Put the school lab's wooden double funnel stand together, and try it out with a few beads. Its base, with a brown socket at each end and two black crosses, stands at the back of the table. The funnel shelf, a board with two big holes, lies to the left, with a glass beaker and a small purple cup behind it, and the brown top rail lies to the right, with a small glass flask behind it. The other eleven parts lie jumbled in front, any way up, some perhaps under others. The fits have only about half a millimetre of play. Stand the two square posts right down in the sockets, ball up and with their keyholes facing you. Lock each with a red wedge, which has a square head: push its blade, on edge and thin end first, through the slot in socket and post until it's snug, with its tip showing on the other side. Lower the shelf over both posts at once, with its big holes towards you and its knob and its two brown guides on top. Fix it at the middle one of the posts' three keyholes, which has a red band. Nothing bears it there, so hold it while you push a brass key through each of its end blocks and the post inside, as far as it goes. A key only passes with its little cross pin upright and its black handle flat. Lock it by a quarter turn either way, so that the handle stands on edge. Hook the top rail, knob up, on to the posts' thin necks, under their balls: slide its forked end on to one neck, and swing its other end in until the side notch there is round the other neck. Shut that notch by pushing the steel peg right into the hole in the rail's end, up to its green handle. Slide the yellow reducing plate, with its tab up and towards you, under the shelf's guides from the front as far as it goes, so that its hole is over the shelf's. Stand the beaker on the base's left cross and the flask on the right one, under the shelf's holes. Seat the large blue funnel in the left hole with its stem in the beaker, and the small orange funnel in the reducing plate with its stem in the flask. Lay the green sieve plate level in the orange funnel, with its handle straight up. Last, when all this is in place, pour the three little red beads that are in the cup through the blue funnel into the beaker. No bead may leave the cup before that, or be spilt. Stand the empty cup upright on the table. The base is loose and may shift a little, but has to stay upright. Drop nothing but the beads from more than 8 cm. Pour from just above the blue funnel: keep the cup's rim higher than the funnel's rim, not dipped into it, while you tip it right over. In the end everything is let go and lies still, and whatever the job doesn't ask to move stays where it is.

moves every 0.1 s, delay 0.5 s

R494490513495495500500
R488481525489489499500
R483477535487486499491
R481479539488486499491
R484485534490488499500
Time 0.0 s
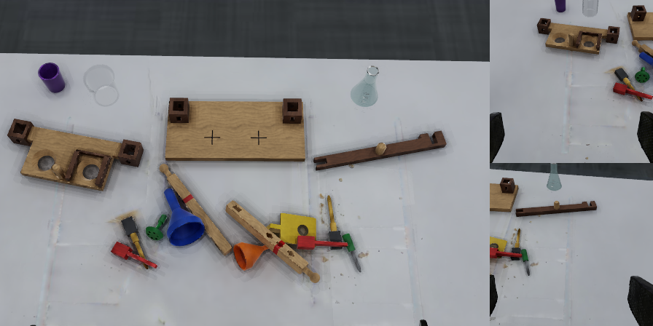C565 R569677276501555584600497501100 L422680275493557582600506504100

R487491530491489500492
R487494523494493499492
R484496527493493498500
R484496532493495497500
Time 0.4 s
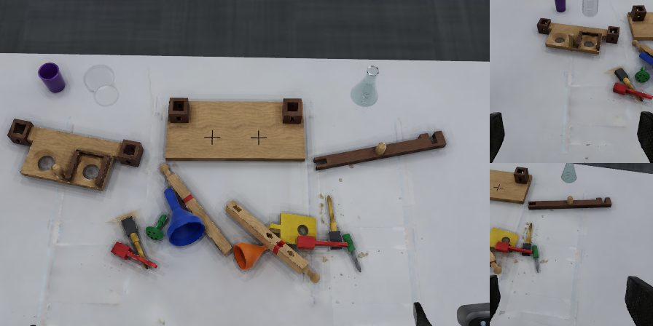C565 R565673283493565576599497512094 L422680275493557582600506504100

R483500537493495496491
R479504537492493497491
R476506536492492497500
R474509535492491497491
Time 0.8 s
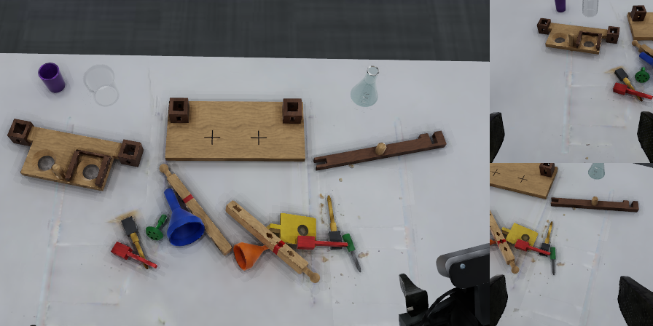C565 R559670292483573566597500526084 L422680275493557582600506504100

R472512533492491497491
R472514532493491497500
R471517529493491497491
R470521527493491497492
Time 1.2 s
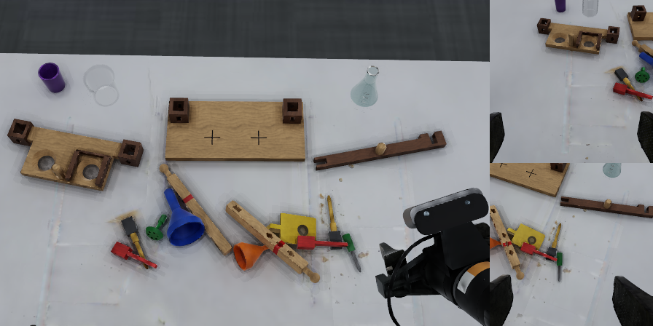C565 R553671303482580557595499532076 L422680275493557582600506504100

R469520525493491498500
R469523523494492498491
R469524522494492497491
R469525520494492497500
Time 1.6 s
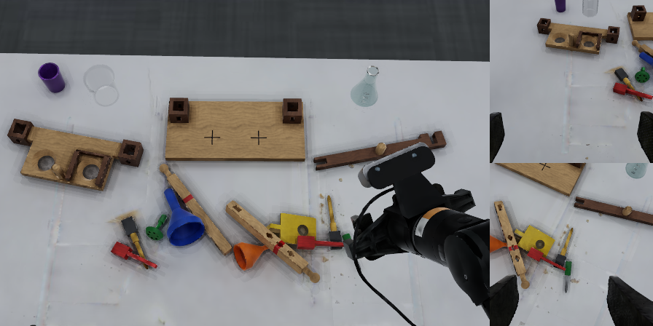C565 R544676313481587546591498541065 L422680275493557582600506504100

R470527518494492497491
R470529515495493497492
R470530514495493497500
R470531512495493497494
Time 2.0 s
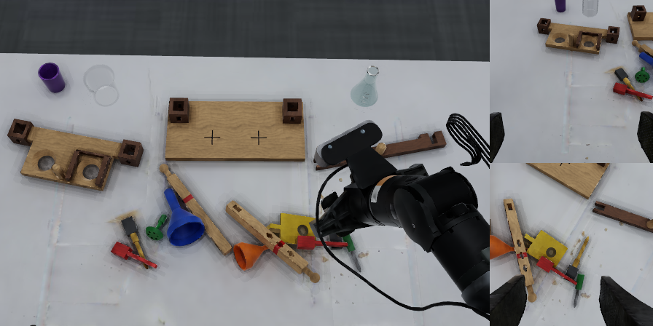C565 R534684321480591536587499550054 L422680275493557582600506504100

R471532510495493497494
R472533508495493497500
R472534506495493497500
R473534505496493497500
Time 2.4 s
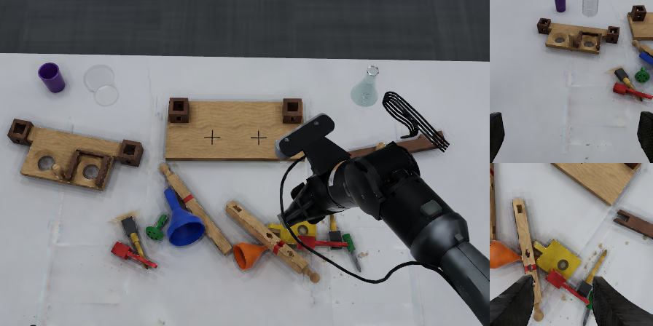C565 R524694326481594528582500557044 L422680275493557582600506504100

R475532504496494497500
R482523502497495498500
R485519501498496498500
R487517501498496498500
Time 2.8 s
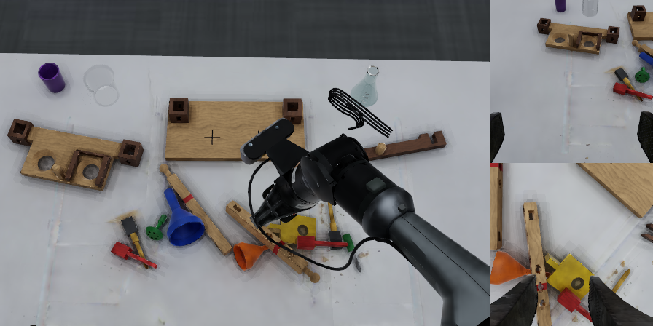C565 R515705329483597520578501563039 L422680275493557582600506504100

R487516501499497499500
R489515501499497499500
R491512500
R492510501499498499500
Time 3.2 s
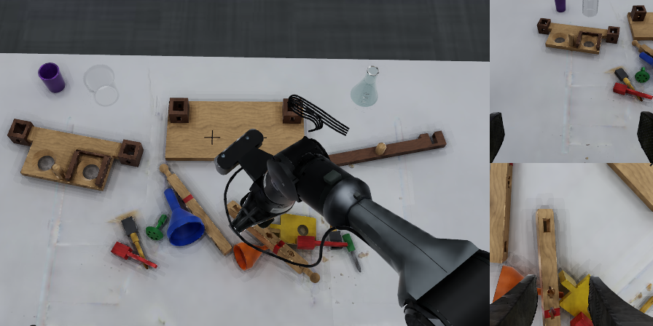C565 R508715329486598514574501568039 L422680275493557582600506504100

R493508501
R494508501499498499500
R495508500
R495508500
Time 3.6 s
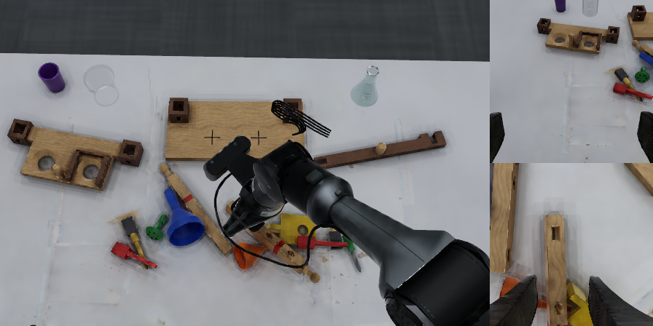C565 R505721329487598512572501569039 L422680275493557582600506504100

R496506500
R497503500
R498501501
hold
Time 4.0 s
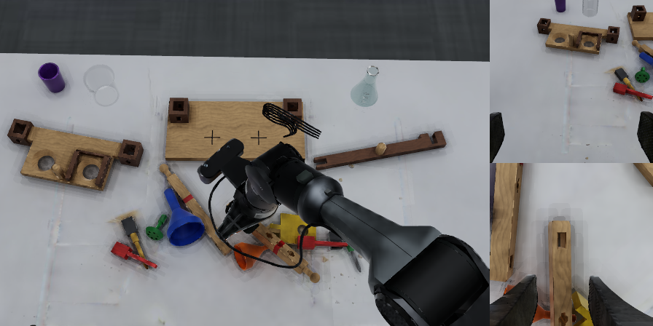C565 R503723329487599511571502570039 L422680275493557582600506504100

hold
hold
hold
hold
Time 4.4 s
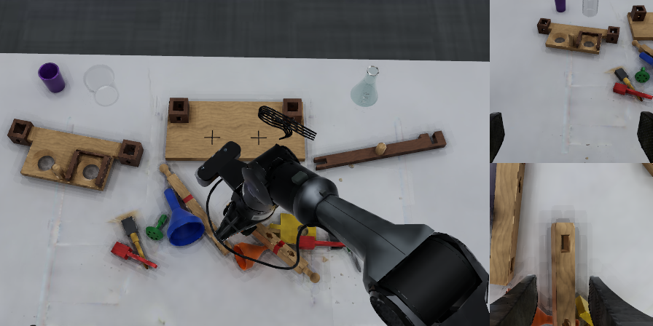C565 R502725329488599510570502571039 L422680275493557582600506504100

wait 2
R498513501499499499500
R496526502
R496529502
R497526502
R498518501
R500512500
R501507499
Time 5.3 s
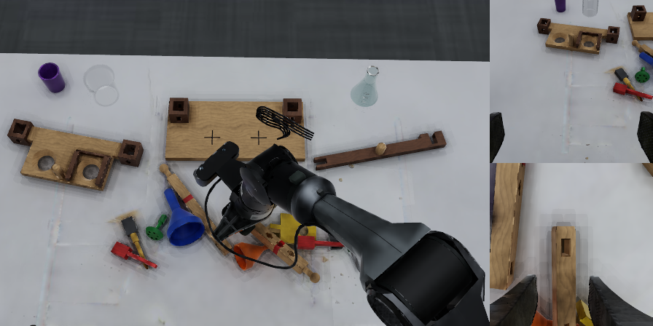C565 R501727329488599510570502571039 L422680275493557582600506504100

R501504498
R502503498499499500468
R502502498499499500468
R502502497500499500483
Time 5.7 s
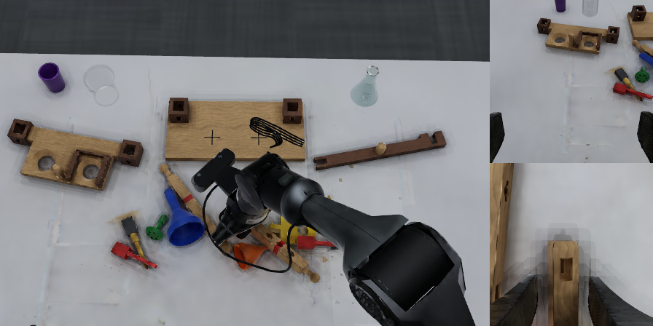C565 R500735330488599510570501571039 L422680275493557582600506504100

R501502497499500500486
R501502497499500500486
R502502497499500499486
R502502498
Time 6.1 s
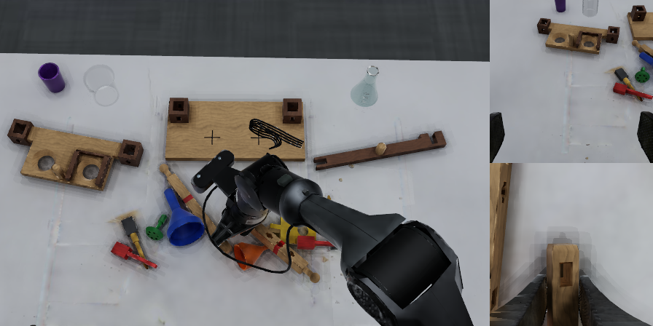C565 R500736330488599510569501572023 L422680275493557582600506504100

R502501498
R502499498
R502496498
R501487499
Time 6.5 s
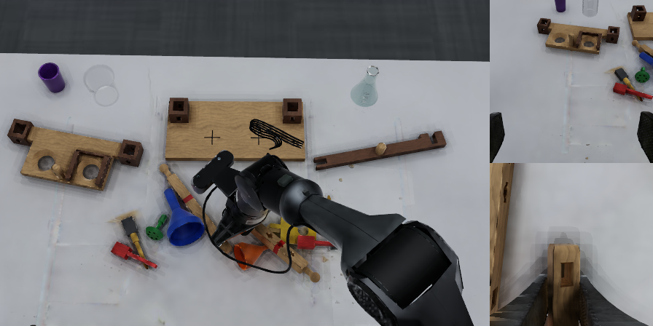C565 R500736330488599510569501573022 L422680275493557582600506504100

R501477499
R501462500
R500450503
R498459505
R498474504
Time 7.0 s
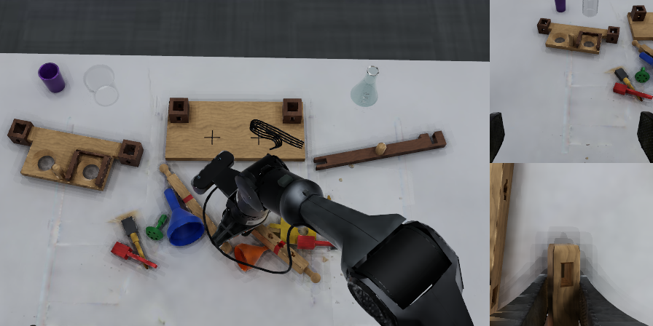C565 R500736330488599510569501573022 L422680275493557582600506504100

R499487503
R498491504
R498491504
R498491504
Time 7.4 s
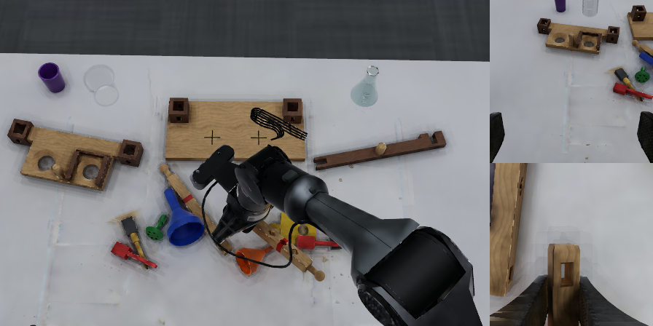C565 R500727329489599508568502573022 L422680275493557582600506504100

R499492504
R499494503
R500497502
hold
hold
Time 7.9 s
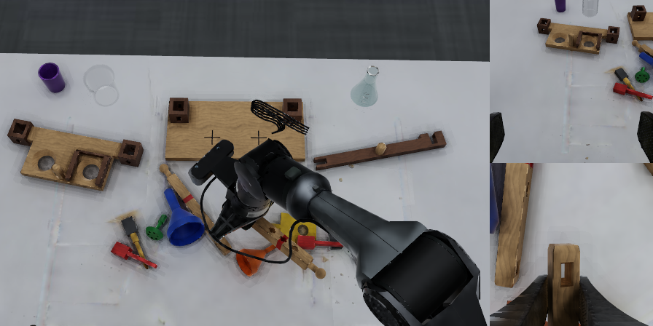C565 R500724329489599508569502573022 L422680275493557582600506504100

hold
hold
hold
R501490503499506506490 L500489516504504506500
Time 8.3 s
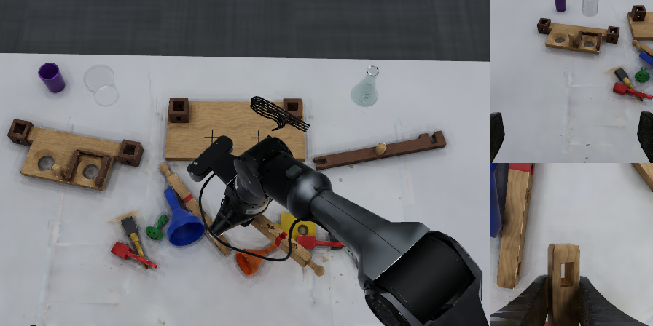C565 R500722330488599509569502573022 L422680275493557582600506504100

R503480506497511512490 L500477532507508512500
R505473509495516516490 L502469544510512517495
R505471509494517518490 L505465549512514519495
R505474507493516517490 L508466546513514519491
R504475506493515517490 L511469543512513518493
R503482503494511513490 L509477532509510513500
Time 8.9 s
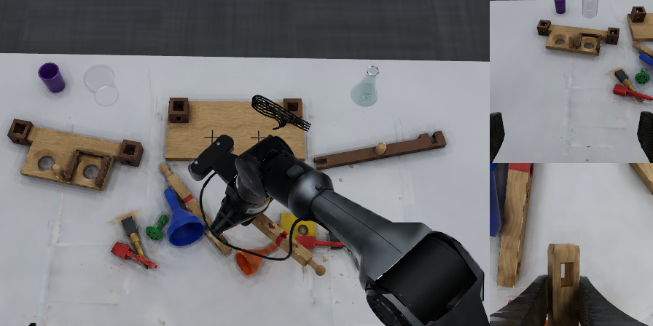C565 R500721330486599509570503571022 L422679277493556583600508503100

R503482504495511513490 L512479532509511512492
R503480504494512514490 L515479534509512512493
R503484503495510512490 L514482528508510511500
R503482504495512513490 L517481528509511512493
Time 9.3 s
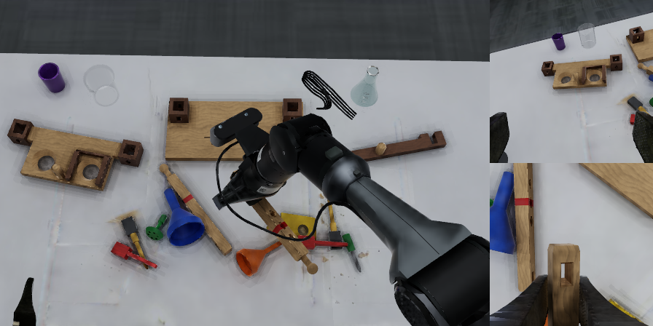C565 R501711334470595508580521556022 L423669291495546589596528491091

R503480505494513514490 L520482531510512513493
R503484504495511511490 L518485525508510510500
R503481505495512513490 L521485526509511511492
R503479506494513515490 L526485528510513512492
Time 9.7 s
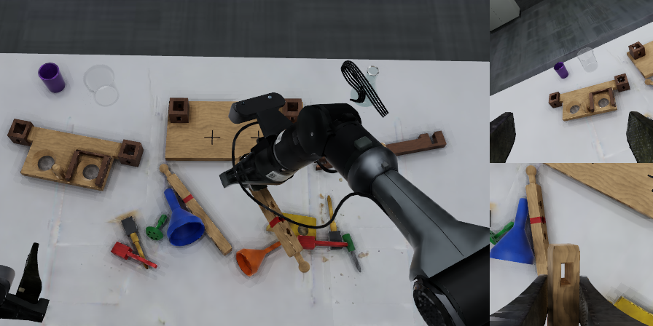C565 R502704336457590509583535543022 L426664302500538592589543483083

R502484504495511512490 L522487523509511509500
R503481505494512513490 L526488522510513510493
R503478506494514515490 L530489524510514511493
R503483505495511512490 L526491519508512509500
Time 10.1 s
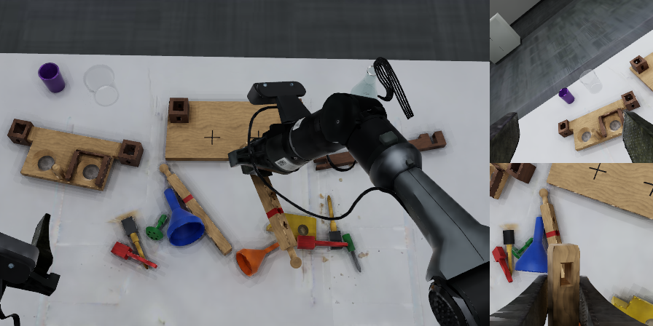C565 R503697338447584511582547531022 L431659310506531595580555477075

R503481506495512513490 L529491519509513509493
R503479507494513515490 L534492520510515510493
R503483506495511512490 L529493516509512508500
R504480507495512513490 L532494514510514508492
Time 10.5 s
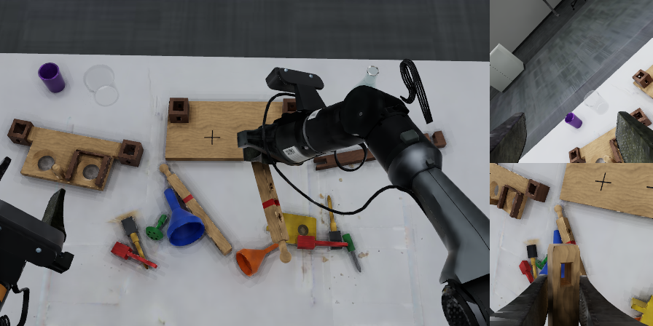C565 R504691341438577515578559518022 L438657318515524596569567472065

R504478508494514515490 L537495514510515508493
R504483507495512512490 L531496511508513506500
R504481509495513513490 L534497510510514506492
R505478511495515515490 L539501510510516507492
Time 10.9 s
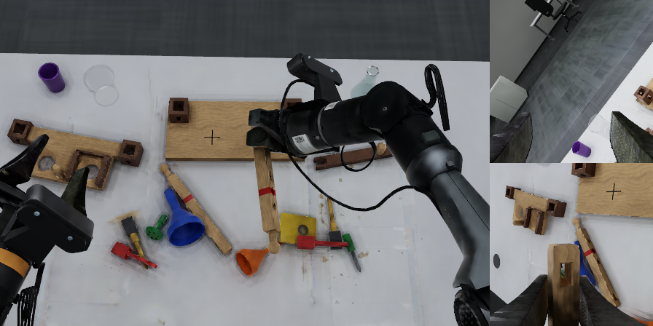C565 R505684343430569520571570505022 L447655325526519595557576469057

R505482510496513512490 L533499507509513505500
R505483509496512511490 L536500504509514505493
R505485509497511511490 L540502503510516505493
R504489507497509509490 L534501502509514503500
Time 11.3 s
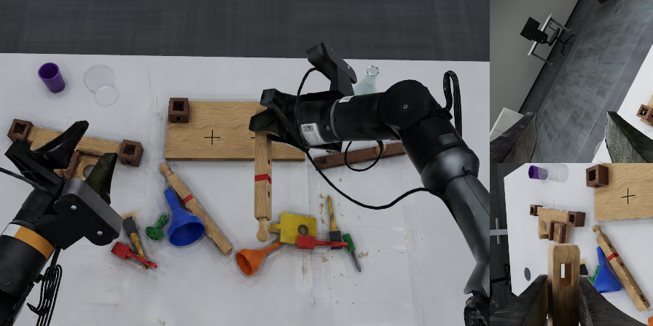C565 R506677344425561525561579493022 L457656329537515592545583468049

R504494506498506506490 L536502499510515503500
R503498504499504503490 L540504497510517503500
R503500503499503502490 L534503497509514502500
R503500503 L534504494509515501500
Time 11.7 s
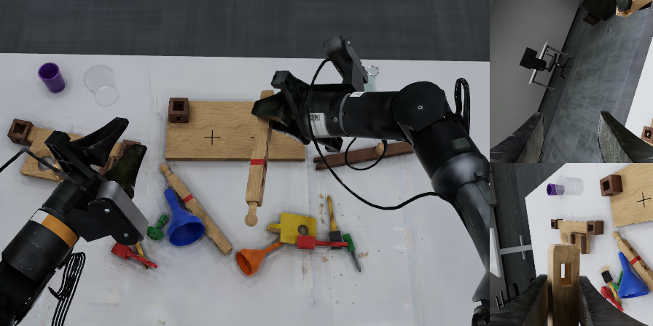C565 R506671346421553532550585483022 L468657332550511586533589470039

R502500503 L533505492509515501500
R502500503 L533506491509515501500
R501500502 L523502493506510500500
L519501493505508499500
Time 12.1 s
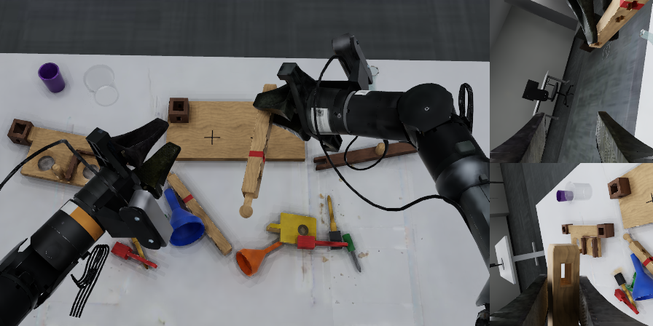C565 R507669347420550535545587479022 L479660332563506577524593473037

L517502493504508499500
L517503493504508499500
L516502493504507499500
L514501494504506499500
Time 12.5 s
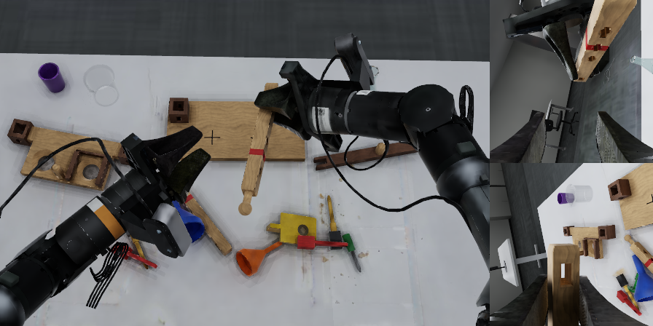C565 R507669348421549536543587478022 L489663331574501567518596478037

L512501495503506499500
L511501495503506499500
L512501495503506499500
L510500495503505499500
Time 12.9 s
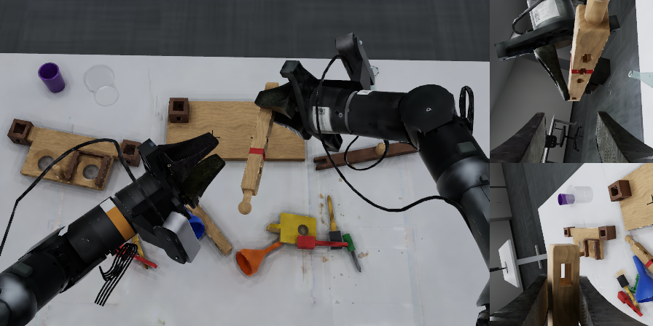C565 R507669348421549536543587478022 L494664329579499562517597480037

L508499496502503499500
L505499497
L504499498
L503499499
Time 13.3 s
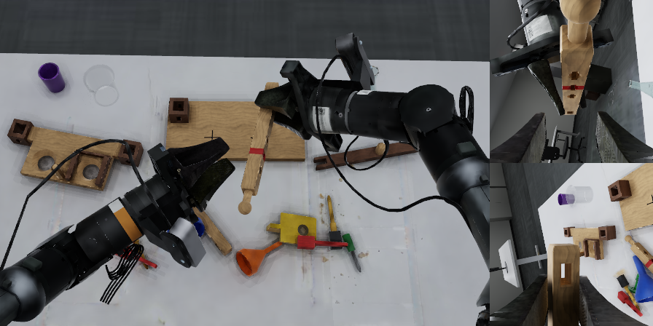C565 R507669348421549537543587478022 L497665328582497557515597482037

L503499499
L503498499
L502498500
L501498501
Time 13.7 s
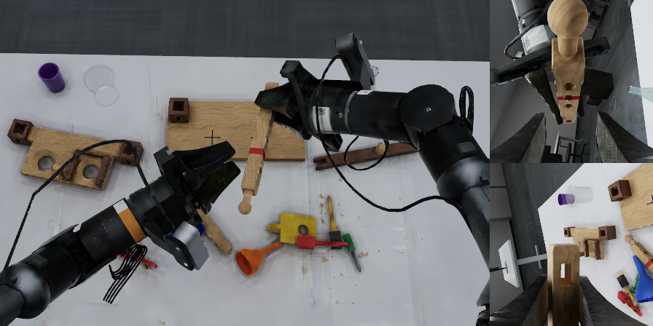C565 R507669348421549537543587478022 L498665327583496555515598484037

hold
hold
hold
hold
L508499504
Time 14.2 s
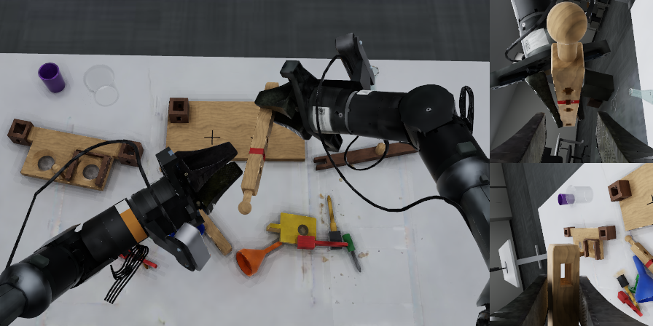C565 R507669348421549537543587478022 L499665326584496554515598484037

L514499507
L516499510499500499500
L510502508
L508503507
L508503506
L508502506
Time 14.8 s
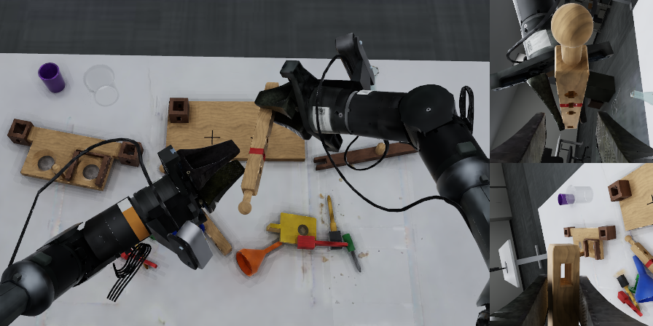C565 R507669348421549537543587478022 L501664327584495554516597484037

L507502506
L505503505
L505503505
L506503506
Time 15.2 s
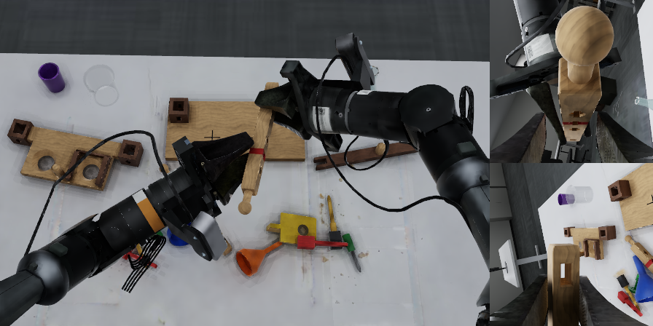C565 R507669348421549537543587478022 L505664329584493553518597484037

L504503505
L502504503
L501504502
L501503502
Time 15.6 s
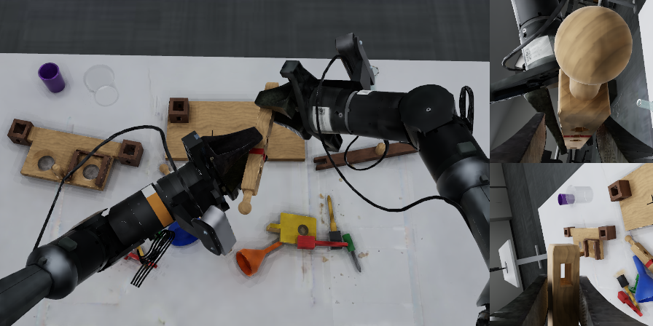C565 R507669348421549537543587478022 L507663331584493553518597484037

L500503502
L499503502500499502470
L499503501500499502470
L499504501500499502485
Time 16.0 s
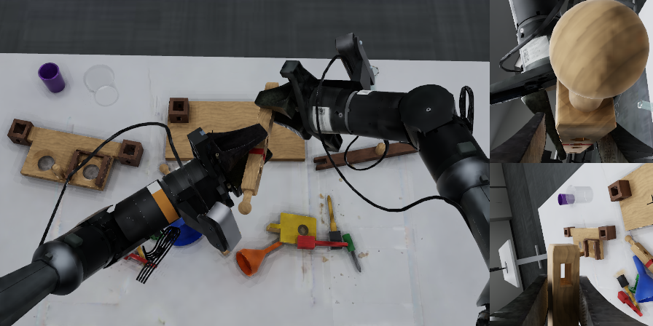C565 R507669348421549537543587478022 L509663332584493553518597483037

L499502501501499501490
L499501501501499501490
L499501501500499501490
L499502501
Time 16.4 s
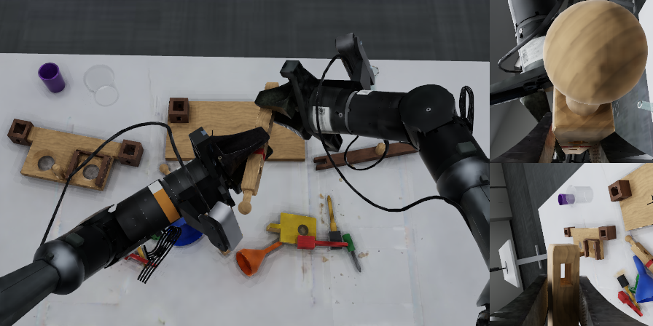C565 R507669348421548537543588478022 L509664332584494553518597483020

L499501501
L499501501
L499502501
L499501501
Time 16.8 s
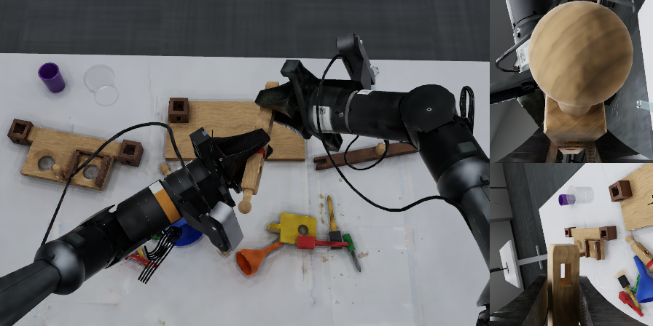C565 R507668348420548537543588478022 L509664332584494554518597483018

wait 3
R500501500500499499514
R500501500500499499511
R500500500500500500507
L501496498500502497490
L501494497500502496490
L501494497500502497490
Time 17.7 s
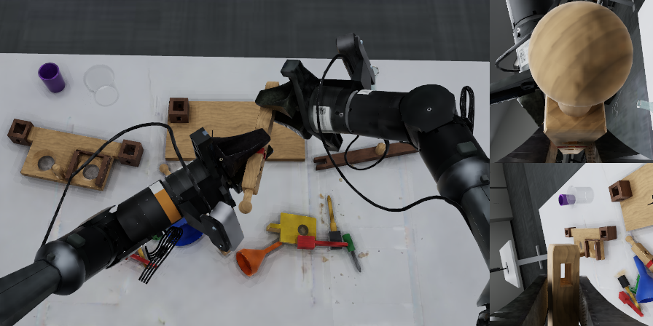C565 R507668348421548537543588478023 L509664332584494554517597483018

R510493495 L501496498
R520487489 L501498499
R527483486 L500500502499500499490
R528482483 L500502506496499499490
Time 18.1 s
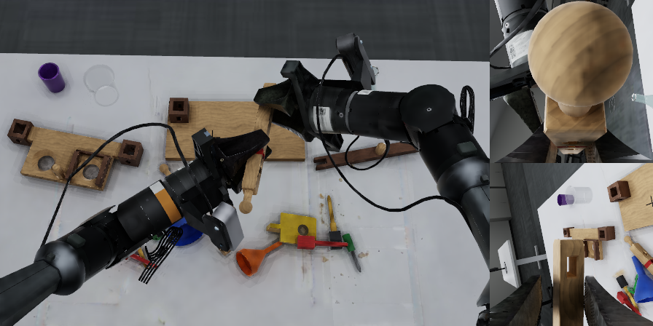C565 R507669348421549537543587478032 L509666333584497555514598484018

R519489487 L500506514491497499490
R510496492 L500511521486495500490
R504500495 L499516528482492500490
R502501496 L497520531479491500490
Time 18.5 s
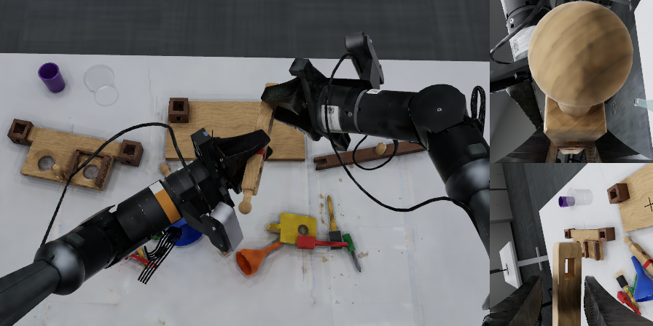C565 R511666347421548538543588478032 L509665332584495554516597483018

R502501497 L496521533478490499490
R502500497 L494520533478489499490
R502500498 L492519532478488498490
L491519531478488498490
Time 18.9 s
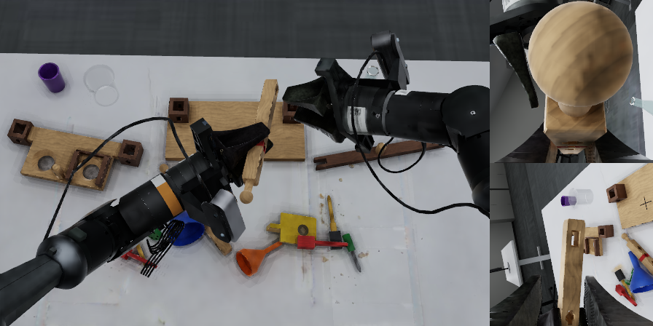C565 R517662345421548538542588478032 L509665336583498556519595475018

L490519530479487497490
L489519529479486497490
L488518527480486497490
L487517527480485496490
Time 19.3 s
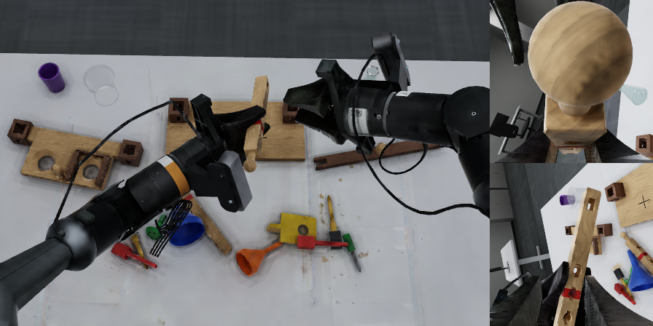C565 R517662344421548537543588478032 L508671346576510564525586456018

L485517527481484496490
L485517526482484496490
L483516524482484495490
L482515523482483495490
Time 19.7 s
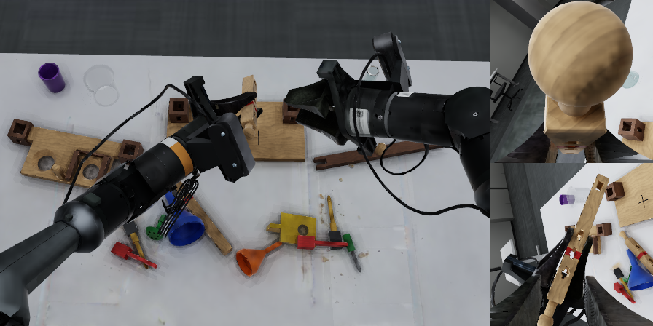C565 R517662344421548537543588478032 L505676355568522570536573442018

L482515522483483495490
L481515521484482495490
L480514519485482495490
L480513518485482494490
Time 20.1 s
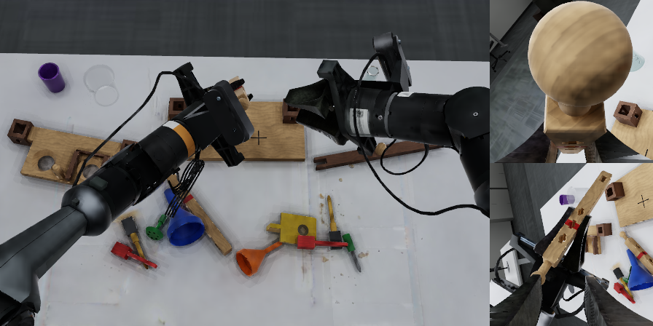C565 R517662344421548537543588478032 L501681363558533575550559436018

L479513517485481494490
L479512516486480494490
L478512515486480494490
L478512514487480494490
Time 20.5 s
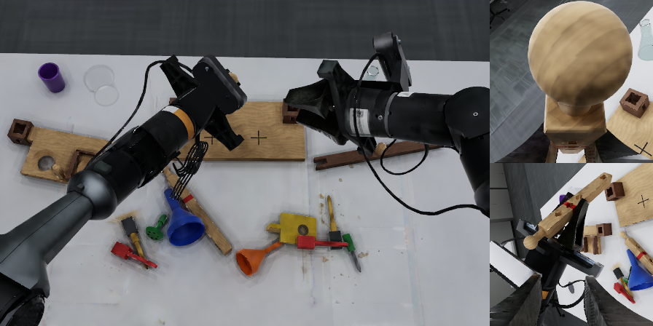C565 R517662344421548537543588478032 L495685370546543578565543438018

L477511513488480494490
L477511511488479493490
L476510510489479494490
L476509509490479494490
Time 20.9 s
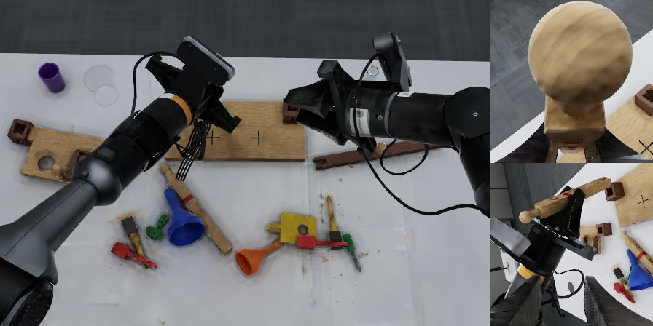C565 R517662344421548537543588478032 L489689375534551579580528448018

L476509508490479494490
L476508507491480495490
L482506505494486497490
L485507503495488498490
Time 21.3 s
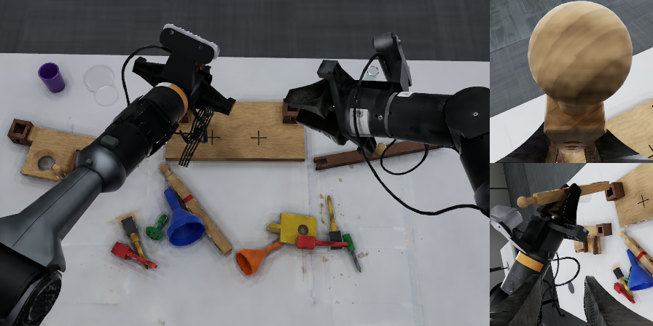C565 R517662344421548537543588478032 L482692380521559578592515464018

L487508502495489498490
L488509502495490499490
L490509501497493500490
L492509501498495501490
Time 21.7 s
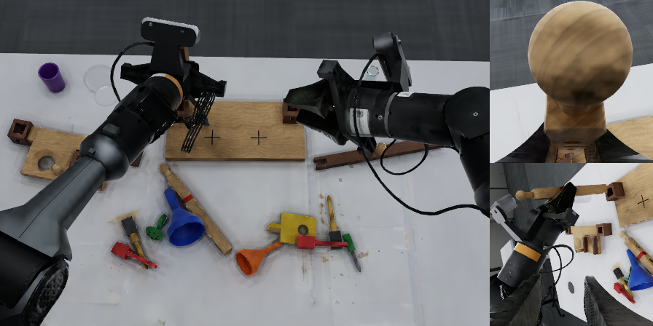C565 R517662344421548537543588478032 L476694382509565576599505484018

L493509500498497502490
L493511500498498502490
L494510500498498502490
L495507499
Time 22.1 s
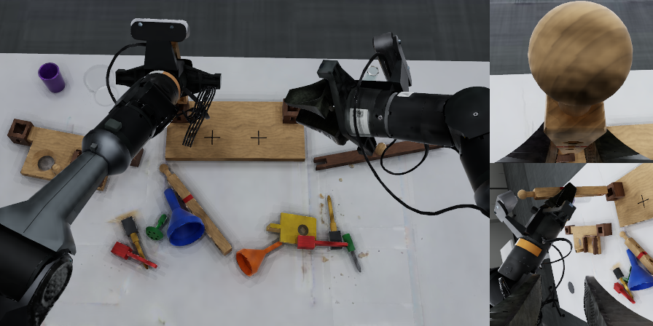C565 R517662344421548537543588478032 L473696383504568574600500495018

L496505499
L496504499
L496503499
L496503499
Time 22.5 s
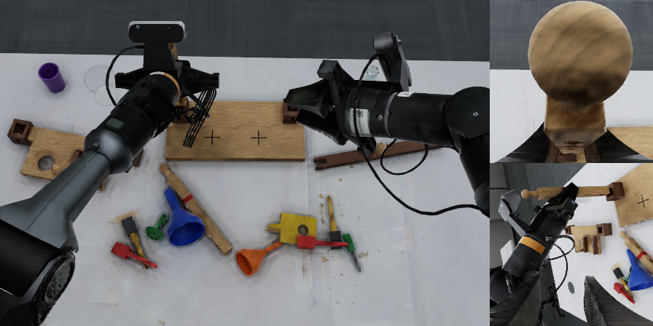C565 R517662344421548537543588478032 L472698383502568573600499499018

L496503498
L497503499
L498502499
L499501499
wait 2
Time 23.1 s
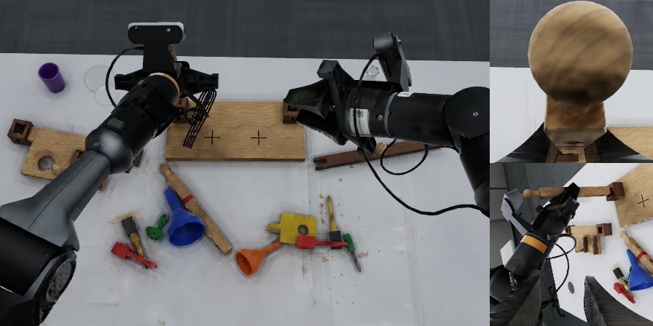C565 R517662344421548537543588478032 L471699383501569573600499499018

hold
L500502500501501501490
L501504500
L502504501
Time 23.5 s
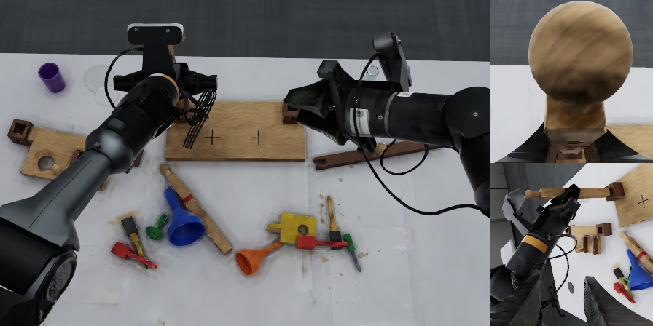C565 R517662344421548537543588478032 L471700383500569572600500500018

L504503501
L505503501
L505504500
L505504500
L505504499
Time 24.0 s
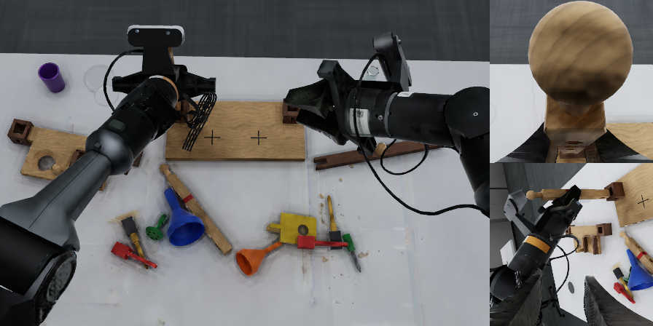C565 R517662344421548537543588478032 L470701383499569572600503499018

L505505499
L505507498
L504509498
L504510499
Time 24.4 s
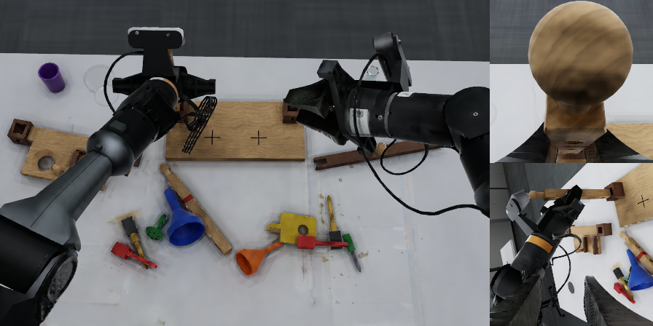C565 R517662344421548537543588478032 L469702383498569572600503500018

L503511500
L503512501
L504512500
L504512500
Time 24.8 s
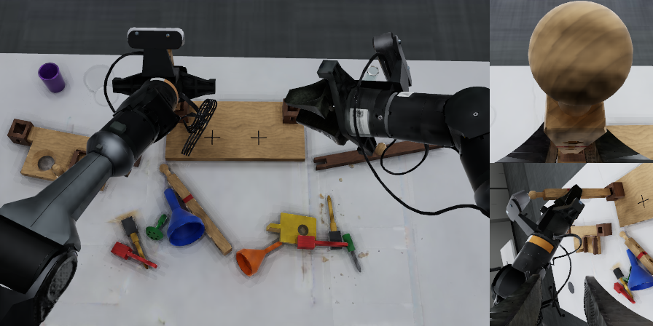C565 R517662344421548537543588478032 L469702383499568573600503500018

L503512500
L503512500
L503512499
L503512499
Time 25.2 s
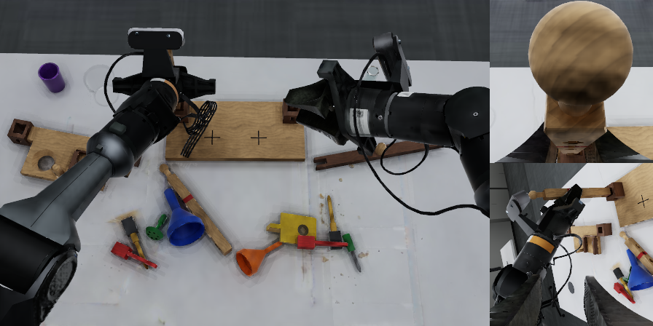C565 R517662344421548537543588478032 L470702384499567574600503499018

L503511499
L502511499
L502510499
L502510498
L502510498
L502510498
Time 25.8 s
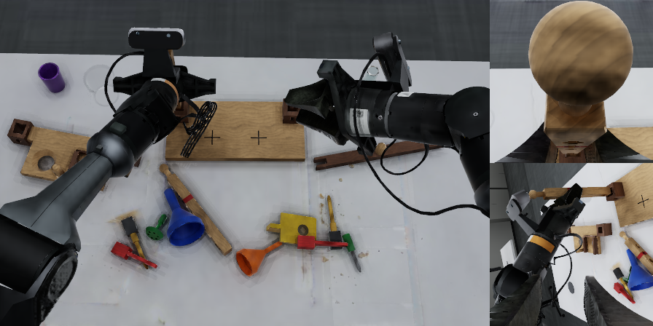C565 R517662344421548537543588478032 L470702384499567574600502499018

L502510498
L502510498
L502510498
L502510498
L502510498
L502509498
L502508498
L502506498
L501505498
L501503498
L501502498
L501501498
L501500498
L501499498
L500497498
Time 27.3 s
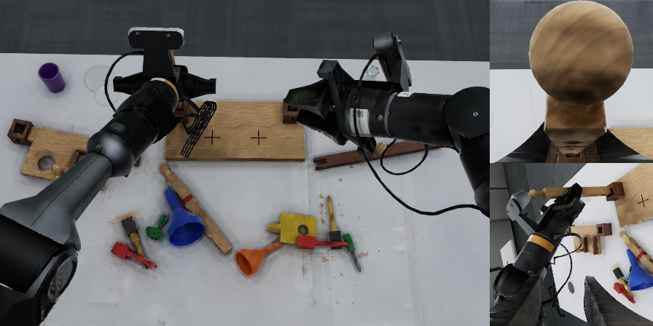C565 R517662344421548537543588478032 L470702384500567574600502498018

L499495498
L499494498
L499490498
L499486497
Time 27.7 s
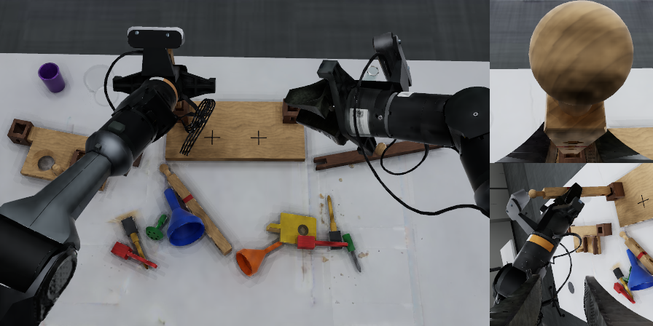C565 R517662344421548537543588478032 L470702384500567574600502498018

L499485497
L499484498
L500486499
L500489500
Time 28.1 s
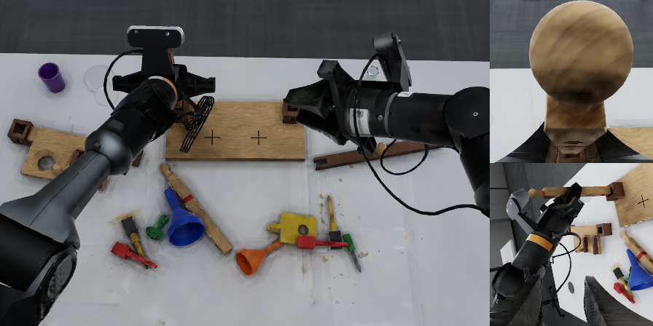C565 R517662344421548537543588478032 L470702384500568573600502498018

L500489500
L500489500
L500488500
L500488500
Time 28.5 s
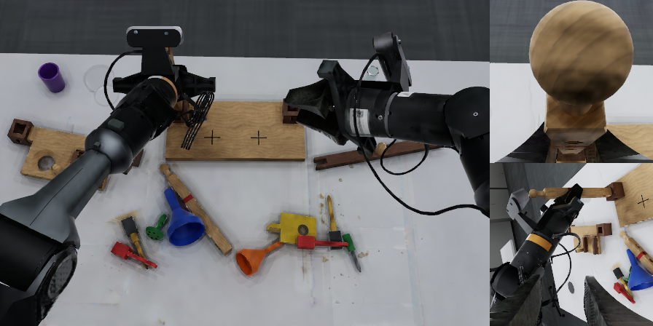C565 R517662344421548537543588478032 L470702384500570572600500500018

L499488500
L500488500
L500489500
L500490500
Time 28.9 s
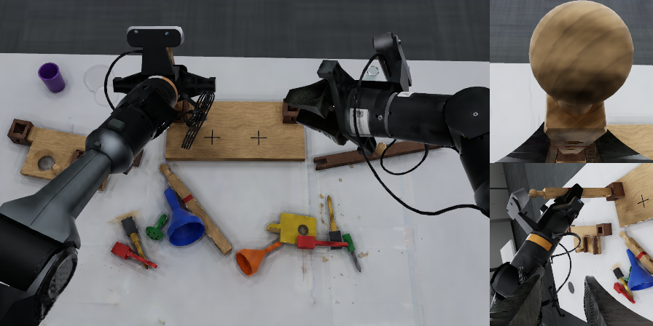C565 R517662344421548537543588478032 L470702384500570572600500500018

L499491500
L500491500
L500492501
L501494501
L501497501
L501498501
hold
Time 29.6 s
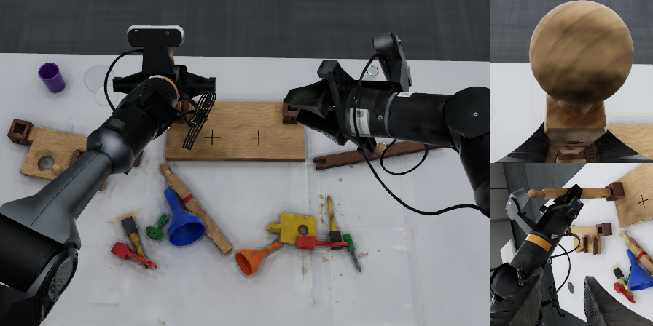C565 R517662344421548537543588478032 L470702383499570572600502500018

hold
hold
hold
L502501500
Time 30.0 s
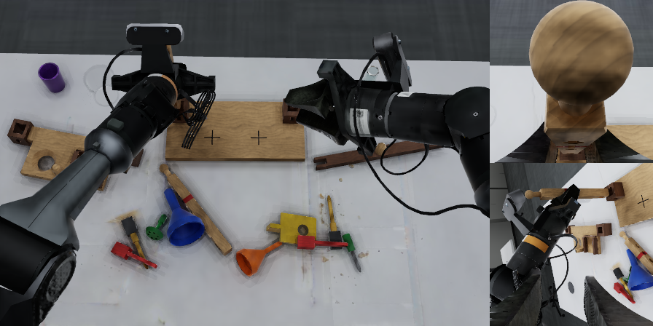C565 R517662344421548537543588478032 L470700383499569572600502500018

L503502499
L503504499
L503505499
L502507498
L501509498
L501511497
L501511497
L501512496
L500513496
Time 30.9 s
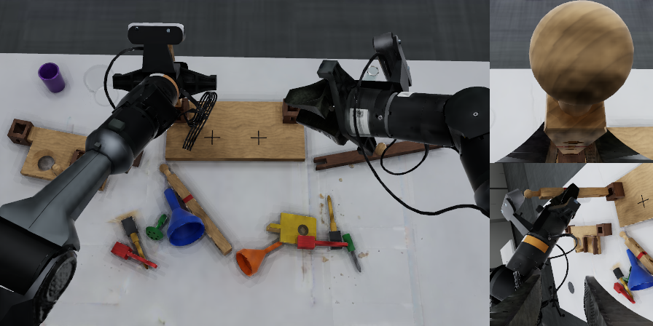C565 R517662344421548537543588478032 L470700384499568573600502499018

L500513497
L500513498
L500513500
L499514501
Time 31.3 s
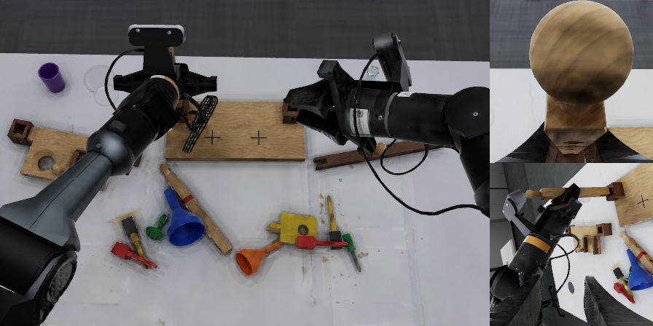C565 R517662344421548537543588478032 L470700383499568574600502499018

L499514500
L499512500
L499510499
L499510499
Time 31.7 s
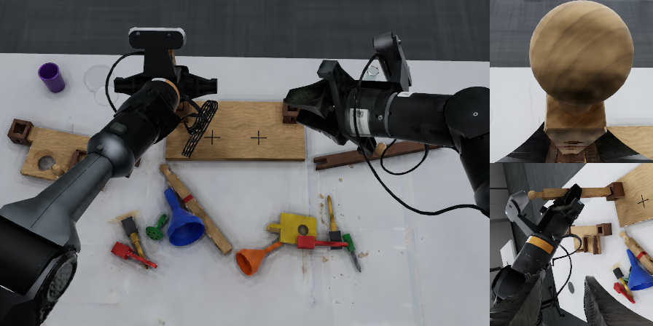C565 R517662344421548537543588478032 L470701383500567574600502499018

L499510499
L499510499
L499509499
L499509499
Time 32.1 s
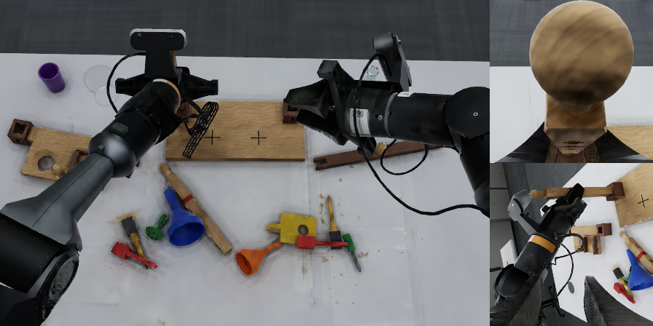C565 R517662344421548537543588478032 L471702383500568574600502499018

L500508499
L500507499
L500503499
hold
L499498500
L499498499
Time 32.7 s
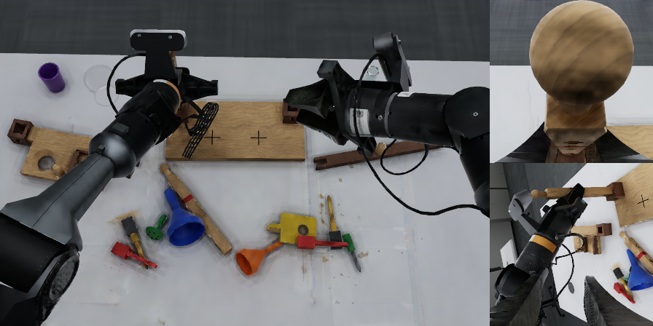C565 R517662344421548537543588478032 L471703383500568573600502499018

L499498499
L499498500
L499498500
L499498500
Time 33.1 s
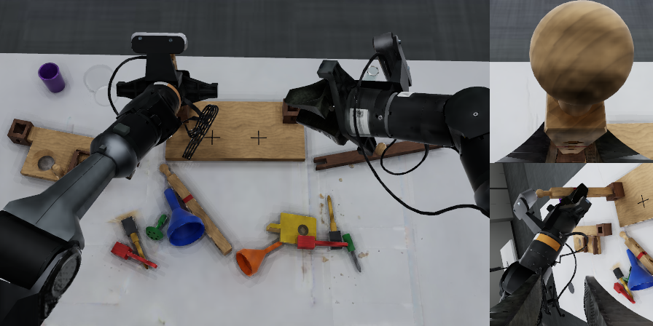C565 R517662344421548537543588478032 L470705383500569573600502499018

L499498500
L499498500
L499502500
L499506500
L499506500
L500509500
L500511500
L500511500
L500512500
L501513500
L501513500
L501513500
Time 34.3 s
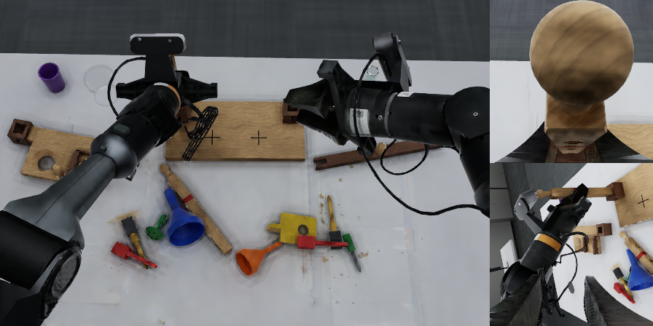C565 R517662344421548537543588478032 L470706383500568573600501500018

L501511500
L501509500
L500508500
L500507500
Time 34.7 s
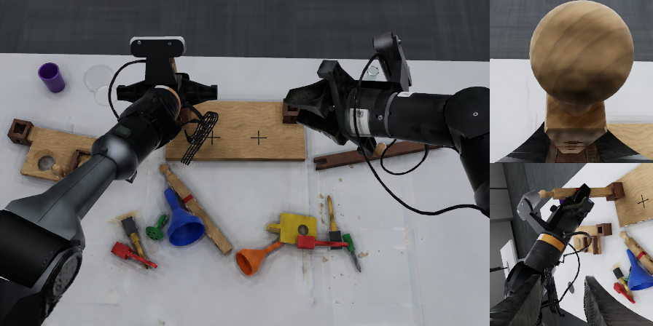C565 R517662344421548537543588478032 L470707383500568573600500500018

L500507500
L501507500
L501506500
L500504500
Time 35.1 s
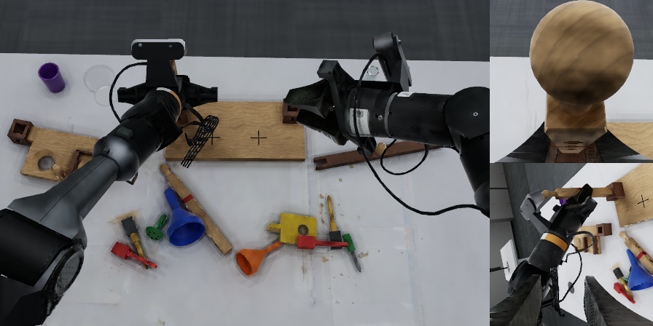C565 R517662344421548537543588478032 L470709383499568573600501500018

L500502500
hold
hold
hold
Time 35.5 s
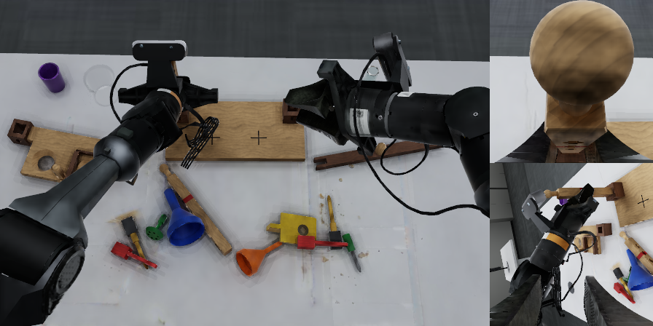C565 R517662344421548537543588478032 L470710383500568573600501500018

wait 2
L500501500500500500514
L500501500500500500513
L500501500500500500509
L501496501
L501493502
L501493502
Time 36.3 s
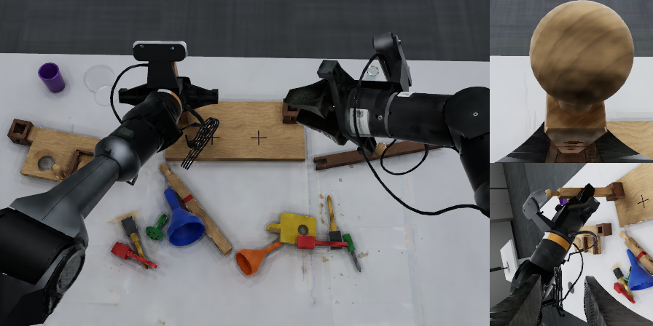C565 R517662344421548537543588478032 L470710383500568573600501499019

L501485492
L501478482
L503477471498497498500
L506480464495495497500
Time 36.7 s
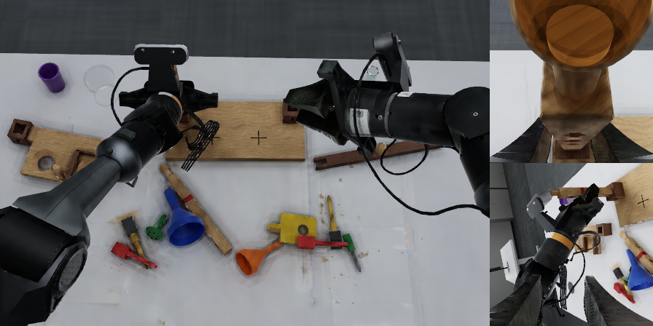C565 R517662344421548537543588478032 L470712383499569572600502499029

L508492459489491495500
L510502456485487493500
L513510455482485492500
L514513454481485492500
L509508469487489495500
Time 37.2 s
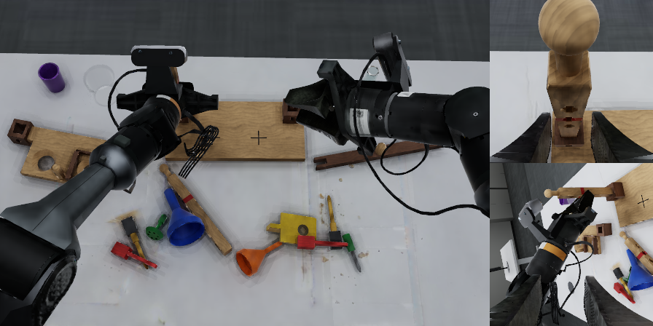C565 R517662344421548537543588478032 L471706378500569572600501500029

L510505470487489494500
L512505467486488493500
L510503473489490494500
L512504470487489493505
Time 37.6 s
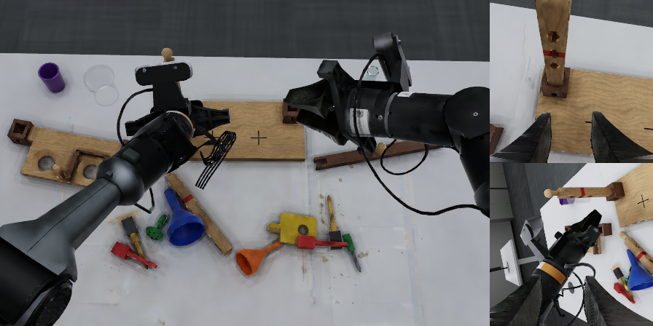C565 R517662344421548537543588478032 L476707364497579561599494513029

L514505466486488493505
L511503473489490495500
L513505469487490494500
L514506466486488493500
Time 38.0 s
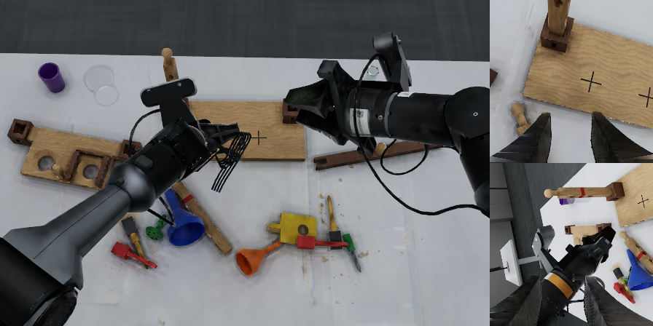C565 R517662344421548537543588478032 L479710354496587548596490526029

L511504473488491494500
L512505469487490494500
L514507464485488493500
L511505471488490495500
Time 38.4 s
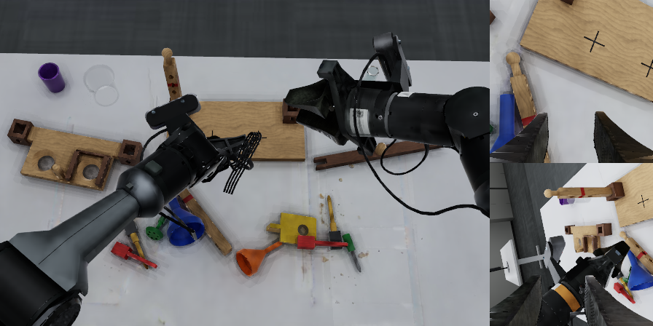C565 R517662344421548537543588478032 L483712345497593536592488538034

L509509469487492496500
L506513469487493498500
L504513471488494499500
L501516476490497501500
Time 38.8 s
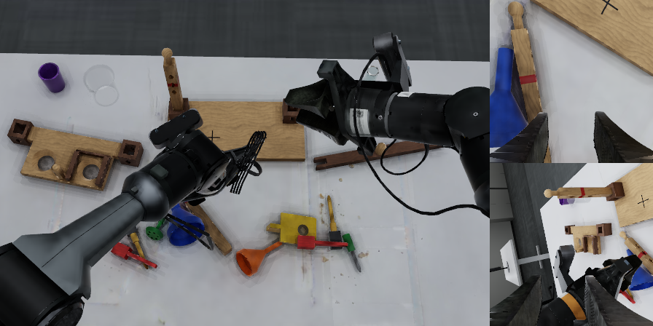C565 R517662344421548537543588478032 L487714336500597524586487550034

L497518481492499503500
L495519484493501504500
L495517486493501504500
L496514487494501504500
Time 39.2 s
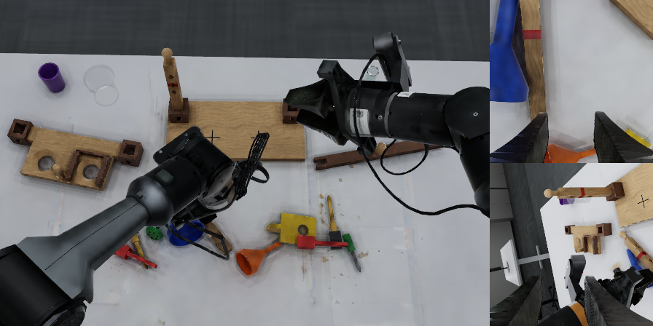C565 R517662344421548537543588478032 L491716328504599514580488559034

L496513488495501504500
L496512488495501504500
L495513488495501504500
L495512488495501504500
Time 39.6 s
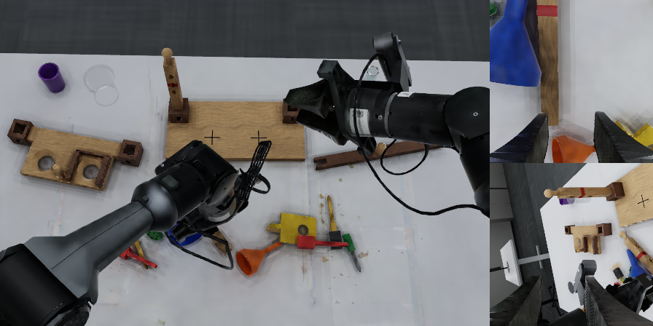C565 R517662344421548537543588478032 L491721324503600508579493561034

L495510490495501503500
L497507492496501502500
L497505493496500502500
L496504493497500502500
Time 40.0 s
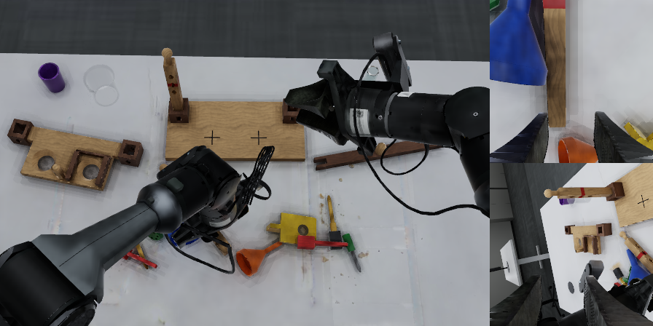C565 R517662344421548537543588478032 L491723322501600505580496561034

L496504493497500502500
L497504493497501502500
L498503494497501501500
L499502496
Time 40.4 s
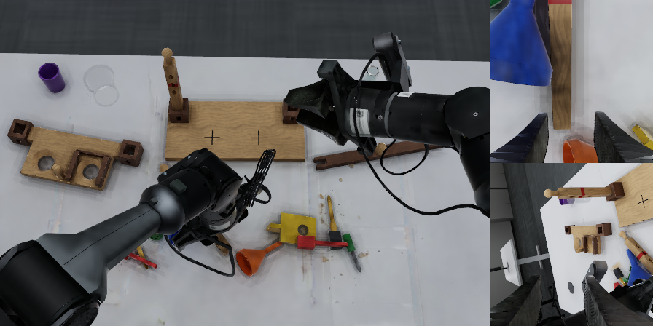C565 R517662344421548537543588478032 L490725321499600504580498560034

L500502497
L499501499
hold
hold
hold
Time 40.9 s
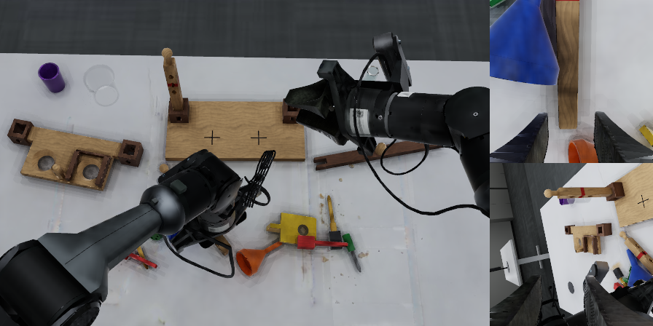C565 R517662344421548537543588478032 L489726320498600502580500560034

L500512501
L500524501
L501529502
L502527504
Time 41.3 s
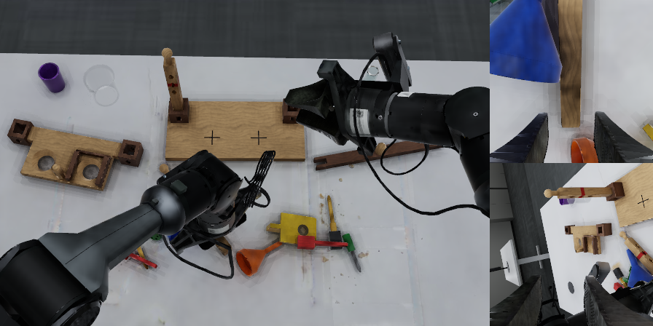C565 R517662344421548537543588478032 L489726319498600501580501560034

L503518505
L503512504
L503506504
L503504504
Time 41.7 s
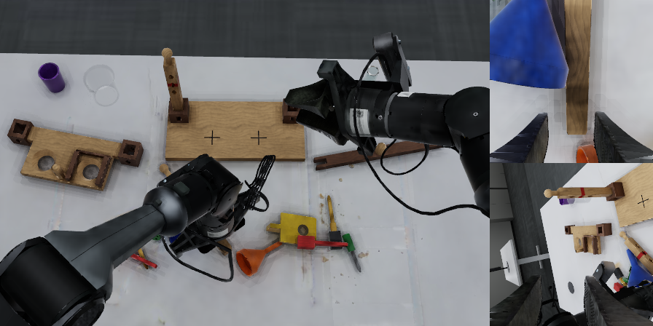C565 R517662344421548537543588478032 L488731318496600499580504560034

L502502503
L502500503
L502500503501499499474
L502499504501499499474
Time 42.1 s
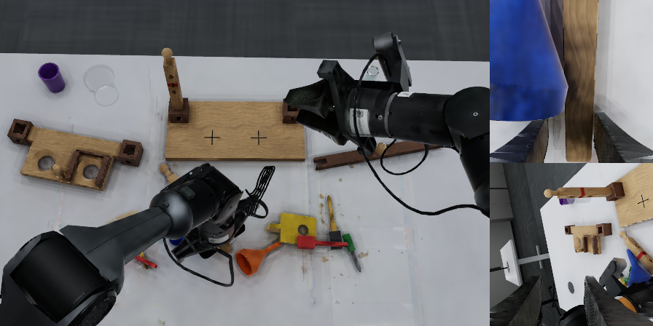C565 R517662344421548537543588478032 L489737318496600499580503560034

L502499504501499498486
L503499503501500499490
L503500503501500499490
L502499502501500499490
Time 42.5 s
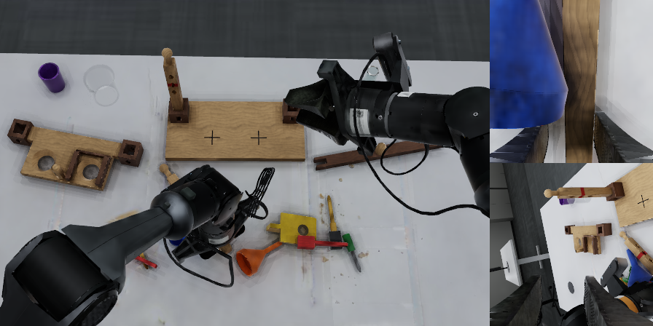C565 R517662344421548537543588478032 L489738318497600499580503560027

L502499502
L502499502
L503495502
L503492501
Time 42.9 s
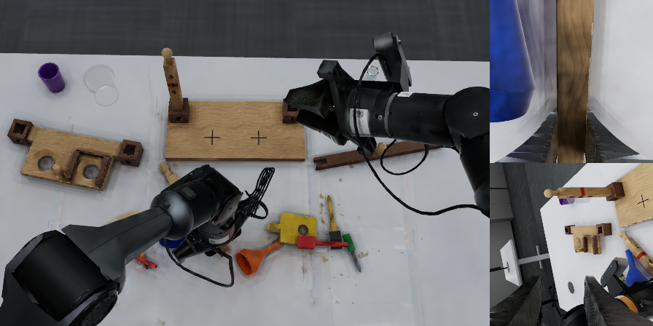C565 R517662344421548537543588478032 L489738318497600499580503560018

L504483499
L505474498
L505463497
L506455496
L503466496
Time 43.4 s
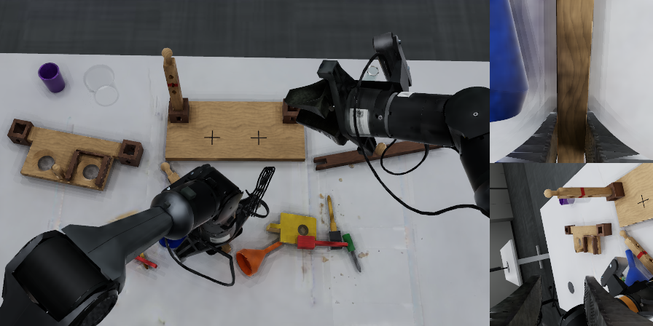C565 R517662344421548537543588478032 L490737319498600500580502560018

L500480495
L498492495
L498495495
L498495496
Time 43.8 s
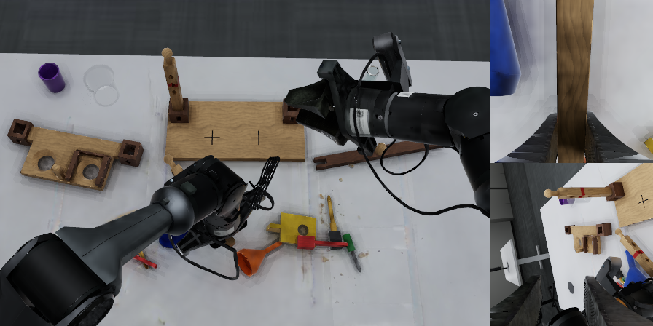C565 R517662344421548537543588478032 L492730320499600501580500560018

L498495496
L498495497
L499497498
hold
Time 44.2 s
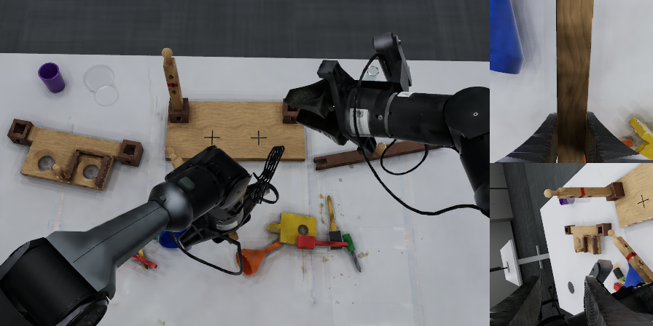C565 R517662344421548537543588478032 L493725320499600501580500560018

hold
hold
R506506498502498492500 L501492504505507499490
R513511496505498484500 L503485508510513498490
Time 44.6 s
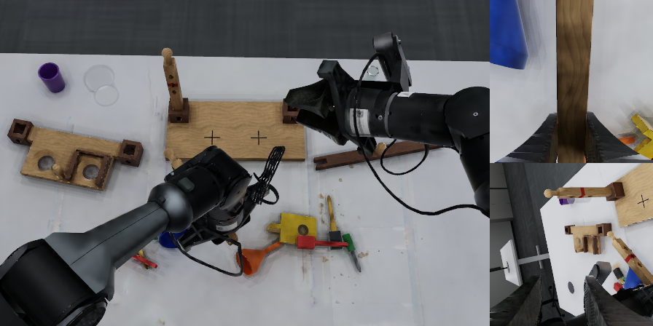C565 R517662344421548537543588478032 L492724319498600500580501560018

R518514495507497479500 L504480512514518497490
R520514495508497477500 L504479515515520496490
R519514496508497477500 L504479516515521496490
R520514497509498476500 L505479516515522496490
R520514497509498476500 L505479516516522496490
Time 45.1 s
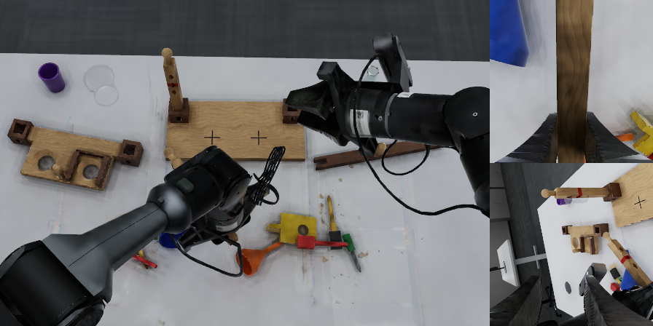C565 R518664343422551537547586479032 L493722319499600502581500558018

R521515497509498477500 L505479515516522496490
R521516497508498477500 L505478516516521496490
R521516498508498477500 L506478516516521496490
R521515498509499477500 L506478517517521496490
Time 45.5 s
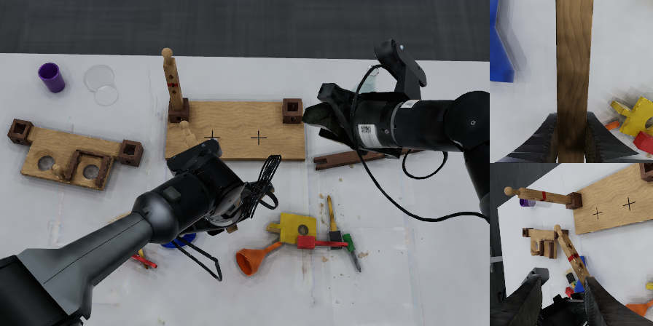C565 R525669341435566538567573487032 L494715323504599516591489540018

R521514498509498476500 L505477518517521496490
R521513498509498476500 L504477518517521496490
R521513499509498477500 L505476517516520496490
R520512499509498478500 L506476516516520496490
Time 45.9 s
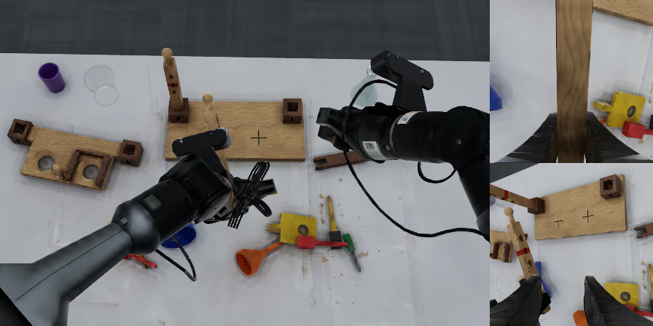C565 R532674339453577542584553496032 L496707327514595529597481515018

R519512499509498479500 L506476516516520495490
R514508500508498483500 L506475516516520495490
R510505502507498487500 L506475517516520495490
R505501503506499493500 L506475516516519495490
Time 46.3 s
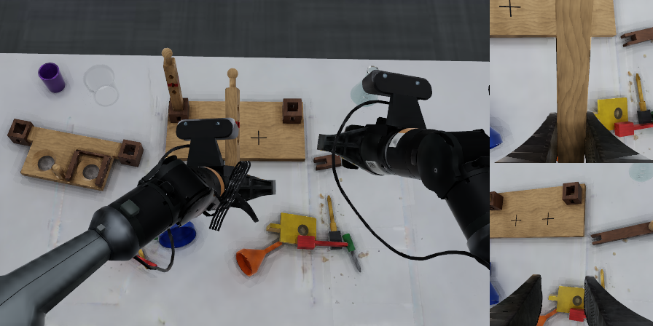C565 R539679337473584547596529503032 L497700331525588540597477488018

R501499503504499497500 L505475516517519495490
R497496503503499500500 L505475516516518495490
R495495503503498501500 L504475516516518495490
R487486505503496504500 L504474517516517495490
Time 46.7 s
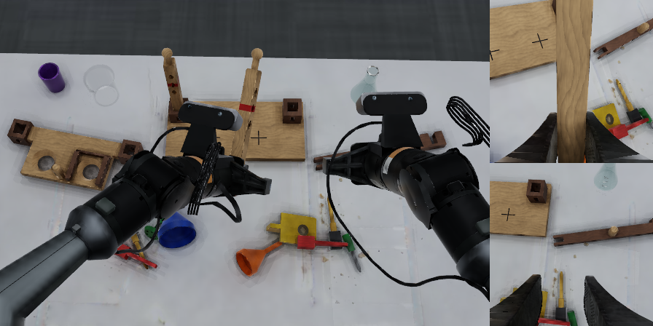C565 R545683336491584553600507507032 L499693335539580545590477463018

R480477507504493508500 L504472517517517495490
R472468509504490511500 L504475515515516496490
R469465509504489513500 L504479514513515496490
R471466509504490512500 L503484513511513497490
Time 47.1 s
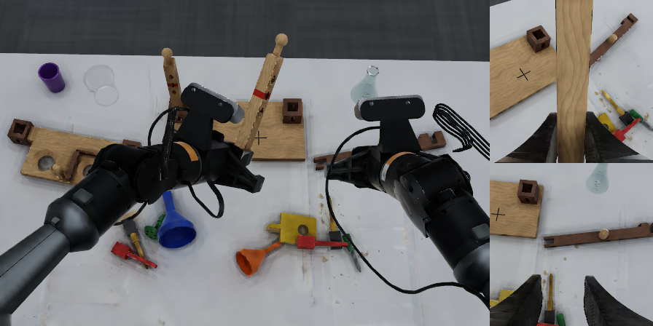C565 R547684336494583555600502507032 L501686339553571546578480441018

R471467509503490512500 L502487512510513497490
R470467509503490513500 L502487512510513497490
R470468509502490513500 L502486512510512497490
R470468510502491513500 L502489510508510498490
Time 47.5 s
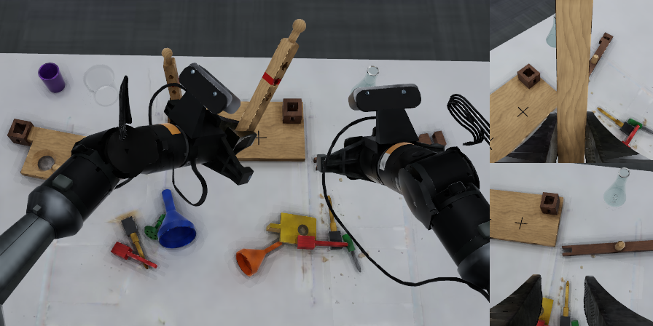C565 R540677337483581557598510515032 L503677343566561545564488424018

R472468511501492514500 L502493509506507498490
R475470510500493513500 L501496507504505498490
R483479508500495509500 L500498507502503499490
R486482507499497508500 L499499506
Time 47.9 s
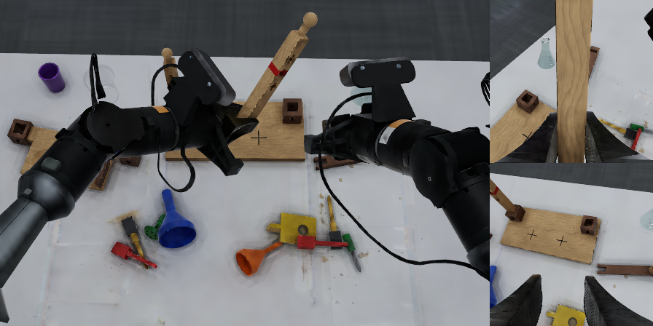C565 R531665340466575557594523526032 L504672345574553540550495414018

R488484508499499508500 L499501506
R489485508499499508500 L499502505
R491487507499499507500 L498503505
R493489507499500506500 L498502505
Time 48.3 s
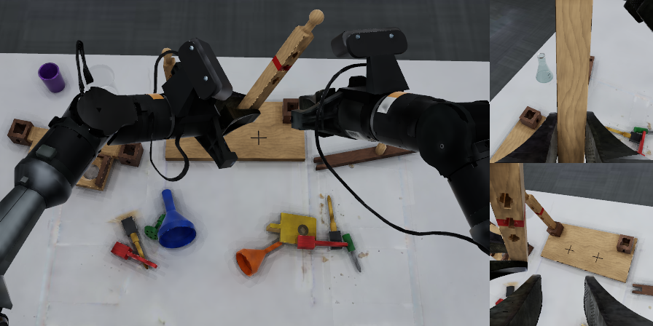C565 R522655342451568554587536534032 L504668347578550537543501410018

R493491506499500505500 L499502505
R494492506499500505500 L500501503
R494492506499500505500
R494492506499500505500
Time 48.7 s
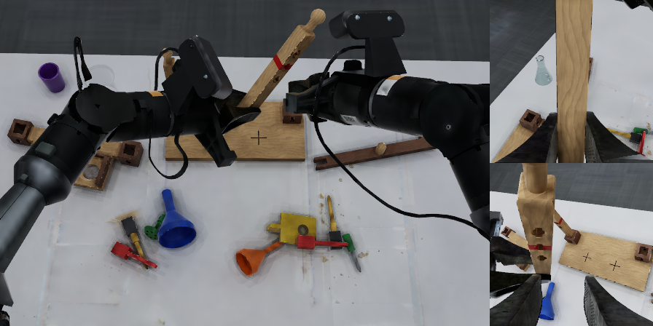C565 R519649344444565552583543536032 L505668347579549537542501409018

R495494505499500504500
R497496504499500503500
R498498504
R498499504
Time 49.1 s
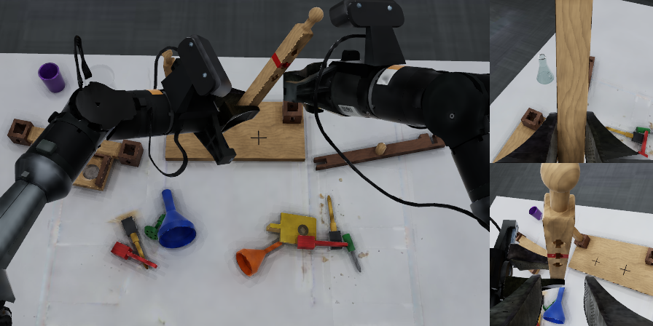C565 R517646345441562551581547536032 L504669348579549537542501409018

R498500504
R499500504
R499500503
R499499502
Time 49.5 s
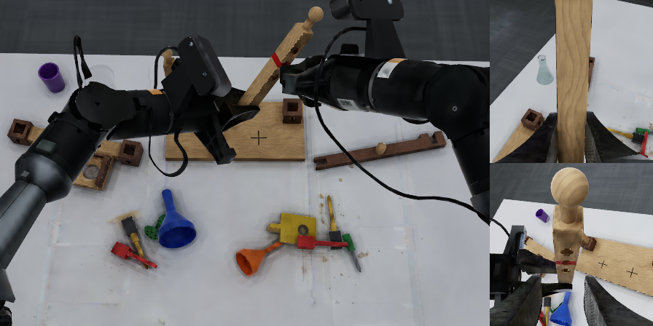C565 R516645345439561550579549536032 L504668348579549537542501409018

hold
hold
hold
hold
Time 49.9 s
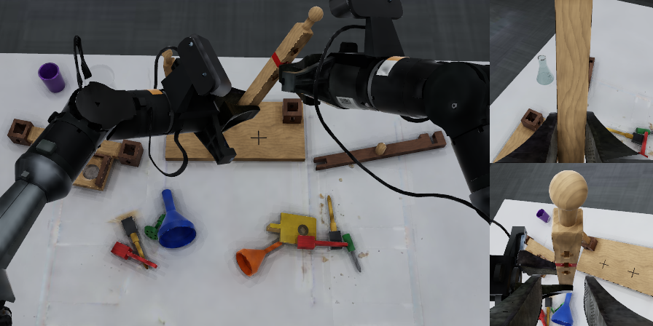C565 R516645346438561550579550536032 L504668348579549537542501409018

R495506506
R490510510501501501500
R488512512
R490509508
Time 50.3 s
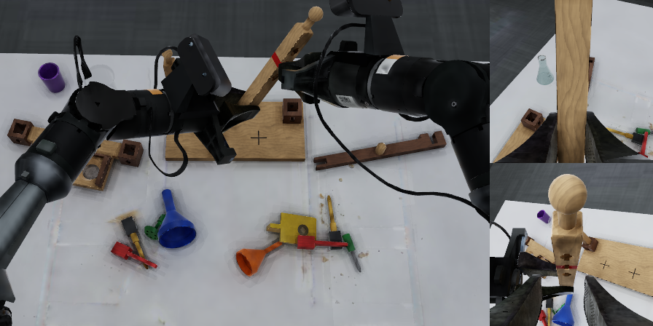C565 R516645346438561550579551535032 L504668348579549537542501409018

R491509506
R492509504
R492509505
R493508505
R494507503
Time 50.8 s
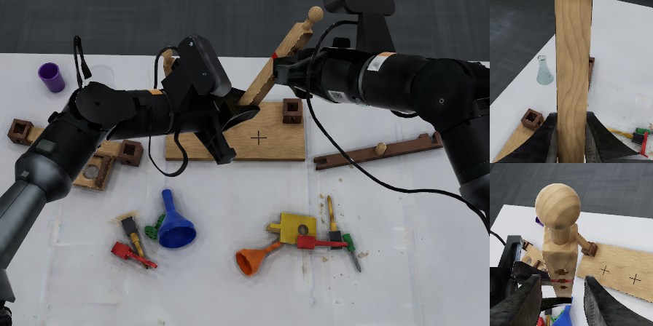C565 R514647350439560552579551535032 L504668348579549537542501409018

R494506503
R493506503
R495505503
R496504502
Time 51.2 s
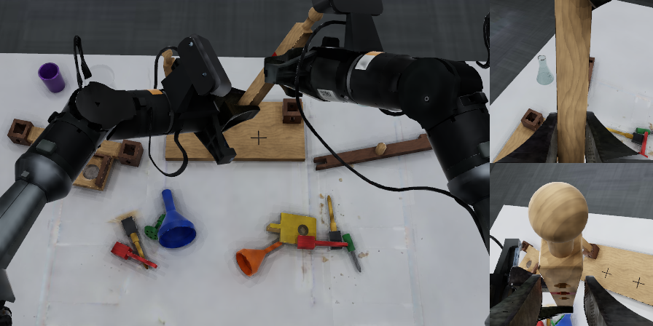C565 R511649351438560551579551535032 L504668348579549537542501409018

R497502501
R498501500
hold
R498500499501500500475
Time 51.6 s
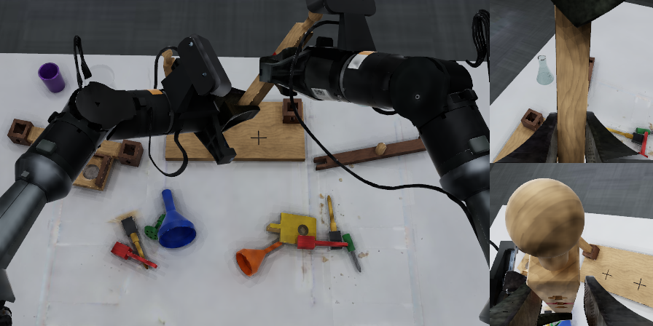C565 R510651353438560551579551535032 L504668348579549537542501409018

R498500499501500500475
R499500500500500500489
R500501499500500500490
R500501499500500500490
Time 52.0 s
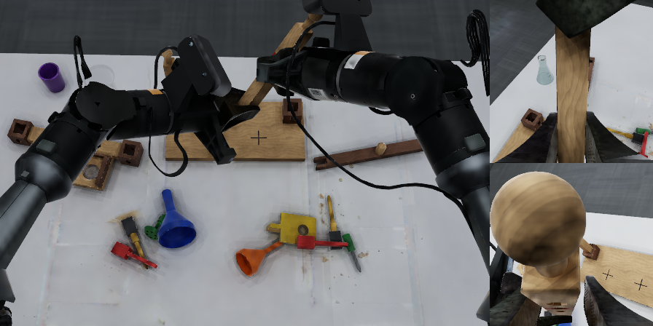C565 R509652353438560551579551534032 L504668348579549537542501409017

R500501500500500500490
hold
hold
hold
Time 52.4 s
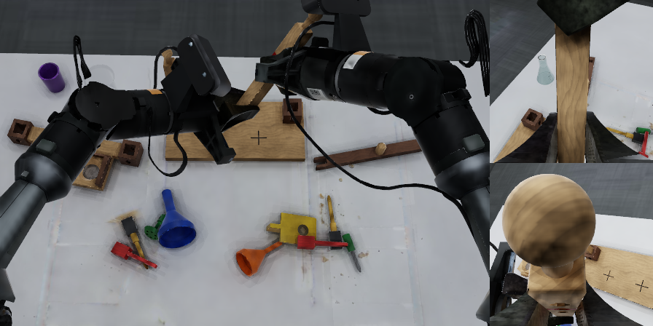C565 R509651353438560551578552535018 L504669348579549537542501409018

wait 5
L500499500500500500515
L500499500500500500515
L500499500500500500510
R500498500
R500498500
R500498500
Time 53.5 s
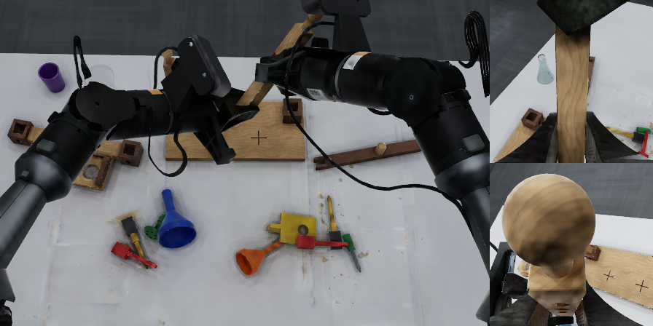C565 R509652353438559551578552535018 L504669348579549537542501409019

L489493496
R500498500 L479487491
R501504503501502498490 L471484487
R503509507501503496490 L470485485
R508521516501507493490 L480493489
R511532522501509490490 L490500493
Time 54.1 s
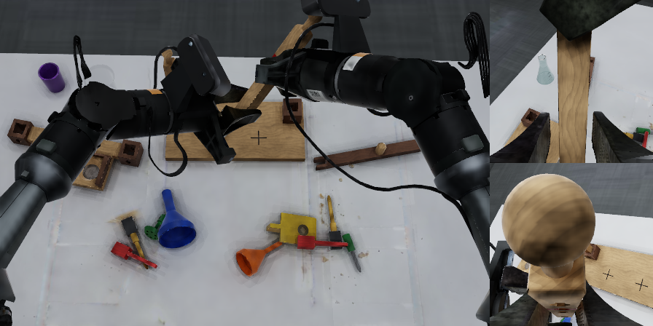C565 R509652353438560551578552534018 L504668348579549537542501409031

R511532520500509491490 L496504496
R512534521501509490490 L497506497
R512535523501510490490 L497505498
R513536525502511489490 L498505498
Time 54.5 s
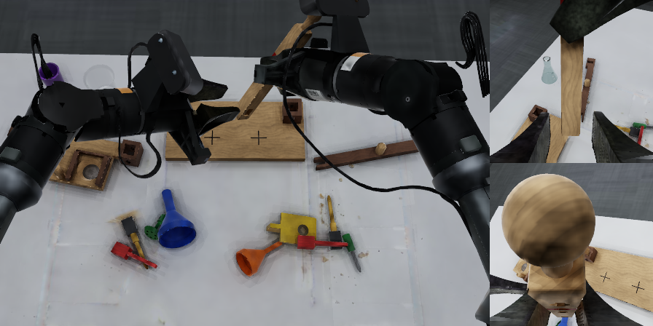C565 R509653354440560553580549534018 L496662345579548538543502410031

R514539526501511488490 L498503498
R515539526502511488490 L499502499
R514537525502511488490
R514536525502511488490
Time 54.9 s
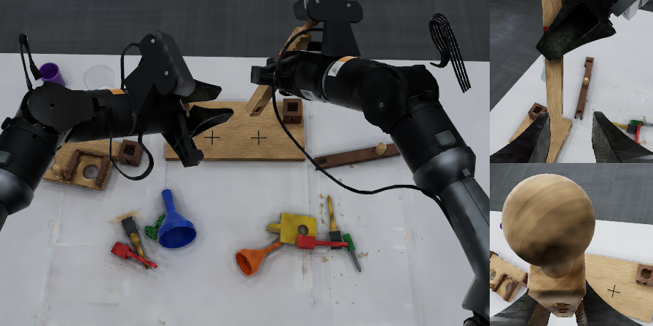C565 R512663361452565559588540527018 L495661344579548538542501409031

R514536526502511488490
R513532525503510489490
R511526522503508491490
R509521518503507493490
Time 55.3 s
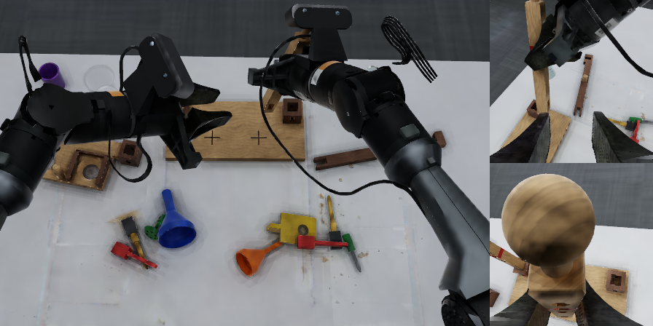C565 R516675369468569565595527518018 L494662344579549537542501409031

R507517515503505494490
R506513513503505495490
R504508510502503497490
R503507507502502498490
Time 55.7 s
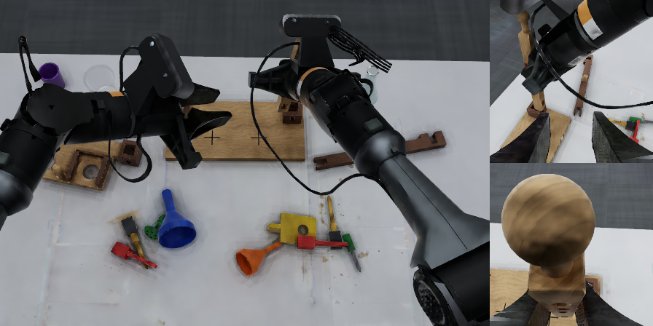C565 R520688376486572568599513507018 L494662344579549537542501409031

R502506505
R502507504501502499490
R502509503
R502509503
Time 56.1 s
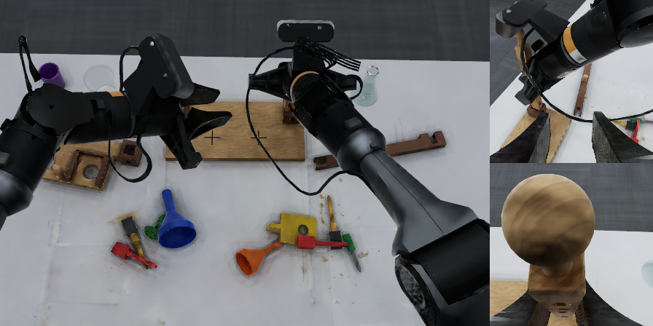C565 R522695380494571570600506502018 L494662344579549537542501409031

R502509503501501498490
R501507502
R502505501
R502503500
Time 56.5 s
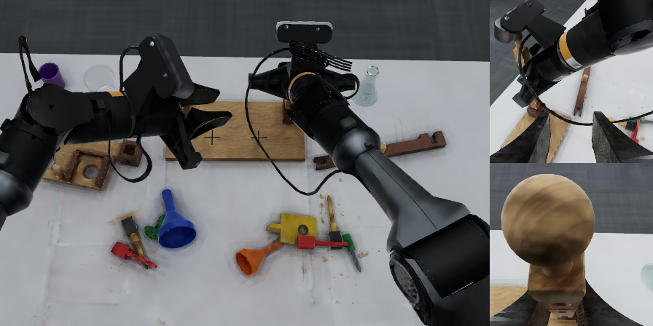C565 R522697382496571571600505501018 L494662344579549537542501409031

R502503499
R501503499
R501503499
R501502500
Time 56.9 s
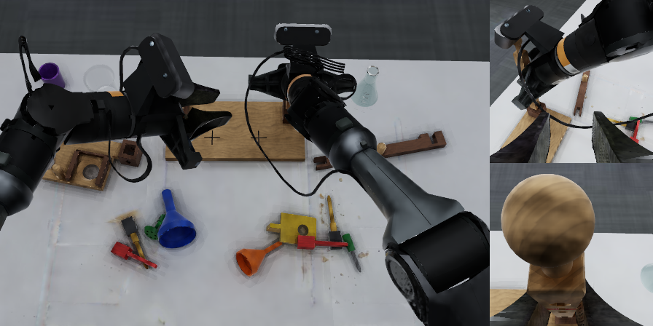C565 R523699382497570571600504500018 L494662344579549537542501409031

R501501500
hold
hold
hold
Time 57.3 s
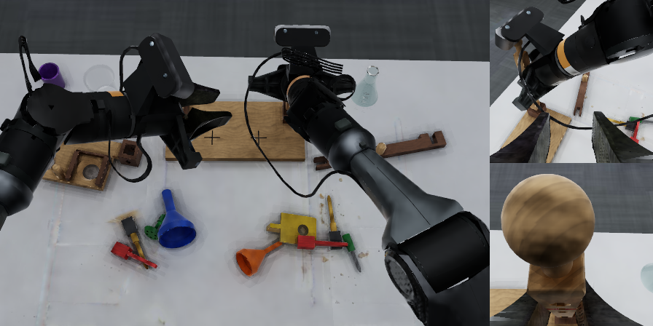C565 R523699382498570571600503500018 L494662344579549537542501409031

R501499500
R501497499500501499490
R501497500
R501497500
R502497500
R501497500
R501497500
R501497500
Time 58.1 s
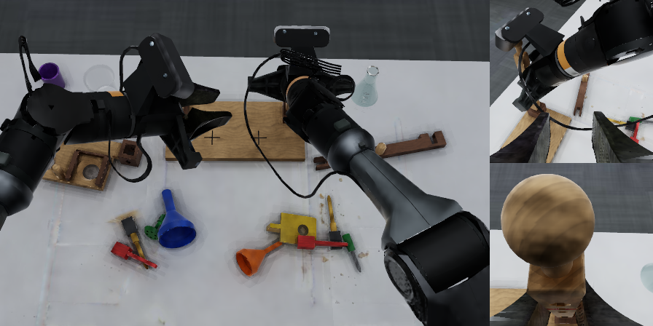C565 R523700382498570571600503500018 L494662344579549537542501409031

R501497500
R501497501
R500497501
R500498501
hold
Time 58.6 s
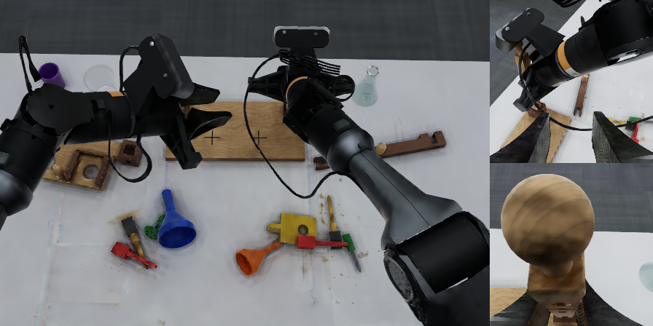C565 R523700382499570571600502500018 L494662344579549537542501409031

hold
hold
R501500500
R502501501
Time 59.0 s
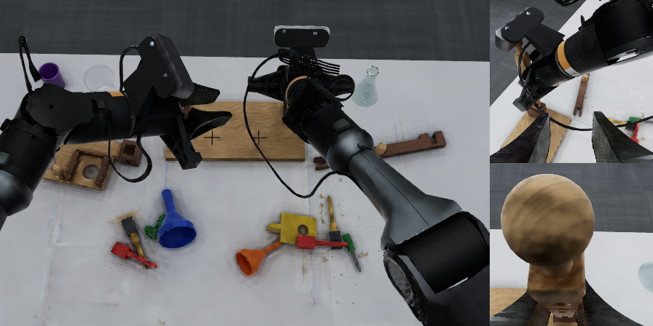C565 R523699382499570571600502499018 L494662344579549537542501409031

R502503501
R502504501
R502505501
R501507500
R500508499
R500509499
R500509499
R499509498
R499510498
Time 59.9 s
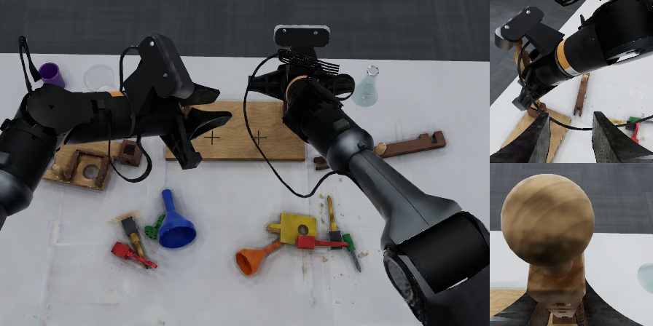C565 R523699382499570572600502499018 L494662344579549537542501409031

R498511498
R498511499
R498511500
R499511501
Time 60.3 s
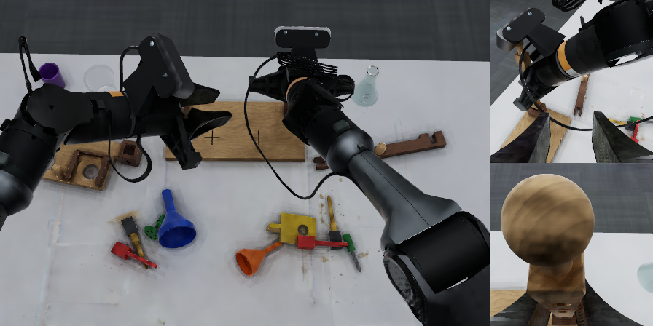C565 R523700382500569572600502499018 L494662344579549537542501409031

R500511501
R500510501
R500509500
R500508500
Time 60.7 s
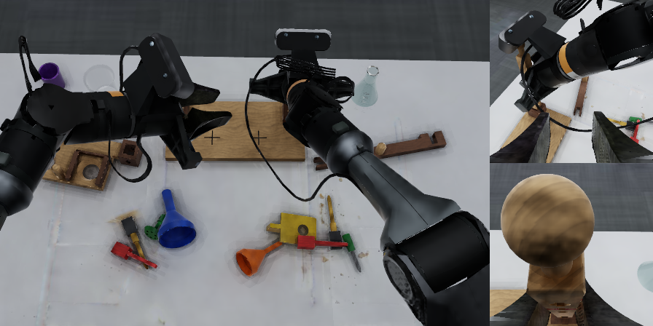C565 R524701382500569572600502498018 L494662344579549537542501409031

R500508500
R500508500
R500507500
R500504499
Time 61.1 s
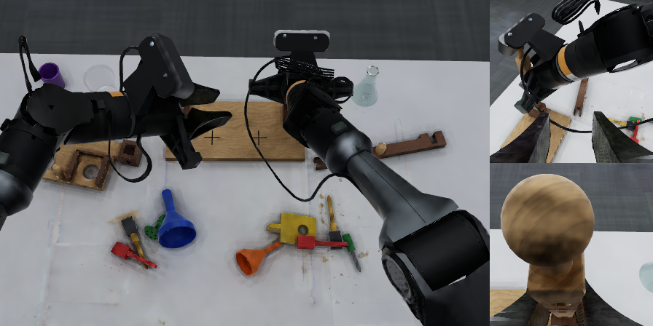C565 R523702383499569572600502499018 L494662344579549537542501409031

R500502499
hold
hold
hold
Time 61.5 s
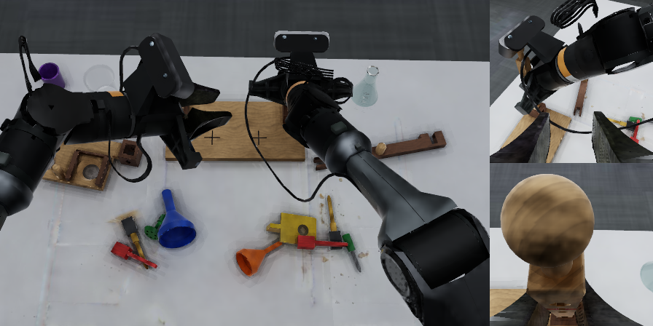C565 R523703383499570572600502499018 L494662344579549537542501409031

R500505499
R500509500
R500508500
R499509499
R499509499
R499507499
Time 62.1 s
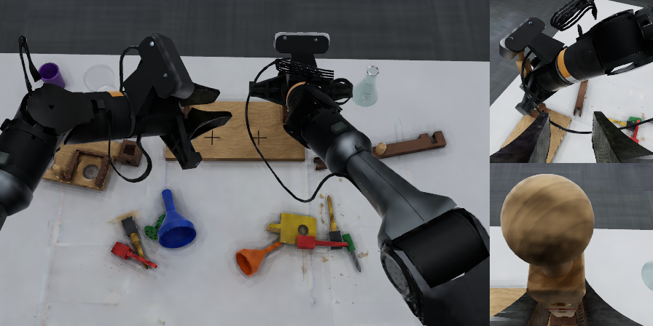C565 R523704383499570572600502499018 L494662344579549537542501409031

R499507499500499499490
R498507499
R498508499
R498508499
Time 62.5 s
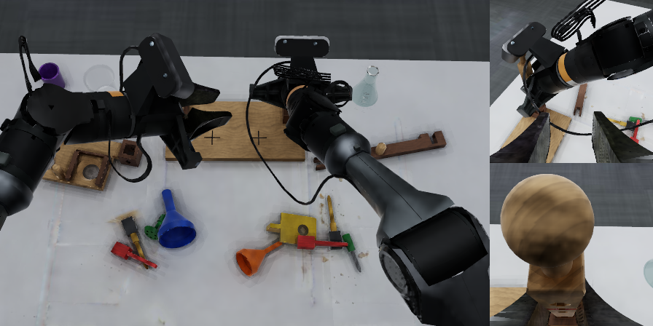C565 R523706383499570572600503499018 L494662344579549537542501409031

R499505500
R499504499
R498504499
R498504499
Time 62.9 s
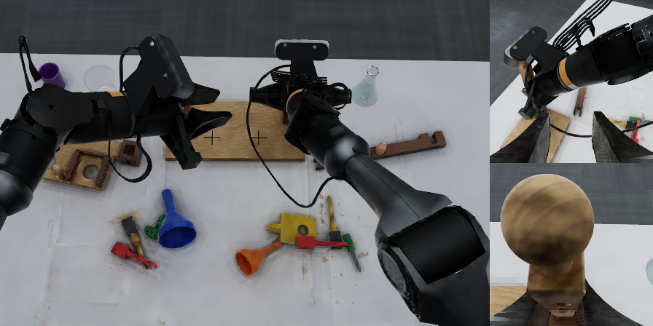C565 R523708383499570572600503499018 L494662344579549537542501409031

R498504499
R499504499
R499504500
R499504500
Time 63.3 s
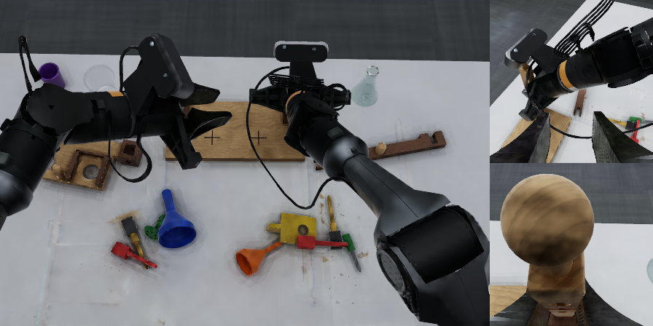C565 R523709383499569572600502500018 L494662344579549537542501409031

R499503500
R500503500
R500503500
R500503500
R500502500
R500502500
R500502500
R500502500
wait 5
R500502500499500500514
R500502500499500500512
R500501499500500500508
R500490500
R500488501
R500489501
R501484495 L506513495500502503500
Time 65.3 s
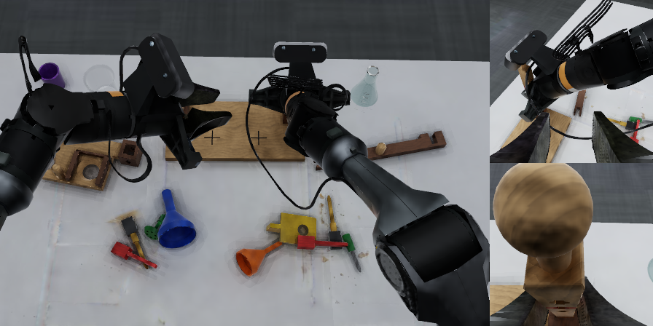C565 R523711382499570571600502500025 L494662344579549537542501409031

R501481488 L512526489499505506500
R502481484 L517535485498508508500
R502487488 L514528490499506506500
R508488485499501499500 L514530491499506507500
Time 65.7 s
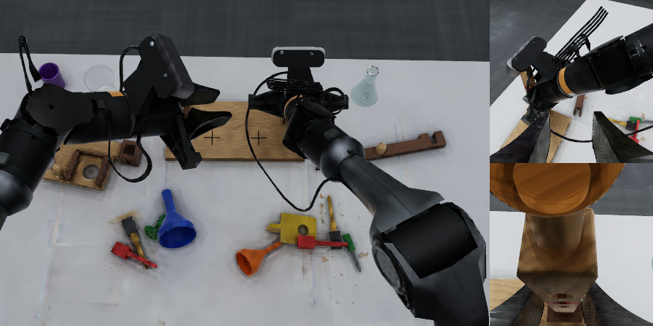C565 R523712382499571571600501500029 L494662344579549537542501409031

R515487481 L515534490499506508500
R519485477497501499500 L518539487499507509500
R516489483 L514531491499505507500
R523491483497501499500 L514530491499506507506
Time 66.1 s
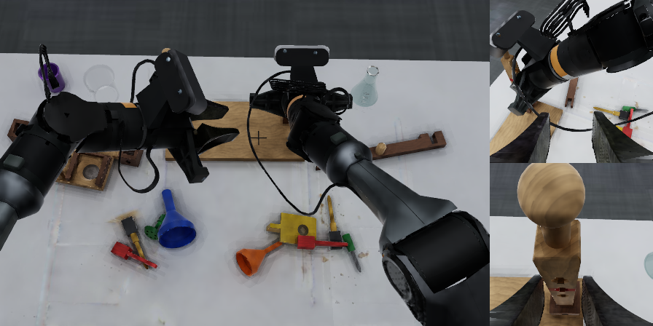C565 R523707379498569572600502501029 L497669340578554531537501407031

R530492481497500499500 L515533490499507507506
R537490478496500499500 L518539487499508509500
R527491485 L513530490500506507500
R526491484498499500500 L513530490500506507500
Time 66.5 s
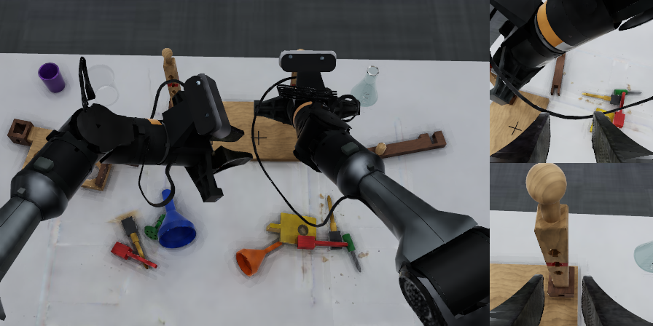C565 R525702373497570571600503501029 L502679336576560525530502405031

R528492482498499500500 L515533489499506507500
R533491479497499500500 L518539486499507509500
R525493485 L514529490499506507500
R524492485498499500500 L514529490500506507500
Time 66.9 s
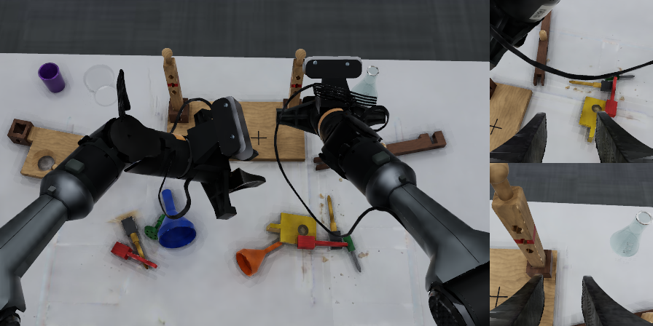C565 R534698366498573569600501501029 L507689332572567517522502402036

R526492483497499500500 L516530490500506507500
R532491480497499500500 L519535488499507508500
R524494485 L515526492499505506500
R524495484497499500500 L515527492500505506500
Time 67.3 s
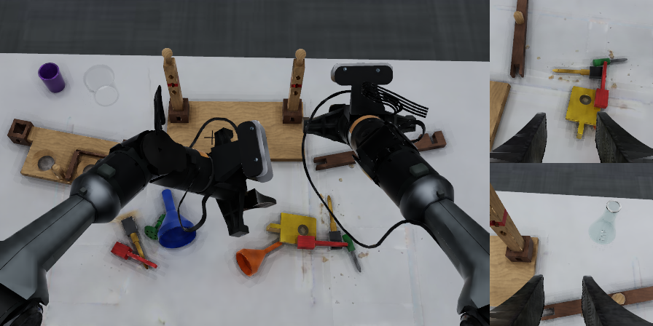C565 R543695360498575567600501502029 L511700327568573511514501401036

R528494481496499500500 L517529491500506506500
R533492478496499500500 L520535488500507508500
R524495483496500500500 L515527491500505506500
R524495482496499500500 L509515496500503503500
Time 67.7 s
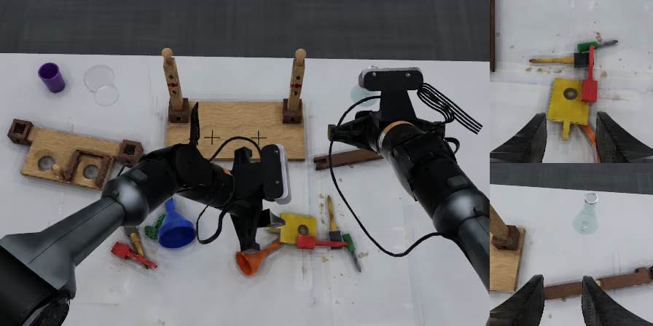C565 R552692355496576565600501504029 L516711323562578504506500400036

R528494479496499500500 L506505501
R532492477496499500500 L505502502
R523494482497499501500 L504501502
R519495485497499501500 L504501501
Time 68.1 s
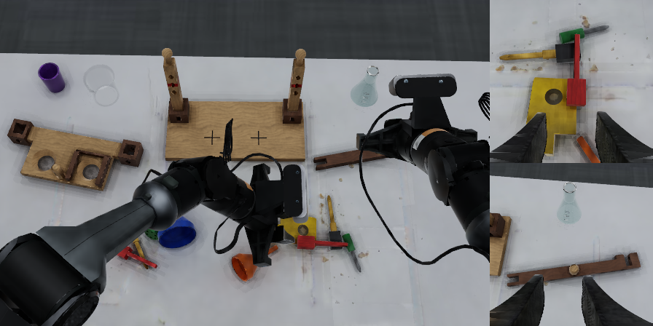C565 R561689350496578563600501505029 L520721319556583498498498400036

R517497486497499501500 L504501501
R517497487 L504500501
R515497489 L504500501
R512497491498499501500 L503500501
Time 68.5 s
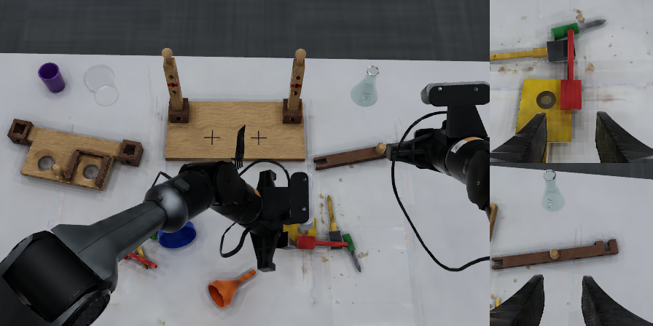C565 R570686344496580560600501505029 L521724318554584496497498400036

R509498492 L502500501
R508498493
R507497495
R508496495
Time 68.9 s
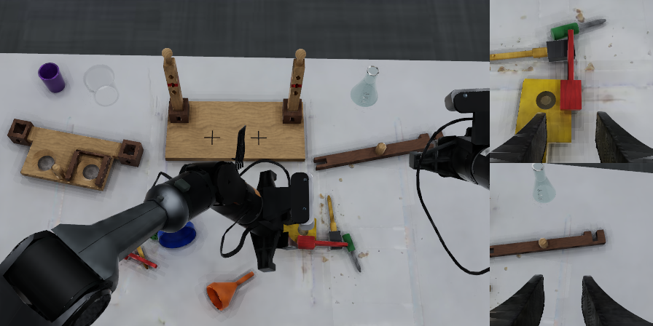C565 R576684340495581559600501506029 L521724318554584496497498400036

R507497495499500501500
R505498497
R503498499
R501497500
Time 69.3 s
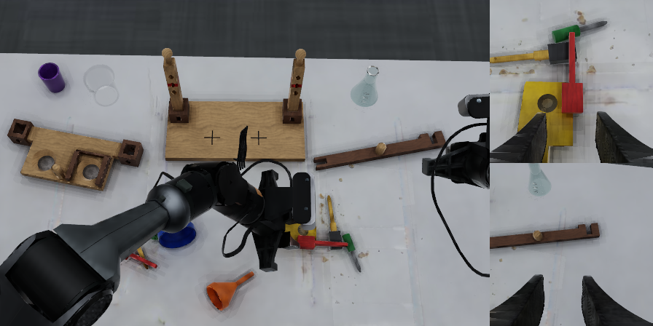C565 R579684337495582557600501507029 L522724318554584497497499400036

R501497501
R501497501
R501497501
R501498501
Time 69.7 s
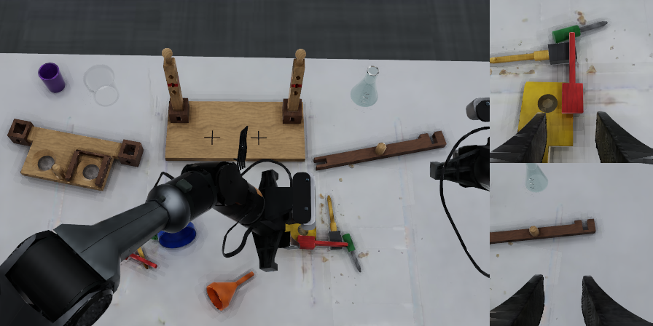C565 R581683336495582556600502507029 L522724318554584497497499400036

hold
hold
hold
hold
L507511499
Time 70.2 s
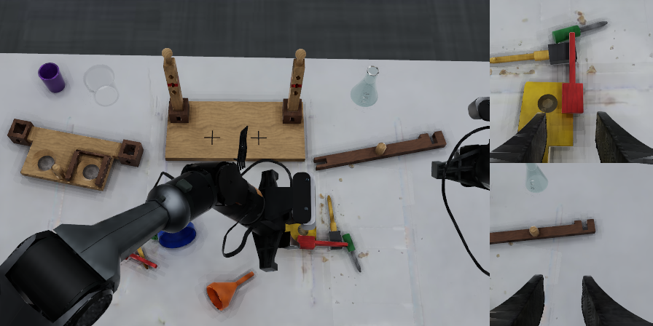C565 R581683336494582556600502507029 L522724318554584497497499400036

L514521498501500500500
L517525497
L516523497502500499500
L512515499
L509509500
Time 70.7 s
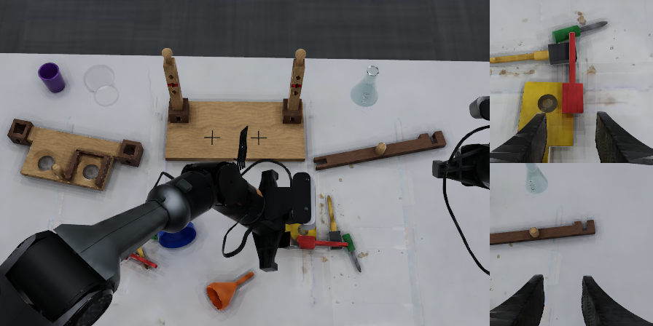C565 R582683336494582557600502507029 L522724318554584497497499400036

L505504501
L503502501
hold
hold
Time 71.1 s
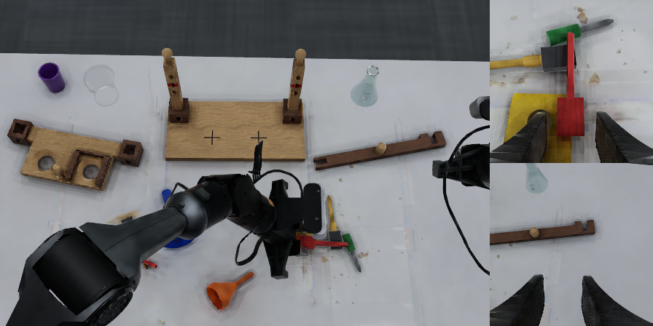C565 R582683336494582557600502507029 L527732317554584498497499400036

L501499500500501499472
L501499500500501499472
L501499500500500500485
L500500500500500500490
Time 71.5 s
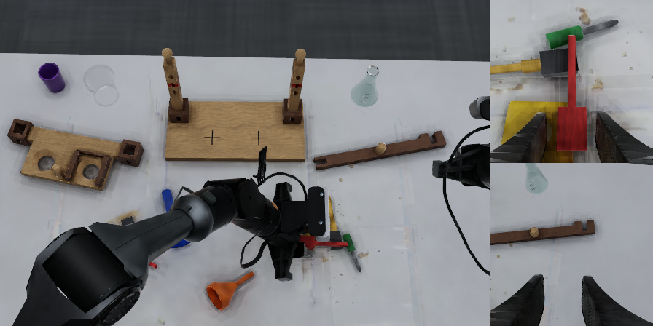C565 R582683336494582557600502507029 L528734318554584499497500400036

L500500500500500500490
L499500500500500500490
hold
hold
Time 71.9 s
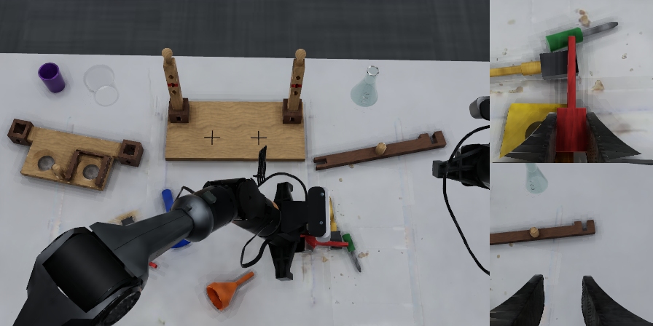C565 R582683336494582557600502507029 L529734318555584499496501400019

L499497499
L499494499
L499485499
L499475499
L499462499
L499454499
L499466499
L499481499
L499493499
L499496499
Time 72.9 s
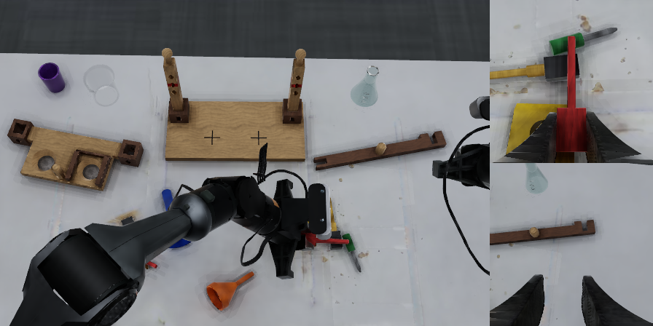C565 R582683336494582557600502507029 L529730318555584499497501400019

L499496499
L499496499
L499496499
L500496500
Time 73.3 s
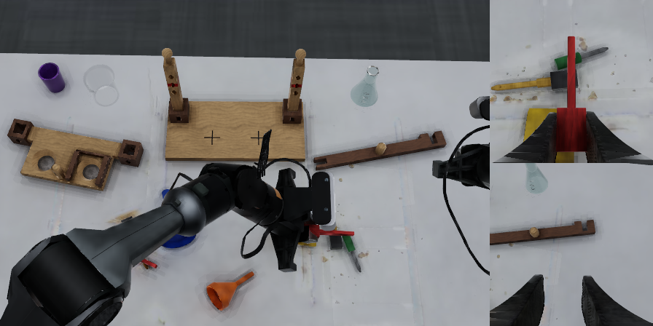C565 R582683336494582557600502507029 L529721318555583499497501400019

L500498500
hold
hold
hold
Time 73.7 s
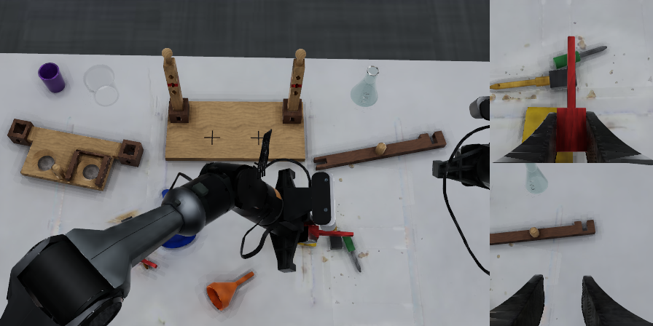C565 R582683336494582557600502507029 L529721318555584499497501400019

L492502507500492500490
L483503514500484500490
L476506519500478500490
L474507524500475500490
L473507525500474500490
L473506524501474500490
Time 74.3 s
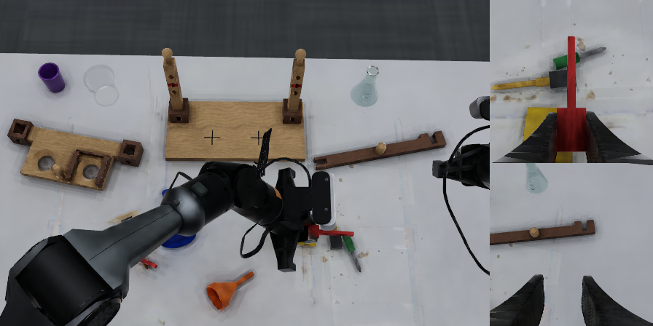C565 R582683336494582557600502507029 L529720318555584499497501400019

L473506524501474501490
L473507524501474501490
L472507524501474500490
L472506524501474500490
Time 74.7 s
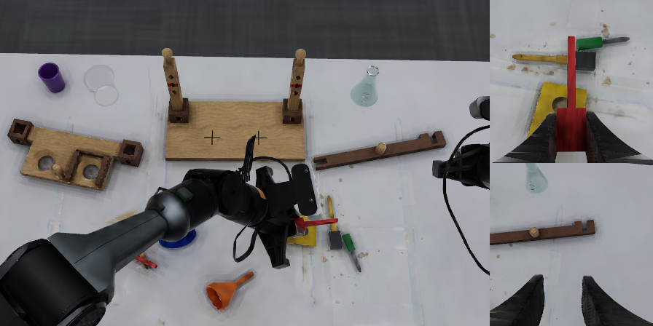C565 R582683336494582557600502507029 L522721322554584510518500402019

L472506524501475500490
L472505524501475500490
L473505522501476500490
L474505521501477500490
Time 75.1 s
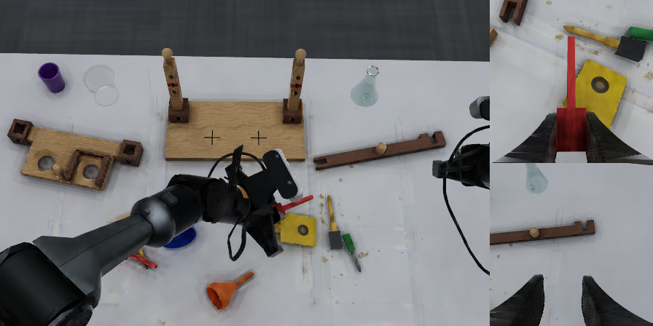C565 R582683336494582557600502507029 L514723329548585524545500411019

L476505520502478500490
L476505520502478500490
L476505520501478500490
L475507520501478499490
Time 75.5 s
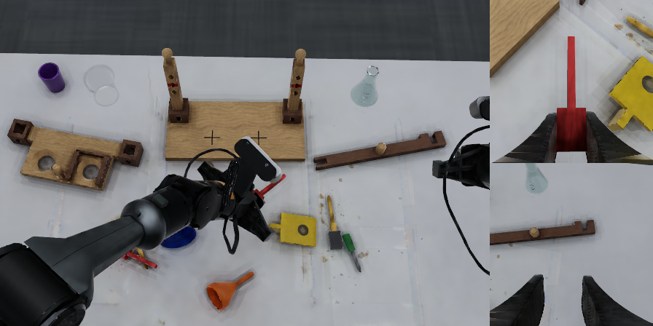C565 R582683336494582557600502507029 L505724335538585536568500427019

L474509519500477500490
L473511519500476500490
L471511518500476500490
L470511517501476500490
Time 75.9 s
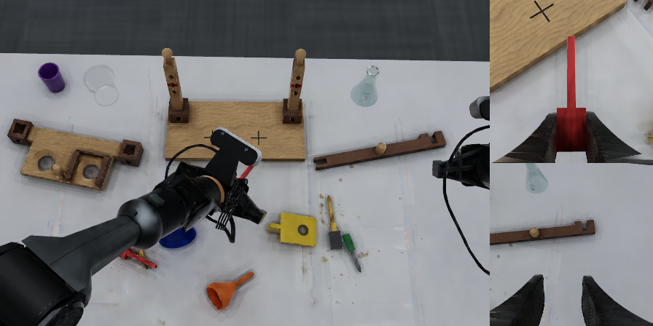C565 R582683336494582557600502507029 L497725341527585546584503446019

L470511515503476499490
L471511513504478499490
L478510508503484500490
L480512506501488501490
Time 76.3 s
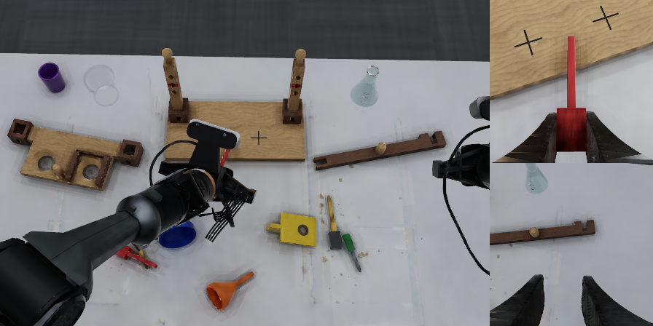C565 R582683336494582557600502507029 L488726347514584552595502470019

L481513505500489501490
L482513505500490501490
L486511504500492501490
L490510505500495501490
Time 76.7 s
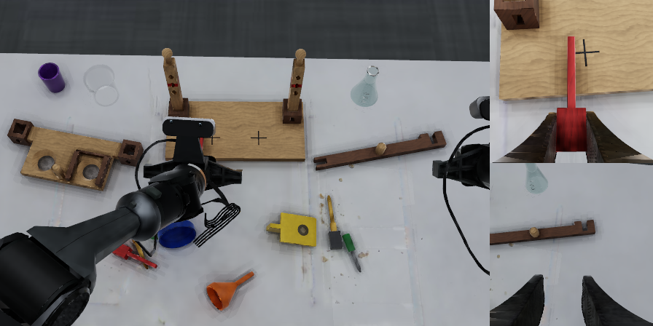C565 R582683336494582557600502507029 L480727352502581558600500495019

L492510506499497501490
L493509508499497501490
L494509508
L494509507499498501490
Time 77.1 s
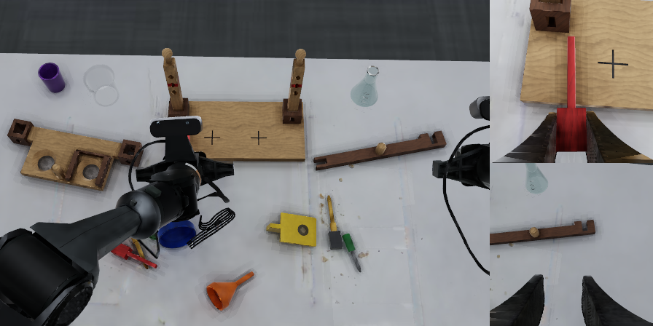C565 R582683336494582557600502507029 L475728354496580560600499507019

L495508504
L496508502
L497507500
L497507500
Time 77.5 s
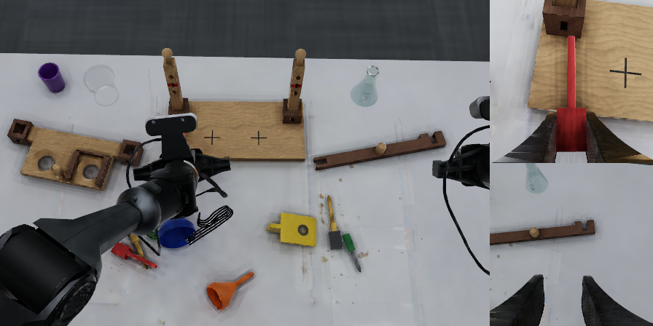C565 R582683336494582557600502507029 L474729357494580560599499512019

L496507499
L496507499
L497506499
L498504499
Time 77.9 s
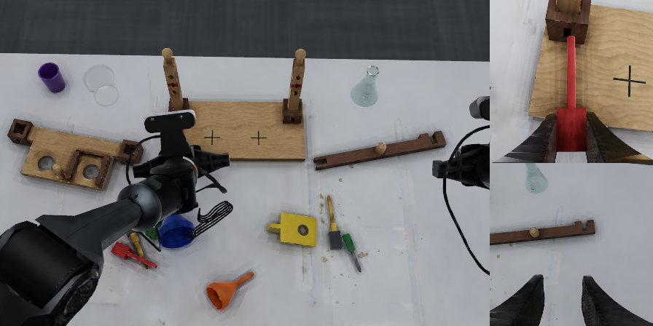C565 R582683336494582557600502507029 L473730358493580560599499513019

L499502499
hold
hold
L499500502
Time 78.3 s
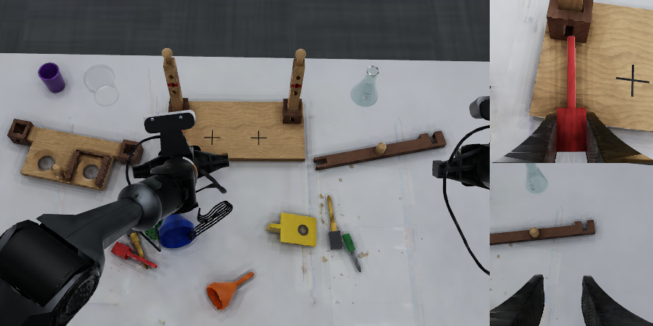C565 R582683336494582557600502507029 L473731358493580559599499513019

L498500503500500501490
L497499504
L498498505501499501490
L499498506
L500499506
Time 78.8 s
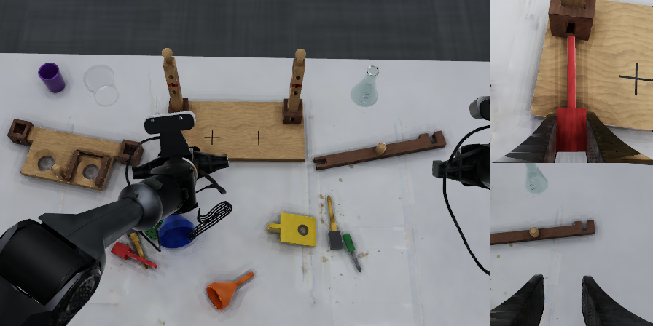C565 R582683336494582557600502507029 L472732358492580559599500513019

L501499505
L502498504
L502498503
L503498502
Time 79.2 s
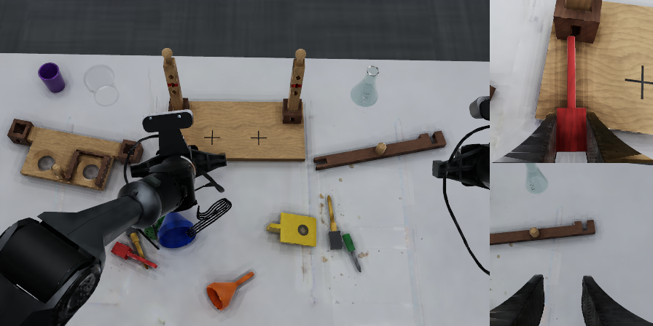C565 R582683336494582557600502507029 L471732359491580559599501514019

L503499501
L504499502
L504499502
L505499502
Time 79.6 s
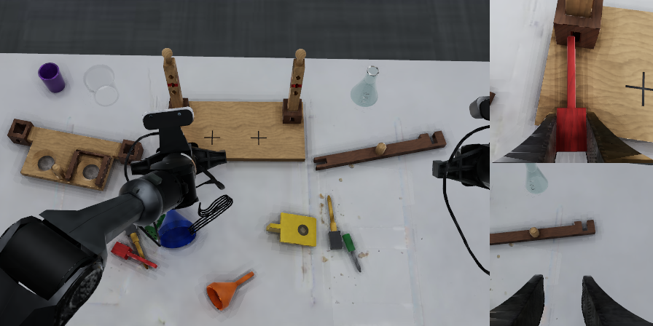C565 R582683336494582557600502507029 L471732360490580559599501514019

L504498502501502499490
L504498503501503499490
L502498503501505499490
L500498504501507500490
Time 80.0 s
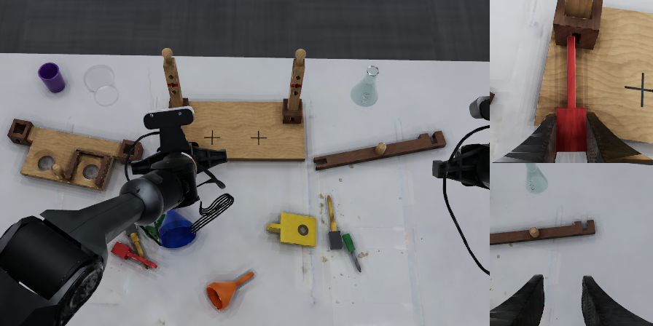C565 R582683336494582557600502507029 L471732360490580559599501515019

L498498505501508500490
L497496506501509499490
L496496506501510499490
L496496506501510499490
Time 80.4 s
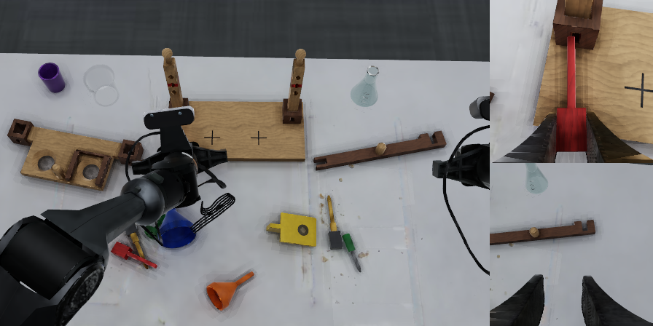C565 R582683336494582557600502507029 L471732360490580559599502515019

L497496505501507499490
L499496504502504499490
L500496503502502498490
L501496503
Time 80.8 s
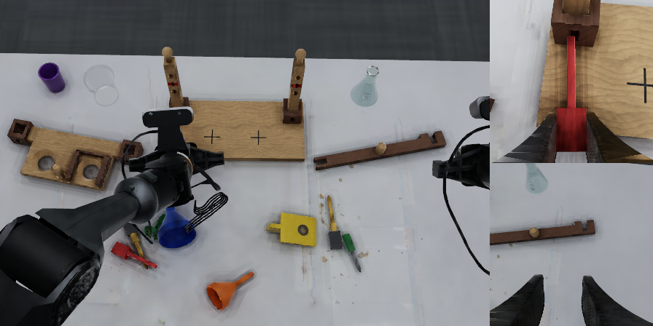C565 R582683336494582557600502507029 L471732361494581559600502508019

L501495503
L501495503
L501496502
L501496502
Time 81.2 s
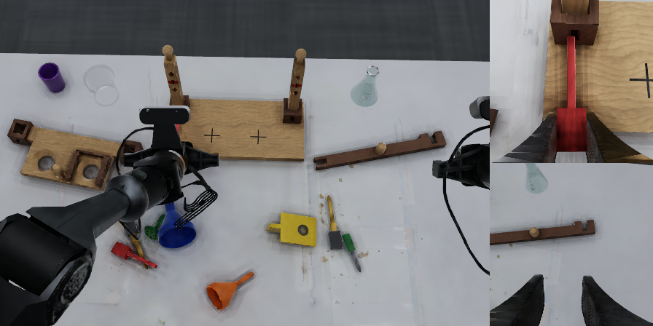C565 R582683336494582557600502507029 L469732361497581559600503501019

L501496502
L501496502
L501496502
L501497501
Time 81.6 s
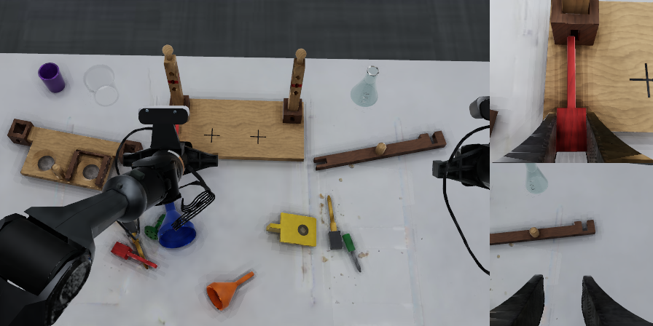C565 R582683336494582557600502507029 L469732362498580559600502500019

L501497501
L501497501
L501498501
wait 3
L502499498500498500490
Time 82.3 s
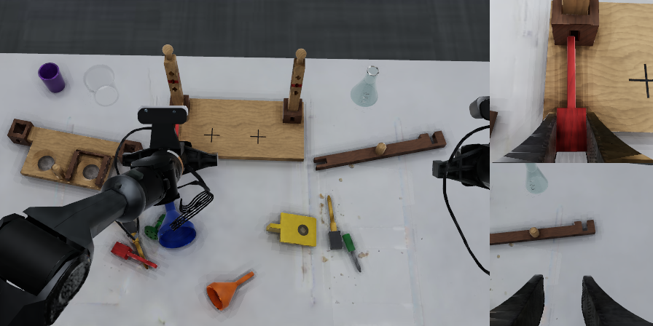C565 R582683336494582557600502507029 L469732362499580560600501500019

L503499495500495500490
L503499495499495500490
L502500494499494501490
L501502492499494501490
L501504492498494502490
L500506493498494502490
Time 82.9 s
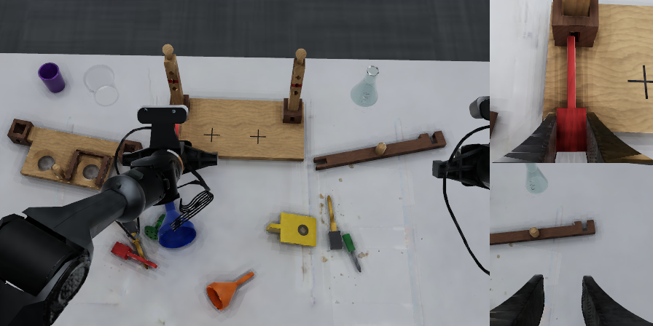C565 R582683336494582557600502507029 L470732362499580560600500501019

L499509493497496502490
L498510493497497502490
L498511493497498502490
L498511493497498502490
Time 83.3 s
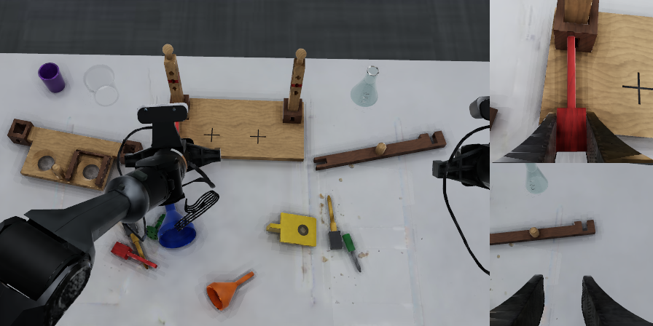C565 R582683336494582557600502507029 L470730362497579561600499507019

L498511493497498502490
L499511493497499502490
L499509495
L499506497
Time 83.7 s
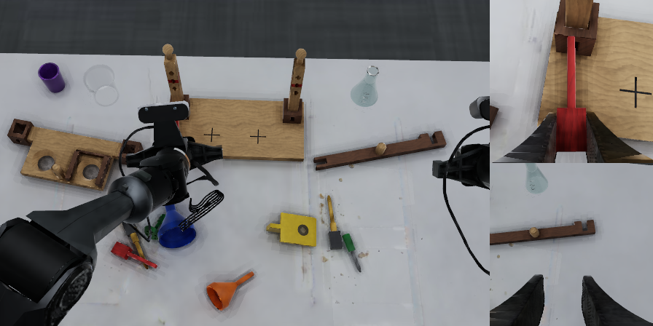C565 R582683336494582557600502507029 L471729362495579561600499509019

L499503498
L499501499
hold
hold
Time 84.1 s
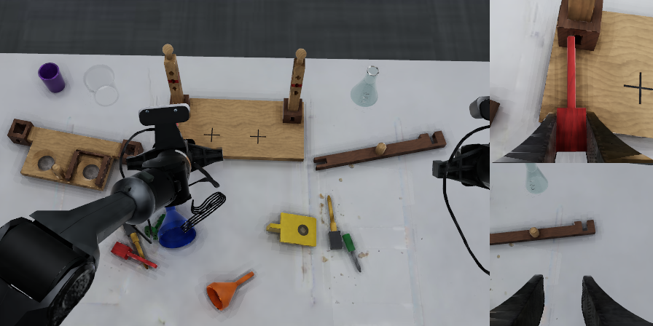C565 R582683336494582557600502507029 L470730361493579560599501511019

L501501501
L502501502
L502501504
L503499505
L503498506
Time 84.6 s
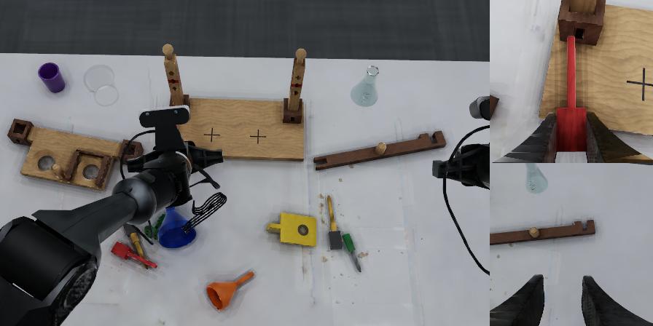C565 R582683336494582557600502507029 L470731360493580559599501511019

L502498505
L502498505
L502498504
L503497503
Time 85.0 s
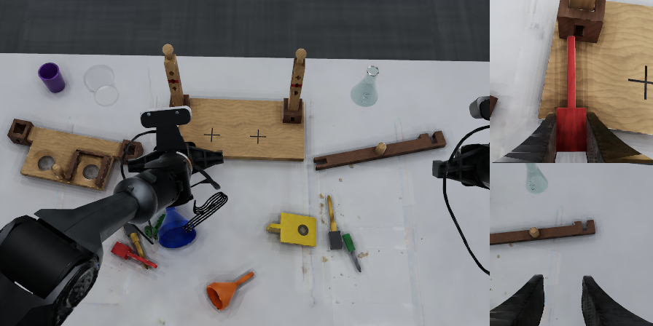C565 R582683336494582557600502507029 L470732361492580559599502511019

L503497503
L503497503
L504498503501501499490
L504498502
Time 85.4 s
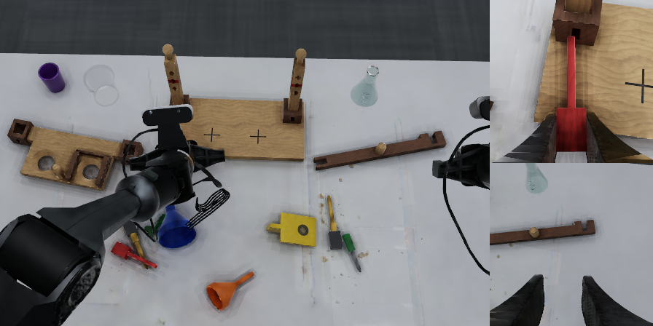C565 R582683336494582557600502507029 L471732361492581559599501511019

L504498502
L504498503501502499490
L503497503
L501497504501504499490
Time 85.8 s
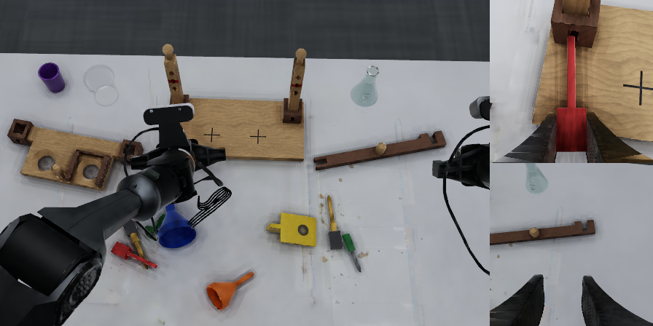C565 R582683336494582557600502507029 L471732362492581559599502511019

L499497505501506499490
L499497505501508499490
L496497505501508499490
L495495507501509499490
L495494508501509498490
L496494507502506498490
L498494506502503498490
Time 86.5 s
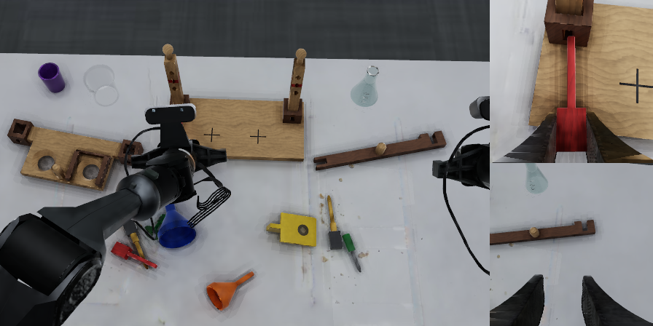C565 R582683336494582557600502507029 L472732362494581559600502507019

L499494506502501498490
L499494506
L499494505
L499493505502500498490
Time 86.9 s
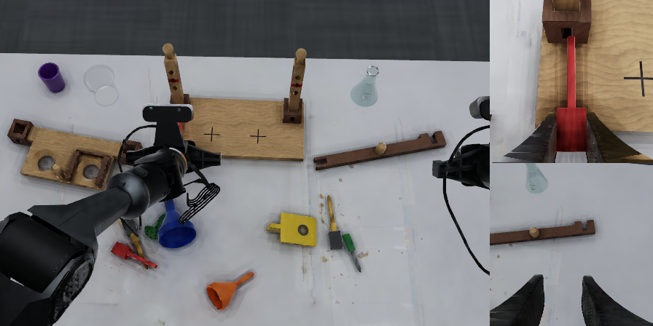C565 R582683336494582557600502507029 L470733362499581558600503498019

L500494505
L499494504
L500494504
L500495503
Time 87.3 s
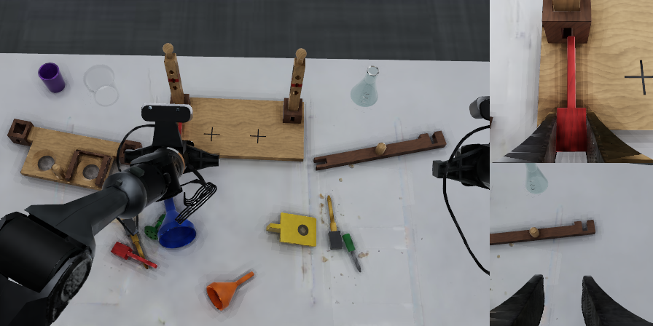C565 R582683336494582557600502507029 L470733362500581558600503497019

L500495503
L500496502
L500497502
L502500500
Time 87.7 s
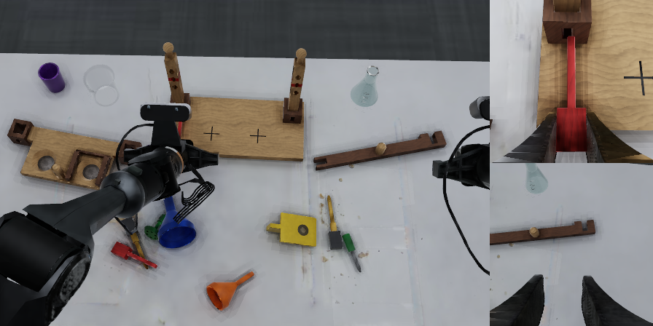C565 R582683336494582557600502507029 L470733363501581559600502496019

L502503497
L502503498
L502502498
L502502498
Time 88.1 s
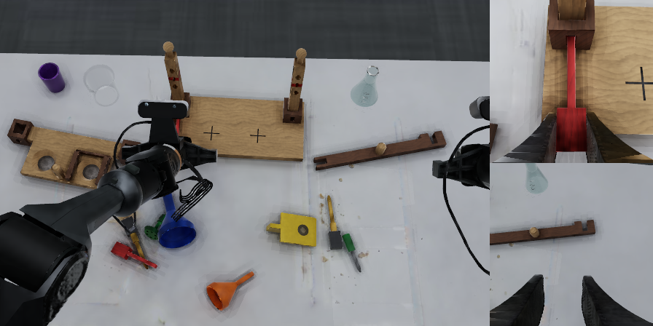C565 R582682336494582557600502507029 L469731364501580560600502496019

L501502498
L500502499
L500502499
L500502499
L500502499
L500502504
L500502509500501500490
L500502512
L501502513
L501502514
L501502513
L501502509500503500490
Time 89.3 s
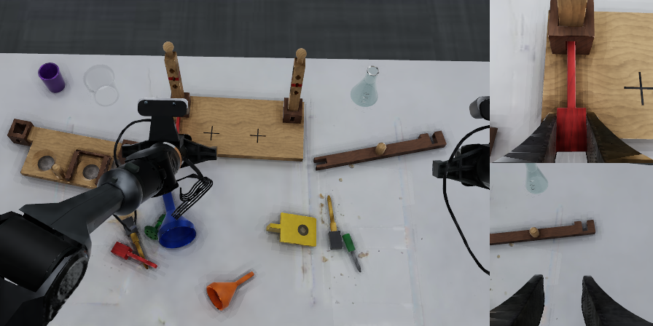C565 R582682336494582557600502507029 L470731365501580560600501497019

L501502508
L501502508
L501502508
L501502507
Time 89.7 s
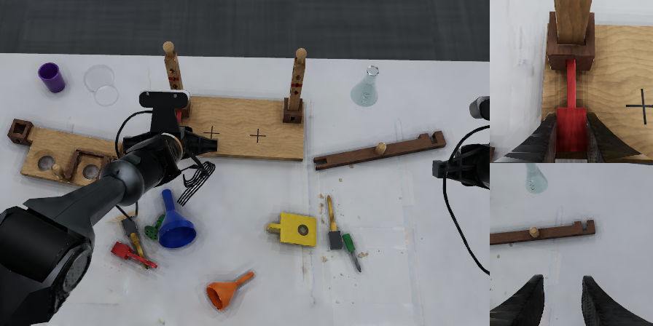C565 R582682336494582557600502507029 L470731369501580560600501497019

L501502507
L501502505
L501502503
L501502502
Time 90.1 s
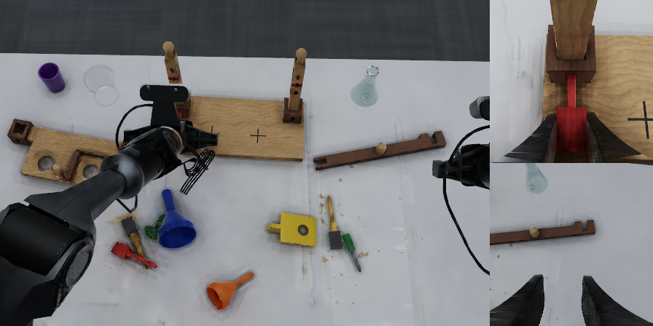C565 R582682336494582557600502507029 L470731372502580560600501496019

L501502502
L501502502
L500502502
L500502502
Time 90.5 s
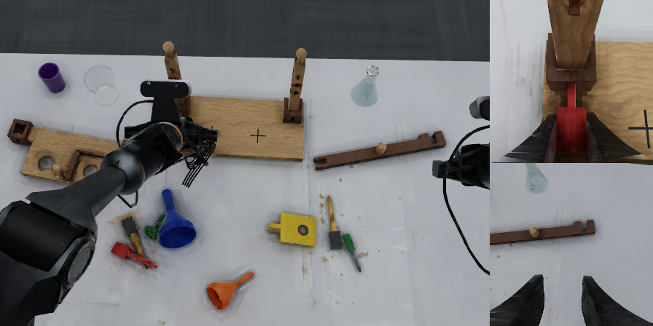C565 R582682336494582557600502507029 L470731373502580560600501496019

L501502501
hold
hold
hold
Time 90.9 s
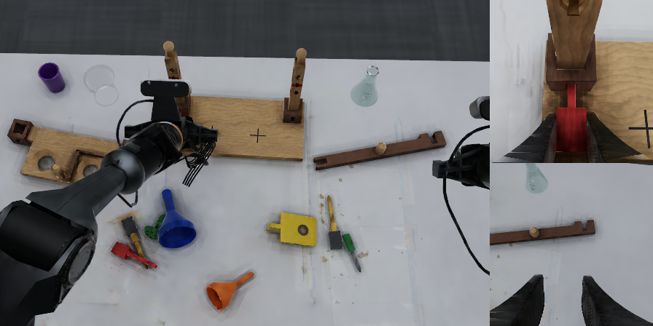C565 R582682336494582557600502507029 L470731373502580560600501495019

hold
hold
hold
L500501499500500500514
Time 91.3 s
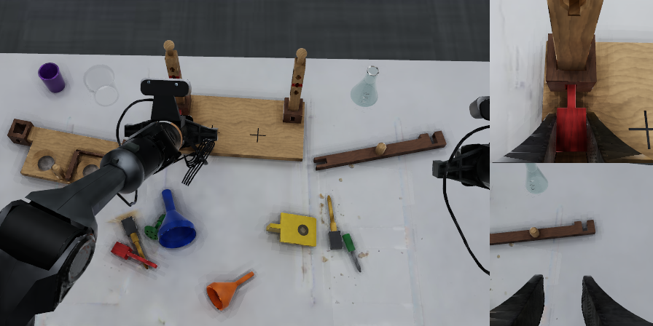C565 R582682336494582557600502507029 L470731374503580560600501495019

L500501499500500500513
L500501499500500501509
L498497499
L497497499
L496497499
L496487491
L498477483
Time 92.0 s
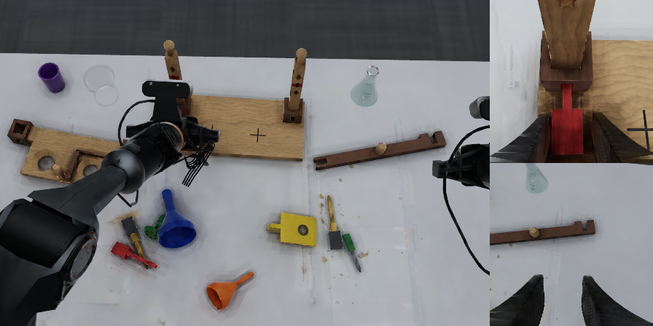C565 R582682336494582557600502507029 L471732374504580560600500493031

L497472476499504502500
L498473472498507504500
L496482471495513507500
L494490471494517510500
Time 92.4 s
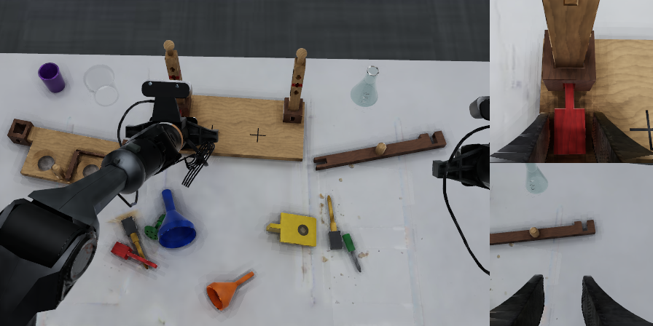C565 R582682336494582557600502507029 L470732374503580560600501494031

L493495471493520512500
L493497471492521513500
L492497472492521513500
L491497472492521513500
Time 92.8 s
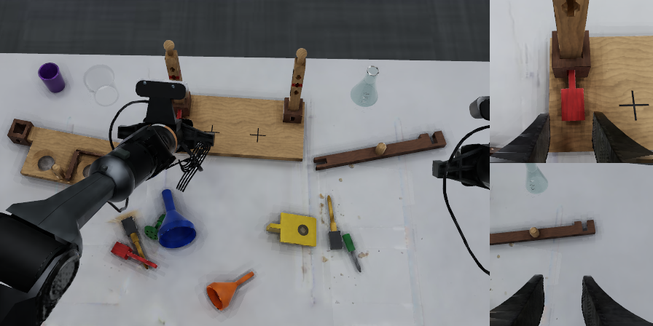C565 R582682336494582557600502507029 L469723368503580560599504490031

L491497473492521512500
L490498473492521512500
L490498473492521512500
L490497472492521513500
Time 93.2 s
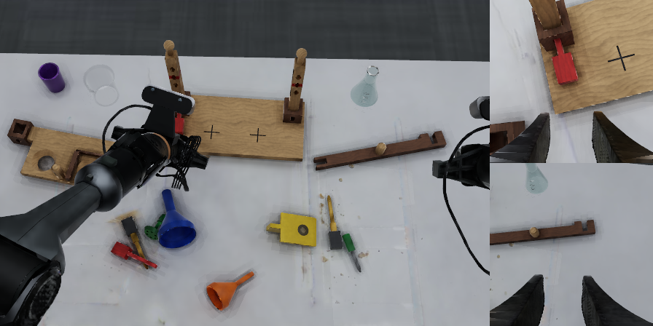C565 R582682336494582557600502507029 L468720359505585553593514467031

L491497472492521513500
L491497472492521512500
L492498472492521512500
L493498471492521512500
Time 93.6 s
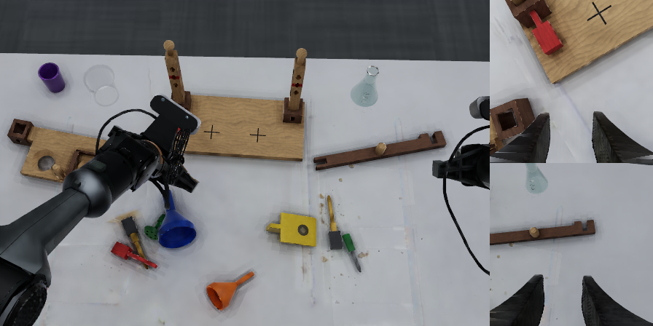C565 R582682336494582557600502507029 L466719351505590544580523444031

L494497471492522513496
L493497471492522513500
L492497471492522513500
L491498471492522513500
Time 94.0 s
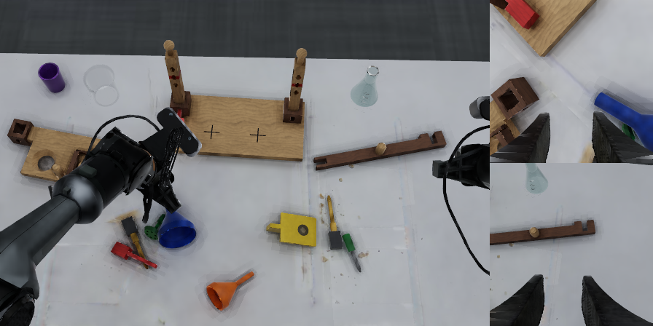C565 R582682336494582557600502507029 L463717343501593536561528426031

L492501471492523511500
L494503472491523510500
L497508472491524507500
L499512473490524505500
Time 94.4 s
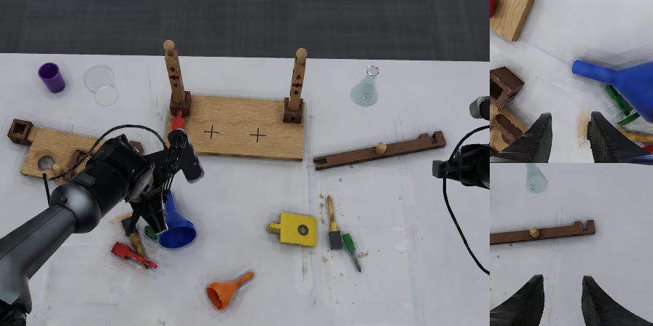C565 R582682336494582557600502507029 L461716335496596528539527412028

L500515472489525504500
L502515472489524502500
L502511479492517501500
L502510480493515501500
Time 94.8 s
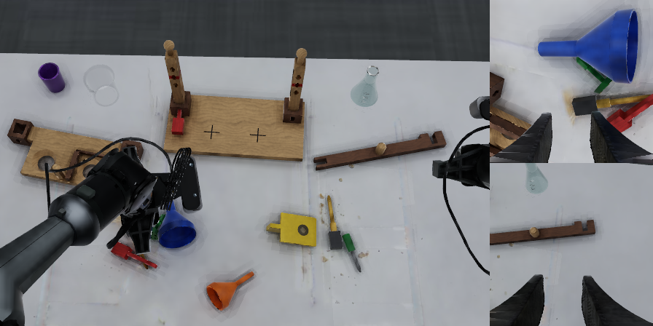C565 R582682336494582557600502507029 L459716327492597522513523404028

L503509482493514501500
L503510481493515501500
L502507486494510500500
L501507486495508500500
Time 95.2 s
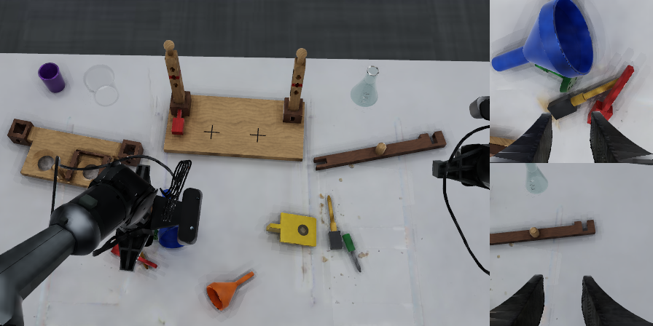C565 R582682336494582557600502507029 L459720320492599514486513402028

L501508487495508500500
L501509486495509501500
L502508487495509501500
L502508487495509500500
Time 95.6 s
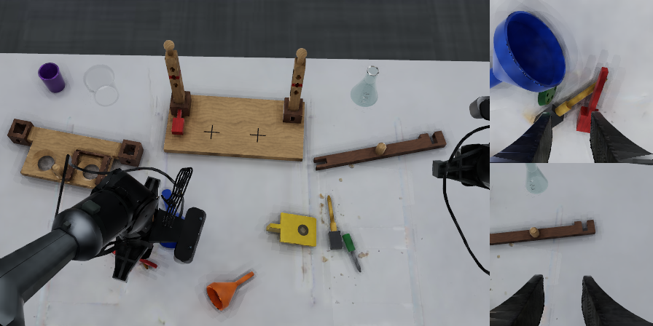C565 R582682336494582557600502507029 L460722315493599510471507405028

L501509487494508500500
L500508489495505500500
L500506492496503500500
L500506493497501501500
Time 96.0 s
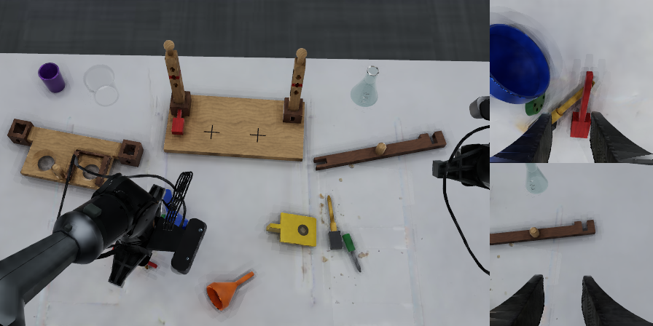C565 R582682336494582557600502507029 L460723313493600507463504407028

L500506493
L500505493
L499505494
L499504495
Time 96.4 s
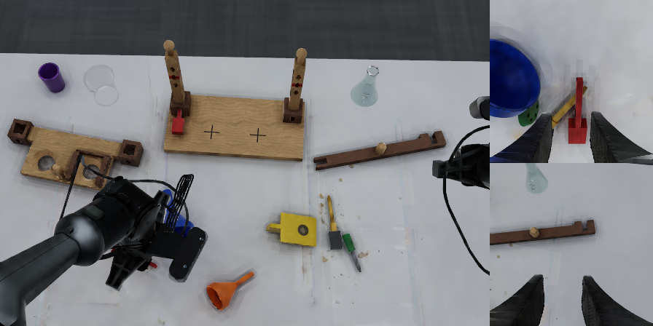C565 R582682336494582557600502507029 L461724311494600505456502410028

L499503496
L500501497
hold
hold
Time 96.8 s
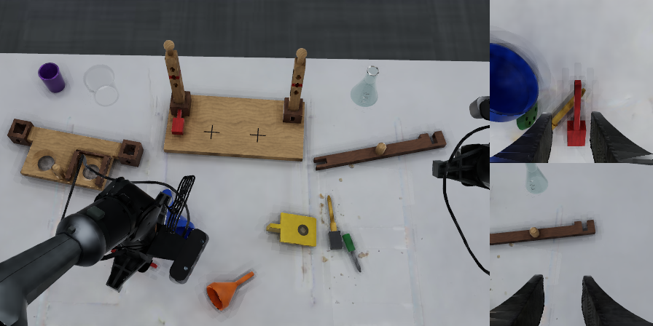C565 R582682336494582557600502507029 L461724310494600504456501410028

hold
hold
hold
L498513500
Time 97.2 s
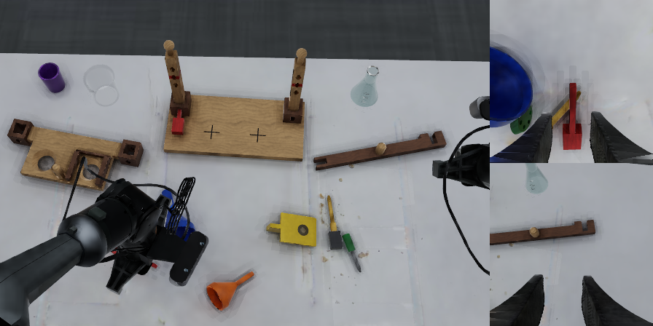C565 R582682336494582557600502507029 L461725309493600502456499410028

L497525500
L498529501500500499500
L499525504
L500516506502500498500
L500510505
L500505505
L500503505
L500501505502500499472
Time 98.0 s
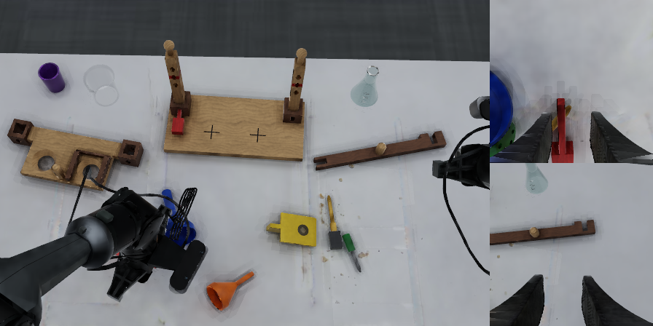C565 R582682336494582557600502507029 L460732307492600500455496411028

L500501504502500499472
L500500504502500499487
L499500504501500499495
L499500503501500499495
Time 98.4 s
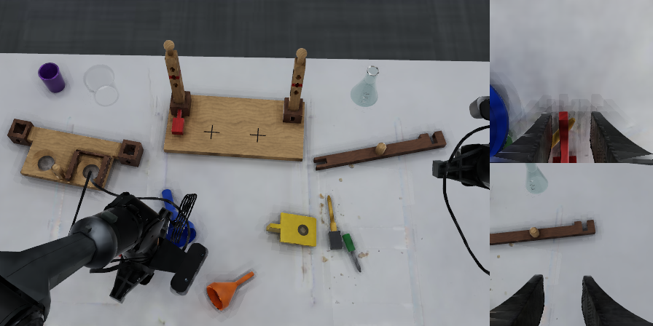C565 R582682336494582557600502507029 L460736308493600500455497411028

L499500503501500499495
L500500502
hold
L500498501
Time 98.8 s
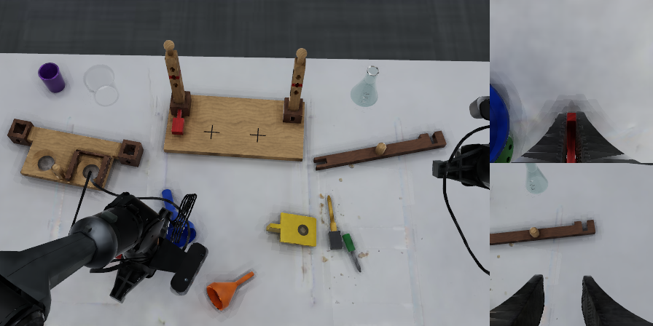C565 R582682336494582557600502507029 L460736308493600500455497411005

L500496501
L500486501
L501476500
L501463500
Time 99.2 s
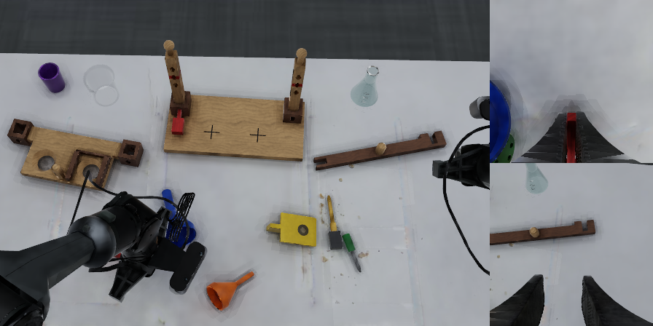C565 R582682336494582557600502507029 L460736308494600501455498411005

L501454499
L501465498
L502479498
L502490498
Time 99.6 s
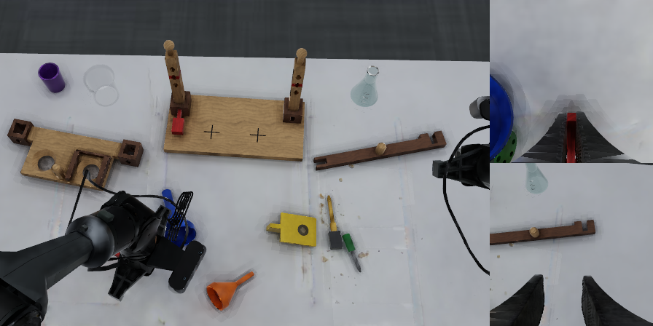C565 R582682336494582557600502507029 L460734309494600502455499411005

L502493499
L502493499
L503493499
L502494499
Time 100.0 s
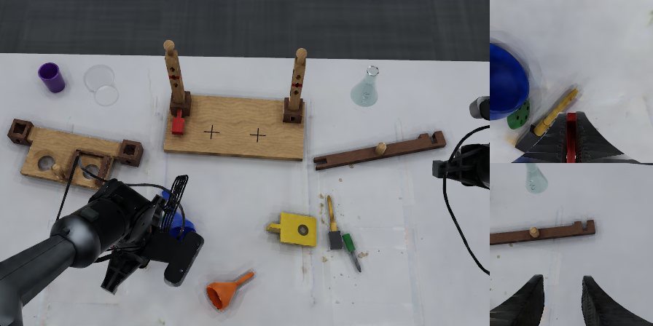C565 R582682336494582557600502507029 L459724309494600502455500411005

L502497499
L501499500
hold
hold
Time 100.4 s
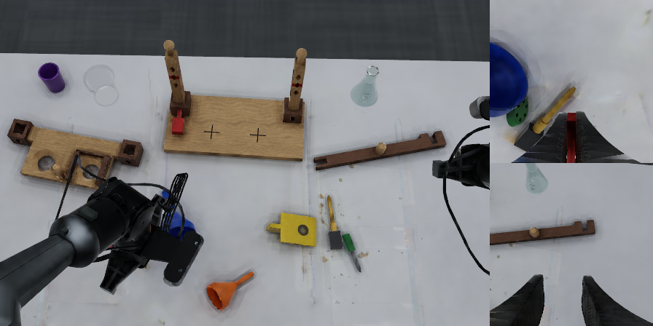C565 R582682336494582557600502507029 L459723309494600502455499411005

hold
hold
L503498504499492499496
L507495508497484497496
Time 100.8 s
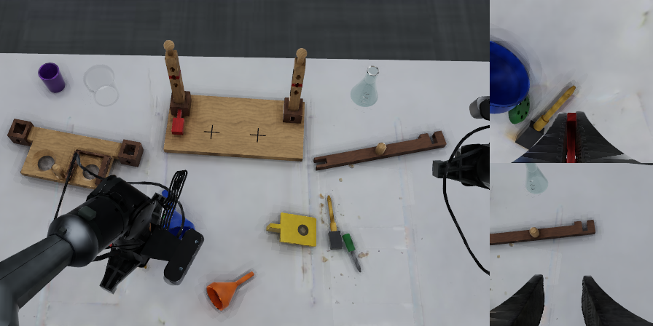C565 R582682336494582557600502507029 L460722309494600502456499410005

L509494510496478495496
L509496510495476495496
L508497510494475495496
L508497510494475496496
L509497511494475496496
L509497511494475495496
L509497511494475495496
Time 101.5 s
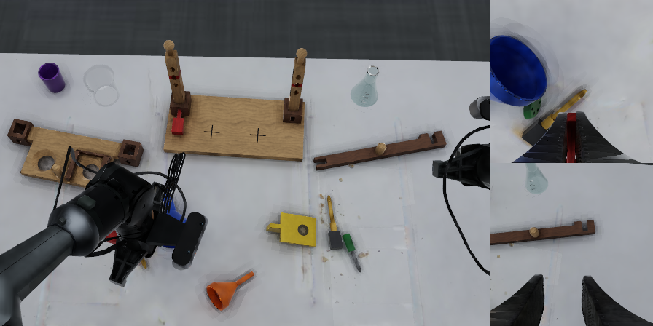C565 R582682336494582557600502507029 L462719312499600500469499405005

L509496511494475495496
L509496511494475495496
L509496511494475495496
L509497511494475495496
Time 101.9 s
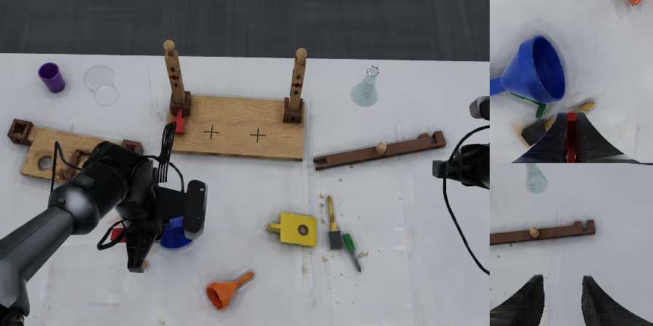C565 R582682336494582557600502507029 L466717316505600495496495400005

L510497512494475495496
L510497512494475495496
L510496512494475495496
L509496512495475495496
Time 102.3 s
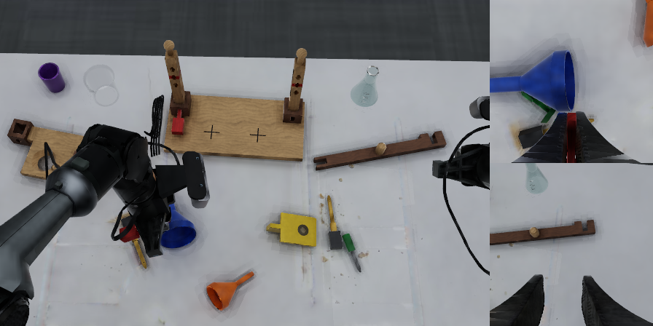C565 R582682336494582557600502507029 L469715320513599493522490403005

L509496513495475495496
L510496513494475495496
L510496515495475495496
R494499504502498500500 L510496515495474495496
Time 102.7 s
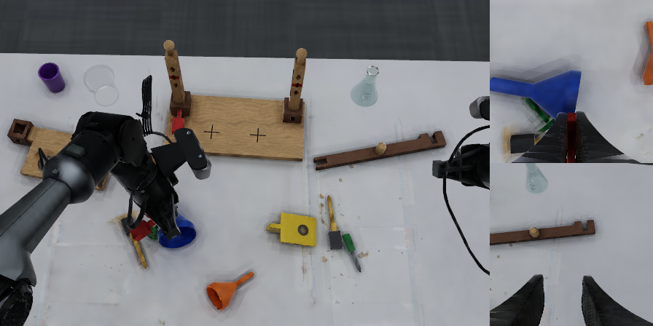C565 R582682336494582557600502507029 L472713324521597492546483413005

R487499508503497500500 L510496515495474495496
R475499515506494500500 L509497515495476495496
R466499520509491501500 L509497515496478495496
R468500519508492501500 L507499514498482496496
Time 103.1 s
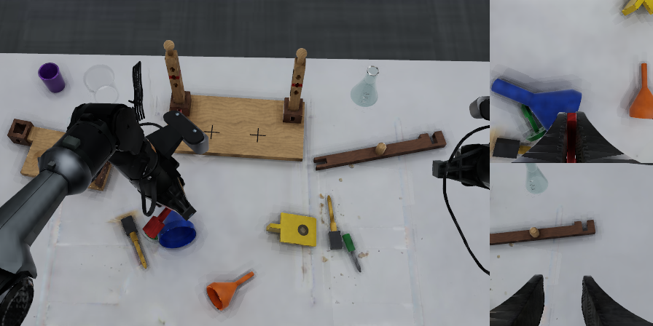C565 R582682336494582557600502507029 L475710328529596494566476429005

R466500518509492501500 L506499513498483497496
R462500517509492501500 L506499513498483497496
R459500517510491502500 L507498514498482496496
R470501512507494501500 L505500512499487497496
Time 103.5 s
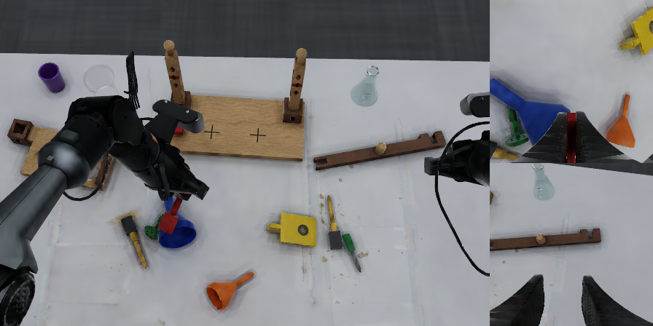C565 R577682339492580560599502511029 L479708331535594496581468450005

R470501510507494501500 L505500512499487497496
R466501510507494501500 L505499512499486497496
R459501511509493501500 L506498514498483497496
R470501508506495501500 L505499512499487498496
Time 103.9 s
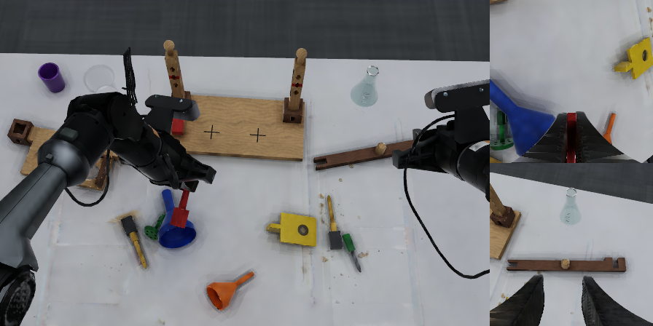C565 R565681345484573566598502521029 L481707334538592500587464466005

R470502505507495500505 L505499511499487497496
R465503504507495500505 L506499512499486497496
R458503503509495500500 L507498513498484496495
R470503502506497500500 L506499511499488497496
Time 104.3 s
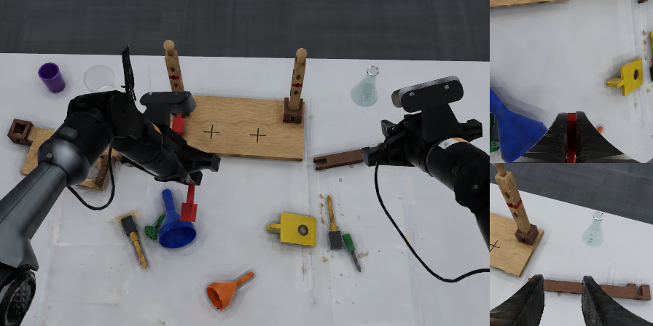C565 R554680348478567571596501529029 L482706336541591503590461479005

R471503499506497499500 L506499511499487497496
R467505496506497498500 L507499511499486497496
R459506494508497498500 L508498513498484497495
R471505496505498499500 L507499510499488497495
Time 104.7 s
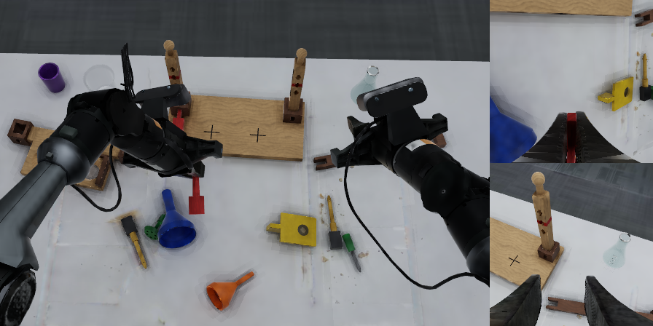C565 R542680350472560575594500535033 L483704339542590507591458493005

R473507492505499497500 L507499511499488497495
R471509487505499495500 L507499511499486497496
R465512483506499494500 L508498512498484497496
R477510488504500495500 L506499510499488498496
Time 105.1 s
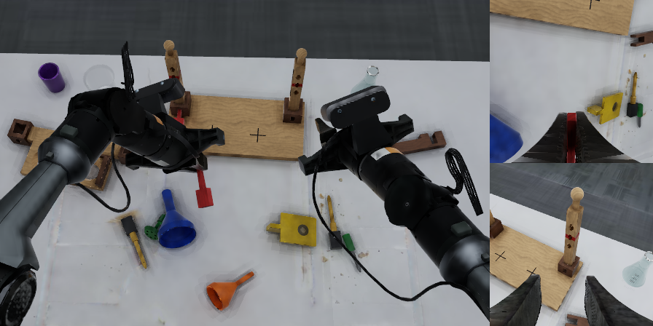C565 R530681350469555578592496540033 L485703341543589511589456507005

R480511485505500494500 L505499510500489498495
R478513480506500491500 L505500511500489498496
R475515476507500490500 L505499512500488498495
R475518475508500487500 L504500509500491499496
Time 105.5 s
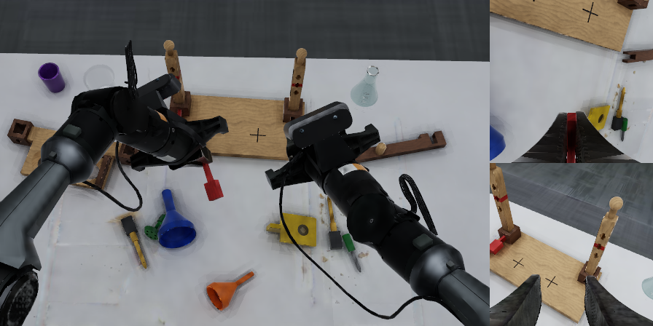C565 R519683346468550580590492542033 L486702343544589515586454520005

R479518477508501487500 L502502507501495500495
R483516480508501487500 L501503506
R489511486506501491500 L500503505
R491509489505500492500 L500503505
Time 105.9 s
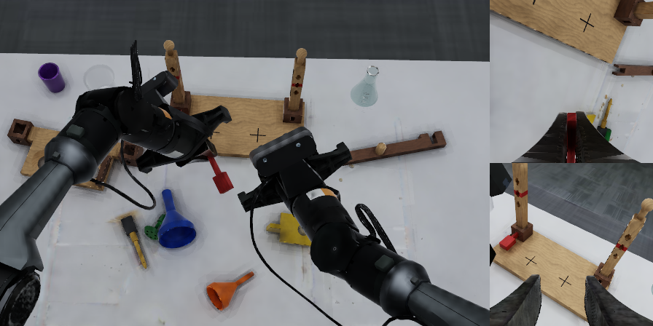C565 R510686341470547583589483542033 L488701345545588518582452532005

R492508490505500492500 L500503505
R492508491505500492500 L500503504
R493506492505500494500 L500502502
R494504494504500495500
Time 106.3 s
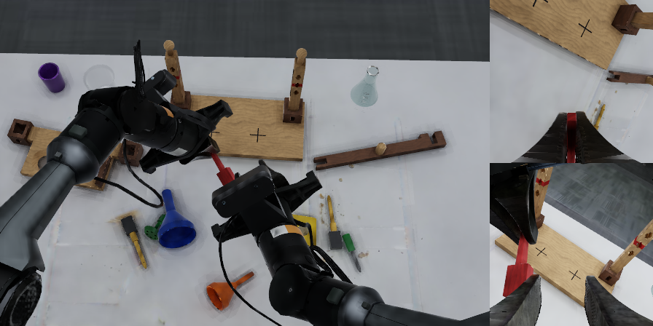C565 R502691333476544587586468540033 L489701346545587520579451537005

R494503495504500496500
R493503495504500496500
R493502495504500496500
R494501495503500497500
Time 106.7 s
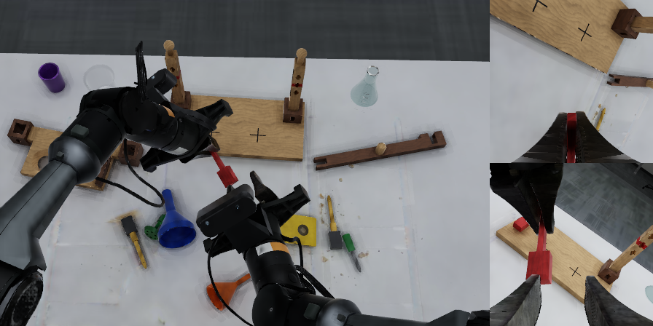C565 R500694330479541589583459538033 L489701347544587521579451536005

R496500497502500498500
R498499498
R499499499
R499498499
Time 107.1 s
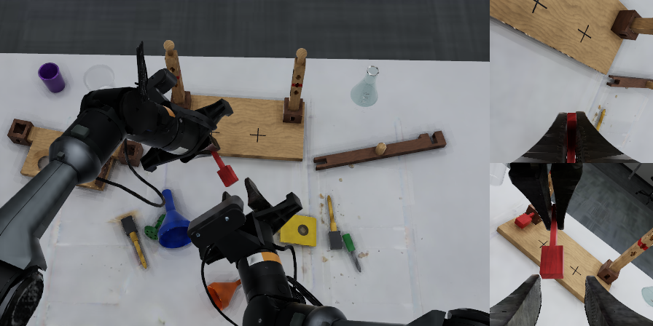C565 R498696328481539590581454537033 L489701347544587521579451536005

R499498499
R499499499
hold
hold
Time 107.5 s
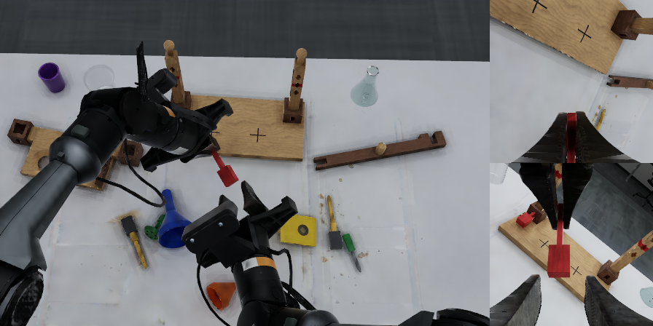C565 R497697328482539591580452536033 L489701347544587521579451536005

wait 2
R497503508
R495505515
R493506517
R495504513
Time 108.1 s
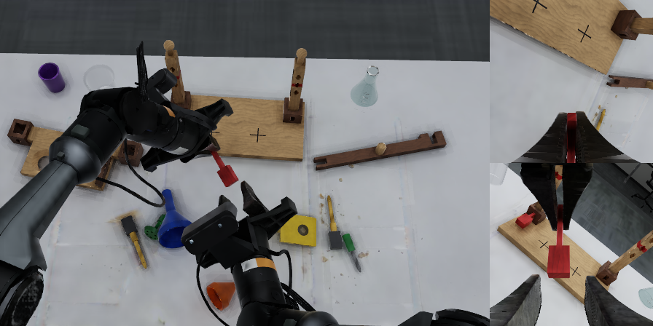C565 R497696327482538591580452536033 L489701347544587521579451536005

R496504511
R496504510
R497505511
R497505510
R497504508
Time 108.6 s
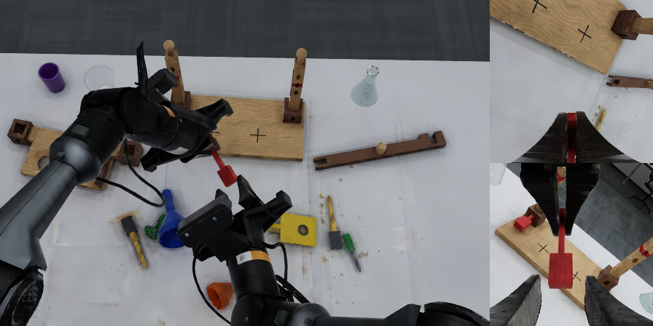C565 R495698331483537591579450535033 L489701347544587521579451536005

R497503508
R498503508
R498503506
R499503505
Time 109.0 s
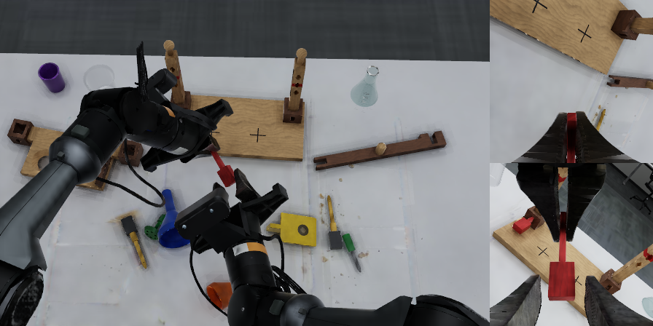C565 R494699334483537591579450535033 L489701347544587521579451536005

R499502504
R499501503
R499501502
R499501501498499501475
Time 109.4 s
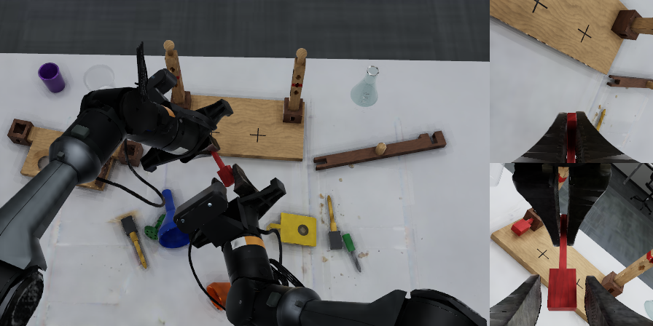C565 R494700336483537591579450535033 L489701347544587521579451536005

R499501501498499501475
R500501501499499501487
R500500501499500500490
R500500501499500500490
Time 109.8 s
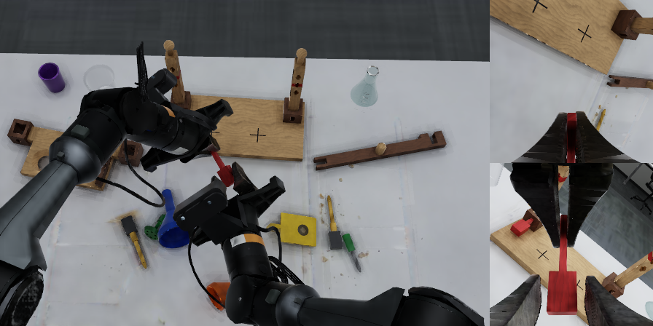C565 R494700337483537591579450535033 L489701347544587521579451536005

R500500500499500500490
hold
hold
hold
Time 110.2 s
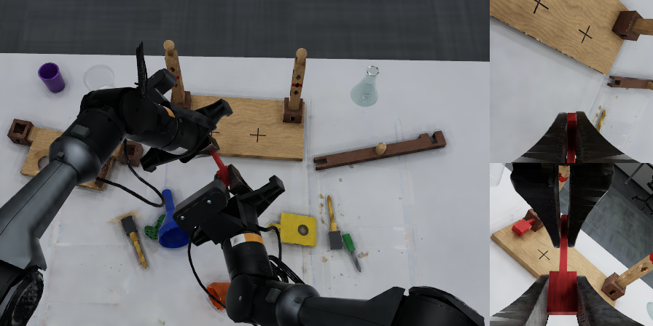C565 R493700337482538591579451536019 L488701347544587521579451537005

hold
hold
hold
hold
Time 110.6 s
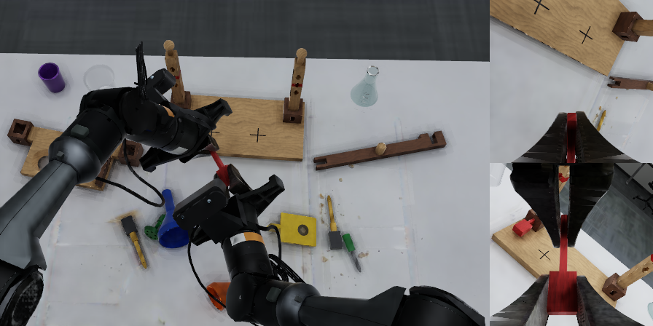C565 R493700337482538591579451537019 L488702348544587522579451537005

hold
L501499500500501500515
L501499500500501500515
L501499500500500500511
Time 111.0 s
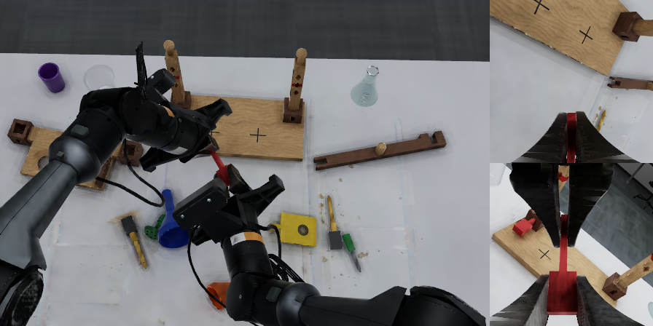C565 R493700337482539590579451537019 L488702348544587522579451537005

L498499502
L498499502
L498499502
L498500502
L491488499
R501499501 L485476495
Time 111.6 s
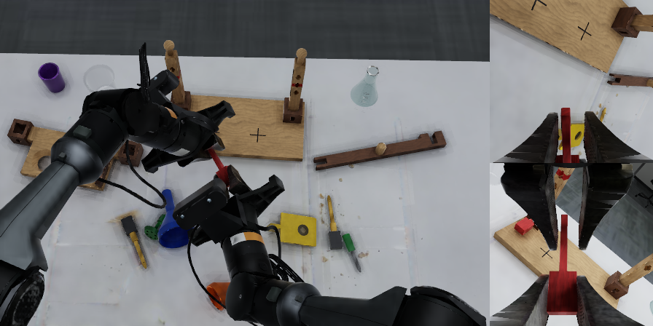C565 R493701337482539590579452537019 L489702347544587521580451536019

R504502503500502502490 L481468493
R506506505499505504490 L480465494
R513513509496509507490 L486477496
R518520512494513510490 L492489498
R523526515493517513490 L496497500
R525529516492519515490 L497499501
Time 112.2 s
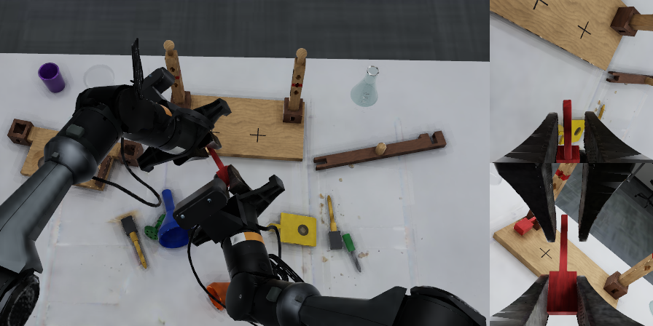C565 R493701337482539590579452537019 L487698346544587520579451536019

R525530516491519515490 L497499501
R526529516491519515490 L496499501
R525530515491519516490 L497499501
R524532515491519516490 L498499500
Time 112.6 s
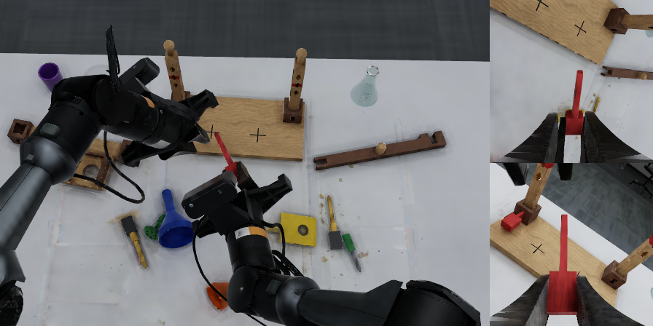C565 R498704340488541590586459530019 L484691344545587520579451536019

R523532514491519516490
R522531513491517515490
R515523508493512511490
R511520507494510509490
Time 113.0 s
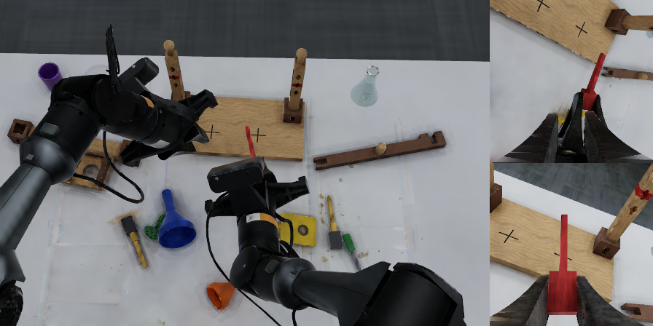C565 R507712346501547588596475513019 L484691345544587521579451536019

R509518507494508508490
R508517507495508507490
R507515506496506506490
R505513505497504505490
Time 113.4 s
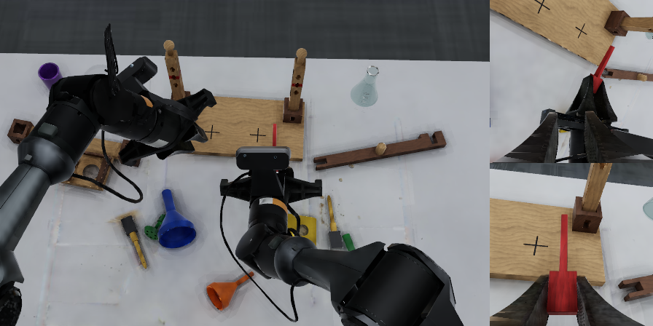C565 R515721352511555583599491493019 L483690345544587521579451536019

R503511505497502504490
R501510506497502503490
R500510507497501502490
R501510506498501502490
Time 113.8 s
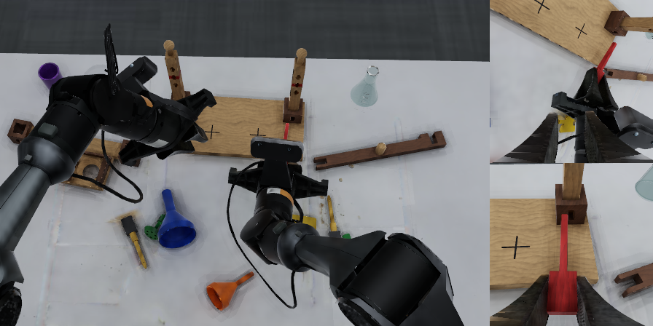C565 R518725355515560579599498484019 L483690345544587521579451536019

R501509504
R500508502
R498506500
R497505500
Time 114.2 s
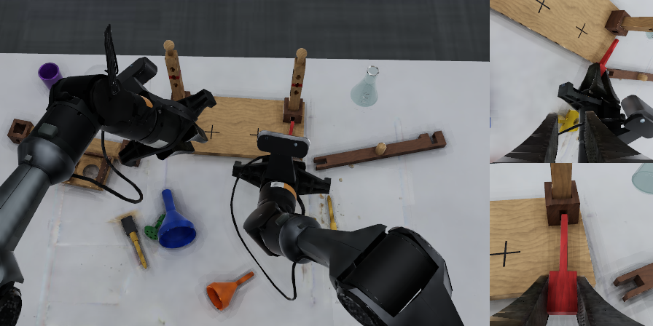C565 R520727357515561578598501480019 L483690345544587521579451536019

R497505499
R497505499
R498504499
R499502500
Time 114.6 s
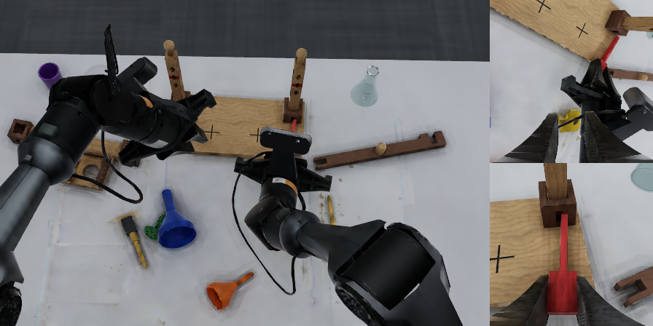C565 R521728358516562577598501478019 L483690345544587521579451536019

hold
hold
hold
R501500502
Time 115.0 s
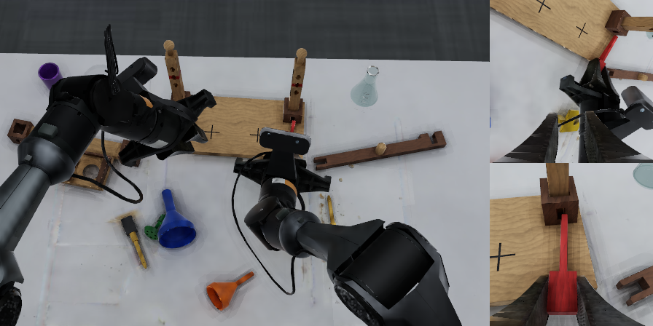C565 R520729358516562576598502479019 L483690345544587521579451536019

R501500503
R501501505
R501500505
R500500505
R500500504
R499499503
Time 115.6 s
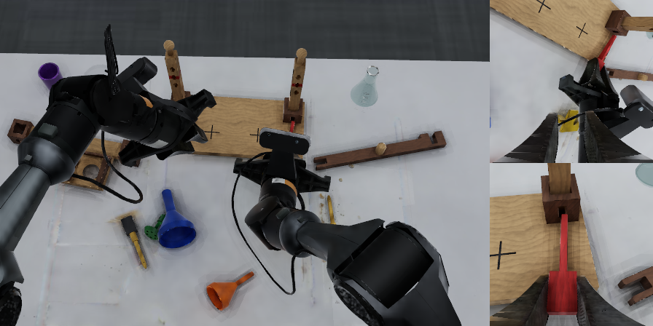C565 R520729359515563576598502479019 L483690345544587521579451536019

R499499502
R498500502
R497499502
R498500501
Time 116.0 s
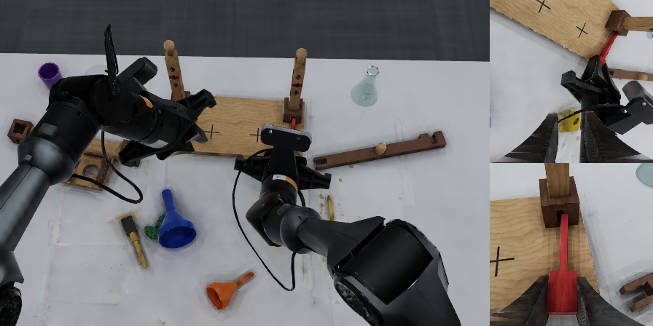C565 R521730360515563576598503478019 L483690345544587521579451536019

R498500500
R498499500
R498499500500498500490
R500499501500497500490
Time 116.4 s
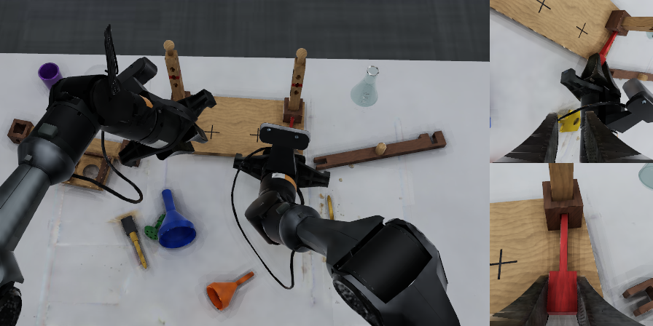C565 R520729361515563577598503479019 L483690345544587521579451536019

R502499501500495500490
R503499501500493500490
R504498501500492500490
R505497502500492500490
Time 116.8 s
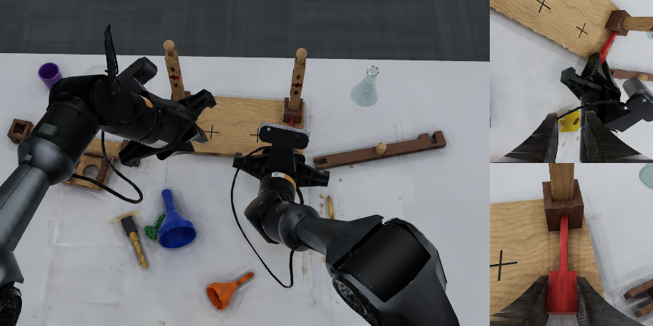C565 R520730361515563576598503479019 L483690345544587521579451536019

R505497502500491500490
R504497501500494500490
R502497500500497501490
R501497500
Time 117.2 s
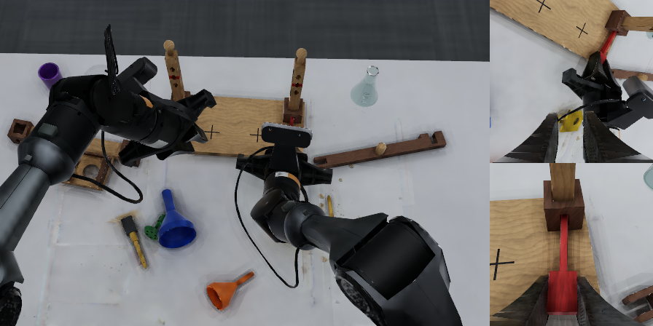C565 R521730362512563577599502484019 L483690345544587521579451536019

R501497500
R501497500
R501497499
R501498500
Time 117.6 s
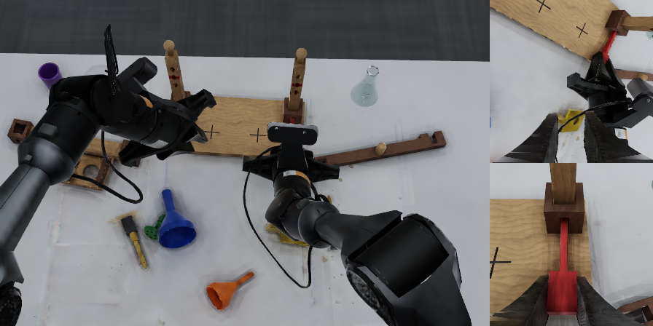C565 R522730362505563577600502491019 L483690345544587521579451536019

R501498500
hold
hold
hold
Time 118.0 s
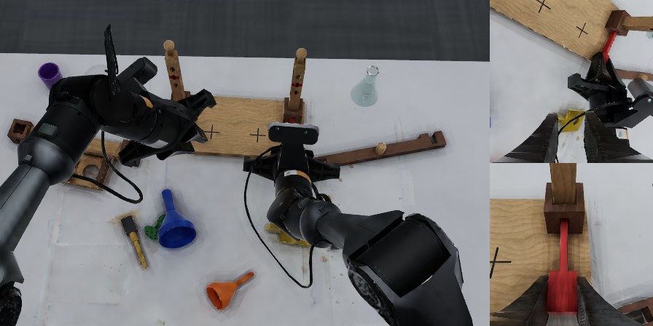C565 R522730363505563577600502492019 L483690345544587521579451536019

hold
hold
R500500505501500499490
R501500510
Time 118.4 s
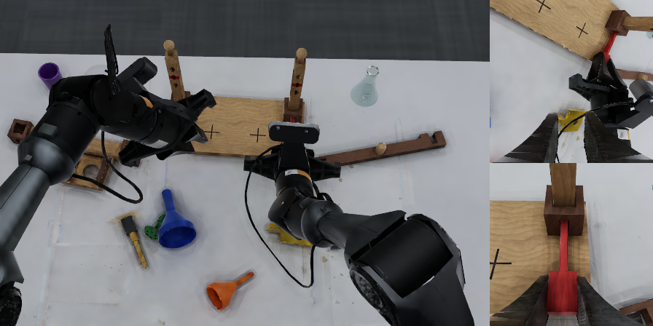C565 R522729363504563577600502493019 L483690345544587521579451536019

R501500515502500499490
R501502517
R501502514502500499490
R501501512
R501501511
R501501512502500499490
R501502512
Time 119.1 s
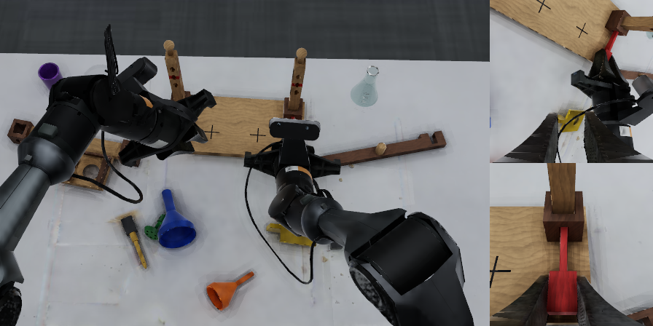C565 R523729365504563578600503492019 L483690345544587521579451536019

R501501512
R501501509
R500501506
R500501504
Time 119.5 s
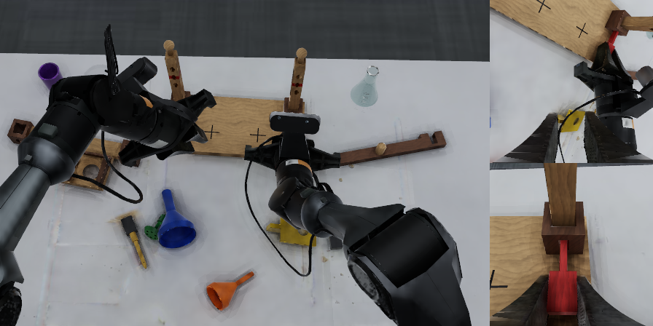C565 R523729368504562579600503492019 L483690345544587521579451536019

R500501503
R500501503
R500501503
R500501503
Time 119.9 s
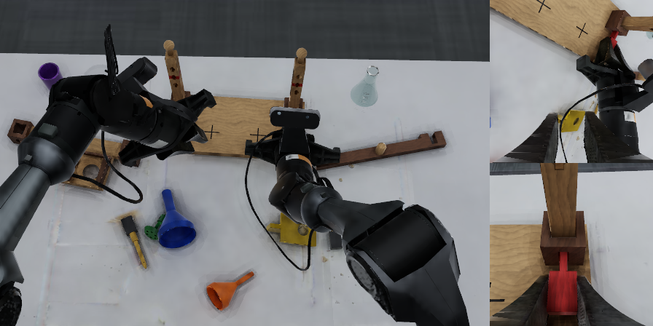C565 R523730371504561579600503492019 L483690345544587521579451536019

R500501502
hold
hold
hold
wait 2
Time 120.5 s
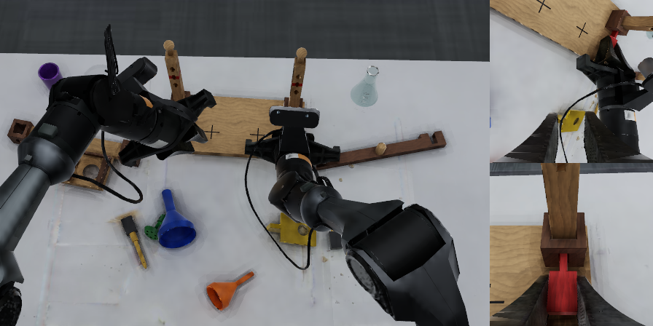C565 R523730371505560580600502492019 L483690345544587521579451536019

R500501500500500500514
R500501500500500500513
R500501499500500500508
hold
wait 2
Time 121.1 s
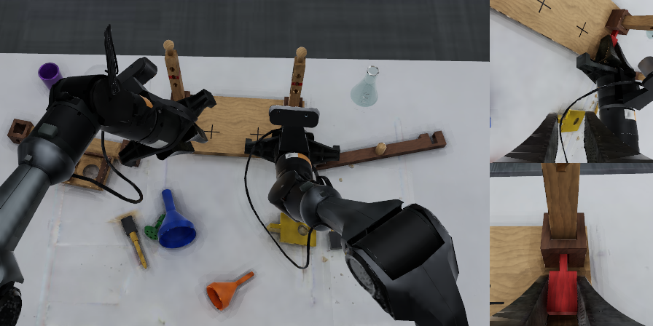C565 R523730371505560580600502492021 L483690345544587521579451536019

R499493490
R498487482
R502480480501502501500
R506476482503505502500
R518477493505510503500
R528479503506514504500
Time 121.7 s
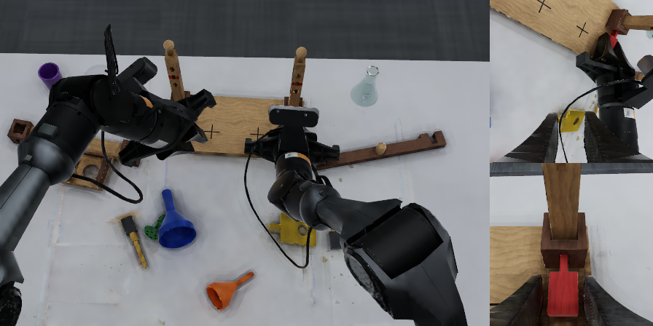C565 R523730371505560580600502492031 L483690345544587521579451536019

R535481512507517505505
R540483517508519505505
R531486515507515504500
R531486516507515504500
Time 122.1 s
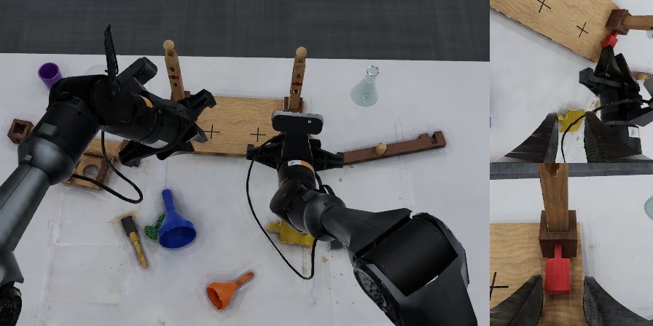C565 R524725366506559580599503490031 L483690345544587521579451536019

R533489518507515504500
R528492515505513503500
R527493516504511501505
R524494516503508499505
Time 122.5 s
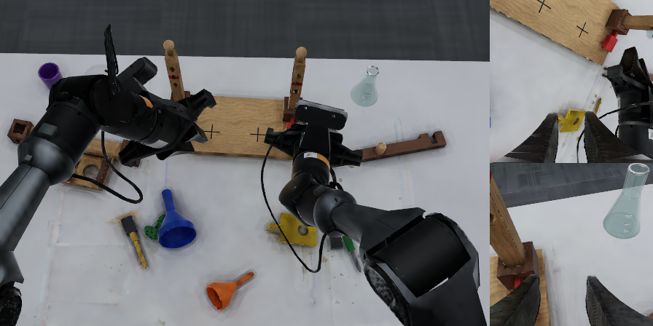C565 R535719370518554582596507474035 L483690345544587521579451536019

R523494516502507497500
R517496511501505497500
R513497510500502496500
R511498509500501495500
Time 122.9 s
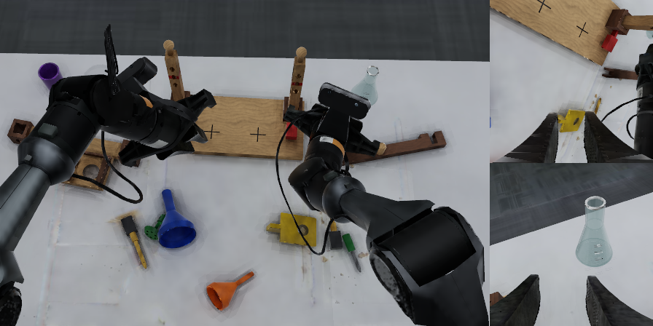C565 R544716375528549583591513461036 L483690345544587521579451536019

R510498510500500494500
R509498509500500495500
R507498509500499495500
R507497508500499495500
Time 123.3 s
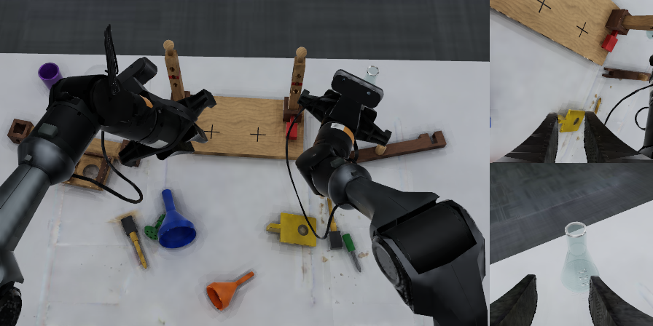C565 R550714380535546582589512456039 L483690345544587521579451536019

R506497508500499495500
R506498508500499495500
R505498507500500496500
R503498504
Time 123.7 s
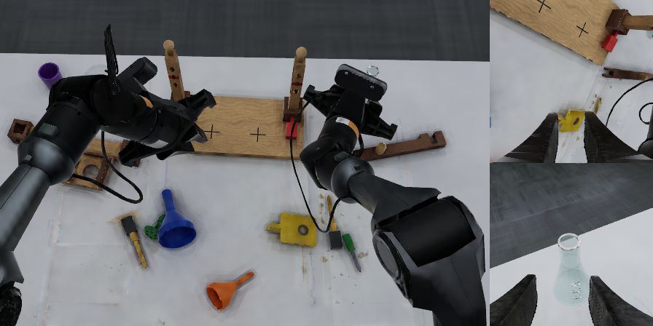C565 R553714383537545581589508455039 L483690345544587521579451536019

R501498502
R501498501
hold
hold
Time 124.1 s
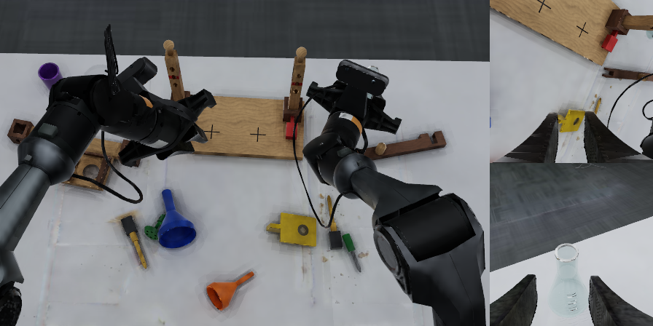C565 R555713385538543582590504456039 L483690345544587521579451536019

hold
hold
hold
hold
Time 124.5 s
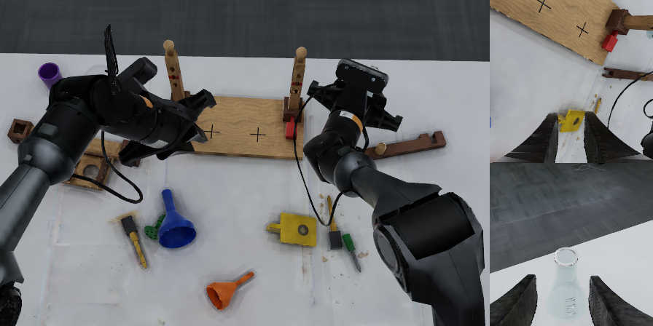C565 R556713386539543582590502456039 L483690345544587521579451536019

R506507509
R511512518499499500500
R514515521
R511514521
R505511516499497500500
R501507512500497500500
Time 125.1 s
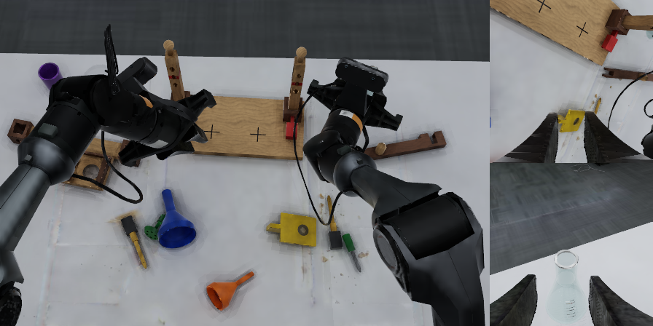C565 R556713386539542582590502456039 L483690345544587521579451536019

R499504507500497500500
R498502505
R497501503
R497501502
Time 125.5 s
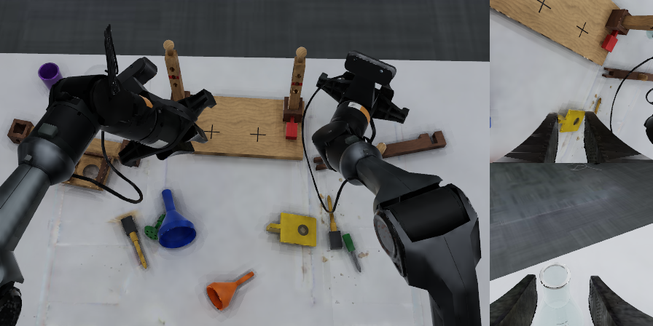C565 R561717392540543581589502455039 L483690345544587521579451536019

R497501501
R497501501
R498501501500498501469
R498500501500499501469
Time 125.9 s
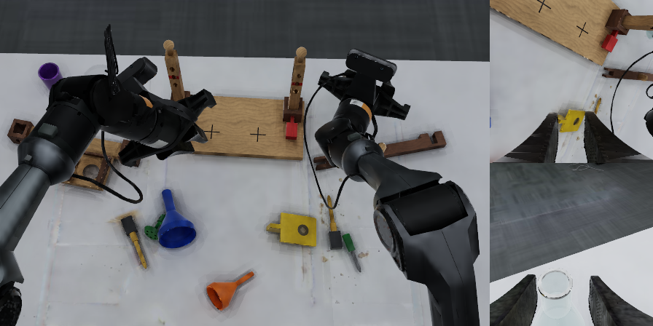C565 R562719394540542581590501456039 L483690345544587521579451536019

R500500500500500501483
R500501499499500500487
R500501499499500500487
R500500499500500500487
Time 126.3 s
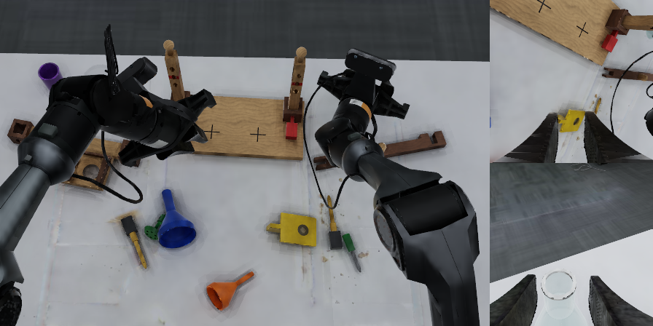C565 R561719395539543582590501457033 L483690345544587521579451536019

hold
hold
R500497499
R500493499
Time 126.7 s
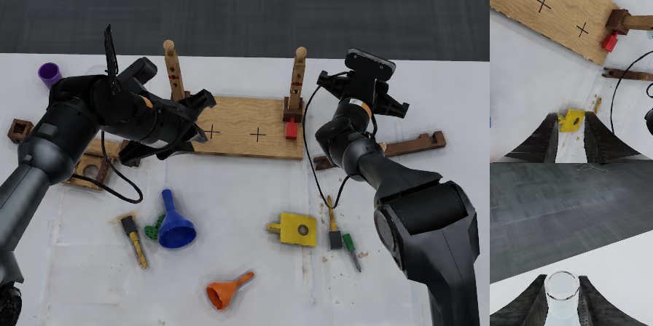C565 R561719395538543582591501458022 L483690345544587521579451536019

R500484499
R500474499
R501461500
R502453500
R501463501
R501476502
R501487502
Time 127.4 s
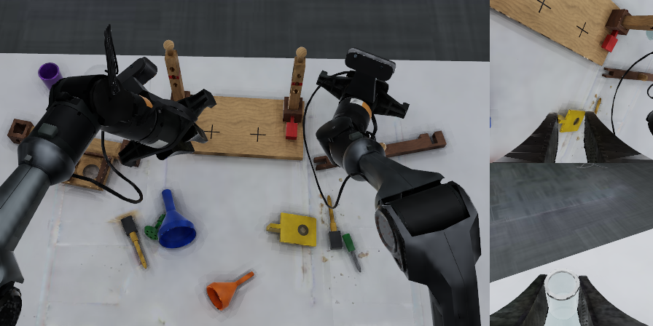C565 R560718394537544582591502458022 L483690345544587521579451536019

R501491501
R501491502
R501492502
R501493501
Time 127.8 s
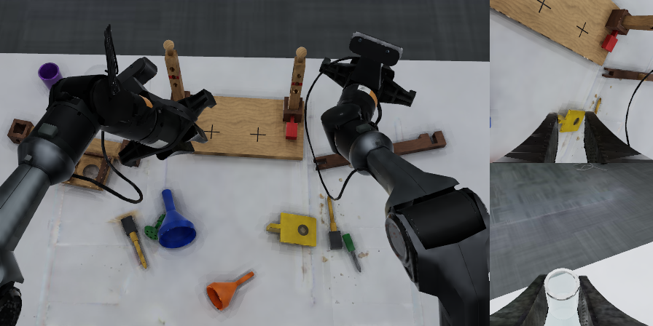C565 R560708394537544582591501458022 L483690345544587521579451536019

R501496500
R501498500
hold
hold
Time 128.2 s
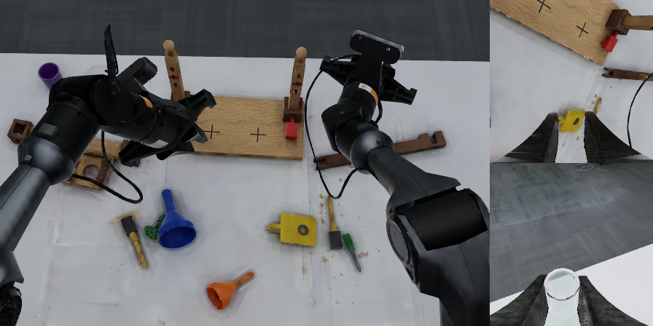C565 R560707394537544582591501458022 L483690345544587521579451536019

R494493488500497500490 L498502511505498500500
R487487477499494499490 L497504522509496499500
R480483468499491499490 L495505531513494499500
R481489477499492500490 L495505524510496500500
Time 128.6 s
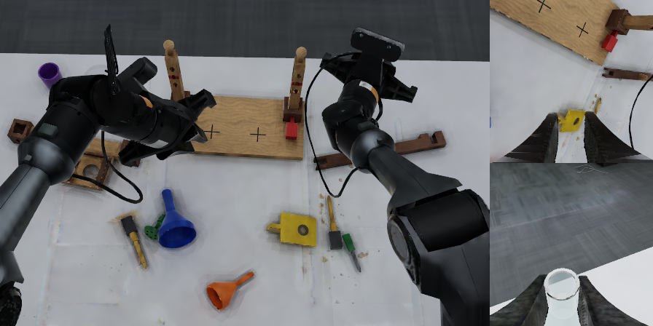C565 R560705395537543582591502458022 L483690345544587521579451536019

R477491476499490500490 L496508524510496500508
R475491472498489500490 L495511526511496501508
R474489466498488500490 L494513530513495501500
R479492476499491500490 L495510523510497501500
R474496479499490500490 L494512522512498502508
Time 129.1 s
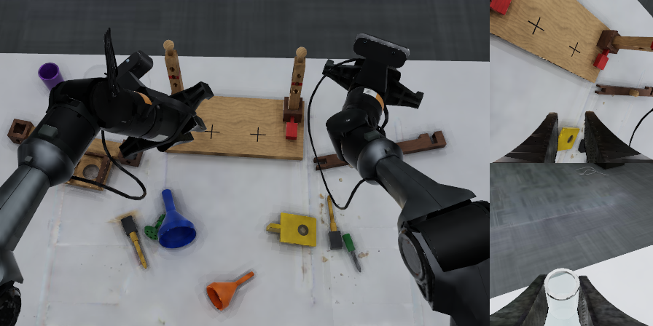C565 R559700388535543583592501461022 L482690351544584532577447535019

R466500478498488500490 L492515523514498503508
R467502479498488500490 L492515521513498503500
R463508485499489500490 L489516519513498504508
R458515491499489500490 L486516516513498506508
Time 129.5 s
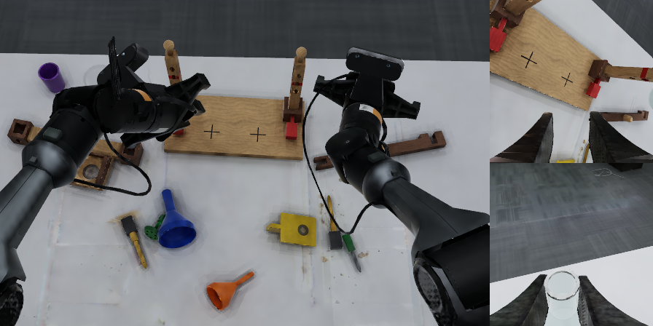C565 R554695379527543586595500470022 L481692359541580544576443532026

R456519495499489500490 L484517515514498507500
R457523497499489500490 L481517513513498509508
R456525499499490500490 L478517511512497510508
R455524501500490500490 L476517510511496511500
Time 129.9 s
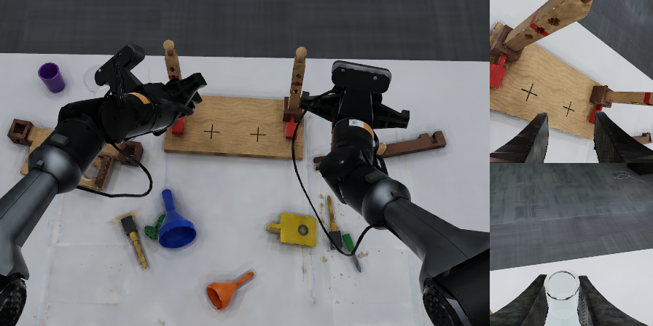C565 R545692373518543589598500480022 L478696365538573556577441525035

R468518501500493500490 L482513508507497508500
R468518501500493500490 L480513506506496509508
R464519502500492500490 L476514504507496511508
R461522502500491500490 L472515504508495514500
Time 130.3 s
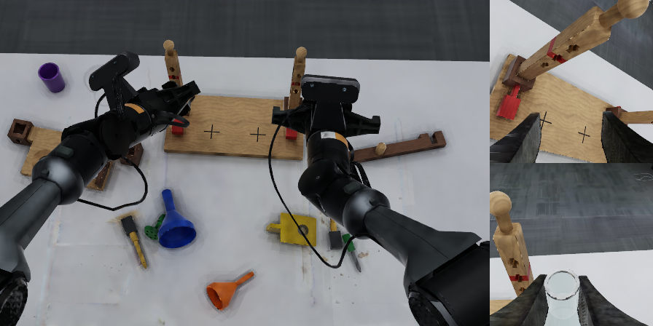C565 R532696371507543590600501491022 L473700369531567567581444518046

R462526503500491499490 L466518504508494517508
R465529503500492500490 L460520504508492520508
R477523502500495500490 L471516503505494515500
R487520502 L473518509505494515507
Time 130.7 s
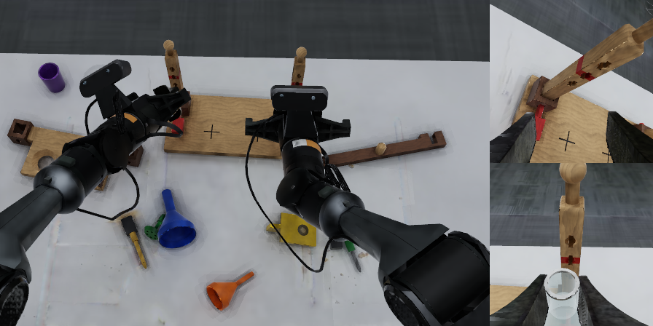C565 R521702371499543590600502500022 L467703371523563574585450516054

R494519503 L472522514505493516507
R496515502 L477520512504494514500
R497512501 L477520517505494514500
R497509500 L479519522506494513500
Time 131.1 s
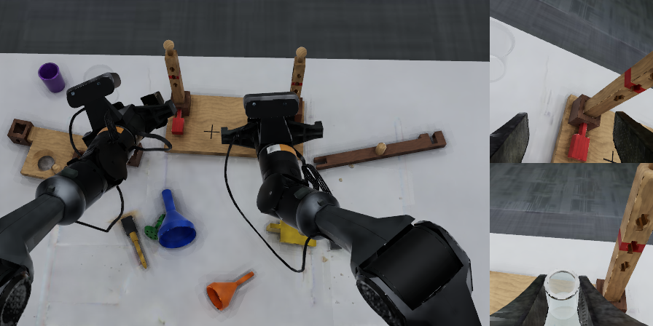C565 R510709372491543590600502509022 L456708372507558581592465518063

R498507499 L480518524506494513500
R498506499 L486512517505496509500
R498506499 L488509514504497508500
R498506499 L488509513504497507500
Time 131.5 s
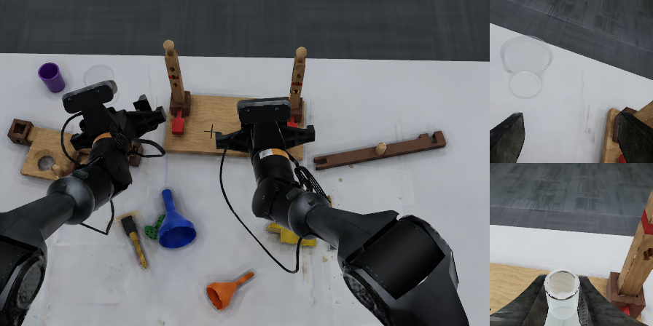C565 R508714373490543590599502510022 L448714375493555583595479522069

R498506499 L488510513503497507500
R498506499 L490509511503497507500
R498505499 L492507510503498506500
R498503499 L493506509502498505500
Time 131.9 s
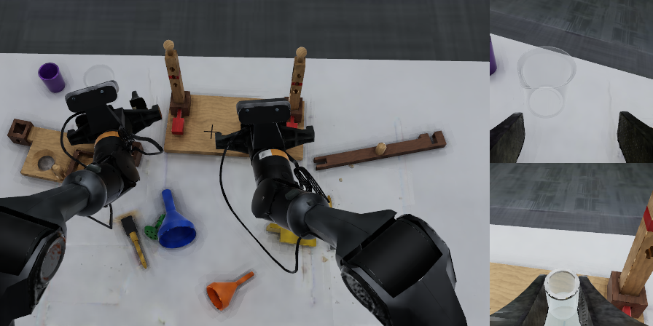C565 R508714373490542590599502510022 L442719380482549585596489526069

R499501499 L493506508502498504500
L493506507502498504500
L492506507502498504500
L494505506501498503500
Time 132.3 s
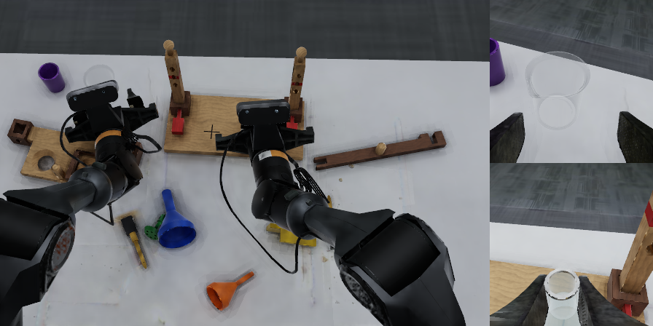C565 R508715373490543590599502510022 L439722384476545586596495529069

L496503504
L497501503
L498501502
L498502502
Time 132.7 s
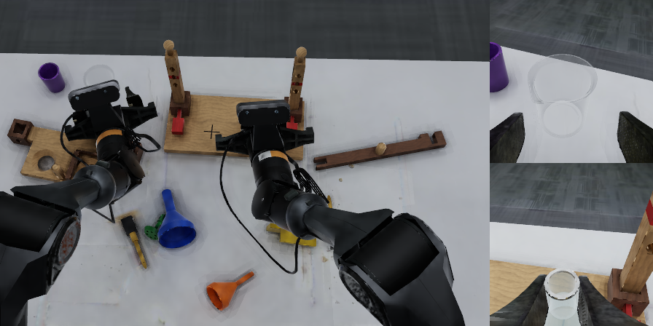C565 R508715374490542590599502510022 L437724385473542587595498530069

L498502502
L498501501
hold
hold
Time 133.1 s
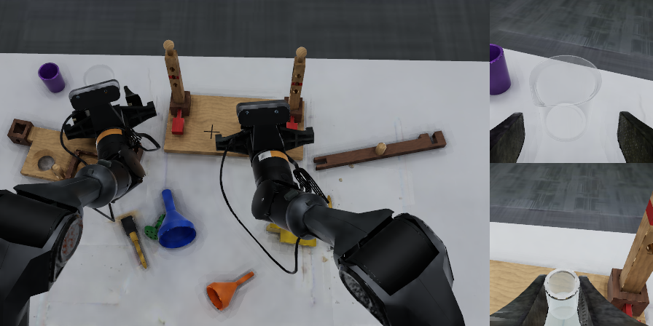C565 R508715374490542590599502510022 L437724386472541587595500531069

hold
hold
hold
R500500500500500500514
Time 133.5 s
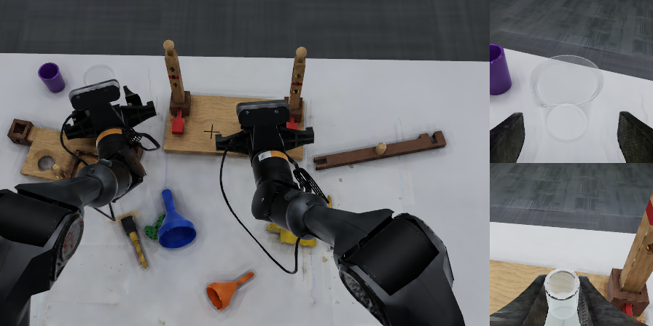C565 R508715374490542590599502510022 L436725387472541587595500531069

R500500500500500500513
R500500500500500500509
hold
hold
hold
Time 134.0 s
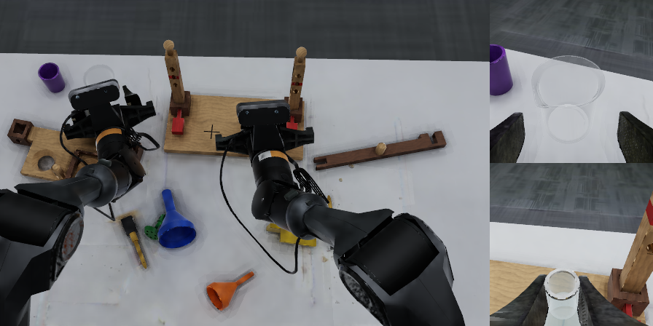C565 R508715374490542590599502510023 L436725387471541587595500531069

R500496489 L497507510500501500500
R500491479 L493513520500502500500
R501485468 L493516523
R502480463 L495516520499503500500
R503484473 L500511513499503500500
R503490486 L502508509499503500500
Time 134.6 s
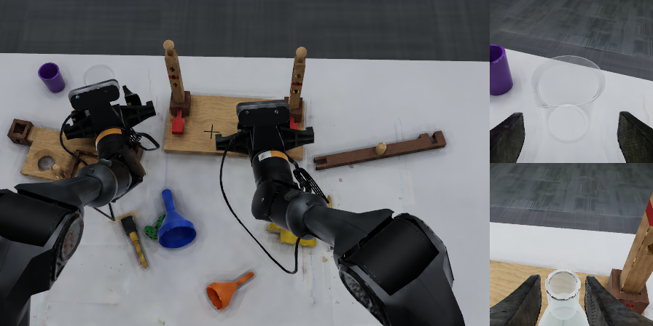C565 R508716373490542590599502510033 L436725387471541587595500531069

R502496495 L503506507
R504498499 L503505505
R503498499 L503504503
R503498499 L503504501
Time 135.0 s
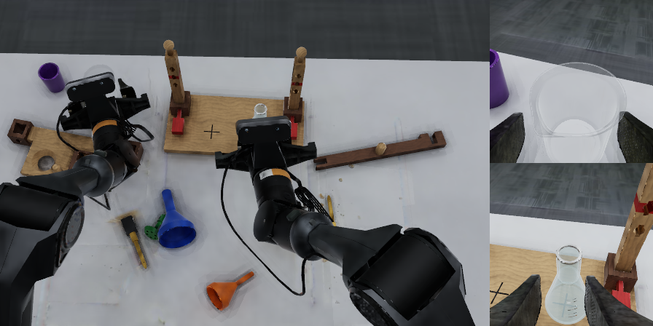C565 R508712363489542590599501512033 L432729394471540587595501531069

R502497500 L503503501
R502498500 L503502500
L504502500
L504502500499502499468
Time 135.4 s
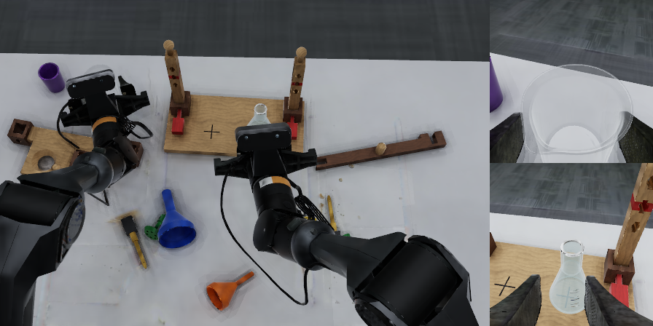C565 R507710361489542590599501512033 L432730396472540587595501530069

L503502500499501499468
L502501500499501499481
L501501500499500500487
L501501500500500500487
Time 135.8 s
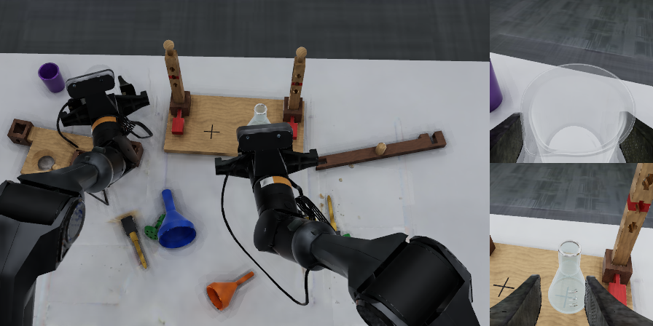C565 R508710361490542590599501511033 L432731396472540587595501530069

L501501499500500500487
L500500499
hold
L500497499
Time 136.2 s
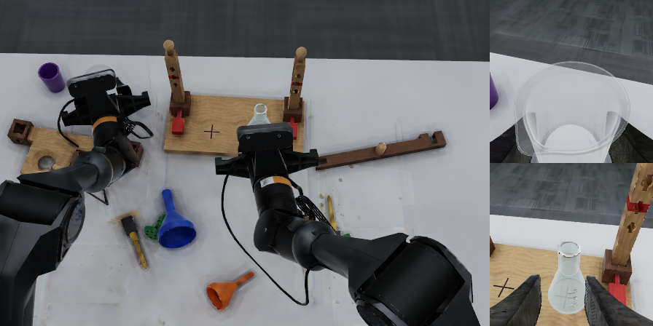C565 R508710361490542590599502511033 L432731396473540587596501529051

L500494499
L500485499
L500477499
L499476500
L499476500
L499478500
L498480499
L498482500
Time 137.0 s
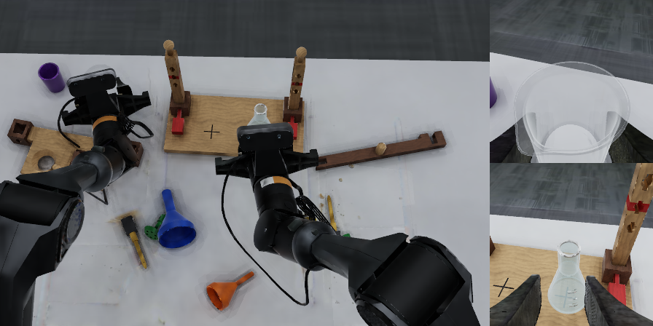C565 R508710361490542590599502511033 L433730396474541587596501528051

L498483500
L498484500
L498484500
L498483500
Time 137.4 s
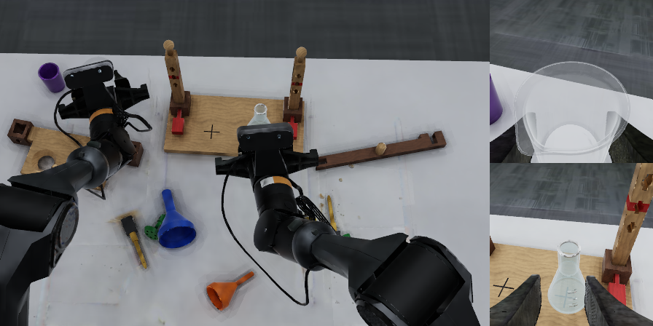C565 R508710361490542590599502511033 L433724396474541587596501528051

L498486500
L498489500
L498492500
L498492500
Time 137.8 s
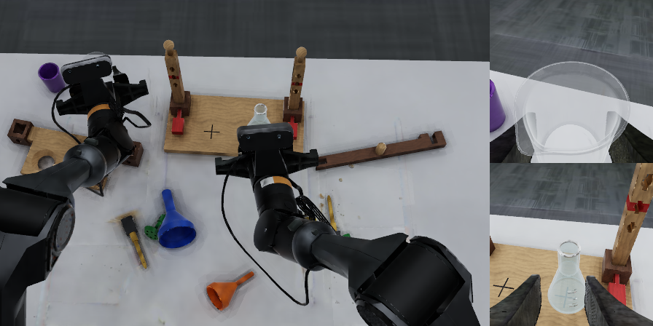C565 R508710361490542590599502511033 L433721396474542587596501528051

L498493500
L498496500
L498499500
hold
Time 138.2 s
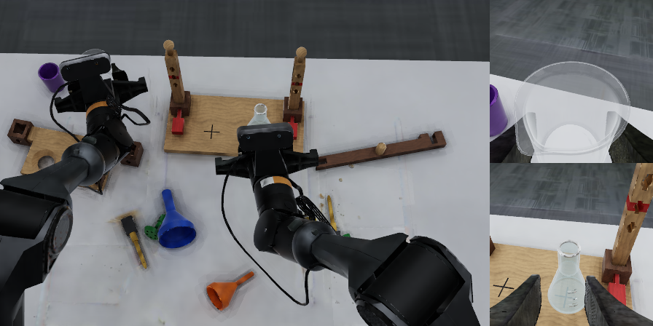C565 R508710361490542590599502511033 L433719396474541587596501528051

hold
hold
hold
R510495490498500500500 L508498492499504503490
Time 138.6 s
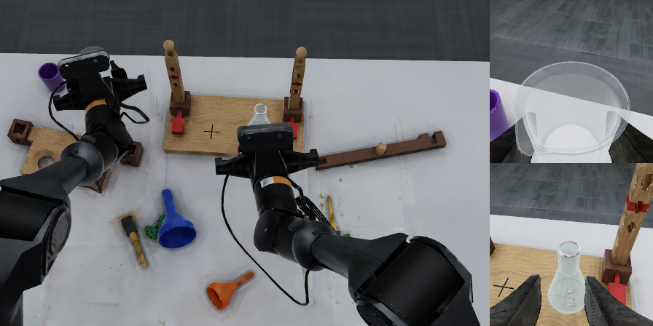C565 R508710361490542590599502511033 L433717396474541587596501528051

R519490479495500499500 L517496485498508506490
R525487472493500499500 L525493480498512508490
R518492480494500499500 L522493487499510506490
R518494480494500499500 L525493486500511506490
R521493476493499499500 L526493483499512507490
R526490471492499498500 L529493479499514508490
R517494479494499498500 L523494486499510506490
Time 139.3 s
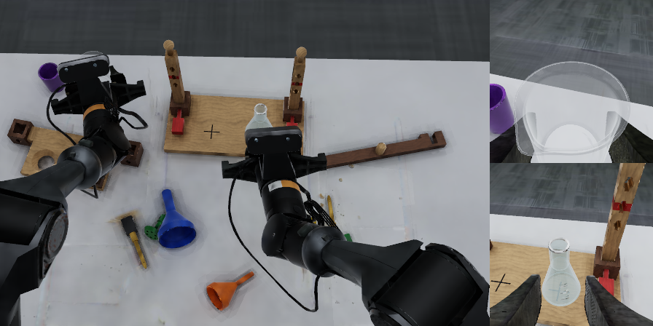C565 R512707357490544589600502510033 L434717393475542587597504525051

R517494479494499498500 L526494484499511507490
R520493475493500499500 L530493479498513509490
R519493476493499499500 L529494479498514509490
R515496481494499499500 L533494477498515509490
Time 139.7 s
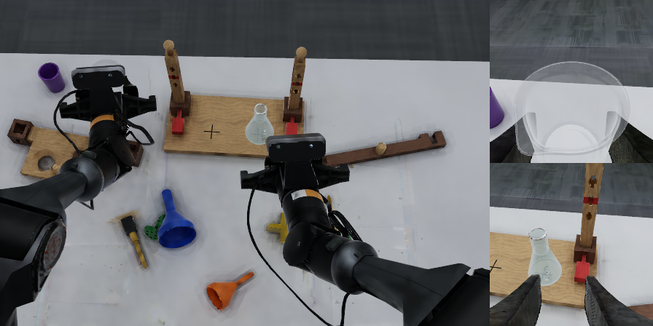C565 R520702349491549587600503509033 L441715388483542589598512513051

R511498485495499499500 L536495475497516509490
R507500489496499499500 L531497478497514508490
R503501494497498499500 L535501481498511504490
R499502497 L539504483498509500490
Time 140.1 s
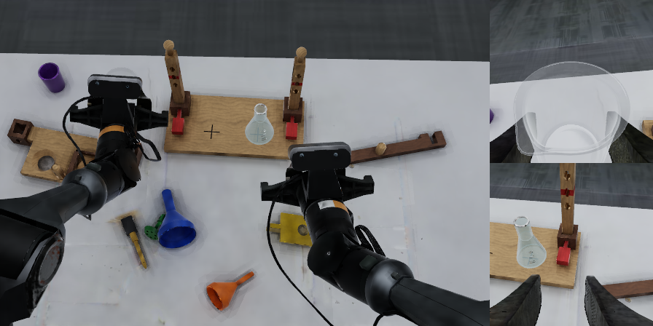C565 R527698342493553584600502507033 L448713382490543590598520502051

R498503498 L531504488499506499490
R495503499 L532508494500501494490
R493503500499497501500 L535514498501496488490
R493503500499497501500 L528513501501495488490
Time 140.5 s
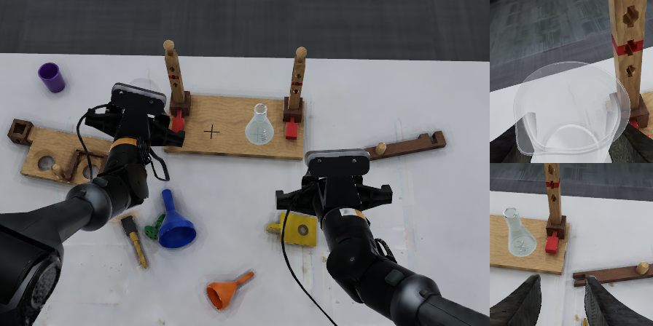C565 R531696338494557582600502506033 L458711375499545590595528487051

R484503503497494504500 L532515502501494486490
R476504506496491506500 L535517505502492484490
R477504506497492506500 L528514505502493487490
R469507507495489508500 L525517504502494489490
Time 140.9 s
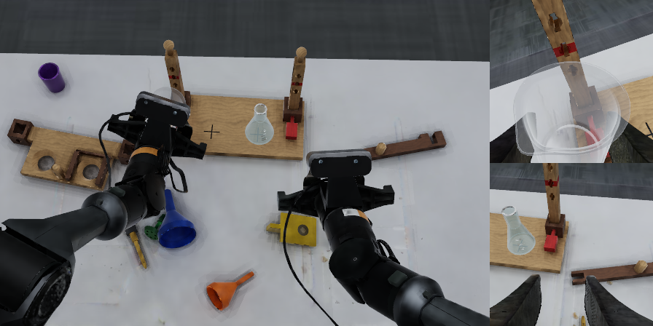C565 R532696337494557582600502507033 L468712372506545589595526481051

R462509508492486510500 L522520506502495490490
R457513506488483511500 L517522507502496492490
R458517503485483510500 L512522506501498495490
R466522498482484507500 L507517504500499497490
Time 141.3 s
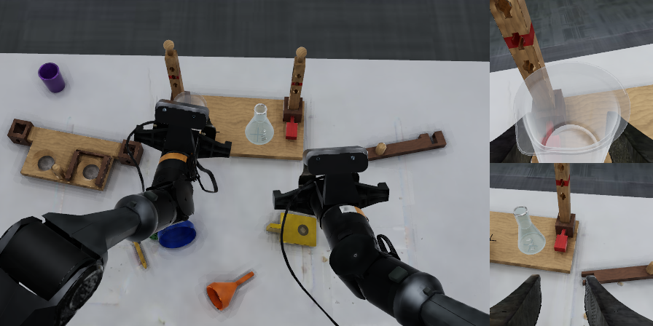C565 R528696338487558580599506511033 L478717373506543590599512488051

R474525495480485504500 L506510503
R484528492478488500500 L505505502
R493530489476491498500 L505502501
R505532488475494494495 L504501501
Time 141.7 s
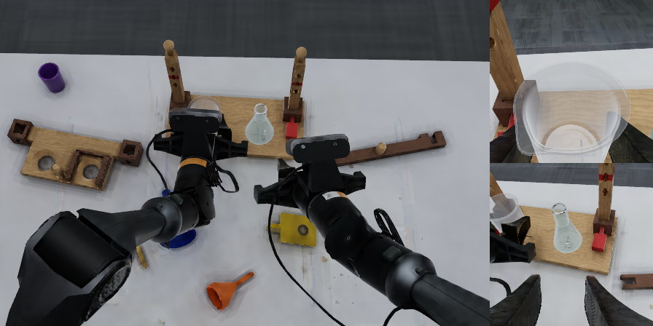C565 R518699340471562573596519522033 L483724374504541591600503494051

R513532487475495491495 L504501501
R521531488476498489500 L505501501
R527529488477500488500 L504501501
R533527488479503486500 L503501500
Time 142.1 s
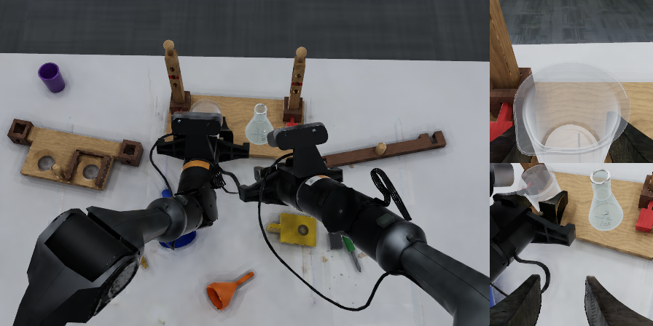C565 R510706339458573553590530531033 L484727375504542591600501495051

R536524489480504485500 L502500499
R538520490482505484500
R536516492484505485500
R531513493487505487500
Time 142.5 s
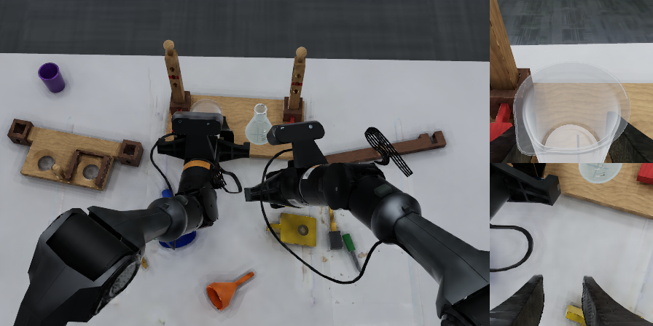C565 R514715336463588531592529526029 L484727375504541591600501495051

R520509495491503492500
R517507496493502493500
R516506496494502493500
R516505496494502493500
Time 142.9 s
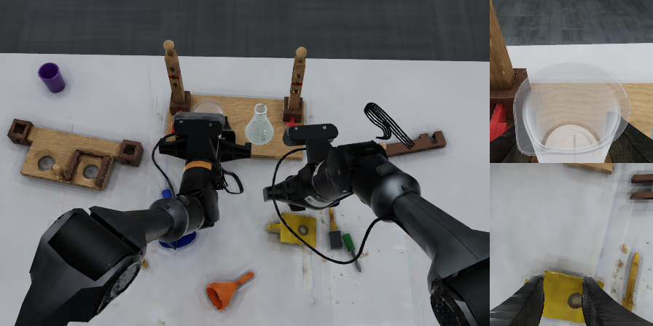C565 R525721333479597514597519516029 L485727375505541591600501495051

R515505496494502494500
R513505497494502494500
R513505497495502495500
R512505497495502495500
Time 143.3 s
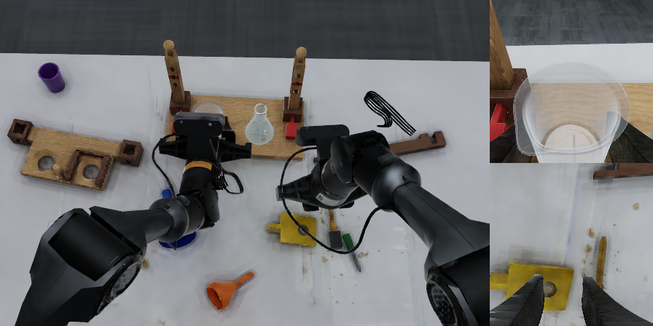C565 R532723333488599507599511511029 L485727375505541591600501495051

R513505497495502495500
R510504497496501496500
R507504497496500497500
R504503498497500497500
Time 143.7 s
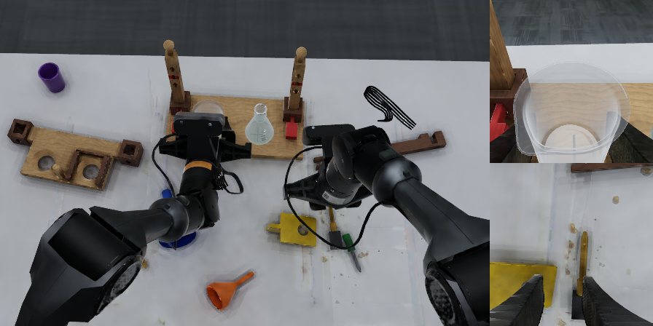C565 R535724332493600504599506508029 L485727375505541591600501495051

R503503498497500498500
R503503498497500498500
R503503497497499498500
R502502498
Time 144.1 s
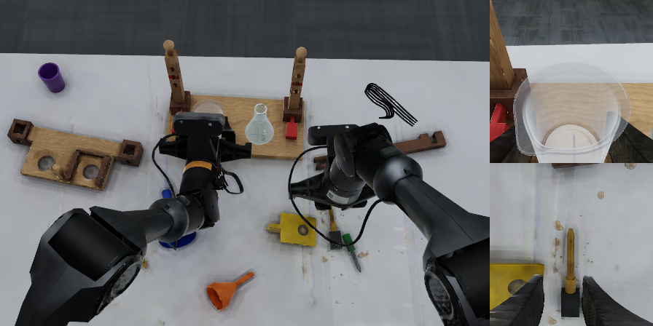C565 R538724332497600502600503506029 L485727375505541591600501495051

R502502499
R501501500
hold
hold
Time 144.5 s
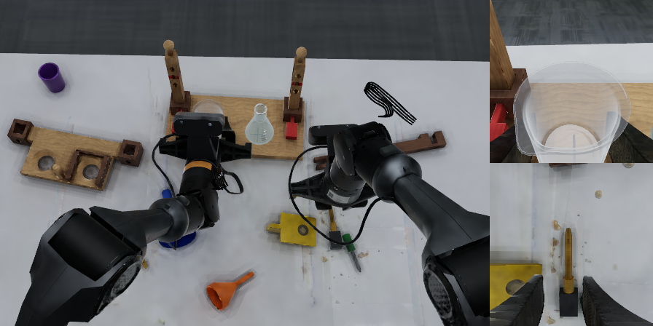C565 R538725332498600501600502506029 L485727375505541591600501495051

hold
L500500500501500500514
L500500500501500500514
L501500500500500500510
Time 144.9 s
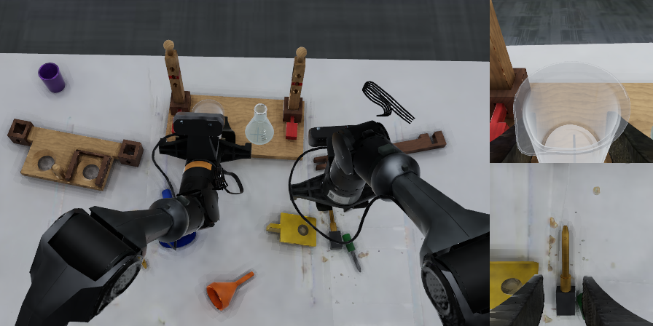C565 R539725331499600499600501506029 L485727375505541591600501495051

L501502500
L501502500
L500502500
R500513499 L500497488
R501526499 L499492477
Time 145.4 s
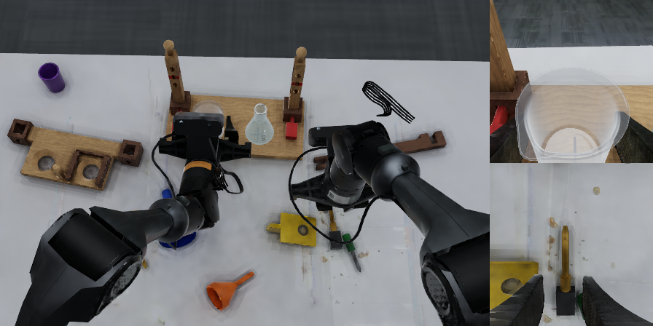C565 R539725331499600499600501506029 L485727375504540592600501495063

R501530498 L498487466
R500528499 L497482462
R499517500 L496485474
R498511500 L496490488
R498508500 L496495498
R498506499 L496497500
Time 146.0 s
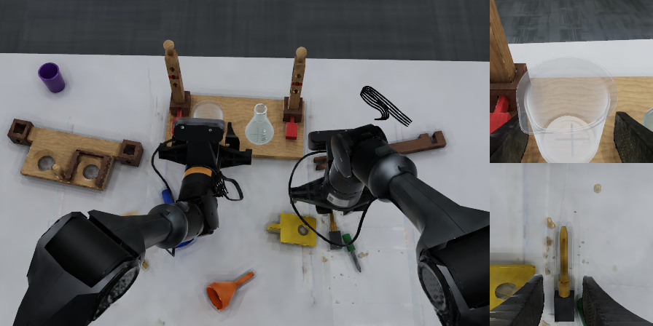C565 R539730331499600498600501506029 L485726370505541591600502493063

R498504499 L496498501
R498503498 L496498501
R498502498 L497498501
R498502498501499501471 L498498501
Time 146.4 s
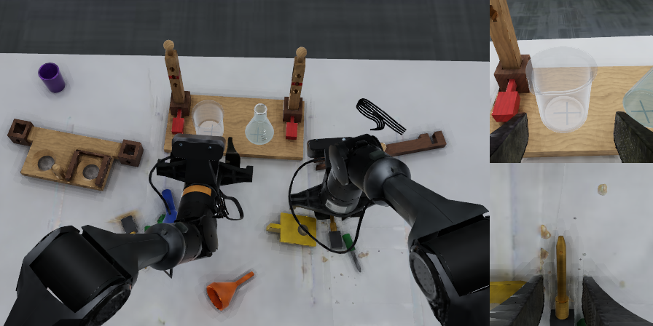C565 R540735331499600498600501506029 L486722362506541591600502493063

R498502498501499501471
R498501499501499501486
R498501499501499500494
R499501499500499500494
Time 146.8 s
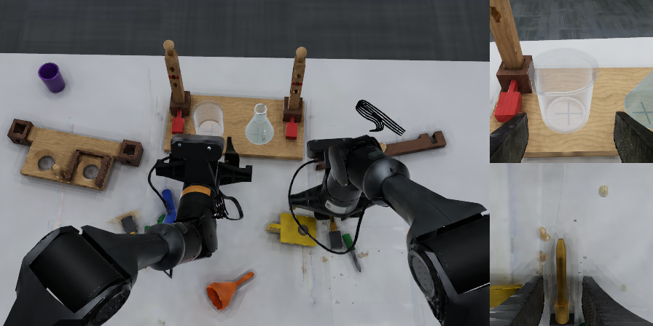C565 R540736331499600498600501506029 L485722362505540591600501494063

R499501500500500500494
R500498500
R500496500
R500487500
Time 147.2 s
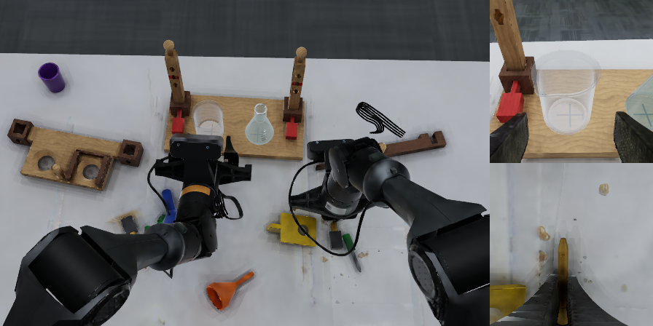C565 R540736331499600499600501506006 L485721362505540591600501494063

R501479500
R500479500
R500477501
R500477502
R500478502
R500480502
R501482502
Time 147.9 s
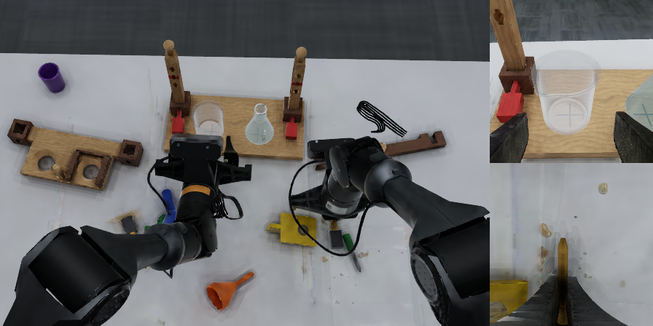C565 R540734331499600499600501506006 L485721362505540591600501494063

R501483502
R501483502
R501483503
R501485503
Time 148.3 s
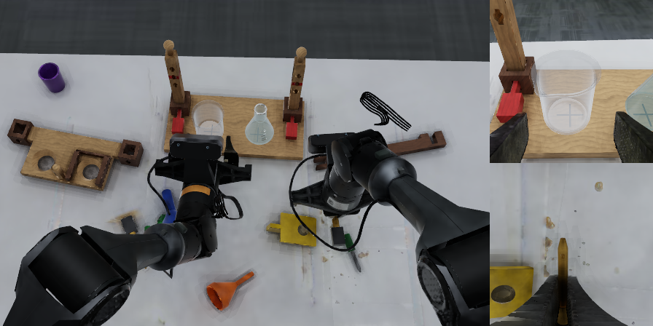C565 R539729331499600499600501506006 L485721362505540591600501494063

R501488502
R501490502
R501491502
R501492503
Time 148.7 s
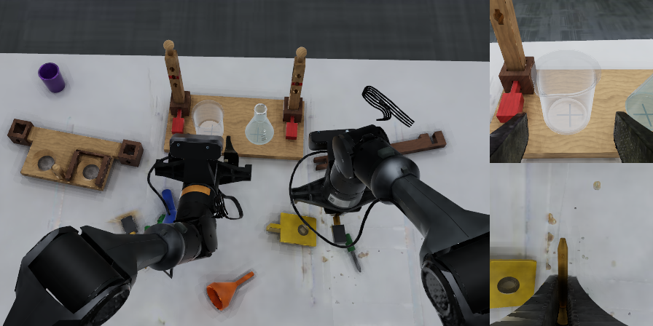C565 R539726330499600499600501506006 L485721362505540591600501494063

R501492503
R501493502
R502496501
R502498501
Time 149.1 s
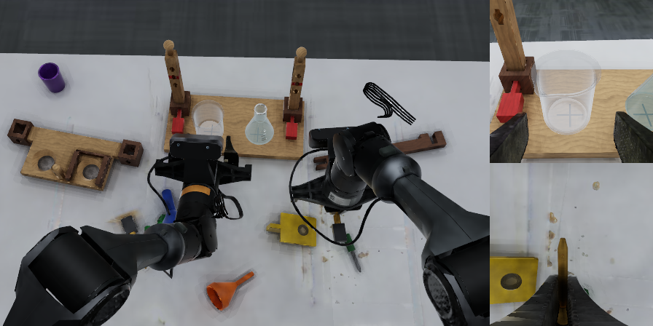C565 R539725330499600499600501506006 L485721362505540591600501494063

hold
hold
hold
hold
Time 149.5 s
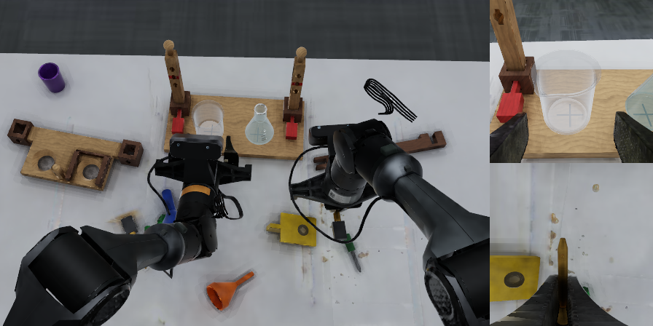C565 R539723331499600499600501507006 L485721362505540591600501494063

R515502502500507500494
R529504505500514500494
R531504505500515501494
R534505504500516501494
R536506505500518501494
R530506505500516501494
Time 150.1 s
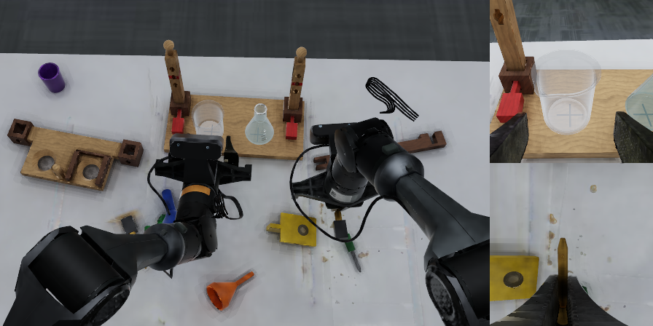C565 R540723331499600499600501506006 L485721362505540591600501494063

R532506505500517501494
R534508505500518501494
R530508504500516501494
R532510504499517501494
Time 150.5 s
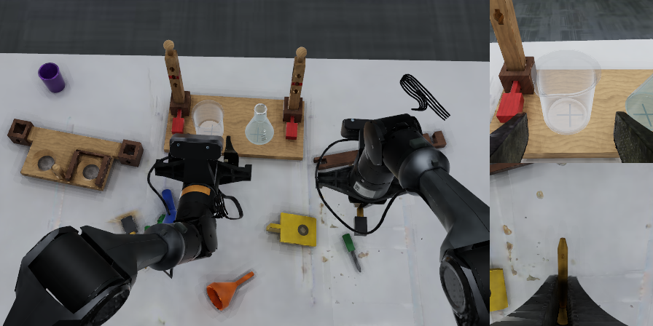C565 R551723333499600499600501490006 L485721362505540591600501494063

R534510505499518502494
R529509506499517502494
R531508507500518502494
R533508507500519502494
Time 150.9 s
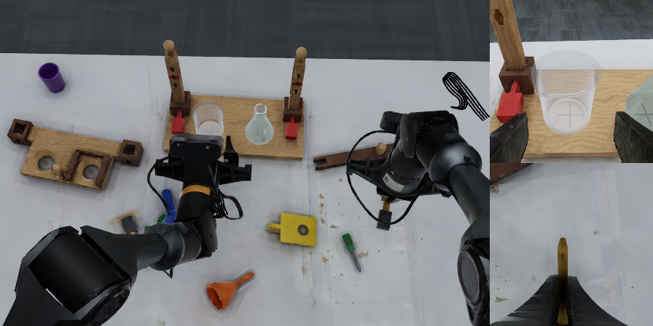C565 R563724335499600500596500472006 L485721362505540591600501494063

R529508506500516501494
R529510506499516501494
R526511506499515501494
R525511505500514502494
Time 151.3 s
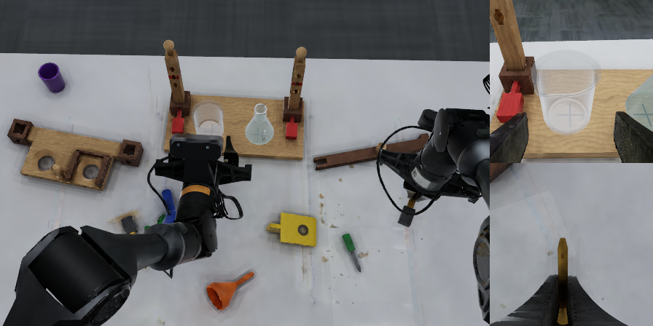C565 R575725337499600499589500455006 L485721362505540591600501494063

R514508502499509502494
R509511501499507502494
R506514502499506501494
R506515501499506501494
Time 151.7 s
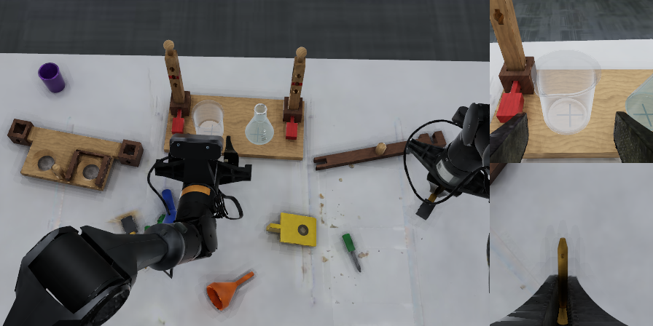C565 R586727339499600500579501439006 L485721362505540591600501494063

R506514502500505501494
R503513503501504501494
R500512503
R499513503
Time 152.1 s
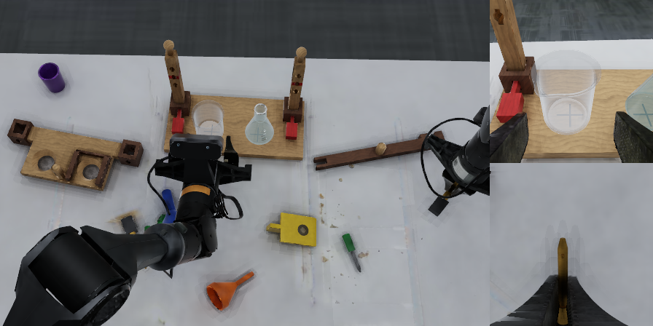C565 R592729340498600499573501432006 L485721362505540591600501494063

R498514501
R497513500
R497510499
R497508499
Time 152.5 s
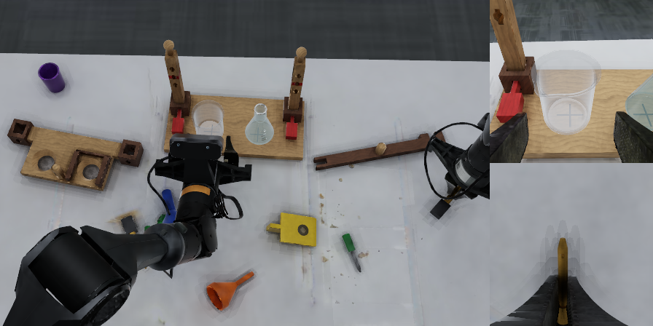C565 R594732340498600498570500429006 L485721362505540591600501494063

R497507499
R497507499
R497506498
R498503499
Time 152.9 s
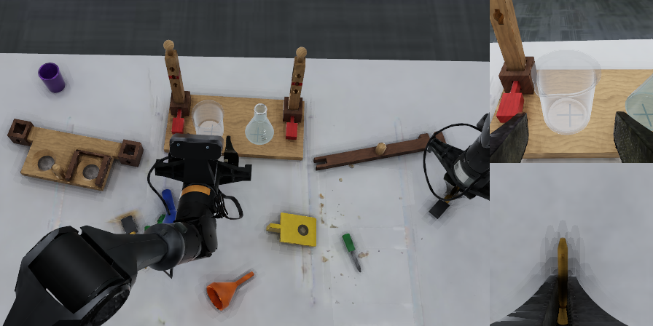C565 R594735341498600499570501429006 L485721362505540591600501494063

hold
hold
hold
R499501500500499500517
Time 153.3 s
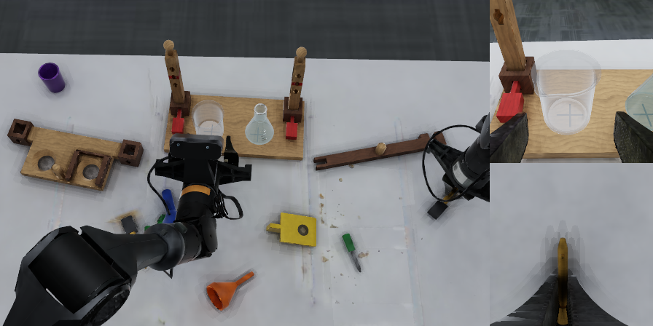C565 R594736341498600499570501428006 L485721362505540591600501494063

R499500500500499500517
R499500500500499500512
hold
hold
hold
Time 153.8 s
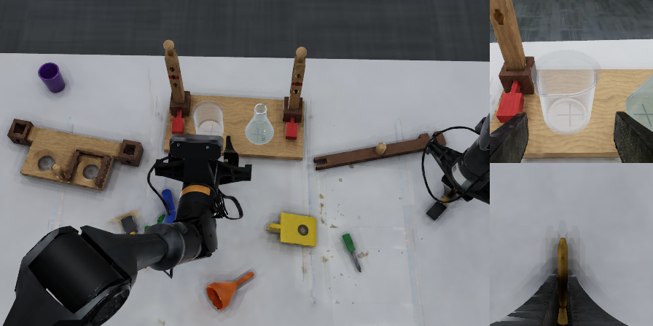C565 R594736340497600499569501428008 L485721362505540591600501494063

R499493500 L486499497498502501500
R499485501501500501500 L471498493497504503500
R499479501 L460498491495505504500
R500481502 L473500493496504502500
R496481505504499501500 L474500493496505502492
R491482508506498502500 L470500491495505503492
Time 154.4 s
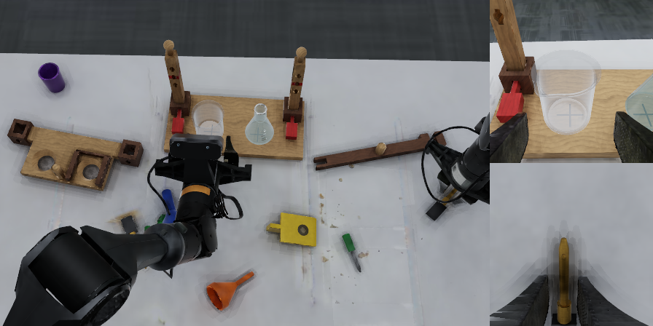C565 R593736340497600499569501428022 L484721362505540591600501494063

R486481510508497502500 L463499489494506504495
R489486507506497502500 L473500492495504502500
R484491510508497502500 L473501492495505502493
R479494514511497503500 L469501491495505503493
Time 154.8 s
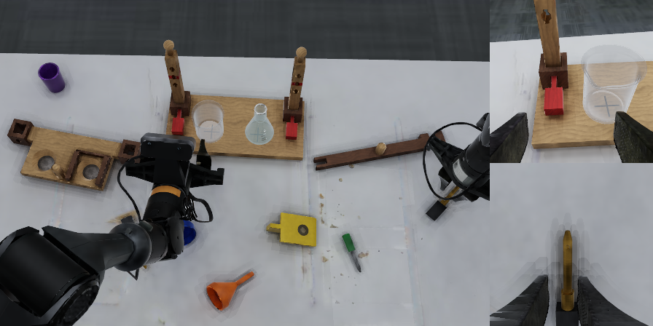C565 R593733341496600500569503428022 L473720360506544590599505491062

R474495517514496504500 L463500489494506504500
R471494519517497504500 L460500489493506504494
R470493520519497503500 L460500488493506504494
R475493518517498502500 L466501489494505504500
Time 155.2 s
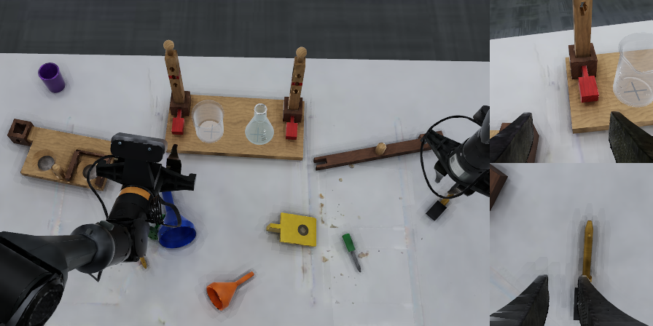C565 R589729343494600506570509429022 L462718357509548587599507486054

R478491517519500500507 L466502488494505504493
R479489517521501499507 L463502488494506504493
R485489514517501499500 L472502490494504503500
R491488510517503496500 L472505488494502500500
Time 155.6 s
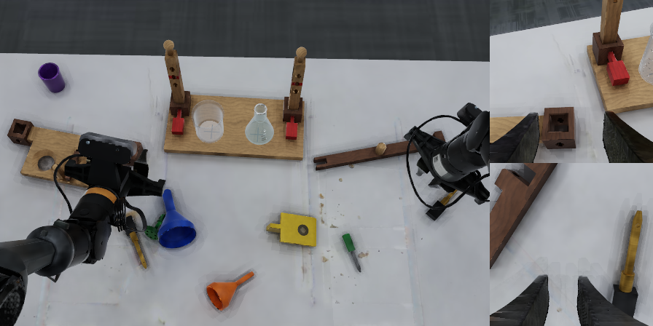C565 R580729347488598519572521433022 L450717354512553584597510480046

R495487506517505494500 L468507487494500498500
R498489505515505494500 L471507488495499498500
R503489502513506493505 L470508487495497495500
R506489498512507491505 L467508486495494492500
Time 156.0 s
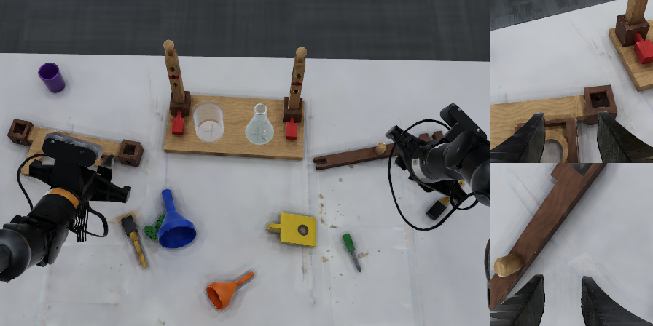C565 R572728351487592537571535439028 L438716351514557581596513474038

R510489495511508490500 L465509486495492490500
R516488488510510487500 L478508489496495493500
R522488482509511484500 L490506494498498496500
R529488474507512481505 L498506496498500497500
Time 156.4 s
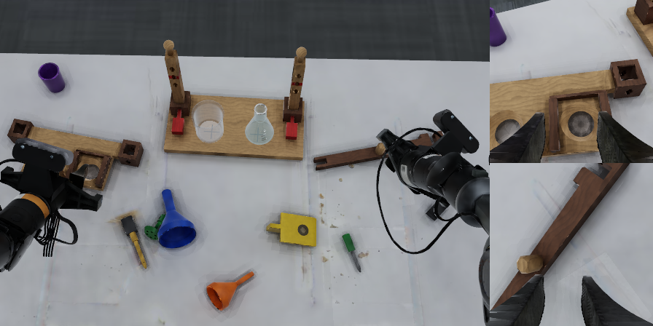C565 R569727352493586551570541441029 L428718348515561578596511473038

R532488471505513481505 L501506497
R525489479504509485500 L500506497
R524490477502508485500 L500506498
R524490473501508485500 L500506498
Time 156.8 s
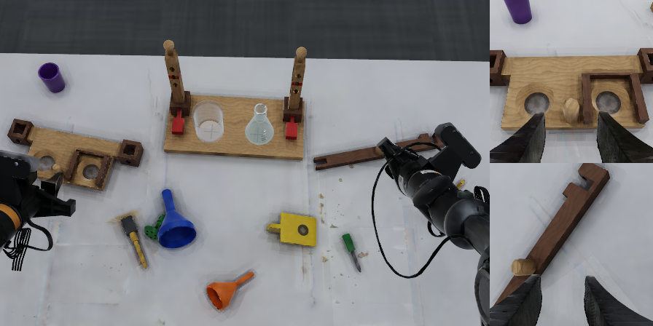C565 R572725348507580560569540439033 L418718344514563577598503480038

R521491476500507486500 L500504499
R513497478499506484500 L500502499
R506502478499504482500
R503502485499502486500
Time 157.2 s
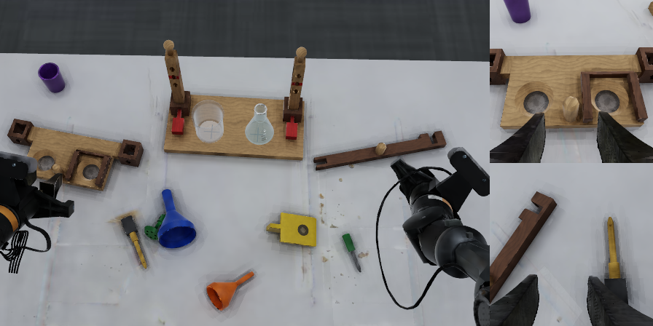C565 R581723339529573561567530432037 L418719344515563577598501479038

R498505492499500489500
R493507498500499492500
R490509499500499493500
R491508499500499494500
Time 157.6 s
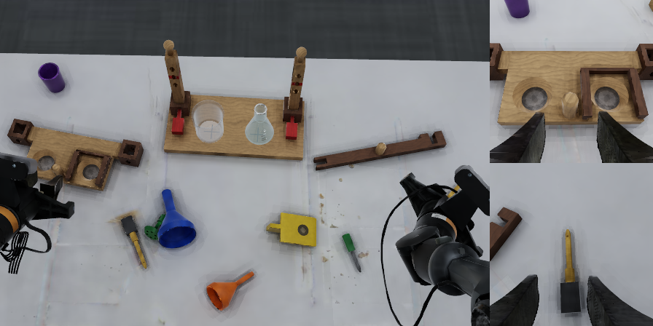C565 R587721331545568558566519427037 L418720343516563576598500480038

R493505500500500495500
R494504501500500496500
R494503502501500496500
R494503503501499496500
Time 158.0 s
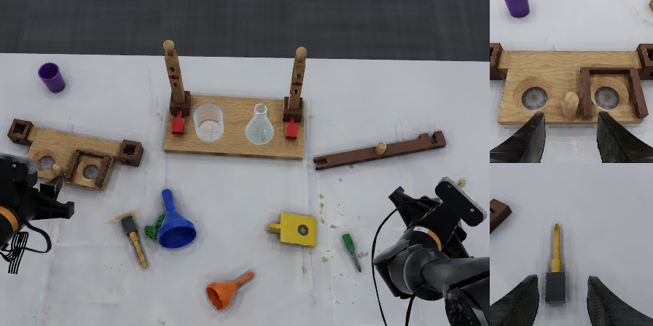C565 R585724328553562557568509427037 L418720343516563576598500480038

R494502503501499496500
R495501503501500497500
R497499503
R499498503
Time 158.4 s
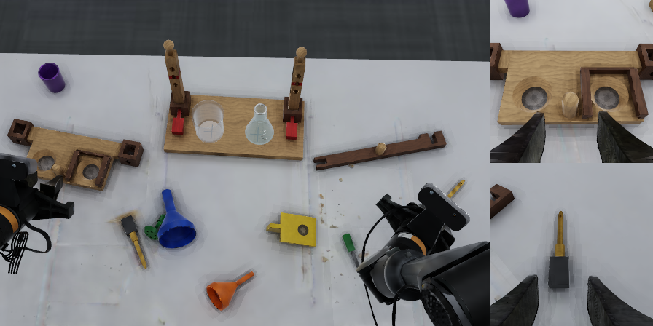C565 R582727327555561557570504428037 L418720343516563576598500480038

R500498503
R501498503
R500498503
R500498502
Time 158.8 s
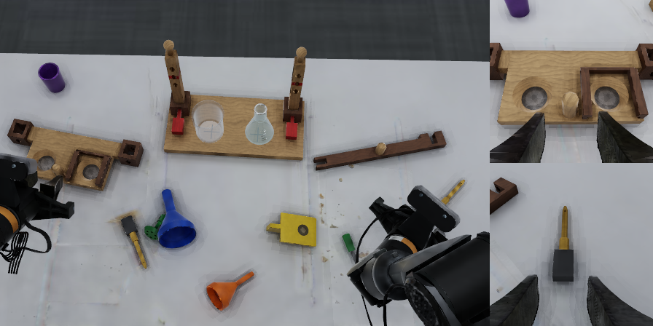C565 R580728327557559558571501429037 L418720343516563576598500480038

R500499502
hold
hold
hold
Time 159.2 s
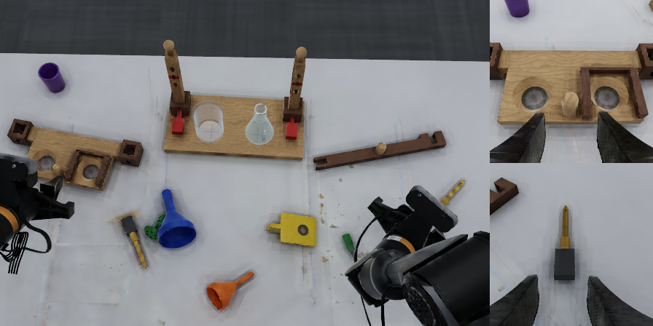C565 R580728327557559557570501429037 L418720343516563576598500480038

hold
R509507507
R518515514
R520517516
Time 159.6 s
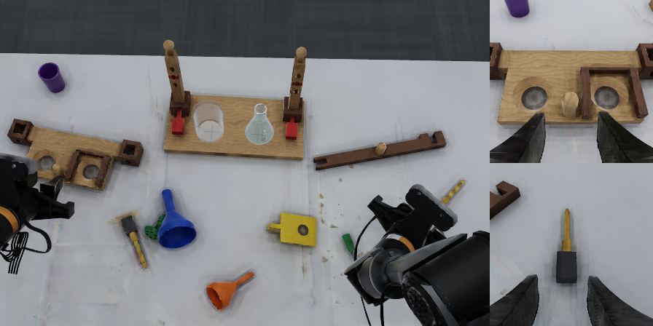C565 R580728328558558558570501429037 L418720343516563576598500480038

R517515516
R510510512
R506507509
R503504505
R502502503
R501501501
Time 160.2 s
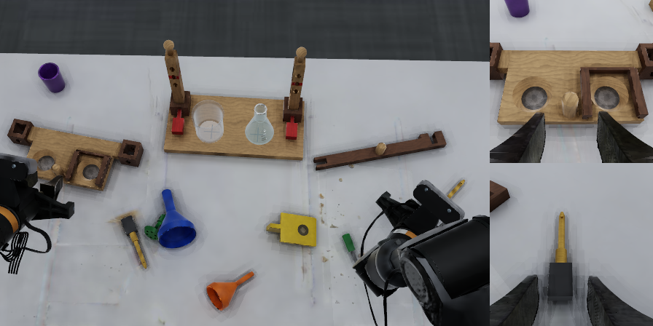C565 R585732331559558557570501428037 L418720343516563576598500480038

hold
R500501501501500501471
R500501501501500501471
R501501500500500500484
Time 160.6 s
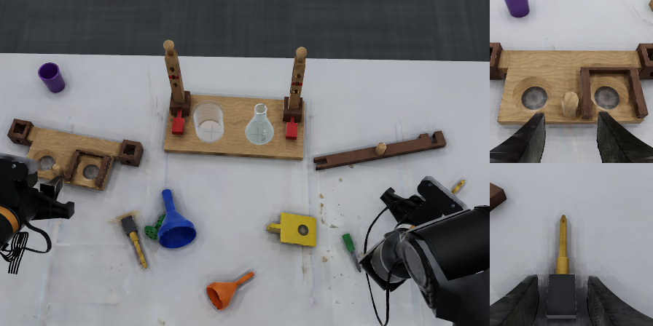C565 R587734334558558558570501429037 L418720343516563576598500480038

R501501500500500500489
R501500500500499500489
R501500499500500500489
R500499499
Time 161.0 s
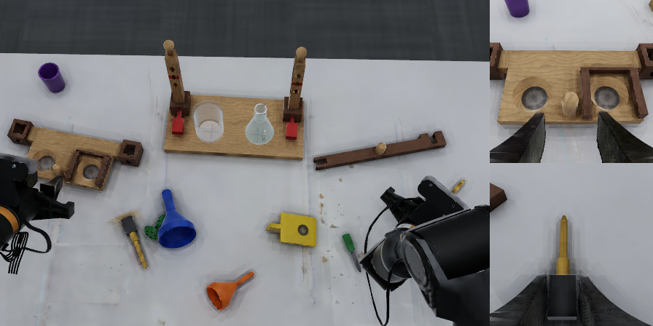C565 R587734334558558558570502429022 L418720343516563576598500480038

R500497498
R500487498
R500478498
R500465498
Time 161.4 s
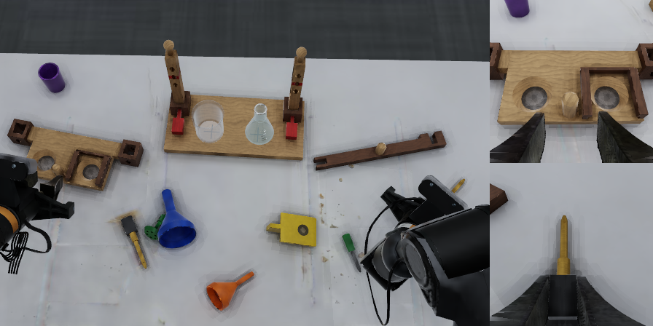C565 R587734334557557558570502429020 L418720343516563576598500480038

R500457497
R500469497
R500485497
R499495498
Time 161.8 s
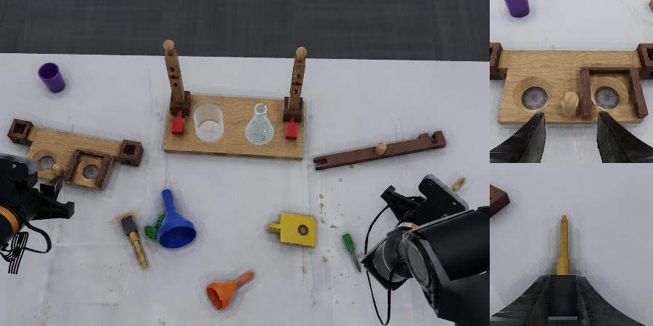C565 R587733335557557559571502429020 L418720343516563576598500480038

R499497500
R499497500
R499497500
R499497500
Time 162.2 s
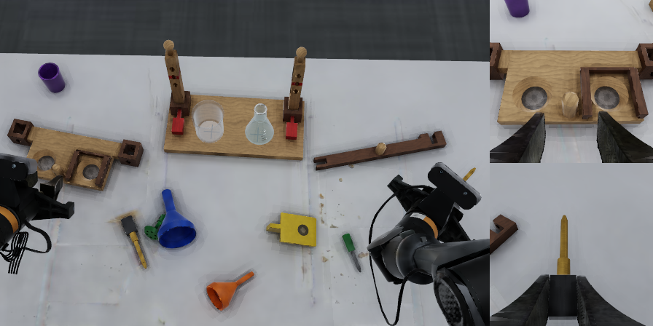C565 R588722334558557558570502429020 L418720343516563576598500480038

hold
hold
hold
hold
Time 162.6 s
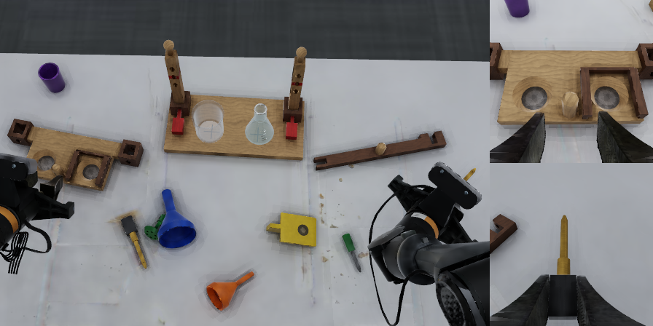C565 R587721334558558558570502429020 L418720343516563576598500480038

L503508510501499501500
L505515520
L505515525
L505511525
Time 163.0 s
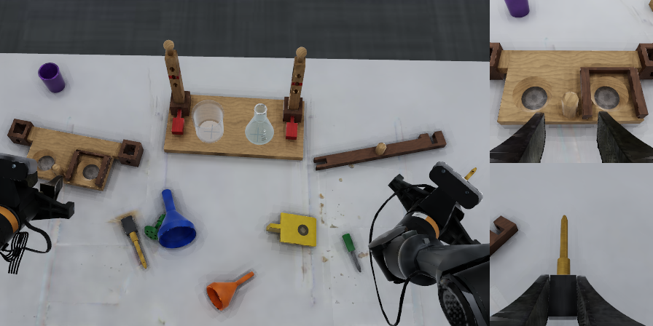C565 R587721334558558558570502428020 L418720343516563576598500480038

L504506518
L503503513
L502499508
L502498507
L502497506502501500467
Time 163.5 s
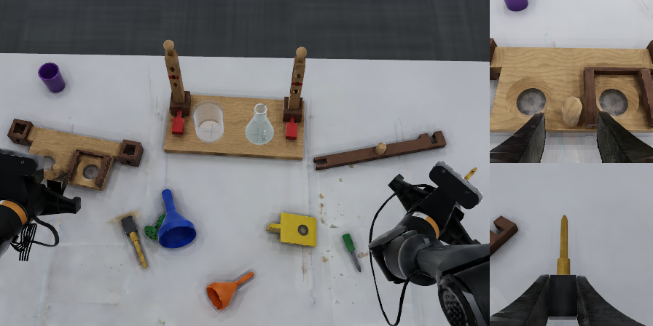C565 R587721334558558558570502428019 L418725348514564575598500481038

L502497505502501500467
L502497505502501500482
L502497504502501501492
L501497504501501501492
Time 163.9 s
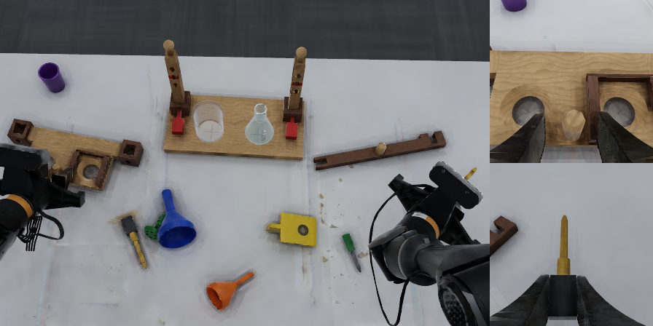C565 R587721334558558558570502428019 L419727350514564575598500481038

L501497504501500500492
L500497503
L500497502
L500495501
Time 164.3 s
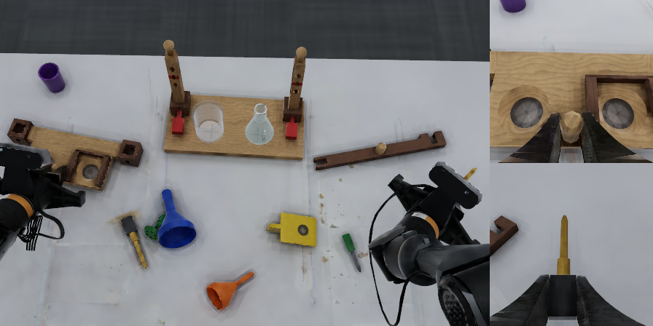C565 R587721334558558558570502429019 L419727351514564576598500481015

L499493501
L499484500
L499474501
L499462501
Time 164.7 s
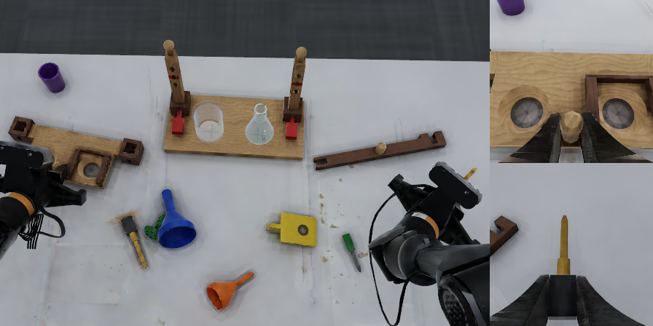C565 R587721334558558558570502429019 L419727351515564576598501481015

L499455500
L499467499
L497482499
L496494499
L495496500
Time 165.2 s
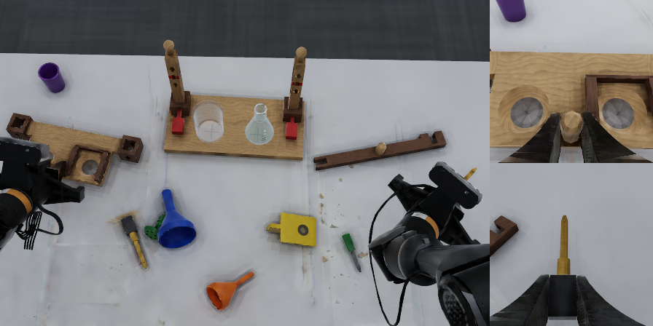C565 R587721334558558558570502429019 L420723352515564576598500480015

L495496500
L495495500
L496496500
L498498500
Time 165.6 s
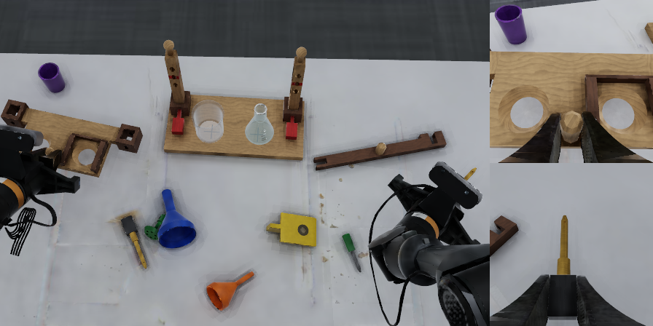C565 R587721334558558558570502429019 L421714352516563576598500479015

hold
hold
hold
L498502498500494500490
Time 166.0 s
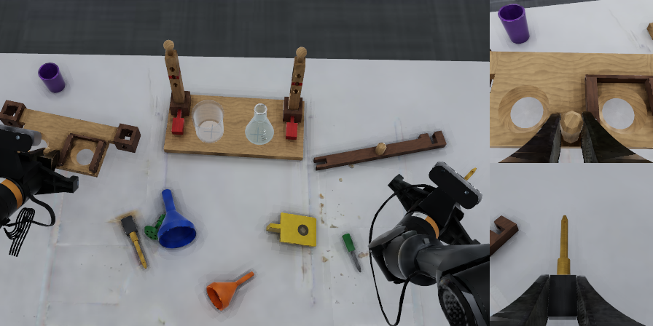C565 R587721334558558558570502429019 L420713352515563576598500480015

L497504497500488500490
L497506494500485500490
L498508493499485500490
L498508493499485500490
L498507493499486500490
L498507493499486500490
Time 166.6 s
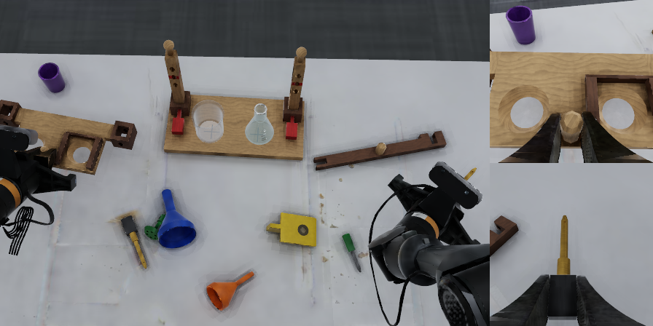C565 R587721334558558558570502429019 L418713352512563577599501484015

L498507493499487500490
L498507492499486500490
L498508492499485500490
L497508492500483501490
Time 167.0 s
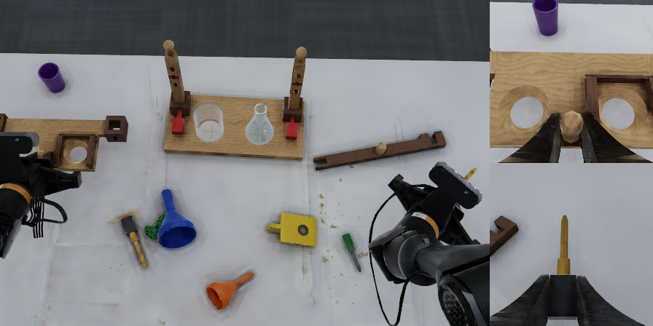C565 R587721334558558558570502429019 L417714350498563578600501502015

L495508493500482501490
L493512492500480502490
L492514491499479502490
L493516493499484502490
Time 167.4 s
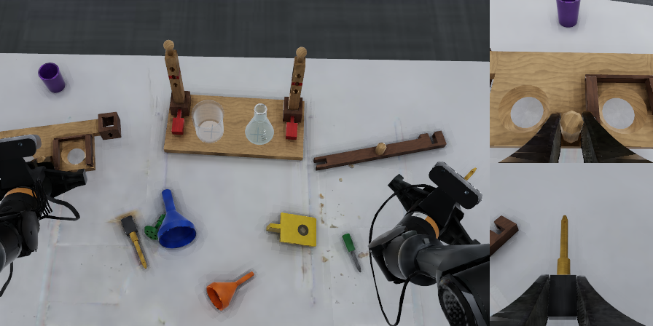C565 R587721334558558558570502429019 L417716348486564576598499518015

L495515496500489502490
L497515498500493502490
L498511499500496502490
L499510500500498502490
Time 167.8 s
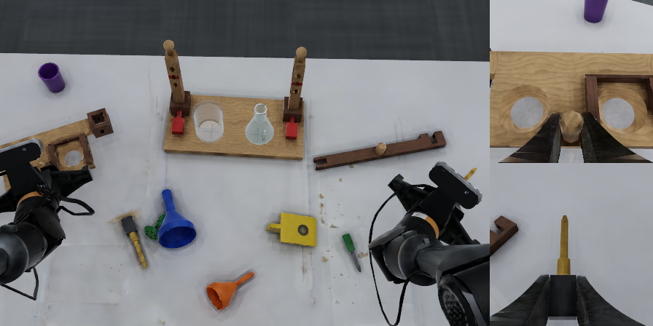C565 R587721334558558558570502429019 L416718346471564571592498539015

L499510500
L500510501
L500510501
L501509501
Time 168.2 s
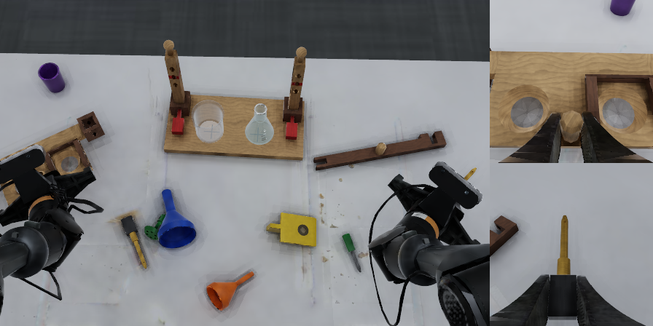C565 R587721334558558558570502429020 L414723344462564566587499550015

L501507500
L500504500
L500503500
L500503499
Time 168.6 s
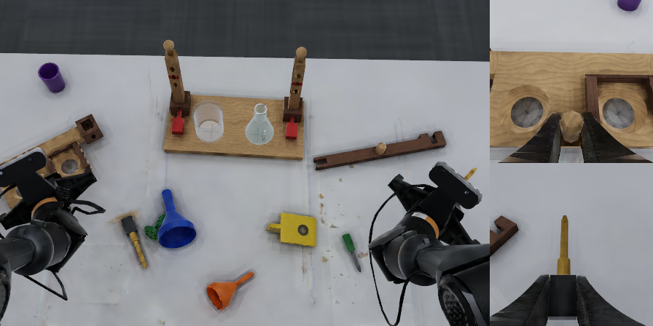C565 R587721334558558558570502429020 L414725344461565565585499552015

L500503499
L500502499
L500502499
L500502498
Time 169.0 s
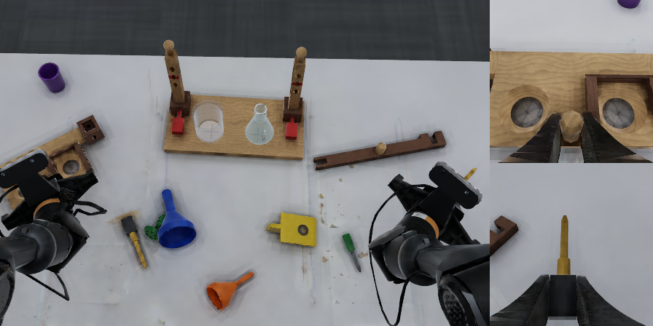C565 R587721334558558558570502429020 L414726344461564566585499552015

L500502498
hold
hold
hold
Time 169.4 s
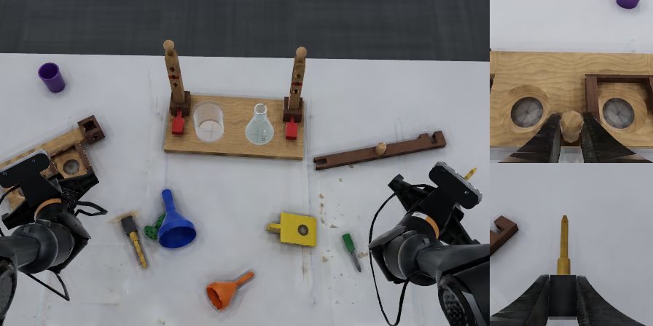C565 R587721334558558558570502429020 L414727345460564566586500551015

hold
L500500500500500500516
L500500500500500500516
L500500500500500500511
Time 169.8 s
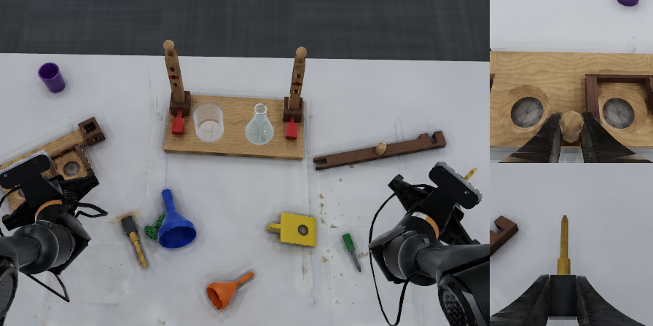C565 R587721334558558558570502429020 L414727344460564566586501551015

hold
L501502499
L501502499
L504493493
L507484487499502499500
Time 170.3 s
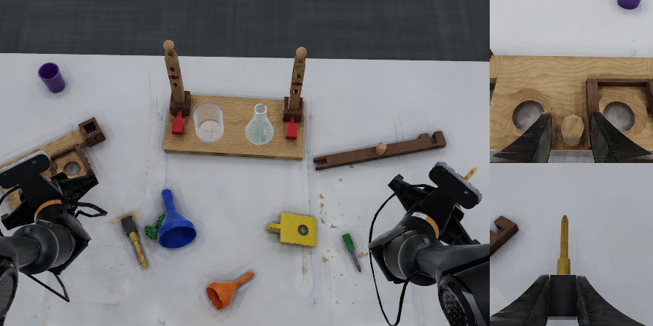C565 R587721334558558558570502429020 L414727344459563566586501551029

L508481484498506499500
L506484485497510499500
L502491489497515500500
L500496493497518500500
L498498496497518500500
L499499497497517500500
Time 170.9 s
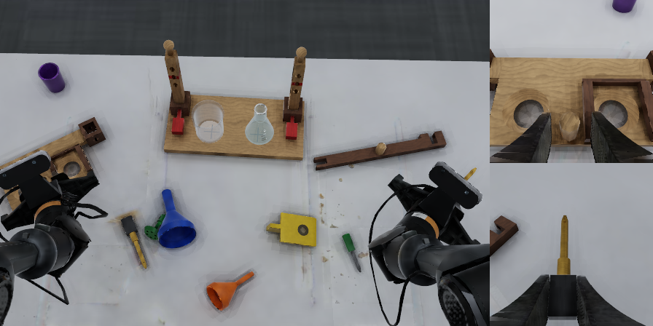C565 R587721334558558558570502429020 L415723343461563567587500550029

L499500497497516500500
L498500497498515500500
L498500497498513500500
L498499497498513500500
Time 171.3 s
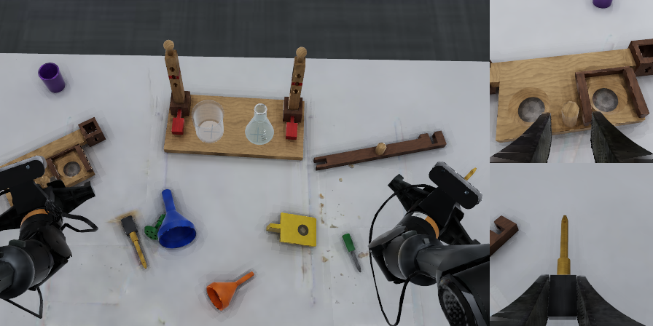C565 R587721334558558558570502429020 L416720340472564571593501535029

L498499497498512500500
L497499496498512500500
L497499497498512500505
L496498498498513500505
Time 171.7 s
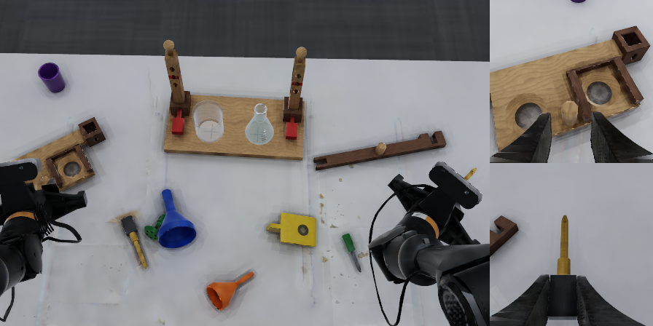C565 R587721334558558558570502429020 L416720340486566574598502518029

L497496500499514500500
L497495502500515500500
L497496501500516500500
L496497501499518499500
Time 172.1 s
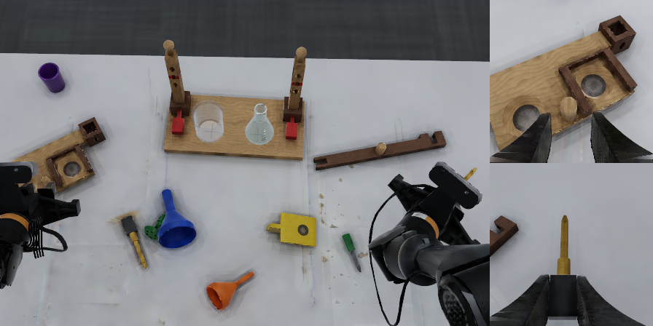C565 R587721334558558558570502429020 L416720339497568573600502503030

L497499500499512499500
L499500500499506499500
hold
L497499503
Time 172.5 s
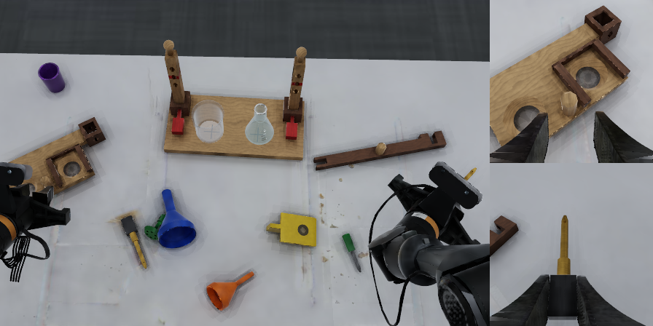C565 R587721334558558558570502429020 L415720338508569572599502487033

L497499503
L497499503
L497499502
L498499501
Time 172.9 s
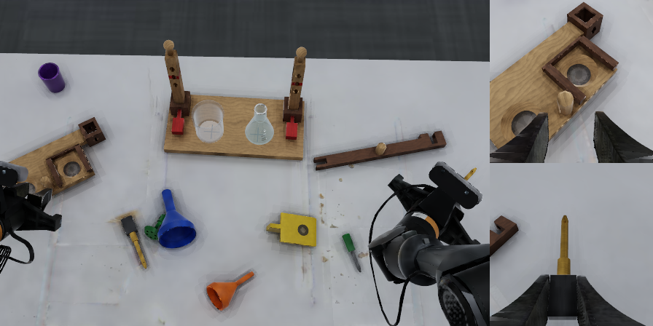C565 R587721334558558558570502429020 L415719337518570569596501473033

hold
hold
hold
L502509509
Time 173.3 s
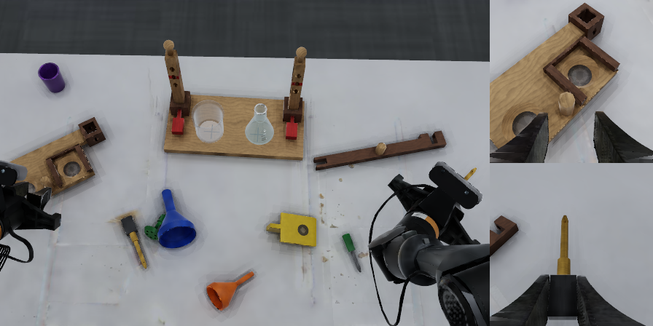C565 R587721334558558558570502429020 L414719338518570569596501474033

L505518518
L506520521
L506517519
L504510513
L503506508
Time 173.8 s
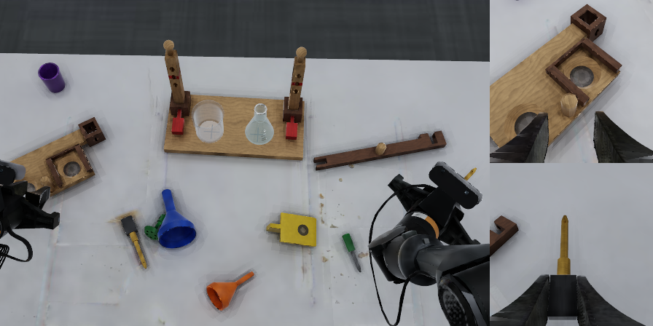C565 R587721334558558558570502429020 L414719338518570569597500475033

L502503504
L501502502
L501501501501501502472
L501500501501501502472
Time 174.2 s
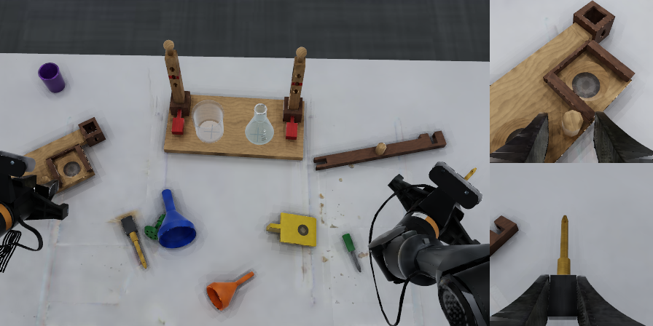C565 R587721334558558558570502429020 L415726344518570569597499475033

L502500500500501501486
L502501499500500500491
L501501499500500501491
L501501499500501501491
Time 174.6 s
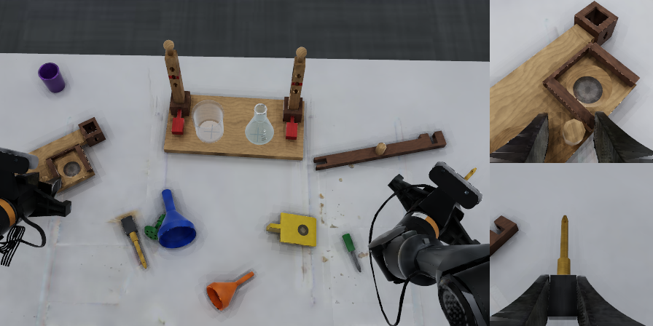C565 R587721334558558558570502429020 L415727345518570569597500475027

hold
hold
L500498499
L500495499
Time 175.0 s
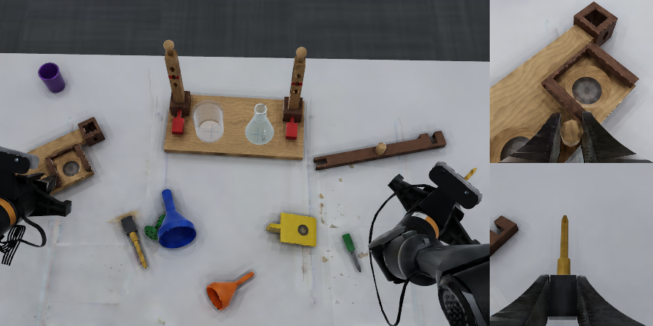C565 R587721334558558558570502429020 L415727346518569570597501475015

L500486499
L499476499
L498463501
L498453503
L498463505
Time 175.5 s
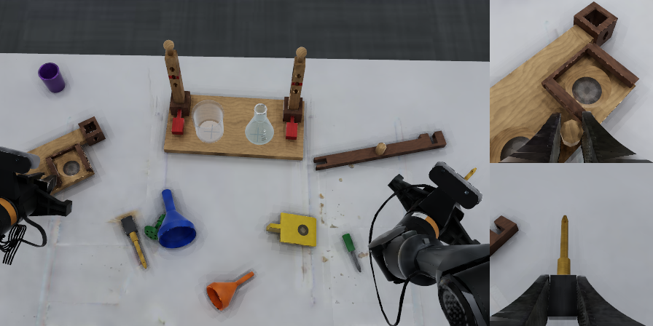C565 R587721334558558558570502429020 L416727346518569570597501475015

L496477504
L495488504
L494491504502498501490
L494490505502497501490
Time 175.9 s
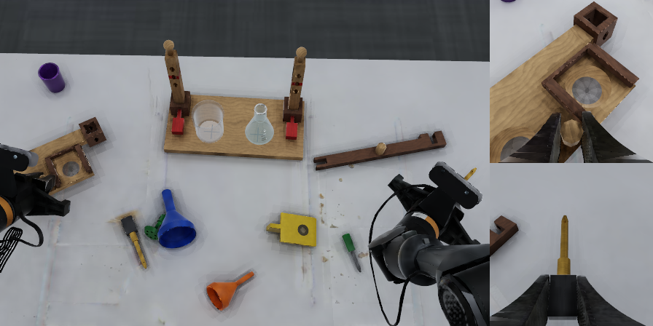C565 R587721334558558558570502429020 L417721344519571568596501473015

L494490505503498501490
L495492504
L497495503
L499497502
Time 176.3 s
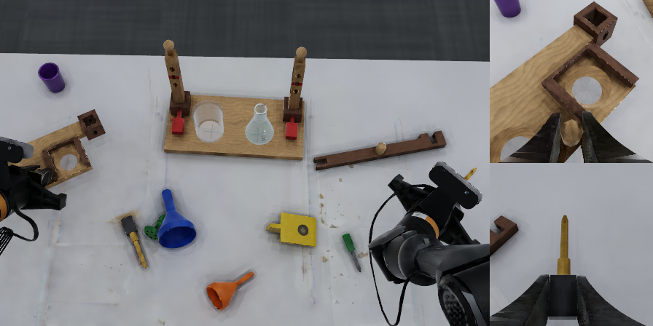C565 R587721334558558558570502429020 L417716344520571568596500472015

L500498501
hold
hold
hold
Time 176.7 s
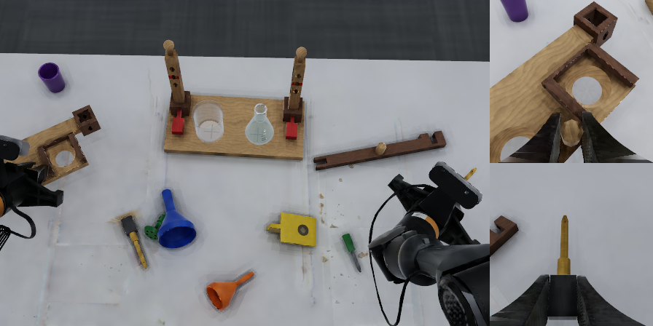C565 R587721334558558558570502429020 L416714345518570569597501474015

hold
R486496504500495500490 L496491511503498503490
R472492507500491500490 L492483523506496507490
R463490510500488500490 L489477531509495510490
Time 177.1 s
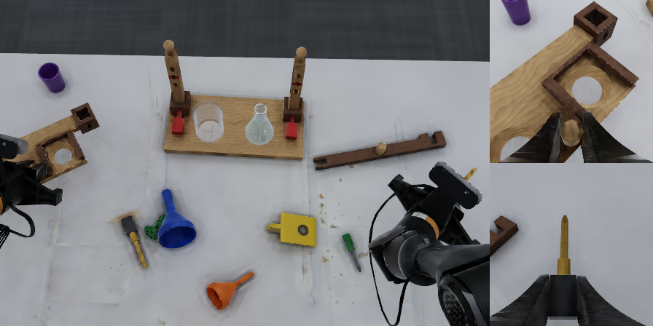C565 R587721334558558558570502429020 L416713346518570570597501474015

R459489511500487500490 L490473533509495511490
R458488511500487500490 L491472532509495511490
R459488511499487500490 L492473531508494510490
R459488511499487500490 L494473530507494510490
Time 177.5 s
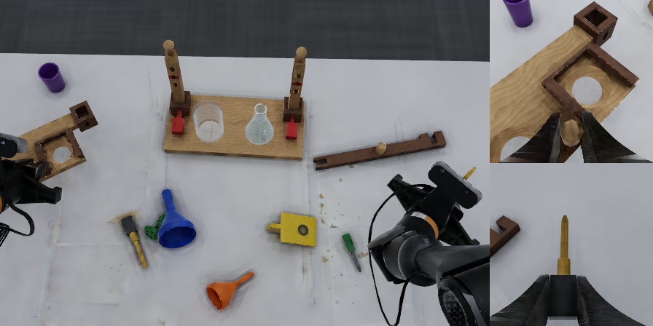C565 R586720334556557559571502430020 L415712347516569571597503475015

R458488511500486501490 L496472529506493509490
R458489511500487501490 L498473528505493509490
R458488511500487501490 L504474525503494507490
R457488511500486500490 L509474523501494506490
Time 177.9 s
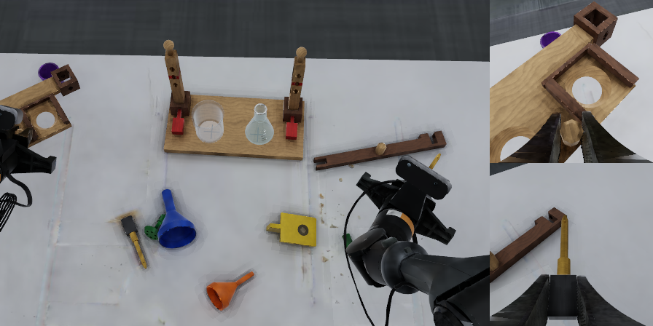C565 R572716337547557567581502442020 L411702358503561579597517482015

R458488511500486500490 L511476521501494506490
R471492508500491500490 L509485514498497504490
R471492508500491500490 L516487510495499501490
R466491509500489500490 L525486509494500500490
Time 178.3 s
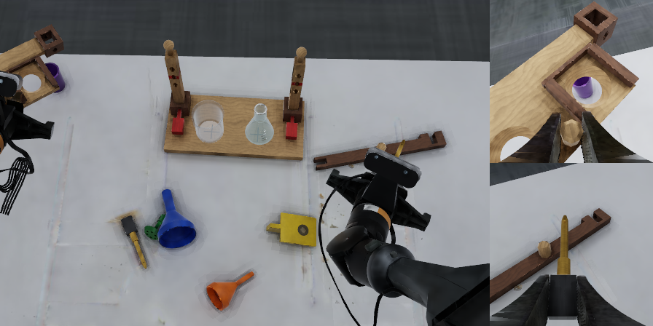C565 R559713341536557573589502454020 L409691368491554584595529492015

R460489510499488500490 L530484510494500500490
R456489511499486500490 L538484507494503499490
R456490511499486500490 L541487504493505498490
R457492510499486500490 L542490501492507497490
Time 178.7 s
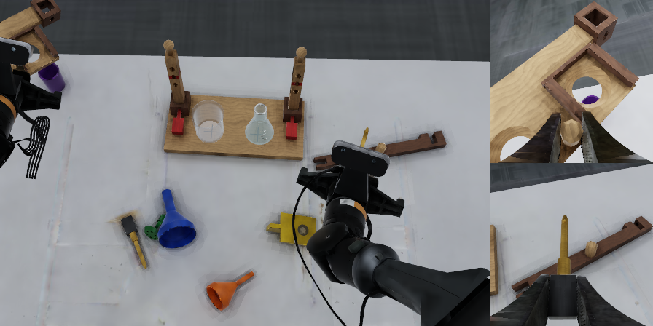C565 R546709344526557578594502467020 L412682375483551584594534498015

R467496507499489500490 L544492498492508497490
R476499505499492500490 L545493496492510497490
R483500504499495500490 L544494495493510497490
R489501503499497500490 L544493493493511496490
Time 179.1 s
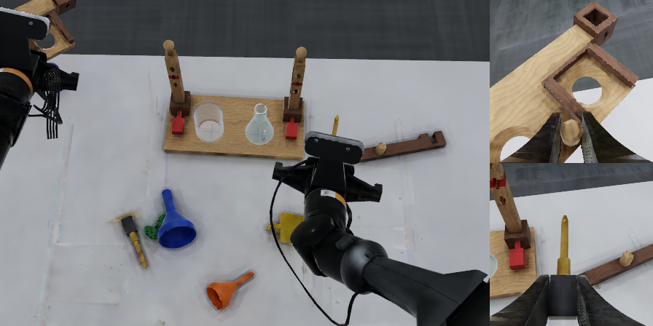C565 R534705347516557581598502479020 L421676377484557581594533496015

R494502502 L545493491493512496490
R496503501 L545493490494512496490
R496503501 L545493489494513496490
R496503501 L544493488495514496490
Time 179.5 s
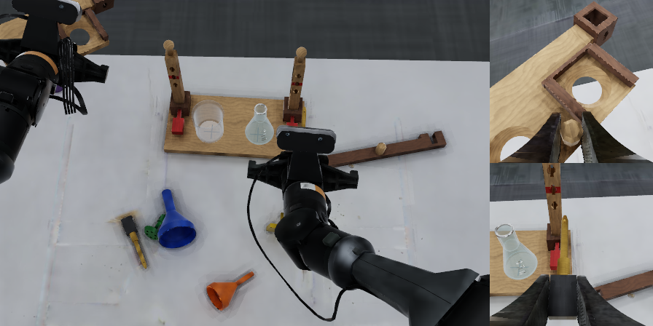C565 R524702349506557582600502491020 L435672376493564577595527486015

R497503501 L543493487495514497490
R497502501 L543492485496514497490
R498501501 L542491484496515496490
L541492484496515496490
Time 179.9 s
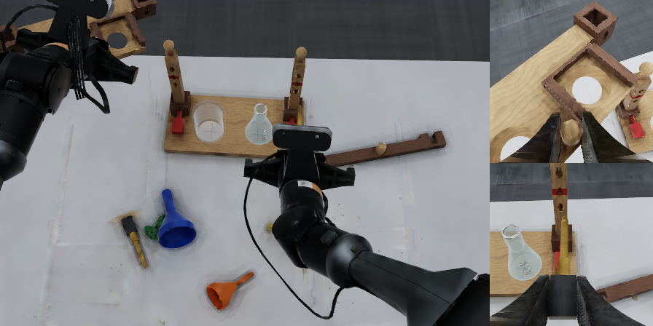C565 R523702349506557582600502492020 L449669373506569572594520472015

L541491483496515496490
L542491482497516496490
L538493484497514497490
L540498491498514496490
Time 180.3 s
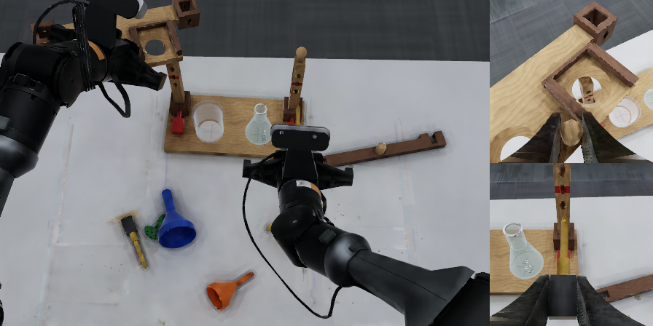C565 R522703349505558581600502492020 L463665369521572566589513457015

L543503498499514495490
L534506501500511496490
L529511506500508497490
L524512510501506497490
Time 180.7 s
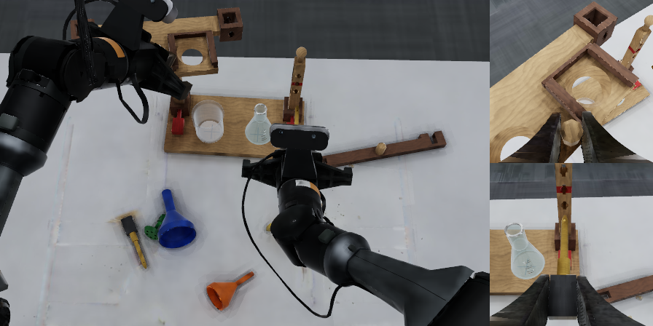C565 R522703350505558581600502493020 L476661363535573558582507443015

L522512513502505497490
L520510513502504497490
L516506510502502498490
L513505508502502498490
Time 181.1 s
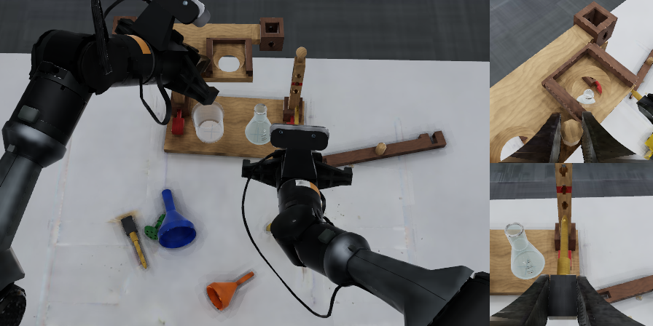C565 R522703350505558581600502493020 L487661362546572552573502432015

L511505507502501498490
L510506507503501498490
L509507507
L509509506
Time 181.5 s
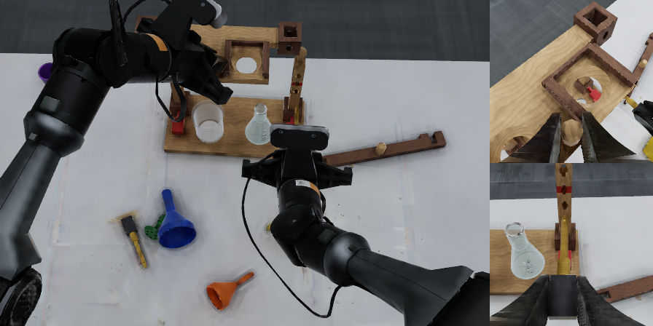C565 R522703350505558581600502493020 L493666364550571549569500428015

L509511505501501499490
L508510504
L506507503
L505505502
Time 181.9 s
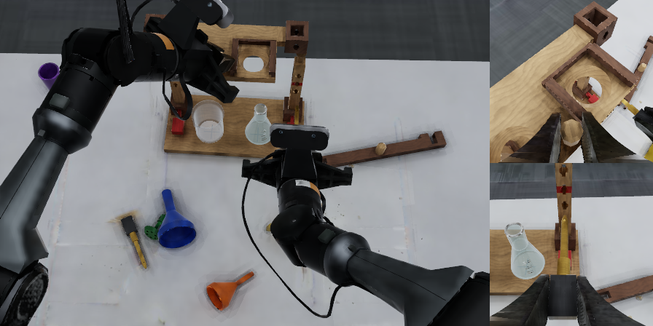C565 R522703350505558581600502493020 L495667366552570549568500427015

L505504502
L505504502
L504504502
L503504501
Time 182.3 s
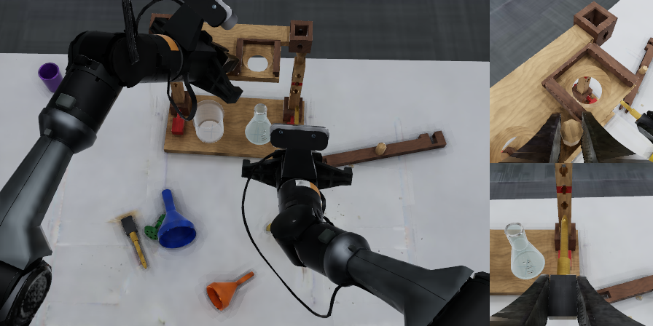C565 R522703350505558581600502493020 L496669367553569549568500426015

L502502501
hold
hold
hold
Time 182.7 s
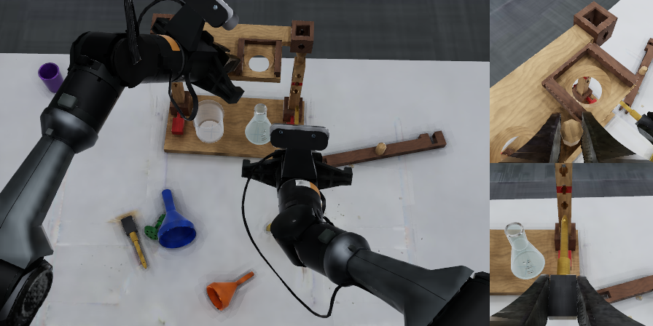C565 R522703350505558581600502493020 L497669367553569549567500426015

hold
hold
L500501500
L500503500
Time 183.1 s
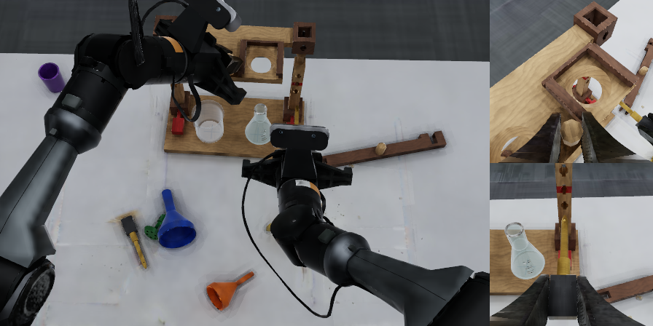C565 R522703350505558581600502493020 L497670368553569549567500426015

L500506500
L500509499
L500510498
L500510498
L499509499
L499509499
L498511499
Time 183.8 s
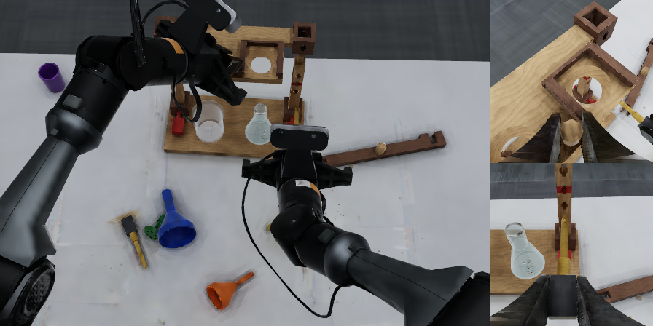C565 R522703350505558581600502493020 L497671368553569549568500426015

L498514499
L498516499499500502490
L498518499
L498519499498500502490
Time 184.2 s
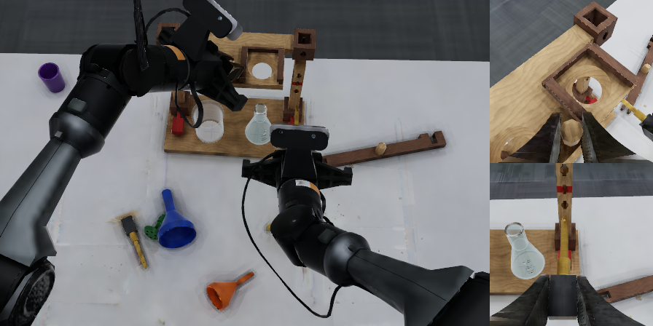C565 R522703350505558581600502493020 L498674368554568549568500426015

L498521499497500502490
L497523499497500503490
L497525499497500503490
L497527499496500503490
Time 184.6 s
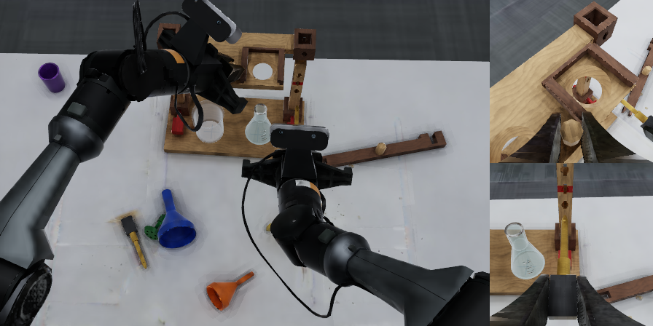C565 R522703350505558581600502493020 L498675368554567551568501426015

L497528499496500503490
L497528499496500504490
L497527498495500504490
L497527498495500504490
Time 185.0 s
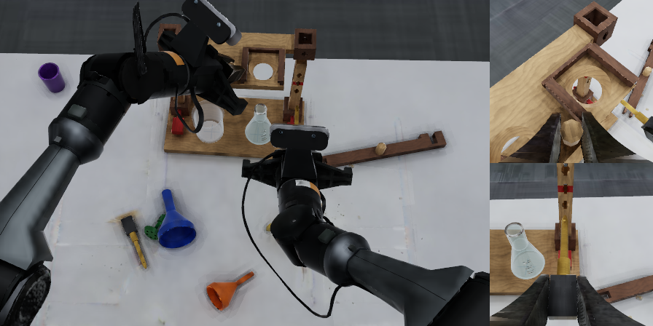C565 R522703350505558581600502493020 L498675368555566551568501426015

L497527498495501504490
L497527497495501504490
L497527497495500504490
L497525497495500504490
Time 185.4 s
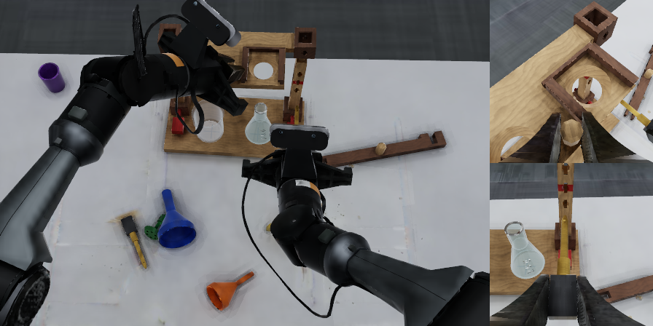C565 R522703350505558581600502493020 L498676368555565552568502427015

L497524497495501504490
L498523496495501504490
L498522496495501504490
L498521497495501503490
L499520497495501503490
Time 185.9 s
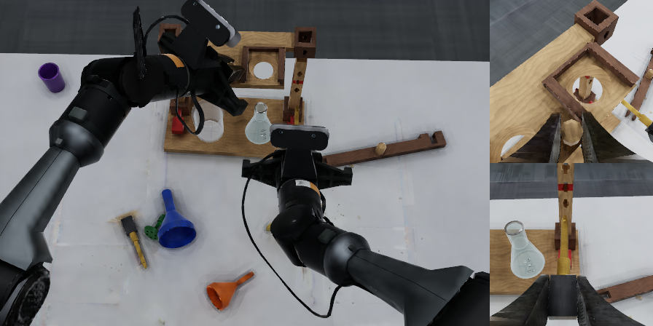C565 R522703350505558581600502493020 L498676368555565553568502427015

L499520497496501503490
L499519497496501504490
L499519497496502504490
L499518497496502503490
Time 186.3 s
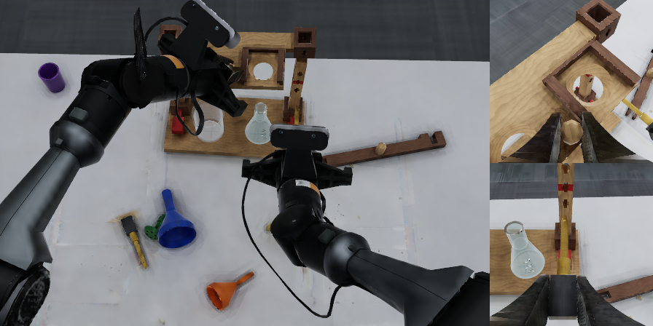C565 R522703350505558581600502493020 L498677368555565553569501427015

L500515497496501502490
L500507498497499500490
L499506498497499499490
L499505498497499499490
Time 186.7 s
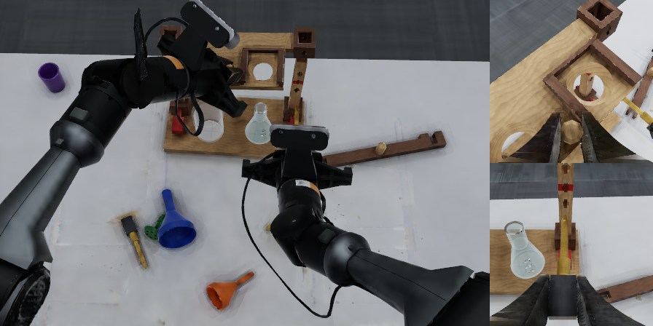C565 R522703350505558581600502493020 L498678368554566552569501427015

L499504498497499499490
L500504498497499499490
L500504498497499499490
L500504499497499499490
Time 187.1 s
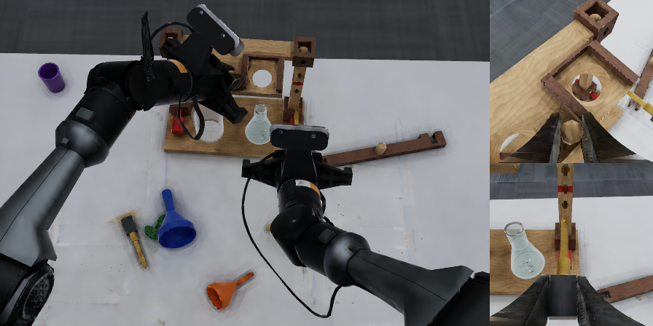C565 R522703350505558581600502493020 L498681368553568551566504425015

L500504498497499499490
L500504499497499499490
L499504499497498499490
L500503499497499499490
L500504499497499498490
L499503499497498498490
L499498499496499499490
L500492499496499499490
L500486500495499499490
L500482500496500499490
L500477500497500499490
L499473500498500499490
L500468500
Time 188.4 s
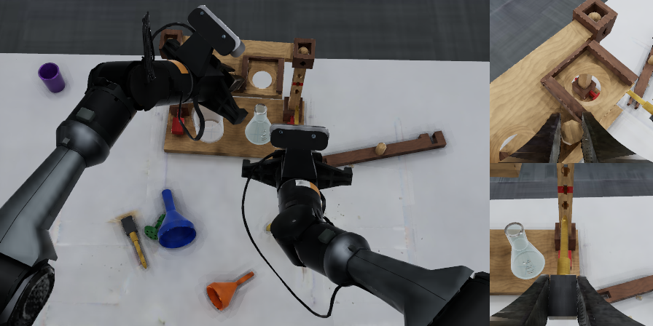C565 R522703350505558581600502493020 L498681367553569550566504425015

L500464500501501498490
L500460501504501498490
L500458500505501497490
L500459499506501497490
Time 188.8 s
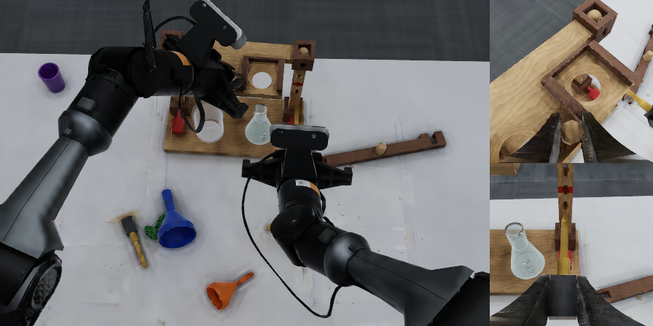C565 R522703350505558581600502493020 L498681367552573545566499425015

L500459499507501496490
L500459499507500496490
L500459499507500496490
L500460499507500495490
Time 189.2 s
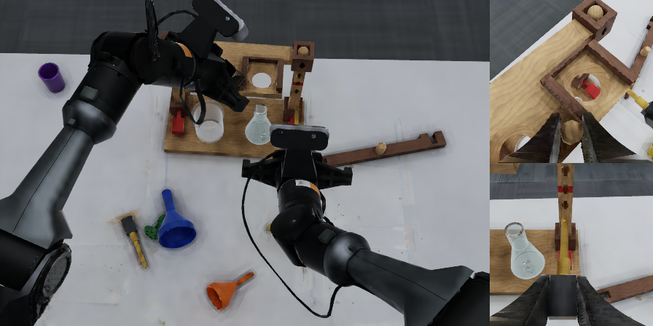C565 R522703350505558581600502493020 L498681368551577540566496425015

L499460499507499495490
L500462499507499495490
L500464500507499495490
L501466503507498494490
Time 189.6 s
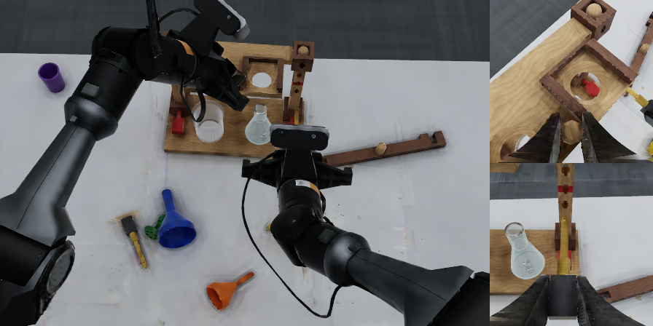C565 R522703350505558581600502493020 L498681368550578539565496424015

L502469505507497493490
L504472505506497493490
L506477505505498494490
L507480504505499495490
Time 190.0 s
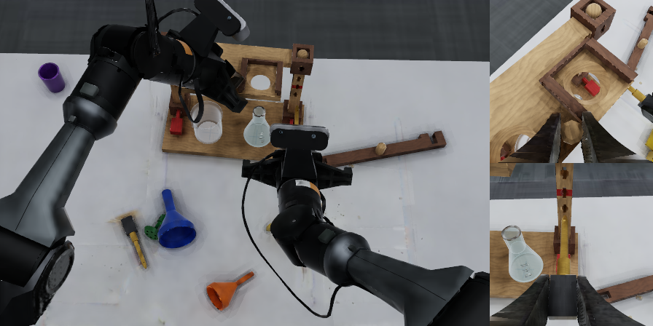C565 R522703350505558581600502493020 L498680367549579537563497423015

L506482504506500496490
L505485504506501497490
L503487503505501498490
L502489503505501499490
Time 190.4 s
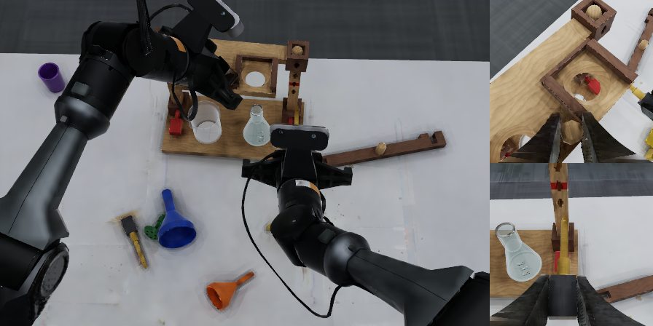C565 R522703350505558581600502493020 L496677367549578538565496424015

L501491503504501500490
L500492503504501500490
L500492503504501500490
L499494503503500501490
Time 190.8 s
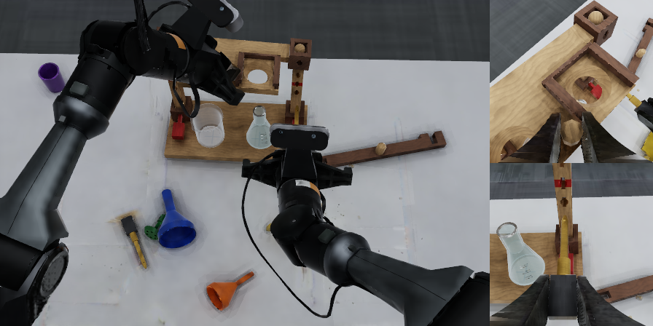C565 R522703350505558581600502493020 L497675367551576540566495425015

L499495502
L499497501
hold
hold
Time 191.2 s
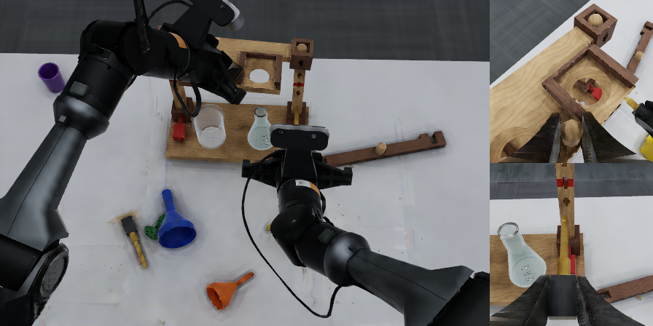C565 R522703350505558581600502493020 L497675367552576540566494425015

L499502500
L499502500
hold
hold
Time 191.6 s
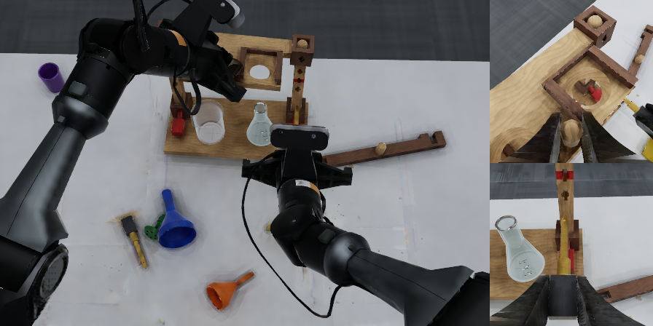C565 R522703350505558581600502493020 L497673368552575542566496425015

hold
hold
L500501502501500499490
L499501504502500498490
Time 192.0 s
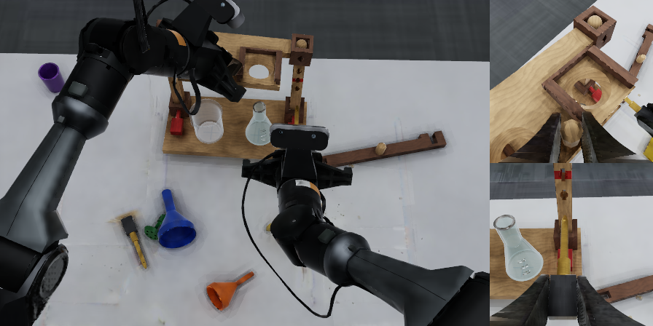C565 R522703350505558581600502493020 L497673368551575542566497425015

L499501505504500498490
L499499506504500498490
L499496507505500497490
L499494508505500497490
L498494508506500497490
L497494509506499497490
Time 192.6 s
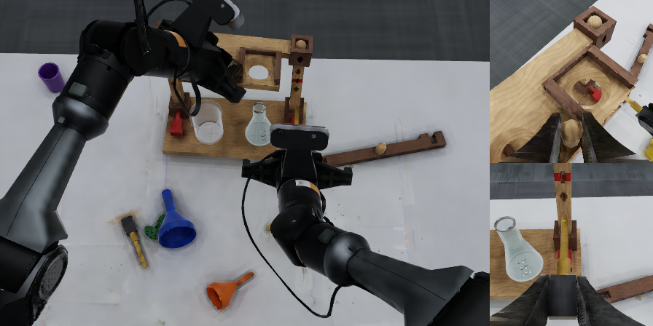C565 R522703350505558581600502493020 L497674368551575542566497425015

L497494507505499497490
L497494506503499498490
L498493505503500498490
L498493504
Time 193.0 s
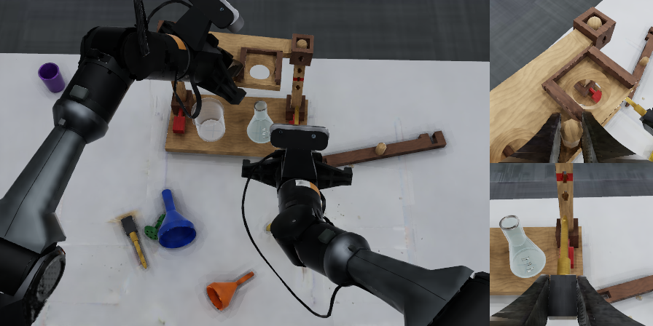C565 R522703350505558581600502493020 L498675369553572544566498425015

L498493503
L498493503
L499494503
L499495503
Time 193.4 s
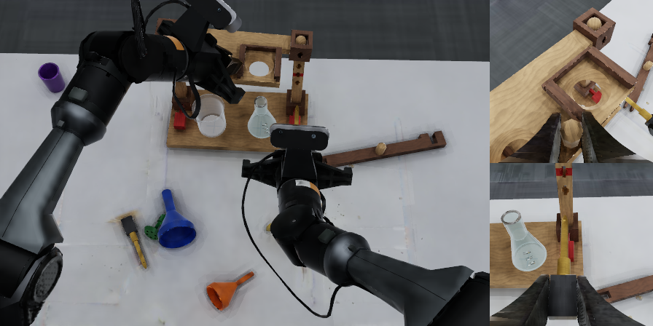C565 R522703350505558581600502493020 L497675370553571546566499425015

L499497502
L500498501
hold
hold
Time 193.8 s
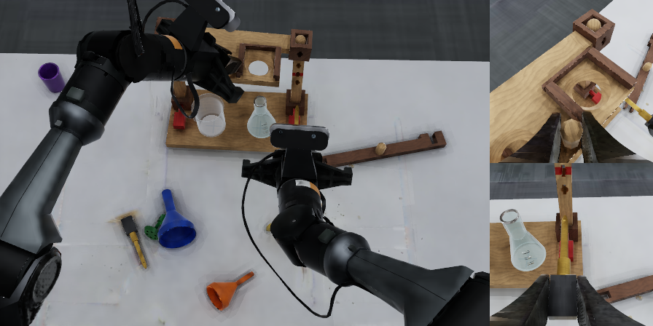C565 R522703350505558581600502493020 L497674370554570547566499425015

hold
hold
hold
hold
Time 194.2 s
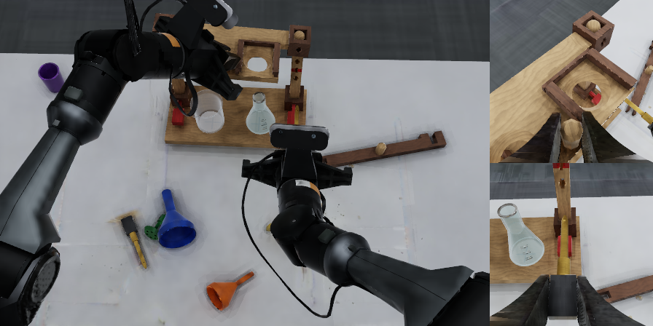C565 R522703350505558581600502493020 L497673371555569548566500425015

hold
hold
hold
hold
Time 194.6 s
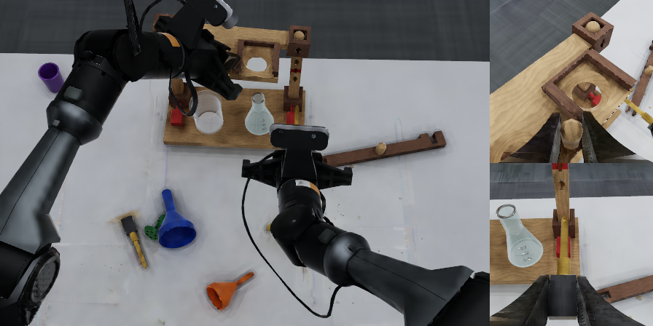C565 R522703350505558581600502493020 L497673371555569548566500425015

L500500502
L500500504500499499490
L501501505
L501503506501499499490
L500504507
L500505508502499499490
L500505509
L500506510502499499490
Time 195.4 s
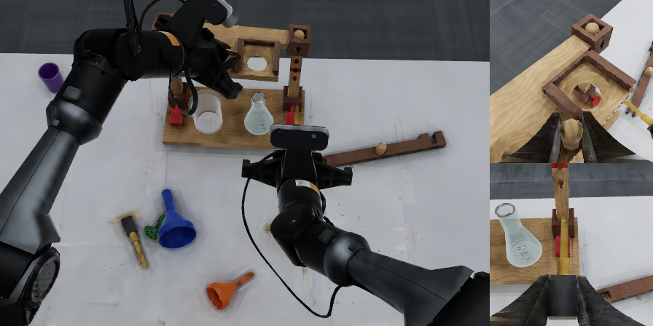C565 R522703350505558581600502493020 L497672371555568549566500425015

L499506508
L498505507
L498504505
L497505505
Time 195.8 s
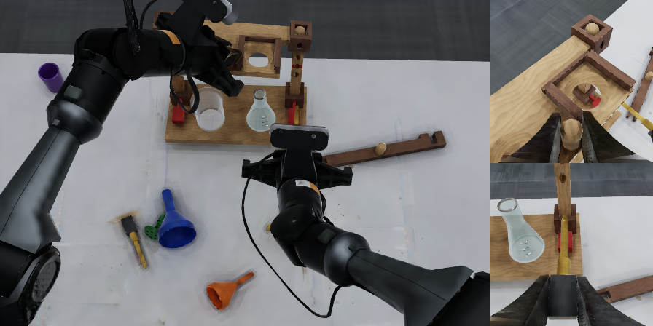C565 R522703350505558581600502493020 L497672372556567550567500425015

L497505505
L497505505
L498504504
L498502503
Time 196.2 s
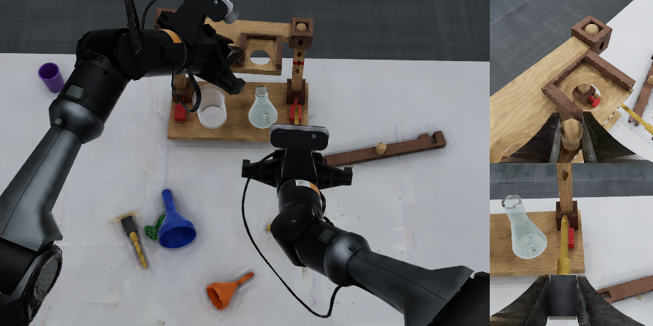C565 R522703350505558581600502493020 L498672374556565551567500426015

L499501501
hold
hold
hold
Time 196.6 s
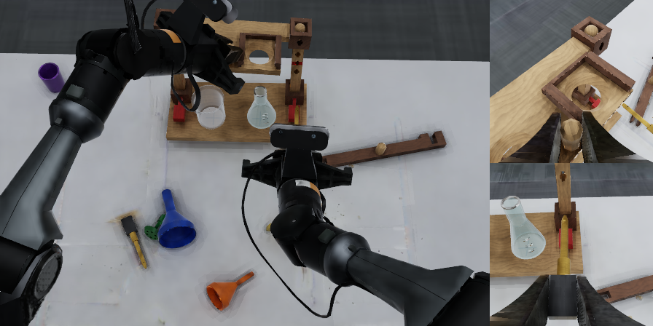C565 R522703350505558581600502493020 L497673374556565551567500426015

hold
hold
L500500501500501499490
L499500504501501498490
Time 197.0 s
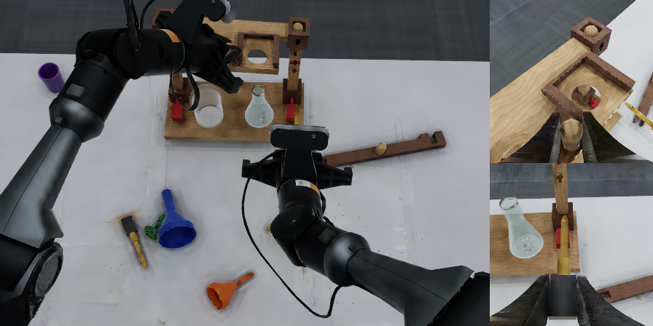C565 R522703350505558581600502493020 L497673375556565551567501426015

L498500506
L498501508502501498490
L497502509502502498490
L497501509502502498490
L498501508
L499501506
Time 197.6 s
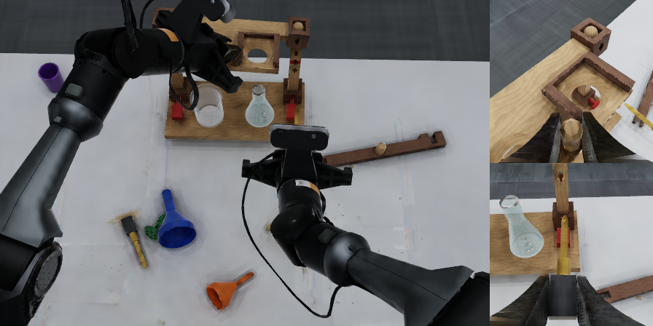C565 R522703350505558581600502493020 L497673375557564551567501425015

L500503504501501498490
L501506502
L502509500
L502513498
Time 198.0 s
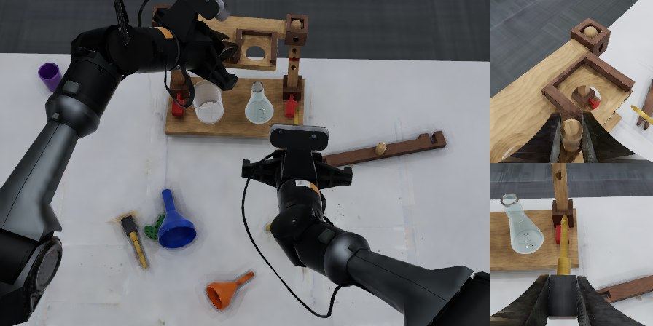C565 R522703350505558581600502493020 L496675378559563551565501424015

L502515497
L502518495
L502520494497501501490
L501522493496501502490
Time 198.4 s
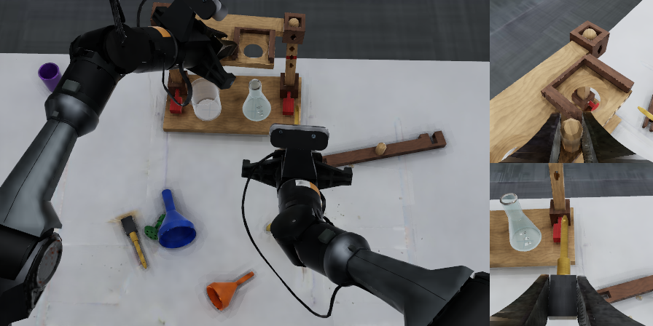C565 R522703350505558581600502493020 L496676379559561552565502424015

L501523493495502502490
L500525492494502502490
L500526492494502502490
L500528492493502502490
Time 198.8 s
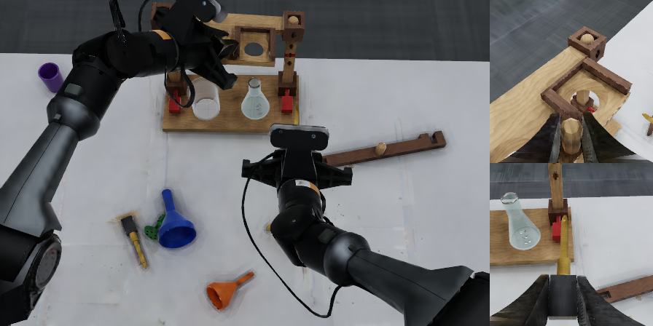C565 R522703350505558581600502493020 L496676380560558555566503425015

L500527492493502502490
L500527491492503503490
L499527491492503503490
L499527490492503503490
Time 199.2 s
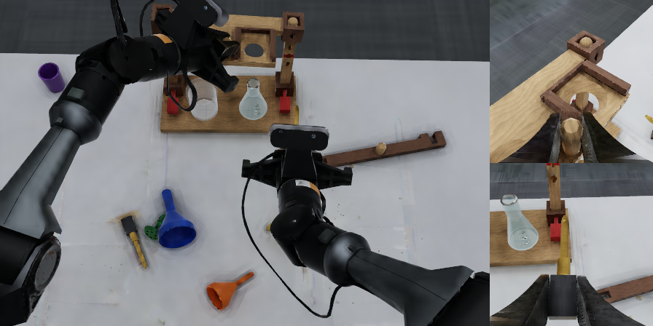C565 R522703350505558581600502493020 L497677381560556557567504426015

L499526490492503503490
L499526491492503503490
L499525491492503503490
L499524492492502503490
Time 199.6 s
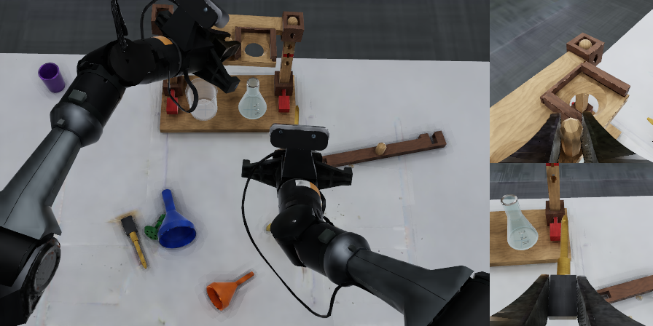C565 R522703350505558581600502493020 L497677381560555558567505426015

L499523492492502503490
L500522492492502502490
L500521492493502502490
L500520493494502502490
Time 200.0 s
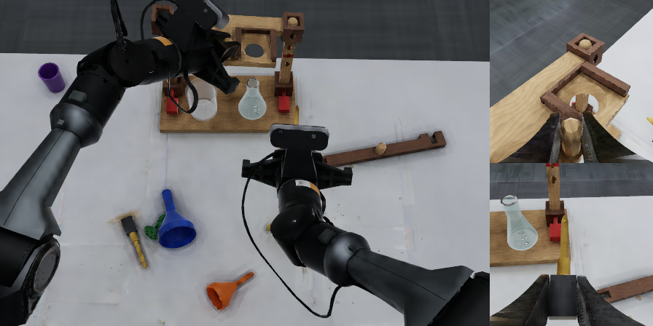C565 R522703350505558581600502493020 L497677381560555558567505426015

L500519494494502502490
L501518495495502502490
L501517495495501502490
L502515496496501502490
L502514496496501502490
L502513497497502502490
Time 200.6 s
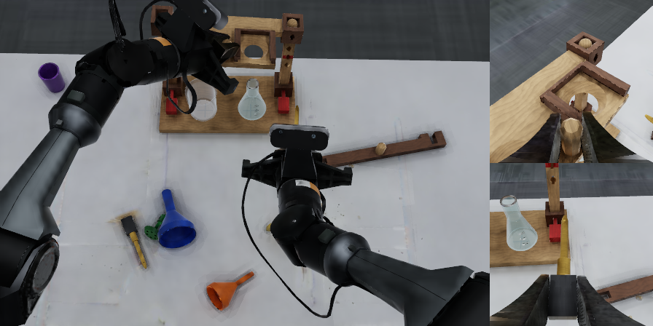C565 R522703350505558581600502493020 L496678380560556557567504426015

L502512497498502502490
L502511498
L502511498
L501510498
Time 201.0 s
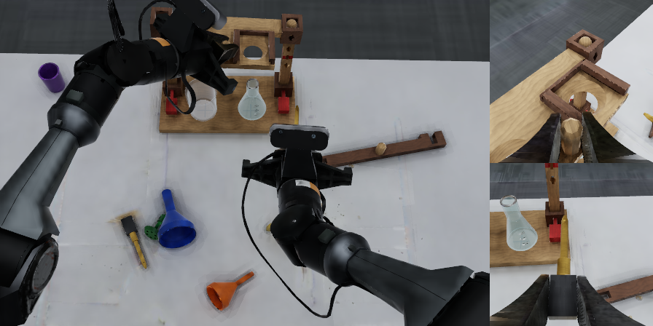C565 R522703350505558581600502493020 L496678380560556556567503426015

L501510498
L500509499
L501509499
L500508499
L500508499
L500507499
L500506499
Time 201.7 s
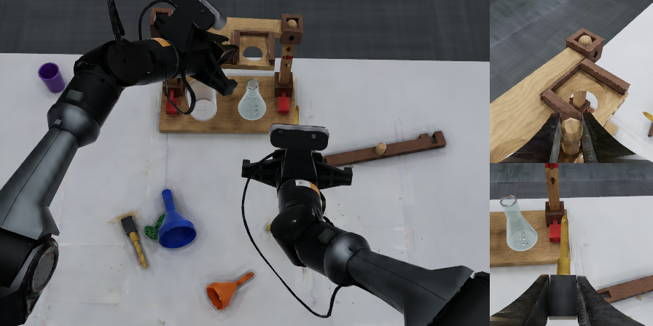C565 R522703350505558581600502493020 L496678380560557556567503426015

L500497501
L500494501
L500494501
L500495501
L500495501
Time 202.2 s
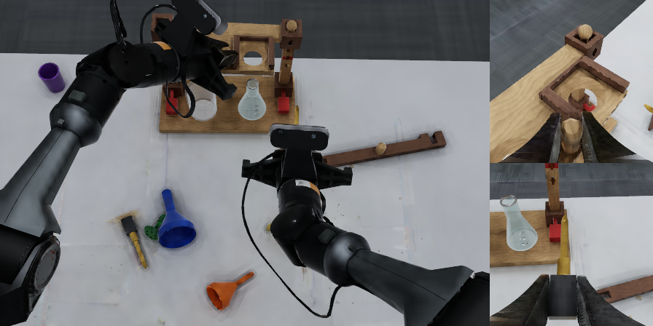C565 R522703350505558581600502493020 L496682379560559554566502425015

L500495501
L500495501
L500495501
L500496501
L500496501
L499490500501500498490
L499484500
L499479500501500497490
L500473500502501496490
L500468500503501495490
L500463500503501495490
L500459501504500494490
L501454502505500493490
L502454502506499493490
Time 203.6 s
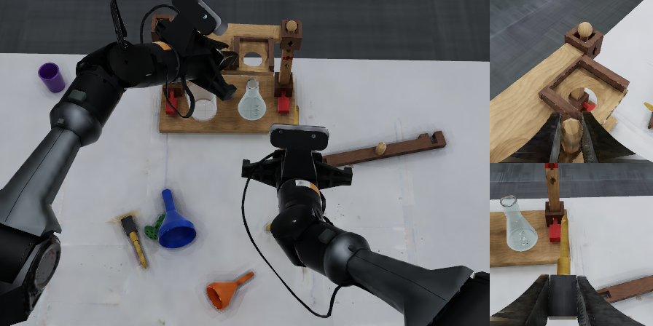C565 R522703350505558581600502493020 L496682379560559553565502424015

L502454503507498492490
L503454504507498492490
L503454504508498492490
L503454504508498492490
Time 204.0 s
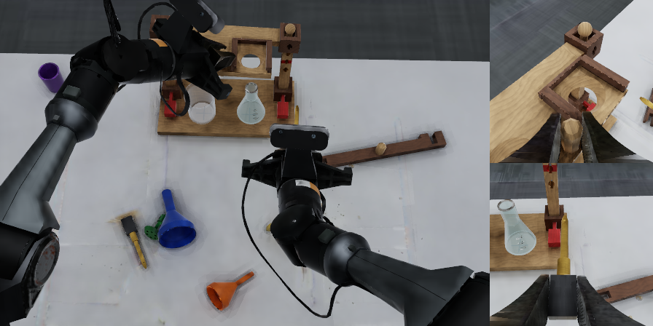C565 R522703350505558581600502493020 L495681378561561550563500423015

L503454504508497492490
L503454504508497492490
L503456504507497493490
L503458504507497493490
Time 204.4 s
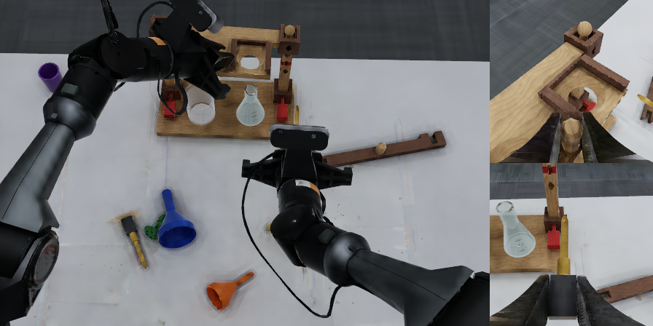C565 R522703350505558581600502493020 L495681378562562549562499422015

L502460505508497493490
L501464507509497494490
L501467508510498496490
L500472508510498498490
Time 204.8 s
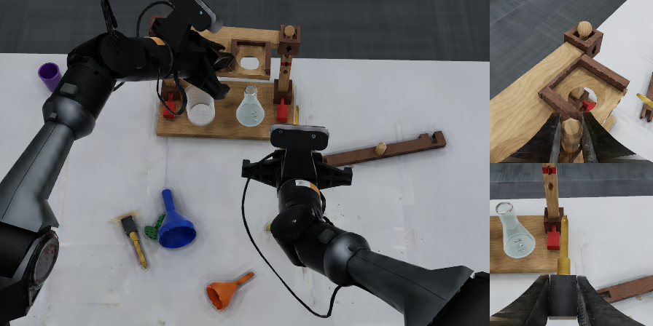C565 R522703350505558581600502493020 L494681377562562548562499422015

L498477508510499500490
L496484508508499500490
L496491507506499501490
L497498504
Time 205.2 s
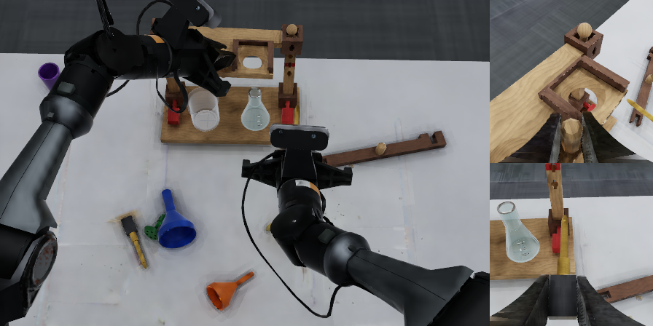C565 R522703350505558581600502493020 L495679376564561547563493423015

L498502502
L500504499
L501504498
L501504498
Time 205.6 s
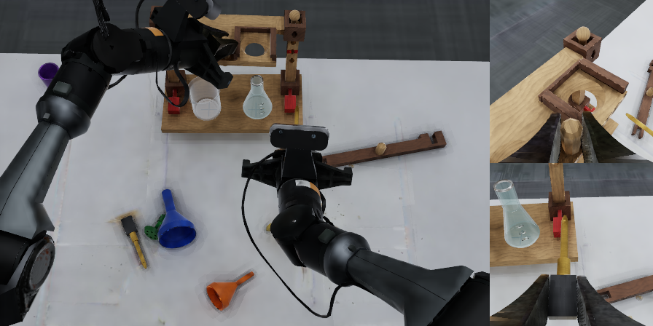C565 R522703350505558581600502493020 L496672378565556552564498423015

L501504498
L500503499
L500503499
L500503499
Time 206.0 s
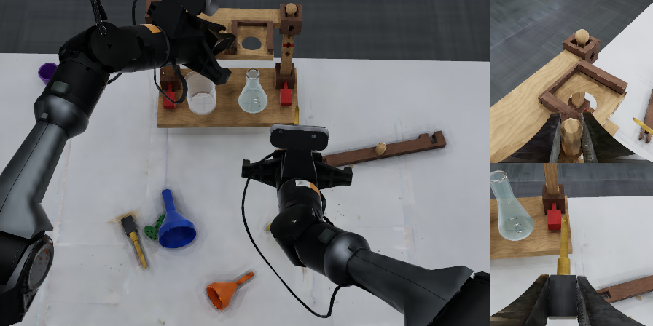C565 R522703350505558581600502493020 L495671379564555554564500424015

L500502500
L500502500
hold
hold
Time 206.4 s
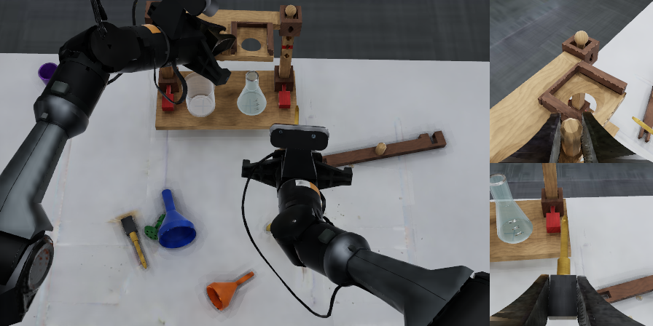C565 R522703350505558581600502493020 L495671379564555553564500423015

hold
L502503496
L503505491
L504507488
L505505486
L507502485
L508500486
L507499486
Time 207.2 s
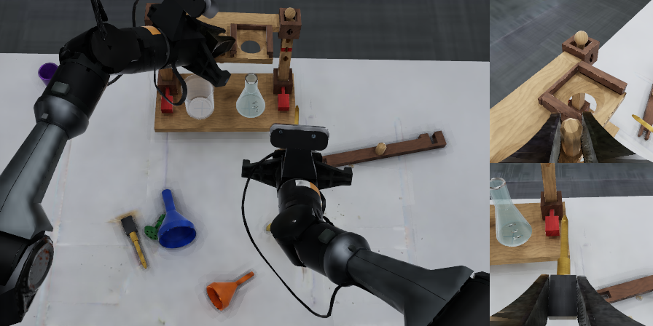C565 R522703350505558581600502493020 L495673378564556553564499423015

L506499487
L504501488
L504502489
L503504491
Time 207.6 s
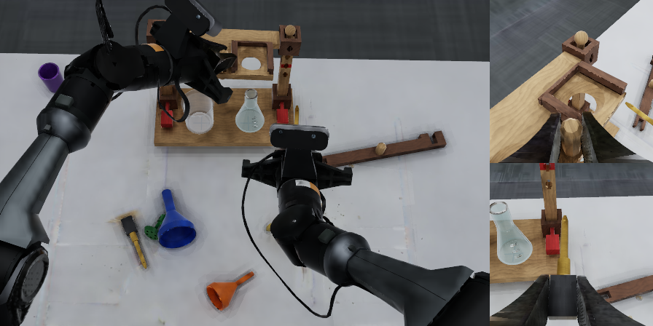C565 R522703350505558581600502493020 L496677374563558552564499423015

L502504493
L502504496
L501503497
L501503498
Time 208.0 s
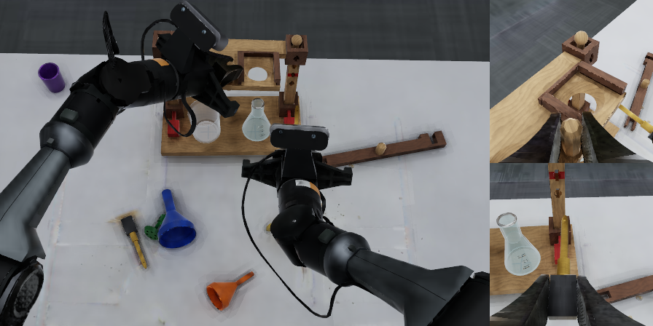C565 R522703350505558581600502493020 L498678369564556553565499424015

L501503498
L501503497
L501504496
L502505496
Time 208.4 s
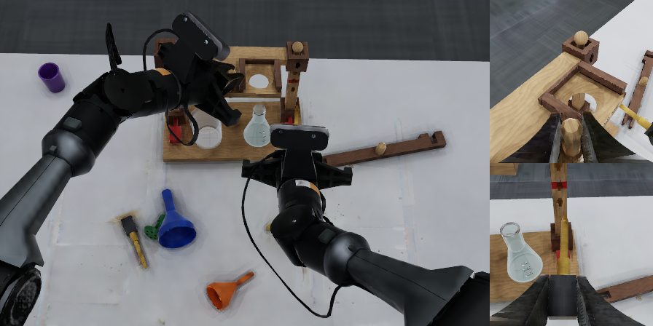C565 R522703350505558581600502493020 L498680368563556554565499424015

L502506496
L502507495
L502508495
L502508495498502501490
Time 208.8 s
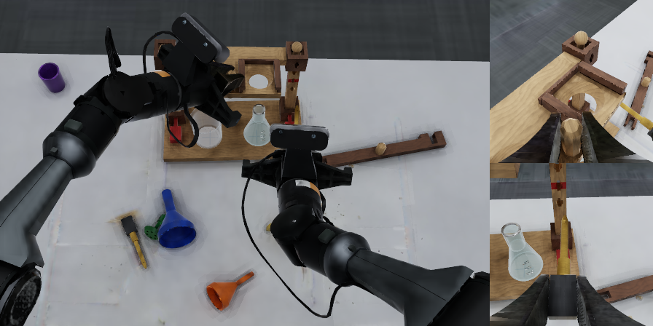C565 R522703350505558581600502493020 L498680368563555555566500424015

L502508495498502501490
L502508495498503501490
L502508495498503501490
L501508494497503501490
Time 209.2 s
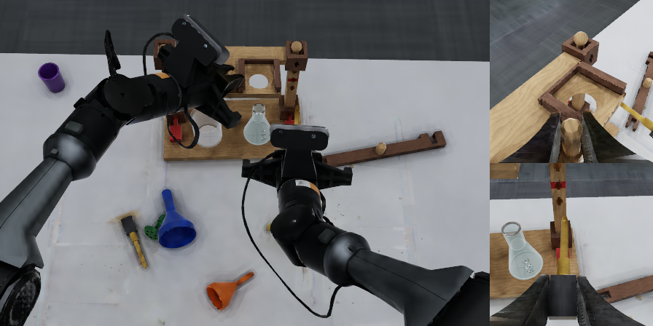C565 R522703350505558581600502493020 L498681368563554556566501425015

L502507494497503501490
L502507494497503501490
L502507494497503501490
L502507494497503501490
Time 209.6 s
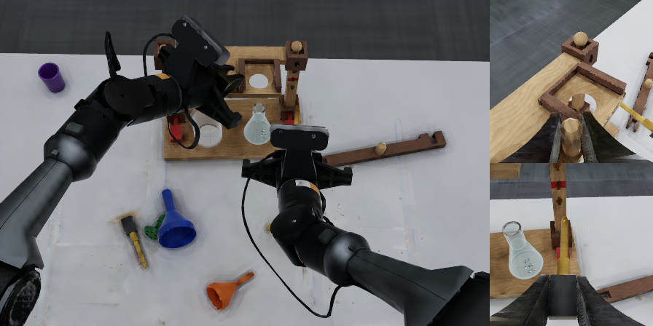C565 R522703350505558581600502493020 L498681368563554556566501425015

L503506494498502501490
L502506495498502501490
L501506497
L501506497
L501506497
L501505497
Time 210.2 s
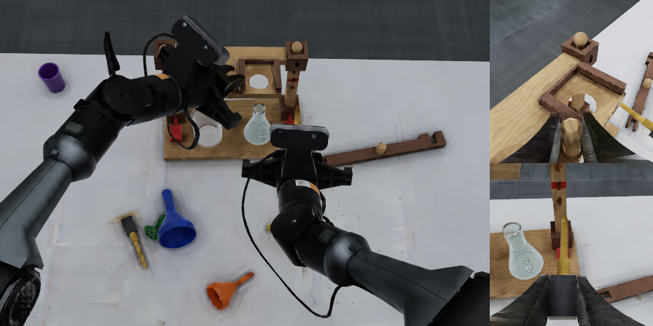C565 R522703350505558581600502493020 L498681368564554556565501424015

L501505498
L501505498
L501505498
L501504498
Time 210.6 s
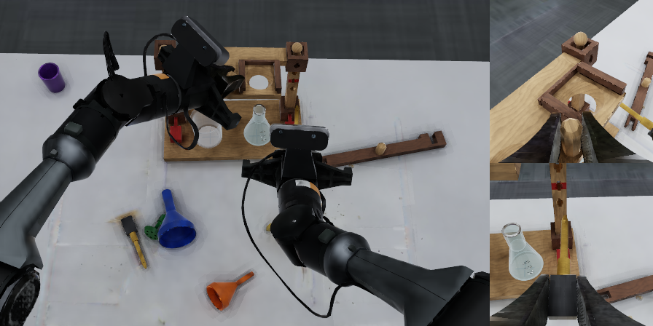C565 R522703350505558581600502493020 L498681368564554555565501424015

L501504498
L501504498
L501504498
L501504499
L501504499
L501503499
L501503499
L501503499
L501503499
L501503499
L500503499
L500502499
L501502499
L500502499
L500502499
L500502499
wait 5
L500503500
L500504499501500499490
L500504499502500499490
L500505500
L500506501502499499490
L497509502501497499490
L496510502500497499490
L496511503500497499490
L495512504499497499490
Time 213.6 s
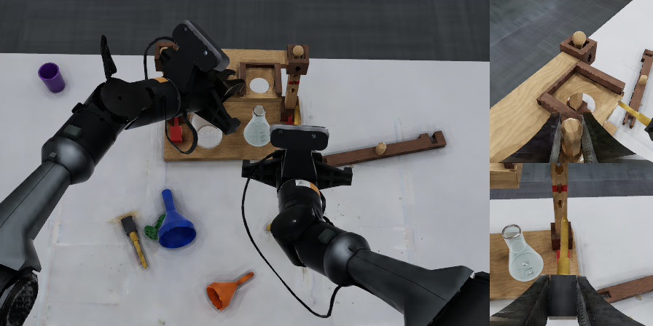C565 R522703350505558581600502493020 L499681366565553554563503422015

L495513504499497499490
L495514504498497499490
L494515504497497499490
L494516504497497498490
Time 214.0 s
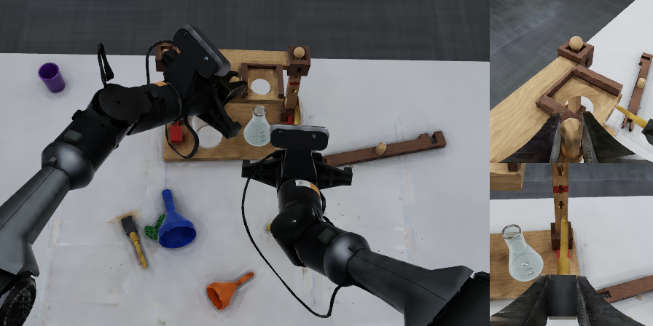C565 R522703350505558581600502493020 L500680365566550556562504422015

L494518503497497498490
L493519503496497499490
L493520503495497499490
L493522503495497499490
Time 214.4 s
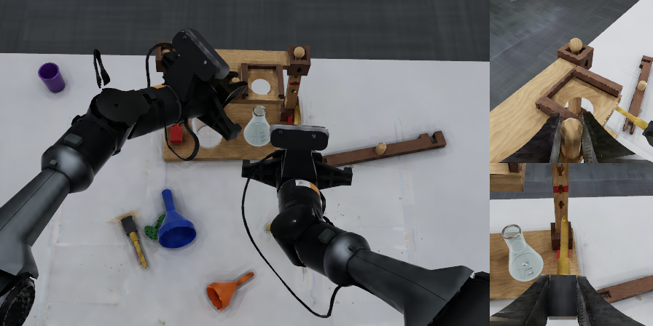C565 R522703350505558581600502493020 L500680365567548557563505422015

L493524504495497500490
L492525504494497500490
L492526504494497500490
L492526504494497501490
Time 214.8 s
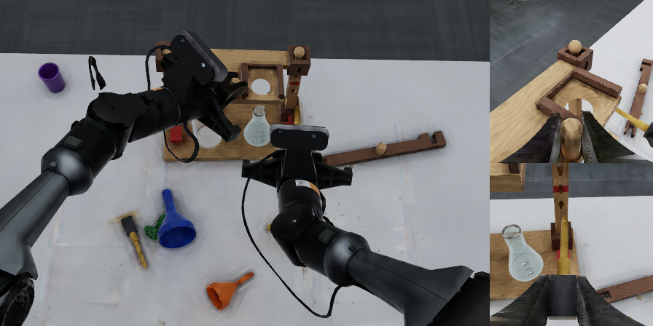C565 R522703350505558581600502493020 L500680365568546558562505422015

L493526503493497501490
L492526504493497501490
L492526504493497501490
L493526504493497501490
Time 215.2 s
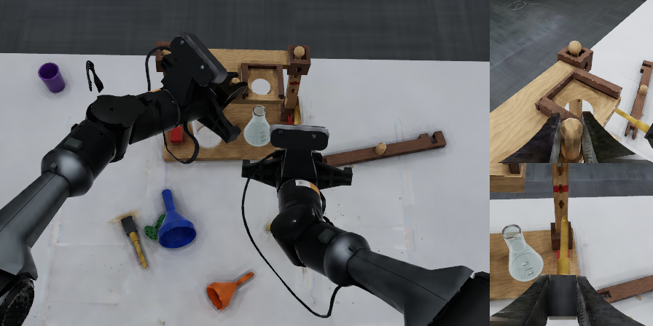C565 R522703350505558581600502493020 L500680365568544558563506422015

L493526503493497501490
L494525502493497501490
L495523502494498501490
L495522501495498502490
L495521501496499502490
L496519500496499502490
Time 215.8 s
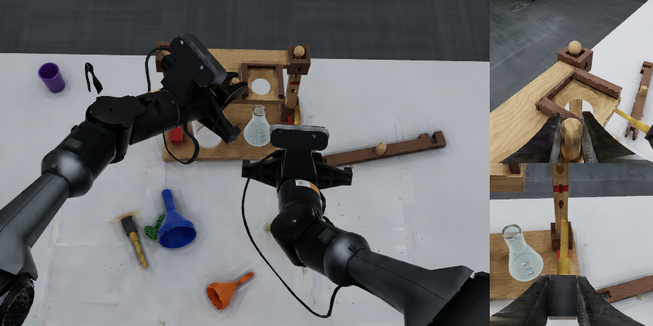C565 R522703350505558581600502493020 L500681365568544558563505422015

L496518500496499502490
L497516500497499502490
L497515500497499502490
L497515500497499502490
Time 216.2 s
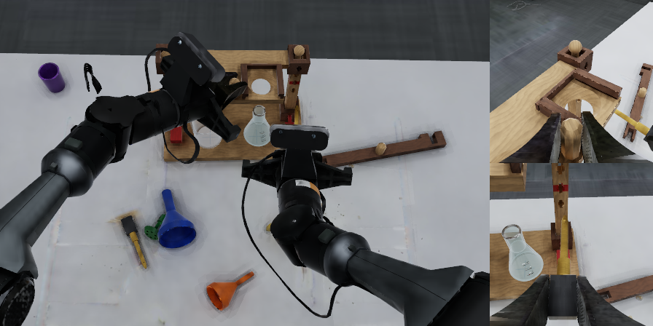C565 R522703350505558581600502493020 L500681365569543558564503423015

L497514500497499502490
L497514500497499502490
L497514500497499502490
L497514499497499502490
L497514500497499502490
L497514500497499502490
L497514500497499502490
L497514500497499502490
L497514500497499502490
L497512500
L498509500498500501490
L498507500
L499505500499501500490
L499504500
L500502500500501499490
L501498500
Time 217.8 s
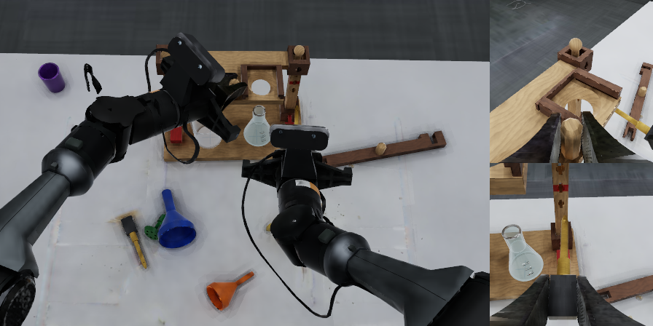C565 R522703350505558581600502493020 L500682366569544558563502423015

L502492500503502499490
L502488500503502498490
L502486499503502497490
L502484500503502497490
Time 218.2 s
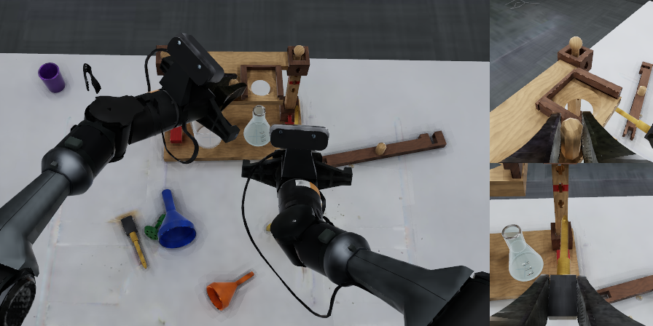C565 R522703350505558581600502493020 L499683366569544557563501423015

L501483499504502497490
L501483499504502496490
L502482499504502496490
L502481499504501496490
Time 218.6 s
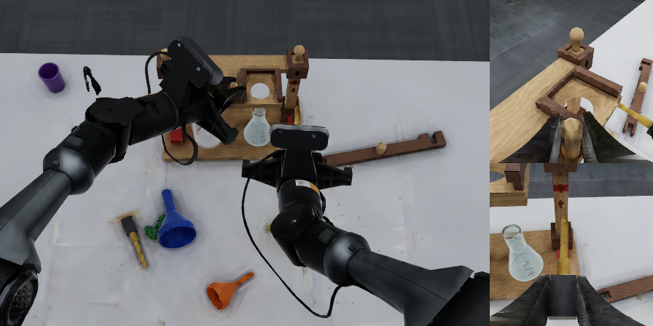C565 R522703350505558581600502493020 L499685366569545556563500422015

L502480499504501496490
L502479498505502496490
L501478498504502495490
L501477498504501495490
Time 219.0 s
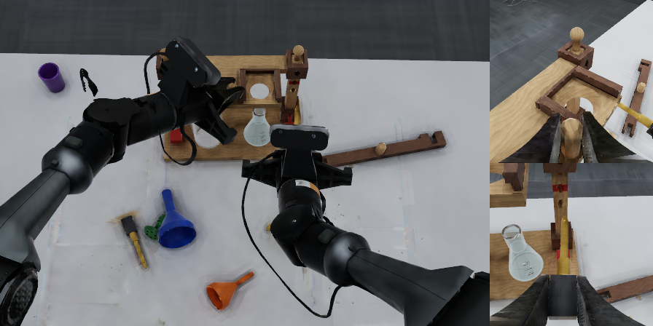C565 R522703350505558581600502493020 L499685366570544556563499422015

L502476498504501495490
L503476498504502495490
L503476498504502495490
L503476498504502495490
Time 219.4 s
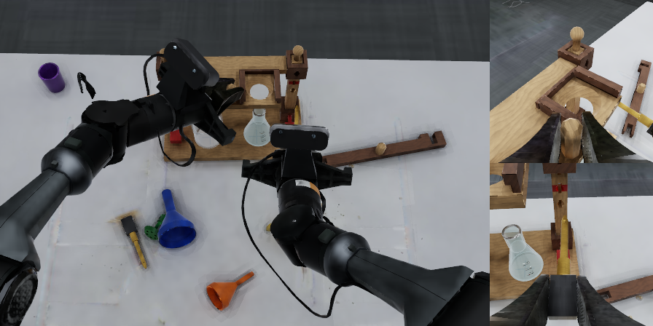C565 R522703350505558581600502493020 L498686366571543556563499422015

L504476498504501496490
L504477498504501496490
L504479498504501497490
L504480498504502497490
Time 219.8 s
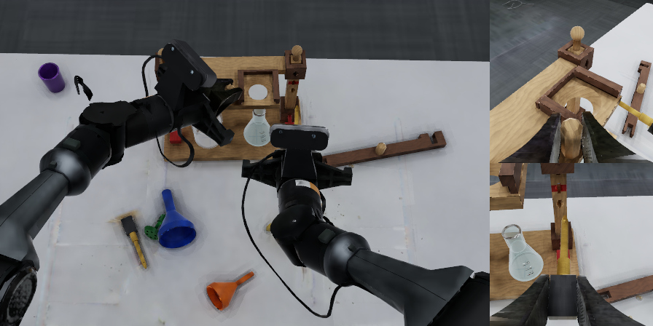C565 R522703350505558581600502493020 L498686366571542556563498422015

L503482499504502498490
L504482498504502498490
L504484499504501498490
L504485499504501499490
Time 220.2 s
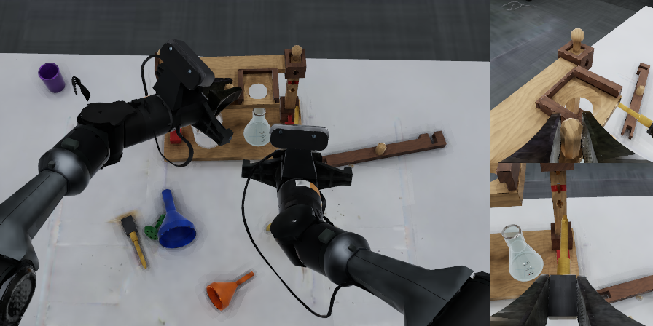C565 R522703350505558581600502493020 L498685366571541556563497422015

L503486500504501499490
L502487500504501499490
L502488500504501500490
L502489500504501500490
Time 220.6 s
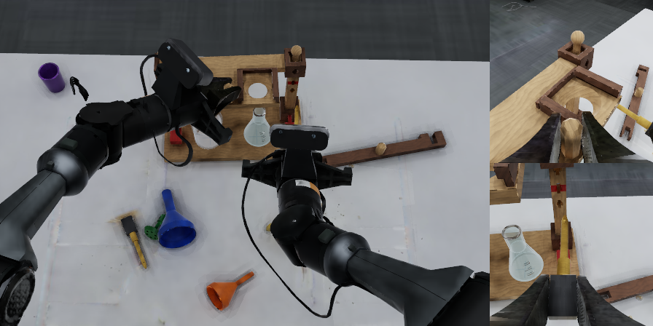C565 R522703350505558581600502493020 L497685366572541556563496423015

L502489500504501500490
L502490500504502500490
L502491500503501500490
L501491501503501500490
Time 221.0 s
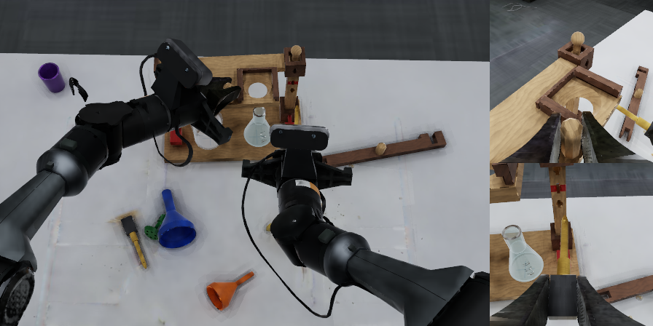C565 R522703350505558581600502493020 L497685366572541557563496423015

L501491501
L501492500
L501492500
L501492501
L501493501
L501494501
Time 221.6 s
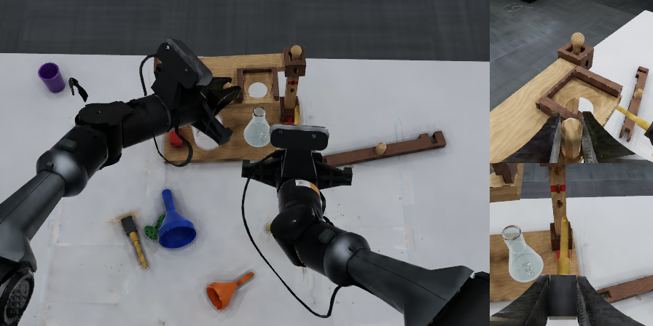C565 R522703350505558581600502493020 L497684366572540557563496423015

L500494501
L500495501
L500495501
L500495501
L500496500
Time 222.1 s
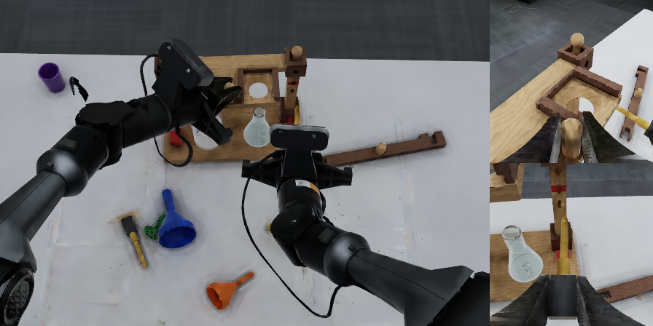C565 R522703350505558581600502493020 L498684366572540557563497422015

L501497500
L500503500
L499504500
L499504501
L499503501
L500503500
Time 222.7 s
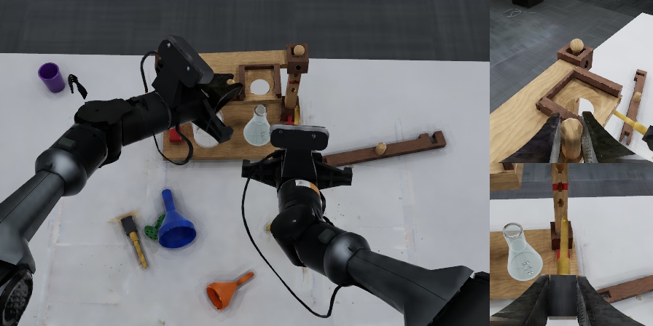C565 R522703350505558581600502493020 L498682366573539557562498422015

L500503500
L500502501
L499502501
L499502501
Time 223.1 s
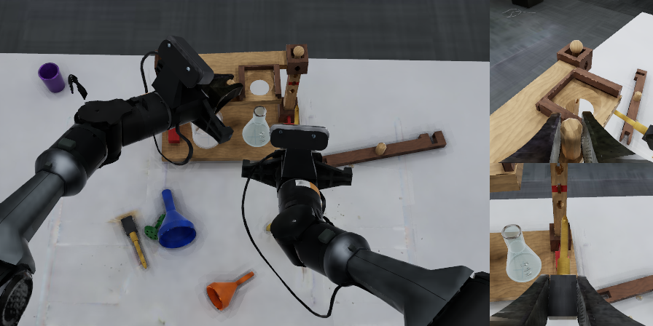C565 R522703350505558581600502493020 L498682365573539557562499422015

L500502500
L500502500
L500504500
L500506500499500502490
L500507499
L499509499499500503490
L499510499499500504490
L499512499499500505490
L498514498499500506490
L498516498499500506490
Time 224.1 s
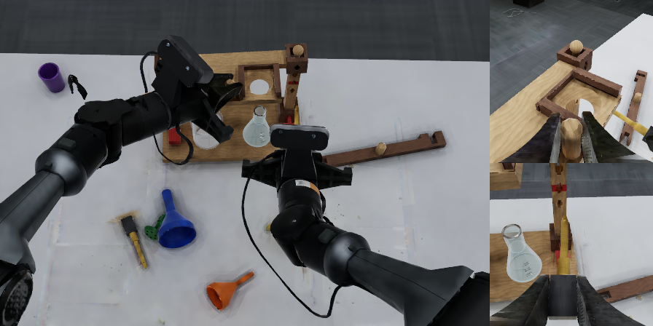C565 R522703350505558581600502493020 L498682366572539557563498422015

L497517498499500506490
L497519498499500507490
L497521498498499507490
L496522498498499508490
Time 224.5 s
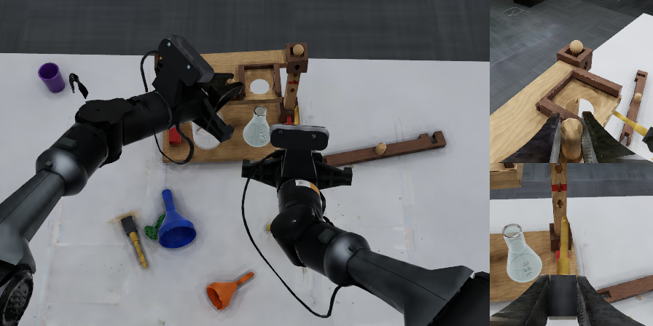C565 R522703350505558581600502493020 L498682366572539557563498422015

L496523498497499509490
L495524498496499510490
L495524498495499512490
L494524499493499513490
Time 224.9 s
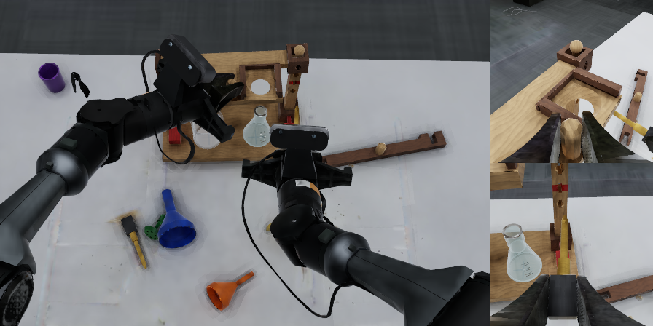C565 R522703350505558581600502493020 L499682366572540557563498422015

L494524499493499514490
L494524500492499515490
L494524500492499515490
L494523501493498515490
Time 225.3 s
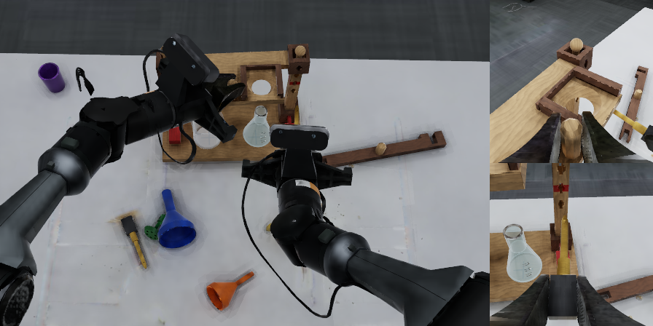C565 R522703350505558581600502493020 L499682365571542556563499422015

L494523502493498514490
L495523504494497514490
L495523505496497512490
L495522507497497510490
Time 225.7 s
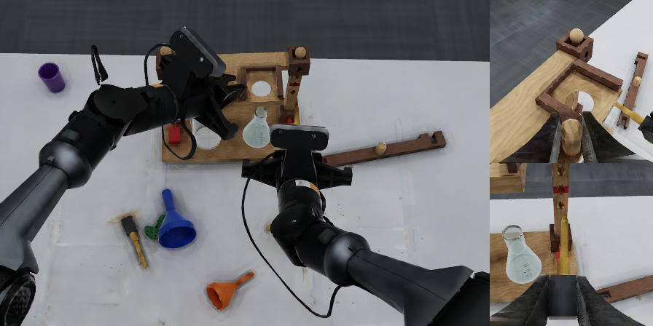C565 R522703350505558581600502493020 L499682365567552552562499421015

L495521508500497507490
L496519509502496504490
L496519510504496503490
L496518511504496502490
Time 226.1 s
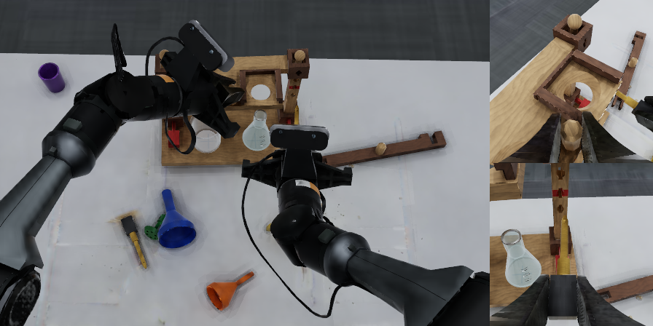C565 R522703350505558581600502493020 L498683363562563546561498420015

L496518511504496502490
L497518511504496502490
L497517510504496503490
L497517510504496503490
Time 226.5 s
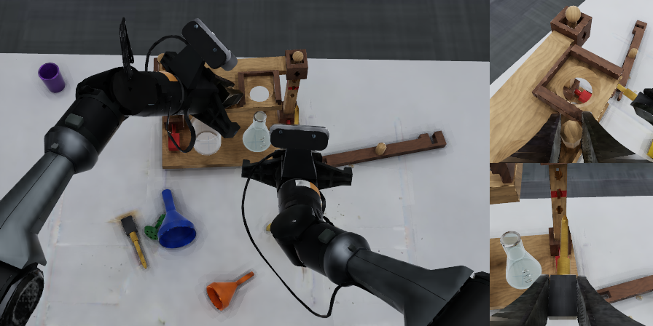C565 R522703350505558581600502493020 L498683362560567544560498420015

L498514510504496503490
L497511510504496502490
L497509510503497502490
L496508509503497502490
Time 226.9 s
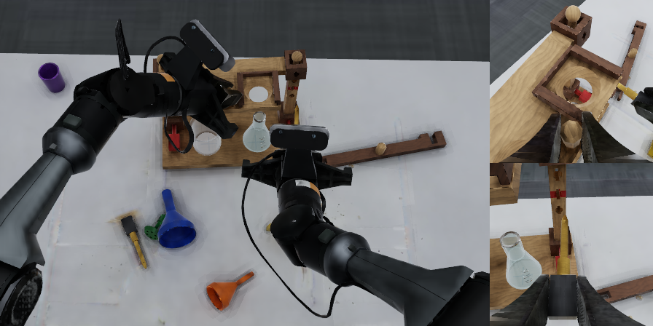C565 R522703350505558581600502493020 L497684362560567544560498420015

L495507508502498502490
L495507507499497500490
L494507506498497500490
L496507504498497500490
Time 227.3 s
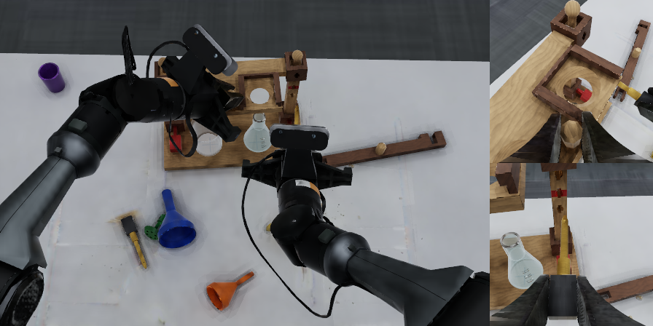C565 R522703350505558581600502493020 L498685362559566546561500421015

L496507504498497500490
L496506504
L496507503
L496507502
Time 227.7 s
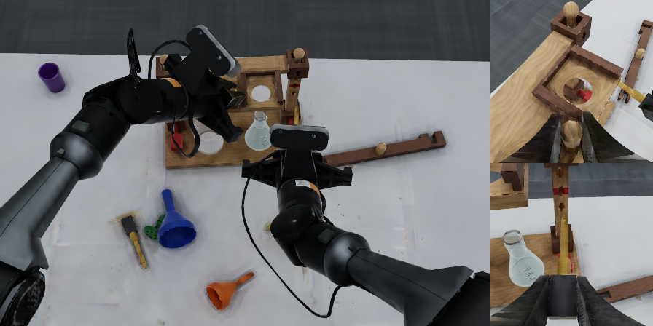C565 R522703350505558581600502493020 L499685363559565548561503421015

L496506501
L497506501
L497506501
L497506501
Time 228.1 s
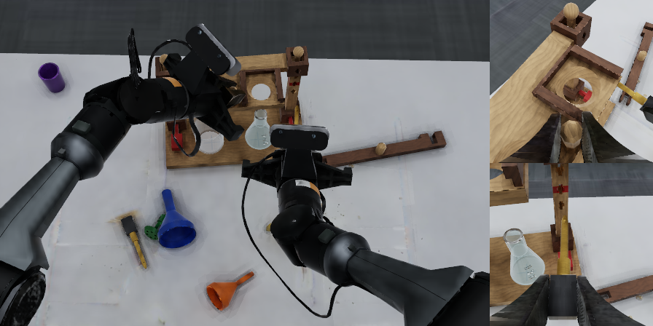C565 R522703350505558581600502493020 L499685364559565549562503422015

L497506500
L497505500
L497505500
L497505500
L497505500
L498505500
L498504500
L498504500
L498504500
L498504500
L498503500
L498503500
L499503500
L498503500
L499503500
L499503500
L499503500
L499503500
L499503499
L500502499
L501502499
L502501498498501501490
L503500498
L503500497
L504499496
L505498496
L506498495498501500490
L506497495
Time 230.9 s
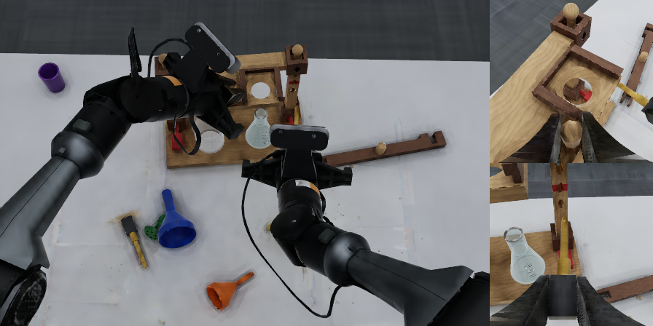C565 R522703350505558581600502493020 L499685364558565549562502422014

L507496494
L508492494
L508492494
L508492494
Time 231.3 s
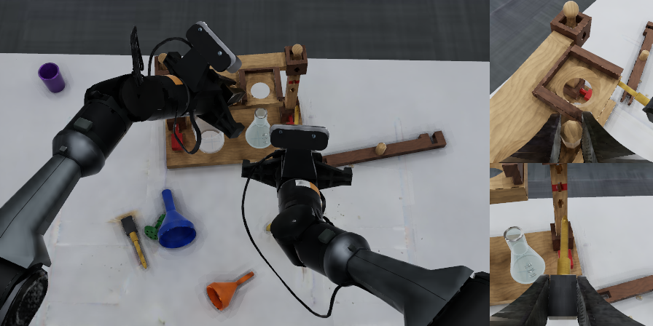C565 R522703350505558581600502493020 L499685364558566548563502422014

L508492494
L508491494
L508492494
L507492494
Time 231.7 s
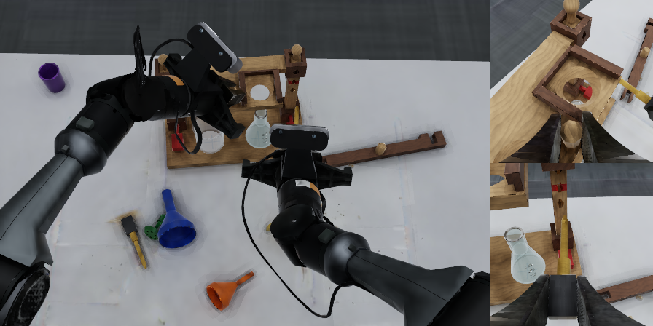C565 R522703350505558581600502493020 L498686364557567547563502422014

L507493495
L506493495
L506493495
L506494495
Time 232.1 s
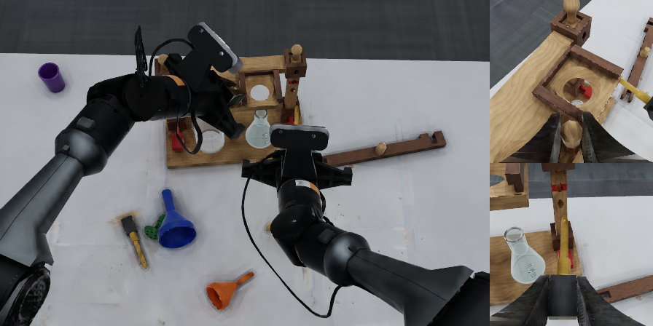C565 R522703350505558581600502493020 L499686364557567547563502422014

L505495496
L504495496
L503496497
L502496497
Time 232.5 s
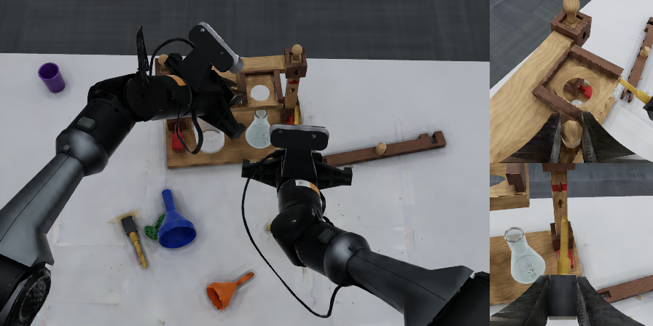C565 R522703350505558581600502493020 L499686364556568547563502422014

L502497498
L502498498
L501499498
hold
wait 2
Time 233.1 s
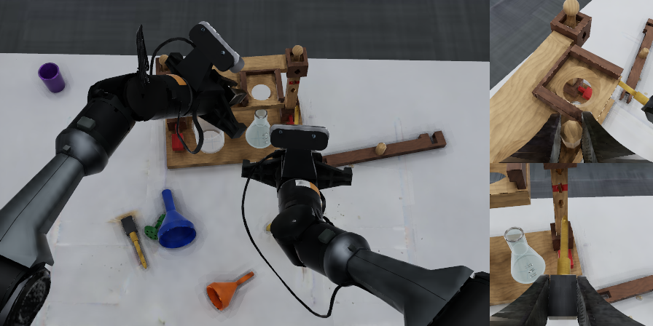C565 R522703350505558581600502493020 L499685364557567548563502422014

hold
hold
hold
hold
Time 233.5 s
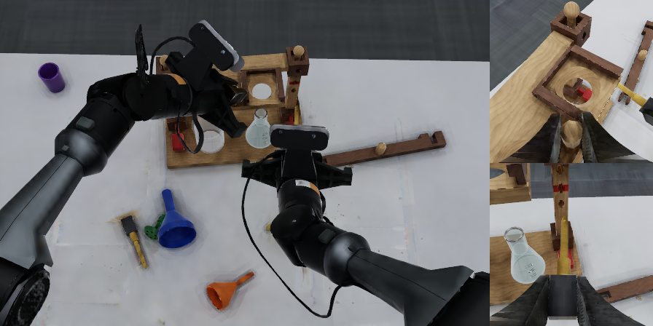C565 R522703350505558581600502493020 L499685364557567548563502422014

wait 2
R501500500500498500490 L500503499
R503500501500496500490 L500504499
R504500501500495500490 L499506499
R506499502500495500490 L499507499
R506498502500495500490 L499509499
R506497502500495500490 L499512499499499501490
R506497502500495500490 L499514500
R506497502500495500490 L499516500
R506498502500495500490 L499518501
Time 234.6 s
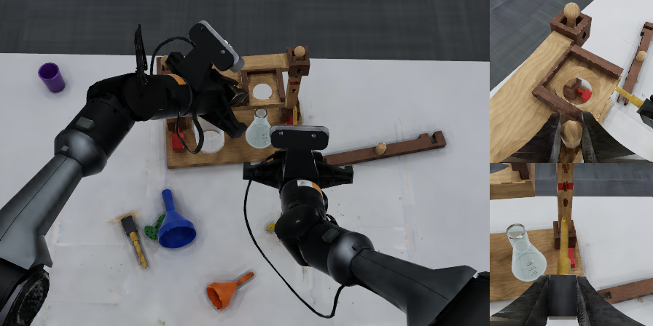C565 R522703350502558581600501497020 L499685364558567548563502422014

R506498501500495500490 L499520501
R505498501500496500490 L499522501
R504498501 L499523501
R503498502 L499524500
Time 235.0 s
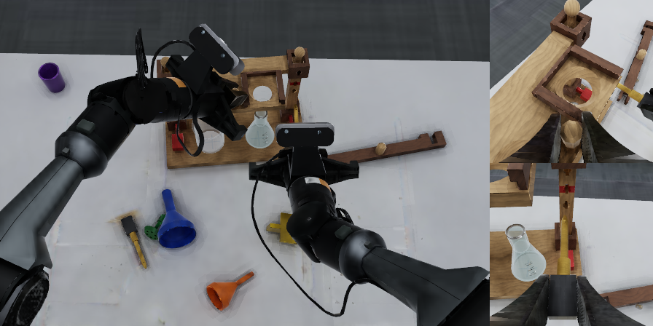C565 R523703351497559581600501503020 L499686363558566548563501422014

R503498503 L499523500
R503498502 L499519500
R503497505 L499517500
R502498508 L499517500
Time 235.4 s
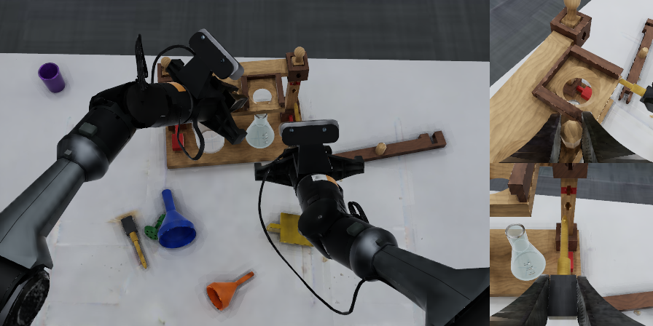C565 R524703351493559581600501508020 L499689363558566548563502422014

R502498510 L499517500
R501499508 L499516500
R501500507 L499517500
R501500508 L499519499
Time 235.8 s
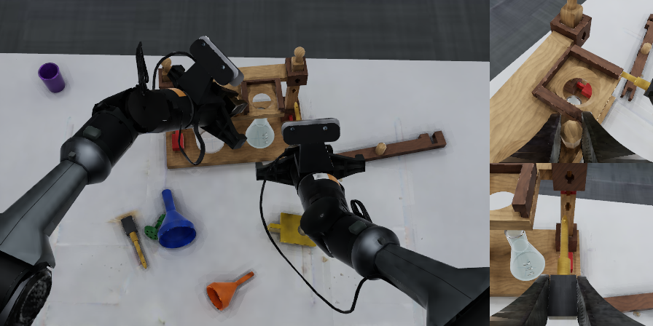C565 R524703352493559580600501509020 L499692363558566548563502422014

R502500506 L499518499
R502500504 L499518499
R502500502 L499518499497500501490
R502500502 L499518499497500501490
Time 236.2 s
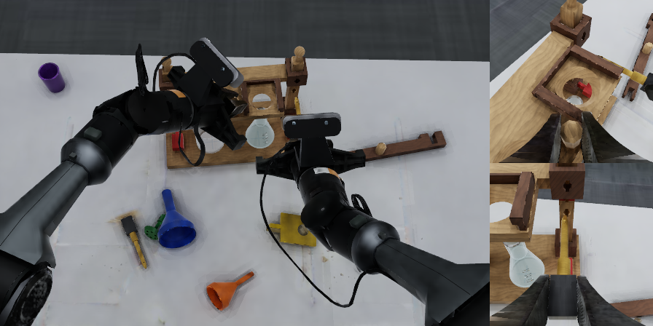C565 R524703354492559581600502508020 L499692363558565549563502422014

R501500502 L499518499497499502490
R501500502 L499517499497499502490
L499517499497499502490
L499516499497500502490
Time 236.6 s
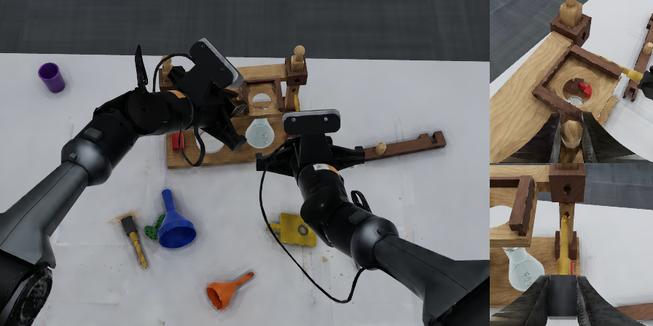C565 R524703355492559581600502508020 L499693364558565549563503422014

L499515499497500502490
L499515499497500502490
L499515499497500502490
L499515499497500502490
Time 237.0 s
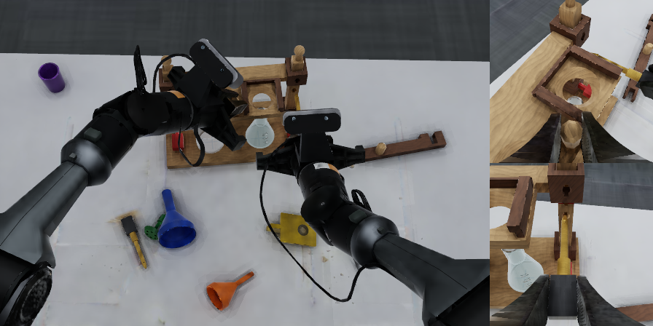C565 R524703356492559581600502508020 L499693364558565549563503422014

L499515499497500502490
L499515499497500502490
L499515499497500502490
L499515499497500502490
L499515499497500502490
L499512499
L499510499
L499507499
L499505500
L499503500498500501490
L499494500
L500487500
L500485500
L500485500
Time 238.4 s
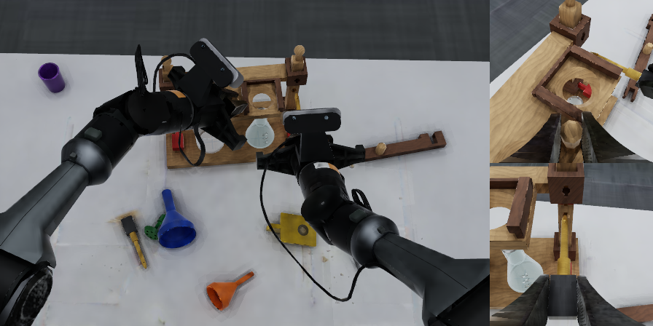C565 R524703356492559581600501508020 L499694364558566549563502422014

L500484500
L500485500
L501486499
L501486499
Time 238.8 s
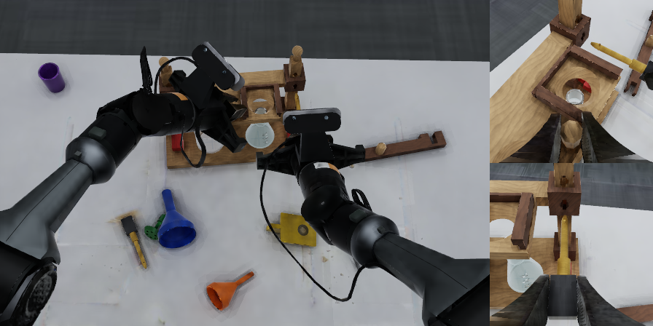C565 R524703356492559581600501508020 L499696364557568547563502422014

L501487499
L501488499
L501488499
L501490499
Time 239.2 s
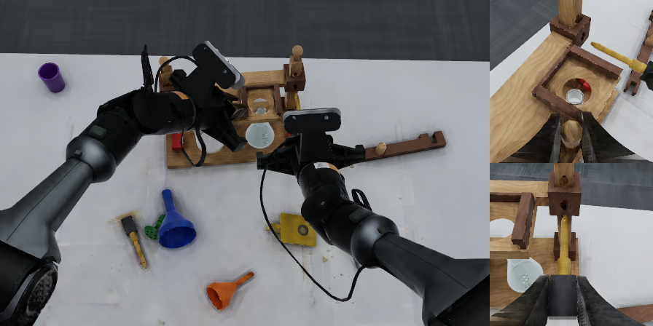C565 R524703356492559581600501508020 L499696364556568547563501422014

L501491499
L500492499
L500493499
L500494500
L500495500
L500496500
L500497500
L499498500
L499499499
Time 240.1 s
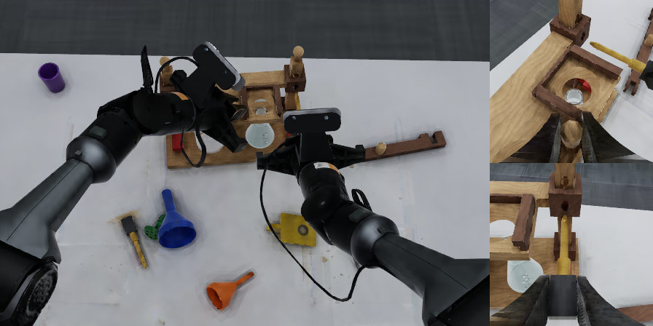C565 R524703356492559581600501508020 L499696364557568547563501422014

L499499500
L499500500
L500498500
L499496500
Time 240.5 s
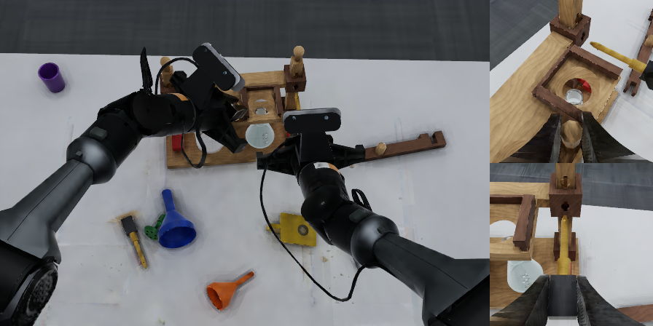C565 R524703356492559581600501508020 L499697364557567547563501422014

L499495500
L499494500
L499494500
L499495500
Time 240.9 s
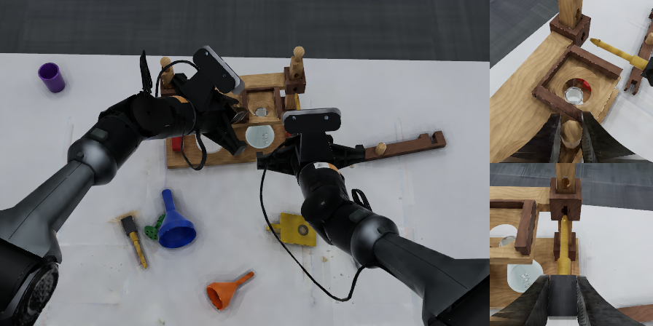C565 R524703356492559581600501508020 L499698363557567547563502422014

L500495500
L499495500
L499495500
L500496500
L500496500
L500496500
L500496500
L500496500
L500497500
L500497500
L501497500
L501497500
L501497500
L500497500
L500498500
L500498500
L501498500
L500498500
L500498500
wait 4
L500498500
L500497500
L500497500501501499490
L499497500502501499490
L500497500
L501497500
L501497502
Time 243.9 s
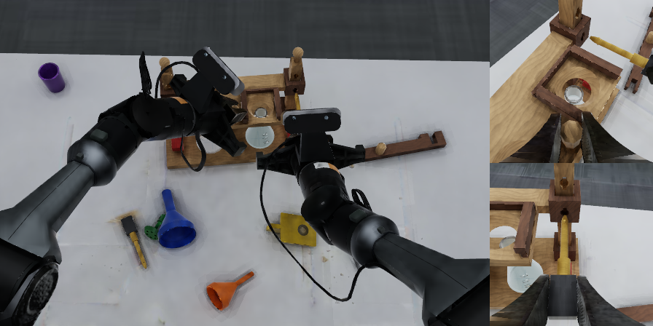C565 R524703356492559581600501508020 L499698363557567547563502422014

L501497502
L501497502
L501497502
L501497502
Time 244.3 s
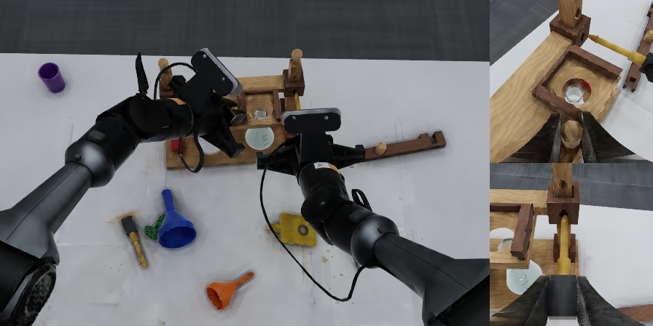C565 R524703356492559581600501508020 L499698363558567547562502422014

L501498502
hold
hold
R500499501
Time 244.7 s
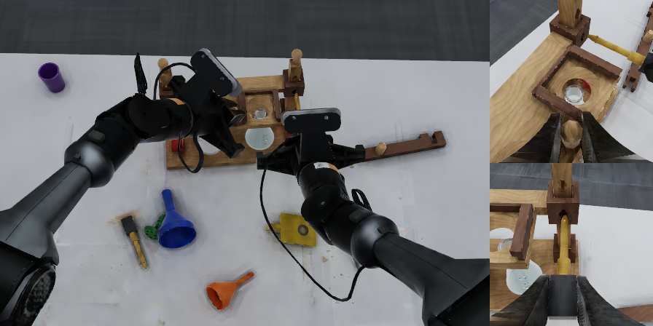C565 R524703356492559581600501508020 L499698363558567547562501422014

R500498503499499500490
R500499504
R500500505 L499503500
R500501504 L499506501
R500501504 L499506501
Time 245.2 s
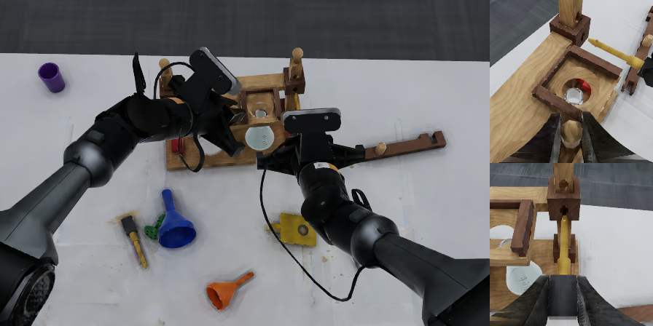C565 R524703356492559581600501508020 L499698363558566547563500422014

R500500504 L499506500
R500500505 L499505500
R500500507 L499505500
R499500508 L499505500
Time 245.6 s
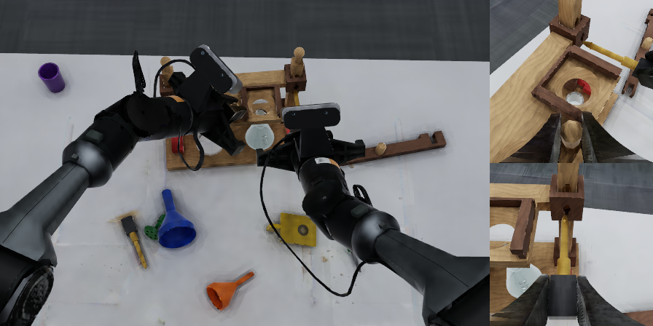C565 R524702357492559580599501510020 L499696363559565548562502422014

R500501506 L499505499
R501501504 L499505498
R501501503 L500505497
R501501503 L500505497
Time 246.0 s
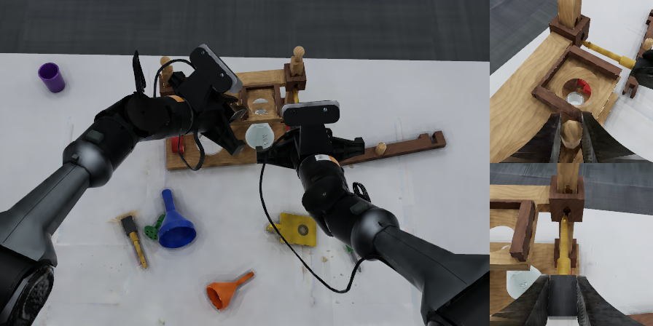C565 R524702358491559580599501510020 L499696363558565549563502422014

R501501503 L500505497
R501501503 L500504497
R501500503 L500504497
R501500502 L500504497
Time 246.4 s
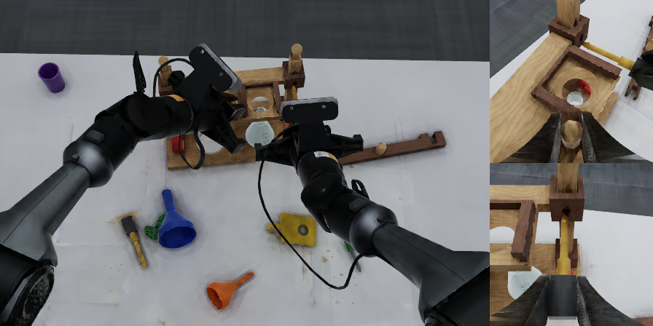C565 R524702359491559580599501510020 L499696364558565549563502423014

R501500502 L500504497
R502500502 L500504498
R502501502 L500503498
R501501502 L500503499
R501501502 L500503499
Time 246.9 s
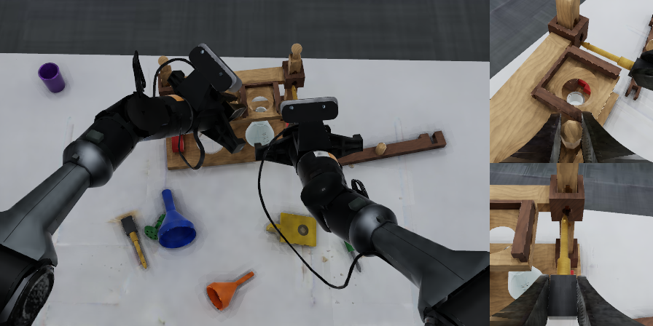C565 R524702359491559580599501510020 L499696364558565549563502423014

R502500502 L500503499
R501500502 L500503499
R501500502 L500503499
R502500502 L500502499
R501500502 L500502499
R501501502 L500502499
R502501502 L500502499
R502500502 L500502499
R502500502 L500502499
R501501502 L500502499
R501501502
R502500502
R502499501
R502499501501500500490
R502498500
R503497499502500500490
R503496498
R503496496502499500490
R503496494
R503495491
R502492493
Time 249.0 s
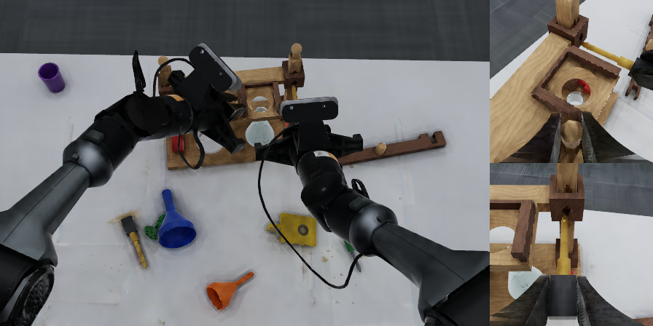C565 R524702359491559580599501510020 L499696364558565549563503422014

R502493494 L500498501499497499490
R501496493 L500498501499497499490
R501497496 L500498501
R501496500 L500497501
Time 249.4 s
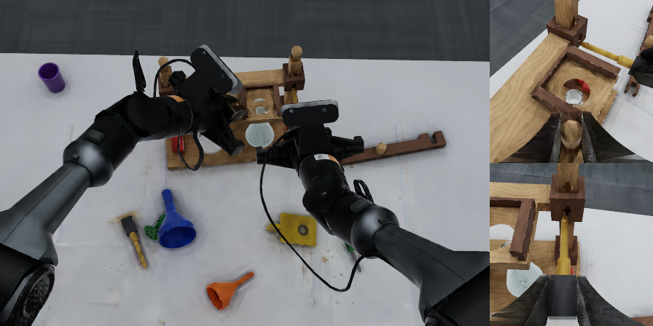C565 R524703359490559580599500512020 L499696363558565548561504421014

R500495500 L501496501
R500495500 L500497501
R500496499 L500497501
R501497499 L500497501
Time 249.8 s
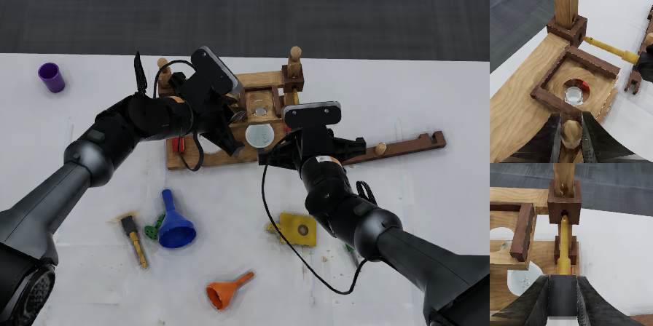C565 R524702358490559580599501512020 L499697363558566548562503421014

R501497499 L500497501
R501497499 L500497501
R501497499 L500497501
R501497499 L500497501
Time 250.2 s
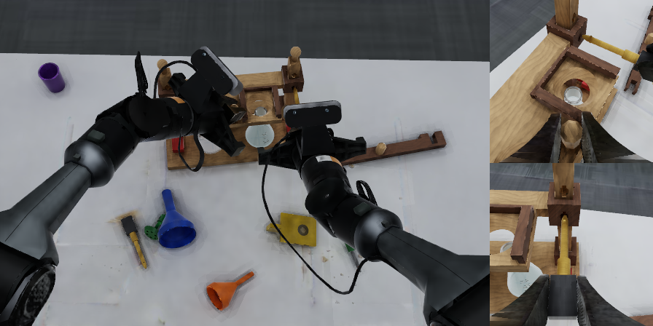C565 R524702358490558581599501512020 L499697363558566548562503422014

R501498499 L500497501
R500498499 L500498501
R500500498 L500498501
L500498501
L500498501
L500498501
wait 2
R499501500
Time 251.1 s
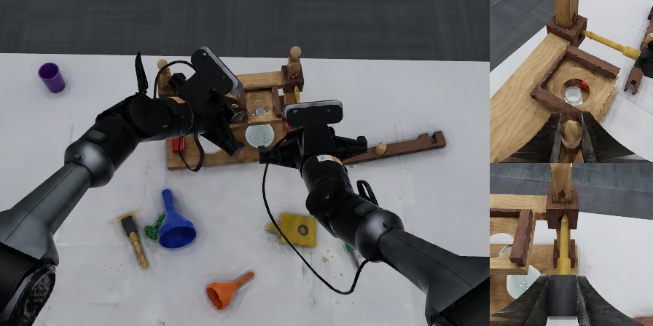C565 R525701358490558581599501511020 L499697363558566548562503422014

R499502499500500501490
R499503499500500502490
R498504498
R498505498499499502490
R498505498
R498504498
R497504498
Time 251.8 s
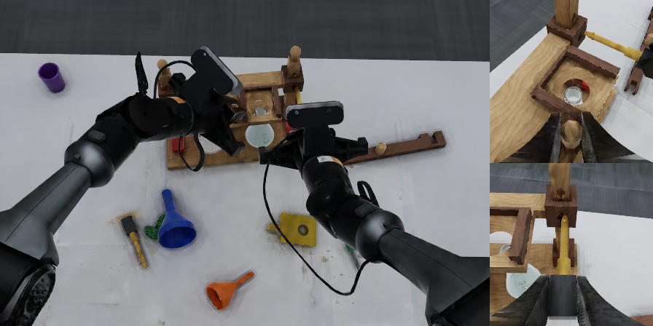C565 R525701358490558581599501511020 L499697363558566548562503422014

R498504499
R498503499
R498503499
R499504499
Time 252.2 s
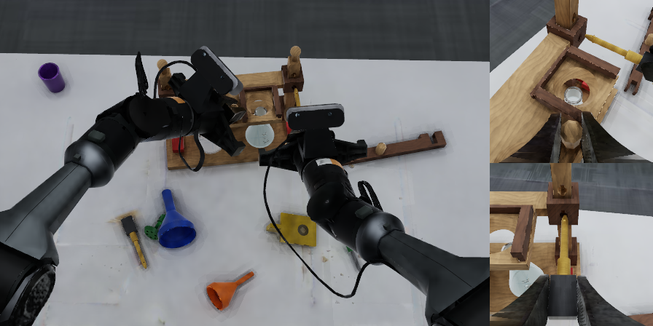C565 R525702357489557581599503511020 L499697363558566548562502422014

R499503499
R499503499
R499503499
R499502500
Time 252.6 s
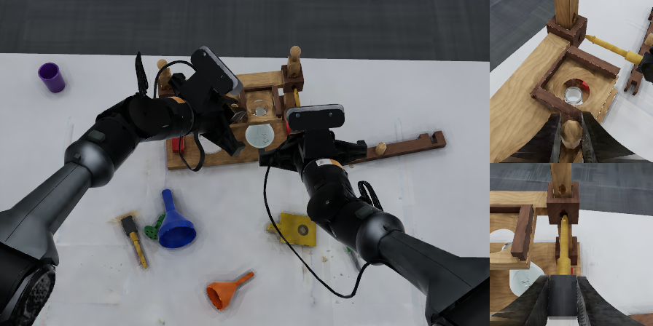C565 R525702357489557581599504511020 L499697363558566548562502422014

hold
R501501502
R501501503
R501500504
R501499506
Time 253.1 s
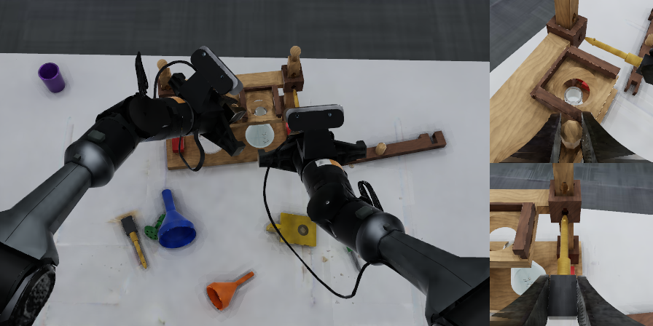C565 R524702357489558581599504511020 L499697363558566548562502422014

R501497507
R501496508
R501496508
R502496509
R502497509
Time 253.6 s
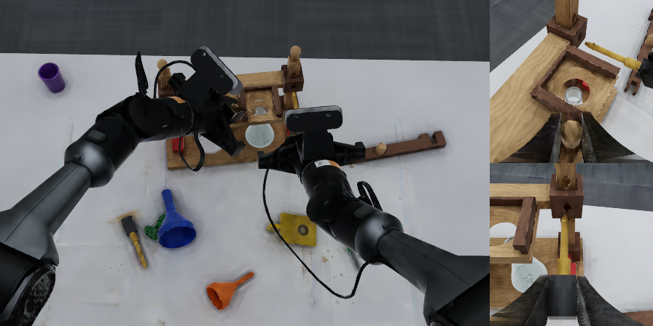C565 R524703357488559580599504512020 L499697363558566548562502422014

R502497509
R501496508
R502496509
R502497508
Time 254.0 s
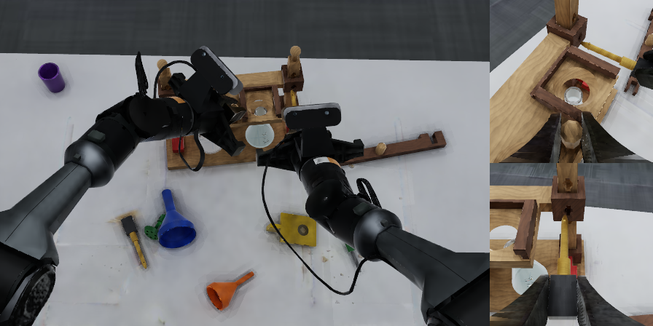C565 R523703358488559580599504512020 L499697363558566548563502422014

R502497508
R502497507
R502497507
R502497507
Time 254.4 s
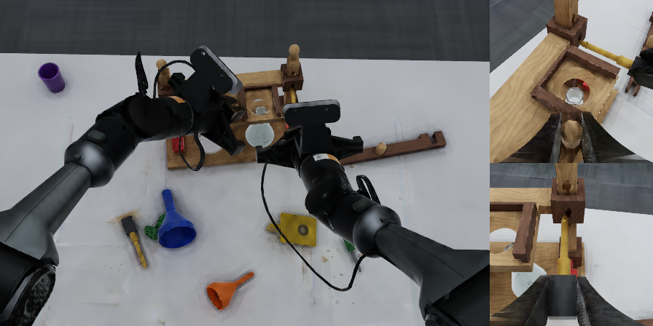C565 R523703359488559580599504513020 L499697363557566549563502422014

R502497507
R503497506
R503498504 L501500498
R503498503 L502500497
R503498503 L501501497
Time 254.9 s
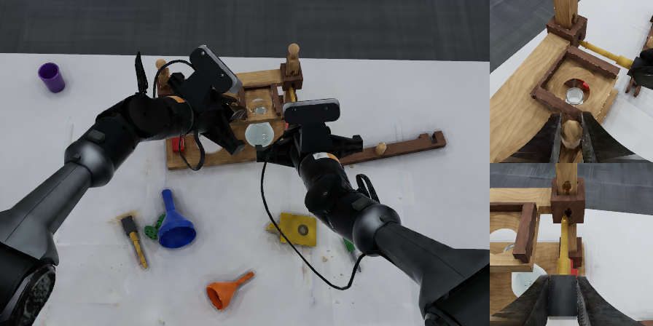C565 R523703360487559580599504513020 L499697364557566549564502423014

R504498503 L501501497
R504498503 L501501498
R503498503 L501501498
R503498503 L501500498
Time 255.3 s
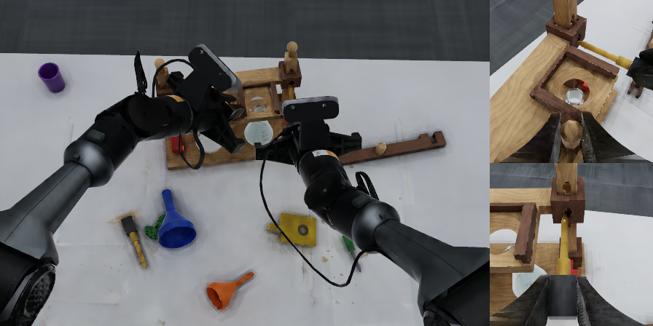C565 R523703360487559580599504513020 L498697364557566550564502423014

R503498503 L501501498
R504498503 L501501498
R504498503 L501501498
R503498503 L501501498
R504498502 L501501498
R504498500 L501500498
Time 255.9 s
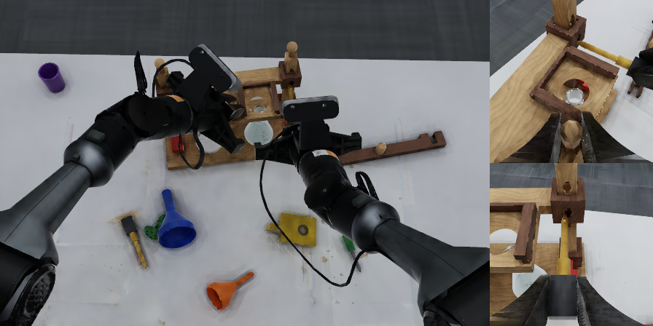C565 R523703360487559580599504513020 L498697364557566550564503423014

R504498499501500500490 L501500498
R504498497
R504498494
R504498491
R504497492
R503497493
R502496493
R502496496
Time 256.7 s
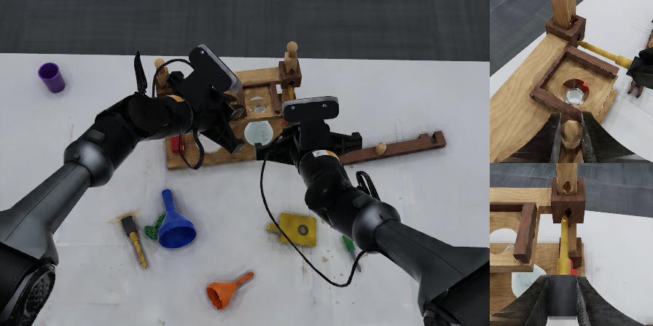C565 R523703360487558580599504514020 L498697364557566549563503423014

R501496500
R501495500
R501495499
R501496499
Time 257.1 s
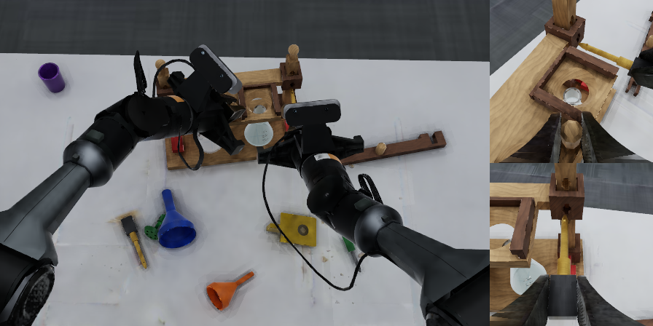C565 R524704359487559580599503514020 L499696363558566549563503422014

R500496498
R501496498
R500497498
R500497499
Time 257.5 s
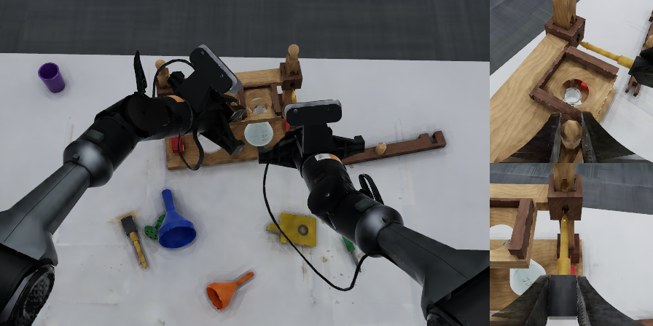C565 R524703359487559580599504513020 L499696363558566549563503422014

R500497499
R500498498
R500499498
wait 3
R500499499501499500490
R499499498
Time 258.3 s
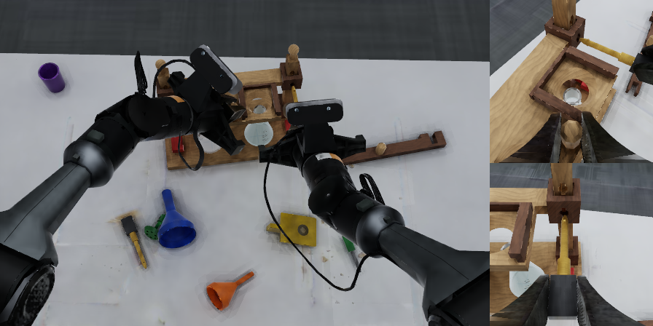C565 R524703359487558580599504513020 L499697363557566549563503422014

R499498500501500501490
R500499501
R500499503
R500499505
R500499506
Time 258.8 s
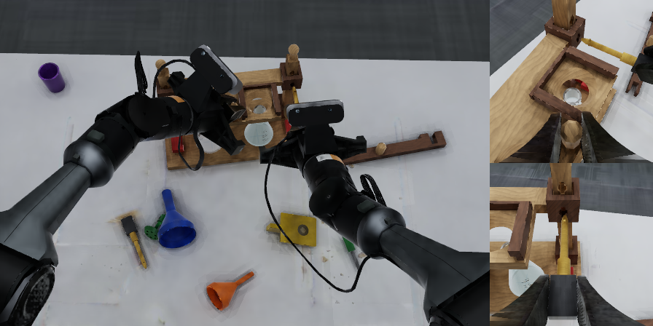C565 R524703359487558581599504513020 L499697364557566549563503422014

R498500507
R498501507
R499502507
R498503507
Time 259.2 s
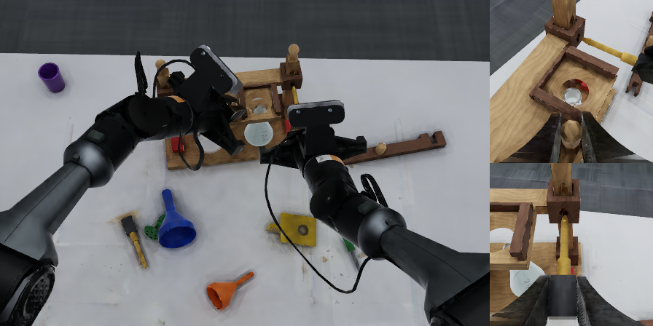C565 R524702359487557581599504513020 L499697364557566549563503422014

R497504507
R497504506
R497503505
R497503504
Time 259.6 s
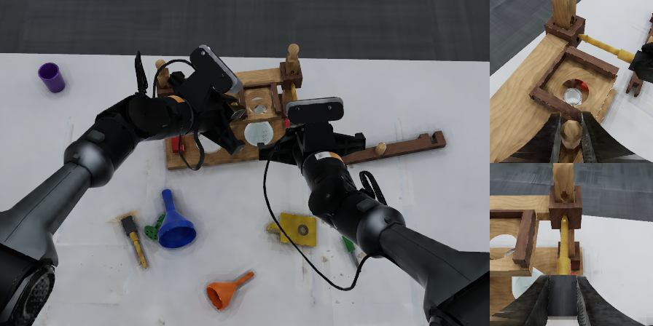C565 R524701360486556582599505513020 L499696364557566549563503422014

R497504504
R497503504
R497504504
R498503504
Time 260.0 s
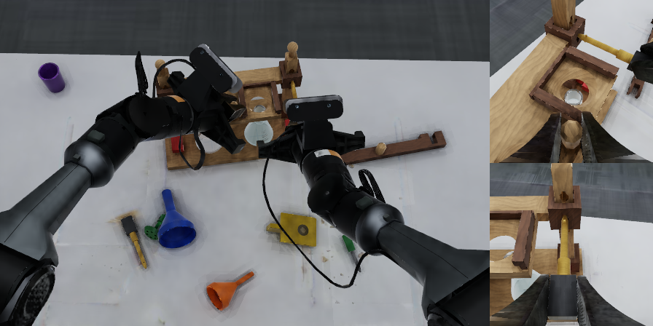C565 R524701361487556582599505513020 L499696364557565550564503423014

R498503504
R498503503
R499503502 L501501498
R499503502 L501501498
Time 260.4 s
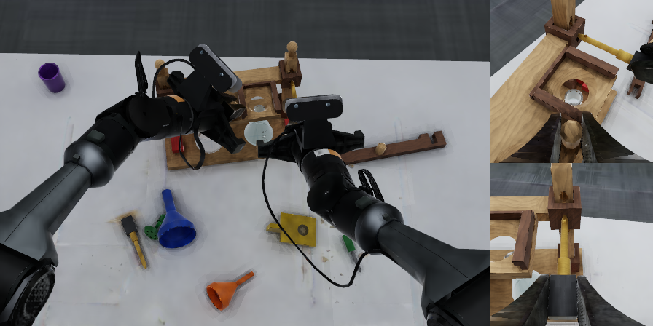C565 R523701361487556582599505513020 L499696364557565550564503423014

R499503502 L501501498
R499503502 L501501498
R499503502 L501501498
R499503502 L501501498
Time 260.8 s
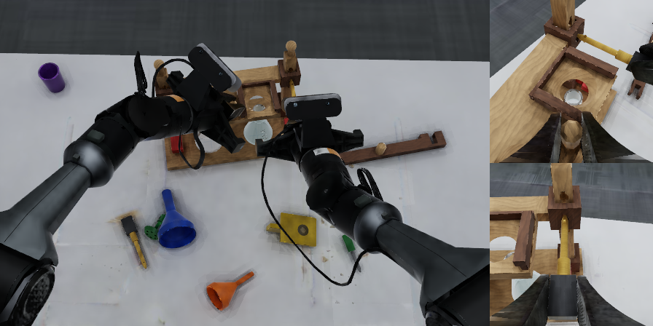C565 R523701361487556582599505513020 L498696364557565550564502423014

R499503502 L501501498
R499503501 L501501498
R499503501 L501501498
R499503501 L501501498
R500503500 L501501498
R501503499499498500490 L501501498
R502503498 L501501498
R502503497498497499490 L501501498
R502502493498497499490 L501501498
R502503490499497499490 L501501498
R502503491 L501501498
R501502491
R501501490
R502500494
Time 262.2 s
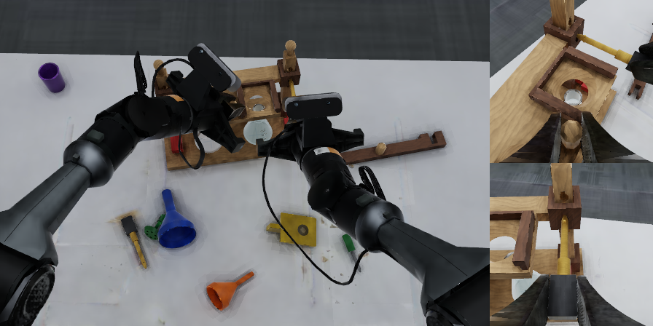C565 R523701362486556581599505514020 L498696364557565550564502423014

R501498499
R500497500
R501497499
R501498499
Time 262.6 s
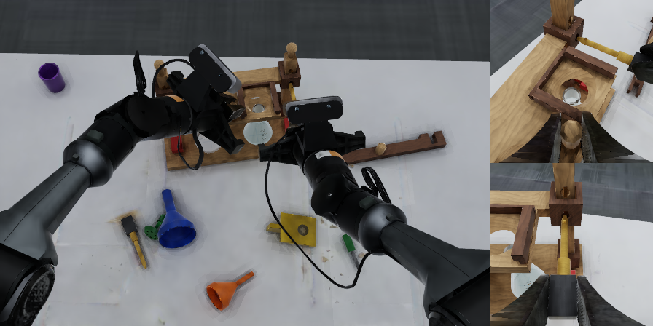C565 R524702360485557581599503516020 L498697364557566549563503423014

R502499498
R502498499
R502498499
R502499499
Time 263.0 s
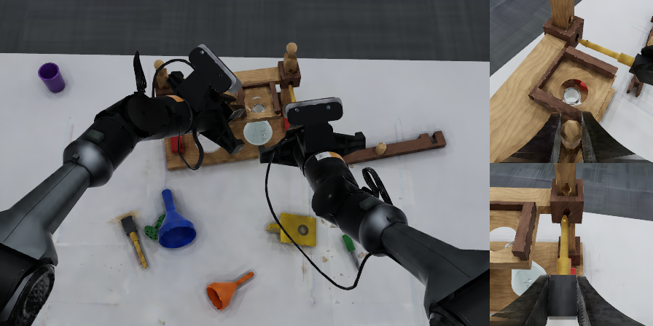C565 R523702360484557580599503517020 L498697364557566549563503423014

R501499499
R501499499
R501499499
hold
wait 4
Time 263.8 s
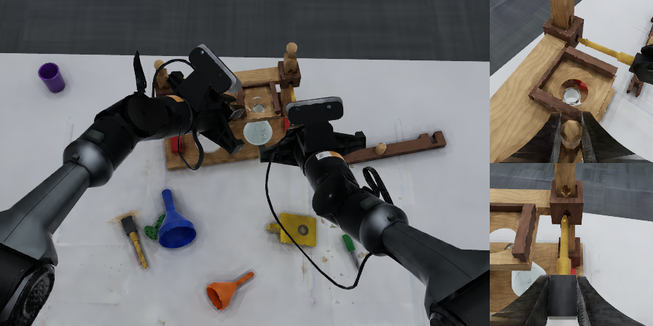C565 R524702360484557581599504517020 L498697364557566549563503422014

hold
R499501499
R499501499500501500490
hold
R498500501500501501490
R498500503
R498499504
R498499506
R498500506
R498501507
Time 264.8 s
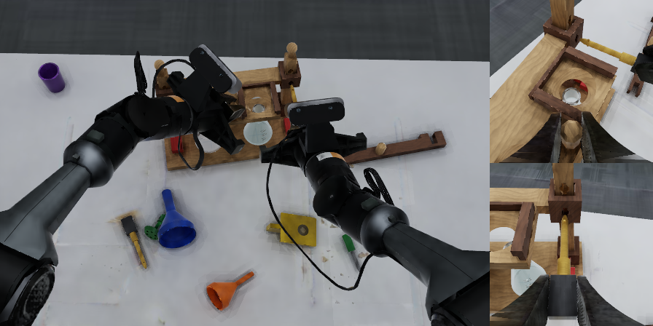C565 R524702360484557580599504516020 L498697364557566549563503423014

R499503507
R499503508
R499503509
R499503508
R499504507
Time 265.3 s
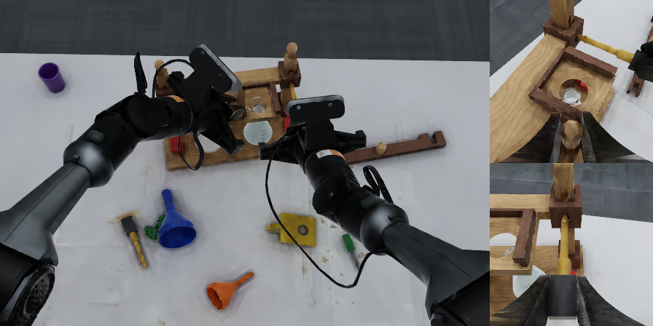C565 R524701360484557581599505516020 L498697364557566549563503423014

R499504507
R499504507
R499504507
R500504506
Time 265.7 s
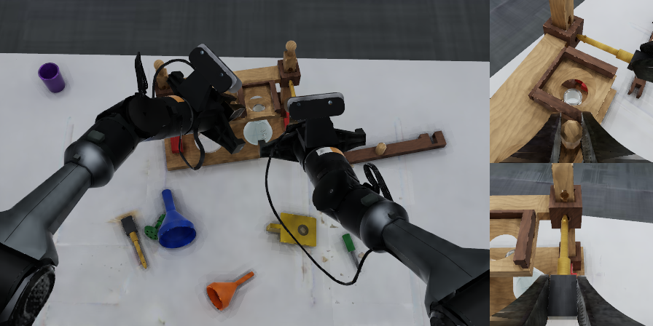C565 R523701361484557581599506516020 L498697364557565550564503423014

R500503506
R499504506
R500504506
R500503506
R500503506
R499504506
R499504506
R500503505
R500504504
R501504503
R501503501
R501504500
R502504499500500498490
R502504495
R502504493
R501503494
R500500494
R500498493
R500498497
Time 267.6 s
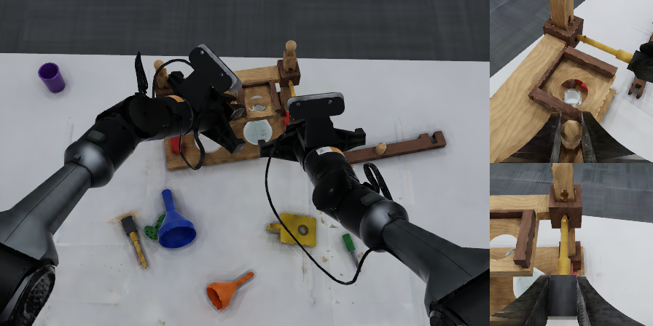C565 R523701361484557580599506516020 L499697364557565550564503423014

R499497502
R498496502
R497497501
R497498501
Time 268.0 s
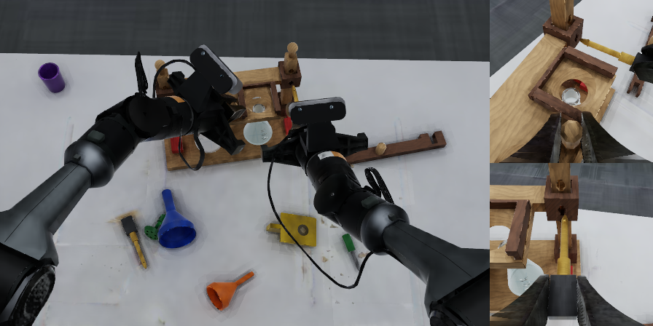C565 R525703360485558580599504515020 L499697364557566549563503422014

R497498501
R497498501
R497498500
R498498500
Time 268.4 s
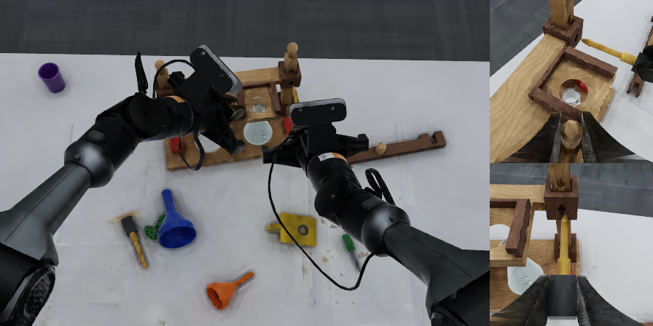C565 R525703359485558580599504515020 L499697364557566549563503422014

hold
hold
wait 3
R499501499
R498501498
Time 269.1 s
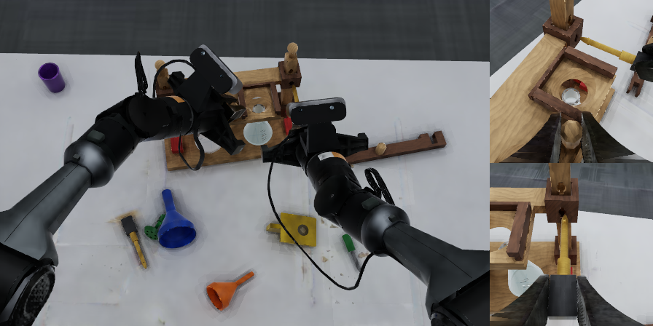C565 R525703360485558580599504515020 L499697364557566549563503422014

R498502499500500501490
R499502499
R500503500
R500503501
R500502503
R500501504
R500501504
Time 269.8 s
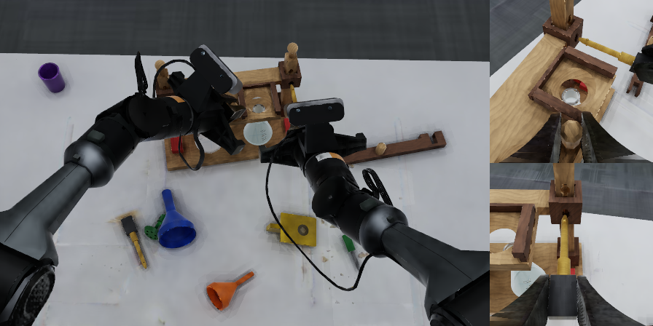C565 R524702360485557581599504516020 L499697364557566549563503422014

R501502504
R501502505
R501502506
R501501506
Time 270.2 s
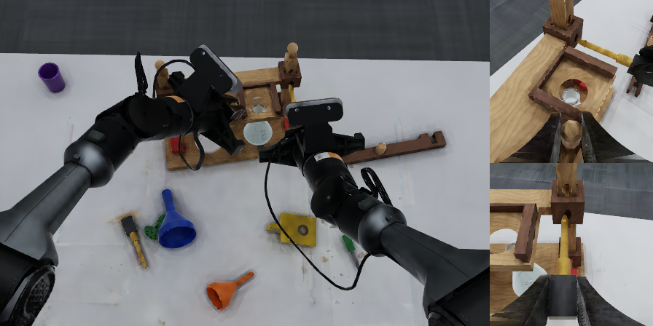C565 R523702360484557581599505516020 L499697364557566549563503422014

R501501507
R501501507
R502501506
R502501505
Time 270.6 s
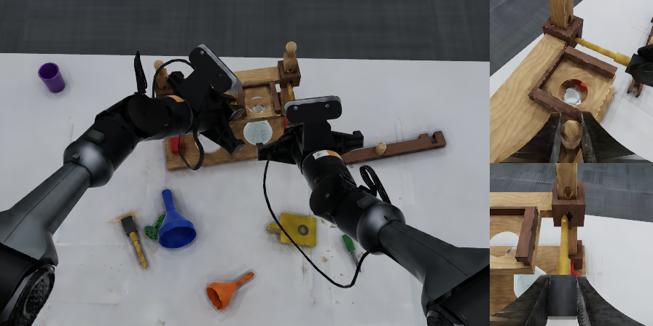C565 R523702361484556581599505516020 L498697364557566549563503423014

R502501505
R502501505
R502502505
R502502505
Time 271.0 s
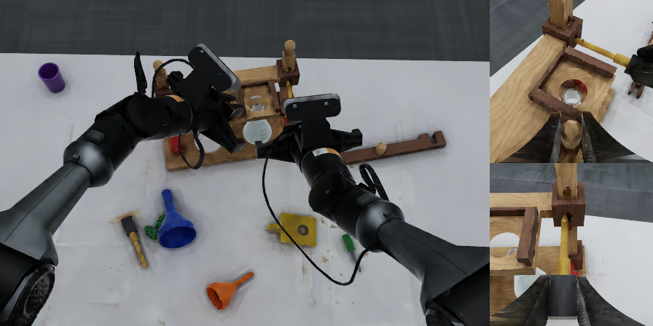C565 R522702361484557581599505516020 L498696364557565550564503423014

R502501505
R503501505 L501500498
R502501504 L501500498
R502501504 L501500498
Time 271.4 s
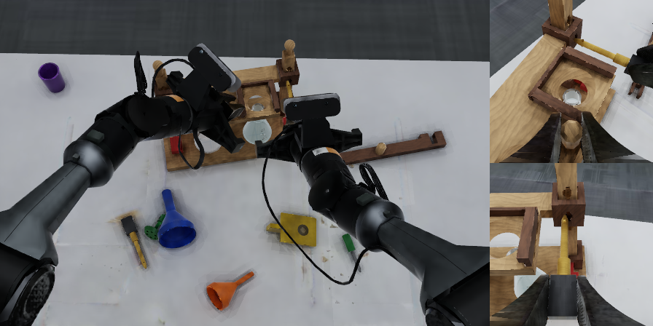C565 R522702362484557581599505516020 L498696364557565550564502424014

R503501505 L501500498
R503502504
R502501504 L501500498
R503501504 L501500498
R503501504 L501500498
R503501502 L501500498
R503501501500499500490 L501500498
R504501499 L501501498
R504501498500499499490 L501501498
R504501495 L502500498
R504501492499499499490 L501500498
R504501492 L501500498
R503501492
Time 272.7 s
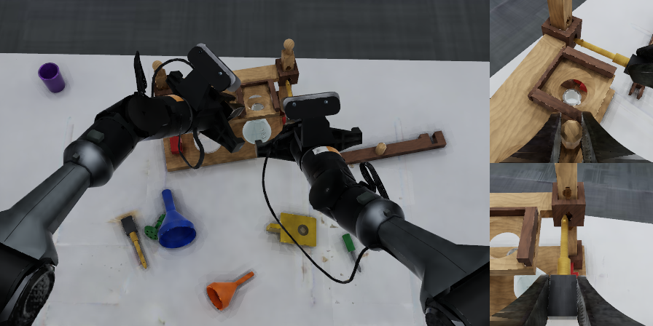C565 R522702362483557580598505517020 L498696364557565550565502424014

R503500492
R503500495
R502499500
hold
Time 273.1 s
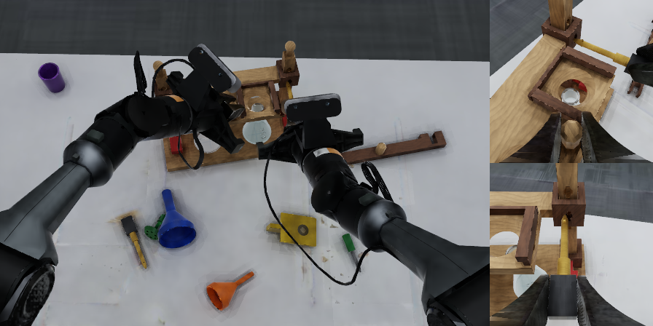C565 R523702361483557580598505518020 L498697364557566549564503423014

R502499499
R501500498
R501500498
R501501498
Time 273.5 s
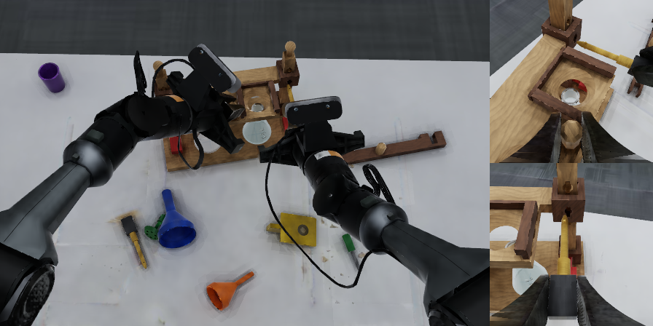C565 R523703360483557580598504518020 L498697364557566549564503423014

R501500498
R501500498
R501501498
hold
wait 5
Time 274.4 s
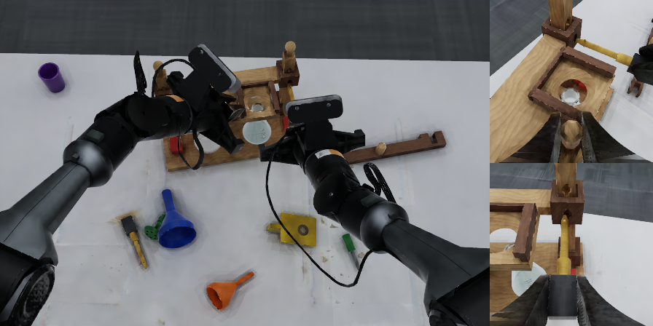C565 R523702361483557580598504518020 L498697364557566549564503423014

hold
R500500500500501501490
R500500502
R501500503
R501500504
R500500505
R498499506
R498500507
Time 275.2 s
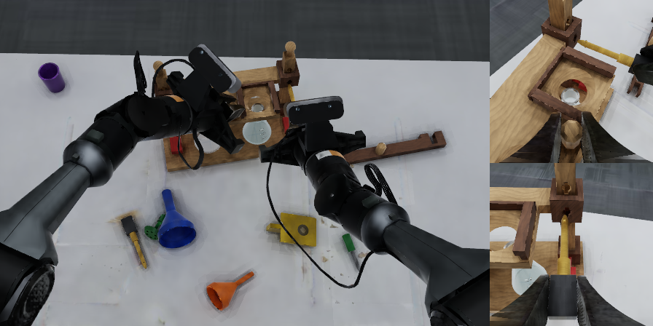C565 R523703360483558580598505518020 L498697364557566549563503423014

R498501507
R498502506
R498502507
R498502508
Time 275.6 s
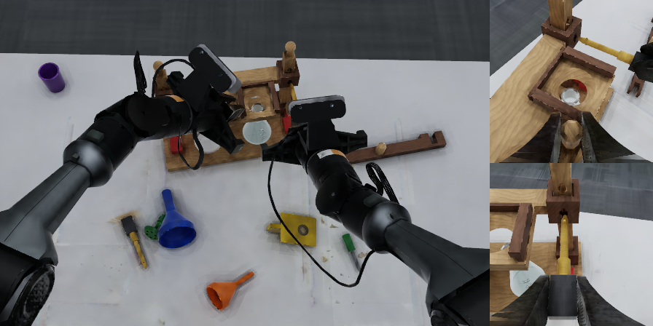C565 R524702361483557580598505517020 L498697364557566549563503423014

R498501506
R499501505
R499501504
R499501503
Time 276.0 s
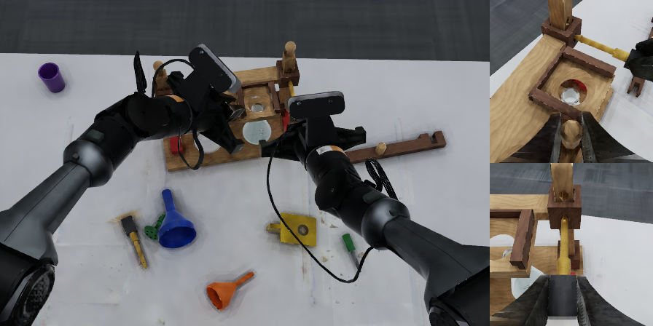C565 R523702362482557580598506518020 L498697364557566549563503423014

R499500503
R499500503
R499500503
hold
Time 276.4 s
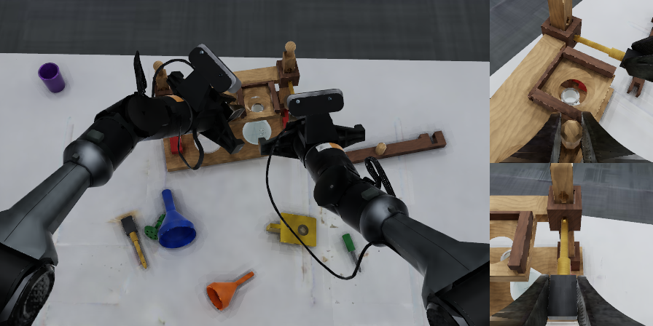C565 R523702363483557580598505518020 L498697364557566549563503423014

hold
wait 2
R500500502
R499500505
R499500507501500499490
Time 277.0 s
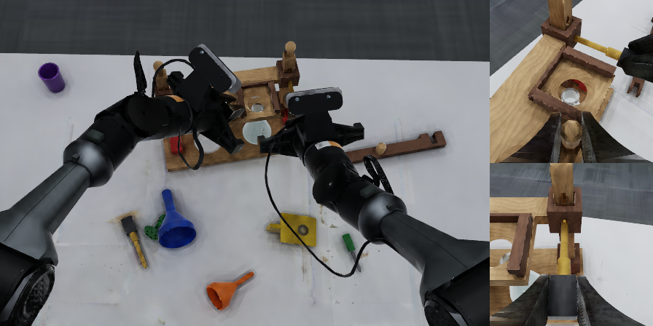C565 R523702364483557580598505517020 L498697364557566549563503423014

R499500507
R499500508
R498500511
R498499513
R498499512
R498499511
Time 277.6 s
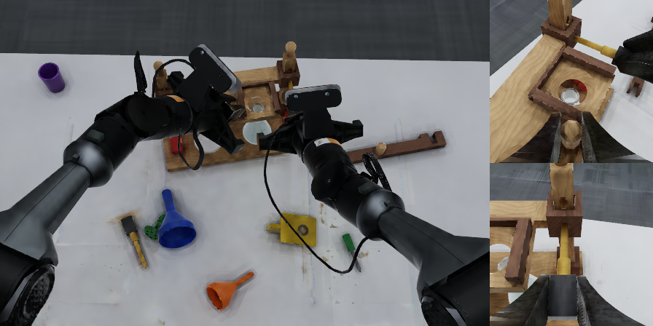C565 R523702365483557580598505517020 L498697364557566549563503423014

R498499510
R498499507
R498499507
R498499507
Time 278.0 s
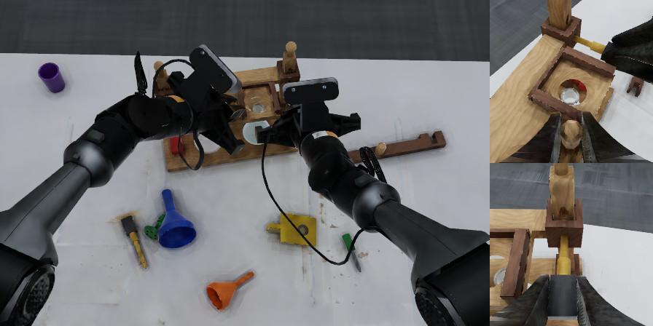C565 R522703369484557581598504517020 L498697364557566549563503422014

R498499507
R498499507
R498499504
R499499502
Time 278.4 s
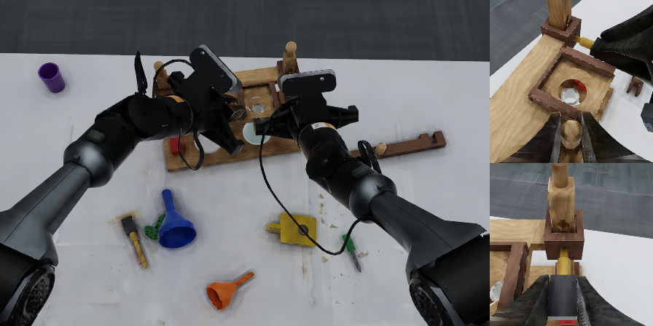C565 R522703372484557581598504517020 L498697364557566549563503422014

R499500502
R499500502
R499499502
R499499502
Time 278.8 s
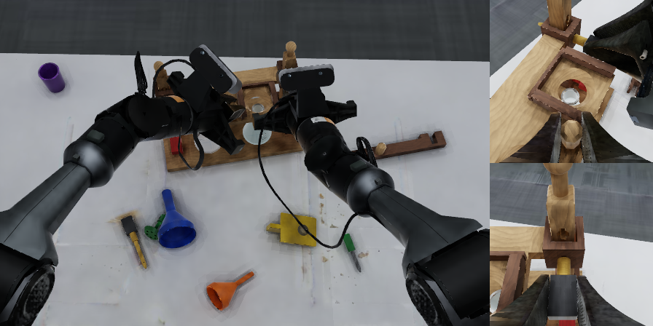C565 R521702374484557581598504517020 L498697364557566549563503422014

R499500502
hold
hold
hold
hold
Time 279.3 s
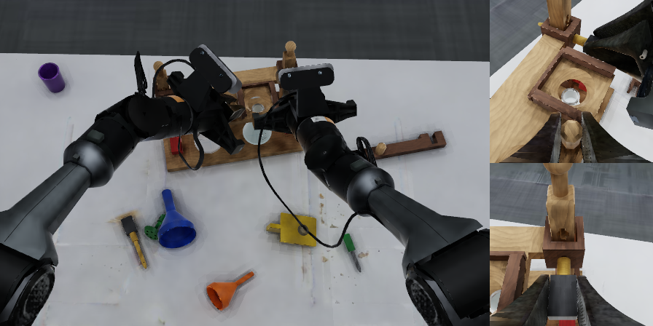C565 R521702374484557580598504517020 L498697364557566549563503423014

R500499501499499504490
R500499500499499508490
R500499500498500511490
R501499499498500511490
R501499499499500510490
R501499498499500510490
R500499498499500509490
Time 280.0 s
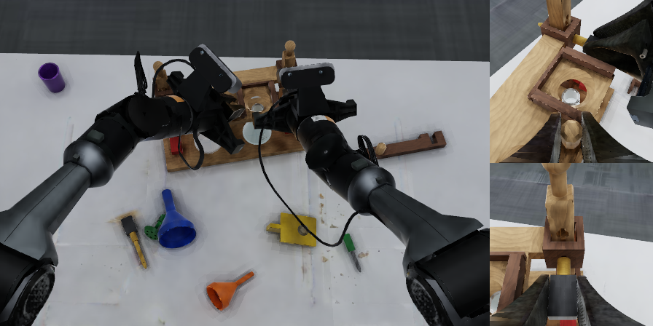C565 R521702374482557580598506518020 L498697364557566550564503423014

R500499498499500509490
R500499498499500509490
R500500498499500510490
R500500498499500512490
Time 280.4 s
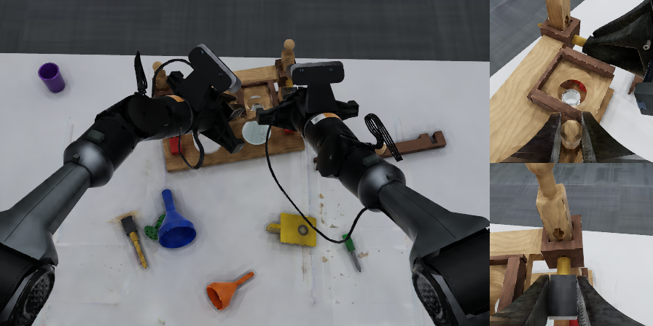C565 R521703375475557579597518518020 L498696364557565550564503423014

R500500498498500514490
R500500498498499517490
R500500498497499519490
R500500498497499521490
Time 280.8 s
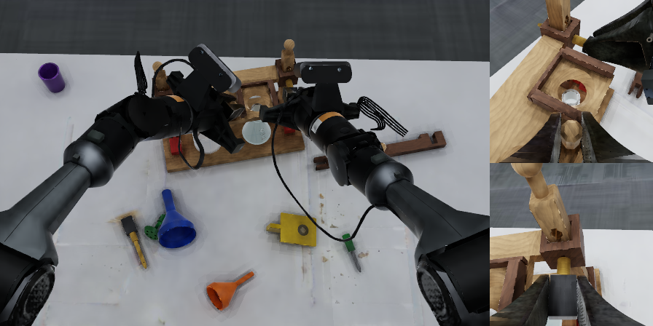C565 R521703375470556577595526518020 L498696364557565550564503423014

R500500498497499522490
R500500498497499523490
R500500498497499523490
R500500498497499523490
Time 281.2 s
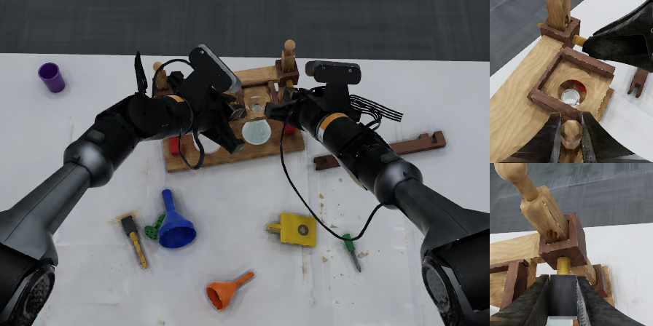C565 R521703375463553576590540517020 L498697364557566550564503423014

R500500498497499522490
R500500498496499522490
R500500498496499522490
R500500498496499523490
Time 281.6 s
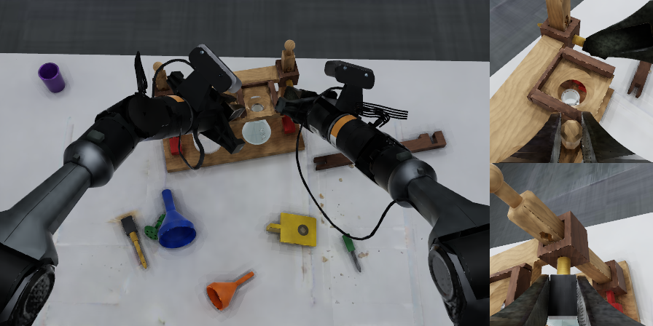C565 R521703375451546574579560515020 L498697364557566550564503423014

R500500498496499523490
R500500498497499522490
R501500498497500522490
R500500498497500522490
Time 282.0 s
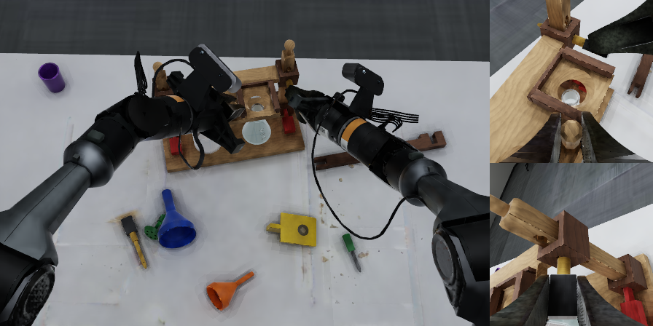C565 R522703375441536572563577513020 L498696364557566550564503423014

R500499498496500522490
R500499498496500522490
R500499498496500522490
R500499498498500515490
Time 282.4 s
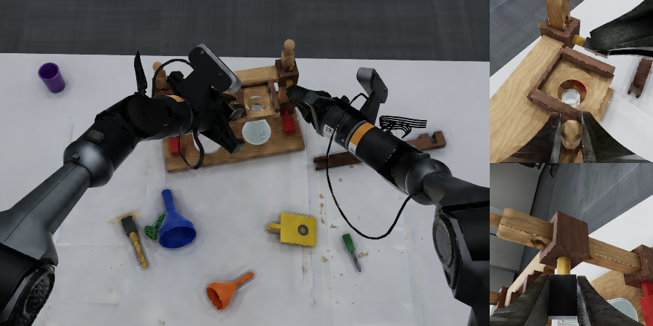C565 R522704375433524570543590510020 L498696364557565550564503423014

R500499499499500509490
R500499499499500504490
hold
hold
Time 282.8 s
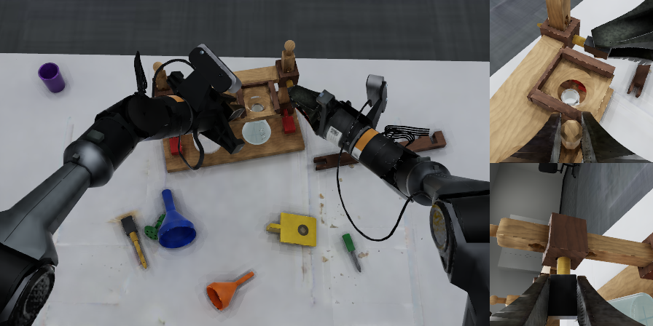C565 R522704374429511569521598506020 L498697364557566549564503423014

hold
R500499499500501501525 L500500500500500500515
R500499499500501501525 L500500500500500500515
R499499499500500501516 L500500502501499500510
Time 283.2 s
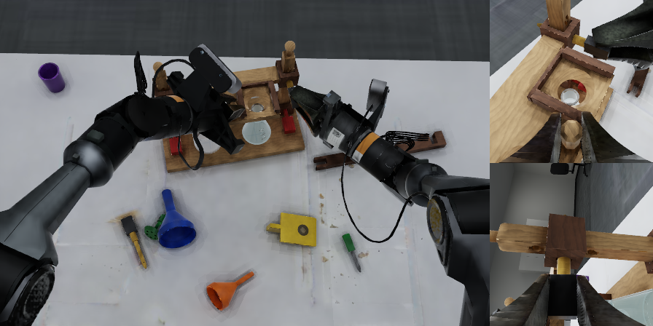C565 R522704374428506569511599504020 L498697364557566549563503423014

R498500498 L497500506502498500500
R498501498 L497500506502498500500
R498501498 L497500506
R498501498 L497500506
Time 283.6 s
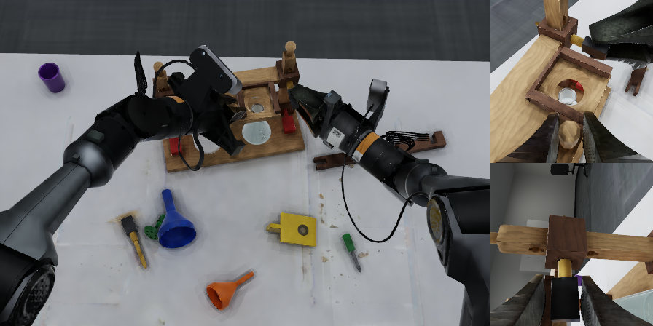C565 R522704375428505569511599504034 L499697363558566548562502422022

R508501488498501497500 L488492499
R518501479495502495500 L480485492500497500500
R522500478496502494500 L472485486497494501500
R523499482497502495500 L468490484495491502500
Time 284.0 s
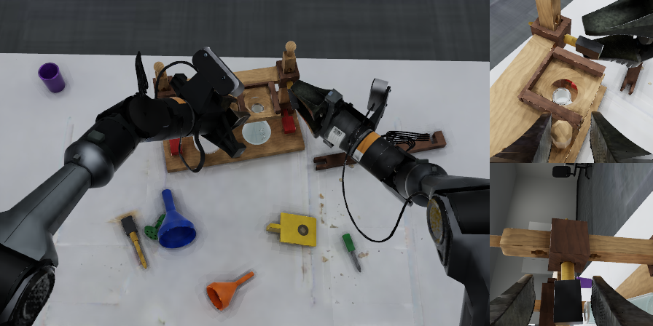C565 R522703375428504570510599504043 L500697362558566547561502421028

R515500489498501496500 L465506486491485504500
R508500495499501497500 L463518489488481505500
R504500498 L463524492487477505500
R504500500 L464525493487476505500
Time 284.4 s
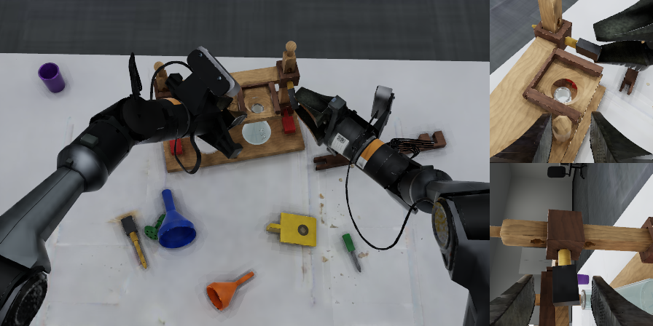C565 R524704371429508570511599500043 L498693360558565548562502422028

R504500500 L465524494488476505500
R503500500 L466523494488476506500
R503500500 L466523493488476506506
R502501500 L466524491487476506506
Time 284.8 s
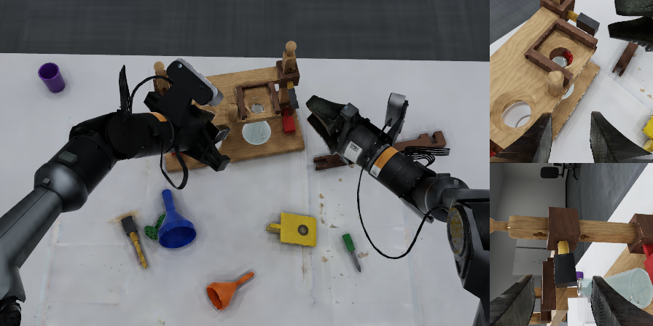C565 R528703367430511570513599498043 L490693352551572547571495430028

L466525489487476505505
L466525489487477505500
L466525489487477505500
L466524489487477506500
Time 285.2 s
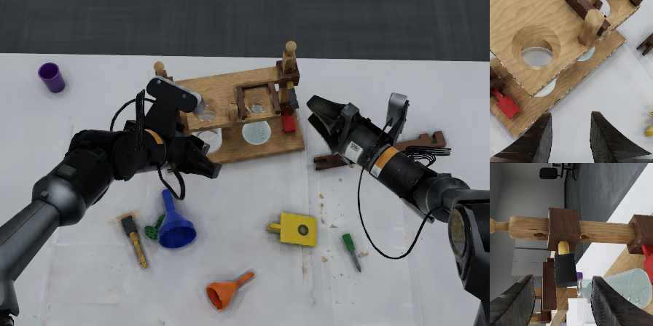C565 R529703367430512571514599498043 L482700347536582546586490451029

L466525488487477506500
L465527488486477506500
L465529487485477506505
L465530487485477506505
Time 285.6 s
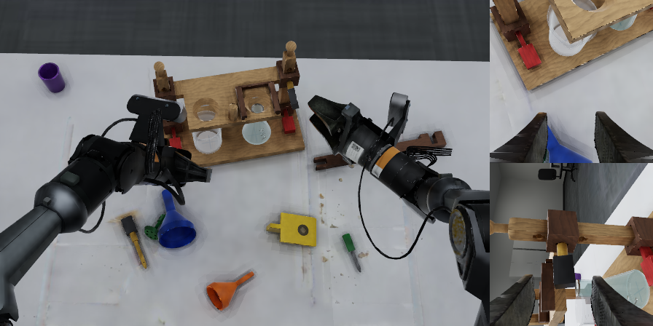C565 R529703367431512571515599498043 L473707342521590539596488475035

L465528488486478506500
L468526490488481506500
L471522492490484506500
L477517496493489505500
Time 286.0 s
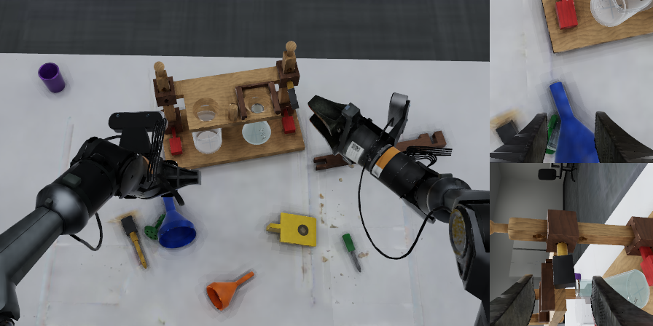C565 R529703367431512571515599498043 L466712336510595529599490500036

L479515497494491504500
L480514498495491504500
L480514498495491504500
L481514497495491504500
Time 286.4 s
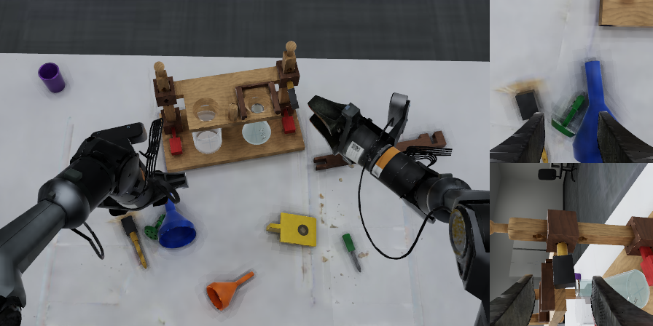C565 R529703367431512571515599498043 L460719331502599516597495522039

L481514497495492503500
L481513497495492503500
L481513497495492503500
L483512498496494503500
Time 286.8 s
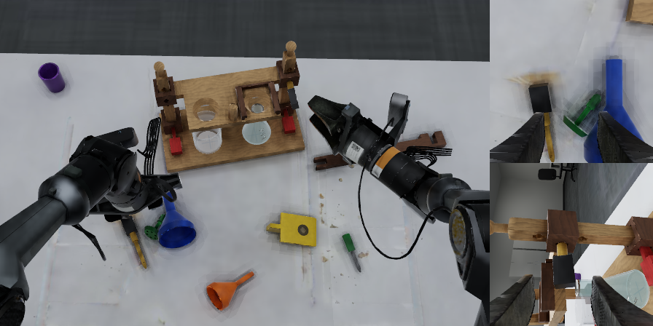C565 R529703367431512571515599498043 L457721329499599511595498530039

L486510499497496503500
L488509500498497503500
L488508500498497502500
L488508501498497502500
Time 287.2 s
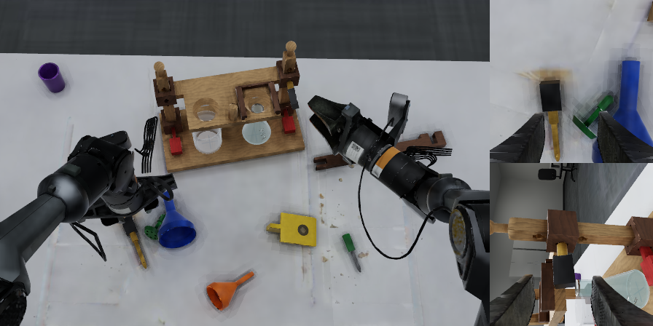C565 R529703367431512571515599498043 L454723328497600507593500536039

L489508501498498502500
L491507501499498502500
L494504500
L496502501
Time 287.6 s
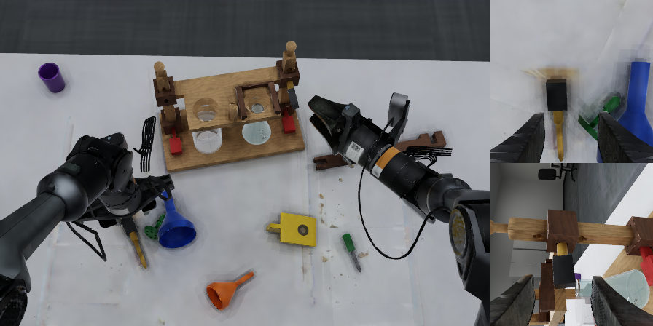C565 R529703367431512571515599498043 L453724327496600505592502538039

L498500502
hold
hold
hold
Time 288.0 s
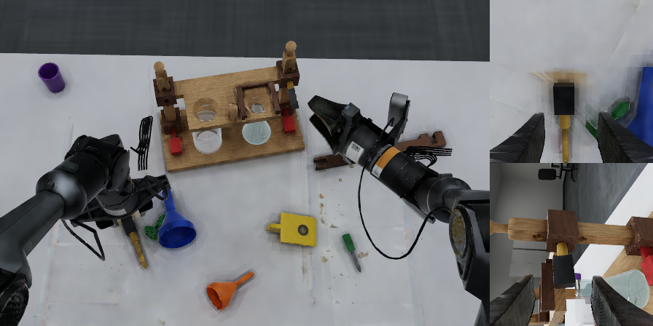C565 R529703367431512571515599498043 L451726327495600503591503540039

L499513501499500498500
L498526502498500497500
L499530502498500496500
L501526502499500496500
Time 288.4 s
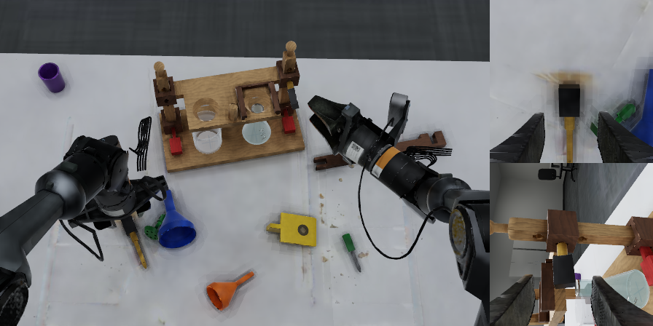C565 R529703367431512571515599498043 L450726327494600503591504541039

L503517502
L504511501
L503505501
L503502500
L503501500
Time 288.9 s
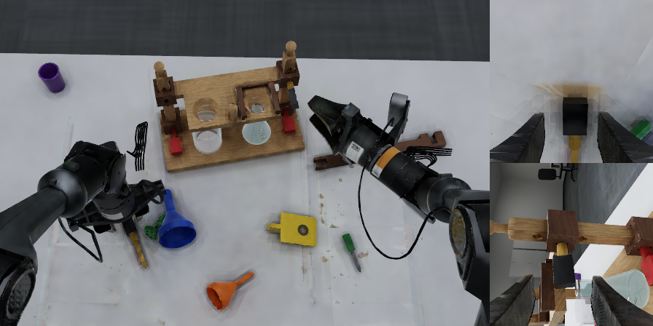C565 R529703367431512571515599498043 L449733327496600500591504541039

L503501500
L503501500501501499469
L503501500501501499469
L502500500500501499483
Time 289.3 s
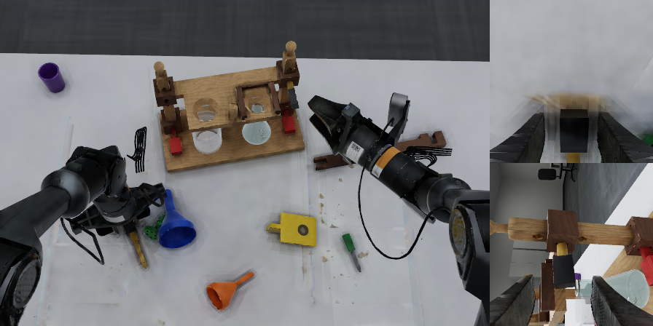C565 R529703367431512571515599498043 L449737327497600500591503541039

L502500500500500500490
L502500500500500500490
L501500500500500500490
L500498500
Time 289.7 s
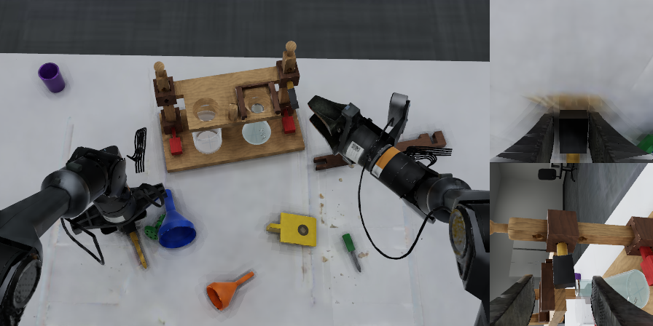C565 R529703367431512571515599498043 L449737327497600501591502541022

L500495500
L500486500
L499476500
L499462501
L500452501
L500463501
L499478500
L499490500
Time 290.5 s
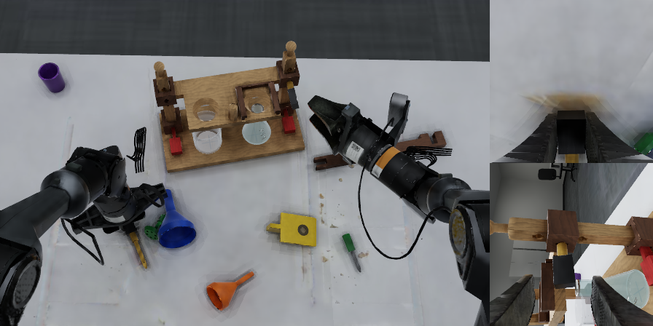C565 R529703367431512571515599498043 L449736327498600501591502541020

L499493501
L499493502
L499493502
L499494502
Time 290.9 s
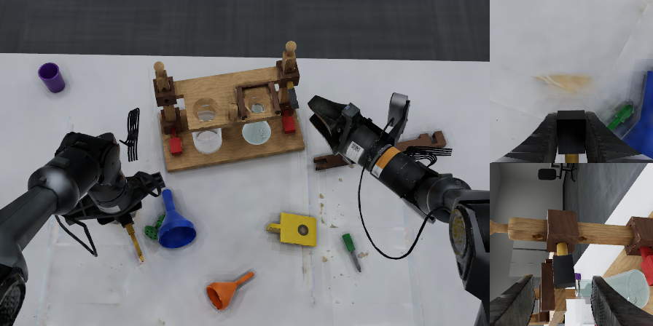C565 R529703367431512571515599498043 L450725327498600501591501540020

L499496501
L499498501
hold
hold
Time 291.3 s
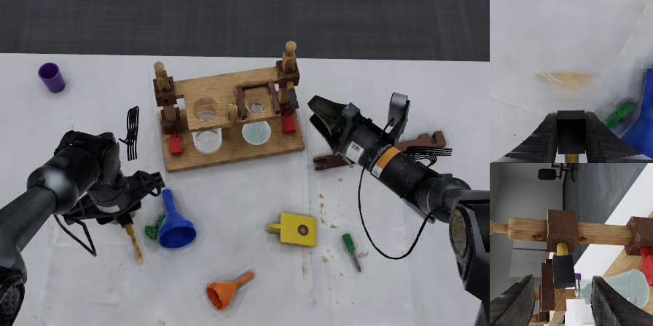C565 R529703367431512571515599498043 L450725327498600500591502540020

hold
L501500497500507500490
L503501494500515500490
L504502492500522500490
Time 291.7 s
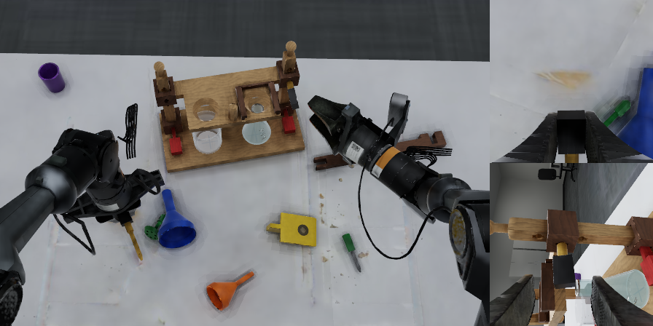C565 R529703367431512571515599498043 L450723327498600501591501540020

L505505490500525501490
L506505489500526501490
L507505489500526500490
L507505490501527500490
L506505491501527500490
L507505491501527500490
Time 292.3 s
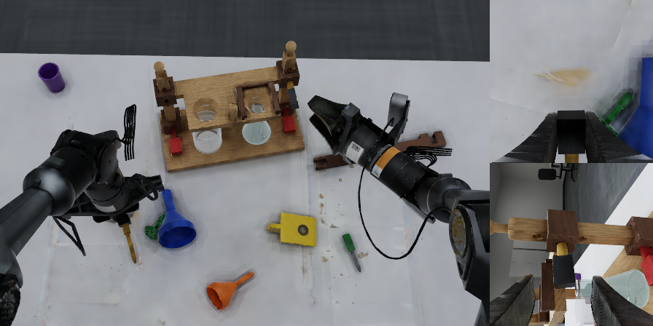C565 R529703367431512571515599498043 L450723326498600501596501527020

L507504491501526500490
L507505491501526500490
L507505491501526500490
L507505491501526500490
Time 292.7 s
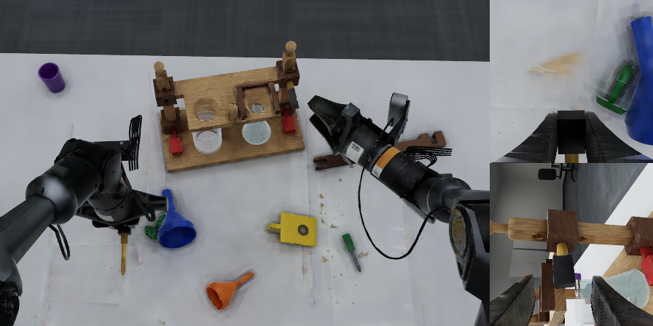C565 R529703367431512571515599498043 L451724323498600501600502500020

L507504490500526500490
L507504490500526500490
L506505490500526500490
L506505490501527500490
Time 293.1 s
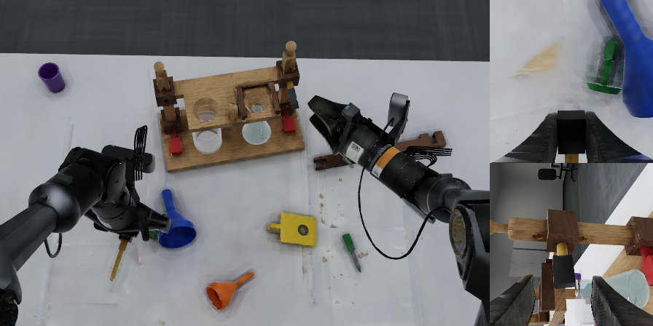C565 R529703367431512571515599498043 L453724321499600501596501472020

L506505490501527500490
L507505490501527500490
L507505490501526500490
L507505490501526500490
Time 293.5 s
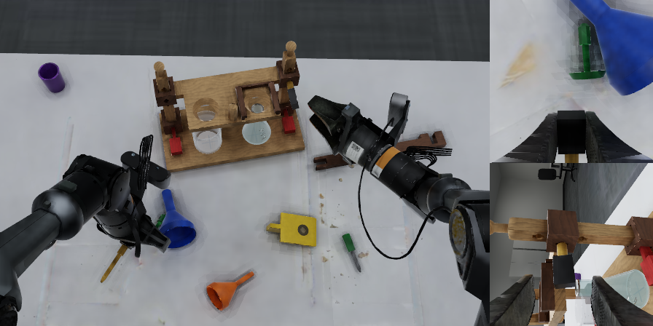C565 R529703367431512571515599498043 L455725318499600501585501447020

L506505490500526500490
L506505491500526500490
L506505490500526500490
L506505490501527500490
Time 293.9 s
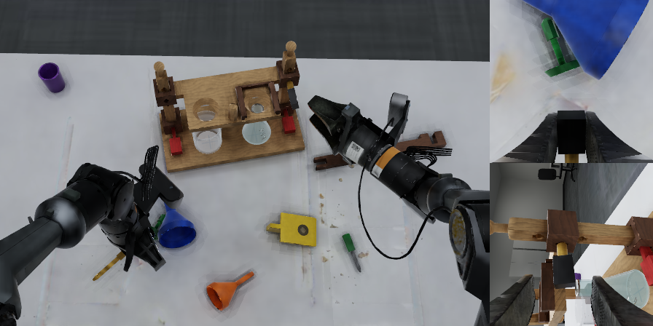C565 R529703367431512571515599498043 L456726315500600502567501425020

L506505490501527500490
L506505490501527500490
L506505490500526500490
L506505489500526500490
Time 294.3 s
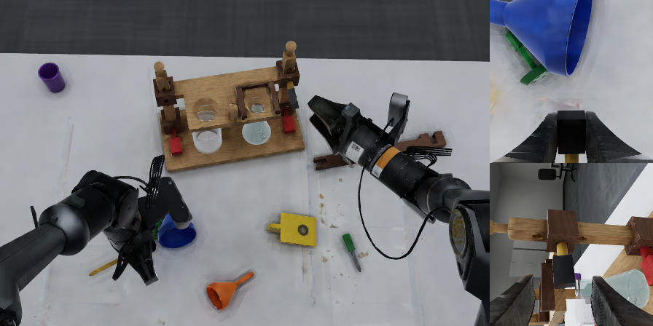C565 R529703367431512571515599498043 L458727313501600501544501410020

L506505489500526500490
L506505489501526500490
L506505490501526500490
L505505490500527500490
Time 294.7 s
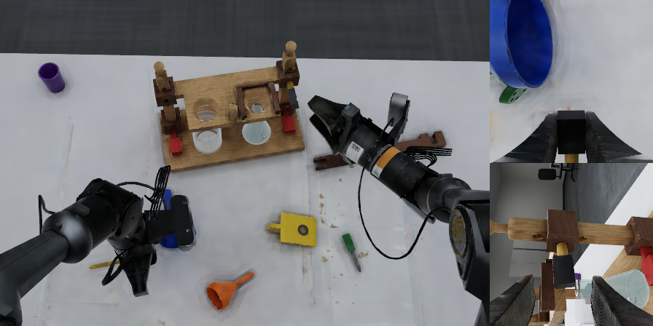C565 R529703367431512571515599498043 L460727310502600501517501401020

L505505489500527501490
L505507489500525501490
L505509490500524500490
L503513492500518500490
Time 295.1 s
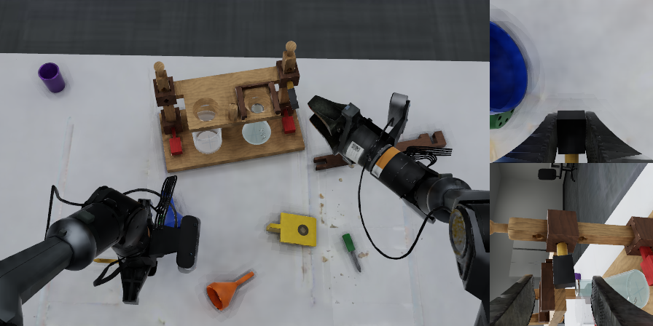C565 R529703367431512571515599498043 L462728307502600501490501401019

L502515494500513500490
L502517494500508501490
L501515495499506501490
L500514495499504501490
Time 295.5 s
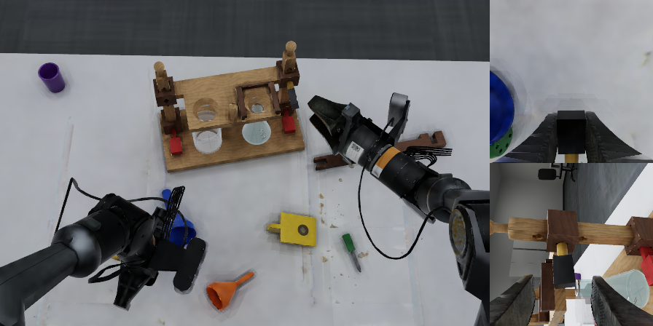C565 R529703367431512571515599498043 L463729304502600500463501407019

L499514495499503501490
L499515495
L499515495
L500513495
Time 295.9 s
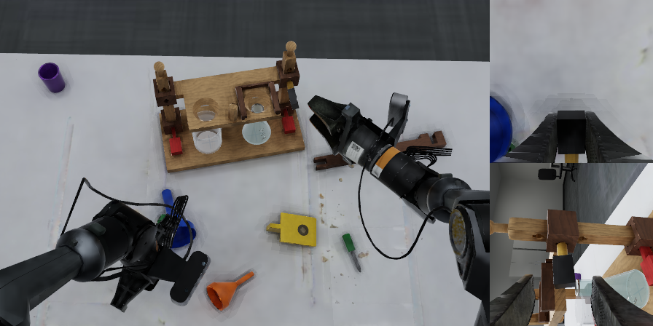C565 R529703367431512571515599498043 L464732304503600501452502412019

L499510495
L499508495
L499507495
L499507495
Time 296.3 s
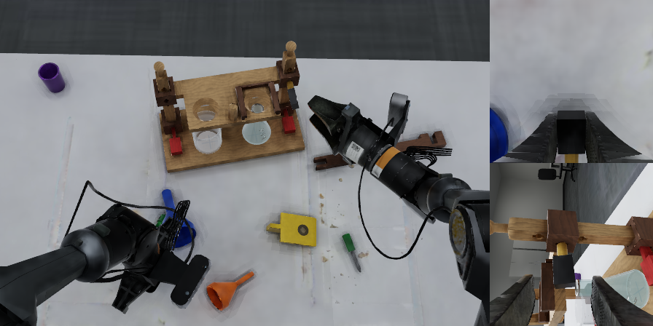C565 R529703367431512571515599498043 L465734303503600501450502413019

L499507495
L499506496
L499503498
hold
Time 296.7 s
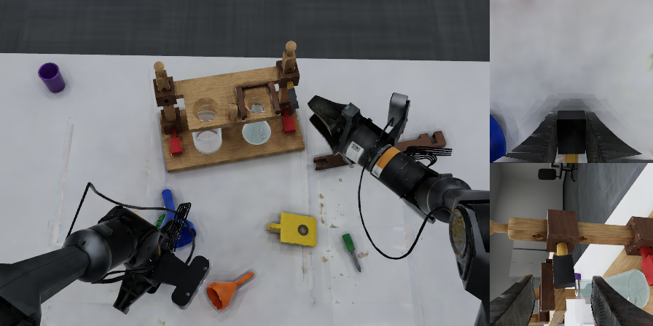C565 R529703367431512571515599498043 L465735304503600501450502413019

hold
hold
L500500500500500500517
L500500500500500500517
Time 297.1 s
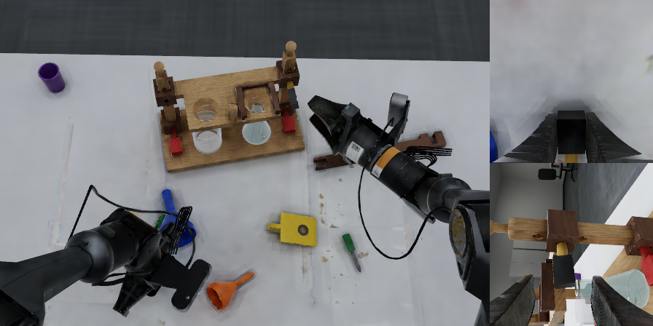C565 R529703367431512571515599498043 L464737302502600500449501414019

L500500500500500500511
hold
hold
hold
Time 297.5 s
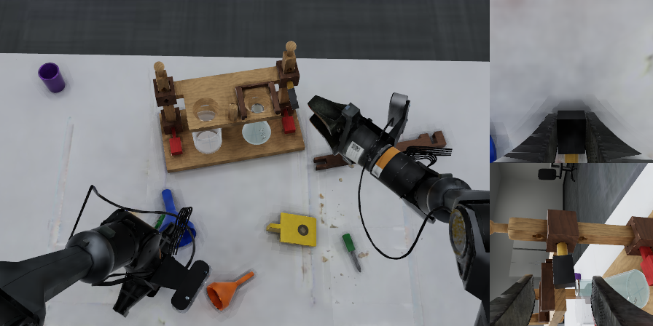C565 R529703367431512571515599498043 L464737302502600500449501414022

R487498493500500493500 L499489501
R475496485500500485500 L498478501500499499500
R476497486500500486500 L499478502
R473497485500500485500 L495475505500495497500
R471497484499501483500 L490472509501491496500
R478498488499502486500 L492476508501492496500
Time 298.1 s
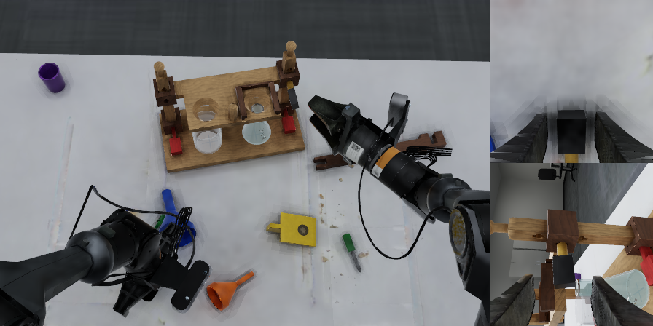C565 R529703367431513571516599498043 L464737302502600500449501414035

R475499487500501484500 L488478511500488494500
R473499486500501482500 L483480515500484491500
R473502488500500478500 L478478519501480489500
R474504491500499477500 L478478520501479488500
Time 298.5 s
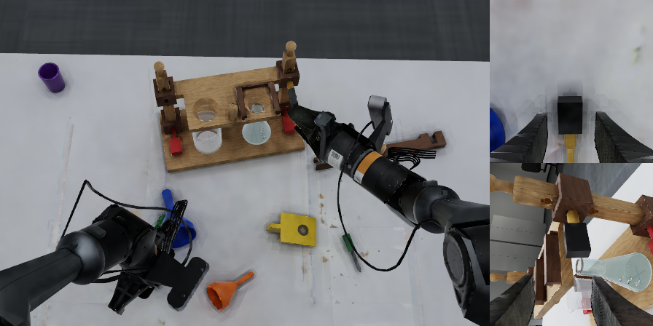C565 R521702361432523570532595499043 L463731303503600500450502414035

R478505497501497477500 L477479519501478488500
R482506500501496478500 L477479519501478488500
R482506499501494478500 L477478520501479487500
R481507496500492479500 L477477521502479487500
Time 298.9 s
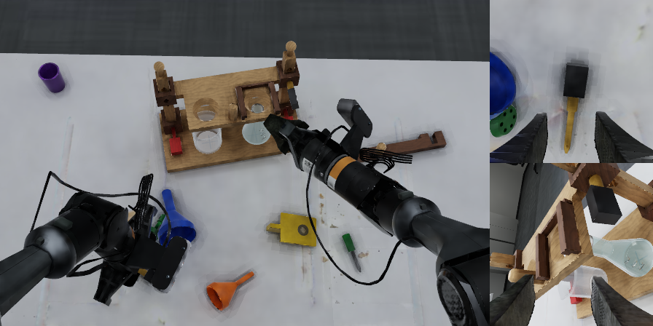C565 R512701356438536570550586500043 L458725307509600502462505408035

R480508493499491479500 L478477521502479487500
R479509491498491479500 L478477521502479488500
R479510487498489479500 L477476521502479488500
R479510484498488479500 L477476521502479487500
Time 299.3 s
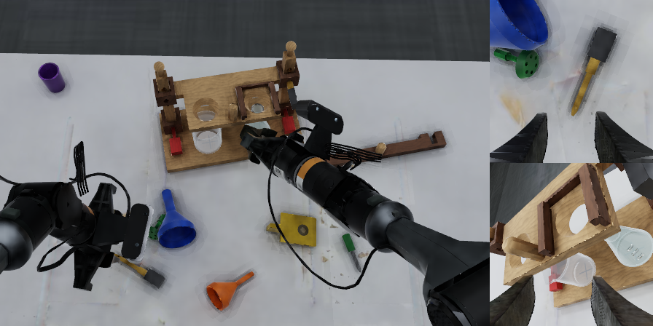C565 R505702354446550568571570505043 L449720313520598507487510401035

R479509482497487479500 L477476521502479487500
R479508480496486480500 L477477522502479487500
R479507476495485481500 L477478522502479487500
R479507473494485482500 L477479521501479487500
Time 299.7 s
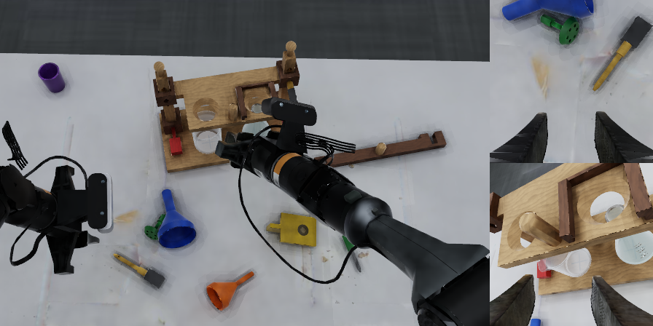C565 R499703352453561563584552513043 L440715319529595514512511401035

R480506471494484483500 L477479521501478487500
R480505470494483484500 L476479521501478486500
R481505468494483485500 L476479521501478486500
R481504466494483485500 L476479521501478486500
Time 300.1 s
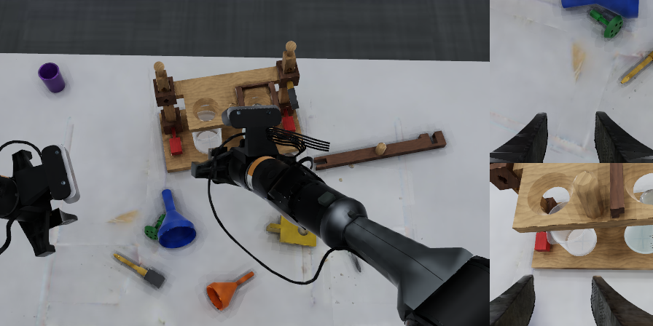C565 R492705346459572556591532526043 L432708326535590524536511407035

R480509463493482486500 L485484515500485490500
R479513461493481487500 L494489509500492494500
R478520462493482489500 L500493504500496496500
R477524463494483491500 L501494502500498497500
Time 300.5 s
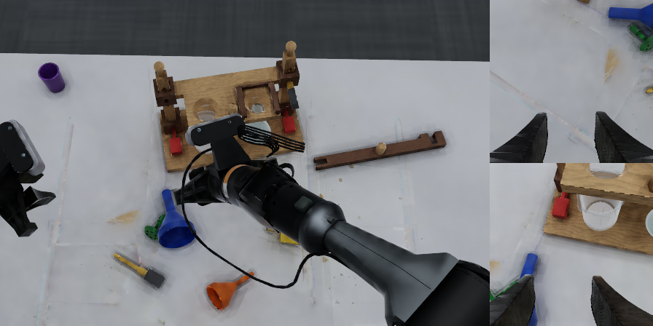C565 R486705338464582545589516542043 L423703333539585535557507418035

R480522469495486493500 L501495502500498497500
R480523470495487494500 L501495502501498497500
R479523471495487494500 L500496502
R480522472495488494500 L500497501
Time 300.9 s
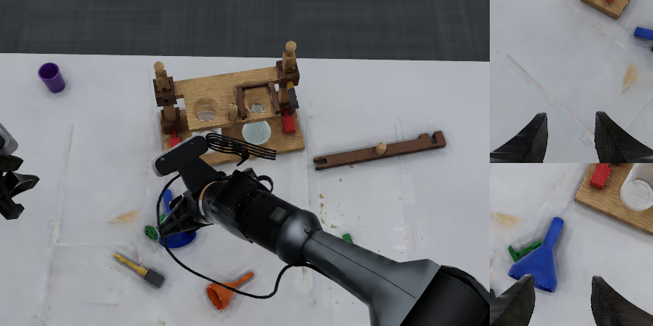C565 R480707326469589533580505560043 L418700337540582541569503428035

R486516479496491496500 L500498500
R489513482497493497500
R489512483497494497500
R489512484497494497500
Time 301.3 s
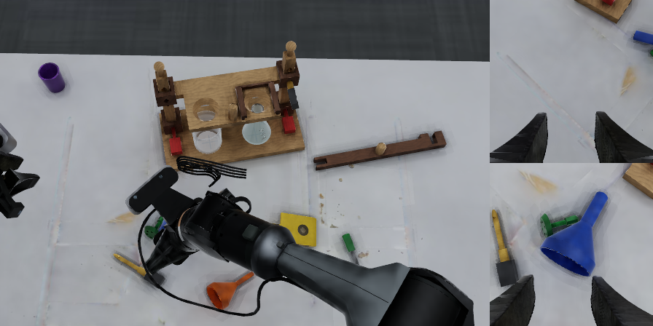C565 R474714316472593524569502572043 L418699337541581542570502429035

R490511485497495497500
R491509487497496498500
R493508489497497498500
R493508489498497498500
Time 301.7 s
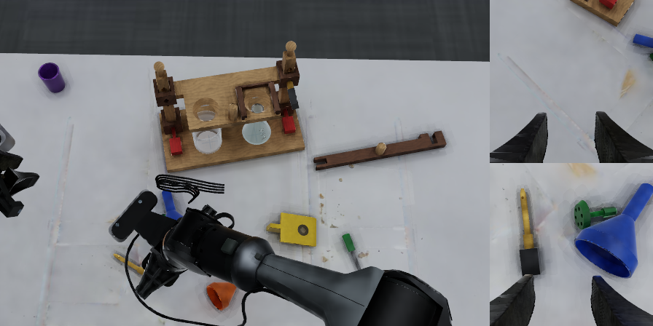C565 R470719310474595518560501580043 L418699337541581542570501429035

R494508489498497498500
R493508489498497498500
R495506491498497498500
R496504493
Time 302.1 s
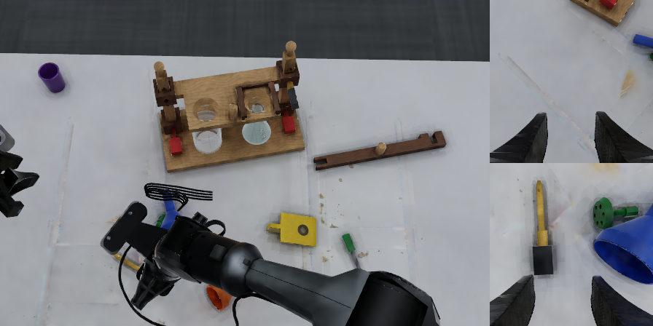C565 R468722306476596516556501583043 L418699337541581542571501429035

R497503495
R497503495
R498503495
R498503495
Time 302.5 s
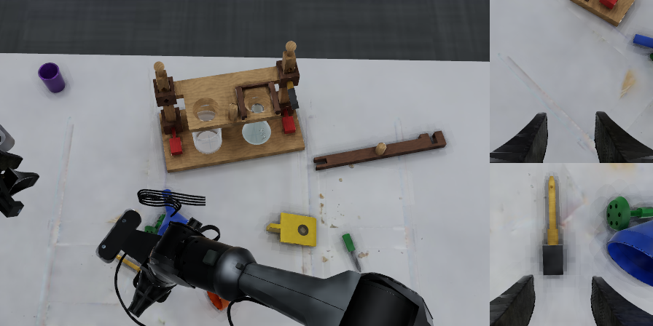C565 R466724304477596514553500585043 L418699337541581542571501429035

R498502496
R499501498
hold
hold
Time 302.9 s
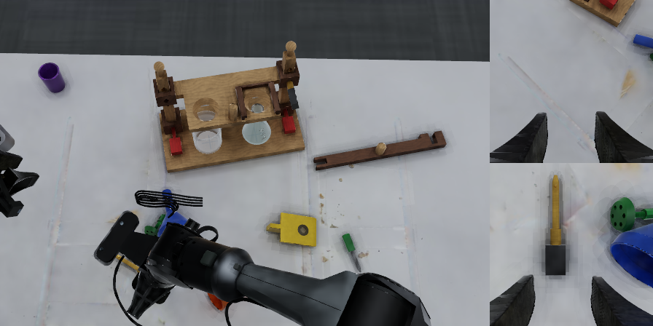C565 R466724304477596514552500586043 L418699337541581542571501429035

hold
R496512501
R492524502
R491527504
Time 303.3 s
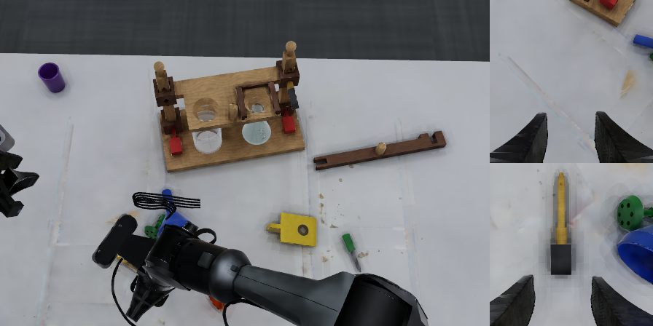C565 R465725303478597512551501586043 L418699337541581542571501429035

R490525505
R492516505
R493509505501500503500
R495504504501500503500
R496501504
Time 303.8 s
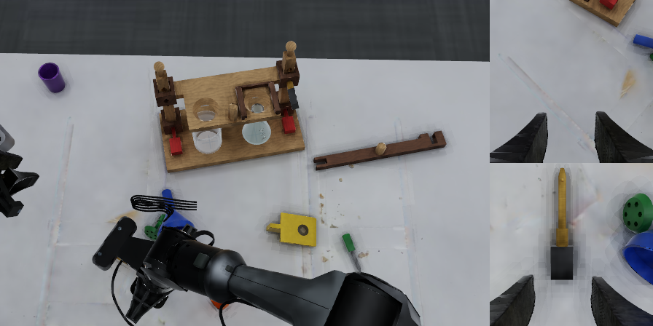C565 R465729303479597511551501586043 L418699337541581542571501429035

R497500503
R498500502
R499499502501500501465
R498499502501500501465
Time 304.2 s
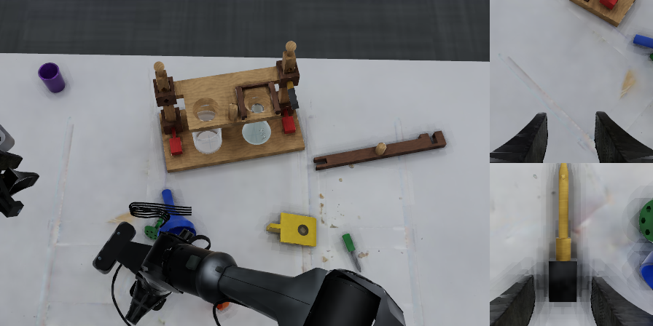C565 R463736303479597511551501586043 L418699337541581542571501429035

R499500502501500501480
R500499501501500501489
R500500501500500500489
R500500500500500500489
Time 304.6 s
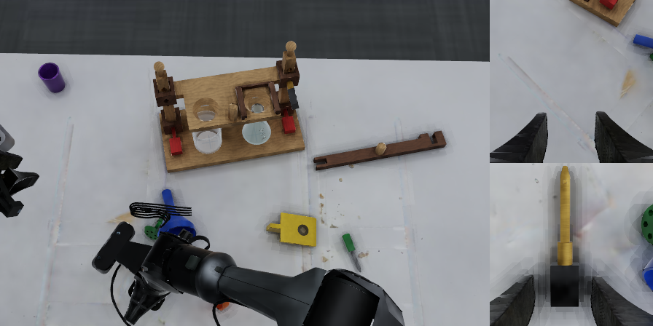C565 R463736303478597511551502586036 L418699337541581542571501429035

hold
hold
R501497500
R501494500
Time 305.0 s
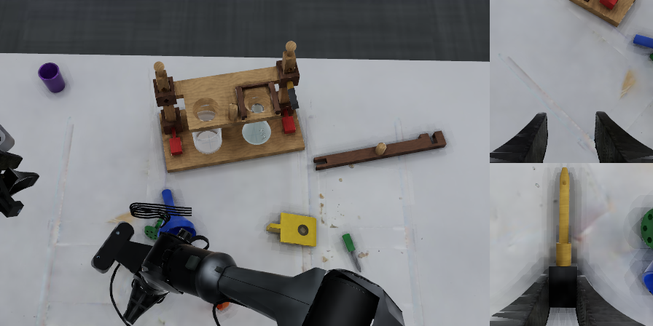C565 R462736304477597512551502586020 L418699337541581542571501429035

R501484499
R501475499
R501462499
R499453500
R499464500
R499478500
R500490499
R500494499
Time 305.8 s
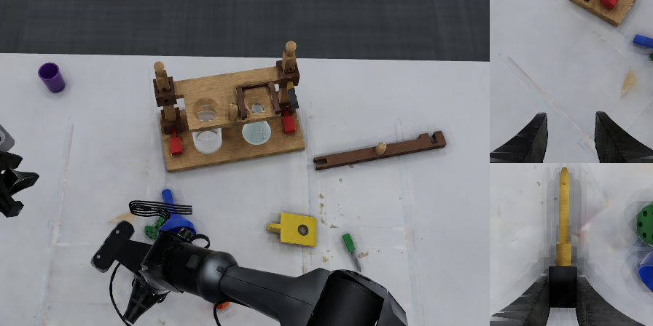C565 R463733303478597511552502586020 L418699337541581542571501429035

R499494500
R499494500
R499495500
R499496500
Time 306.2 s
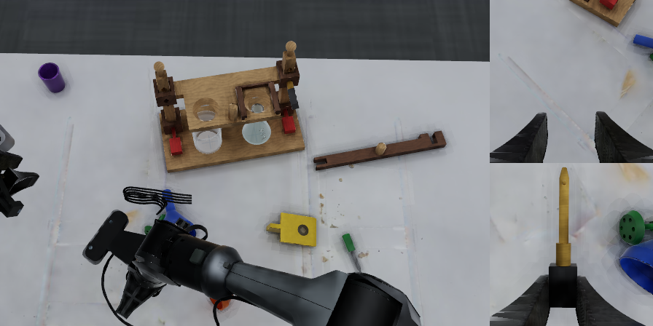C565 R462723304477597512552502586020 L418699337541581542571501429035

R500497501
R500499501
hold
hold
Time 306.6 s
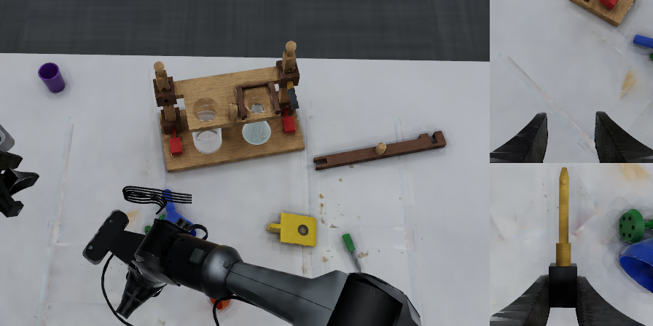C565 R462723303478597512552502586019 L418699337541581542571501429035

hold
R510487512500507502490
R520473524500515505490
R530467531500521506490
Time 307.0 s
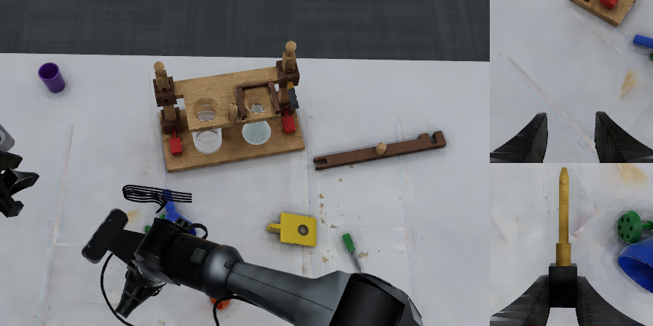C565 R462722304477597512552502586019 L418699337541581542571501429035

R536469534500525506490
R540482527499525504490
R543493521498525502490
R532500513499517500490
R531506511499516500490
R535509510499517500490
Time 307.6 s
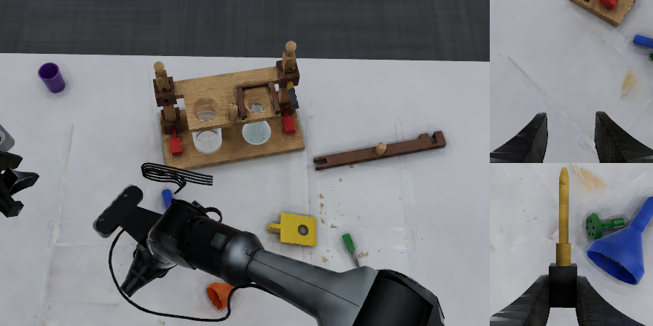C565 R467713311473595516563504577019 L418699337541581542571501429035

R530509509500515500490
R533510510500517500490
R537510510500519500490
R531509509500516500490
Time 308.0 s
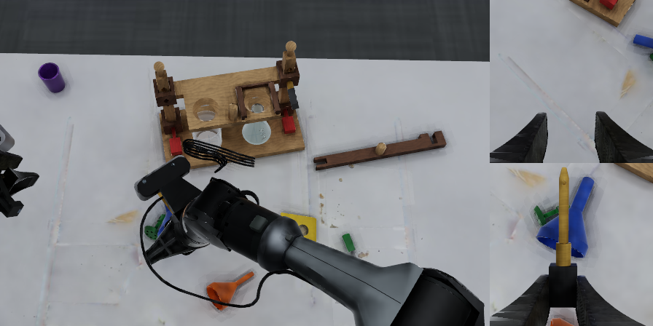C565 R479709317476595520580507560019 L418699337541581542571501429035

R534510510500517500490
R537511510500519500490
R532509508500516500490
R534510508499517499490
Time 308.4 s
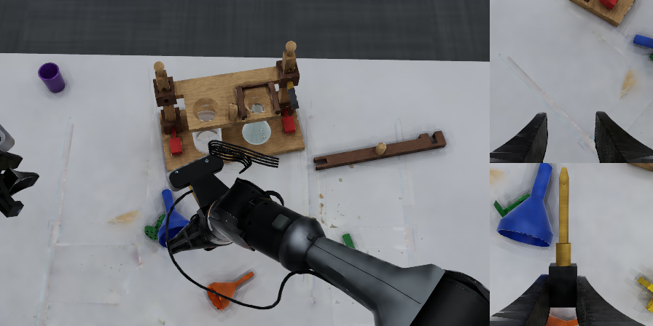C565 R490711319480595523589508545019 L418699337541581542571501429035

R537510509499518499490
R532509508499515499490
R534510508500517499490
R538511508500518499490
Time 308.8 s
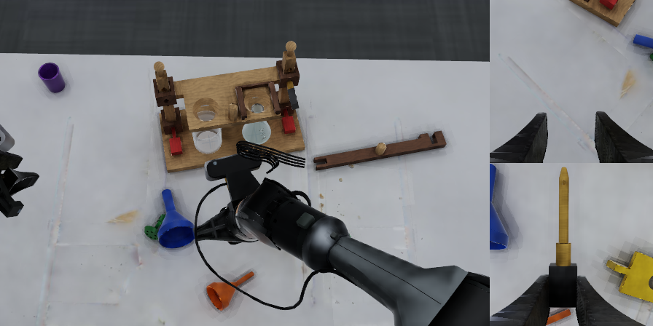C565 R501714321486596525596508526019 L418699337541581542571501429035

R532510506500516500490
R535511507499517500490
R538511507499518499490
R532510506499515499490
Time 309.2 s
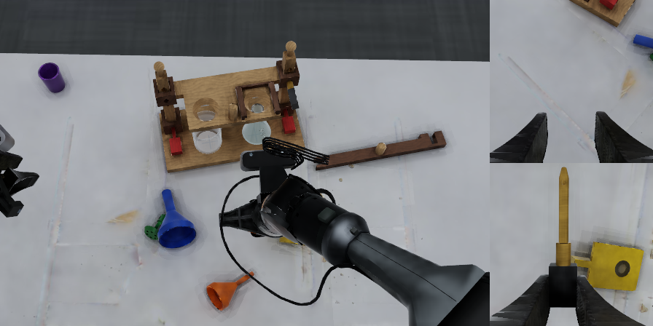C565 R511716323491596526599507508019 L418699337541581542571501429035

R535511506499516499490
R538511507499518499490
R533510505499515499490
R535511505499517499490
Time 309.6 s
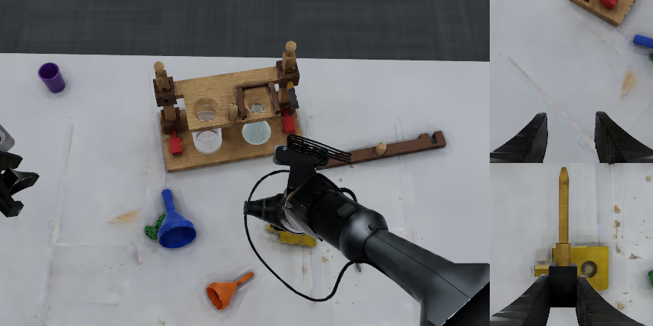C565 R522718325497596526599506489019 L418699337541581542571501429035

R539513505499518499490
R533512504499515499490
R536514504498516499490
R539516504497518499490
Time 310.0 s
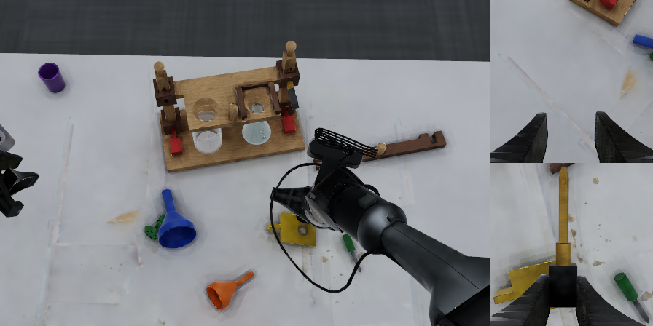C565 R533721328502597525595506471019 L418699337541581542571501429035

R534515503497515499490
R533516502497515498490
R530517501497514498490
R529517501498513498490
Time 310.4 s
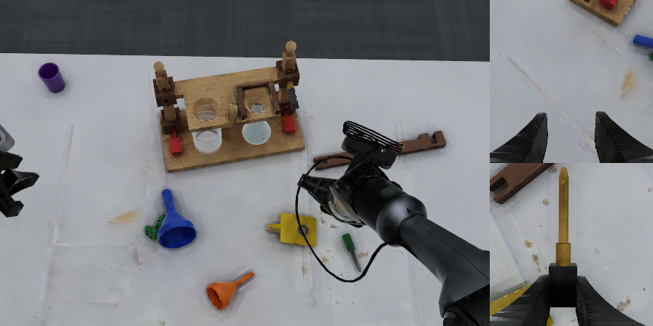C565 R543722330507597524589506454019 L418699337541581542571501429035

R523518501498510499490
R517519501498507499490
R513519500498505499490
R511517499498504499490
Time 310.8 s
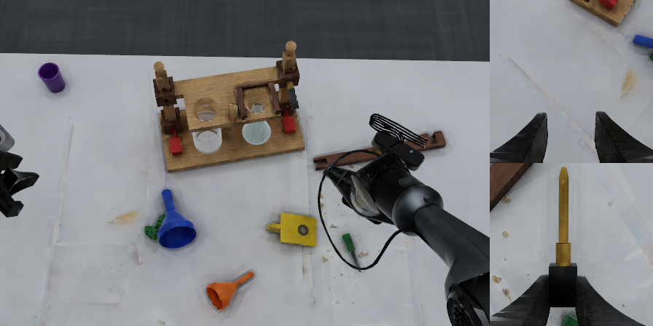C565 R554725332511597521579504439019 L418699337541581542571501429035

R508512498499503499490
R506512498
R505514497
R504516496
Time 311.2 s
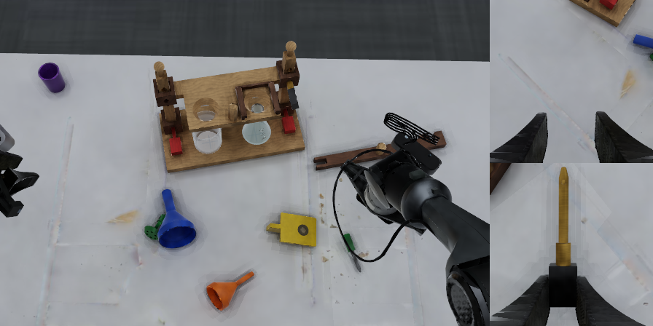C565 R560729333514597519572503431019 L418699337541581542571501429035

R504517495
R504515495
R504512495
R504509495
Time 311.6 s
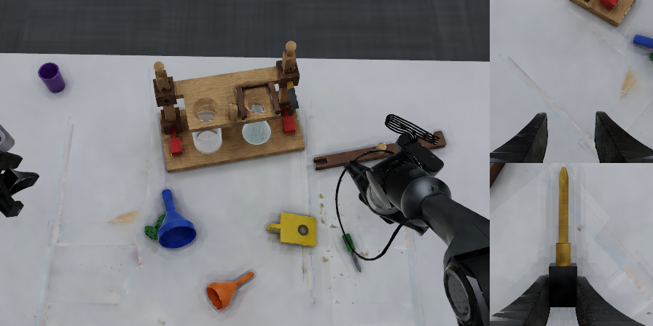C565 R561731334514597519570503429019 L418699337541581542571501429035

R504508495
R504508495
R504508495
R503506496
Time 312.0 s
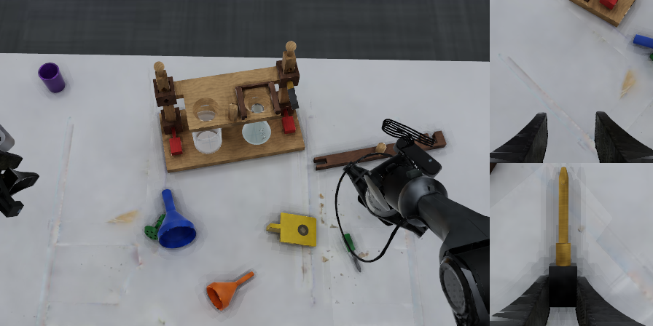C565 R561734334514597519570503429019 L418699337541581542571501429035

R502503498
R501502499
R501502499
hold
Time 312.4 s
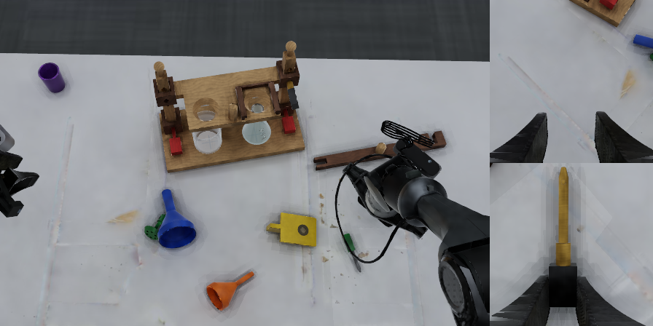C565 R562735334515597518570503429020 L418699337541581542571501429035

R501501498
R501501498
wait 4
R500501499499500500517
R500501499499500500517
R500500499500500500511
R498498502
R498498502
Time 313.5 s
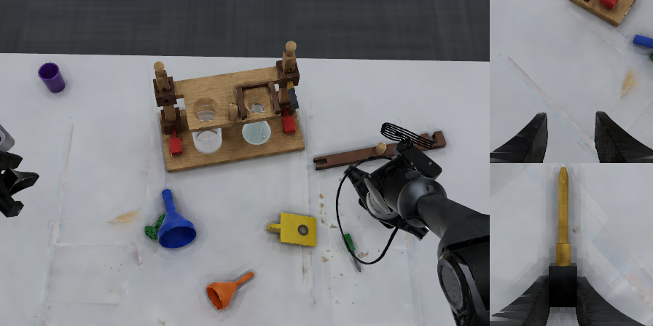C565 R562736333515597518570502429020 L418699337541581542571501429035

R498498502
R498490501 L514504501
R497481500 L529507501
R496477500 L537509501500501499500
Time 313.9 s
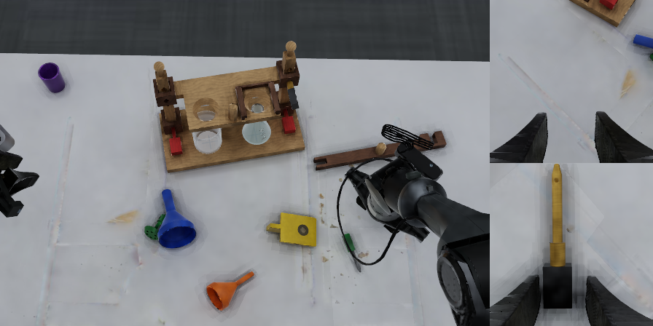C565 R563737332516597517570501428035 L418699337541581542571501429035

R498473500502496500500 L541510502
R500470501503494499500 L541511502
R501470501503493499500 L540511502
R504471501504491498500 L540511502500499499500
R507472501505489498500 L541510502
R510474501505488498500 L539510502501499498500
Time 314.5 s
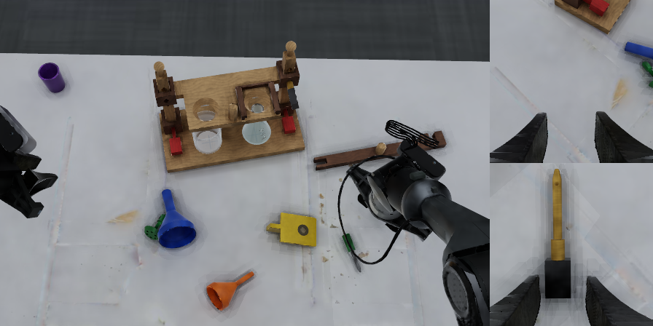C565 R563732332515597517570502428035 L426700337542581542569501428035

R512474501505487497500 L540511502
R512474501505486497500 L540512502
R511475501505487498500 L539513501
R511474502506486498500 L539515501499499499500
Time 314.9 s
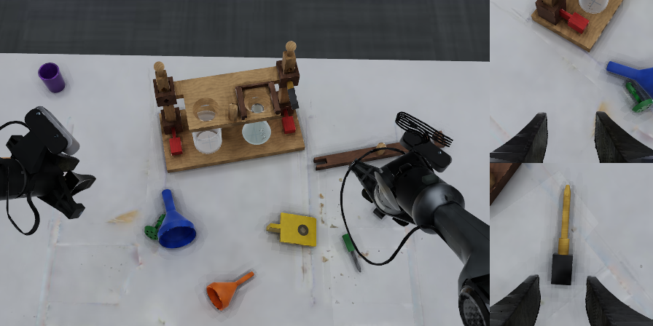C565 R563723333515596523576504435035 L440704338543580541568501427035

R510474503507486498500 L540516501
R509474504507486498500 L538515501
R509474505507486498500 L539515501499499499500
R510473504507485498500 L541513503
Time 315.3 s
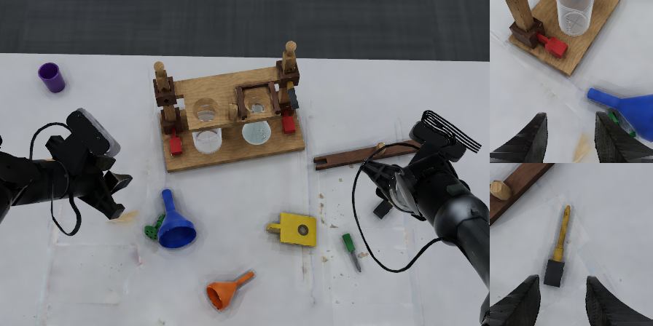C565 R567715333514595529584504447035 L454705339544579543568502427035

R510474504507486498500 L540511504
R509473505507486498500 L540511504500499499500
R509473505508486498500 L541512504
R508473506508487498500 L539512504501500499500
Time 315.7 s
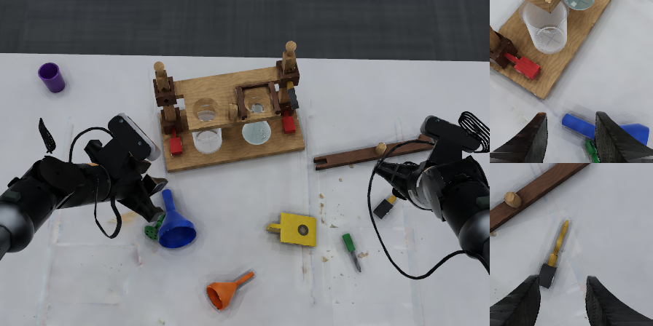C565 R571708333511593536591505460035 L467710339545579542568501426035

R509472506508487497500 L540512504
R509471507508487497500 L541512504
R509472506507488498500 L540512504
R508472505507487498500 L540512503501500499500
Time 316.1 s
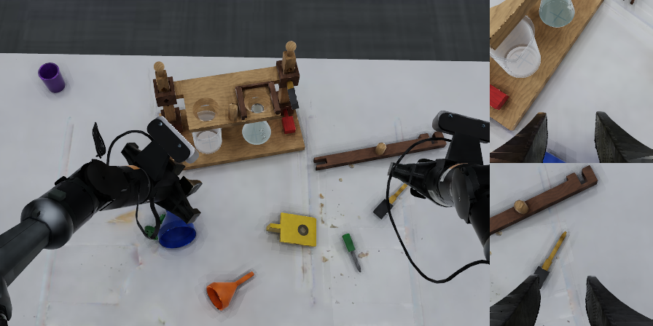C565 R574701333506590542597505475035 L481713340546578542568500426035

R508471504507487498500 L541512503
R508472504507487497500 L539511503502500499500
R506477504506490498500 L541510502503499498500
R503483504505493499500 L542510502505500498500
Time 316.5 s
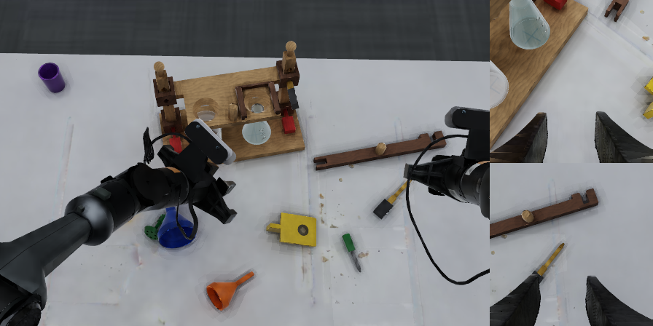C565 R578694334502587549599504489035 L494716341547577542568499426035

R502487503504496499500 L540509501505499497500
R501489503503498499500 L541507499506499496505
R500490503503499500500 L542506498507499495505
R500491503 L541505497507499495500
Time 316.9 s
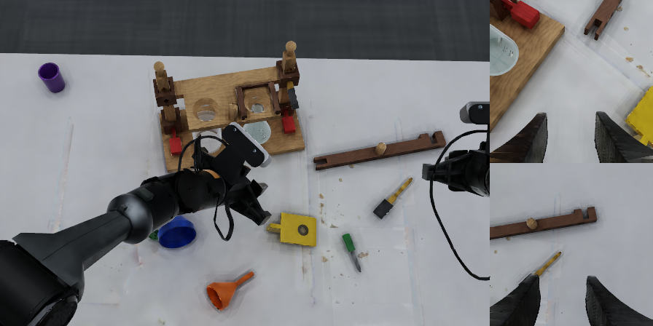C565 R581687335496585553600503502035 L507720341548576543567499426035

R500491503 L541505494507498494500
R500491503 L542506492507498493500
R500493502 L540505491507498493500
R500496501 L540505488508498492500
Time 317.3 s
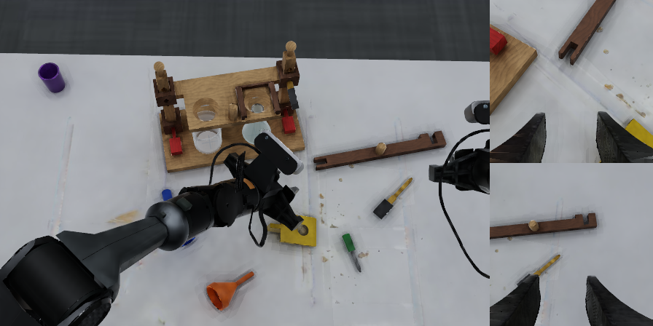C565 R581685335494584554600502507035 L520723341551573546567500426038

L539504486508499492500
L537503485508499493500
L526501490506499495500
L521501491505499496500
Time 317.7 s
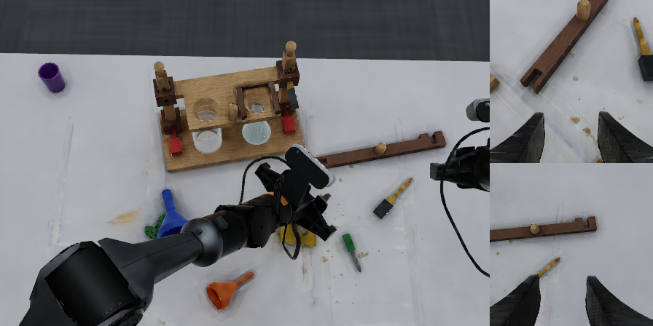C565 R581684336494583556600502507035 L534725339554566552569501427039

L518501492505499496500
L518501492505499496500
L516501491504499496500
L513501493503499497500
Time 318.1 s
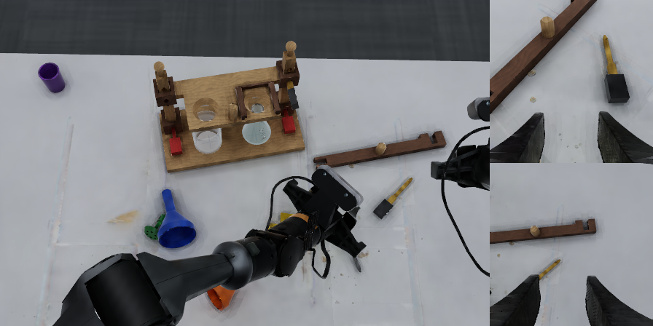C565 R581683336494582556600502508035 L546727334558558557569501428039

L511501495503499497500
L510500496503499497500
L510500495503500497500
L510500495502500497500
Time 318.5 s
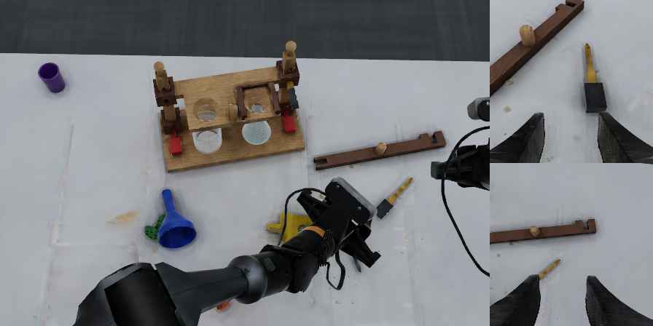C565 R581683336494582556600502508035 L551728331560554559570501428039

L509500496502499498500
L507500497
L505499498
L503499499
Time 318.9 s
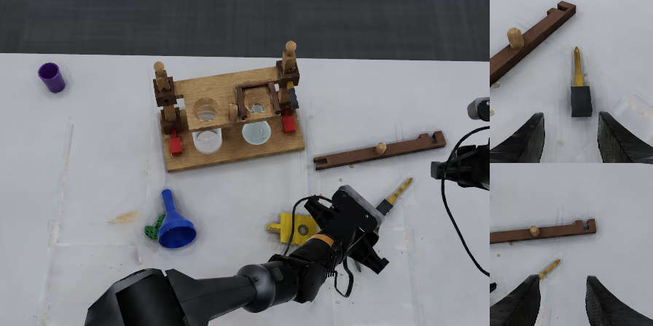C565 R581683336494582556600502508035 L554728330560551561570501429039

L503499500
L503499500
L503499500
L502500499
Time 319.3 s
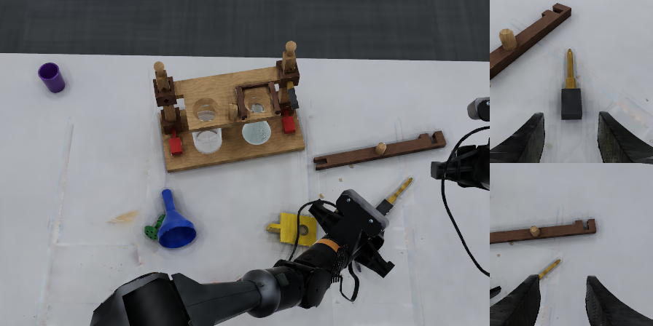C565 R581683336494582556600502508035 L556728328561550561571500430039

hold
hold
hold
hold
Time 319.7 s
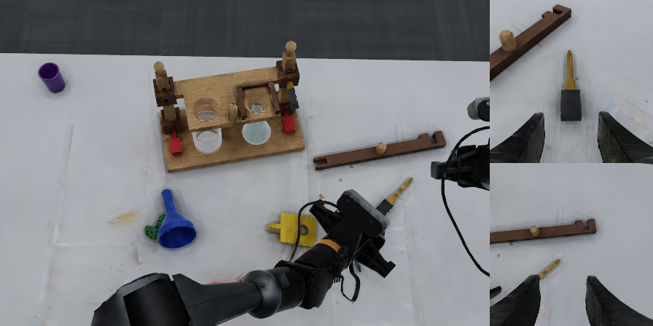C565 R581683336494582556600502508035 L556728329561550562571500430039

hold
L507507508
L514514516
L515517519
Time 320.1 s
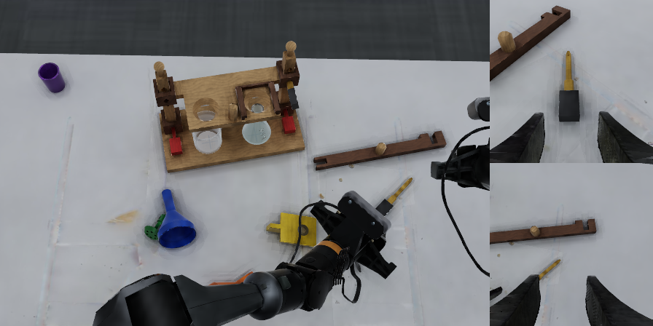C565 R581683336494582556600502508035 L557728328561549562571501430039

L512519518498499501500
L508515515
L506510511
L502507506
L500504504
L499503502
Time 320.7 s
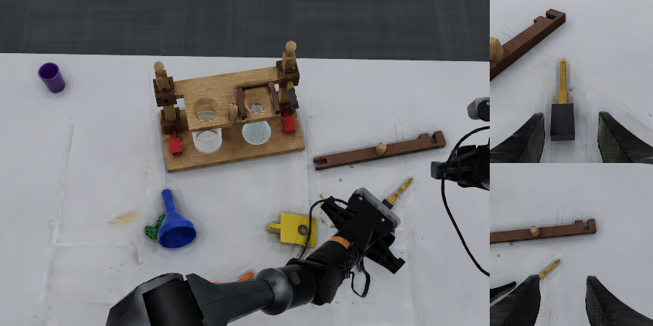C565 R581683336494582556600502508035 L562732332562547563571502429039

L499503502
L498503502
L498503501
L498502501499500500469
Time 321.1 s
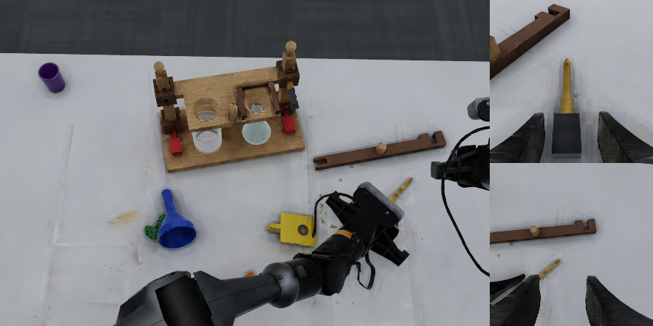C565 R581683336494582556600502508035 L564734335561548563572501430039

L499501501499500500469
L499501500499500500483
L500501499500500500490
L500501499500500500490
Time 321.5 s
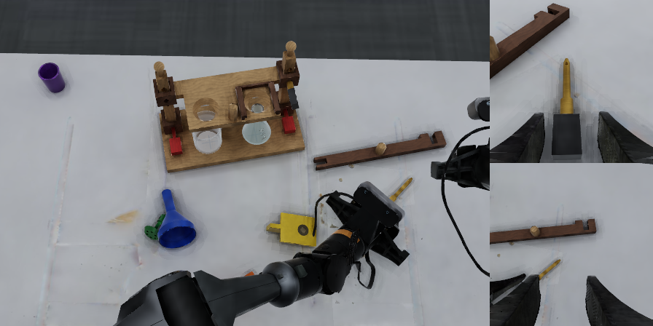C565 R581683336494582556600502508035 L564735335561548563571501430039

L500501499500500500490
hold
hold
L500497500
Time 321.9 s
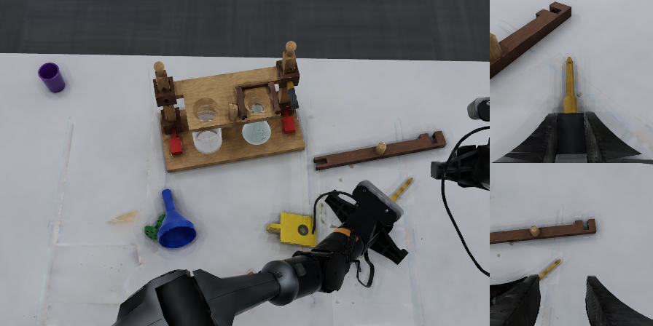C565 R581683336494582556600502508035 L564735336561549563572501430019

L500495500
L500485499
L500475498
L500462498
L501450500
L501460501
L502475500
L502488499
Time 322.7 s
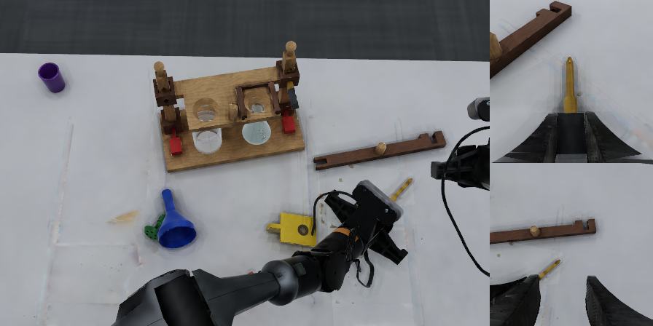C565 R581683336494582556600502508035 L564734335560550562571501430019

L502492498
L503491498
L503491499
L503492499
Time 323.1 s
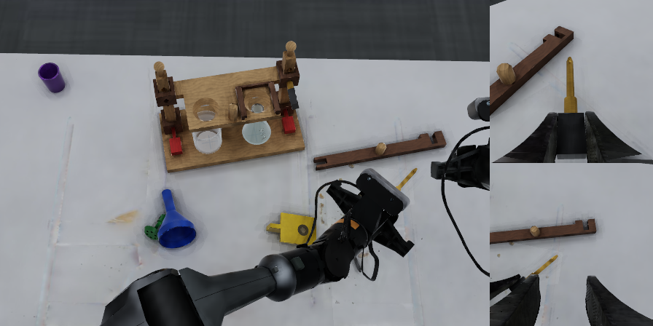C565 R581683336494582556600502508035 L563724336560550563572501431019

L502493499
L502495499
L502496499
L501498500
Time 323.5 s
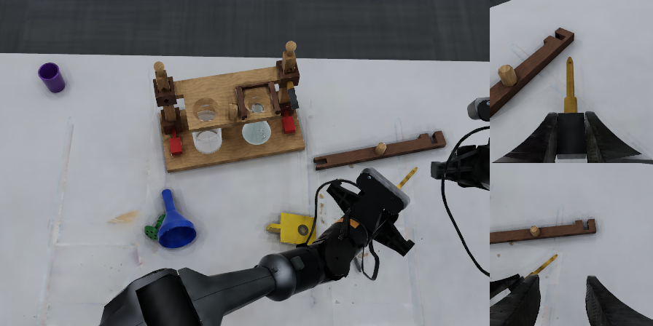C565 R581683336494582556600502508035 L563723336560550563572501431019

hold
hold
hold
R487499506500499504500 L486494499500497500490
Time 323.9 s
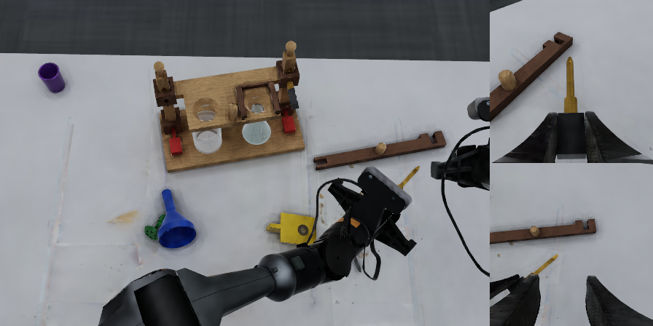C565 R581683336494582556600502508035 L564722336560549563572501431019

R474499512500498509500 L471490498501493500490
R465499517500498513500 L460487498502490500490
R460502517500496513500 L457486499503488500490
R459504516500494511500 L456486499503487500490
R459505515500493509500 L456486499503487501490
R460505515502491506500 L455486499503487501490
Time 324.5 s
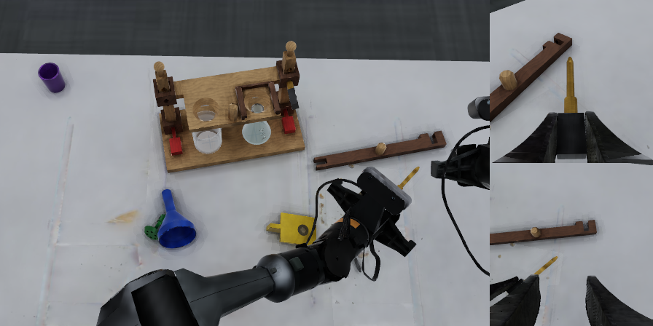C565 R580682336493582557600503508035 L562720335560549563573501431019

R460505515504488502500 L454486499502487500490
R460505515505487500500 L454487499502487500490
R460506515505486499500 L454488498503487500490
R460506514505486498500 L453488498503487501490
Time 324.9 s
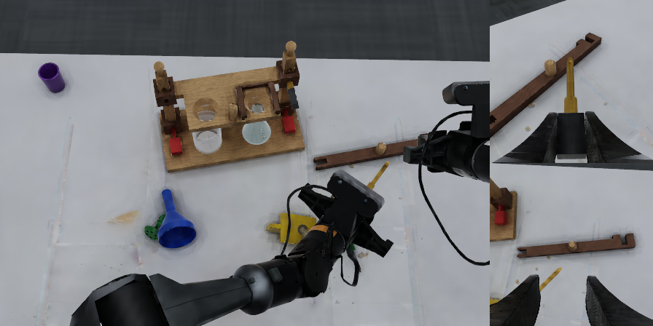C565 R567682341479580557598516513035 L549715334552548571580502440019

R460506514505486498500 L453488498502487501490
R460506514505486498500 L453488498502486501490
R460506513506485498500 L453487498503486501490
R460506513506485498500 L453488497503487502490
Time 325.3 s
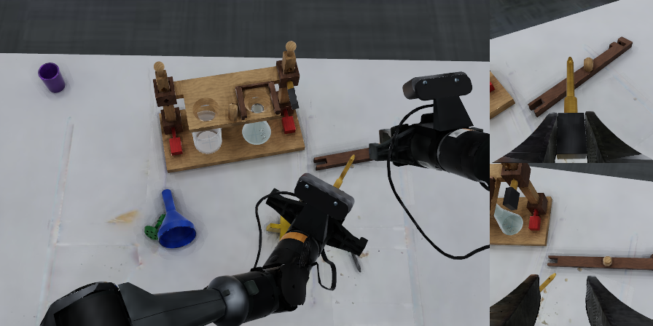C565 R554683345469577556594519527035 L535709332542546578587504451019

R460507513506485498500 L452488498503487502490
R459506513505486498500 L452488498503487502490
R459507512505486498500 L452488497503487502490
R459507512505486498500 L452488497503487503490
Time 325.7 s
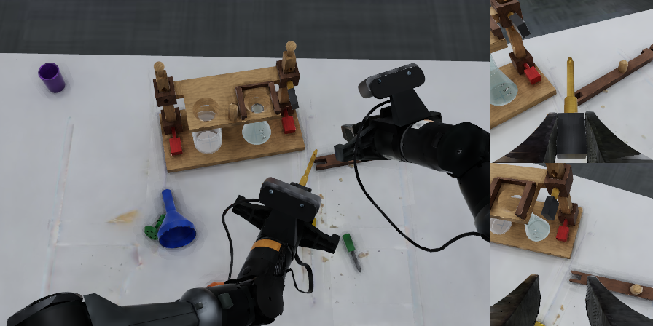C565 R540684349461575554589515543035 L521703331531544584593504463019

R459507512505486498500 L452488497502488503490
R459507512505485498500 L452488497502488503490
R459507512505485498500 L452488497503487503490
R459507511505485498500 L451489497503487503490
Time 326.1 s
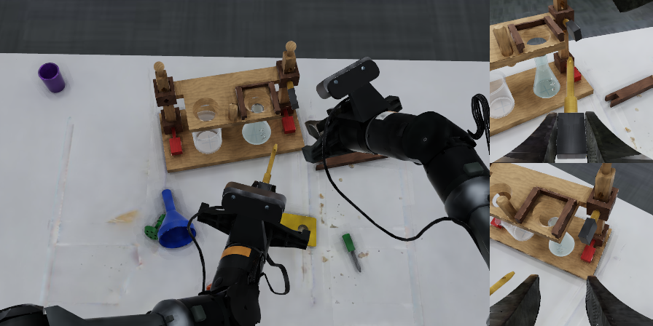C565 R527686352453572551580511559035 L506698330519542589597505477019

R458508509504485498500 L451489497503487503490
R470507504502489499500 L450490498502487503490
R482507500501494499500 L449491500502486503490
R491506498500497500500 L457494501501488503490
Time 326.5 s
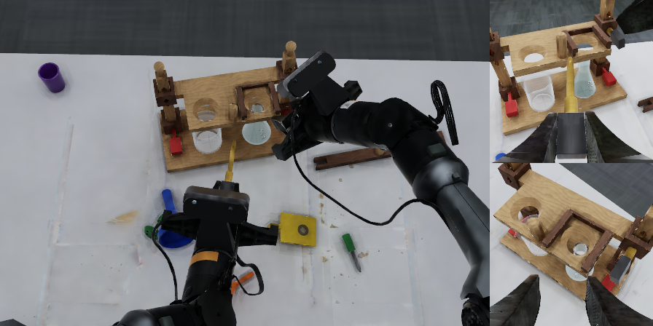C565 R514687356446570547569505572035 L493692328508540591599505489019

R495504499 L467504510500489502490
R496504499 L476514518498490501490
R497505499 L488525525496493500490
R497505499 L501533528495496499490
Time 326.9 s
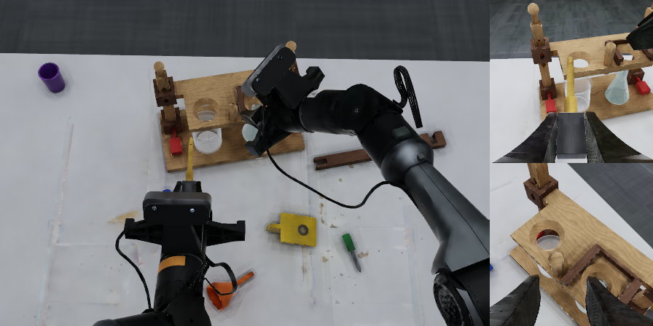C565 R503688359441568543559500581035 L479687326497538592600505502019

R497504500 L509533528495498498490
R499503500 L508524520497500499490
L506521517497500499490
L505519516
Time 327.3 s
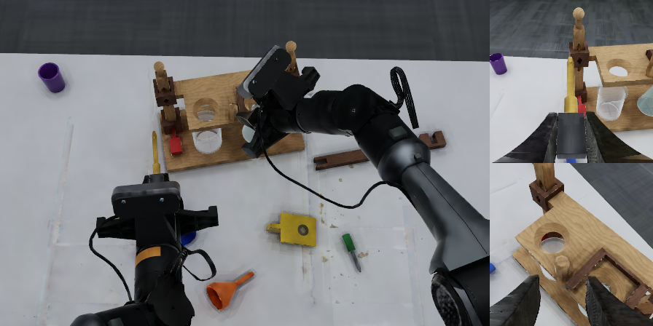C565 R502688359440568542558500582035 L468687329485539591599505514019

L504519515498499500490
L503518513
L502515511498499500490
L502513510
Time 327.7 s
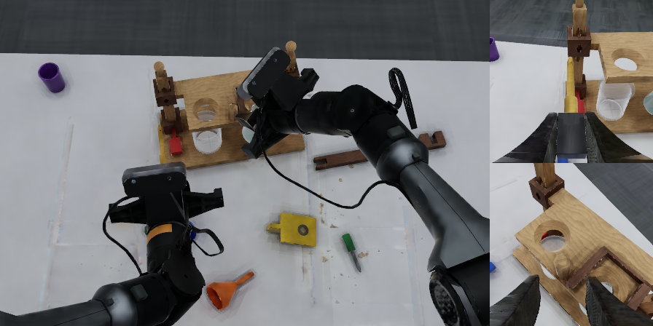C565 R501690359440568542557500582035 L470695337484544588599502516019

L501512509
L500513508498500501490
L500513508
L500512507498500501490
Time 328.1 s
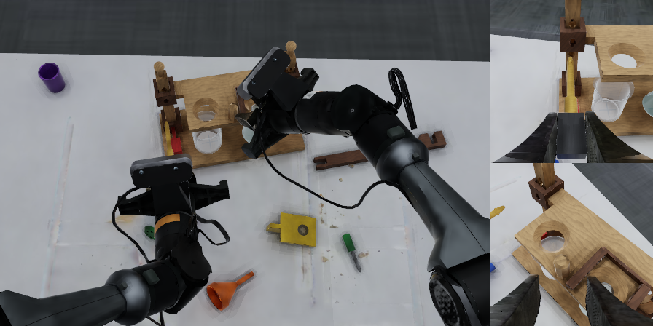C565 R501690359440568542558500582035 L472700341484546587599501517019

L500510505
L499508504
L498507503
L497506502
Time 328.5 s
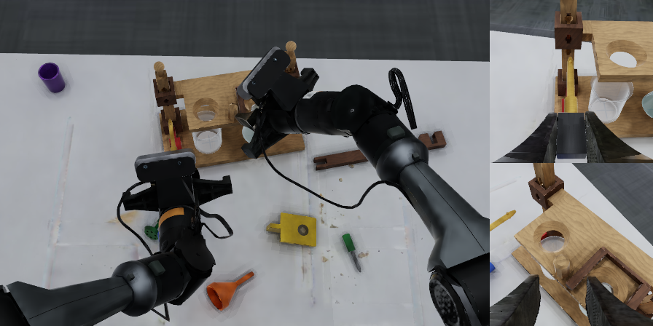C565 R501690359440568542558500582035 L473702343485548587598500517019

L497506502
L497506502
L498505501
L498503501
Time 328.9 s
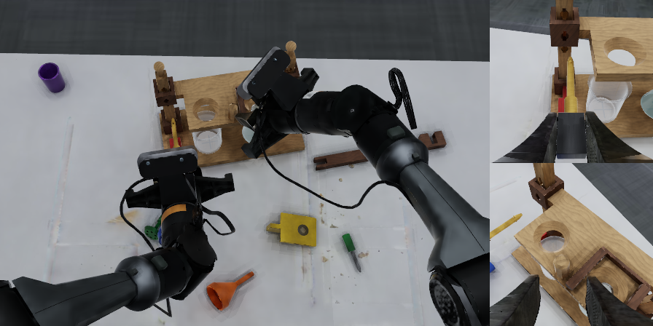C565 R501690359440568542558500582035 L474703344485549586599500517019

L499502500
hold
hold
hold
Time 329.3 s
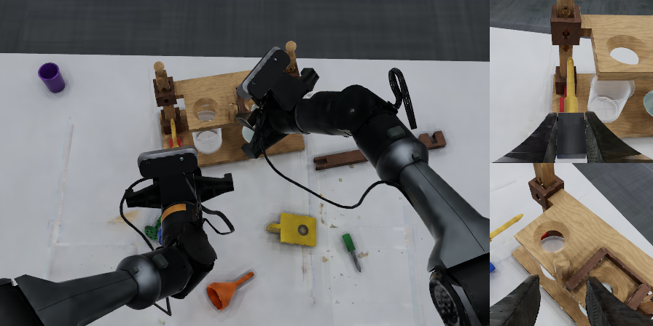C565 R501690359440568542558500582035 L473704345485549586598501517019

hold
R494506504 L498499502501499500490
R489510507 L498498505
R487512509500499500500 L497498506
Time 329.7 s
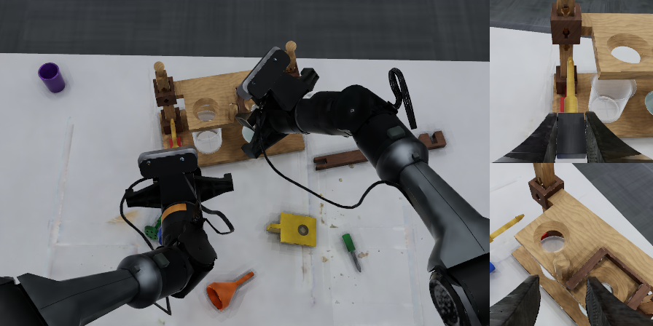C565 R501690359440568542558500582035 L473705345484549586598501517019

R489508508 L498497506502499500490
R491504507 L499496507
R492503507 L500496507
R493502507 L499495507502499500490
R494503507 L500495507
R495501506 L500496506
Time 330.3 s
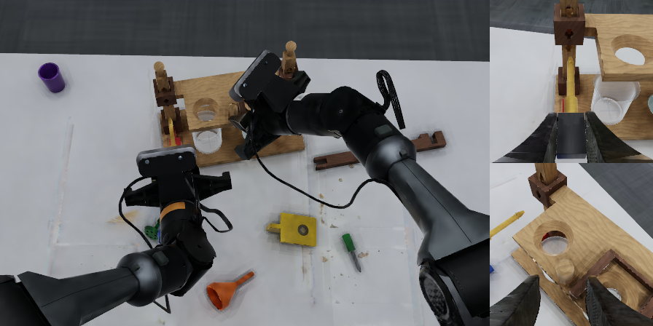C565 R498694360440569541557501582035 L472705346484548586598501518019

R495501506 L499496507502500500490
R495500506 L499496508
R496499505 L500496506
R497498503 L501496504
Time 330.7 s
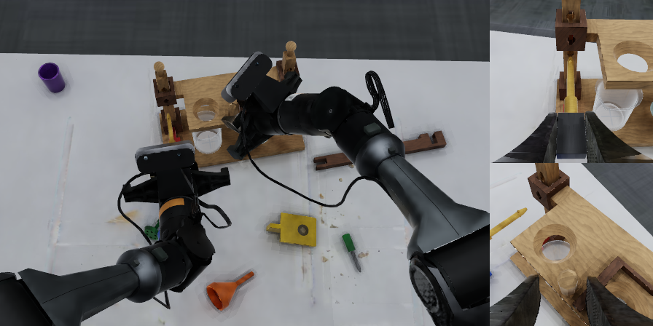C565 R496696361440569540557501582035 L472705348483547586598501519019

R498497502 L502497502
R499497503 L502498502
R499497503500500500470 L502498502
R499497502500500500470 L502498502
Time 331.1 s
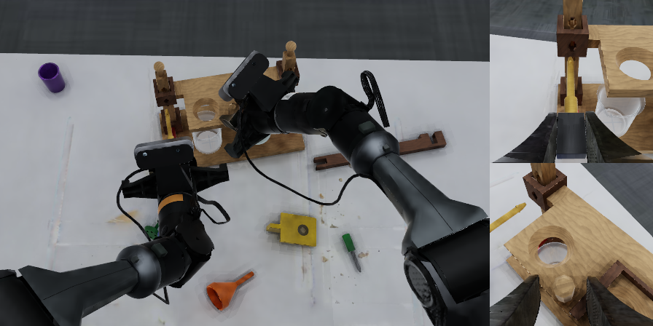C565 R495698363440569541557501582035 L471704349483546587598501519019

R499498501500500500484 L502498501
R500499500500500500491
R500499500500500500491
R500499500500500500491
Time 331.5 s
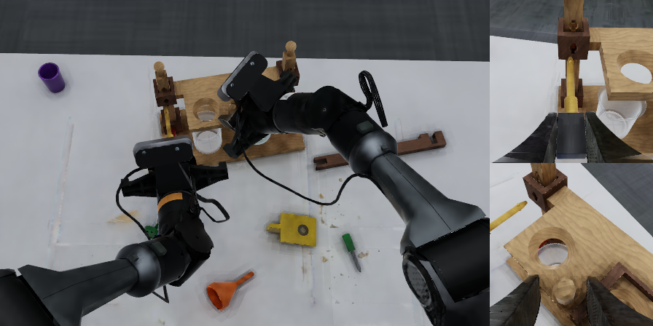C565 R494698363440569541557501582028 L471704350483546587598501519019

hold
hold
hold
hold
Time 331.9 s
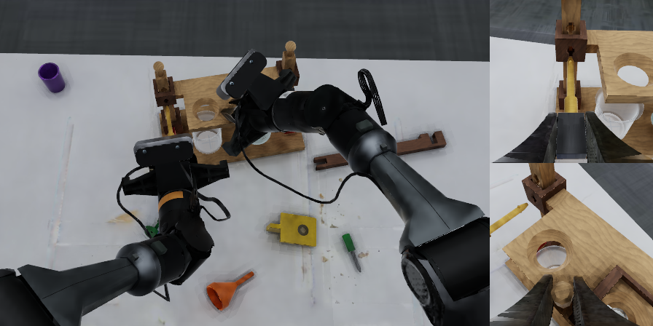C565 R494697363440569541557500582015 L472704350483546587598500519019

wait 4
L499500502501499500490
L499500503
L499500505
L498500506
L497500506
L497500506
L498500506
L499501506
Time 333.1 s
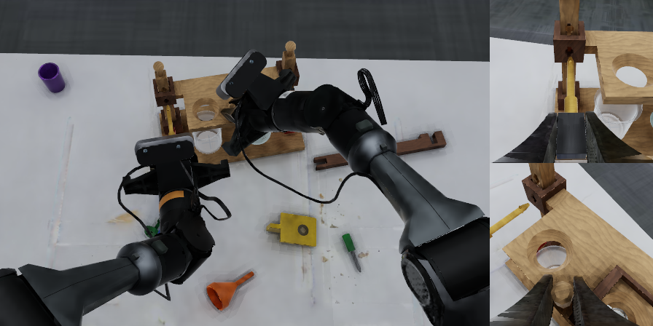C565 R494697363440569541557501582015 L472703351483546587598500519019

L500501506
L500501506
L500500504
L499501503
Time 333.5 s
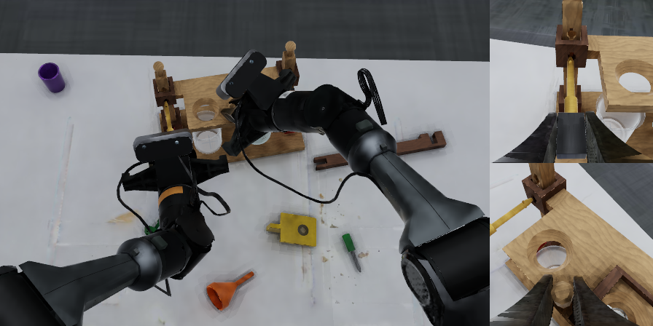C565 R494697363440569541557501582015 L471703352482545587598500520019

hold
hold
hold
hold
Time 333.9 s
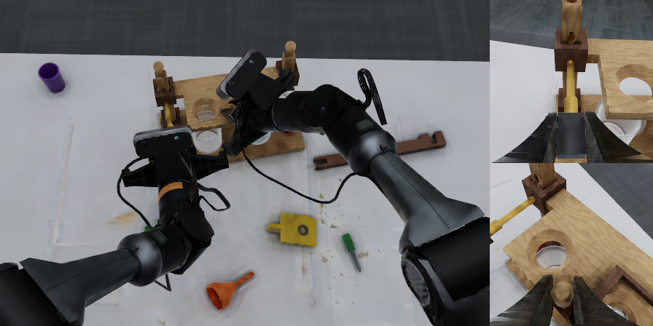C565 R494697363440569541557501582015 L471703354482545587598500520019

L500502501
R499501500500500499490 L500502500
L500502500
hold
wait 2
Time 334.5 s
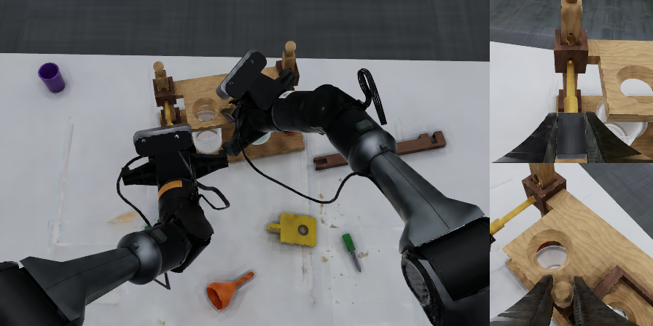C565 R494697363440569541557501582015 L471703354482545588598500520019

L499501502500500500490
L499500505
L499500507500501501490
L499500508
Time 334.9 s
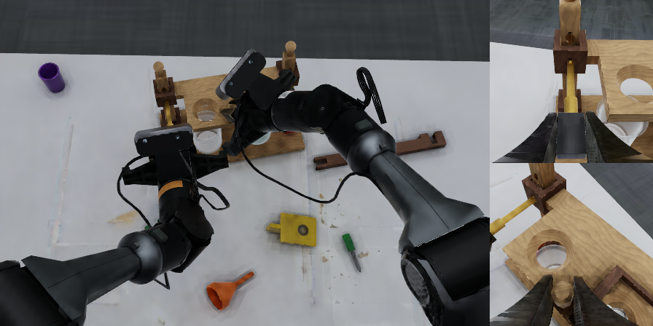C565 R494698363441569541557500582015 L471704354482545588598501519019

L498500509
L498499510
L498499512
L498499513
L499499513
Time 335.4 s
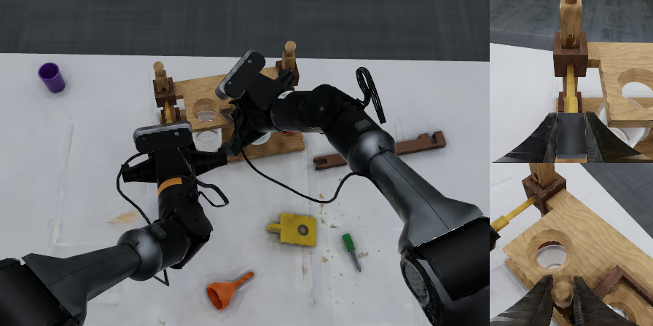C565 R494698363441569541557500582015 L471704356482545588598501519019

L499499511
L499500508
L499500507
L499500508
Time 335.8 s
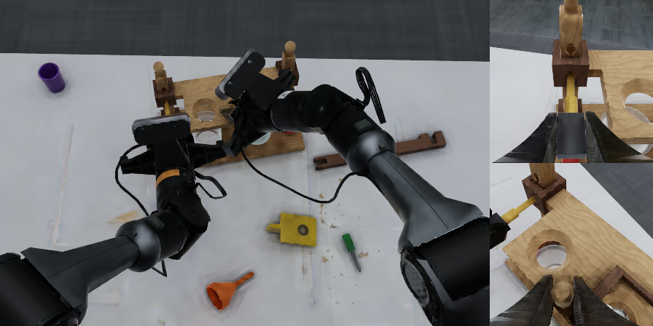C565 R494698363441570541557500582015 L470704359483545588598501519019

L500499506
L500499506
L500499506
L500500504
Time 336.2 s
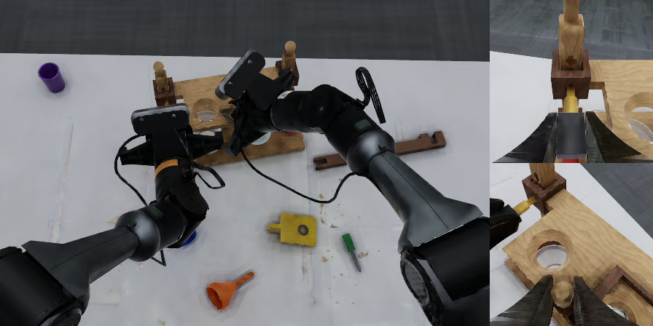C565 R494698363441570541557500582015 L469704363483545588598501519019

L500500502
L500500502
L500500502
L500500502
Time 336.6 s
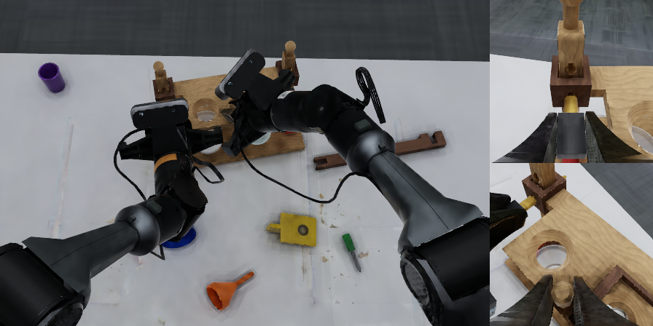C565 R494698364441570541557500582015 L469704365483545588598501519019

L500500502
L500500502
hold
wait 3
L499500500501501493490
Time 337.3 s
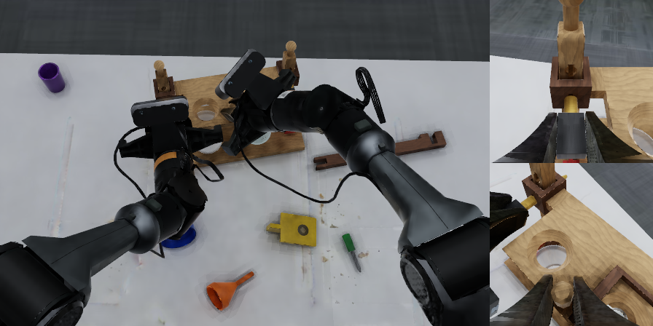C565 R494698364441569541557500582015 L469703366483545588598502518019

L499500500502501486490
L499500499503501481490
L498500498503501479490
L498500498503501479490
L498500498503501479490
L498500498503500478490
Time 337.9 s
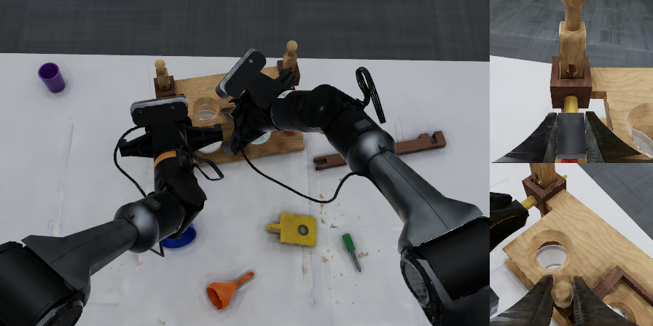C565 R494698364441569542558500582015 L469703366485545588598498518020

L498500498504500478490
L498500498504500478490
L498500498504501479490
L498501498503501479490
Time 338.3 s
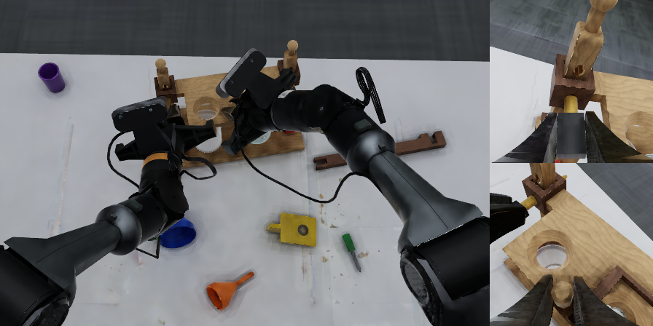C565 R494698364441569542558500581015 L469704366496544590596476516020

L498501498503500478490
L498501498504500478490
L498501498504500478490
L498501498504500478490
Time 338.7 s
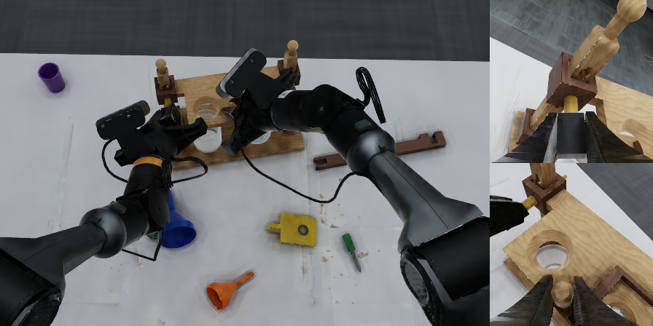C565 R494698364441569542558500581015 L469704366506540592587453514020

L498501498504500478490
L498501498504500478490
L498501498504500477490
L498501498503500477490
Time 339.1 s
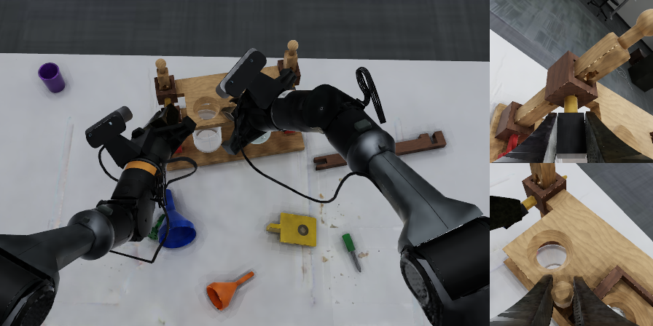C565 R494698364441569542558500581015 L469704366516534593574434512020

L498501498503500477490
L498501498503501477490
L498501498504501477490
L498500498502500484490
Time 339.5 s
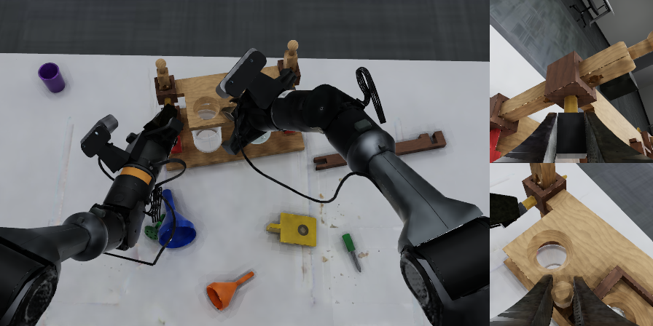C565 R494698364441569542558500581015 L469704366523525594557418508020

L498500498501499491490
L498500498500499497490
L498500498
L498500498
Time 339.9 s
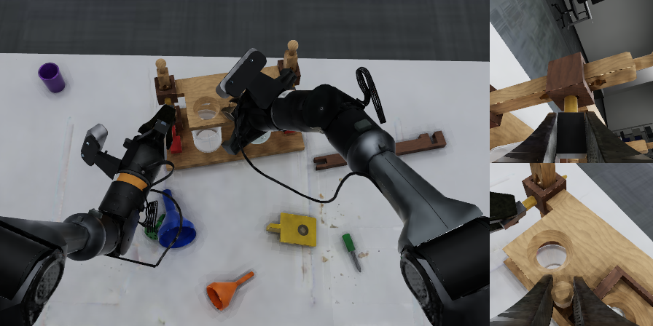C565 R494698364441569542558500581015 L469704366529515594536407504020

L498500498
L498500498
L499500498
hold
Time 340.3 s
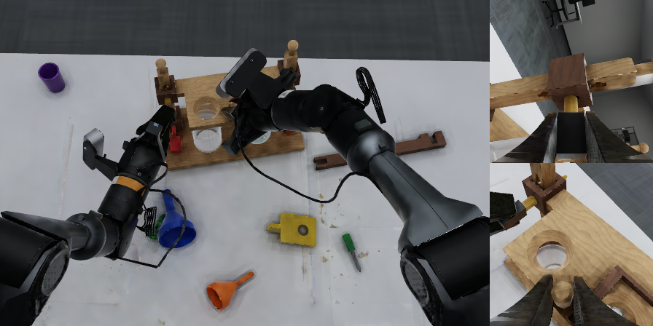C565 R494698364441569542558500581015 L469704366531511595527404502020

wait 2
R501500500500500500514 L499500499500500500525
R501500500500500500514 L499500499500500500525
R501500501500501500510 L500500499500500500516
R503500504500503501500 L502499499
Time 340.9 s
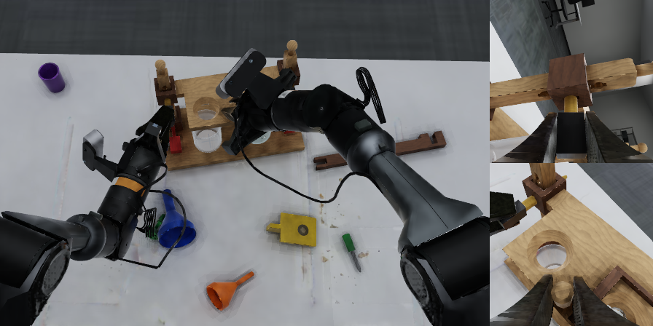C565 R494698364441569542558500582015 L469704366530511595526403502020

R503500505500503501500 L503499499
R503500504500503501500 L503499499
R502500503 L503500499
R509493497 L499499488498501501500
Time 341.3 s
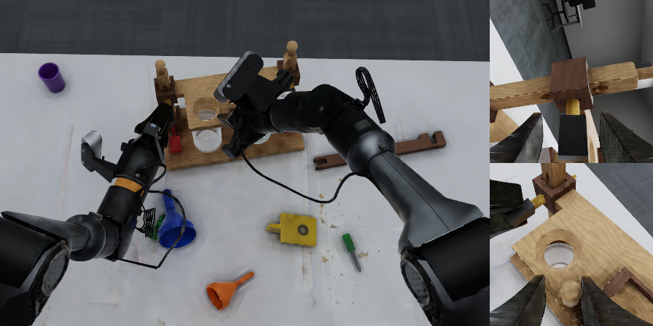C565 R493698363440570539554499584027 L468705366529511595526403503042

R517486491 L495498476495501502500
R527485487498504499500 L492496472495501502500
R534488487496507498500 L493496473495501502500
R540501489493511496500 L496497483497501501500
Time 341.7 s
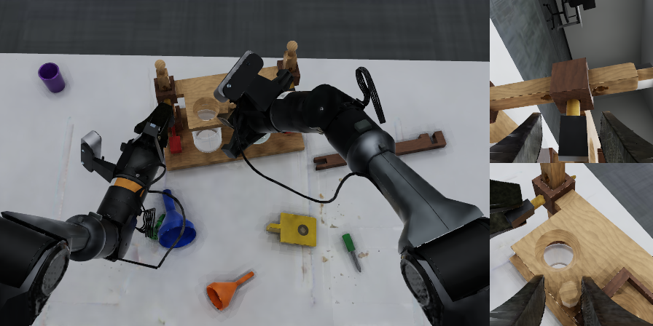C565 R493697363440569540555499584027 L468705366529511595526403503043

R544512491491514494500 L500499492
R533514494493511495500 L502499497
R534516498495512494500 L502499499
R537518503496513494500 L502499499
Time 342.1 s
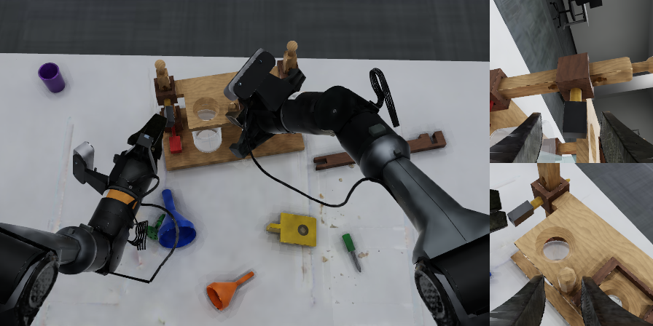C565 R498692361441569542558500581027 L465704359529515594527404507043

R535517505497513495500 L502499499
R538519508499514494500 L502499499
R540521510501514494500
R541521511502514494500
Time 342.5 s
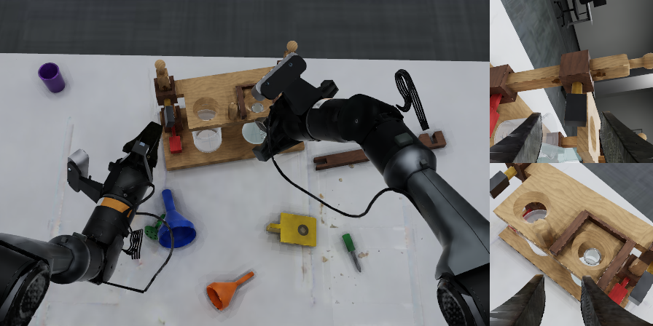C565 R510694358450575544569503573027 L464704356529517594528404509043

R543521512503514494505
R544521511504514494505
R544523511504514494500
R545524509505513494500
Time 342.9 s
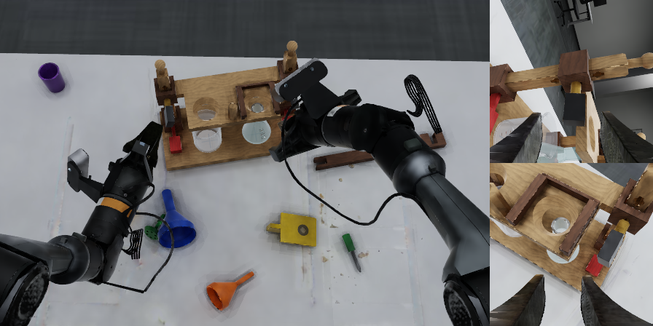C565 R520700359461578548578501562027 L464704356529517594528404509043

R545524507505512495500
R546524506506512495500
R545525503507511496500
R542522500507511497500
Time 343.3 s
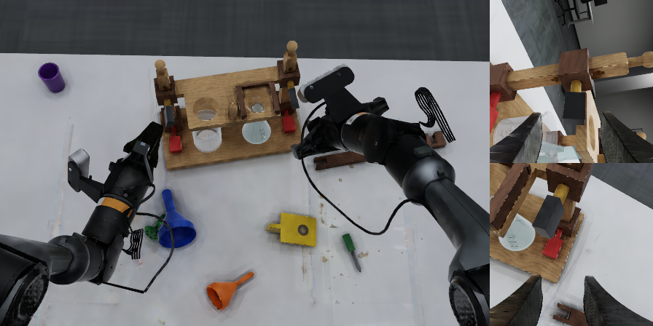C565 R533705362473578556587494549032 L465704356529517594528404509043

R531518498506507500500
R528517498506505502500
R524519493507504505500
R522520489508503506500
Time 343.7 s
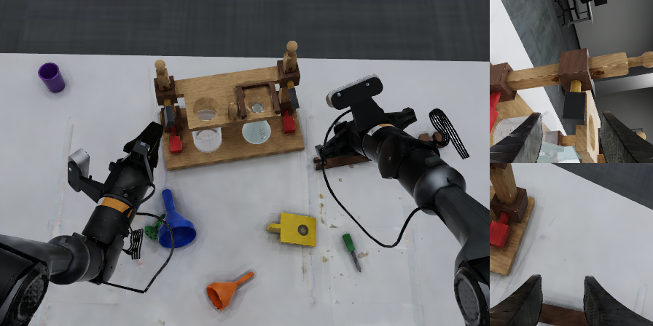C565 R547711365486575564593487535032 L465704356529517594528404509043

R519518487507503507500
R514514490505502506500
R507511490504500506500
R503510490503499506500
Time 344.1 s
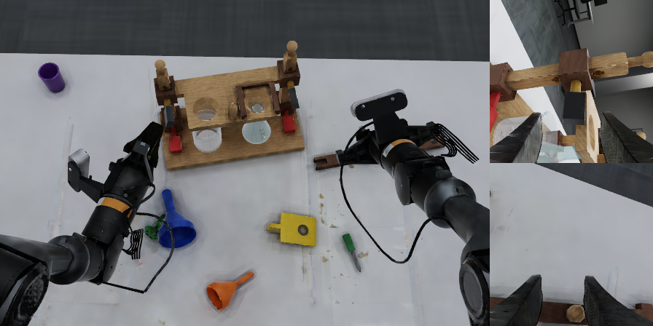C565 R557716364493570571596485524032 L465704356529517594528404509043

R502510489502499506500
R501509490502499505500
R501509490501499505500
R501509490501499505500
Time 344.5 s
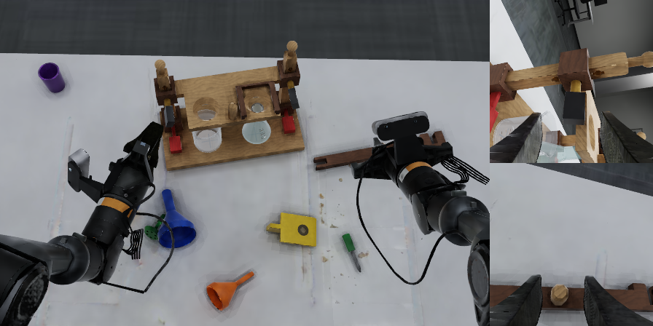C565 R563720361491563577598491519032 L465704356529517594528404509043

R502509490501499505500
R501509492501499504500
R501507495
R501506497
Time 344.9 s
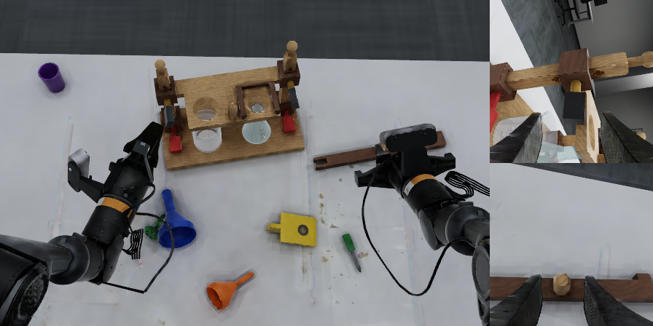C565 R564721358487559579598497519032 L465704356529517594528404509043

R501506497
R501507497
R501507497
R501506497
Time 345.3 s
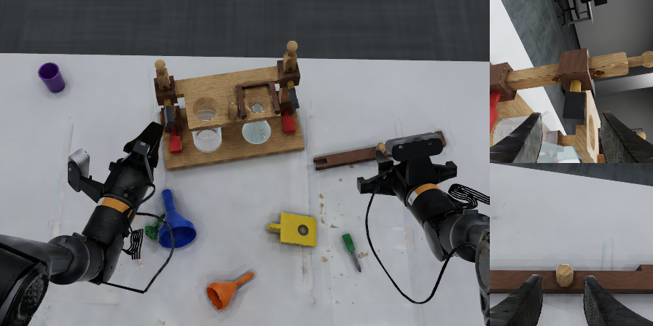C565 R564722356483557581598501519032 L465704356529517594528404509043

R501503498
hold
hold
hold
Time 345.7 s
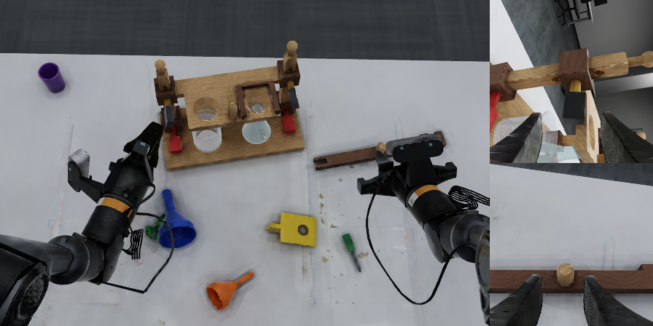C565 R564723356483556581598502520032 L465704356529517594528404509043

hold
R498507510
R496514520
R495515525
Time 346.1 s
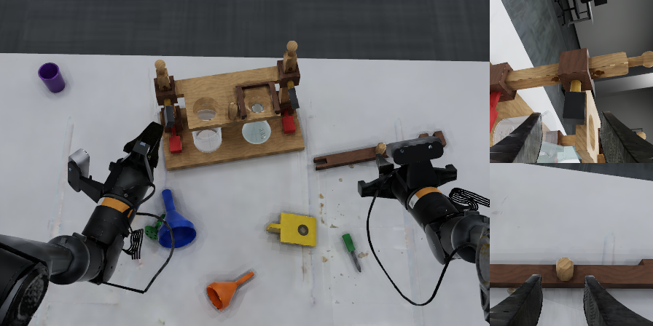C565 R564724355482557580598502520032 L465704356529517594528404509043

R494511525
R495506519
R496503514
R498501510
R499499507
R499498505
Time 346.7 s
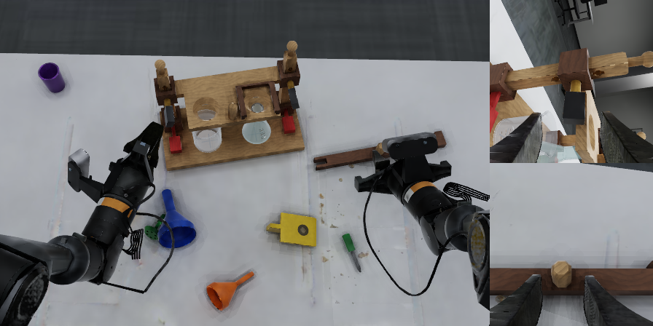C565 R564729359482558579598503520032 L465704356529517594528404509043

R499497504
R499497504500500499474
R498498503500500499474
R499499502500500499488
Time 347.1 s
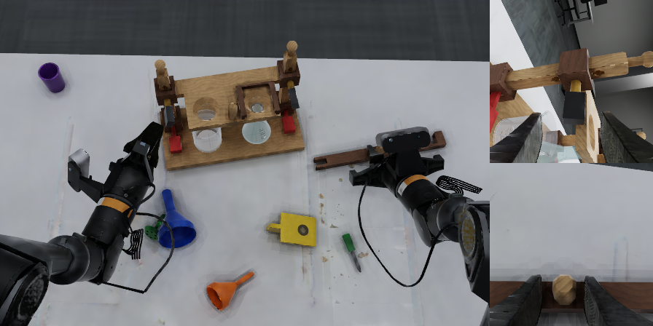C565 R562731363482558579598503520032 L465704356529517594528404509043

R500499501500500500491
R500499500500500500491
R500499500500500500491
hold
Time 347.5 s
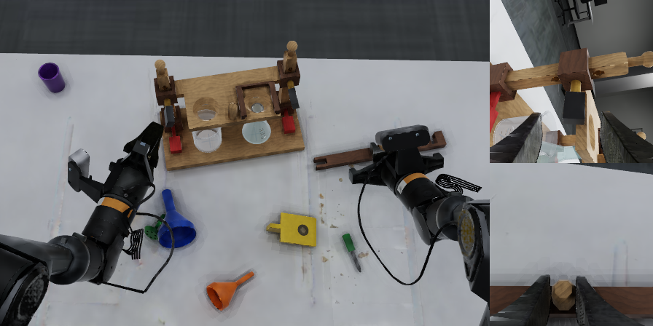C565 R562731364482558580598503520017 L465704356529517594528404509043

hold
R500496500
R501493500
R501483500
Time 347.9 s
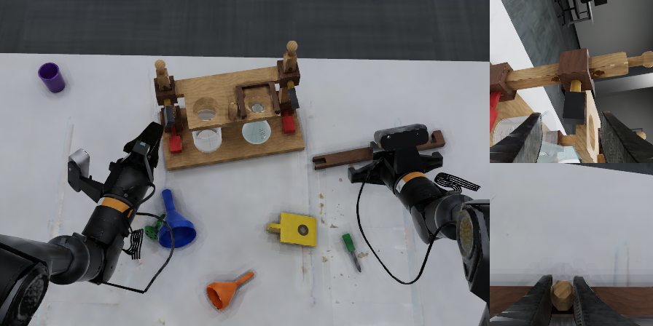C565 R562731364482558580598502520016 L465704356529517594528404509043

R501474501
R501464501
R501458501
R502469501
R502483501
R502495500
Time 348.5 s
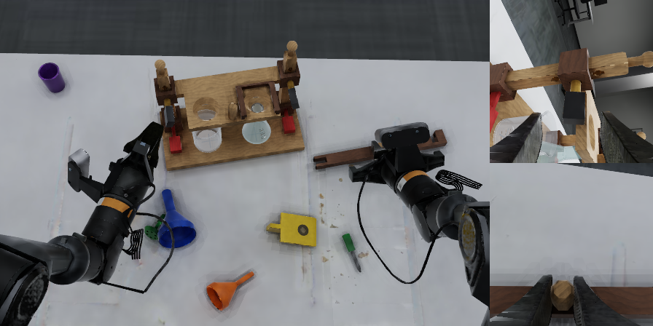C565 R562729364483559579598502520016 L465704356529517594528404509043

R502498500
R502497500
R502497500
R501497500
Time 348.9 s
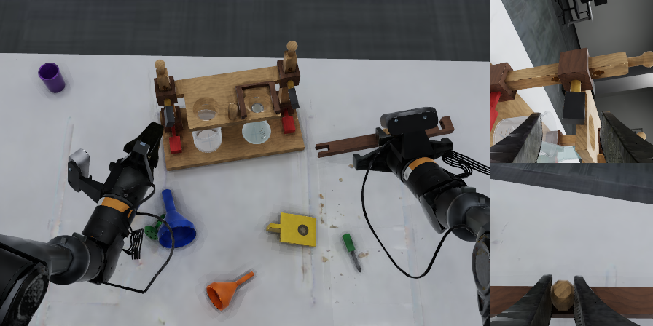C565 R562718364482558579598502520016 L465704356529517594528404509043

R501498500
hold
hold
hold
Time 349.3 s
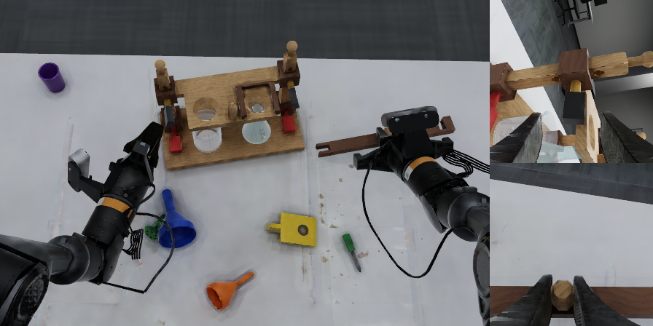C565 R562718364483558579598502520016 L465704356529517594528404509043

hold
R480487501499497498490
R462474503497494496490
R449463502496492494490
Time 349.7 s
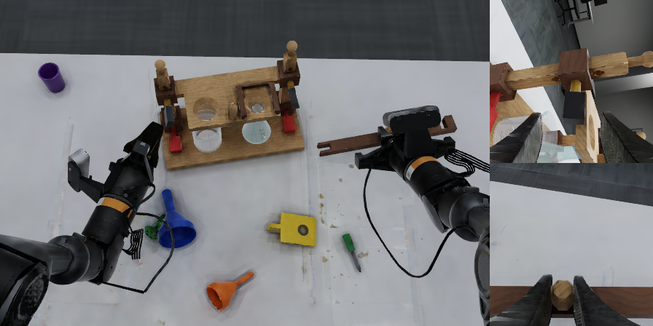C565 R563717364483558579598502520016 L465704356529517594528404509043

R447457500496493493490
R452455495497495492490
R456453491498497492490
R462450488500499493490
R466448485501501493490
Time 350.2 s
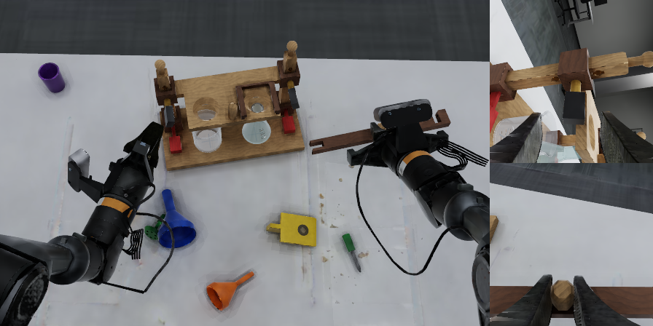C565 R556712365481559578597500523016 L465704356529517594528404509043

R471450486503504495490
R474453488503505496490
R473469500503510500490
R470482510502513503490
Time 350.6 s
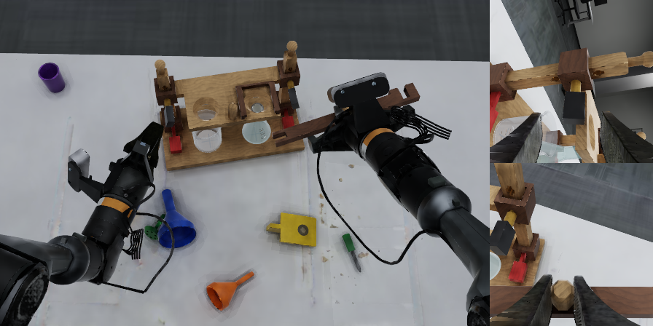C565 R539695363480562576595493531016 L465704356529517594528404509043

R469498520501515506490
R469510525500515506490
R471515525499514506490
R473515523499513505490
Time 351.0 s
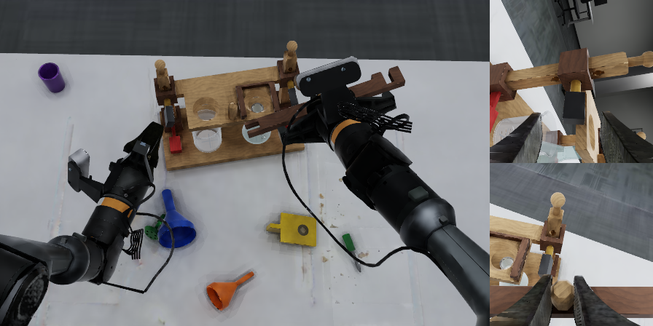C565 R528679359485560579595487528016 L465704356529517594528404509043

R477513520500511504490
R481511517500509503490
R484509513500508502490
R489507509500506501490
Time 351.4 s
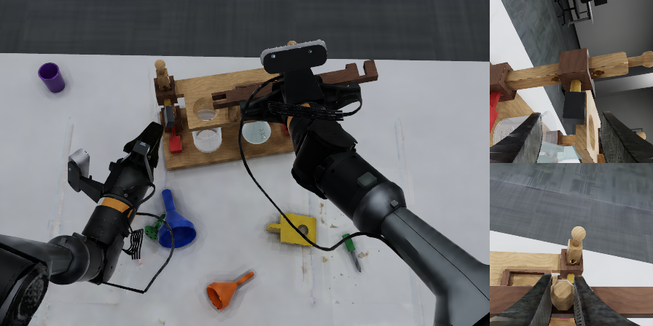C565 R517676365492557582599494514016 L465704356529517594528404509043

R491506506500504500490
R491506505
R491505504499502499490
R492505503
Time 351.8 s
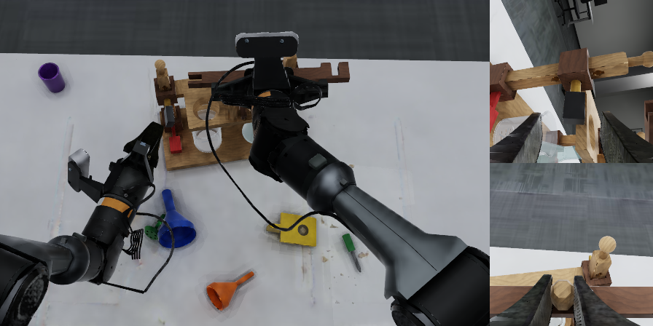C565 R509680372498557582600500503016 L465704356529517594528404509043

R492506502499502499490
R492507502
R493507502
R495506500
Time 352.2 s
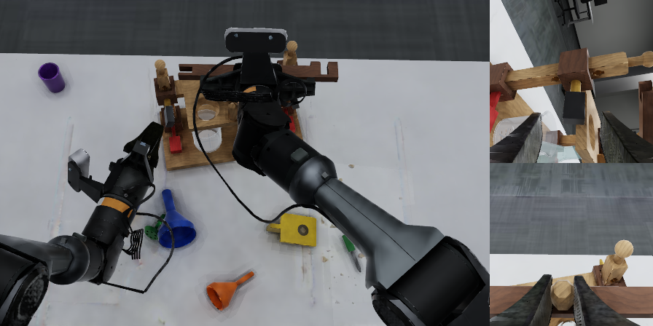C565 R506681375499556583600503499016 L465704356529517594528404509043

R497505499
R499505498
R499504498
R499505498
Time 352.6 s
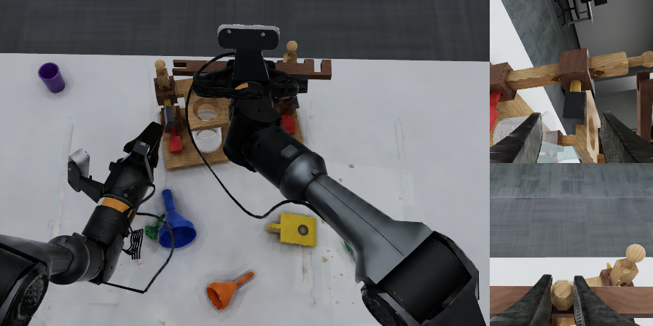C565 R503682376500556583600503498016 L465704356529517594528404509043

R499505498
R499504499
R500502499
R500501500
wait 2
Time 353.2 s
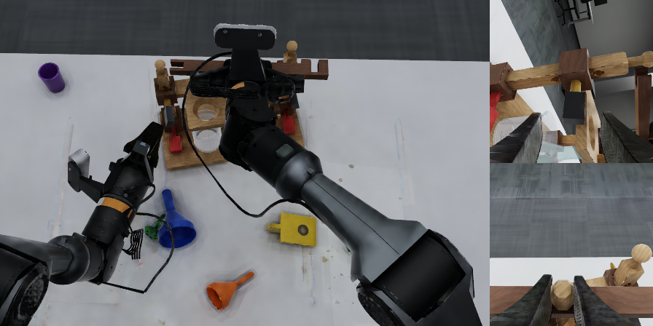C565 R502682376500556583600503497016 L465704356529517594528404509043

hold
R498500500
R496499500
R495500500
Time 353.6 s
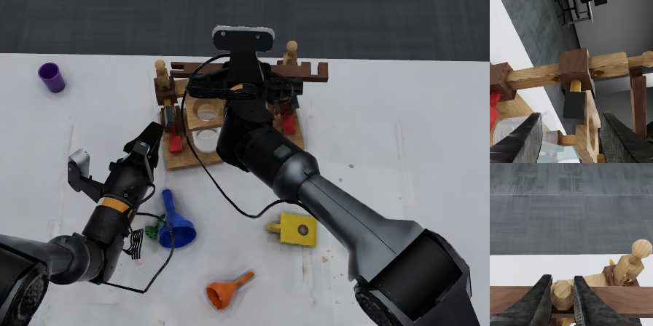C565 R502683376502557582600502496016 L465704356529517594528404509043

R494500500
R494501500
R494501500
R494501500
R493501500
R493501500
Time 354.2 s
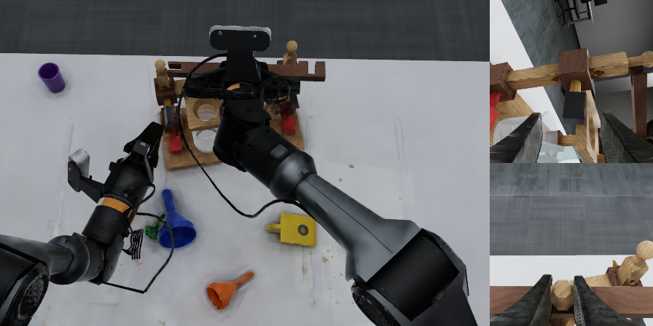C565 R501683376501557582600502497016 L465704356529517594528404509043

R493500500
R495500500
R498500500
hold
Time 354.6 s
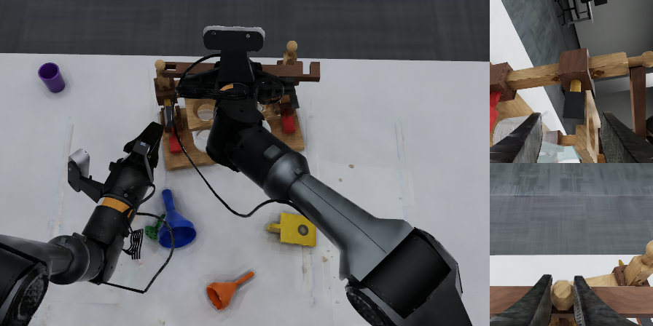C565 R499683376502557582600502497016 L465704356529517594528404509043

hold
hold
R497500501
R494500501
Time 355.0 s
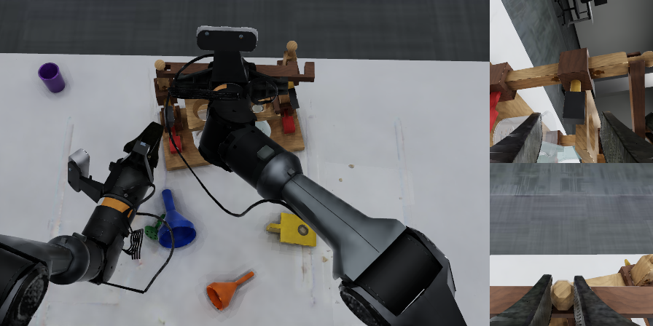C565 R497683376502557582600502497016 L465704356529517594528404509043

R493499502501499500490
R493499502501498500490
R496499503500497500490
R497498504500496500490
R497498505501495500490
R496498505501494500490
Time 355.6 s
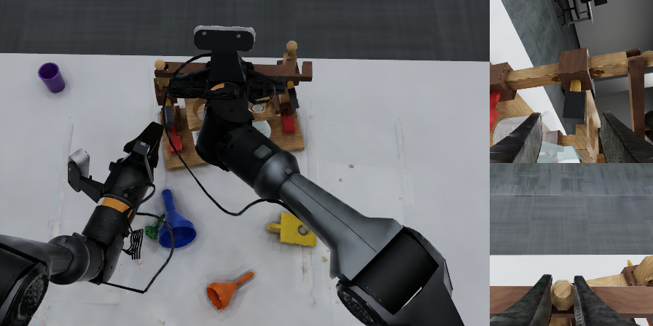C565 R496683377502557582600502497016 L465704356529517594528404509043

R497499505501494501490
R499500505500494501490
R499500504500495501490
R500499504500496501490
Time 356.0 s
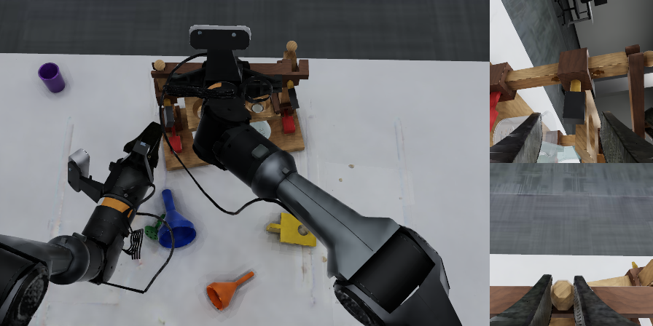C565 R495683377500557582600501499016 L465704356529517594528404509043

R500499503500496501490
R500499503501496501490
R500499503501495501490
R500498503501495501490
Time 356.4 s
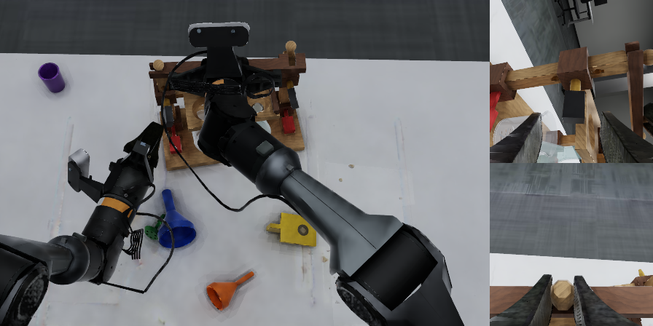C565 R494684378496557582600501504016 L465704356529517594528404509043

R500498503500495500490
R500498503500496500490
R500498503500496500490
R500498503501496500490
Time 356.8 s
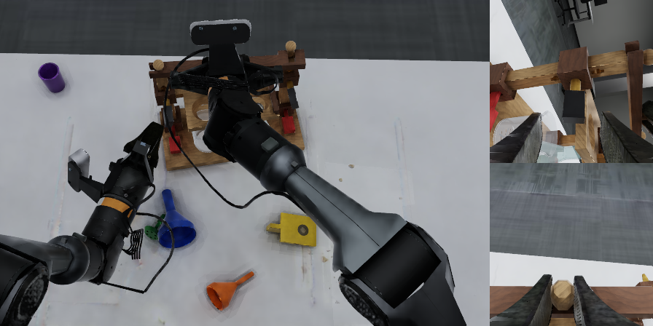C565 R494684379493557582600502508016 L465704356529517594528404509043

R500498504501495500490
R499498504501495501490
R500498503500495501490
R500498503500496501490
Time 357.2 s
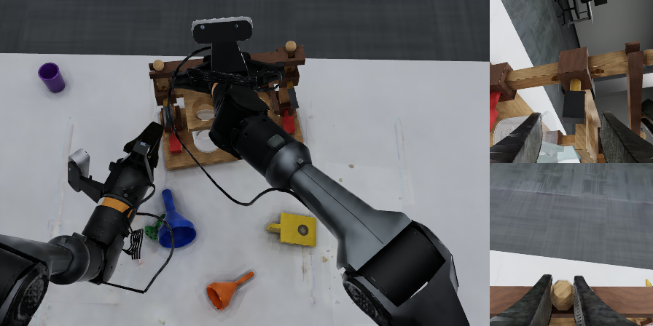C565 R493684380489557581599502512016 L465704356529517594528404509043

R500498502501497501490
R500498501
R500498501
hold
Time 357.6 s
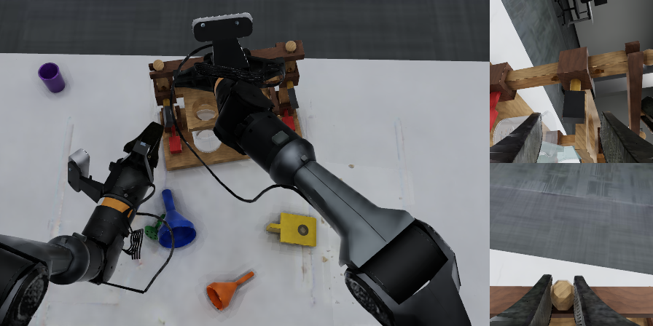C565 R493684382486557581599502516016 L465704356529517594528404509043

hold
hold
hold
hold
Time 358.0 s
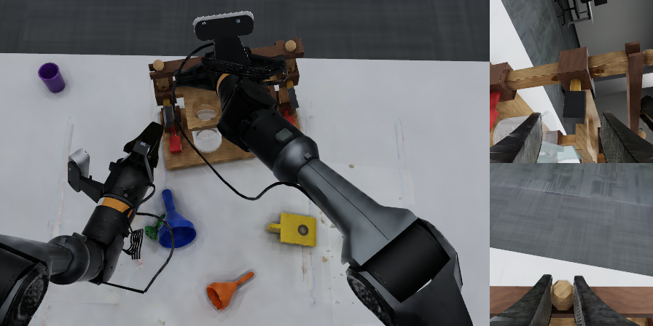C565 R493684382484557580598502518016 L465704356529517594528404509043

hold
R500499500500500500515
R500499500500500500515
R500499500500500500510
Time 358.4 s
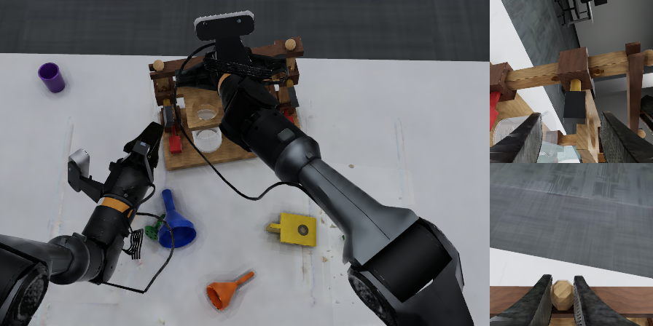C565 R493684382483557581598502519016 L465704356529517594528404509043

hold
hold
hold
R503496489499500499500
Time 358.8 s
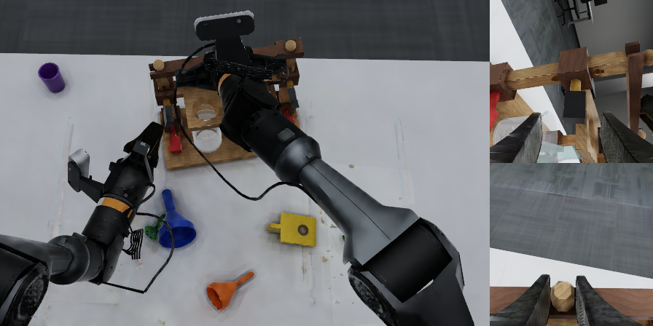C565 R493684382483556581598502519024 L465704356529517594528404509043

R505491478498500499500
R511495467495499498500
R516501462491499497500
R513506471492499497500
R515515473490498496500
R519523473487498496500
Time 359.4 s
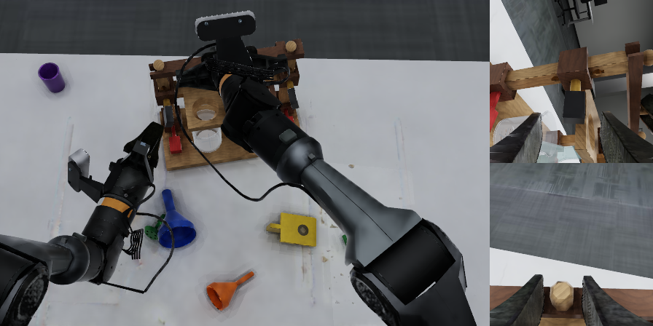C565 R494683381483557581598502519029 L465704356529517594528404509043

R524527471485497495500
R527528471485497495500
R528529471485497494500
R527529470484497494500
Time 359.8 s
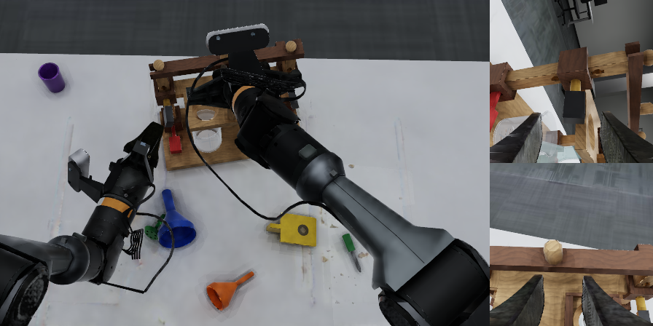C565 R498681371483562576598502520029 L465704356529517594528404509043

R519521479488498496500
R519521479488498496500
R521523476487498496500
R526526472485497495500
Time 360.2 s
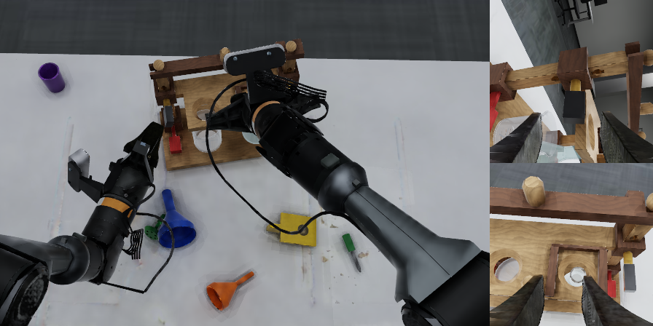C565 R505688362483573566597501524029 L465704356529517594528404509043

R519520479489498496500
R519520478489498496500
R521523475487498496500
R525527471485497495500
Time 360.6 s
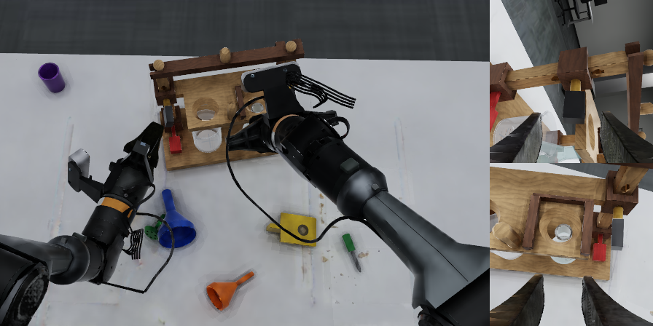C565 R512695354485582555597500526029 L465704356529517594528404509043

R519520478488498496500
R518520477488497497500
R521522475487497496500
R525526470485497496500
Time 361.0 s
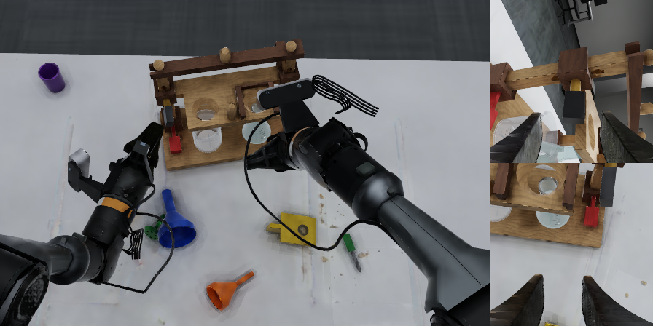C565 R519701348488589544596499529029 L465704356529517594528404509043

R518520477488498497500
R518520476488498497500
R520521474487497496500
R523524471485497496500
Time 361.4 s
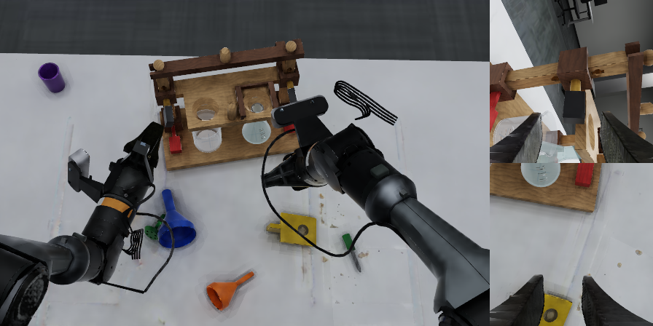C565 R526707341490594533595499532029 L465704356529517594528404509043

R518520476487498497500
R516518479489498497500
R514518480489498497500
R514518480489499497500
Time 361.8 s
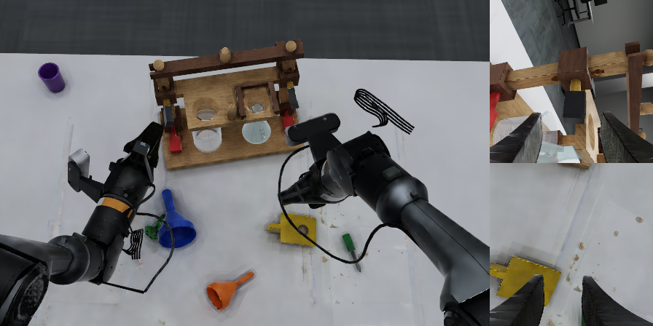C565 R532714334493598521594499534029 L465704356529517594528404509043

R512517482490499497500
R510515483491499498500
R508513486492499498500
R507512487493499498500
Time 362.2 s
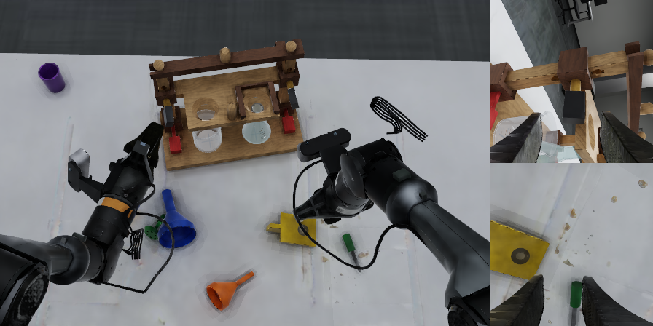C565 R538718328496599511593500537029 L465704356529517594528404509043

R507511487493500499500
R507511487493500499500
R507512487493500498500
R505510488494499499500
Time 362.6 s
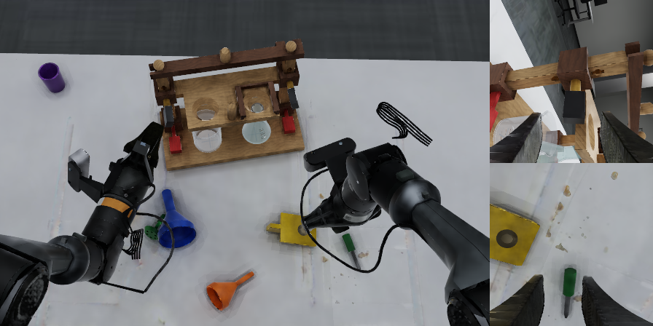C565 R542721324498600504593500538029 L465704356529517594528404509043

R504508490495500499500
R503507492495500499500
R502506493496500499500
R502505493496500499500
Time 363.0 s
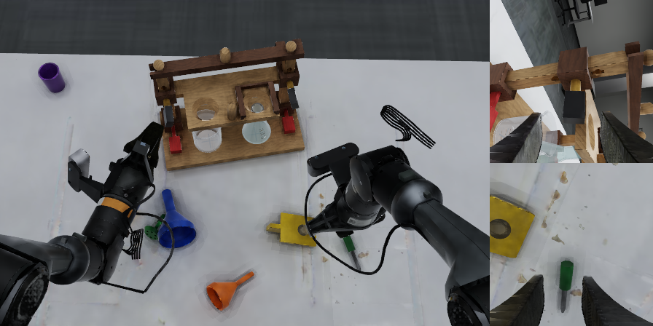C565 R543723323499600501592500538029 L465704356529517594528404509043

R502505494496500499500
R502505494496500499500
R501503496
R500501498
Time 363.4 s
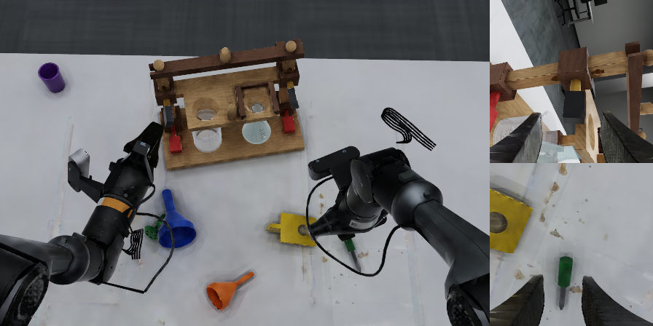C565 R544724322500600500592500539029 L465704356529517594528404509043

hold
hold
hold
R500513500499503500500
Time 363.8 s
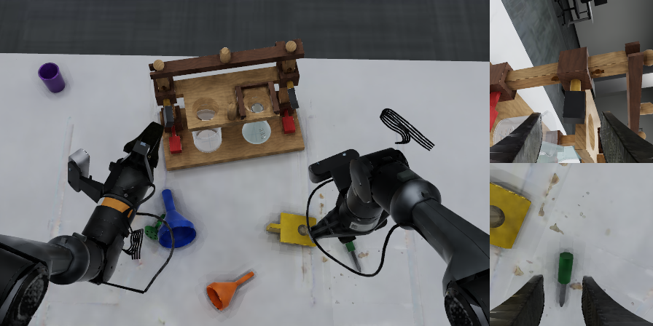C565 R545725320501600497592501539029 L465704356529517594528404509043

R501526499498506500500
R501530500499506500500
R500527501500505500500
R499518502501504500500
R499511502
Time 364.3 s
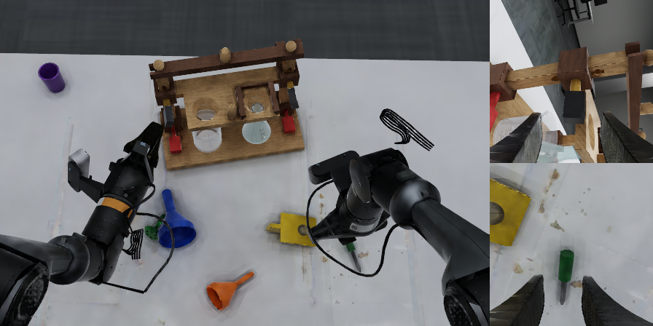C565 R545726320501600495592501539029 L465704356529517594528404509043

R499506502
R499503502
R499502502
R499501501
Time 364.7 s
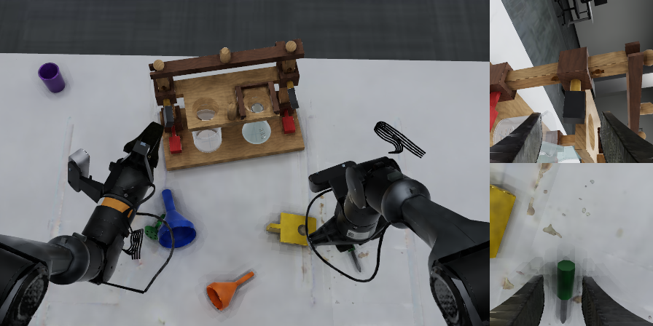C565 R545735318502600492594501535029 L465704356529517594528404509043

R499501501501501500471
R499501501501501500471
R499501501501500500485
R499501501501500500488
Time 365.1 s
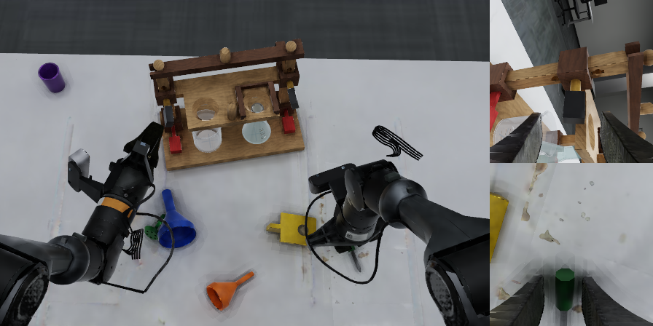C565 R545736318502600492594501534029 L465704356529517594528404509043

R499501501501500500488
R499501501501500500488
R499498501
R500496501
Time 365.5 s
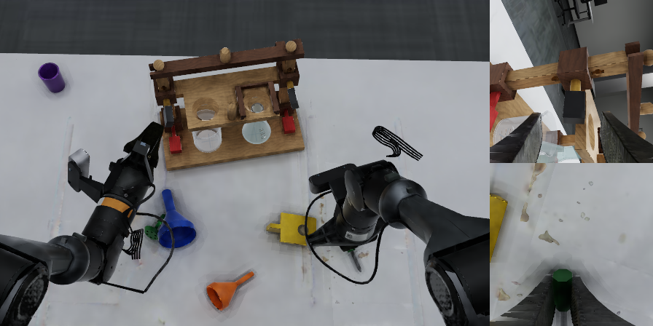C565 R545737318502600492594501533012 L465704356529517594528404509043

R500486501
R500477502
R500463501
R501453500
R501464499
R502478498
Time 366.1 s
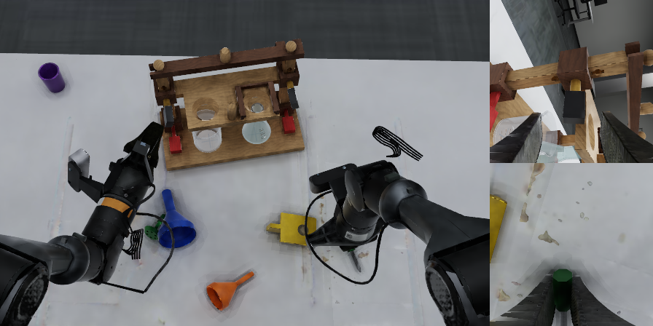C565 R545736319501600492595501532012 L465704356529517594528404509043

R503489499
R502492500
R502493501
R502493501
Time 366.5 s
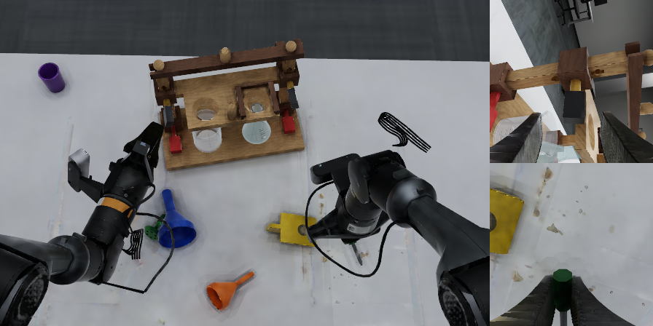C565 R545727319500600494595502532012 L465704356529517594528404509043

R502494500
R502496500
R502498500
hold
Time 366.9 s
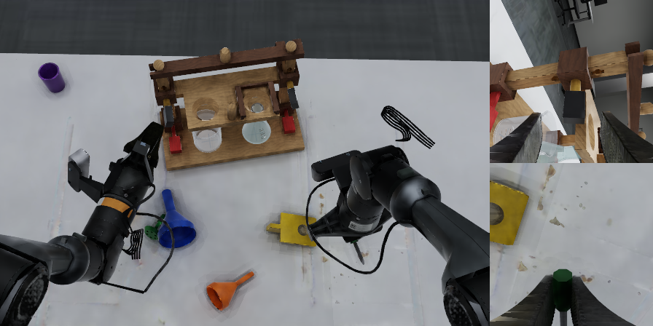C565 R545725319500600493595502532012 L465704356529517594528404509043

hold
hold
hold
R499495512502507504490
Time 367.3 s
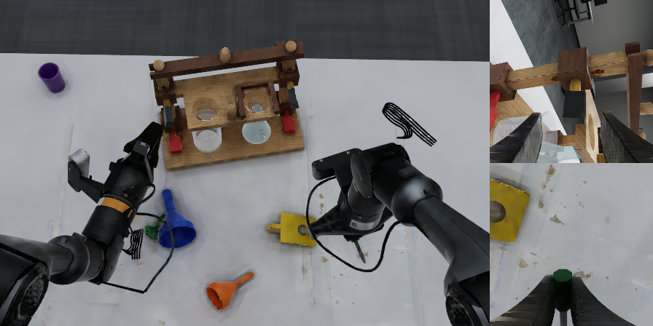C565 R545723319501600493595502533012 L465704356529517594528404509043

R499489523504514508490
R499485531504519511490
R497485531504522513490
R496487531503522513490
R496488530503522513490
R496488531503522513490
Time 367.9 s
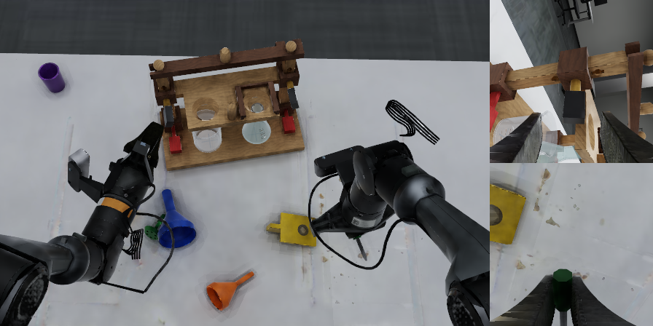C565 R546722321500600495595502530012 L465704356529517594528404509043

R496488531503522513490
R496488532503522513490
R496488533503522513490
R496487533503522513490
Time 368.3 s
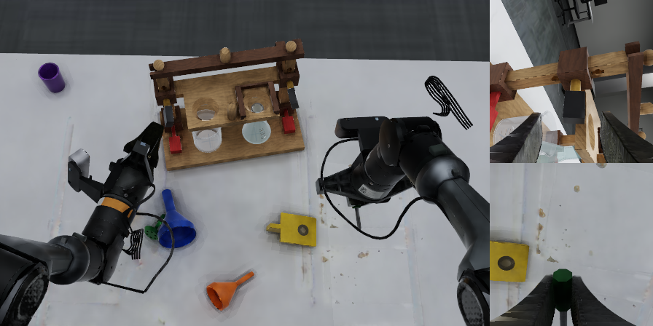C565 R546716332486599503599513508012 L465704356529517594528404509043

R496487535504523513490
R496487536504523513490
R497486537505523513490
R498486537505523513490
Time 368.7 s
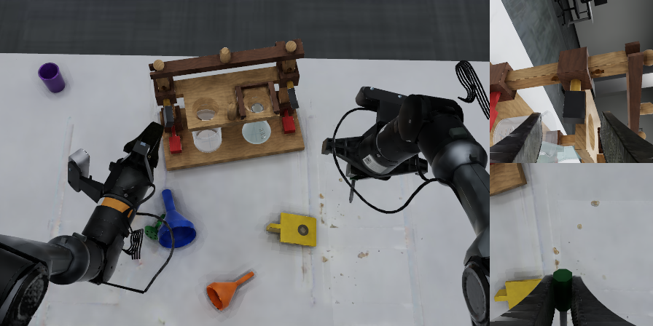C565 R545711342475596512595527485012 L465704356529517594528404509043

R498486538505523513490
R498486538505523513490
R499486538506523514490
R499486538506523514490
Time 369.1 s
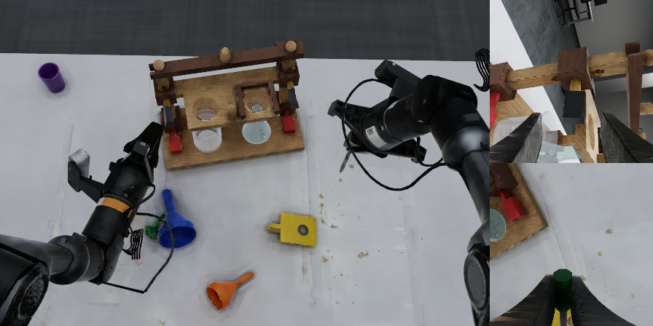C565 R545706353467592522585539464012 L465704356529517594528404509043

R500485538506523513490
R500485538505523513490
R499485538505523513490
R498485537505522513490
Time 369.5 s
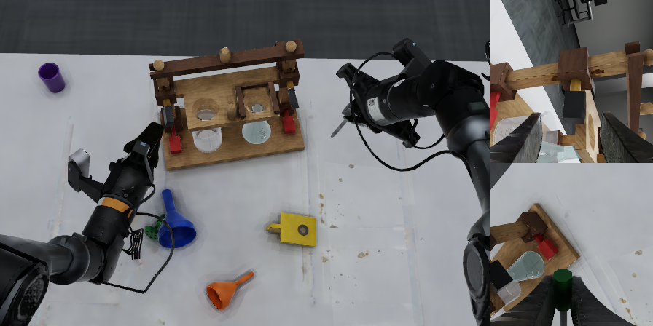C565 R544701364463586535568551447012 L465704356529517594528404509043

R497487533505520512490
R497491526504516509490
R495493522503512507490
R494495518503510505490
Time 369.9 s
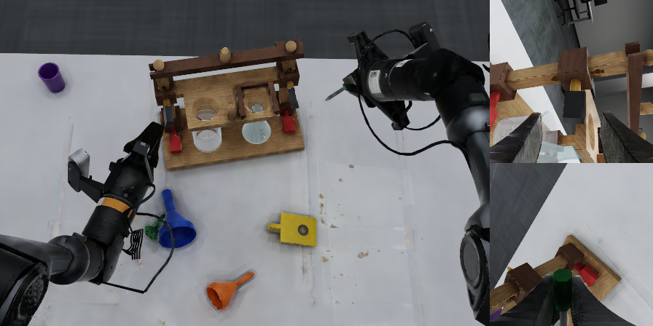C565 R544695375463578550545562436012 L465704356529517594528404509043

R494496516503509505490
R494497513503507504490
R493498510502505502490
R491500507502503501490
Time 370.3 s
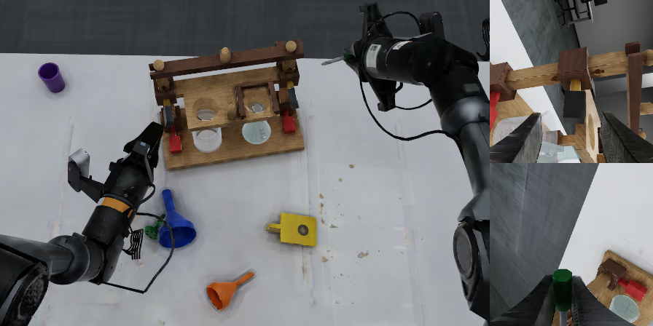C565 R544691385465572560523569431012 L465704356529517594528404509043

R489500505
R488500505502502501490
R490501505
R493501505
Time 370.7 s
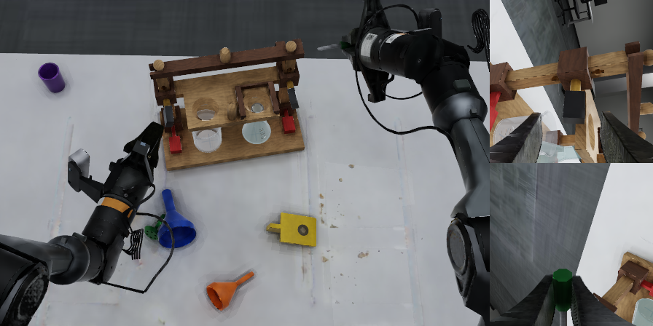C565 R543689388468569565513571430012 L465704356529517594528404509043

R496501504
R497501504
R497501504
R497501504
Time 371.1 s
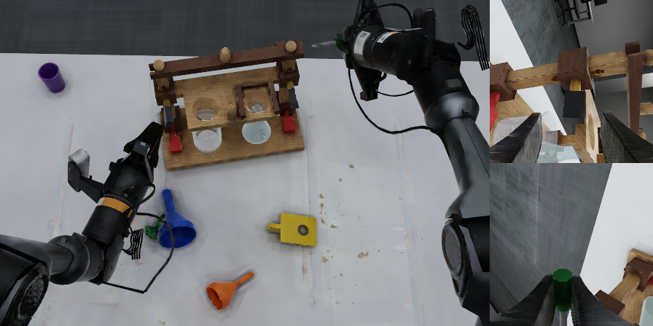C565 R540689389469569566511571430012 L465704356529517594528404509043

R497501503
R498501502
hold
hold
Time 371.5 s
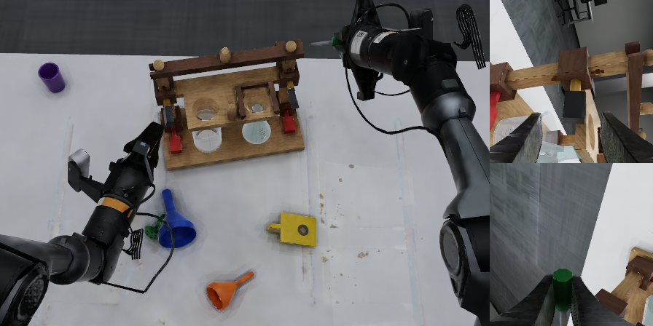C565 R540689389469569566510571430012 L465704356529517594528404509043

hold
hold
R499500500
R497500499
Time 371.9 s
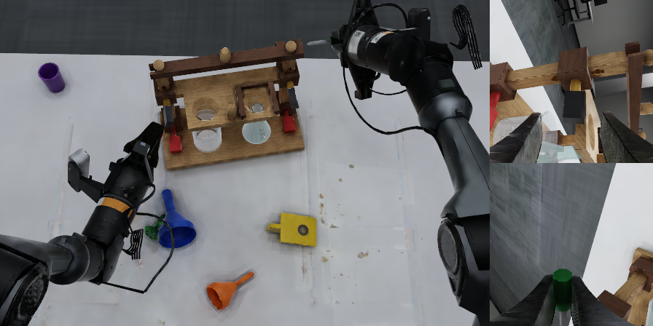C565 R539689390469568567510572431012 L465704356529517594528404509043

R496501499
R496501499
R498501499
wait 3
R500501499
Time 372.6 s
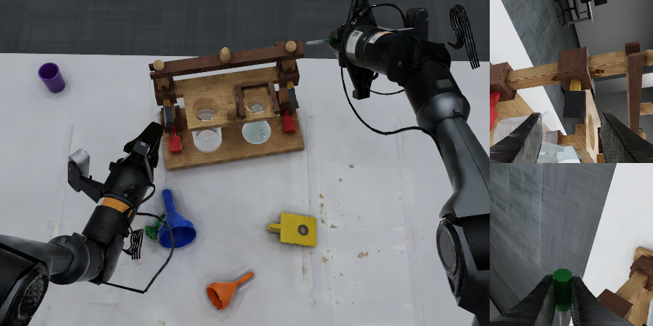C565 R538689390469568567510572432012 L465704356529517594528404509043

R499502499500500499490
hold
hold
hold
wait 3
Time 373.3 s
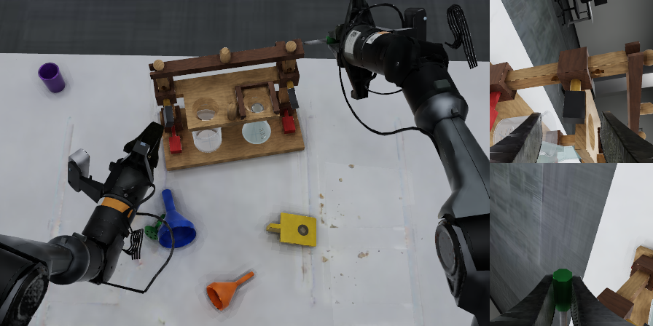C565 R538689390469567567510572432012 L465704356529517594528404509043

hold
hold
hold
hold
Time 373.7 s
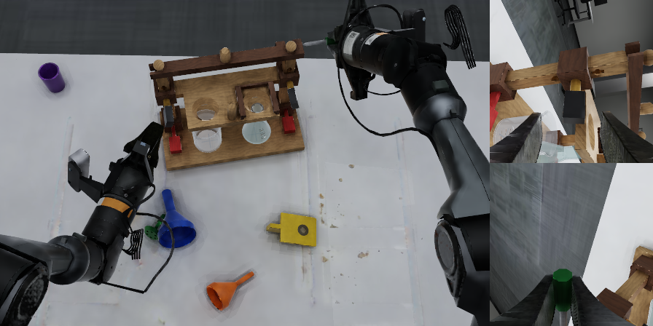C565 R537689390469568567510572432012 L465704356529517594528404509043

R499499500
R498499500
R497499500
R497499500
R497499500
R497499500
R497499500
R497499500
R497499500
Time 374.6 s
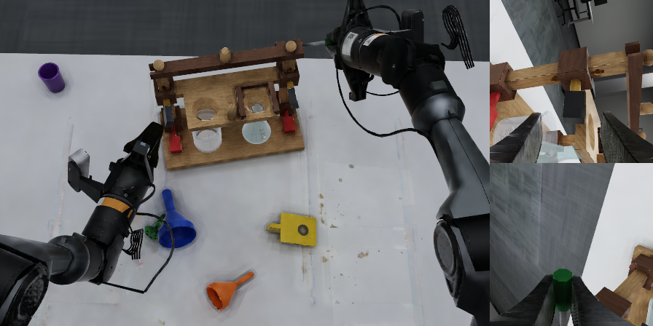C565 R537690390470568567510572431012 L465704356529517594528404509043

R496499499
R496499499
R495499499
R496499499
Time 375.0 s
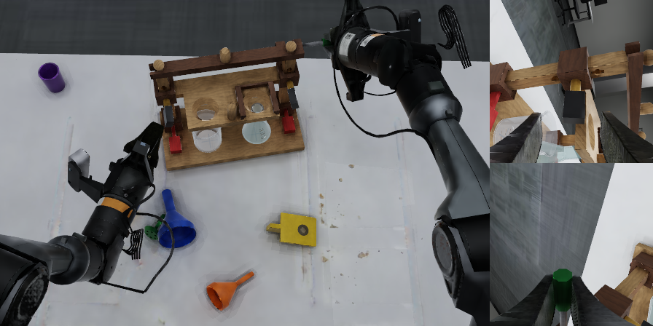C565 R536690390470568567510572432012 L465704356529517594528404509043

R495499499
R495499499
R496499499
R496499499
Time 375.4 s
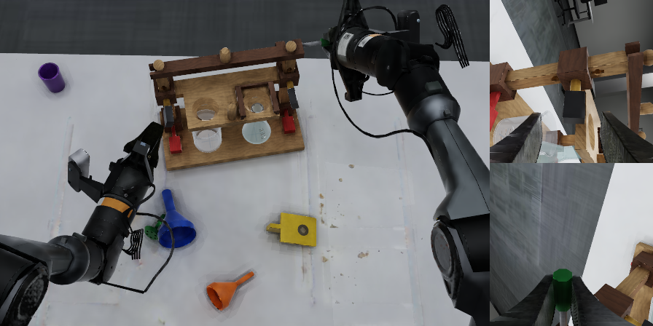C565 R535690390470568567510572432012 L465704356529517594528404509043

R496499499
R496499499
R497499499
hold
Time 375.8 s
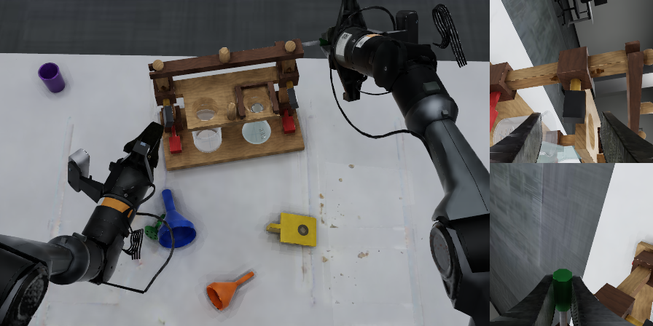C565 R535690390470568567509572432012 L465704356529517594528404509043

hold
hold
hold
hold
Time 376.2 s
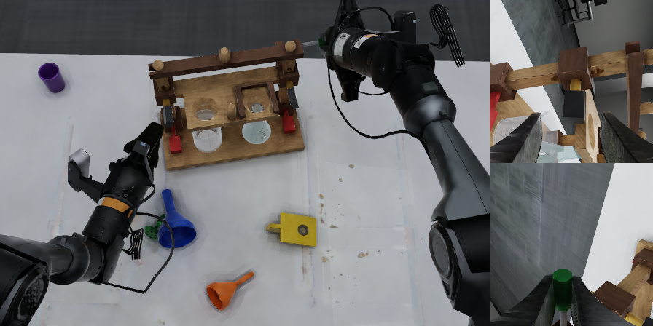C565 R534690389470568567510572432012 L465704356529517594528404509043

hold
hold
hold
hold
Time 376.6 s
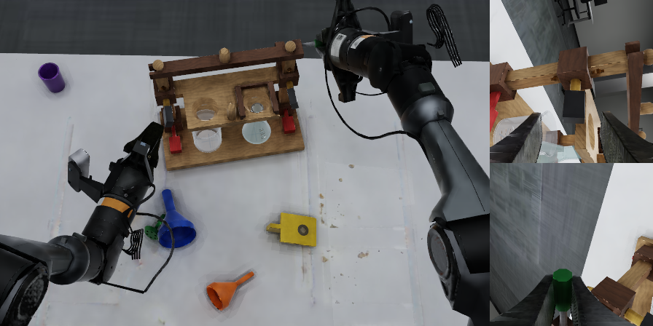C565 R533690389469568567510572432012 L465704356529517594528404509043

R499500500
R496500499
R493499499
R491500498
R489500498500501501490
R488500498
R487500498
R488499498
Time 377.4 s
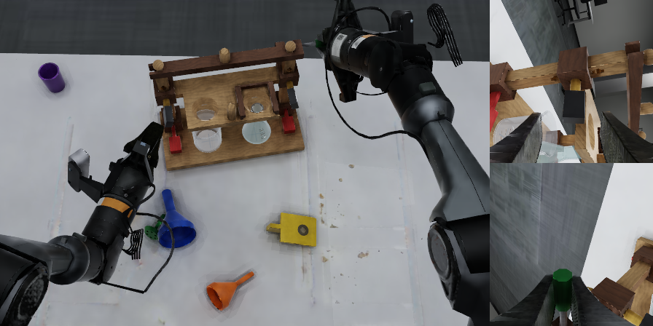C565 R533689389470568567511572432012 L465704356529517594528404509043

R489500499
R489500499
R488500499
R488500499
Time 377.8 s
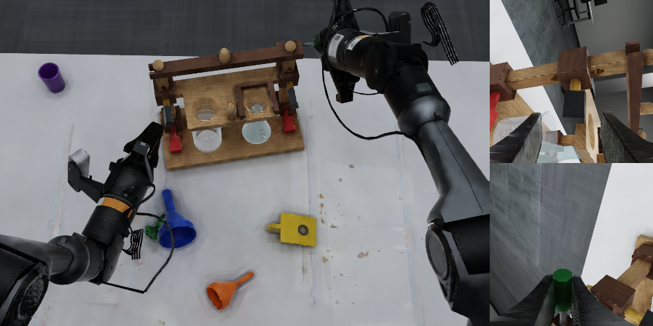C565 R532690389471568567510572431012 L465704356529517594528404509043

R491500500
R493500500
R495500501
R495500501
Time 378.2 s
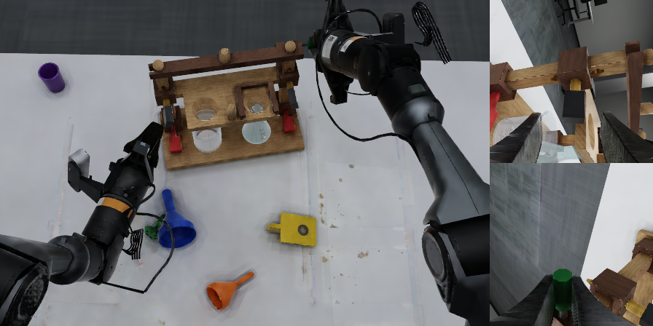C565 R530690388471568567510572431012 L465704356529517594528404509043

R495500501
R495500500
R496500501
R497500501
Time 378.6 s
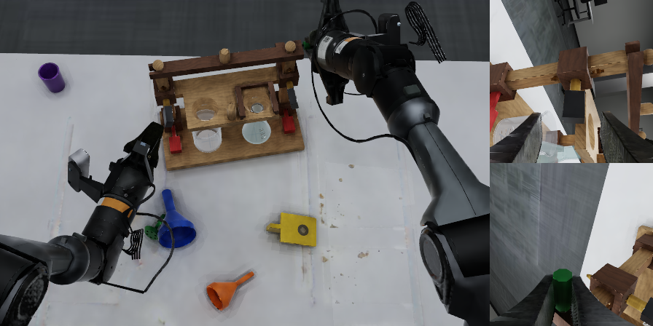C565 R528689388471568567510572431012 L465704356529517594528404509043

hold
hold
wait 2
R499500500500500500517
R499500500500500500517
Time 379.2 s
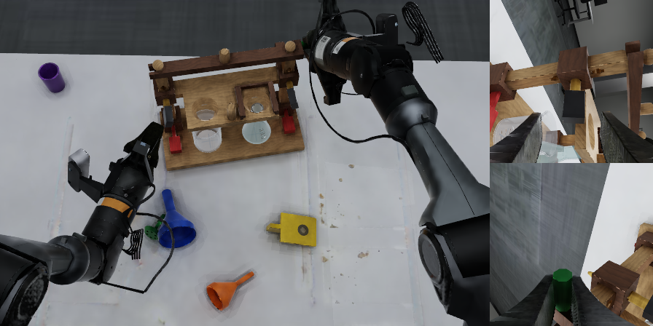C565 R527689388470568567509572431012 L465704356529517594528404509043

R500501500500500500513
R502501500
R502501500
R501502499
hold
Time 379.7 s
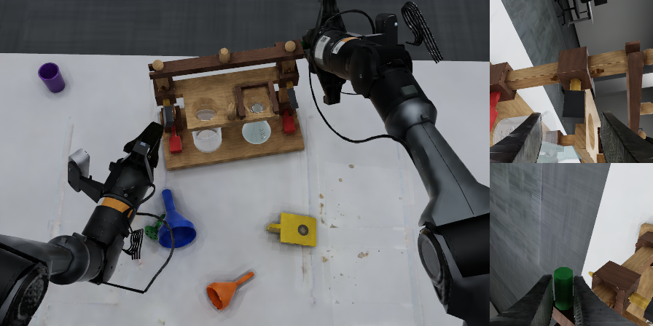C565 R527689388470568567509572431021 L465704356529517594528404509043

R506493491 L500495496498501508500
R510486483 L499490492497503515500
R511481480 L499488489495505521500
R511478481 L498490488494505523500
R508486487 L498493488494505524500
R506494491 L499494489494506524500
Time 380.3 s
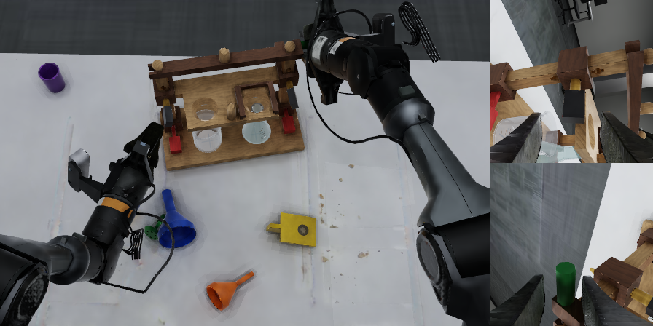C565 R526689388470568567509572432028 L465703356529518594528405509043

R504499495 L503498494495507524505
R504501496 L506502498495507523505
R503500496 L511509502495509522505
R503500497 L514513504496510521500
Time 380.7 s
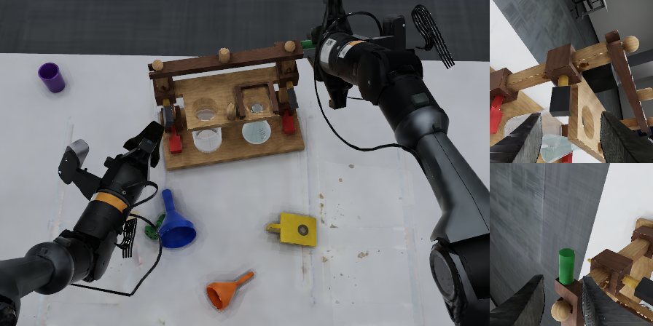C565 R528683383470567568510573433028 L464698353529528591548413511043

R502499497 L516516504496511520500
R502499498 L516520504495512520500
L517522502494513520500
L518521501494514520500
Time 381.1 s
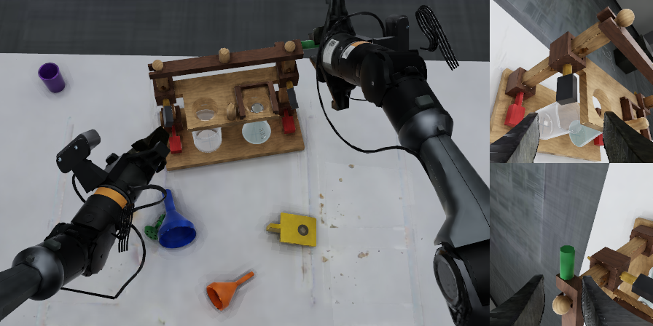C565 R529683382470567568510573432028 L466698350528541587570430511048

L519521499495515519506
L519520499495516518506
L520520497495517517506
L520519496495517516500
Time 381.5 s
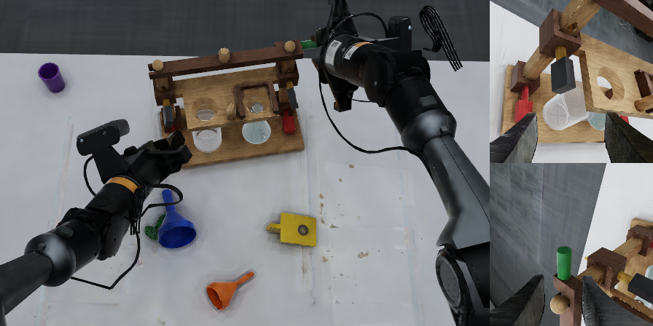C565 R530683381470568567510572432028 L470702352528551581585448503049

L521518495495518515500
L521518494496519515500
L522517492496520515500
L522517491496521514500
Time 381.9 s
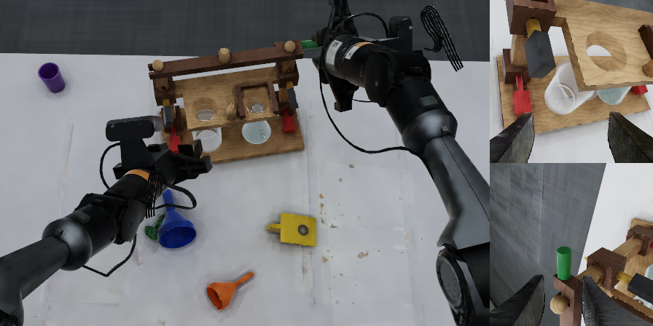C565 R530683381470568567510572432028 L476708352530562573594467490055

L522516490496522513506
L522516490496522511506
L523514488496521510506
L523514487496521510500
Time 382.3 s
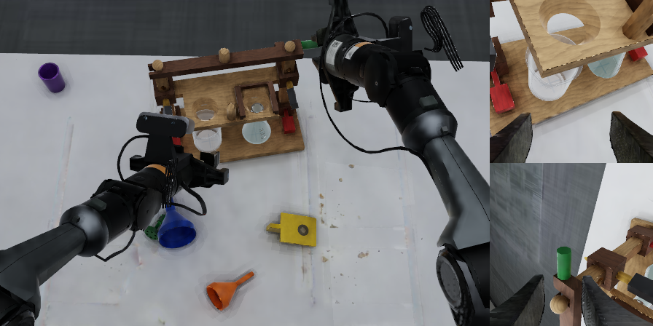C565 R530683381470568567510572432028 L483713350533570563594481472057

L523513486496522509500
L522513485497523509500
L522512484497524508500
L522511483497523507500
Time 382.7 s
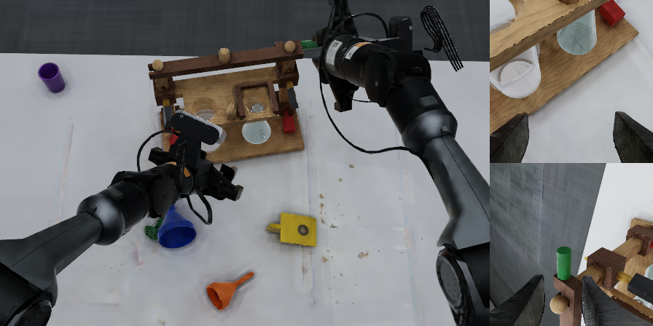C565 R530683381470568567510572432028 L490717347536577552586493450063

L522510482497523506506
L523509481497523505506
L522508481497524504500
L522507480496524503500
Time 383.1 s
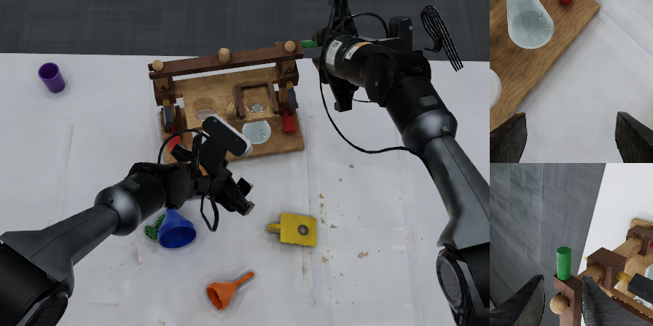C565 R530683381470568567510572432028 L497721343540582541572500430066

L521507479497524502500
L521506478497524502500
L515505484497516501500
L513504485497515500500
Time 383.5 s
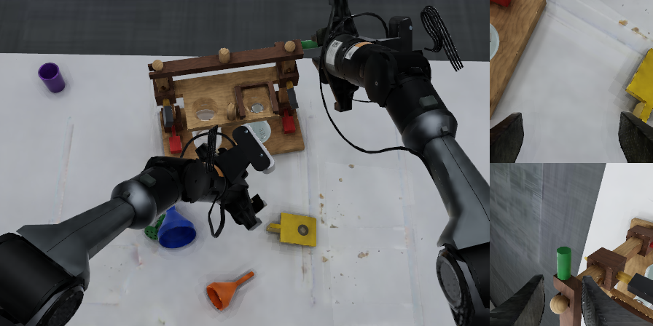C565 R530683381470568567510572432028 L504723338543586528551503414071

L512503486497514500500
L513503486498515500500
L509503488498510500500
L508503489497508500500
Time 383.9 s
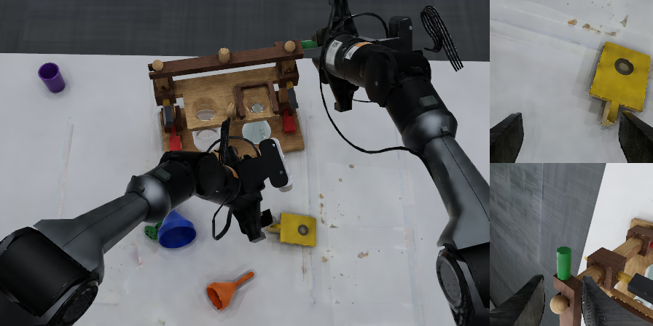C565 R530683381470568567510572432028 L511725333546587515526503404071

L508502490497508499500
L508502490497509499500
L508502489498509499500
L508502489498509499500
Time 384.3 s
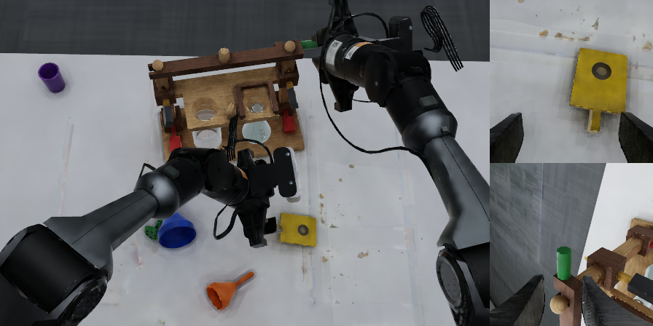C565 R530683381470568567510572432028 L514725330548587508511503401071

L508502490497507499500
L506502492497505500500
L504502494497502500500
L502502495
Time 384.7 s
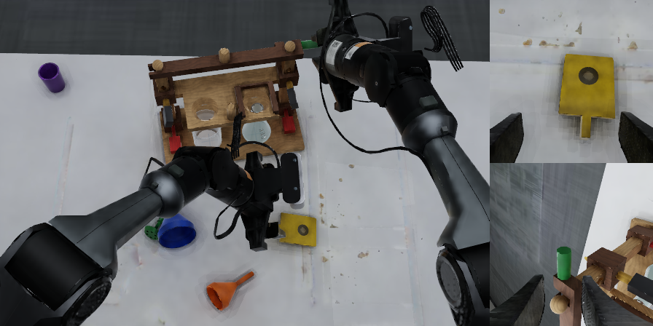C565 R530683381470568567510572432028 L516725328549587503502502400071

L502502496
L502503496
L502503496
L501502497
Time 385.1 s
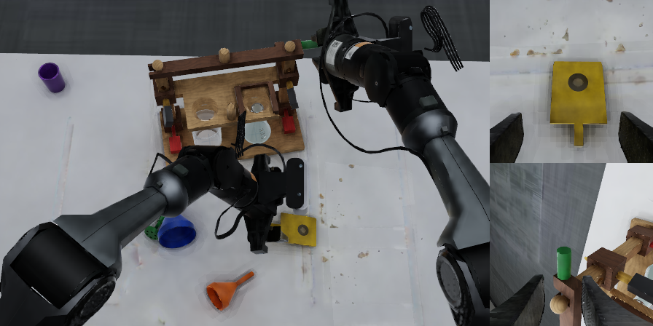C565 R530683381470568567510572432028 L518725326549587500495502400071

L501500498
hold
hold
hold
hold
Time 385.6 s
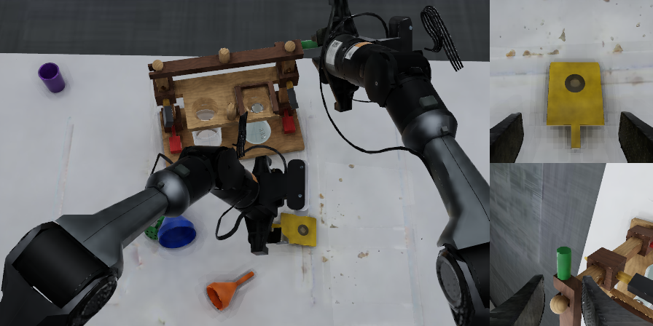C565 R530683381470568567510572432028 L518726325549587498495501400071

L506512499
L512522498501501499500
L514526498
L514524501
L510516503
L507509504
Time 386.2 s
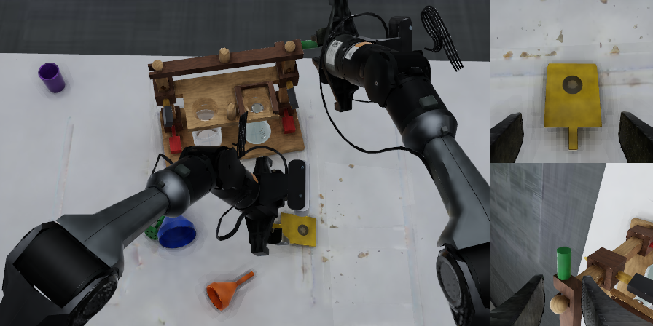C565 R530683381470568567510572432028 L519726325549587497495500400071

L504504504
L503501504
L502500504
L501500504
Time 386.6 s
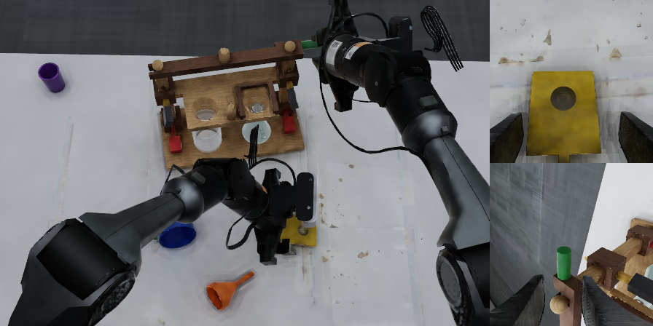C565 R530683381470568567510572432028 L522734323549587495493498400071

L501500504502499499468
L501500504502499499468
L500500503501500500482
L499501501501500500488
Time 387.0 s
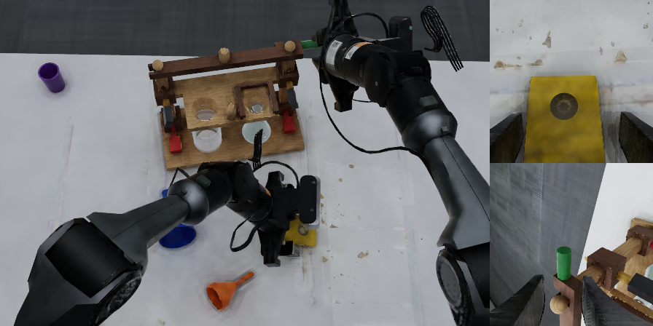C565 R530683381470568567510572432028 L524736323550587496493499400071

L499501501500500500488
L499500501500500500488
hold
hold
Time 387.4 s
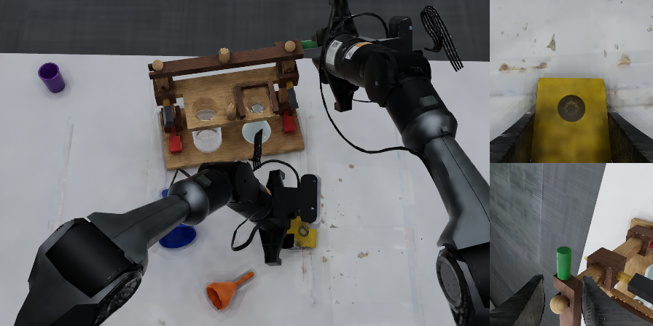C565 R530683381470568567510572432028 L524736324550586497494500400051

L499497500
L499494500
L499485500
L499475500
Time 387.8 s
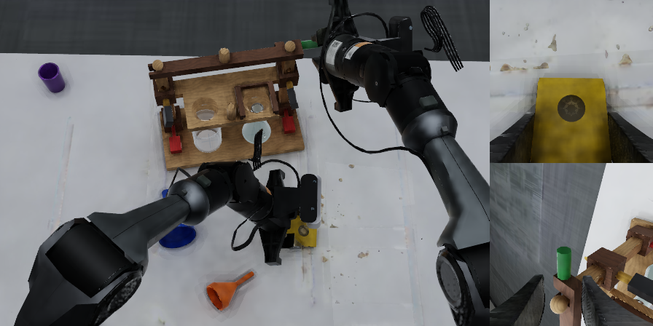C565 R530683381470568567510572432028 L524736324550586497493501400051

L499462500
L500453499
L500464499
L499478499
L498490500
L498494500
L499494500
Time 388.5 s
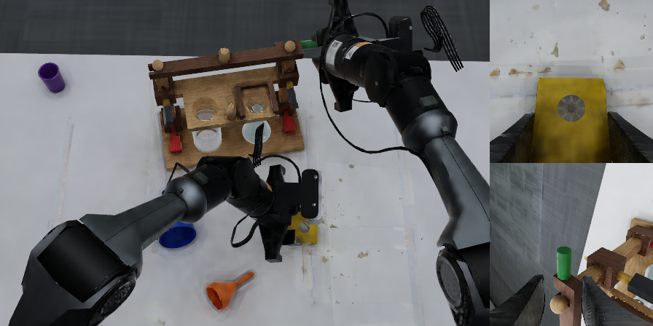C565 R530683381470568567510572432028 L524730324550586497494501400051

L500494500
L500494500
L500495500
L500497500
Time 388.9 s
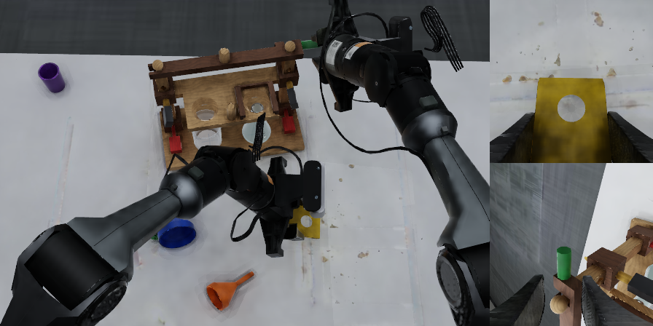C565 R530683381470568567510572432028 L524724324550586497494501400051

hold
hold
hold
L498494503496494498490
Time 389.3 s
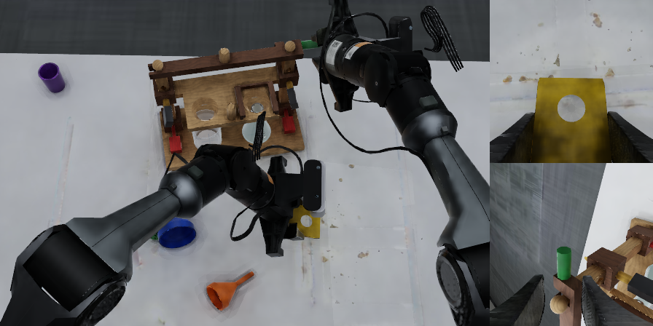C565 R530683381470568567510572432028 L524723324550586497493501400051

L496488505491488496490
L494483507487484494490
L493481508485482493490
L494481508485482493490
L494481507485482493490
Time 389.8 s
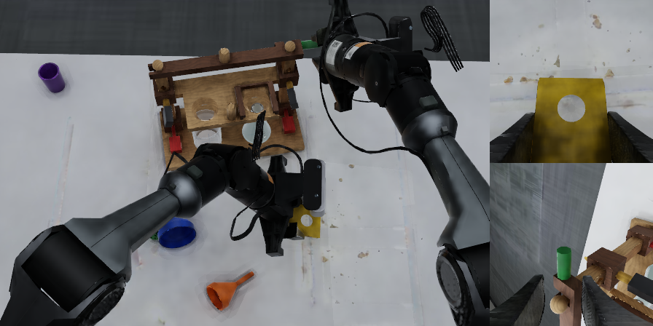C565 R530683381470568567510572432028 L524722324550586497494501400051

L495482506485482493490
L494482506485481492490
L493483506484481493490
L493484506484481493490
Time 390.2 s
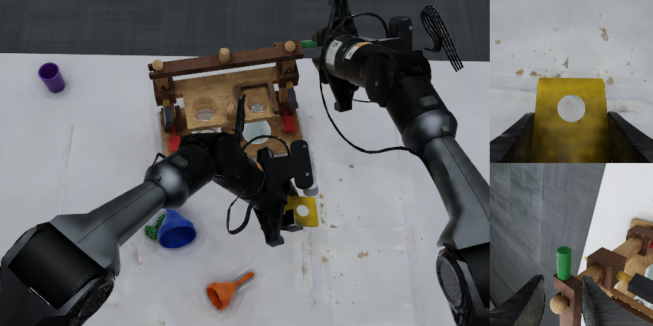C565 R530683381470568567510572432028 L522717326556583496510488401051

L493483506484482493490
L493483506484482493490
L493483506484482493490
L493484506484482493490
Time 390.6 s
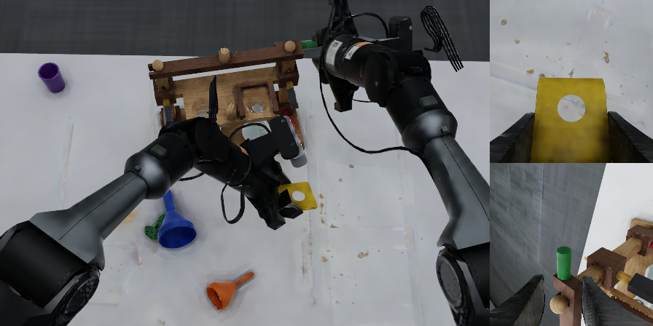C565 R530683381470568567510572432028 L520710329563578496528473408051

L493484506484482493490
L493484506484482493490
L493483506484481493490
L493483506484481492490
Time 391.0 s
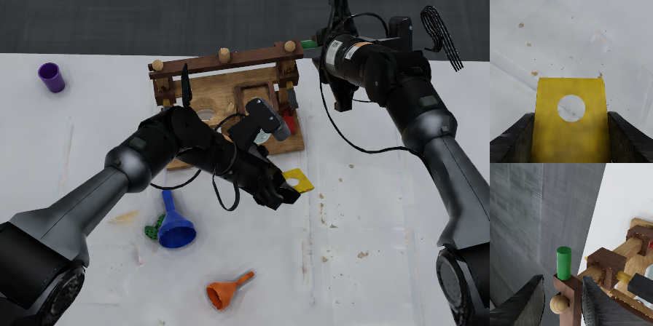C565 R530683381470568567510572432028 L518704332569572498543457421051

L494483507484481492490
L493483509485481493490
L493483510485481493490
L492484511485481493490
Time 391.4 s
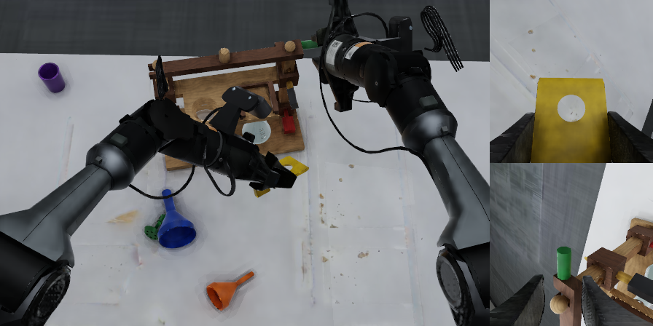C565 R530683381470568567510572432028 L515698335574567502554442439051

L492484511485481493490
L492484512485480493490
R500496496501500501500 L492484512485480493490
R500492492502500501500 L492484512485480493490
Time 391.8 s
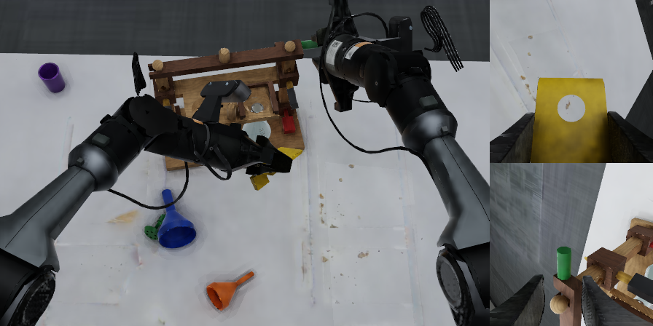C565 R530683381470568567510572432028 L513691336579561506559429461051

R501482482505500502500 L492485511486481493490
R501473476508501503500 L492485511486482494490
R500475480508500503500 L494490509490486495490
R499474478509500503500 L494491509491487496490
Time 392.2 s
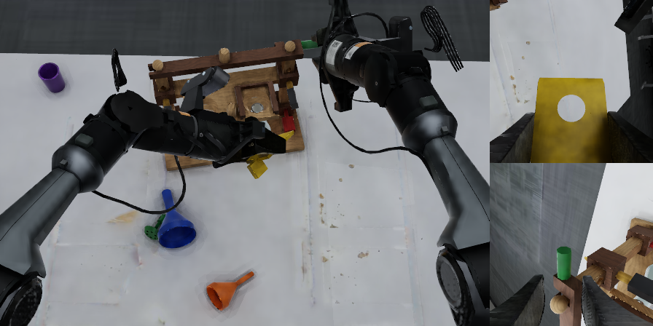C565 R530683381470568567510572432028 L511685339581557513558420486051

R498473474509499503500 L494491509492487496490
R497471471509500504500 L493491509491486496490
R492472469509499506500 L493490509490486495490
R488475467509499508500 L492490510489485495490
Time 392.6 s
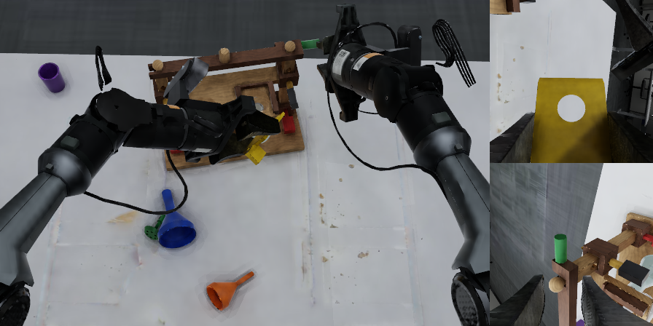C565 R531678375469565570508575434028 L509679342582554520553416509051

R487481470508499508500 L493492509490486496490
R481487470506500511500 L493492510491486496490
R476491470505500513500 L493491510492487497490
R474494470505500514500 L493490510492487497490
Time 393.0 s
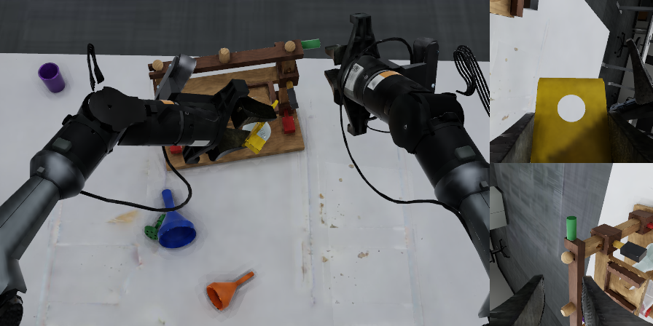C565 R532669366467557575505581441028 L508675344581552526547415524051

R472495469504500515500 L495493508495491498490
R472495470504500516500 L496495506498494499490
R474496472504500516500 L498498505500497499490
R482496481503500511500 L498499505
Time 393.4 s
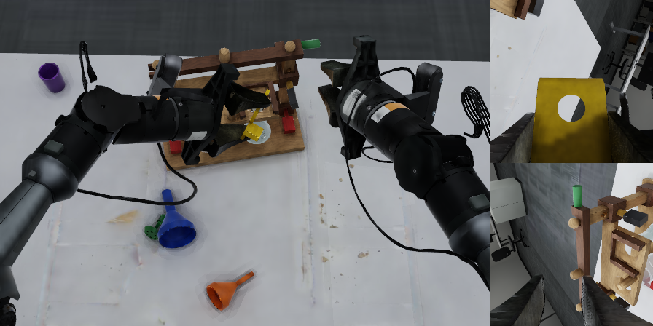C565 R528663354461548579497585447028 L506672345580551531538417540051

R485496485502500510500 L498499505
R486496486502500509500 L498499505
R486497486502500508500 L499499504
R487497488502500507500 L499500503
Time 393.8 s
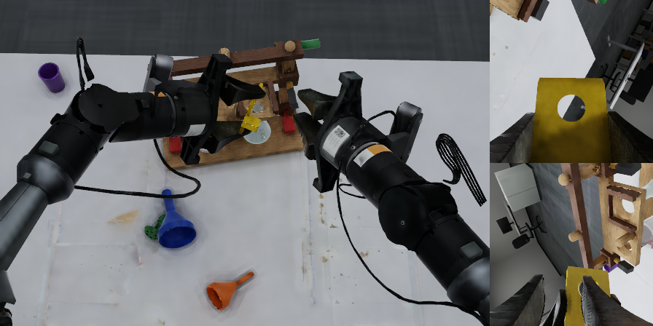C565 R519663343454539580485585450028 L505670347578552534532419549051

R490497491502500506500
R492497493502500505500
R493498493502500504500
R493498493502500504500
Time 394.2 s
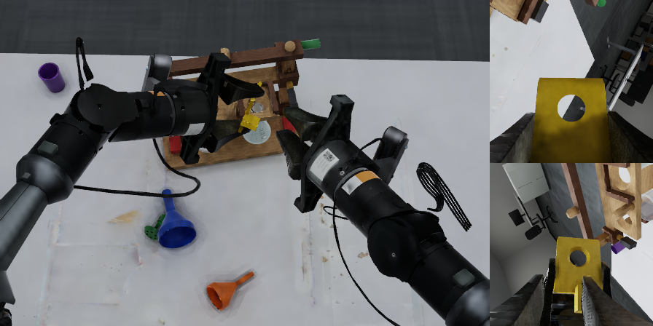C565 R514662337450532580476584451028 L504670347578552535532419549051

R493498493502500503500
R493498495501500504500
R495498497
R497498499
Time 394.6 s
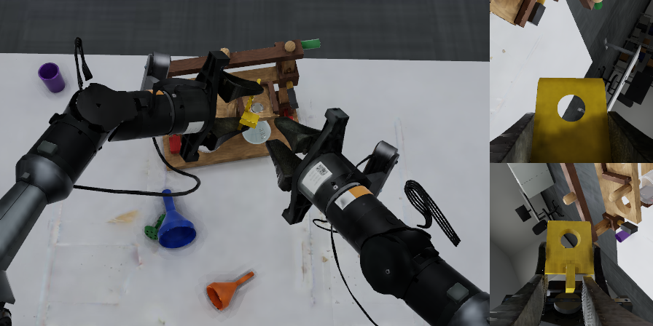C565 R511662334448528580470582452028 L504669348578551536531418549051

R498498499
R498498500
R498498500
R498498500
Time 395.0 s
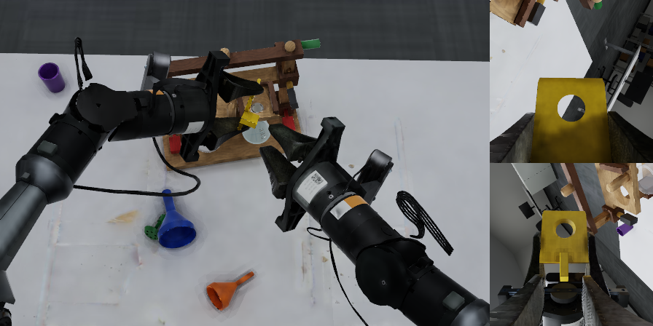C565 R509662331447526581468582452028 L504669348578551536531418548051

R499498500
hold
hold
hold
R494502508500501499500
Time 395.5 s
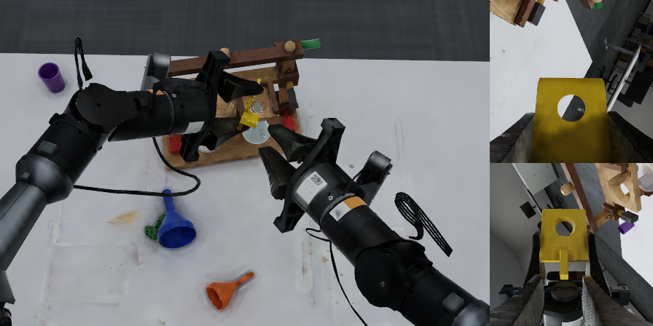C565 R509662331447525581467581452028 L504669348578551536531418548051

R489504514
R487505517
R489505517
R491503514
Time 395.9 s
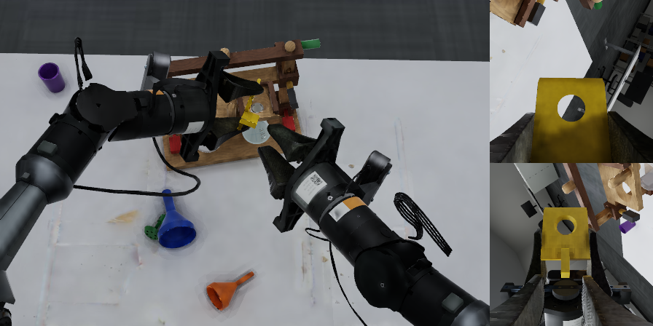C565 R508661331447525581467582453028 L504669348578551536531418548051

R492502512
R493502511
R495502509501500499500
R496502509
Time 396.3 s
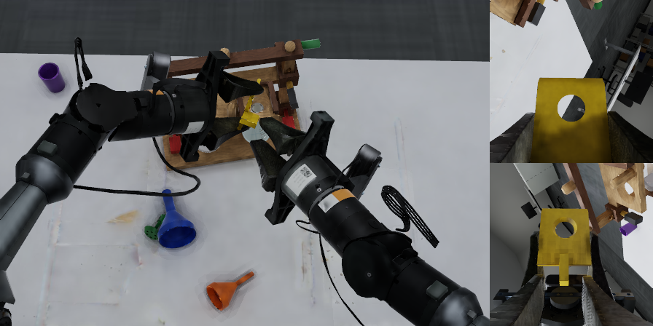C565 R505663335447525581467582453028 L504669348578551536531418548051

R497501510
R497501509
R499501508
R500501507
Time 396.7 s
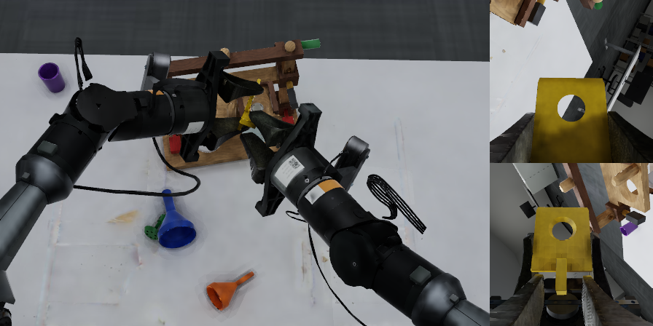C565 R502664337447525581468582453028 L504669348578551536531418549051

R501500506
R501500505
R502500505500502500471
R502500505500502500471
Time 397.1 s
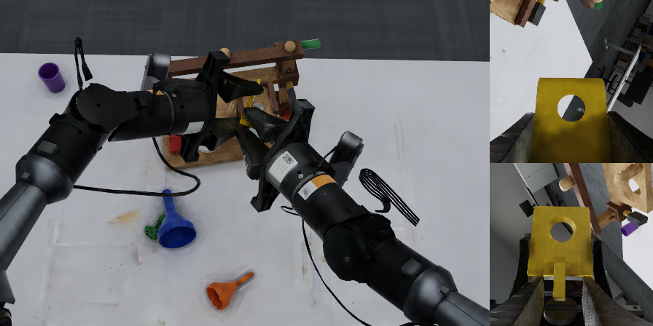C565 R501664339446525581468583453028 L504669348578551536531418549051

R501500504500501500486
R501502503500501500493
R501502503500501500493
R501501502500500500493
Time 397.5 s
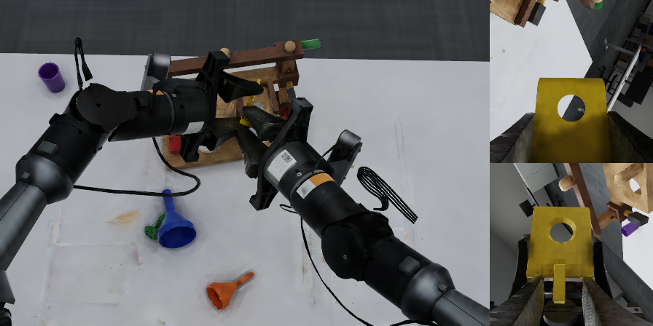C565 R501664340446525581469583453021 L504669348578551536531418549051

R501501502
R501501501
hold
hold
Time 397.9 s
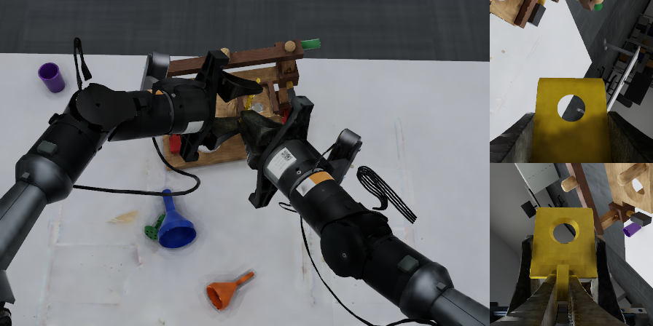C565 R501664340447525581467582454007 L504669348578551536531418549051

hold
hold
hold
hold
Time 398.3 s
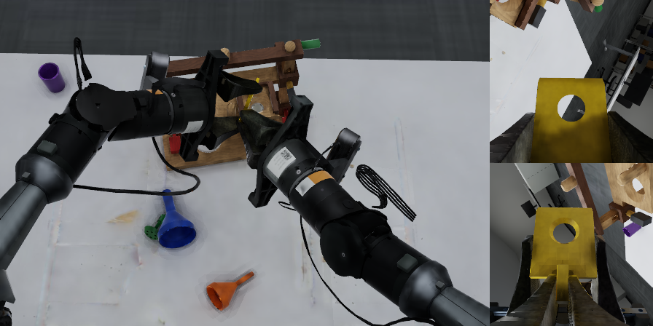C565 R501664340447525581467582453007 L504670348578551537531418549051

L500499500500500500515
L500499500500500500515
L500499500500500500510
R498499498
R497499497
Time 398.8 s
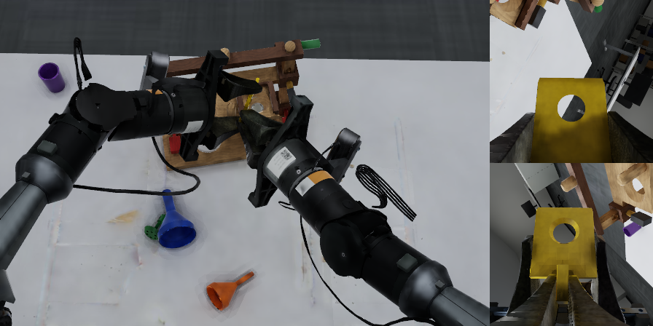C565 R500664340447525581467582453007 L504670348578551537531418549051

R498499498
R498499498 L489492495
R498499498 L478485489
R497500496499498498493 L472483486
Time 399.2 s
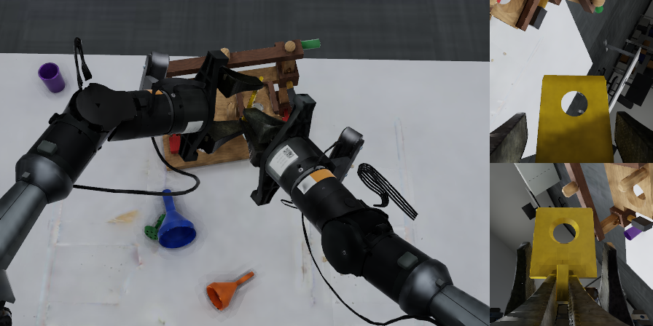C565 R502665341448525582467582454007 L504670348578551537531418549065

R497501494498496496493 L471485487
R496502489497492491493 L481493491
R495502484496489488493 L490499495
R496502482496486484493 L496503498
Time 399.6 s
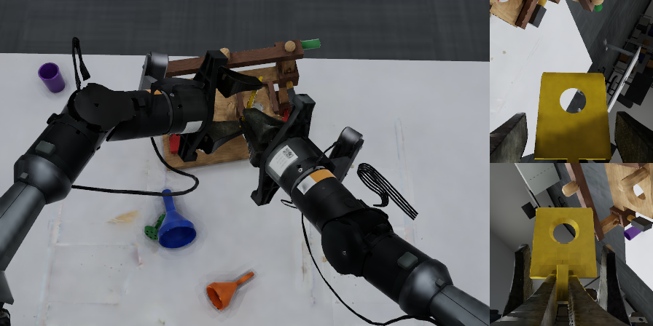C565 R501665341448525582468583454008 L502668347578551536531418549065

R500503482496486482493 L498504499
R504507487499487480493 L498504499
R506509491501488479493 L498504499
R507511496504489478493 L498503499
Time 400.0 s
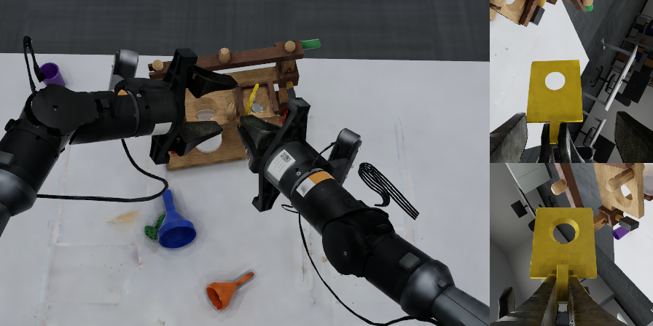C565 R500667339445531578475583450008 L495662344578550537531418548065

R507512500506490478493
R508514503507490478493
R508517505507490477493
R507519505507490477493
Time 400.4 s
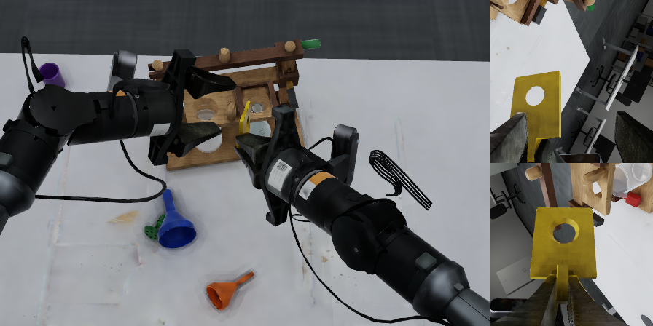C565 R500669333441545567500583445008 L495663344578551536531418548065

R507518505507490477493
R507518505507490477493
R506517504507490477493
R505517504507490477493
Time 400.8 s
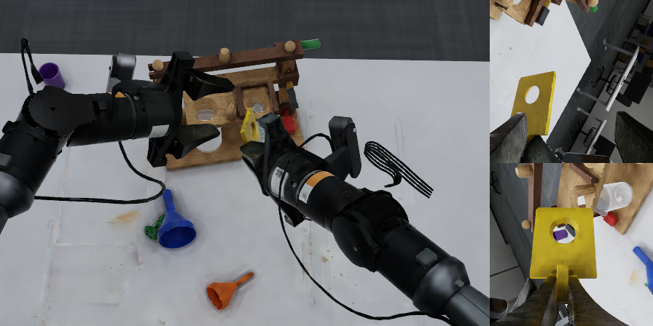C565 R502674332445554564526584452008 L494663344578551536531418549065

R505517504507490477493
R506518504507490478493
R506518504507490478493
R506518504507491478493
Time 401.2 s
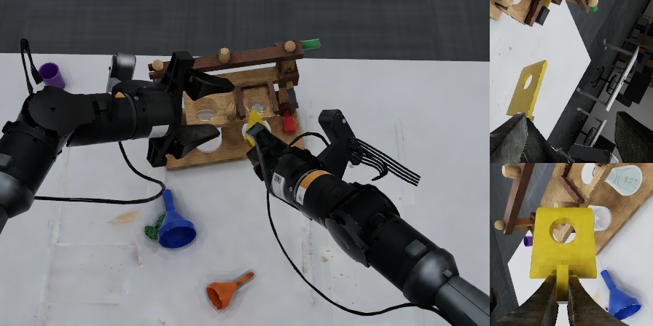C565 R505680334452561563551578463008 L494663343578551536531418549065

R507520503506491477493
R508520503506491477493
R509521503506491476493
R510521503506492476493
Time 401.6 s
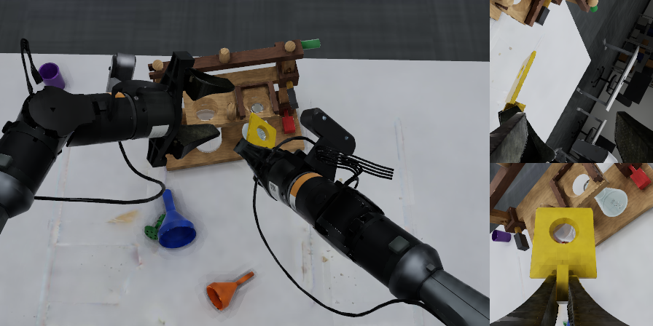C565 R507685335460566563573565478008 L494663343578551536531418549065

R510521503506492477493
R510520504506492477493
R510520504507492477493
R509514503505495483493
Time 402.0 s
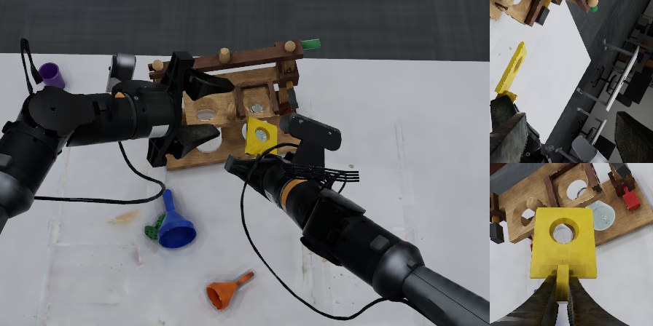C565 R508690337469569565588547493008 L494663343578551536531418549065

R508511505504497486493
R508509507504498488493
R507508507503498489493
R506506508502499492493
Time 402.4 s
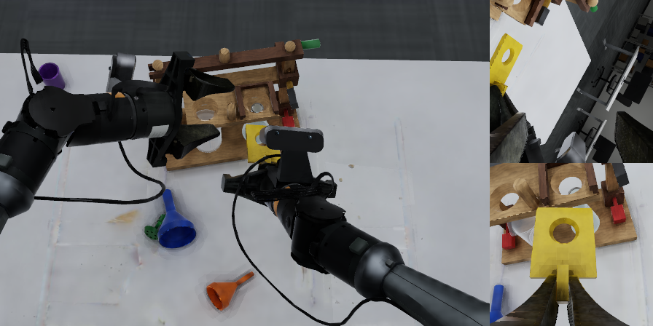C565 R509696337478571567597524507008 L494663343578551536531418549065

R506504509502501495493
R504501511502501496493
R503500512502501497493
R504499512502502498493
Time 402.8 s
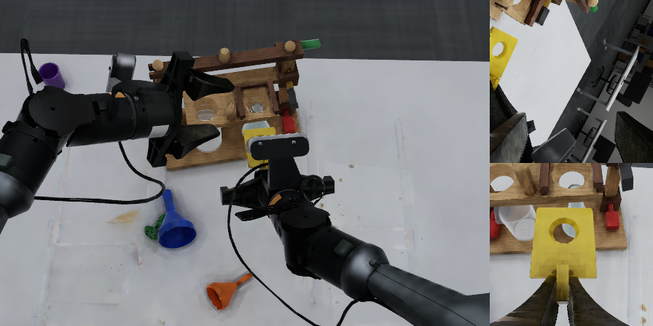C565 R510700338483570569598509516008 L494663343578551536531418549065

R505499509501502498493
R505498507
R505497505
R505498504
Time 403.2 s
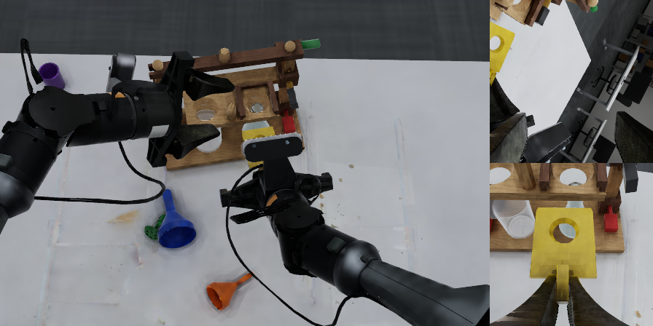C565 R509703340485570570598504518008 L494663343578551536531418549065

R504499504
R504498504
R504499503
R504499502
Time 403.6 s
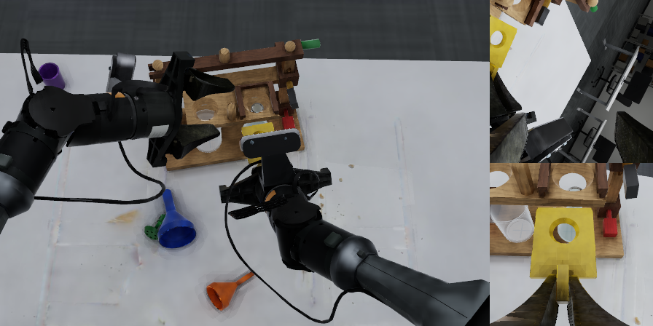C565 R509703341485570570598502519008 L494663343578551536531418549065

R503500501
hold
hold
hold
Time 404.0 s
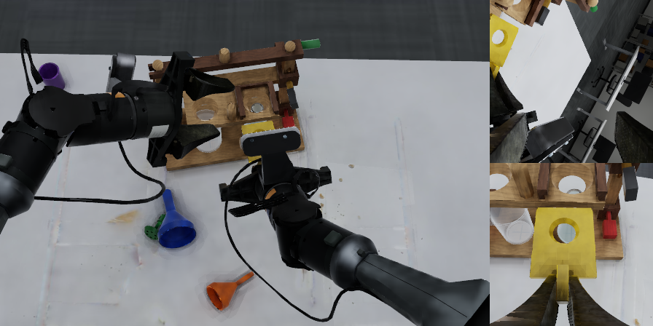C565 R509702342485570570598502518008 L494663343578551536531418549065

hold
R500499502
R501499503
R501498504
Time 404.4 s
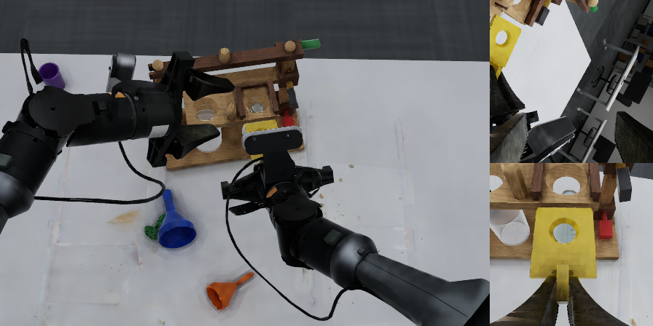C565 R510702342487570571599502517008 L494663343578551536531418549065

R500499504
R499499504
R498500504
R498500504
R498500504
R497500504
R497500504
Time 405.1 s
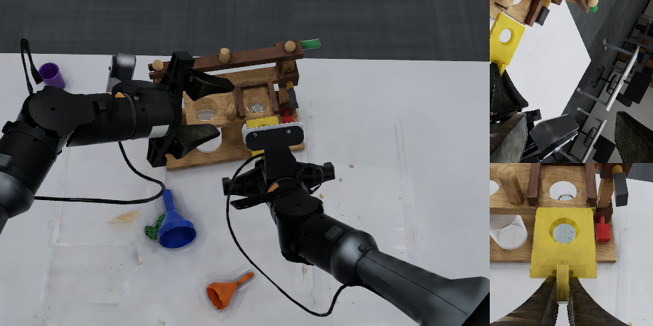C565 R511702344488570571599501516008 L494663343578551536531418549065

R497500502
R497500501
R498500501
R498501501
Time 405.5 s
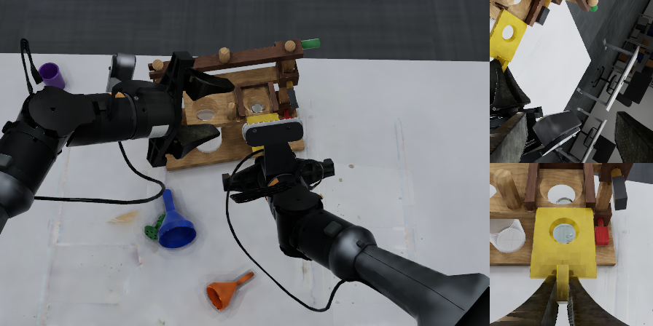C565 R511702345488570571599501516008 L494663343578551536531418549065

R498501501
R498500501
hold
hold
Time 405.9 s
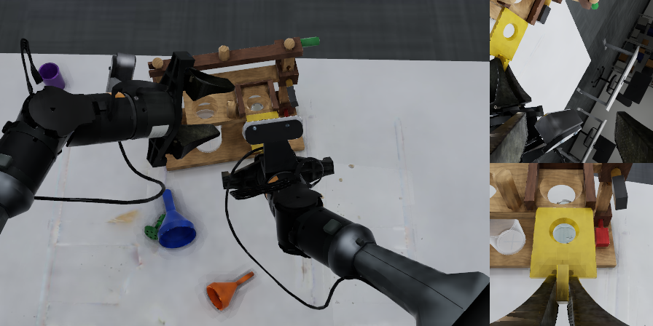C565 R511701346488570571599501515008 L494663343578551536531418549065

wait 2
R499500499
R499500498
R498500497
R498500497
R497500497
R497501497
R497500497
R496500498
R496500499
R497500500
R497500500
R496500500
R496500500
R497500500
R497500500
R497500500
R497500500
R497500499
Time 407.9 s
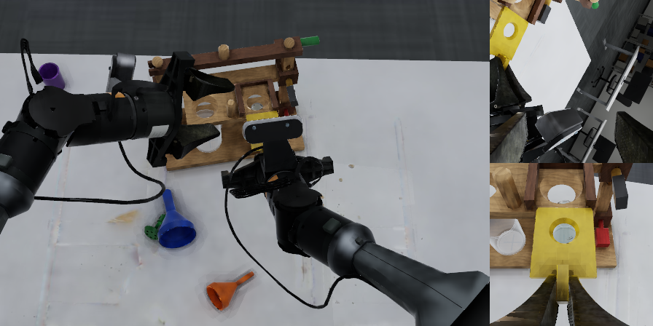C565 R511701346488570571599501515008 L494663343578551536531418549065

R498500500
hold
R499500499
R499500497
R499500497
R498501496
R498501496
R498500497
hold
R500499499
R500499500
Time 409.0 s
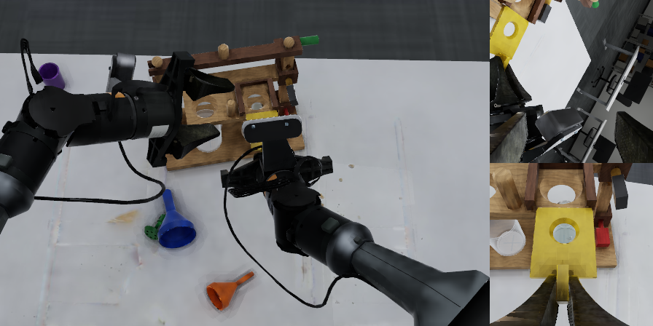C565 R511701346489570571599501515008 L494663343578551536531418549065

R500499501
hold
hold
hold
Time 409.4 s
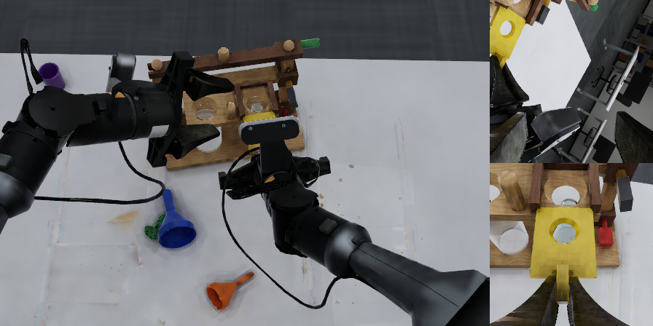C565 R510702346488570571599501516008 L494663343578551536531418549065

hold
hold
hold
hold
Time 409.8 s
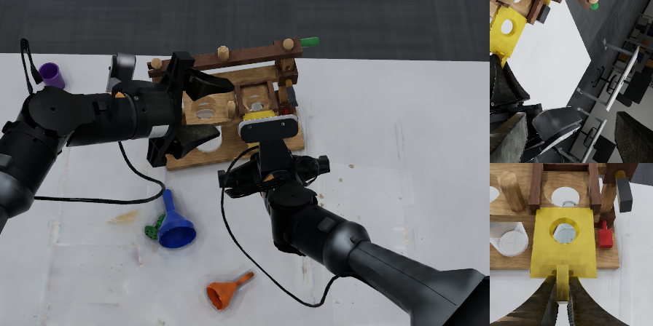C565 R509702347488570571599501516008 L494663343578551536531418549065

R501499500
R502499502499501500493
R502498504
R502498505498500499493
R502498506
R501498507
R501499508
R501498510
R501498512
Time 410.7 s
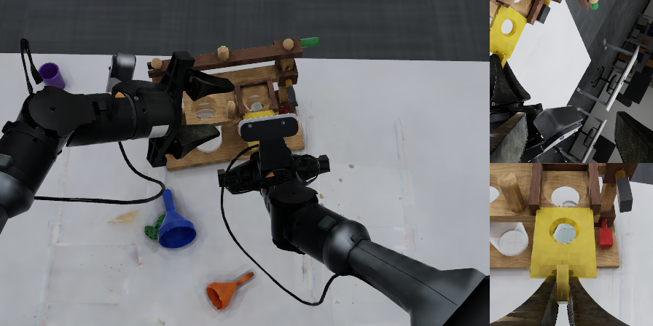C565 R509702347488570570599501515008 L494663343578551536531418549065

R500499513
R500499514
R500499514
R500499515
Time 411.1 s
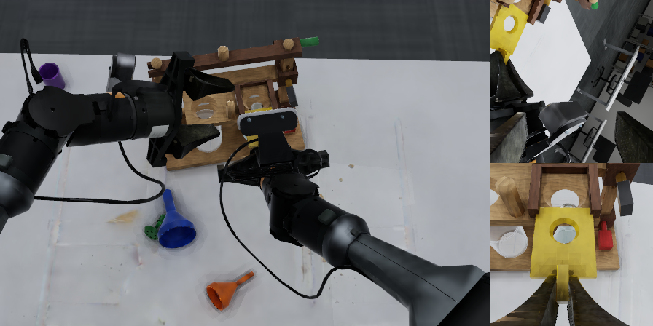C565 R509701348488571569599501516008 L494663343578551536531418549065

R500499515
R500499514
R500499513
R500500510
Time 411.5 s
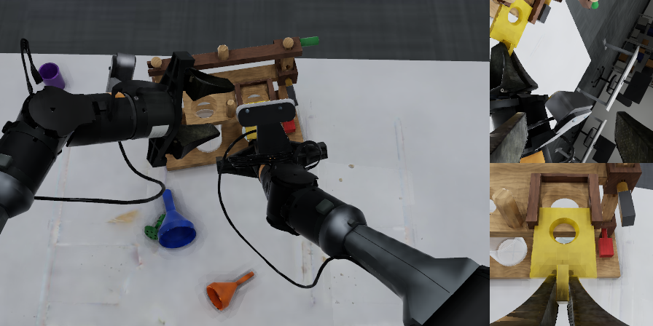C565 R509701352489571569599501516008 L494663343578551536531418549065

R500500509
R501499510
R501499510
R501499510
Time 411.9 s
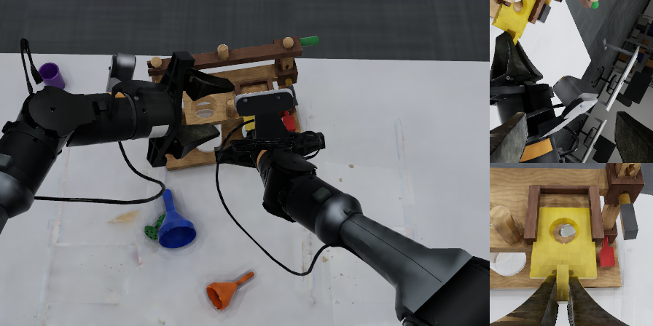C565 R508701355489572569599501516008 L494663343578551536531418549065

R501500508
R501500505
R501500504
R502500503
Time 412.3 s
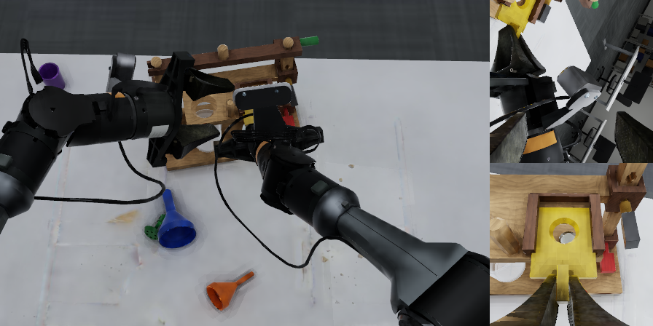C565 R508701358489572569599501516008 L494663343578551536531418549065

R501500503
R501500503
R501500503
R501500502
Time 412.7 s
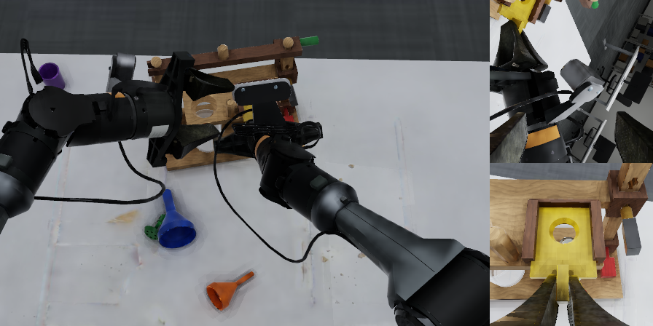C565 R508701359488572569599501516008 L494663343578551536531418549065

R501500502
R501500502
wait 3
R501500501500500500517
R501500501500500500517
R501500500500500500512
R502499497
R503499497
R503499497
R504490489
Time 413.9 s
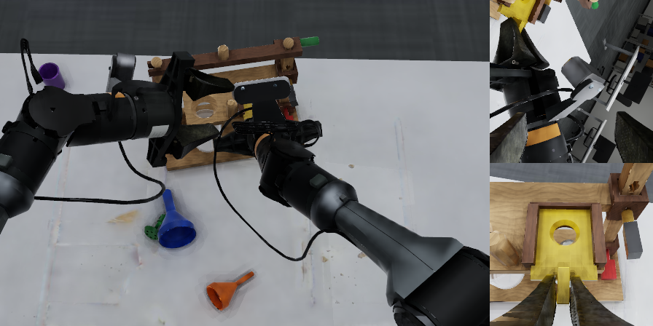C565 R507701360488571569599501516017 L494663343578551536531418549065

R506481480
R514469480499500501500
R521462482499499502500
R531458492500498504500
R542457500500499504500
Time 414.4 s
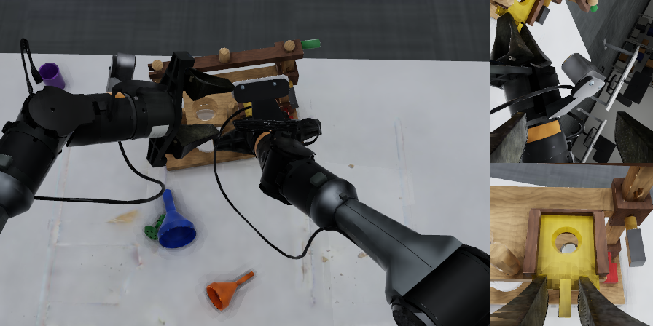C565 R507701361487571569599501517023 L494663343578551536531418549065

R544459505500499503500
R540461506500497503500
R526471502501493499505
R514480499502489496505
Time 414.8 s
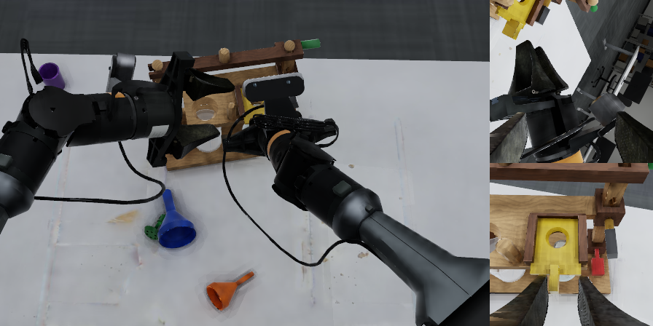C565 R512690356486571569598502518023 L494663343578551536531418549065

R499494494504485491506
R489503491505483488500
R484509489506482487505
R481511488506481486500
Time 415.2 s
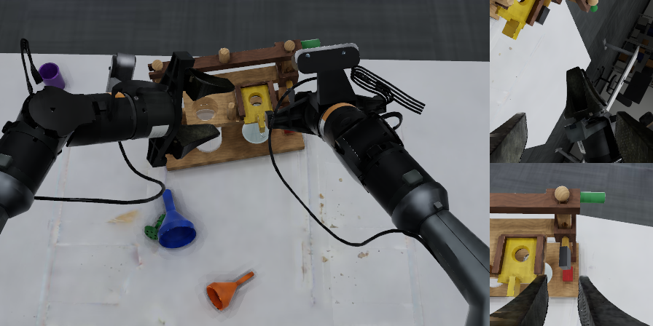C565 R526677358483570569598505519024 L494663343578551536531418549065

R480509489507480486506
R481509489507480485505
R481508489507480485506
R481509489507481485500
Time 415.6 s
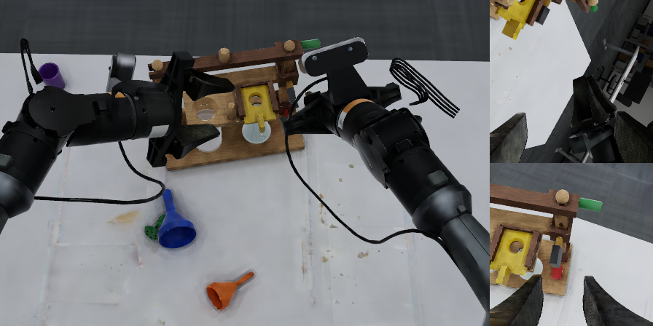C565 R528676356480570568594494534031 L494663343578551536531418549065

R481509489508480486505
R481509489508480486500
R480510489507480486506
R480509489507480486500
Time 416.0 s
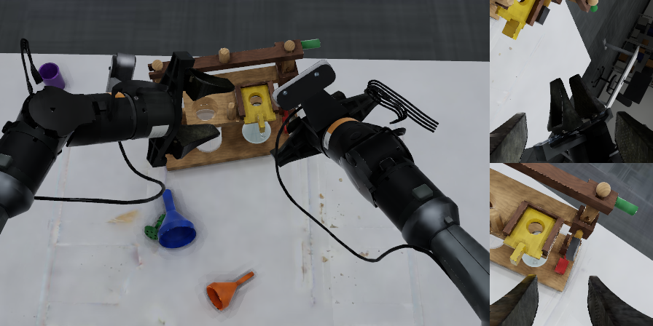C565 R522680352477570567582477552038 L494663343578551536531418549065

R480510488507480485506
R481513488507480485500
R481514488506481485505
R481515488505481485500
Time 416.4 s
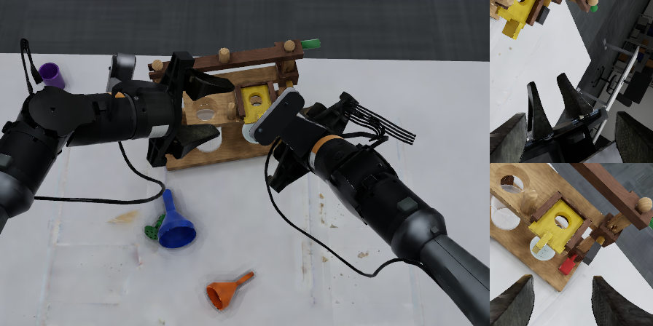C565 R517684349474570567563460566045 L494663343578551536531418549065

R480516488505481485506
R480516488505480485500
R481517488506480485506
R481517488506480485500
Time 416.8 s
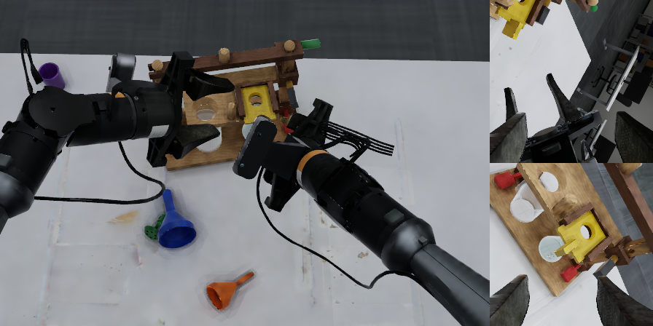C565 R512687345471569566540446574052 L494663343578551536531418549065

R481517487505481485505
R481516487505481485500
R481517487505480484506
R482517487505480484500
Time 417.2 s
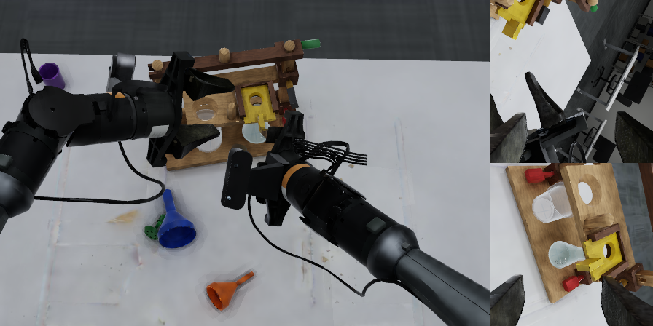C565 R506692341470570564513436576059 L494663343578551536531418549065

R482518486505481484506
R483518486505481484500
R483518486504482484505
R484518487504481483500
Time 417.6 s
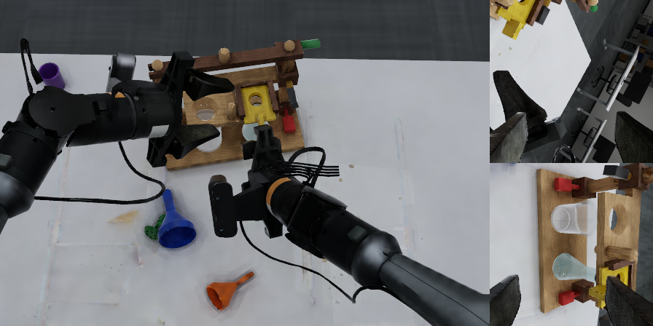C565 R501696337468571562486431571066 L494663343578551536531418549065

R485518487505481483506
R484516488505481484500
R483515488505482485505
R483514488505482484500
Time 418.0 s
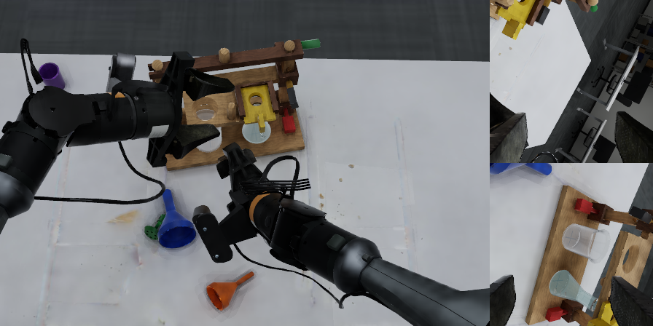C565 R495701333467573560459432561073 L494663343578551536531418549065

R483515488506482484500
R484515488506482484500
R484515488505482484500
R484515489505482484500
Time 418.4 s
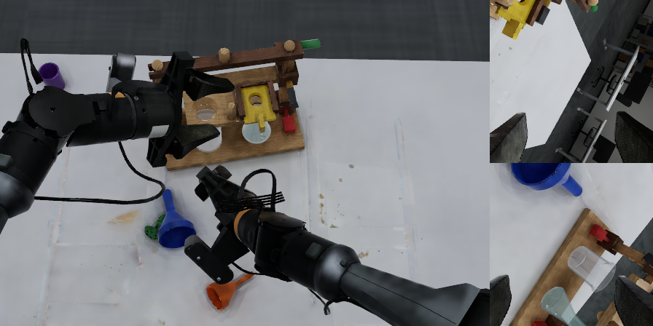C565 R490706328468576557436438545079 L494663343578551536531418549065

R484515488505481483500
R484516487505482484500
R490511491503488489500
R491510492503489490500
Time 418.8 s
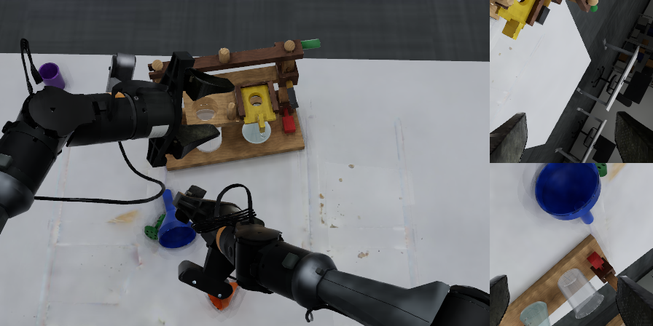C565 R485711324469577555418449526081 L494663343578551536531418549065

R491510493503489490500
R491510493503489490500
R494508494502493492500
R494507495502494494500
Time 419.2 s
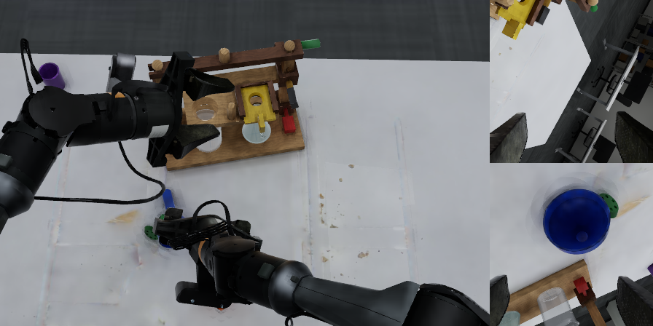C565 R480715320471579554407463504081 L494663343578551536531418549065

R495506495502494494500
R494507495502493493500
R494507494502493493500
R494507494502493493500
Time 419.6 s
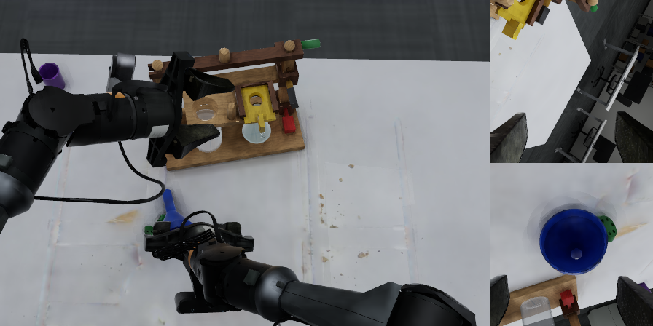C565 R477718318472580553404472492081 L494663343578551536531418549065

R496506495501495495500
R498504497501497496500
R499503498
R500503499
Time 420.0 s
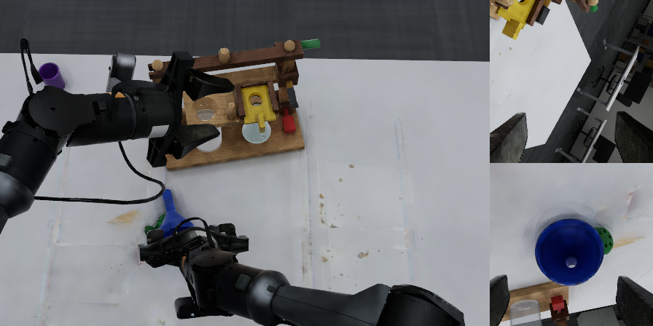C565 R475720317473580553404478484081 L494663343578551536531418549065

R500502499
R500502499
R500502499
hold
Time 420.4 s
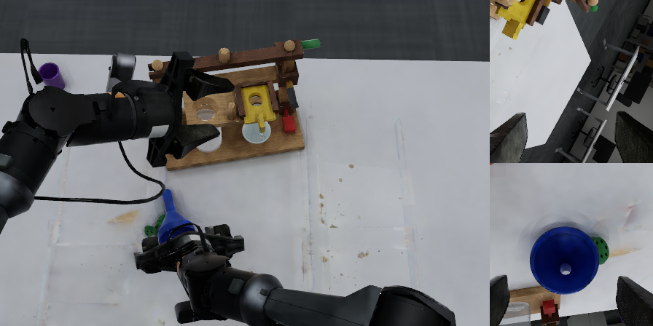C565 R474721316473581553404482479081 L494663343578551536531418549065

hold
hold
hold
hold
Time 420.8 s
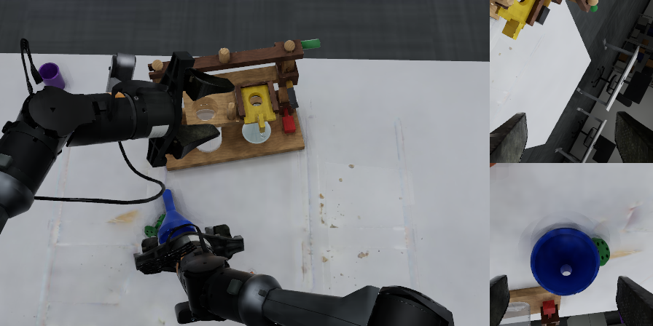C565 R474721316474581553404483478081 L494663343578551536531418549065

R496510506
R493520512
R493523514
R493521515
R495513512
R495508509
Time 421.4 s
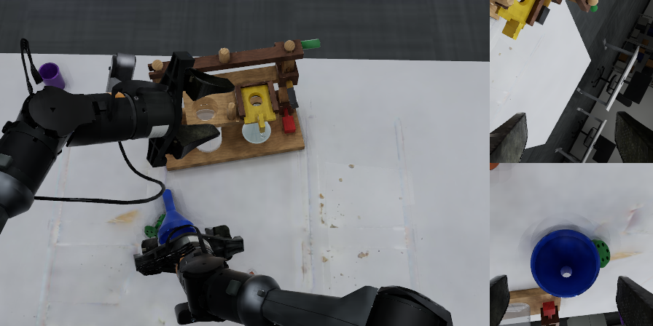C565 R474722315475581553404484478081 L494663343578551536531418549065

R497504506
R498501504
R499500503
R499499503
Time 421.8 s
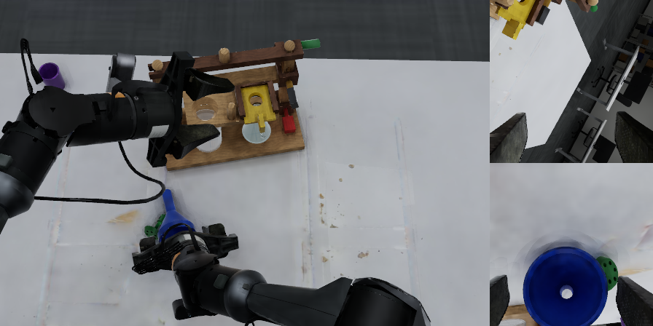C565 R472729319476581553404486478081 L494663343578551536531418549065

R499499503499501502468
R499500502499501502468
R499500501499500502482
R500500500499500501487
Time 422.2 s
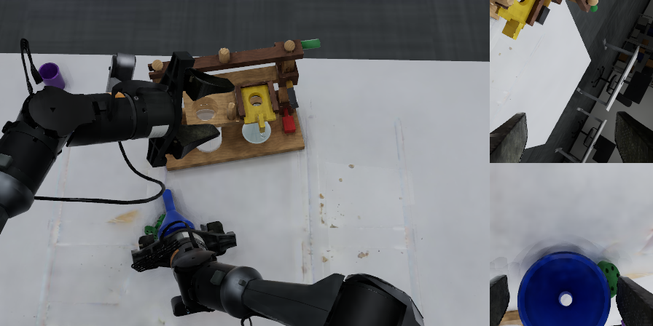C565 R471731320476581553404486477081 L494663343578551536531418549065

R500501500499500501487
R501501500500500500487
hold
R501500499
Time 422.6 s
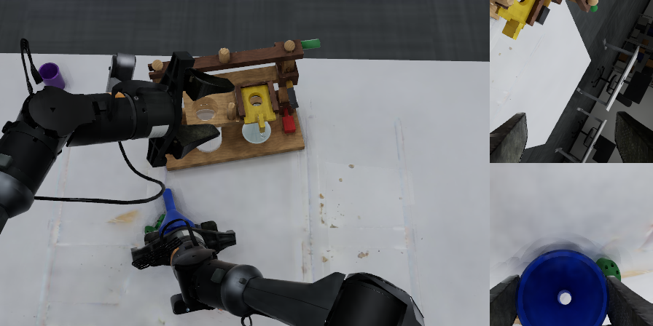C565 R471731321475581553404485478063 L494663343578551536531418549065

R501497499
R501494499
R501485499
R501475499
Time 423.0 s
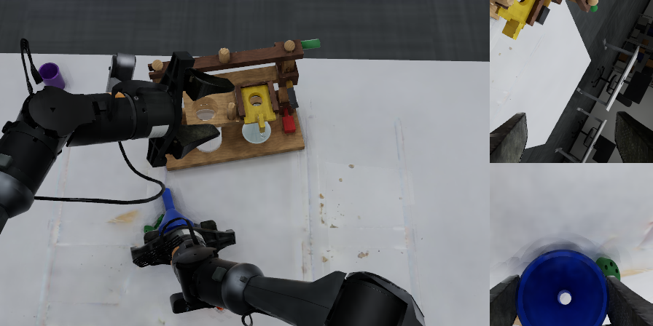C565 R471731321474581553404484478063 L494663343578551536531418549065

R500463499
R499454500
R499465500
R499479499
R500491498
R499495499
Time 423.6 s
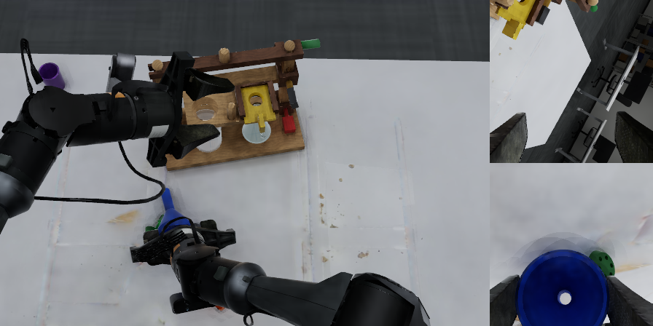C565 R471727320474582552404484478063 L494663343578551536531418549065

R499494499
R499494499
R499494500
R499496500
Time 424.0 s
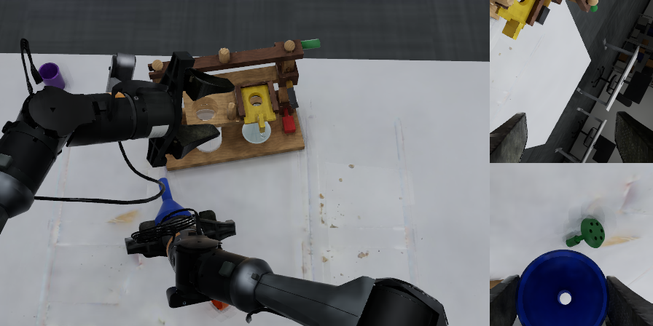C565 R471719321475581552404484478063 L494663343578551536531418549065

R499498500
hold
hold
L492504496503502508500
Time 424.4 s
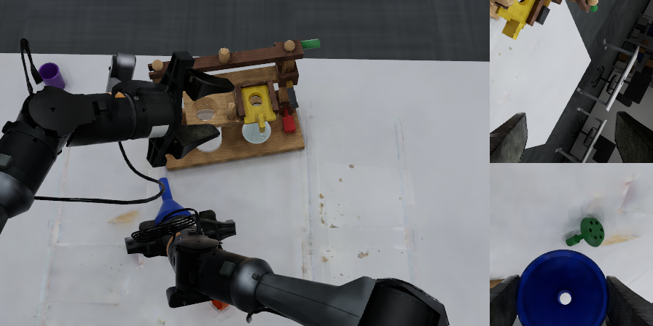C565 R471718321474581552404484478063 L494663343578551536531418549065

L483509491506505515500
L477512487509507520500
L474514486510507521500
L473515486510507522500
L472516486510507522500
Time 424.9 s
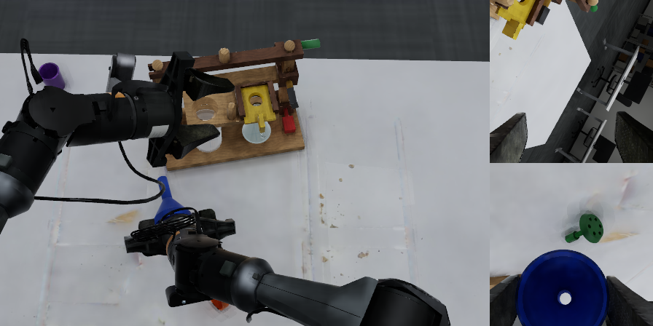C565 R471717321474581553404484478063 L494663343578552536532418548065

L472515486510507522500
L473515486510507523500
L474515486510508523500
L474515486510508523500
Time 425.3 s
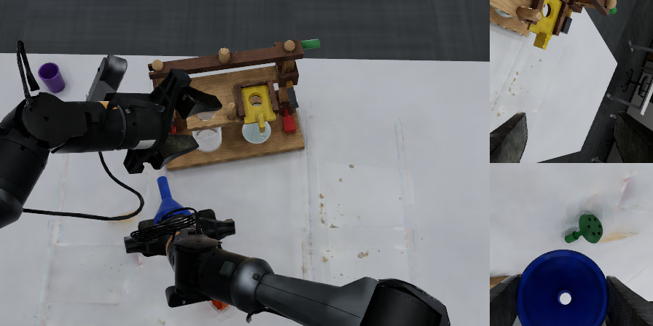C565 R471717321474581553404484478063 L487667339569563536551423538065

L474514486510508522500
L474514487511508522500
L474513489512507522500
L474512490512507522500
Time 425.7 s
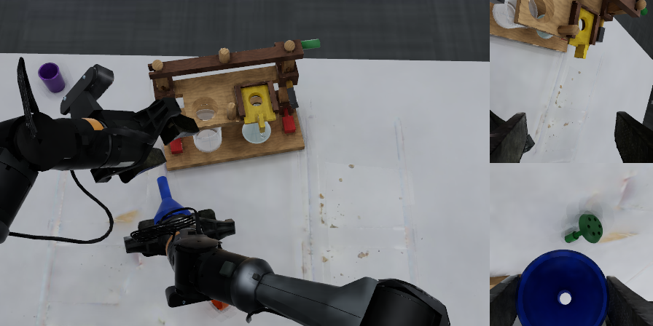C565 R471717321474581553404484478063 L478671334554575539571435527065

R505500500499503499490 L474511491512507522500
R510499501499506498490 L475510491512507521500
R520498501498512496490 L475510491512507521500
R527497502497517495490 L475510491512507521500
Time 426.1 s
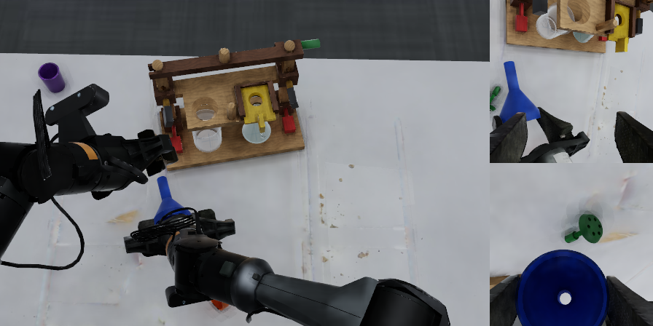C565 R471717321474581553404484478063 L469676328538583541587453514065

R534497502496521494490 L476509492512506520500
R537497502496523493490 L477508492512506519500
R539497502496524492490 L486504497509504512500
R540497501496524492490 L495500501506502506500
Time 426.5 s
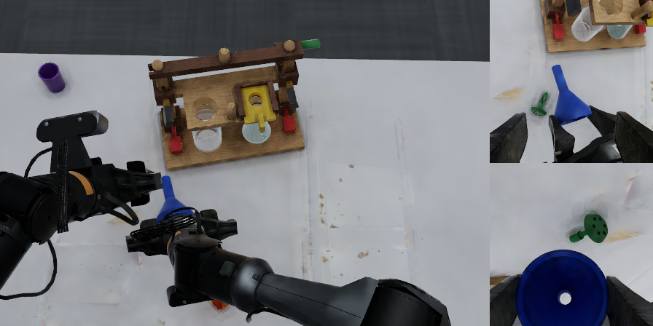C565 R473717321478582553403486481063 L460680323521585548597475501065

R542498502496524492490 L501497504504501501500
R543498503496524492490 L502497503
R540498503496524493490 L503498503
R537498502496524495490 L502498503
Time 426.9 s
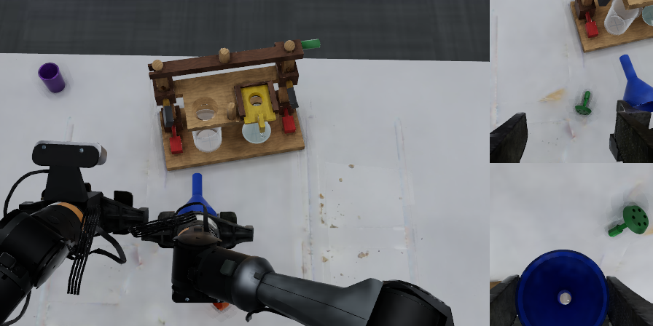C565 R482716321495584554400493502063 L451684319505583555600499492065

R528499501495523500490 L502499502
R520501500495522504490 L501500501
R510500499495521509490 L501500501
R504499499495520512490
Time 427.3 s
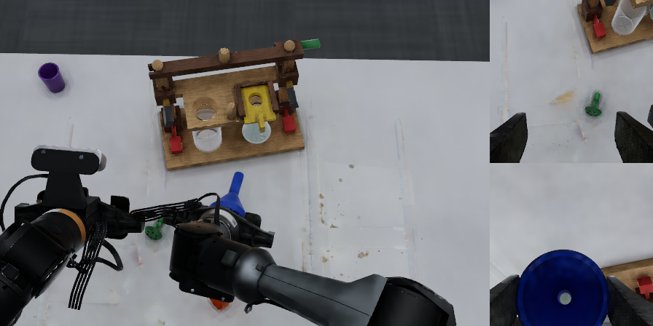C565 R494714322515586549404501528063 L450684319503582557600502491065

R499497500495520515490
R498495500496520516490
R496493501496519517490
R494492502496519517490
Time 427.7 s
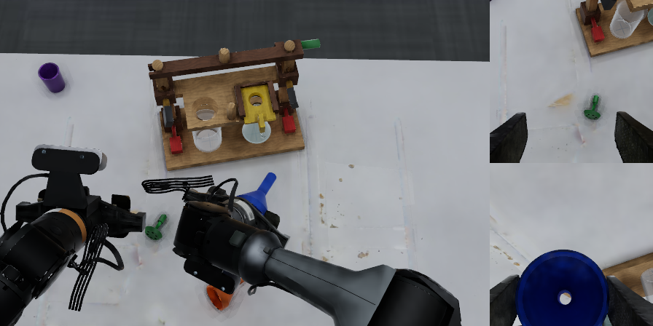C565 R502712323525588540413502550063 L451684319504581558600502491065

R492490503497519517490
R491489504497519518490
R490488505497519518490
R490486506497519518490
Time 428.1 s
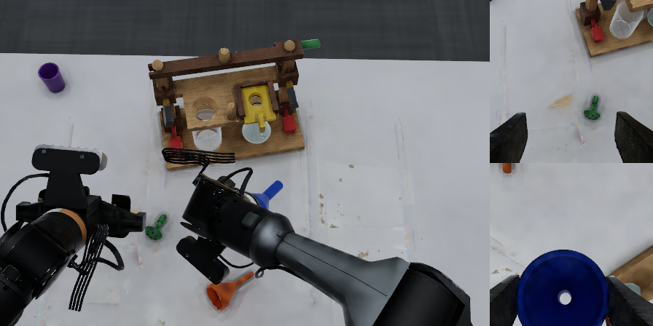C565 R502711323519593531427493568063 L451684319504581559600502491065

R489485507497519518490
R489483507496519518490
R489482508496519519490
R489480509496519519490
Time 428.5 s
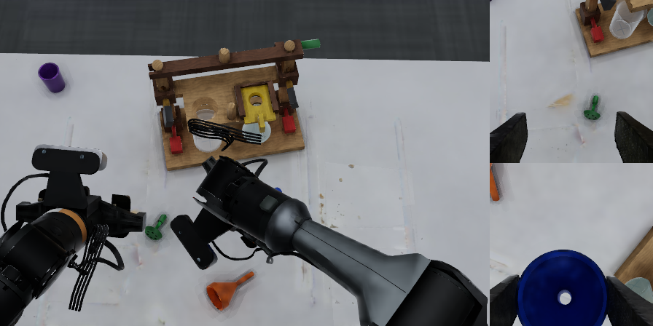C565 R499707323508597523444485582063 L451684319504581559600502491065

R489479510496519519490
R489477510497518519490
R490476511496518519490
R490474512496518519490
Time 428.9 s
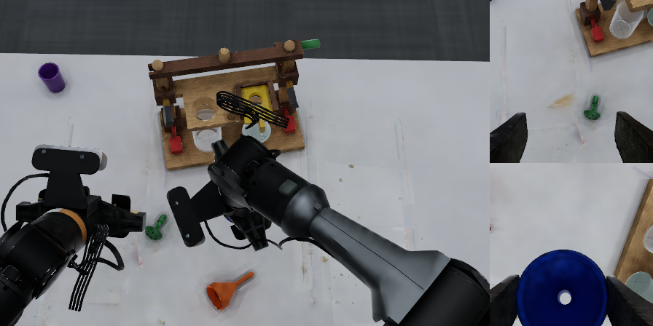C565 R496702325495598519465481592063 L451684319504581559600502491065

R490472512496518519490
R491471512496518519490
R491469513496518520490
R492467514496518520490
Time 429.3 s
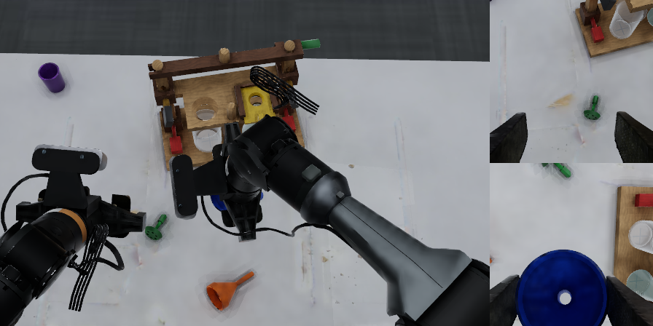C565 R493695327480597516488481597063 L451684319504581559600502491065

R493465515496518520490
R494464515496517520490
R494469522497518519490
R494475529498518517490
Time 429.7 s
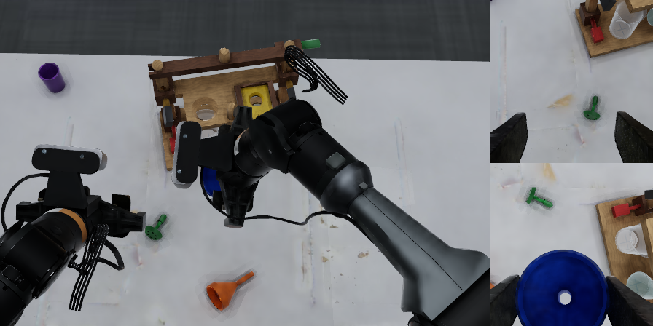C565 R490687330465592516510487599063 L451684320504581559600502491065

R494487539499518512490
R494498546500518508490
R495507545500516505490
R496511544501515502490
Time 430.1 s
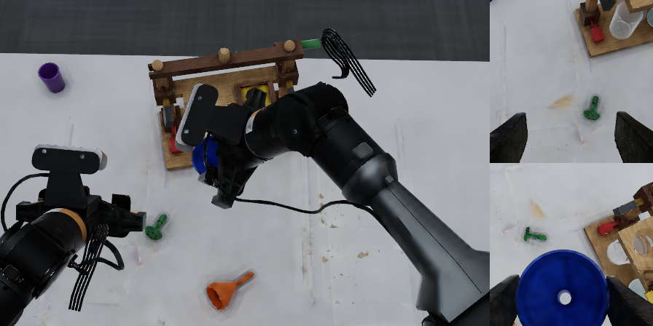C565 R488676333450585519530496595063 L451684320504581559600502491065

R498511541502513501490
R499510538502512500490
R500509532502510500490
R501507524502507500490
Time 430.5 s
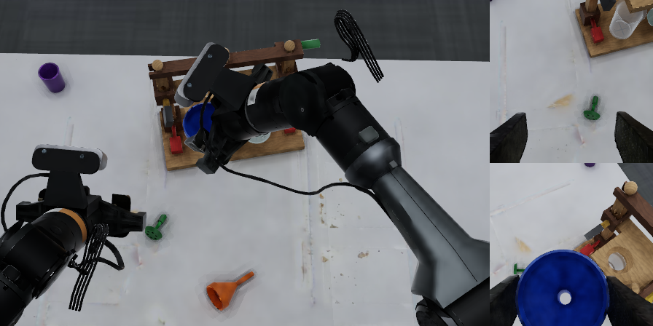C565 R486671344444578528547502588063 L451684320504581559600502491065

R501506520502505500490
R501505519502504501490
R501505519501504501490
R501506518501504500490
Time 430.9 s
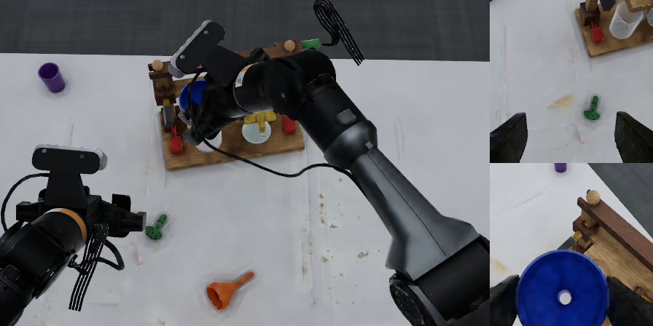C565 R484674355447577535558502582063 L451684320504581559600502491065

R502506516501504500490
R503507514501503500490
R503507514500503500490
R503506513
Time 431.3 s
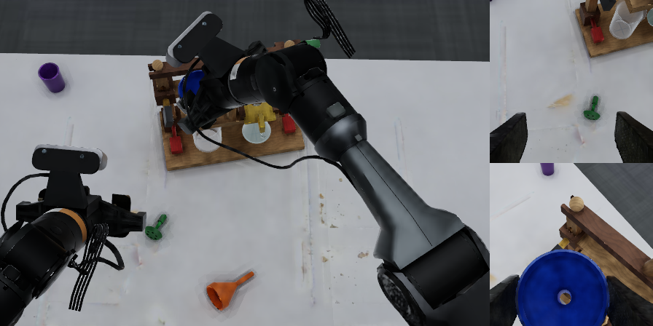C565 R483676360449577538561501579063 L451684320504581559600502491065

R504504510
R504504506
R504504505
R504504505
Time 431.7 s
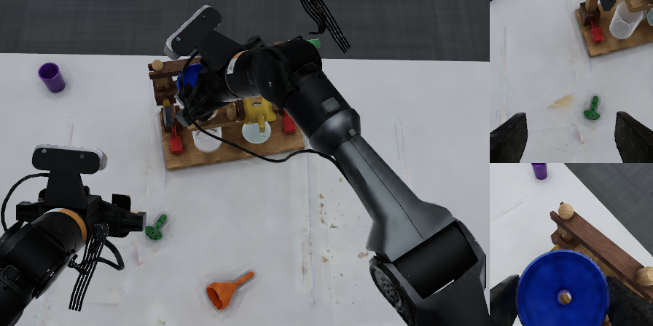C565 R482677363450577540563501578063 L451684320504581559600502491065

R504504505
R503503505
R502503504
R501501502
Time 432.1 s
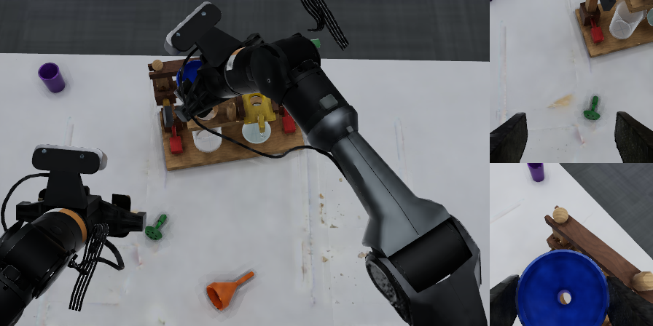C565 R482677364450576540564502577063 L451684320504581559600502491065

hold
hold
hold
R499504501
R499509501501500500490
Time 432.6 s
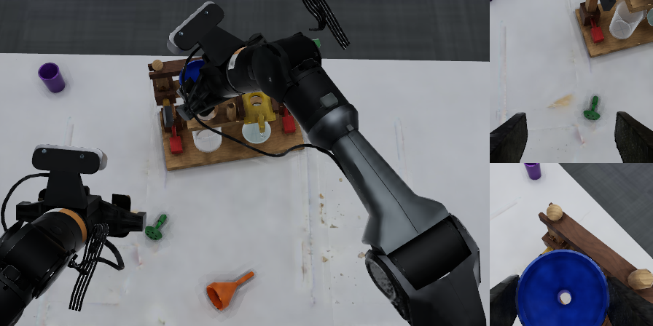C565 R483678365450577540565502576063 L451684320504581559600502491065

R499514500
R499516499
R498514499502500499490
R497512498
R496511498
R496510497
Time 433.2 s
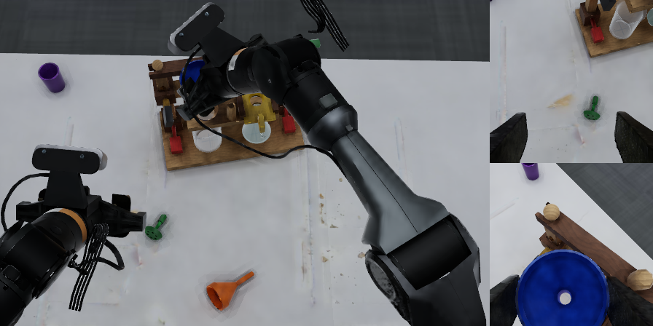C565 R483680366451577541565502576063 L451684320504581559600502491065

R496510498
R496511498
R496511498
R496513498
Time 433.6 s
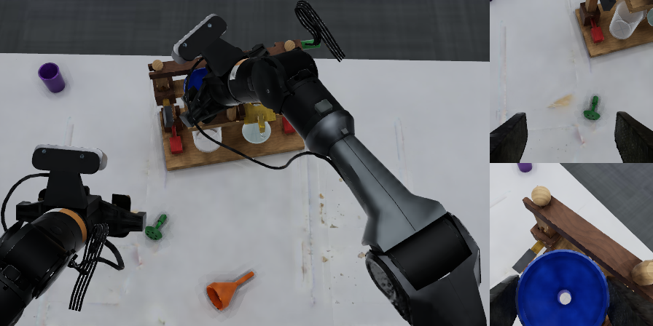C565 R484686367452577542567501574063 L451684320504581559600502491065

R495514498
R495514498
R496512498
R496511498
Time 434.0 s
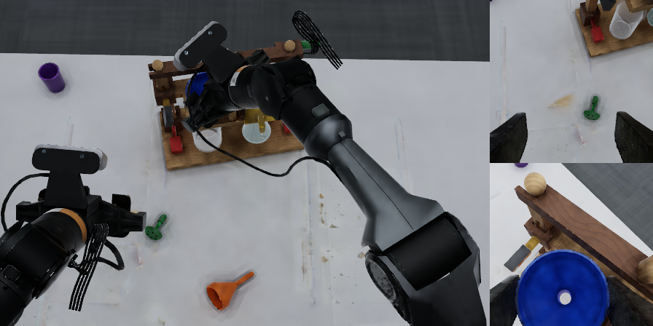C565 R484690368453577543567499574063 L451684320504581559600502491065

R496511499
R497509499
R497509499
R497509498
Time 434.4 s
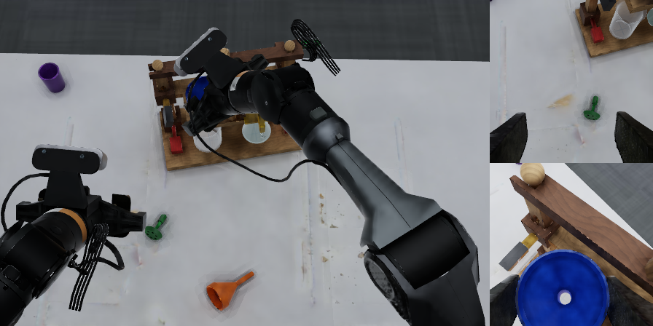C565 R484693368452576544566499575063 L451684320504581559600502491065

R498507498
R498505498
R498505497
R498505497
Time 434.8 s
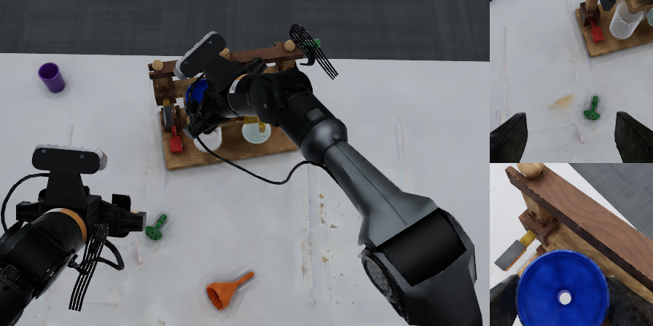C565 R484696368452576543566499575063 L451684320504581559600502491065

R498505498
R498505498
R498504498
R499503498
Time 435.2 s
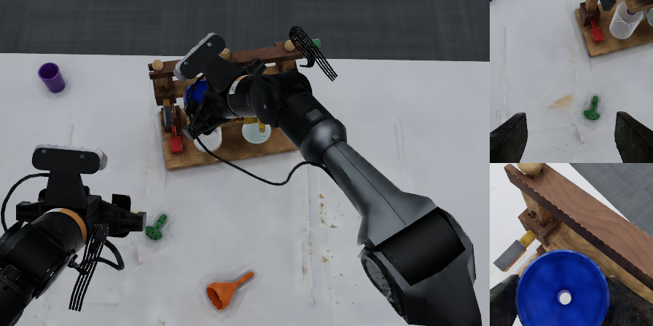C565 R483696368451576544566499575063 L451684320504581559600502491065

R499503498
R499502499
hold
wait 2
R500500500500500500514
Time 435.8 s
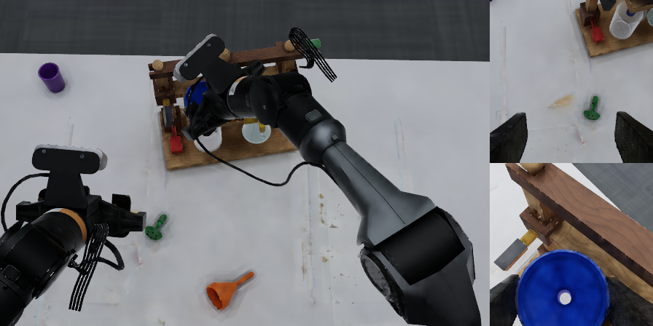C565 R483697368451576543566499575063 L451684320504581559600502491065

R500500500500500500511
R500500500500500500507
hold
R500498500
R500498500
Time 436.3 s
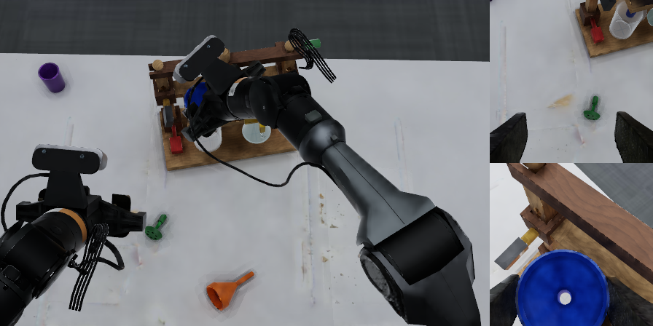C565 R483698368451576543566500576065 L451684320504581559600502491065

R504492496 L500499515
R508486492 L501499530
R511480490 L501498540
R509482493 L501499529
R514478489501499499500 L501499524
R520474483501498497500 L501499523
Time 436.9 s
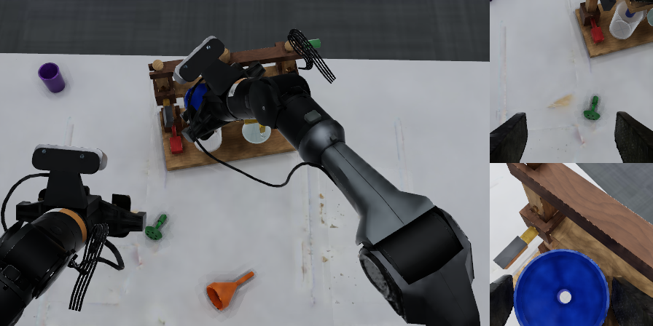C565 R483698368452577542566500576074 L451684320504581559600502491065

R521474482500498497500 L501499522
R524471481502496495500 L501499514
R527472480503494493500 L500499506
R529472478504493491500 L499499502
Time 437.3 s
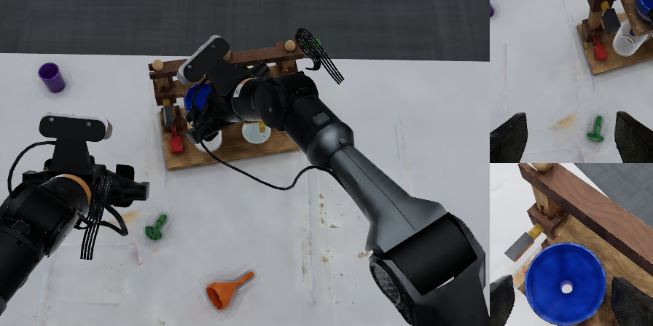C565 R485694365451576543565499576074 L451684331503581559599503490065

R529472474505491489500
R529474471505490487500
R524481476504491489500
R517494474502490487500
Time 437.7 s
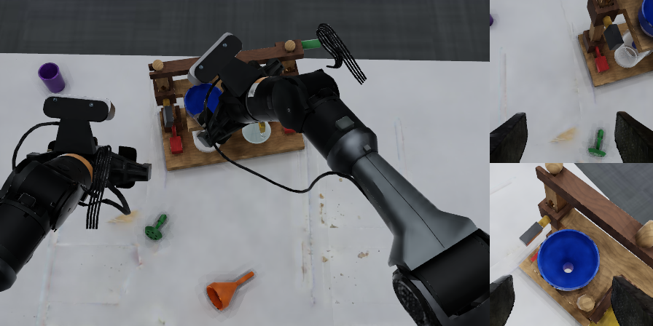C565 R491685360452577542563497578074 L451684337504581558599503490065

R512506470502488485500
R504518466500486483500
R497525465500484483500
R496522473500488487500
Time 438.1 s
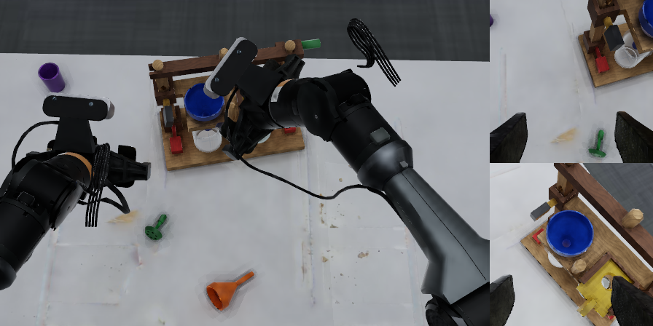C565 R498675352455579542554486583074 L451684337504581558599503490065

R496523474500488487496
R495523472500488486500
R496519477501490488500
R495520476501489488500
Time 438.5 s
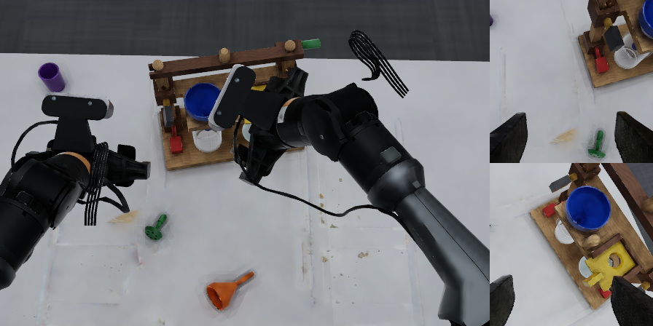C565 R501678343462584538539477589074 L451684337504581558600502490065

R495523474500488487500
R496520478500490489500
R495522477500489488500
R495527474500488486500
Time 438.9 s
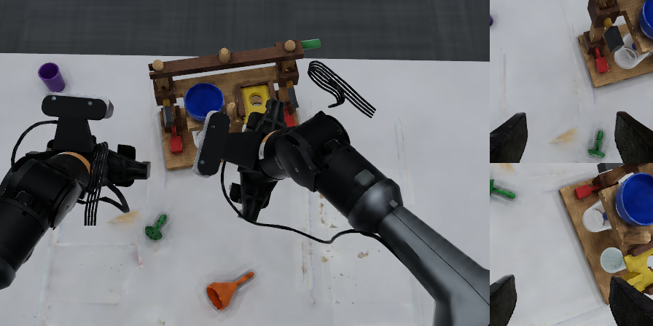C565 R498686333469589533522473594071 L451684337504581558600502490065

R497525478500490487500
R496527476500490486500
R496528474499489486500
R498525478499491487500
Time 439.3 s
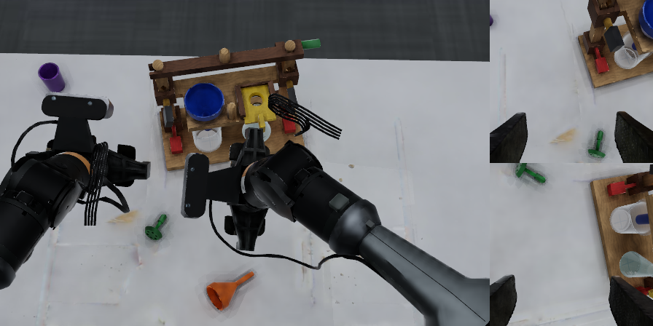C565 R496693325476592530506471596071 L451684337504581558600502490065

R498527476499490486495
R497528474499490485495
R499525478500491487500
R499525477500491486500
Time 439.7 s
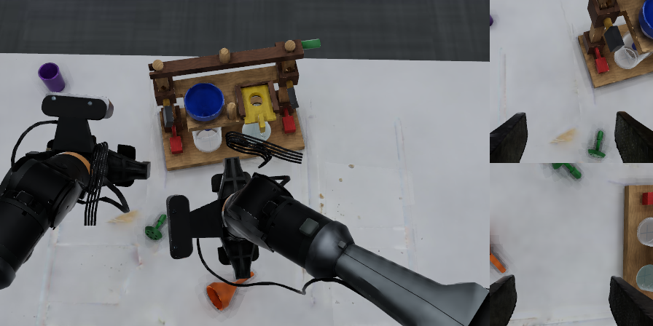C565 R493700316484595528489470595071 L451684337504581558600502490065

R499525478500491486500
R499524479500491487500
R501516486500495490500
R502512489500496492500
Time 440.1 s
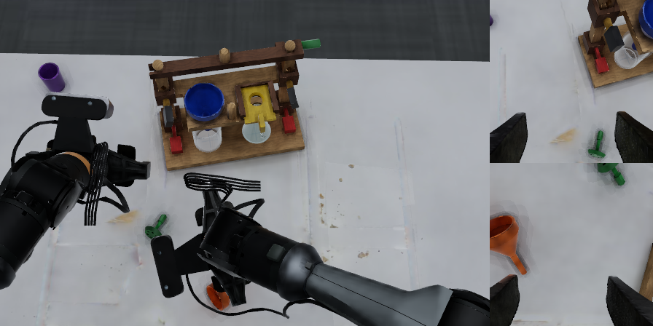C565 R490709308493596526473473592066 L451684337504581558600502490065

R502511491500496492500
R501510492501496493500
R501509492501496493500
R501507494501497494500
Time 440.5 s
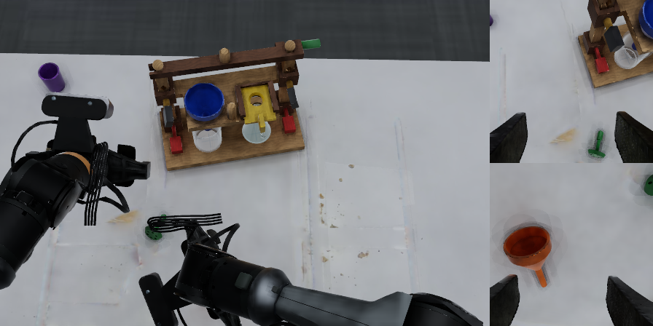C565 R488717300501597525459477588066 L451684337504581558600502490065

R501506495501498494500
R501505496501498495500
R501505496501498495500
R502505496501499495500
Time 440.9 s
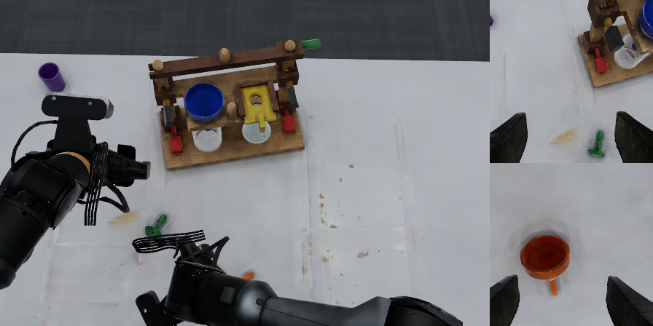C565 R487721297506597525453481586066 L451684337504581558600502490065

R502503499501500496500
R503501501501500497500
R503499502
R503499502
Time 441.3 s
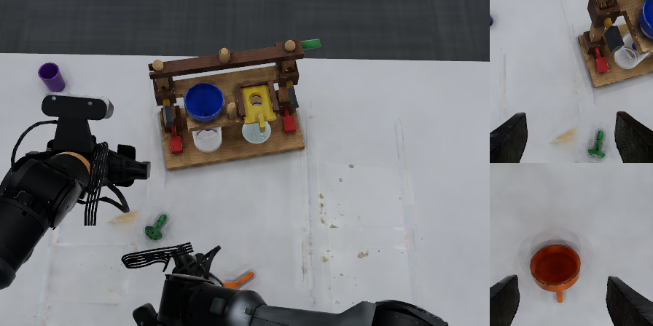C565 R487723294509596525449483584066 L451684337504581558600502490065

R503499502
R503499502
R503499501
R502499501
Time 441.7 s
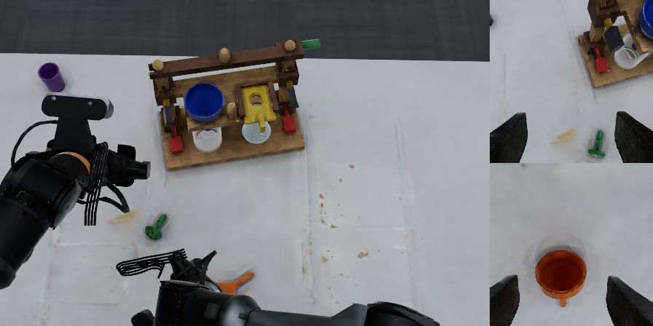C565 R486724293510596525447484583066 L451684337504581558600502490065

hold
hold
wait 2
R502512503
R504523506500500499500
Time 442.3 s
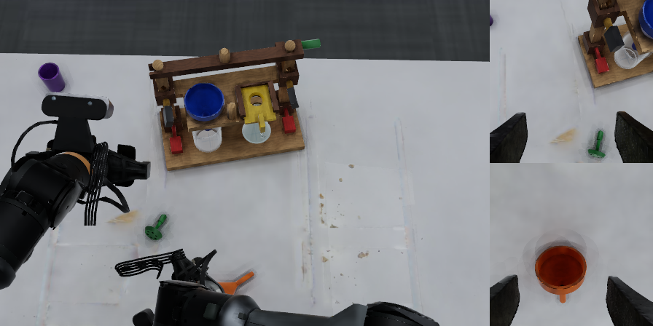C565 R487724293512596526447484583066 L451684337504581558600502490065

R505527507
R504525507
R503517506
R502511505
R502506503
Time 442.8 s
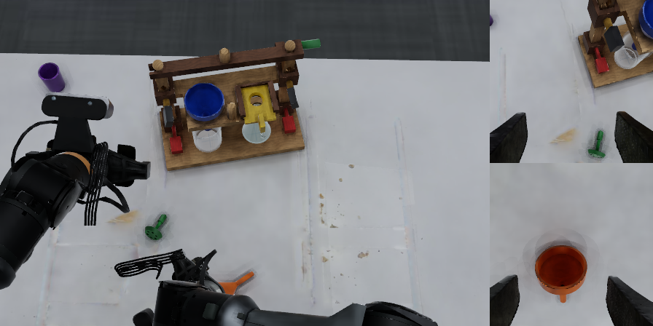C565 R488725294513596526447484583066 L451684337504581558600502490065

R502504502
R502503502500501500466
R502503502500501500466
R502503502500501500481
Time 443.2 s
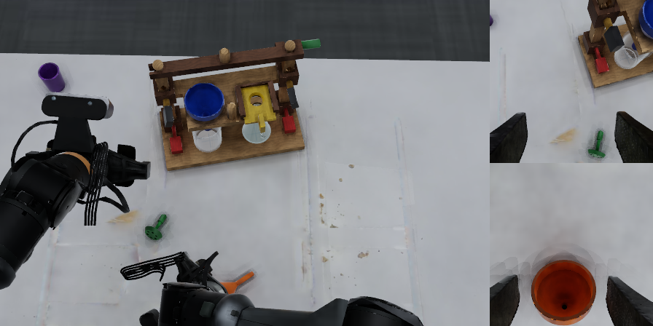C565 R488732295514595526446485583066 L451684337504581558600502490065

R501502501500500501488
R502502501500500500488
R501502500500500500488
R501502500
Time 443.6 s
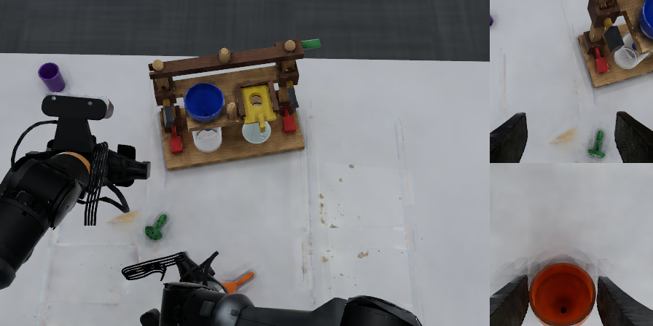C565 R488733295514595527446485583048 L451684337504581558600502490065

hold
R501499500
R501496500
R501487500
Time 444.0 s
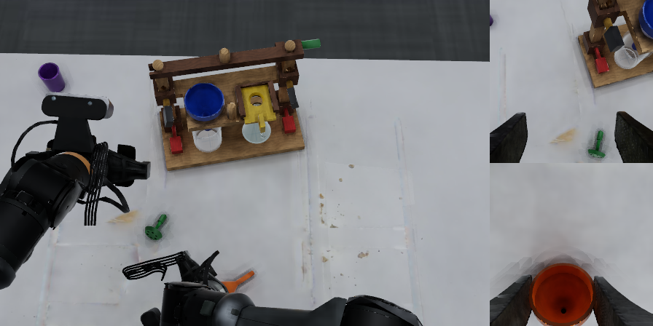C565 R489733296514595527447484583045 L451684337504581558600502490065

R501477499
R499463498
R498451497
R497461497
R497475496
R497487496
R497490496
R496490497
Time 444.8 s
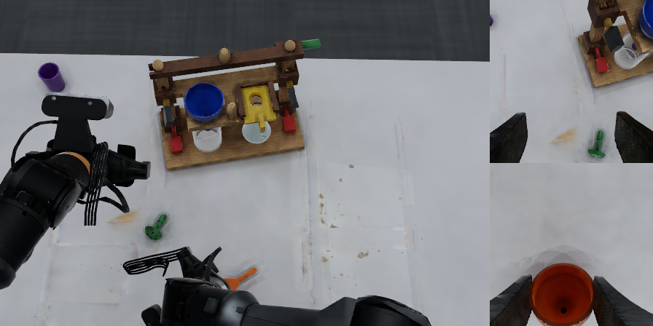C565 R489728296514595527447484583045 L451684337504581558600502490065

R496490497
R496492497
R498495498
R499498499
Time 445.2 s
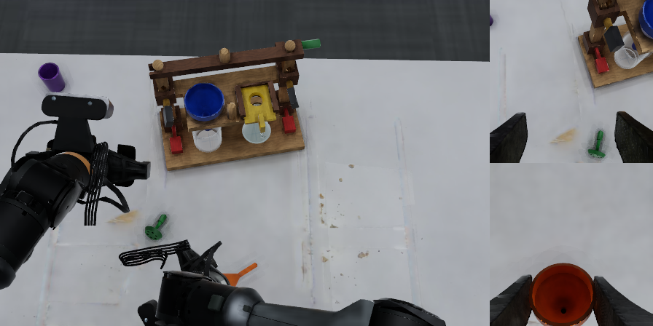C565 R490722296514595527447484584045 L451684337504581558600502490065

hold
hold
hold
R501490511499503507490
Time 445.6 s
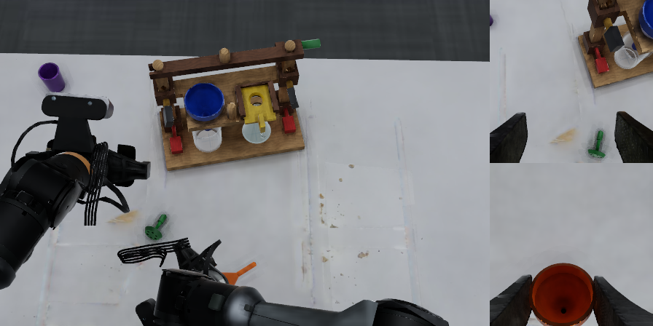C565 R489720296514595527448484584045 L451684337504581558600502490065

R503481522497506513490
R503482522497506513490
R505481526497507515490
R505480528496508516490
R504484523497507514490
R504482525497507515490
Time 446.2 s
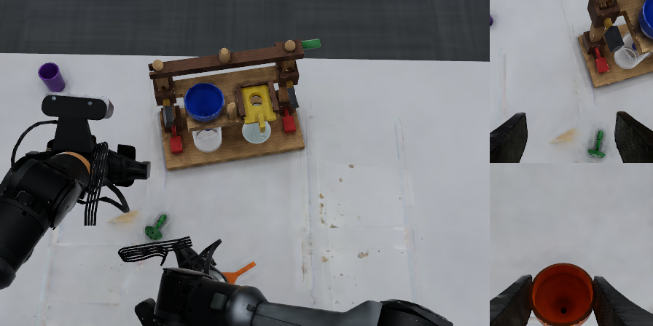C565 R489718297511596526449483584045 L451684337504581558600502490065

R503479529497508517490
R503482525497507514490
R502479528497508516490 L501500500
R502476530497508518490 L501501499499500500500
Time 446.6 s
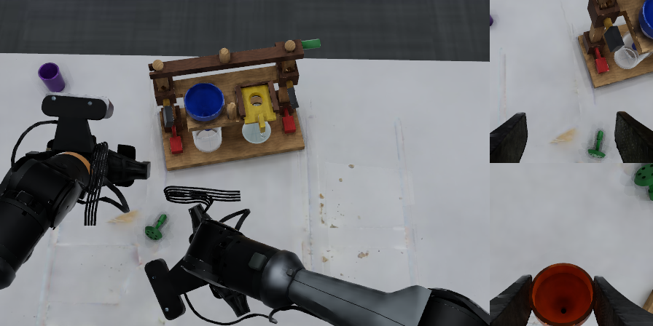C565 R490710305498598521459480589045 L451684337504581558600502490065

R501479526498507515490
R502477528499508516490 L502509496496501501500
R503475531498509517490 L504517493493503501500
R503479527499507514490 L504518493493503502500
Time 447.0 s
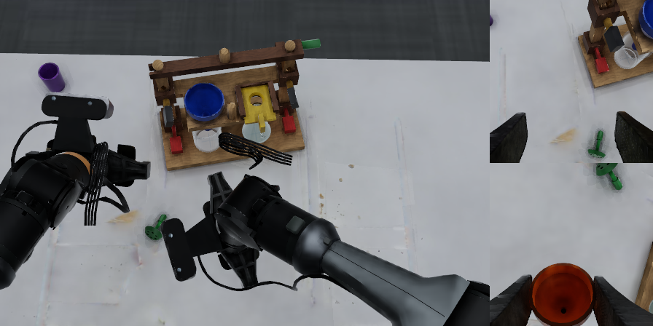C565 R492704313484597517470479593045 L451684337504581558600502490065

R503478528499507515490 L506529489489505503500
R503478527497508515490 L507539484486506504500
R504479526497508514490 L507541483485507505500
R504480526496508514490 L508544481484508505492
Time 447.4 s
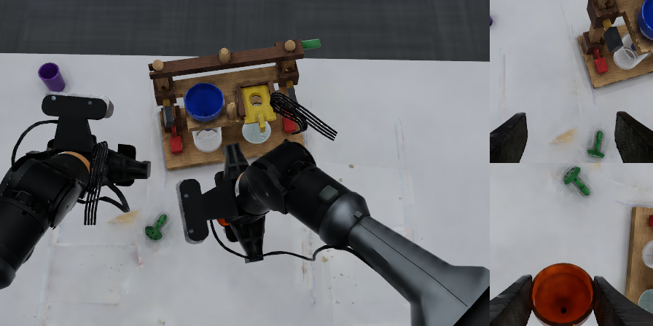C565 R493697321470594514482480596045 L451684337505581558599502490065

R504483526496508514490 L509545480483508505492
R505485526496507514490 L509545479483508505495
R505484527495508515490 L509546478483509505495
R505482528495508515490 L509546477483509506495
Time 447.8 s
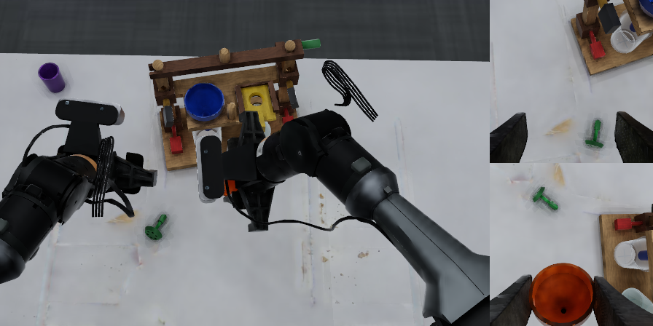C565 R494689330455588516494479598045 L453691335506586550599502485065

R505483527495508514490 L508544478483509505500
R506482528495508515490 L508544477483509505500
R506481530495509516490 L508545477482509505500
R506484527496508514490 L507539479484508505500
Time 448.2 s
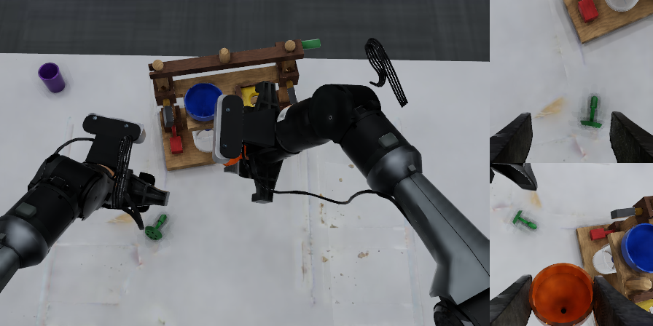C565 R495682338443580517505483598045 L456704331506593536597503477056

R508490532497511514490 L504525484489505504500
R511495538497514515490 L502511490494502502500
R514505541498516514490 L501504493497501501500
R515511540499516511490 L501503494
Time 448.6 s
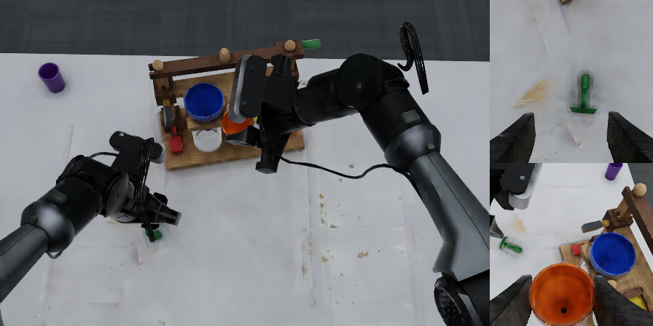C565 R496675346432571518515489598045 L459717326504598520594503467053

R514515535500515507490 L501503494
R511516527500512505490 L501503494497501501500
R510516522500510504490 L500503495
R510515518499508503490 L500502496
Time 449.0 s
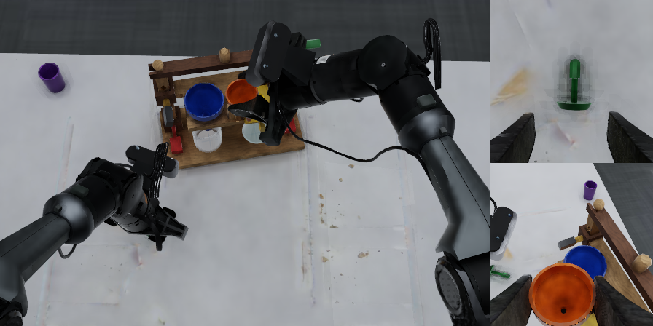C565 R498670356424560524527497596045 L461724323503599511593502462053

R510514516499507502490 L500501498
R509514514499507502490
R508513513499506501490
R508513512499506501490
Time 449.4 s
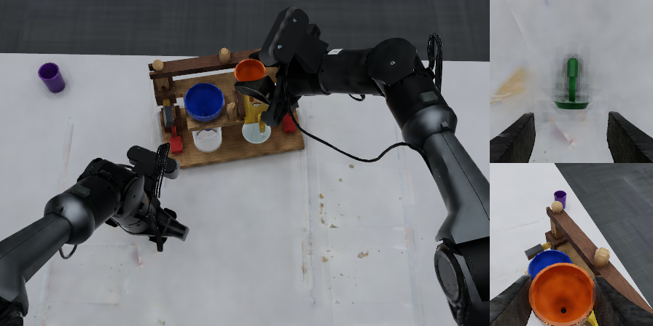C565 R501673365423553534540499592045 L461725322502599510592502462053

R509513512499506501490
R509512512499506501490
R508511510499505501490
R507510507498504501490
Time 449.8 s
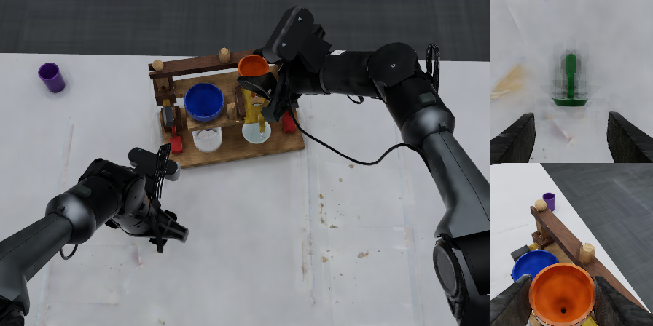C565 R502675368423551539545500589045 L461725321502600509592502462053

R506509505498503500490
R506508505
R506508505
R506508505
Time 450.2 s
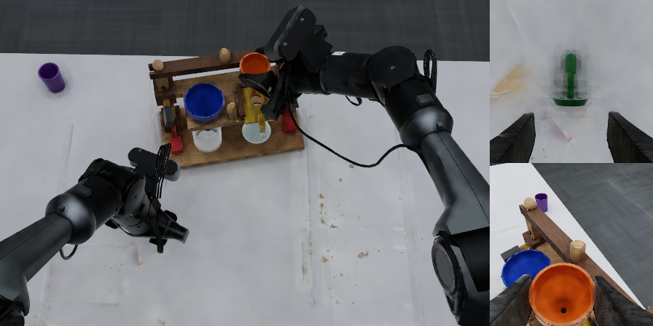C565 R503677371424550541548500588045 L461725321502600509592502462053

R505506504
R503504503
R502502501
hold
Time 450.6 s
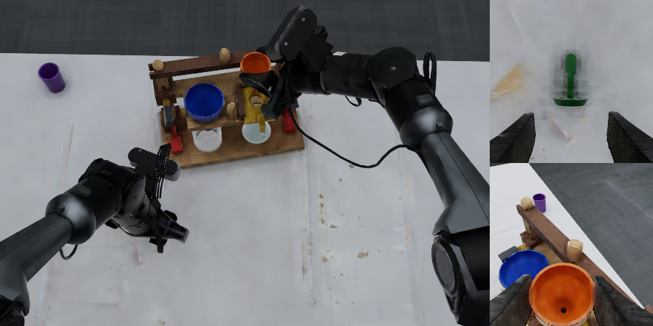C565 R503677371424550542548500587045 L461725321502600509592502462053

hold
hold
hold
R499506500
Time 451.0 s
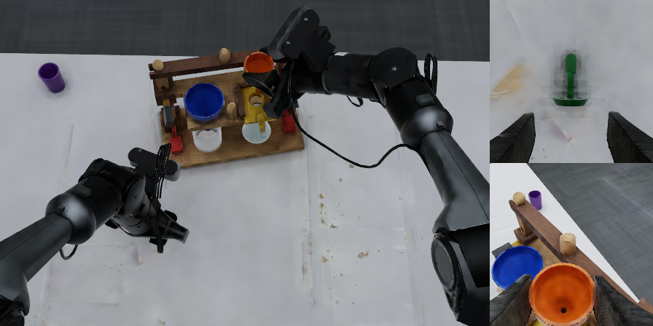C565 R504679372425551543550501587045 L461725321502600509592502462053

R499511500
R498514500
R498515500
R497515500
R496515500
R496514500
R496514500
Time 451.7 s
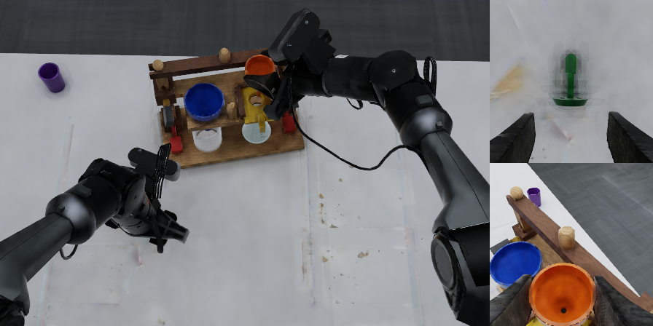C565 R505681372426551543551502586045 L461725321502600509592502462053

R496514499
R496513499
R496510499
R495508499
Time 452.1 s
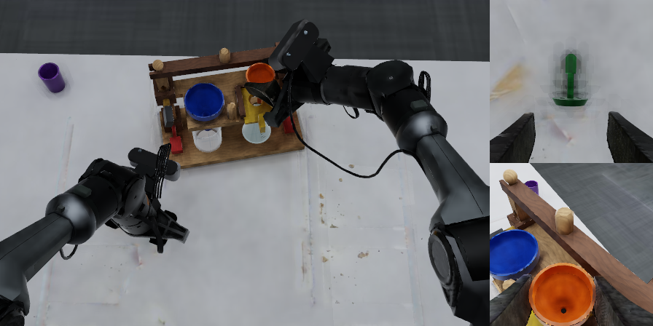C565 R505687372426552543551502586045 L461725321502600509592502462053

R495507498
R495506497
R494506496502498501490
R494506496
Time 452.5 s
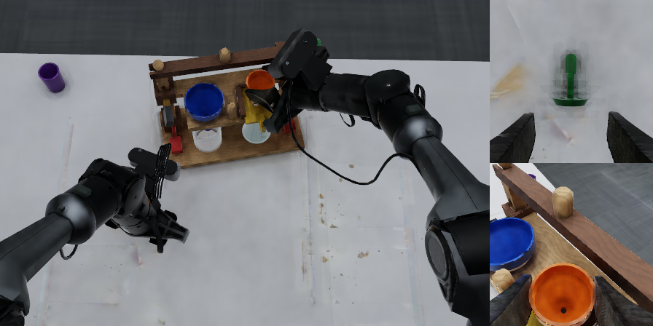C565 R505692372426552544552502586045 L461725321502600509592502462053

R495504497
R496503498
R496501498
R496501498
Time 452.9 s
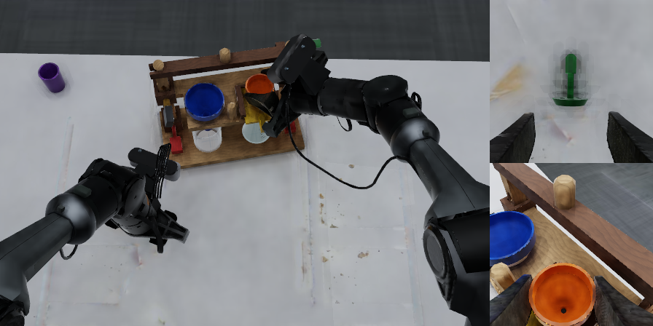C565 R505694372426551544552502586045 L461725321502600509592502462053

R496501499
R496501499
R497500499
R498499499
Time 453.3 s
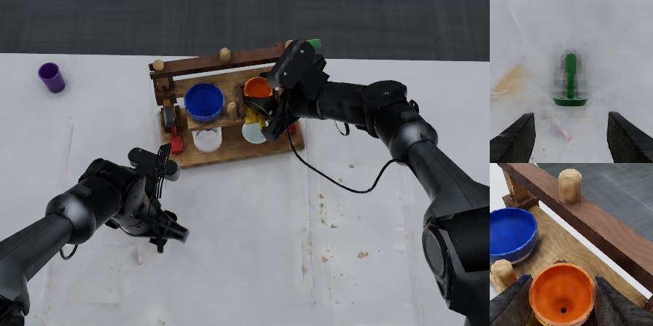C565 R504695372425550544551501586045 L461725321502600509592502462053

R498499499
R498499499
hold
R500499499500500500515
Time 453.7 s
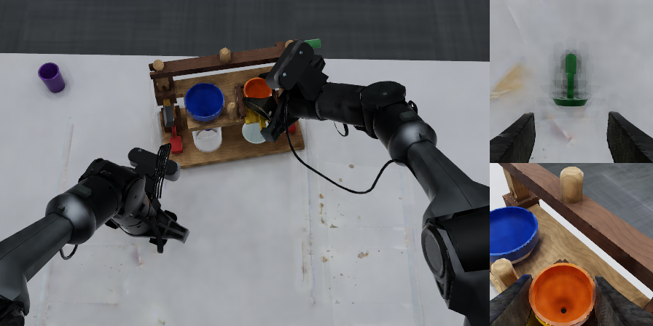C565 R504696371425550544551501586045 L461725321502600509592502462053

R500499500500500500515
R500499500500500500510
hold
hold
hold
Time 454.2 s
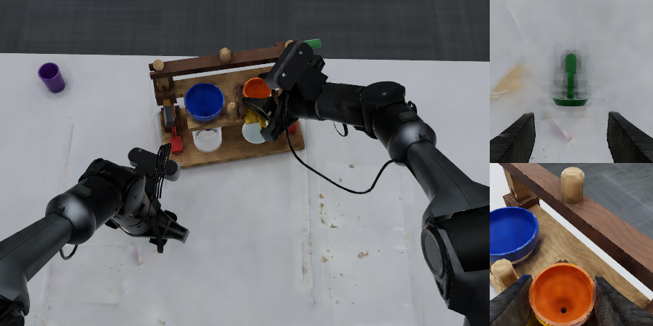C565 R504696372425550544551501586047 L461725321502600509592502462053

R510494494 L500513501
R520488489 L500526503
R528483485 L500531503500501500500
R531479483 L501528504
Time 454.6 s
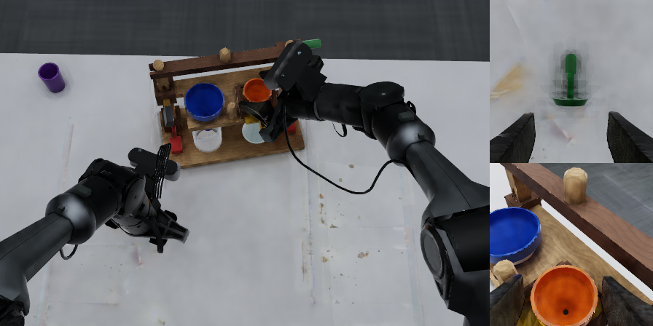C565 R503696371425550543551501586058 L461725321502600509592502462053

R521485488 L501519504
R511492493 L501512503
R504498496 L500506502
R502500497 L500503502
R503499498 L500502502
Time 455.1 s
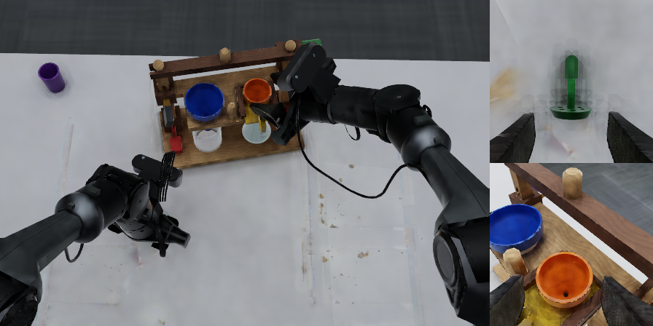C565 R509692368425550544551501586058 L461732321501600507592502461053

R503498499 L500501501
R502498499 L500501502501500499467
L500501502501500499467
L500501501501500499481
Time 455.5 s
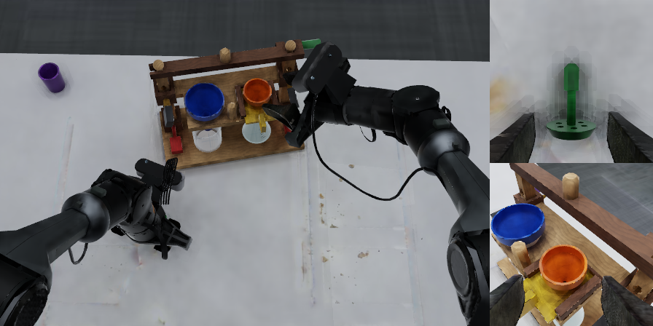C565 R513690366425550544551501586058 L461736322502600507592502460053

L500501500501500500488
L500501500500500500488
L500500500500500500488
L499498500
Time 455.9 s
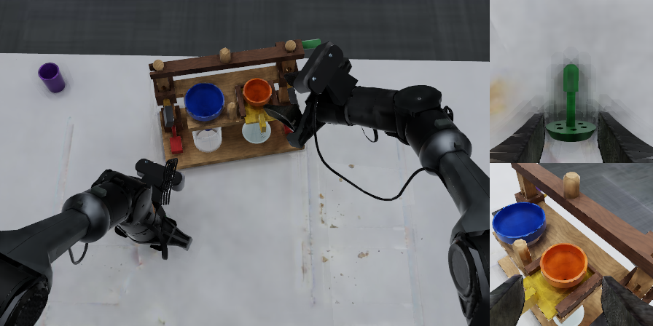C565 R513689366425550544551501586058 L461737322502600508592501460036

L500496500
L499487500
L499478500
L499479500
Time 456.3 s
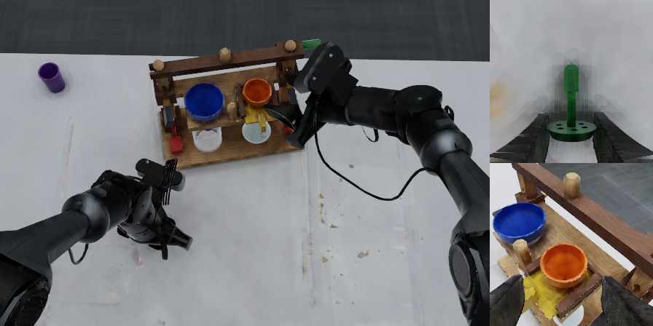C565 R513689366425550544550500586058 L462736322502600508592501460032

L500478501
L500478502
L500478502
L500480502
L500482502
L499483502
L499483502
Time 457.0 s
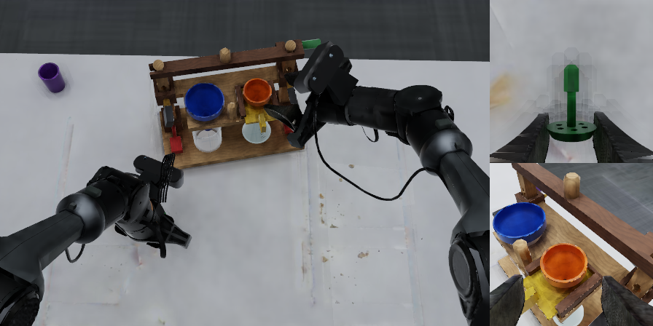C565 R513689366425550544550500586058 L461732322502600508592501460032

L499483502
L500485503
L500488503
L500490503
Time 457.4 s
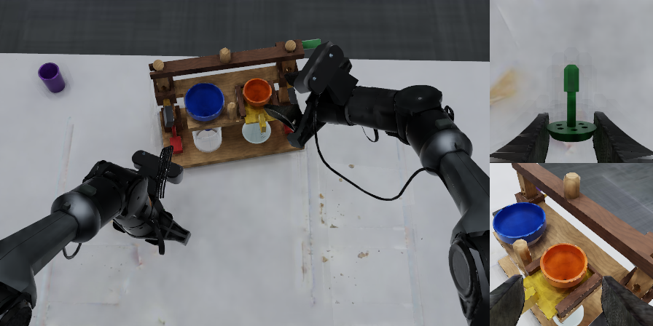C565 R513689366425550544550500586058 L462728321503600508592501460032

L499491502
L499492502
L499492502
L499492502
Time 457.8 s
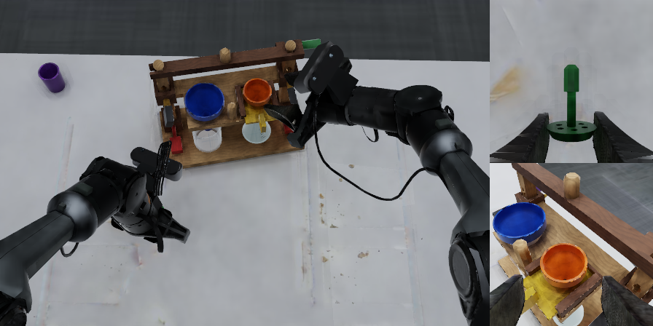C565 R513689366425550544550500586058 L462725321503600508592501460032

L500494502
L500496502
hold
hold
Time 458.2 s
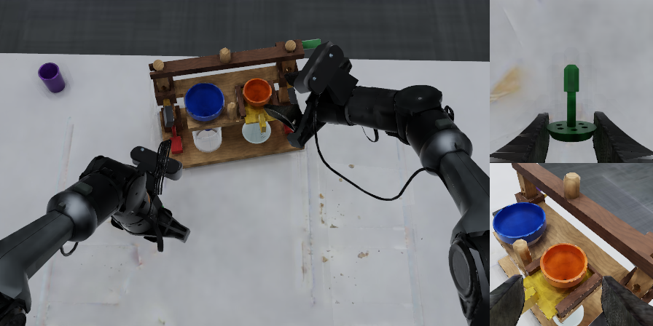C565 R513689366425550544550500586058 L462725322503600508592501460032

hold
hold
R497496496493503502500 L507491507505503494490
R493491493486506505500 L515481513509506488490
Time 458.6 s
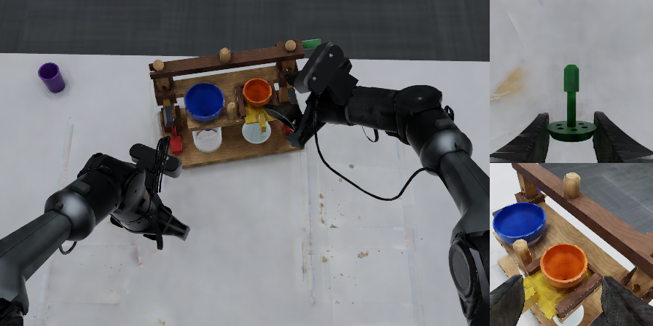C565 R513689366425550544550500586058 L462723322503600508592501460032

R490487490481509507493 L521474518512508483490
R488484490480510508493 L525473520513509481490
R486483489479509508491 L525473520513509481490
R486483489479509508494 L525472520513509481490
R486483489479509508491 L525471521513509481490
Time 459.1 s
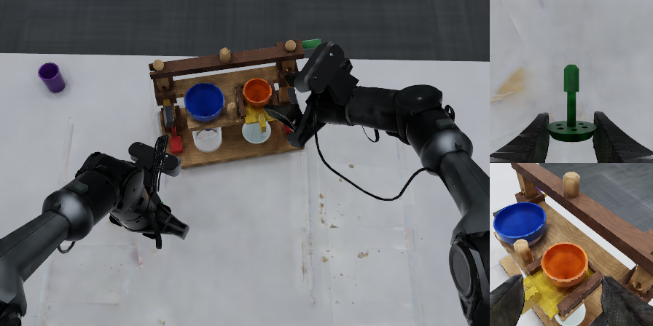C565 R513689365426551543552504585058 L462721323505599510591500459032

R487484489480509508493 L525470522514509480490
R487483489480510507491 L526468523514509480490
R487483489480509507493 L525467523515509480490
R487483489480509508491 L525467523515509480490
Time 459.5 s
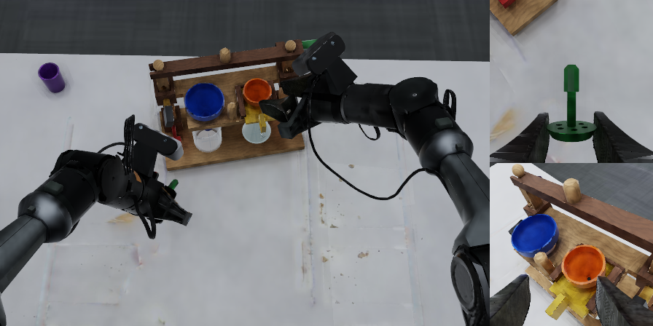C565 R511685362426555539560528575049 L469712329526594522585488449032

R487484490481509508494 L524470522514508481490
R489488493487506505500 L517480516509506487490
R491489494489505504500 L515485512507505489490
R492489495490505504500 L514488510505505490490
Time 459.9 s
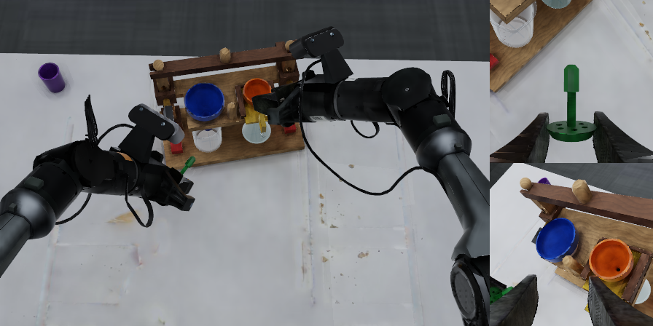C565 R508681358426558534565549558037 L477703335548583530575479438032

R492490495491505504500 L513489510505505490490
R492490496492504503500 L512490509504504491490
R493492497496502502500 L508494506502503494490
R492489495492504504500 L510492507503503492490
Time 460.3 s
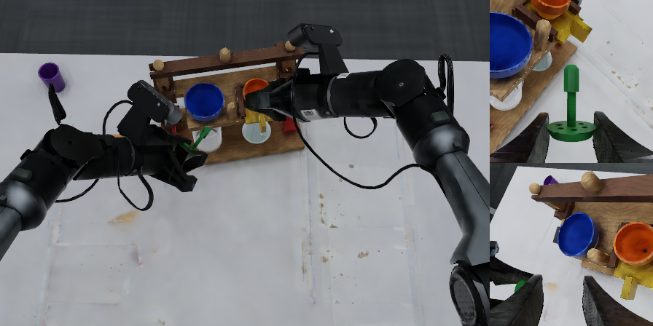C565 R505677355424559529565564540030 L484693343564567537566476429032

R489487493487506506500 L513488509505505490490
R490488494489505505500 L511491507504504491490
R493491497494503503500 L507496504502502495490
R496495499 L504500502
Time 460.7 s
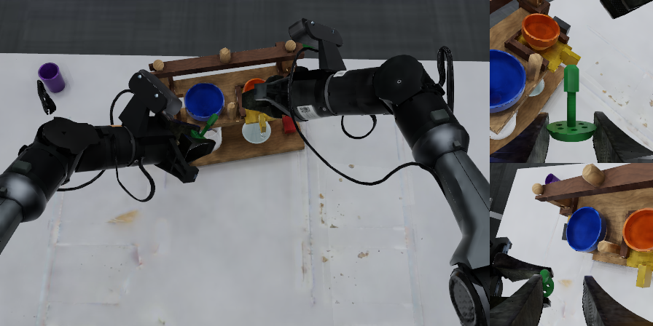C565 R503675353424559527565570529030 L487688346572558538560475424032

R497496500 L502502501
R497496501 L502503501
R497496501 L502503501
R497497501 L502503500
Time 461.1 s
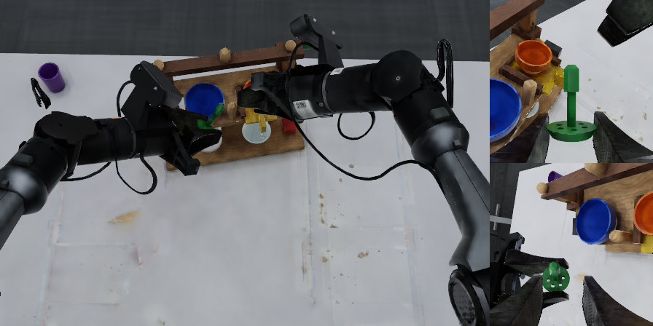C565 R502672351423559524563576515030 L490685348578550538555475420032

R498498500 L502501500
hold
hold
hold
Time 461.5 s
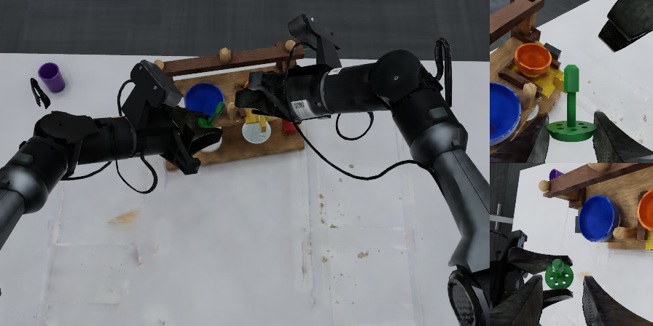C565 R501672351423559523563577515030 L490685348578550538555475420032

hold
hold
hold
hold
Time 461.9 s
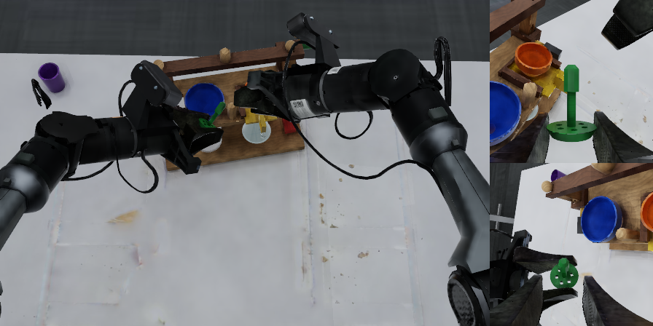C565 R501671351422559523562577515030 L490685348578550538555474421032

R492506503
R486511505
R484514507
R488514507
R491513508
R492511508501501501500
R492510508
R492510507
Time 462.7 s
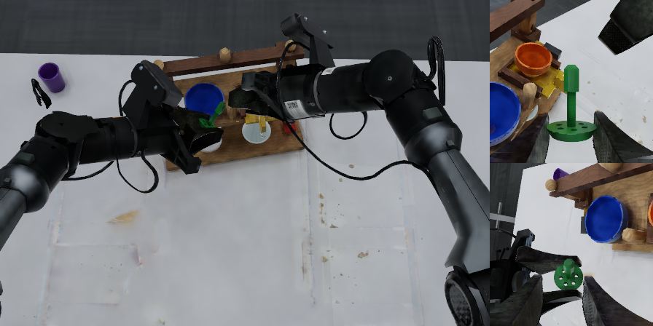C565 R498672351422558523562576517030 L490685348578550538555474420032

R493510506
R493510506
R493509506
R494508506
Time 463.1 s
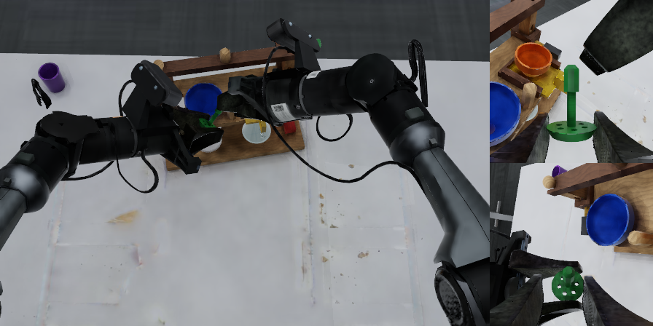C565 R494675352422559523562576517030 L490685348578550538555474420032

R496506506
R497505505
R498504505
R498504504
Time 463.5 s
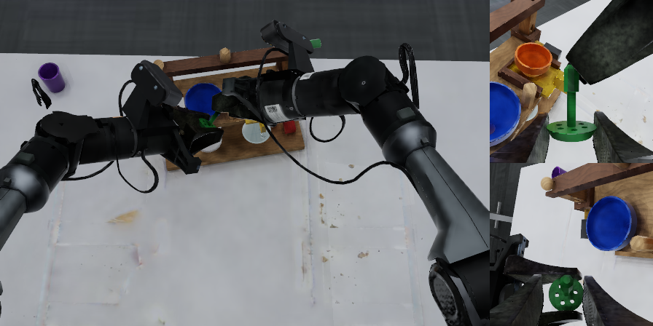C565 R492677353422558523562576517030 L490685348578550538555474420032

R499504504
R499505504
R500504503500501500470
R500503502500501500470
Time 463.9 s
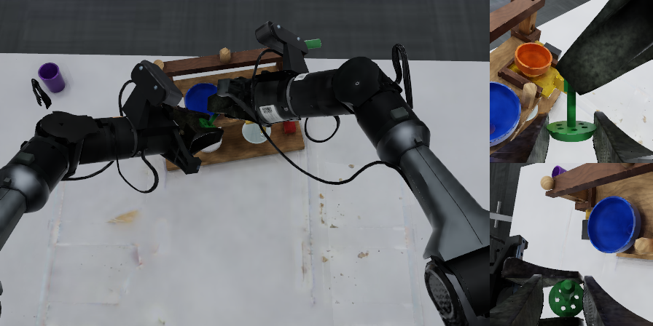C565 R491678353422558523562576518030 L490685348578550538555474420032

R500501501500500500485
R500500500500500500491
R500500500500500500491
R500500500500500500491
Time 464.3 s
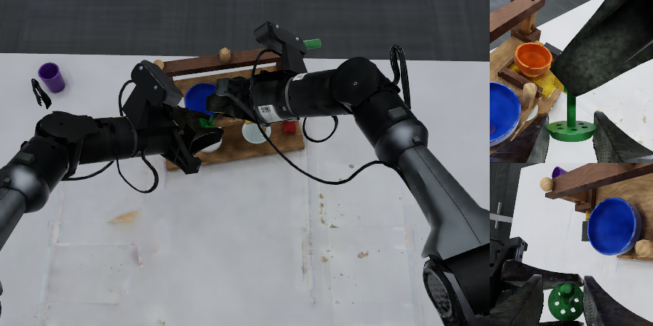C565 R491678353422558523562576517022 L490685348578550538555474420032

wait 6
L500500500500500500515
L500500500500500500515
L500500500500500500511
hold
hold
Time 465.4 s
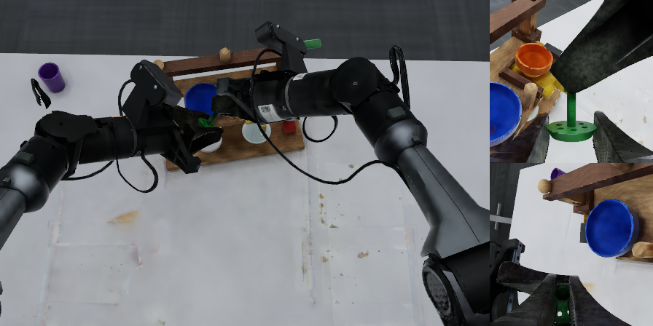C565 R491679354422558524562576517009 L490685349578549538555474421032

hold
hold
L489494495
L479487490
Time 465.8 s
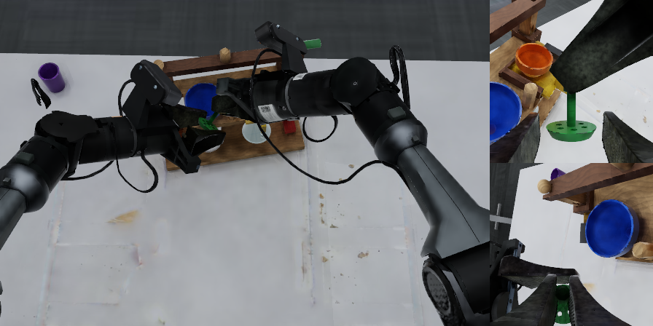C565 R491679354422558524562576517009 L490685349578549538555474421046

R501501501501501498491 L472483486
R503501503502502497491 L470481486
R506502506505503492491 L480489489
R510502508508505488491 L489495493
R512500511512506484491 L496500496
R514497513514507483491 L497501497
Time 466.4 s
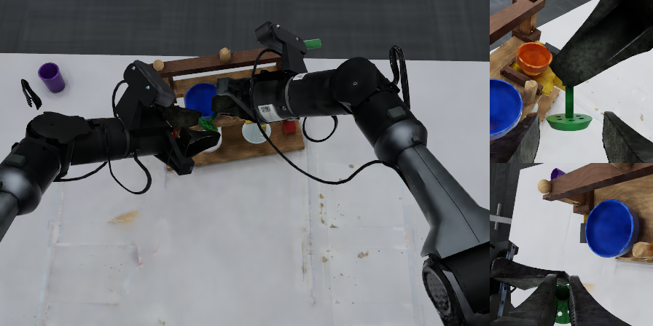C565 R491679354422558524562576517009 L487683347579549538554474420046

R515497514515507482491 L497500498
R516497515515508482491 L497500498
R517497515515508482491 L498500499
R517496515515508482491
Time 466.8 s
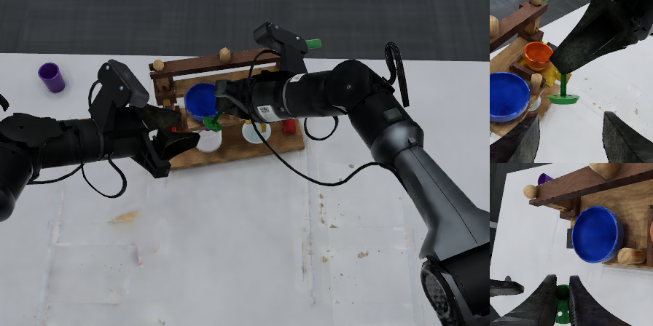C565 R493681356428563529569570518009 L481679344579549538554474420046

R517497515515508482491
R518497515515508481491
R518497515515508481491
R517497515515508482491
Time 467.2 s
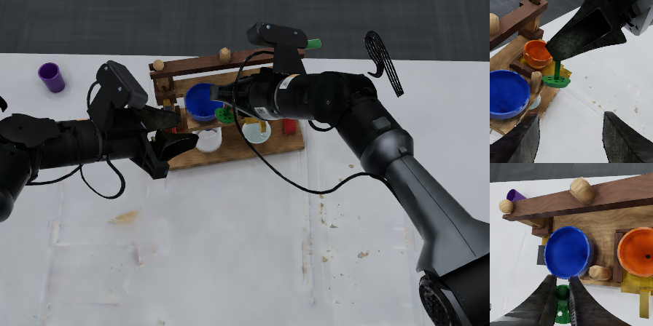C565 R496681360444571544583551523009 L481679344579549538554474420046

R515498515514507484491
R512499514512506487491
R510501512509504490491
R507503510506503493491
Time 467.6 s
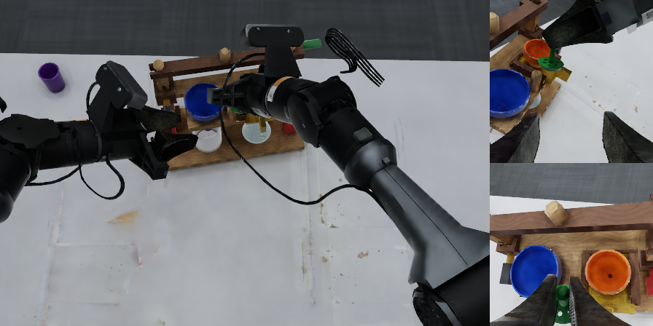C565 R501682364463572558593529523009 L481679344578549538554474420046

R504503509504502495491
R503504510503502496491
R503502510503501497491
R502500509502501498491
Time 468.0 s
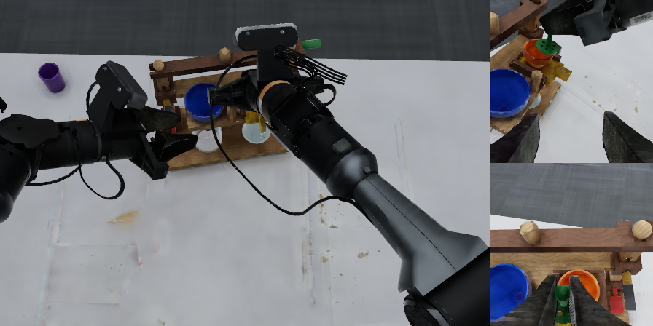C565 R505681368479568571598510519009 L481679344578549538554474420046

R502498506
R501497504
R502497502
R502497502
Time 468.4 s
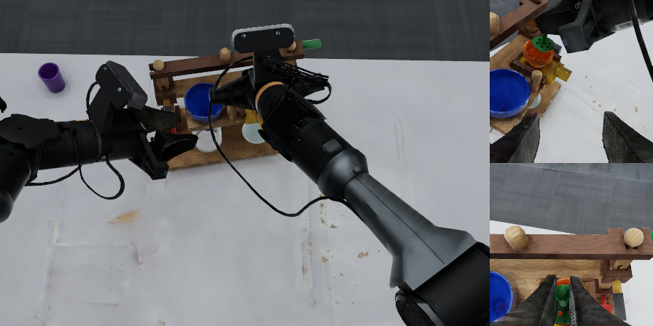C565 R506683371485566573598504517009 L481679344578549538554474420046

R502497502
R502497502
R502498502
R502499501
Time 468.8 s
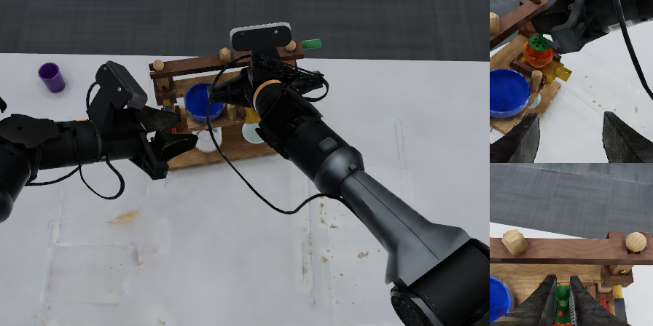C565 R506683372485566574598503517009 L481679344578549538554474420046

R502500500
hold
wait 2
R501506499
R501511499501500499491
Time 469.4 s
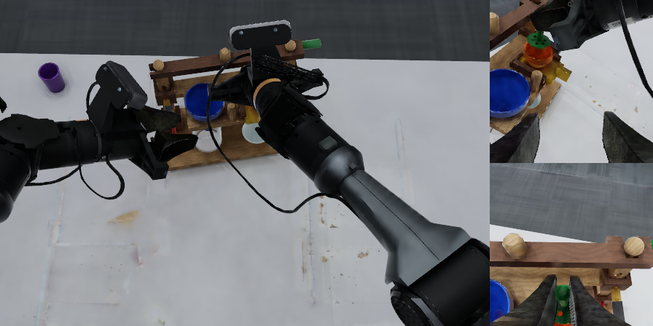C565 R506682373485565575598502517009 L481679344578549538554474420046

R500515499
R498514499501498500491
R497511499
R496510499
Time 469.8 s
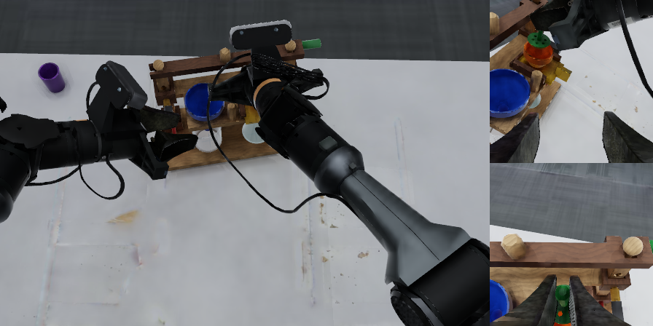C565 R506682373486565575599502517009 L481679344578549538554474420046

R497511499
R497511499
R497511498
R496510498
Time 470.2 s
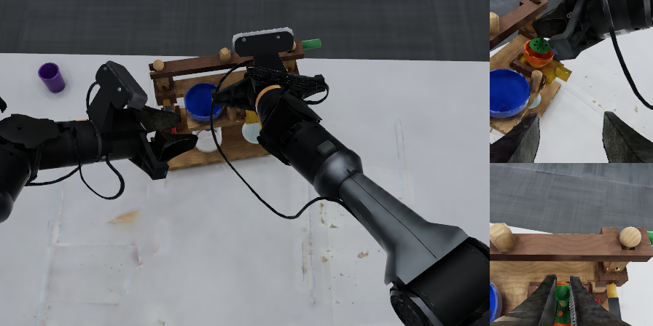C565 R507686373487565575599501516009 L481679344578549538554474420046

R496507498
R496505499
R497504499
R498504499
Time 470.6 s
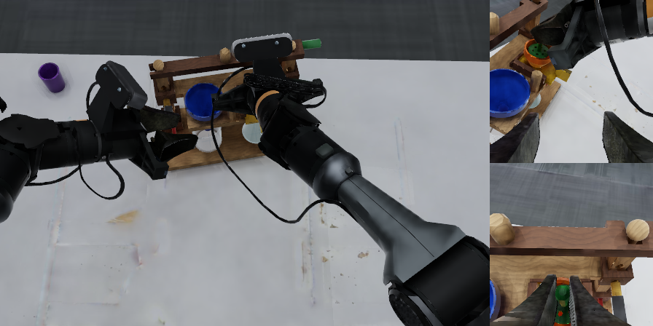C565 R507689373486564575599501517009 L481679344578549538554474420046

R498504499
R498504499
R498503499
R499502499
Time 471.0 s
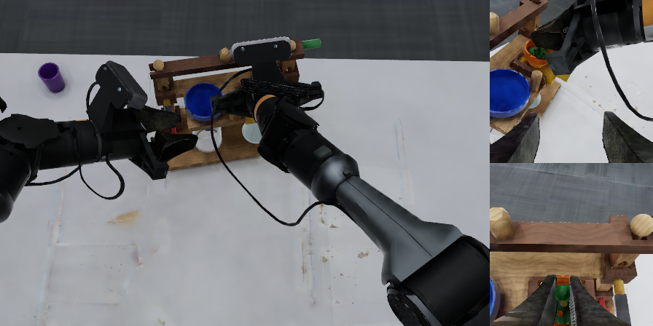C565 R506690372486564575599501517009 L481679344578549538554474420046

hold
hold
hold
hold
R500500500500500500515
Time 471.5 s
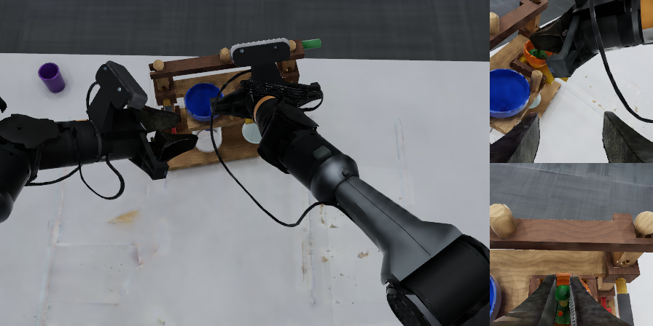C565 R506691372486564575598501518009 L481679344578549538554474420046

R500500500500500500515
R500500500500500500511
hold
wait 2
R501493492
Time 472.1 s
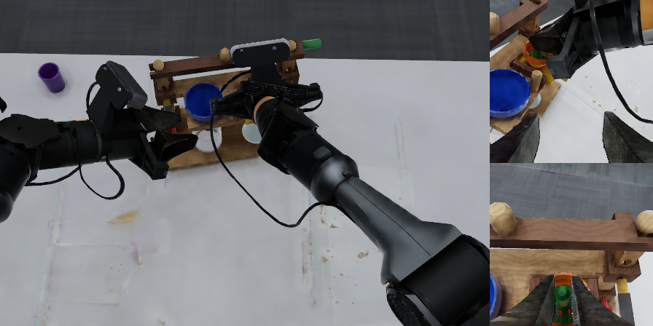C565 R506691372485564575598501518017 L481679344578549538554474420046

R503486484
R505478475
R506470469
R505477478
R504487488
R503495495
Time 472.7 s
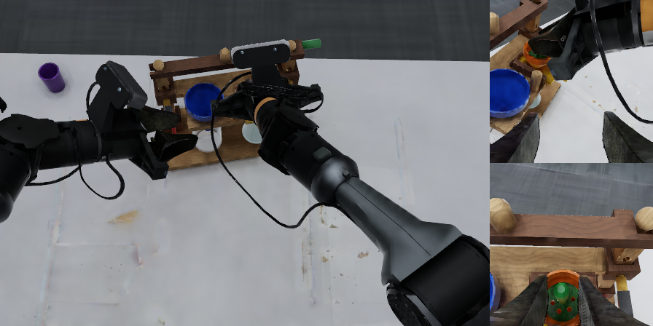C565 R506691371486565575598501518023 L481679344578549538554474420046

R504498497
R503497498
R503496498
R502497499
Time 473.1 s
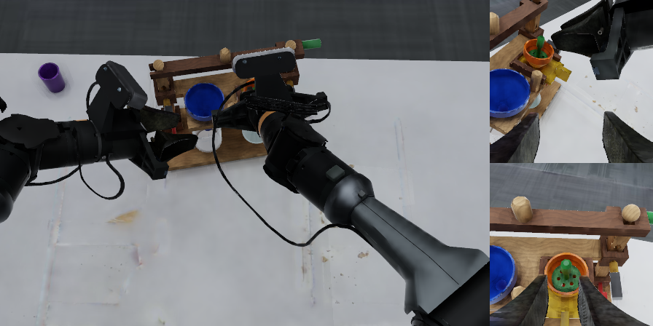C565 R507684364485564576598501519023 L481679344578549538554474420046

R502498499
R501499500
hold
hold
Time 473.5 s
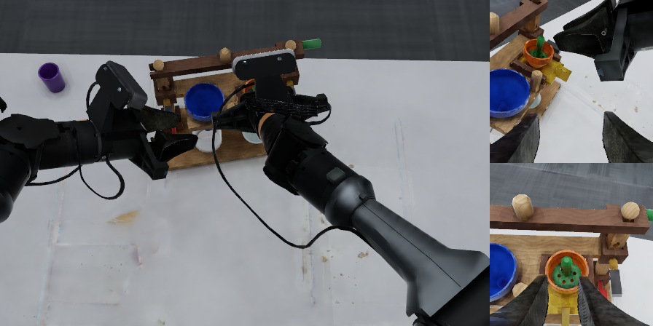C565 R507684363485564575598501519023 L481679344578549538554474420046

hold
R504505493497495497500 L502510505497494502500
R507511485493491494500 L503520511495487503500
R506515485493488496500 L503529515493481505500
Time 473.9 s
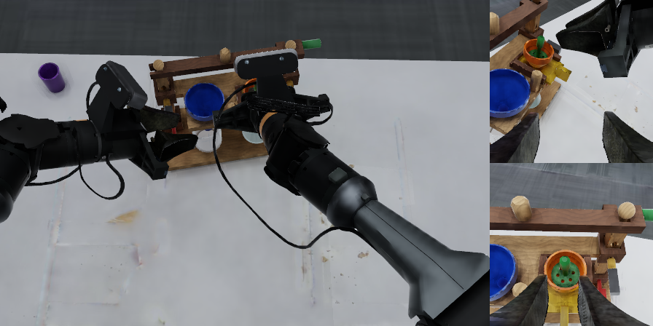C565 R508683363485564575598502518023 L481679344578549538554474420046

R503516489495486500500 L502532517493479506500
R504514500500488507500 L500532516493478506495
R505510509504491512500 L499533515494478505495
R514503519510497513500 L496532513495477506494
R522497525514501512500 L494531512496477506500
R529495525515504511500 L492528510498476505495
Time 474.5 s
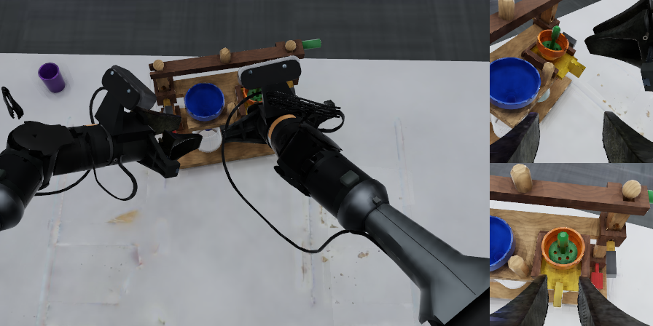C565 R510687358482570569596499526023 L481684346571554545565473429046

R520495517512503507500 L493520507499484504500
R508495509508503503500 L495512504500491503500
R511498510510506501500 L495513504499489503500
R513507508514509500500 L492516504501484504500
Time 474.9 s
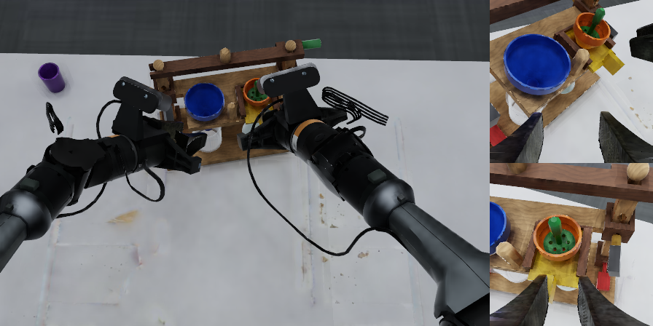C565 R513692360470566568594508534023 L481693350556561556581473448040

R517516507518512498500 L489520504502479505500
R514522504518513497500 L488517503504480506493
R506523500515510497500 L488513502504482504493
R500518498512507497500 L489508502505486504500
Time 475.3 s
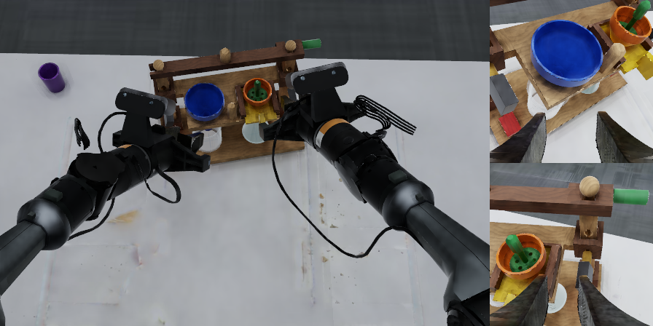C565 R520691365467557576594511532023 L480698352544563564589476462037

R500513499509505498500 L492506502504490503500
R500509500507503498500 L491505502506489504500
R500507500505502498500 L490504501509486505500
R501505500504502499500 L490502503513484507495
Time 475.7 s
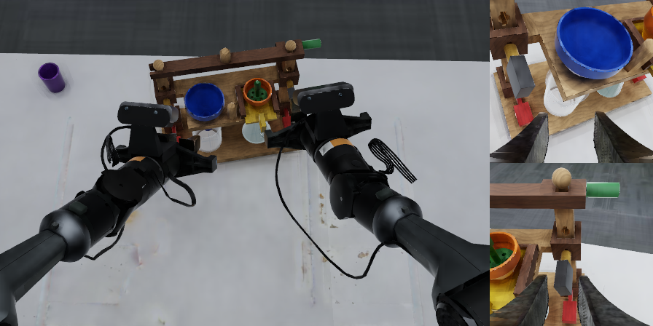C565 R524696366477544587597507523023 L477703352528564572596480480032

R501503501 L491499505515484509495
R501503501 L492496507516486510500
R500503501 L492495508517487510500
R500503501 L493493509518486509500
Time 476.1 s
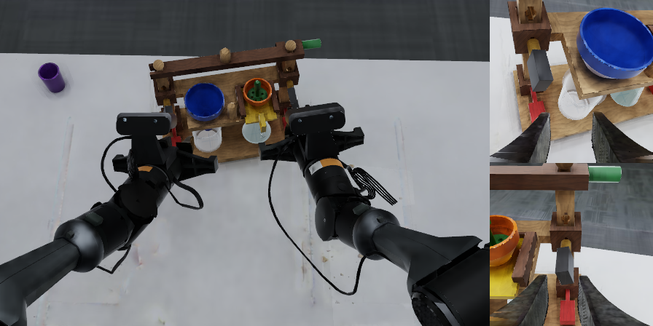C565 R523701365481536591598503519023 L475704352517561578598483492030

R500502500 L495491510519486509500
L498491507514491507500
L498493504508495504500
L498495502504497501500
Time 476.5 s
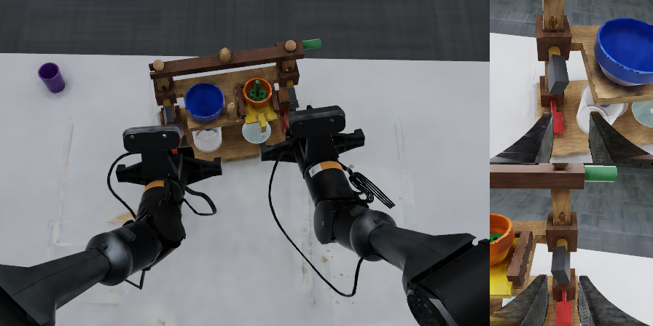C565 R524701365483535592598502518023 L472705353499550587600493506026

L499496502503498500500
L500497502503499500500
L500497502
L500498501
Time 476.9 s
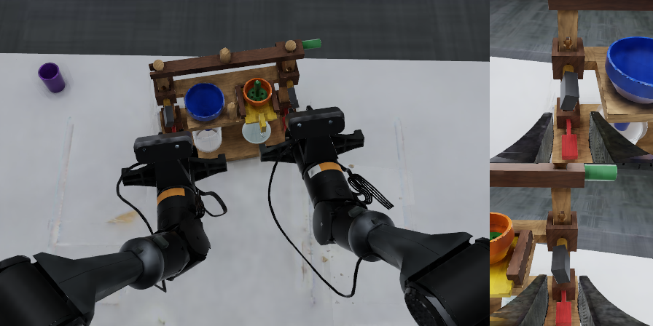C565 R524701365483534593598502517023 L471704355484535592599501516026

L501498501
L502498501
hold
hold
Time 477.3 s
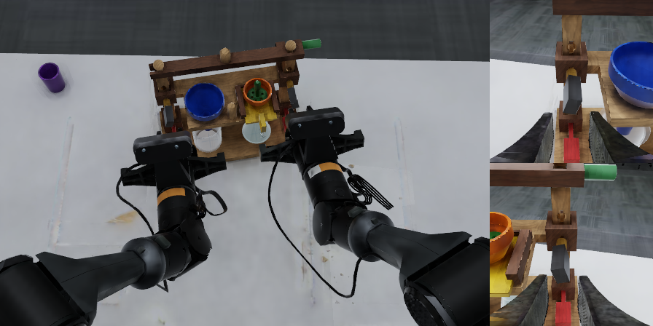C565 R524702365483534593598502517023 L470703356483534592598500518026

hold
hold
R499502507 L499503506
R498504512 L498504511
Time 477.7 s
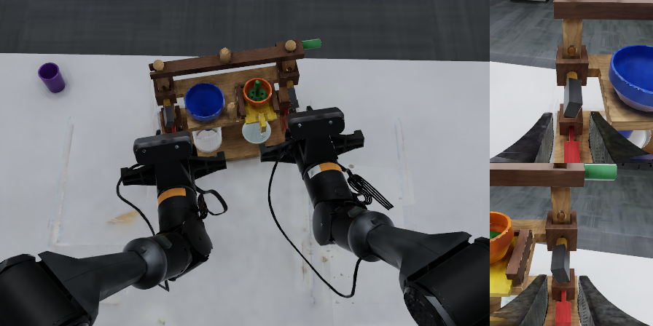C565 R524702365483534593598502517023 L470703356482532593598500518026

R497503513 L497505512
R497502513 L496505512
R498501513 L497506511
R498501512 L498506510
R498501510 L498505508
R499501509 L498505508
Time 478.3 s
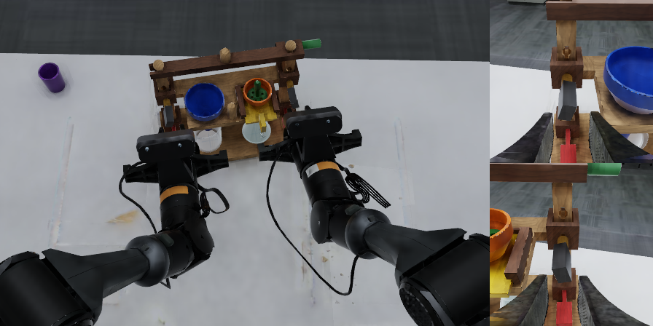C565 R523703366483534592598502517023 L471703358483531593598501518026

R499501510 L498505508
R499500509 L498505508
R499499507 L498504505
R499499505 L499503503
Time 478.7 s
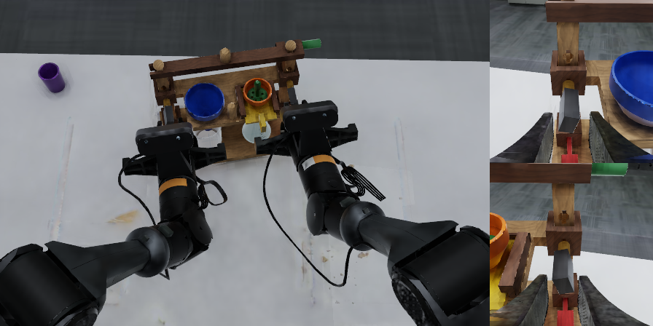C565 R522704369483534593599502517023 L470704361483531594598501518026

R500499504 L499503502
R500499503 L499502502
R500498503 L499503501
R500498503 L499503501
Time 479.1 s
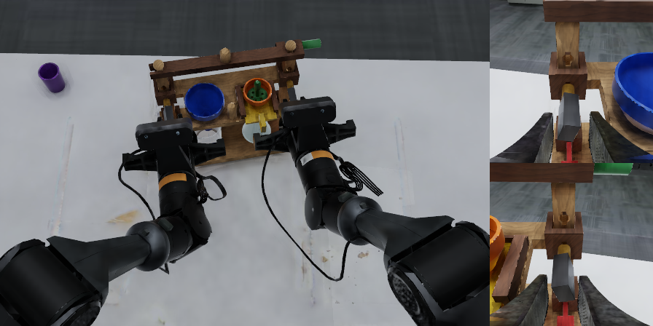C565 R522705371483534593599502517023 L470705363483531593598501518026

R500498502 L499502501
hold
hold
hold
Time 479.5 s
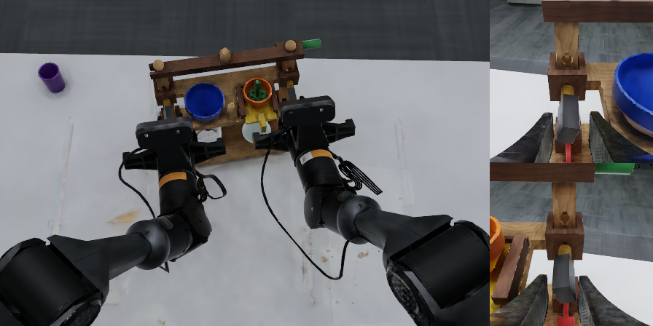C565 R521705372483534593599502517023 L470705364483531593598501518026

hold
R500499500500499500485 L499500499499499500482
R500499500500499500485 L499500499499500500482
R500499500500500500493 L500500499499500501492
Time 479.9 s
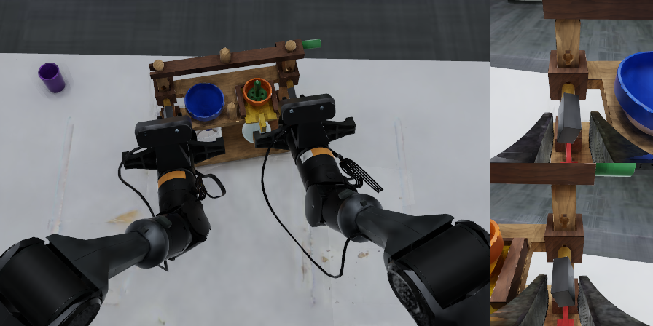C565 R521705372483534592598502518023 L470705364483532593598500518026

hold
hold
hold
R499500500500500500505 L500500500500500500505
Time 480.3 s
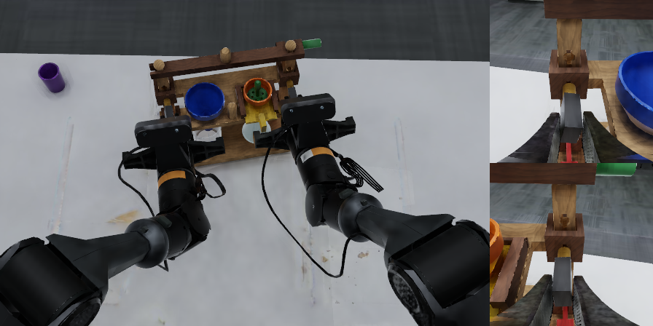C565 R522705372483534592598501518014 L469706364483532593598500518014

hold
hold
hold
R500499500500500500514 L500500500500500499514
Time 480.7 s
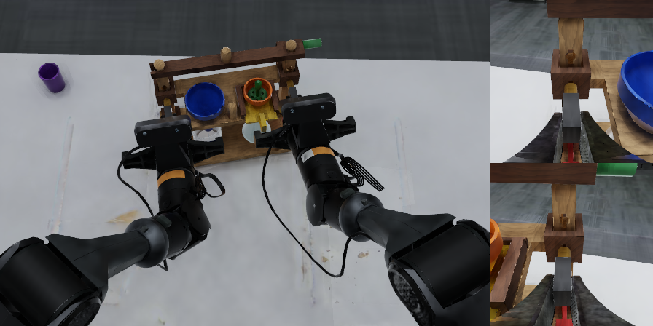C565 R522705372483534592598501518012 L469706364483533593598501518012

R500499500500500500510 L500500500500500499510
L500499500500500500505
hold
L499498500
L499498500
R501497493 L501495493
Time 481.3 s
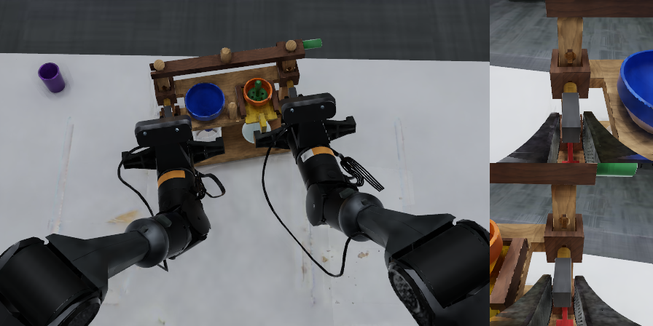C565 R522705372483535592598502518019 L469706364483533593598501518019

R501495487 L502494487
R502496486 L501494486
R502498486 L501496486
R503498487 L500497488
R504498489 L499497489
R504498490 L499497489
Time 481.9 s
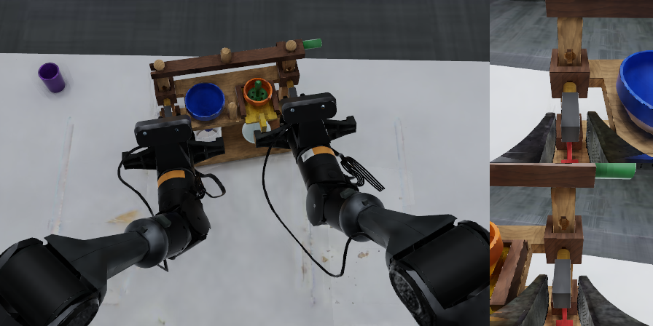C565 R522704372483534592598502518022 L470705363483533593598500518022

R504498491 L499497489
R504497491 L500498490
R503498491 L500498490
R503499494 L499499493
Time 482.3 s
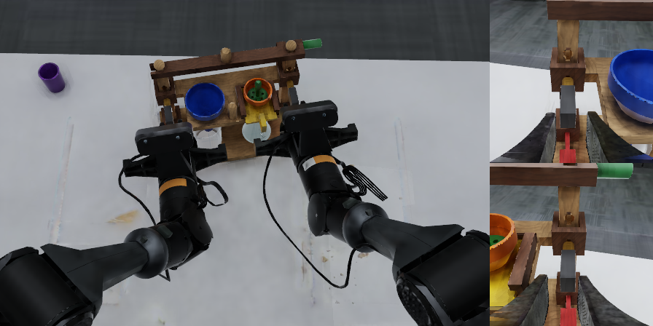C565 R522703367482535592598502519022 L471704359483533593598500518022

R502500496 L498499496
R502500498 L498500498
R502500498 L498501498
R503501499 L498501498
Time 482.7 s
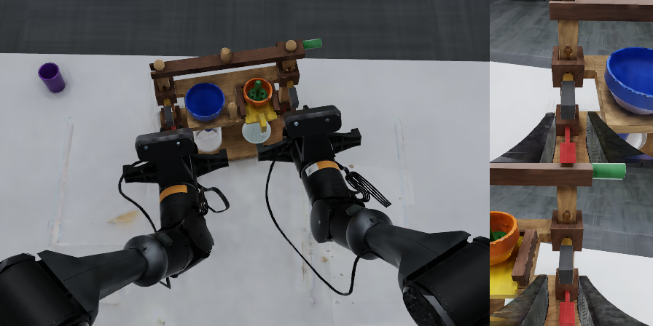C565 R523702365482535592598502518022 L471702356483533593598500518022

R503501499 L498501498
R502501499 L499500498
hold
hold
hold
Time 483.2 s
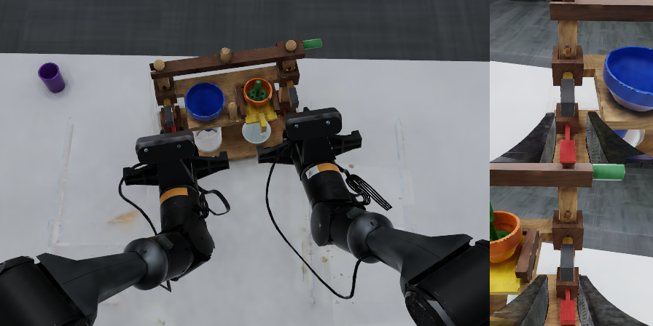C565 R523701364482535592598502518022 L471702355483533593598500518022

hold
R505514498498499501506 L495510497499498501505
R510529497495499502506 L491519494498496502505
R510532497495499503500 L490522494498496502500
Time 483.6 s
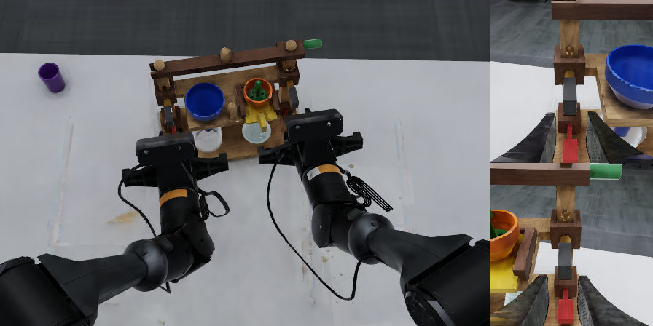C565 R523701364483534592598502518022 L471702355483533593598501518022

R507539500495500501508 L495532497497497500508
R502539502496500500508 L500536499498499499508
R500536503496500499500 L502536501
R498527504 L504531502499502499500
R496518506 L505526503
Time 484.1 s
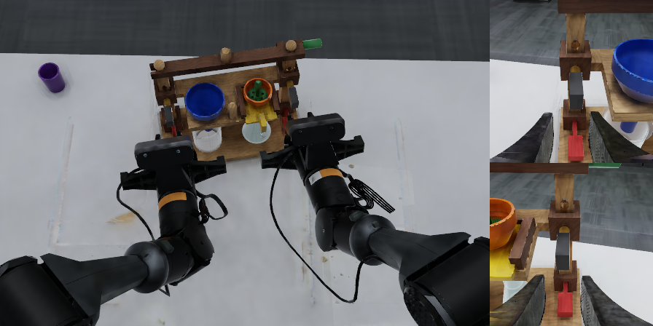C565 R524705363481536591598503519027 L469704354480533592598503520026

R496512506500500500500 L504522503499502498500
R495510505 L504518504
R495509504500500499500 L504514504
R496508504 L504513504500501499500
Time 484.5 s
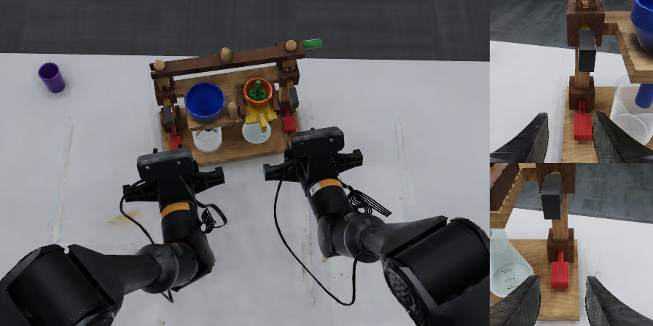C565 R525717362482541589598503519035 L468714353478535591597503522033

R496507504 L503512504
R497507504 L503511504500501498500
R498507503 L503510505
R498506503 L503508505
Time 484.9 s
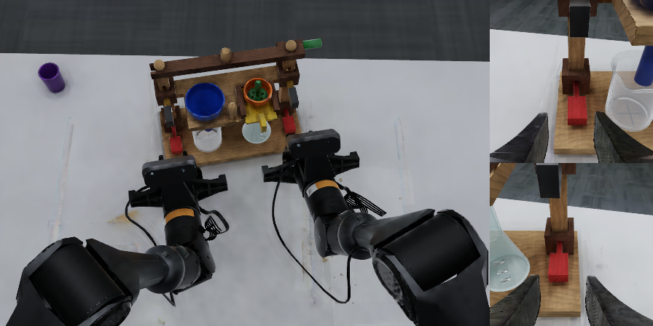C565 R525721363482542589598503518035 L470721353481537591598502520033

R499505503 L502506504
R499503502 L501504504
R500502502 L500503504
R500502502 L500503503
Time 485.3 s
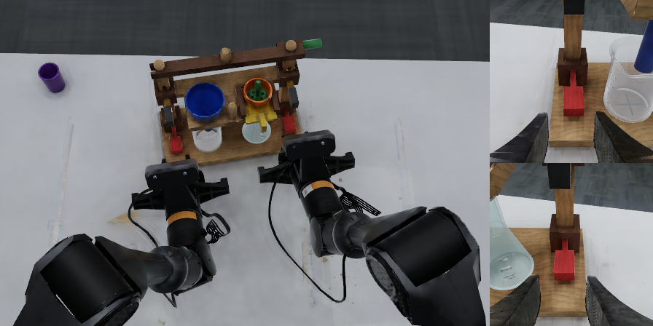C565 R523723364482542589598502519035 L471724353482537591598502519033

R500502502 L500503503
R500502502 L500502503
L500501502
hold
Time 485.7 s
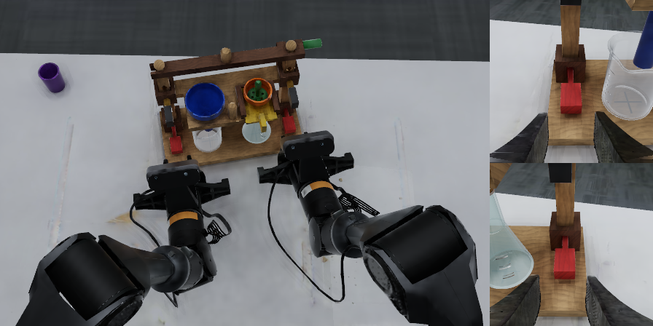C565 R523724364482542589598502519035 L471725353482537591598501519033

hold
hold
R499506509 L499505509
R498510516500501499500 L497510516
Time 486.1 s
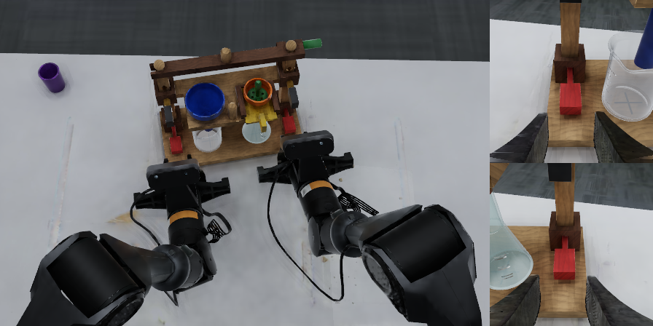C565 R523724365482542589598502518035 L471726354482537591598501519033

R498510514 L497509515
R501510513 L498510513
R502510512 L500509512
R503509511 L500509510
R503508509 L500507508
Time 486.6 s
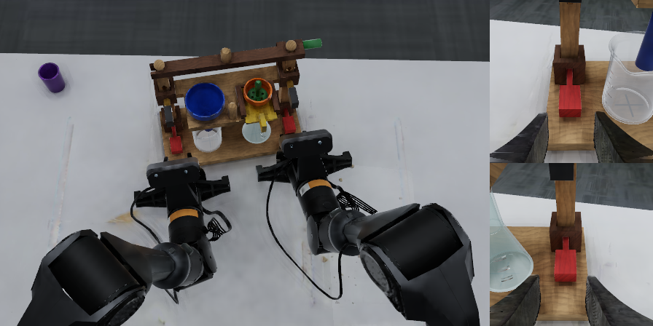C565 R522725366482541589598502518035 L471727356482537591598501519033

R503506507 L500506506
R503505504 L501504504
R503504503 L501503502
R503503501 L501503500
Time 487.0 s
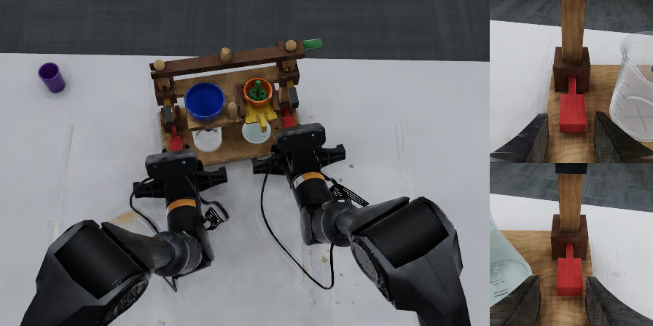C565 R521728371483540590598502518035 L470729361482536591598501519033

R503503501 L501502500
R503503500499500500477 L501502499499501500478
R503502500499500500477 L501502499499501500478
R502502500499500500488 L501502499499501500489
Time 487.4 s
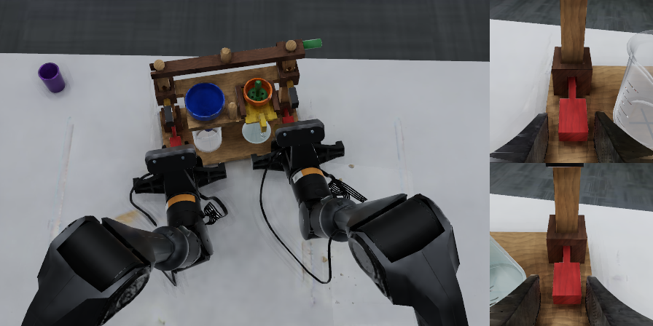C565 R521729373483540590598502517035 L469731363482536591598501519033

R501502500499500500493 L501502499499501500493
R501501500499500500493 L501502499499501500493
R501501500499500500493 L500502499499501500493
hold
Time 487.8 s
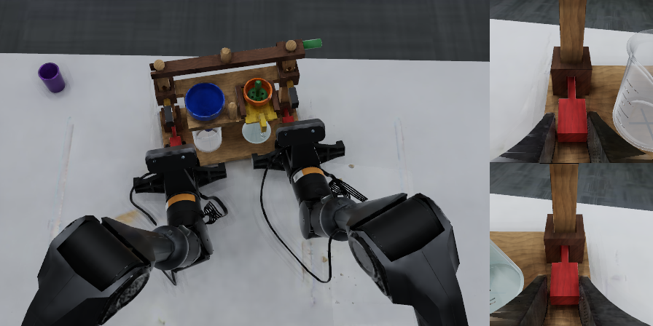C565 R521729373484541590599502517021 L469731363482537591598501519021

L500501499
L500500499498500500490
L500499500497500500490
R500500501 L500499501496500500490
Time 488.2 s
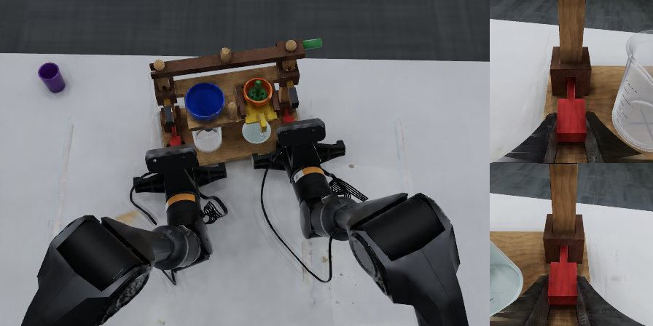C565 R521729373483541590598501517019 L469731363482537591598500519019

R500500502498500500490 L500498503495500500490
R500499503 L500499504496500499490
R500499503 L500500505
R500499502 L500500505
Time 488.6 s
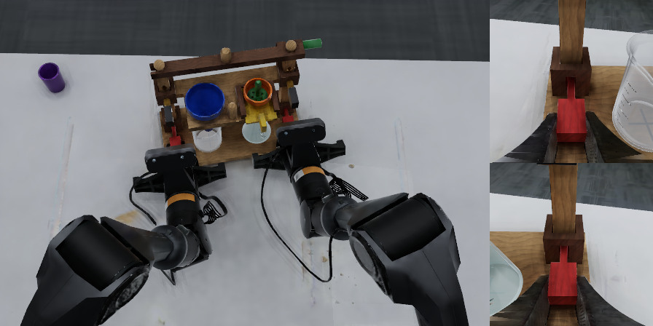C565 R521729373483541590598502518019 L469731363483537591598500518019

R500499501499500499490 L500500505
L500501504
L500501502
hold
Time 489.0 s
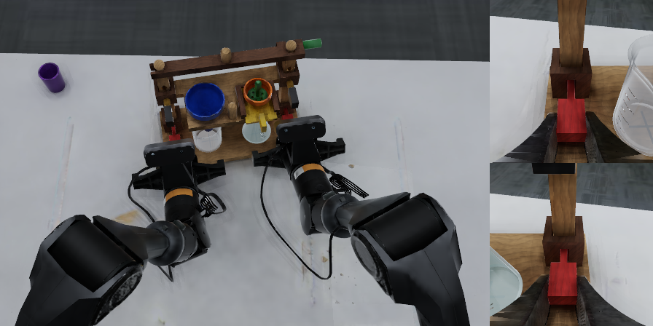C565 R521729374483542589598502517019 L469730364483541590598501518019

hold
hold
hold
hold
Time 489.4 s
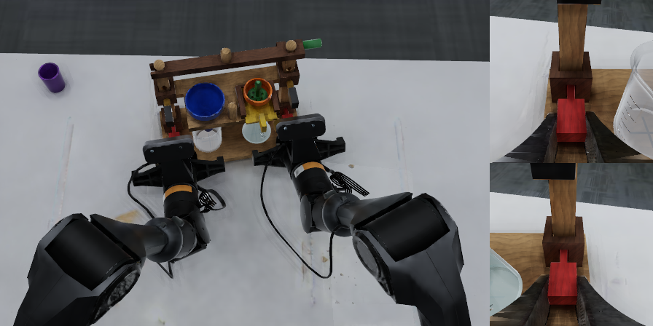C565 R521729374483543589598502518019 L469730365484541590598500518019

hold
hold
hold
L500501501
L500502501
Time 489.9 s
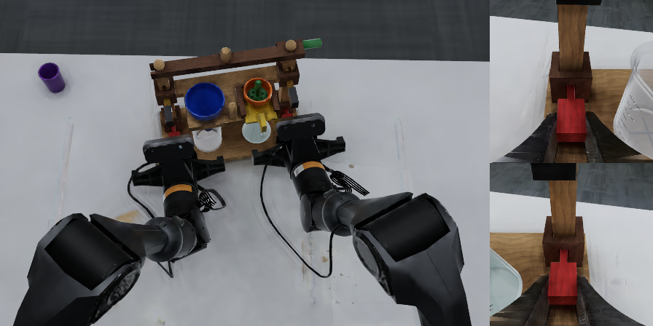C565 R521729374483544588598502518019 L469730365483541590598500518019

R500500501 L500502502
L500502502
L500502503
R500500501 L500502503
L500502503
R500500501 L500502502
L500502502
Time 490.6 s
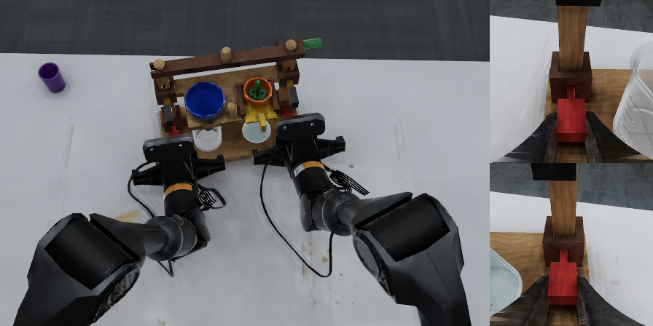C565 R521729374483544588598502518019 L469730366483542589598500518019

L500502501
L500502501
L500502501
hold
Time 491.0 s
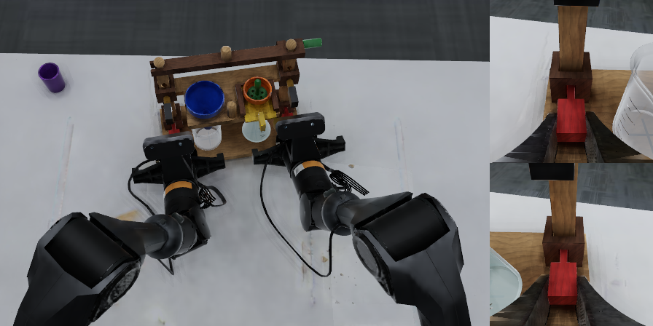C565 R521729375484544588598502518019 L469730367483542589598500518019

L500502500
hold
hold
L500502500
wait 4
R500500500500500500515 L500502500500500501515
R500500500500500500515 L500502500500500501515
R500500500500500500510 L500500500500500501510
L499494500
L499493500
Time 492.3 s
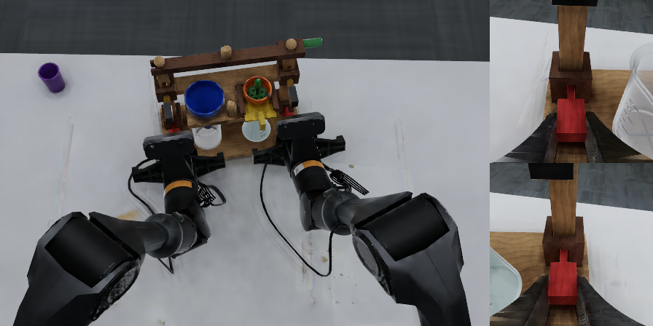C565 R521729375484544588598502517019 L469730367483542589598500518019

L499494500
R501492489 L500487490
R502485477 L501480480
R504477468502496501500 L494476479502498500500
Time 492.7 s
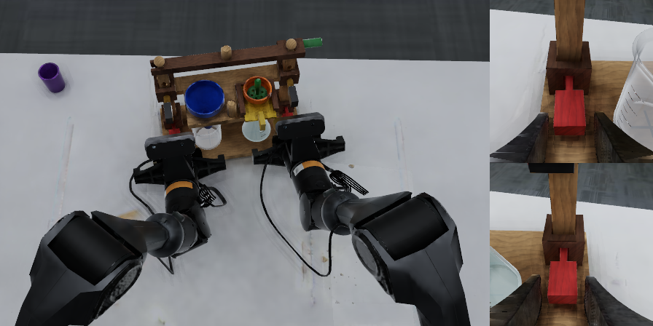C565 R521730375484544588598502517033 L469733367484544588598501518033

R504471465503493501500 L488476482502497501500
R503472468504492502500 L484479487502496501500
R504471469505490502500 L475480495502495502506
R506469469505488502500 L467480502502494502506
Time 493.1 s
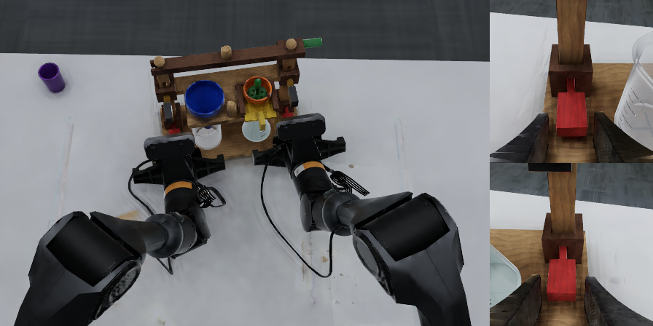C565 R522729373484544588598501517033 L469731366483543589598501518033

R507468468506486502500 L461479506502493503500
R504476477504489502500 L470485505502494502500
R504477477504489502500 L471486506502495502505
R505475474504488502500 L467484508502494502505
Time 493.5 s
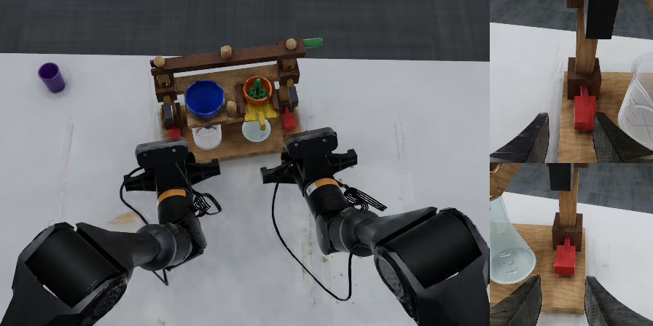C565 R524721362478543588597501524033 L466723361481541589598501520034

R507471469505486503500 L461481510502494503500
R503477476505489502500 L470485507501495503500
R502477474505488502500 L472491510501495502506
R504475471505486502500 L469496515502494502506
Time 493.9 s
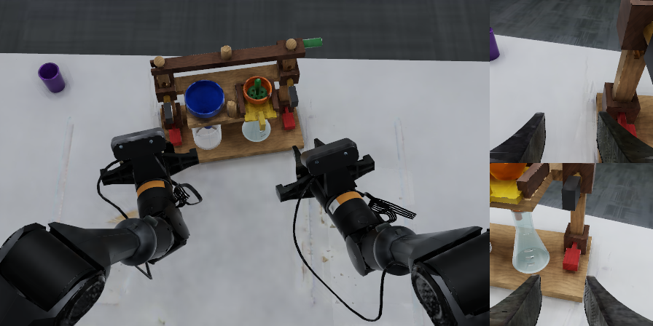C565 R527712354466538586593502536033 L456718362474539589596503527039

R506473468504486503500 L468496518503493501500
R503478472503487503500 L468503524503492501506
R501483477502490502500 L471510528503491501506
R500486481502492501500 L471514530504490501500
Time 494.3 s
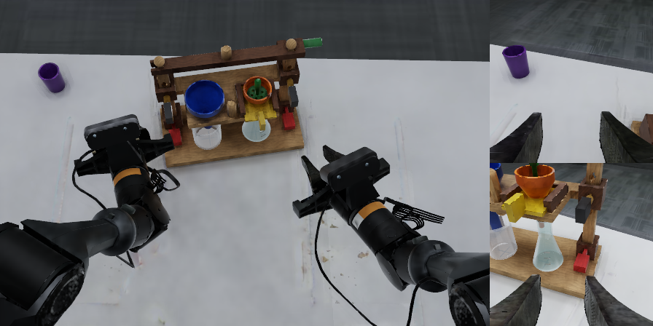C565 R529704346454534582588502548033 L445713365467536587594505534043

R500491487502495501500 L480510521503493501500
R499495492501497501500 L480511521503493501500
R499498495 L478513524503492501500
R499499496 L475516527504490500500
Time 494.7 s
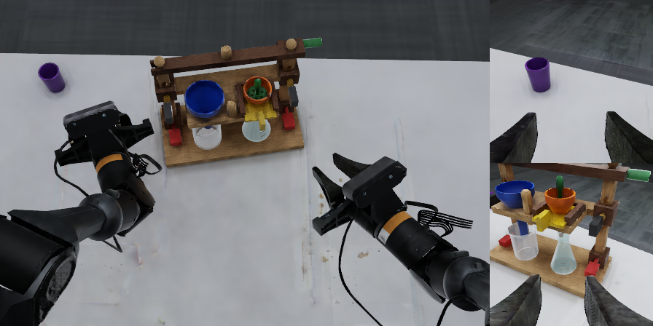C565 R532696338443529577580501559033 L435712371459533585591505542051

R499499496 L478513520503491500500
R499499496 L481512517503492500500
R499499497 L483510516502493500500
L484509515502494501500
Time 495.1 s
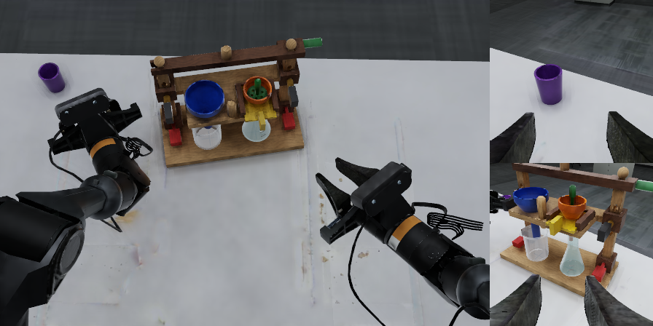C565 R532694335439527574577500564033 L428716379452530583587504549053

L486508512502494501500
L488507509502495500500
L490505507501496500500
L491504506501497500500
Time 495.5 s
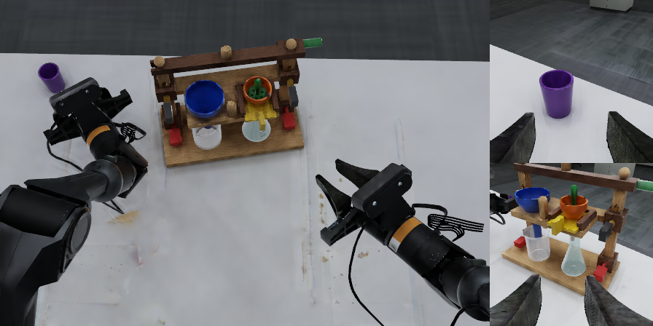C565 R532694335438527574577501564033 L421721387445527579582502557053

L492504506501497500500
L492505506501497500500
L492505505501497500500
L493504503
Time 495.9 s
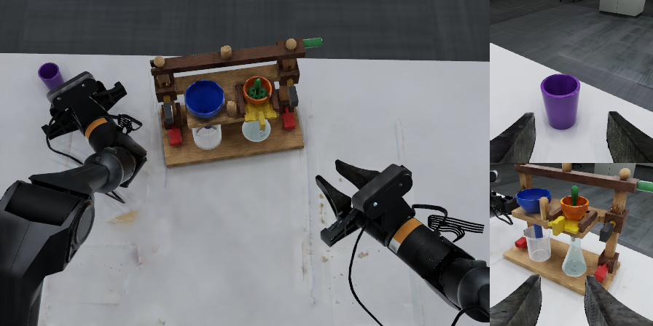C565 R532693334438527574577501564033 L417724391441525577579501561053

L495502501
L497501500
L497500500
L497500500
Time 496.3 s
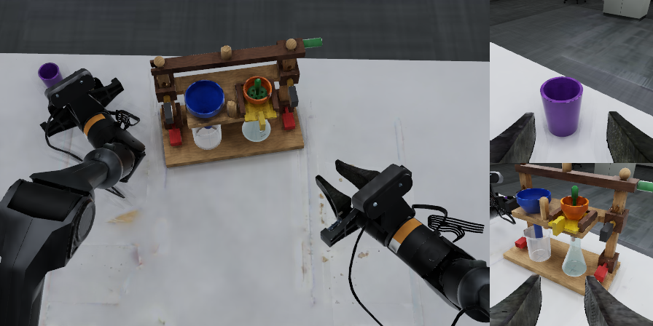C565 R532693334438527574577501564033 L415725393439524576578500562053

L497501500
L498501499
hold
hold
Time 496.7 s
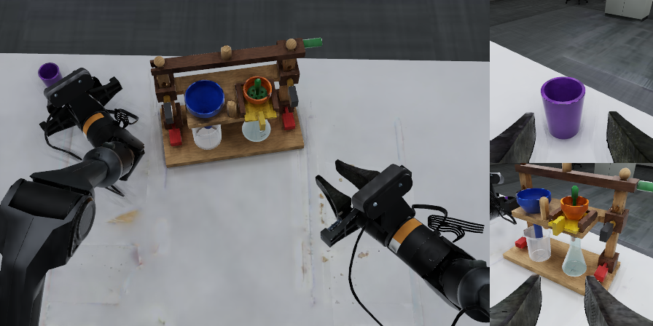C565 R532693334438527574577501564033 L414725394439524575578500563053

hold
hold
L492506508500498500500
L485513516
L481515519499498500500
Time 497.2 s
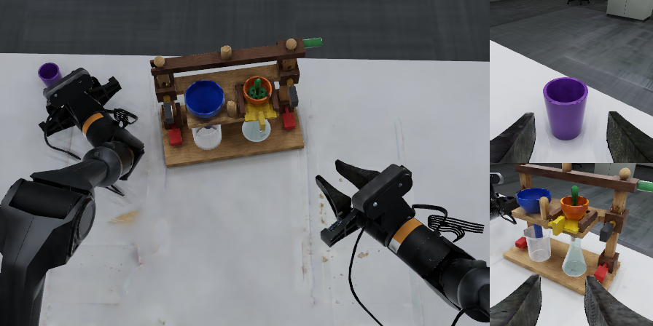C565 R532693334438527574577501564033 L414726394438524575577500564053

L483516518
L490512514
L496509511
L500506507
L501504505
L502503503
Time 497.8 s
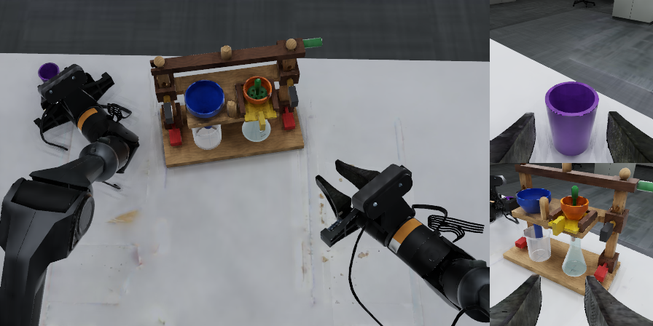C565 R532693334438527574577501564033 L409729398435523573575500566053

L502502503
L503502502
L503502502
L502501502499500499471
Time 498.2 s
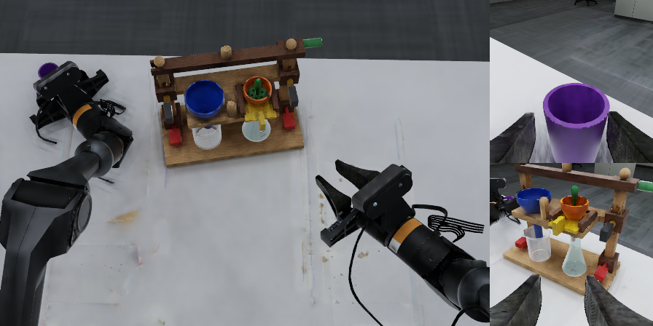C565 R532693334438527574577501564033 L406731401435523572575501567053

L502500501500500500471
L501500500500500500484
L501500500500500500487
L501500500500500500487
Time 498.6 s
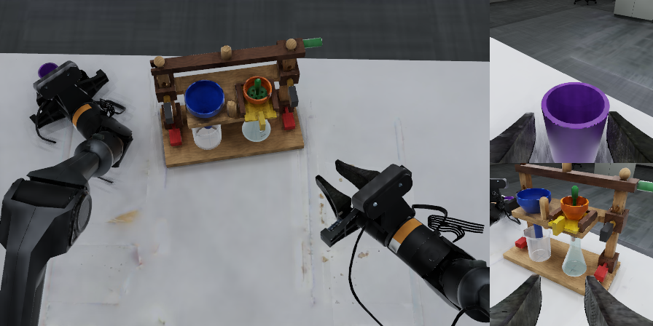C565 R532693334438527574577501564033 L406732401435524573575501566053

L501500500500500500487
hold
hold
L501497500
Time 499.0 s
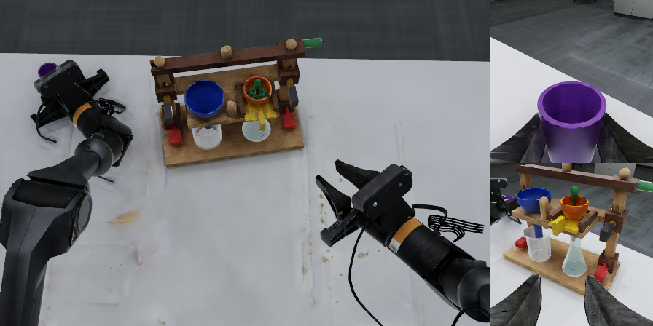C565 R532693334438527574577501564033 L406732401436524572575501566037

L501494500
L500485500
L500475499
L501462499
L501453500
L500465500
L500480499
L500493499
L500498498
L499497499
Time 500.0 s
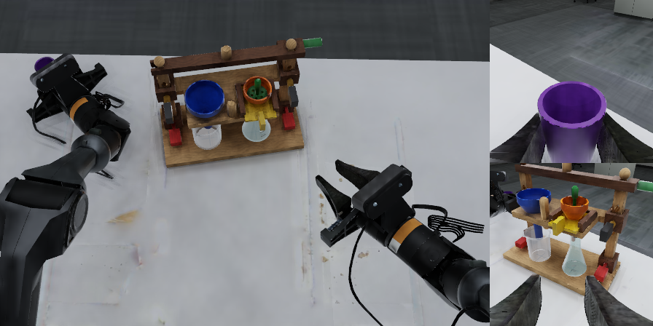C565 R532693334438527574577501564033 L406725401436525572575501566037

L500497499
L500496500
L500496500
L499497500
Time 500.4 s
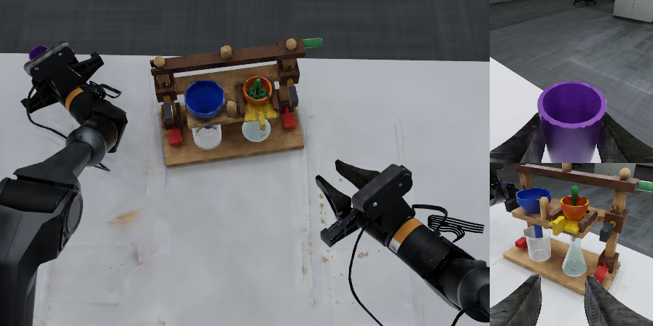C565 R532693334438527574577501564033 L406719402435524572575501566037

hold
hold
hold
L511484494502502499490
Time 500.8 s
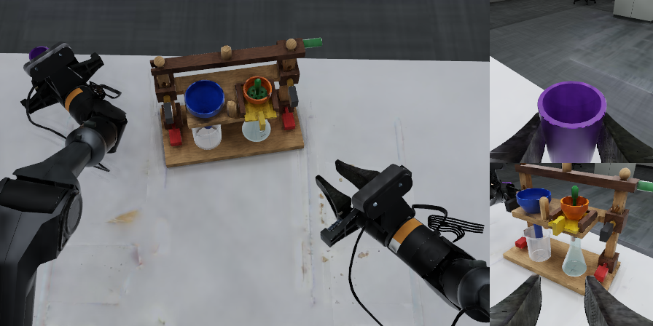C565 R532693334438527574577501564033 L406719401436525572575501566037

L523468487504504498490
L532455484506505497490
L539450484508506496490
L539450483508506497490
L537451481508506497490
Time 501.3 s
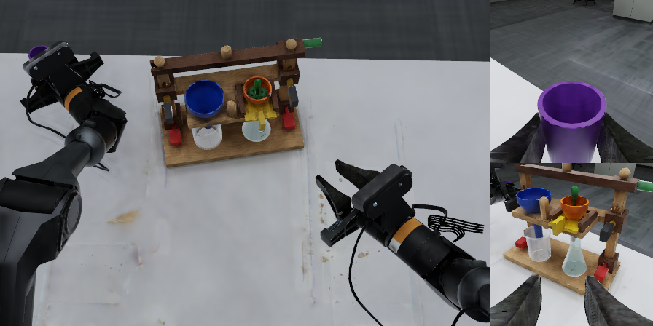C565 R532693334438527574577501564033 L406718401436525572575501566037

L535451480508505497490
L534451480508505497490
L534451481507504497490
L534452480507504497490
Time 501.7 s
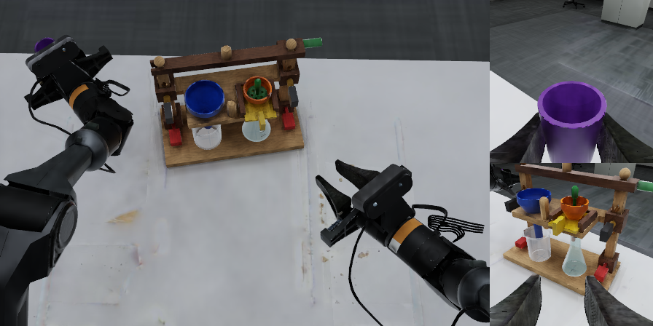C565 R532693334438527574577501564033 L416704396441523577579495562037

L534453480506505497490
L534454480506505497490
L534455482506505497490
L535456483506506497490
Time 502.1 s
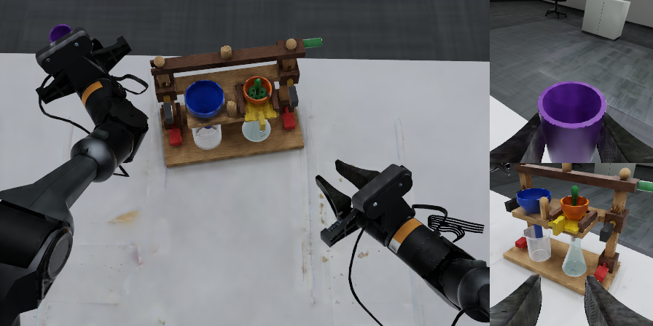C565 R532693334438527574577501564033 L428688391448519583583487555037

L537461490508508495490
L539465496509511493490
L541473503509514492490
L545478508509517490490
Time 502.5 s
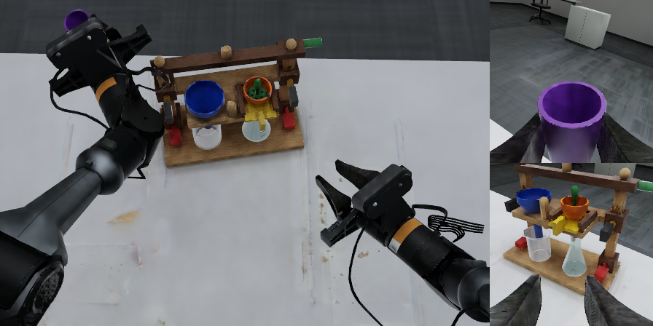C565 R532693334438527574577501564033 L440672385454515588585479548037

L535485507507514493490
L537487506506515492490
L541488506506516492490
L535489505505514493490
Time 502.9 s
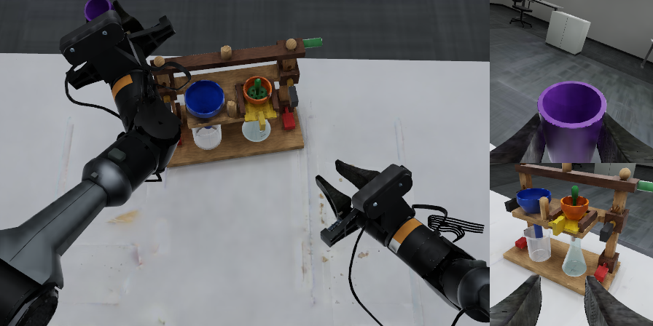C565 R532693334438527574577501564033 L452660382463510592588471538037

L539491503504515493490
L543494502503517492490
L537496502502514493490
L541498500501516494490
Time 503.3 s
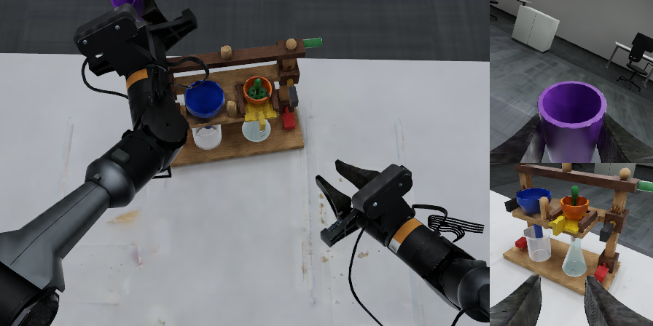C565 R532693334438527574577501564033 L463656384479506598590461522037

L544499499500517494490
L538500498499515494490
L541502496498516494490
L544504494497517494490
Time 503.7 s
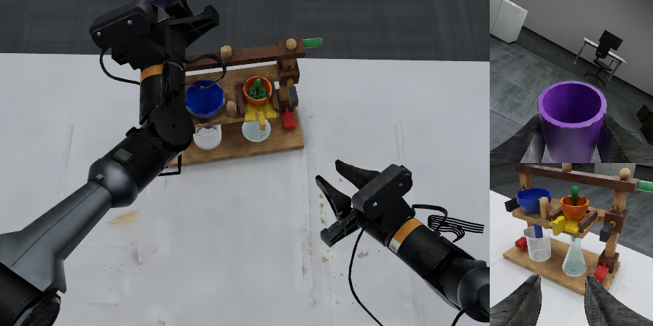C565 R532693334438527574577501564033 L474652385495503600588452506037

L537504495497514495490
L539507492495515496490
L541508490494516496490
L536508491494514496490
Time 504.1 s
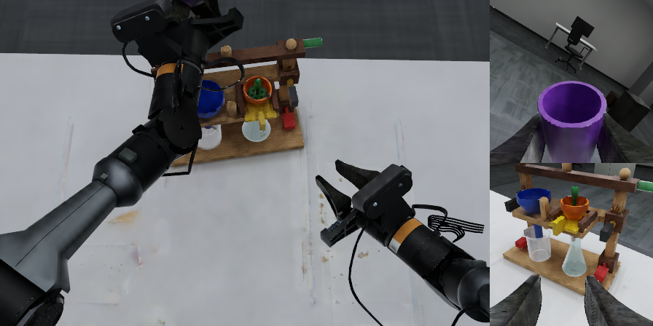C565 R532693334438527574577501564033 L486651385512503599584446491037

L537512488492514497490
L538515485490515497490
L532513488492512498490
L531517485489512499490
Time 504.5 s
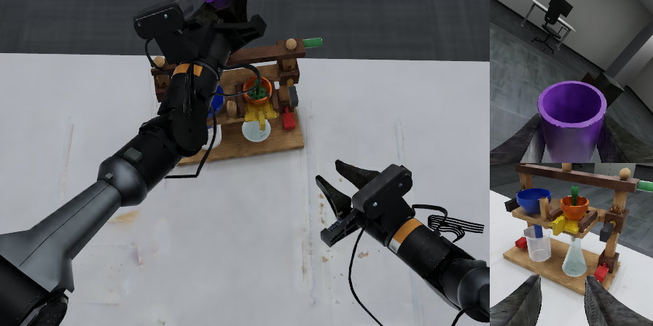C565 R532693334438527574577501564033 L497653383528506596578441481037

L532521483487512500490
L526518486489509500490
L524523484487508502490
L523527483484508503490
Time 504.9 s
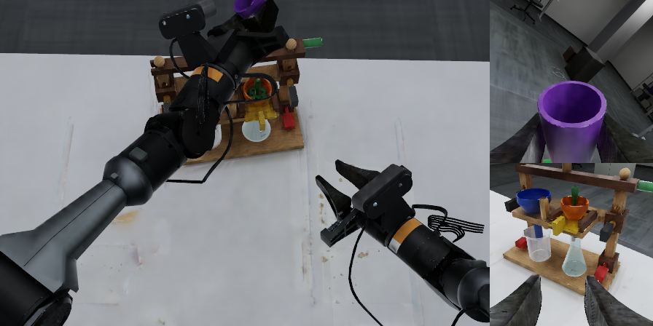C565 R532693334438527574577501564033 L508656379543513589572436475037

L520529482483507504490
L513525486485502505490
L508528487484500507490
L502530488483496508490
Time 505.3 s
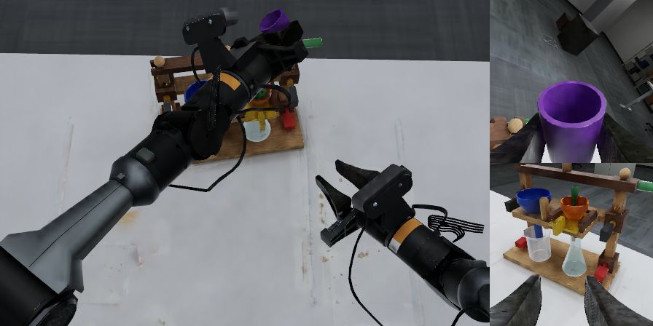C565 R532693334438527574577501564033 L517662374553524581569432475037

L498533487482494509490
L491533490483490510490
L485530493485488511490
L479524497488485511490
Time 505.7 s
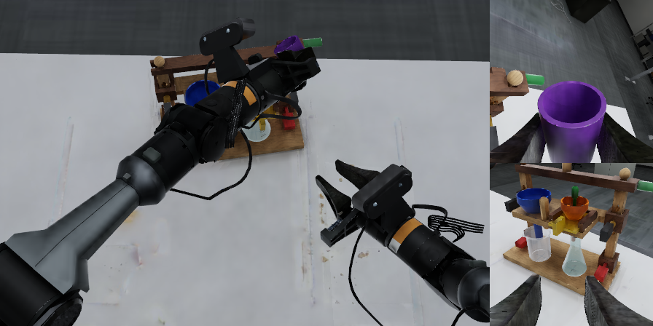C565 R532693334438527574577501564033 L521670368557540572571431483037

L475520500490482511490
L473515502493480510490
L471511504495479509490
L471506505498479508490
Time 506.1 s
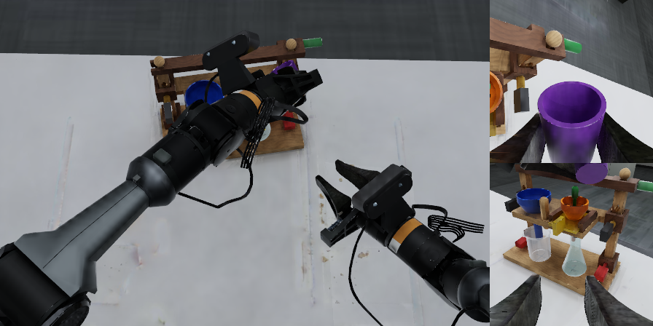C565 R532693334438527574577501564033 L519680363546559566578437502037

L473502506500480507490
L480500505501484505490
L484500504501487503490
L487500504501489501490
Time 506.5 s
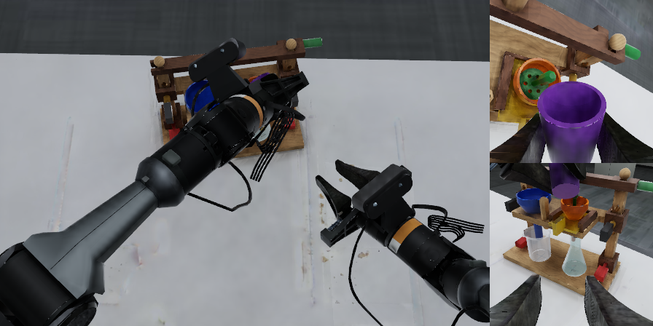C565 R532693334438527574577501564033 L509686362525571566582449525037

L490501504501491500490
L492501503501493500490
L494503503499494496490
L494505503497495492490
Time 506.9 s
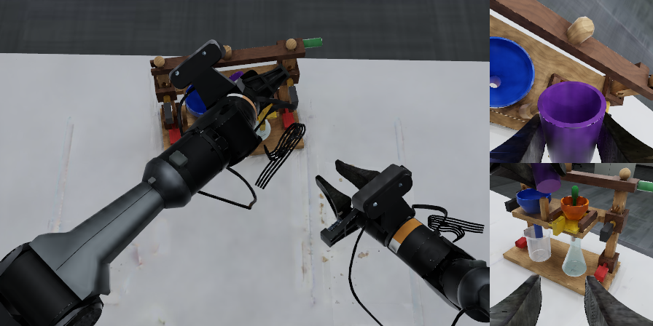C565 R532693334438527574577501564033 L500686364506573568578455542037

L498508502495498488490
L500509502494500484490
L503505502496501487490
L504502501499501492490
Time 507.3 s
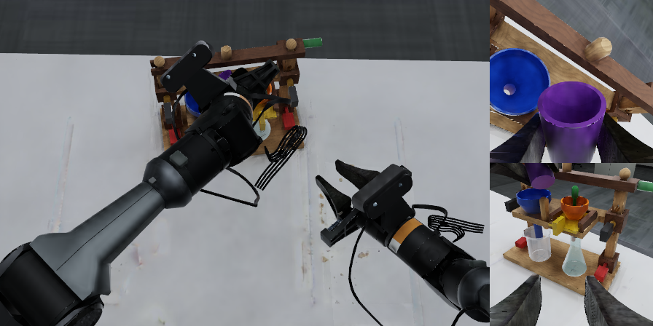C565 R532693334438527574577501564033 L496685364500573569574454549037

L504500501500501497490
L503499501
L503498501
L503498502
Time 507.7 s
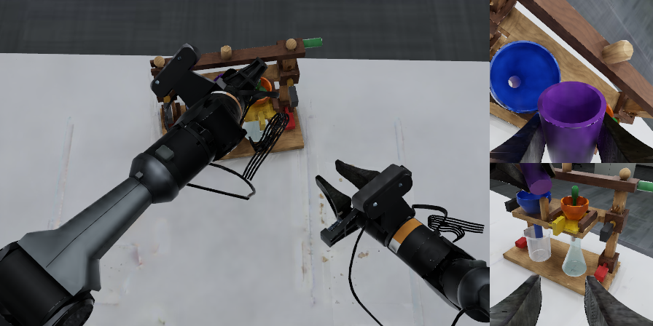C565 R532693334438527574577501564033 L495688364506576564567449554037

L503498502
L503498502
L502499501
hold
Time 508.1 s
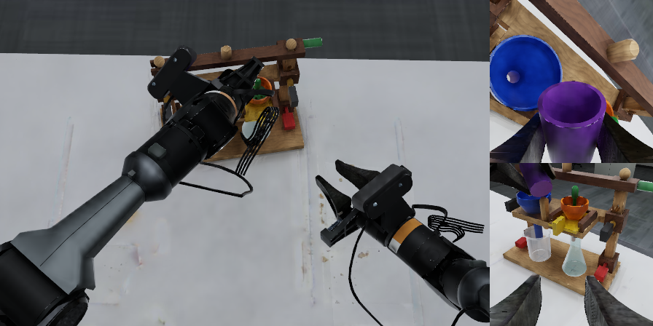C565 R532693334438527574577501564033 L495689364509577563565447555037

hold
hold
hold
L500502501498500494490
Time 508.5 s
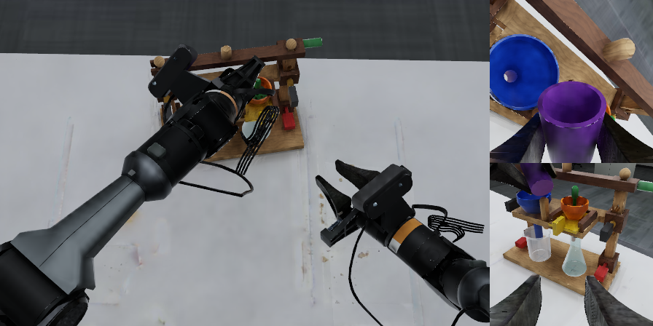C565 R532693334438527574577501564033 L495688364510576564565446554037

L500504501495501487490
L500505501493502483490
L499503500493502481490
L499501499493501480490
L499500499493501480490
L499499499494501481490
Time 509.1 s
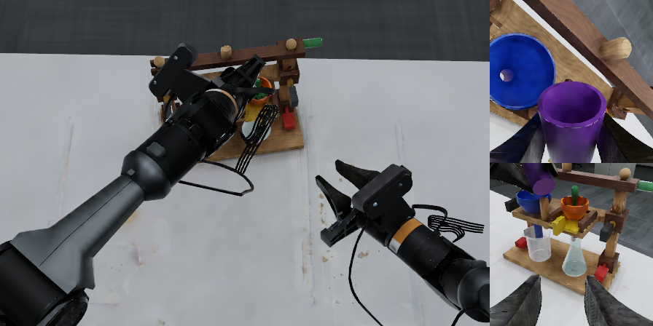C565 R532693334438527574577501564033 L496688364513576563563444554037

L499498499494501481490
L499497499495501483490
L499497499495500484490
L499497499495500486490
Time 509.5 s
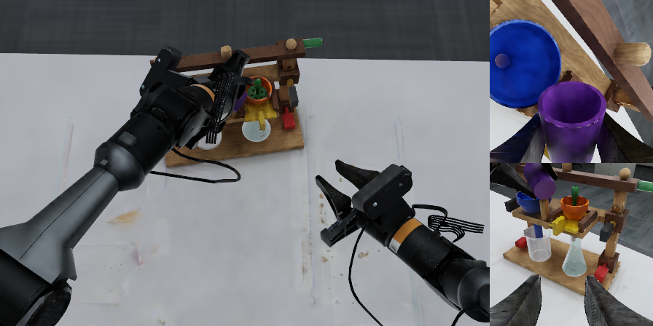C565 R532693334438527574577501564033 L496690365530577557551437558037

L499497499495500487490
L498497499496500488490
L498499497495501488490
L499500496494501488490
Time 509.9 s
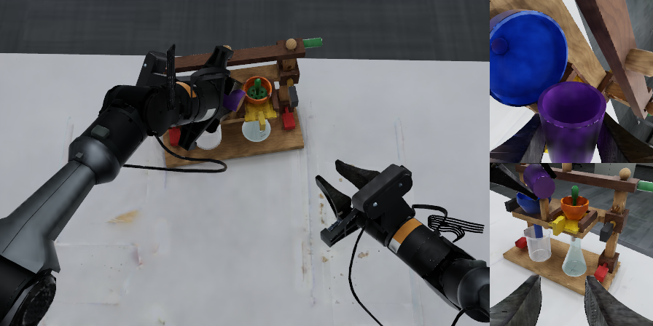C565 R532693334438527574577501564033 L496691365546573551538432563037

L499500496494501488490
L499501496494501488490
L499502496494502488490
L499502496493502487490
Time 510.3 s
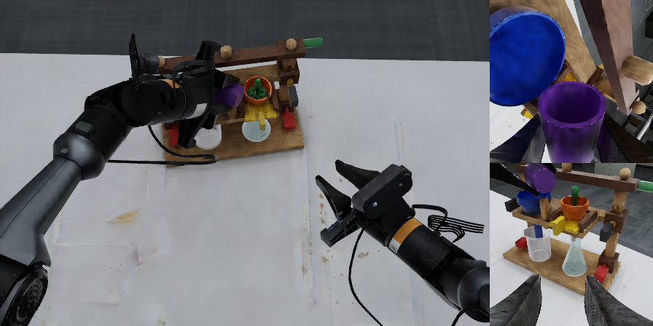C565 R532693334438527574577501564033 L496689366556567549527429566037

L499502496492502485490
L499502496491501483490
L499501496491501481490
L499500496491501480490
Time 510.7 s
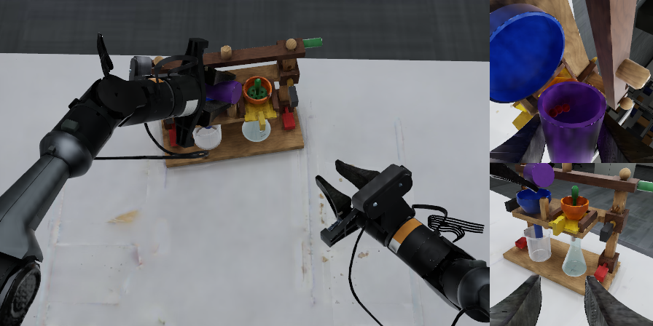C565 R532693334438527574577501564033 L495688366564560547517429568037

L499499497491501479490
L500499496493502485490
L502500496496502492490
L502501495498502496490
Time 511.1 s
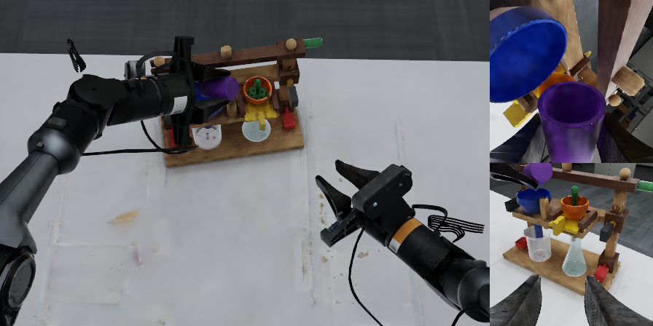C565 R532693334438527574577501564033 L494687367573552545505431572037

L503501495498502498490
L503501494498502498490
L502502494498502498490
L502502495498502498490
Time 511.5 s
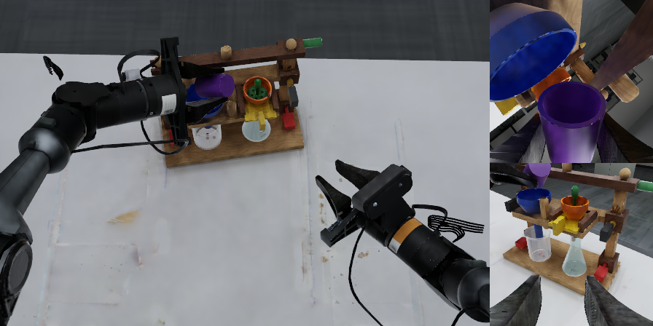C565 R532693334438527574577501564033 L493686367581541543492437577037

L501501497
hold
hold
hold
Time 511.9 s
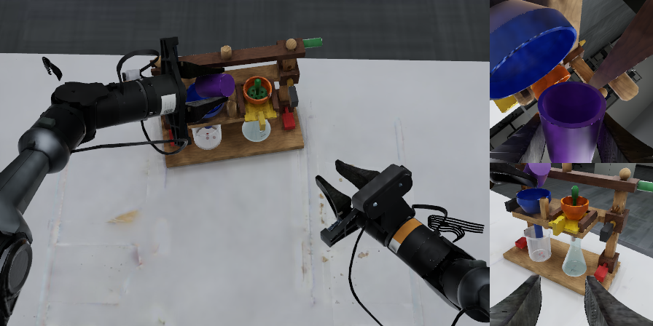C565 R532693334438527574577501564033 L493686367581540542492437577037

hold
hold
L502499499503500508490
L504498498506500515490
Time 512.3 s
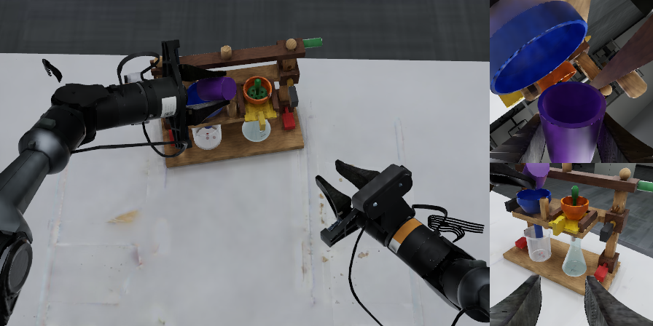C565 R532693334438527574577501564033 L494686366583540540492438578037

L504496499509500521490
L506491499511500523490
L505490500512500524490
L504491501512499524490
L502491502512499523490
L502490504512498523490
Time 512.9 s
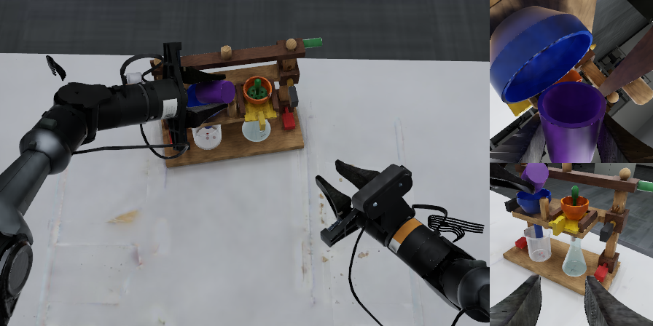C565 R532693334438527574577501564033 L493689365579547540498436577037

L501488504513498523490
L501487505513498523490
L501486505514498522490
L502485506514498522490
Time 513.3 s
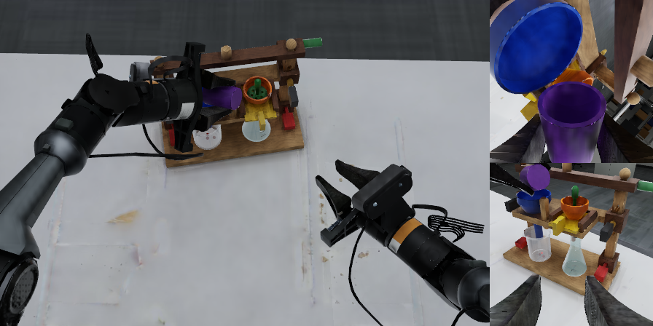C565 R532693334438527574577501564033 L495689363566562542518432571037

L502485504513498522490
L501486504512498523490
L500489504512498523490
L500490504512499522490
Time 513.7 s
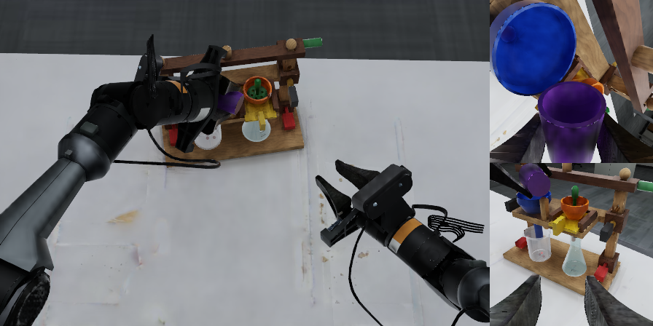C565 R532693334438527574577501564033 L495690363547574548537434565037

L505493501510503517490
L510495498509506513490
L517500492506513505490
L522504488505518500490
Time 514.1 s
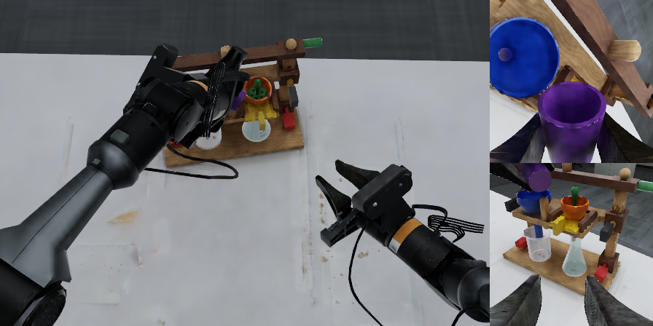C565 R532693334438527574577501564033 L495687363526578556554440559037

L524505484505522495490
L526500482507523491490
L522493483511522488490
L516490485515519487490
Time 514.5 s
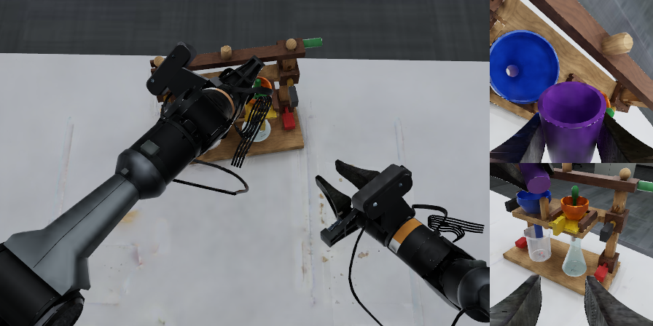C565 R532693334438527574577501564033 L496687362513578561567448553037

L501487491520513489490
L490485496524508490490
L475484502524504494490
L482482505518502496490
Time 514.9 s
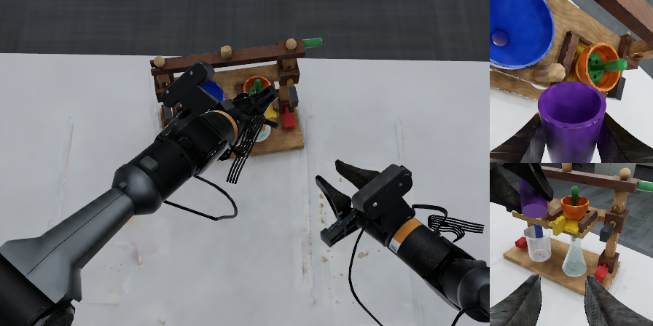C565 R532693334438527574577501564033 L502693355528578557576446536037

L492482506512502497490
L501483504508502497490
L504485503506502498490
L505485502506502498490
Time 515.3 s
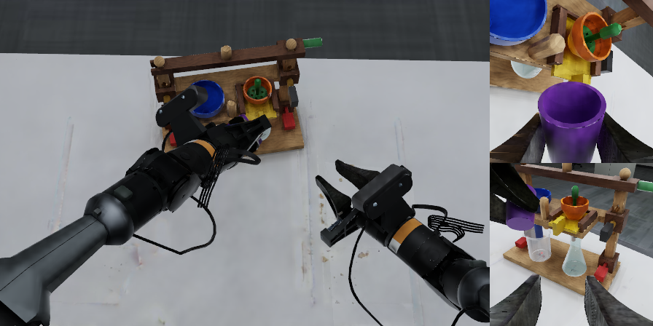C565 R532693334438527574577501564033 L501695350543565562574435517037

L505486502505501497490
L504487502504501497490
L502492502503500498490
L501496501
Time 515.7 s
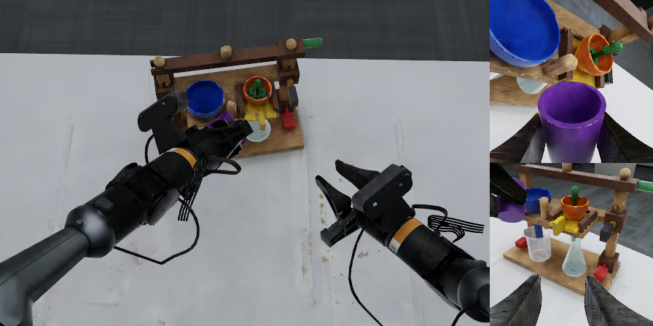C565 R532693334438527574577501564033 L496694351544559568574433511037

hold
hold
hold
hold
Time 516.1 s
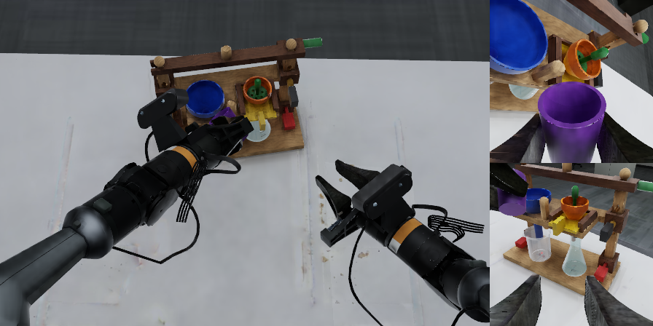C565 R532693334438527574577501564033 L497691352545556570573432507037

L484502500504499502490
L485502499504496503490
L477502499507493505490
L481502501506493505490
L479502501506492505490
L474503499507492506490
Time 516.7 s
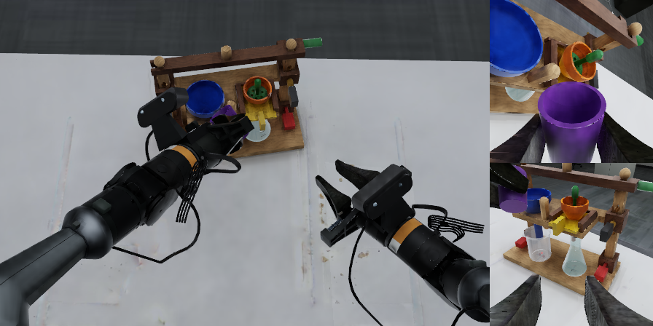C565 R532693334438527574577501564033 L497690352546555570573432506037

L470504498509492506490
L464505497509491508490
L460505497508490510490
L460505497507490511490
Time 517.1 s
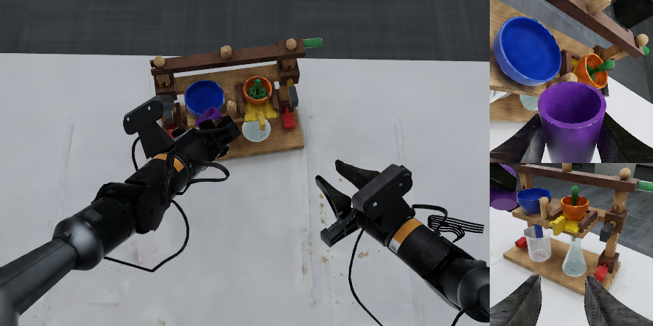C565 R532693334438527574577501564033 L491691352540552576575434506037

L458506495505490511490
L457507493504489512490
L458507493503490512490
L456509494503489513490
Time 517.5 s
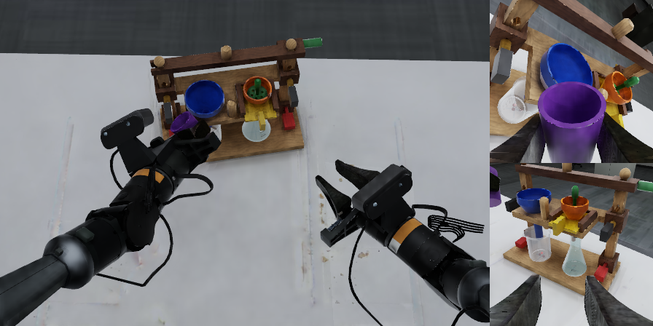C565 R532693334438527574577501564033 L480692351529547584579440507037

L455510494502489514490
L460509495502490512490
L464513505502491512490
L466517514502491512490
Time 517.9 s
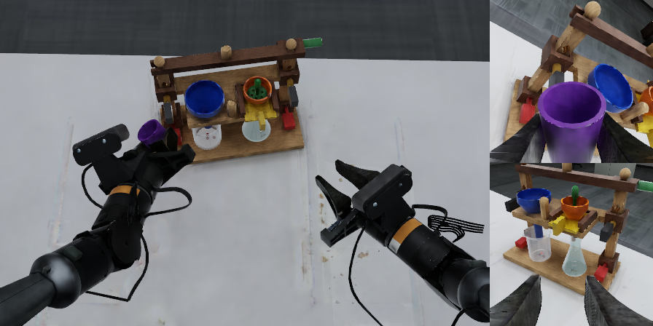C565 R532693334438527574577501564033 L467693348513544589586450512037

L472519516501493511490
L478521521501494511490
L482522528501495510490
L482523534502495510490
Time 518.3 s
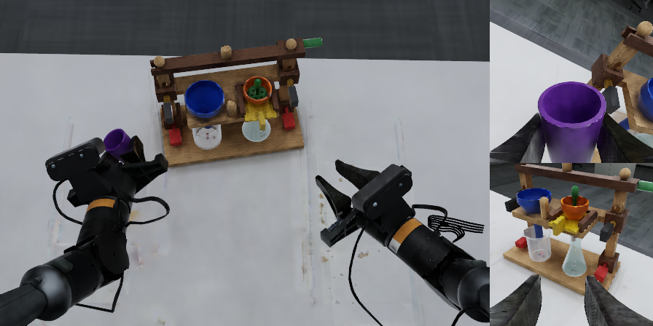C565 R532693334438527574577501564033 L453695346497542591590462521037

L488516525502497506490
L488516526502497506490
L487518529502497507490
L483522535502496508490
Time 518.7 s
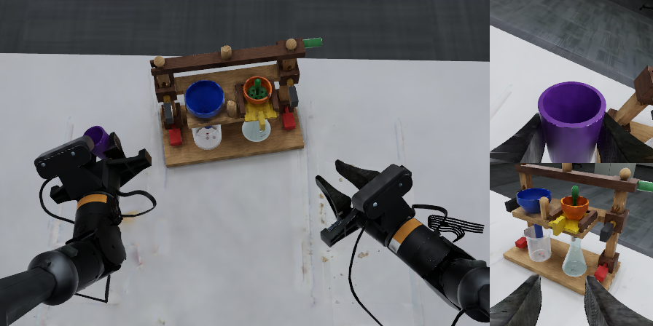C565 R532693334438527574577501564033 L443701351484540590592473528037

L487518525502497506490
L487518525502497507490
L486520529502497508490
L483522534502496509490
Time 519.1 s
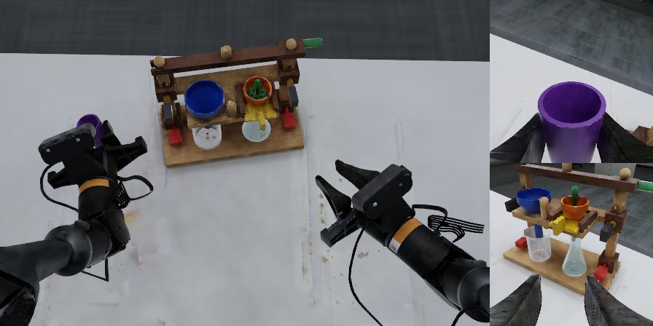C565 R532693334438527574577501564033 L438707360476536590593481532037

L487517525501497507490
L488519523501497507490
L489521523501497507490
L488523522501497507490
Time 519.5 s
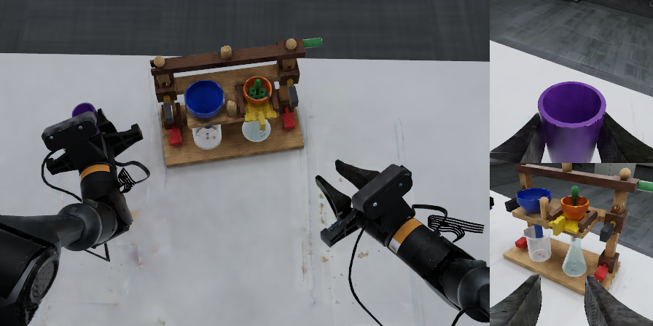C565 R532693334438527574577501564033 L433713369470532590593487536037

L490518516501498505490
L492517511501498503490
L494517508
L496517507
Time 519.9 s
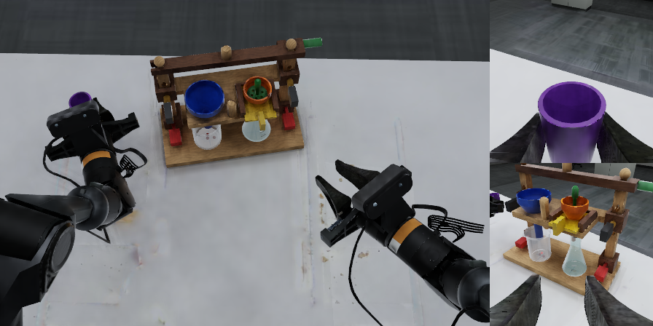C565 R532693334438527574577501564033 L429718378464528589592495539037

L497515505500500501490
L497512504
L498511503
L499512503
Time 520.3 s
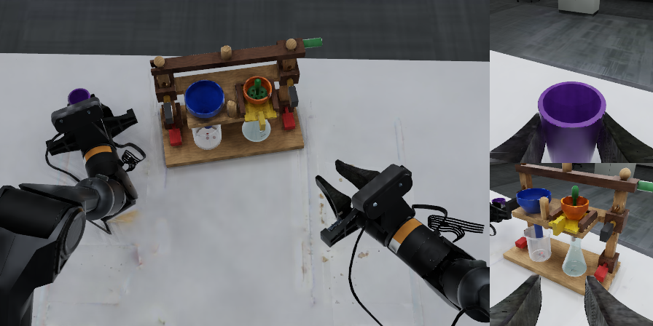C565 R532693334438527574577501564033 L426724383460525588591499541037

L499512502
L500512502
L499509501
L500506501
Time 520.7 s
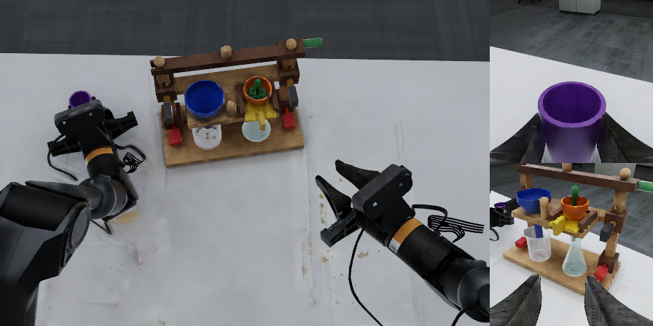C565 R532693334438527574577501564033 L425728384460525588591501541037

L500504501
L500504501
L500504501
L500504501
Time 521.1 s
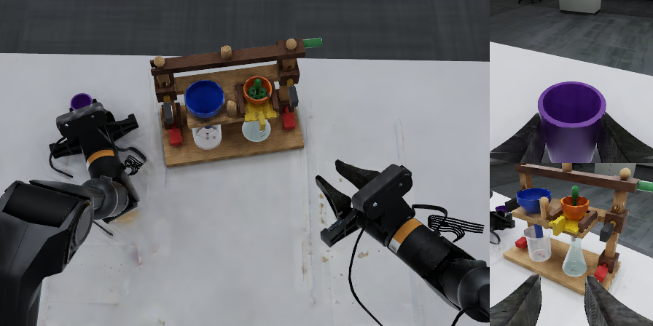C565 R532693334438527574577501564033 L425731384460525588591501541037

L500503501
L500502501
hold
hold
hold
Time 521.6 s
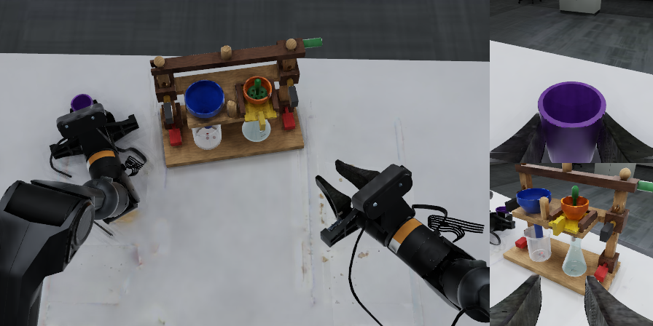C565 R532693334438527574577501564033 L425731384460524588591501541037

hold
L499501500500499500520
L499500500500499501520
L499500499500500501514
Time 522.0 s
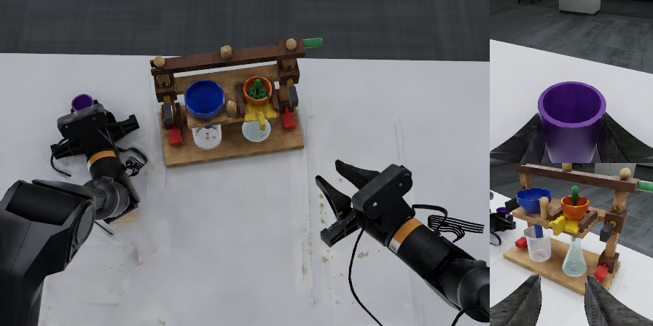C565 R532693334438527574577501564033 L425732384460524588591500541037

hold
hold
hold
hold
L503494491
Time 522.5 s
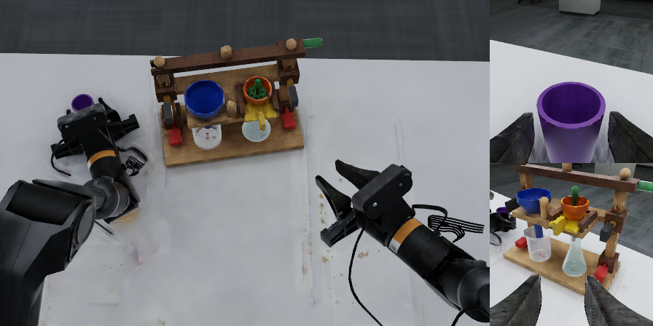C565 R532693334438527574577501564033 L425732385460524588591500541055

L507486482
L512475474
L517467469
L514475478
L508485489
L504494497
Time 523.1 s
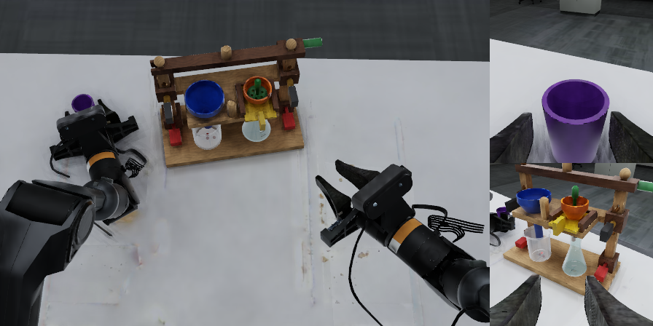C565 R532693334438527574577501564033 L424732383459524588591501542056

L502496499
L502496499
L502496500
L501497500
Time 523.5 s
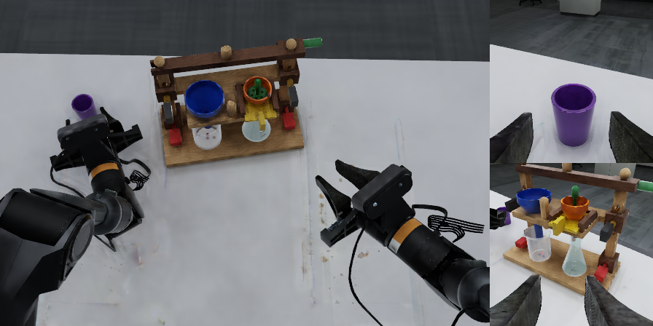C565 R532693334438527574577501564033 L429724375460524588591501541056

L501498500
hold
hold
hold
hold
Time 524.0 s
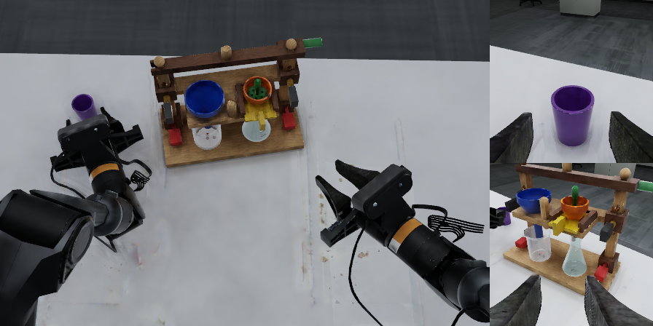C565 R532693334438527574577501564033 L429723375459524588591501541056

hold
hold
hold
hold
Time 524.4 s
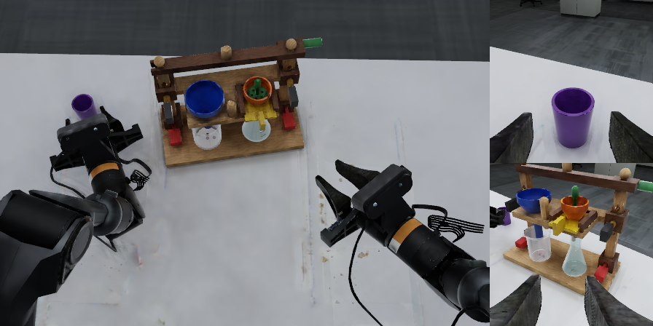C565 R532693334438527574577501564033 L429723375459523588591501542056

hold
hold
hold
hold
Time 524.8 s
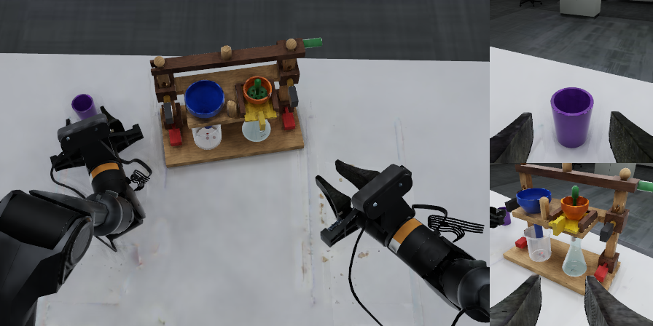C565 R532693334438527574577501564033 L429723375459523588591501542056

hold
hold
hold
hold
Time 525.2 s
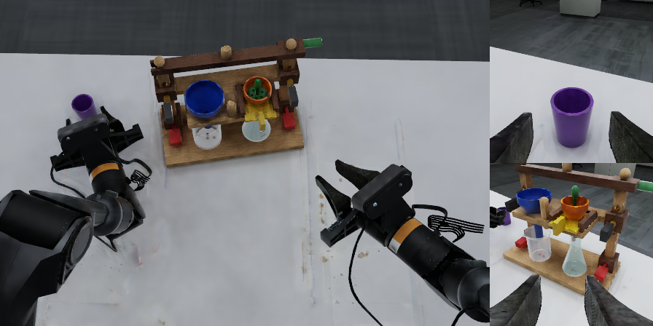C565 R532693334438527574577501564033 L429723375459523588591501542056

done
